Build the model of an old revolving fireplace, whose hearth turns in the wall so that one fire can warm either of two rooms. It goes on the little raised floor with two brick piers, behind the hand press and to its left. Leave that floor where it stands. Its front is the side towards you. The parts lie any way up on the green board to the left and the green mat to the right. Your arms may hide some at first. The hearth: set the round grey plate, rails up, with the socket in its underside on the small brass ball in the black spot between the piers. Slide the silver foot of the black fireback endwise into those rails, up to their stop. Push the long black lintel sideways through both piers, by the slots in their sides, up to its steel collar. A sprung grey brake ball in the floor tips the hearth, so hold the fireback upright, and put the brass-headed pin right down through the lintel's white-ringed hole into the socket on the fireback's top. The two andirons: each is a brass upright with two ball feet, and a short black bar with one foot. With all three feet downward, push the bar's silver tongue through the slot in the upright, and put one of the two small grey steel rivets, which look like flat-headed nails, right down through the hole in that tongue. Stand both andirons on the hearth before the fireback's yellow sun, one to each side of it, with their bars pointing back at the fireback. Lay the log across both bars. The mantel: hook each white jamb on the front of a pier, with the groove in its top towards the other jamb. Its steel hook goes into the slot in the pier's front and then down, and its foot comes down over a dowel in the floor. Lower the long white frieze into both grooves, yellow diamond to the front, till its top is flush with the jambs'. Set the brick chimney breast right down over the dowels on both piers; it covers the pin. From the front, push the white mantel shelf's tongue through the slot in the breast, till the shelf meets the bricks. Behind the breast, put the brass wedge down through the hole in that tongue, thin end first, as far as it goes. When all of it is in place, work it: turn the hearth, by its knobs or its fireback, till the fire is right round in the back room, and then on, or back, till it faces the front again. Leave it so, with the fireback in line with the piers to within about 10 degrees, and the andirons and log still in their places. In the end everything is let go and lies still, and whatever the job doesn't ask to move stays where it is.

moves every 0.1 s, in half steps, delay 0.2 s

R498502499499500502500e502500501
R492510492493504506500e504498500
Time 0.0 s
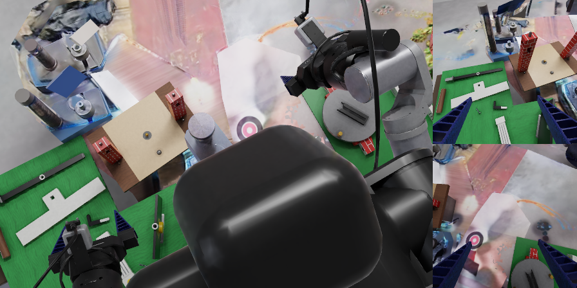C578 R544760349461583540574502568103e594717265 L436759264472559576595504532104e481695154

R485520483486508512500e510494502
R477530473480510518500e517492501
R473540465471516523500e521488502
R474546459463522526500e524486504
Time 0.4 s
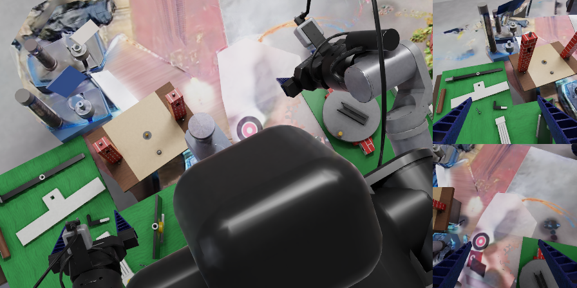C578 R541762347456582536576512564103e596716266 L436759264472559576595504532104e481695154

R477548451456528527500e527484503
R483548447452534528500e530482502
R490550446445542527500e533478503
R500550448440550525500e535476504
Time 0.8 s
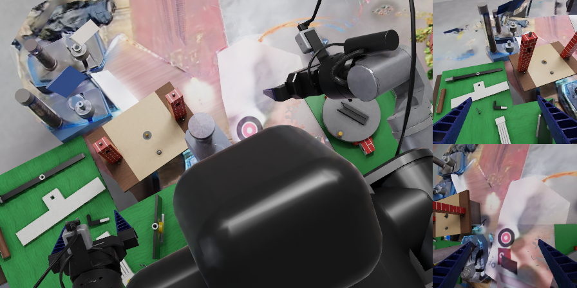C578 R535770338445580523580543542103e601713266 L436759264472559576595504532104e481695154

R513550453436556523500e533476505
R525550461433562520500e533474505
R542550472433568515500e534472508
R555550482433572511500e532470507
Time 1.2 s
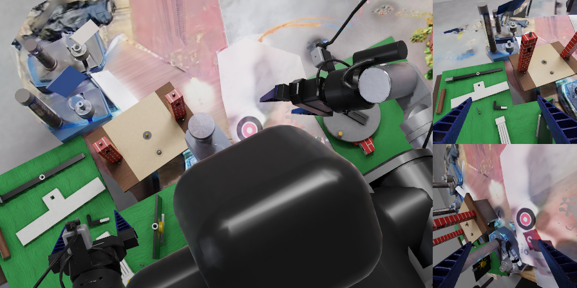C578 R534778329435575511574566485103e608708267 L436759264472559576595504532104e481695154

R571554491434576507500e530470506
R587554499439578505500e530470506
R602554505444580500500e529468503
R613552510448578496500e526470504
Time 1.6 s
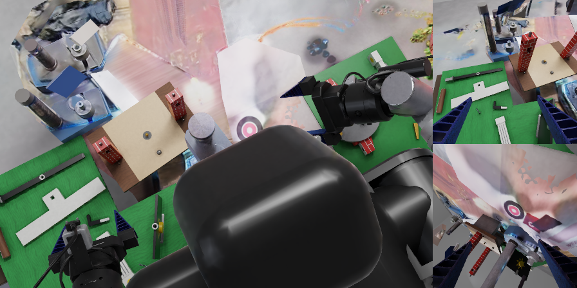C578 R546787327433574511541549423103e614702269 L436759264472559576595504532104e481695154

R616548512454574496500e522472505
R621544511463570495500e520474504
R620538509469564491500e519476501
R610530507475556492500e514478502
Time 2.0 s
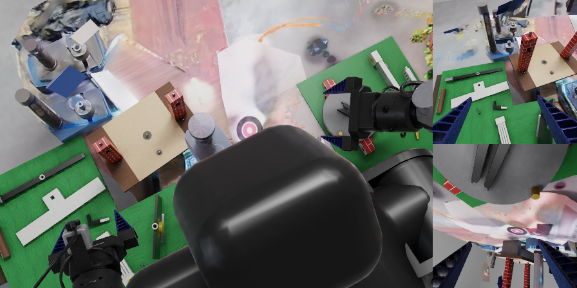C578 R568797331442579520489516402103e619697270 L436759264472559576595504532104e481695154

R590520507483544495500e512482503
R569516501487532495500e508488501
R541510500493518495500e504492500
R519504497496506498500e503496499
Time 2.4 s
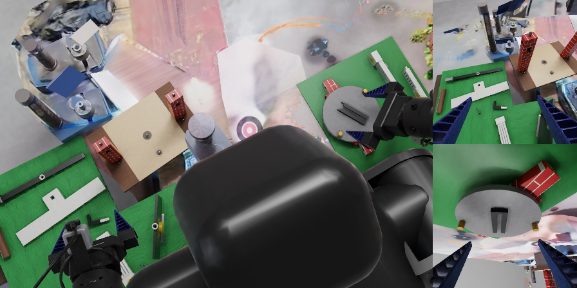C578 R589802333454585526453502412103e622693271 L436759264472559576595504532104e481695154

R505502498
hold
hold
hold
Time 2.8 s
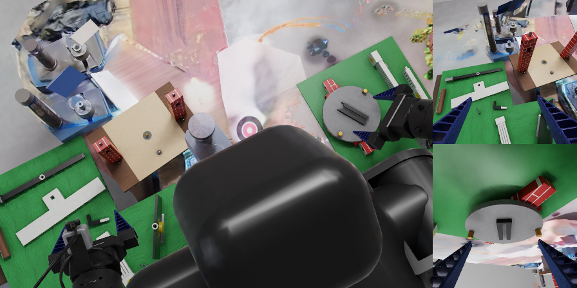C578 R593803333457586526449500414103e623692271 L436759264472559576595504532104e481695154

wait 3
R502500501500500500460
R502500501500500500460
R500500500500500500460
R498498499500500500470
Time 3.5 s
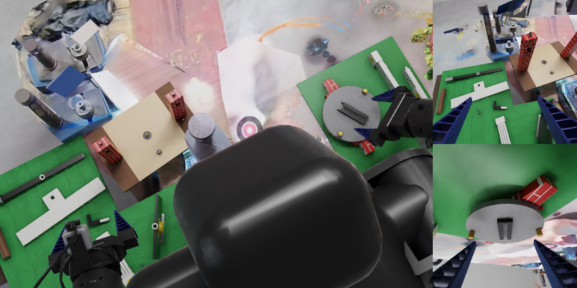C578 R593803333457586526449500414080e622692271 L436759264472559576595504532104e481695154

R498498499500500500482
R499500497500500500493
hold
hold
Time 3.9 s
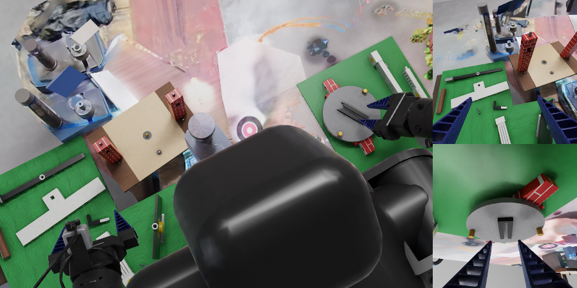C578 R592803333457586526449500414041e623692271 L436759264472559576595504532104e481695154

hold
R496506498
R493512501
R494510504
R496508505
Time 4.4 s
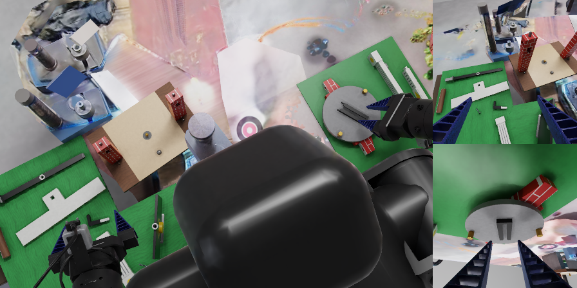C578 R592804333457586526448500414041e622692271 L436759264472559576595504532104e481695154

R494510504
R492510503
R494508504
R497508503
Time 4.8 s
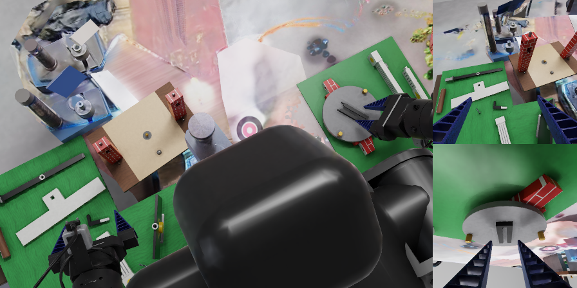C578 R591806333457586526448500414041e621694272 L436759264472559576595504532104e481695154

R495506502
R495506502
R496506505
R498504504
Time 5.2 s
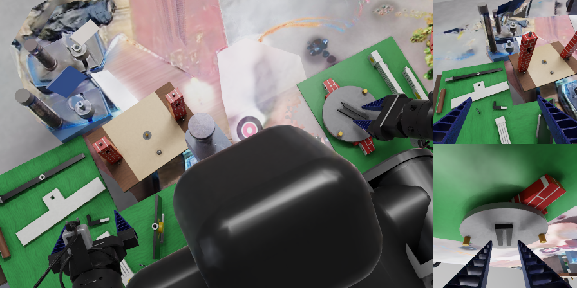C578 R590807334457586526448500414041e620696272 L436759264472559576595504532104e481695154

R497504501
R497506503
R495506502
R497506503
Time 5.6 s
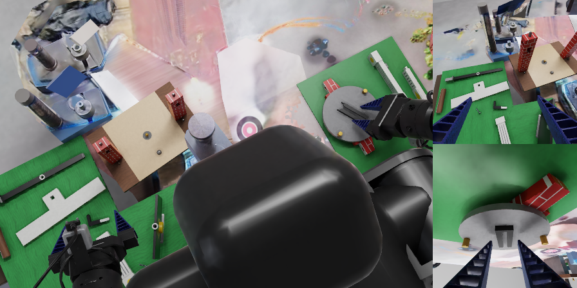C578 R590809334457586526448500414041e619697273 L436759264472559576595504532104e481695154

R497506503
R497506503
R495506502
R497504503
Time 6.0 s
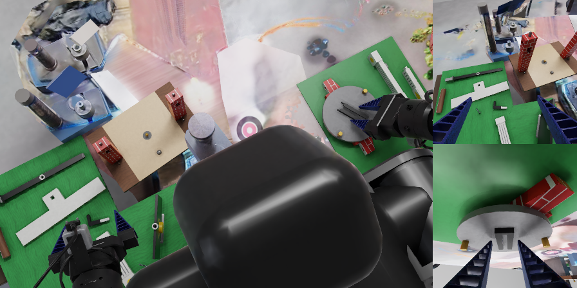C578 R589810335457586526448500414041e618698273 L436759264472559576595504532104e481695154

hold
hold
R498500499500498500460
R498500499500498500460
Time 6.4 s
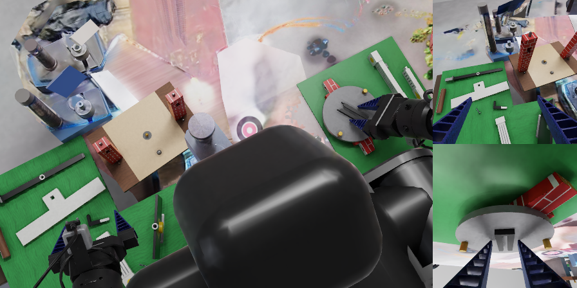C578 R589810335457586526448500414041e617698274 L436759264472559576595504532104e481695154

R500500500500500500474
R500500500500500500476
R500500500500500500476
R500500500500500500476
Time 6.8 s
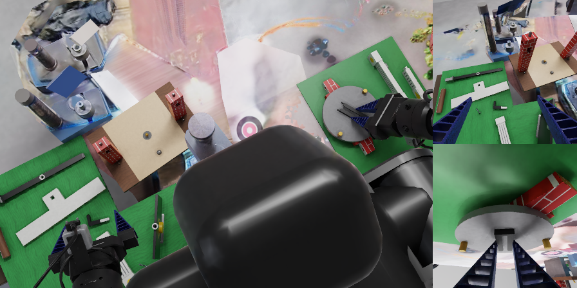C578 R589810335457586526449500414024e617698274 L436759264472559576595504532104e481695154

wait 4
R500492500e507492499
R497470501e522474494
R494452498e534458492
R489458495499498502490e528462494
R492480494e512484498
R496494498
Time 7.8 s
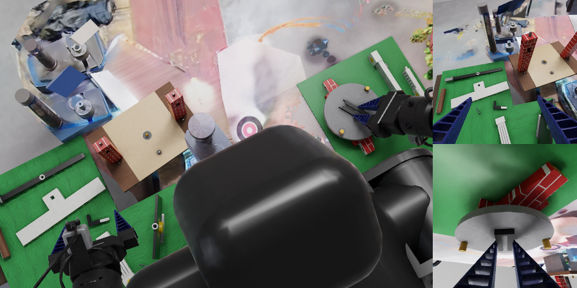C578 R588805335457586526449500414024e621693273 L436759264472559576595504532104e481695154

hold
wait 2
R486496507501498503490e497504503
R448488522503490508490e489512515
R391472543506480516490e478522532
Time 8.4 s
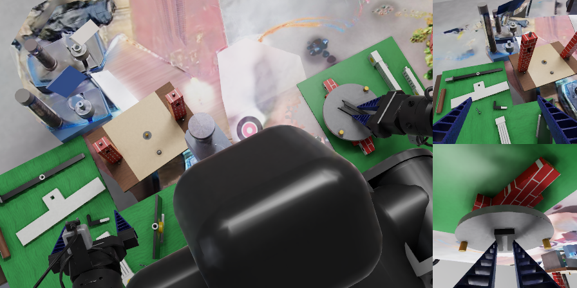C578 R587803334456586525449499414024e622692273 L436759264472559576595504532104e481695154

R341454560510470522490e465530548
R302434565514462528490e452532563
R280412565518454529490e441530575
R271390556522448526490e431526584
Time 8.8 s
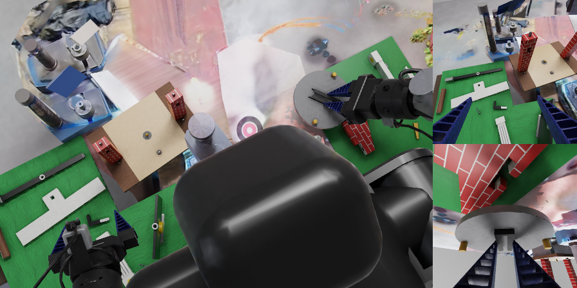C578 R563797342443579521464499407024e617696280 L436759264472559576595504532104e481695154

R270372543522446524490e423516587
R279360525526444522490e416506588
R298356511530444517490e413494585
R322358500530446510490e412484581
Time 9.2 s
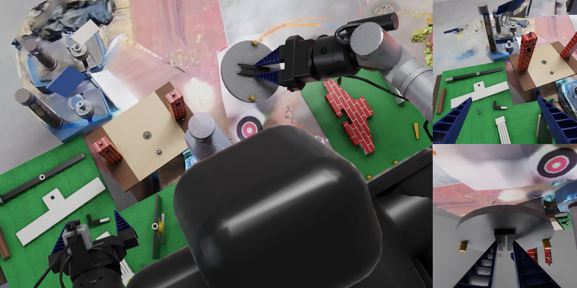C578 R517774352425566506501509400024e602700296 L436759264472559576595504532104e481695154

R348364491529450508490e416474571
R376378485528458505490e425470560
R407402483527468503490e440470545
R433426485521476502490e455476531
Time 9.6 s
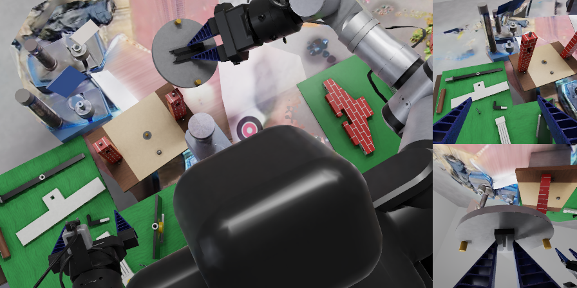C578 R483747351422561490535530411024e586697312 L436759264472559576595504532104e481695154

R461456490511484500490e470484520
R482480497504494500490e485492509
R496496500
hold
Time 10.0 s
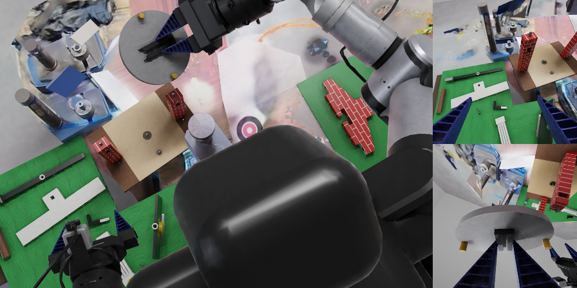C578 R471734348423562485548540422024e577693318 L436759264472559576595504532104e481695154

hold
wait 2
R492504492503496499490e493500501
R472520469512486492490e474498506
R448534442527470483490e450494512
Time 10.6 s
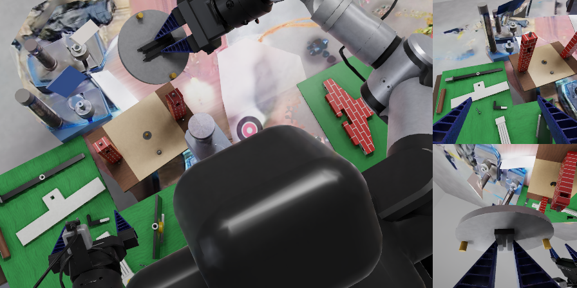C578 R471734348423563485548541422024e576693318 L436759264472559576595504532104e481695154

R433540422537460479490e429488514
R430538419547454476490e421484513
R434534425550454478490e420480510
R443522439550458484490e428476507
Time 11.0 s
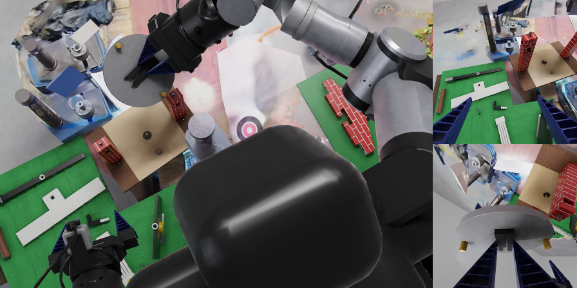C578 R461743336436576485569547445024e566692320 L436759264472559576595504532104e481695154

R457514456542466487490e442480504
R472506473526478494490e462486502
R489500491510490498490e485492500
hold
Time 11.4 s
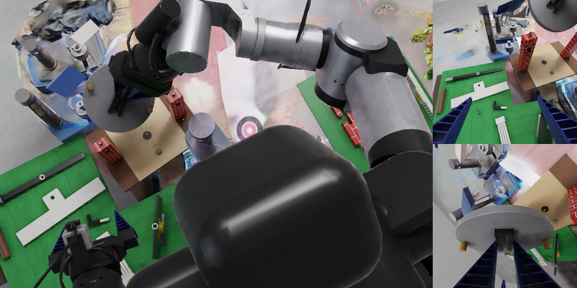C578 R450748325448585496584550481024e553688321 L436759264472559576595504532104e481695154

hold
R497496501
R497496501
hold
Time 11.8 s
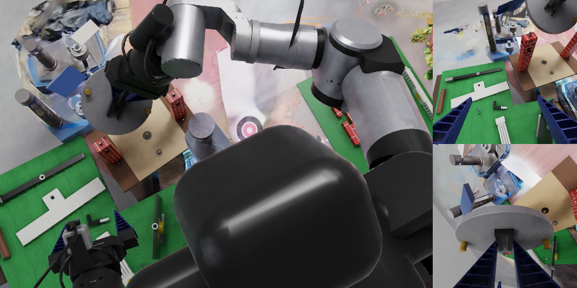C578 R450748324449586496585550485024e552687321 L436759264472559576595504532104e481695154

hold
L504500512501504503500e494506504
L509496545507516509500e477526514
L520490586514532519500e455548529
L529482618520540526500e438562546
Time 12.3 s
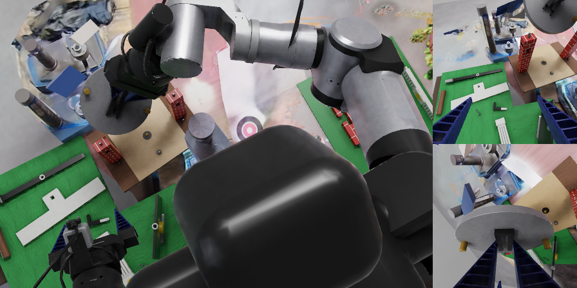C578 R449748324449586496585550485024e551687321 L437758266473557577595506530104e479697155

L536474636523546533500e425568562
L541466641525548539500e420564573
L538460633524544540500e422554578
L533460613521536539500e432542576
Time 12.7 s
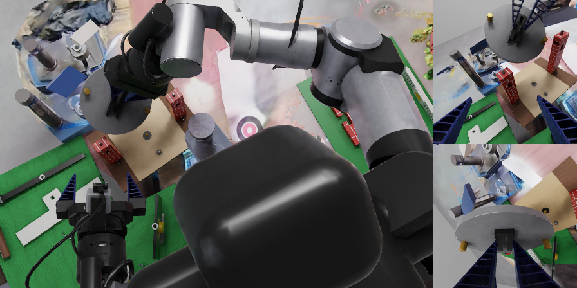C578 R449747324449586496585550485024e551687321 L443753291487541590597525502104e467708165

L524466588517528531500e446528562
L515480552511518520500e468514541
L505494519503506508500e487506516
L503500503
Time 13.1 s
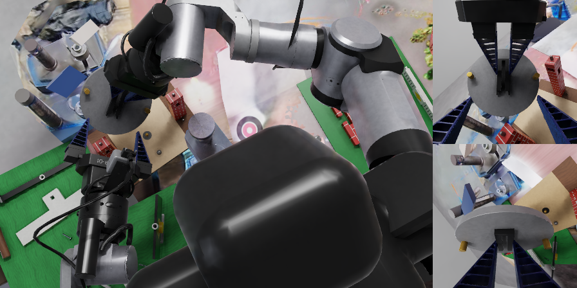C578 R449747324449586496585550485024e551687321 L449746312501526597586549485104e455716178

hold
hold
hold
L502498501500500500460
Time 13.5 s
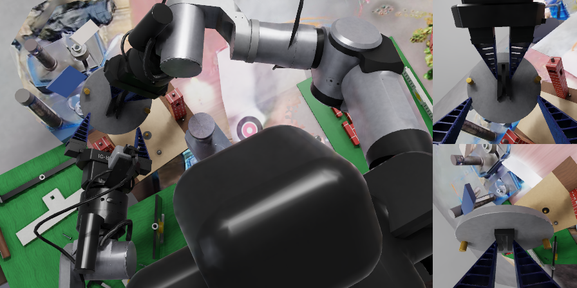C578 R449747324449586496585550485024e551687321 L449746313502526597585551485104e454716179

L502500501500500500460
L502500501500500500460
L500500500500500500466
L500500500500500500478
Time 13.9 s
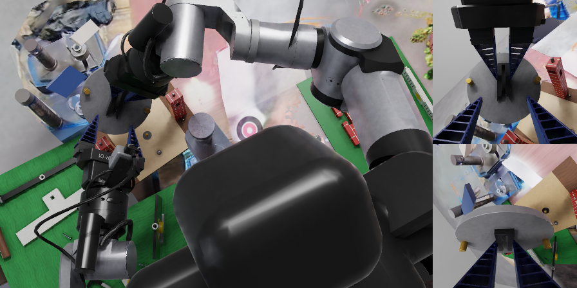C578 R449747324449586496585550485024e551687321 L449745313502526597585551484065e454716179

L500500500500500500491
hold
hold
hold
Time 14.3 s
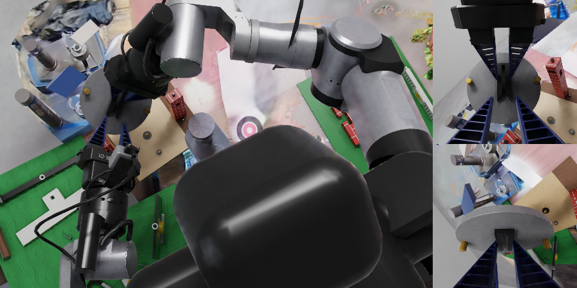C578 R449747324449586496585550485024e551687321 L449745313502526597585551484037e454716180

hold
L500500506
L502502512
L500504520
L501506524
L499504517
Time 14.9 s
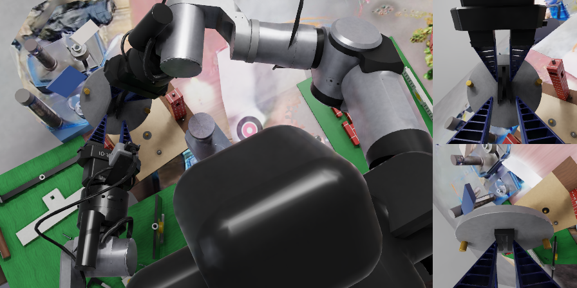C578 R449747324449586496585550485024e551687321 L449745315502526597585551485037e454717181

L501506513
L501508513
L501506513
L500506511
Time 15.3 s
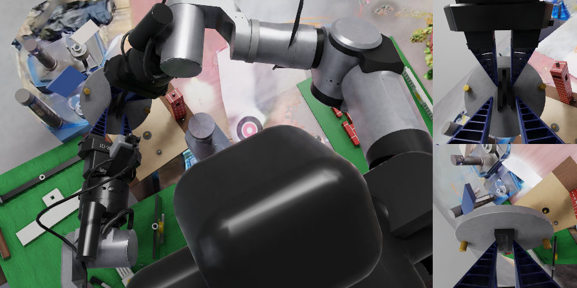C578 R449747324449586496585550485024e551687321 L450746318502525597585551485037e454719184

L500506511
L500506511
L500506511
L501504509
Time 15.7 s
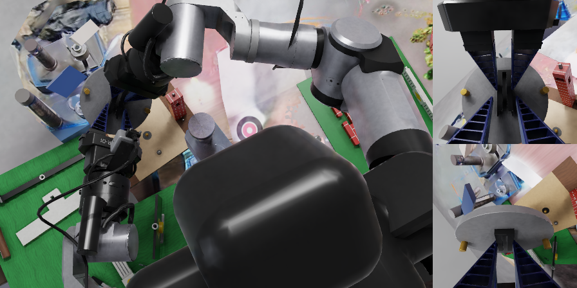C578 R449747324449586496585550485024e551687321 L450746321502525597585551485037e454720187

L500504504
hold
L500504500500500500463
L500502500500500500463
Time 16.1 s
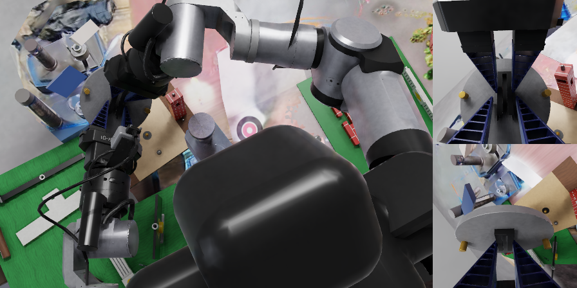C578 R449747324449586496585550485024e551687321 L450747322502526597585551485037e454720188

L500502500500500500476
L500502500500500500476
L500502500500500500476
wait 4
R500500500500500500514
R500500500500500500511
R500500500500500500508
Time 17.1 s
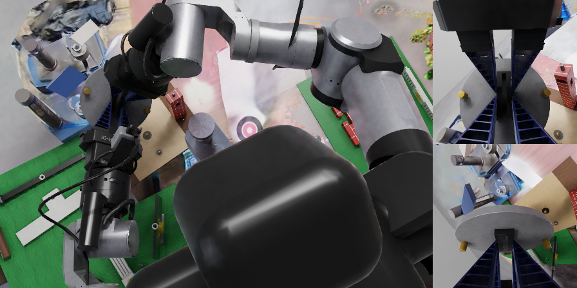C578 R449747324449586496585550485025e551687321 L450747322502525597585551485025e454720188

L502496501
L500496500
L500496500
R506492500 L500496500
R513480501 L502496501
R516474502 L502496501
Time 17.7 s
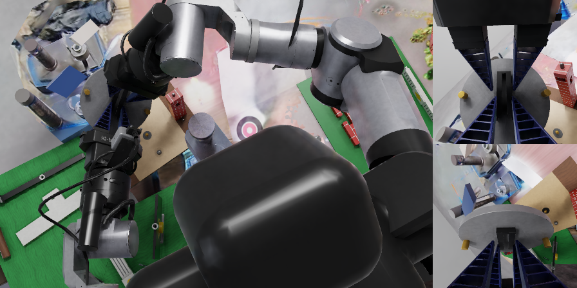C578 R449747324449586496585550485034e552687321 L450748322502526597585551484025e454720188

R514474502 L502496501
R515474500 L502496501
R511484500 L501496503
R504494502 L499496502
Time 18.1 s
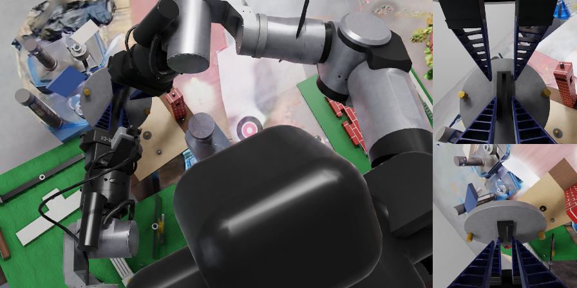C578 R452742324449586496585550485034e554686323 L450748322502526597585551484025e454720188

hold
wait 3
R530496502496506494500e519492506
R596490499489518480500e556476517
R646488492487526469500e582462521
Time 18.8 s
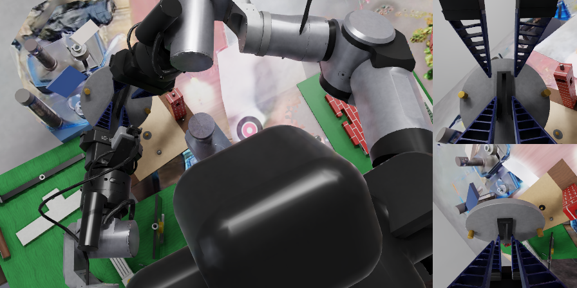C578 R454741324449586496585549484034e557684323 L450747322502526597585551484025e454720188

R625492487490522472500e568466513
R557496489496508488500e530484506
R513502495
R502504496
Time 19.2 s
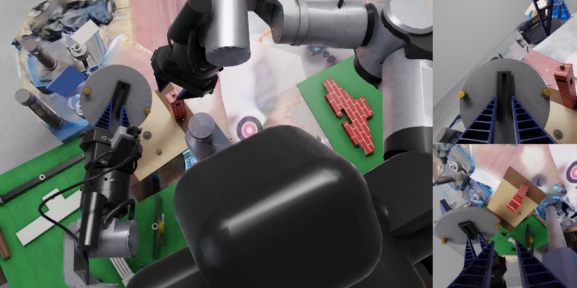C578 R477739324464593496589533467034e568678327 L450747322502526597585551484025e454720188

R503504499
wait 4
R513520501498504495500e501504498
R548566505494518478500e502514494
R604626506487534458500e509530489
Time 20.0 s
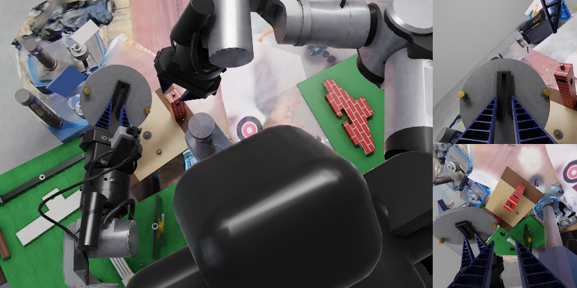C578 R478739323465594496589532467034e569679326 L450747322502526597585551484025e454720188

R661672498484546439500e517542481
R719694485487556423500e522552472
R768686466494560411500e526556468
R801658448501556405500e531556463
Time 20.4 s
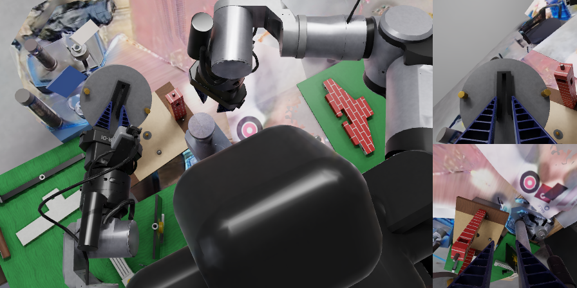C578 R503767324497600494581499441034e571684324 L450747322502526597585551484025e454720188

R683582461501530444500e519532475
R687554456506526444500e520530474
R748546451519530423500e525538465
R790528432519526413500e531544457
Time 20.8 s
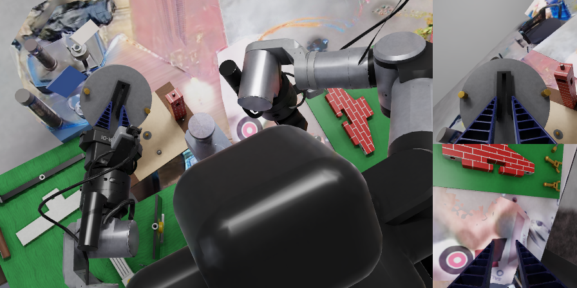C578 R552793317545588487547464419034e577694317 L450747322502526597585551484025e454720188

R730496446519516428500e524534462
R671480465517508444500e519526471
R597482480511502468500e512514481
R538492492505500489500e505504493
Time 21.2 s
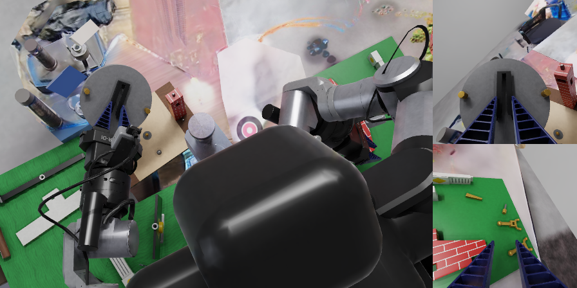C578 R603796306583555487511461408034e582701310 L450747322502526597585551484025e454720188

R509498499
hold
hold
hold
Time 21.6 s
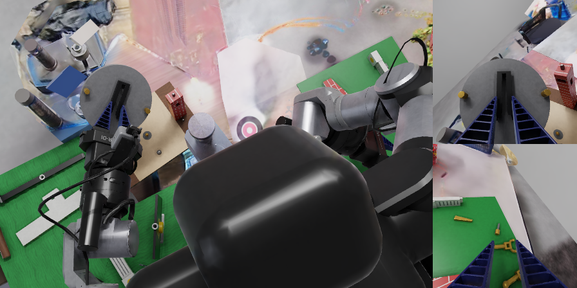C578 R612795304588547489508463407034e583702308 L450747322502526597585551485025e454720188

R503512499507504499500e493506495
R516542492522510498500e486520486
R536572487538516498500e481532473
R549580486544518499500e480536464
R545568495541514500500e482532464
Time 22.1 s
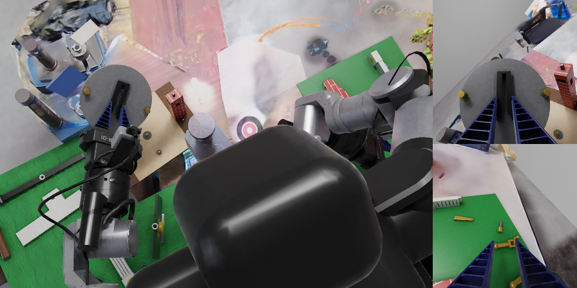C578 R613801304587549490502475403034e581704307 L450747322502526597585551485025e454720188

R532542502529508499500e487522475
R514516502512504498500e494510489
R506502500
hold
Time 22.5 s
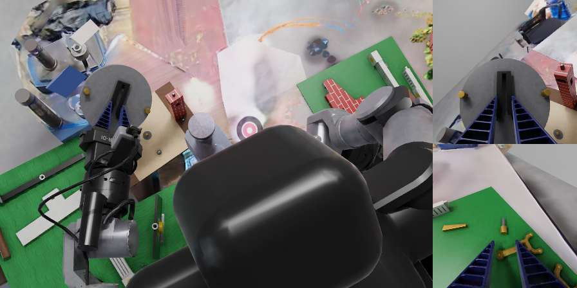C578 R620813303586551494494499400034e578710301 L450747322502526597585551485025e454720188

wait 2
L507494499495500496490e500500500
L518478494490498487490e500500500
L516468494492496488490e501500498
L510480496496498494490e500500500
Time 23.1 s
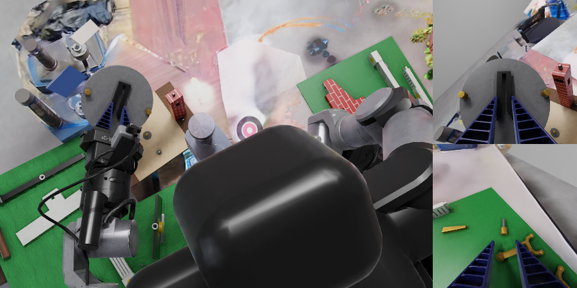C578 R621813303586551494493500400034e578710301 L450747322503529596586547483025e454720188

L505498498
L503502499
hold
hold
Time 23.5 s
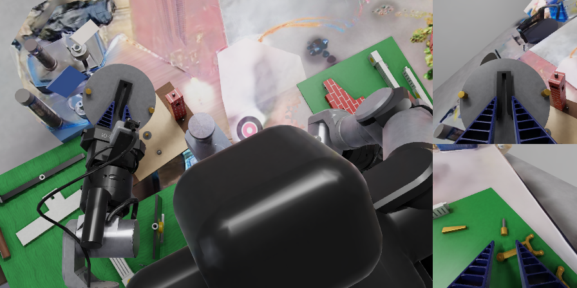C578 R621813303586551494493500400034e578710301 L452743321502531595589543484025e454720188

hold
L506510485e504496484
L518530447497500497490e512484451
L535554400493500491490e520464411
L552560370491500485490e526446390
L560548365490500483490e530434391
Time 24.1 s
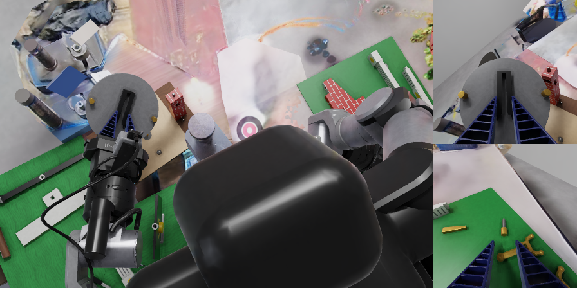C578 R621813303586551494493500400034e578710301 L454747314503532595589542483025e456717181

L560530382492500482490e526434411
L540514424495500487490e519452445
L518506468498500495490e509480478
L505498493
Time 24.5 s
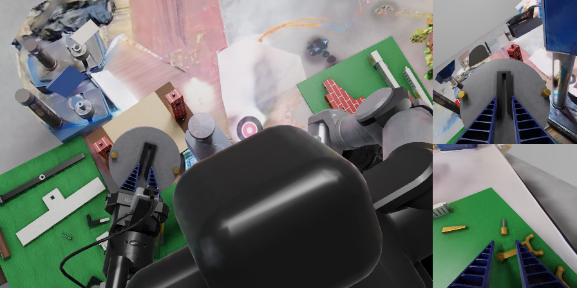C578 R621813303586551494493500400034e578710301 L465755290507536593593531481025e460706163

hold
L501504498
hold
hold
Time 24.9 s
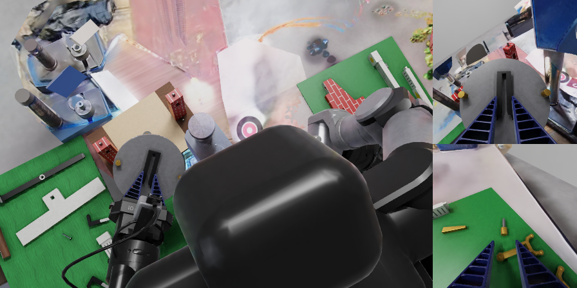C578 R621813303586551494493500400034e578710301 L466755288507536593594529481025e461704160

L500506500498498499490e504502502
L502520505495498496490e504510510
L505536513490496492490e502520520
L505550519486494488490e500528530
L506558526484492487490e501534539
L502566531482490486490e502538548
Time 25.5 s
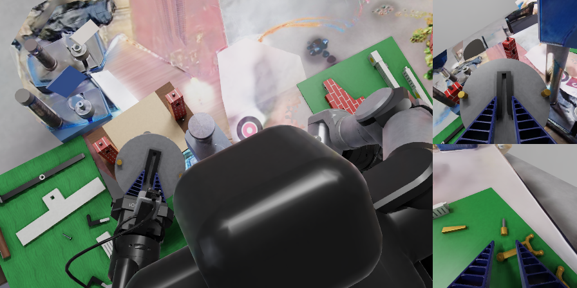C578 R621813303586551494493500400034e578710301 L467760289507541591595524482025e462707163

L503568534480488485490e501538555
L500566537480484485490e500538558
L498560540482482486490e500534563
L495554539483482489490e503530562
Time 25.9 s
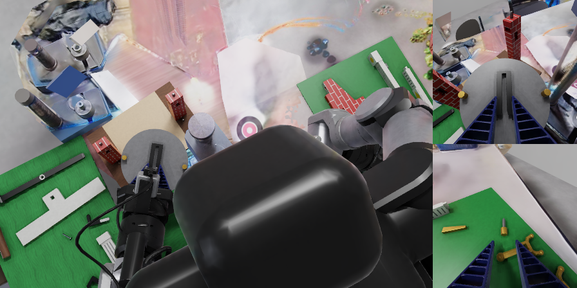C578 R621813303586551494493500400034e578710301 L467773296504552585599511489025e462714173

L494544536486482492490e503526560
L494536534487482495490e502520553
L497528529491484496490e502516546
L497516523494488498490e502510536
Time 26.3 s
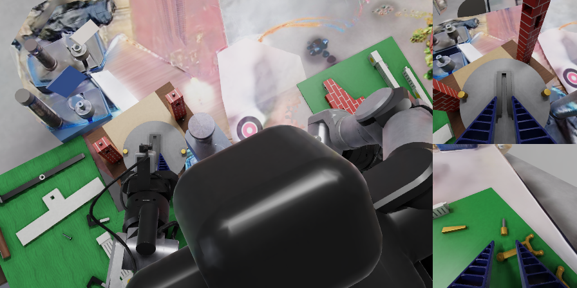C578 R621813303586551494493500400034e578710301 L465783303496561579600503503025e462720185

L497512512496494498490e500506520
L500506504e501502509
hold
hold
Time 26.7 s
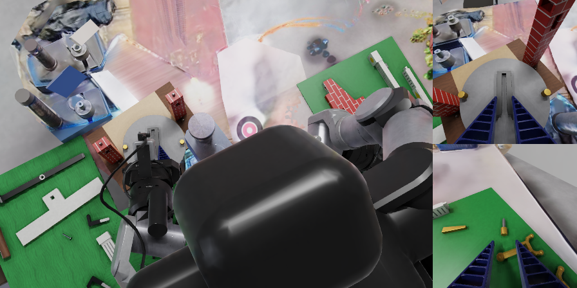C578 R621813303586551494493500400034e578710301 L464786308492564576600501510025e462722192

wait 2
L495502507
L489504515
L483504521
L481506520
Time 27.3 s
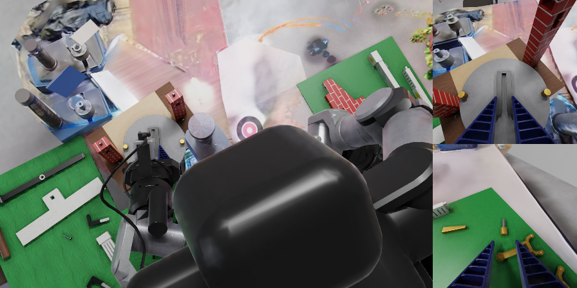C578 R621813303586551494493500400034e578710301 L464787308492564576600501510025e462722193

L483506521e468500526
L483506521e463500526
L486504518
L489504515
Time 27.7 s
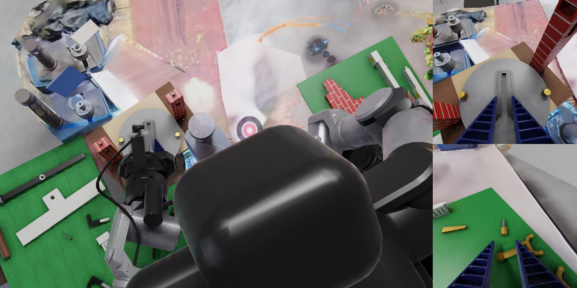C578 R621813303586551494493500400034e578710301 L461788313492564576599500510025e458723197

L491504511
L491504507
L495506502e485498509
L496508500e484498508
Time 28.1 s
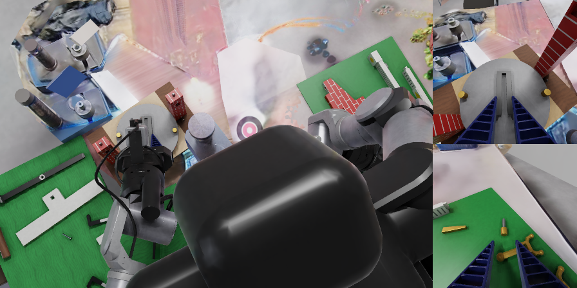C578 R621813303586551494493500400034e578710301 L459789315492564576600501510025e455723200

L499510502
L499510502
L498510499
L500506500
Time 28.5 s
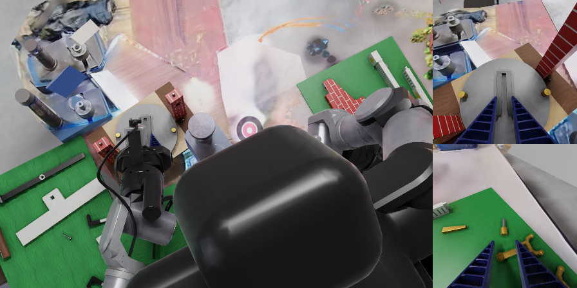C578 R621813303586551494493500400034e578710301 L459791315492564576600501510025e453723201

hold
hold
hold
L500500500498498499514
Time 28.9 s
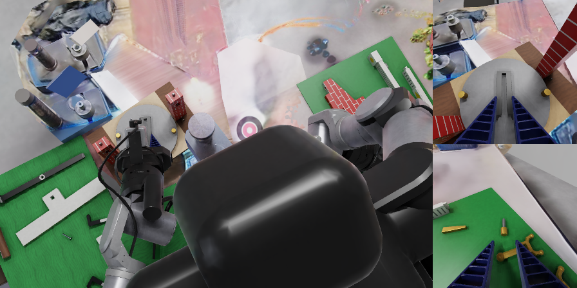C578 R621813303586551494493500400034e578710301 L459791315492564576600501510025e453723202

L500500500498498499513
L500500500500500500511
hold
hold
L497502497
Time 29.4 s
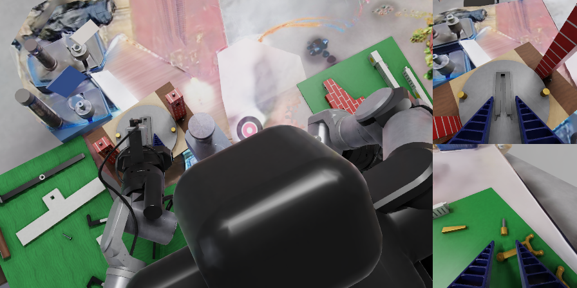C578 R621813303586551494493500400034e578710301 L459791316492564576599501510036e453723201

L497502497
L500482474
L503462451
L506472466
L505490489
hold
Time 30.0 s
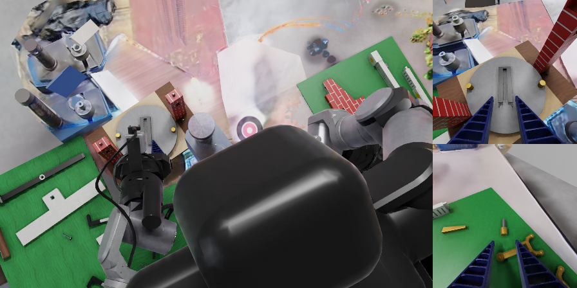C578 R621813303586551494493500400034e578710301 L459787310491565576599501510036e453722197

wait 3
L501500498496500498500e494500504
L507498499492498492500e482498512
L513490501488498488500e468496524
L522488494481500483500e456492532
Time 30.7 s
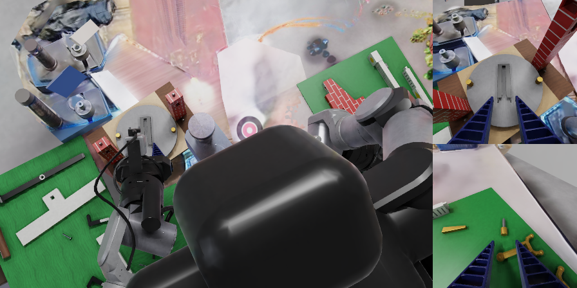C578 R621813303586551494493500400034e578710301 L460787309492566574599500511036e451721196

L530484484475502483500e447488539
L535484469469504485500e442482545
L539482453465508485500e441478547
L532480438463510491500e444474546
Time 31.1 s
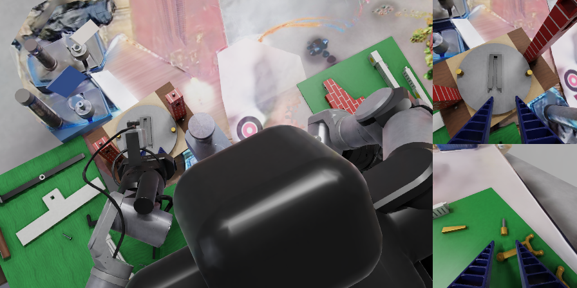C578 R621813303586551494493500400034e578710301 L465786305501579561599489512036e442719202

L522478431465512496500e449472544
L513480432468512500500e459474537
L502482442473510502500e471478529
L501486466484506502500e482486518
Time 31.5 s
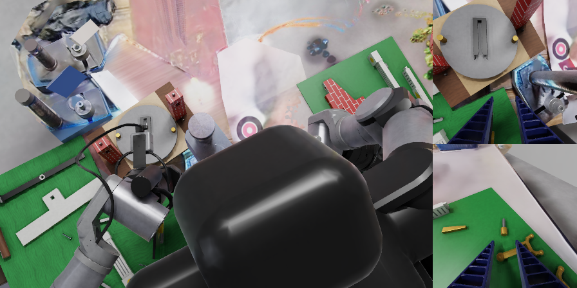C578 R621813303586551494493500400034e578710301 L471783291510592537599486509036e432714211

L498492488e492494510
L500498500
hold
hold
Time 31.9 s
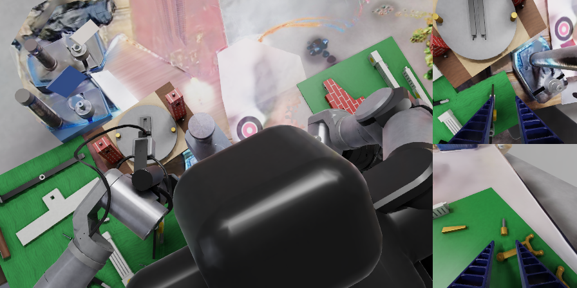C578 R621813303586551494493500400034e578710301 L471781284510596527599488507036e428712215

hold
L498514469484508506500e494494519
L480532407453520519500e486482555
L463528396447520523500e483476562
L471510451474510515500e491486533
L488500493496502505500
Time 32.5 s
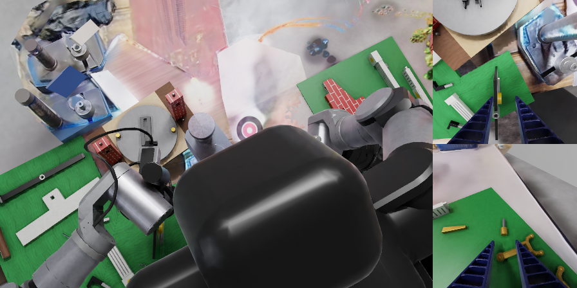C578 R621813303586551494493500400034e578710301 L469784272504600506600496500036e426710220

hold
hold
hold
L499506502500500500485
L499514502500500500485
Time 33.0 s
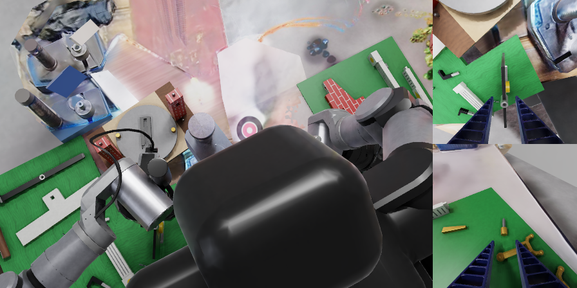C578 R621813303586551494493500400034e578710301 L467785269500600499600500497036e425709223

L498526499500500500491
L500532496
L500522496e496496505
L500518496e494494508
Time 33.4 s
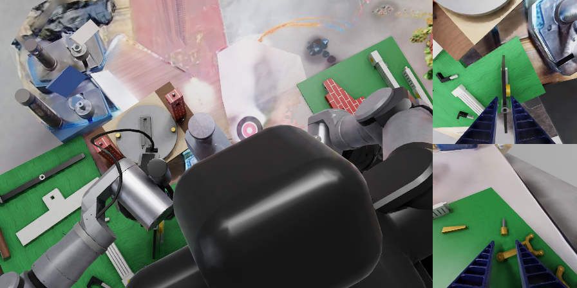C578 R621813303586551494493500400034e578710301 L466788269500600500600500497022e426709223

L496518498
L496518498
L498516499
L501514498
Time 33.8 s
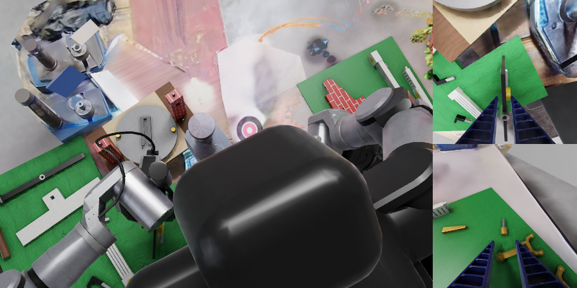C578 R621813303586551494493500400034e578710301 L466792269500600500600500497022e426709223

L502514496
L501512498
L499512497
L501510498
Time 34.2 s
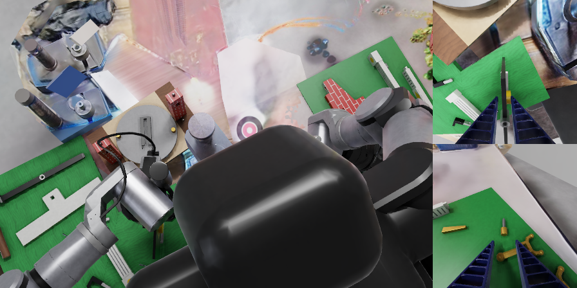C578 R621813303586551494493500400034e578710301 L466795269500600500600500497022e426709223

L501506498
hold
L498502499500500500478
L501502498500500500478
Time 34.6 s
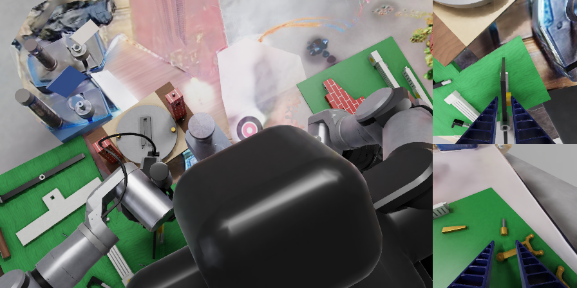C578 R621813303586551494493500400034e578710301 L466796269500600499600500497022e427709223

L499502497500500500491
L499502497500500500495
L499502497499500502495
L499502497499500502495
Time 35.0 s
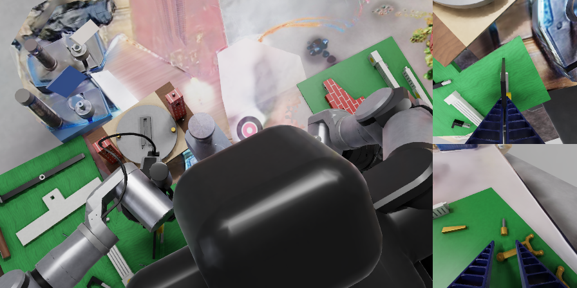C578 R621813303586551494493500400034e578710301 L466796269500600500600500497006e427709223

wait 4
L496490505e495494507
L488462519e484478524
L481420540500504500495e468458545
L476386553499508502495e459438561
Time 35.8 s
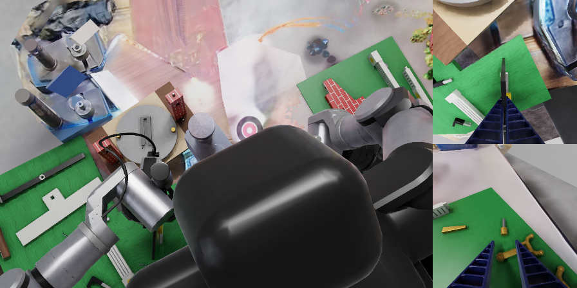C578 R621813303586551494493500400034e578710301 L466794269499600498600501497006e426708225

L472366551500512504495e459422567
L472360540500514506495e461414564
L477368525499514508495e469416554
L480392516501512509495e478430538
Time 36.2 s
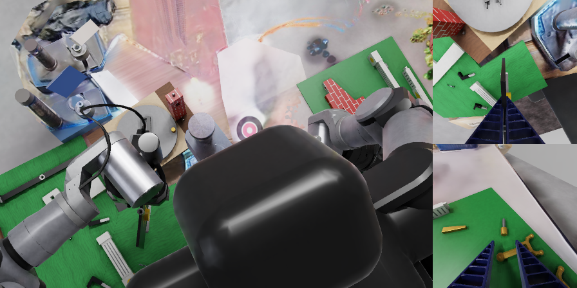C578 R621813303586551494493500400034e578710301 L460772276497600495600503491006e418696236

L488432508502510505495e487454521
L496472505e495480507
L499492502
L501496503
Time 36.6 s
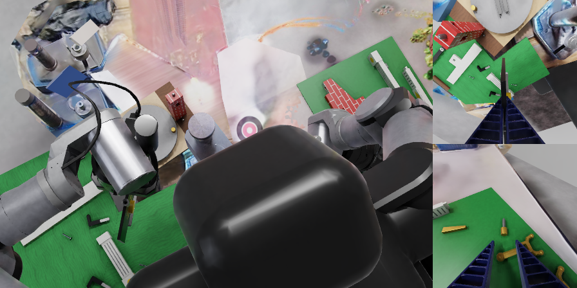C578 R621813303586551494493500400034e578710301 L457754278492600495598508484006e414684243

L503496503
L503496503
L504496502
L504498502
L504498502
L504498502
L503498503
L503498503
L501498503
L501498503
L501498503
L504502506499498497495e502500505
L511514520498494495495e509498515
L517530537495490491495e518498529
L518544551493486491495e525496539
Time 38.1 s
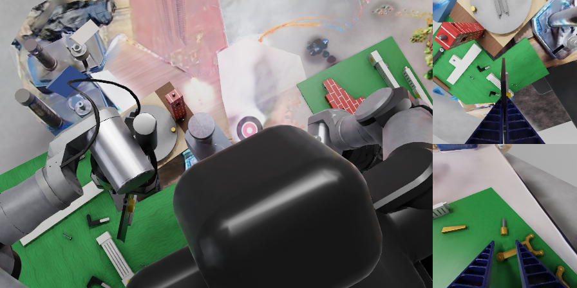C578 R621813303586551494493500400034e578710301 L457754279493600494599506485006e415683244

L514550564495480491495e530494543
L507550572498478495495e534492544
L495546574502478496495e532490542
L488540571503480497495e530490536
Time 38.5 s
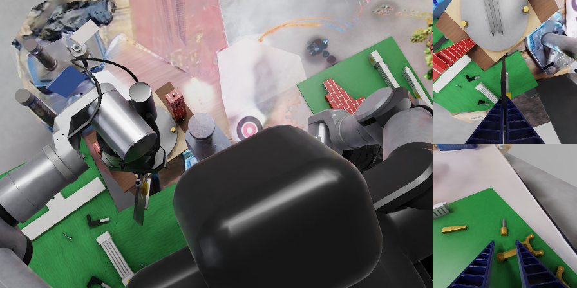C578 R621813303586551494493500400034e578710301 L461763290501600491600499496006e419682251

L484530560504484502495e525492528
L488518538504490502495e518496518
L494506515e506498507
hold
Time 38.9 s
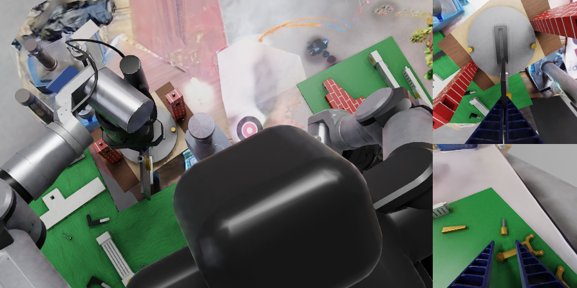C578 R621813303586551494493500400034e578710301 L460771303503600493600497508006e425681258

hold
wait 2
L498502504
L500504506
L502504505497500501495
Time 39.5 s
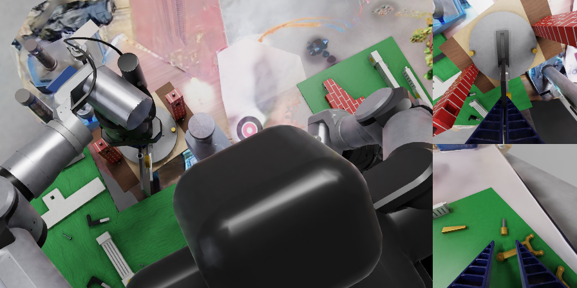C578 R621813303586551494493500400034e578710301 L459771304503600494600497509006e426681258

L502504505
L500506506
L498506506
L500504506
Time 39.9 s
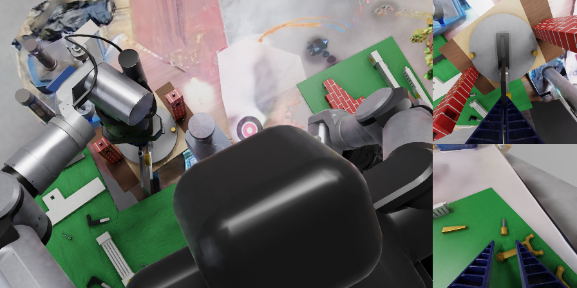C578 R621813303586551494493500400034e578710301 L459772305503600493600498509006e427681259

L501502509
L502500512
L500500511
L500500511
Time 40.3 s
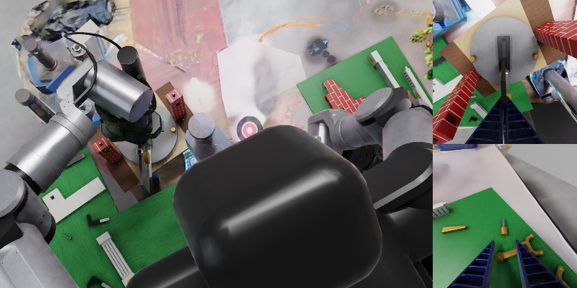C578 R621813303586551494493500400034e578710301 L459773307503600493600498509006e428681260

L502500512
L501498513
L501498513
L501500509
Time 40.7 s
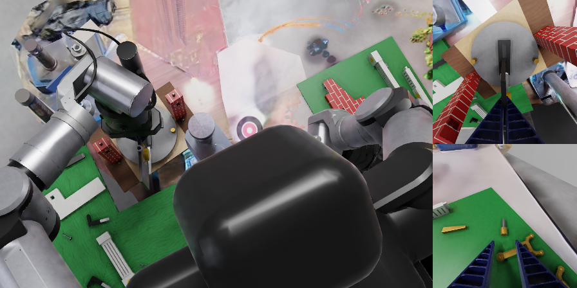C578 R621813303586551494493500400034e578710301 L458773309503600492600498509006e430681261

L503500503
hold
hold
hold
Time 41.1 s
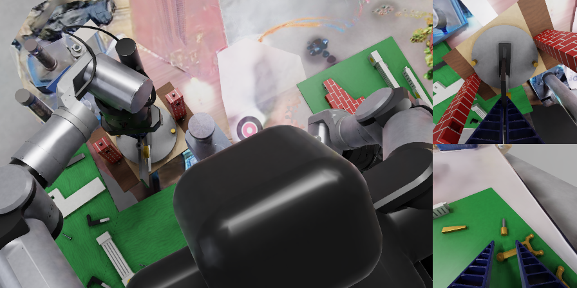C578 R621813303586551494493500400034e578710301 L458773310503600493600498509006e431681262

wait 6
L498500504
L497500507500502500495
L496498509500504500495
L496498509
L496500516
L495500522
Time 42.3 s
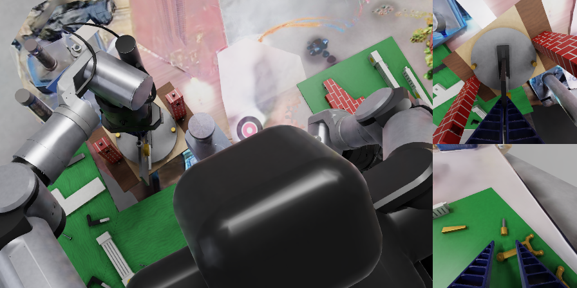C578 R621813303586551494493500400034e578710301 L458773311503600493600498508006e432681263

L494500524
L494500524
L496500526
L496500526
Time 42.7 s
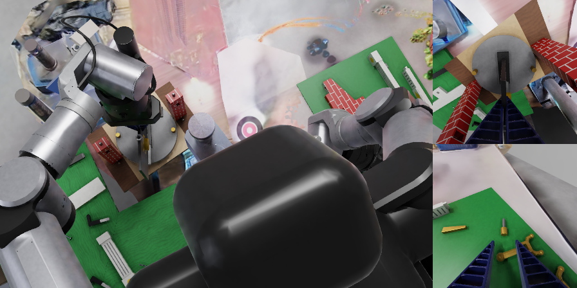C578 R621813303586551494493500400034e578710301 L458773315503600492600498507006e436681265

L496500526
L494502530
L496502526
L500500500500500500495
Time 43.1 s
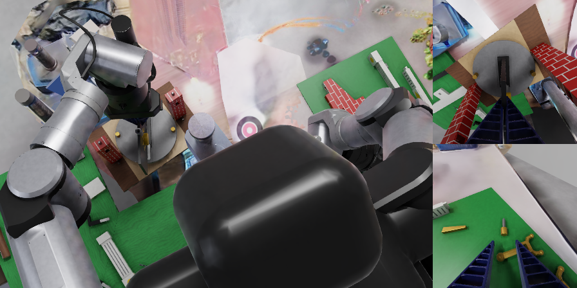C578 R621813303586551494493500400034e578710301 L458773318503599490600498507006e441681268

L500500500500500500495
hold
hold
hold
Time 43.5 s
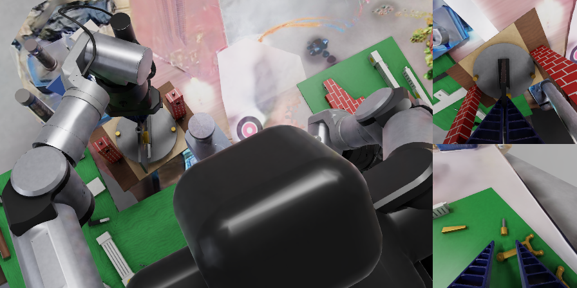C578 R621813303586551494493500400034e578710301 L458773319503600491600498507006e442681269

hold
L500500494
L501498487
L502498484
L502498484497500501495
L501500487
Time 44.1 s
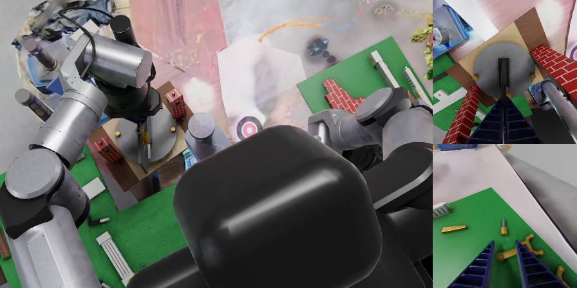C578 R621813303586551494493500400034e578710301 L458773318503600492600497507006e441681268

L500498489
L501498487
L501498487
L501500487
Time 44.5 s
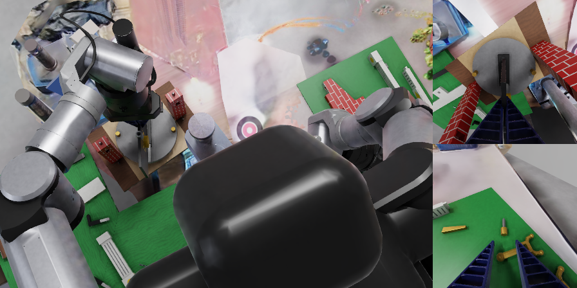C578 R621813303586551494493500400034e578710301 L458773316503600491600498508006e438681267

L502500486499500502495
L501498487
L499498491
L498500495
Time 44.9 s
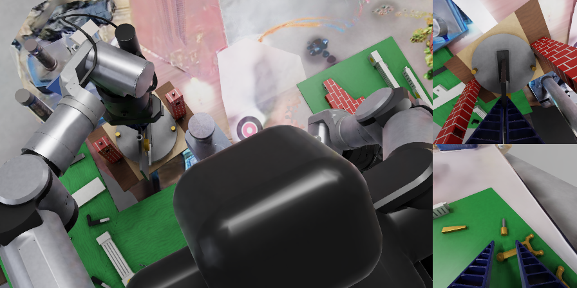C578 R621813303586551494493500400034e578710301 L459773314502600491600498508006e436681266

L499500497
L499500497
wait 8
L499502497502498501495
L499502497504498500495
L499504497507500499495
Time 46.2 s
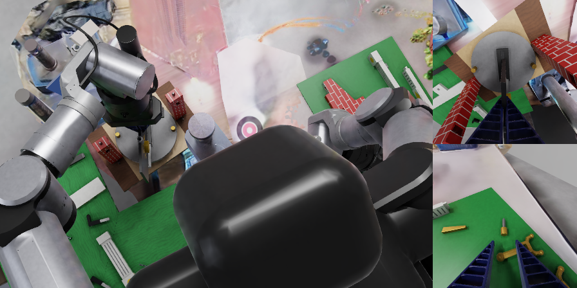C578 R621813303586551494493500400034e578710301 L459772313502600491600499508006e435681265

L499502497507500499495
L499502497507498499495
L498502499507498499495
L499502502
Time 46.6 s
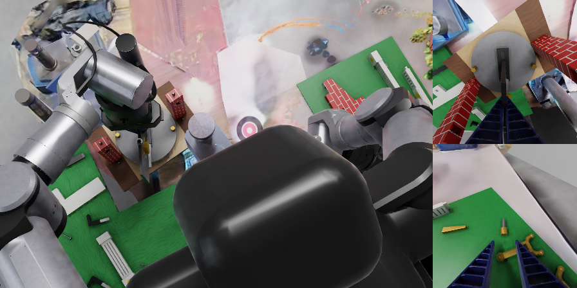C578 R621813303586551494493500400034e578710301 L458773313503600495600498509006e432681263

L500502506
L499500508
L498500510
L498500516
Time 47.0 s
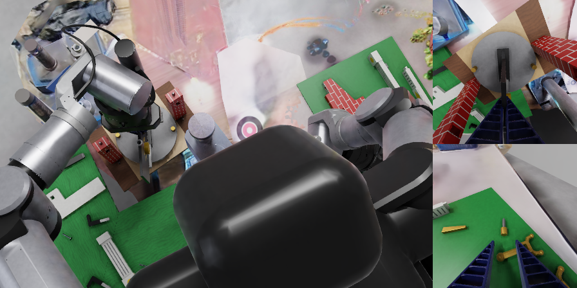C578 R621813303586551494493500400034e578710301 L458773312503600497599497510006e431681262

L498500521
L497498523
L497498523
L498498521
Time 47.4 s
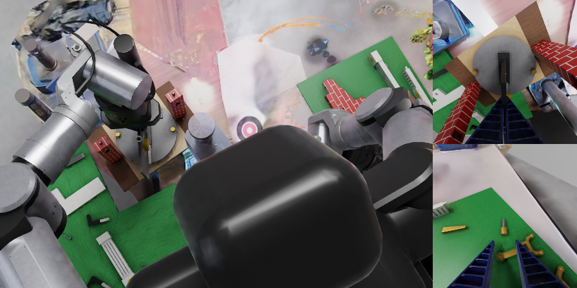C578 R621813303586551494493500400034e578710301 L458773315503600497600497509006e432681263

L499498519
L498498516
L498498516
L498498516
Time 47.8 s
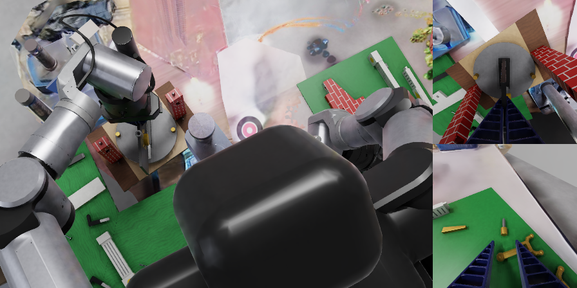C578 R621813303586551494493500400034e578710301 L458774318503600497600497509006e435681265

L499498517
L499498513
L499498508
L500498506
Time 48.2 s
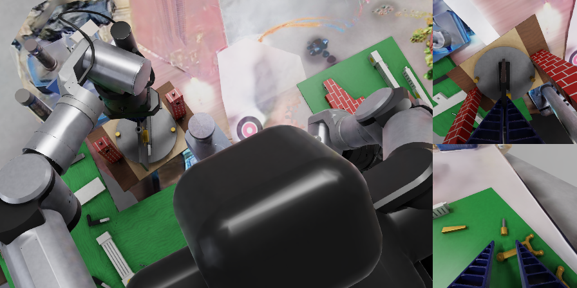C578 R621813303586551494493500400034e578710301 L457774320503600497600497509006e438681266

L500498506
L500498506
L500498504
L500498504
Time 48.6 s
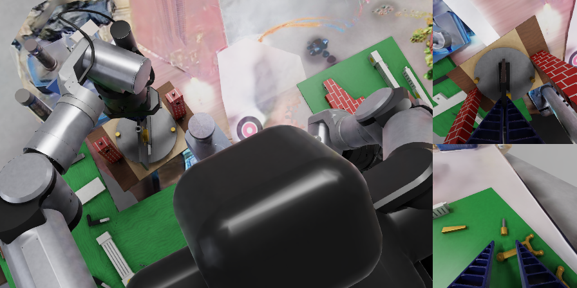C578 R621813303586551494493500400034e578710301 L457774320503600497600497510006e438681267

L500498504
L500498504
L500498504
L500498504
L500498504
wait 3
L499500508
L498500514
L498500514
L497500512
L498502510499500502495
L499502508
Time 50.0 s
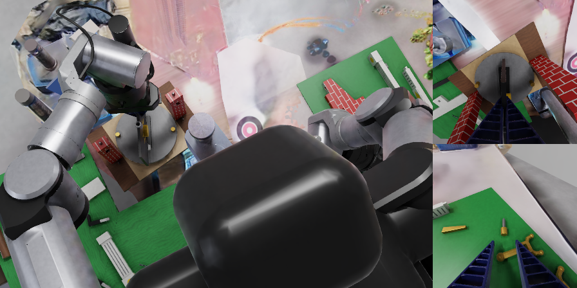C578 R621813303586551494493500400034e578710301 L457773323503600497600497509006e441681268

L498502506
L497500503
L498500504
L498500506
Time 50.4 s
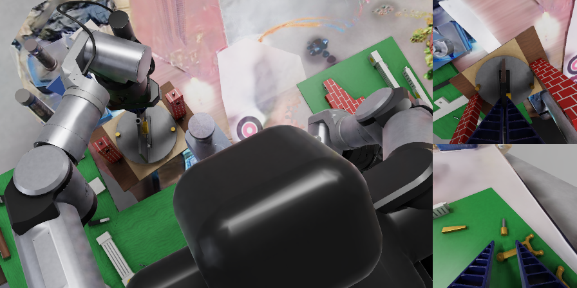C578 R621813303586551494493500400034e578710301 L457774325502600497600498509006e444681269

L498502506
L498500504
hold
hold
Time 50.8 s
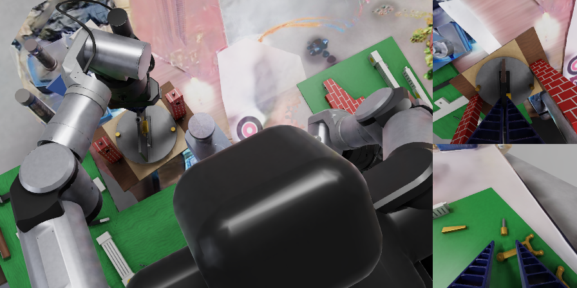C578 R621813303586551494493500400034e578710301 L457774325502600497600498509006e445681270

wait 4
L504500502500514500495
L506502500500530500495
L509502499500534500495
L509502499501534498495
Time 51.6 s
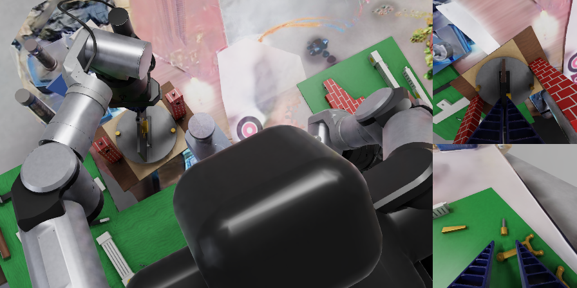C578 R621813303586551494493500400034e578710301 L458774325503600496600498502006e446681270

L509502499501536498495
L510502498501536498495
L510502498500536500495
L510500498502534501495
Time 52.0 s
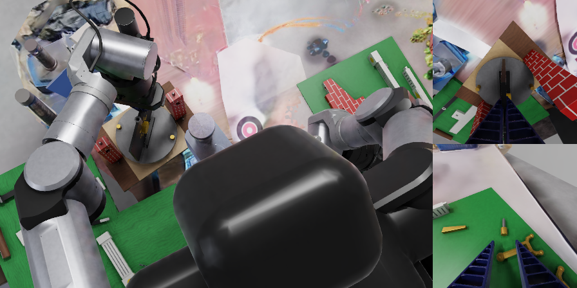C578 R621813303586551494493500400034e578710301 L459774325503600496597496476006e447681271

L509500495503534499495
L509502495501536498495
L509504495501536498495
L509502493500536500495
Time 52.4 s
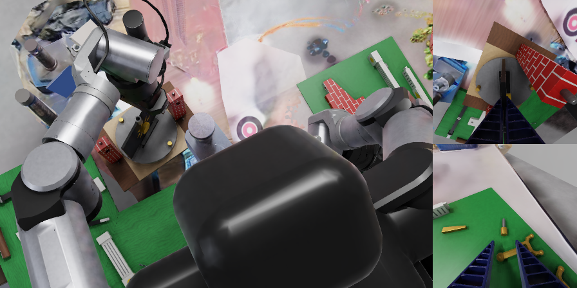C578 R621813303586551494493500400034e578710301 L461773325503600496588496452006e446680270

L509502493500536500495
L508502492501536498495
L508502492501534498495
L508502490501534498495
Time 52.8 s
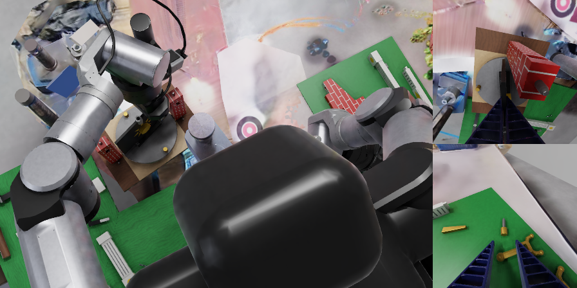C578 R621813303586551494493500400034e578710301 L463773324503600496572495431006e445680270

L508504490501536498495
L506504490501536498495
L506504490501536498495
L506504490501536498495
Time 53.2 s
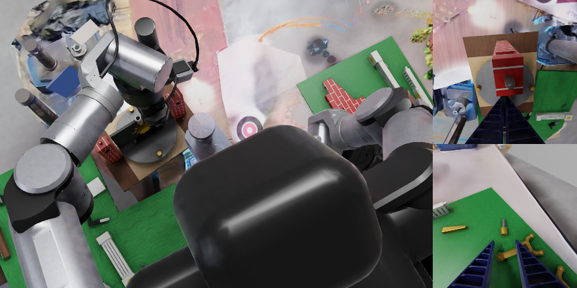C578 R621813303586551494493500400034e578710301 L465773322503600496552495415006e443680269

L505504489501536498495
L505504487501534498495
L505504487500534500495
L505504487500536500495e489490500
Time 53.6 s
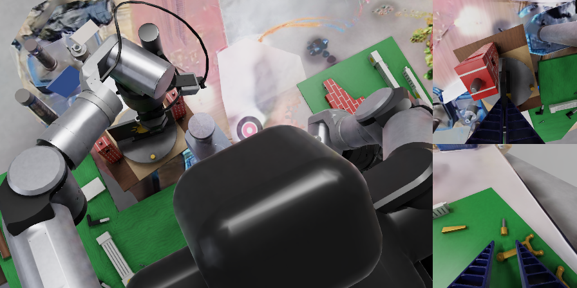C578 R621813303586551494493500400034e578710301 L466773320504600495528495404006e441680269

L503504493500522500495e491490501
L502502496500506500495
hold
hold
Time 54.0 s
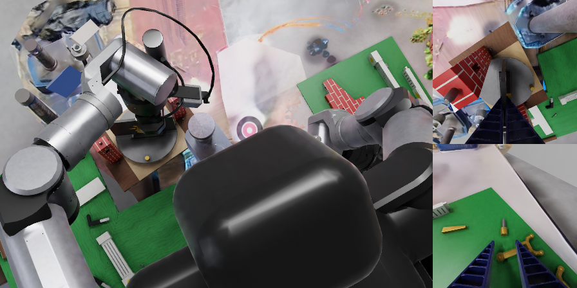C578 R621813303586551494493500400034e578710301 L466773319503600495510495401006e439678268

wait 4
L501502498500500500514
L501502498500500500512
L500502496498500499509
L498502495
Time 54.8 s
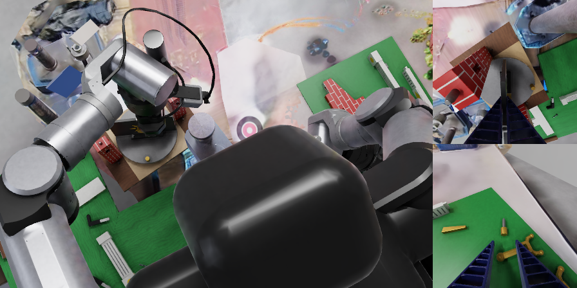C578 R621813303586551494493500400034e578710301 L466773319503600496510496401012e439678268

L498502495
L498502495
L495462496
L496422498
L498440506
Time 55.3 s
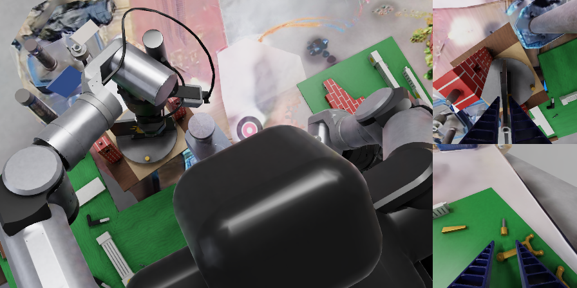C578 R621813303586551494493500400034e578710301 L466772319503600495510495401017e439678268

L502484501
L499502493
L499502493
L498502495
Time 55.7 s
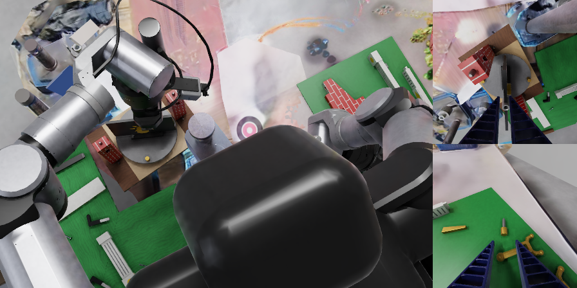C578 R621813303586551494493500400034e578710301 L466763320504600496510496401017e436673269

L498502495
L498502495
L498502495
L498502495
L498502495
L499502497
L499502497
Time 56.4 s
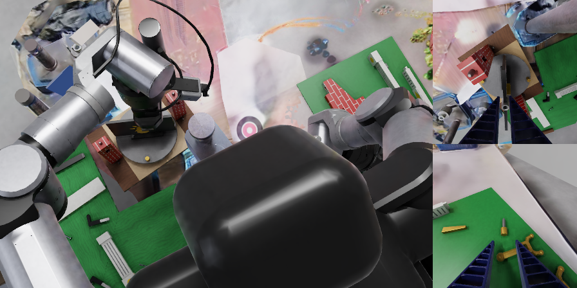C578 R621813303586551494493500400034e578710301 L466763320503600496509495401017e436673268

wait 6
L487496499501498503500e491496496
L458480498505494509500e470482488
L421458497511490515500e447462476
L397438492513488521500e432446465
L388428482515486521500e428440455
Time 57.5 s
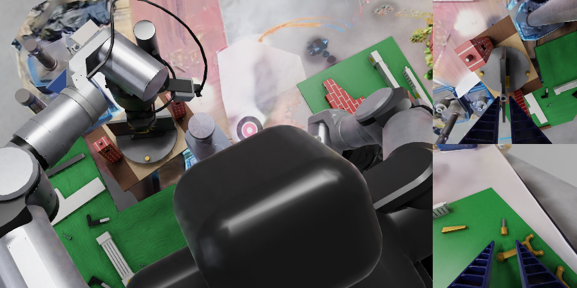C578 R621813303586551494493500400034e578710301 L460761319499600498514498401017e432670266

L392426473517486522500e430438445
L406432465516488520500e441442445
L433446468512490514500e456454454
L459466479507494509500e476472470
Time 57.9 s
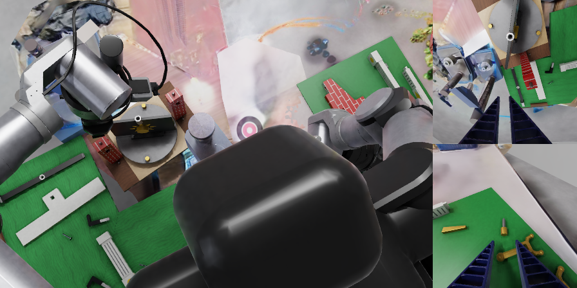C578 R621813303586551494493500400034e578710301 L436747314484598507525511404017e418659258

L486486492e492488488
L498496499
hold
hold
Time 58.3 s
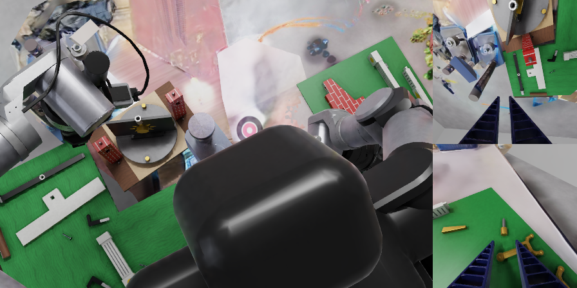C578 R621813303586551494493500400034e578710301 L429741310478597510528516405017e413654252

hold
L494508504503498499500e498504499
L474540506504490500500e497516497
L441582501504482500500e495536491
L408620492506476502500e493552486
L379644473508472508500e492562482
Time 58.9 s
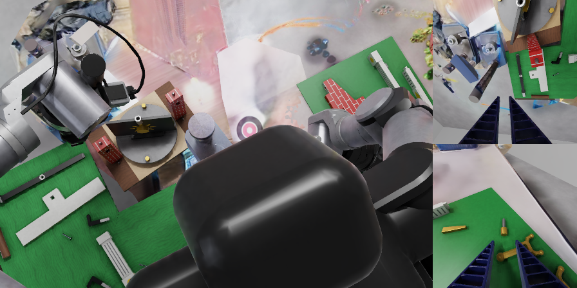C578 R621813303586551494493500400034e578710301 L425746312478597513532519407017e413656251

L359656448506476511500e494570474
L348658422505482515500e494572467
L347648400502490516500e496572464
L360630383498498516500e499566461
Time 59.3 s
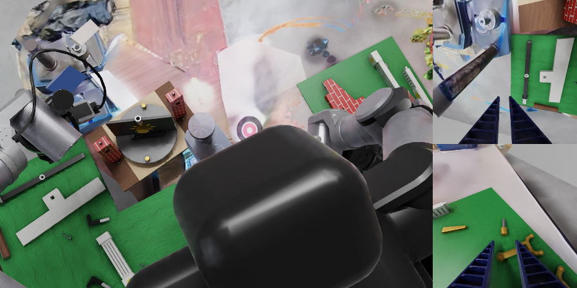C578 R621813303586551494493500400034e578710301 L400775307470594515545528415017e411668247

L379604380496502516500e501558461
L407582390495506511500e502548464
L433558411494508508500e502536470
L463532443494506504500e501522481
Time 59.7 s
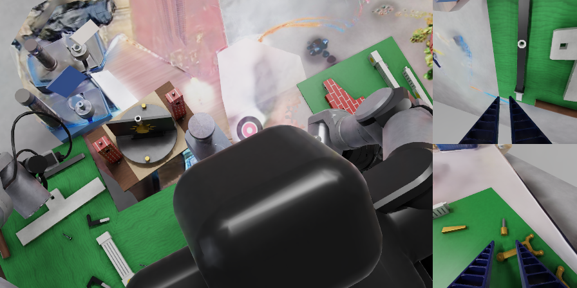C578 R621813303586551494493500400034e578710301 L374800285461591515542532415017e411681239

L487512479e500508494
L495502496
hold
hold
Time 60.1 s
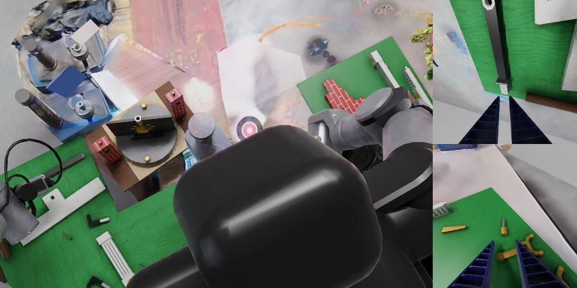C578 R621813303586551494493500400034e578710301 L367806275459590514539531413017e411685236

hold
L496508500502500501513
L493514501502500501513
L492520503500500500507
L490520504
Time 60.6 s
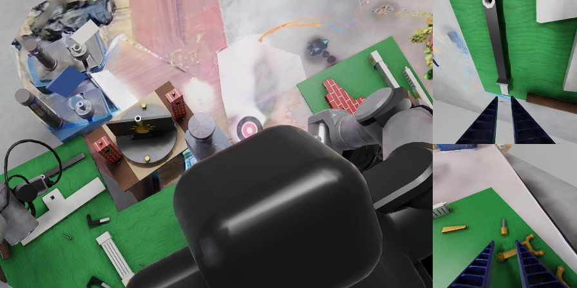C578 R621813303586551494493500400034e578710301 L367806275459590515538532413025e412686236

L489518500e516536487
L490514498e514534482
L494512500
L495510502
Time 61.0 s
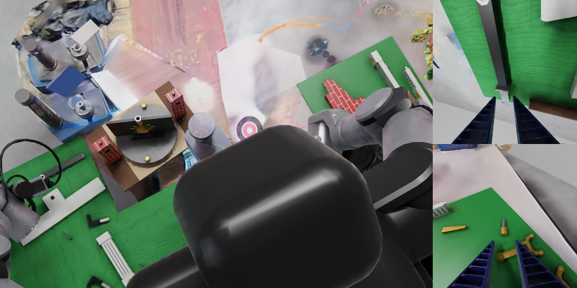C578 R621813303586551494493500400034e578710301 L365810276459590515537531412029e415692236

L493510501
L493510501
L493508501
L497504501
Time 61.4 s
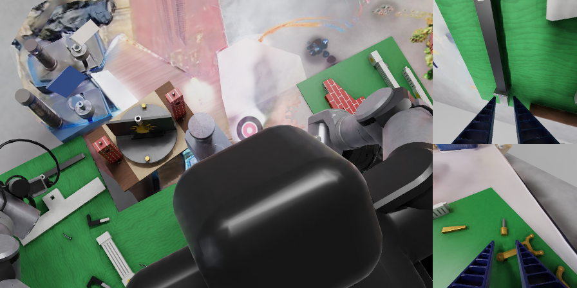C578 R621813303586551494493500400034e578710301 L364813276459590515538531413029e418695236

hold
L500502500500498500471e503508493
L500502500500498500471e503508493
L501502498500498500484
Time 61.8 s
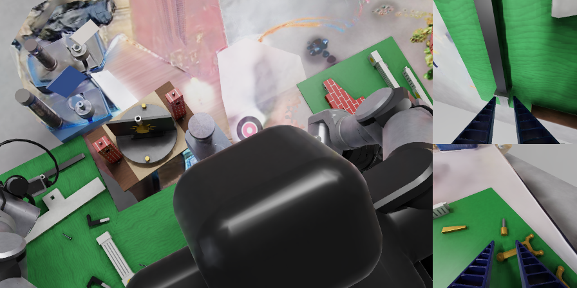C578 R621813303586551494493500400034e578710301 L364813277459590515538531413023e419697236

L503502499500500500484
L503502499500500500484
hold
hold
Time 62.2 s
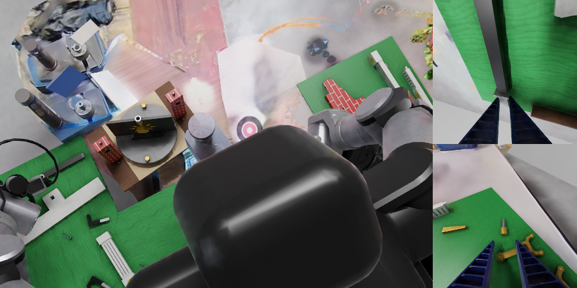C578 R621813303586551494493500400034e578710301 L363813277458590514538532413017e420698235

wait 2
L502496501e494494500
L504484506e481478499
L505464513499500497490e467460497
L507450514499500497490e459446494
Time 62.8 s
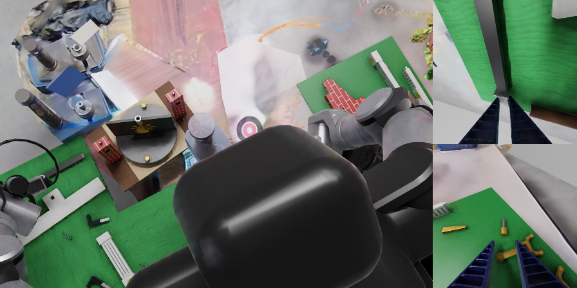C578 R621813303586551494493500400034e578710301 L364813276459590514539531413017e418696235

L511446511499498497490e460444492
L515454506e468450493
L510468506e480466496
L505486504e492486499
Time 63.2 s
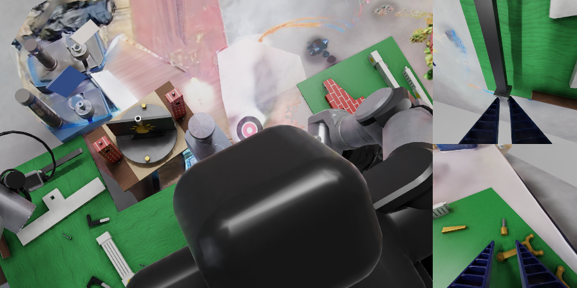C578 R621813303586551494493500400034e578710301 L365804277460591512540530414017e412688234

L501496503
L497496501
L497496503
L497498503
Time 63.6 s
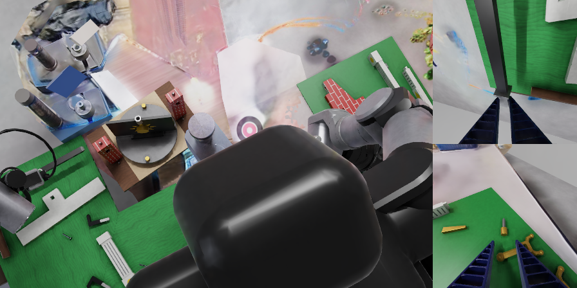C578 R621813303586551494493500400034e578710301 L367801278460591512540529413017e409684233

L497498503
L497498503
L497498503
L497498503
L497498503
L497498503
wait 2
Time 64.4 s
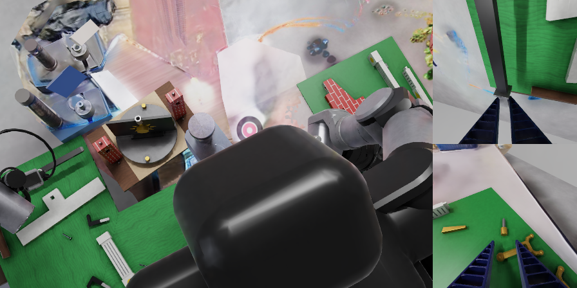C578 R621813303586551494493500400034e578710301 L366801278460591512540529413017e409684233

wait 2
L503496499501498498490e498496499
L508490492499498497490e492488494
L513482484497496497490e485478485
L522472479498496495490e479470478
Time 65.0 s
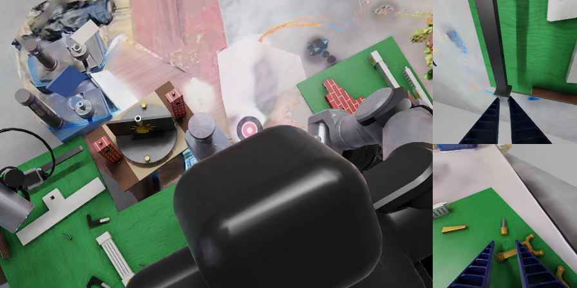C578 R621813303586551494493500400034e578710301 L366800278461591512541529414017e409683233

L529462477498496495490e476462470
L532452474499494497490e475456466
L538442477502494496490e474450463
L540434476e476446458
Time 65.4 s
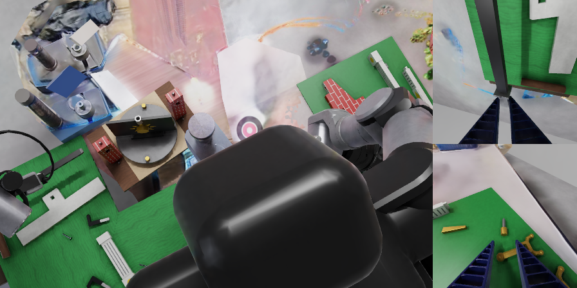C578 R621813303586551494493500400034e578710301 L370794273462592509545527415017e405677228

L542428478501498498490e481446457
L543428479503498499490e485450459
L539428484504500502490e489452459
L536434482504500502490e492456462
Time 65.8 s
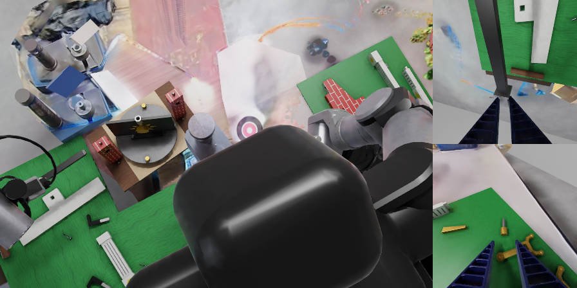C578 R621813303586551494493500400034e578710301 L377780267463592508548527417017e400666220

L531442487506502502490e496462468
L522456490e498472473
L516474494e500484485
L508490497e500494494
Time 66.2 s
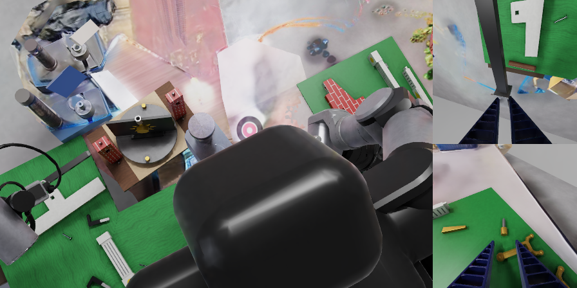C578 R621813303586551494493500400034e578710301 L383767264461591511548530418017e399658213

L503498497
hold
hold
hold
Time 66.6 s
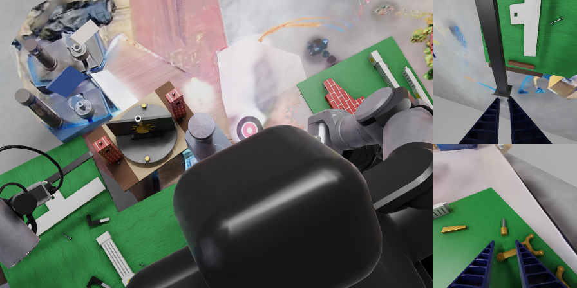C578 R621813303586551494493500400034e578710301 L384765263461591511548530417017e399656211

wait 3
L503498503
L508498506
L511500509
L513500510
L511500509
L511500511
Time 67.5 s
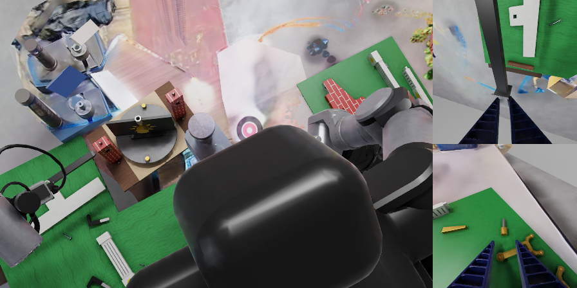C578 R621813303586551494493500400034e578710301 L386765264461591511548530418017e399657212

L508500508
L508498508
L510500508
L510500508
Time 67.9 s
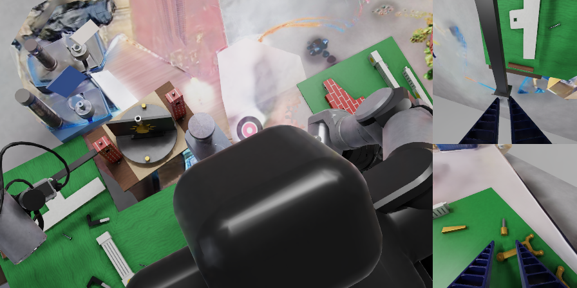C578 R621813303586551494493500400034e578710301 L387765265461591511548530418017e399658213

L510500506500498500490
L512500507
L510500508
L503500503
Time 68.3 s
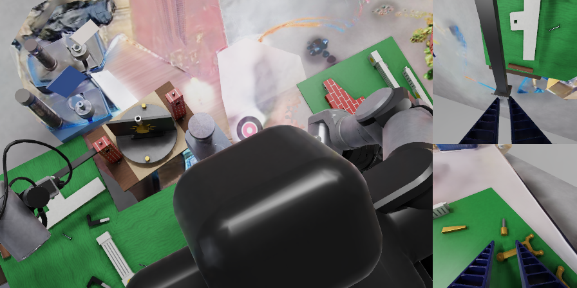C578 R621813303586551494493500400034e578710301 L388765266460591510549530418017e399658214

hold
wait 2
L511500509
L521500517
L526500520
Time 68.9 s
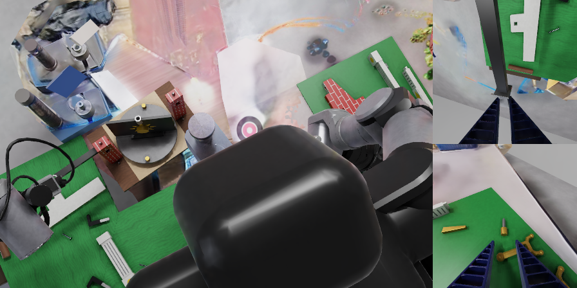C578 R621813303586551494493500400034e578710301 L389765267460591510549530418016e399659215

L525498519
L523498518501502498490
L520500515
L517500511
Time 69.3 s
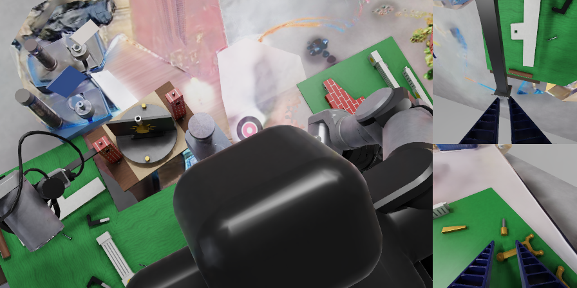C578 R621813303586551494493500400034e578710301 L394765270461591510549530418016e399660219

L515500511
L515500511
L518500514
L519500517
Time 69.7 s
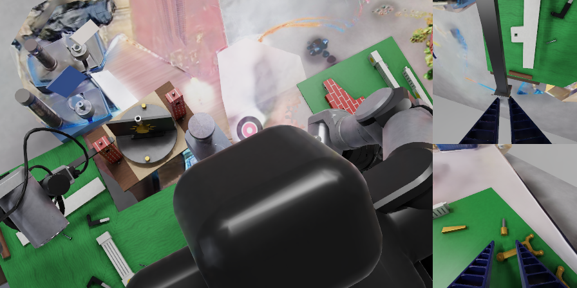C578 R621813303586551494493500400034e578710301 L395765271460591510549530418016e400661220

L522502520
L524500521
L517500516
L516500513
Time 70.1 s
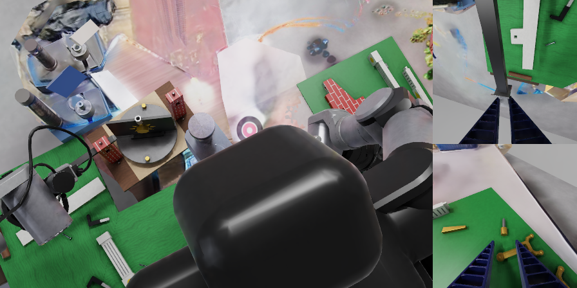C578 R621813303586551494493500400034e578710301 L397765272460591509549530418016e400662222

L514500512
L512500512
L512500512
L512500512
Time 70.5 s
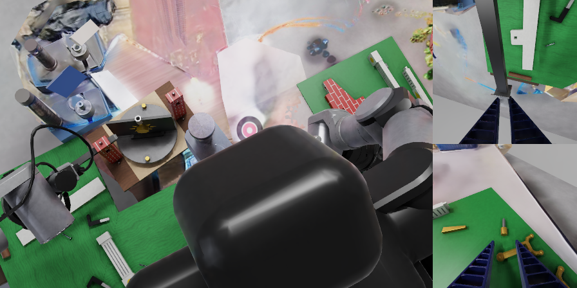C578 R621813303586551494493500400034e578710301 L398765272460591510549530418016e400662222

L512500512
L511500511
L511500511
L511500511
L511500511
L511500511
L511500509
L510500508
L510500508
L510500508
L510500508
L510500508
L510500508
L510500508
L505500504
L501500503
L500500500501500498490
L497500497
L493500495499500502490
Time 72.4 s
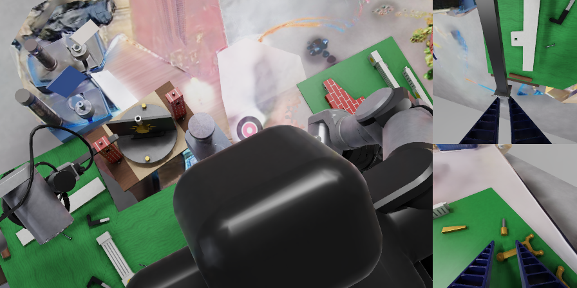C578 R621813303586551494493500400034e578710301 L398765273461591510549530418016e400662222

L490500492
L490500492
L490500492
L490500492
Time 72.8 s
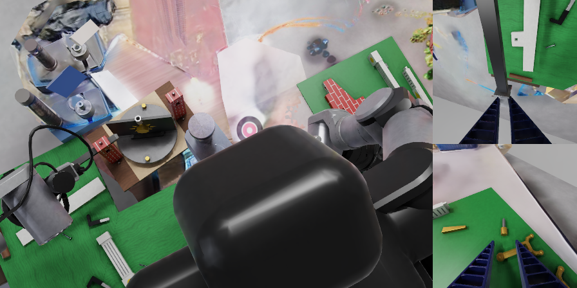C578 R621813303586551494493500400034e578710301 L398765273461591511548530418016e400662222

L492500492
L492500492
L492500492
L492500492
L492500492
L492500492
L492500492
L492500492
L492500492
L492500492
L495500496494498498506
L500500500492496494500
L502500505496496494500
L504498510496498494500
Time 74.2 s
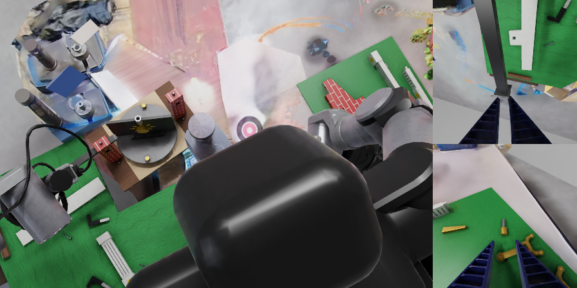C578 R621813303586551494493500400034e578710301 L397765271462592508549527417016e400661222

L505500509491498490500
L504500512491496490500
L504500512493496491500
L504498510493496491500
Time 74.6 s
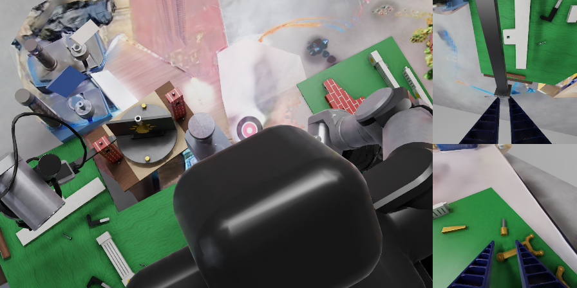C578 R621813303586551494493500400034e578710301 L397765271467594501552519417016e400661224

L504498510491496490500
L504500510491496490500
L504500510491496490500
L504498510491496490500
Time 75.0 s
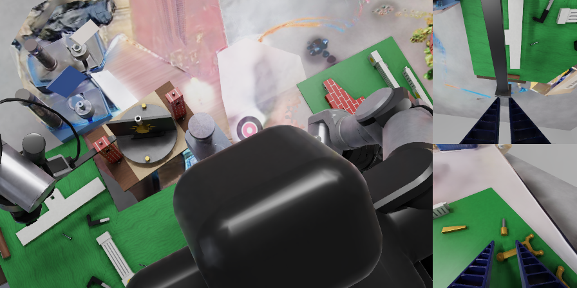C578 R621813303586551494493500400034e578710301 L397765271473596492555509417015e401661227

L502498510492496492500
L502500512498498495500
L504500510
L505500509
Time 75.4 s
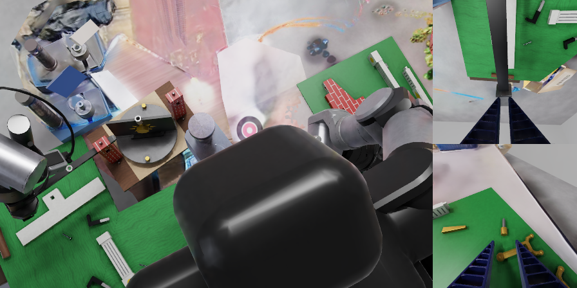C578 R621813303586551494493500400034e578710301 L397765271478596485558500418014e402662230

L505500509
L507500509503500499506
L507500509
L507500509
L508500508
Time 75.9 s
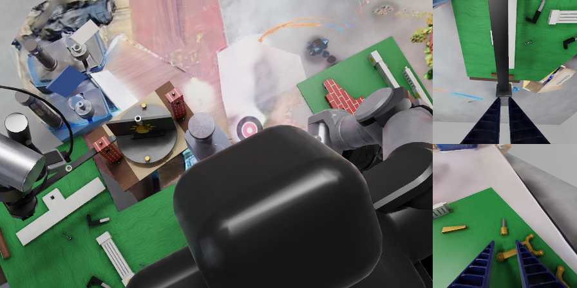C578 R621813303586551494493500400034e578710301 L397765271479596484558500419014e402662230

L508500508
L506500507
L505500509
L505500509
L502500505
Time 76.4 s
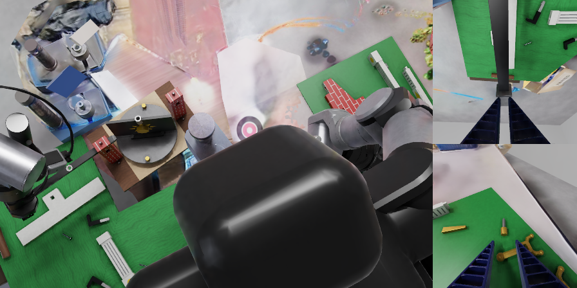C578 R621813303586551494493500400034e578710301 L397765271479596485558500419014e402662230

L501500503
L501500503
L501500503
L503500503
L503500503
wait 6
L505498504
L508496506497500501500
L518498514
L525500519
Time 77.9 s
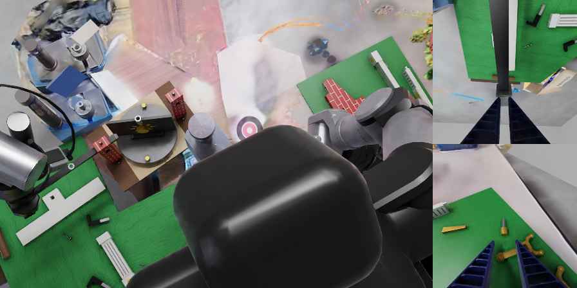C578 R621813303586551494493500400034e578710301 L398765273479597485558500418014e402662231

L523500518
L511498511
L508498508
L508500508
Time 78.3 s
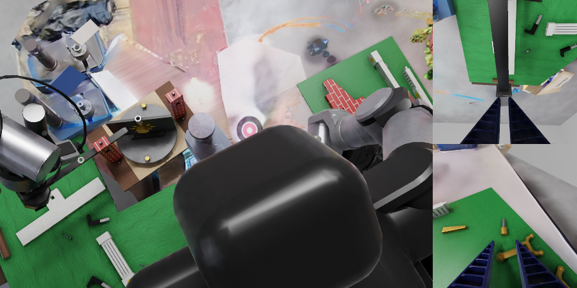C578 R621813303586551494493500400034e578710301 L403765276479597485557500418014e404664235

L511500509
L508498508
L506498507
L504500506
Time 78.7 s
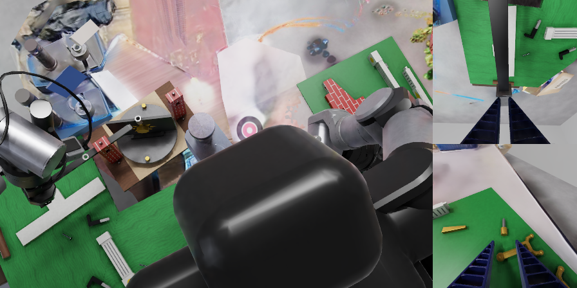C578 R621813303586551494493500400034e578710301 L405765278479596485558500418014e405664237

L504500506
L507500505
hold
hold
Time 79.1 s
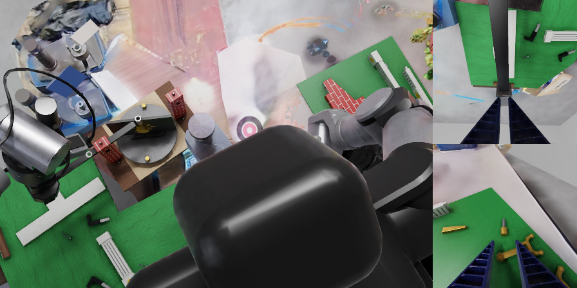C578 R621813303586551494493500400034e578710301 L407765279479596485558500418014e405665238

L496498498
L496498498
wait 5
L521500517
L543500533
L556500543
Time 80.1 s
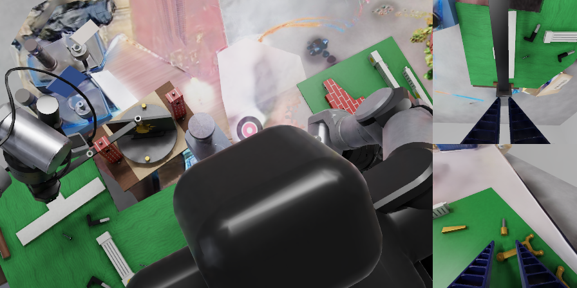C578 R621813303586551494493500400034e578710301 L408764280478596484558500418014e406665240

L546500534
L529500523
L525500519
L525500519
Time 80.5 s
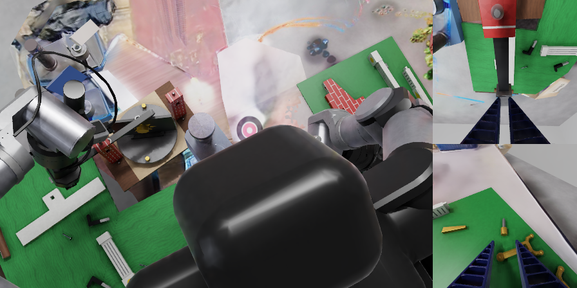C578 R621813303586551494493500400034e578710301 L417764287479596484558500418014e411667247

L526500520
L518500514
L514502512
L508502508
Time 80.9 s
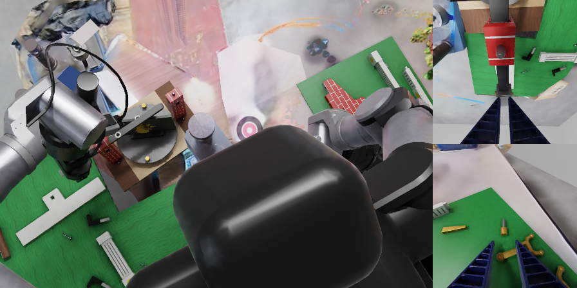C578 R621813303586551494493500400034e578710301 L422764290479596484558500418014e413668250

L507500505
L508500506
L510500506
L508500506
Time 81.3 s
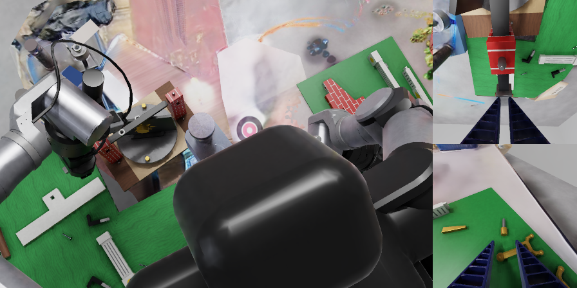C578 R621813303586551494493500400034e578710301 L424764292479596484558500418014e415669252

L508500506
L510502508
L507502505
hold
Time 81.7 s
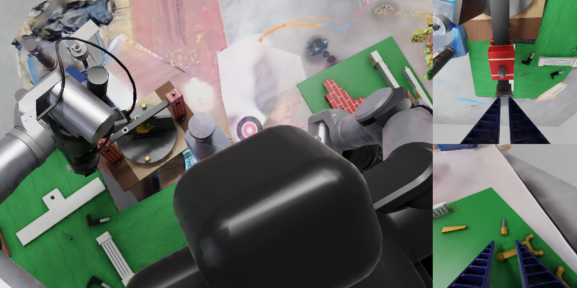C578 R621813303586551494493500400034e578710301 L426764293478596484558500418014e416669253

hold
hold
L510500506
L517500511
L520500515
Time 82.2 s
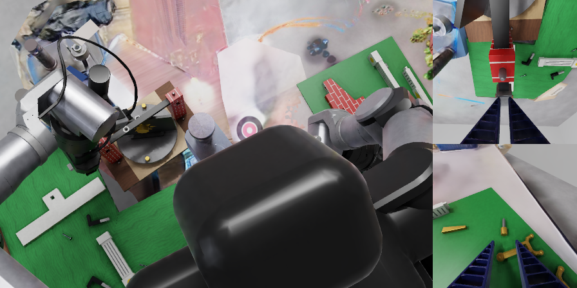C578 R621813303586551494493500400034e578710301 L426764293478596484558500418014e417669254

L516500513
L510500508
L508500506
L508500506
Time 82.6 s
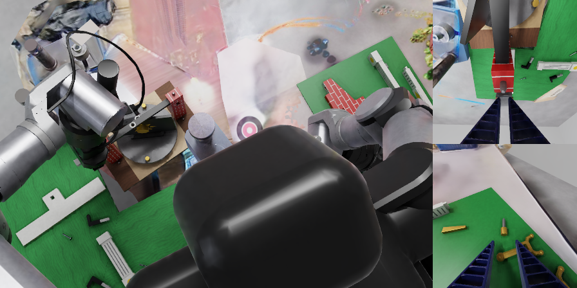C578 R621813303586551494493500400034e578710301 L430764296479596484558500418014e419670256

L510500508
L507500505
L507500505
L507500505
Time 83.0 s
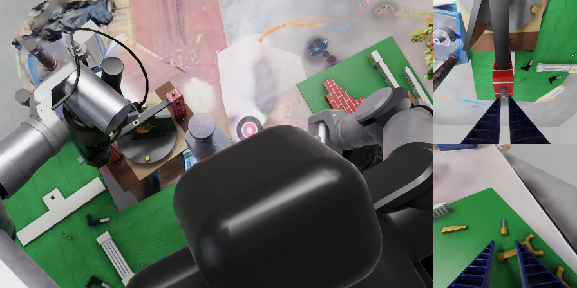C578 R621813303586551494493500400034e578710301 L431764297479596484558500418014e420670258

L507500505
L507500505
L503500503
hold
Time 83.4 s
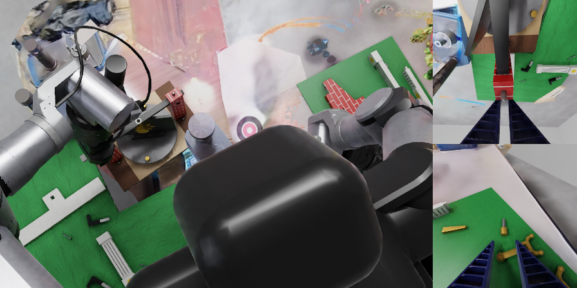C578 R621813303586551494493500400034e578710301 L433764298478596484558500418014e421670258

hold
hold
L502500501500500500514
L502500501500500500512
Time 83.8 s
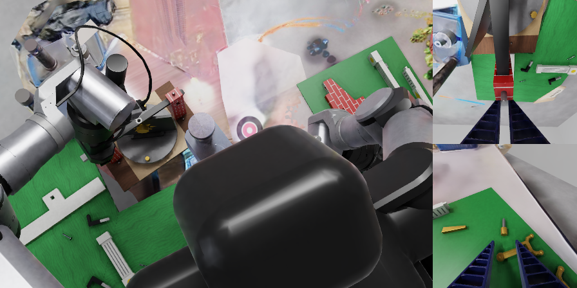C578 R621813303586551494493500400034e578710301 L433764298478596484558499418014e422671259

L500500500500500500507
hold
hold
hold
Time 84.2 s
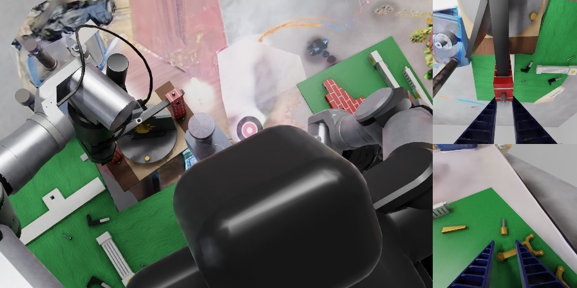C578 R621813303586551494493500400034e578710301 L433764298479596484558500418025e422670259

L505470504
L511442509
L509456510
L504486502
L500500496
hold
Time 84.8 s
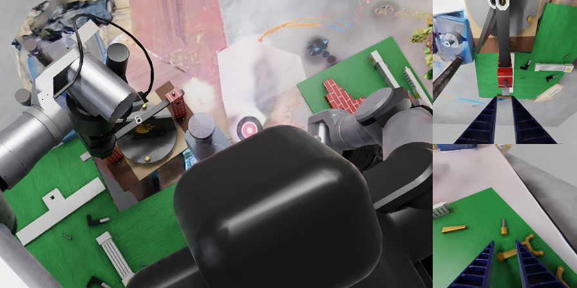C578 R621813303586551494493500400034e578710301 L435757300479596485558500418025e421667260

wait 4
R504502500500498500494
R508504501500498500494
R509504499501500498495
R509504499
R510506498
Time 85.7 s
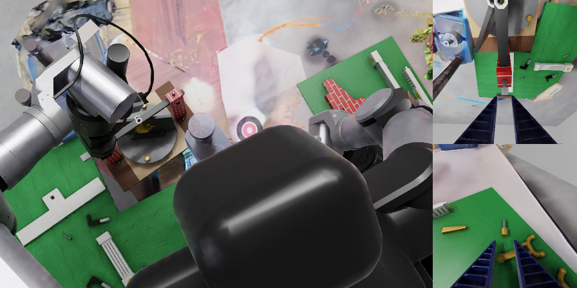C578 R622813303586551495494500400029e578710300 L435757299479596484558500418025e421667260

R512504498
R510504498
R510504498
R510504498
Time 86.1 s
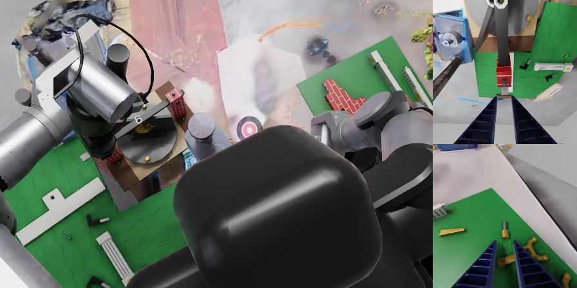C578 R623814303586550494494500400028e578711299 L435757299479596484558500418025e421667260

R509504499
R507504499
R507502499
R507502499
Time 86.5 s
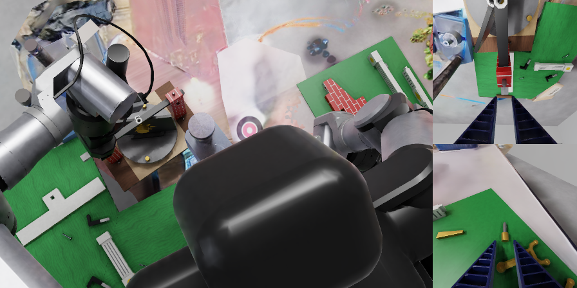C578 R625815303586550494493500400028e578712298 L435757299479596484558500418025e421667260

R509504499
R509504499
R509504499
R509504499
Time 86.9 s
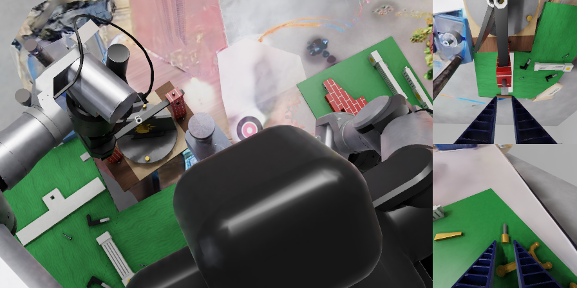C578 R626816303586550494493500400028e578712298 L435757299479596484558500418025e421667260

R505502498
hold
hold
R503500499498498499494
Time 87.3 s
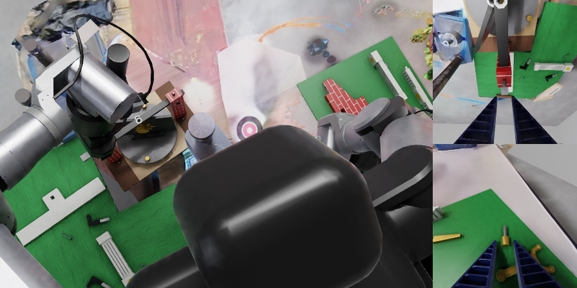C578 R627816303586550494494500400028e577713297 L435757299479596484558500418025e421667260

R503500499498498499494
R501500498500500500488
R500500500500500500488
R502500501500500500490
R502500501500500500492
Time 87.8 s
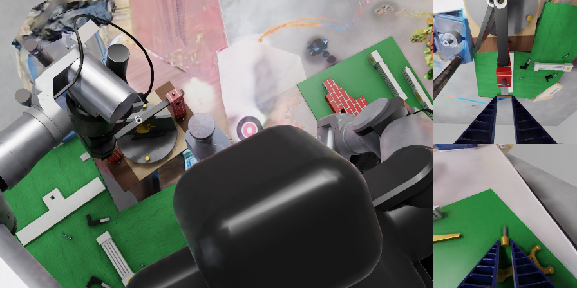C578 R627816303586550495494500400016e577713297 L435757299479596484558500418025e421667260

R500500500500500500494
R500500500500500500494
R502500501500500500495
R502500501500500500504
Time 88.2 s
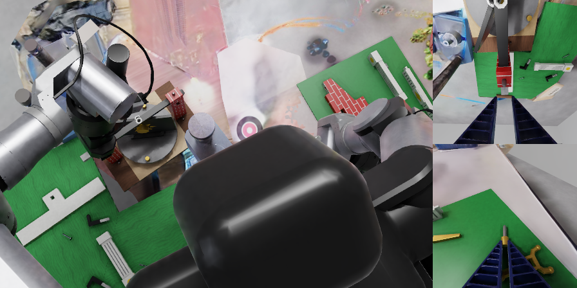C578 R627816303586550495494500400010e577713297 L435757299479596484558500418025e421667260

hold
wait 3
L501490503502490501500e500500500
L507468505504468502500e503498503
L513452510504452502500e506496507
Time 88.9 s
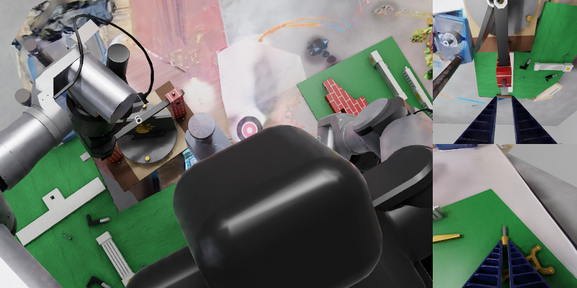C578 R627816303586550495494500400010e577713297 L434757299479596484559500419025e421667260

L511458511504460502500e506496507
L505480509502484501500e503498503
L502494505
L502498505
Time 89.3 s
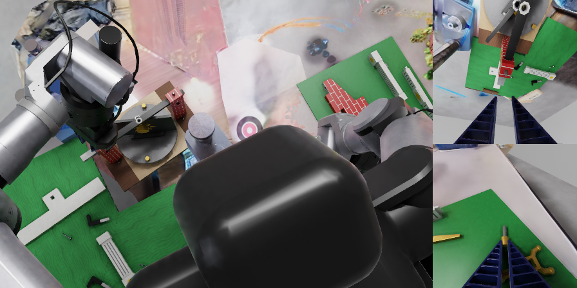C578 R627816303586550495494500400010e577713297 L436750300482596480578502437025e422666260

L500498504
L500498504
L501498503
L501498503
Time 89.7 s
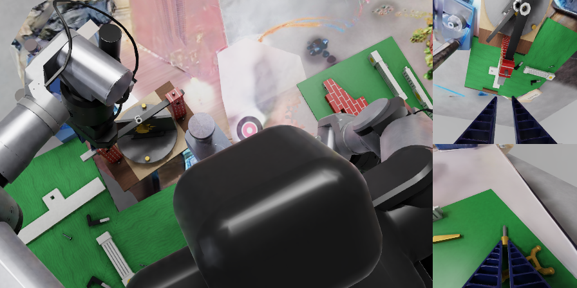C578 R627816303586550495494500400010e577713297 L436749300482596480578502438025e422666261

L500498504
L500498504
L500498504
L501498503
L501498503
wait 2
L502498505503498499500e500500500
L505498513504490500500e500504500
L510498522509482499500e504510502
L514498530513474499500e504514500
L517496537517466496500e506518500
L519496543518458494500e510522502
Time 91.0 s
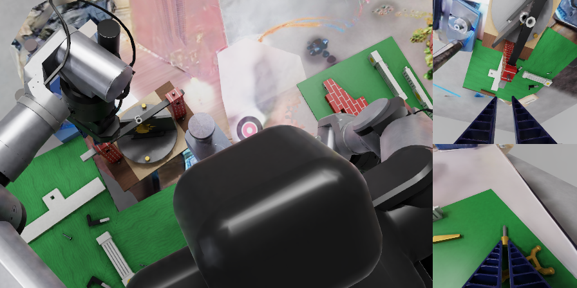C578 R627816303586550495494500400011e577713297 L438749303484597483584505446025e423668261

L519496547518448494500e512526503
L518496546518442492500e514530502
L515496543517436490500e513532499
L512500540514430488500e515532500
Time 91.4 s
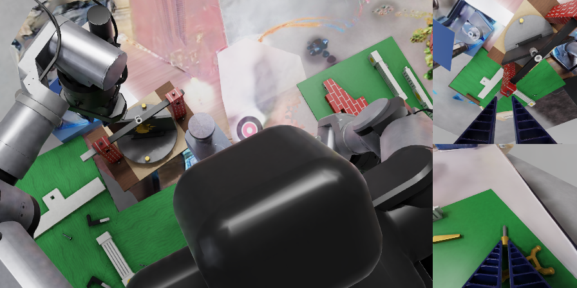C578 R627816303586550495494500400011e577713297 L441747313491599493597507478025e425672261

L507504535510426487500e517532501
L501508529506422485500e516534498
L498512521502420484500e515536495
L496518514499420482500e516536494
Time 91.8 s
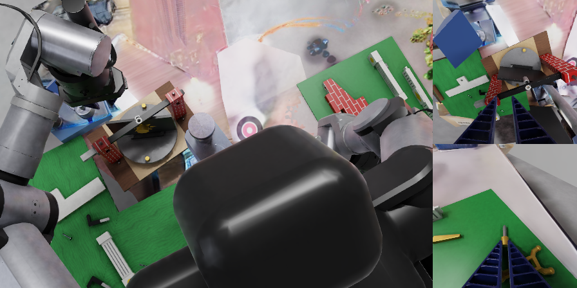C578 R627816303586550495494500400011e577713297 L443747321500600500595500530025e428679261

L494524504495420481500e515534491
L492530494491422481500e515534491
L492534488486426481500e515530491
L496536483484432482500e514528493
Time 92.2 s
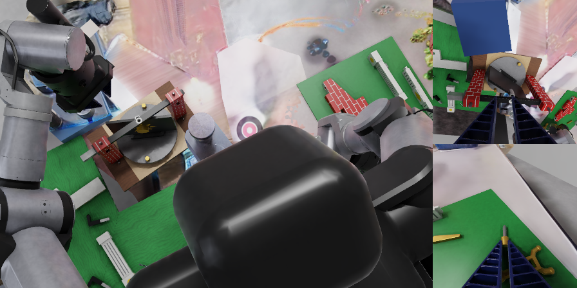C578 R627816303586550495494500400011e577713297 L442751323512599503561491579025e431686260

L497536477483438484500e513526490
L499536476483444484500e511524489
L501534477484454487500e510520491
L502528479485464489500e509516493
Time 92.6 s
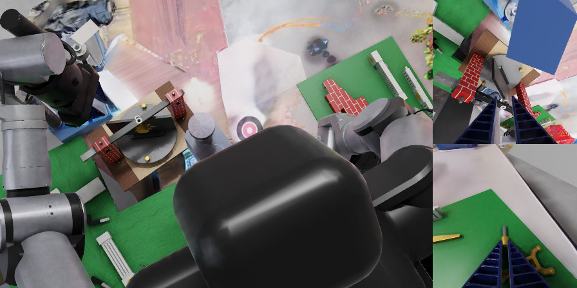C578 R627816303586550495494500400011e577713297 L441757320522597500516496599025e433691258

L505522483488474493500e506512496
L503514488493484495500e504508495
L502506494496494498500e502504496
hold
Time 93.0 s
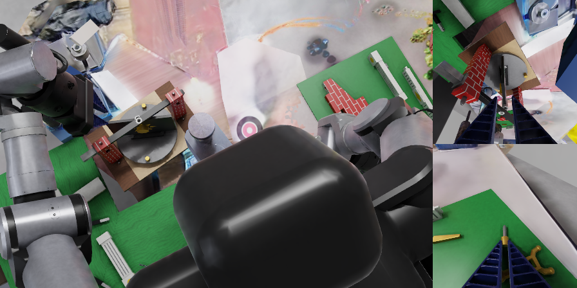C578 R627816303586550495494500400011e577713297 L441762317529596498492505600025e435694257

hold
hold
hold
hold
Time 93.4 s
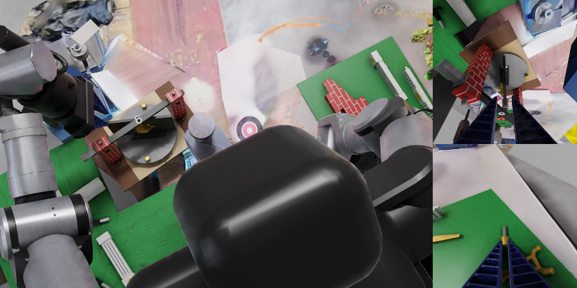C578 R627816303586550495494500400011e578712297 L441763316529596497490506599025e435694257

R500496500496502500500e501496507
R501484503488504504500e515480526
R500468511481506509500e529458549
R495456507476508512500e536444558
R491456501478506512500e531446550
R492468499485504509500e521462533
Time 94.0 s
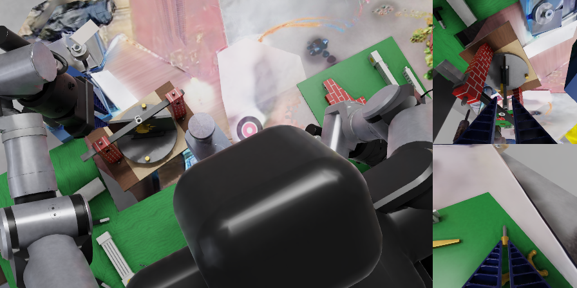C578 R628812302584552485490488401011e581708303 L441763316529596497490506599025e435694257

R494486498492502503500e507484514
R496498500
hold
hold
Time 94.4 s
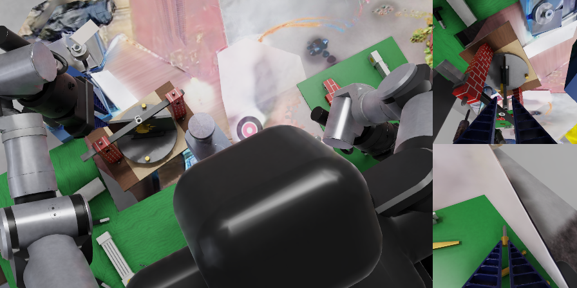C578 R627807302581555478488478403011e585701309 L441763316529596497490506599025e435694257

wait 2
R492498503e498496504
R473498513498500506500e494490510
R444500525494500515500e486482522
R417498539491502522500e479474530
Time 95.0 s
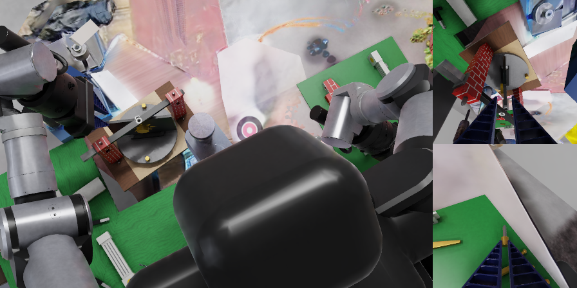C578 R626806303581555477488478403011e584701309 L441763316529596497490506599025e435694257

R393492549490500528500e471466538
R368484558491500533500e467458543
R346472564488496538500e460450544
R327460567488494545500e457442545
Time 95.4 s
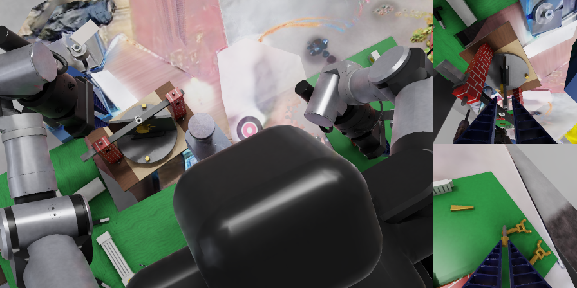C578 R607805310570566472491468406011e580695316 L441763316529596497490506599025e435694257

R314446568488490549500e456434543
R305430564489486554500e456428538
R298412559490484556500e456422534
R299396551492480555500e458418528
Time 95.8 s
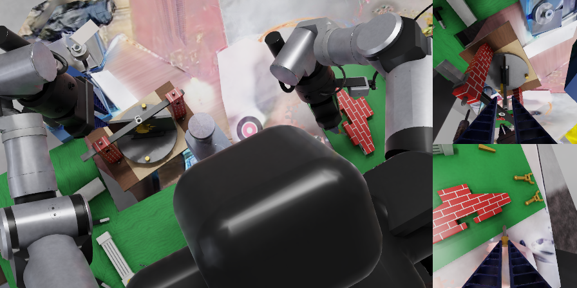C578 R570796322546582467509458410011e571683324 L441763316529596497490506599025e435694257

R306382540494478556500e460418522
R313372528495476554500e465418516
R329368520498476551500e468420508
R345368507499476549500e474424504
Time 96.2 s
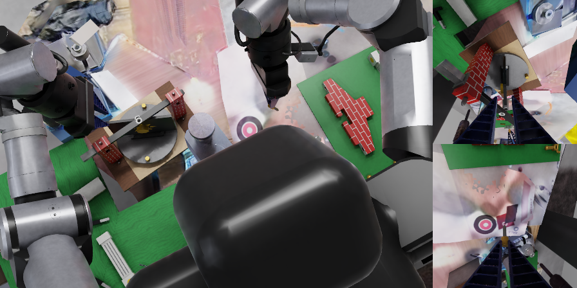C578 R528774330514592464539462416011e563666330 L441763316529596497490506599025e435694257

R369376502501478544500e480432500
R394390495502482538500e486442496
R415406491502484531500e489452495
R442430493502488520500e491464496
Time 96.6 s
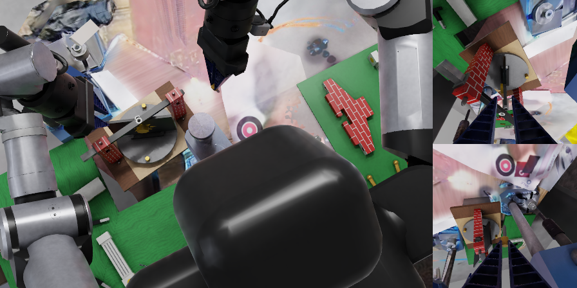C578 R496748331488592463563479425011e558652330 L441763316529596497490506599025e435694257

R467458495502492512500e494480498
R490484498e498492499
R499498497
hold
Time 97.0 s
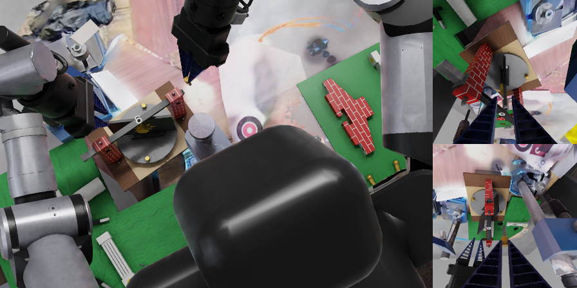C578 R486735330478590463571488430011e556646330 L441763316529596497490506599025e435694257

hold
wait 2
R483512495499500502500e487510499
R441540480498494510500e454534496
R398574460498490516500e421562487
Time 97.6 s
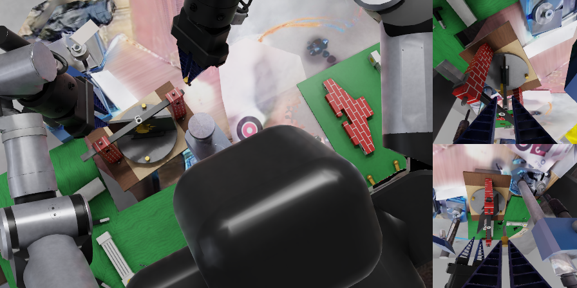C578 R485735330478590463571489430011e554647329 L441763316529596497490506599025e435694257

R381590446499490519500e409576475
R392582442500490520500e420572469
R430556460501494513500e450550475
R472526484e479522489
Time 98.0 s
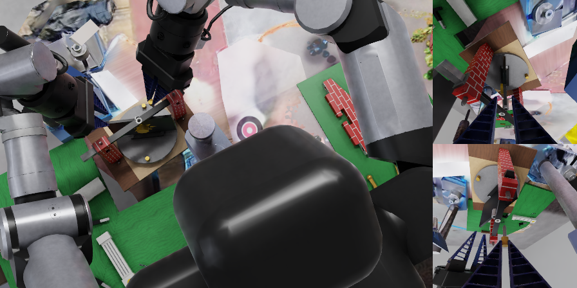C578 R464749320470587460577498436011e541657327 L441763316529596497490506599025e435694257

R496506500
hold
hold
hold
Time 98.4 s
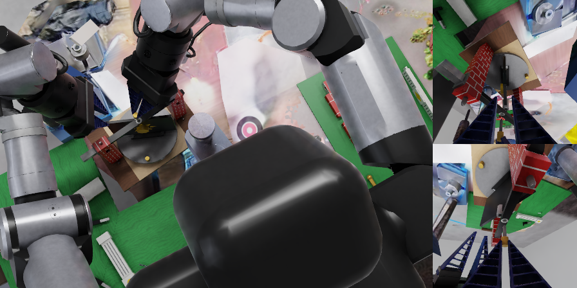C578 R458754317467585460578501438011e535662324 L441763316529596497490506599025e435694257

hold
L500506500501500498489
L503512499501500498489
L505522498500500500493
L507528499
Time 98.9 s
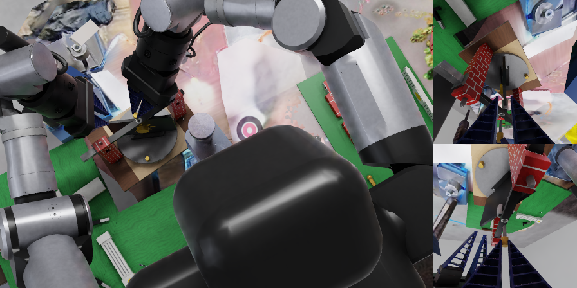C578 R458754317467585460578501438011e535662324 L441763316530595497490506599018e435694257

L505520498e491498496
L503516497e487496495
L497516497
L505516498
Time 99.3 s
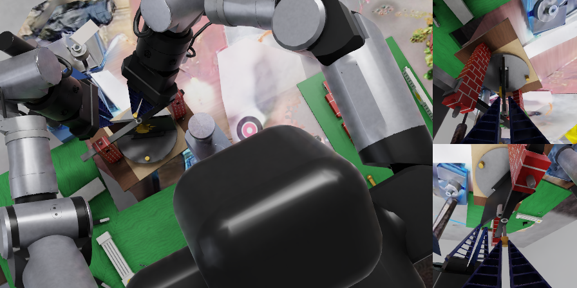C578 R458754317467585460578501437011e535662324 L443767317530595498490506599014e435694256

L505514498
L505514498
L503514497
L506512496
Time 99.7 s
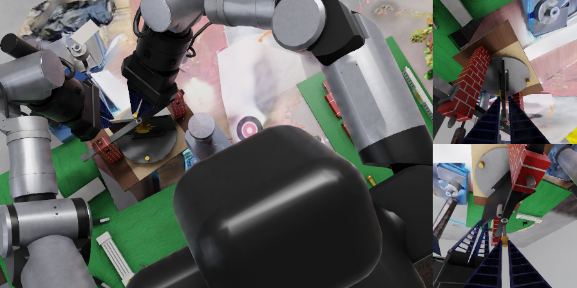C578 R458754317467585460578501437011e535662324 L443770317530596498490506599014e435694256

L503512497e493498497
L503508499e491496496
L495504496
L501500498500500500486
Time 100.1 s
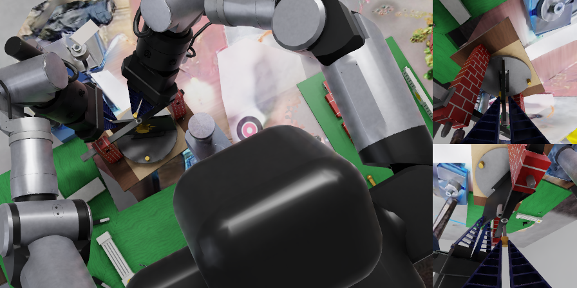C578 R458754317467585460578501437011e535662324 L444772316530595497490506599014e435694256

L502500501500500500486
L502500501500500500495
L500500500500500500495
L503500499500500500495
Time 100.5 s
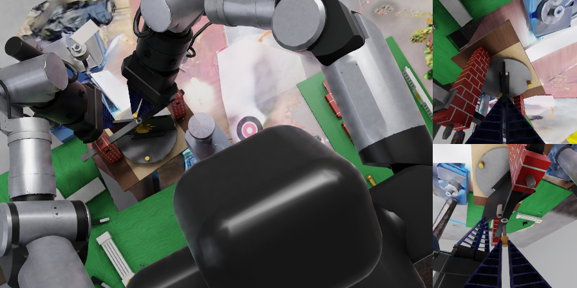C578 R458754317467585460578501437011e535662324 L444772316529596497490506599006e434694256

L503500499
hold
hold
hold
L502500496504500502495
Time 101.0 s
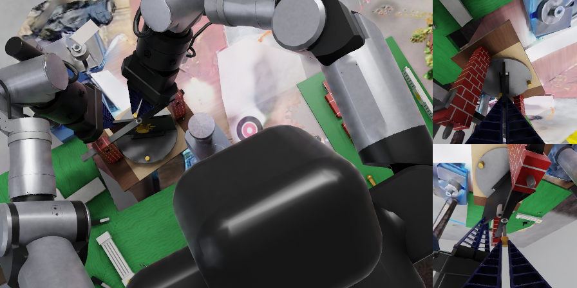C578 R458754317467585460578501437011e535662324 L444772316529596497489506599006e434695255

L502498494507500503495
L503498493509500504495
L503498493509500504495
L502500496506502502495
hold
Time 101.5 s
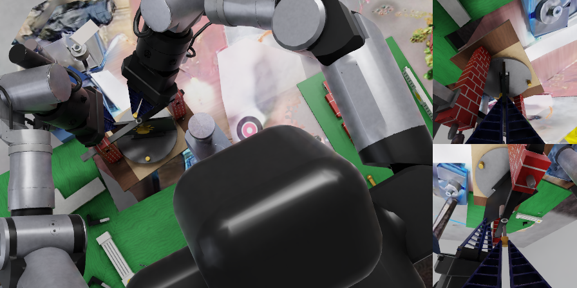C578 R458754317467585460578501437011e535662324 L444772315527596502489501599006e432698251

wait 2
R500504500
R500508500
R500512500499500497500
R503514499
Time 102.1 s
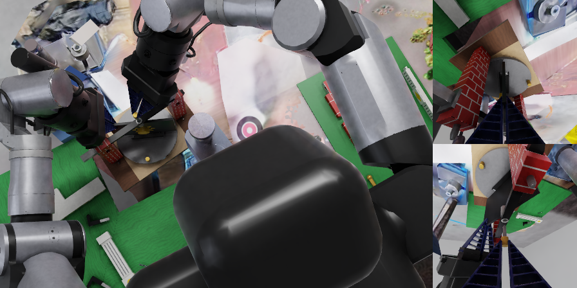C578 R458754317467585460578501437011e535663324 L444772315527596504490499599006e431700249

R503512499e504522500
R503512499e509522499
R497508497
R500510500
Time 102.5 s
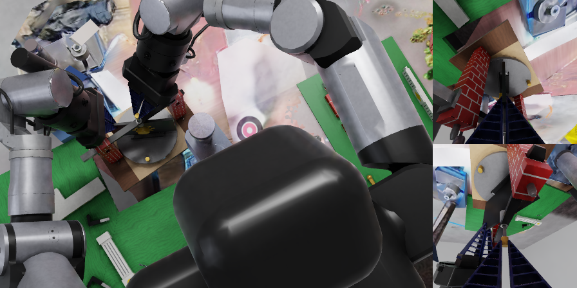C578 R458757317468586460578500438011e535665323 L444772315527596504490499599006e431700249

R501510498
R501510498
R501508498
R501508498
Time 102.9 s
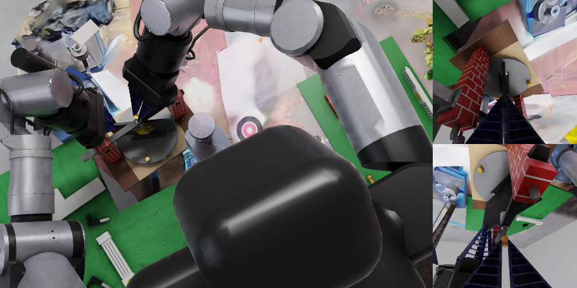C578 R458758317468586460578500437011e535667323 L444772315527596504490499599006e431700249

R500508500
R500508500
R503508499
R503508499
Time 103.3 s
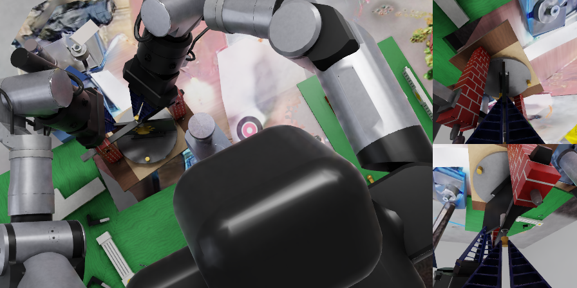C578 R458759317468586460578500437011e534668322 L444772315527596504490499599006e431700249

R500508500
R501508498e503516497
R503510499e503516497
R501508498
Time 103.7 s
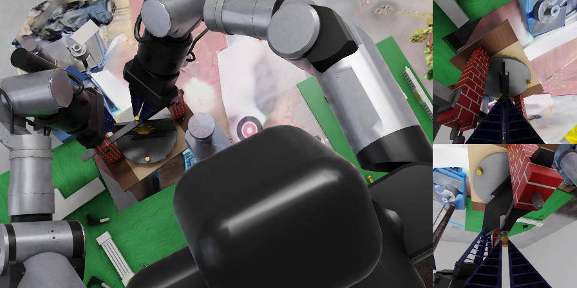C578 R458760317468586460578500438011e534669322 L444772315527596504490499599006e431700249

R503508499
R503510499
R503510499
R503508499
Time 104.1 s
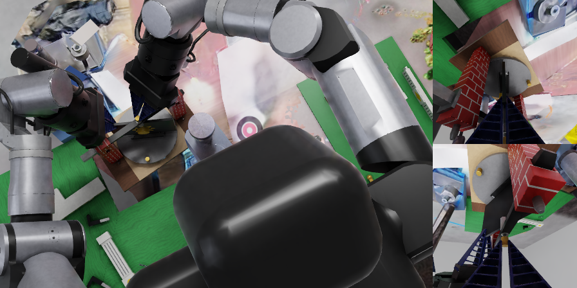C578 R458761317468586460578500437011e535671322 L444772315527596504490499599006e431700249

R503506499
R503504499
R503504499
R503504499
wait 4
R500500500
R499498502
R499498502500500500514 L501500498500498500514
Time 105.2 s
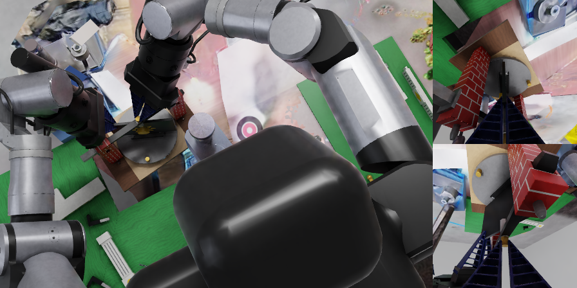C578 R458762317468586460578500437011e534671321 L444772315527596504490499599006e431700249

R500498500500500500513 L501500498500498500509
R499498502500500500508 L501500498500502500506
R497496501 L500502496
R497496501 L500502496
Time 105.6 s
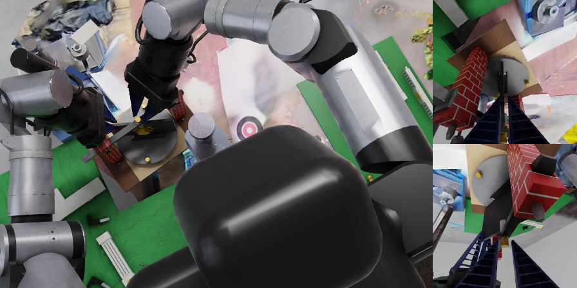C578 R458762317468586460578499438022e534672321 L444772315527596505489498599013e431700248

R497496501 L500502496
R498490504 L498490495
R501482507 L493478495
R502476510 L491470496
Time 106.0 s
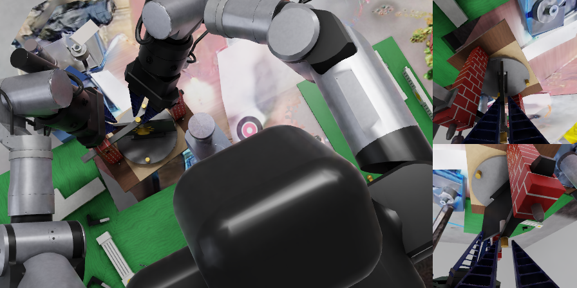C578 R459762317468586459578499438022e534671321 L444771315527596504489498599013e431700248

R502476510 L492468499
R501476509 L494466504e477480499
R500476506 L494466508e475476498
R497482503 L493482506
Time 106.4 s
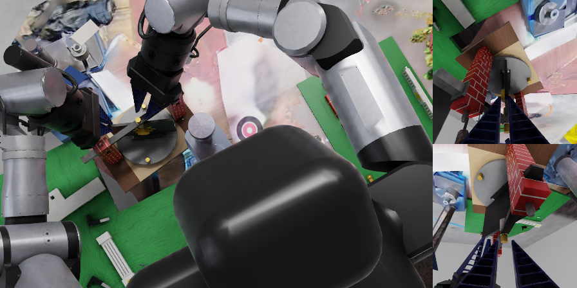C578 R460759318469586460578499438022e536669323 L443767313527596503489500599013e429698248

R496490500 L500492506
R494492500 L502496505
R495492502 L502496505
R495494502 L502496505
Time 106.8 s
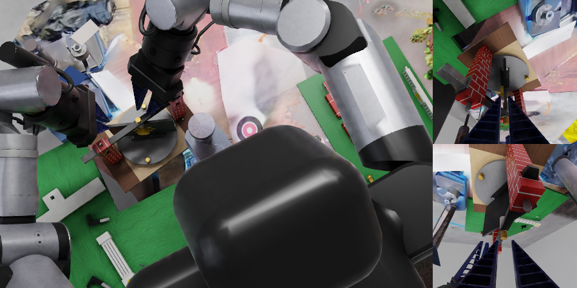C578 R461758319469586460578499438022e537668323 L442764314527596503489500599013e427696248

R496496500 L502494505
R496496500 L502494505
R496496500 L500496504
R496496500 L500496504
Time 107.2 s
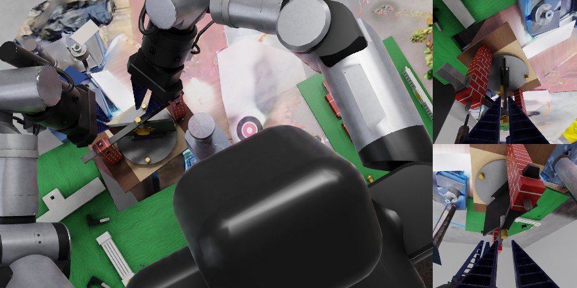C578 R461757319469586460578499438022e537668323 L442764314527596503489500599013e427696248

R496496500 L500496504
R496496500 L500498504
R496496500
R497496501
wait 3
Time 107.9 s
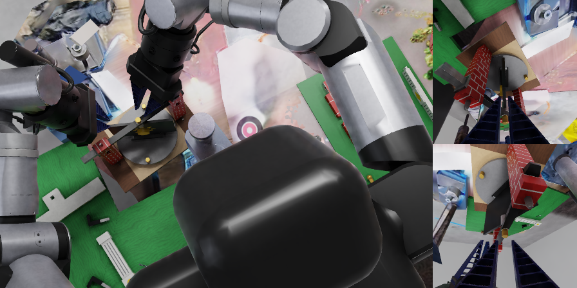C578 R460757319468586460578499438022e538667324 L442763314527596504490499599013e427696248

hold
R510494506e514492508
R543484522505496498500e539476521
R577472534510492496500e568458530
R592462534512490496500e585448531
R585464525510490498500e580452522
R558474511507494499500e554468511
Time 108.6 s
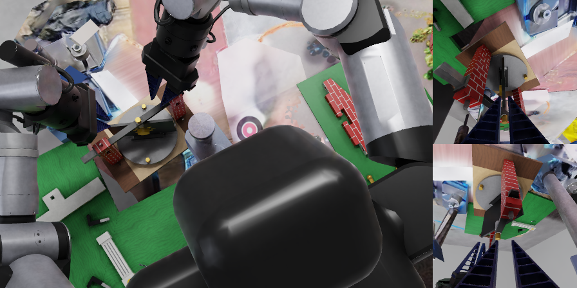C578 R471753325471588463580501440022e546662328 L442763314527596504490499599013e427696248

R526490500e524486506
R506498496
hold
hold
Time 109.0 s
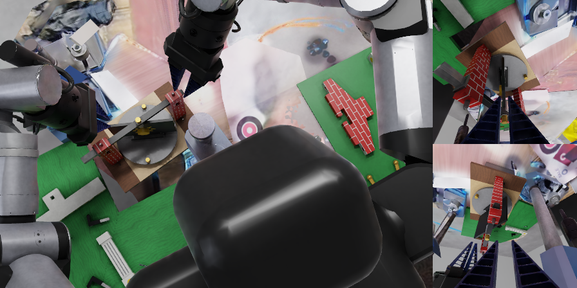C578 R481748327473590466582503443022e556656330 L442763314527596504490499599013e427696248

hold
R507510503501498498500e500504500
R530534510506494496500e511512500
R567568515511488494500e527526503
R602596516512484492500e543536501
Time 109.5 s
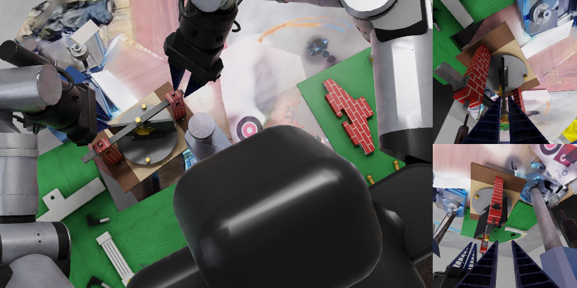C578 R482750328474591467583503444022e557657330 L442763314527596504490499599013e427696248

R632616510514478488500e553544498
R657628502516470487500e563548494
R677632487514462486500e572550489
R692628470512458486500e577550482
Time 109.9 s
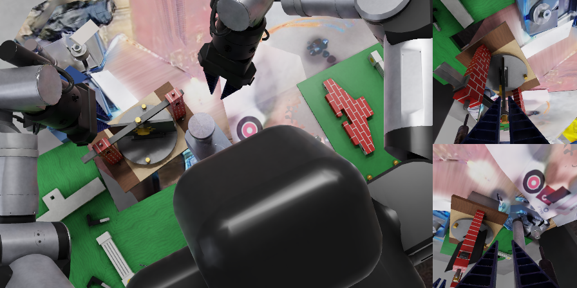C578 R504770332484595475590504458022e565664330 L442763314527596504490499599013e427696248

R700618451508454486500e582546475
R701604432505450489500e584542470
R694588418499448491500e583534463
R683570403495446491500e577528461
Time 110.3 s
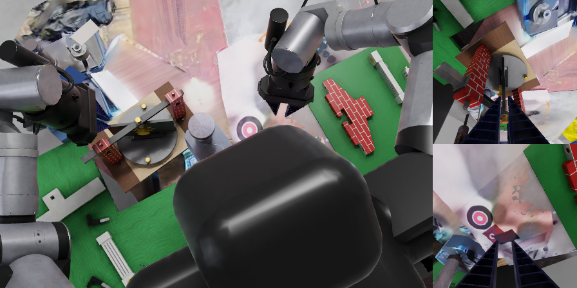C578 R544795327499598483600499490022e581673326 L442763314527596504490499599013e427696248

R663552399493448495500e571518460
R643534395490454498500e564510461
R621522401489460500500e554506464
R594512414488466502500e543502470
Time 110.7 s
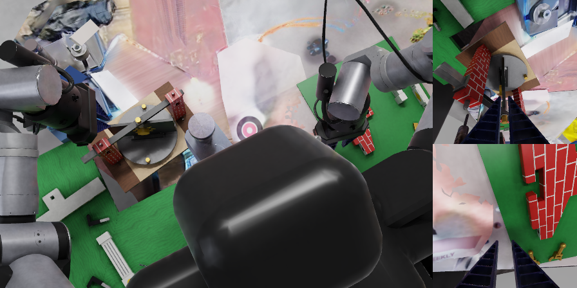C578 R579808309510598483595495530022e596678319 L442763314527596504490499599013e427696248

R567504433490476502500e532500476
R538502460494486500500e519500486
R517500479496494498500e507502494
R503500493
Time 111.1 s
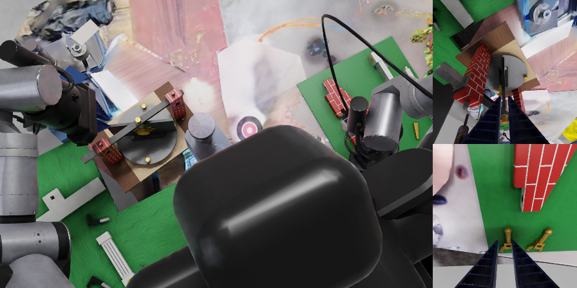C578 R597810295513597480587499550022e604678313 L442763314527596504490499599013e427696248

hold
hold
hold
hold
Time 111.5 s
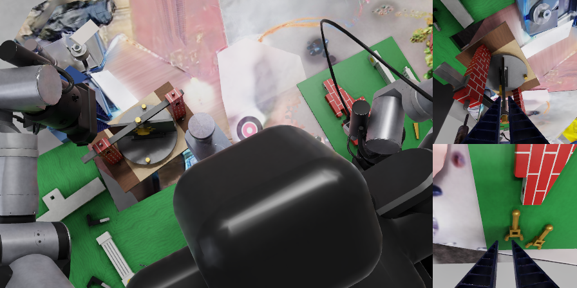C578 R598810293514597479586499551022e605678313 L442763314527596504490499599013e426695248

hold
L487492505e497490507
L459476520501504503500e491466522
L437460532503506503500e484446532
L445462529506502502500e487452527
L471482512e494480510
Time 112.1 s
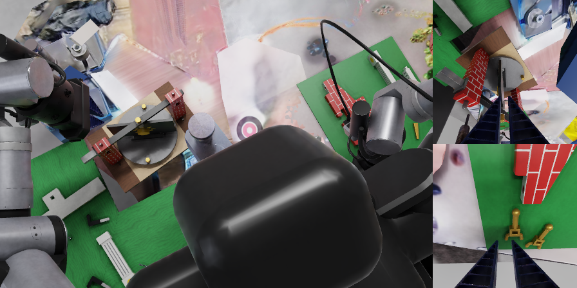C578 R598810293514597479586499552022e605678313 L437760317526596504493498600013e426692250

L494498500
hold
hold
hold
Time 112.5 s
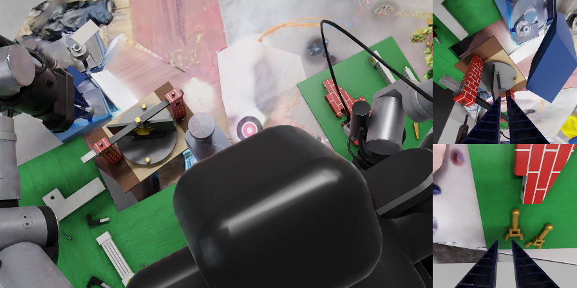C578 R598810293514597479586499552022e605678313 L432757320526597506493496600013e424688252

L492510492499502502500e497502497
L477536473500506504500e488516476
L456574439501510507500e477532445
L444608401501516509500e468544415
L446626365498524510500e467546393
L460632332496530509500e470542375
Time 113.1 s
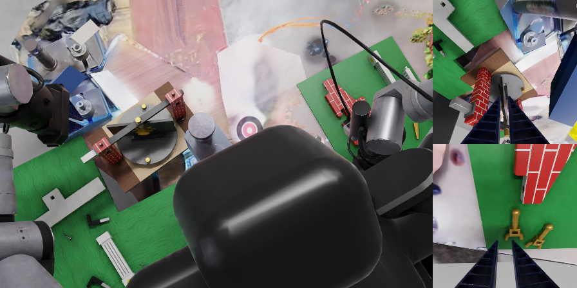C578 R598810293514597479586499552022e605678313 L426767312522597506499494600013e421691245

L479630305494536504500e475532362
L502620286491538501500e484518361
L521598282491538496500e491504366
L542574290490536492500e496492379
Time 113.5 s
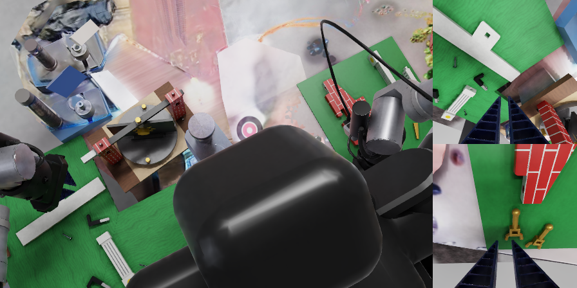C578 R598810293514597479586499552022e605678313 L418793277517598499523496597013e415699220

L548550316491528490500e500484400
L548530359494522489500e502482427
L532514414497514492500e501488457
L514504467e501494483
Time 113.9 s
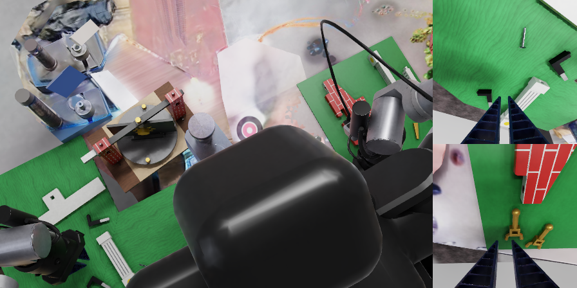C578 R598810293514597479586499552022e605678313 L425807238521597490545500589013e414698197

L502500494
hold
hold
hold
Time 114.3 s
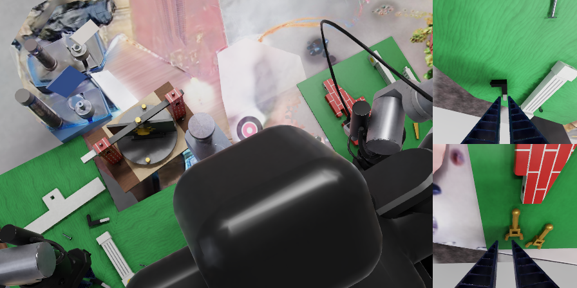C578 R598810293514597479586499552022e605678313 L428808230523596488549500587013e414696193

R501502509 L501506498498500499512
R500506515 L503512499498500499512
R499506523 L505516498498500499507
R499506523e509508489 L503516497
R499506523500502500500e512510486 L502514496
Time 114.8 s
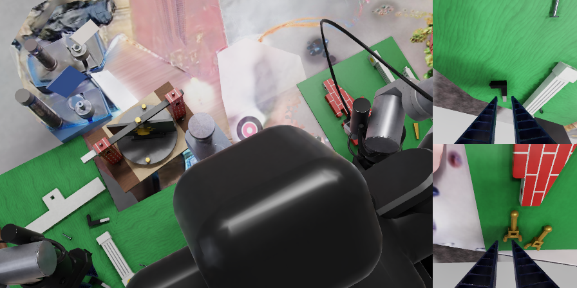C578 R598811294514597478586499552022e605679313 L429810230524596487549500587024e415697194

R502506516 L501512498
R500504515 L501510498
R500504511 L501510498
R500506511 L501508498
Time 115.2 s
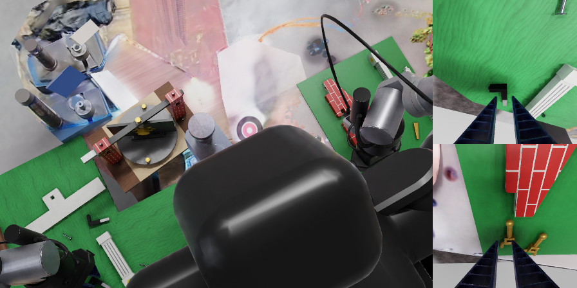C578 R598812298514597478586499551022e606681311 L429812230524596487549500587025e416699194

R499508513 L501508498
R499508513 L500506500
R500506511499502502500 L500506500
R500506511 L500506500
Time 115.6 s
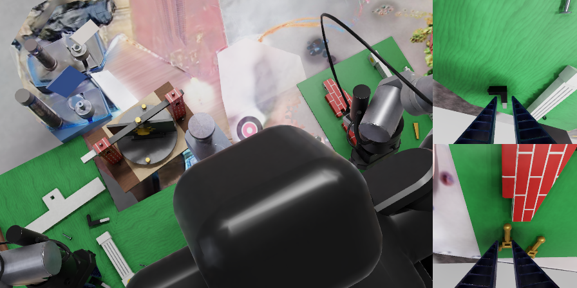C578 R598813299514597478586499551022e605682311 L430814230524596487549500587025e417700195

R501506509 L499506497
R500506506 L499506497
R498506504
R499506502
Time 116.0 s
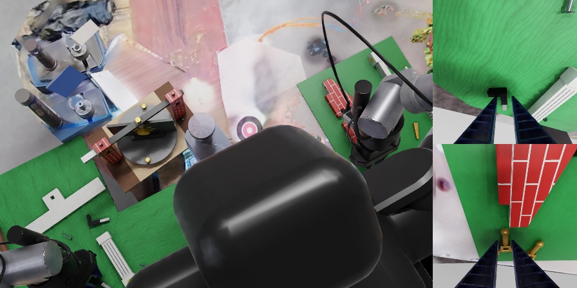C578 R599815300513597477586500551022e604683311 L430815230524596487549500587025e417700195

R499506502
R499508502
R499508502
R500508500
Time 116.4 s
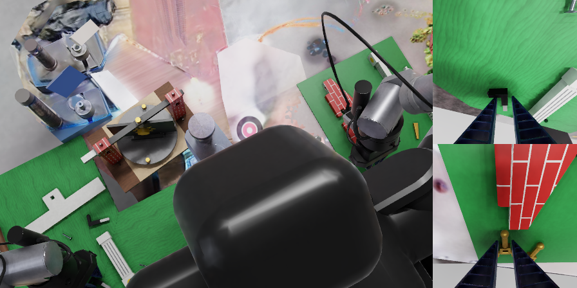C578 R599816300513597477586500551022e604684311 L430815229524596487549500587025e417701195

R500508500
R499504502
hold
hold
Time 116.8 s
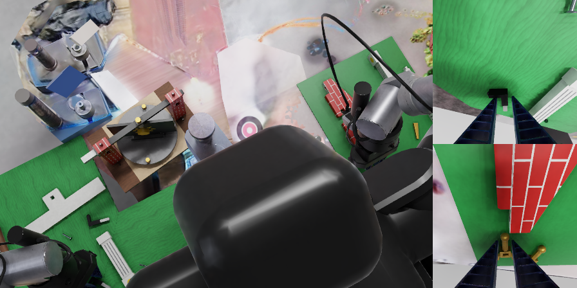C578 R599817300513597477586500551022e603685310 L430815229524596487549500587025e417701195

R499500502502500501478 L500500500500500500475
R499500502502500501478 L500500500500500500475
R500500500500500500490 L500500500500500500488
R500500500498502499493 L500500500498500499491
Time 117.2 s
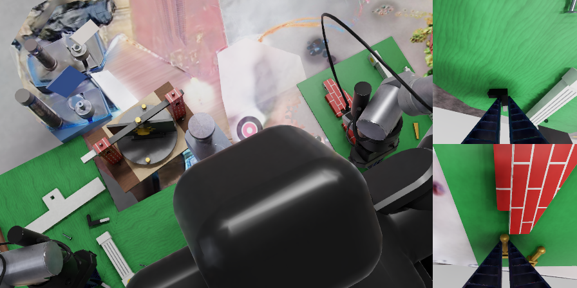C578 R599817300513597478586500551009e603685310 L430815229524596487549500587011e417701195

R500500500500502500493 L500500500500500500491
R499500502500500500493 L500500500500500500491
hold
hold
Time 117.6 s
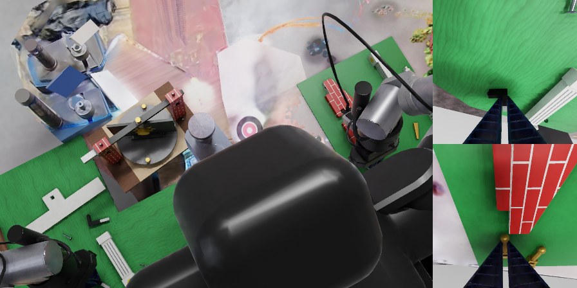C578 R599817300513597478586501551008e603685310 L430815229524596486549500587010e417701196

hold
hold
R497486501e505486504
R493452501e518456510
R490426498e528434512
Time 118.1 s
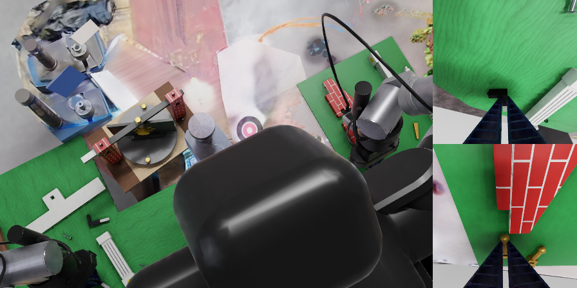C578 R599817300513597477586501551008e604684311 L430815229524596486549500587010e417701195

R487436495501500503493e523444507
R492470494e512472503
R497494497
hold
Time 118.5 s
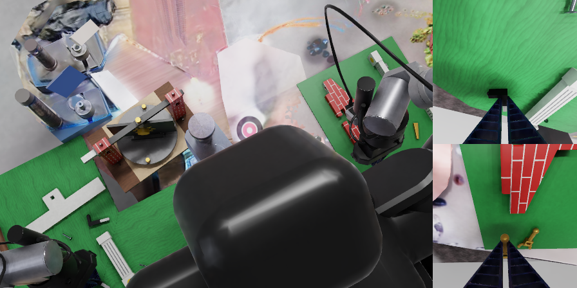C578 R597806300512597478587500550008e607675312 L430815229524596486549500587010e417701195

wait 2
R493500506502502501493e497500501
R479498524504512500493e491500505
R457496547507526499493e484502513
R433492574512540498493e475504518
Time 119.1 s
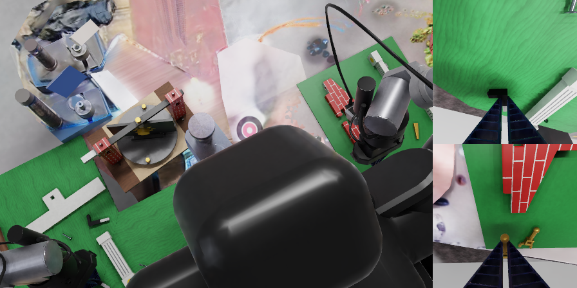C578 R596805301512597478588500548008e607675313 L430815229524596486549500587010e417701196

R410486591513550499493e469502522
R391476602512560503493e463502526
R370464610510568506493e458498528
R355450615508572508493e453496530
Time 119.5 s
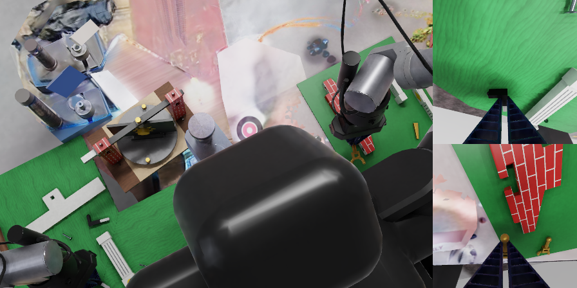C578 R581803315506598482598497517008e602675316 L430815229524596486549500587010e417701196

R338434608504574512493e449492529
R328418602499576517493e447486528
R323402593492574520493e447484528
R323388582486570524493e446482525
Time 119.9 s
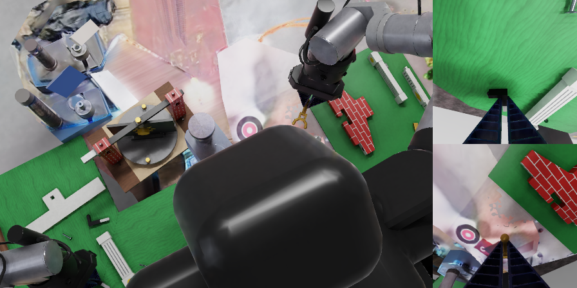C578 R549792337490598485593503463008e592674322 L430815229524596486549500587010e417701196

R328378569483564525493e450478522
R341374555478556526493e451476519
R355374542477548525493e454478516
R380382533476540520493e462480512
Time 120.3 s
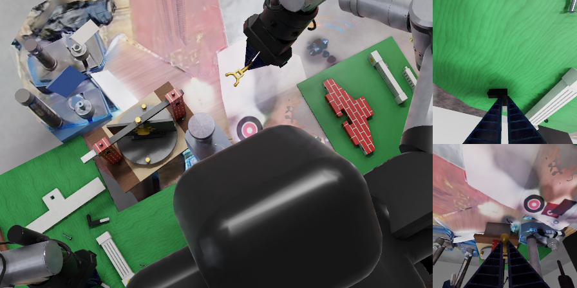C578 R513768352466593484561509421008e582670327 L430815229524596486549500587010e417701196

R403396520479530519493e470482509
R429422514485522515493e478486506
R460454507490512509493e488492504
R486482503497504503493e493496501
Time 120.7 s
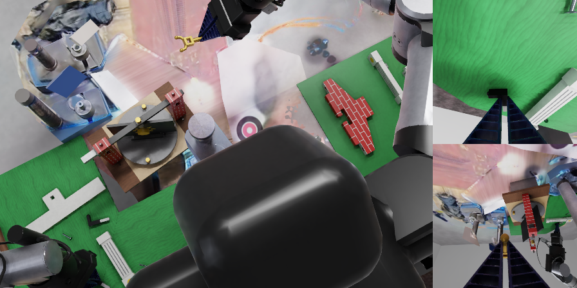C578 R490746357448583481537502407008e574666329 L430815229524596486549500587010e417701196

R499496502
hold
hold
hold
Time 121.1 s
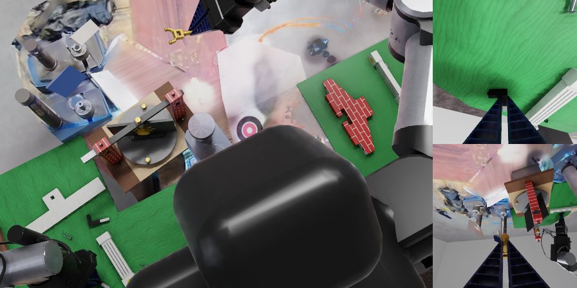C578 R486742358445581480534500406008e573665330 L430815229524596486549500587010e417701196

R490500498498502499493e493502501
R460504486495506502493e478504502
R418510468490512502493e458508502
R390514448486516503493e439510501
R367514430483518504493e425510497
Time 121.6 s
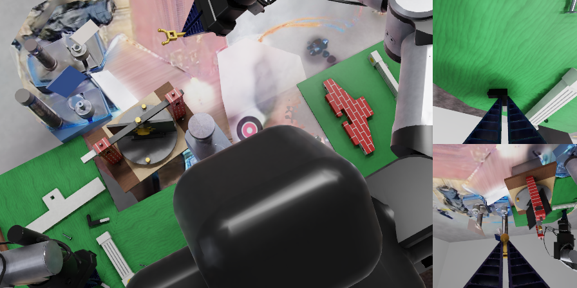C578 R481743356444581480530497404008e570666330 L430815229524596486549500587010e417701196

R360514414480520502493e416508493
R358512400479520504493e410506487
R367510393480520502493e413504481
R381510390480518502493e417502476
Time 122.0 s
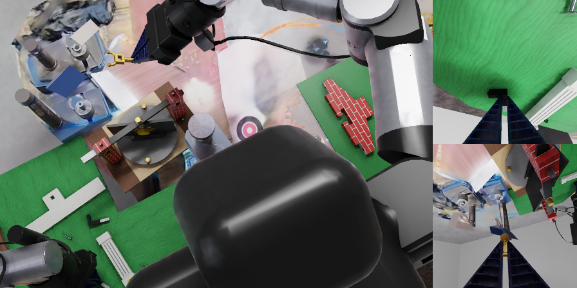C578 R453746341439576479514484402008e555668329 L430815229524596486549500587010e417701196

R400508396481516503493e424500475
R423508409485514500493e436498476
R447504430489508500493e453498478
R469502459494504500493e473498487
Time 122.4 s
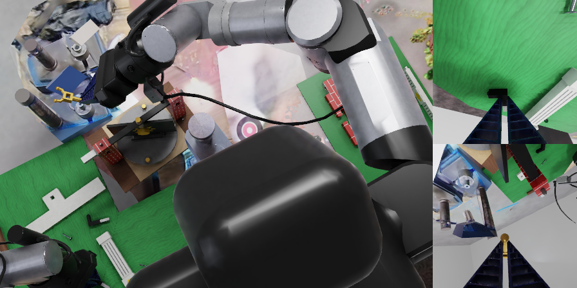C578 R430748320434572477500470405008e539668324 L430815229524596486549500587010e417701196

R489502485e489500495
hold
hold
hold
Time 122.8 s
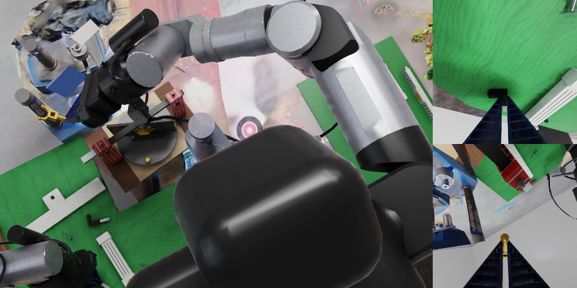C578 R424748312434571476497465406008e533668322 L430815229524596486549500587010e417701195

hold
L502486501e493490495
L505456498e478468486
L510434491499502497491e467450480
L514444486498504495491e474458485
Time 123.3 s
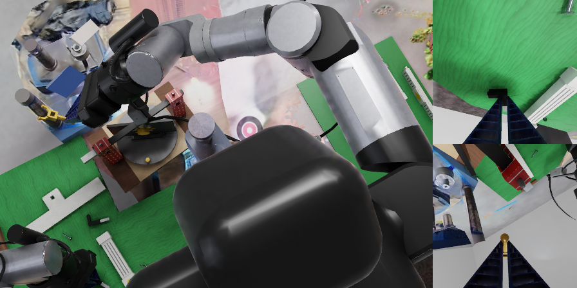C578 R424748312434571476497466406008e533668322 L430813229524596486548501588010e416699195

L512476492e488480493
L506494496
hold
hold
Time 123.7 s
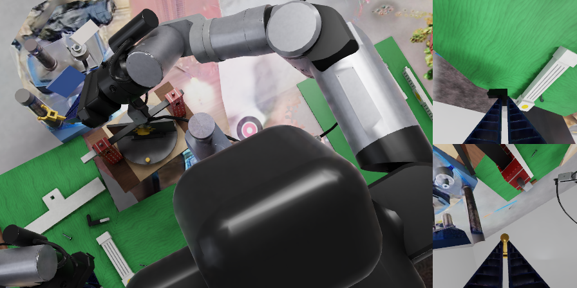C578 R424748312434571476497466406008e533668322 L431804228525596485549501587010e412693192

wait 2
L492496510505504504491e497496501
L468488536512516512491e488486508
L441472573521532522491e480474518
L420448614533544531491e470460524
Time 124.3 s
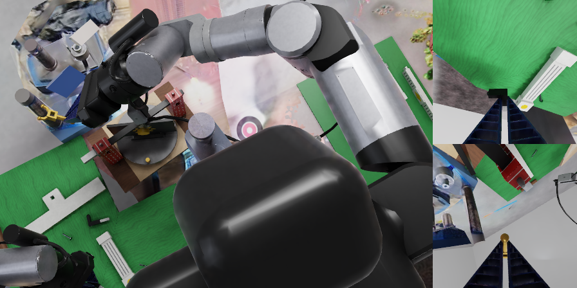C578 R424748312434571476497466406008e533668322 L430804229523596487552500586010e411691193

L414422644543556537491e465446527
L418394665550564542491e465434527
L441366679553570546491e468426526
L469340680553572546491e473422523
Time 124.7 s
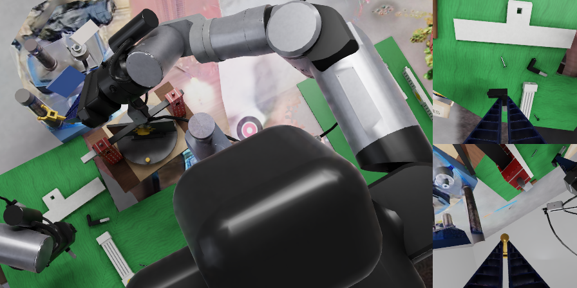C578 R424748312434571476497466406008e533668322 L412791254497600509578497562010e405682197

L502324668551572545491e478420517
L528318646550570542491e485422509
L554324615547566539491e491426501
L564342585539558536491e497436497
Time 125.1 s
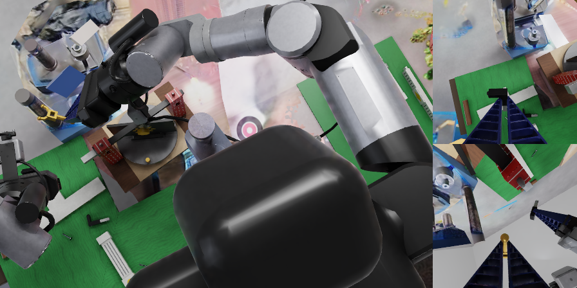C578 R424748312434571476497466406008e533668322 L406757290480583552598513516010e400666201

L569370557532548528491e500448496
L559404535524534521491e502462494
L537446515512520512491e502478496
L516480504505508504491e501492498
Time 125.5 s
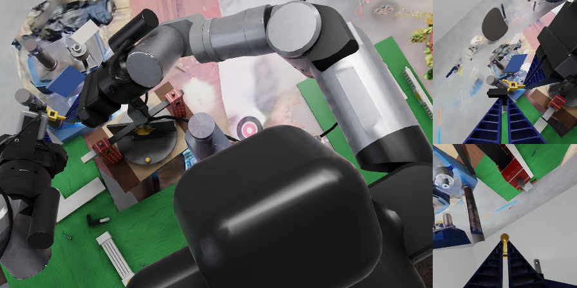C578 R424748312434571476497466406008e533668322 L418727307488562578592536485010e399654201

L501496503
hold
hold
hold
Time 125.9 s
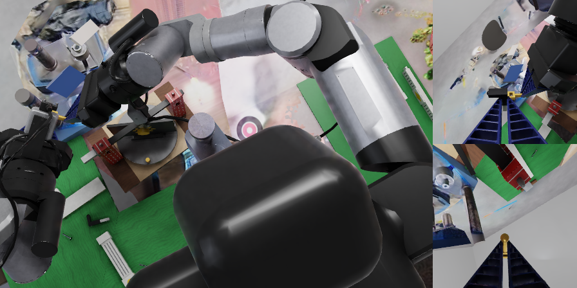C578 R424748312434571476497466406008e533668322 L422722308491558581590540481010e399653201

hold
L499512513e497516512
L503542540e496554540
L511568561503498499491e499582560
L512562550e505568552
L505532519e503530523
L496506505
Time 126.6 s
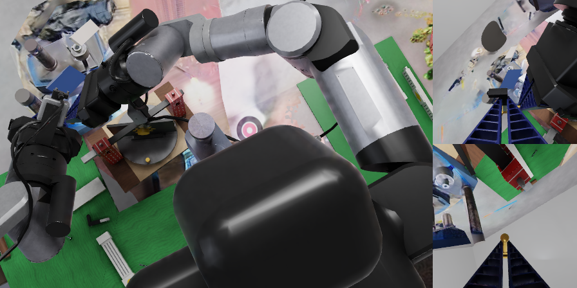C578 R424748312434571476497466406008e533668322 L424731317491557582590540482010e399662208

L497498501
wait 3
L496502498501502498491
L494502498
L490504498501502498491
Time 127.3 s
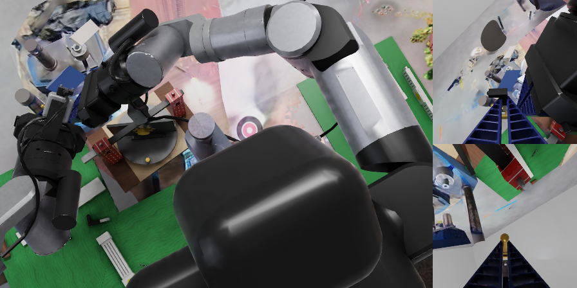C578 R424748312434571476497466406008e533668322 L424733318491557582590539482010e399665211

L492502499
L490504498
L494506500
L496506498
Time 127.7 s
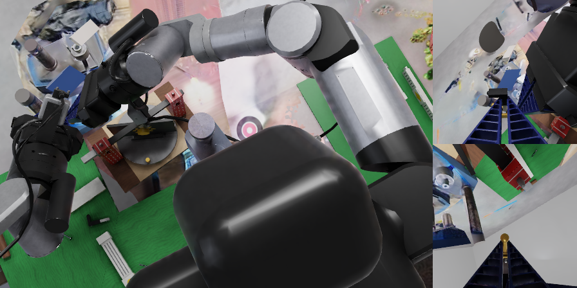C578 R424748312434571476497466406008e533668322 L423734318493557582590538481010e399664209

L496506498
L496506498
L496506498
L494510498
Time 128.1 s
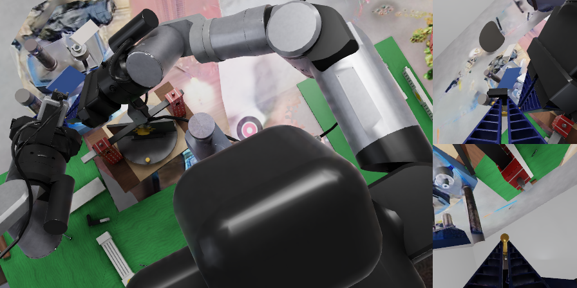C578 R424748312434571476497466406008e533668322 L422735317493557582590538481010e399665209

L493514495
L493514495
L494512498
L494510498
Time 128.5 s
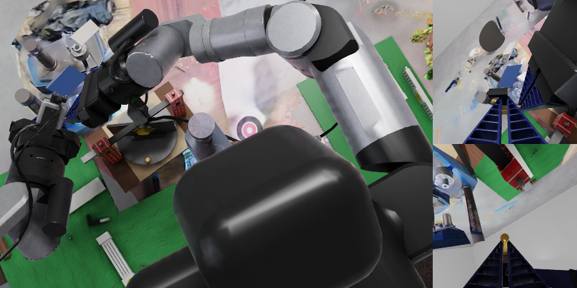C578 R424748312434571476497466406008e533668322 L421737317493557582590539481010e399666208

L495508496
L497508497
L494510498
L496508498
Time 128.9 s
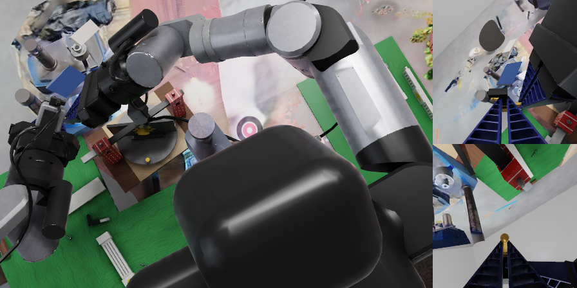C578 R424748312434571476497466406008e533668322 L420739316493557582590539481010e400667207

hold
hold
hold
hold
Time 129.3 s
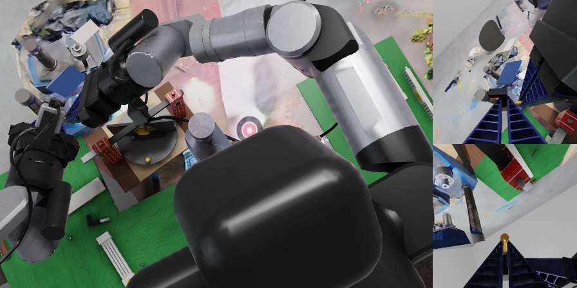C578 R424748312434571476497466406008e533668322 L420740316493557582590538481010e400667207

L498502499501500498514
L498502499500500500508
L498502499500500500505
hold
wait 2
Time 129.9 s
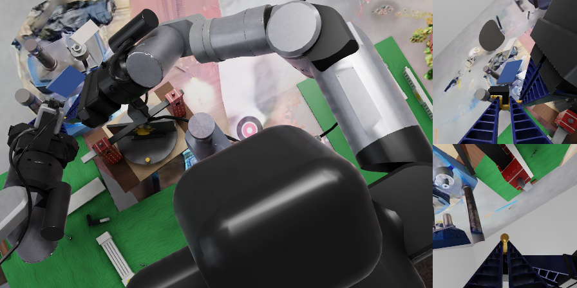C578 R424748312434571476497466406008e533668322 L419740316493557582591538481018e400667206

L503484482
L504470460
L505480472
L506494492
L504498500
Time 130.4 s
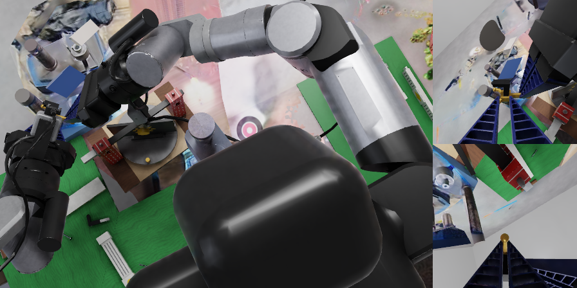C578 R424748312434571476497466406008e533668322 L419737311493557582591538481018e399664203

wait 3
R503498503492506499493e504504502
R509494510469522491493e508510501
R518490520443538481493e514516504
R520482526428548476493e516518502
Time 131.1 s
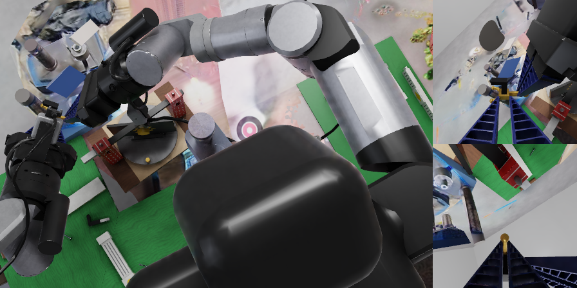C578 R424747312434570474493460409008e534669322 L420737311494557582591538481018e399663203

R520472526424548479493e518518503
R520472519433540483493e516516502
R513482516457526489493e510510502
R506494507484510496493e503506499
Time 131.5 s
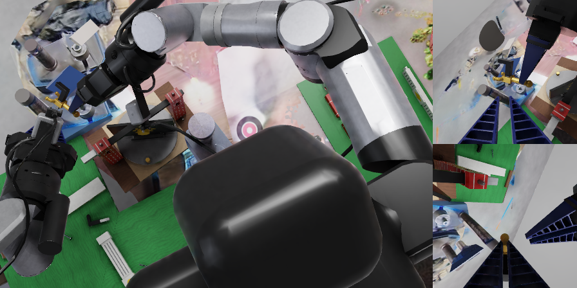C578 R429743316434564460460425447008e537672322 L420737311494556582591538481018e399663203

hold
hold
hold
hold
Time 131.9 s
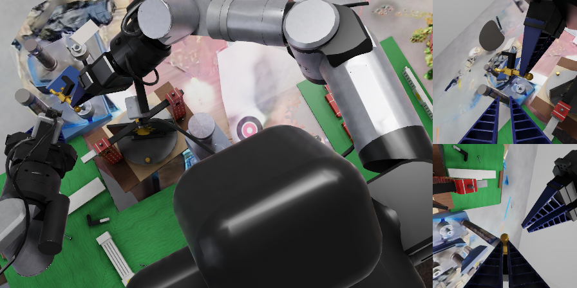C578 R430741317433561458454421460008e538673323 L420737311494556582591538481018e399663203

hold
R510498506488504497493e506506500
R536490522460518492493e526516504
R566478545432534487493e552526511
R585470557419540486493e567532511
R581464555426534491493e564528507
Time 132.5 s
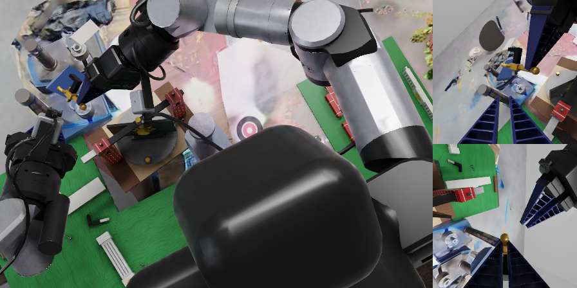C578 R435739319431554451447417482008e542675323 L420737311494556582591538481018e399663203

R556472538452522495493e542518502
R523488518481510499493e519508501
R504496500
R500498496
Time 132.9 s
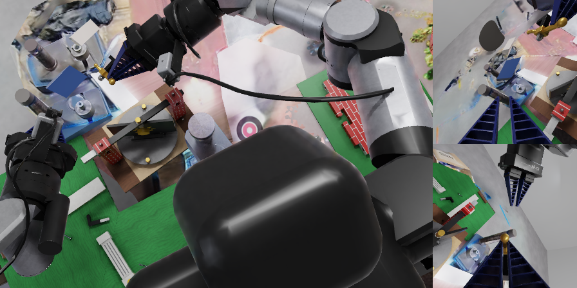C578 R449734328423536447443423529008e552679325 L420737311494556582591538481018e399663203

hold
hold
L507500505501506503500e501506503
L528502520506516511500e503526508
L554502537515526521500e507554514
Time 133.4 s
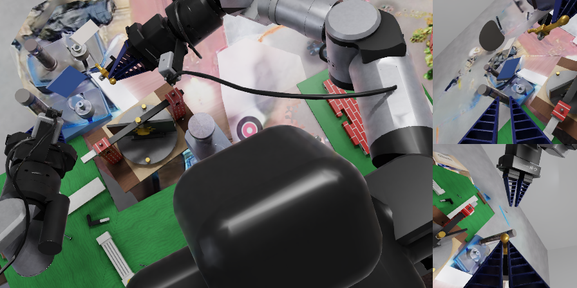C578 R449733328423536447444423530008e553680325 L420737311494556582590538480018e400664203

L574502546521534528500e514574514
L579498546524534532500e522584509
L576492542526530532500e530586506
L564490533524522530500e532578502
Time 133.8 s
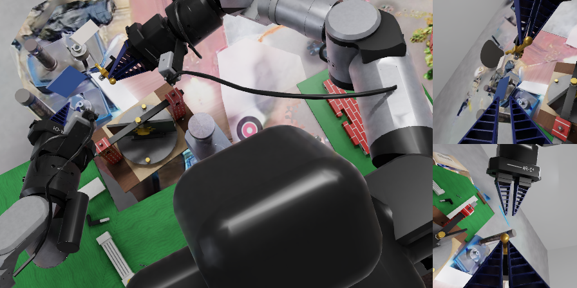C578 R449733328423536447444423530008e553680325 L433736319503545589576557468018e402675205

L546492524520514526500e530560502
L527496513513508516500e520538500
L508500506505502504500e509514499
hold
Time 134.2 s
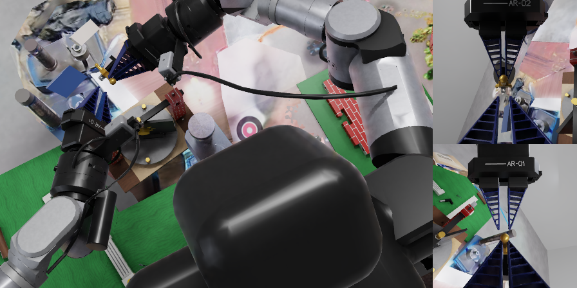C578 R449733328423536447444423530008e553680325 L445733325509531594556577469018e407689206

hold
hold
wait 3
L499502508500502500512
L500504515500502500512
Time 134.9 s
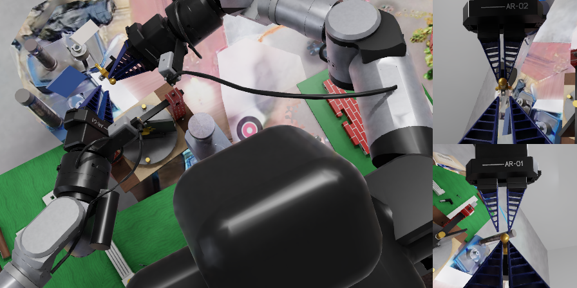C578 R449733327423536447444423530008e553680325 L446733326509530595555578470018e408690206

L500506520500500500507
L502506520
L501506518
L501506513
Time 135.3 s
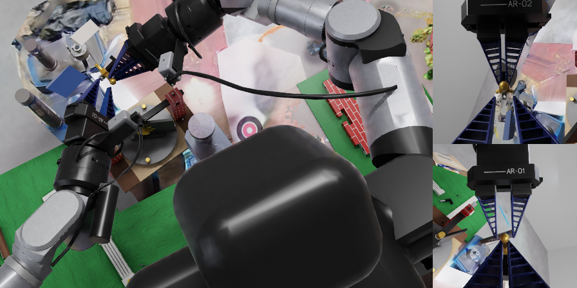C578 R449733327423536447444423530008e553680325 L446734329510530595556577470029e408691208

L502506510
L502504510
L502504510
L502506510
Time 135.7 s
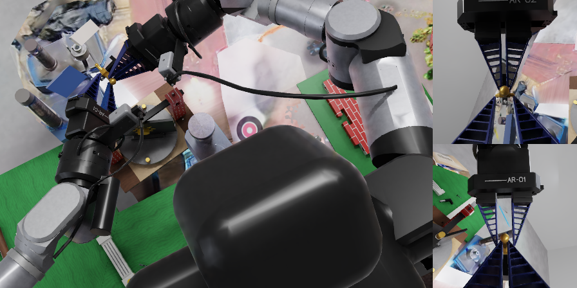C578 R449733327423536447444423530008e553680325 L446735332510530595556577470029e409692211

L501506507
L500502504
hold
L503502499499502502471
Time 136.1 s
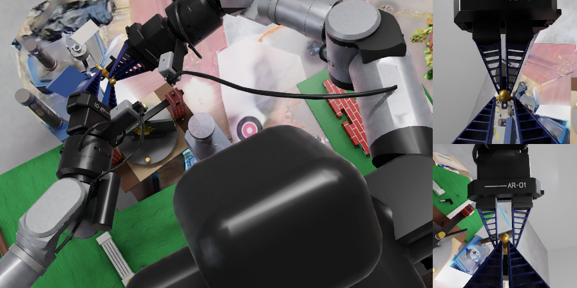C578 R449733327423536447444423530008e553680325 L446735334510530595556577470029e410693212

L503502499499502502471
L500500500500500500484
L500502500500500500483
L500502500500500500483
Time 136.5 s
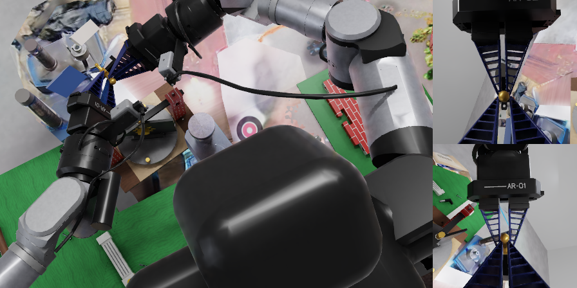C578 R449733328423535447444423530008e553680325 L446735334510530595555577469018e409693213

L498500499
hold
hold
hold
R500500500500500500514
R500500500500500500511
R500500500500500500508
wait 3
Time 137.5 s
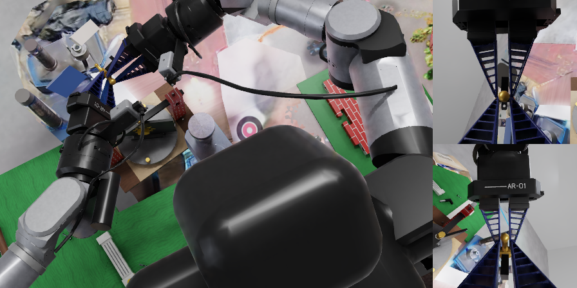C578 R449733328423536447444423530018e553680325 L446736334510531595555577469018e409693212

R503498503
R507498505
R510496508
R509496510
R506496507
R506498507
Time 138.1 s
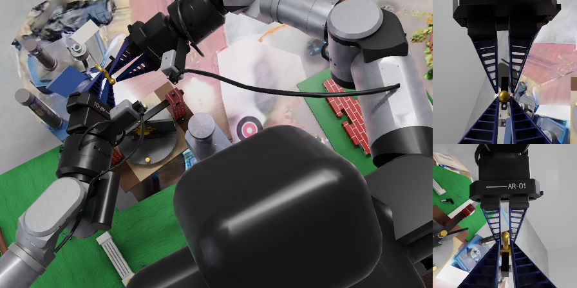C578 R450733328423536446443423530018e554679325 L446735334510530595555577469018e409693212

R506496507
R507496505
R506496507
R506498507
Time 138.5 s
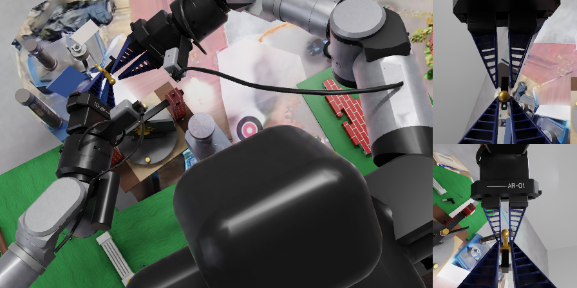C578 R451732329423536447444423530018e554679326 L446735334510530595555577469018e409693212

R506498507
R508496508
R506496507
R506498507
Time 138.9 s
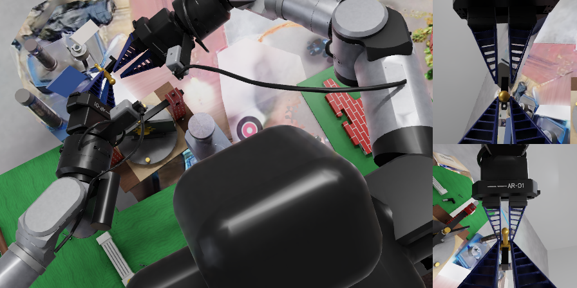C578 R452731330423536447443423529018e555678326 L446735334510530595555577469018e409693212

R506498507
R504498506
hold
hold
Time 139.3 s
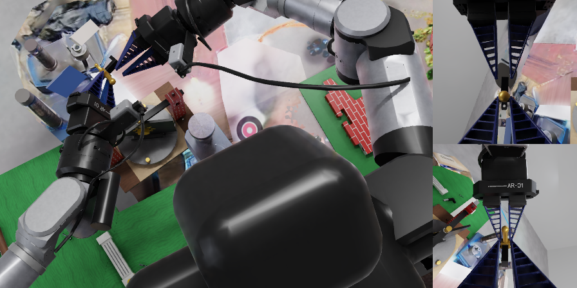C578 R453731331423536447443423530018e556678326 L446735334510530595555577469018e409693212

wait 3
R507510505503500499500e504502500
R524532514508504497500e520506500
R552564530514510493500e545510501
R582596538521512487500e568512498
R612620538527514483500e585512494
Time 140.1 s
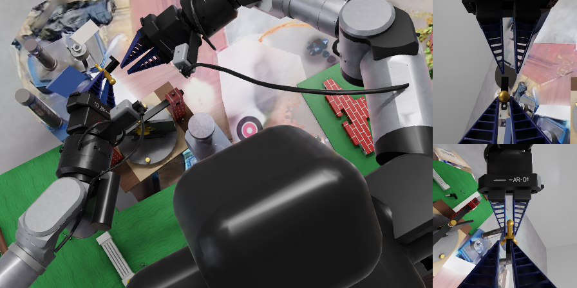C578 R457735333422539450443422528018e560679326 L446735334510530595555577469018e409693212

R640632534530514480500e602508488
R669640520532512474500e611504479
R688634507536508472500e616494470
R706622488536504470500e618482462
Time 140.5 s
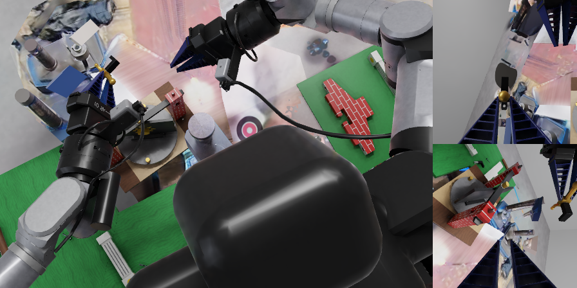C578 R482760343424557469436425518018e578680324 L446735334510530595555577469018e409693212

R715604468535500469500e614470454
R718582450534498466500e608458449
R706556436529494467500e593446448
R689530427526490470500e577440450
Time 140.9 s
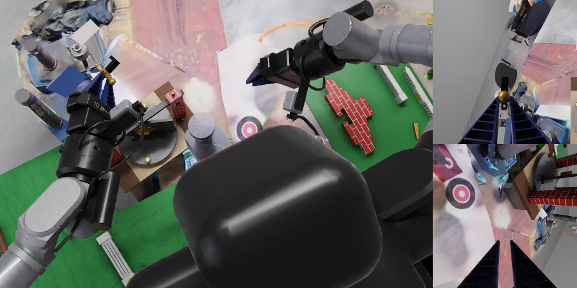C578 R526783342439579490421439500018e601675316 L446735334510530595555577469018e409693212

R668510425522490472500e563434453
R644494425519490475500e547434459
R617484432516490478500e534438466
R588480444511492483500e522448474
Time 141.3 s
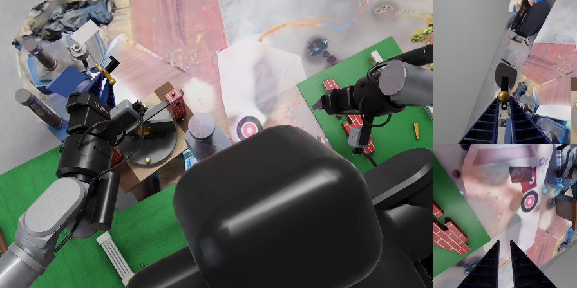C578 R564788329458591504410459483018e617663306 L446735334510530595555577469018e409693212

R561480458510494487500e514460482
R535486473506496492500e506476490
R512496486e502492494
R502500496
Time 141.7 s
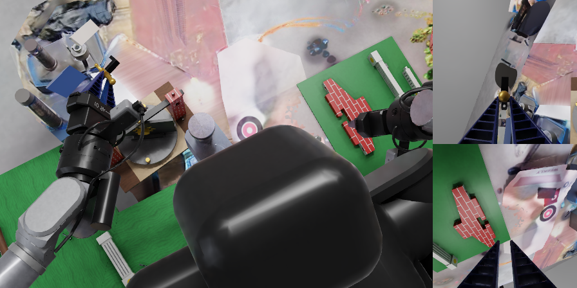C578 R581784320468594511407472475018e622653301 L446735334510530595555577469018e409693212

hold
hold
hold
R512512498501500498500e502510496
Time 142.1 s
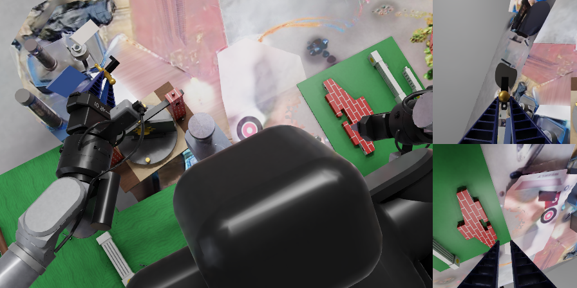C578 R582784319469595511407472475018e622653301 L446735334510530595555577469018e409693212

R543540490506504492500e505530493
R585572473509508484500e508554486
R614592444509508478500e510572476
R630594422513506475500e512582462
R624584404513502475500e510580450
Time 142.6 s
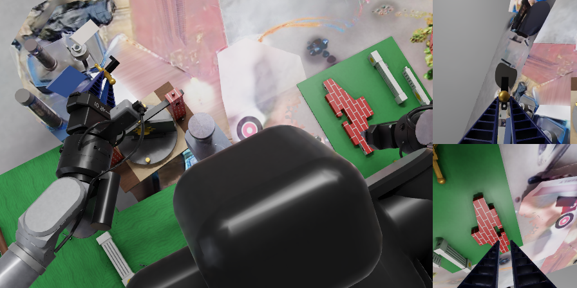C578 R592794316476596517405480477018e623660298 L446735334510530595555577469018e409693212

R607564399511500479500e508570445
R580542412509498484500e505552450
R551522441504500491500e503530467
R521508476e502510486
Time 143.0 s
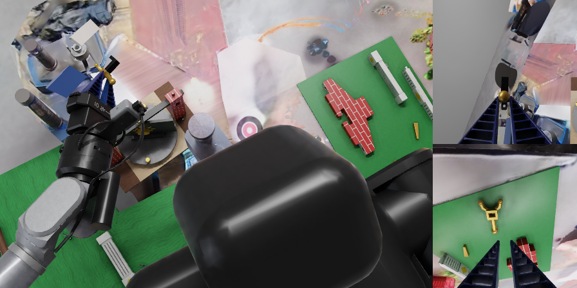C578 R614809298491596526403497477018e625675290 L446735334510530595555577469018e409693212

R506502496
hold
hold
hold
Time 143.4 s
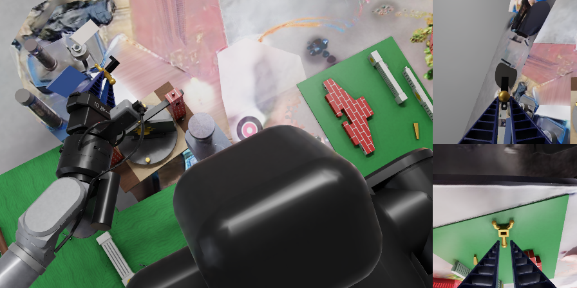C578 R618810293494596527403500477018e625678286 L446735334510530595555577469018e410693212

hold
L508508486498498495490e501504492
L528530453488494476490e507512473
L556552413477486451490e513518447
L577560378469478435490e521522429
L591554358463474426490e526518416
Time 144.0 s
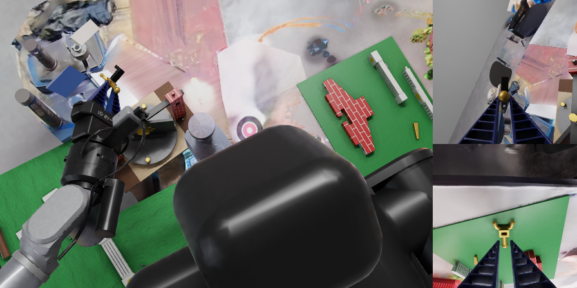C578 R619811293494596527403500477018e625678286 L450740327511535593566568467018e411694208

L596540353461472427490e530512413
L588520366462474434490e529506421
L572506394469478448490e524500436
L545498434481486468490e516498461
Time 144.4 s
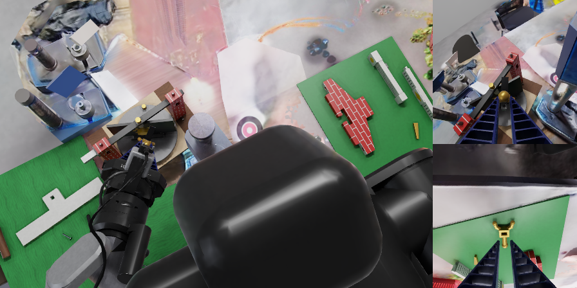C578 R619811293494596527403500477018e625678286 L467750299515552584595517472018e415697193

L522498472493494486490e507500483
L504500495
hold
hold
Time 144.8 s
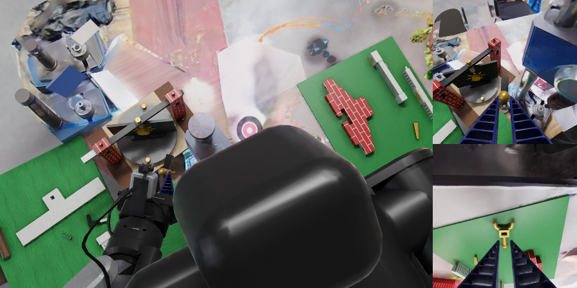C578 R619811293494596527403500477018e625678286 L475750288519558579598495480018e418697185

hold
L496512505497498501490e502506505
L483538521495490502490e515524517
L466568540491482505490e528546531
L459592552488476508490e542560546
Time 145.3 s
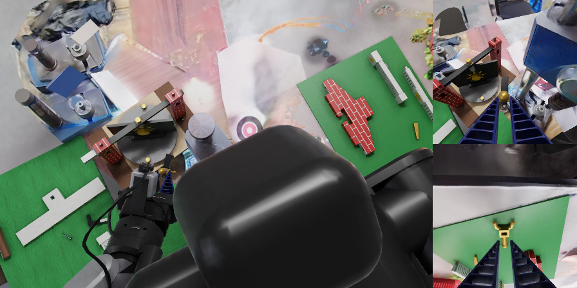C578 R619811293494596527403500477018e625678286 L474752289517559579598495482018e420699186

L459600557484472508490e552564558
L470598552482472506490e556558564
L480588544483476504490e553548561
L489568532486482503490e545534549
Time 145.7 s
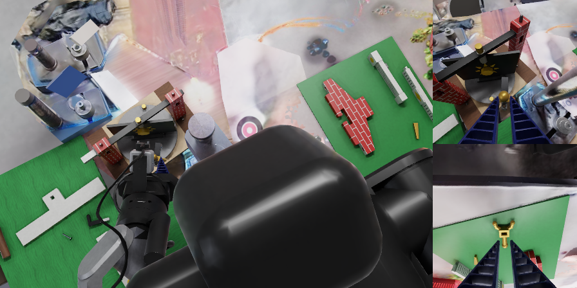C578 R619811293494596527403500477018e625678286 L468770299501567574600498500018e428710195

L494542519490488502490e530520532
L496516509495496502490e512508514
L497504503
hold
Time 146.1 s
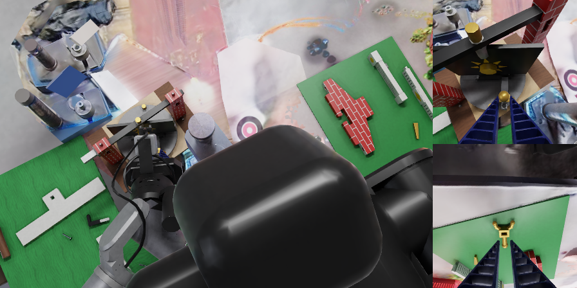C578 R619811293494596527403500477018e625678286 L466782304492573568599500511018e436717204

hold
hold
L497506501
L499510502
L500508500
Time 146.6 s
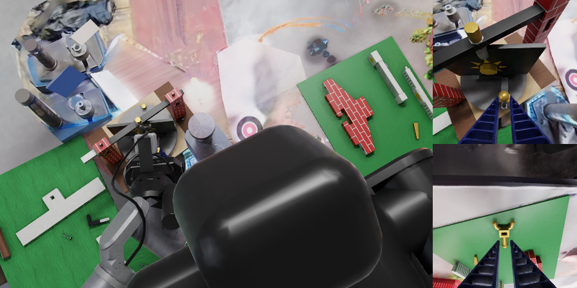C578 R619811293494596527403500477018e625678286 L466782305492573568599501511018e437717205

L500508500
L502510501501500498490
L502510501
L501508498
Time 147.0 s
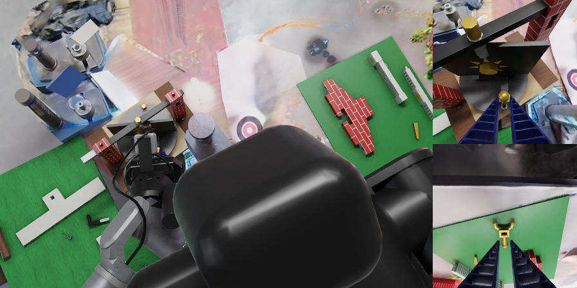C578 R619811293494596527403500477018e625678286 L466784305492573568599500511018e437717205

L500506500
L500508500
L502508501
L500504500
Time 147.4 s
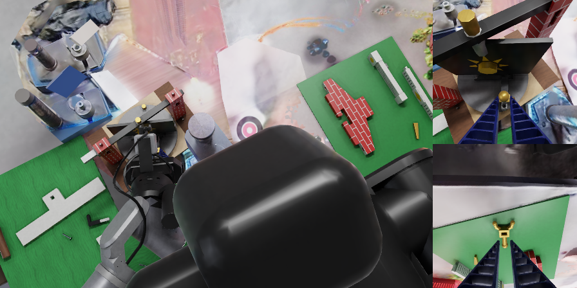C578 R619811293494596527403500477018e625678286 L466785305492573568599500511018e437717205

hold
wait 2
L501500498500500500514
L501500498500500500513
L503500499500500500510
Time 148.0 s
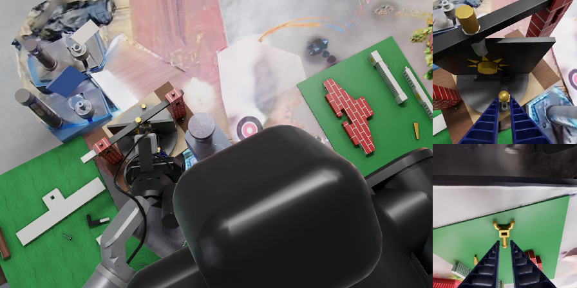C578 R619811293494596527403500477018e625678286 L466786306492573568599500511019e437718205

L503502499
hold
hold
L502480479
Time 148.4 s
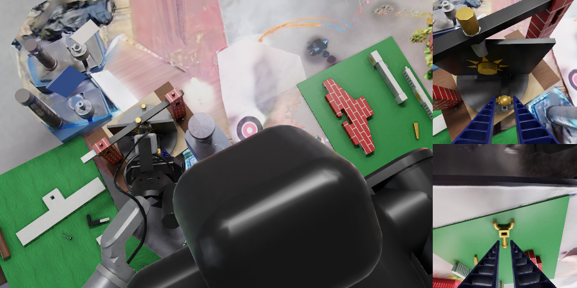C578 R619811293494596527403500477018e625678286 L466786306492573568599500511029e437717205

L505460461
L507470473
L506490490
hold
hold
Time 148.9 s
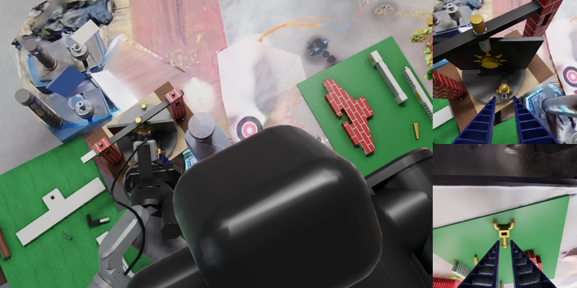C578 R619811293494596527403500477018e625678286 L466781301492573568599500511029e436716201

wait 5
L496502494504502502500e496496490
L486508477509506504500e486486466
L482518449513512505500e475472440
L494524422513522505500e470460427
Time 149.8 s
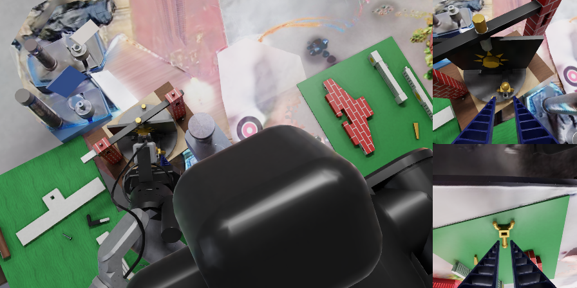C578 R619811293494596527403500477018e625678286 L465781300492571570599501510029e435715198

L515528402507528503500e471452425
L525526402503528499500e478456439
L525518430499520497500e486470462
L509510469498508499500e495488485
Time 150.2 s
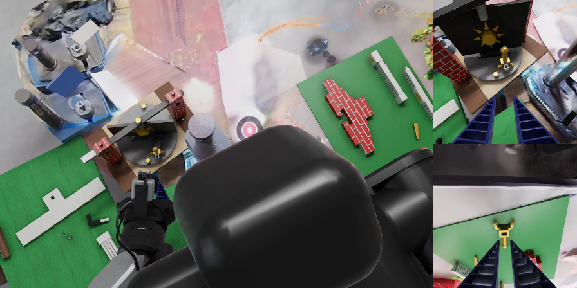C578 R619811293494596527403500477018e625678286 L466784285503564577600503494029e429708186

L502502494
hold
hold
hold
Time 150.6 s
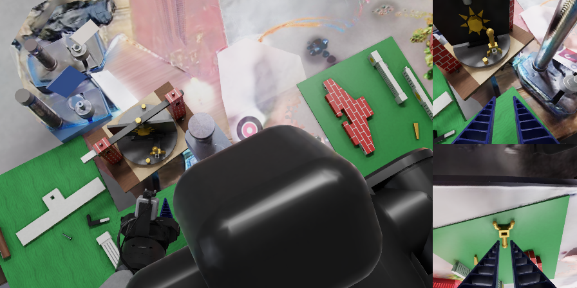C578 R619811293494596527403500477018e625678286 L468786278508565576599503487029e428704182

L500498506502502501500e497500503
L508488518507512503500e488498512
L519476532515524506500e476494527
L531468539520536508500e466490540
L541466537523548512500e458484550
L546470525524558516500e453478556
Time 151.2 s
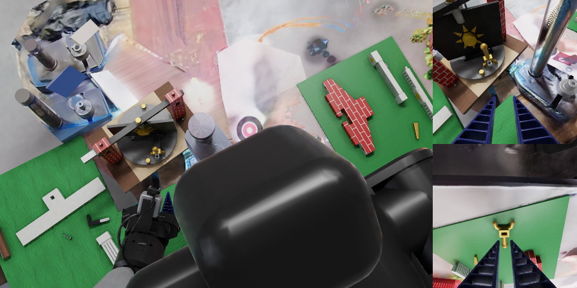C578 R619811293494596527403500477018e625678286 L471782283516559579597507476029e424703185

L544482508519564521500e452470563
L533498488513568525500e451462566
L512516470507572531500e453454565
L482536456499570539500e457446562
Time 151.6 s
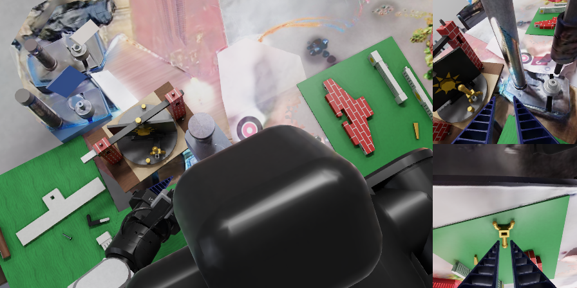C578 R619811293494596527403500477018e625678286 L481777286544550575576524440029e415698196

L446548447494564545500e461442557
L412552446491558548500e466438551
L382550451488550549500e474442537
L356548455486542555500e478442532
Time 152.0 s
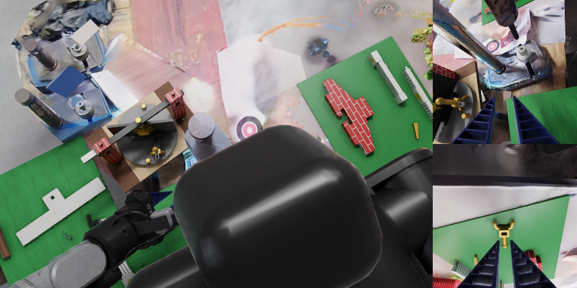C578 R619811293494596527403500477018e625678286 L476784276558566548529538412029e406687209

L353532469486530550500e482446527
L377518479489522541500e487458521
L399508488493514532500e492468514
L438502494495508517500e495480507
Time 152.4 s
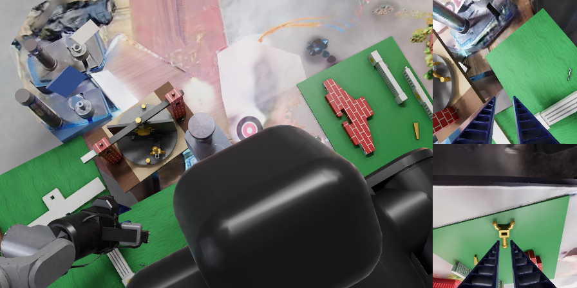C578 R619811293494596527403500477018e625678286 L449792268541587526491532406029e402676215

L475500498498504506500e498492504
L494502500
L497500501
hold
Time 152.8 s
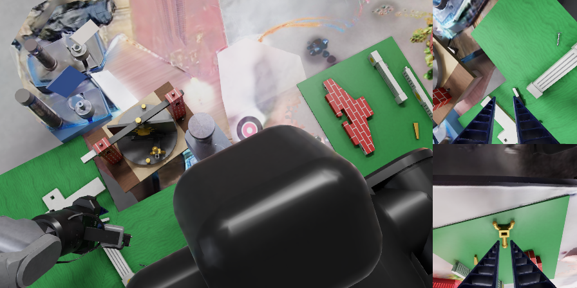C578 R619811293494596527403500477018e625678286 L438793266533592521482528406029e401672217

hold
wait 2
L487514490497504507500e501506503
L454542470491516522500e505516513
L414568451483528536500e511526526
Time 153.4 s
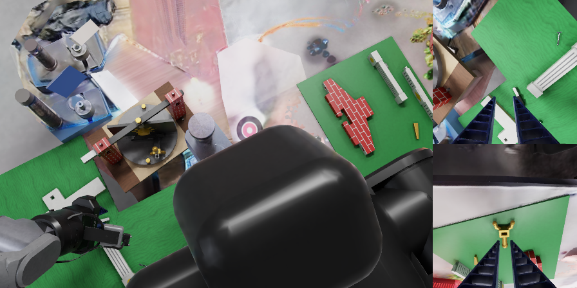C578 R619811293494596527403500477018e625678286 L437793266532593521481528406029e401673217

L381572446478532547500e515532532
L380556461481530546500e514528528
L417532476487520531500e511520520
L464512492495508513500e505508509
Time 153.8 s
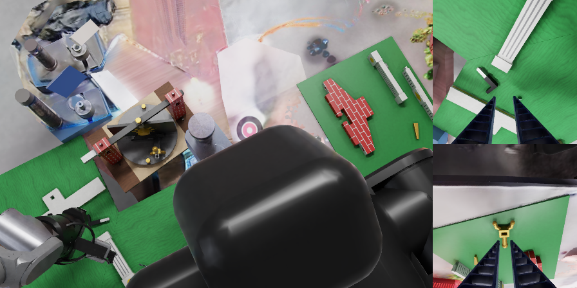C578 R619811293494596527403500477018e625678286 L419806257508600505458508410029e403677221

L494502500
hold
hold
hold
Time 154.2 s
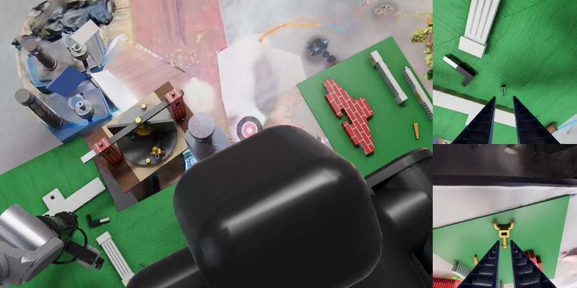C578 R619811293494596527403500477018e625678286 L411809255498600501452500412029e405680224

L501506503501500498494
L499512502501500498494
L496518500500502500491
L497520497498502499494e508526486
L499518497e508526482
L498514499
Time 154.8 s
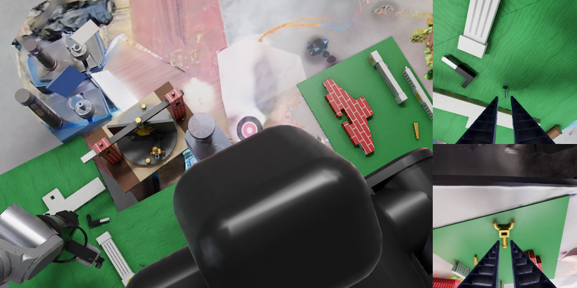C578 R619811293494596527403500477018e625678286 L411811256499600501450500413021e405681224

L500512500
L500512500
L500512500
L500512500
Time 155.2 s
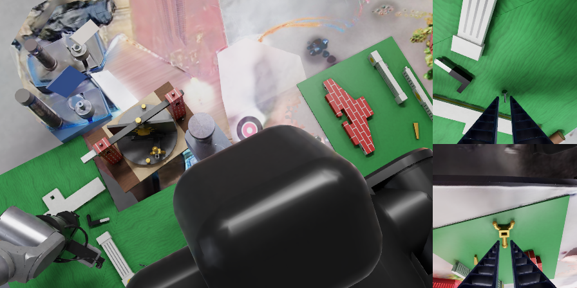C578 R619811293494596527403500477018e625678286 L411814256499600500451500413019e407685223

L499508497
L500504496e502508490
Le500506489
hold
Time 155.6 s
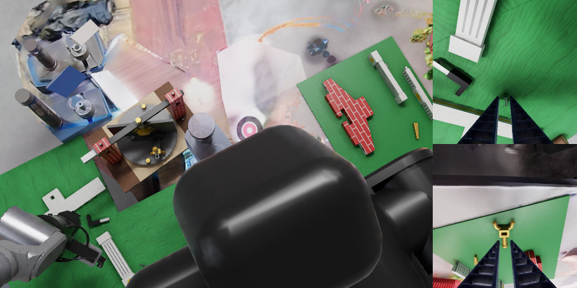C578 R619811293494596527403500477018e625678286 L411816256499600501451500413019e407686223

hold
hold
L499502497500500500494
L499502497500500500494
L501502498500500500491
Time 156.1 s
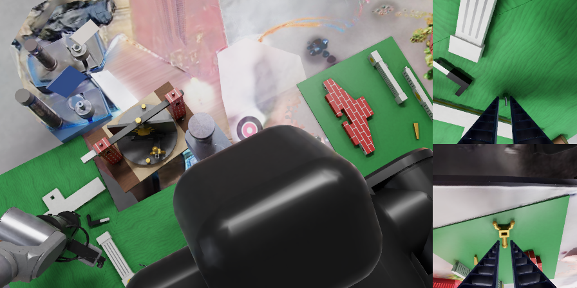C578 R619811293494596527403500477018e625678286 L411816256499600501451500413018e407687222

L502502501500500500492
L503502503501500498494
L505498504501500498495
hold
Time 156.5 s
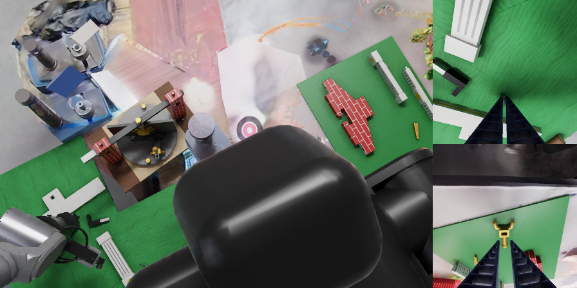C578 R619811293494596527403500477018e625678286 L411816255499600500451500413005e407687222

hold
hold
hold
L500498500500500500504
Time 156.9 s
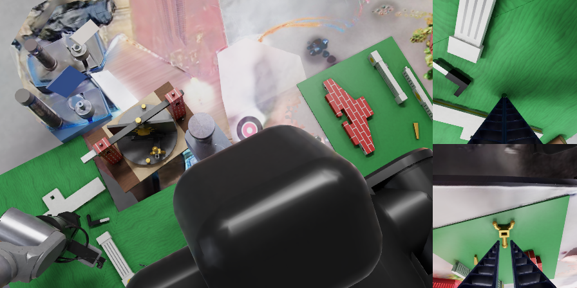C578 R619811293494596527403500477018e625678286 L411815255500600500451500413002e407687222

hold
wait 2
L504498502503498499500e499498493
L510488502509490495500e492490477
L520472504515478489500e483480456
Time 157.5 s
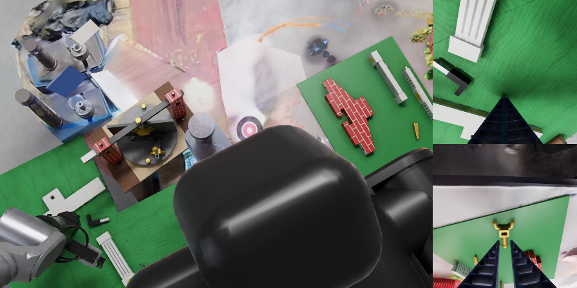C578 R619811293494596527403500477018e625678286 L411815255500600501451500413002e407686221

L527454509521472485500e479468441
L534434518529468482500e479458431
L535414525532468481500e481448425
L538400529531470478500e485442427
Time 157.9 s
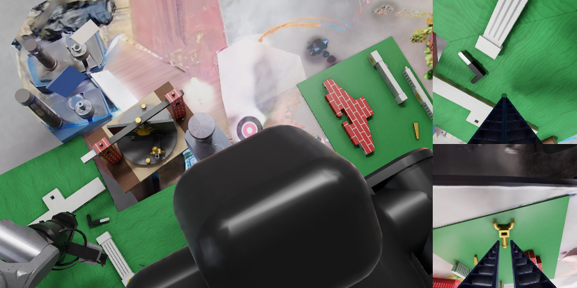C578 R619811293494596527403500477018e625678286 L414807257506599514468515407002e404681212

L541392532529476477500e490438435
L542392528526480480500e495436444
L543402522522486483500e499442456
L540422514517494485500e500454468
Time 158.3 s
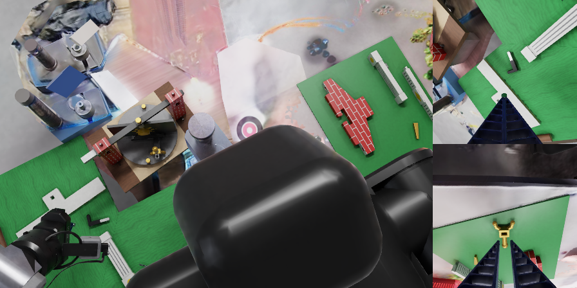C578 R619811293494596527403500477018e625678286 L420787263514592537491538408002e401669198

L526452506508498490500e501472481
L511482505e500490494
L504496502
hold
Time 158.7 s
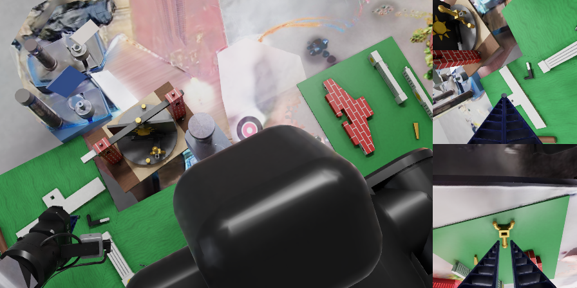C578 R619811293494596527403500477018e625678286 L426773266519586546499547412002e401661192

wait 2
L507502503502498496500e501506498
L521510511503494488500e502520501
L540520523507488477500e504538506
L554526536509482467500e507554509
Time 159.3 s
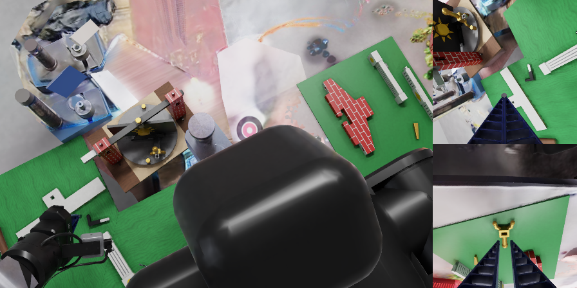C578 R619811293494596527403500477018e625678286 L428773267521585547502548412002e401662192

L568530539511478459500e511568511
L575528549514474452500e519578512
L577524556516470446500e526586515
L573522559517466444500e536592513
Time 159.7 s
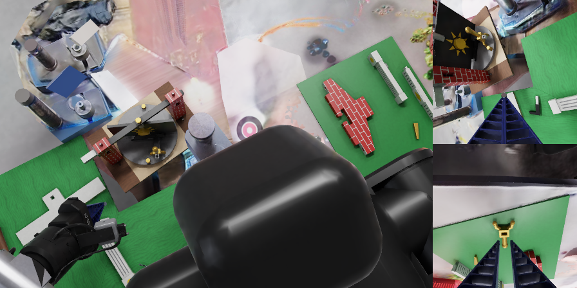C578 R619811293494596527403500477018e625678286 L442777275536573558527551419002e403674194

L567518558517462444500e546594510
L557512556517460444500e554590511
L548508550516460446500e559584509
L536508543514460450500e565578510
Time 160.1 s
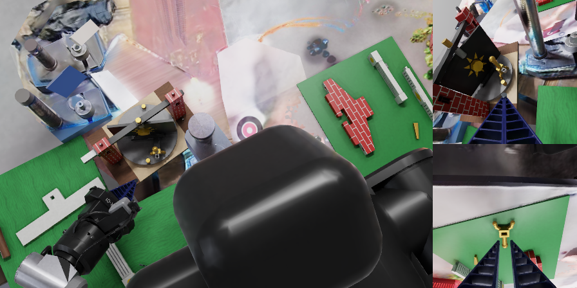C578 R619811293494596527403500477018e625678286 L457779288544546577566541437002e411692197

L527506535514460456500e566568508
L518506525514464462500e564558507
L513504516511468468500e560548507
L506506511509472473500e552536506
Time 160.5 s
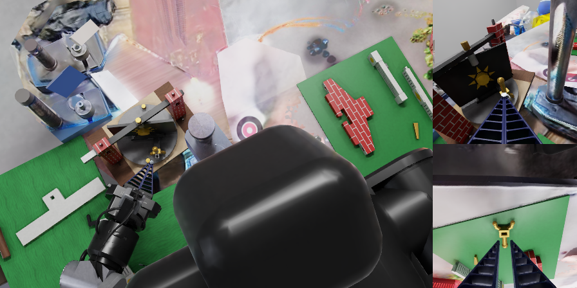C578 R619811293494596527403500477018e625678286 L465779298532521592592518464002e424708199

L504506506506480481500e539526505
L502506501502490490500e523514501
L499504497e509506499
hold
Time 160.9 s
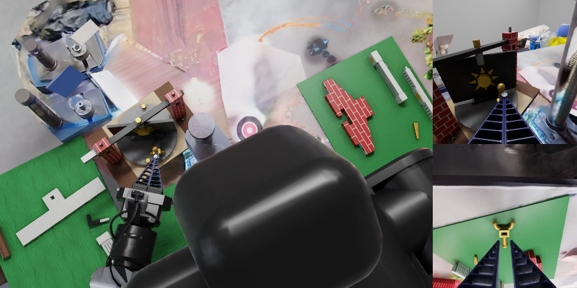C578 R619811293494596527403500477018e625678286 L467779300518511598598502481002e433715200

L496502498
L498502499
L498504499
L498504499
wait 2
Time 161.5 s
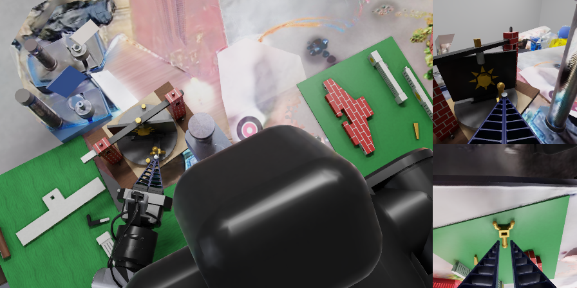C578 R619811293494596527403500477018e625678286 L467779300518510598598502482002e434715200

hold
L498502504502498501500
L499504508
L498506510
L498504510502500501500
L500502506
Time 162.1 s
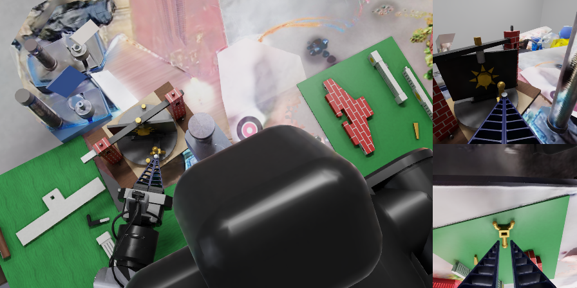C578 R619811293494596527403500477018e625678286 L467780301517510598599502483002e435716201

hold
hold
hold
hold
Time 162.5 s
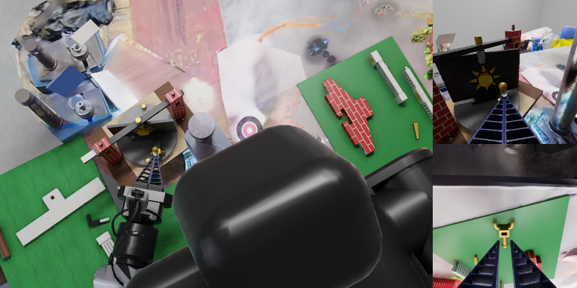C578 R619811293494596527403500477018e625678286 L466781302516509598599502483002e436716202

L500502500
hold
L500504500
L500504500
hold
L498502499
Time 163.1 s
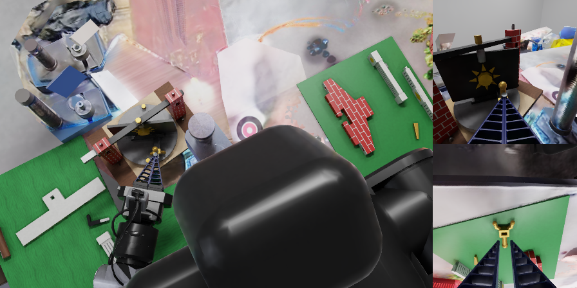C578 R619811293494596527403500477018e625678286 L466781302517509598599502483002e436717203

L501502498
hold
L503502499
L502502501
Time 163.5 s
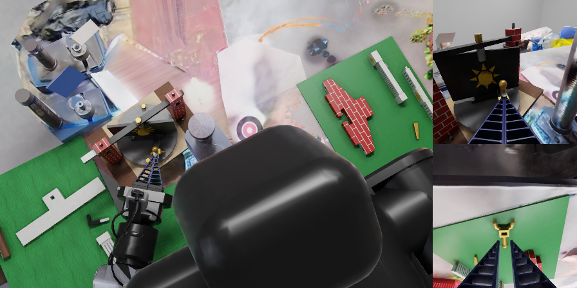C578 R619811293494596527403500477018e625678286 L466781302517509598599502483002e436717203

hold
L499502502
hold
L498500499
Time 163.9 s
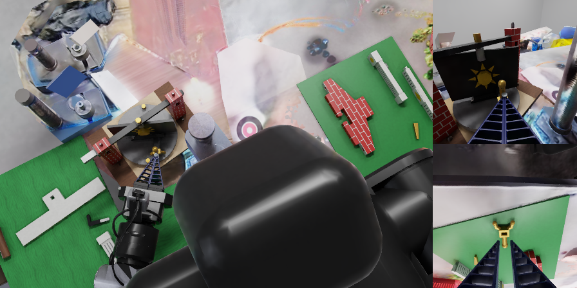C578 R619811293494596527403500477018e625678286 L466782302517509598599502483002e437717203

L501502498
L501504498
L500504500
hold
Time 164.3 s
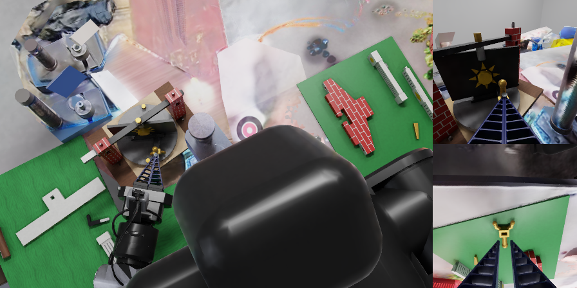C578 R619811293494596527403500477018e625678286 L466782302517509598599502483002e437717203

hold
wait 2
L500506500
L500510500
L500510500
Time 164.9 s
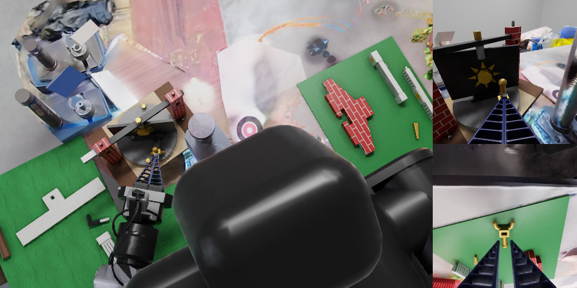C578 R619811293494596527403500477018e625678286 L466783302517509598599502483002e437717204

L498504499
hold
hold
hold
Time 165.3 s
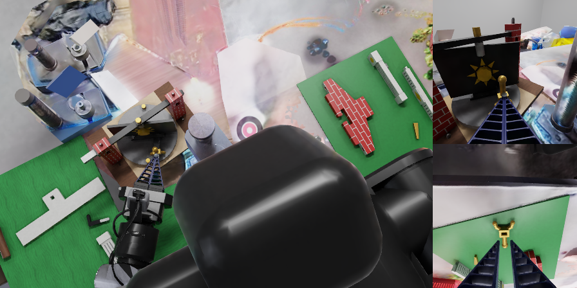C578 R619811293494596527403500477018e625678286 L466784302517509598599502483002e438718205

L500500500500500500514
L500500500500500500508
hold
hold
hold
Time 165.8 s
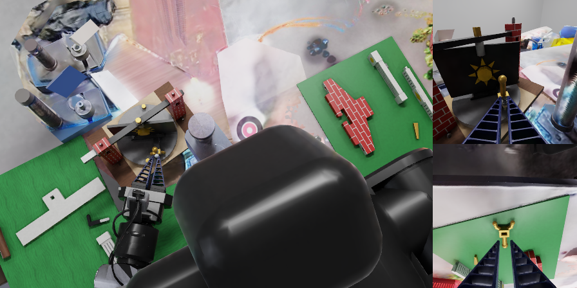C578 R619811293494596527403500477018e625678286 L466784302517509598599502483010e438718205

hold
hold
L499500493
L497498486
L498500484
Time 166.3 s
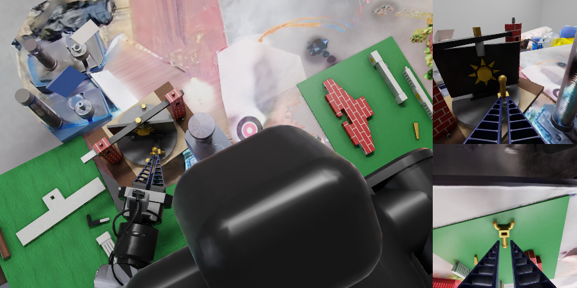C578 R619811293494596527403500477018e625678286 L466784302517509598599502483010e438718204

L502500486
L501500487
L499500487
L498498488
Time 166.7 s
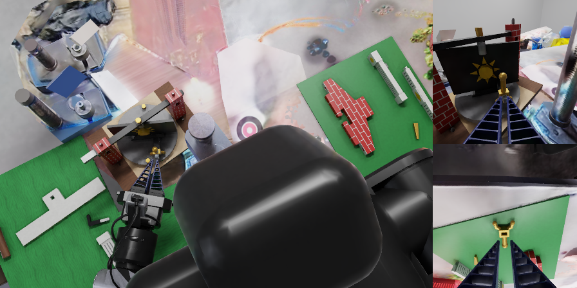C578 R619811293494596527403500477018e625678286 L466784299517509598599502483010e437717203

L500500489
L500500494
hold
hold
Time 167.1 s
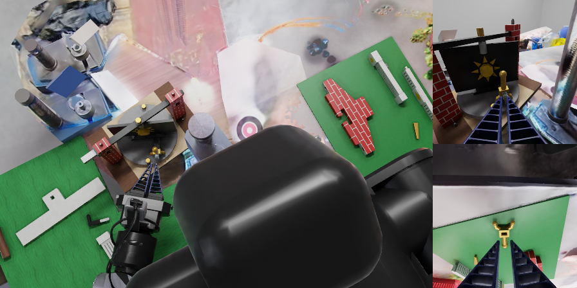C578 R619811293494596527403500477018e625678286 L465783298517509598599502483010e437717202

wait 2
L496500498499500502500e494496498
L486496498496504509500e476486494
L472492495492512518500e453470489
L459482494489516526500e433454485
L454472490489520532500e423438483
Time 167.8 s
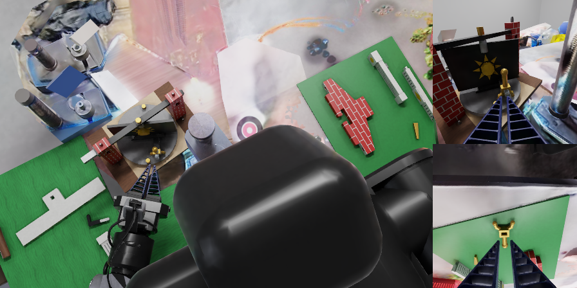C578 R619811293494596527403500477018e625678286 L463783296519513597598507480010e433714200

L461460484488526534500e419424481
L468456474485530535500e422412480
L474448468485532535500e430404482
L484444461488532534500e440402484
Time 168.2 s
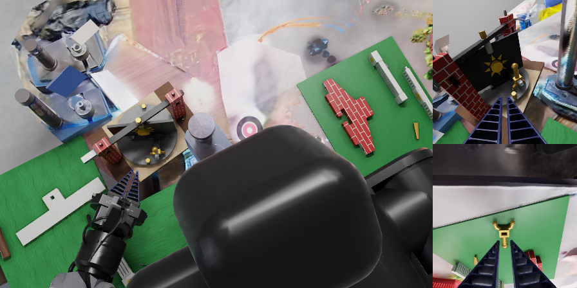C578 R619811293494596527403500477018e625678286 L454779292530528591589527462010e418701197

L494446458490530530500e454406485
L502456458489526526500e467418486
L506464466490520520500e479436489
L507476479494514510500e490462494
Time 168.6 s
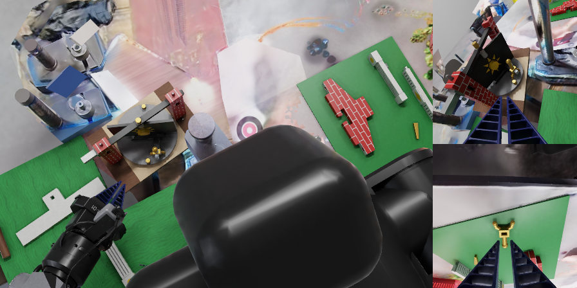C578 R619811293494596527403500477018e625678286 L451769283540546580569543441010e406682193

L504486495499506502500e496486498
L498496504
hold
hold
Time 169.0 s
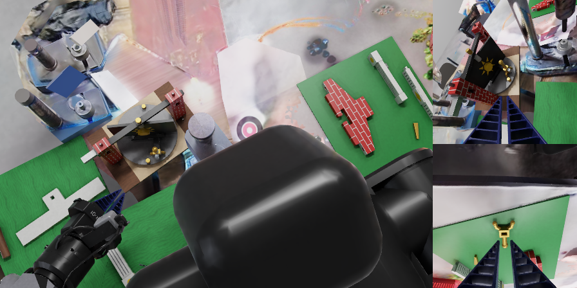C578 R619811293494596527403500477018e625678286 L452765279543551574561544434010e404674192

hold
L496510500498500504500e502504501
L486538496490502509500e500510511
L476574490478504512500e500518526
L463600485469506517500e498524540
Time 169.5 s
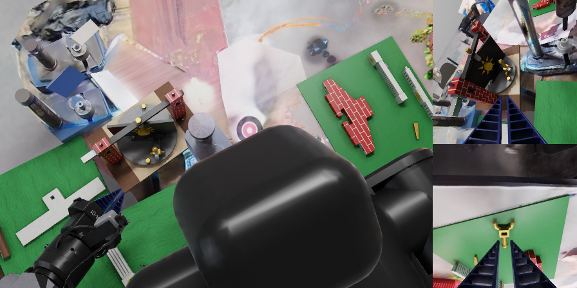C578 R619811293494596527403500477018e625678286 L451767279542553573560545433010e404675193

L455612477462510523500e500526552
L450614470457514525500e501526561
L448604468456516523500e502522572
L442586467456518523500e502514579
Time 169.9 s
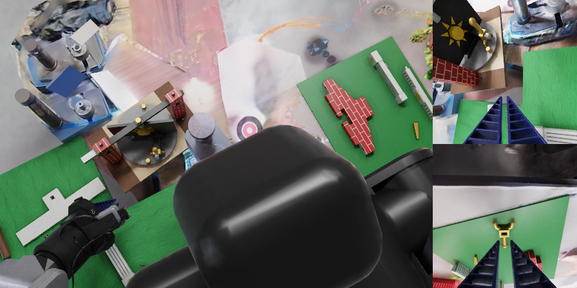C578 R619811293494596527403500477018e625678286 L444788274538575555550534420010e404680201

L440566468458518522500e505510576
L444546474462516519500e508506568
L451528482468516515500e510502560
L461512490478512510500e508500544
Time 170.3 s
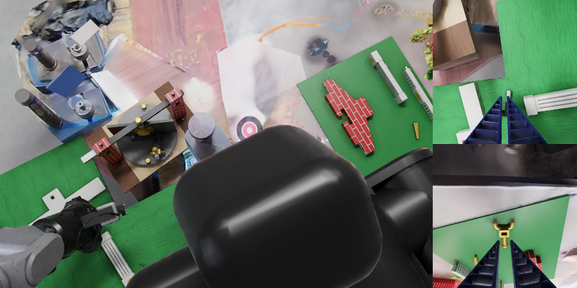C578 R619811293494596527403500477018e625678286 L433805267530592524535512407010e405683215

L474504494486506507500e504498526
L489502495495502502500e502498512
L497500501
hold
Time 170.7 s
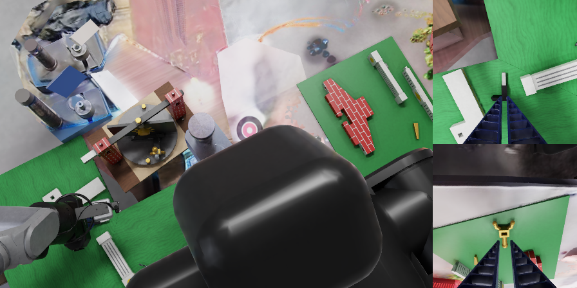C578 R619811293494596527403500477018e625678286 L427808265525597508528501404010e406683223

hold
hold
hold
R501504503500498500515 L500506500500500500516
R500510504498498499515 L502510501500500500516
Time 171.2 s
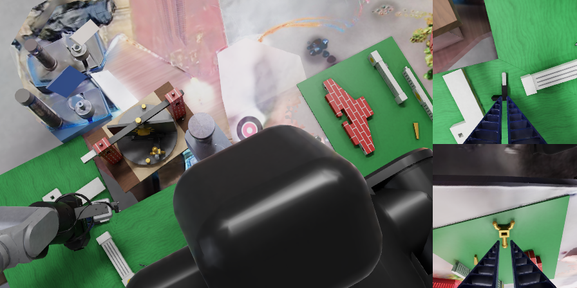C578 R619811293494596527403500477018e625679286 L427808265525596508528501404010e406683224

R500510504498500499509 L504510500498500499510
R498508506 L504510500
R500508504 L504510502
R500508506 L504508500
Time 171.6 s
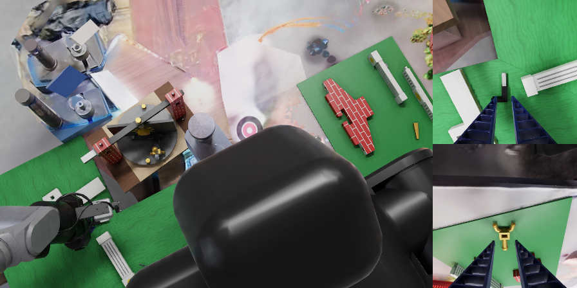C578 R619812293494596526403500476033e625680286 L427809265525597507527500404025e407685224

R500508506 L504508502
R497508507 L504508502
R498508506 L504508502
R498506506 L504508502
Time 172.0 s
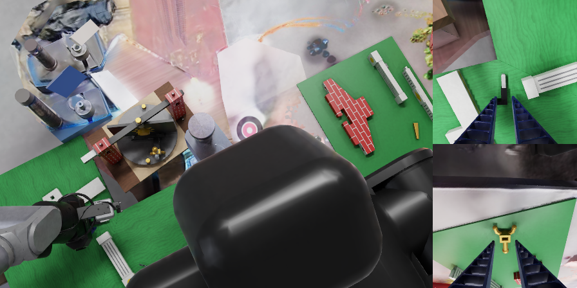C578 R619814293494596526403500476033e624681286 L427811265525597507527500404025e408686225

R500506506 L504506502
R500506506 L504506502
R498506506 L504506502
R498506506 L504508502
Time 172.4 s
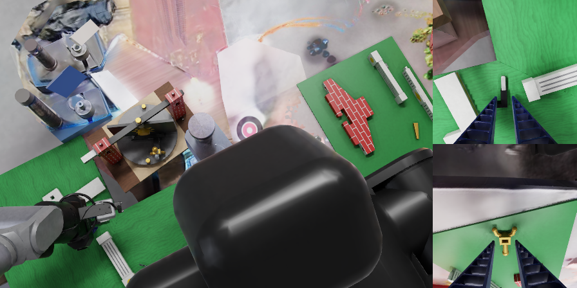C578 R619815294494596526403500476033e624682286 L427813265525597507527500404025e408687225

R498508506 L504508502
R498508506 L504506502
R498506506 L504506502
R500504506 L504504502
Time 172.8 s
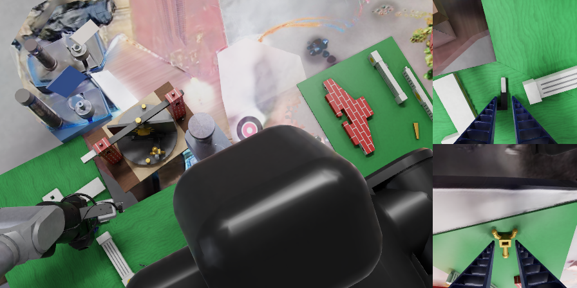C578 R619816294494596526403500476033e623683285 L428814265525597507527500404025e409688226

R498502504 L504502502
R498500504499500502467 L504502502500500500475
R498500504499500502467 L502500501500500500475
R502500505502500501481 L500500500500500500488
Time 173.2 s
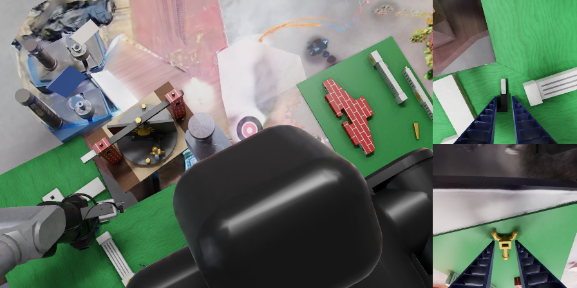C578 R619817294494596526403500476026e623684285 L428815265525597507527500404019e409689226

R500500504502500501483 L500500500500500500491
R501500503500500500483 L502500501500500500491
R499500502500500500483 L502500501500500500491
hold
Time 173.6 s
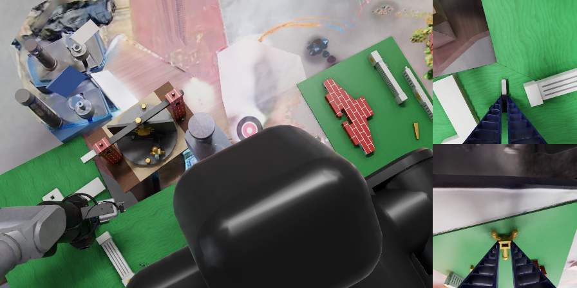C578 R618817295493596526403499476017e623684285 L428815265525597507527500404010e410689226

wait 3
R501488503e505488504
R499462502e512464512
R498442499e517446516
R496450494e512454512
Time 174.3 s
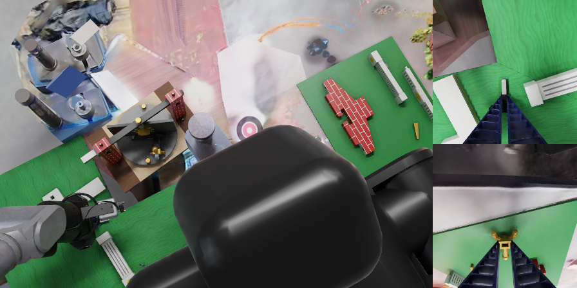C578 R618815295493596526403499476017e624682286 L428815265525597507527500404010e410689226

R497478492e506478507
R500494496
hold
hold
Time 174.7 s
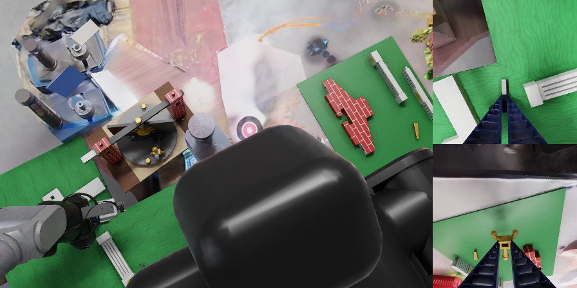C578 R618808294493596526403499476017e626675288 L428815265525597507527500404010e410689226

hold
R492500508502498501490e499500502
R474502522506488502490e496504505
R446504541511474505490e493510506
R421502560517462507490e490514509
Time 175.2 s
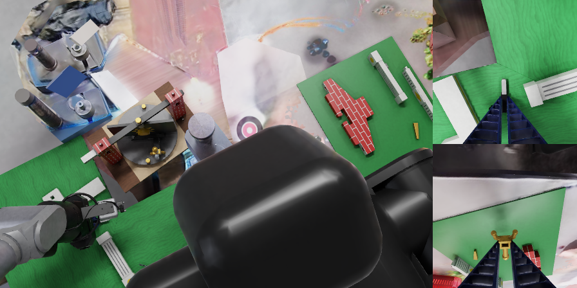C578 R617808295492596527403499474017e625675288 L428815265525597507527500404010e410689226

R401498576523452507490e488516512
R381492587529442508490e485520515
R365484596536434506490e482524516
R352474601543430505490e479526519
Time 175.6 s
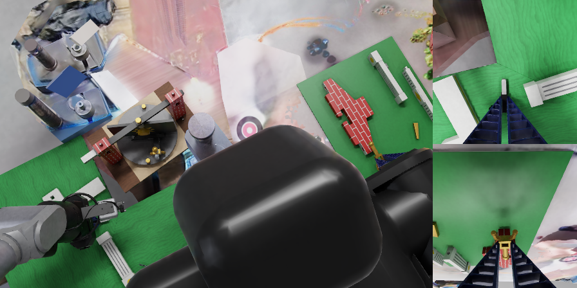C578 R599807308478591535416501445017e623678290 L428815265525597507527500404010e410689226

R343462602550426504490e476526522
R337448601558424500490e472526525
R338438597566424497490e470526526
R338428588572426498490e467526527
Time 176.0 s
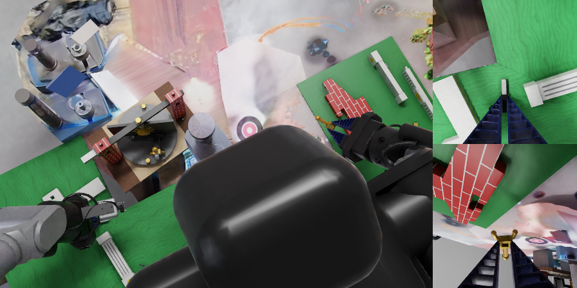C578 R567801328454577545456524413017e619683294 L428815265525597507527500404010e410689226

R344418583578430495490e464524528
R350412574581434493490e464520528
R358408566584438490490e462518528
R368408558586444490490e461516527
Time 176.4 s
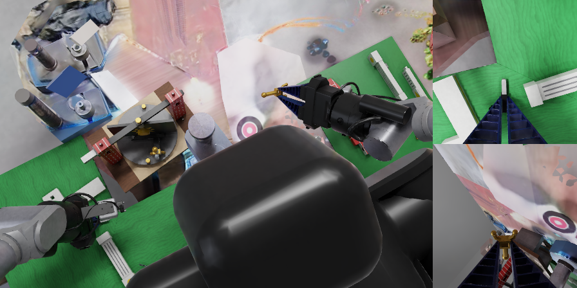C578 R533785344430553547505570429017e612688300 L428815265525597507527500404010e410689226

R382408550586452492490e461514527
R394412542582458491490e463510526
R404416538577464491490e464508524
R417422533572470493490e465506522
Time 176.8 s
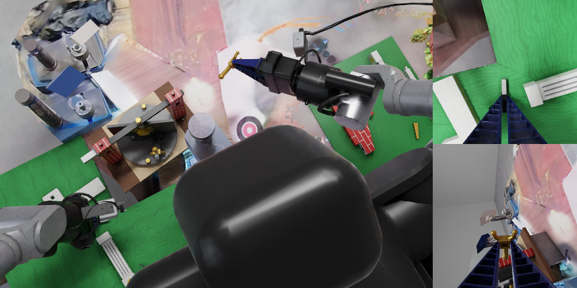C578 R506766353414530541530595492017e604692305 L428815265525597507527500404010e410689226

R430432527565476495490e468504519
R441442521556480495490e474504515
R454452518545484497490e478502512
R468466515531490498490e485502509
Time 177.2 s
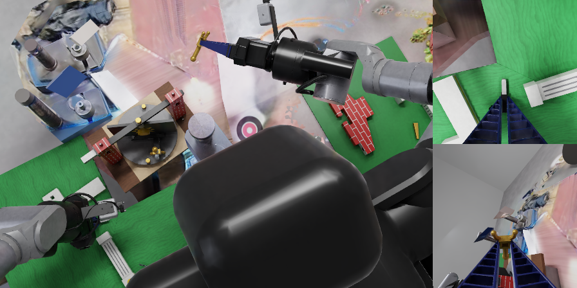C578 R490751358407516533531583546017e598693309 L428815265525597507527500404010e410689226

R481480509518496499490e491500505
R493492506507500499490e497500501
hold
hold
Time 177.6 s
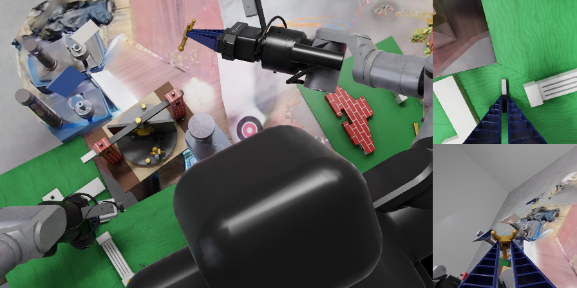C578 R484745360405512530529572563017e595693311 L428815265525597507527500404010e410689226

hold
hold
L488486502e493490497
L464448509500506500491e477460493
L437394517499510502491e460422486
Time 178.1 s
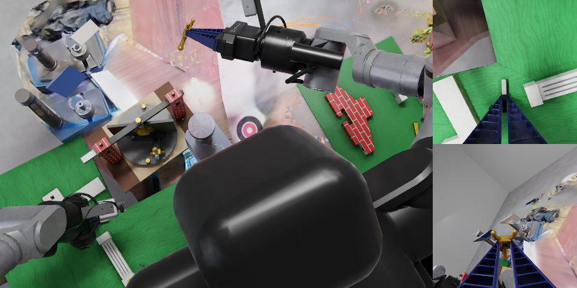C578 R484745360405512530529572564017e595693311 L428814265525597507527500404010e409687226

L427346524500514500491e454390476
L440312520502520494491e459372463
L459296509503524493491e471366449
L484300496506526492491e487376438
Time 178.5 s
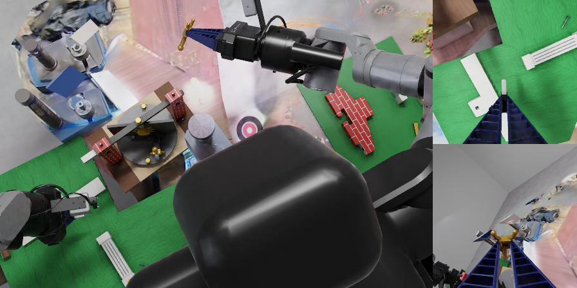C578 R484745360405512530529572564017e595693311 L416790267526596503518498402010e402671221

L506322485508526490491e498396432
L516360478508522492491e506424440
L515416485504514495491e507456462
L509466495503506497491e504484486
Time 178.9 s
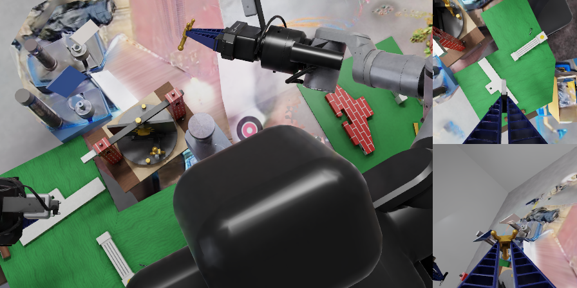C578 R484745360405512530529572564017e595693311 L413752264532595501501501400010e399648210

L503492499
hold
hold
hold
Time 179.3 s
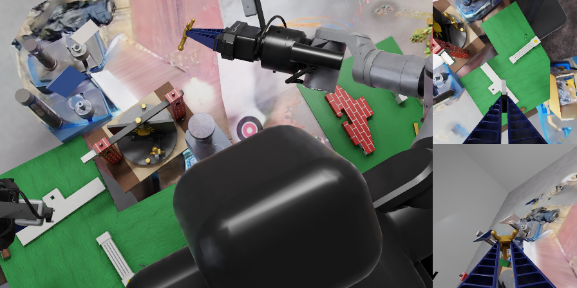C578 R484745360405512530529572564017e595693311 L415744263534594502496503400010e400644206

L501502507e500504506
L508506532505504498491e497510523
L517512568513508495491e498518542
L526514600518510492491e498526562
L535518623523512492491e502534579
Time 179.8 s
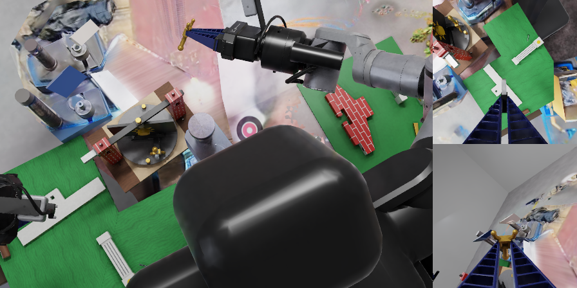C578 R484745360405512530529572564017e595693311 L416745268536593504494506400010e400645209

L546518645526516494491e510536591
L558516658531516493491e519540601
L570512670533516494491e532540606
L579508669534516497491e543538609
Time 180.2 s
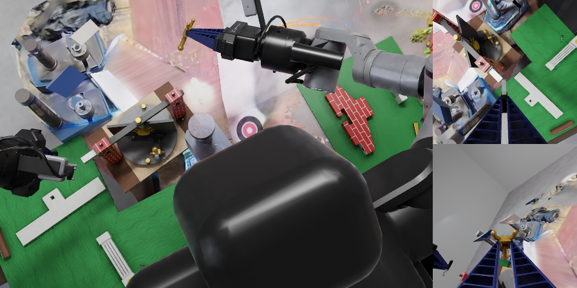C578 R484745360405512530529572564017e595693311 L426749294543589516484524404010e401652226

L591502672535516499491e557536608
L595498663534514501491e566534601
L599492652534514501491e574530593
L597488636533512505491e577526582
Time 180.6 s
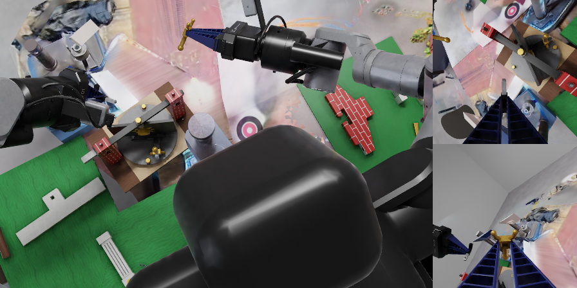C578 R484745360405512530529572564017e595693311 L445750330548582531473548416010e411660248

L593486619530510506491e576522568
L587482599526508504491e572518556
L568484576522506505491e561512541
L549486555516504504491e547508528
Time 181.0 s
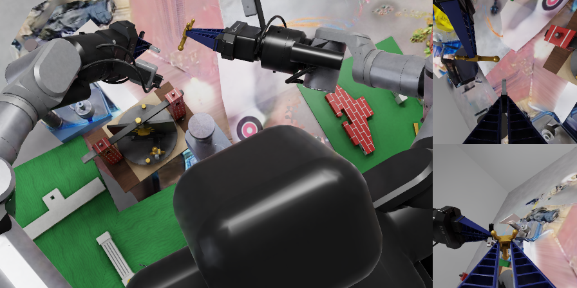C578 R484745360405512530529572564017e595693311 L467748356550574545465565432010e426665263

L528492531509502504491e528506516
L509496515e510502506
L500498506
L497498503
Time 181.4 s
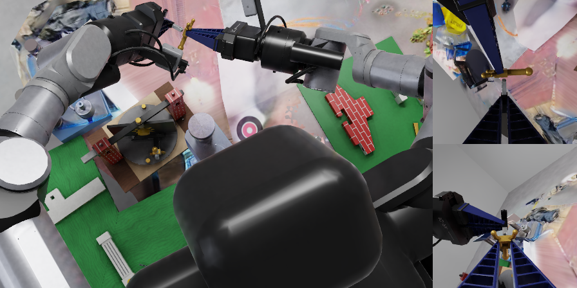C578 R484745360405512530529572564017e595693311 L476746365550571550461570440010e434667269

hold
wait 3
L503498499499500497491
L505498498496502494491
L504498500
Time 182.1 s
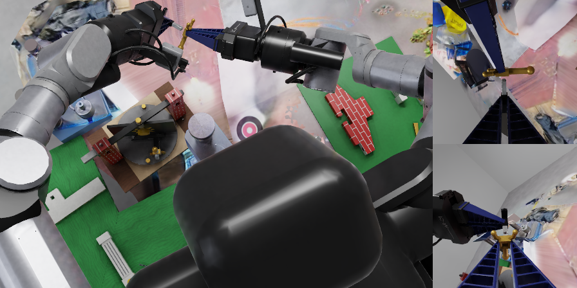C578 R484745360405512530529572564017e595693311 L476746366550571550461570440010e434667269

L504498502
L505500498
L506500496
L505502498
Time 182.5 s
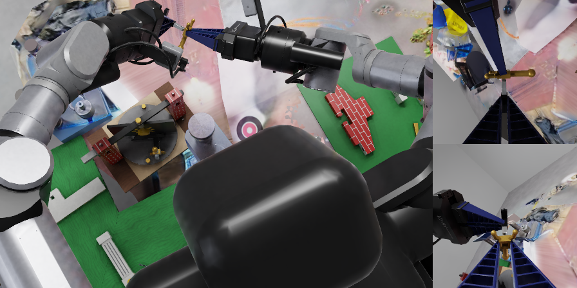C578 R484745360405512530529572564017e595693311 L477745365552570549462570439010e435668269

L505500498
L511500494
L514500493
L515502491
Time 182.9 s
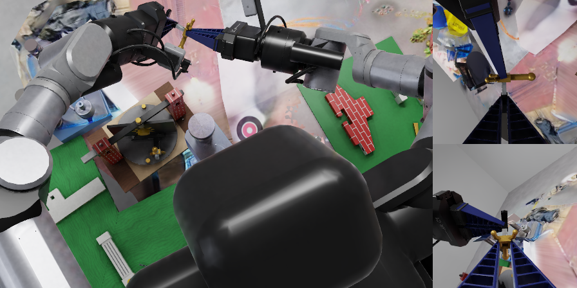C578 R484745360405512530529572564017e595693311 L478745365552570549463570439010e434667269

L511502494
L509500495
L510500496
L510500496
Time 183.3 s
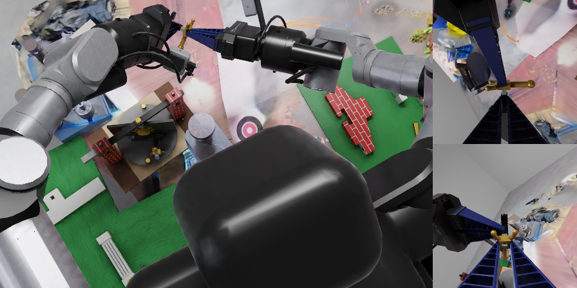C578 R484745360405512530529572564017e595693311 L481746363552570549462570439010e434666269

L511500494
L506500496
hold
hold
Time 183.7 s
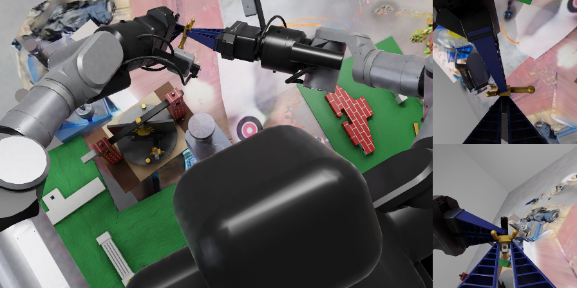C578 R484745360405512530529572564017e595693311 L483746362552570549462570439010e434665269

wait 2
L500500500
hold
L500498500500500500514
L500498500500500500508
L499500502500500500506
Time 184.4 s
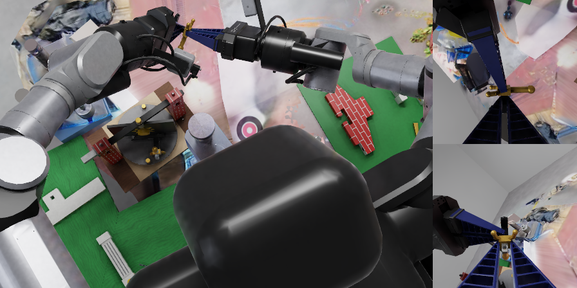C578 R484745360405511530529572564017e595693311 L483746362552570549462570439011e434665269

hold
hold
hold
L485482489
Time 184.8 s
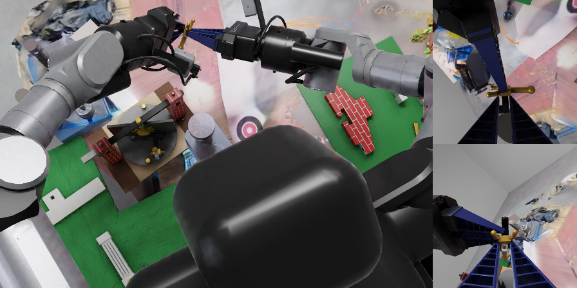C578 R484745360405512530529572564017e595693311 L483745362552570549462570439018e433664269

L473466476
L481474483
L499494493
hold
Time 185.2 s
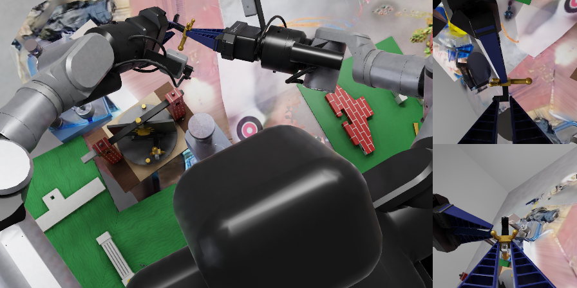C578 R484745360405512530529572564017e595693311 L479741360552570549463570439018e430661267

hold
hold
L510484491495490485500e485498489
L526448474488476456500e457496467
L530436469488474450500e450496460
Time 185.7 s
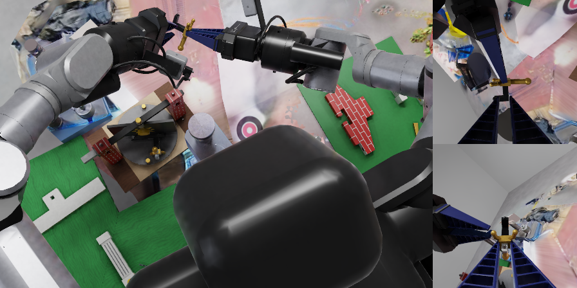C578 R484745360405512530529572564017e595693311 L480740359552569549465570438018e428660266

L518466482496488474500e474498478
L509492493498498495500
hold
hold
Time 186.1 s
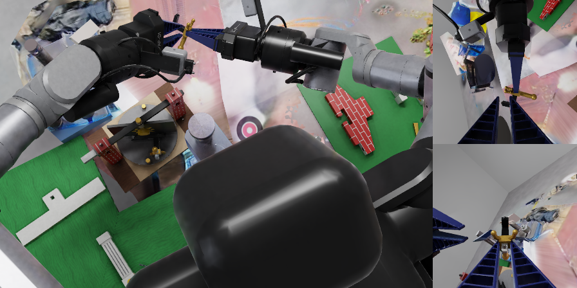C578 R484745360405512530529572564017e595693311 L484732355561559553490572431018e422659261

hold
L509498499499496493500e499508497
L531490498491486475500e494522493
L551480497482472449500e491540485
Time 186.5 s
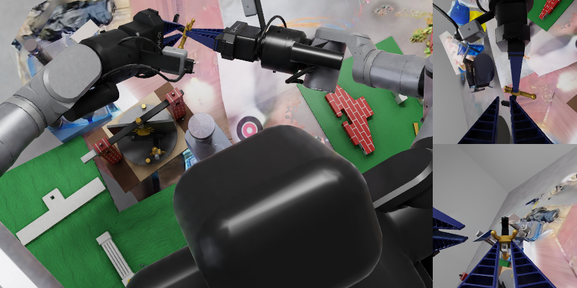C578 R484745360405512530529572564017e595693311 L484732355561559553491572431018e422659261

L561466499475458429500e488556478
L556458500464448414500e485570468
L539448501455442401500e485578459
L509448504447436393500e487582449
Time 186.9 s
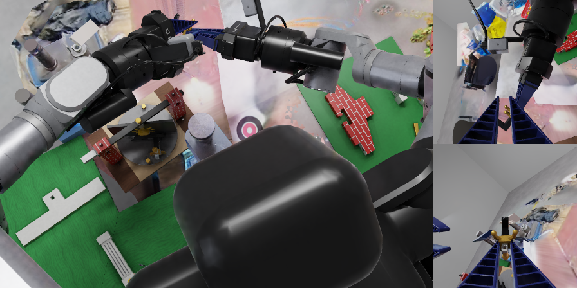C578 R484745360405512530529572564017e595693311 L494726356567541562536554424018e420668258

L481456503443436392500e490582442
L456470497441438393500e493582432
L437486489440440395500e496578427
L432498481445446403500e500566426
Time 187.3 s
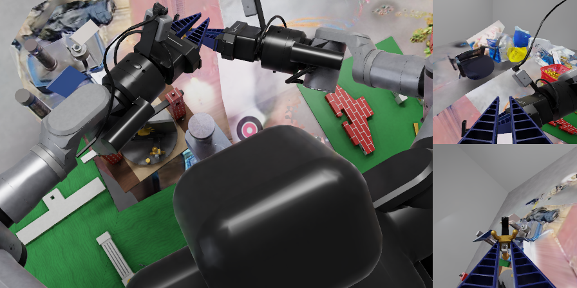C578 R484745360405512530529572564017e595693311 L493717357557520580582476448018e418684247

L435506475452454417500e502552432
L445510471460464434500e503540441
L457510473471474451500e504528454
L472504484484486472500e502516470
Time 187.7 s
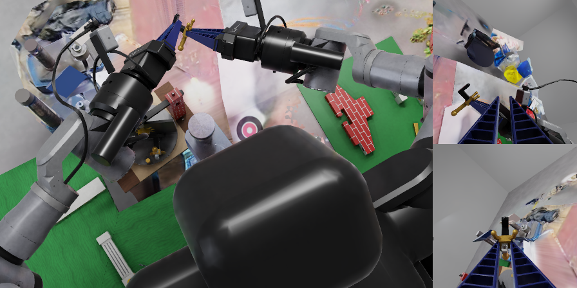C578 R484745360405512530529572564017e595693311 L480718353538523590554416499018e418696234

L487500495494494489500e501506487
L494498498
hold
hold
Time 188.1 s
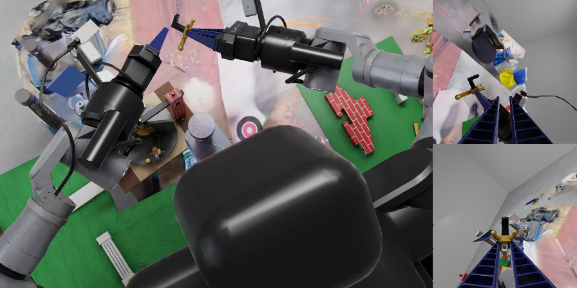C578 R484745360405512530529572564017e595693311 L476719350534526590537408513018e418700229

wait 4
R492486499489504511490e495508496
R474452504464514539490e487530484
R467420517437524567490e476550470
R485412535428530580490e471558460
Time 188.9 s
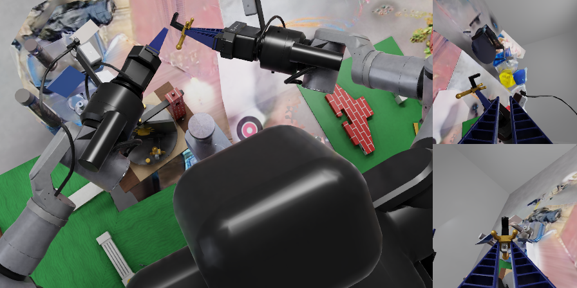C578 R482742361406506532525578557017e594695310 L476719349534526590537408513018e418700228

R511426546434528575490e476550460
R520458536458520550490e484532472
R512484518485510520490e495514487
R503498503
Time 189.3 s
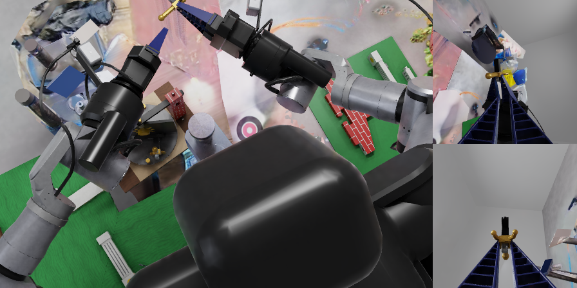C578 R481726368418479553483598513017e589704303 L476719349534526590537408513018e418700228

hold
hold
hold
R501496492491500505490e507502494
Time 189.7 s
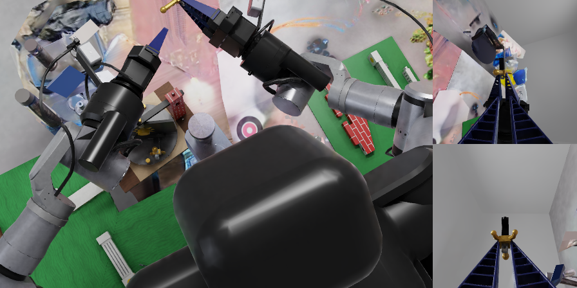C578 R482725369420477556479597509017e589706301 L476719349534526590537408513018e418700228

R504490476473502519490e516510476
R504486458458504528490e522516462
R503488462464502524490e520514467
R500492480485500511490e509506484
R500496496
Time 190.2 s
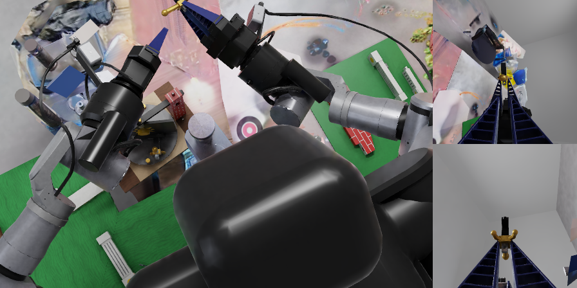C578 R483723365425479562466593490017e591708297 L476719349534526590537408513018e418700228

hold
hold
hold
L503502508
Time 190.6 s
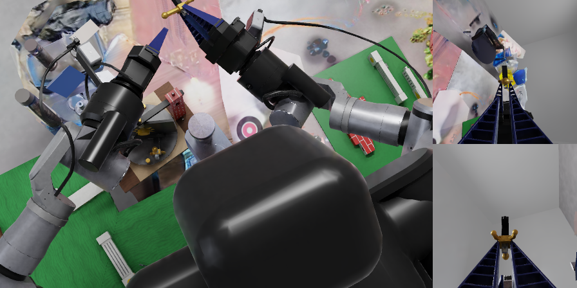C578 R483722363426479563463592487017e592708295 L476719349534526590537408513018e418700229

L505502515
L508506527
L510508532499502502500
L509506521
L508504518
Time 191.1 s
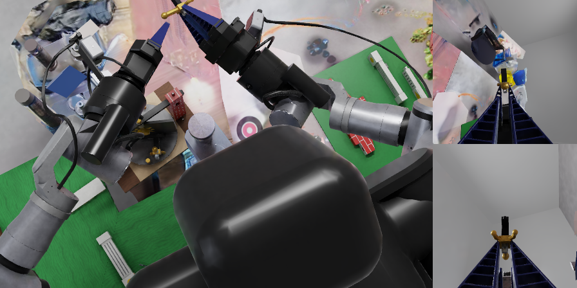C578 R483722363425479563463592487017e592708295 L477719353534526590537408513018e419700231

L509508519
L508506518
L505506515
L505506513
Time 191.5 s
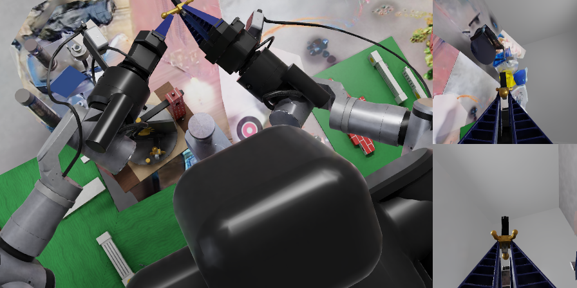C578 R483722363425479563463592487017e592708295 L478720357534527590538408513018e421699236

L506506511
L506506511
L506504511
L505504509
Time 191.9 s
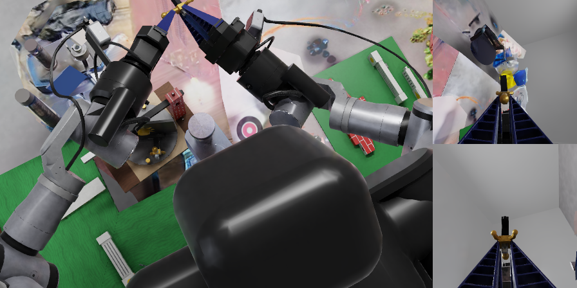C578 R483722363425479563463592487017e592708295 L479721360534527590538408513018e422699238

L505504504
L504502502
L502502501500500500482
L502502501500500500482
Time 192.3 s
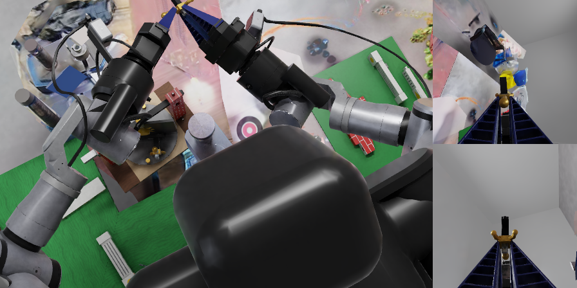C578 R483722363425479563463592487017e592708295 L479721361534527590538408513018e423699239

L502502501500500500490
L502502501500500500490
L502502501500500500490
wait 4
L500500500500502500514
L500500500500502500509
L500500500499500502506
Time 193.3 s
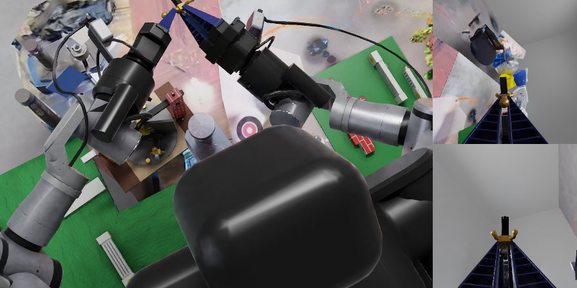C578 R483722363426479563463592487017e592708295 L480722361534526590538408513012e423699239

hold
hold
hold
L499496502504494502500
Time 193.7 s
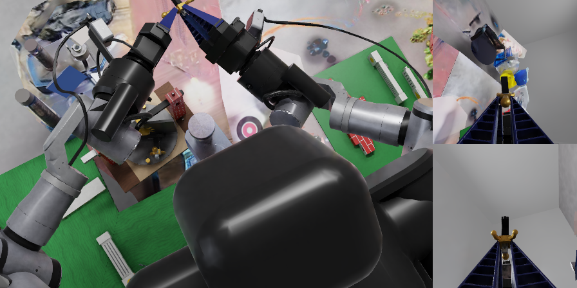C578 R483722363426479563463592487017e592708295 L480722361534527590538409513020e424700239

L499498502507486503500
L503500499506484500500
L499500497505484498500
L498498499506484500500
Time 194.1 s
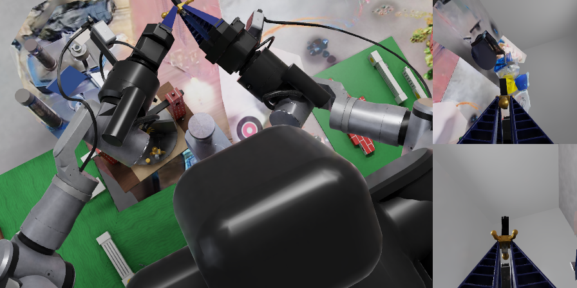C578 R483722363425479563463592487017e592708295 L479722362528525593540409512020e428705237

L498502499506484500500
L500500500506484500500
L498502499506484500500
L501500498503490499500
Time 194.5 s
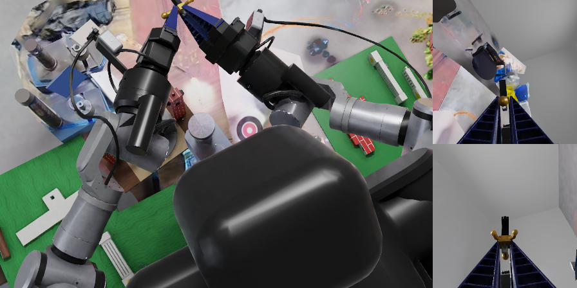C578 R483722363425479563463592487017e592708295 L479721362516520597540409512020e438713234

hold
L497498501500500500481
L500500500500500500481
L500500500500500500492
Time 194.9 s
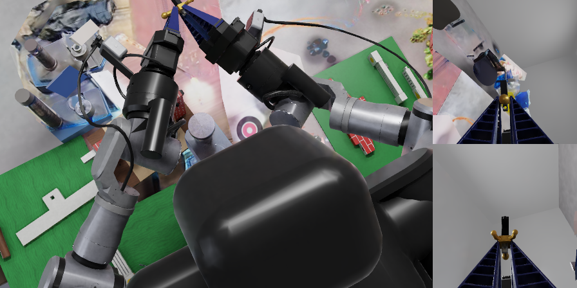C578 R483722363425479563463592487017e592708295 L479722362511519598539409513014e445717232

L500500500500500500492
L500500500500500500492
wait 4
R500500500500500500514
R500500500500500500511
R500500500500500500508
hold
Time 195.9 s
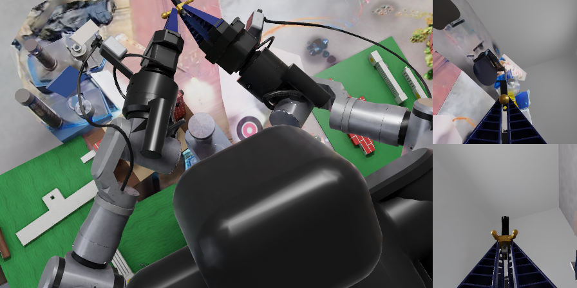C578 R483722363425479563463592487023e592708295 L479722362511519598539409513009e445717232

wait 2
R503502497
R507502494
R509504493
R509506493
R509506495
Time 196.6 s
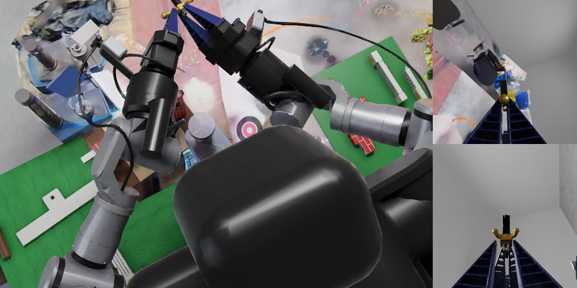C578 R483722362426479563463592487027e593708295 L479722362511519598539409513009e445717232

R509506495
R509504495
R507506494
R507506494
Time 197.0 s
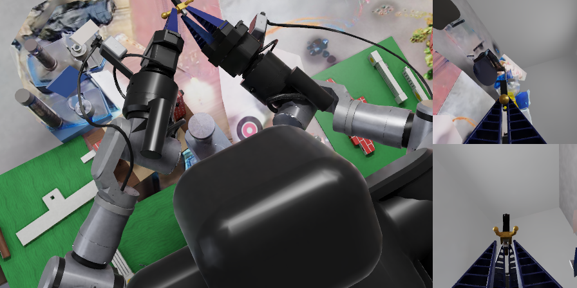C578 R485722361426479563463592487027e594708294 L479722362511519598539409513009e445717232

R509506495
R509504495
R509504495
R507504494
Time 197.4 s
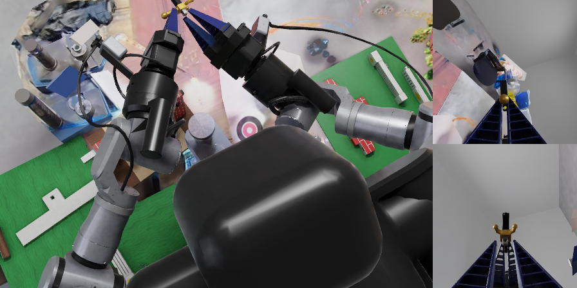C578 R486723360426479563463592487027e595708294 L479722362511519598539409513009e445717232

R507506494
R506506496
R505504498
R504504500
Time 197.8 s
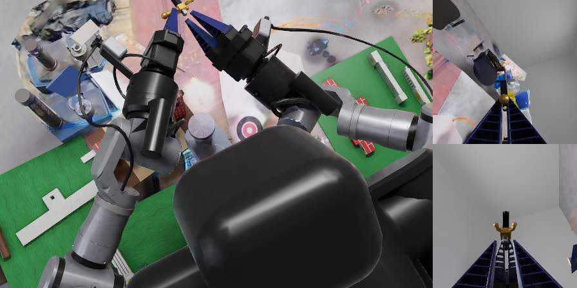C578 R487723360426479563463592487027e596708293 L479722362511519598539409513009e445717232

R503504499
R503504499
R503504499
R503504499
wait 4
R498502495503496497500e504494506
R491506481507484488500e512482518
R485516463512472477500e522466531
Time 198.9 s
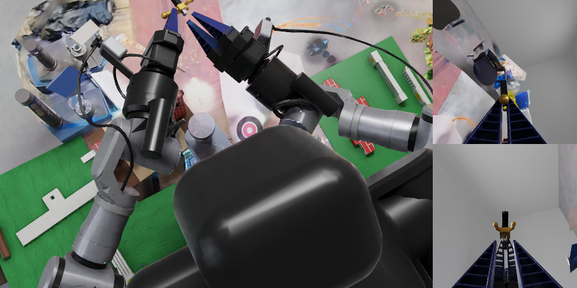C578 R487724359425479563463592487027e597707294 L479722362511519598539409513009e445717232

R490530450516464466500e531450539
R505552446519460454500e535436545
R530572454519460445500e537424546
R558584470518464440500e537416541
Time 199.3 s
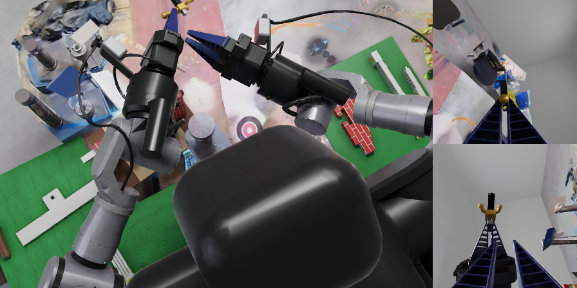C578 R486730350410491543486599490027e602699299 L479722362511519598539409513009e445717232

R584584491519472439500e534414534
R599576511518482440500e531416524
R598558524516490450500e524428516
R582538526514494462500e518444510
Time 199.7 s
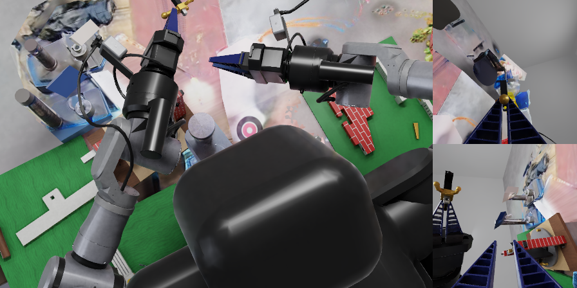C578 R499747345407529522530595505027e609683307 L479722362511519598539409513009e445717232

R551520519509496478500e508466506
R518506508503498493500e503488503
hold
hold
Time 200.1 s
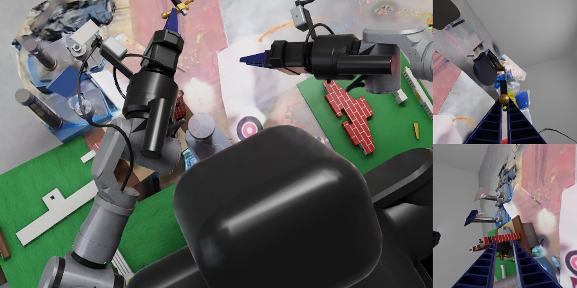C578 R514755348415548522551585514027e612672309 L479722362511519598539409513009e445717232

R498498504
R498498504
hold
R509510504502500496500e501502498
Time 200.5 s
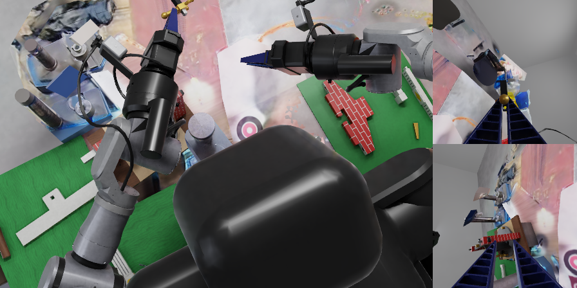C578 R514755348415548521551585514027e612672309 L479722362511519598539409513009e445717232

R538540512507500488500e502504496
R581580519511498474500e502508496
R624614519512496460500e502510494
R663632520516492450500e503512493
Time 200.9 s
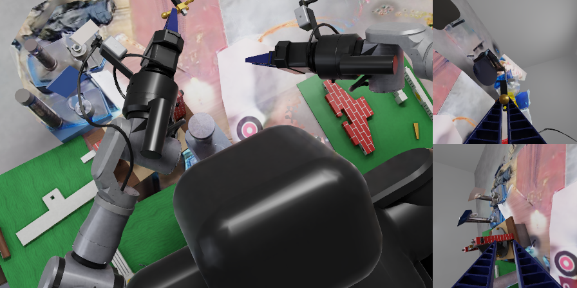C578 R519761350418553523556580518027e613673309 L479722362511519598539409513009e445717232

R698638513516488442500e502514490
R725630505513486436500e504514491
R736610501511484437500e502514490
R739586493508482438500e502516490
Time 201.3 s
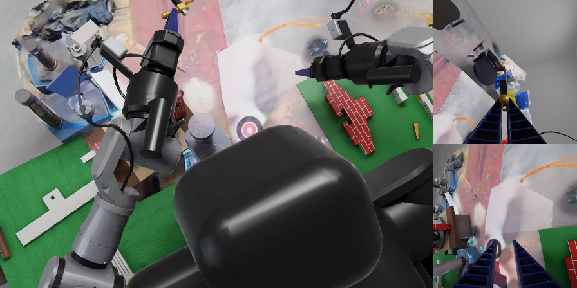C578 R554788353441577524580552532027e613675307 L479722362511519598539409513009e445717232

R725560490505482441500e502512490
R695538490502484449500e501512492
R646518492501488461500e500510494
R587506493500492478500e502504496
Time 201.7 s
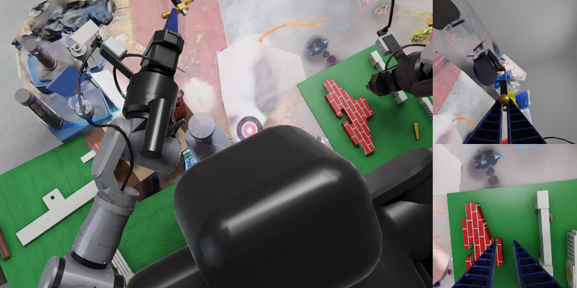C578 R601804351475594523588512546027e613678305 L479722362511519598539409513009e445717232

R536502498501498492500e501502498
R507502499
hold
hold
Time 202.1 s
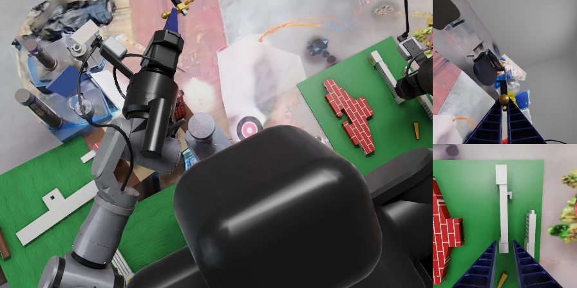C578 R617806351487597523587500550027e614678305 L479722362511519598539409513009e445717232

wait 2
L497498497e496500498
L492494488497500507492e489498495
L488488476494502519492e477494493
L488480462491504527492e468490489
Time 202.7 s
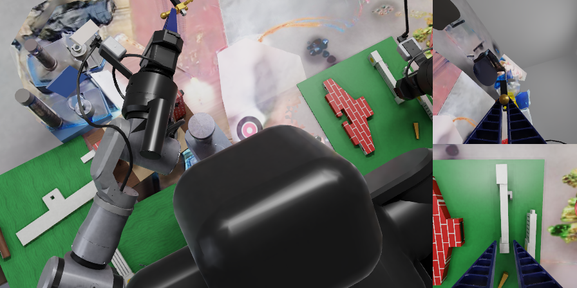C578 R617806351487597523587500550027e614678305 L478721361510519598540409514009e444717232

L489478448489508532492e460486488
L493478432487512536492e454482485
L496482420483514541492e453478483
L500486411482518542492e454476485
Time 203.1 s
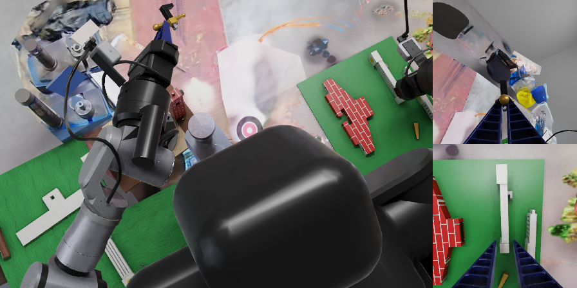C578 R617806351487597523587500550027e614678305 L475719352509529595559421519009e437714229

L504490406483522541492e456476482
L502498408483522541492e461476484
L500498416485520535492e469480487
L500500433489516526492e476484490
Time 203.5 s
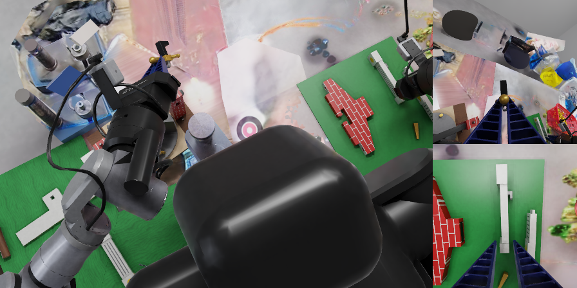C578 R617806351487597523587500550027e614678305 L474718333509545589582447519009e428710226

L502500460494510515492e487490495
L502500484497504507492e496496500
L502500496
hold
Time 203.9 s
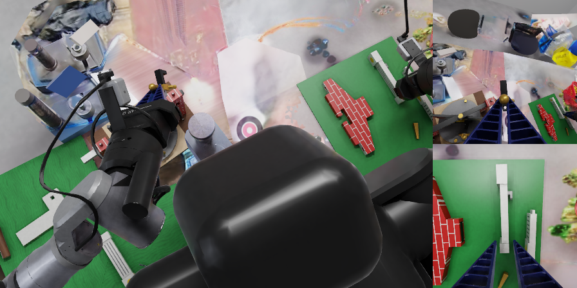C578 R617806351487597523587500550027e614678305 L474719322509553584591462514009e423707223

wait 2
L489516491499498502492e494500482
L456562466497494512492e482498438
L425618425490494524492e473488389
L425650382481500529492e471472360
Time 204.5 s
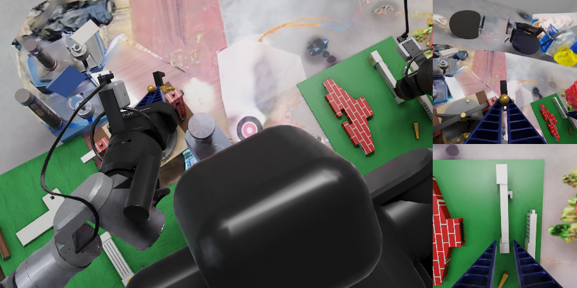C578 R617806351487597523587500550027e614678305 L471721321507553585592465515009e422706219

L444648353479508530492e476454360
L470620353479512524492e484448383
L492576395483510510492e491462427
L501530455492504503492e497484471
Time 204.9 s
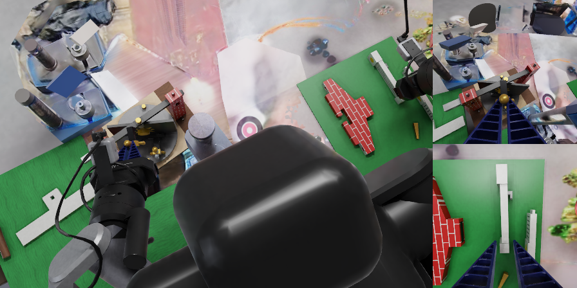C578 R617806351487597523587500550027e614678305 L457748298496561579598487515009e417700196

L499504491
hold
hold
hold
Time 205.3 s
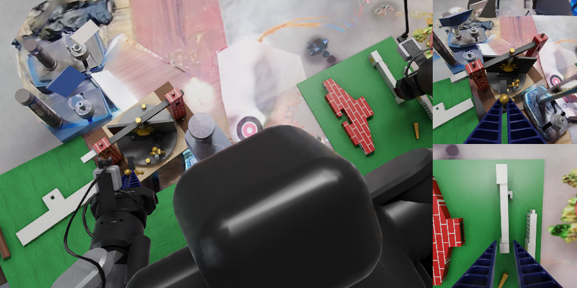C578 R617806351487597523587500550027e614678305 L457754288496565576599491513009e416696188

hold
L497512507e502504505
L492544525498500504492e509522521
L486580544494500508492e520540541
L483598558493502512492e527550555
L485600561494504510492e529546560
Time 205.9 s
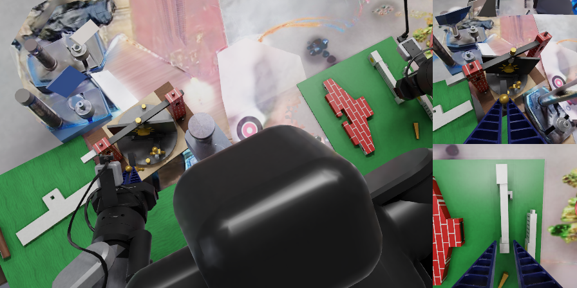C578 R617806351487597523587500550027e614678305 L456760292495565576599492513009e417699191

L490586550492504510492e527536555
L493556532493502506492e520524536
L496524514e509510515
L496508500
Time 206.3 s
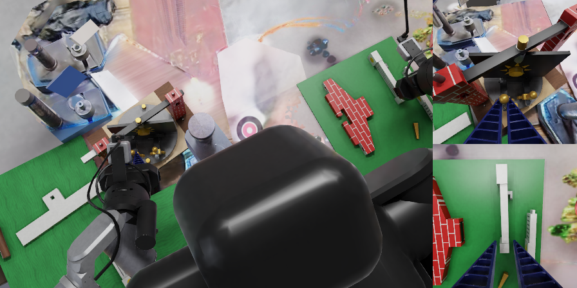C578 R617806351487597523587500550027e614678305 L454777303493568573599499510009e423707201

hold
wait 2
L497506501
L497512501
L497510501
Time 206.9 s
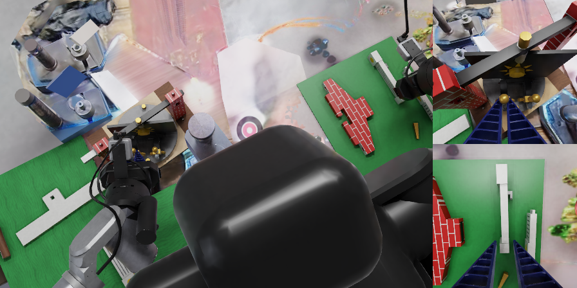C578 R617806351487597523587500550027e614678305 L454779304493569572599500510009e424708203

L498510499499500502492
L500512500
L500512500
L500510500
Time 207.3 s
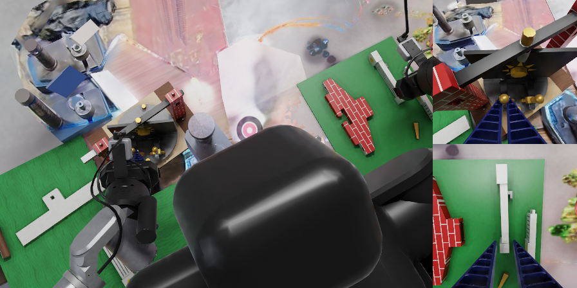C578 R617806351487597523587500550027e614678305 L453781304492569572599501510009e424709203

L500508500
L502508501
L502508501
L500506500
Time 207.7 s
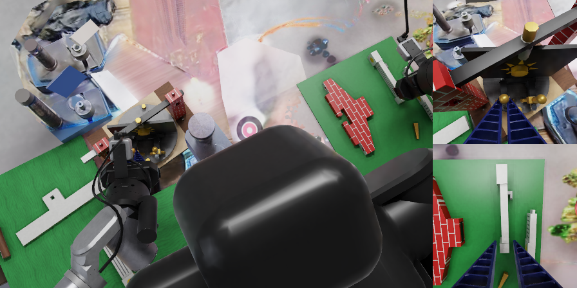C578 R617806351487597523587500550027e614678305 L453782304492569572599501510009e425709203

hold
hold
hold
hold
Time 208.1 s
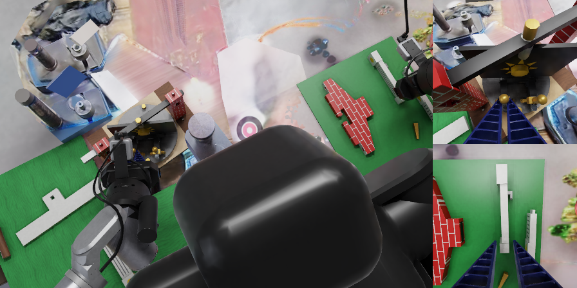C578 R617806351487597523587500550027e614678305 L453783304492569572599501510009e425710204

L500498500
L500498500500500500514
L500498500500500500513
L502500501500500500510
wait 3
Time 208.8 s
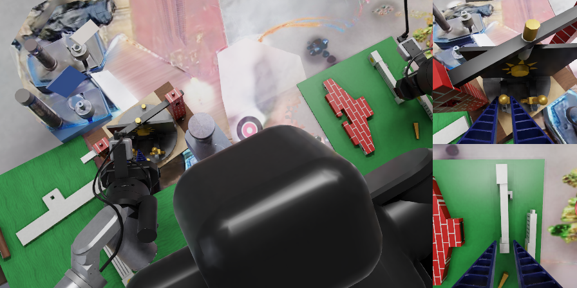C578 R617806351487597523587500550027e614678305 L453783304492569572599501510020e425709203

hold
L502484484
L502470468
L508462460
L508462460
L505476478
L502492494
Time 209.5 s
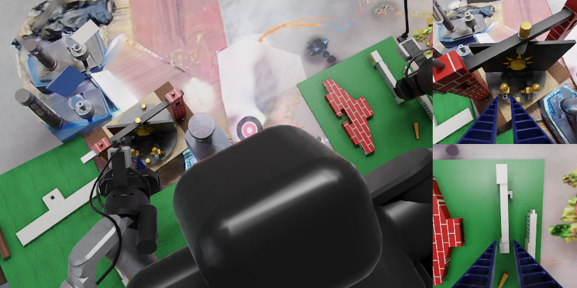C578 R617806351487597523587500550027e614678305 L454777298492569572599501510021e423707199

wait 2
L501500498e501500498
L502504494498504504500e501500498
L504510491495508507500e500500500
L504516484492512510500e497498501
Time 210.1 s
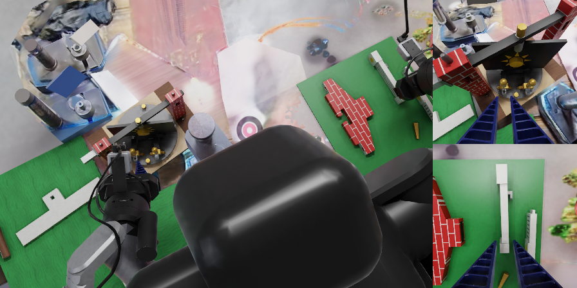C578 R617806351487597523587500550027e614678305 L454776296492569572600502510021e422706197

L507522479488516512500e497498503
L506526474487520516500e497498503
L508530471486524518500e497498503
L508532466483528519500e497498503
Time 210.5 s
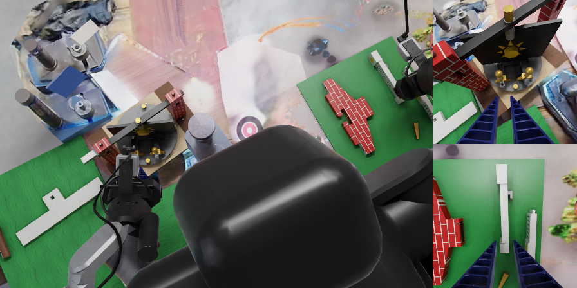C578 R617806351487597523587500550027e614678305 L456779293493573568599510499021e422706198

L507536462481530520500e497498503
L506536459481532520500e496498505
L508536456480536522500e496498505
L505536452480538522500e496498505
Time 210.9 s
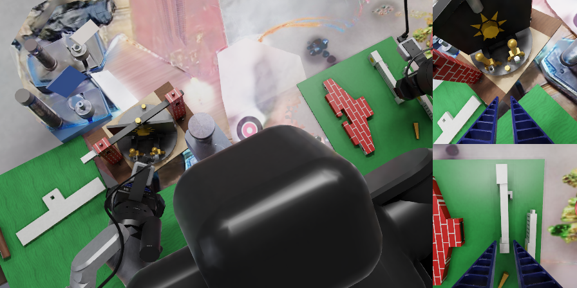C578 R617806351487597523587500550027e614678305 L458786286496580560594523476021e422706198

L506538448478540521500e496498505
L505538446476544520500e497498507
L506536444476544520500e497498507
L501532444479544519500e495498507
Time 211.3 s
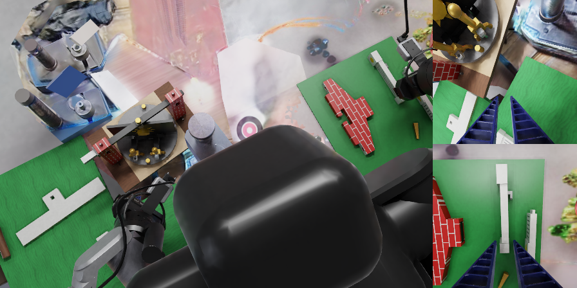C578 R617806351487597523587500550027e614678305 L459793276499588548578531445021e421705199

L502532442478546517500e496496505
L500530442478546517500e496498505
L500526442479546515500e496498505
L500524442478544512500e496496505
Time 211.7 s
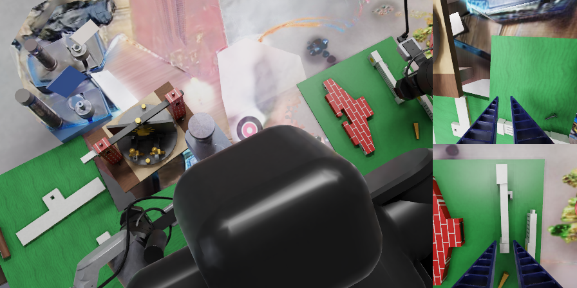C578 R617806351487597523587500550027e614678305 L460800264500594533549529418021e420705201

L497522445478542510500e496496505
L495518448481542509500e496496505
L497516451482538508500e496496505
L496514453482536506500e496496505
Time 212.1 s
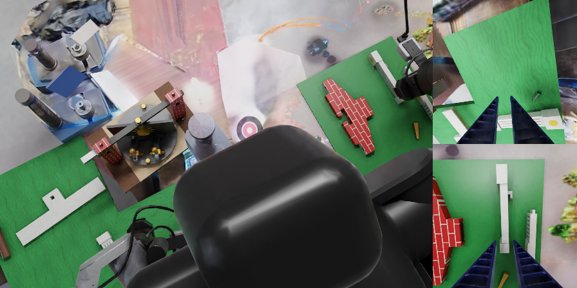C578 R617806351487597523587500550027e614678305 L461805253500598518517518403021e420705202

L495512459485532505500e497496503
L494510463488528504500e497498501
L494508467488524502500e497498501
L496506474490518502500e497498503
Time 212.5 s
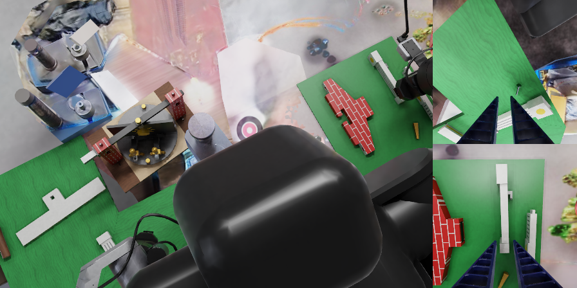C578 R617806351487597523587500550027e614678305 L460807244499600507491507401021e419704203

L494504482493512501500e498500504
L498502488496508500500e500500500
L498502495e500500500
hold
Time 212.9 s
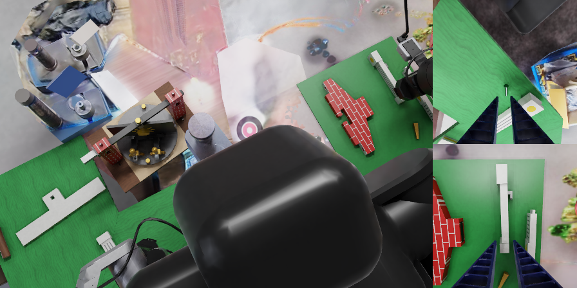C578 R617806351487597523587500550027e614678305 L460808239499600501479501402021e419704203

hold
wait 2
L500506500
L498512499500502500500
L498518499
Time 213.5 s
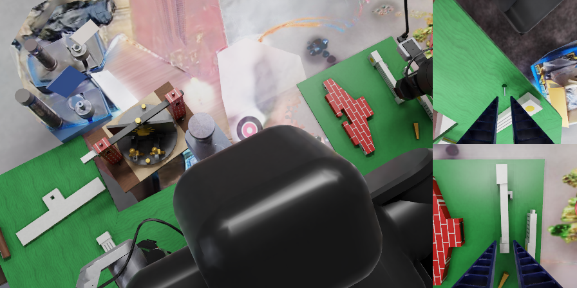C578 R617806351487597523587500550027e614678305 L460809239498600500478500402021e419704203

L498520499
L498518499501502498500e497498518
L499514497e494494519
L494510498
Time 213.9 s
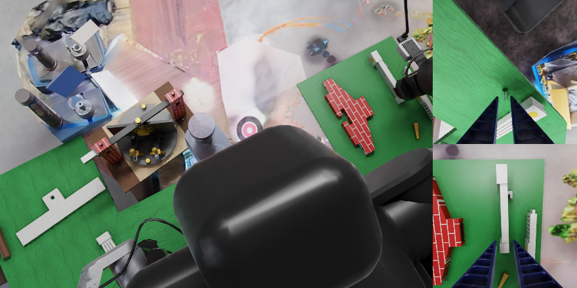C578 R617806351487597523587500550027e614678305 L460812239499600501477501403021e420705204

L498510499
L500512500
L500512500
L499506497
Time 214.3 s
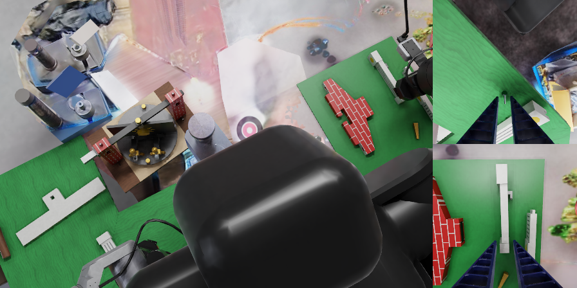C578 R617806351487597523587500550027e614678305 L459815239499600501476501403021e419705206

hold
Le498498510
Le498498510
hold
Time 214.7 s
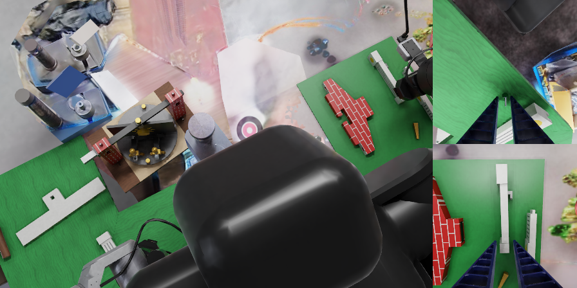C578 R617806351487597523587500550027e614678305 L459816239499600501477501403021e420705207

hold
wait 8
L501502498498500499494
L501502498498500499494
L501502498500500500490
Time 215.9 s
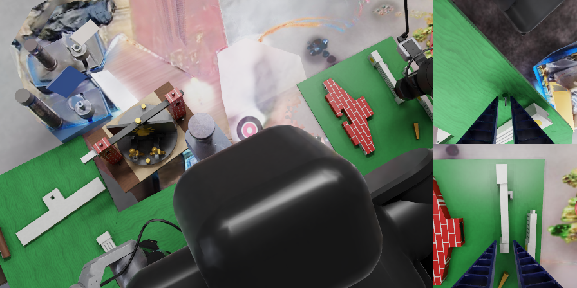C578 R617806350487597523587500550027e614678305 L459816239499600501476501403020e419705208

L500502500502500501491
L500498500502500501493
L502496496498500499495
L502496496
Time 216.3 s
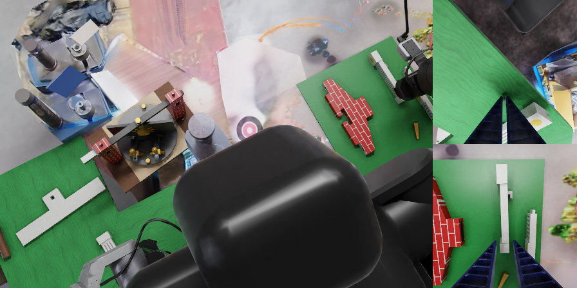C578 R617806350487597523587500550027e614678305 L459815239499600501476501403006e419705208

hold
hold
hold
hold
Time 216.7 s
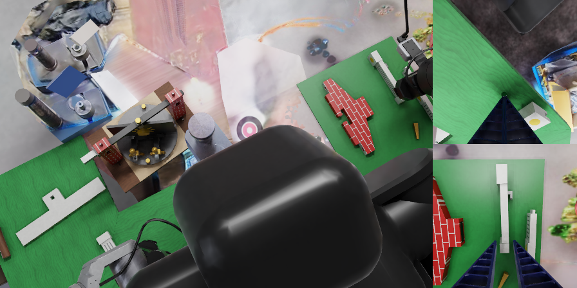C578 R617806350487597523587500550027e614678305 L459815239499600500476500403002e419705208

hold
hold
hold
L500500500500500500507
L500500500500500500507
L500500500500500500506
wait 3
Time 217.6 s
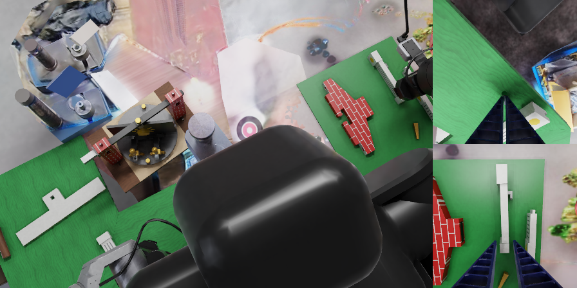C578 R617806350487597523587500550027e614678305 L459815239499600500476500403006e419705208

hold
L502502501
L502504501
hold
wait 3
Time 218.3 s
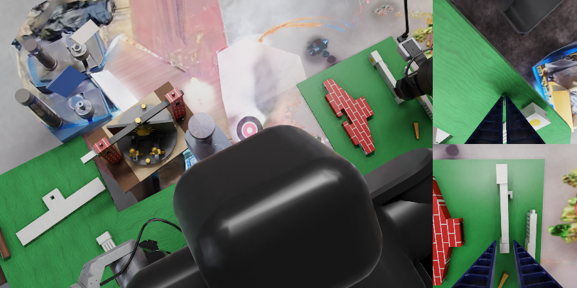C578 R617806350487597523587500550027e614678305 L459815239499600500476500403007e419705208

hold
hold
L500500500500500500495
L500500500500500500495
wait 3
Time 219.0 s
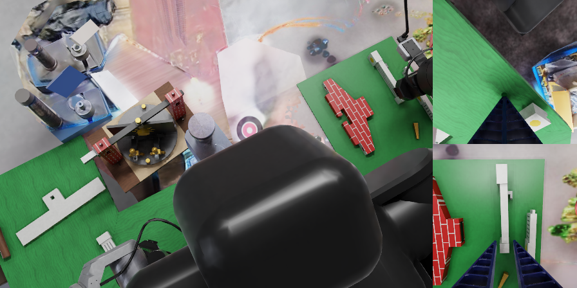C578 R617806350487597523587500550027e614678305 L459815239499600500476500403002e419704207

L500500500500500500504
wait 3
L500498500502496496500e496496494
L500492504505486489500e486484481
L499480513511472479500e473468467
L494464526517462470500e464452457
L488450534519460469500e462442452
L482438544521460470500e465438453
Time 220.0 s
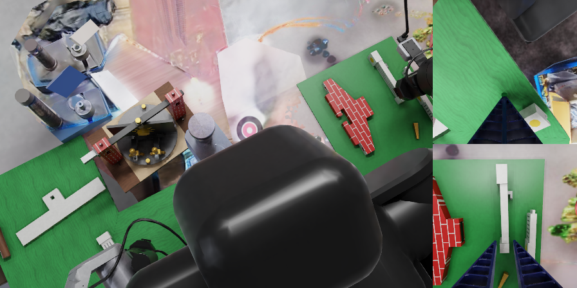C578 R617806350487597523587500550027e614678305 L459813240510599507491508401002e416700203

L481432546520464472500e471440460
L480440542518474477500e478448469
L488460528512486486500e488468482
L495482511504494495500e495488491
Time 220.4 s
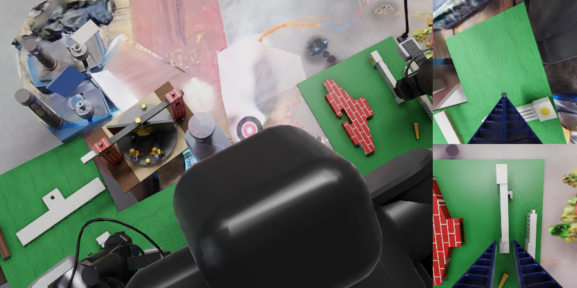C578 R617806350487597523587500550027e614678305 L456801249527593526520521404002e409689195

L501494503
hold
hold
hold
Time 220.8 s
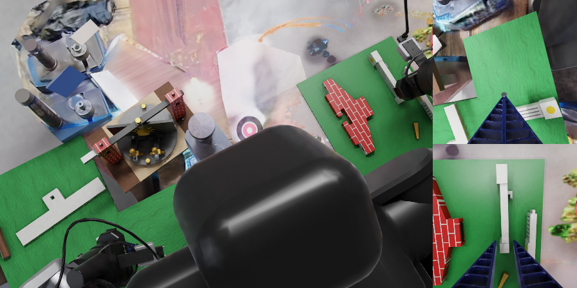C578 R617806350487597523587500550027e614678305 L454797251529591530525523406002e408686192

hold
L507498509503496497500e503506497
L524498530508492490500e511518494
L545498558517484481500e523538492
L557496582524474473500e535552489
L562488595527468466500e548562483
L557480602530462458500e559566479
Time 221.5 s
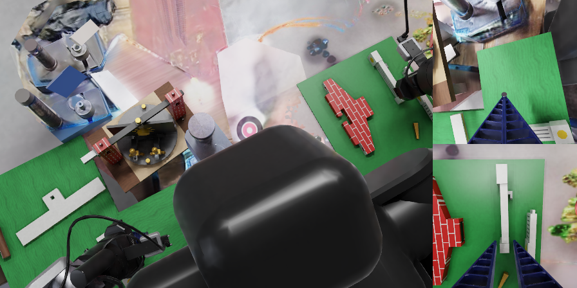C578 R617806350487597523587500550027e614678305 L462796260535584541537528411002e412691191

L542472602533454457500e571566475
L523470590531450457500e581562471
L504468573528450458500e586554471
L481472557527448461500e590546470
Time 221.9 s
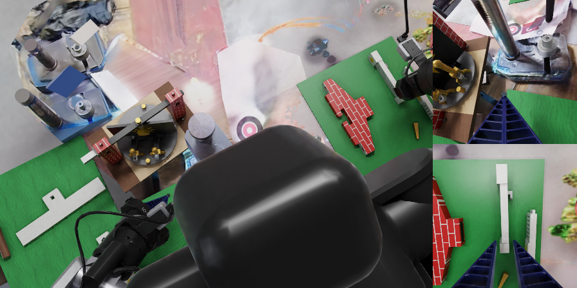C578 R617806350487597523587500550027e614678305 L474790282541558570569530434002e425704187

L471476533523452466500e590536470
L463486515519458471500e582526475
L462492502514464476500e569518481
L468498493510472482500e553510487
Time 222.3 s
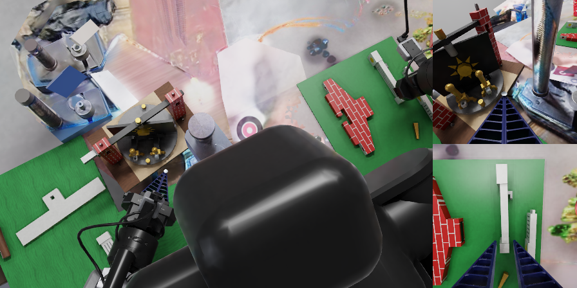C578 R617806350487597523587500550027e614678305 L471783293525532591593516468002e442713181

L480502492506484492500e532506492
L491504496501494498500e512502498
L496504498
hold
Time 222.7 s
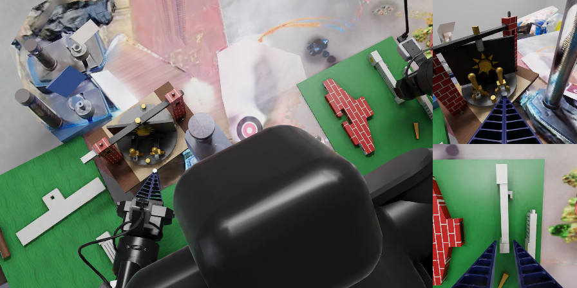C578 R617806350487597523587500550027e614678305 L466782292513524596599507485002e452715178

hold
hold
L483496515507490499500e518510510
L448488537520470493500e552526532
L427490541527458487500e574534550
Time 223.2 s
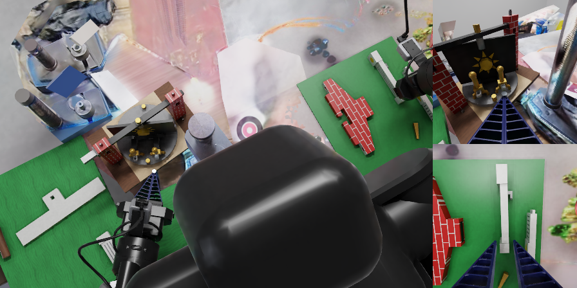C578 R617806350487597523587500550027e614678305 L465782293511523597599507487002e453716179

L441500523520464489500e561526545
L472508504506484496500e528510520
L494504500
hold
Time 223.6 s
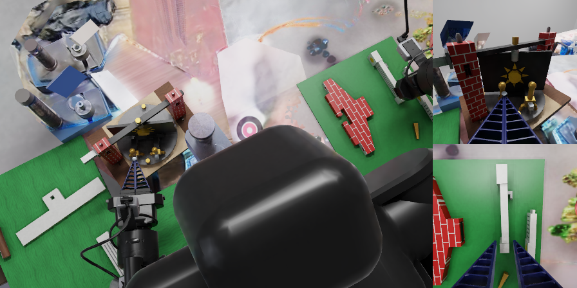C578 R617806350487597523587500550027e614678305 L454780299490508599599501510002e464721186

hold
hold
L501504503
L500506506
L499506508
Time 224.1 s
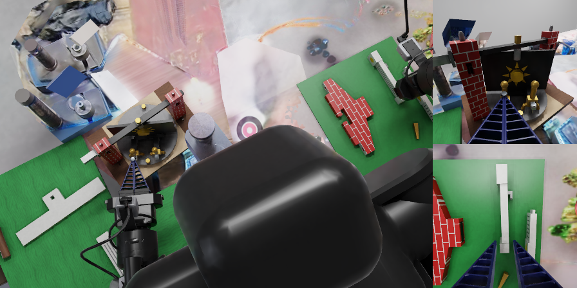C578 R617806350487597523587500550027e614678305 L454780299489509599599501511002e465721187

L499506508
L500504506
hold
hold
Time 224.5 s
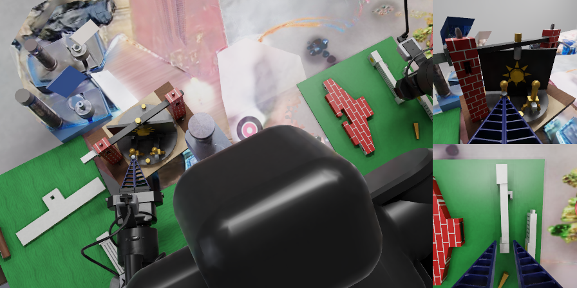C578 R617806350487597523587500550027e614678305 L454781300489509599599501511002e465721188

hold
L500502500501498498500
hold
L500504500
L498504499
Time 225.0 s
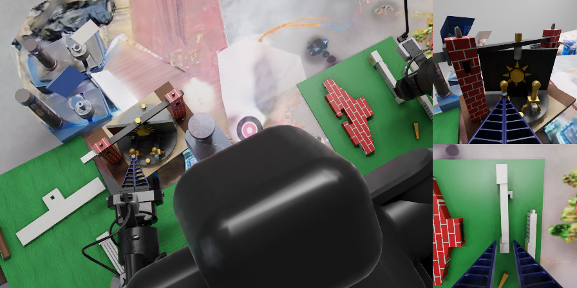C578 R617806350487597523587500550027e614678305 L454781301489508599599500511002e465722189

L497504501
L497504501
L498502499
L501502498e487498499
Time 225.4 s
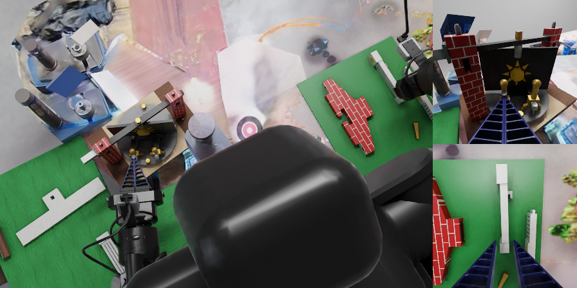C578 R617806350487597523587500550027e614678305 L453782301489508599599500512002e465722190

Le487500501
L508502501
L504500502
L501500503
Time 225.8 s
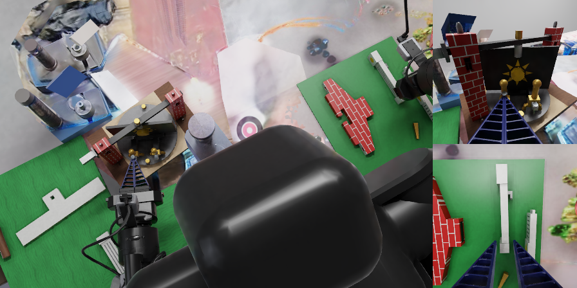C578 R617806350487597523587500550027e614678305 L453782300488508599599500512002e463722190

L499500502
L500502500
L501506498
L503506499
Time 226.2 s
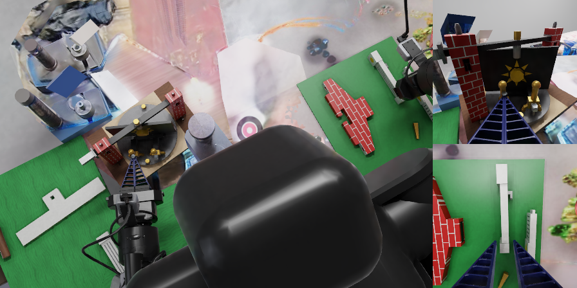C578 R617806350487597523587500550027e614678305 L453782301488508599599500512002e463722190

L503504499e488500504
Le488500502
L504500500
L504500500
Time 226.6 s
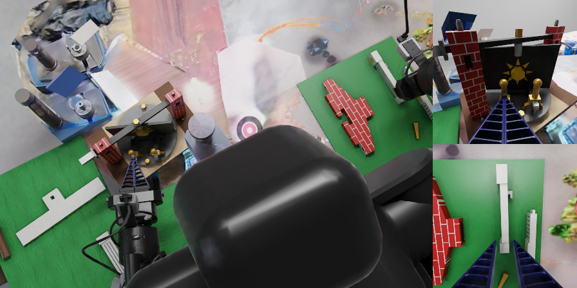C578 R617806350487597523587500550027e614678305 L453783301488508599599500512002e462722191

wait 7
L498500499503498497500
L496500498506498496500
L497502501
L497502503
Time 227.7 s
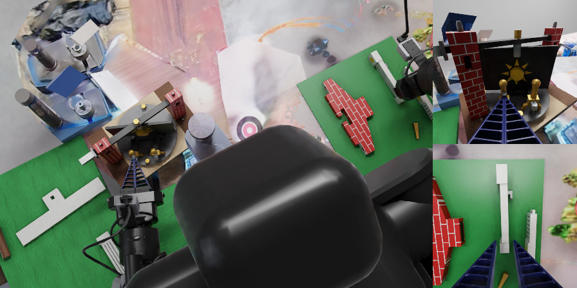C578 R617806350487597523587500550027e614678305 L453783300488507599599499512002e462722191

L497502501
L496502498
L498502499
L500502500e487498501
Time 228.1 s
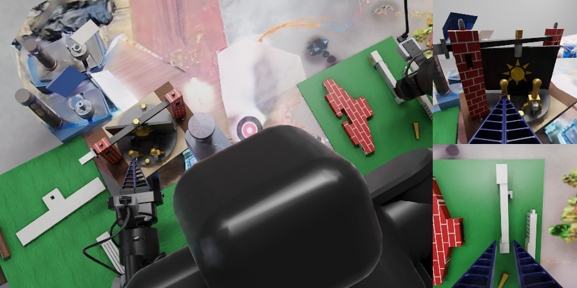C578 R617806350487597523587500550027e614678305 L453783300488506599599498512002e461722192

Le486500503
hold
L499502502
L497502503
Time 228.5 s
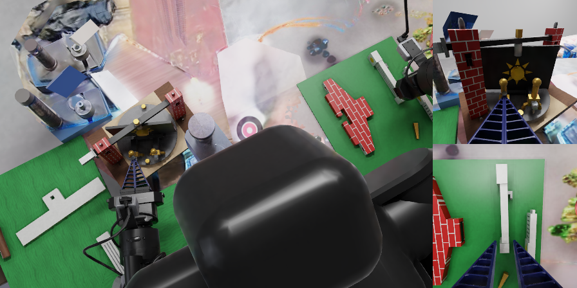C578 R617806350487597523587500550027e614678305 L453783300488506599599498513002e460722193

L497502501
L497502501
hold
hold
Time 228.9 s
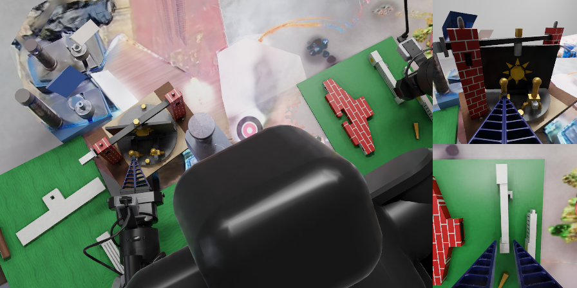C578 R617806350487597523587500550027e614678305 L453783300488506599599498512002e460722193

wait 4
L500506500
L502510501
L503508499
hold
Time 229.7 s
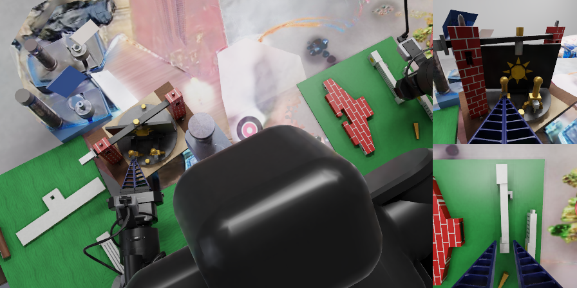C578 R617806350487597523587500550027e614678305 L453784301487506599599498513002e460723194

hold
hold
hold
L500500500500500500514
L500500500500500500508
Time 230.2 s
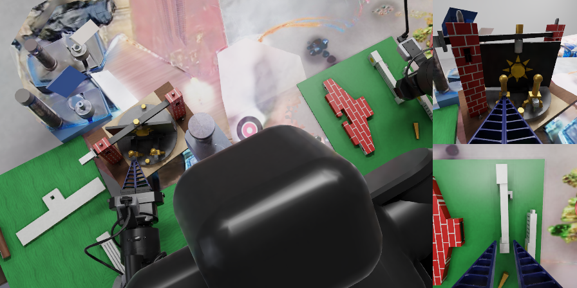C578 R617806350487597523587500550027e614678305 L453785301487506599599498513002e460723195

hold
hold
hold
hold
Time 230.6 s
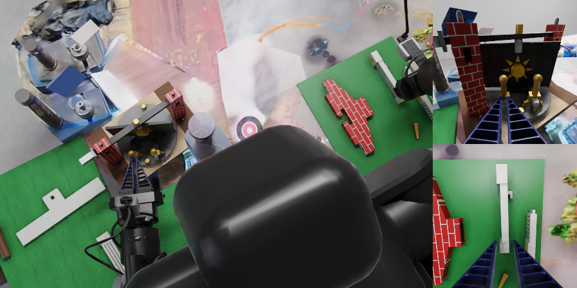C578 R617806350487597523587500550027e614678305 L453785301488506599599498513010e460723195

hold
L501500492
L502500486
L502500484
L501498487
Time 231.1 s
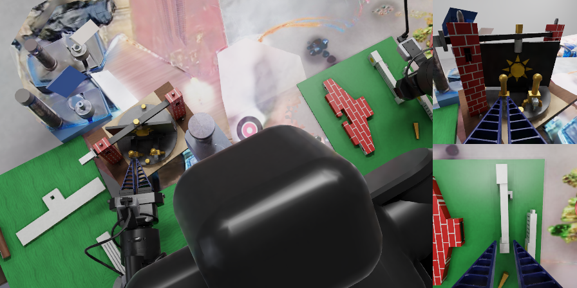C578 R617806350487597523587500550027e614678305 L453785300487506599599498513010e460723194

L502498490
L502498490
L503498488
L500498489
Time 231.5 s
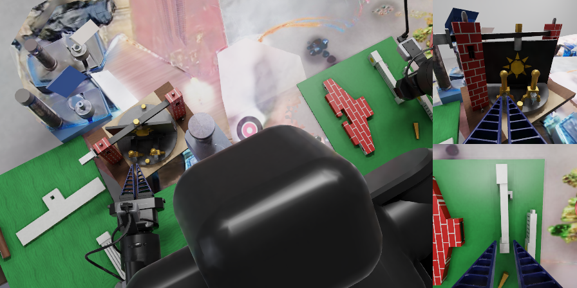C578 R617806350487597523587500550027e614678305 L454785297487506599599498513010e460722193

L500498496
Le489498500
Le488500502
L504496502
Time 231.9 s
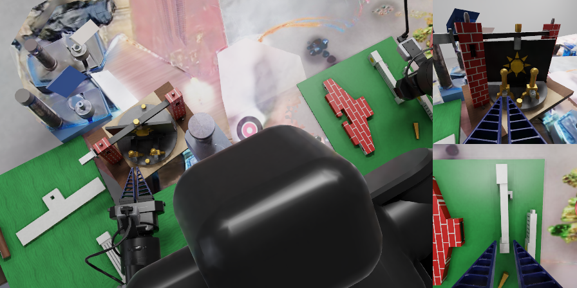C578 R617806350487597523587500550027e614678305 L453785295487506599599498513010e460722191

L501496503
hold
hold
hold
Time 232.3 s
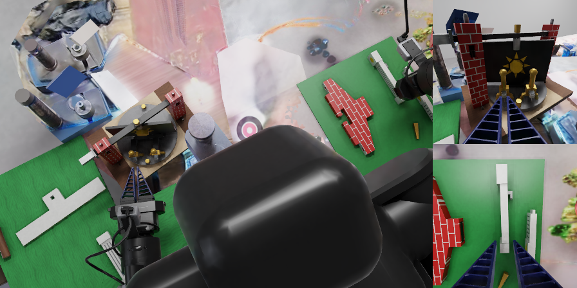C578 R617806350487597523587500550027e614678305 L454785296488506599599498513010e458722191

L496500500500502500500e492498499
L484504498496506500500e474494494
L468510493490512502500e451488488
L453512489486518503500e431478484
L440514484480522500500e414468484
L429512479475522503500e403456483
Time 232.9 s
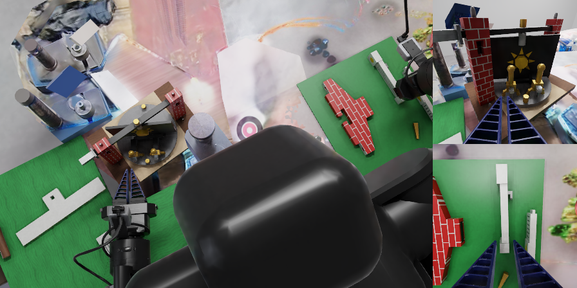C578 R617806350487597523587500550027e614678305 L449787294494511599600499506010e451720190

L420508473472520506500e398444484
L412506466467518506500e399432488
L405502456465514507500e404422491
L403494451464510509500e414416493
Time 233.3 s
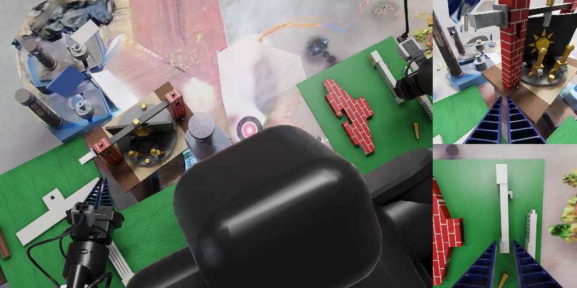C578 R617806350487597523587500550027e614678305 L433790288508531595600500492010e432710187

L407490448466504510500e426416495
L412484451469502511500e441420497
L427484457473500508500e457430499
L444484468482498508500e470446500
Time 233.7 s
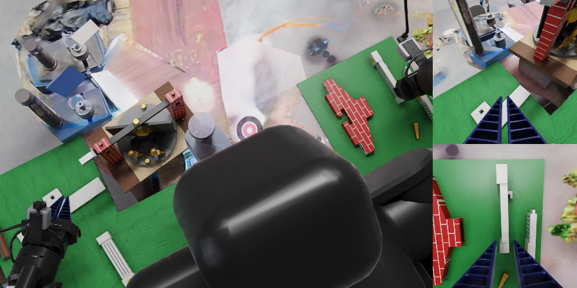C578 R617806350487597523587500550027e614678305 L412789277509555583599504487010e415693185

L469490481490500504500e484468502
L492498492e494488500
hold
hold
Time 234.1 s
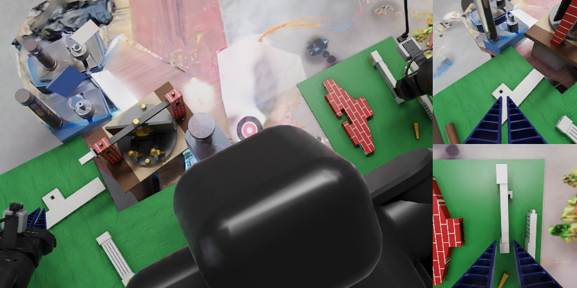C578 R617806350487597523587500550027e614678305 L402787271506565575599506487010e409683185

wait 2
L496504498497498501500e502502501
L484522496489490500500e499506508
L472544490479482498500e498510521
L457560484470476498500e494514534
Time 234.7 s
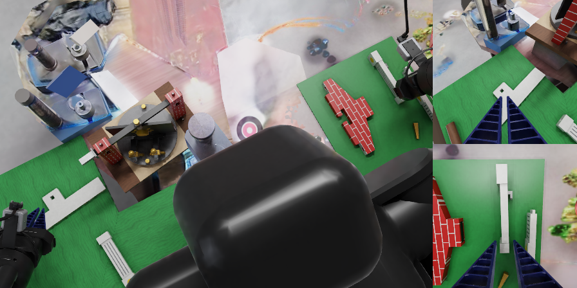C578 R617806350487597523587500550027e614678305 L401788271505567574599506488010e409684186

L445566475464470502500e493514543
L438562468462466504500e493514547
L436554462461464505500e493510553
L430540460461464510500e493508558
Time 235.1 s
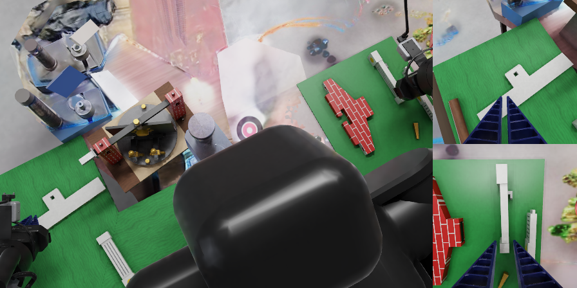C578 R617806350487597523587500550027e614678305 L392801267492582557600505507010e408686193

L434524460462466512500e494504556
L436508462466468514500e496502552
L444496468472472514500e497500544
L456492475481478514500e499498534
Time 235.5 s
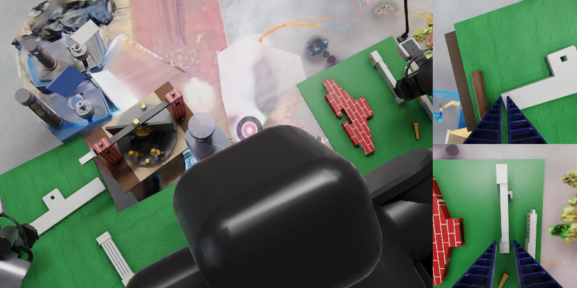C578 R617806350487597523587500550027e614678305 L378808258475593527594517531010e407688204

L474494485488488508500e498498521
L488496493494496504500e499498508
L494498498
hold
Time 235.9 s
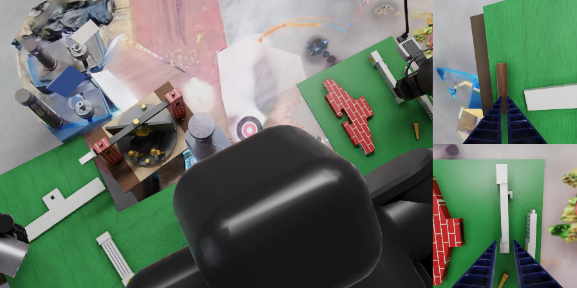C578 R617806350487597523587500550027e614678305 L371807254465593512587528540010e406688210

hold
hold
L498508499500500500515
L496514498500500500515
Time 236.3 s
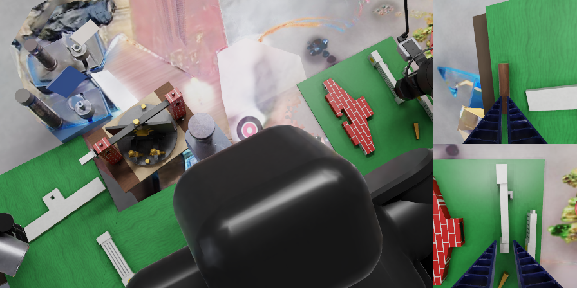C578 R617806350487597523587500550027e614678305 L371807254465593511587528540010e407688210

L492518499500500500509
L490518498
L490516498
L490512498
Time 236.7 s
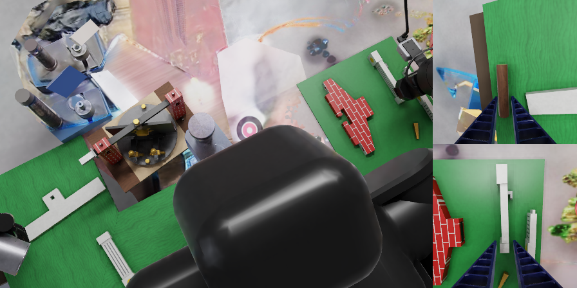C578 R617806350487597523587500550027e614678305 L370810254465593511587528540024e408690212

L492510499
L493510501
L494510500
L494510500
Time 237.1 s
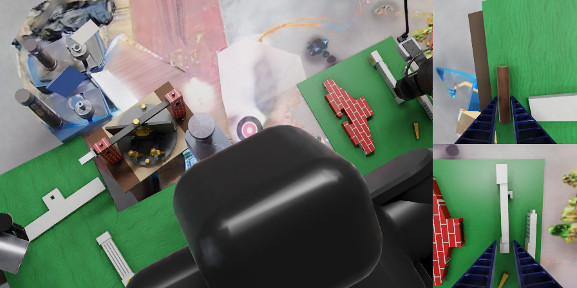C578 R617806350487597523587500550027e614678305 L369812254465593511587528540024e409692213

L494506500
L496502500
L496500498
L498500499500500500494
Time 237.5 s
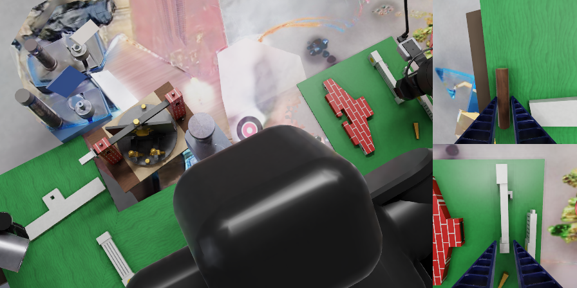C578 R617806350487597523587500550027e614678305 L369814254465593511587528540024e410694215

L498500499500500500494
L498500499500500500488
L498500499500500500490
L498500499500500500490
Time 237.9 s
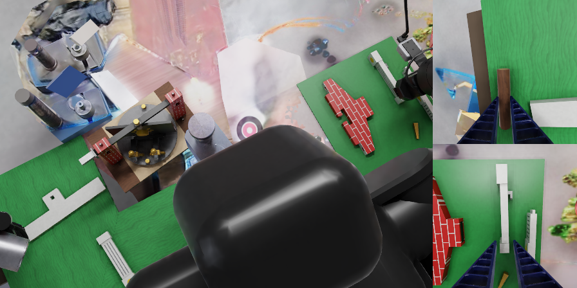C578 R617806350487597523587500550027e614678305 L368814254465593511587528540019e410694215

L499500497500500500494
L499500497500500500494
L500500500500500500494
L501500498500500500504
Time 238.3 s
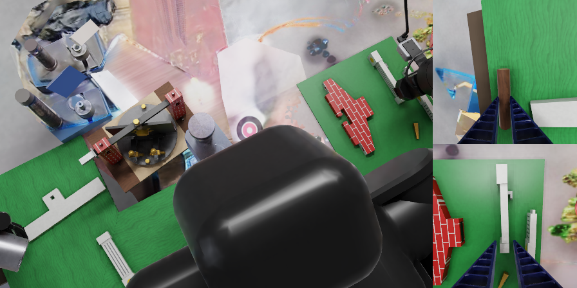C578 R617806350487597523587500550027e614678305 L368814254465593511587528540019e410693215

L499500497
hold
L501496498500504500500e498496495
L501486498499516502500e489486485
L504472500498530506500e481472473
L513460501495540507500e476460464
L523452501496546505500e476452460
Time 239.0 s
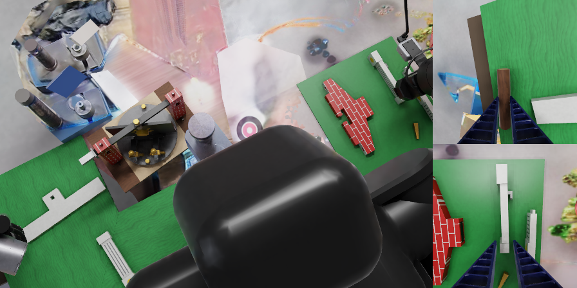C578 R617806350487597523587500550027e614678305 L368811255464592514590530532019e409691213

L529448503498548506500e478448460
L533452503498544506500e480452464
L536462502498536504500e488462471
L526474500499522502500e492474482
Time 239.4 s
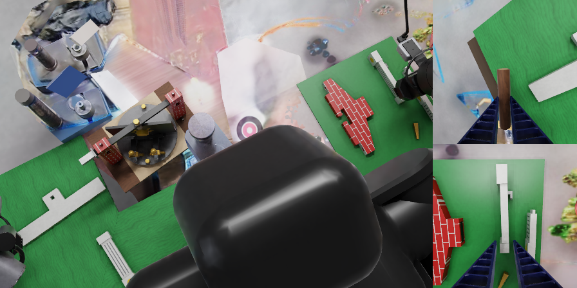C578 R617806350487597523587500550027e614678305 L371801255465591523593536501019e404682205

L514490497500508500500e497488492
L505498498
hold
hold
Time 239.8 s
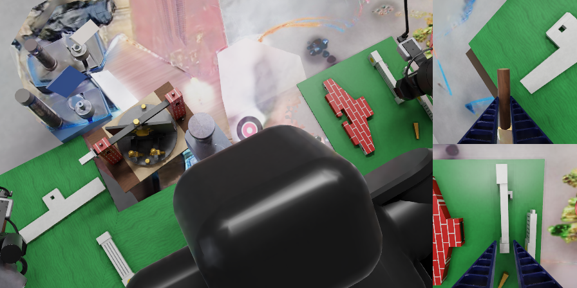C578 R617806350487597523587500550027e614678305 L375797256467590528592537489019e403677202

hold
L514502508500508500500e499500502
L552504532500528500500e503508503
L606504563501552498500e505516504
L654496588506570500500e508524506
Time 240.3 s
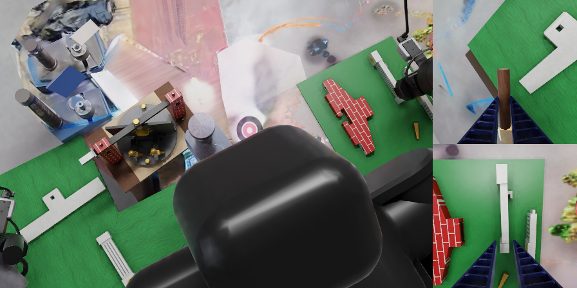C578 R617806350487597523587500550027e614678305 L377797257468590529591537483019e403678202

L687480604514584504500e510528506
L712458610521592507500e512532507
L720430611531590509500e514532508
L716406601538582512500e514532508
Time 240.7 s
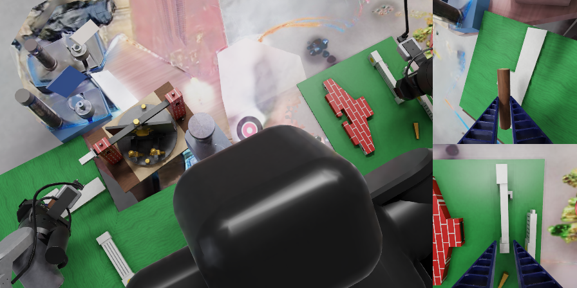C578 R617806350487597523587500550027e614678305 L410794276487587547568543440019e404682203

L695390583542572513500e515530506
L664390564538558512500e513524505
L620404545533540509500e509518504
L570436525522522505500e506512502
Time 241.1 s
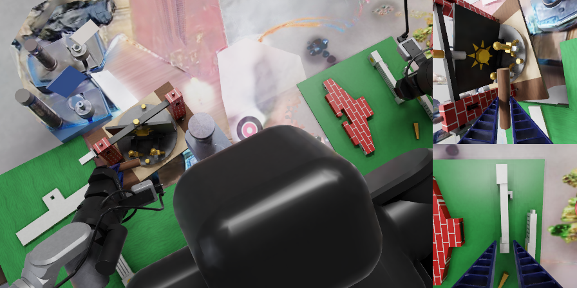C578 R617806350487597523587500550027e614678305 L451775295513571569521566428019e407688205

L526476506508508501500e503504499
L504496502
hold
hold
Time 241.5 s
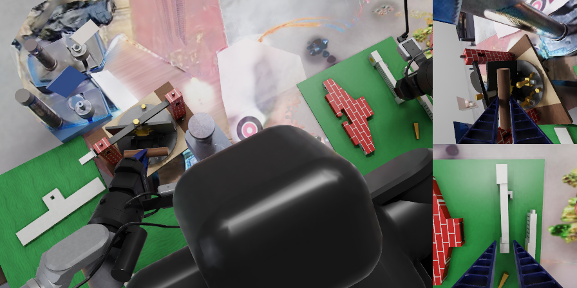C578 R617806350487597523587500550027e614678305 L464764299522562575509576435019e408690206

hold
L495510513e504508506
L483536536e510518522
L470554552e515526532
L468544545e513520527
L481522520e505510513
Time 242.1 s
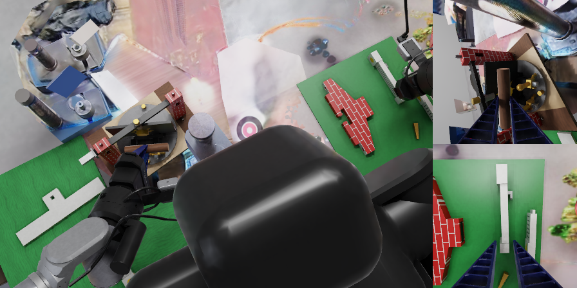C578 R617806350487597523587500550027e614678305 L463769304523562575509576435019e409692208

L493506506
hold
hold
hold
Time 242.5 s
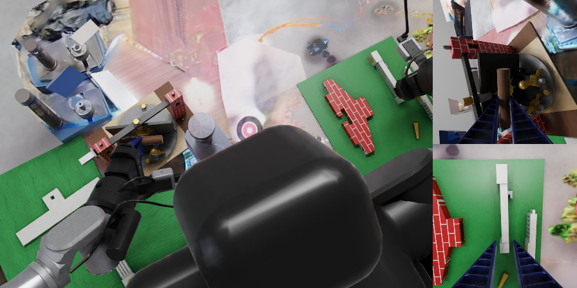C578 R617806350487597523587500550027e614678305 L460773308522562576509576435019e411695210

hold
L500510500
L502520501
L500526500499498502500
L497524501
L497524501
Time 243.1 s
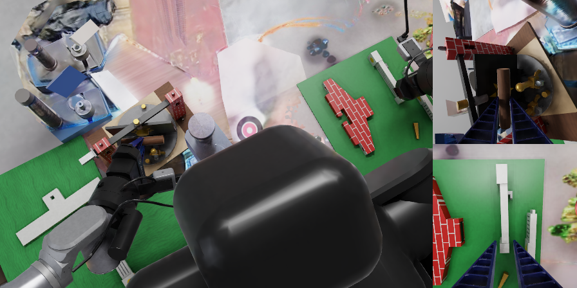C578 R617806350487597523587500550027e614678305 L460775308522562575508576435019e412696211

L497522501
L497514501
L497510503
L497510501
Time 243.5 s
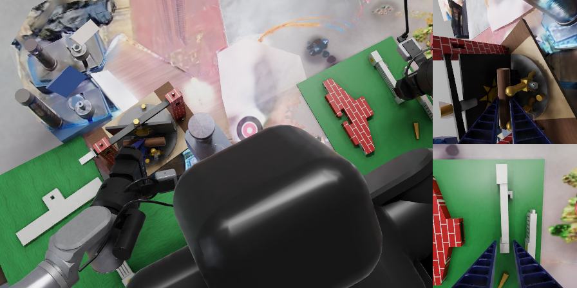C578 R617806350487597523587500550027e614678305 L460780308521562575508576435019e414699211

L497512501
L497512501
L497508501
L498506499
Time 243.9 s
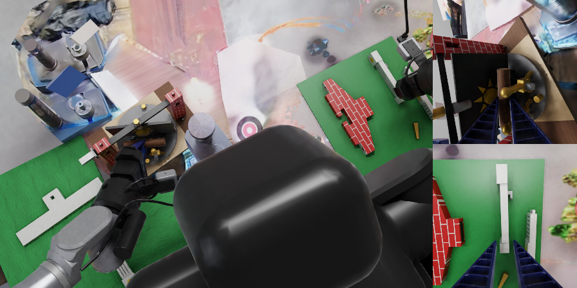C578 R617806350487597523587500550027e614678305 L460782309521562575508576435019e415701211

L499506502
L499506502
L497504501
hold
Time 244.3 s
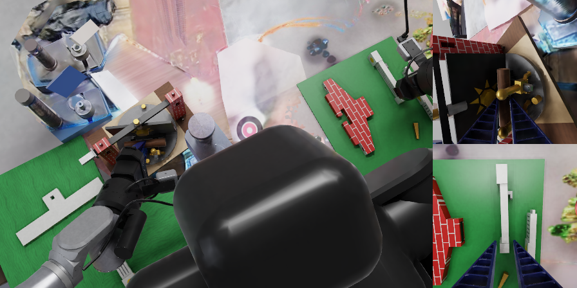C578 R617806350487597523587500550027e614678305 L460784309521562575508576435019e416702211

hold
hold
hold
L498500499499498502514
L498500499499498502509
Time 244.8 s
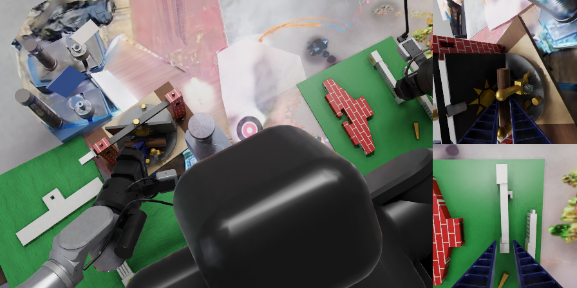C578 R617806350487597523587500550027e614678305 L460784309521562576508576435019e416702211

hold
L504498500
L504498500
L504498502
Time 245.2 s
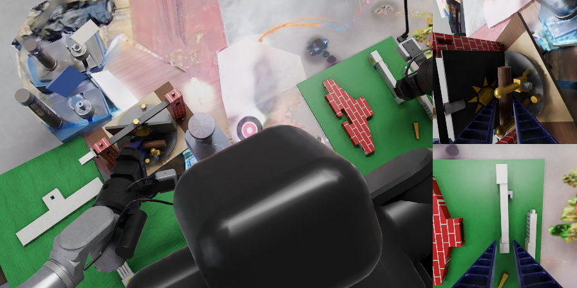C578 R617806350487597523587500550027e614678305 L460784309519563576509576435028e416702210

L498482480
L493464460
L493474469
L503488493
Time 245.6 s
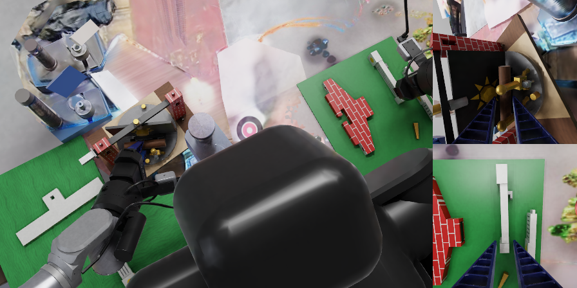C578 R617806350487597523587500550027e614678305 L459782306520563575508576435028e415701209

hold
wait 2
L500492496500504504500e493490501
L494478478501516513500e474464506
L487464458499526523500e455432509
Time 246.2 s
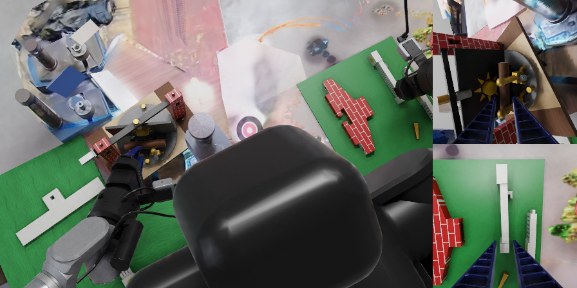C578 R617806350487597523587500550027e614678305 L459780303520563575508576435028e413697206

L476456442497526529500e450414510
L476456442496522526500e459418505
L483470458498514516500e476442501
L496488483498504506500e491476501
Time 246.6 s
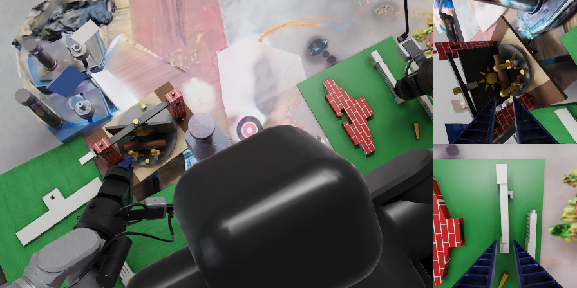C578 R617806350487597523587500550027e614678305 L454772294520567571484574435028e406685207

L502498496
hold
hold
hold
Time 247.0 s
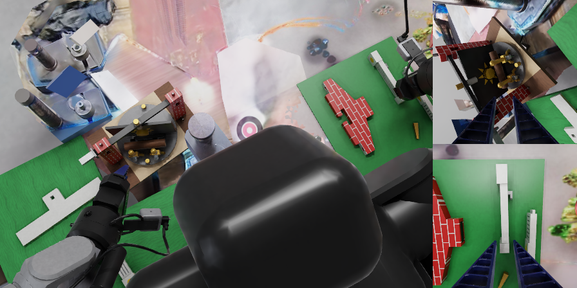C578 R617806350487597523587500550027e614678305 L453770291519569570478572434028e403679207

L495508496501502503500e502504496
L486532481498502514500e508518492
L471568455494502530500e517538485
L466592430491504542500e524552478
L463606400487508551500e535562469
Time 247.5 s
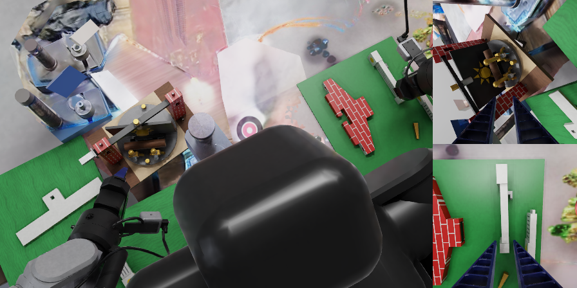C578 R617806350487597523587500550027e614678305 L451774289514570570471570435028e404682206

L471606382483512556500e543564459
L480598366480516559500e552566452
L493580361478518558500e558560448
L503562363478518554500e561552447
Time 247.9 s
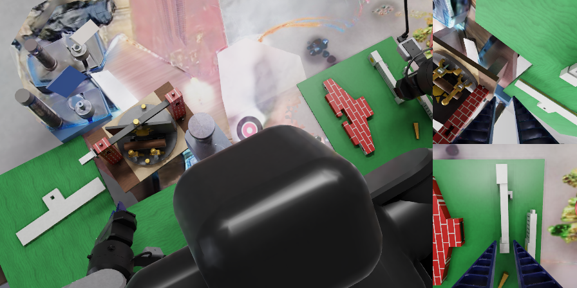C578 R617806350487597523587500550027e614678305 L444793270490577564442548434028e412695200

L513542375478518547500e560542449
L517526392481518540500e553532455
L517514418485514531500e542522466
L511508448490508518500e526512478
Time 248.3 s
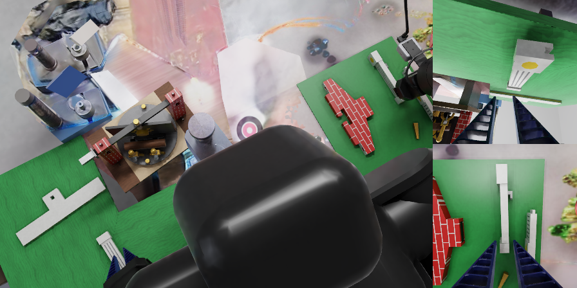C578 R617806350487597523587500550027e614678305 L445804244469577555422512439028e423705190

L504504480495502507500e510504491
L499502493
hold
hold
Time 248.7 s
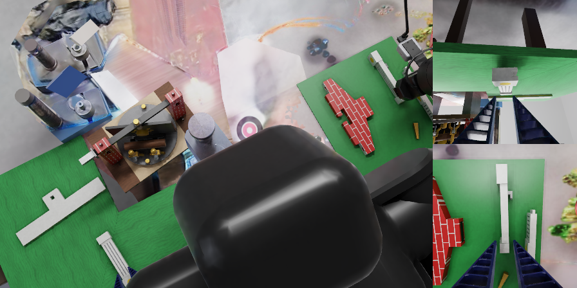C578 R617806350487597523587500550027e614678305 L447805236463577552418499443028e429708186

hold
L497506501500500500515
L494514504500500500515
L490520509500500500509
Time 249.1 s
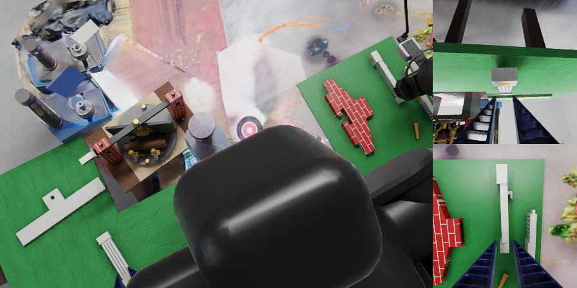C578 R617806350487597523587500550027e614678305 L447806236463577552418499443031e429708186

L488518512
L489516511
L492514510
L492510508
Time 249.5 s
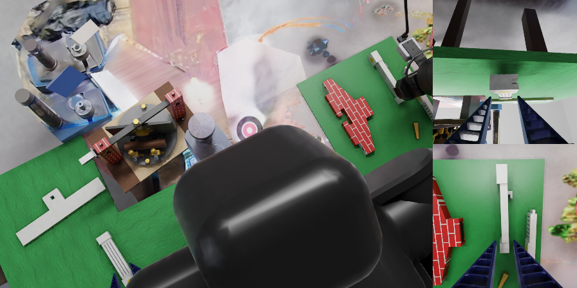C578 R617806350487597523587500550027e614678305 L446809237463577552418499443042e429709188

L492508508
L493510506e498504516
L493510506e499506517
L495508507
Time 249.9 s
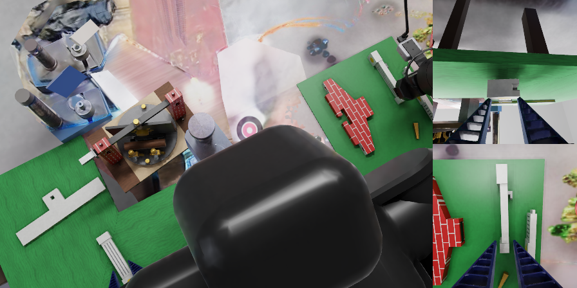C578 R617806350487597523587500550027e614678305 L445811239463577552418499442042e430710189

L497506503
hold
L500502500500500500460
L500500500500500500460
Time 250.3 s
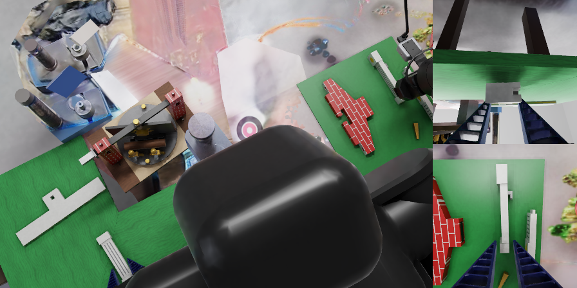C578 R617806350487597523587500550027e614678305 L444812240463577552418499443042e430710191

L498500499500500500472
L498500499500500500474
L498500499500502500474
L500500500500502500474
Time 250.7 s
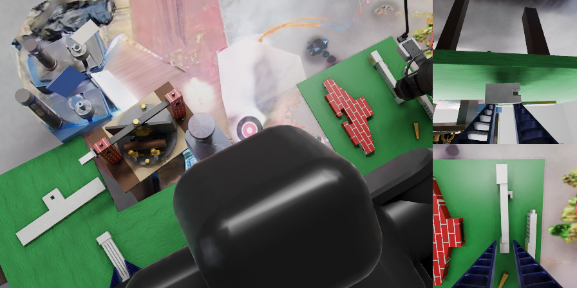C578 R617806350487597523587500550027e614678305 L444812240463577552418499443027e430710191

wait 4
L499492502e496496498
L496472505e483486495
L492446510e469474491
L489432515e463466489
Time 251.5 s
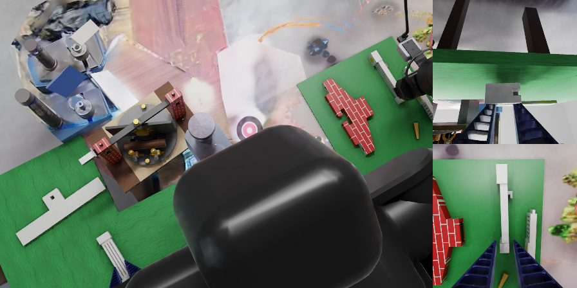C578 R617806350487597523587500550027e614678305 L444811240463577552417499444027e428709191

L491434516e467468491
L495454513e479478493
L499480508e493490497
L499494502
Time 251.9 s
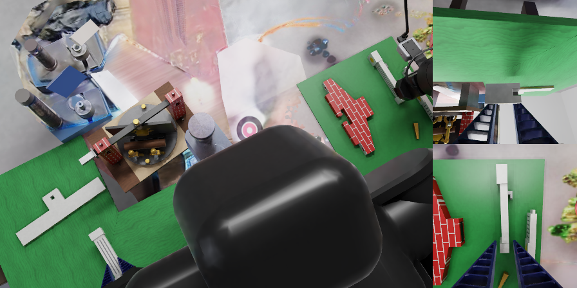C578 R617806350487597523587500550027e614678305 L442799242463577553417499444027e422703189

hold
hold
hold
L493490512504492495490e496496500
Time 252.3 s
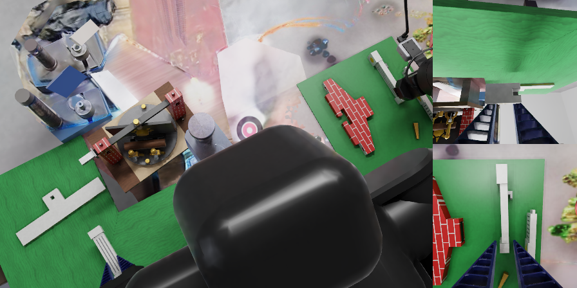C578 R617806350487597523587500550027e614678305 L442797242463577553418499443027e421702189

L483460545516474483490e481484503
L475418585531458467490e468468508
L475382613542450457490e459456509
L482366616545454454490e459452509
L493374599541464459490e468458508
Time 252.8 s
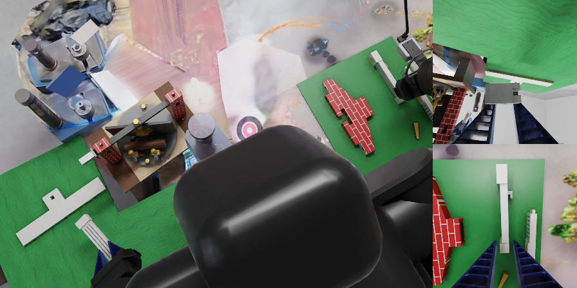C578 R617806350487597523587500550027e614678305 L438786253464575555434522428027e417698189

L500412563527480472490e480472507
L502462527511494489490e490488502
L500492504
hold
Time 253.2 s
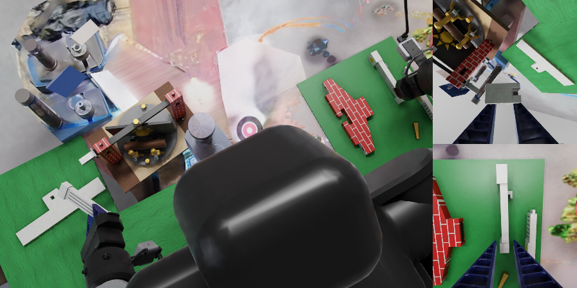C578 R617806350487597523587500550027e614678305 L436765269468569565460552425027e411691190

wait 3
L501500503501498498490e501504503
L502502505502494494490e503506503
L504502510506488490490e505512504
L502502516510484487490e509516504
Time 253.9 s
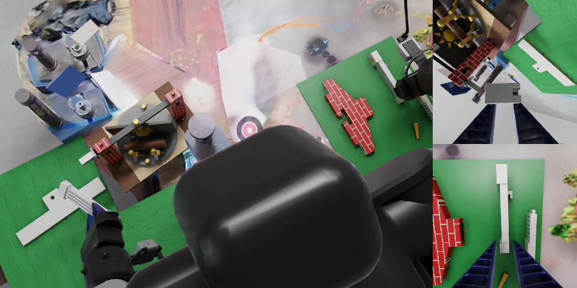C578 R617806350487597523587500550027e614678305 L436765270469569565461554425027e411691191

L503504519511478483490e511518505
L505506519514474478490e513522505
L506506522516470472490e515522506
L505508524518466468490e517526505
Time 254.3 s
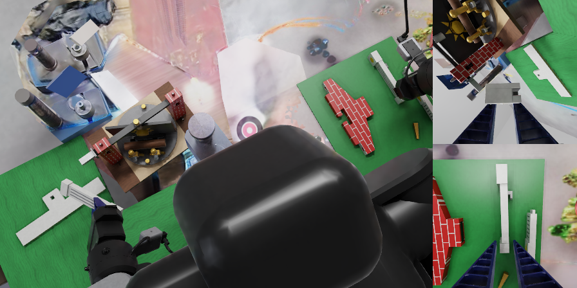C578 R617806350487597523587500550027e614678305 L438765273468568566479563425027e413694192

L507506529518462466490e521530507
L507508529519460465490e524532510
L506508528522458464490e525530508
L504510528523454460490e527530509
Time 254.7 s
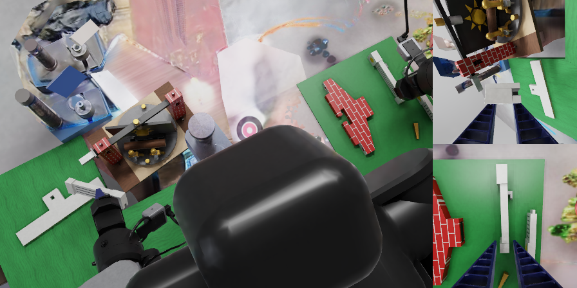C578 R617806350487597523587500550027e614678305 L440766279468567567515574434027e417700193

L506508528522452457490e528532510
L506508528521452459490e530532510
L506508526523450460490e532530511
L505510524522450457490e533528509
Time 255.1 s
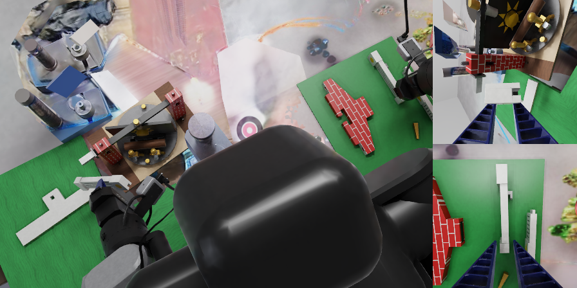C578 R617806350487597523587500550027e614678305 L441768285465566567557571459027e423706195

L504510521522452457490e532526507
L502510520521452459490e533524509
L505512519519452460490e534524512
L503510519517454464490e534524512
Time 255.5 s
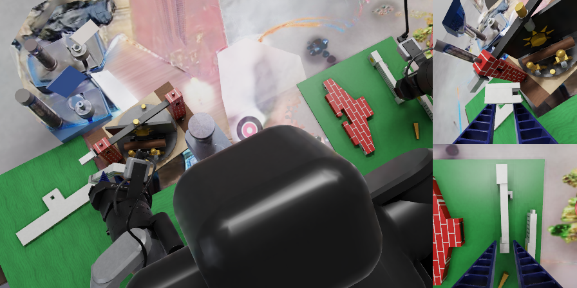C578 R617806350487597523587500550027e614678305 L443769290462566565586552497027e429712197

L503510514516456466490e531520509
L502510510516458468490e529516508
L502510510514462471490e526514506
L503510508513468475490e523512507
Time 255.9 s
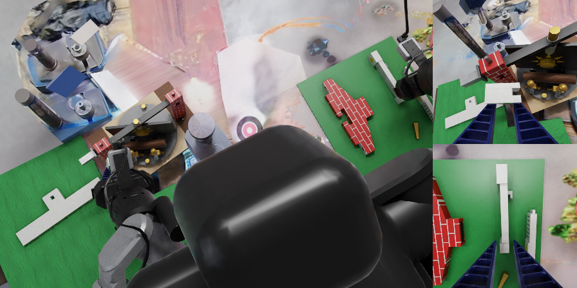C578 R617806350487597523587500550027e614678305 L444771293460568561591525533027e436716199

L502510505509472478490e519510506
L501508503507478483490e517508505
L501506503505484489490e513506505
L500506500502490494490e507504503
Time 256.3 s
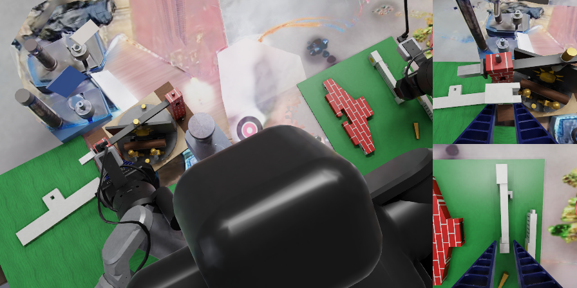C578 R617806350487597523587500550027e614678305 L445772295459570558584505554027e440718200

Le504502502
hold
hold
hold
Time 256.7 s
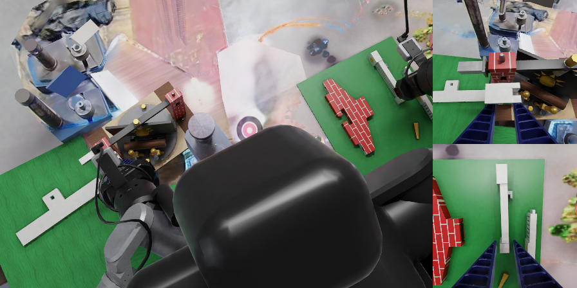C578 R617806350487597523587500550027e614678305 L445773295458571557581500559027e442719200

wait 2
L503498497492500492490
L507498494486500488490
L501490509495500491490
L494492515
L492496514
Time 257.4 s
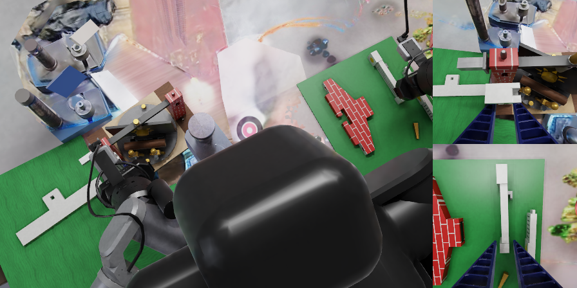C578 R617806350487597523587500550027e614678305 L446773294461576552580500560027e441719202

L491500511
L491500511
L490500513
L494502508
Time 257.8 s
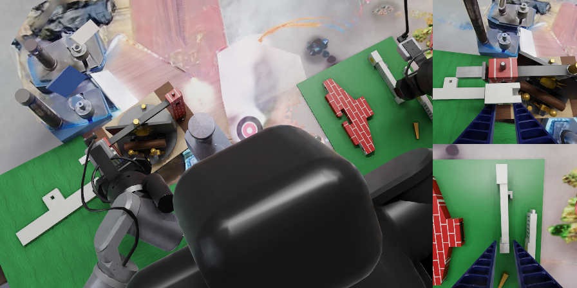C578 R617806350487597523587500550027e614678305 L444773296462576552580499560027e440719204

L498506504
L502508501
L503510499
L503512499
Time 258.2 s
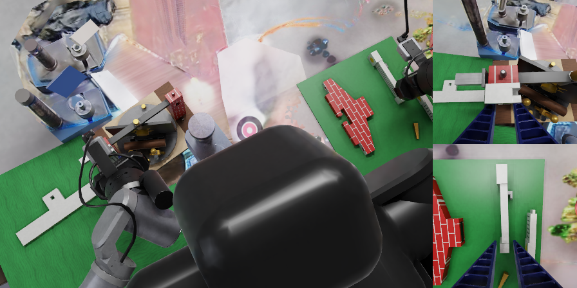C578 R617806350487597523587500550027e614678305 L443773298462576553580499560027e440719205

L503514497
L504514495
L506514496
L507512494
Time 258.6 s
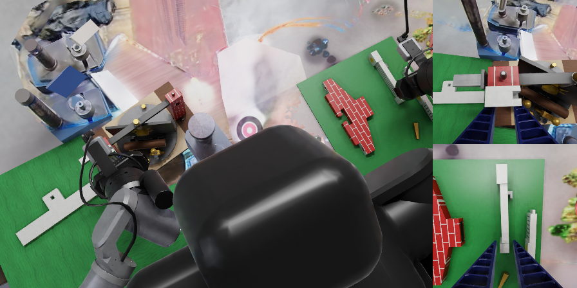C578 R617806350487597523587500550027e614678305 L443774298462576553580499560027e440719205

L507508494
L507508494
L507508494
L507508494
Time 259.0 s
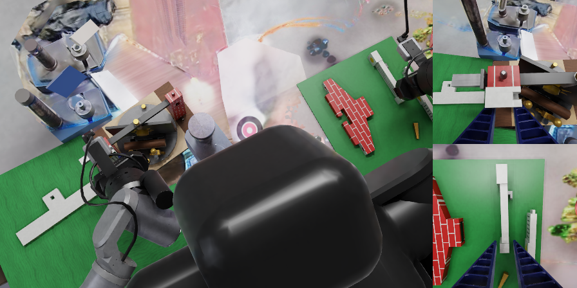C578 R617806350487597523587500550027e614678305 L443775298461575553580499560027e440719205

L507508494
L507508494
L507506494
L506506496
L506506496
L506506496
L506504496
L506504496
L506504496
L506504496
L506504496
L506504496
L506506496
L506508496
L506510496
L506510496
L506508496
L506506496
L506506496
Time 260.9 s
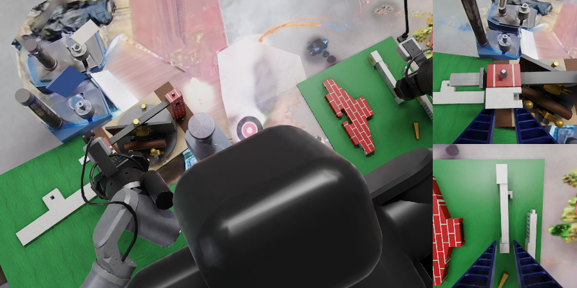C578 R617806350487597523587500550027e614678305 L443776298462576553580499560027e440719204

L506506496
L506506496
L506506496
L506506496
L506506496
L506506496
L506506496
L506506496
L506506496
L506506496
L503502499
L500500500500500500490
L500500500500500500514
L500500500500500500513
L500500500500500500510
L496494505
L496494505
L496496505
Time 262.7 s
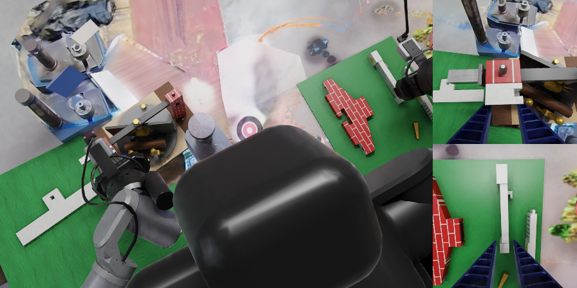C578 R617806350487597523587500550027e614678305 L443776298462576552580499560038e440719204

L510474487
L524452469
L522466479
L509490495
hold
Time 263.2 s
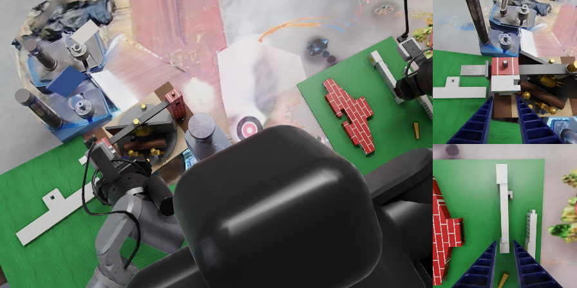C578 R617806350487597523587500550027e614678305 L445771295461576553580499560038e440719203

hold
L493510491e495496487
L477538467e487488458
L461568438498504499500e479474424
L456584413496506498500e475464409
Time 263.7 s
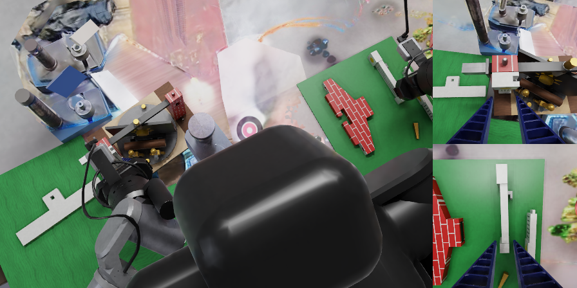C578 R617806350487597523587500550027e614678305 L445772293462575554580498559038e440718200

L461574410494506498500e477460419
L478550432494506498500e487470447
L491520470e495486476
L497504492
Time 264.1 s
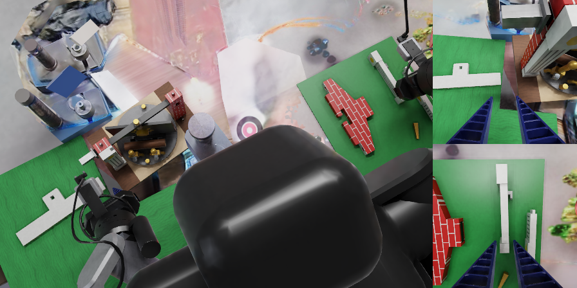C578 R617806350487597523587500550027e614678305 L438786278466577554583498556038e436712185

hold
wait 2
L493496506501504503500e498498499
L478486517505518515500e488492497
L460472529506536533500e476482494
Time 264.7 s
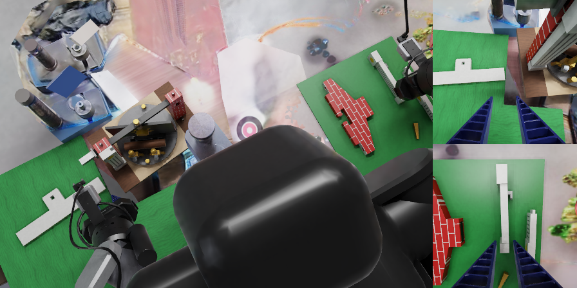C578 R617806350487597523587500550027e614678305 L437787276466577554584498555038e434710183

L452460537505552545500e466474494
L455448546505564556500e458466496
L459442546503572566500e454460496
L472444540499578571500e454456496
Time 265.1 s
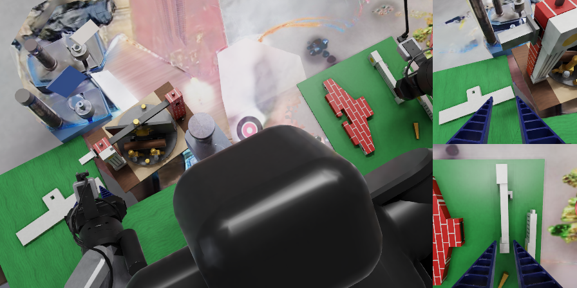C578 R617806350487597523587500550027e614678305 L429780283466565568594521527038e429706182

L484450532498580573500e457452495
L493456523497576570500e460452496
L501470509494570567500e464454498
L506480502494560556500e471460501
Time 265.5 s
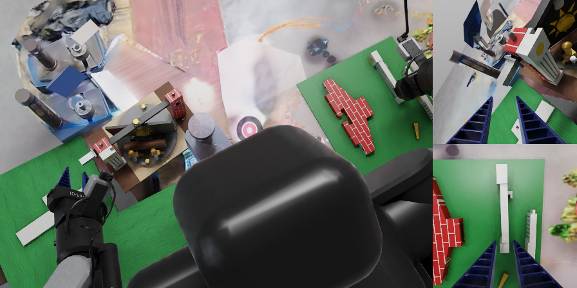C578 R617806350487597523587500550027e614678305 L425768291481551584571567476038e420697181

L506490496495544543500e478470502
L503494497498526525500e488482502
L503500499499510508500e496494500
hold
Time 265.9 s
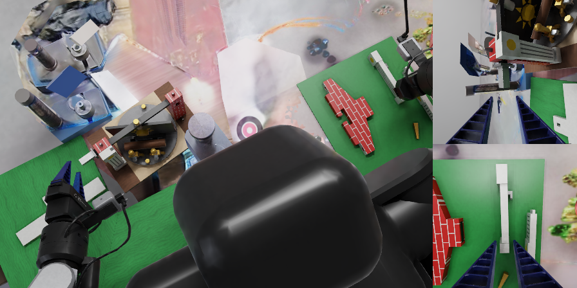C578 R617806350487597523587500550027e614678305 L426764292496549587528584454038e415689180

hold
hold
hold
L500500500499500502469
L500500500499500502469
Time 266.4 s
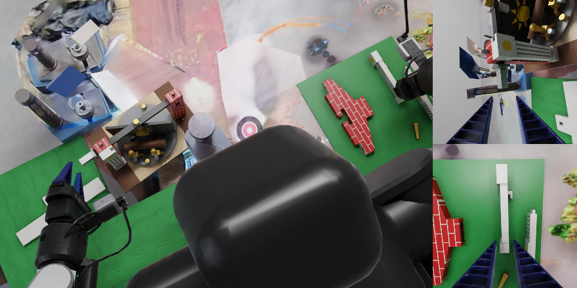C578 R617806350487597523587500550027e614678305 L426764292497550587525585453038e414688180

L503500499500500500482
hold
hold
hold
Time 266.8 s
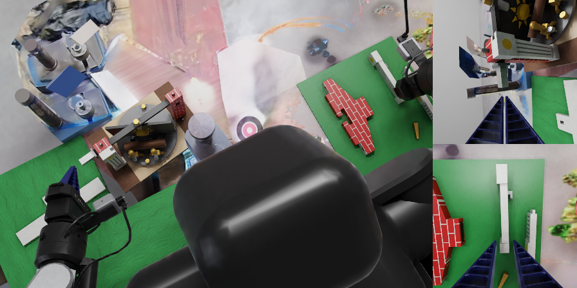C578 R617806350487597523587500550027e614678305 L425764292496550587524585452005e414688181

hold
L507500505
L510500508
L513500510
L511500509
L508500506
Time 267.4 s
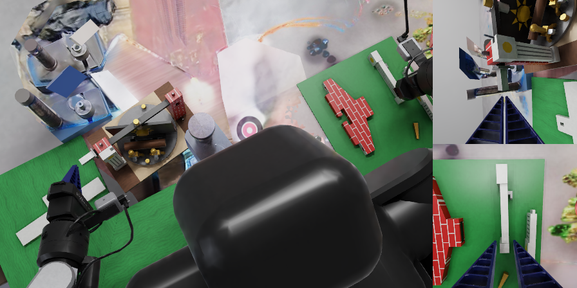C578 R617806350487597523587500550027e614678305 L427764293496550587524585453005e414689181

L507498505
L508500506
L510500506
L510500506
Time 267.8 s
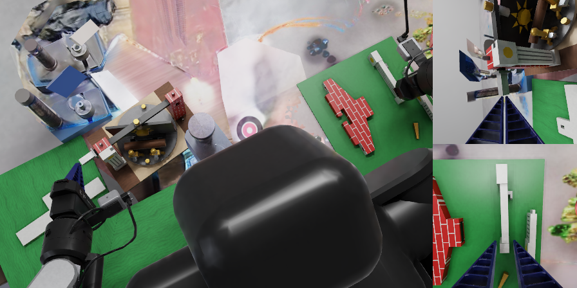C578 R617806350487597523587500550027e614678305 L428764294496550587524585453005e414690182

L507500503
L506498502
L506498502
L506498502
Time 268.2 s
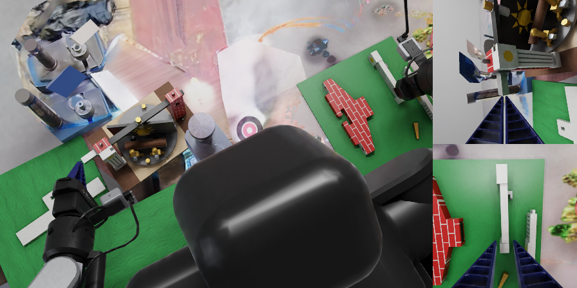C578 R617806350487597523587500550027e614678305 L429764294496550587524585453005e414690183

L504498502
L504498502
L504498502
L504498502
L504498502
L504498502
L504498502
L504500502
L504500502
L504500502
L504500502
L499500497
L493500495
L490500492
L486502492
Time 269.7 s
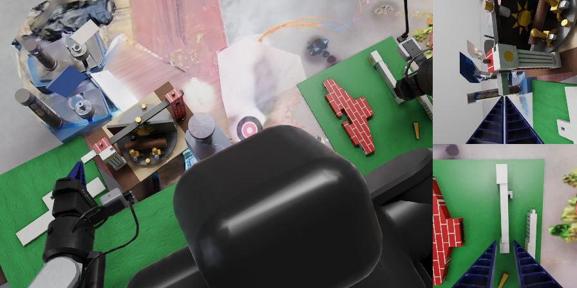C578 R617806350487597523587500550027e614678305 L429764294496550587524585453005e414690183

L482504490
L479504489
L479506489
L482506492
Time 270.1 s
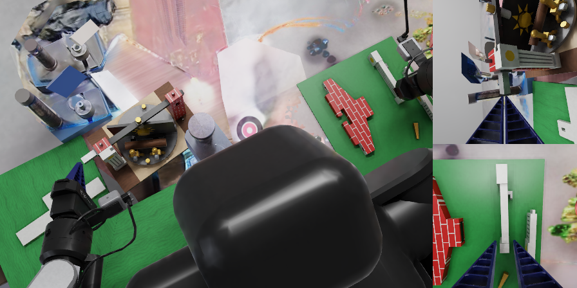C578 R617806350487597523587500550027e614678305 L429763294498549587525585453005e414689182

L485506494
L485506494
L485506494
L485506494
L487506495
L487506495
L491504496
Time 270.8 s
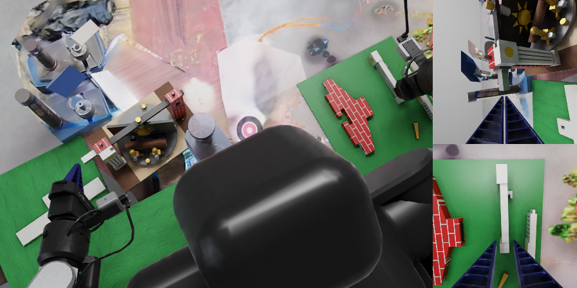C578 R617806350487597523587500550027e614678305 L427764293498549587524585453005e414689181

L491504496
L491502496
L494500500
hold
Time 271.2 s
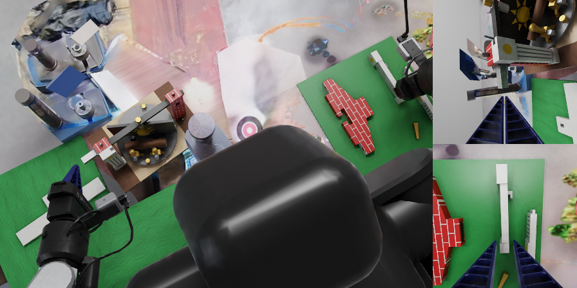C578 R617806350487597523587500550027e614679305 L427764292497550587524585453005e414689181

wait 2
R500508500
R499514502
R498518504498500499500
R502516505
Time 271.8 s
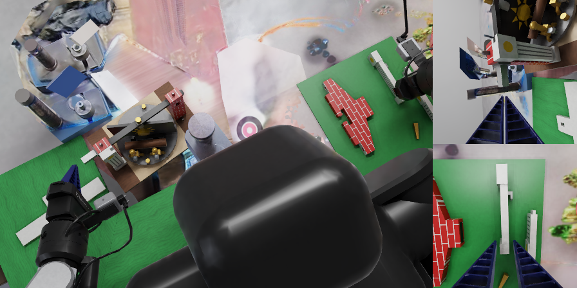C578 R617807351487597523587500550027e613680305 L426764292497550587524585453005e414689181

R499514508
R500512506
R498508506
R500508506
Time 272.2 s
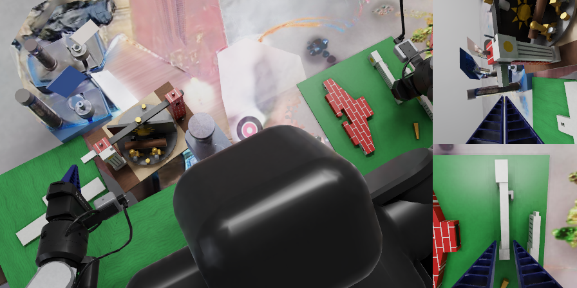C578 R617810351488597522587500550027e611684304 L426764293496550587524585453005e414689181

R498510506
R498510506498502499500
R500508506
R500506506
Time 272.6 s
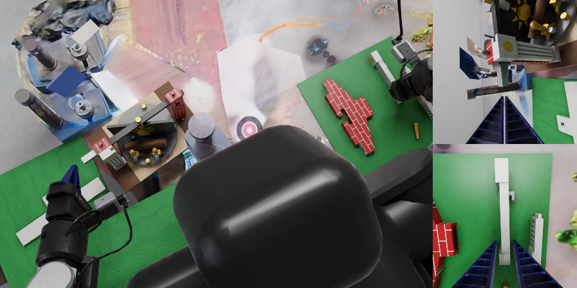C578 R617813351488597522587500550027e609687304 L426764292496550587524585453005e414689181

R501506503
R498506504
R498506504
R498506504
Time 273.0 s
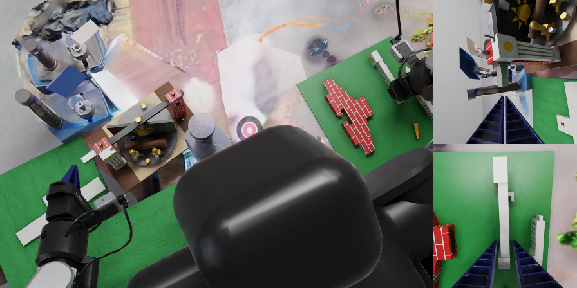C578 R617814352488597521587500549027e606690304 L426764292496550587524585453005e414689181

R498506506
R498506506
R498504506
R498504504
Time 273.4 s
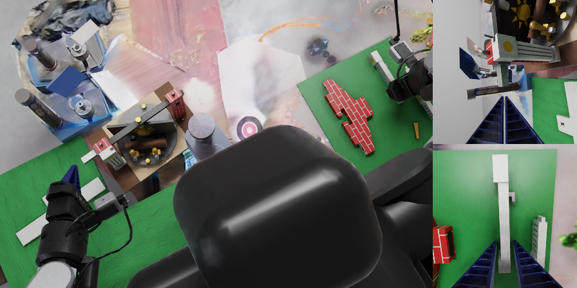C578 R616816352488597521587500549027e604693304 L426764292496550587524585453005e414689181

R498506506
R498506506
R500502506
R500498504
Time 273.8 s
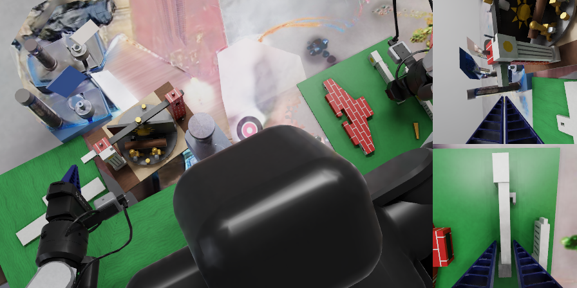C578 R616817352488597521587500549027e602695304 L426764292496550587524585453005e414689181

R499498502502500501473
R499500502502500501473
R501500498500500500486
R501500498500500500489
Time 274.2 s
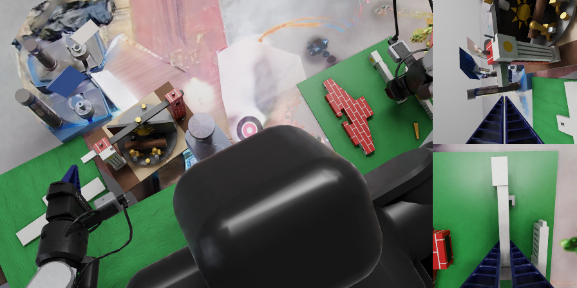C578 R616817353488597522587500549013e601696304 L426764292496550587524585453005e414689181

R501500498500500500489
R503500499500500500489
hold
hold
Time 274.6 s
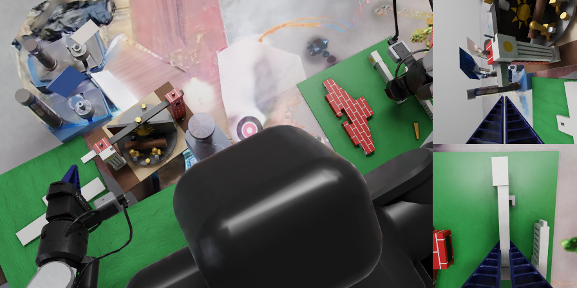C578 R616817353488597522587500549012e602696303 L426764292496550587524585453005e414689181

hold
hold
R500496500501496498490e506492502
R501484503501490498490e521474507
R503472499501482498490e534456508
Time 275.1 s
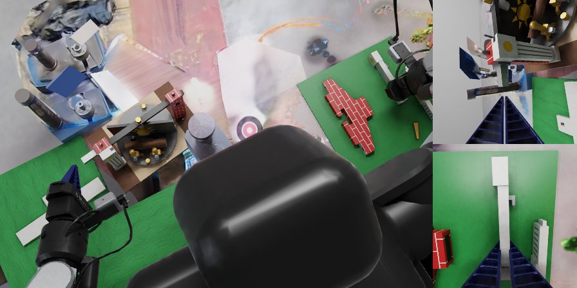C578 R616817353488597522587499550012e603695304 L426764292496550587524585453005e414689181

R500464494503478499490e541444506
R498466484501480498490e540444504
R498478480498488499490e526462500
R496492490e511484500
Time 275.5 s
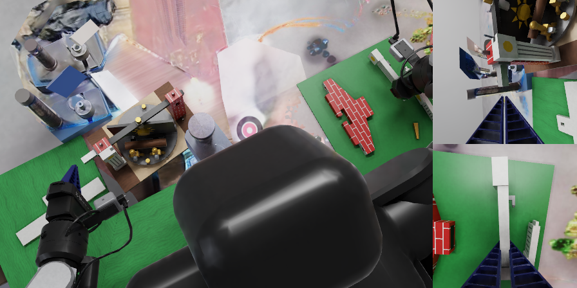C578 R617811353487597522580497560012e608687305 L426764292496550587524585453005e414689181

hold
hold
hold
hold
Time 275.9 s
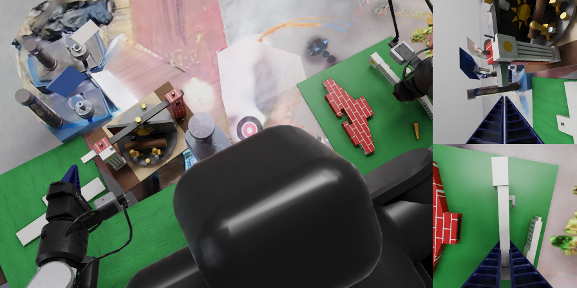C578 R617809351486597521578498563012e611683305 L426764292496550587524585453005e414689181

R490498502501496503490e500500500
R464498509501488507490e497500503
R427494515501480513490e493504506
R388488525503470519490e487506510
R359478532507460525490e484506513
R336466534509452530490e479508515
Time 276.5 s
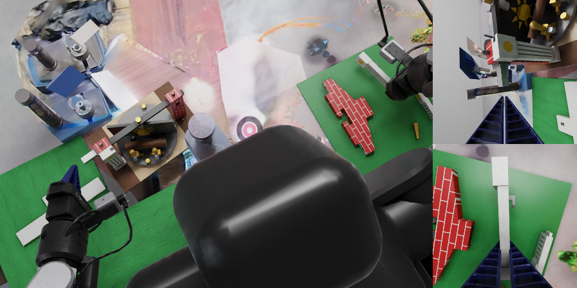C578 R607808353478596519570502571012e610683306 L426764292496550587524585453005e414689181

R323452535512448533490e476508516
R315434534518444536490e475508518
R315418529521440537490e475506518
R319406524526440537490e473504519
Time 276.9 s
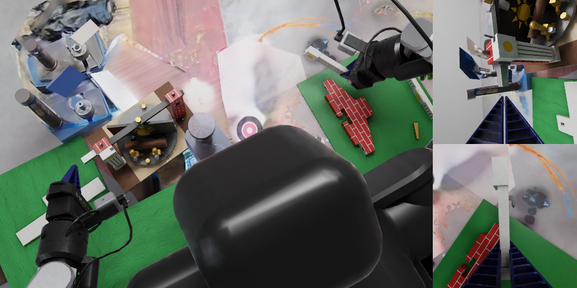C578 R574800359452587513538507592012e606685308 L426764292496550587524585453005e414689181

R329396520530440536490e473502519
R346390512533444535490e475502518
R365388507533448535490e477502514
R385392500532452533490e478502512
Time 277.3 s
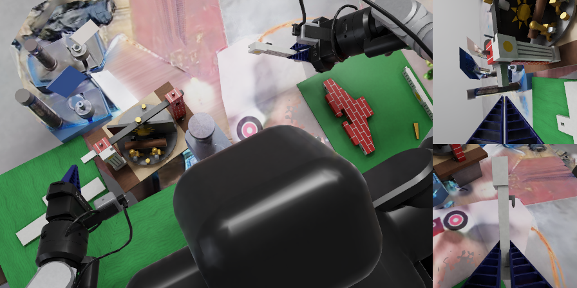C578 R538781362429570501494492599012e601686312 L426764292496550587524585453005e414689181

R407402500532460528490e482500512
R427418498528470522490e487498510
R448440494519478517490e491498507
R470464494511486511490e491500505
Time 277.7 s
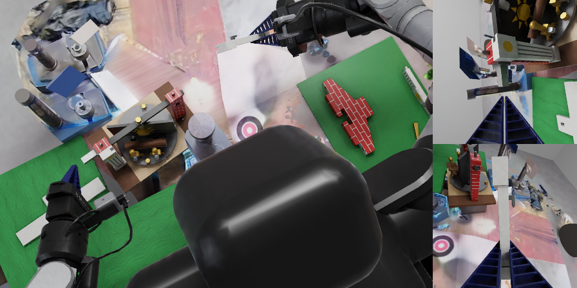C578 R517761362416554490467465588012e597686315 L426764292496550587524585453005e414689181

R487484499505494504490e495500502
R497494503
hold
hold
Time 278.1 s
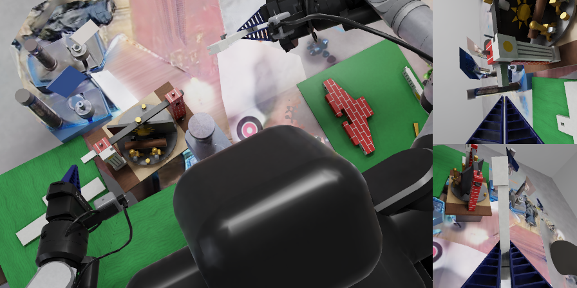C578 R511755362414550487462457582012e595686315 L426764292496550587524585453005e414689181

hold
L498498504500498500500e499502502
L491492516502490494500e501508507
L485480531507482488500e504516510
L479468545511476483500e506522516
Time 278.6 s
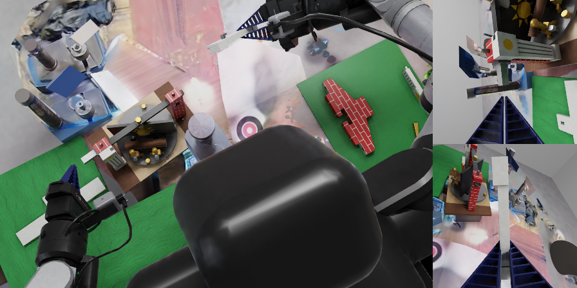C578 R511754362414550487462457582012e595686315 L425764293495550587526584453005e414689182

L471462555514470478500e508528523
L470460561514466471500e509532530
L469462563514462467500e511536535
L477464562514460462500e514538540
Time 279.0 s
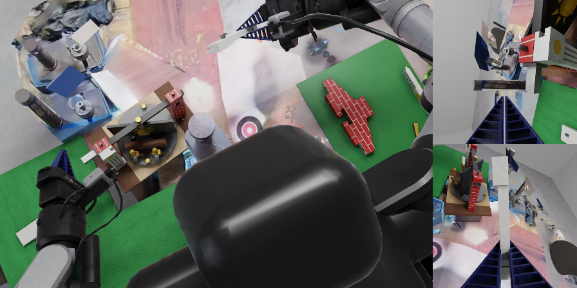C578 R511754362414550487462457582012e595686316 L420759301484546588546582465005e416694186

L487468557511460457500e516536546
L499474554509462452500e517536548
L515478554506466448500e518534551
L529482549502472449500e521532554
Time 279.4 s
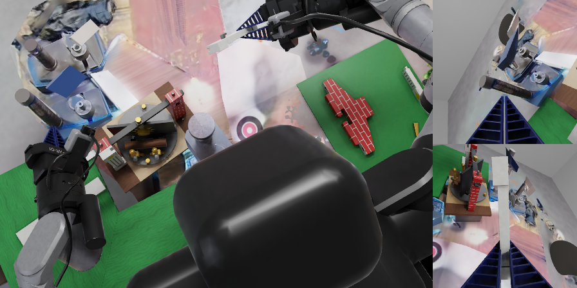C578 R511754362414550487462457582012e595686316 L415754313472546584575565489005e419701194

L546482545500476448500e522528552
L561482541497482449500e522524552
L573480537497488451500e522520550
L578478532495492455500e521518548
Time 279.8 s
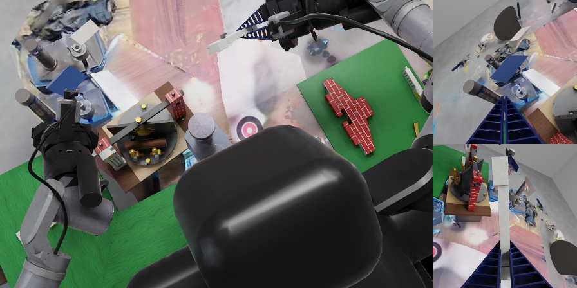C578 R511754362414550487462457582012e595686316 L423753321475558578595532506005e423708205

L578478526495496459500e519514543
L574476520495498465500e517510537
L564478513496500472500e516508530
L549478512498502480500e510506522
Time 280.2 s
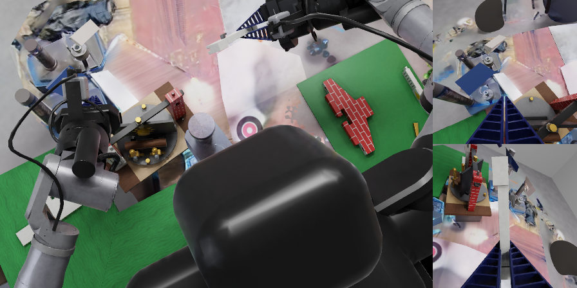C578 R511754362414550487462457582012e595686316 L439750327492567574599500511005e427711214

L527486507498502488500e505502513
L509492504e502502505
hold
hold
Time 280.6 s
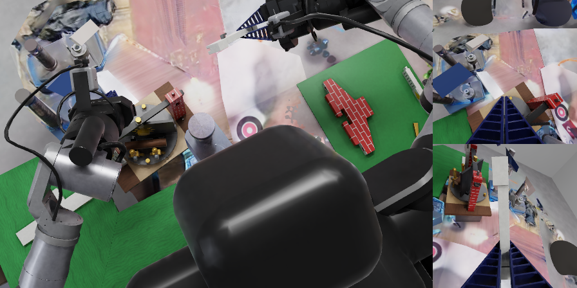C578 R511754362414550487462457582012e595686316 L447747328501569572599488510005e429712219

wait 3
L510498506500500496500e505502509
L538498524496502483500e514504530
L574494546494506467500e526504558
L608482558492510458500e537502578
L633468560488514450500e547496589
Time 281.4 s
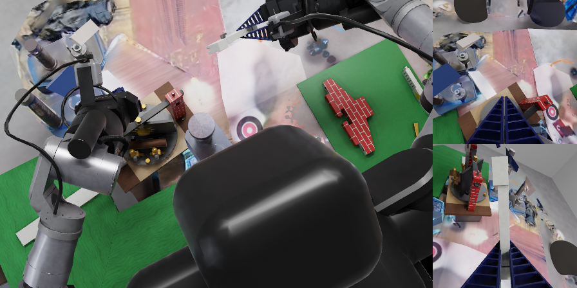C578 R511754362414550487462457582012e595686316 L454747331509570571597479508005e432713223

L649454553488518450500e551490591
L643446542489520454500e549484579
L621448527492518462500e543484563
L572464515495510476500e526488537
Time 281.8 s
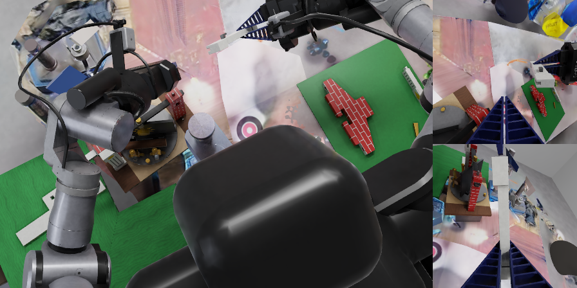C578 R511754362414550487462457582012e595686316 L483739342542566562584446500005e440712239

L526488504497504492500e509494515
hold
hold
hold
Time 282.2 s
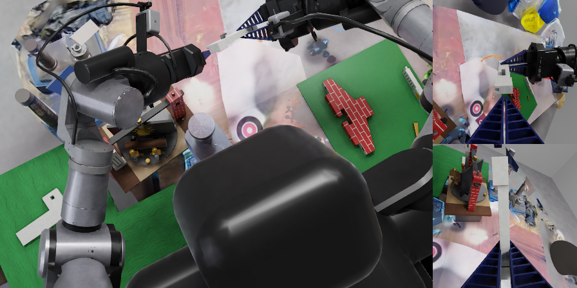C578 R511754362414550487462457582012e595686316 L496733345555561557576435497005e446710246

hold
L500502500500500500539
L500500500500500500539
L500500500500500500526
L500500500500500500507
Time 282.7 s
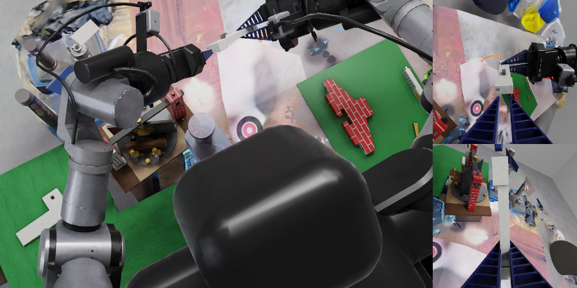C578 R511754362414550487462457582012e595686316 L496733345555561557576435497027e446710246

hold
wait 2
L503504503
L507508509
L514516514499498497500
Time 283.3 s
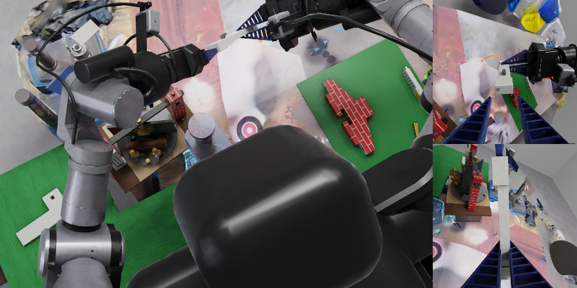C578 R511754362414550487462457582012e595686316 L496733345555561557576435497043e446710246

L516518518e482482512
L513514510e469478511
L508514508
L511512509
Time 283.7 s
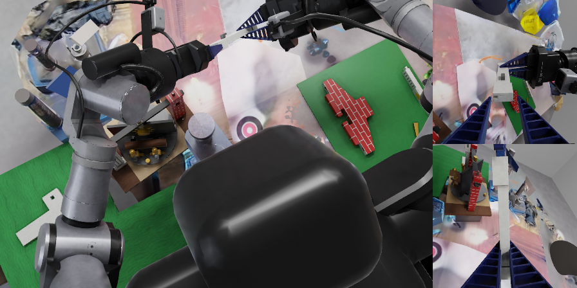C578 R511754362414550487462457582012e595686316 L499735348556560557574433498043e445708248

L511512509
L508510508e485484511
L508508506e478482510
L504510506
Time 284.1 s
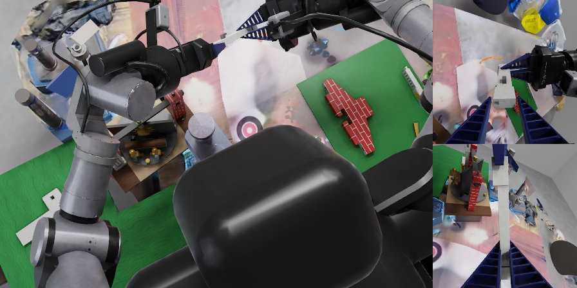C578 R511754362414550487462457582012e595686316 L501738350556560557575433498043e444707250

L508508506
L507508505
L505504504e488486508
L504502502e487488505
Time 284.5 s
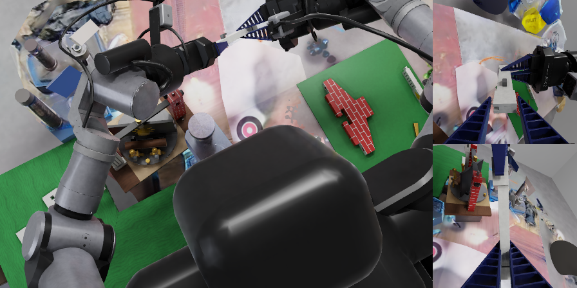C578 R511754362414550487462457582012e595686316 L502739351555561557575434498043e442705251

hold
L501502498498500499460
L501502498498500499460
L503502499500500500469
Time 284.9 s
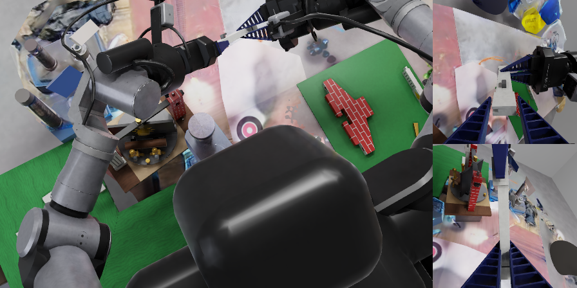C578 R511754362414550487462457582012e595686316 L502739351555561557575434498038e441703252

L503502499500500500469
L501502498500500500469
L501502498
L503502499
L503502499
L501502498
R500500500500500500514 L500502500
R500500500500500500510 L501502498
R500500500500500500508 L503500499
L503500499
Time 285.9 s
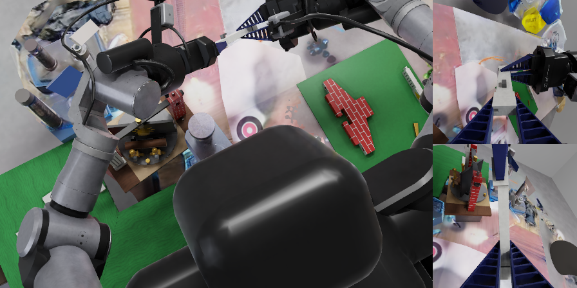C578 R511754362414550487462457582017e595686316 L502740351555561557575434498032e441703252

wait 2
R506496500
R513494501
R518494503
R519496501
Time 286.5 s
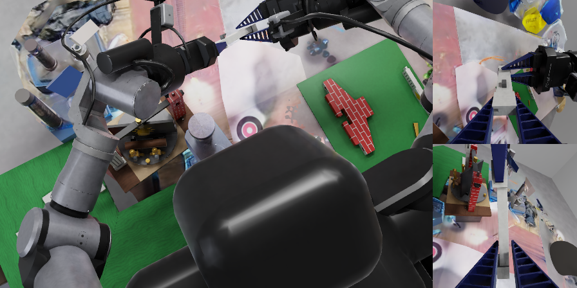C578 R512753362414550486462457582021e596685316 L502740351555561557575434498032e441703252

R516494502
R514496502
R511498500
R511498500
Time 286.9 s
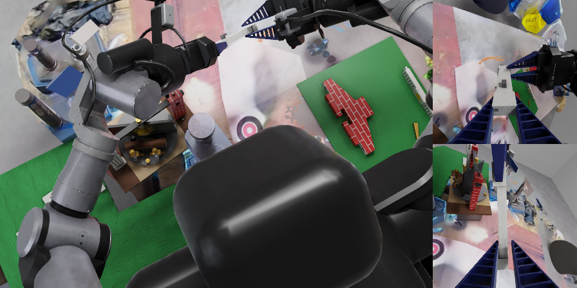C578 R514752362414550486462457582021e597684315 L502740351555561557575434498032e441703252

R511498500
R511498500
R511500500
R511498500
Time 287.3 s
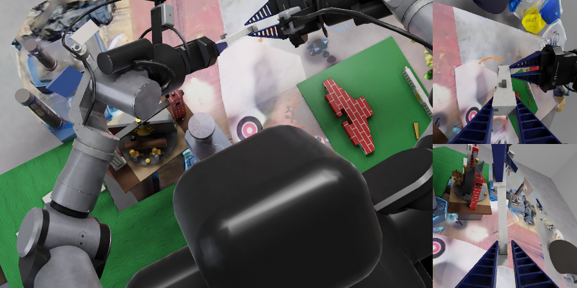C578 R516751363414550486462457582021e598683315 L502740351555561557575434498032e441703252

R510498502
R510498502
R510500502
R512500503
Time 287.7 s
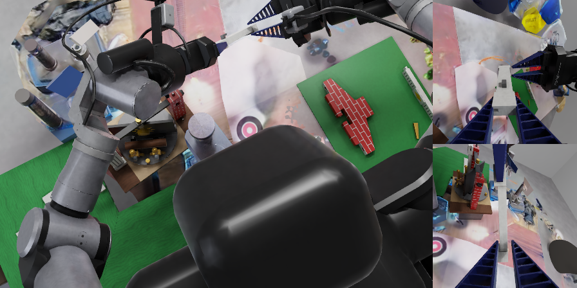C578 R517750363414549486462457582021e599683315 L502740351555561557575434498032e441703252

R510500502
R510500502
R511498500
R513498501
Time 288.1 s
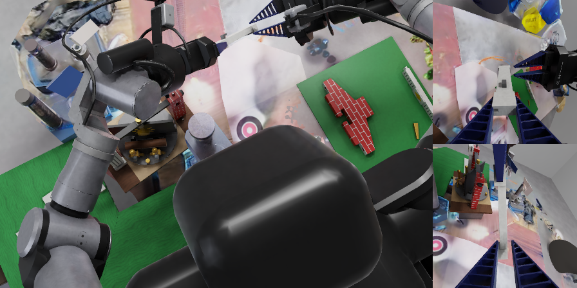C578 R518750363414549486462457582021e599682315 L502740351555561557575434498032e441703252

R508500501
R504502500
R504502502
R502502501
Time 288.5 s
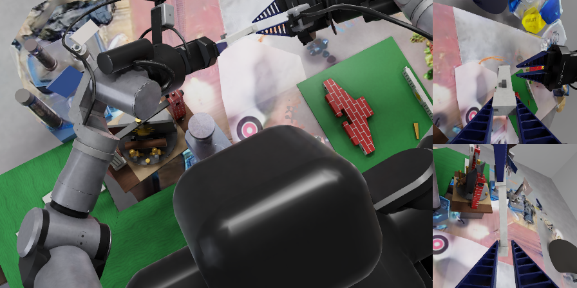C578 R520749363414550486462457582021e600682315 L502740351555561557575434498032e441703252

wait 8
L501502492490500502490e499492508
L500508470473498508490e494476524
L491508455462494514490e492462534
L485504463470494516490e493466527
L493498486488498508490e496482514
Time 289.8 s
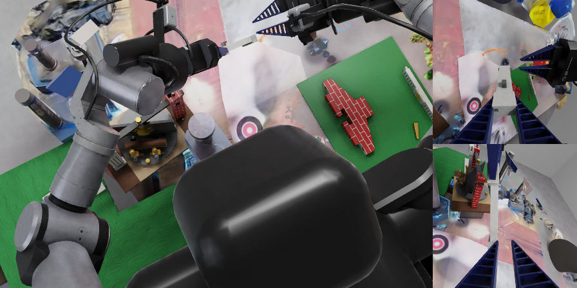C578 R520749363414550487462457582021e600682315 L502741347552570549577437509032e440701254

L496500498
hold
L496500500
L496500500
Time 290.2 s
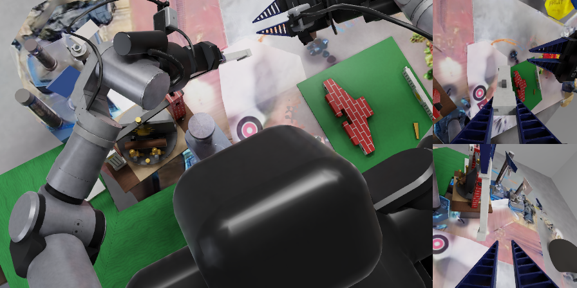C578 R520749363414550487462457582021e600682315 L501741343548577543580442515032e440697258

hold
L497516492490496502490e504494506
L489554469468490515490e517484522
L473592441448482531490e531472539
L445600425439474544490e539462547
L416582422441468553490e544458546
L409548436456468553490e539462536
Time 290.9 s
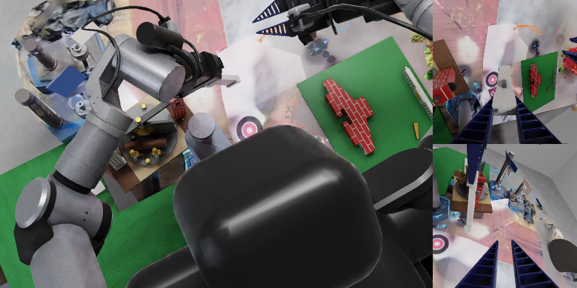C578 R520749363414550487462457582021e600682315 L497754334532592523584461537032e444693262

L433520463476478538490e528476522
L469506487491490516490e511490509
L490502498
hold
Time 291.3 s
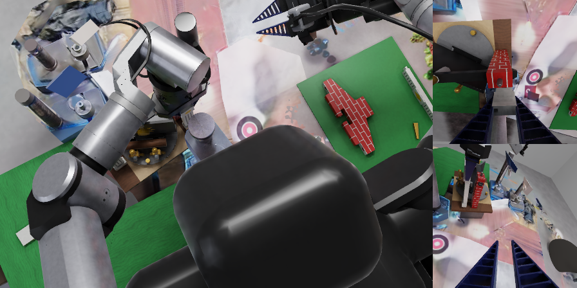C578 R520749363414550487462457582021e600682315 L483763323501600500581499558032e450687269

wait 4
R506508500498504499500e501502498
R524526504492512494500e507504494
R550552505481524488500e512506488
R576576510474534480500e518508482
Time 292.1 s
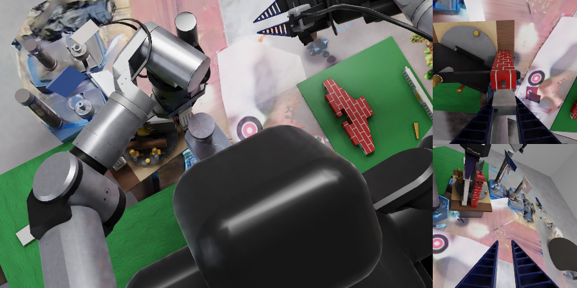C578 R521751363414550488464458583021e601682314 L482764323500600500581500559032e450687269

R602596505469544476500e523510477
R626608500467552471500e529510471
R650618489463560469500e534508466
R668616481464564468500e532508464
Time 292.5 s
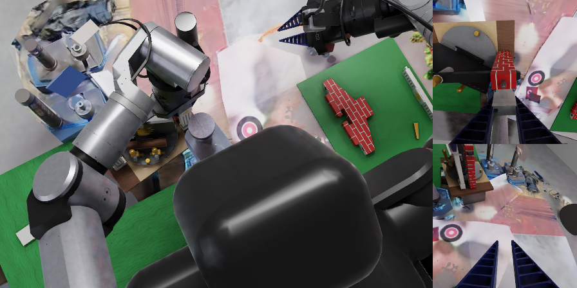C578 R538767365421561500485480597021e604684310 L482764323500600500581500559032e450687269

R687612467464568466500e533506462
R696600456469570465500e536502461
R701588443471568466500e534500460
R698572435476564468500e529500462
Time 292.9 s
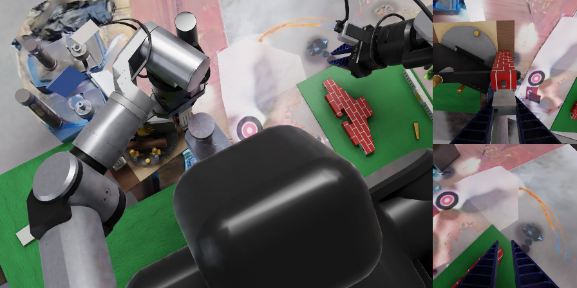C578 R573790361442580516532504595021e611685303 L482764323500600500581500559032e450687269

R693554433483560469500e529494462
R676538430486554470500e527492466
R652524436489548474500e523492471
R624512446493538480500e519492475
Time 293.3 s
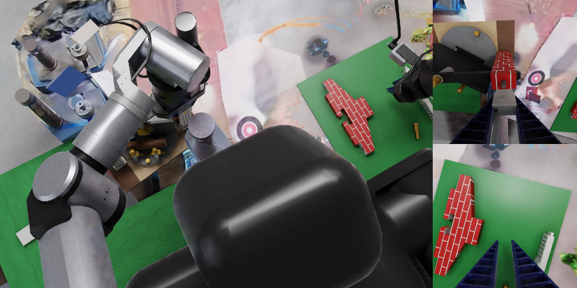C578 R613804348471593523573506568021e617685295 L482764323500600500581500559032e450687269

R591504458495526485500e514494482
R556500475498516490500e508494490
R520498493502506496500e503496497
R504500500
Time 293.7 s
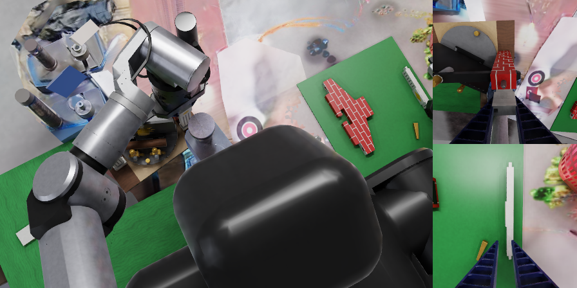C578 R636807338490597523587498548021e621684290 L482764323500600500581500559032e450687269

hold
hold
hold
hold
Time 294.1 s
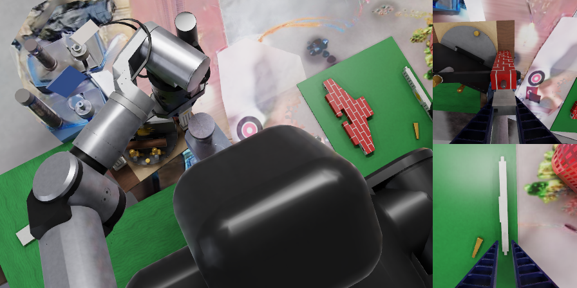C578 R638807338491597524588496547021e621683290 L482764323500600500581500559032e450687269

L498500506
L494500510
L495498511
L497498512
L497498512e502476512
L494498515e501474513
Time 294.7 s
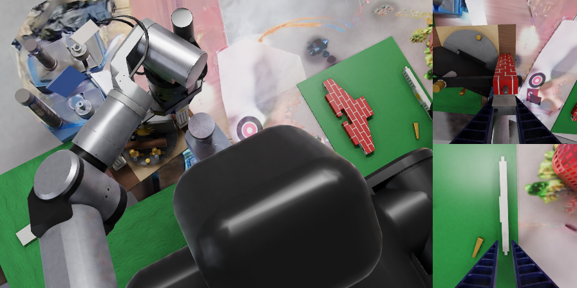C578 R638807338491597524588496547021e621683290 L481764324500600499581501559032e451686270

L487502510
L490506509
L495508507
L500508500
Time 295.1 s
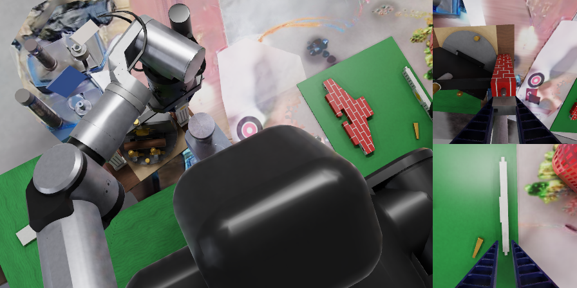C578 R638807338491597524588496547021e621683290 L480764326500600499581500559032e451683271

L500512500
L500514500
L500516500e503494503
L500520500e503494503
L500520500
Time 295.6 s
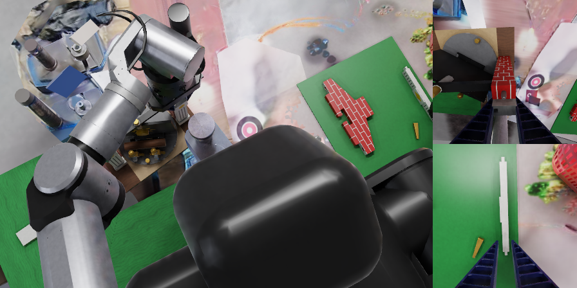C578 R638807338491597524588496547021e621683290 L480764326500600500581500559032e451683271

L500520500
L500520500
L500520500
L500520500
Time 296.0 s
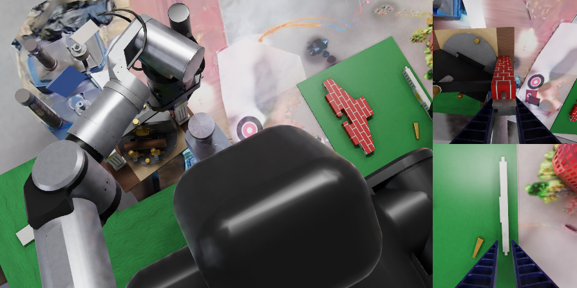C578 R638807338491597524588496547021e621683290 L480764326500600500580500559032e451681272

L500520500
L500520500
L500520500
L500520500
L500520500
L500520500
L500520500
L500520500
L500508500
L500498500
hold
L499498502
hold
L499500502
L499502502
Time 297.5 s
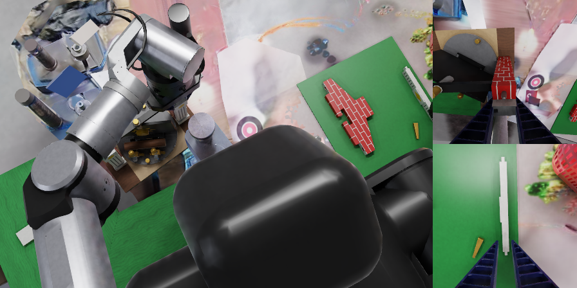C578 R638807338491597524588496547021e621683290 L480764326500600500580500559032e451681272

L499504502e502490505
L500506500e502488505
L497506501
hold
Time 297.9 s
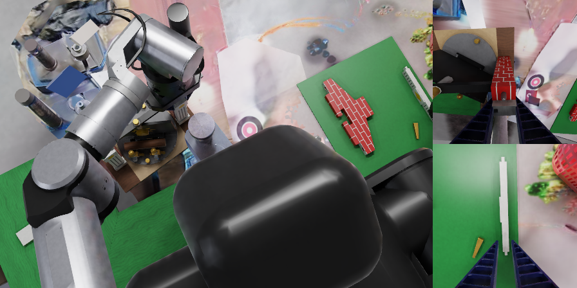C578 R638807338491597524588496547021e621683290 L480764326500600500580500559032e451680272

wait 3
L500502500
L500504500
L500506500
L500508500
L500506500
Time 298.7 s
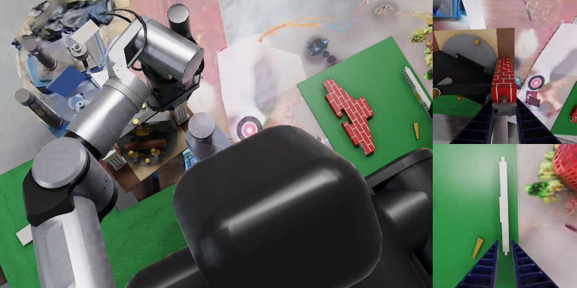C578 R638807338491597524588496547021e621683290 L480765327500600500581500559032e451680272

L500506500
L500504500
hold
hold
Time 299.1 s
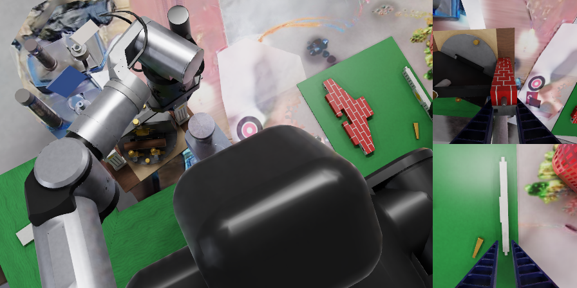C578 R638807338491597524588496547021e621683290 L480766327500600500581500559032e451680272

hold
L500502500498498499514
L500502500498498499513
L501500498500500500510
L504498500
L504500500
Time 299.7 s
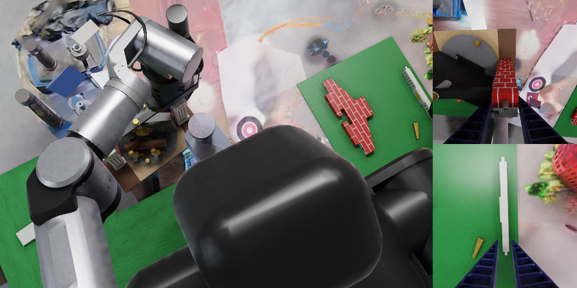C578 R638807338491597524588496547021e621683290 L479767327500600499580501560043e452680272

hold
L503460499
L503420499
L507438505
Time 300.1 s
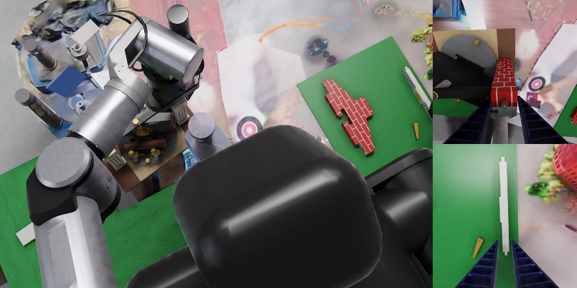C578 R638807338491597524588496547021e621683290 L479765326500600499580501560043e451680272

L508478501
L505498498
L505498498
L505498498
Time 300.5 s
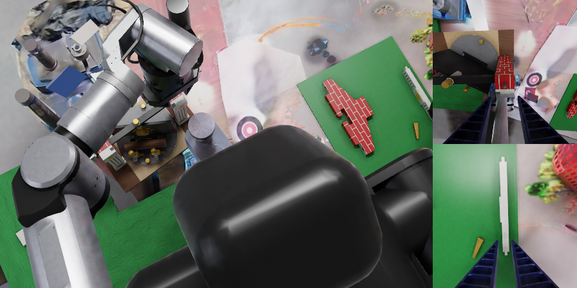C578 R638807338491597524588496547021e621683290 L479757327500600500580500559043e448676273

L505498498
L505498498
L505498498
L503500499
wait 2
R499504502498500499505
R499510502497500501505
R501508503
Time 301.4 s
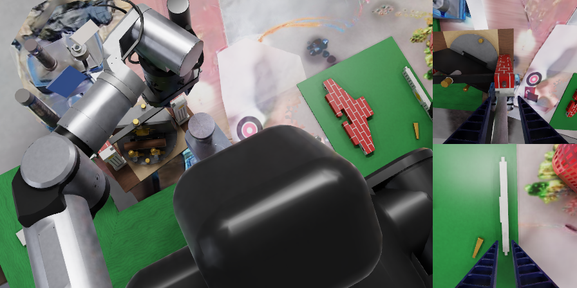C578 R638807338491597524588496547022e621684290 L479757327500600500580500559043e448676273

R502506505
R501508507
R500510504
R502506505
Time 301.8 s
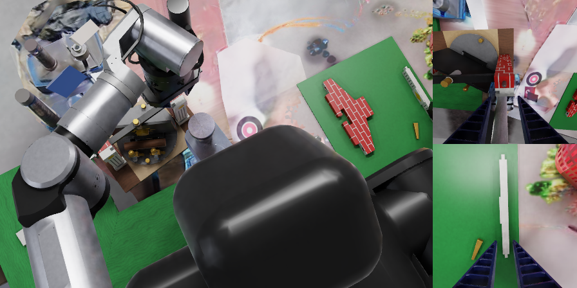C578 R638809338491597523588498547026e619687291 L479757327500600499580500559043e448676273

R500504504
R500506504
R501506503
R500504504
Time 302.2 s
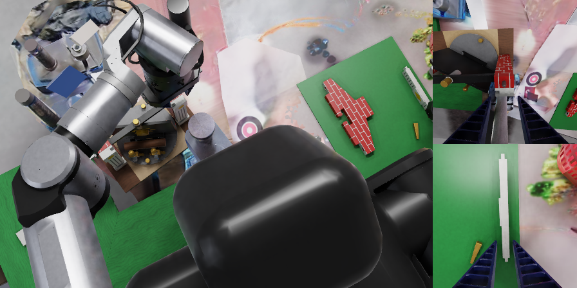C578 R638811339491597523588498547026e617689291 L480757327500600499580500559043e448676273

R500504504
R498506504
R501506503
R501506503
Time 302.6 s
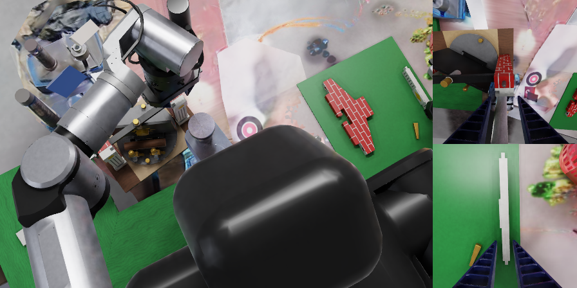C578 R637812339491597523588498547026e615691292 L480757327500600500580500559043e448676273

R500506504
R500506504
R501504503
hold
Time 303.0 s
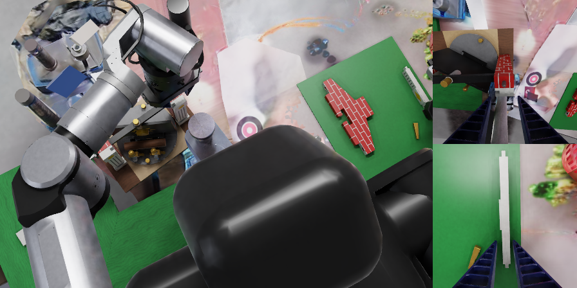C578 R637814339491597523588498547026e613694292 L480757327500600500580500559043e448676273

hold
R499498502500500500492
R499498502500500500492
R502500501500500500485
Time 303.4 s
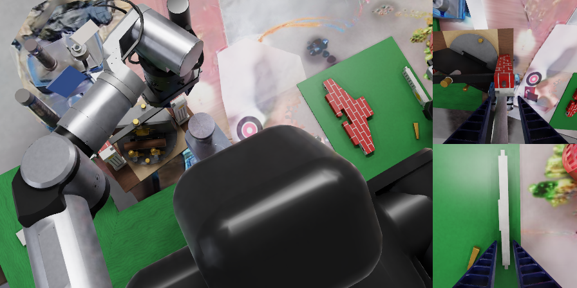C578 R637814339491597523588497547024e612695293 L480757327500600500580500559043e448676273

R503500499500500500487
R502500501500500500490
R501500503500500500492
R501500503503500499495
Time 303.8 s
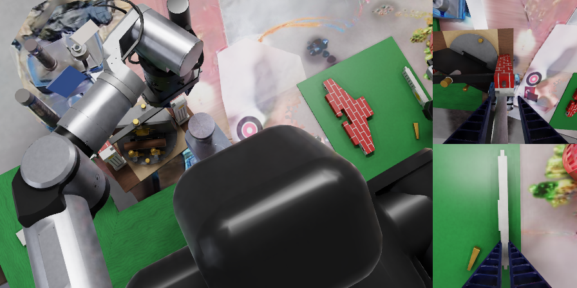C578 R637814339491597522588498547011e612695293 L480757327500600500580500559043e448676273

R499500502503500499495e508494497
R499500497
R502500496
hold
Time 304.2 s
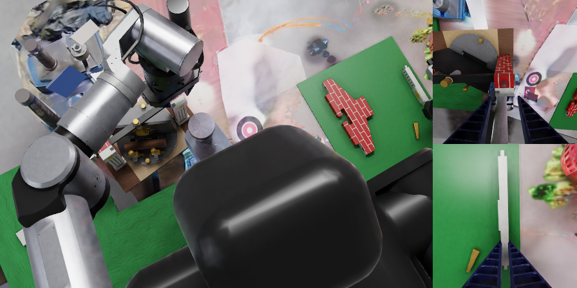C578 R637814340491597524588497547011e612695292 L480757327500600500580500559043e448676273

R503500497
R503500497
R503500497
R503500497
R503500497
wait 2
L494488489494484489500e482502492
L480456466480450466500e437508474
L456426454473430450500e406512455
L457430467480444459500e420510454
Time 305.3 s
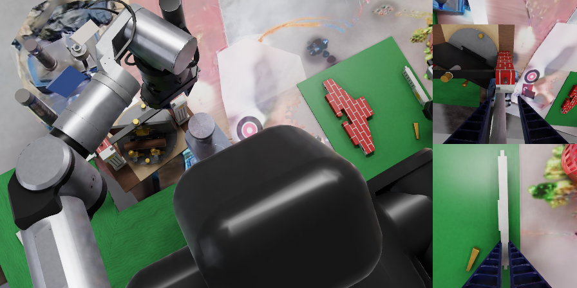C578 R637814340491597523588497547011e612694292 L479754324508600495574497567043e445676271

L479468487492476484500e467504480
L501492498
hold
hold
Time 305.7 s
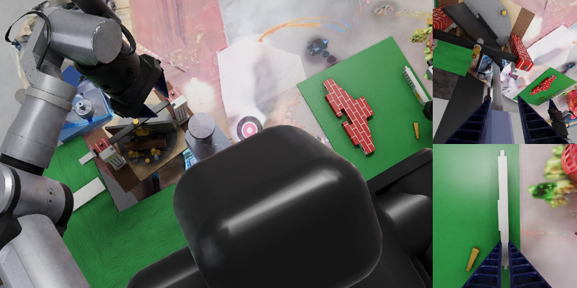C578 R638814340491597523588497547011e612694292 L473744319531594490548493587043e432678265

hold
L491504496497494497500e494506493
L457512489490472487500e474520474
L411526474482444475500e448536444
L369538454474424468500e432546418
L345546436471414466500e433546401
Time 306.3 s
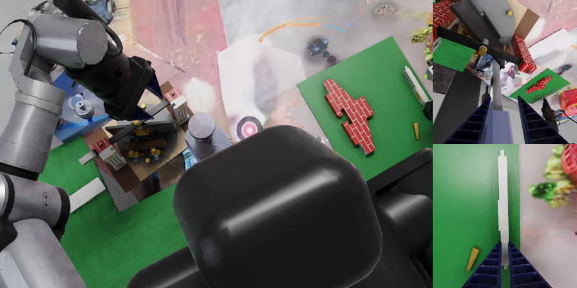C578 R638814340491597523588497547011e612694292 L467745317539592491536494593043e429680261

L337544417472414469500e439540392
L349538409476422475500e449530392
L376528418482436482500e461518410
L423516444489460489500e478508443
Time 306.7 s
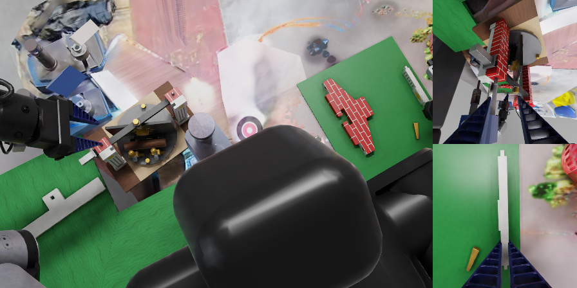C578 R638814340491597523588497547011e612694292 L437753304560580505478511597043e417688242

L469508476495484496500e492504477
L495502496
hold
hold
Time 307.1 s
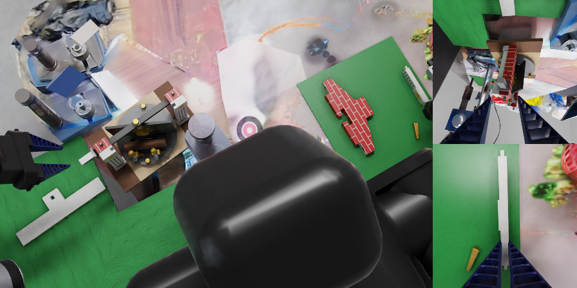C578 R638814340491597523588497547011e612694292 L423756294563576514457519588043e412691231

hold
L507512494498486488500e503512488
L516538483492456468500e511536459
L513560469482432454500e518552436
L500552468484440461500e517542444
L496526483492472482500e507518473
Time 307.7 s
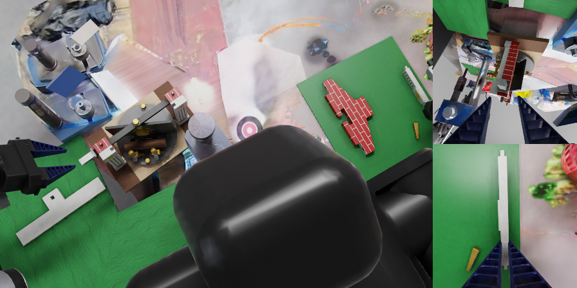C578 R638814340491597523588497547011e612694292 L426760293570567526443530577043e413694227

L497506497500494496500
hold
hold
hold
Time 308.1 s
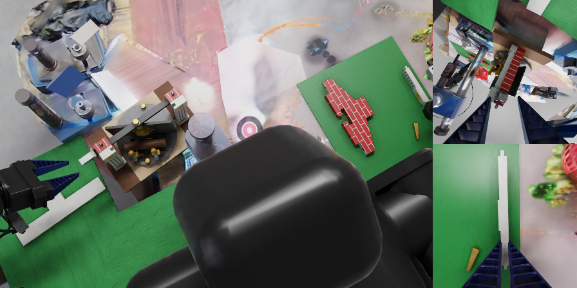C578 R638814340491597523588497547011e613694292 L426765290572559536434541563043e415699221

R500498500e502498501
R498492499e512486498
R497484497e524472495
R490480487497500501490e532462492
R482478475495500502490e534454492
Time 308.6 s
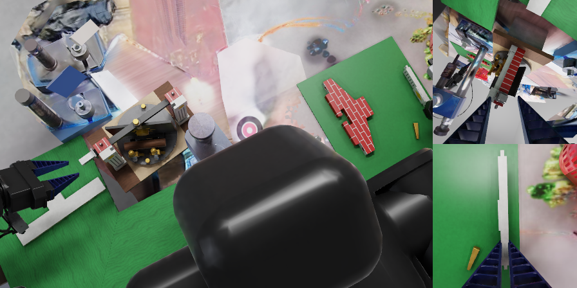C578 R638812340491597524588497547011e615692292 L426765290572559536434541563043e415699221

R474476468494500504490e534448492
R471478455493498506490e531446493
R469480450493500506490e526450496
R473484454492500503490e519458497
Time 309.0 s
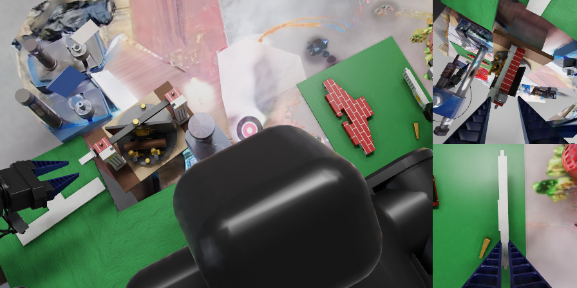C578 R634807335490597521589500546011e621682290 L426765290572559536434541563043e415699221

R479490467495500502490e510474498
R491496485e505490498
R498500495
hold
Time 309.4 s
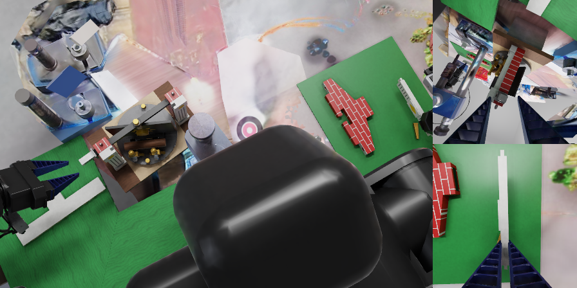C578 R630805328487598518589503545011e625675290 L426765290572559536434541563043e415699221

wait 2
R487500505499500502490e499502502
R454502516499496508490e494506508
R407504531499490517490e487514516
R364502541498484525490e480518526
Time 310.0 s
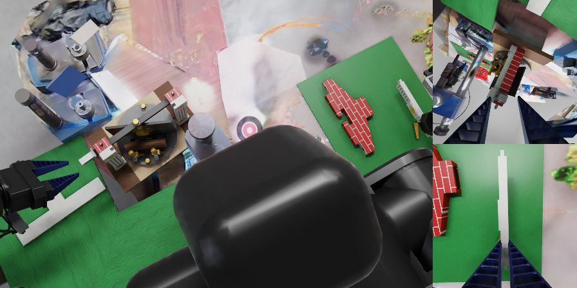C578 R628805328487598517589504546011e624675290 L426765290572559536434541563043e415699221

R326494549498480530490e473522534
R296480554500474532490e465522542
R271462552498468536490e456522549
R258442545498462536490e448518557
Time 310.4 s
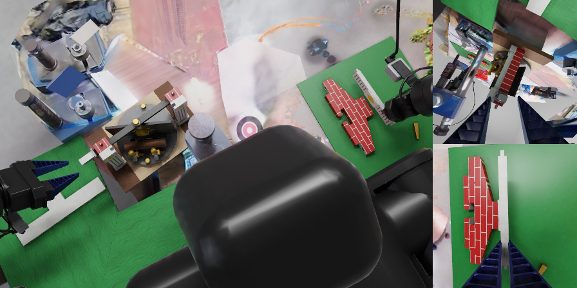C578 R599804336468594513581520556011e620679296 L426765290572559536434541563043e415699221

R253422536500456537490e441512560
R257402522501452533490e433506563
R269386508504448528490e428496563
R284374493505444524490e422488563
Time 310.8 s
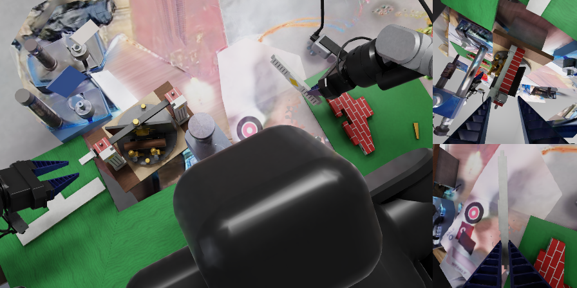C578 R550791343443582498554539575011e609682307 L426765290572559536434541563043e415699221

R309370479509442519490e419478559
R337372469514442514490e421468556
R362376462514444508490e421462549
R387384459516448504490e424456542
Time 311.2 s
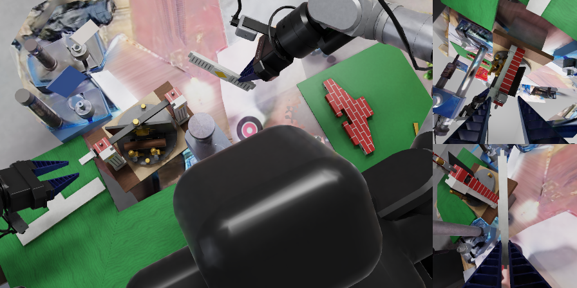C578 R508766340437574476514541590011e593679319 L426765290572559536434541563043e415699221

R410394462519454501490e432452533
R432410465520460498490e440454525
R448424470519466497490e449458518
R464442476517472496490e458462513
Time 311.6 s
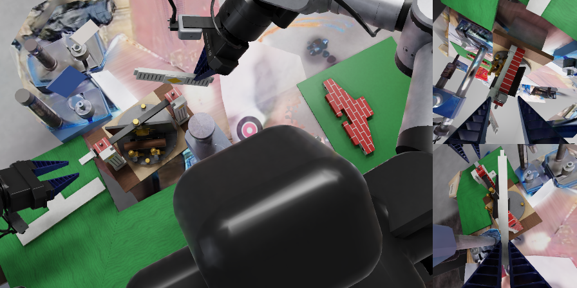C578 R487744333446576464480530593011e578671327 L426765290572559536434541563043e415699221

R476458484514480497490e471470507
R487476490507488499490e483482504
R496490494e493494501
hold
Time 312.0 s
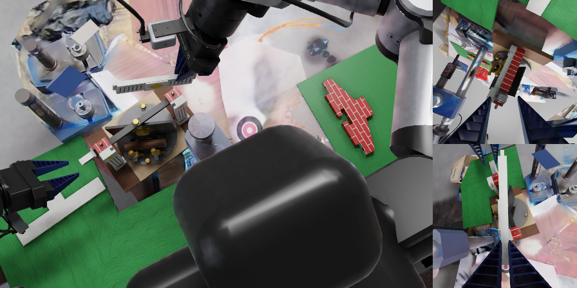C578 R481733328454581464465521591011e571664330 L426765290572559536434541563043e415699221

hold
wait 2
R492516492506496496490e487502501
R476554475517484490490e452508500
R457586452529468482490e415512497
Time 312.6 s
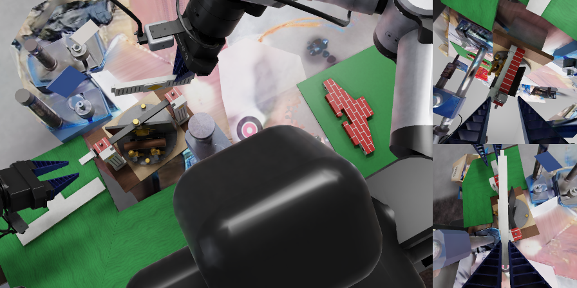C578 R480733328456582464463520591011e568664330 L426765290572559536434541563043e415699221

R451596445538460481490e394510489
R454578455540462486490e403506483
R471548471527474492490e436502487
R486518486510488496490e471498492
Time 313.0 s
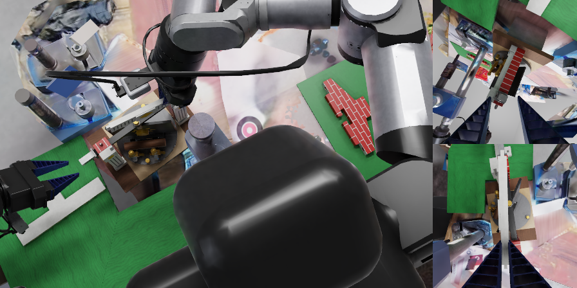C578 R472750320472593476446505584011e554666329 L426765290572559536434541563043e415699221

R497504501
hold
hold
hold
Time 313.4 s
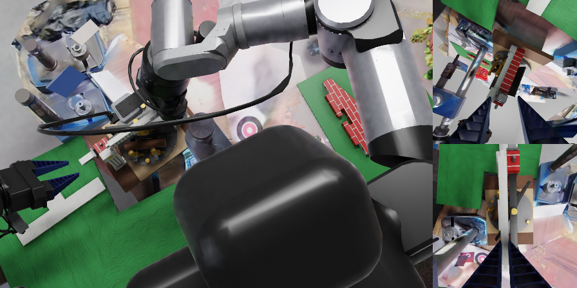C578 R470754317477595482439500579011e546666327 L426765290572559536434541563043e415699221

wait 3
R500504500
R501508498
R501508498
R501510498
R501510498497500501490
R501510498
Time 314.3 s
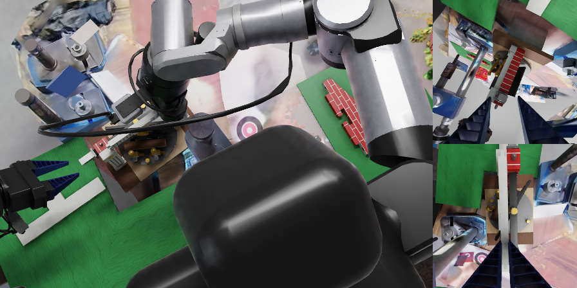C578 R470755317477596482439500579011e546667327 L426765290572559536434541563043e415699221

R502506501
R502504501
R504502502
R506502502
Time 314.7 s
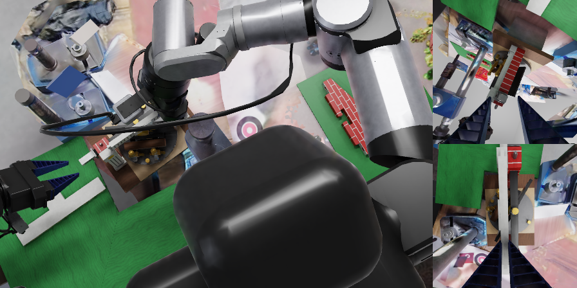C578 R470756317477595481438500579011e546667327 L426765290572559536434541563043e415699221

R504504502501500498490
R501506498504500495490
R498508499505500493490
R498506499
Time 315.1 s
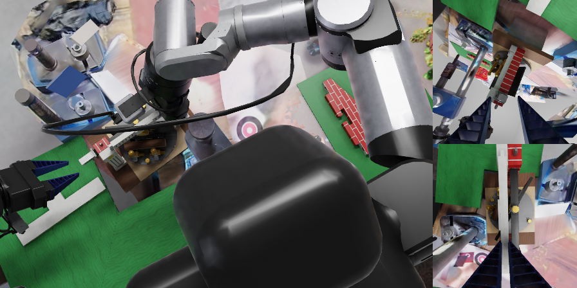C578 R471757317478596482439501579011e546668327 L426765290572559536434541563043e415699221

R499506502503500497490
R499506502
R498506499
R499508502
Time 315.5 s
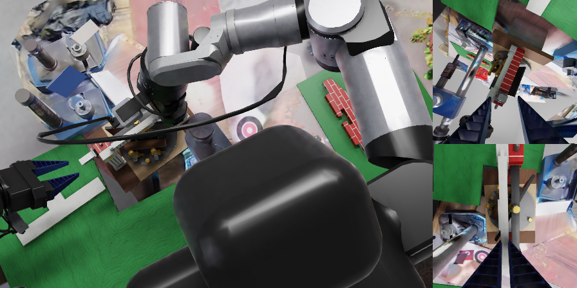C578 R471758317481597484438501579011e544668326 L426765290572559536434541563043e415699221

R500506500
R502504501
hold
hold
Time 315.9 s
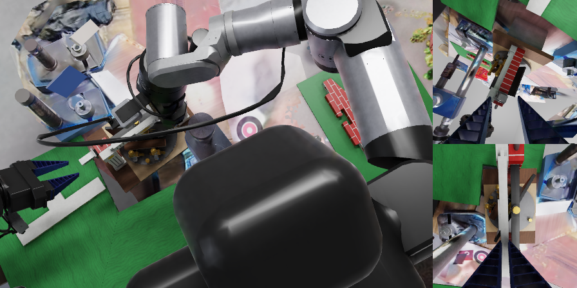C578 R470759317481597484438500579011e543668326 L426765290572559536434541563043e415699221

hold
R500506500
R500508500
R500508500
R500508500
R500508500
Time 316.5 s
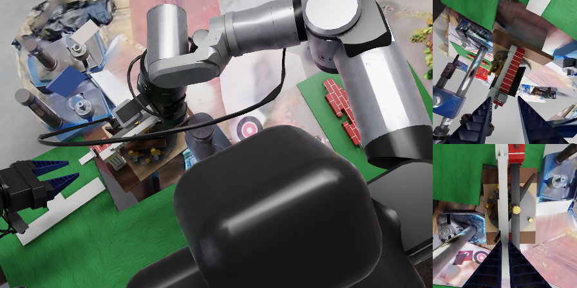C578 R471760317481597484438500579011e543668326 L426765290572559536434541563043e415699221

R500506500
R500508500
R500508500
R500508500
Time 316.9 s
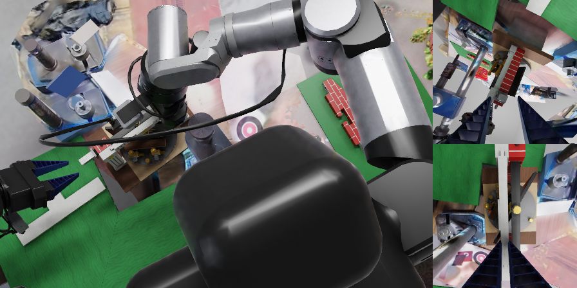C578 R471761318481597484438500579011e543669326 L426765290572559536434541563043e415699221

R498504499
hold
hold
hold
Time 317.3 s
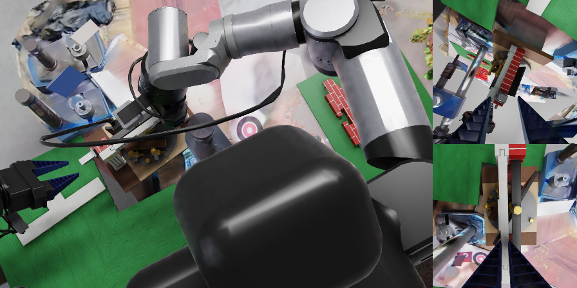C578 R471762317481597484438500579011e543670326 L426765290572559536434541563043e415699221

R500500500500500500514
R500500500500500500513
R500500500500500500510
hold
hold
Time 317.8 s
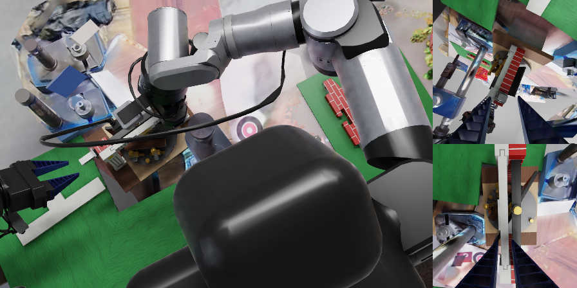C578 R471762317481597484438500579022e543670326 L426765290572559536434541563043e415699221

hold
R501488503
R505478504
R505470504
R506468502
R502478501
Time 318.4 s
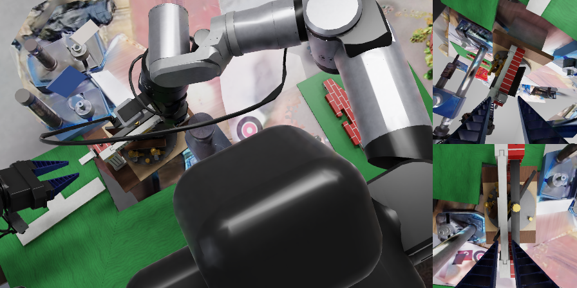C578 R471760318481597484438500579022e544668326 L426765290572559536434541563043e415699221

R500490500
hold
hold
hold
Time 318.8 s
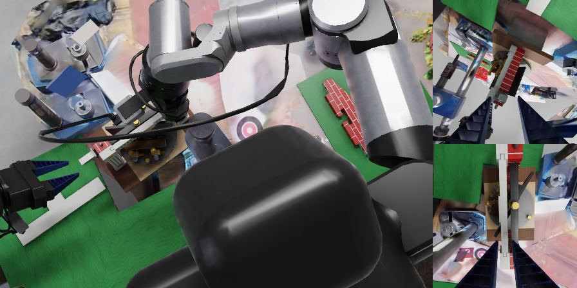C578 R472757318481597484438500579022e545667327 L426765290572559536434541563043e415699221

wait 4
L500500500500500500464
L500500500500500500464
L500500500500500500477
hold
hold
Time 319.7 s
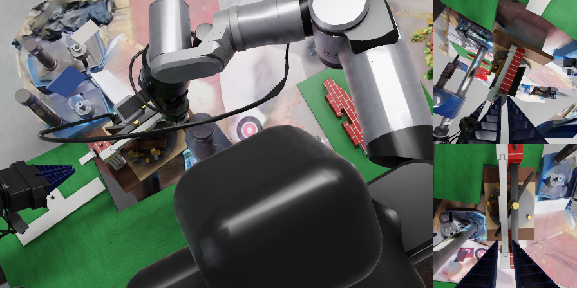C578 R472756318481597484438500579022e545666327 L426765290572559536434541563008e415699221

hold
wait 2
L507500505
L511498509
L515500511
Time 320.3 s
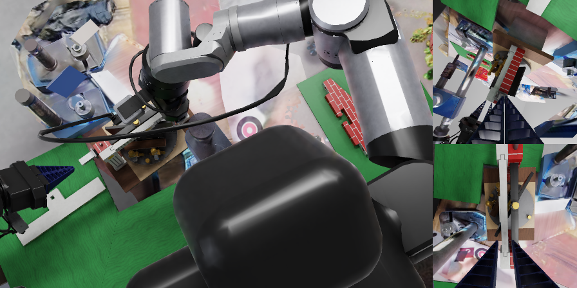C578 R472756318481597484438500579022e545666327 L426765290572559536434541563004e415699221

L512502507
L511502505
L509502504
L511502505
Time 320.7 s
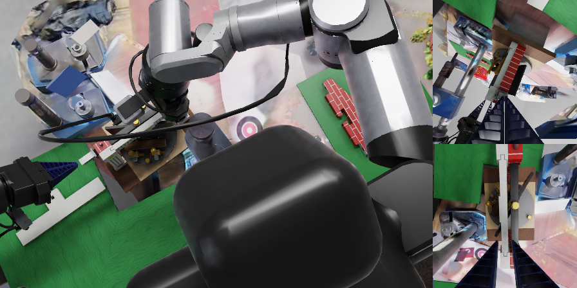C578 R472756318481597484438500579022e545666327 L427765292572559537434541563004e415699220

L511502505
L511502505
L508502501
L504502500
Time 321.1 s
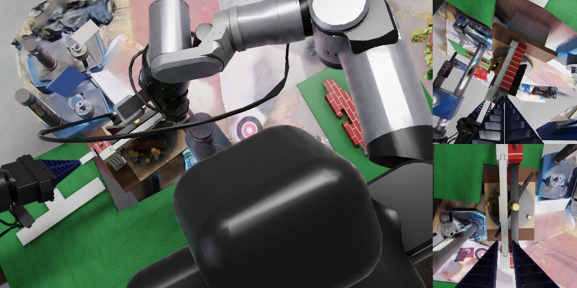C578 R472756318481597484438500579022e545666327 L429765293572559537434541563004e416700220

L504502500
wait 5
L497500497
L492500492
L488500493
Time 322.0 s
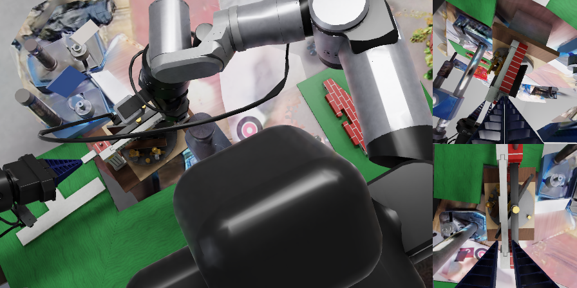C578 R472756318481597484438500579022e545666327 L430765293572559536434541563004e416700220

L487498495
L487496495
L487498495
L490498498
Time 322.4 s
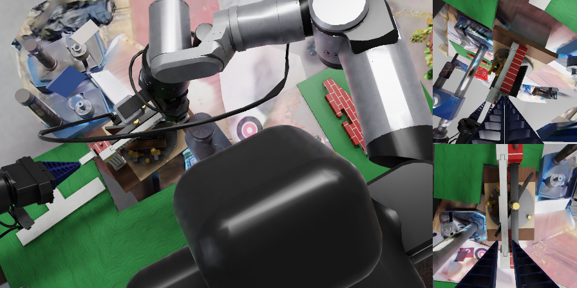C578 R472756318481597484438500579022e545666327 L428765292572559536435541563004e416700220

L496496500
L496496500
L496496500
L496498500
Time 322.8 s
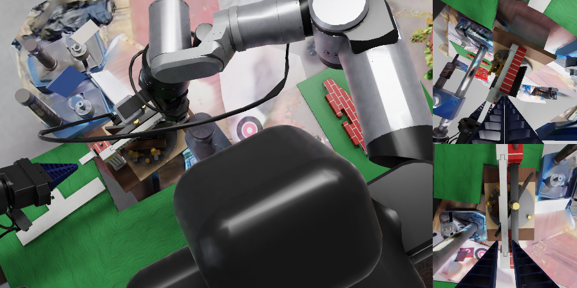C578 R472756318481597484438500579022e546667327 L427765291572559536435542563004e415699221

L497498501
L497498501
L497498501
L497498501
L497498501
L497498501
L497498501
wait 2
R498496504493508506500e517506505
R495484517478528521500e560518512
R498468547467554538500e611530514
R513452588466570546500e643530505
R536440617472572547500e646520492
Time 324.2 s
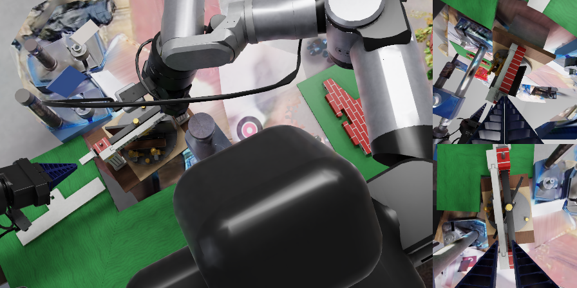C578 R470753321467592478451503587022e554668328 L427765291572559536434541563004e415699221

R551442621482562538500e626508483
R543462583491540522500e579502483
R518486534496516509500e532502492
R503498503
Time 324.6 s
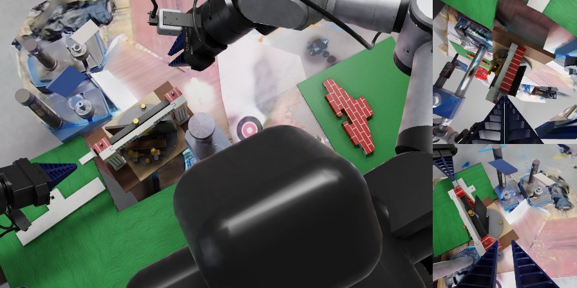C578 R477741343434574487492510599022e579671327 L427765291572559536434541563004e415699221

hold
hold
hold
R504508502500502500500e503504499
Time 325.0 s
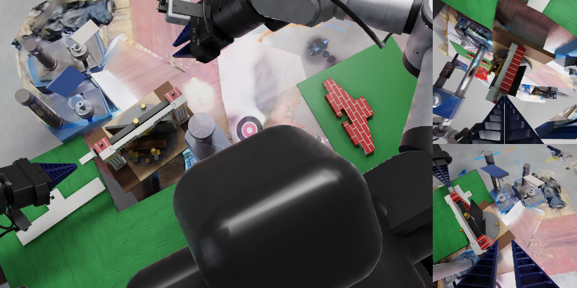C578 R478740346431572489496511599022e583672326 L427765291572559536434541563004e415699221

R509524510497510501500e509514493
R522550520494518504500e519526486
R539576527493528506500e531538478
R560598532491536505500e542548468
R582614532491540505500e548552457
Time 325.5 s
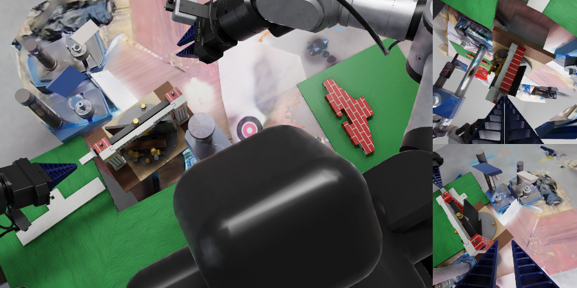C578 R480747349429570494505513599022e586675324 L427765291572559536434541563004e415699221

R604626532494546504500e554552449
R632636522496550500500e560550438
R658638510496552498500e564544429
R680634495498552495500e565538421
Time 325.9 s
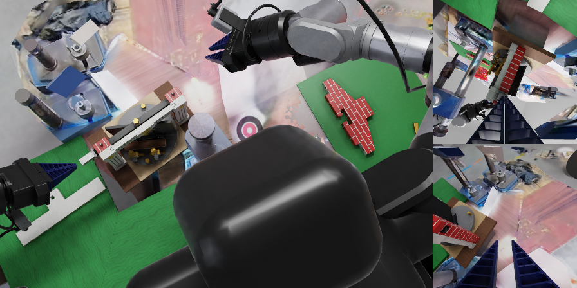C578 R498769356427567514534518592022e596685315 L427765291572559536434541563004e415699221

R696624476502548490500e565528417
R702606458505544489500e561518415
R706586443505542487500e557508415
R701566434506538485500e551498419
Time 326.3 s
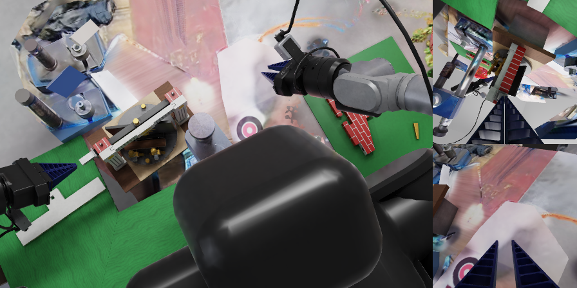C578 R534795355439568540565515574022e609692299 L427765291572559536434541563004e415699221

R681546428506530485500e544492425
R659530430506524485500e536488435
R632516438505520487500e529488447
R597508449504514491500e521488461
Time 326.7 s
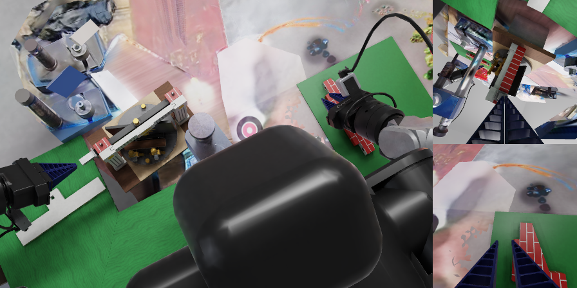C578 R572807342457570557583505556022e619692284 L427765291572559536434541563004e415699221

R556502469502506494500e512492477
R522502488e504498491
R506500500
hold
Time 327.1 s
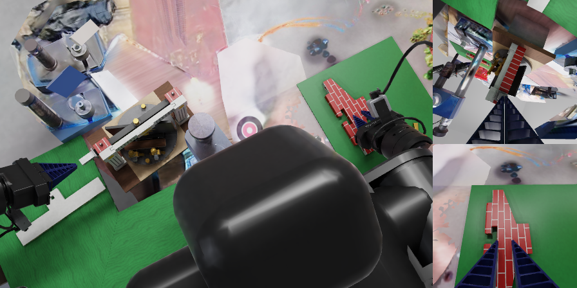C578 R589808334466571562587499549022e622690276 L427765291572559536434541563004e415699221

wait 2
L498512495502500505500e500504489
L493548475507506520500e503510471
L489592448511516537500e507516447
L493622423514526549500e512520429
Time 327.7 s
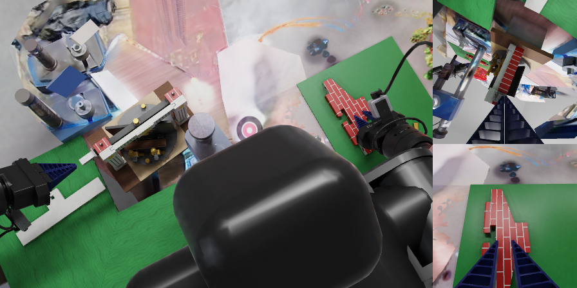C578 R589808334466571562587499549022e623690276 L426767291570561537433537564004e415700218

L500628407518534555500e516518414
L514618398521542554500e520514404
L528598401523544549500e523506408
L540572415521542539500e521500418
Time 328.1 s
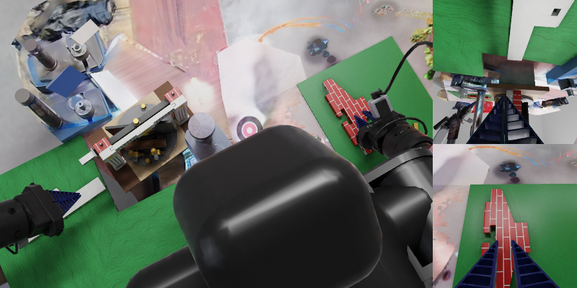C578 R590808334466571562587499549022e623690276 L423791275550579535440503580004e418703204

L541548433516536528500e518496436
L531524463511522515500e512496462
L516508483504508506500e505498483
L506502496
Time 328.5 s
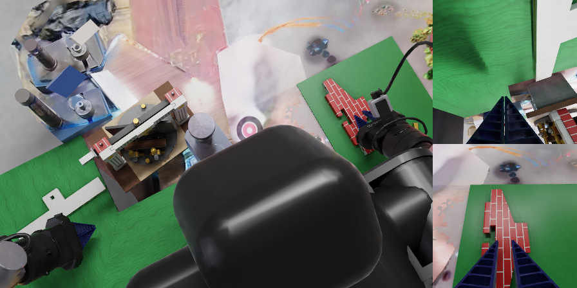C578 R589808334466571562587499549022e623690276 L429804260538586534467478592004e421703190

L504500500
hold
hold
hold
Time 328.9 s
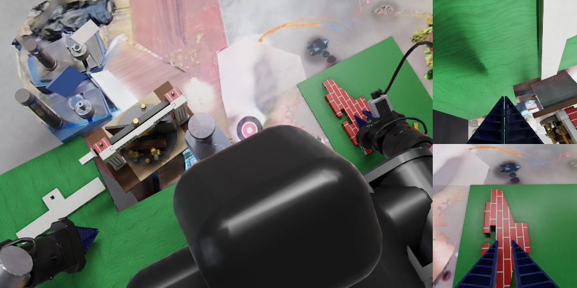C578 R589808334466571562587499549022e623690276 L430805259537586535469476592004e422703188

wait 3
L503504499501502503500e503502499
L505510498505510509500e507504494
L512518496513520516500e511506489
L519524497518528525500e516506483
L525524497522536531500e523508477
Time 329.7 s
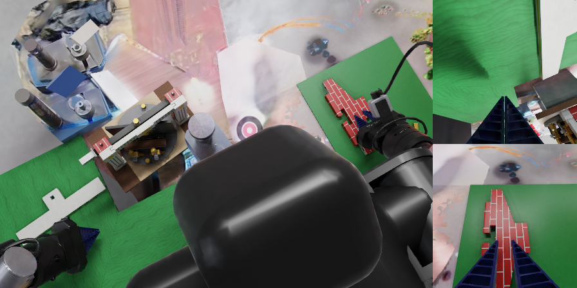C578 R589808334466571562587499549022e623690276 L430806259534587536475472593004e423703187

L534518506528544536500e529510473
L542512513535550541500e532510470
L552500521541554543500e535508467
L559484529543554544500e536506465
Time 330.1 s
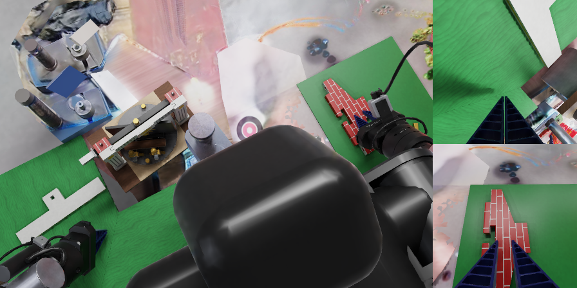C578 R589808334466571562587499549022e623690276 L435811260523587544513453587004e428705182

L567466537545552547500e539504464
L573448543549550549500e541502465
L579432544550548547500e541500465
L577418545550542547500e540498467
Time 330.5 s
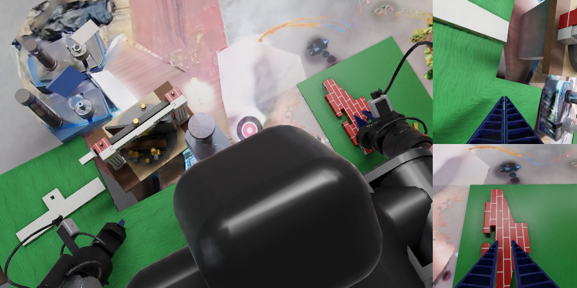C578 R589808334466571562587499549022e623690276 L446806267515576564562443554004e435706175

L572410541549536544500e536498470
L568408535547530539500e532496474
L558414528540522534500e529496477
L547424522534516527500e526496480
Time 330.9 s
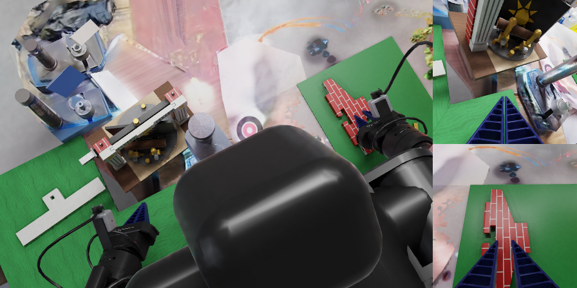C578 R589808334466571562587499549022e623690276 L461789276514553583590459511004e443706169

L533440514525510519500e519496486
L518466508512506512500e510496491
L507486503505502504500e503500497
L502496501
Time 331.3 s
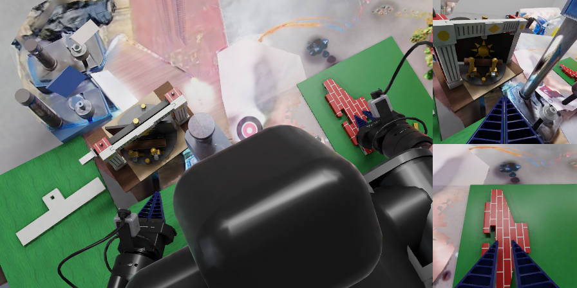C578 R589808334466571562587499549022e623690276 L469775280515537592597476493004e447705165

hold
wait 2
L499502517505500504500e506512511
L500502558516500513500e514538540
L503502601525502523500e521562576
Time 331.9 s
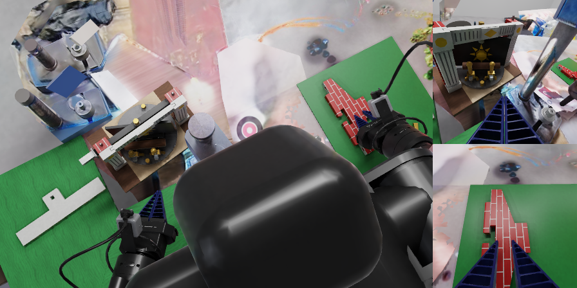C578 R589808334466571562587499549022e623690276 L470773281515535592597478492004e448706167

L518496624530504526500e527568598
L527488617529506525500e525556597
L525492580519504517500e517534570
L510498532508502508500e507514531
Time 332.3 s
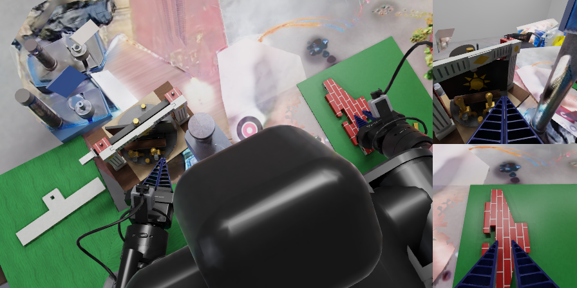C578 R589808334466571562587499549022e623690276 L472772302513519597599495488004e452716179

L502504505
L498504499
L496504500
L496502500
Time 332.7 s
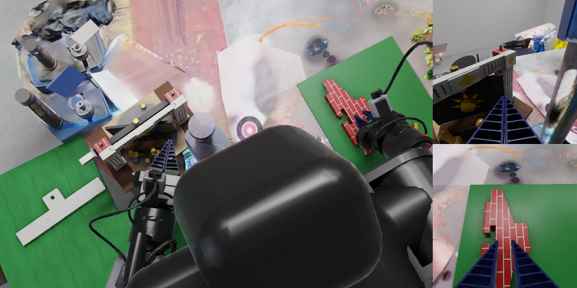C578 R589808334466571562587499549022e623690276 L475771309513514598599501486004e454720187

L496502500
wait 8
L501500507
L503500514
L503500519
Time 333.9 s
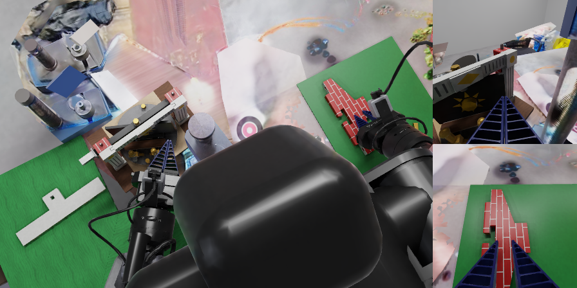C578 R589808334466571562587499549022e623690276 L475771309513514598599501486004e454720187

L501502518
L501502518
L503502519
L503502519
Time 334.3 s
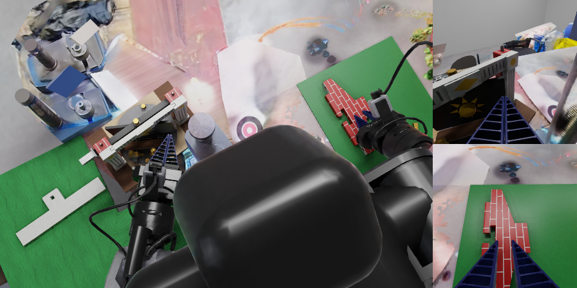C578 R589808334466571562587499549022e623690276 L475771312513514598599502486004e455721190

L503502519
L501500513
L500500511
L500500511
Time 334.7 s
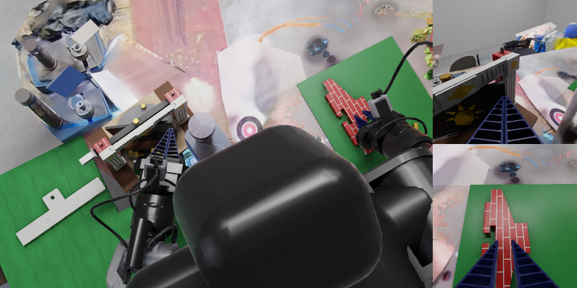C578 R589808334466571562587499549022e623690276 L475771316513514598599502486004e455722193

L500500511
L498500514
L497500518
L494498519501498498500
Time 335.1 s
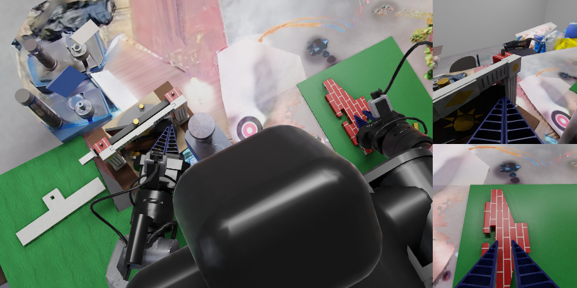C578 R589808334466571562587499549022e623690276 L475771318513514598599502486004e455722194

L492498518501496498500
L489498515500494500500
L488500514
L486502512498494499500
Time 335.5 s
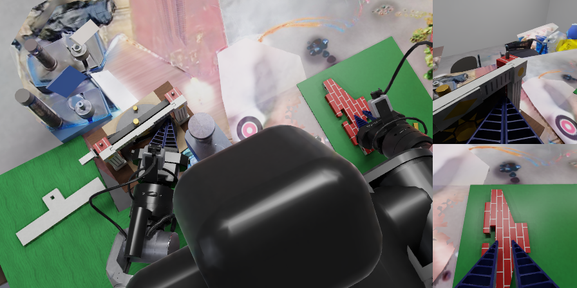C578 R589808334466571562587499549022e623690276 L474771321512514598599501488004e456723197

L486500514498492499500
L492498508
L497500501e494500504
L501500487
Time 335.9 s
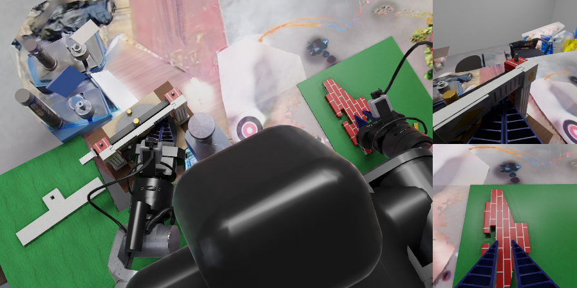C578 R589808334466571562587499549022e623690276 L471771324508515599600502492004e458723198

L508496482
L507496479
L505496483
L506498485
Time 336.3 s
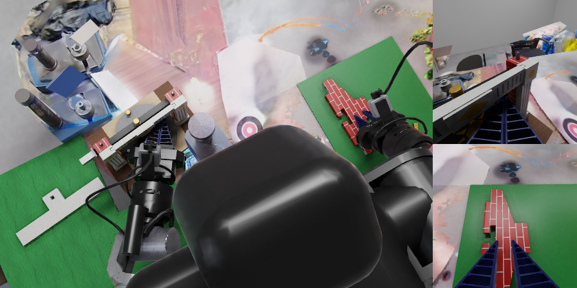C578 R589808334466571562587499549022e623690276 L470771322507515599600501493004e457723197

L507496488
L505498487
L505498489
L505498487
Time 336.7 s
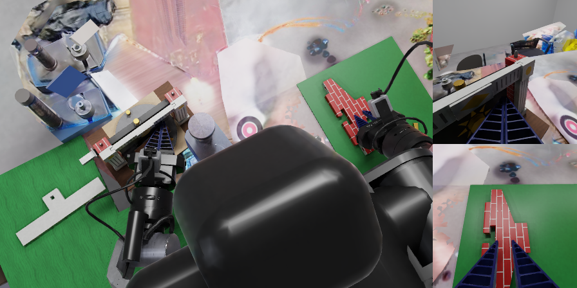C578 R589808334466571562587499549022e623690276 L471771319507515599600501493004e457722194

L506496492
L505498498
L504498500
L504498500
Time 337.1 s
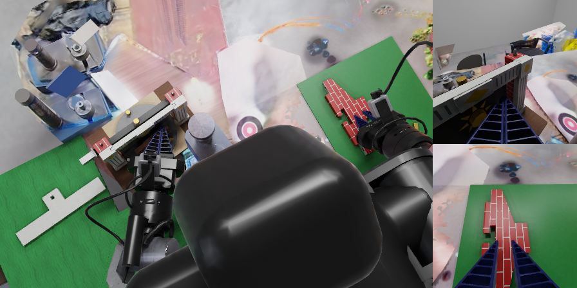C578 R589808334466571562587499549022e623690276 L471771317507515599600501493004e457722192

L504498500
L504498500
L504500500
L504500500
L504500500
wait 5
L501496487503506508500e483496495
L505490457511518531500e452484480
L510482420522532552500e421468465
L521480392524542558500e411456459
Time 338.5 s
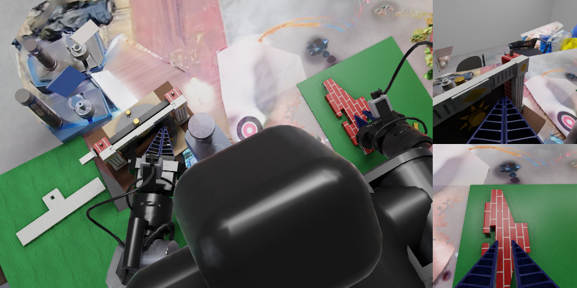C578 R589808334466571562587499549022e623690276 L472770315510513599599508489004e454720191

L522484390521540550500e418452464
L516488420514528530500e445464477
L508494466504512510500e478484491
L502494494
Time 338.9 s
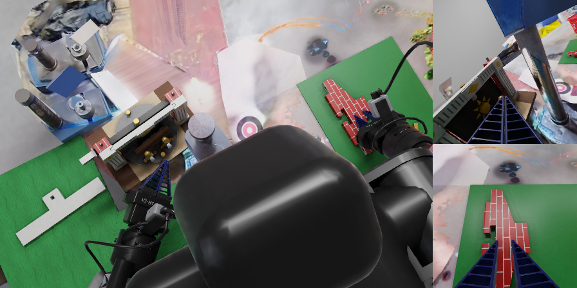C578 R589808334466571562587499549022e623690276 L475766294532506595584545469004e439713184

L502498501
L497500501
hold
L473508493501502507500e484492502
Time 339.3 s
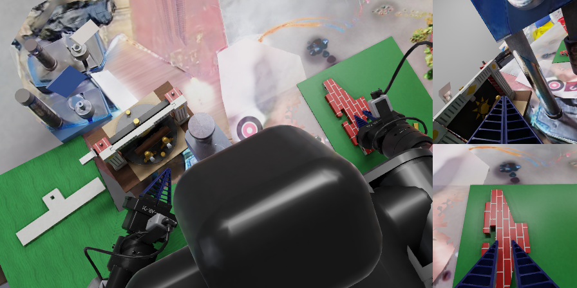C578 R589808334466571562587499549022e623690276 L476765292535505594581548467004e436711183

L407518474504506526500e447470508
L327520456505512545500e411442517
L280500452507514555500e398422521
L288472457509512551500e413420522
L356468472505508535500e444442514
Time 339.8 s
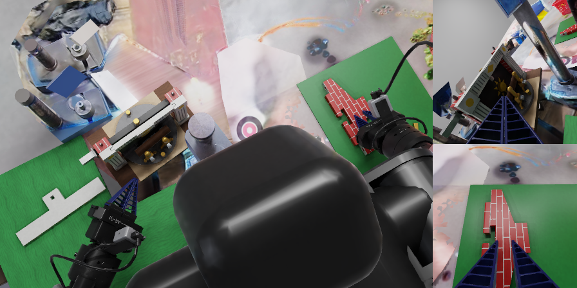C578 R589808334466571562587499549022e623690276 L452767285539510591567565464004e425704185

L441484491502504516500e478476506
L489496500
hold
hold
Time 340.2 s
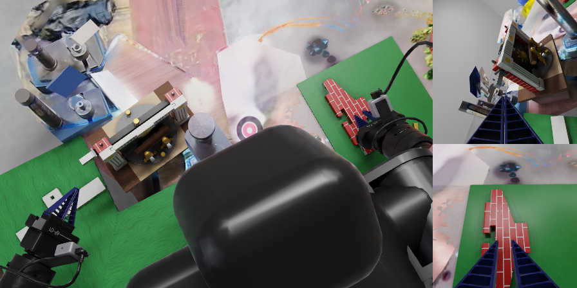C578 R589808334466571562587499549022e623690276 L428763280541515590550579464004e414694188

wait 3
L498502514500506506500e494498515
L497504544501518524500e479494545
L489502567503528540500e470486568
L485498557503524534500e475486559
L489498526502510516500e488492528
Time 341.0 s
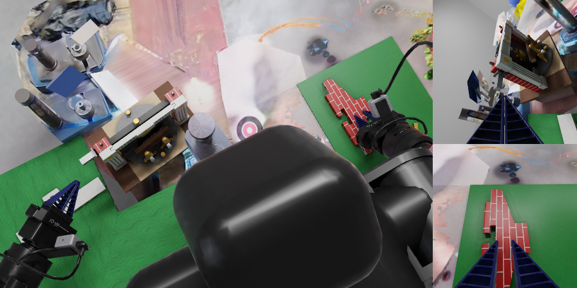C578 R589808334466571562587499549022e623690276 L428764286547520586537584460004e412693192

L497504503
hold
hold
hold
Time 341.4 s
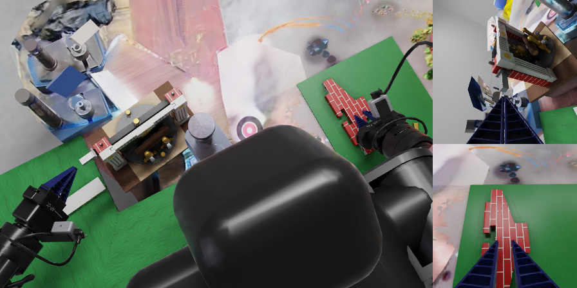C578 R589808334466571562587499549022e623690276 L427763291551524582524588459004e410692199

hold
L505500504
L510500508
L513498510
L513498510
L510498506
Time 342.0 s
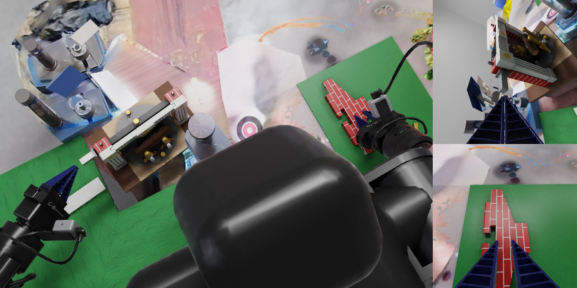C578 R589808334466571562587499549022e623690276 L427764292551524582524588459004e410692199

L508498506
L506498507
L508498508
L510496508
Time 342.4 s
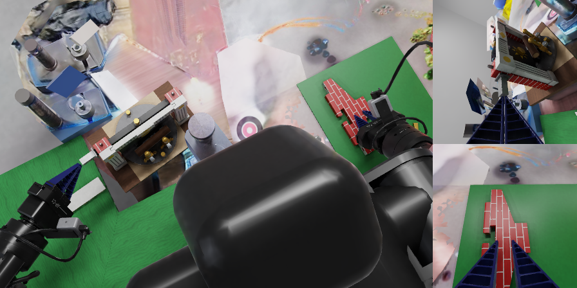C578 R589808334466571562587499549022e623690276 L429764293551525582524588459004e410692199

L506496507
L503496503
L505496504
L505496504
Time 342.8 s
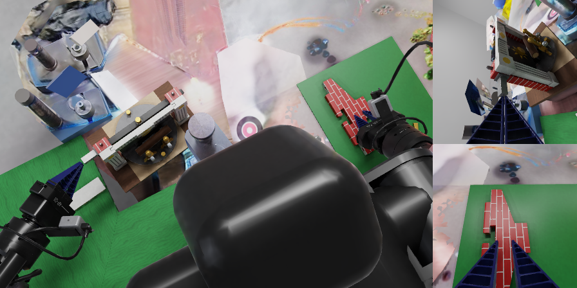C578 R589808334466571562587499549022e623690276 L430764294551525582524588459004e410692199

L503496503
L503496503
L505496504
L503496503
L503496503
L505496504
L505496504
L503496503
L503496503
L503496503
L505496504
L498496499
L495498496
L492500494
L488502493
L489502491
L490504492
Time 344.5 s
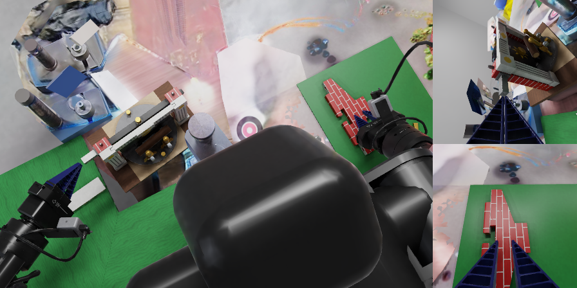C578 R589808334466571562587499549022e623690276 L429764293551524582524588459004e410692199

L490504492
L494504493
L497502497
L499502497
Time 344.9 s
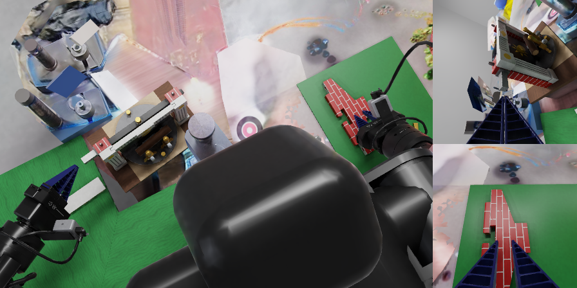C578 R589808334466571562587499549022e623690276 L427764292551524583524588460004e410692199

hold
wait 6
R500500500500500500540
R500500500500500500540
R500500500500500500540
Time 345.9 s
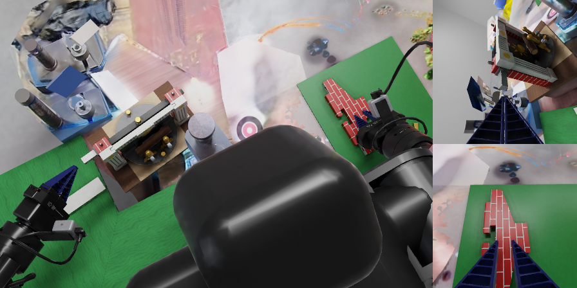C578 R589808334466571562587499549029e623690276 L427764292551524582524588459004e410692199

R500500500500500500540
R500500500500500500532
R500500500500500500516
hold
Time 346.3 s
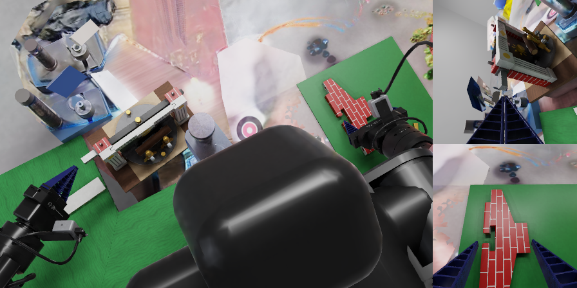C578 R589808334466571562587499549089e623690276 L427764292551524582524588459004e410692199

hold
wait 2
R498506504
R497510507
R495512511
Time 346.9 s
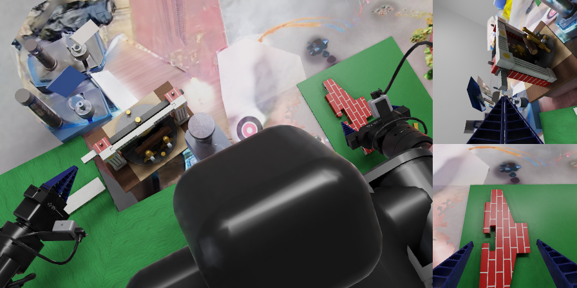C578 R589808334466571562587499549099e622690276 L427764292551524582524588459004e410692199

R495514511
R496512509
R497512507
R500508506
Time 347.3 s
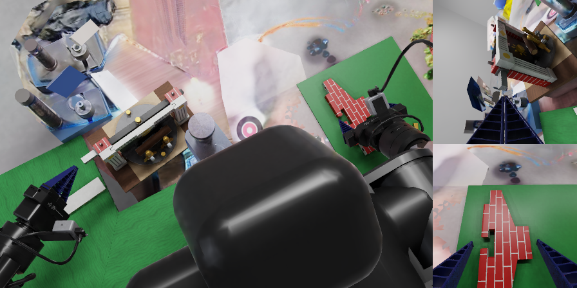C578 R588810336466571562587499549099e620693277 L427764292551524582524588459004e410692199

R498508506
R498508506
R498508506
R500508506
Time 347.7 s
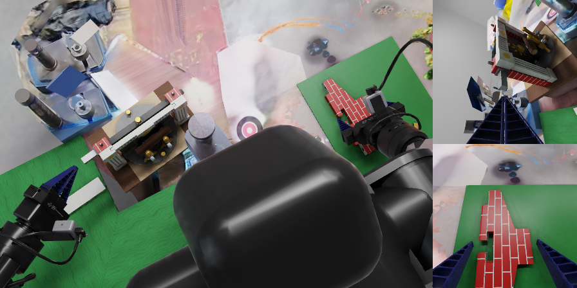C578 R588812338466571562587499549099e619694278 L427764292551524582524588459004e410692199

R498508504
R498506504
R498506504
R498504504
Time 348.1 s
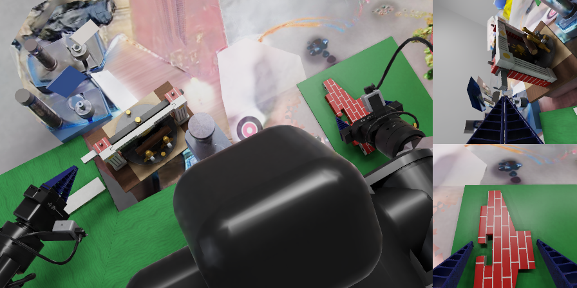C578 R587814339466571562587499549099e618696279 L427764292551524582524588459004e410692199

R497506503
R498506504
R498506504
R498506504
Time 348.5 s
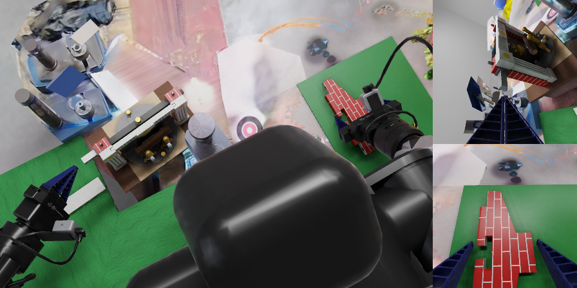C578 R587815340466571562587499549099e617697280 L427764292551524582524588459004e410692199

R496506505
R498506506
R498504504
hold
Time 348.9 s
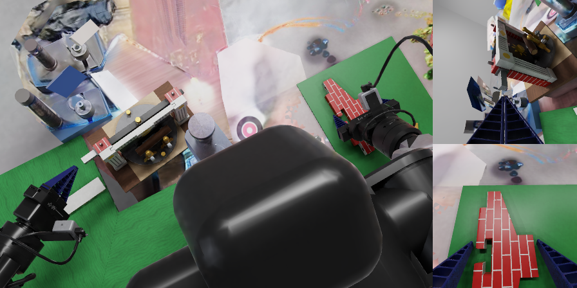C578 R586816341466571562587499549099e616698280 L427764292551524582524588459004e410692199

hold
R500502500500500500460
R501502498500500500460
R500500500499500502460
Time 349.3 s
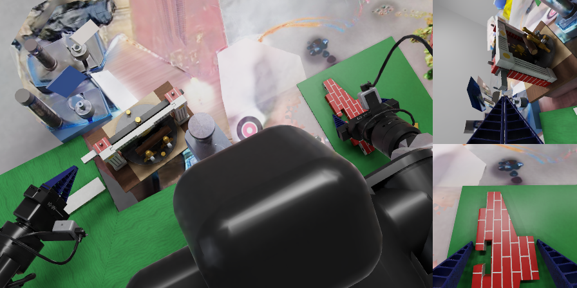C578 R586816341466571562587499549092e615698281 L427764292551524582524588459004e410692199

R500500500499500502460
R500500500500500500460
R500500500500500500460
hold
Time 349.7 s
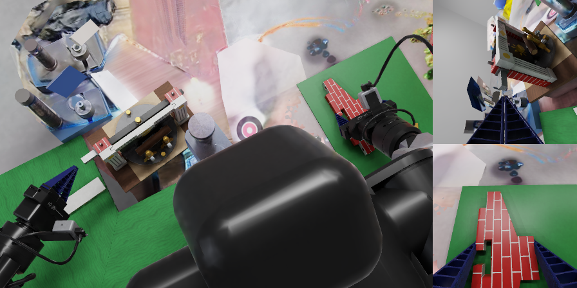C578 R586816341466571562587499549084e615698281 L427764292551524582524588459004e410692199

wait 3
R502490501e510490498
R498466504e526470496
R495444507500496500490e536454496
R489450506e529460499
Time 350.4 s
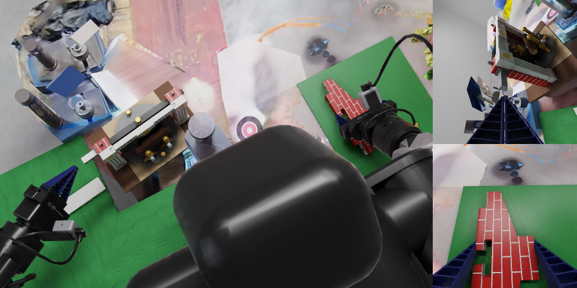C578 R586814341466571561587499549084e616697281 L427764292551524582524588459004e410692199

R492476503e513482499
R496494500
hold
hold
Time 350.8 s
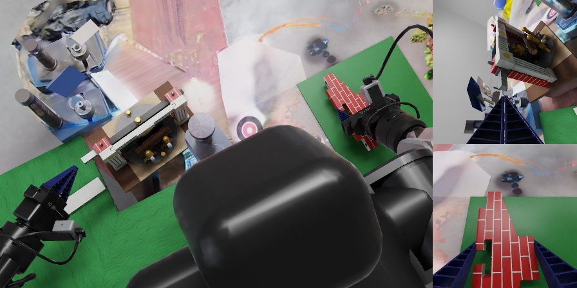C578 R585807342464571561586500551084e621691281 L427764292551524582524588459004e410692199

hold
R493496506504496502490e498500506
R470488520510484498490e493502517
R437476541520466493490e485504531
R402458559532452492490e478504543
R379444567541440489490e471502555
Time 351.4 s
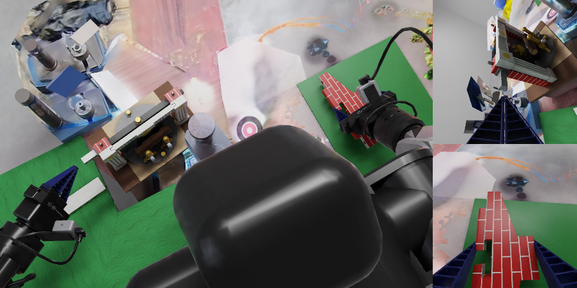C578 R581806344460569561581496558084e620691283 L427764292551524582524588459004e410692199

R359430567550430488490e465498563
R347416562557424487490e460494570
R344406548564420486490e457486573
R346398531569418485490e455478572
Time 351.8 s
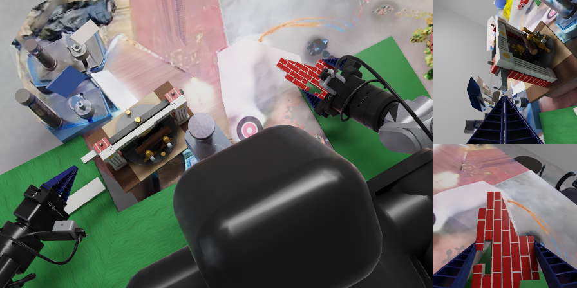C578 R555794356437554556545467583084e614691294 L427764292551524582524588459004e410692199

R355396516571418486490e454470570
R370398500572420489490e453464567
R392406488571424491490e453460561
R416418478567428491490e459456552
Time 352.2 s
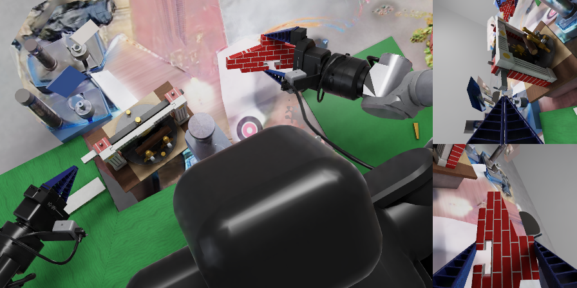C578 R524774360414538533492425565084e605686308 L427764292551524582524588459004e410692199

R437430474561436493490e465456544
R455442477552446494490e470458535
R472456480542454494490e476462527
R484466487532466496490e482470518
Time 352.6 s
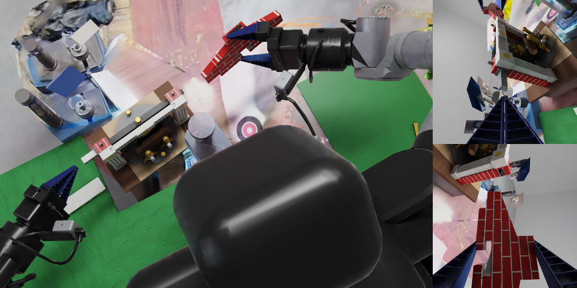C578 R508758355406535504466407513084e597678318 L427764292551524582524588459004e410692199

R493480495520482498490e489482511
R498492499507494499490e496492505
hold
hold
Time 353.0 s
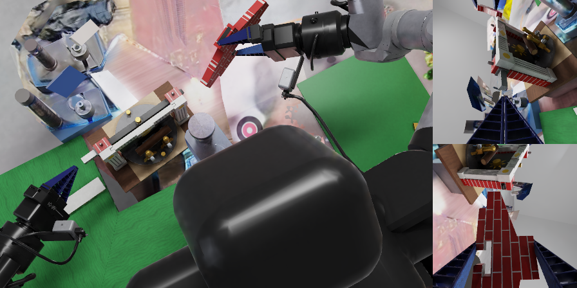C578 R505753353408538493463408487084e594673322 L427764292551524582524588459004e410692199

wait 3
L495492507498496499500e495492496
L482468523498490495500e486476492
L470434540498484488500e479458489
L466408551497480486500e473440487
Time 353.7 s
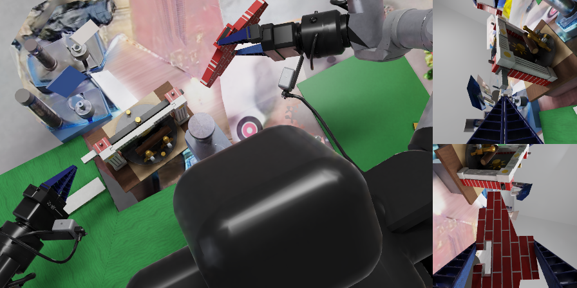C578 R504752353408538492463408487084e594672322 L426763293549525583526587459004e409690198

L475398550494478482500e472428484
L492402540493482480500e476426484
L508416527491486481500e482432486
L515436517489490485500e488444488
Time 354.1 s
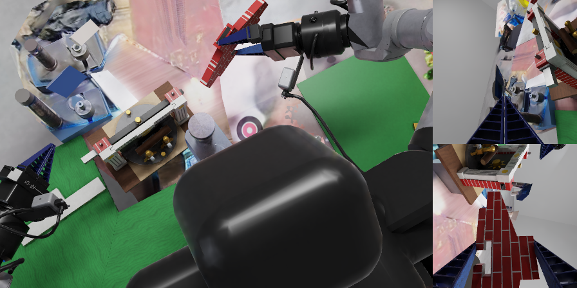C578 R504752353408538492463408487084e594672322 L419746301538524589542582460004e404679196

L518458510494496489500e494466493
L511480505e499488497
L504494502
hold
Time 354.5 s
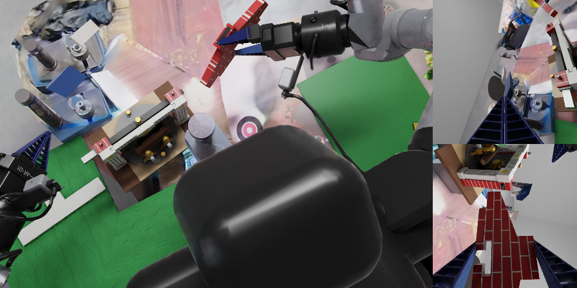C578 R504752353408538492463408487084e594672322 L421735304535526590552575458004e402669193

hold
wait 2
L496500509499498497500e500502506
L493506532497492492500e499514517
L494516562492486484500e501530535
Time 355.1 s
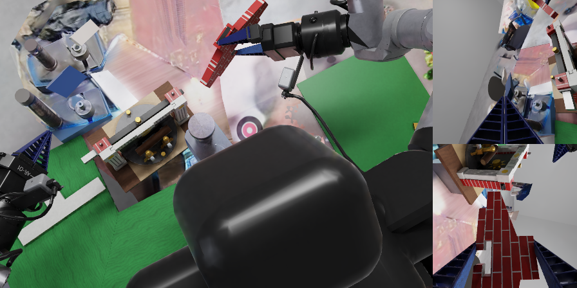C578 R504752353408538492463408487084e594672322 L421735305535526590553574458004e402669194

L503524588487482475500e501542555
L518526607483480469500e504548573
L548530619476482464500e511546593
L583530623471488460500e517540611
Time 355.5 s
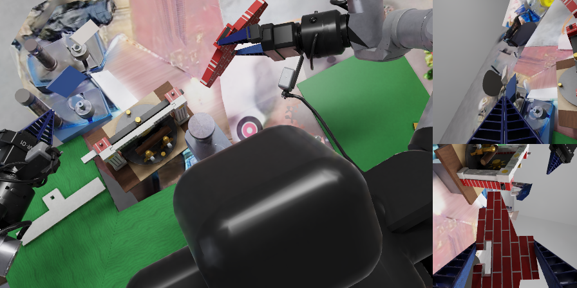C578 R504752353408538492463408487084e594672322 L421739319529529591568562460004e402675203

L620524617466496458500e527530624
L652518602460504460500e537516630
L677506580458512465500e546504629
L689498550456518471500e554492624
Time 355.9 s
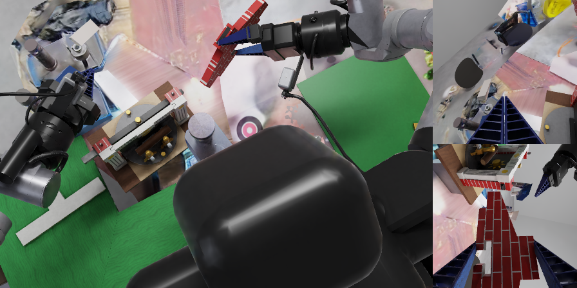C578 R504752353408538492463408487084e594672322 L441746342533541585585527454004e407682225

L684490522456520480500e558480611
L667486500462522486500e558474595
L640486487469520491500e553472576
L598490482476516496500e542476554
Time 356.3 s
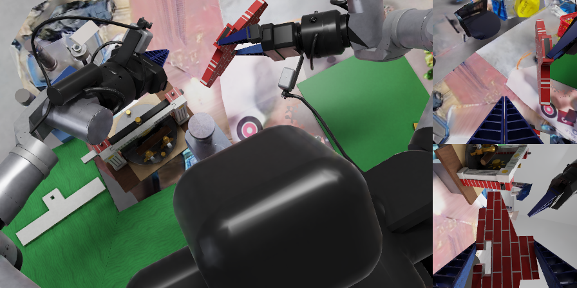C578 R504752353408538492463408487084e594672322 L480745350552557563580492441004e417681249

L557494487485510500500e526484532
L517498496495504502500e510494513
hold
L497502503
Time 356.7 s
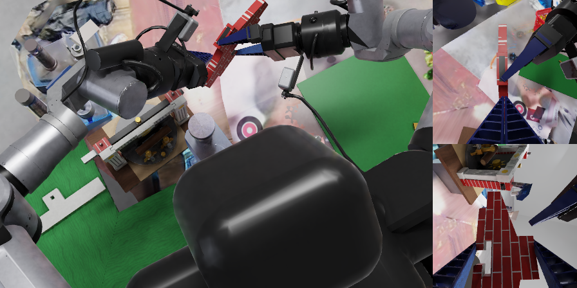C578 R504752353408538492463408487084e594672322 L498743347560564548574480436004e425677259

hold
hold
hold
hold
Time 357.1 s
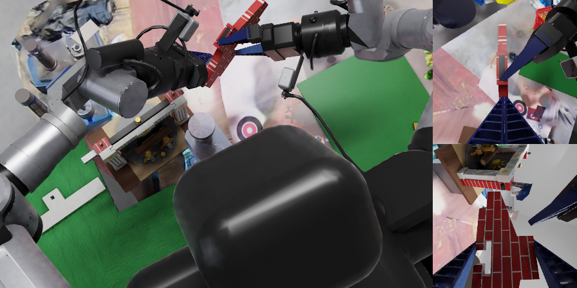C578 R504752353408538492463408487084e594672322 L498744347559564548574480435004e425677260

L500500500500500500526
L500500500500500500526
L500500500500500500515
hold
hold
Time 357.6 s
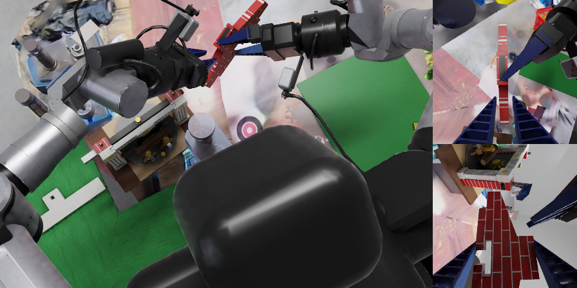C578 R504752353408538492463408487084e594672322 L498744347559564548574480435028e425677260

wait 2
L505504504
L508508508
L514516512
L516520518
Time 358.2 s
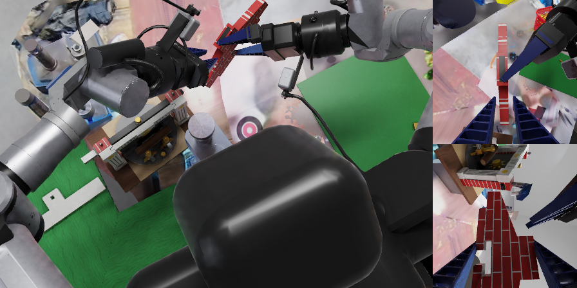C578 R504752353408538492463408487084e594672322 L499744348560564548574480435029e426678260

L520522519501500498500
L516520520
L508514512
L506510511
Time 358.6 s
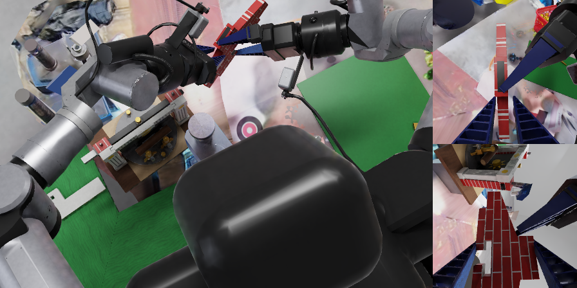C578 R504752353408538492463408487084e594672322 L503748351560564548573480435029e431681263

L511512511
L511512509
L507508509
L503508508
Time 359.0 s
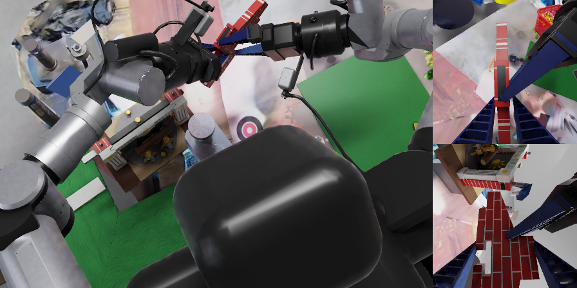C578 R504752353408538492463408487084e594672322 L505751353560564548573480435029e435683264

L506508507
L507508505
L507506505
L502506505
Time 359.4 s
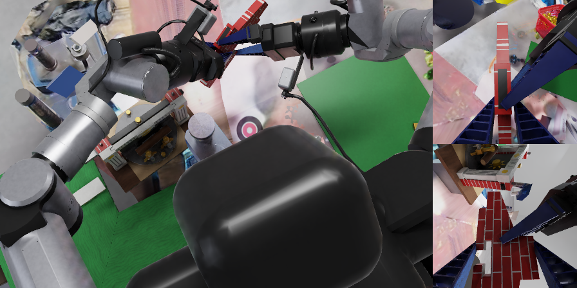C578 R504752353408538492463408487084e594672322 L506752354560564548573480435029e438684265

hold
hold
L500500500500500500471
L500500500500500500471
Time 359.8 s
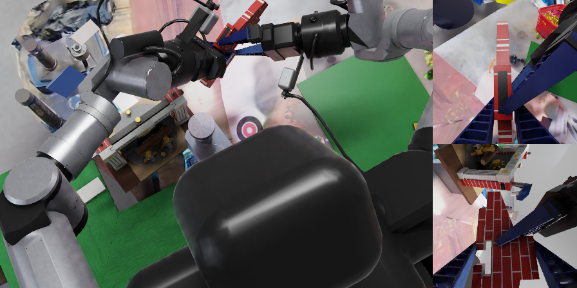C578 R504752353408538492463408487084e594672322 L507753355560564548573480435029e439685265

L500500500500500500483
L500500500500500500483
L500500500500500500483
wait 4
R500500500500500500514
R500500500500500500511
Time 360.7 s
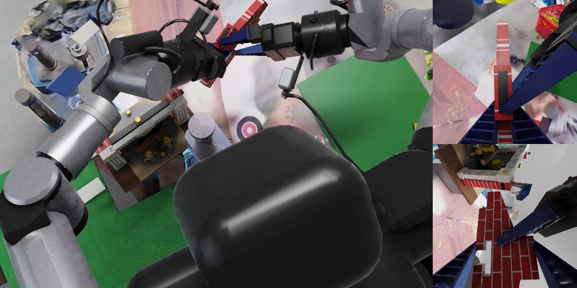C578 R504752353408538492463408487084e594672322 L507753355560564548573480435018e439685265

R500500500500500500509
hold
hold
hold
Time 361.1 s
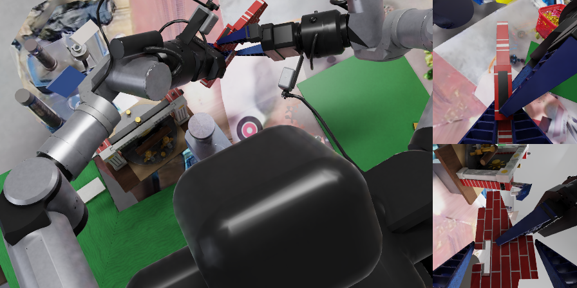C578 R504752353408538492463408487094e594672322 L507753355560564548573480435018e439685265

R508498501
R514496502
R517496501
R516498498
R516498498
R516500498
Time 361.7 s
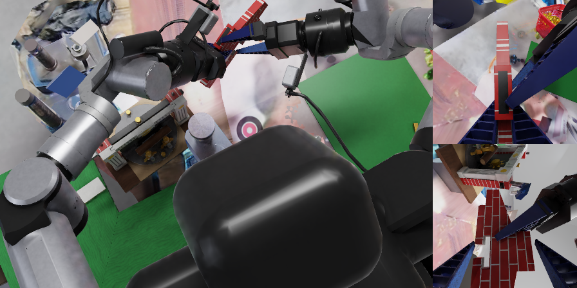C578 R506751353408538492463408487094e595671322 L507753355560564548573480435018e439685265

R512500496
R512502498
R512500498
R513502499e512504492
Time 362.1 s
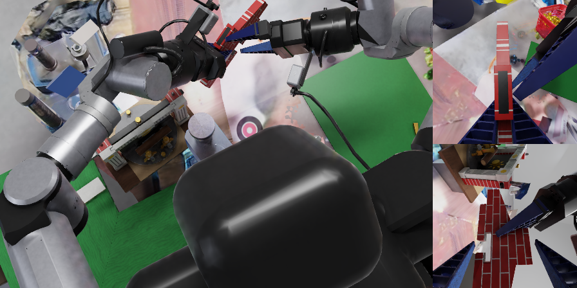C578 R509750353408538492463408487094e596670321 L507753355560564548573480435018e439685265

R512502498e512506492
R508500501
R508500501
R509500499
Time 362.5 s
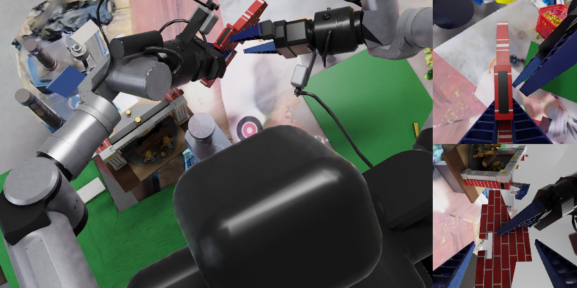C578 R510749353408538492463408487094e598670320 L507753355560564548573480435018e439685265

R509500499
R511500500
R512500498
R512502498
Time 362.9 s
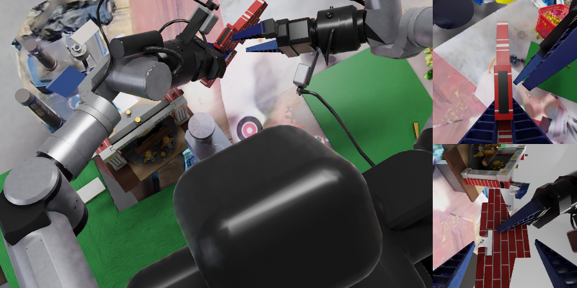C578 R512749354408538492463408487094e598670320 L507753355560564548573480435018e439685265

R510502498
R510502498
R507502499
R505504498
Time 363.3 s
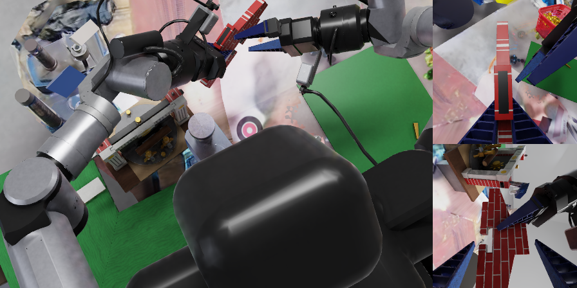C578 R513748354408538492463408487094e599669320 L507753355560564548573480435018e439685265

R504504500
R504504500
R503504499
R503504497
R503504497
R503504499
R504504500
R504504500
R503504499
R503504499
R504504500
R503504499
R503504499 L487490501e494496500
R503504499 L450464505499504502490e474482496
R503504499 L406426507498506504490e448460489
R503504499 L373384503502508505490e430440480
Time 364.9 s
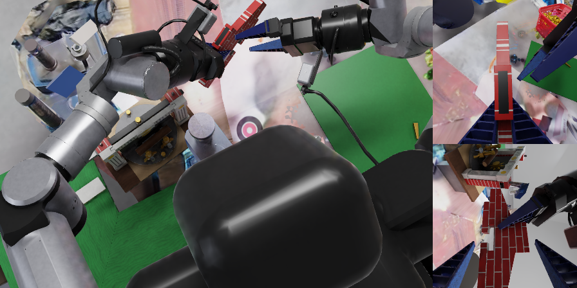C578 R513748354408538492463408487094e599669320 L504752355560564547573480434018e437683265

R503504499 L364350489507516505490e420428469
L373326471509520504490e423422461
L388318456514524504490e430420454
L411330443516526504490e442428452
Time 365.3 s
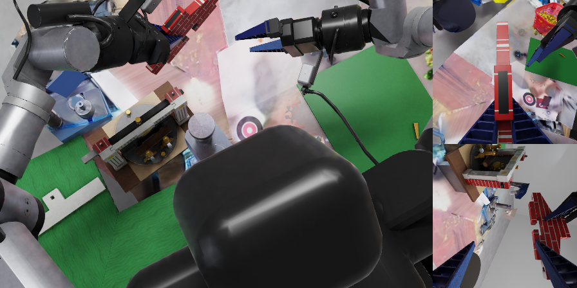C578 R513748354408538492463408487094e599669320 L479728353562566542567484428018e424672260

L436364445516520504490e457444456
L466416462510512502490e474468470
L491468481504506502490e491488490
L500492494
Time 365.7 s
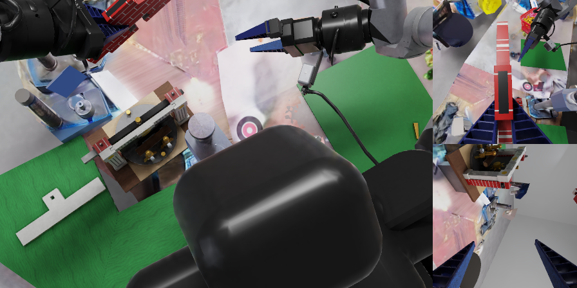C578 R514748354408538492463408487094e599669320 L461697343566564539556494417018e413659252

hold
hold
hold
L496520494497500503490e499506497
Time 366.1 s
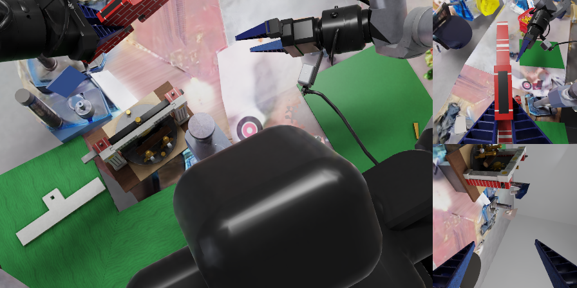C578 R514748354408538492463408487094e599669320 L461695341566564539554495416018e412658250

L485570483491496511490e492520488
L474630463484492522490e485536474
L471672438481492529490e479546461
L480680418483494530490e479550452
L494668404487498527490e480550448
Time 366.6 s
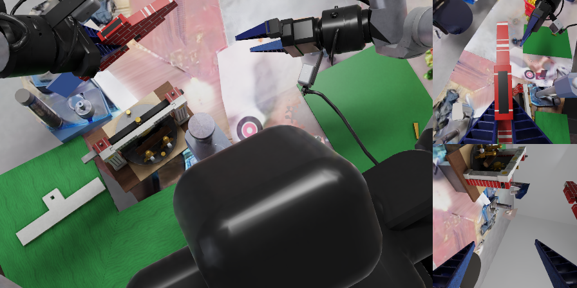C578 R514748354408538492463408487094e599669320 L456713337556574537559496419018e410662247

L509640404490502520490e486544451
L519602419493504512490e491534459
L518558447498504506490e494520474
L510522476e496508488
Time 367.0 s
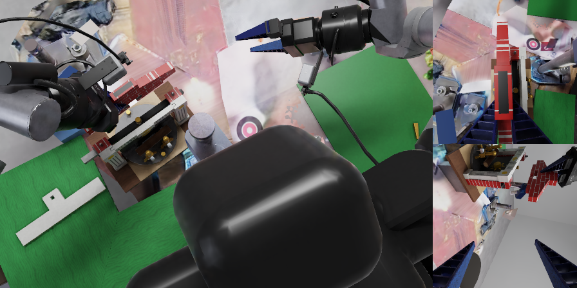C578 R514748354408538492463408487094e599669320 L454744319541586532561500421018e406671237

L502506494
hold
hold
hold
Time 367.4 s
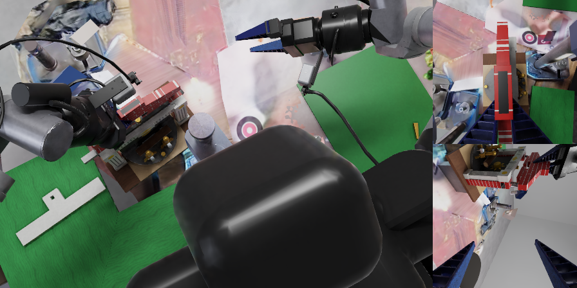C578 R514748354408538492463408487094e599670320 L456749315540586531560501420018e406673234

R504502502497504501500e501504498
R508512506486512503500e505512493
R517526511470526505500e510524487
R529540519458540506500e515534480
R547558522447552508500e521540470
R568572524435564510500e527546461
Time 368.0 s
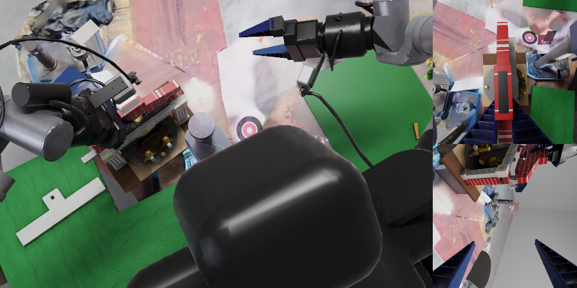C578 R516752355406535500465407506094e601673318 L456749315540586531560501420018e406673234

R591586521430572512500e533548453
R618600512426580517500e535550443
R645612500423586518500e537548433
R672618483426592517500e541540426
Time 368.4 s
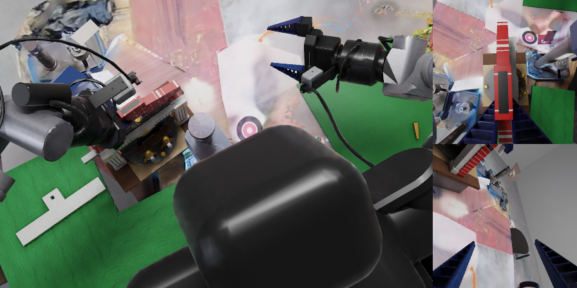C578 R532768360410534529490422562094e607682309 L456749315540586531560501420018e406673234

R693614463430596518500e541532422
R706610436435598521500e539526417
R715598416445598518500e537518416
R709582398453592515500e533508421
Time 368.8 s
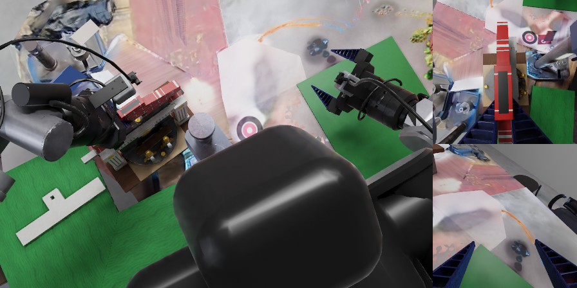C578 R568792355437547561552467579094e614690294 L456749315540586531560501420018e406673234

R697564391460584512500e529500425
R675544391470576509500e523498434
R643528401480564507500e518496447
R606516423487548505500e512496460
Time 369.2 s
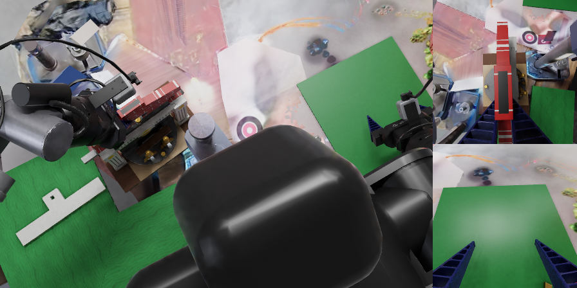C578 R610808335476565572593495535094e621692279 L456749315540586531560501420018e406673234

R560508455492528503500e507496477
R523502486497510501500e504498491
hold
hold
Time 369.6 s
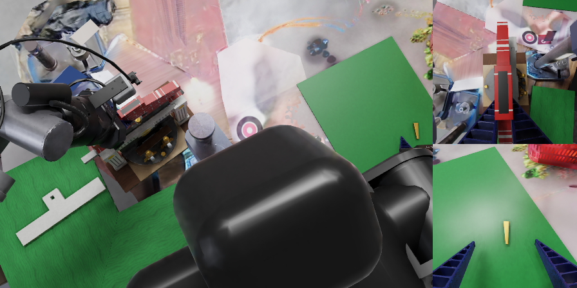C578 R629811321495572570600500507094e623691271 L456749315540586531560501420018e406673234

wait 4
L500504500
L500508500
L499510497
L499510497
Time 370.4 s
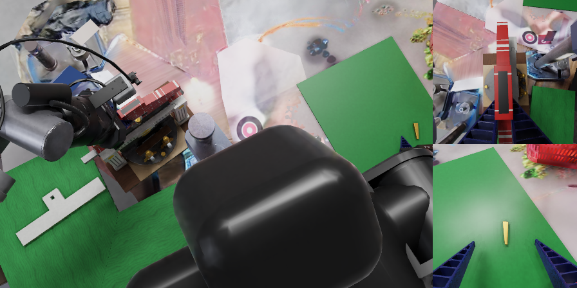C578 R629811321495571570600500507094e623691271 L456749315540586531560501420018e406674234

L501510498
L500508500
L500508500
L500508500
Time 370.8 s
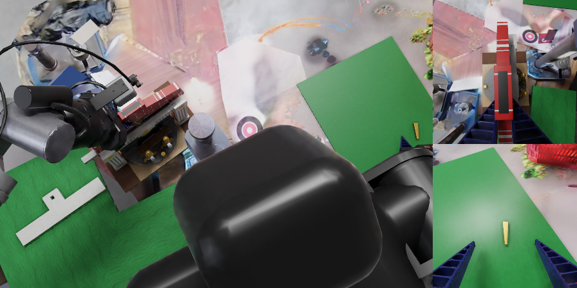C578 R629811321495571570600500507094e623691271 L456751314540586531560501420018e406675234

L500508500
L500508500
L500506500
hold
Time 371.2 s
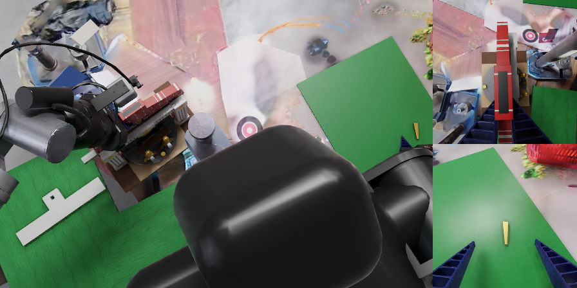C578 R629811321495571570600500507094e623691271 L456753314540586531560501420018e406675234

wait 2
L500494500
L500490500
L500486500
L500484500
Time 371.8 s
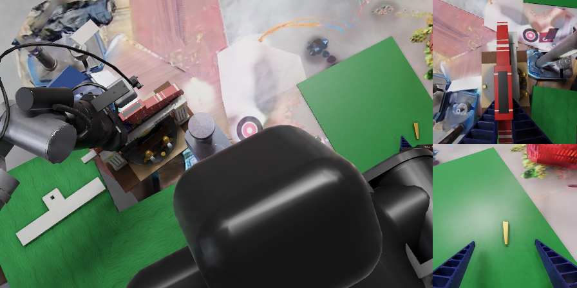C578 R629811321495571570600500507094e623691271 L456753314540586531560501420018e406676234

L502484501
L502484501
L502484501
L501484503
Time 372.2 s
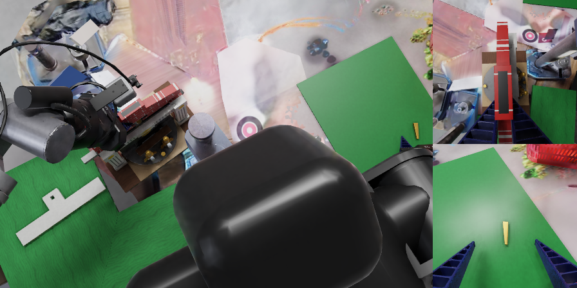C578 R629811321495571570600500507094e623691271 L456751314540586531560501420018e406674234

L502494501
L502502501
L500508500
L500512500
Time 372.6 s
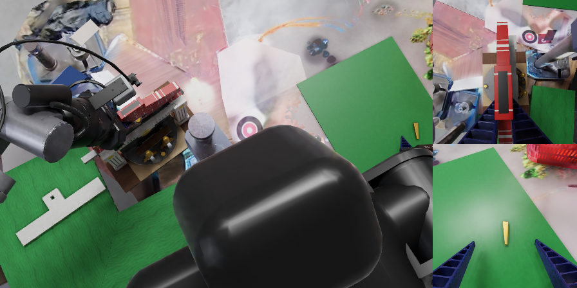C578 R629811321495571570600500507094e623691271 L456750314540586531560501420018e406674234

L498512499
L501512498
L500512500
L500512500
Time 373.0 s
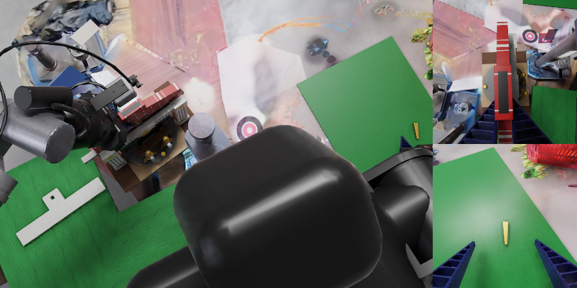C578 R629811321495571570600500507094e623691271 L456752314540586531560501420018e406675234

L500506500
L500508500
L500510500
L500508500
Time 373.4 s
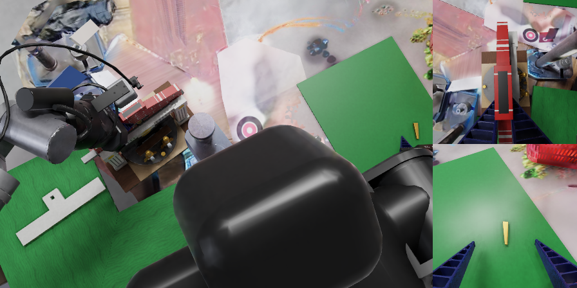C578 R629811321495571570600500507094e623691271 L456754314540586531560501420018e407676234

hold
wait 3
L501502498499500502514
L501502498499500502513
L501502498498500499510
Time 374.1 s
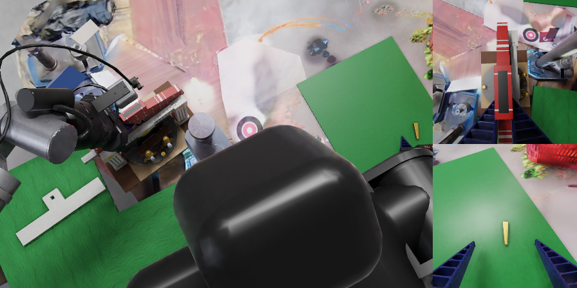C578 R629811321495571570600500507094e623691271 L456755314540586531560501420019e407676234

hold
hold
hold
L487474490
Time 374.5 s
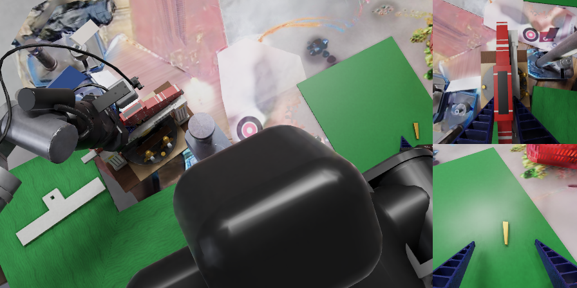C578 R629811321495571570600500507094e623691271 L456755314540586530560500420029e407676234

L475450481
L471436481
L476438479
L487464490
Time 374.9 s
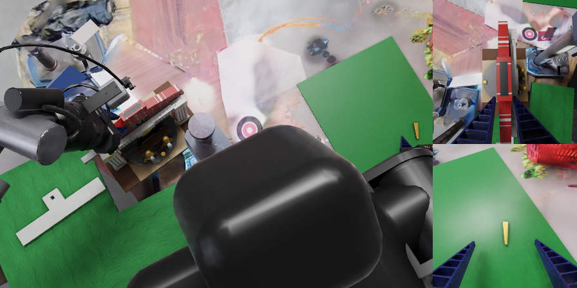C578 R629811321495571570600500507094e623691271 L453749312540587530560500420029e405673232

L496488498
hold
hold
hold
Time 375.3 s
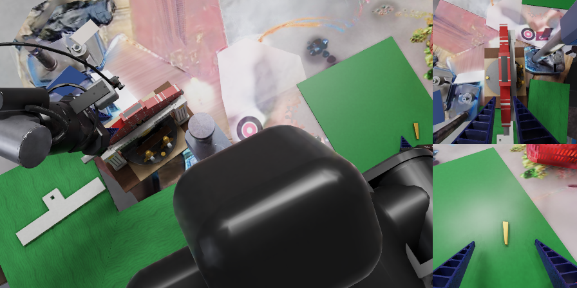C578 R629811321495571570600500507094e623691271 L450743310540586530560500420029e403669229

L499500502500498500500e500502500
L490500509500490500500e501508498
L476504520500480500500e503518497
L462506530499470497500e505528498
L446508536497458497500e509534495
L429512535496448494500e510542491
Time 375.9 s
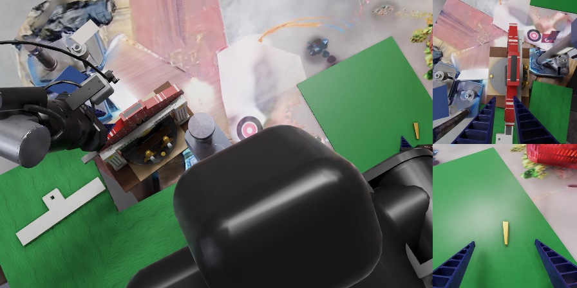C578 R629811321495571570600500507094e623691271 L447743313537586534568500427029e403671228

L416518530495440491500e512548488
L398526521492432488500e515552485
L386536504489424485500e517554479
L372548484487416484500e520554474
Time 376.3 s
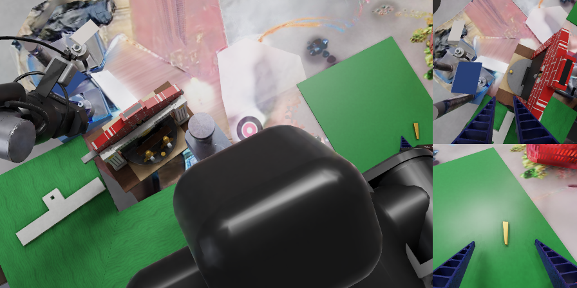C578 R629811321495571570600500507094e623691271 L431746320525586544591494459029e405680226

L366560457485412483500e522556468
L368570432484408482500e525554465
L373580404480406481500e527552461
L385588381478408480500e529548462
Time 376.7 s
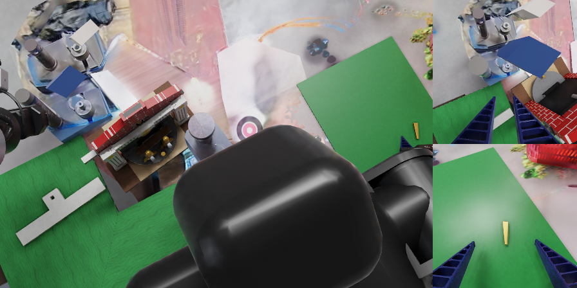C578 R629811321495571570600500507094e623691271 L405756315507589546596482520029e410691221

L401590363477412482500e530542460
L421588352477416482500e528538460
L440582352478424484500e527532461
L459572359479434487500e525526465
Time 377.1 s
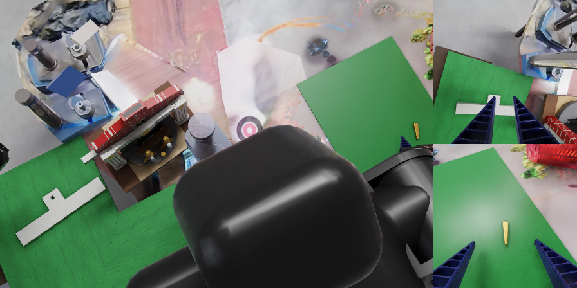C578 R629811321495571570600500507094e623691271 L382773290493595531560479577029e415700213

L477558378483446489500e520522472
L489542407486460492500e516514478
L495526444491476496500e509508489
L498510478496492498500e504504495
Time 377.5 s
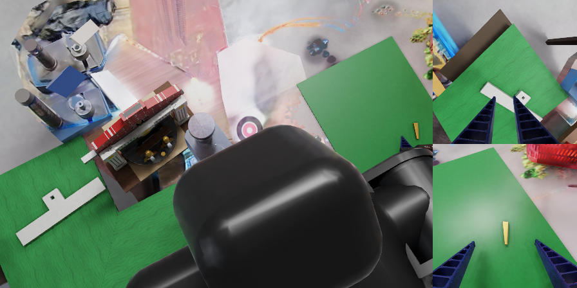C578 R629811321495571570600500507094e623691271 L374786264491599514519488597029e420705207

L500504494
hold
hold
hold
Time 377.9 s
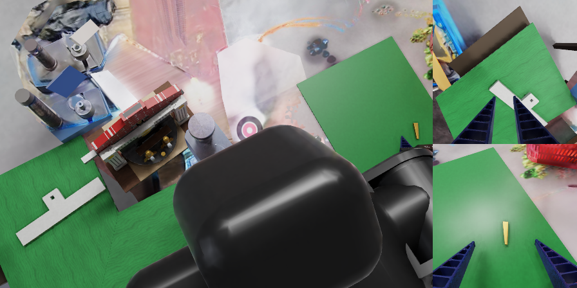C578 R629811321495571570600500507094e623691271 L374788259492599511512490599029e421706206

L499506497500494500500e503502503
L495516496501476498500e508508512
L496530494500456496500e516514524
L504546491499442493500e520518534
L520558489496436488500e525520539
L535562484495438485500e526518541
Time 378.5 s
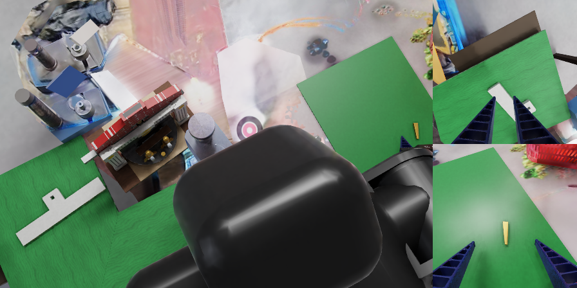C578 R629811321495571570600500507094e623691271 L373793258491599508489491599029e423708209

L544558488493444486500e526516537
L545550491494456489500e522512531
L531530498497474492500e514508519
L514512497498490495500e505502509
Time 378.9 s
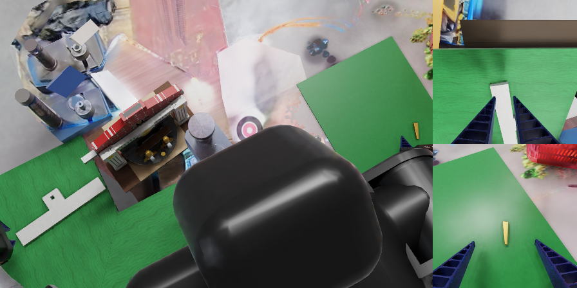C578 R629811321495571570600500507094e623691271 L380805255498600501448498586029e428712216

hold
hold
hold
hold
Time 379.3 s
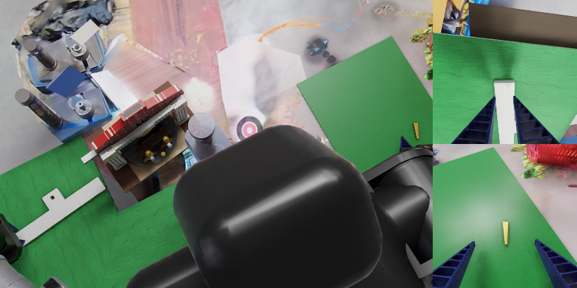C578 R629811321495571570600500507094e623691271 L383808255501600500442501581029e430713219

L500500500500500500523
L500500500500500500523
L500500500500500500513
hold
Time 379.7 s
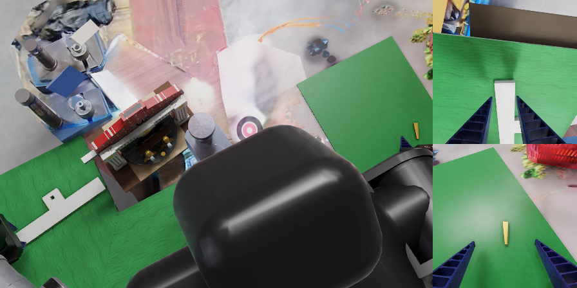C578 R629811321495571570600500507094e623691271 L383808255501600500442501581045e430712219

hold
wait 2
L500508500
L499514502
L500518500
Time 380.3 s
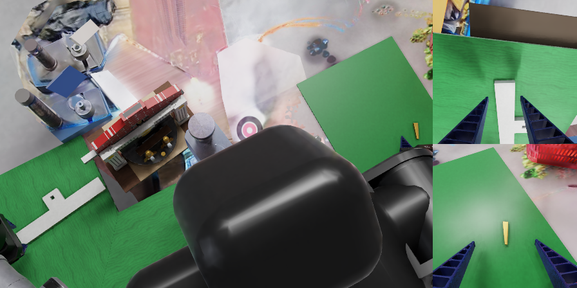C578 R629811321495571570600500507094e623691271 L383808255501600500442501581052e430712219

L498518499
L499516497
L498512499
L498510499
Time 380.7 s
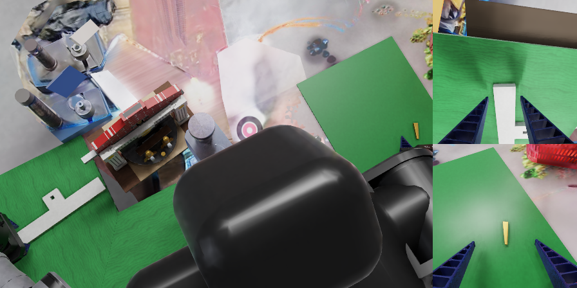C578 R629811321495571570600500507094e623691271 L384811255501600500442501581052e429711221

L498510499
L498510499
L498510499
L496506498
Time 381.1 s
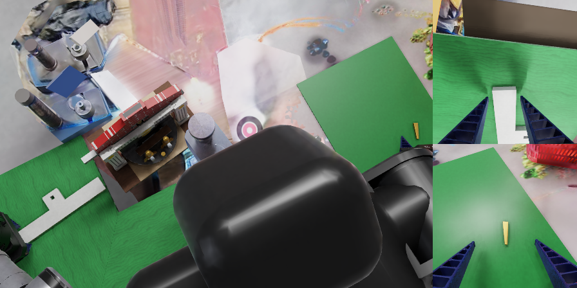C578 R629811321495571570600500507094e623691271 L384814255501600500442501581052e428710223

hold
L498500499501500503460e505506493
L498500499501500503460e506506492
L501500498500500500462
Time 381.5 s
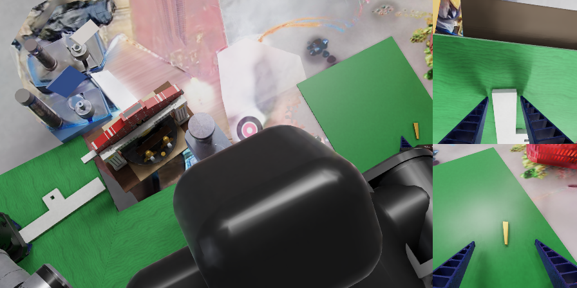C578 R629811321495571570600500507094e623691271 L383815255501600500442501581045e427710224

L499500497500500500465
L498500499500500500465
L498500499500500500465
hold
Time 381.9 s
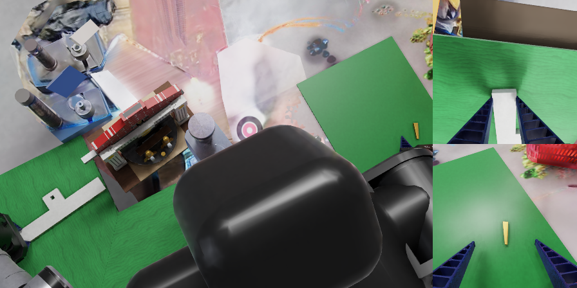C578 R629811321495571570600500507094e623691271 L383815255501600500442500581036e428710223

hold
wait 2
L498498499e503502497
L501492498499496502490e506506492
L504484502497494501490e510512482
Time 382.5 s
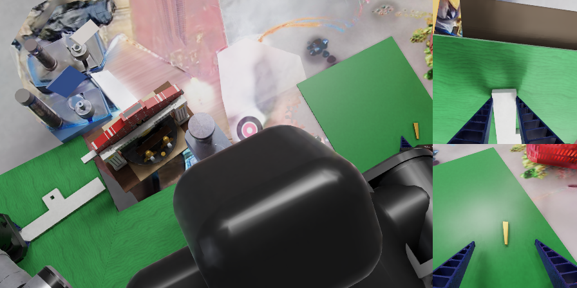C578 R629811321495571570600500507094e623691271 L383815255501600500442500581036e428710223

L506476502497494501490e510512480
L506466502499492502490e515516474
L512460498499490502490e520518467
L517456496497488501490e521518465
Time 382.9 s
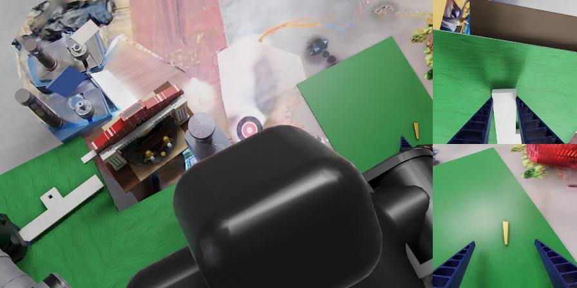C578 R629811321495571570600500507094e623691271 L384811255500600498438501578037e430712220

L522452494497488503490e522516464
L527450492497490503490e525516461
L532450490498490504490e526516463
L531450489498490504490e525514465
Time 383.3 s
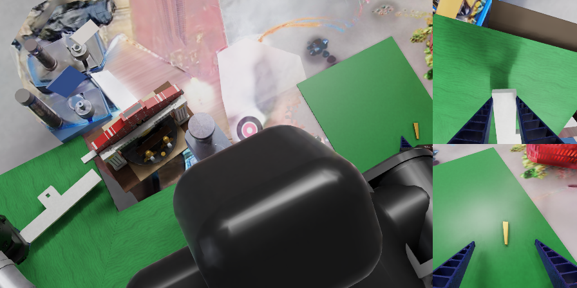C578 R629811321495571570600500507094e623691271 L388802253500600496431503572037e434716213

L531456487497492503490e521510470
L528462490498492504490e517506475
L525470491499494502490e516506478
L515482495e509504489
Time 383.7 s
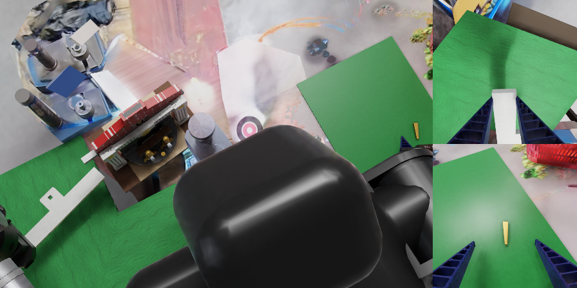C578 R629811321495571570600500507094e623691271 L395793250498600493425503566037e438718207

L506492500e504502495
hold
hold
hold
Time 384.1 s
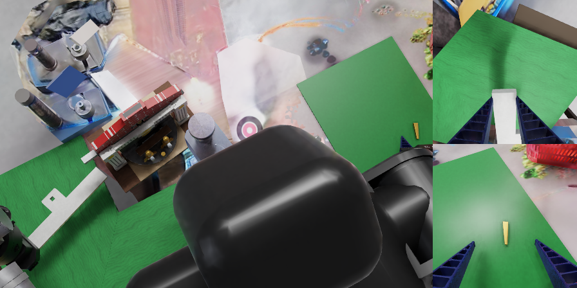C578 R629811321495571570600500507094e623691271 L397790249498600493424503565037e440719204

hold
hold
L497494507501500503490e497498501
L485474531507500505490e485494500
L470446561515500511490e467484501
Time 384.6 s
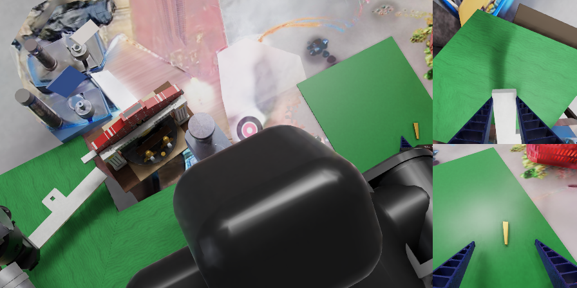C578 R629811321495571570600500507094e623691271 L397789249497600493424502565037e439718204

L463416589522502516490e454476502
L471394605526506515490e442466504
L485376613529508514490e433456505
L508366612530510512490e429446503
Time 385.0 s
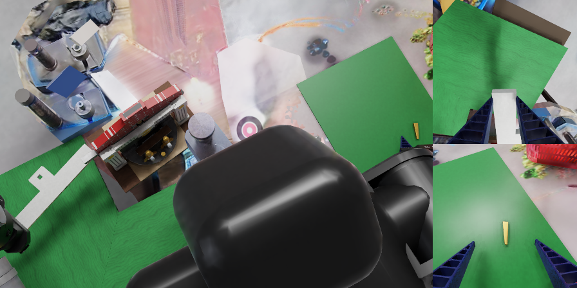C578 R629811321495571570600500507094e623691271 L393777263491599505424490564037e432714204

L535366597527514509490e428436502
L560376575520516504490e428426502
L580394546511516500490e432418502
L592412514503516497490e439414501
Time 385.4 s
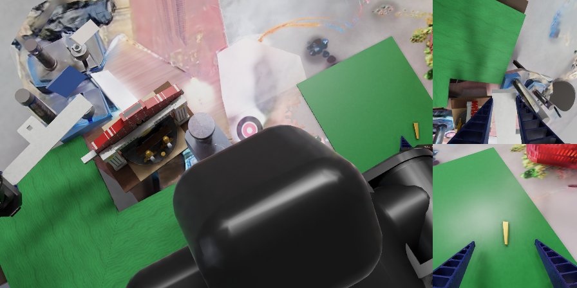C578 R629811321495571570600500507094e623691271 L397750283487596525429473565037e418703205

L595434481495514496490e448412496
L589454453488510497490e457412495
L580470433482506497490e466416494
L567480422477504497490e474422494
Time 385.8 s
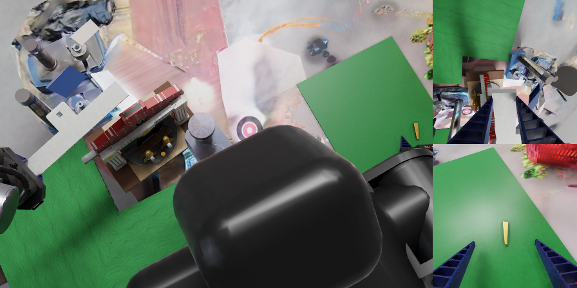C578 R629811321495571570600500507094e623691271 L416734283493597525434476571037e406685204

L551486419479500498490e482432492
L538490425481498499490e488444488
L526494442485498500490e492458492
L513496469493498501490e496474498
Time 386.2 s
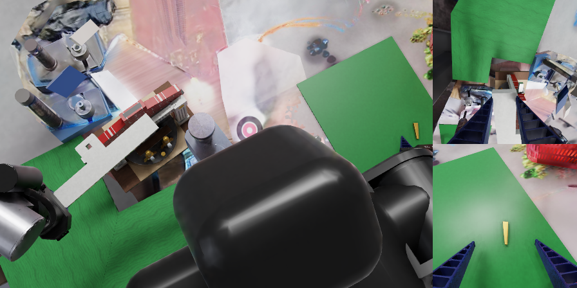C578 R629811321495571570600500507094e623691271 L430731267496599509433490574037e401670202

L505498489e498490499
hold
hold
L498498504
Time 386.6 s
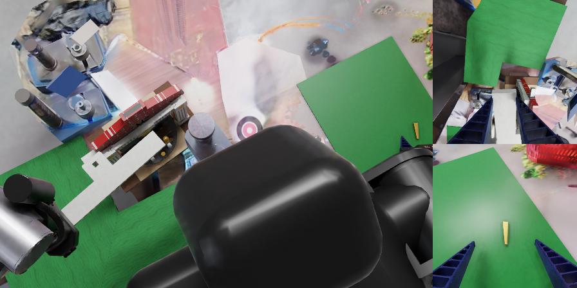C578 R629811321495571570600500507094e623691271 L432730260496600504433494574037e400666202

L498498504
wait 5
L505512509498496499490e502516512
L524542525498484495490e508550534
L556578538498474490490e519588558
L583600545494472489490e535606577
L600600541492478492490e548602587
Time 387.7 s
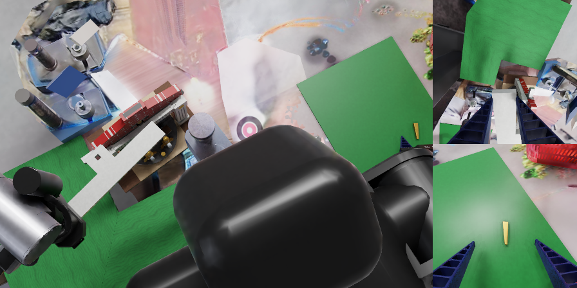C578 R629811321495571570600500507094e623691271 L436736265497600504426495567037e401673207

L595582533494486500490e551580580
L567552517496494500490e538548555
L528522505e515518521
L503506499
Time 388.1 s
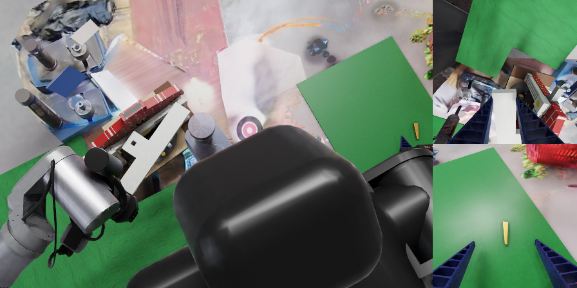C578 R629811321495571570600500507094e623691271 L454753273501600501417500555037e409690221

hold
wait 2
L497504507500504500490
L493506517500510500490
L492508520500512500490e487470521
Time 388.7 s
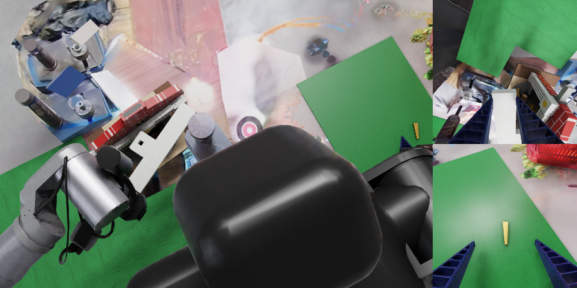C578 R629811321495571570600500507094e623691271 L456755274501600500417500556037e411692224

L492508518500512500490e484464522
L487508521499512502490
L492508520499512502490
L492508520500512500490
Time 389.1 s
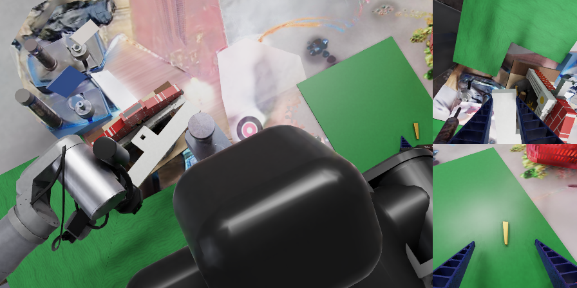C578 R629811321495571570600500507094e623691271 L454757278501600501422500563037e409688227

L492508520500512500490e496480516
L492508520500512500490e495478517
L487506521500512500490
L490504513500508500490
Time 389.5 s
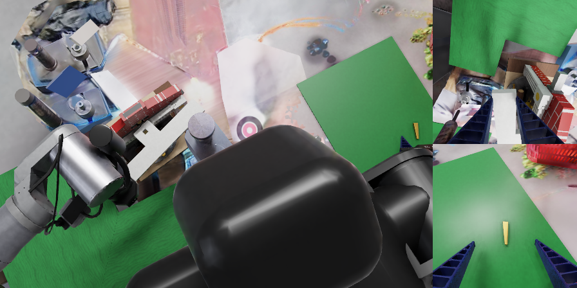C578 R629811321495571570600500507094e623691271 L452758282501600501428500569037e409686230

L492502508499506502490
L493500506
L491500505498504499490
L491500505500506500490
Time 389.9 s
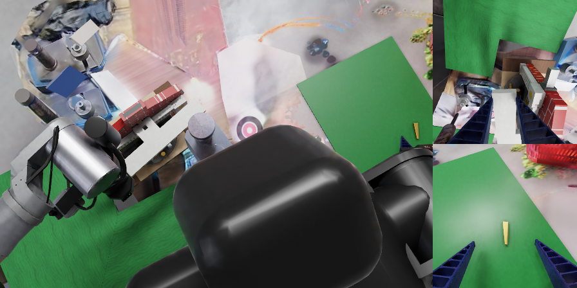C578 R629811321495571570600500507094e623691271 L450759285500600501432499574037e409684231

L491500505500506500490
L491500507
L491500507500504500490
L491500507500506500490
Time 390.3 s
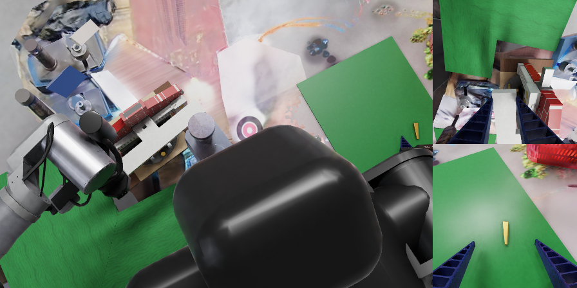C578 R629811321495571570600500507094e623691271 L449759286500600501435500576037e409683232

L491500505
L491500507500504500490
L488500508500506500490e496488505
L491500505e497488503
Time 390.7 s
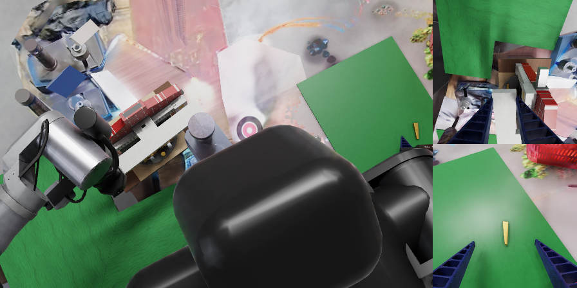C578 R629811321495571570600500507094e623691271 L447759287501600500438500579037e408683232

L496500505
hold
hold
hold
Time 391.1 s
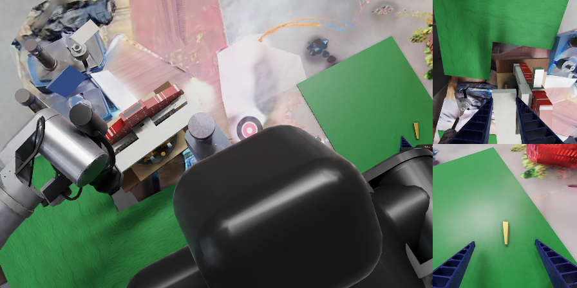C578 R629811321495571570600500507094e623691271 L446759288501600500440500580037e408681233

L496500505
L492498508
L494498508
L494498508
L494498508
L494498510
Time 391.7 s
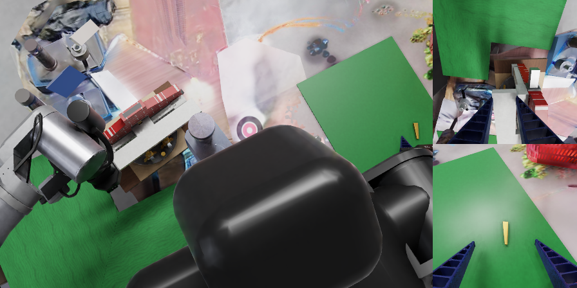C578 R629811321495571570600500507094e623691271 L445759289500600500440500580037e408681233

L495498507
L498498504
hold
hold
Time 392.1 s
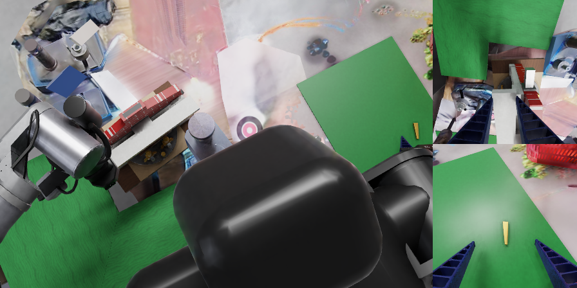C578 R629811321495571570600500507094e623691271 L444759291500600500440500580037e408681234

hold
L500498500500500500514
L500500500500500500506
hold
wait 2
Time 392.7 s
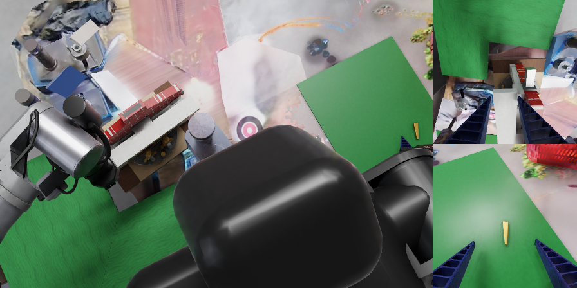C578 R629811321495571570600500507094e623691271 L444759291501600500440500580043e408681234

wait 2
L499476502
L499452502
L501462503
L503488499
L502500494
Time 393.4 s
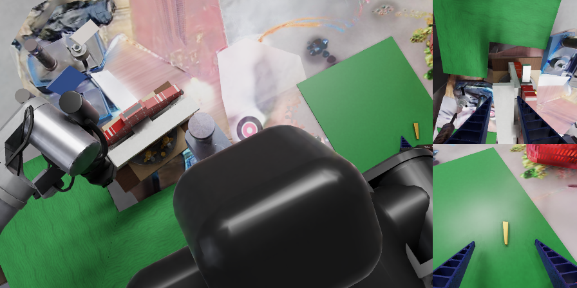C578 R629811321495571570600500507094e623691271 L443753291500600501440500580042e408679234

L502500494
L502500494
L502500496
L500500496
L500500496
L500500496
L502500496
L502500496
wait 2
L502500496500500500466
L501500498500500500466
L501500498500500500479
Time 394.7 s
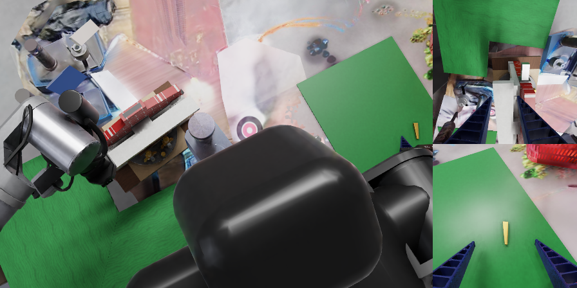C578 R629811321495571570600500507094e623691271 L444753291500600501440500580035e407678234

hold
hold
hold
hold
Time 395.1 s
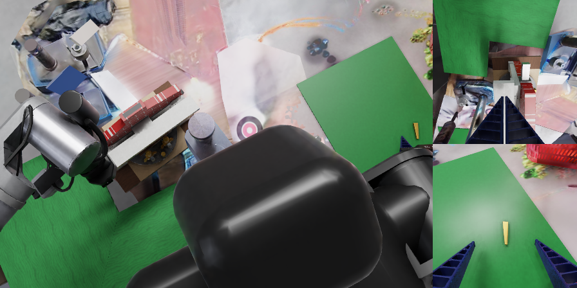C578 R629811321495571570600500507094e623691271 L444752291500600501440500580005e407678235

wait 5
L508500501502514505500e501498507
L532496502511550515500e504490521
L565488501520592526500e509482536
L592482493524616532500e513476547
L602478479523618529500e517472548
L590478470519602523500e514474538
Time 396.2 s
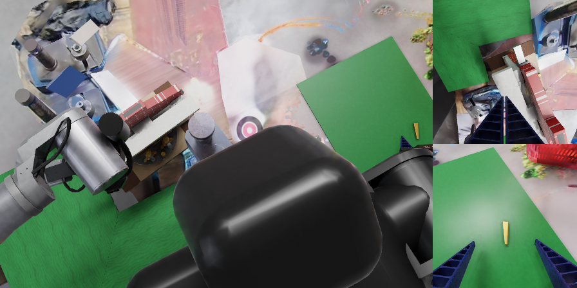C578 R629811321495571570600500507094e623691271 L452751292489598514483485597005e408676239

L558484474512566514500e509482525
L526494485504528506500e504492510
L505498498501506503500
hold
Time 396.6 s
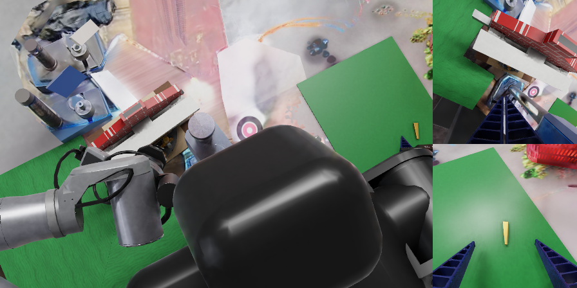C578 R629811321495571570600500507094e623691271 L466748287489594532543475587005e411671245

hold
hold
L502504510503502499500e499502497
L507520529510506496500e496508490
L511538548518512492500e494516482
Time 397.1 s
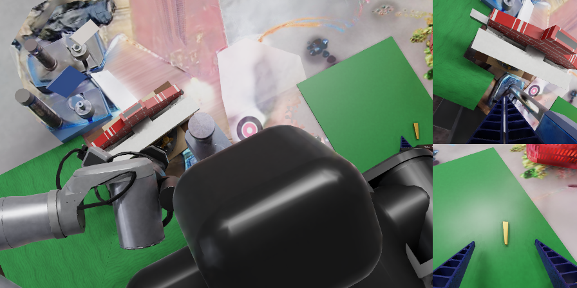C578 R629811321495571570600500507094e623691271 L467747288490594533545475586005e411672246

L509550551520518493500e491520475
L505550545521522496500e491520475
L502544531518522499500e493516475
L500530515511514500500e496510483
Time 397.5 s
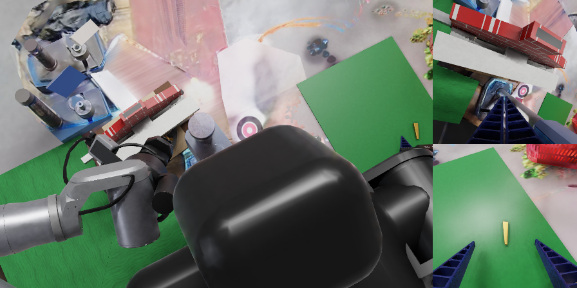C578 R629811321495571570600500507094e623691271 L470754298499588547552461575005e410674243

L498514504503506499500e497504492
L498504499
hold
hold
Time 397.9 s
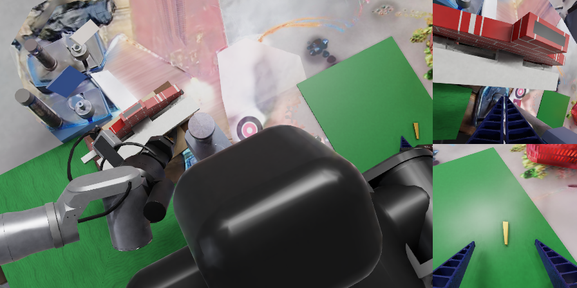C578 R629811321495571570600500507094e623691271 L470759301504585553559455568005e409676240

hold
L493500506
L489500511
L488500514
L489498515
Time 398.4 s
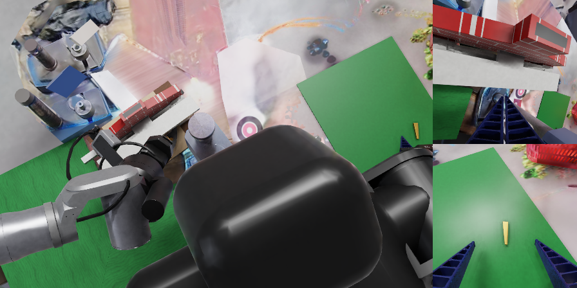C578 R629811321495571570600500507094e623691271 L470759302504585552559456568005e409676240

L491498511
L491498511
L491498511
L491498511
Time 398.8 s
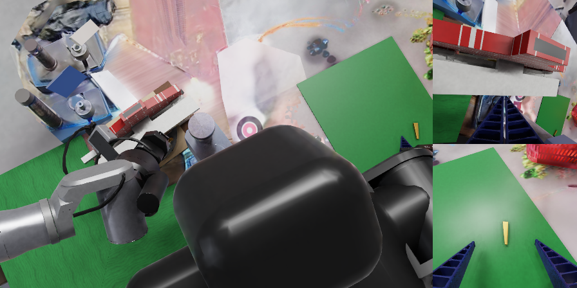C578 R629811321495571570600500507094e623691271 L468759304504585552558456568005e409675240

L492498510
L492498510
L491498511
L493498512
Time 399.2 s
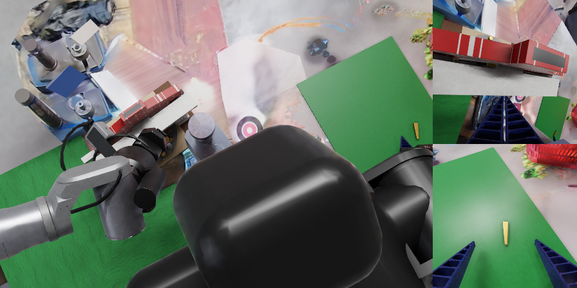C578 R629811321495571570600500507094e623691271 L467759305504585552558456568005e409674240

L491498511
L491498511
L492498508
L492496508
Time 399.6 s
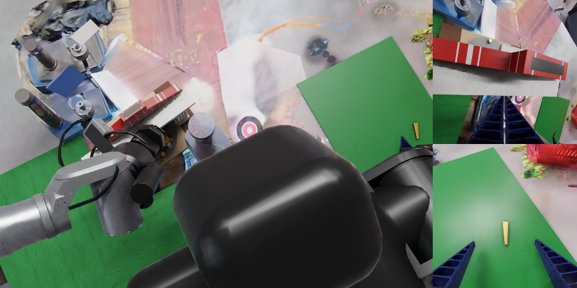C578 R629811321495571570600500507094e623691271 L466759307505585552558456568005e408674240

L492496508
L492496508
L492496508
L492496508
L492498508
L492498508
L493498506
L493498506
L493498506
L493498506
L493498506
L493498506
L493498506
L497498501
L502498496
L505498493
L506500490
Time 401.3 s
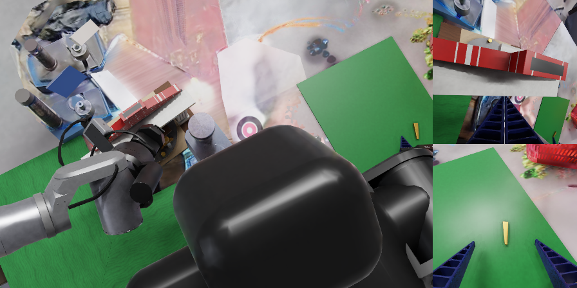C578 R629811321495571570600500507094e623691271 L466759307505585552558455568004e408674240

L510502487
L514504486
L515504485497502497500
L514504486
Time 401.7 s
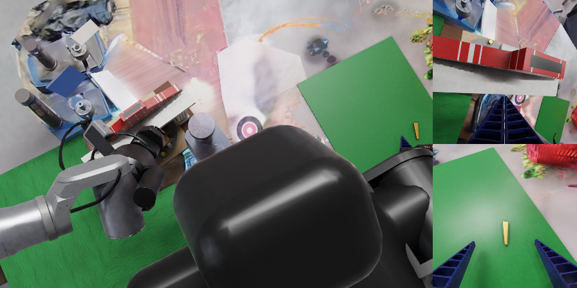C578 R629811321495571570600500507094e623691271 L466759306503585553558455568004e409674240

L509504489
L508504490
L508504490
L508504490
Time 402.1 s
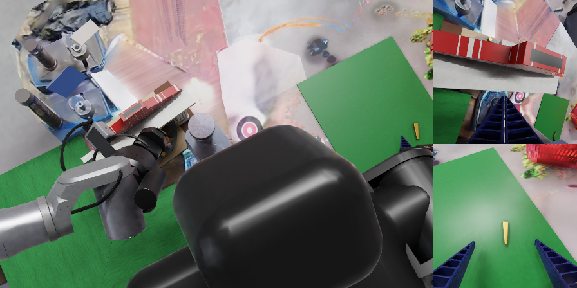C578 R629811321495571570600500507094e623691271 L467759305504585553558455568004e409675240

L508504490
L505502493
L503502497
hold
hold
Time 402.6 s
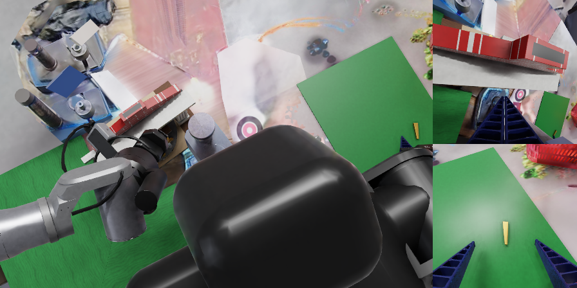C578 R629811321495571570600500507094e623691271 L468759304505585552558455568004e409675240

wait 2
R500500500500500500492
R500500500500500500492
R500500500500500500484
R500500500500500500484
R500500500500500500484
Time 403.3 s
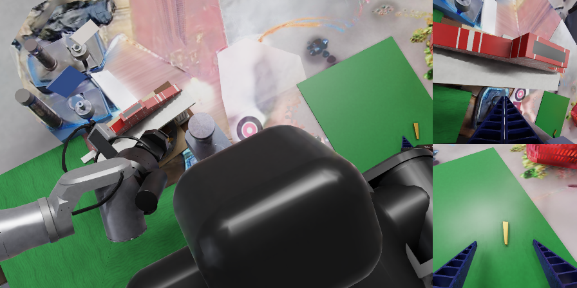C578 R629811321495571570600500507084e623691271 L468759304505585552558455568004e409675240

R500500500500500500484
R500500500500500500484
R500500500500500500484
R500500500500500500484
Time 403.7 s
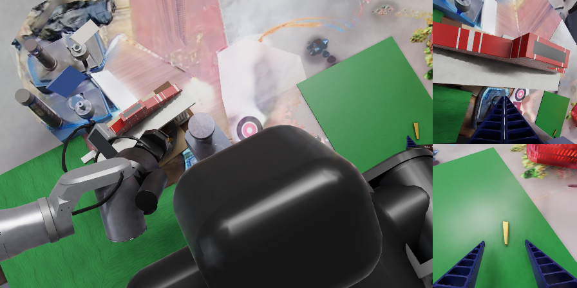C578 R629811321495571570600500507060e623691271 L468759304505585552558455568004e409675240

R500500500500500500484
R500500500500500500484
R500500500500500500484
R500500500500500500489
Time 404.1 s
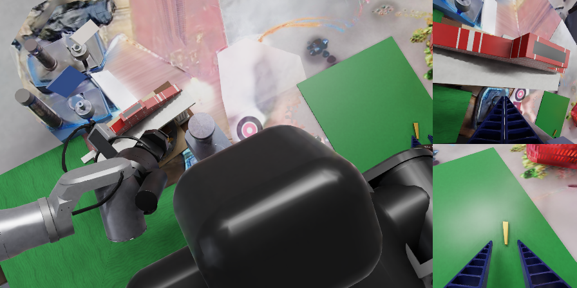C578 R629811321495571570600500507037e623691271 L468759304505585552558455568004e409675240

R500500500500500500495
hold
hold
hold
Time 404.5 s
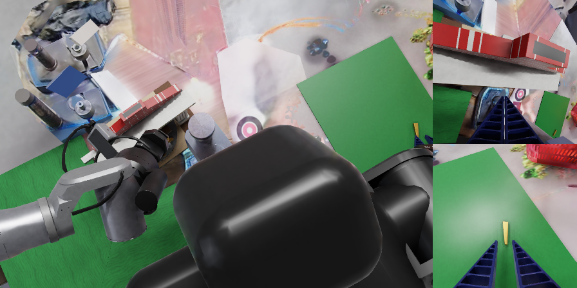C578 R629811321495571570600500507024e623691271 L468759304505585552558455568004e409675240

R500504504
R501508507
R500508506
R500508506
R499508508
R499506508
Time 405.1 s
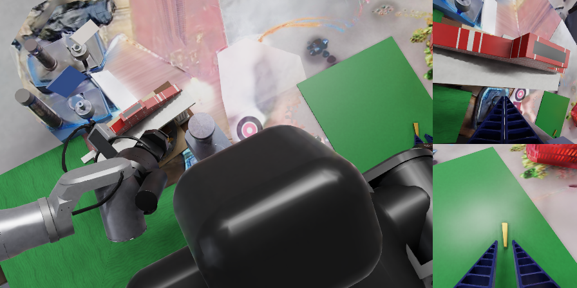C578 R629812322495571570600500507024e622692271 L468759304505585552558455568004e409675240

R500506506
R500508506
R500508506
R500506506
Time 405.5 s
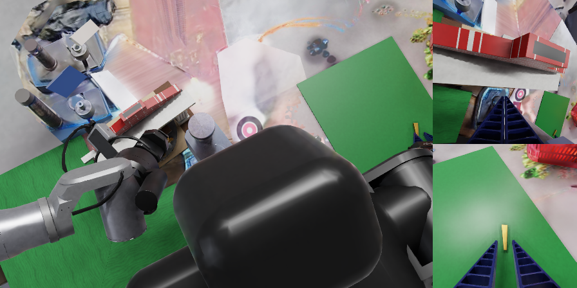C578 R629813324495571570600500507024e621694272 L468759304505585552558455568004e409675240

R500504504
R498506504
R498506504
R498506506
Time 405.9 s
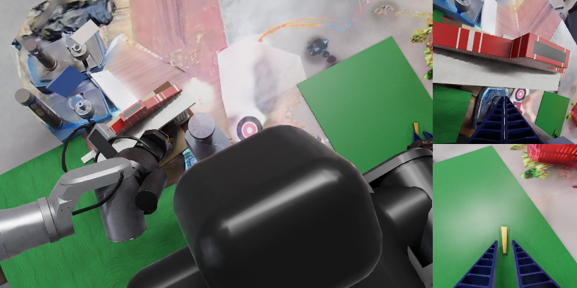C578 R629814325495571570600500507024e620695272 L468759304505585552558455568004e409675240

R500506506
R498506506
R500506506
R498504504
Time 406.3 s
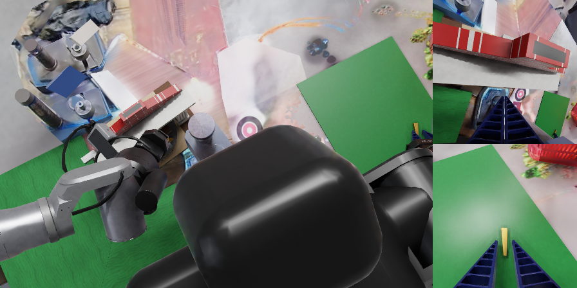C578 R629816326495571570600500507024e619697272 L468759304505585552558455568004e409675240

hold
hold
R500502500500502500492
R499502502500502500492
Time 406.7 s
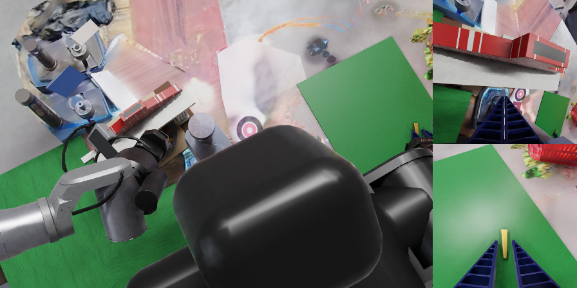C578 R629816326495571570600500507024e618697273 L468759304505585552558455568004e409675240

R497500501500500500487
R497500501500500500489
R499500502500500500491
R502500501500500500493
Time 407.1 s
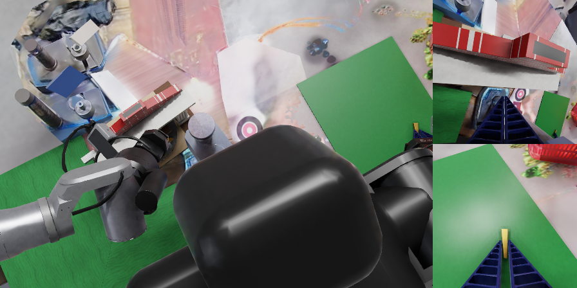C578 R629816326496571570600500506010e618697272 L468759304505585552558455568004e409675240

R502500501500500500495
R500500500500500500495
hold
hold
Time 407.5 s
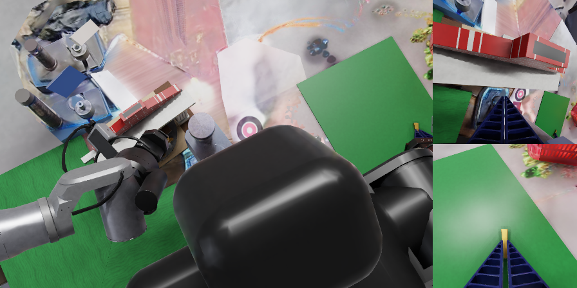C578 R629816326496571570600500506008e619697273 L468759304505585552558455568004e409675240

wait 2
R496490505502496501493e506492500
R486462514507488499493e521474502
R477430525514480497493e533452503
R462414528520476500493e536444502
R459418526518476499493e529448503
R470444516512484498493e520462504
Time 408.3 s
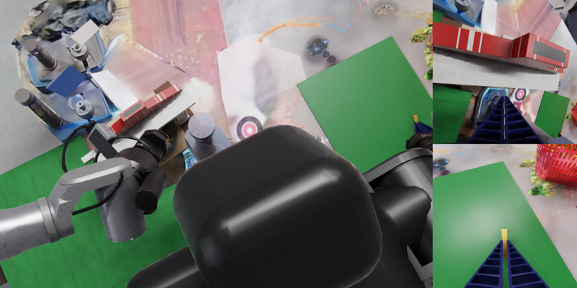C578 R625806330489566574598498517008e623691273 L468759304505585552558455568004e409675240

R487476505506494500493e508484501
R496496498
hold
hold
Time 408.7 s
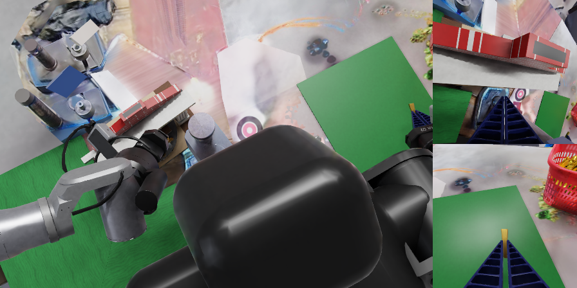C578 R620797333482560578596496526008e626685274 L468759304505585552558455568004e409675240

hold
R491496507503496499493e499500502
R463486526512486498493e496506505
R422470557525474497493e490518509
R388452581537464494493e483528510
R361430596551458493493e477534514
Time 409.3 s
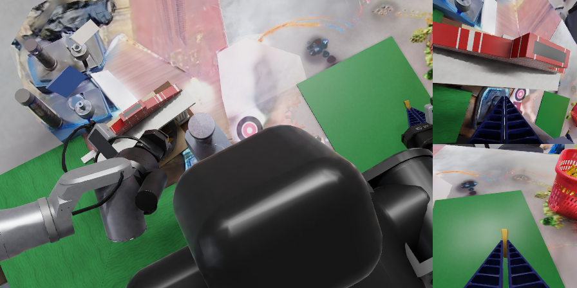C578 R615795336476556579594493533008e625686274 L468759304505585552558455568004e409675240

R340406598562454491493e471540518
R328386591573452487493e465542522
R323364578582456486493e461542525
R325350557586462486493e456542527
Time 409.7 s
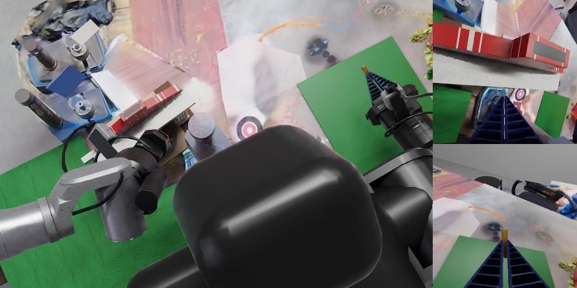C578 R584779354452526584577468554007e620693277 L468759304505585552558455568004e409675240

R332342534590466487493e454538528
R345338514593472491493e448538531
R366346494591480495493e448534532
R384360476586488497493e449528529
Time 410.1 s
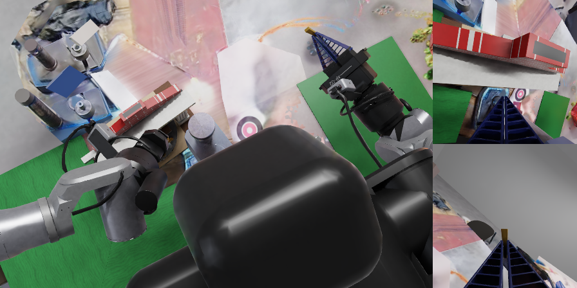C578 R547748363430482569557428539007e611701282 L468759304505585552558455568004e409675240

R404378466579492498493e452522526
R425396462569494501493e458518524
R443418465555498503493e466512520
R460444472540500504493e472508514
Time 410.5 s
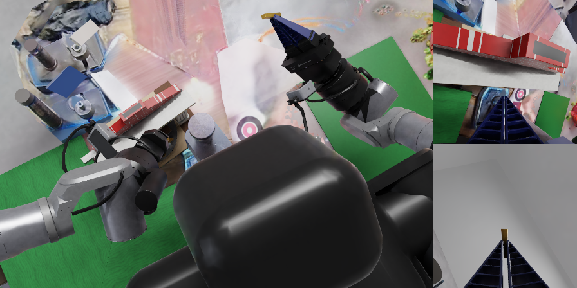C578 R524720357423450540552415494007e601707288 L468759304505585552558455568004e409675240

R476468484523500501493e484506508
R493488495508500501493e494502504
hold
hold
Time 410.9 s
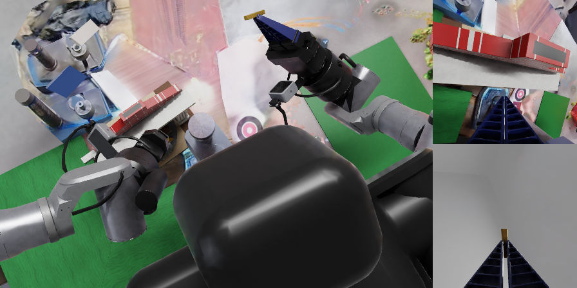C578 R517710352424441526553420474007e597709291 L468759304505585552558455568004e409675240

hold
hold
L500500496496500498500e499500497
L502500490492496492500e495504487
L501496487487494484500e488508471
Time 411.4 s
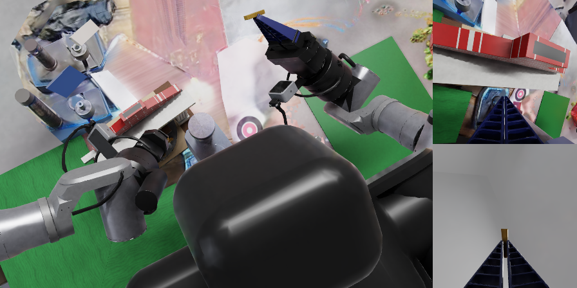C578 R517710352424441526554420474007e596709291 L468760304505586551558456568004e408675239

L503490482482492475500e485508459
L504478486484488470500e483508452
L508468492488490467500e485508448
L505460498490490466500e487506449
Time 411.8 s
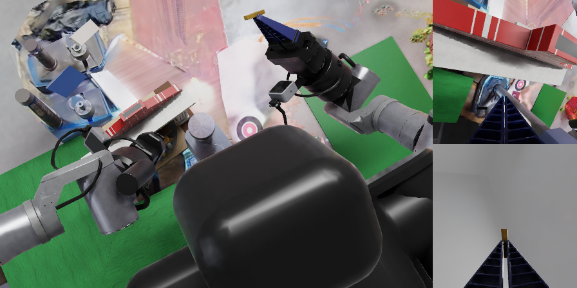C578 R517710352424441526554420474007e596709291 L470759300516590542549456575004e406676233

L500454504495490470500e487502453
L497458507499492476500e490498461
L494472508502494486500e495498476
L493490506502496494500e498498490
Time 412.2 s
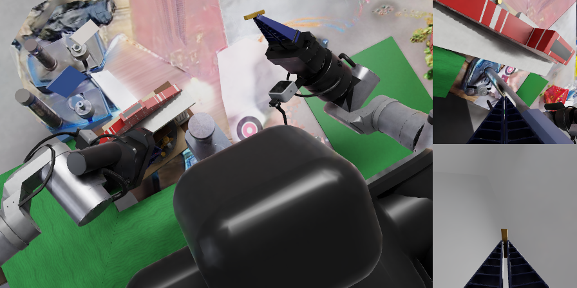C578 R517710352424441526554420474007e596709291 L472751298534586537534452581004e404677224

hold
hold
hold
hold
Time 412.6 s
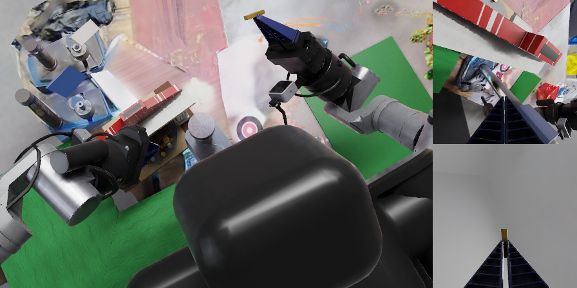C578 R517710352424441526554420474007e596709291 L471748299537584539530449581004e403677222

L504496510e503504508
L519484538501496492500e510514522
L540464575505492478500e520528541
L556446605505488467500e531538556
L570428622504486460500e544542570
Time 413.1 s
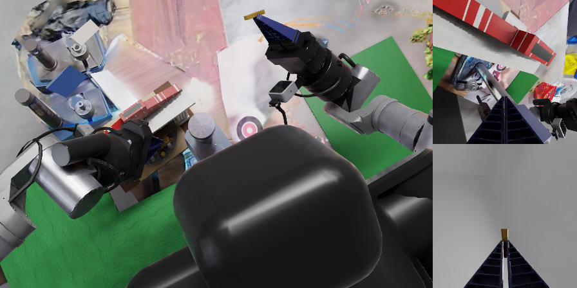C578 R517710352424441526554420474007e596709291 L474746304541582539526448581004e405680225

L581408629504486454500e555542577
L587396623503486447500e564540576
L586392611499488445500e568534571
L577396595496490446500e568528565
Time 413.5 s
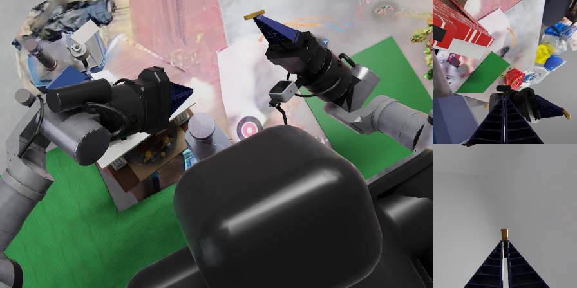C578 R517710352424441526554420474007e596709291 L491731327561566545501443582004e415688239

L565408577494492452500e562520554
L549430555494494463500e551512539
L528456531497496477500e529506523
L508482512499498491500e511502509
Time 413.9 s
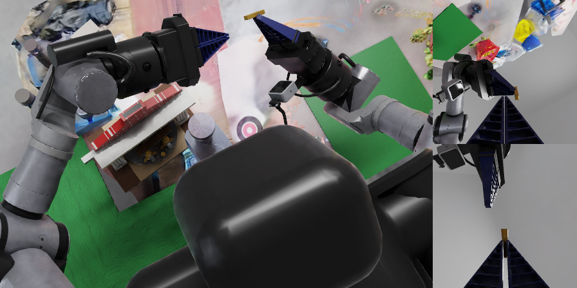C578 R517710352424441526554420474007e596709291 L507711345577542548476450583004e427693251

L500494504
L499496502
hold
hold
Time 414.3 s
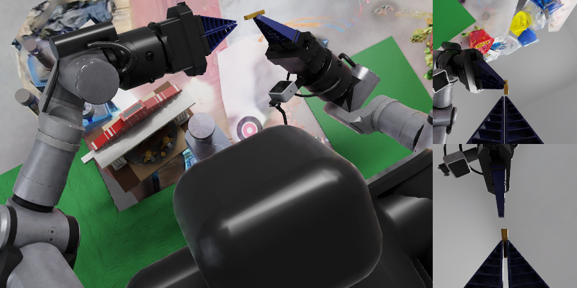C578 R517710352424441526554420474007e596709291 L509708348579537548471452583004e430694253

L499498502500500500516
L499498502500500500516
L502496501500502500509
L502496501
hold
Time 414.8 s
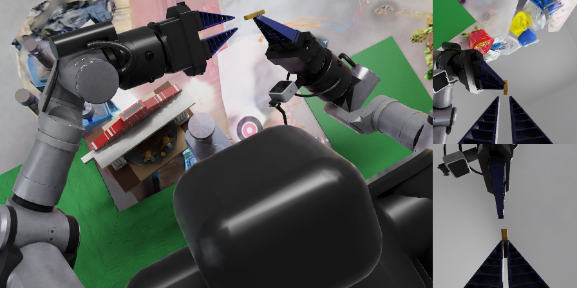C578 R517710352424441526554420474007e596709291 L509708348579537548472453583019e430694253

hold
hold
L507498503
L510500506503500499500
L515504511
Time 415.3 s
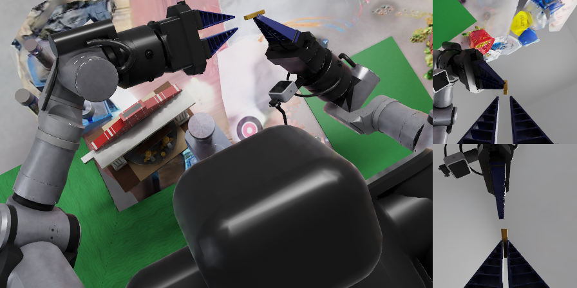C578 R517710352424441526554420474007e596709291 L509707348580537548472453584019e431694254

L515508511
L514506508
L510504506
L508506506
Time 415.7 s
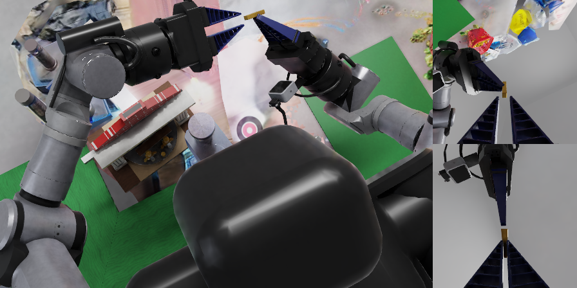C578 R517710352424441526554420474007e596709291 L512708350580536548472452583019e433694255

L508506506
L508506506
L508506506
L506504502
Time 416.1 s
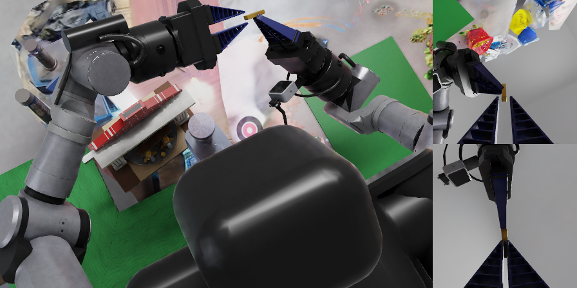C578 R517710352424441526554420474007e596709291 L514709351580536548472452583019e434694256

hold
L502500501500500500492
L502500501500500500492
L502502501500500500489
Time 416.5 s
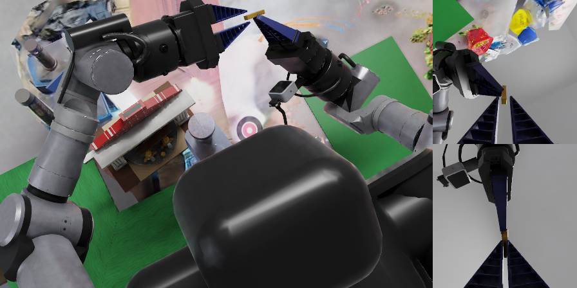C578 R517710352424441526554420474007e596709291 L514709351580536548472452583018e435694257

L500502500500500500491
L500500500500500500494
L500500500500500500495
L500500500500500500495
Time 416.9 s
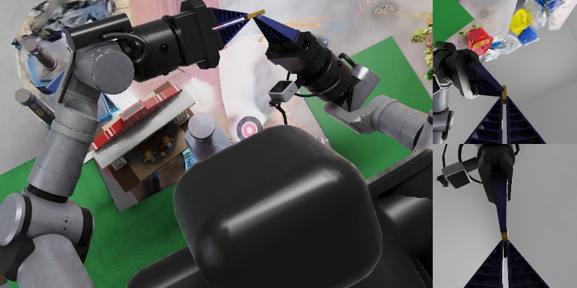C578 R517710352424441526554420474007e596709291 L515709351580536548472452583008e435694257

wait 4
R500500500500500500514
R500500500500500500511
R500500500500500500507
hold
hold
hold
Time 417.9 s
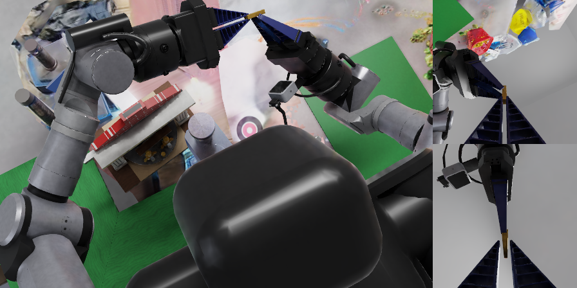C578 R517710352424441525554420474017e596709291 L515709351580536548472452583008e435694257

R504502500
R509506499
R509508499
R508508497
R508508497
R507508499
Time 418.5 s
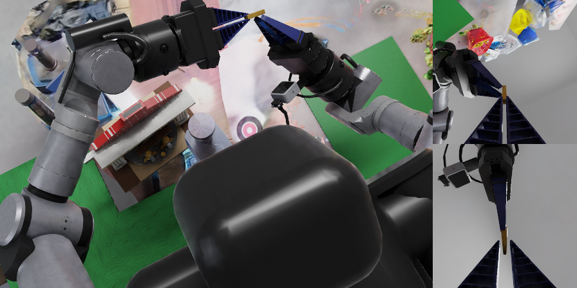C578 R518711352424440525554420473017e596709291 L515709351580536548472452583008e435694257

R505508498
R506508496
R506508496
R507508499
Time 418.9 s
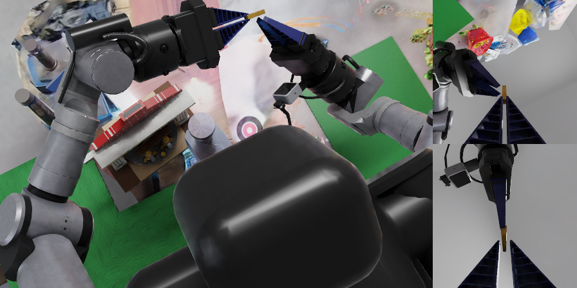C578 R519711351424440525554420473017e596709291 L515709351580536548472452583008e435694257

R507508499
R505508498
R505506498
R505506498
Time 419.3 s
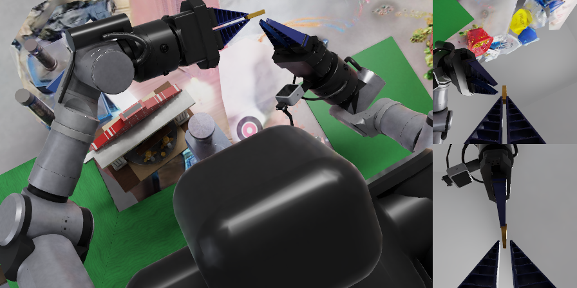C578 R520713351424440525554420473017e596709290 L515709351580536548472452583008e435694257

R507508499
R505508498
R503504499
hold
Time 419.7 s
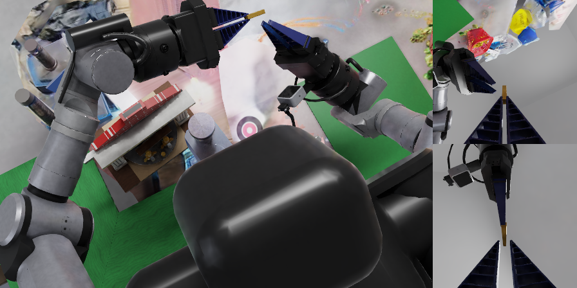C578 R521713351424440525554420473017e596709290 L515709351580536548472452583008e435694257

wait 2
L489508506498498504494e497498501
L456528518495496511494e497488507
L413548531489494521494e494474515
L378556538484492528494e493462523
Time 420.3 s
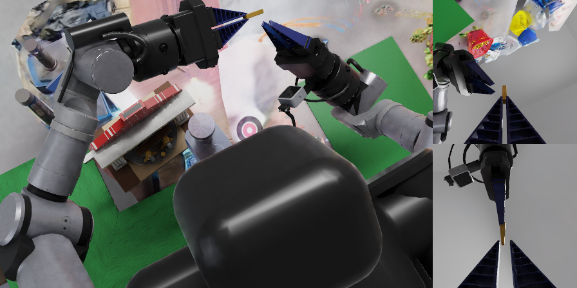C578 R522714350424440526554420474017e596710290 L513711352579538548473452583008e435693257

L362552534481492529494e494454526
L362546520478492526494e494452526
L377532505477492519494e493456521
L405520495482494512494e494464515
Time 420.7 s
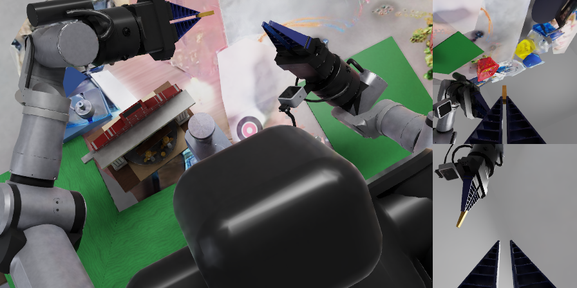C578 R522714350424440526554420474017e596710290 L489722358567558545478457588008e434686261

L442508493489496506494e497478507
L478502495e499492502
hold
hold
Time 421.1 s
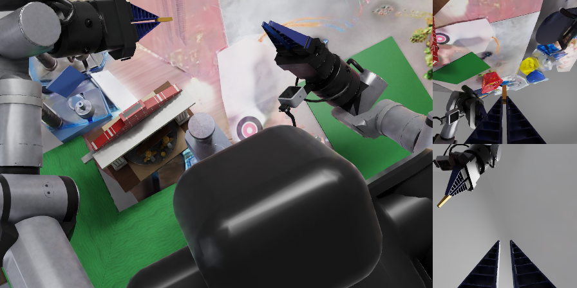C578 R522714350424441526554420474017e596710290 L472726357561569540479465591008e433680264

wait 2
L504506491500508506494e500498500
L506524466503528525494e498492504
L503550434503552549494e497486503
L489566407499572565494e496480505
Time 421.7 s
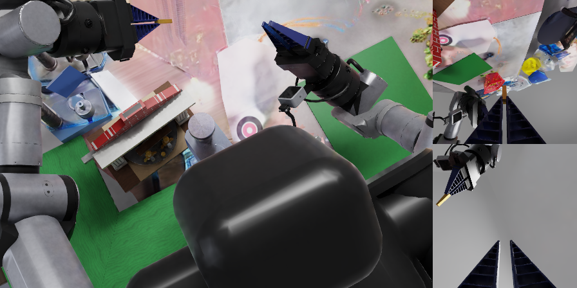C578 R522714350424441526554420474017e596710290 L472727355560571537485464592008e433679265

L467570391494582571494e497476507
L439564390491582570494e494476504
L425550399487578564494e494478504
L429532421486562550494e497480503
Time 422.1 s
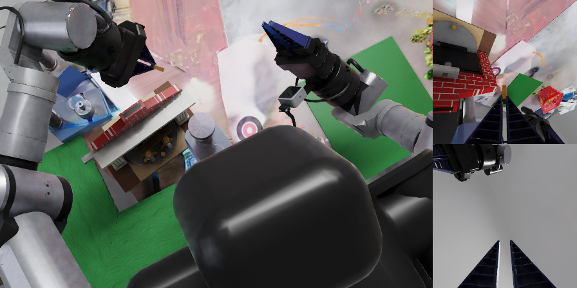C578 R522714350424441526554420474017e596710290 L467740336534594510548473584008e432675266

L453514452490536530494e498488504
L480504481495514513494e501496503
L495500496
L500502500
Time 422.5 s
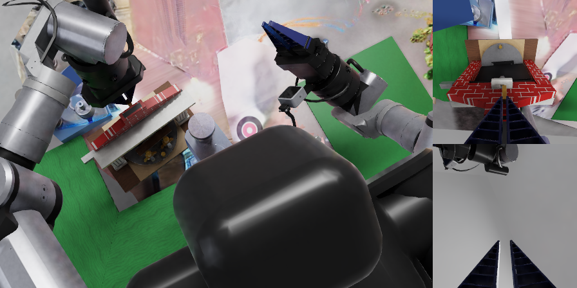C578 R522714350424441526554420474017e596709290 L455746322505600495579499561008e431672266

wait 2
R507506503499502493500e514494497
R524524510491504479500e550474490
R544544514485506463500e584448485
R552558504478506450500e601424481
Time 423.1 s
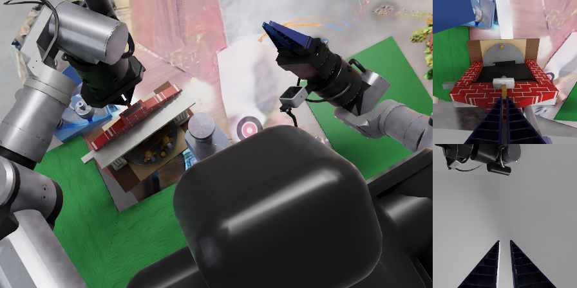C578 R523715351421445527550417475017e599707289 L455746322504600495580500560008e432672266

R549564486475502446500e597410480
R539556473477500456500e573416485
R525538476486498472500e541446491
R508516486494498489500e515478495
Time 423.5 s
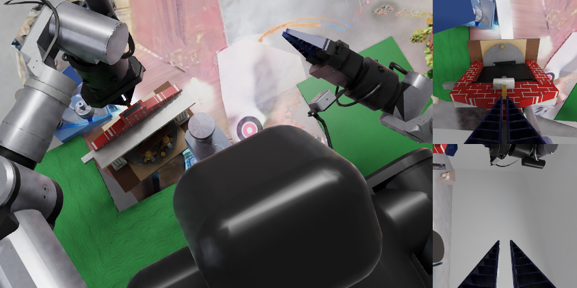C578 R533728351409480536517402488017e617693286 L455746322504600495580500560008e432672266

hold
R499496502
hold
hold
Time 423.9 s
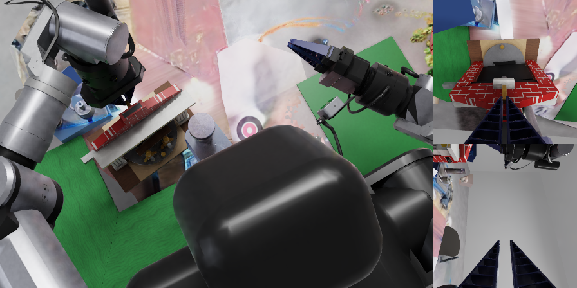C578 R535732349407490536508401493017e621688285 L455746322504600495580500560008e432672266

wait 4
L501502498
L502506494
L504506491
L504506491501500498494
L502504494
L500504496e494490500
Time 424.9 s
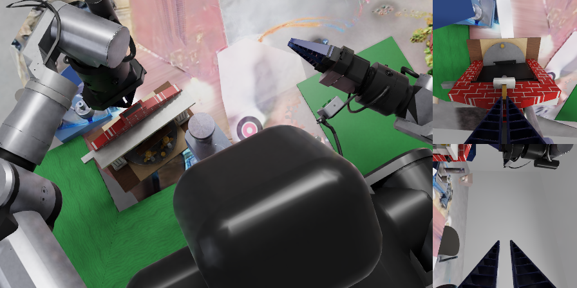C578 R535732349407490536508401493017e621687285 L455747321504600495580500560008e431672266

L502502501e497486503
L501500503
L501498503
L498500499
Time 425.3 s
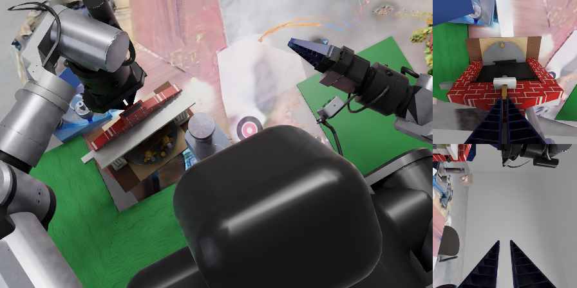C578 R535732349407490536508401493017e621687285 L455748320505600495580499560008e430671265

L500500500
L504500502
L504502500
L500502500
L498506499
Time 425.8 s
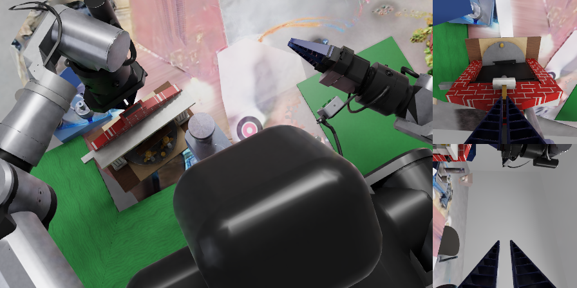C578 R535732349407490536508401493017e621687285 L455749320505600495580499560008e430671265

L501512498
L501514498
L501514498e501496503
L500512500e501494503
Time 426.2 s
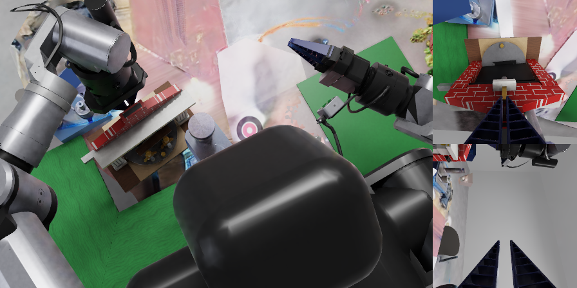C578 R535732349407490536508401493017e621687285 L455750320505600495580499560008e430672265

L497510501
L500506500
L500508500
L500510500
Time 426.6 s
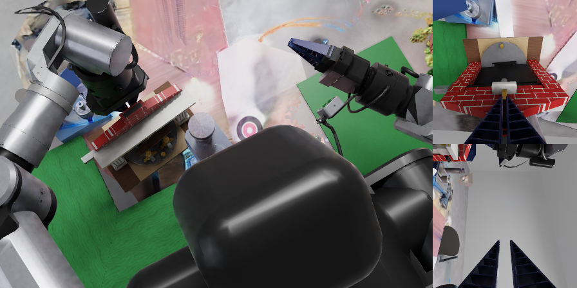C578 R535732349407490536508401493017e621687285 L456753320505600495580499560008e430672265

L498510499
L498506499
L498504499
L498504499
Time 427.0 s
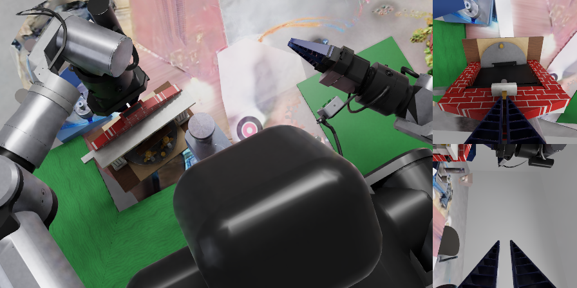C578 R535732349407490536508401493017e621687285 L456754320505600495580499560008e431672265

L498504499
L498504499
L498504499
L498504499
L498504499
L498504499
L498504499
L498504499
L498504499
L498504499
L500502500
L500500500
L500500500500500500514
L500500500500500500513
L500500500500500500510
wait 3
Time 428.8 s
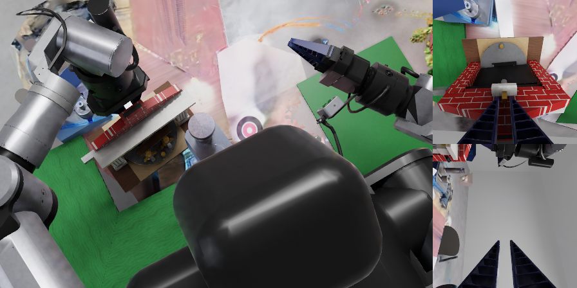C578 R535732349407490536508401493017e621687285 L456754320505600495580499560019e431672265

hold
L500484500
L497468501
L500474504
L501490503
L503496499
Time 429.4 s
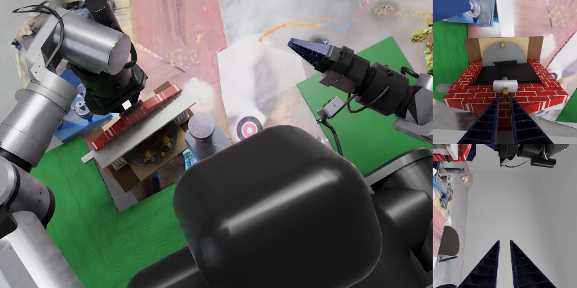C578 R535732349407490536508401493017e621687285 L455751320505600495580499560019e430671265

L503496499
hold
hold
hold
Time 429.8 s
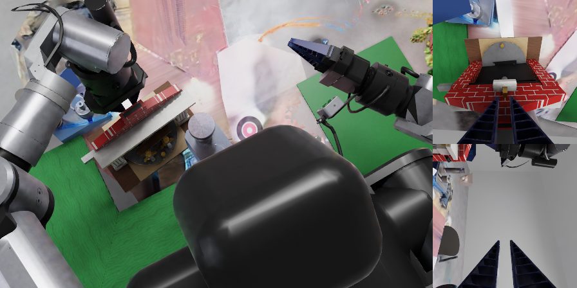C578 R535732349407490536508401493017e621687285 L455750320505600495580499560019e429670265

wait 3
L488500502502498501500e494498498
L458500502505492504500e478490486
L416502500509484510500e458480472
L382502492513478516500e442470458
L360500478514474519500e432464444
L351498462513472516500e431458432
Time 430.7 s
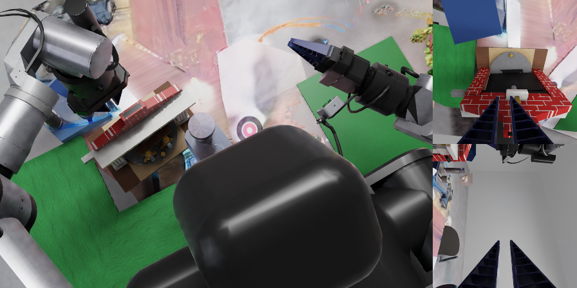C578 R535732349407490536508401493017e621687285 L443750320501600500574499567019e423667261

L351496447511470515500e435456423
L361496434510470513500e443456418
L378498428509472510500e453458420
L404498428506474507500e465464427
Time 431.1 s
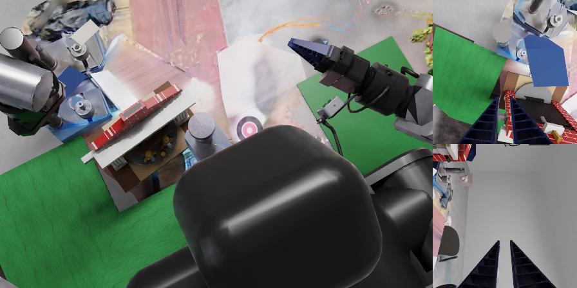C578 R535732349407490536508401493017e621687285 L413748312488599509558499582019e410659247

L434500440505482504500e476474442
L463500463504490502500e487484464
L487502484e495494485
hold
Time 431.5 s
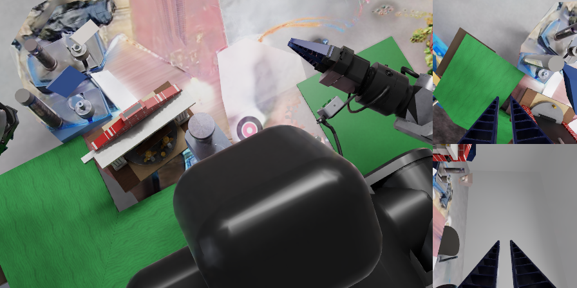C578 R535732349407490536508401493017e621687285 L394748299482598511543497590019e403652233

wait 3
L500504500e500502500
L501512503503496499500e500504500
L501524507507492499500e498510499
L501538507510490498500e499516497
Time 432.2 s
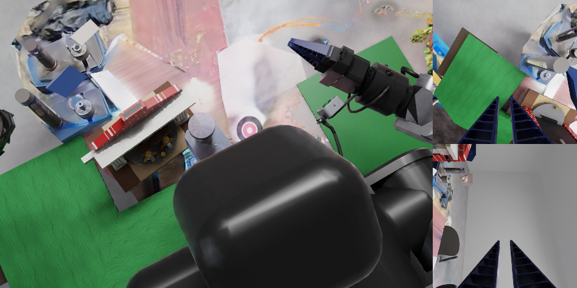C578 R535732349407490536508401493017e621687285 L394748299482598512542496591019e402652232

L509548510511488494500e499520497
L513556510515484491500e499524497
L513562510517482490500e498526495
L519568506518480488500e499530493
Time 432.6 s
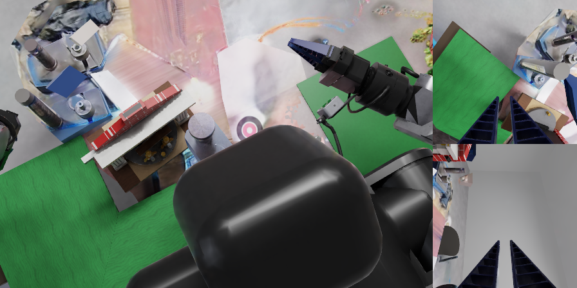C578 R535732349407490536508401493017e621687285 L395756302484597519534487593019e402655231

L528572505520480484500e499534493
L536572498519480480500e499536491
L542572492518478477500e500538489
L550570488520478474500e501540487
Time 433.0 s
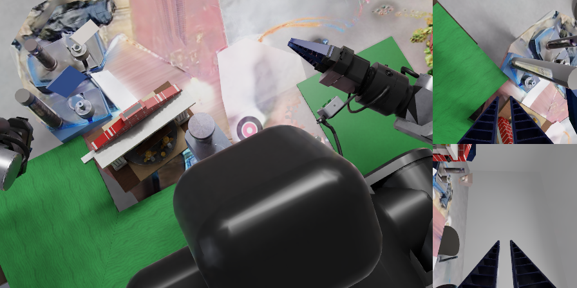C578 R535732349407490536508401493017e621687285 L401769304491594532517470594019e402661230

L563566483519480469500e502540486
L570560473516480466500e503540482
L578552468514480460500e503540482
L584544459511480457500e506538481
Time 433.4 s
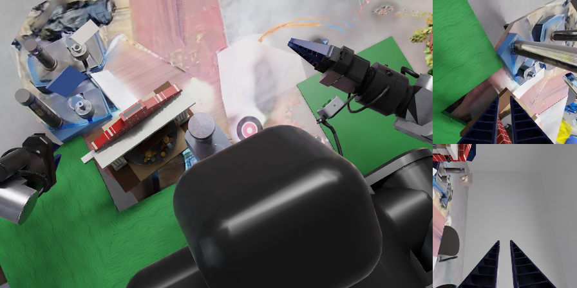C578 R535732349407490536508401493017e621687285 L413782303505589546494454589019e402669227

L586534454510480454500e507538479
L589524448508482454500e506538474
L591516443504484454500e508536475
L588504444502486453500e507532477
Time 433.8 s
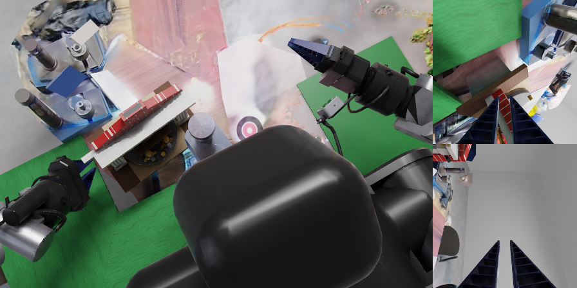C578 R535732349407490536508401493017e621687285 L431789295525579557465453581019e403677223

L587496443502488453500e508530480
L578490443501488455500e508528480
L569486444498490458500e508524480
L559484451496492462500e508520482
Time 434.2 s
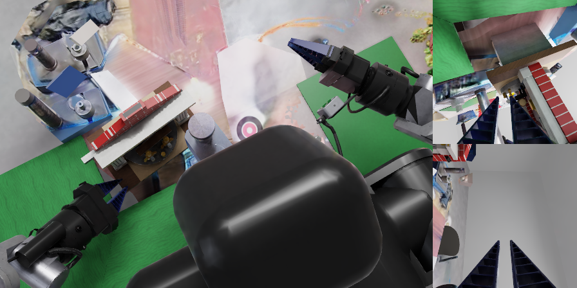C578 R535732349407490536508401493017e621687285 L450788285544565562442467575019e405683219

L547484459498492469500e506516485
L538486466497494475500e505512487
L529488473497496481500e504508491
L518492484500498489500e502506494
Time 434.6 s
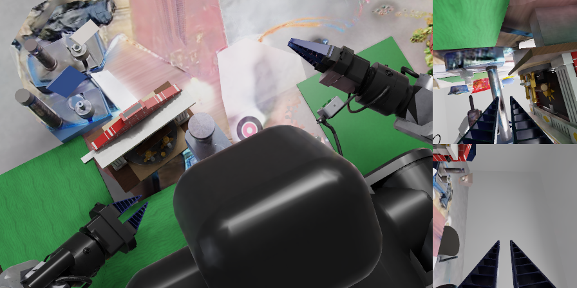C578 R535732349407490536508401493017e621687285 L461784276555552565431485571019e406687215

L508498492e501502498
hold
hold
hold
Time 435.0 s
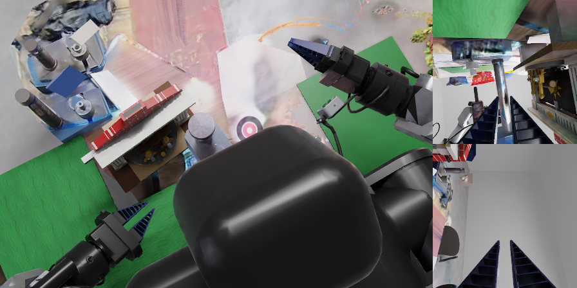C578 R535732349407490536508401493017e621687285 L465783273558548565429490570019e407688214

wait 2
L507498509501500498500e503504503
L528492536509494495500e514524504
L553480570520486489500e530548502
L569468594527476481500e546568498
L562458610530464480500e562580491
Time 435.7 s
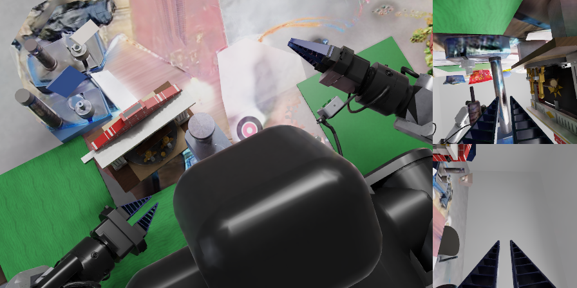C578 R535732349407490536508401493017e621687285 L469782278557544569427489567019e409692215

L543454615528454479500e573582485
L516456608524446480500e583578478
L485468593518440482500e588570476
L460482570509438484500e586558475
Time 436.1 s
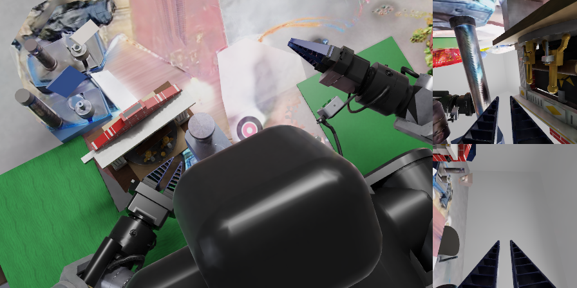C578 R535732349407490536508401493017e621687285 L480773300539520590410489542019e422707213

L447500545501444487500e575542475
L451506523499456491500e560530480
L466508510498474495500e538516488
L482506501499490497500e514506493
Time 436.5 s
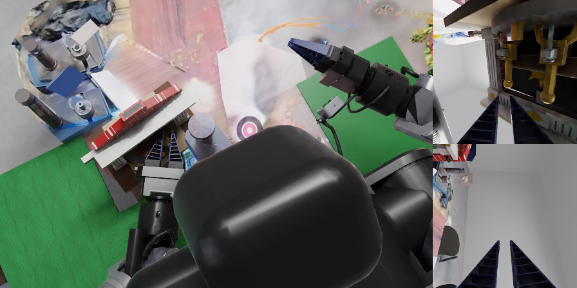C578 R535732349407490536508401493017e621687285 L473770314502513599400497502019e438718209

L491502501
hold
hold
hold
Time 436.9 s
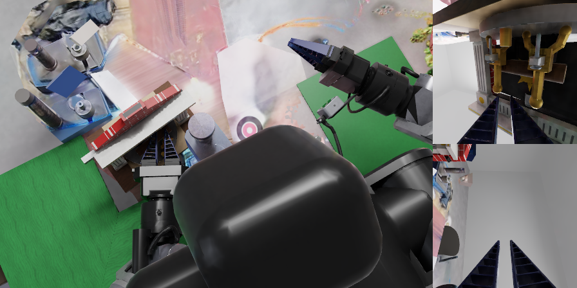C578 R535732349407490536508401493017e621687285 L470771314495513599400499495019e442720207

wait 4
L500500500500500500492
L500500500500500500492
L500500500500500500490
L502500501500500500494
L500500500
hold
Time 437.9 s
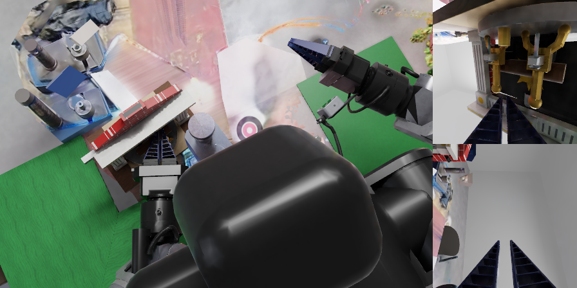C578 R535732349407490536508401493017e621687285 L470771315494513599400499495006e442720207

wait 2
L500502506
L497502512
L497500518
L495500517
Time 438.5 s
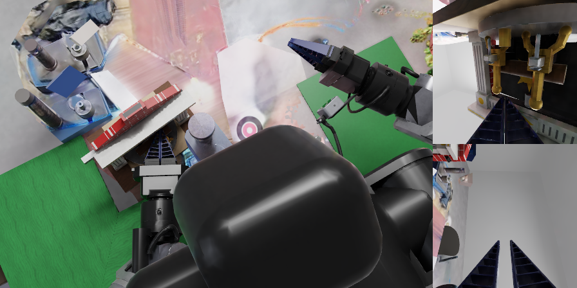C578 R535732349407490536508401493017e621687285 L470771315495513599400499495004e442720208

L495500517
L495502517
L496502520
L497502518
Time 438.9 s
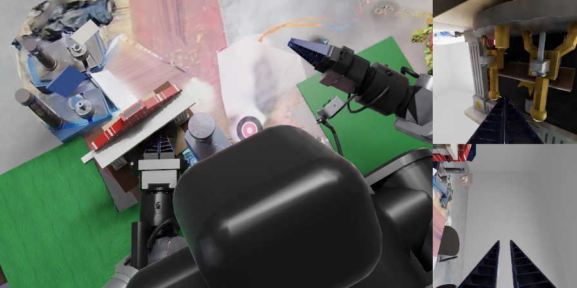C578 R535732349407490536508401493017e621687285 L469771318495513599400499495004e443720210

L495500513500496500500
L495500507
L496500505500494500500
L493502506500490500500
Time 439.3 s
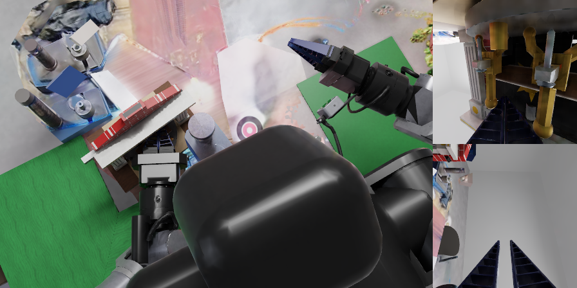C578 R535732349407490536508401493017e621687285 L468772321494513599400499494004e444720212

L491500505500490500500
L486500503498490499500
L485500505498488499500
L491498507500486500500
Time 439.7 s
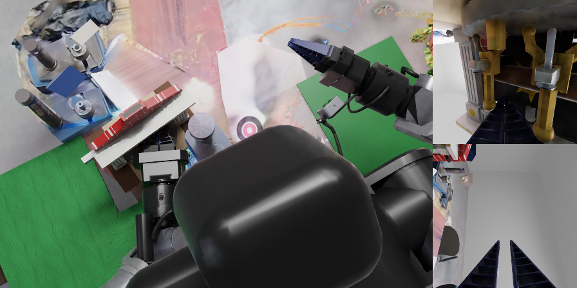C578 R535732349407490536508401493017e621687285 L467772322488514598401499488004e447721212

L491500505500488500500
L490502504500492500500
L491500505
L495500502
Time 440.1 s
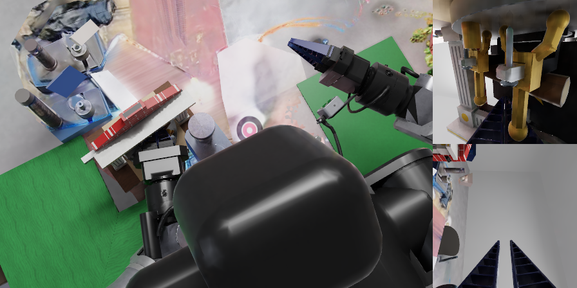C578 R535732349407490536508401493017e621687285 L465771323480514597402499480004e450722213

L501498492
L505498483
L510498480
L511498485
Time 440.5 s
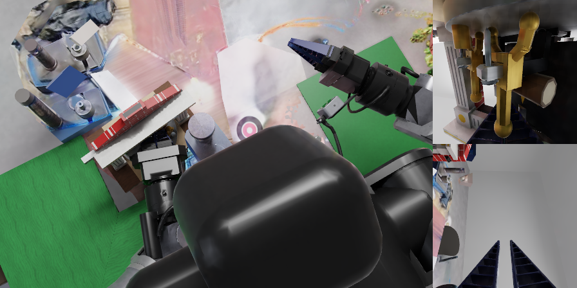C578 R535732349407490536508401493017e621687285 L464771322479514597402499479004e450722212

L507496488
L505498489
L506498490
L506498490
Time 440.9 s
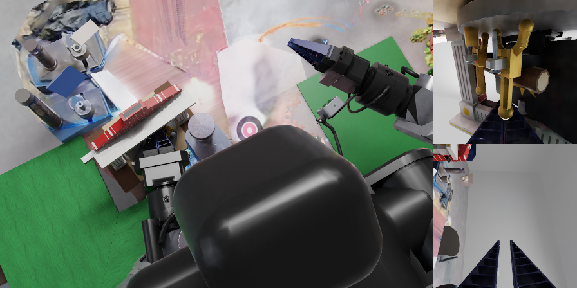C578 R535732349407490536508401493017e621687285 L465771320479514597402499478004e450723210

L506498490
L505498493
L503498497e493498506
Le492498508
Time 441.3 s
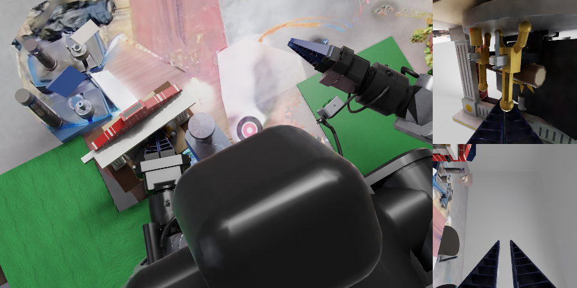C578 R535732349407490536508401493017e621687285 L466771318479514597402499479004e450722208

L504498502
hold
hold
hold
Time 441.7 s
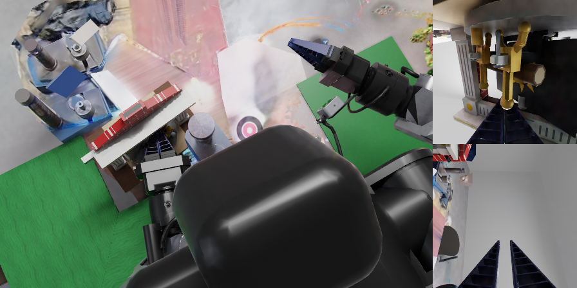C578 R535732349407490536508401493017e621687285 L466771317479514597402499479004e449722209

L501500498501502503500e496498500
L496500490499506513500e486496492
L490500476495510528500e473492482
L488500462492512540500e461486475
L488500450491516548500e454480470
L485500442490520554500e448474463
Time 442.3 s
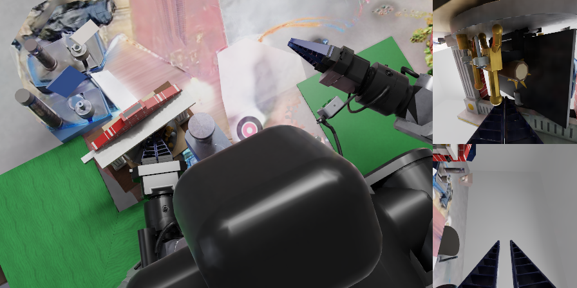C578 R535732349407490536508401493017e621687285 L465771314481513597403484484004e445721207

L484500435490522556500e445470460
L486498429489522558500e445464460
L488498426491522559500e446460463
L488496426491522557500e450458464
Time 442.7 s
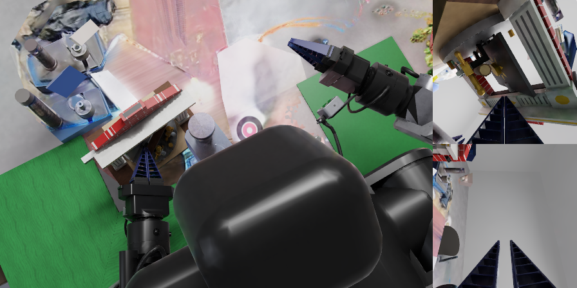C578 R535732349407490536508401493017e621687285 L461771302490514598417444500004e435715200

L487498427491520553500e456456466
L490496435492518544500e460458470
L493494445494516536500e469464476
L495494459496512526500e477470482
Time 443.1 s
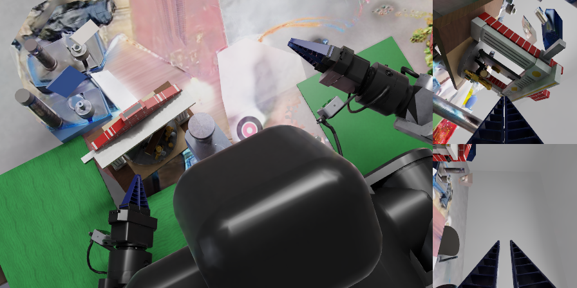C578 R535732349407490536508401493017e621687285 L458770287498518598448416515004e425707193

L497496475496506516500e487482490
L500498489498502506500e495492496
hold
hold
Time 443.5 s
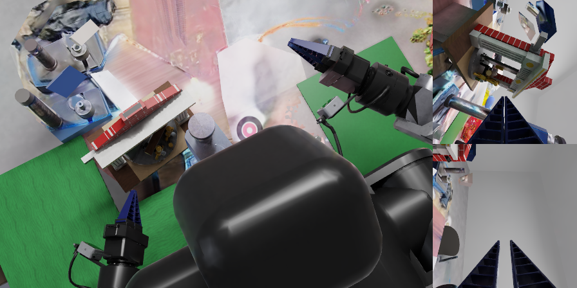C578 R535732349407490536508401493017e621687285 L456770280502521598465409521004e421702190

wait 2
L492524518497502512500e503512519
L471570566491504542500e511532563
L451592607489506563500e518542598
L457564599493506553500e516530587
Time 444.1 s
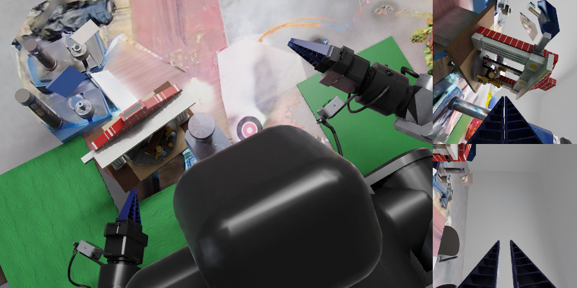C578 R535732349407490536508401493017e621687285 L455774283501524597472407523004e421703193

L476526548496504524500e507510540
L494508510
hold
hold
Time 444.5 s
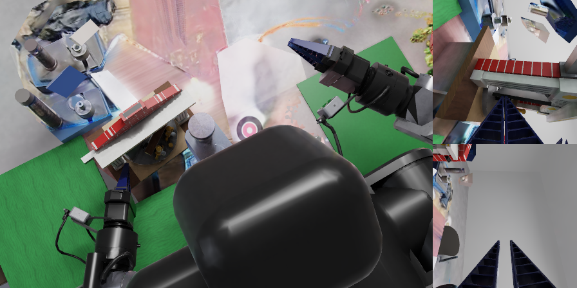C578 R535732349407490536508401493017e621687285 L449785297497528596500404528004e423709206

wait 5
L500502506
L499504513
L500502520
L500502522
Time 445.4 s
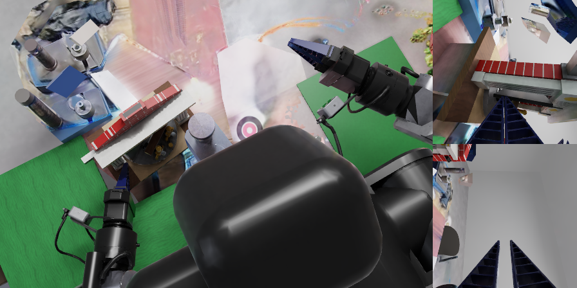C578 R535732349407490536508401493017e621687285 L448785298497528596500404528004e424709206

L500504522
L499504519
L502502510
L506500502
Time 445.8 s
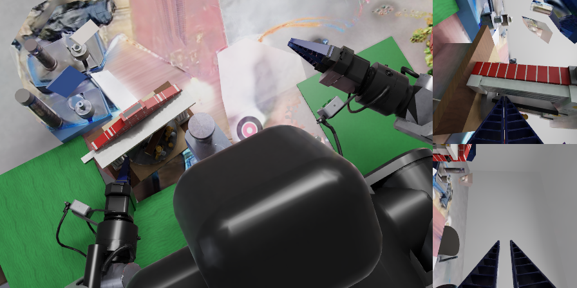C578 R535732349407490536508401493017e621687285 L449786301497528596500404528004e425710208

L510500496
L514500493
L521500491
L525500493
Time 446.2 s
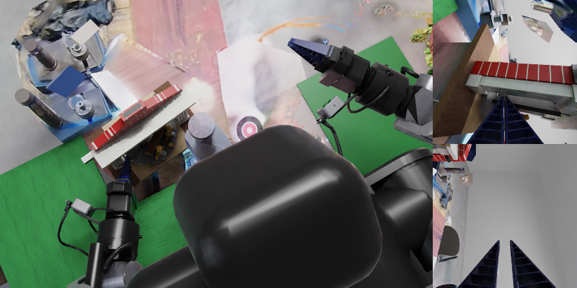C578 R535732349407490536508401493017e621687285 L450787302496528596501404528004e426710208

L528500494
L528498494
L528498496
L527500498
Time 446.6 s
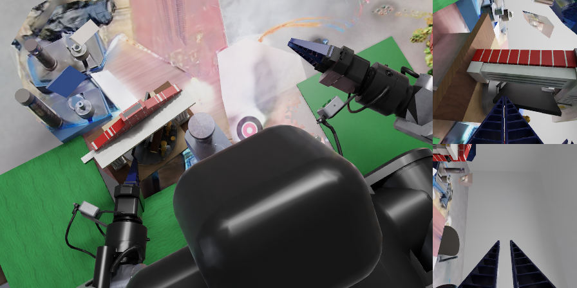C578 R535732349407490536508401493017e621687285 L454787300496528596501404528004e427712208

L526500500
L523498501
L523498503
L523498503
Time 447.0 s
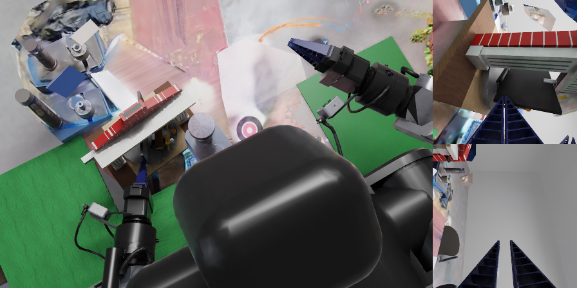C578 R535732349407490536508401493017e621687285 L459787300497528596501404528004e429713207

L522498505
L520498508
L521498511
L521498513
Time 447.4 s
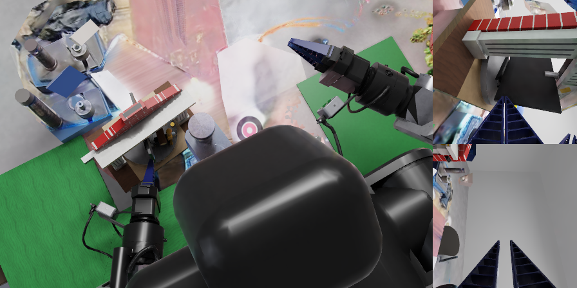C578 R535732349407490536508401493017e621687285 L463787300497528596501404528004e432714208

L516500513
L514500514
L512498518
L511498520
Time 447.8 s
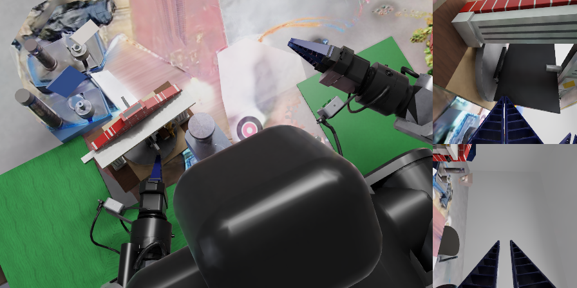C578 R535732349407490536508401493017e621687285 L467787303497528596500404528004e434716209

L510498522
L509498519
L509498521
L507500520
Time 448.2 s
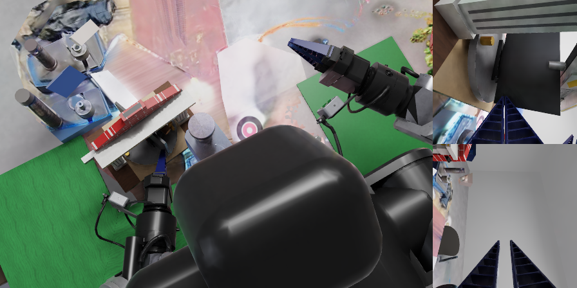C578 R535732349407490536508401493017e621687285 L469787306497528596500404528004e436717211

L507498520
L507498520
L507498520
L506498522
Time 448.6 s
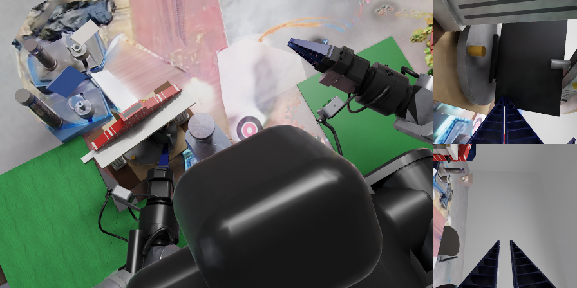C578 R535732349407490536508401493017e621687285 L471787310497528596500404528004e437718213

L504498521
L504498521
L502498520502496501500
L502498522
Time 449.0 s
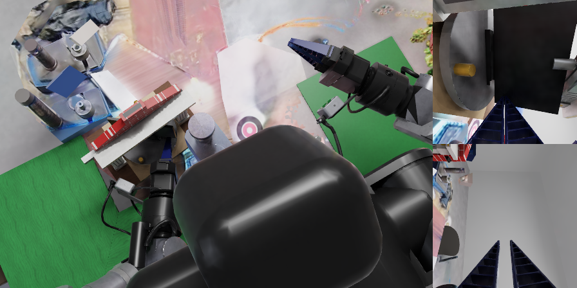C578 R535732349407490536508401493017e621687285 L472787314497528596500404528004e439718216

L500498522500494500500
L496498520500492500500
L497496518501488498500
L492498518500486500500
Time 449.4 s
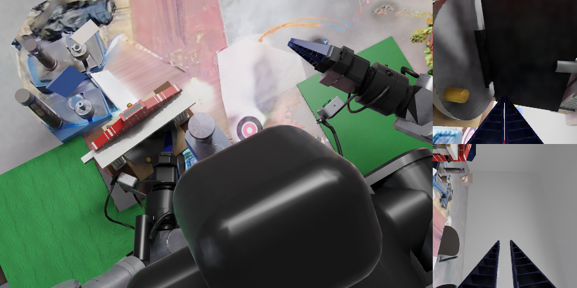C578 R535732349407490536508401493017e621687285 L473787318493528596499404528004e442719218

L491500516500484500500
L489500515500480500500
L488500512500480500500
L487498510500480500500
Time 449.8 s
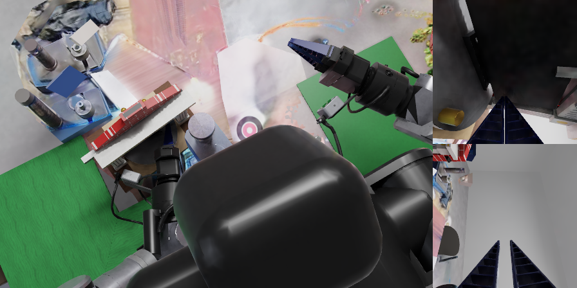C578 R535732349407490536508401493017e621687285 L471786321483528595496404528004e447721220

L482500508500482500500
L482500506500484500500
L481500505500486500500
L483500504500490500500
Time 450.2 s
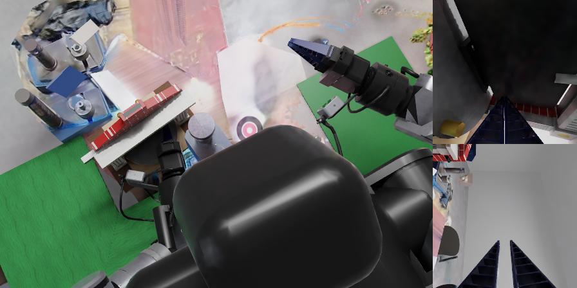C578 R535732349407490536508401493017e621687285 L469786323471528592493404527004e454722221

L483500504500492500500
L483500504500494500500
L487498505
L487498505500496500500
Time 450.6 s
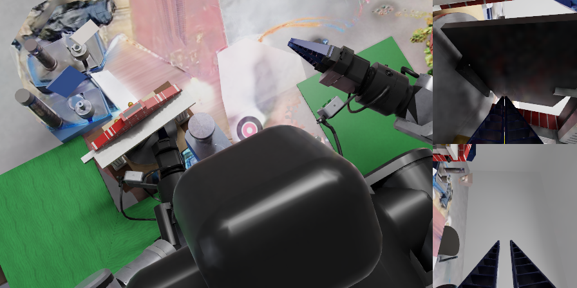C578 R535732349407490536508401493017e621687285 L465786324465528589491404526004e456723222

L485498505500494500500
L486498503502494501500e498496514
L486498503502494501500e498496516
L490498504500494500500
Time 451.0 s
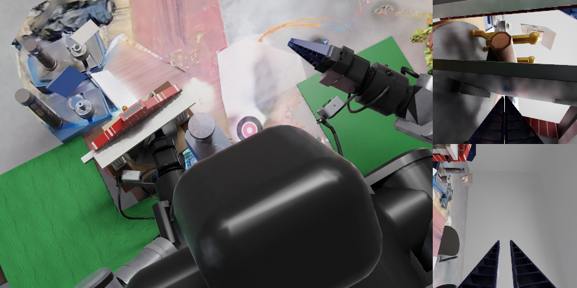C578 R535732349407490536508401493017e621687285 L462786325462528588490404526004e456722223

L497498503
hold
L505496493
L510494487
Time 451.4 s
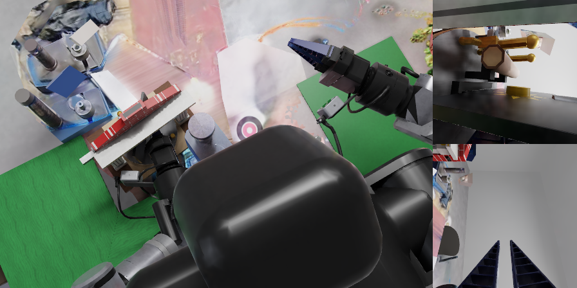C578 R535732349407490536508401493017e621687285 L461786325459528587489404526004e456722225

L513494484
L514494486
L511496489
L510496491
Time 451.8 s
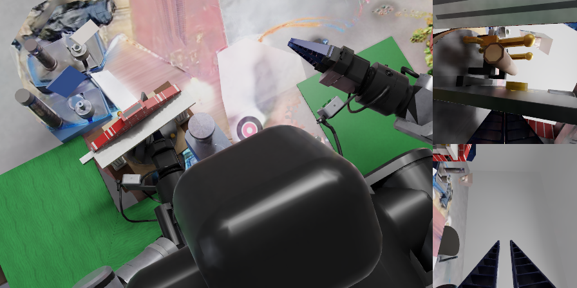C578 R535732349407490536508401493017e621687285 L462785322458528587489404526004e456722223

L508496490
L510496491
L508496490
L506498496
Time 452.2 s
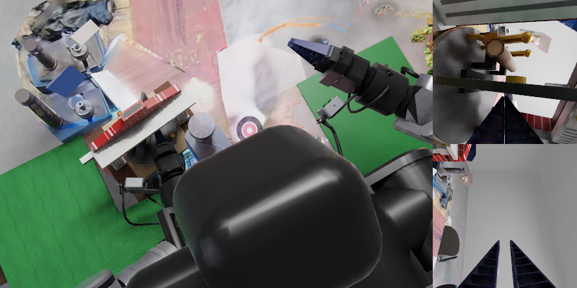C578 R535732349407490536508401493017e621687285 L464785321458528587489404526004e456723222

Le495498507
Le494498508
hold
hold
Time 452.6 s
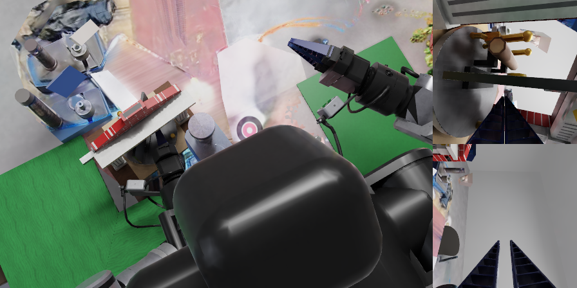C578 R535732349407490536508401493017e621687285 L464785320459528587488404526004e456723222

hold
L498498499501502503500e496500498
L498494499500506511500e492500494
L501490498496512520500e486498492
L503486497496518526500e480498485
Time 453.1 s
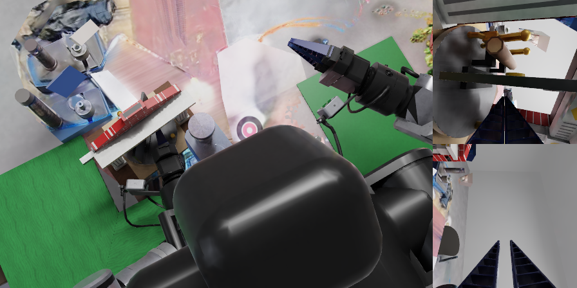C578 R535732349407490536508401493017e621687285 L464784320459527587491404525004e455722222

L506480496497522533500e477498482
L506478492498526542500e474496478
L509476489497528549500e469494476
L511476483497530555500e466492473
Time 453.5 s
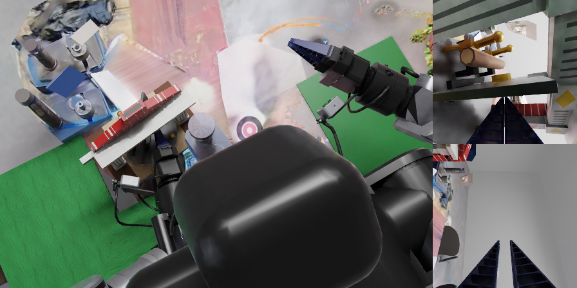C578 R535732349407490536508401493017e621687285 L464780319466520592518405527004e451722219

L517472481497532559500e465490470
L517474475498532562500e461488469
L521474470500532563500e463486469
L523476466501532565500e464484468
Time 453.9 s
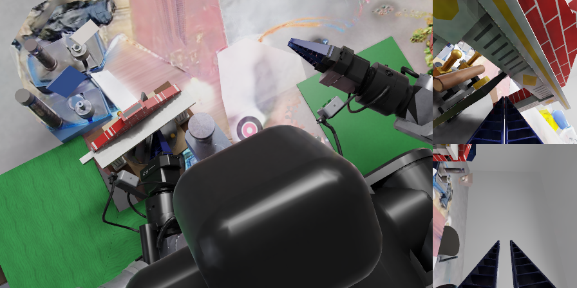C578 R535732349407490536508401493017e621687285 L466775316481511598561424520004e444720214

L526476463503532566500e464482468
L525478461506530563500e466482468
L526480459507530561500e468482472
L525484456506526559500e470480472
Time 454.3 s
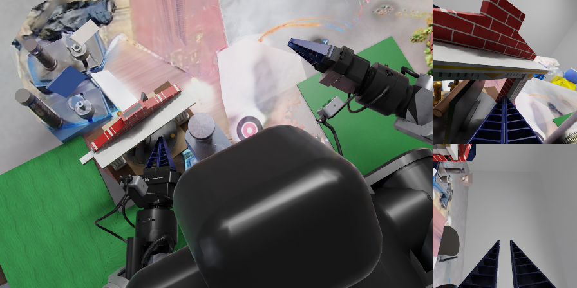C578 R535732349407490536508401493017e621687285 L470769309501504600593464501004e436717207

L524486458508524553500e474482474
L525488461509522547500e479484478
L518490466509518541500e482484482
L519490471507516531500e485486485
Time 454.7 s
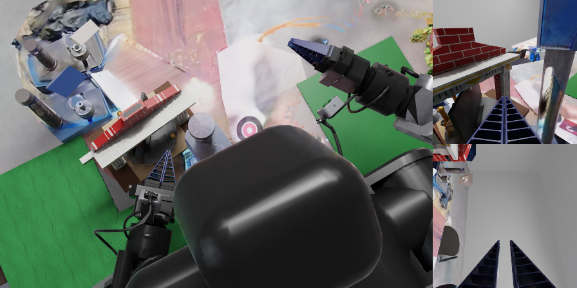C578 R535732349407490536508401493017e621687285 L475766301519503598598507481004e430713202

L514494478503512523500e488490488
L510496487504506512500e494494493
L505498493e499500497
hold
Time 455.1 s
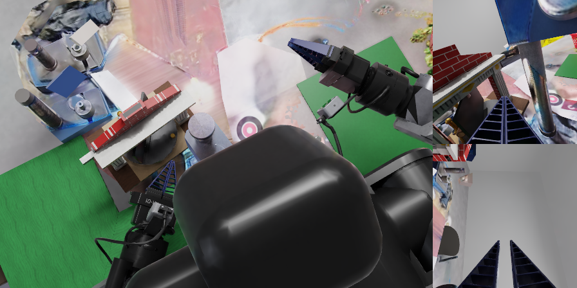C578 R535732349407490536508401493017e621687285 L478765296528503596592529473004e427710199

hold
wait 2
L489502500498498495500e496496505
L456510501493488480500e485492515
L412520503487476469500e475486529
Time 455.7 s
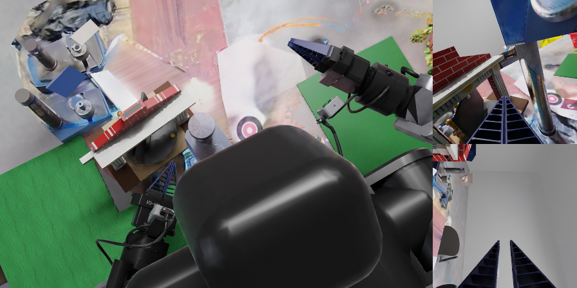C578 R535732349407490536508401493017e621687285 L478765295528503596592528473004e426710200

L388526499487470469500e470480535
L387520496491470475500e474480532
L421512497495480485500e484486524
L468504500498492495500e494494510
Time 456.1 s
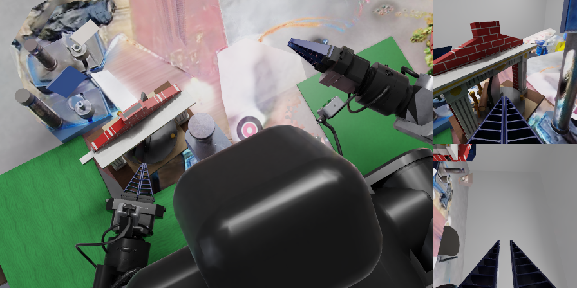C578 R535732349407490536508401493017e621687285 L459769295510507599599506490004e422707204

L496502500
hold
hold
hold
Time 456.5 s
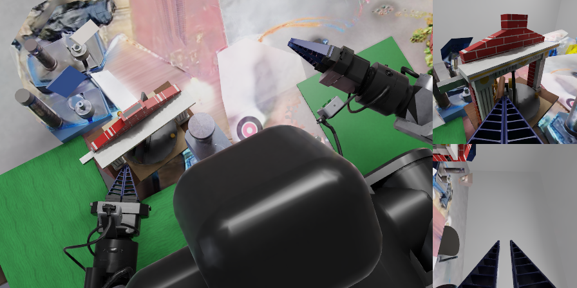C578 R535732349407490536508401493017e621687285 L452770294504508600600501496004e420706207

L503500508
L504500517
L504500521
L502500522
L502500522
L502498522
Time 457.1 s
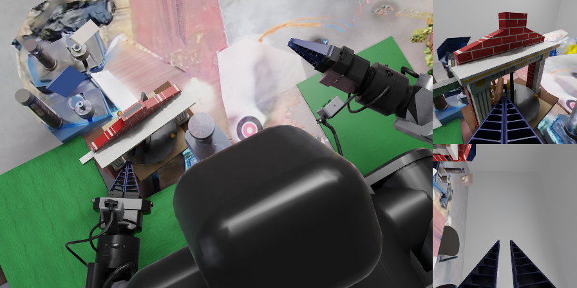C578 R535732349407490536508401493017e621687285 L453771297504508600600501496004e421707208

L505498513
L508498506
L511500500
L513500499
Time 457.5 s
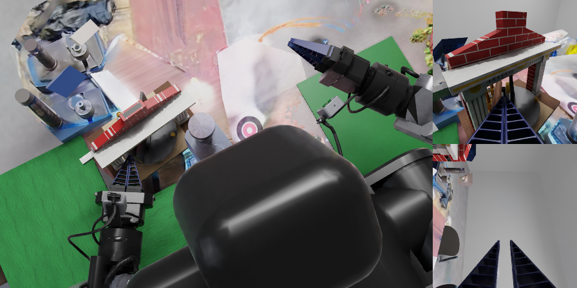C578 R535732349407490536508401493017e621687285 L454771300504508600600501496004e422707210

L520498500
L526498500
L527498503
L524498504
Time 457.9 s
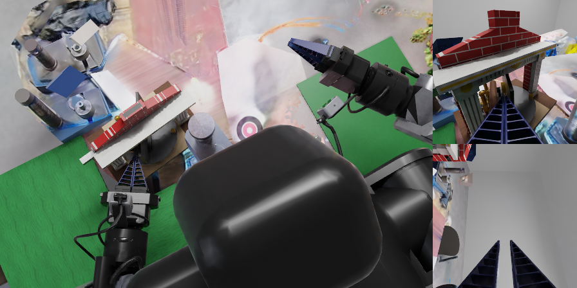C578 R535732349407490536508401493017e621687285 L457771300504508600600502495004e423708209

L524496506
L524498506
L523498507
L520498508
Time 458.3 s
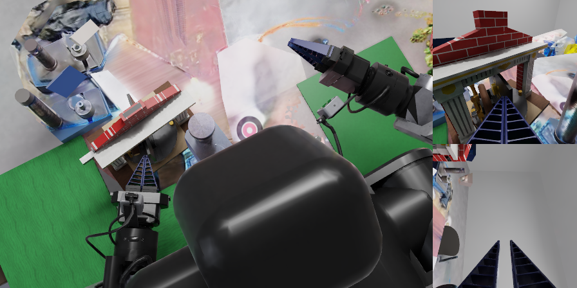C578 R535732349407490536508401493017e621687285 L462771300504508600600501495004e426710210

L520498510
L521498513
L520498515
L516500518
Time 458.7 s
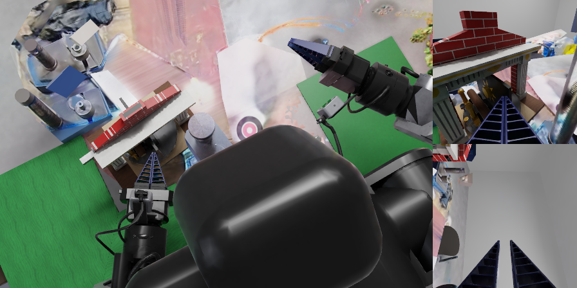C578 R535732349407490536508401493017e621687285 L467771302504508600600501496004e428712211

L511500520
L508498523
L505498524
L505496524
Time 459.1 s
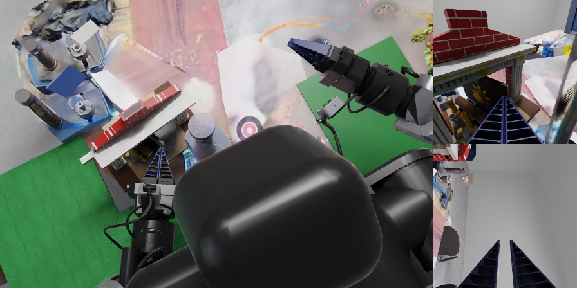C578 R535732349407490536508401493017e621687285 L470771305504508600600501496004e430714213

L503498523
L503498523
L503498523
L503498523
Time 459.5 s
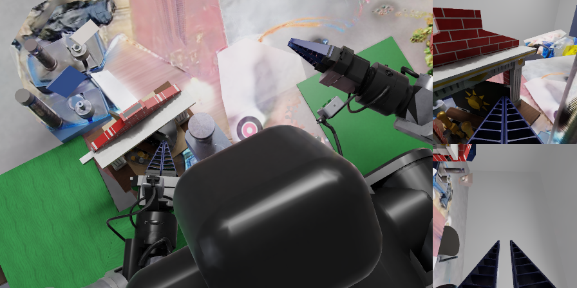C578 R535732349407490536508401493017e621687285 L472771309504508600600501496004e432714215

L503498523
L503498523
L502496522
L500496522
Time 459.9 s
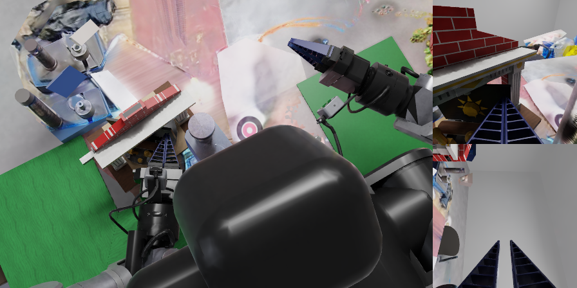C578 R535732349407490536508401493017e621687285 L473771313504508600600501496004e433715217

L496498520
L496498520
L493498521502498501500
L492496520
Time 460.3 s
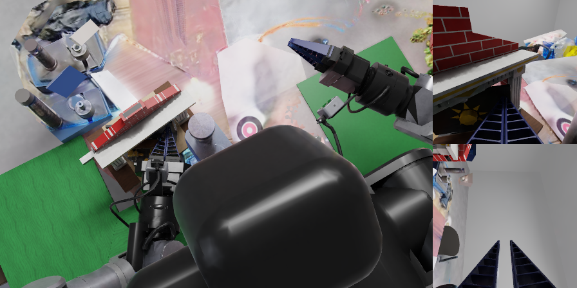C578 R535732349407490536508401493017e621687285 L474771317504508600600501496004e434715219

L489498517500496500500
L487498516500494500500
L487496516502494501500
L485496515502492501500
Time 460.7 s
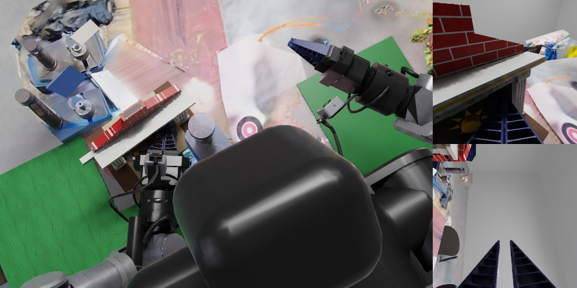C578 R535732349407490536508401493017e621687285 L472771320502508600600501497004e435715221

L485498515500492500500
L488498514
L491498507
L494498504
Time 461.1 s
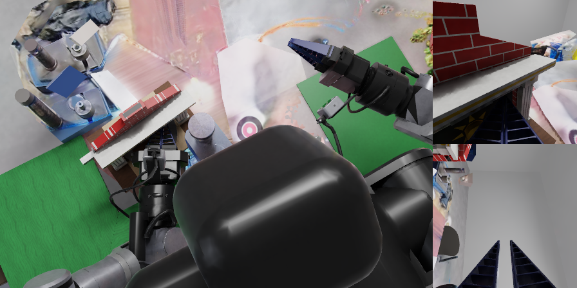C578 R535732349407490536508401493017e621687285 L470770322498508600600501502004e436716222

L498498490
L501498483
L504498480
L505498483
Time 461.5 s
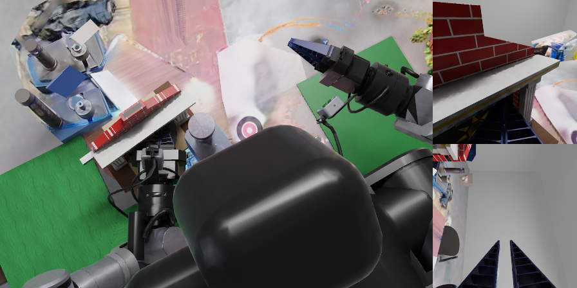C578 R535732349407490536508401493017e621687285 L469770322497508600600501502004e436716222

L502498486
L503498488
L502498490
L503498488
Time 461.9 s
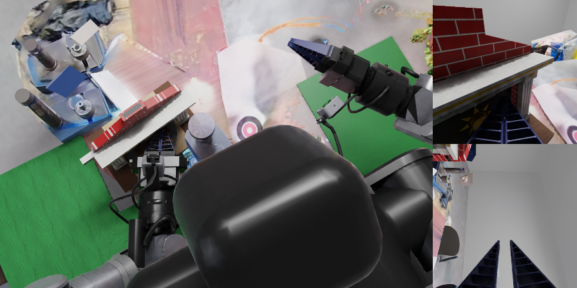C578 R535732349407490536508401493017e621687285 L470770318497508600600501502004e435716220

L501498487
L501498492
Le501498509
Le500498511
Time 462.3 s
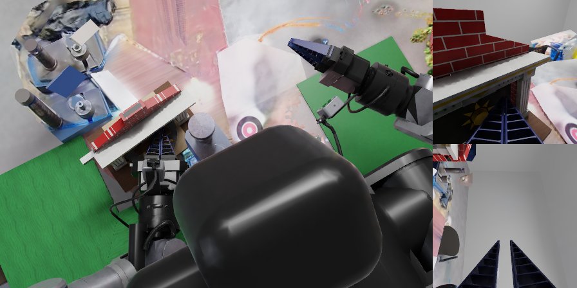C578 R535732349407490536508401493017e621687285 L470770316498508600600501502004e435716218

hold
hold
hold
L500496489502502501500e493496497
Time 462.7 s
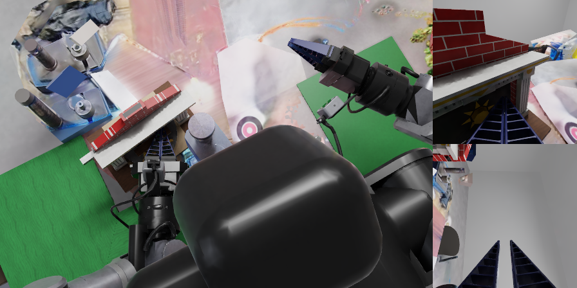C578 R535732349407490536508401493017e621687285 L470770316498508600600501502004e433715219

L498490454502514505500e462480482
L493482406501528509500e428456464
L486478371495534507500e410434452
L486472358491532501500e415424449
L486470373490524498500e433428457
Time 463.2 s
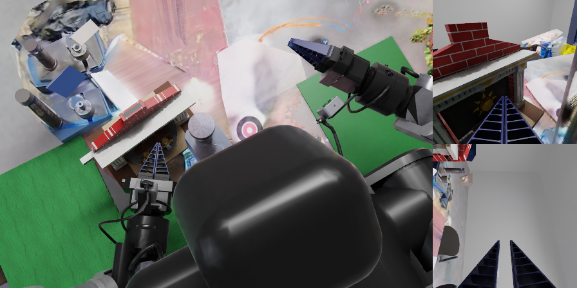C578 R535732349407490536508401493017e621687285 L469767303511507599599506489004e425709214

L491478418492514499500e460452472
L498488469498506499500e485480489
L502496494
hold
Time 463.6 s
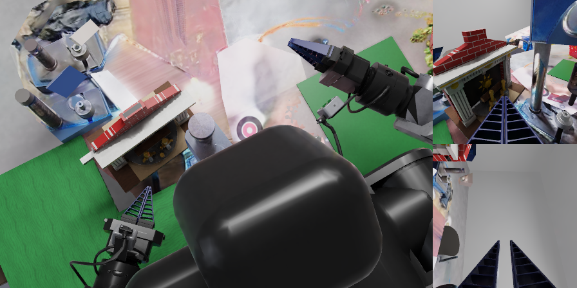C578 R535732349407490536508401493017e621687285 L466762281525513596597504474004e413697207

hold
hold
L477498499502502510500e491488496
L419488497511510535500e472458488
L354478491519518564500e455424479
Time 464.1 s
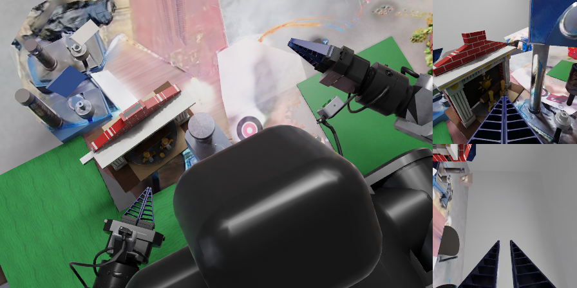C578 R535732349407490536508401493017e621687285 L465762281526512596596505474004e411695206

L323470483518524577500e453404472
L339468476511522572500e464408472
L387474481506514548500e480438481
L453488493502506520500e492474492
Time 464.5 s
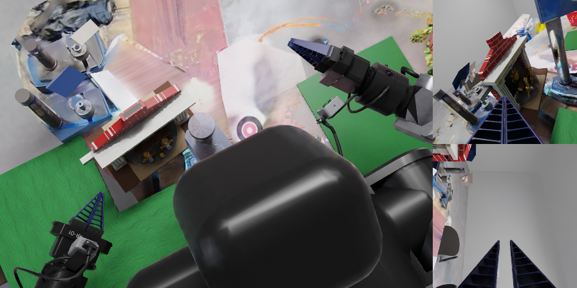C578 R535732349407490536508401493017e621687285 L438757277534515593580548463004e405682202

L490496502
L500498504
L500498504
L498498504
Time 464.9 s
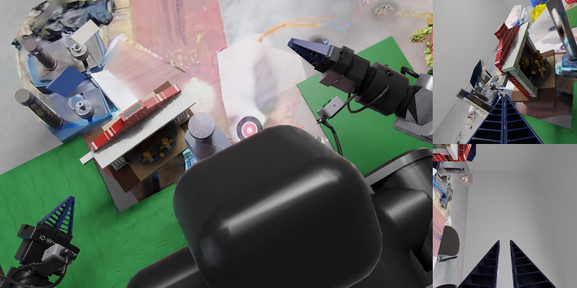C578 R535732349407490536508401493017e621687285 L428755275535519592570559461004e402676200

L498498504
L498498504
L498498504
L498498504
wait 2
L499512519498502506500e500504515
L494540562492508518500e498510551
L491552596490512528500e500512582
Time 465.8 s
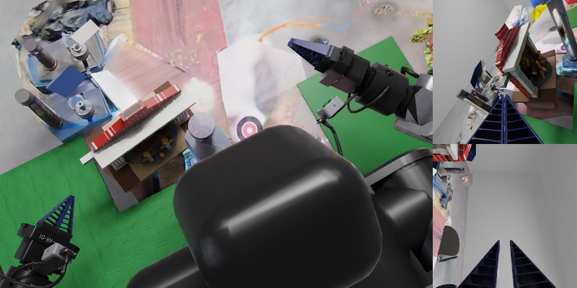C578 R535732349407490536508401493017e621687285 L428755276535519592570560461004e402676202

L490536587494512526500e501506572
L497516538497506512500e501500533
L498506506
L500504494
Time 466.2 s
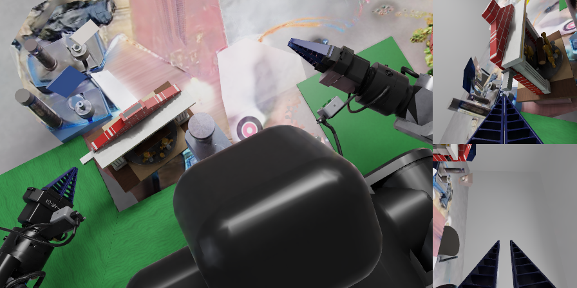C578 R535732349407490536508401493017e621687285 L427763292537529588557568453004e402677213

L501500498
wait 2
L506502500
L509502504
L509500504
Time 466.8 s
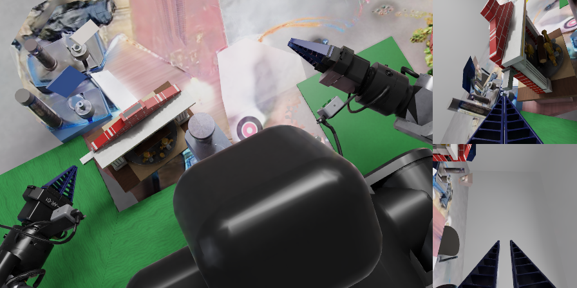C578 R535732349407490536508401493017e621687285 L426763292537530588556568453004e402677213

L508498506e500506478
L510500506e502508475
L507498505
L507498503
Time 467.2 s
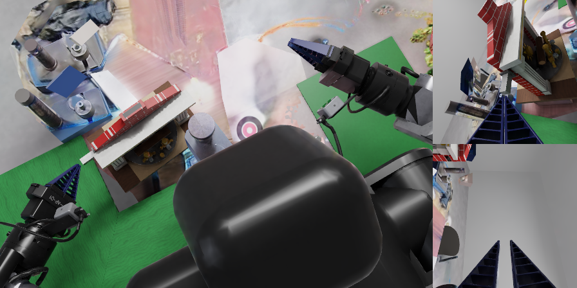C578 R535732349407490536508401493017e621687285 L428764293538530588556568453004e402678212

L506500502
L507500503e502508479
L509500504e504508476
L504498502
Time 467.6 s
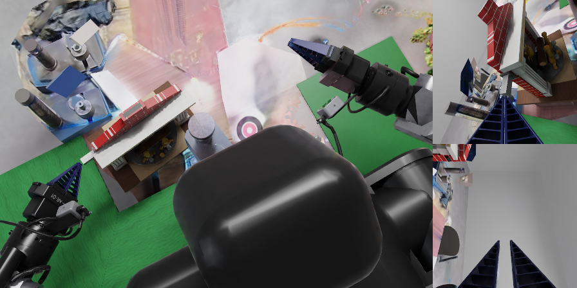C578 R535732349407490536508401493017e621687285 L429764294537530588556568453004e403679211

L504498500
L504496500
L506496500
L506498500
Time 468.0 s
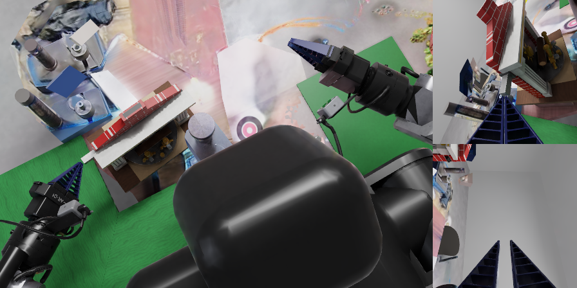C578 R535732349407490536508401493017e621687285 L429764294537530588556568453004e403680208

L504498502
L504498502
L504498502
L504498502
L504498502
L504498502
L504498502
L504498502
L504498502
L504498500
L499498497
L494500493
L490500492
L487504490
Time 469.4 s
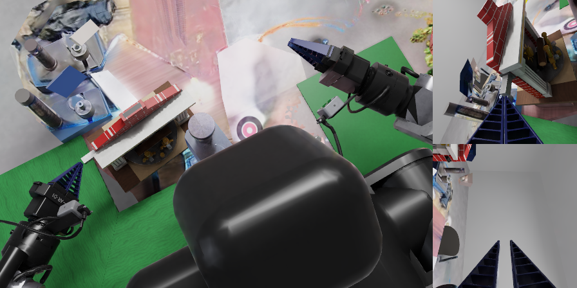C578 R535732349407490536508401493017e621687285 L429764294537530588557568453004e403680208

L483508489
L481508488e501500483
L486508488e501500481
L484506491
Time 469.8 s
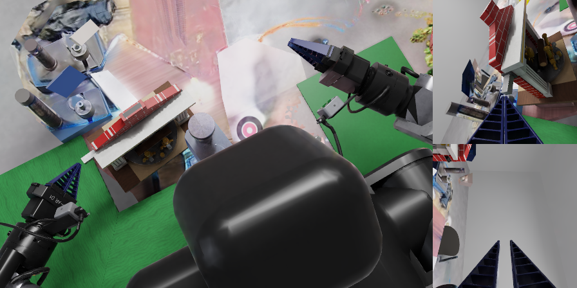C578 R535732349407490536508401493017e621687285 L429763293539528588557568453004e403680208

L487506495
L489506495
L489506495
L491504496
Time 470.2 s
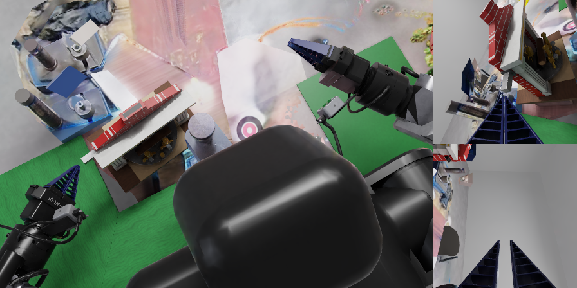C578 R535732349407490536508401493017e621687285 L428763293538529588557568453004e403680206

L492504494
L492504494
L492504494
L491504496
L491506496
L492506494
L492504494
L492504494
L492504494
L493504495
L493504495
L495504496
L495504496
L495504496497498501540
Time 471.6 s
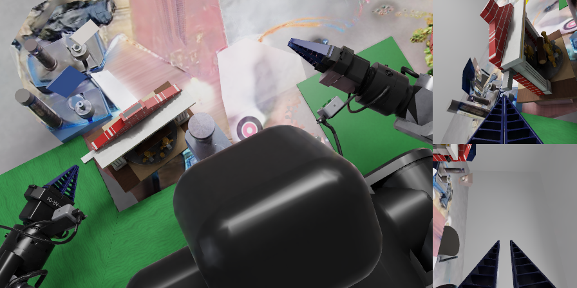C578 R535732349407490536508401493017e621687285 L427763292538529588557568453004e403680206

L496504498497500501540
L498502499500500500533
L498502499500500500514
L498502499500500500505
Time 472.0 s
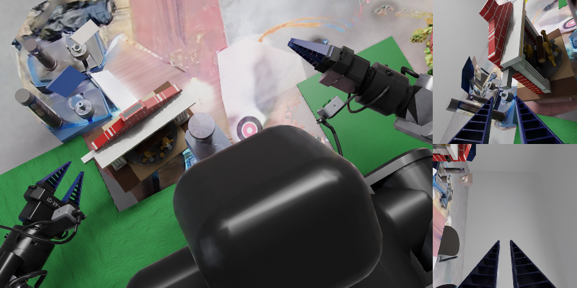C578 R535732349407490536508401493017e621687285 L427764292538530588557568453040e403680206

hold
hold
hold
L490488478
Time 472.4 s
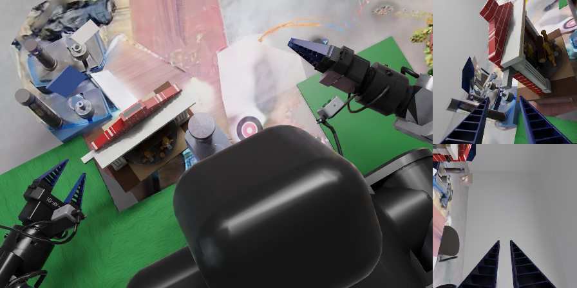C578 R535732349407490536508401493017e621687285 L427764292538530588557568453049e403679205

L482472460
L478468450
L484468450
L491482470
L499496491
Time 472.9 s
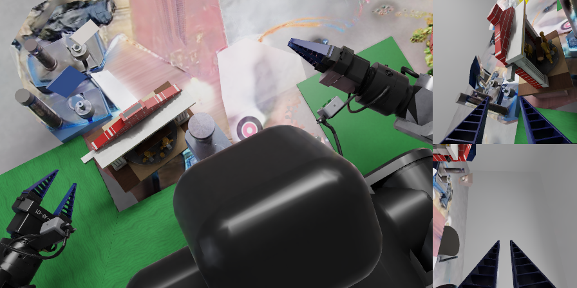C578 R535732349407490536508401493017e621687285 L423758285538530588556568453049e402674202

hold
hold
hold
hold
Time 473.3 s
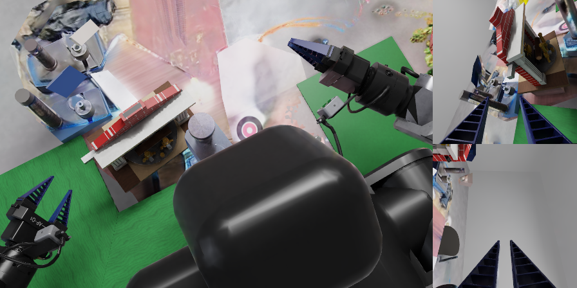C578 R535732349407490536508401493017e621687285 L422757282537530588556568453049e401672200

hold
hold
hold
hold
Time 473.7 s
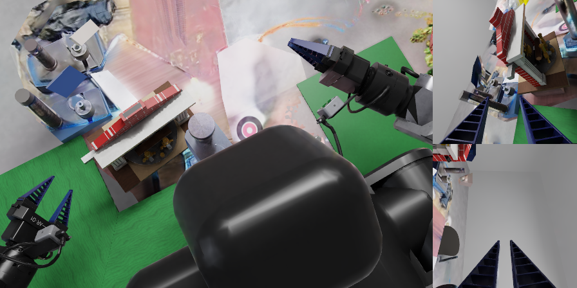C578 R535732349407490536508401493017e621687285 L422757282538530588556568453049e401672200

hold
hold
hold
hold
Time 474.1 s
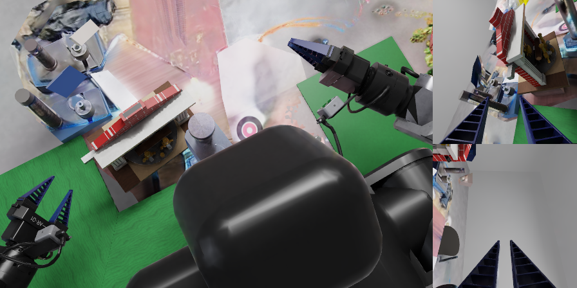C578 R535732349407490536508401493017e621687285 L422757282538530588556568453049e401672200

hold
hold
hold
hold
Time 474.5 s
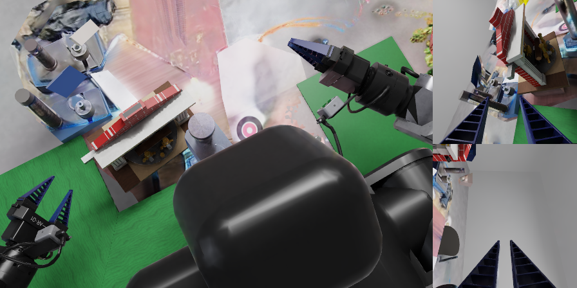C578 R535732349407490536508401493017e621687285 L422757282538530588556568453049e401672200

done
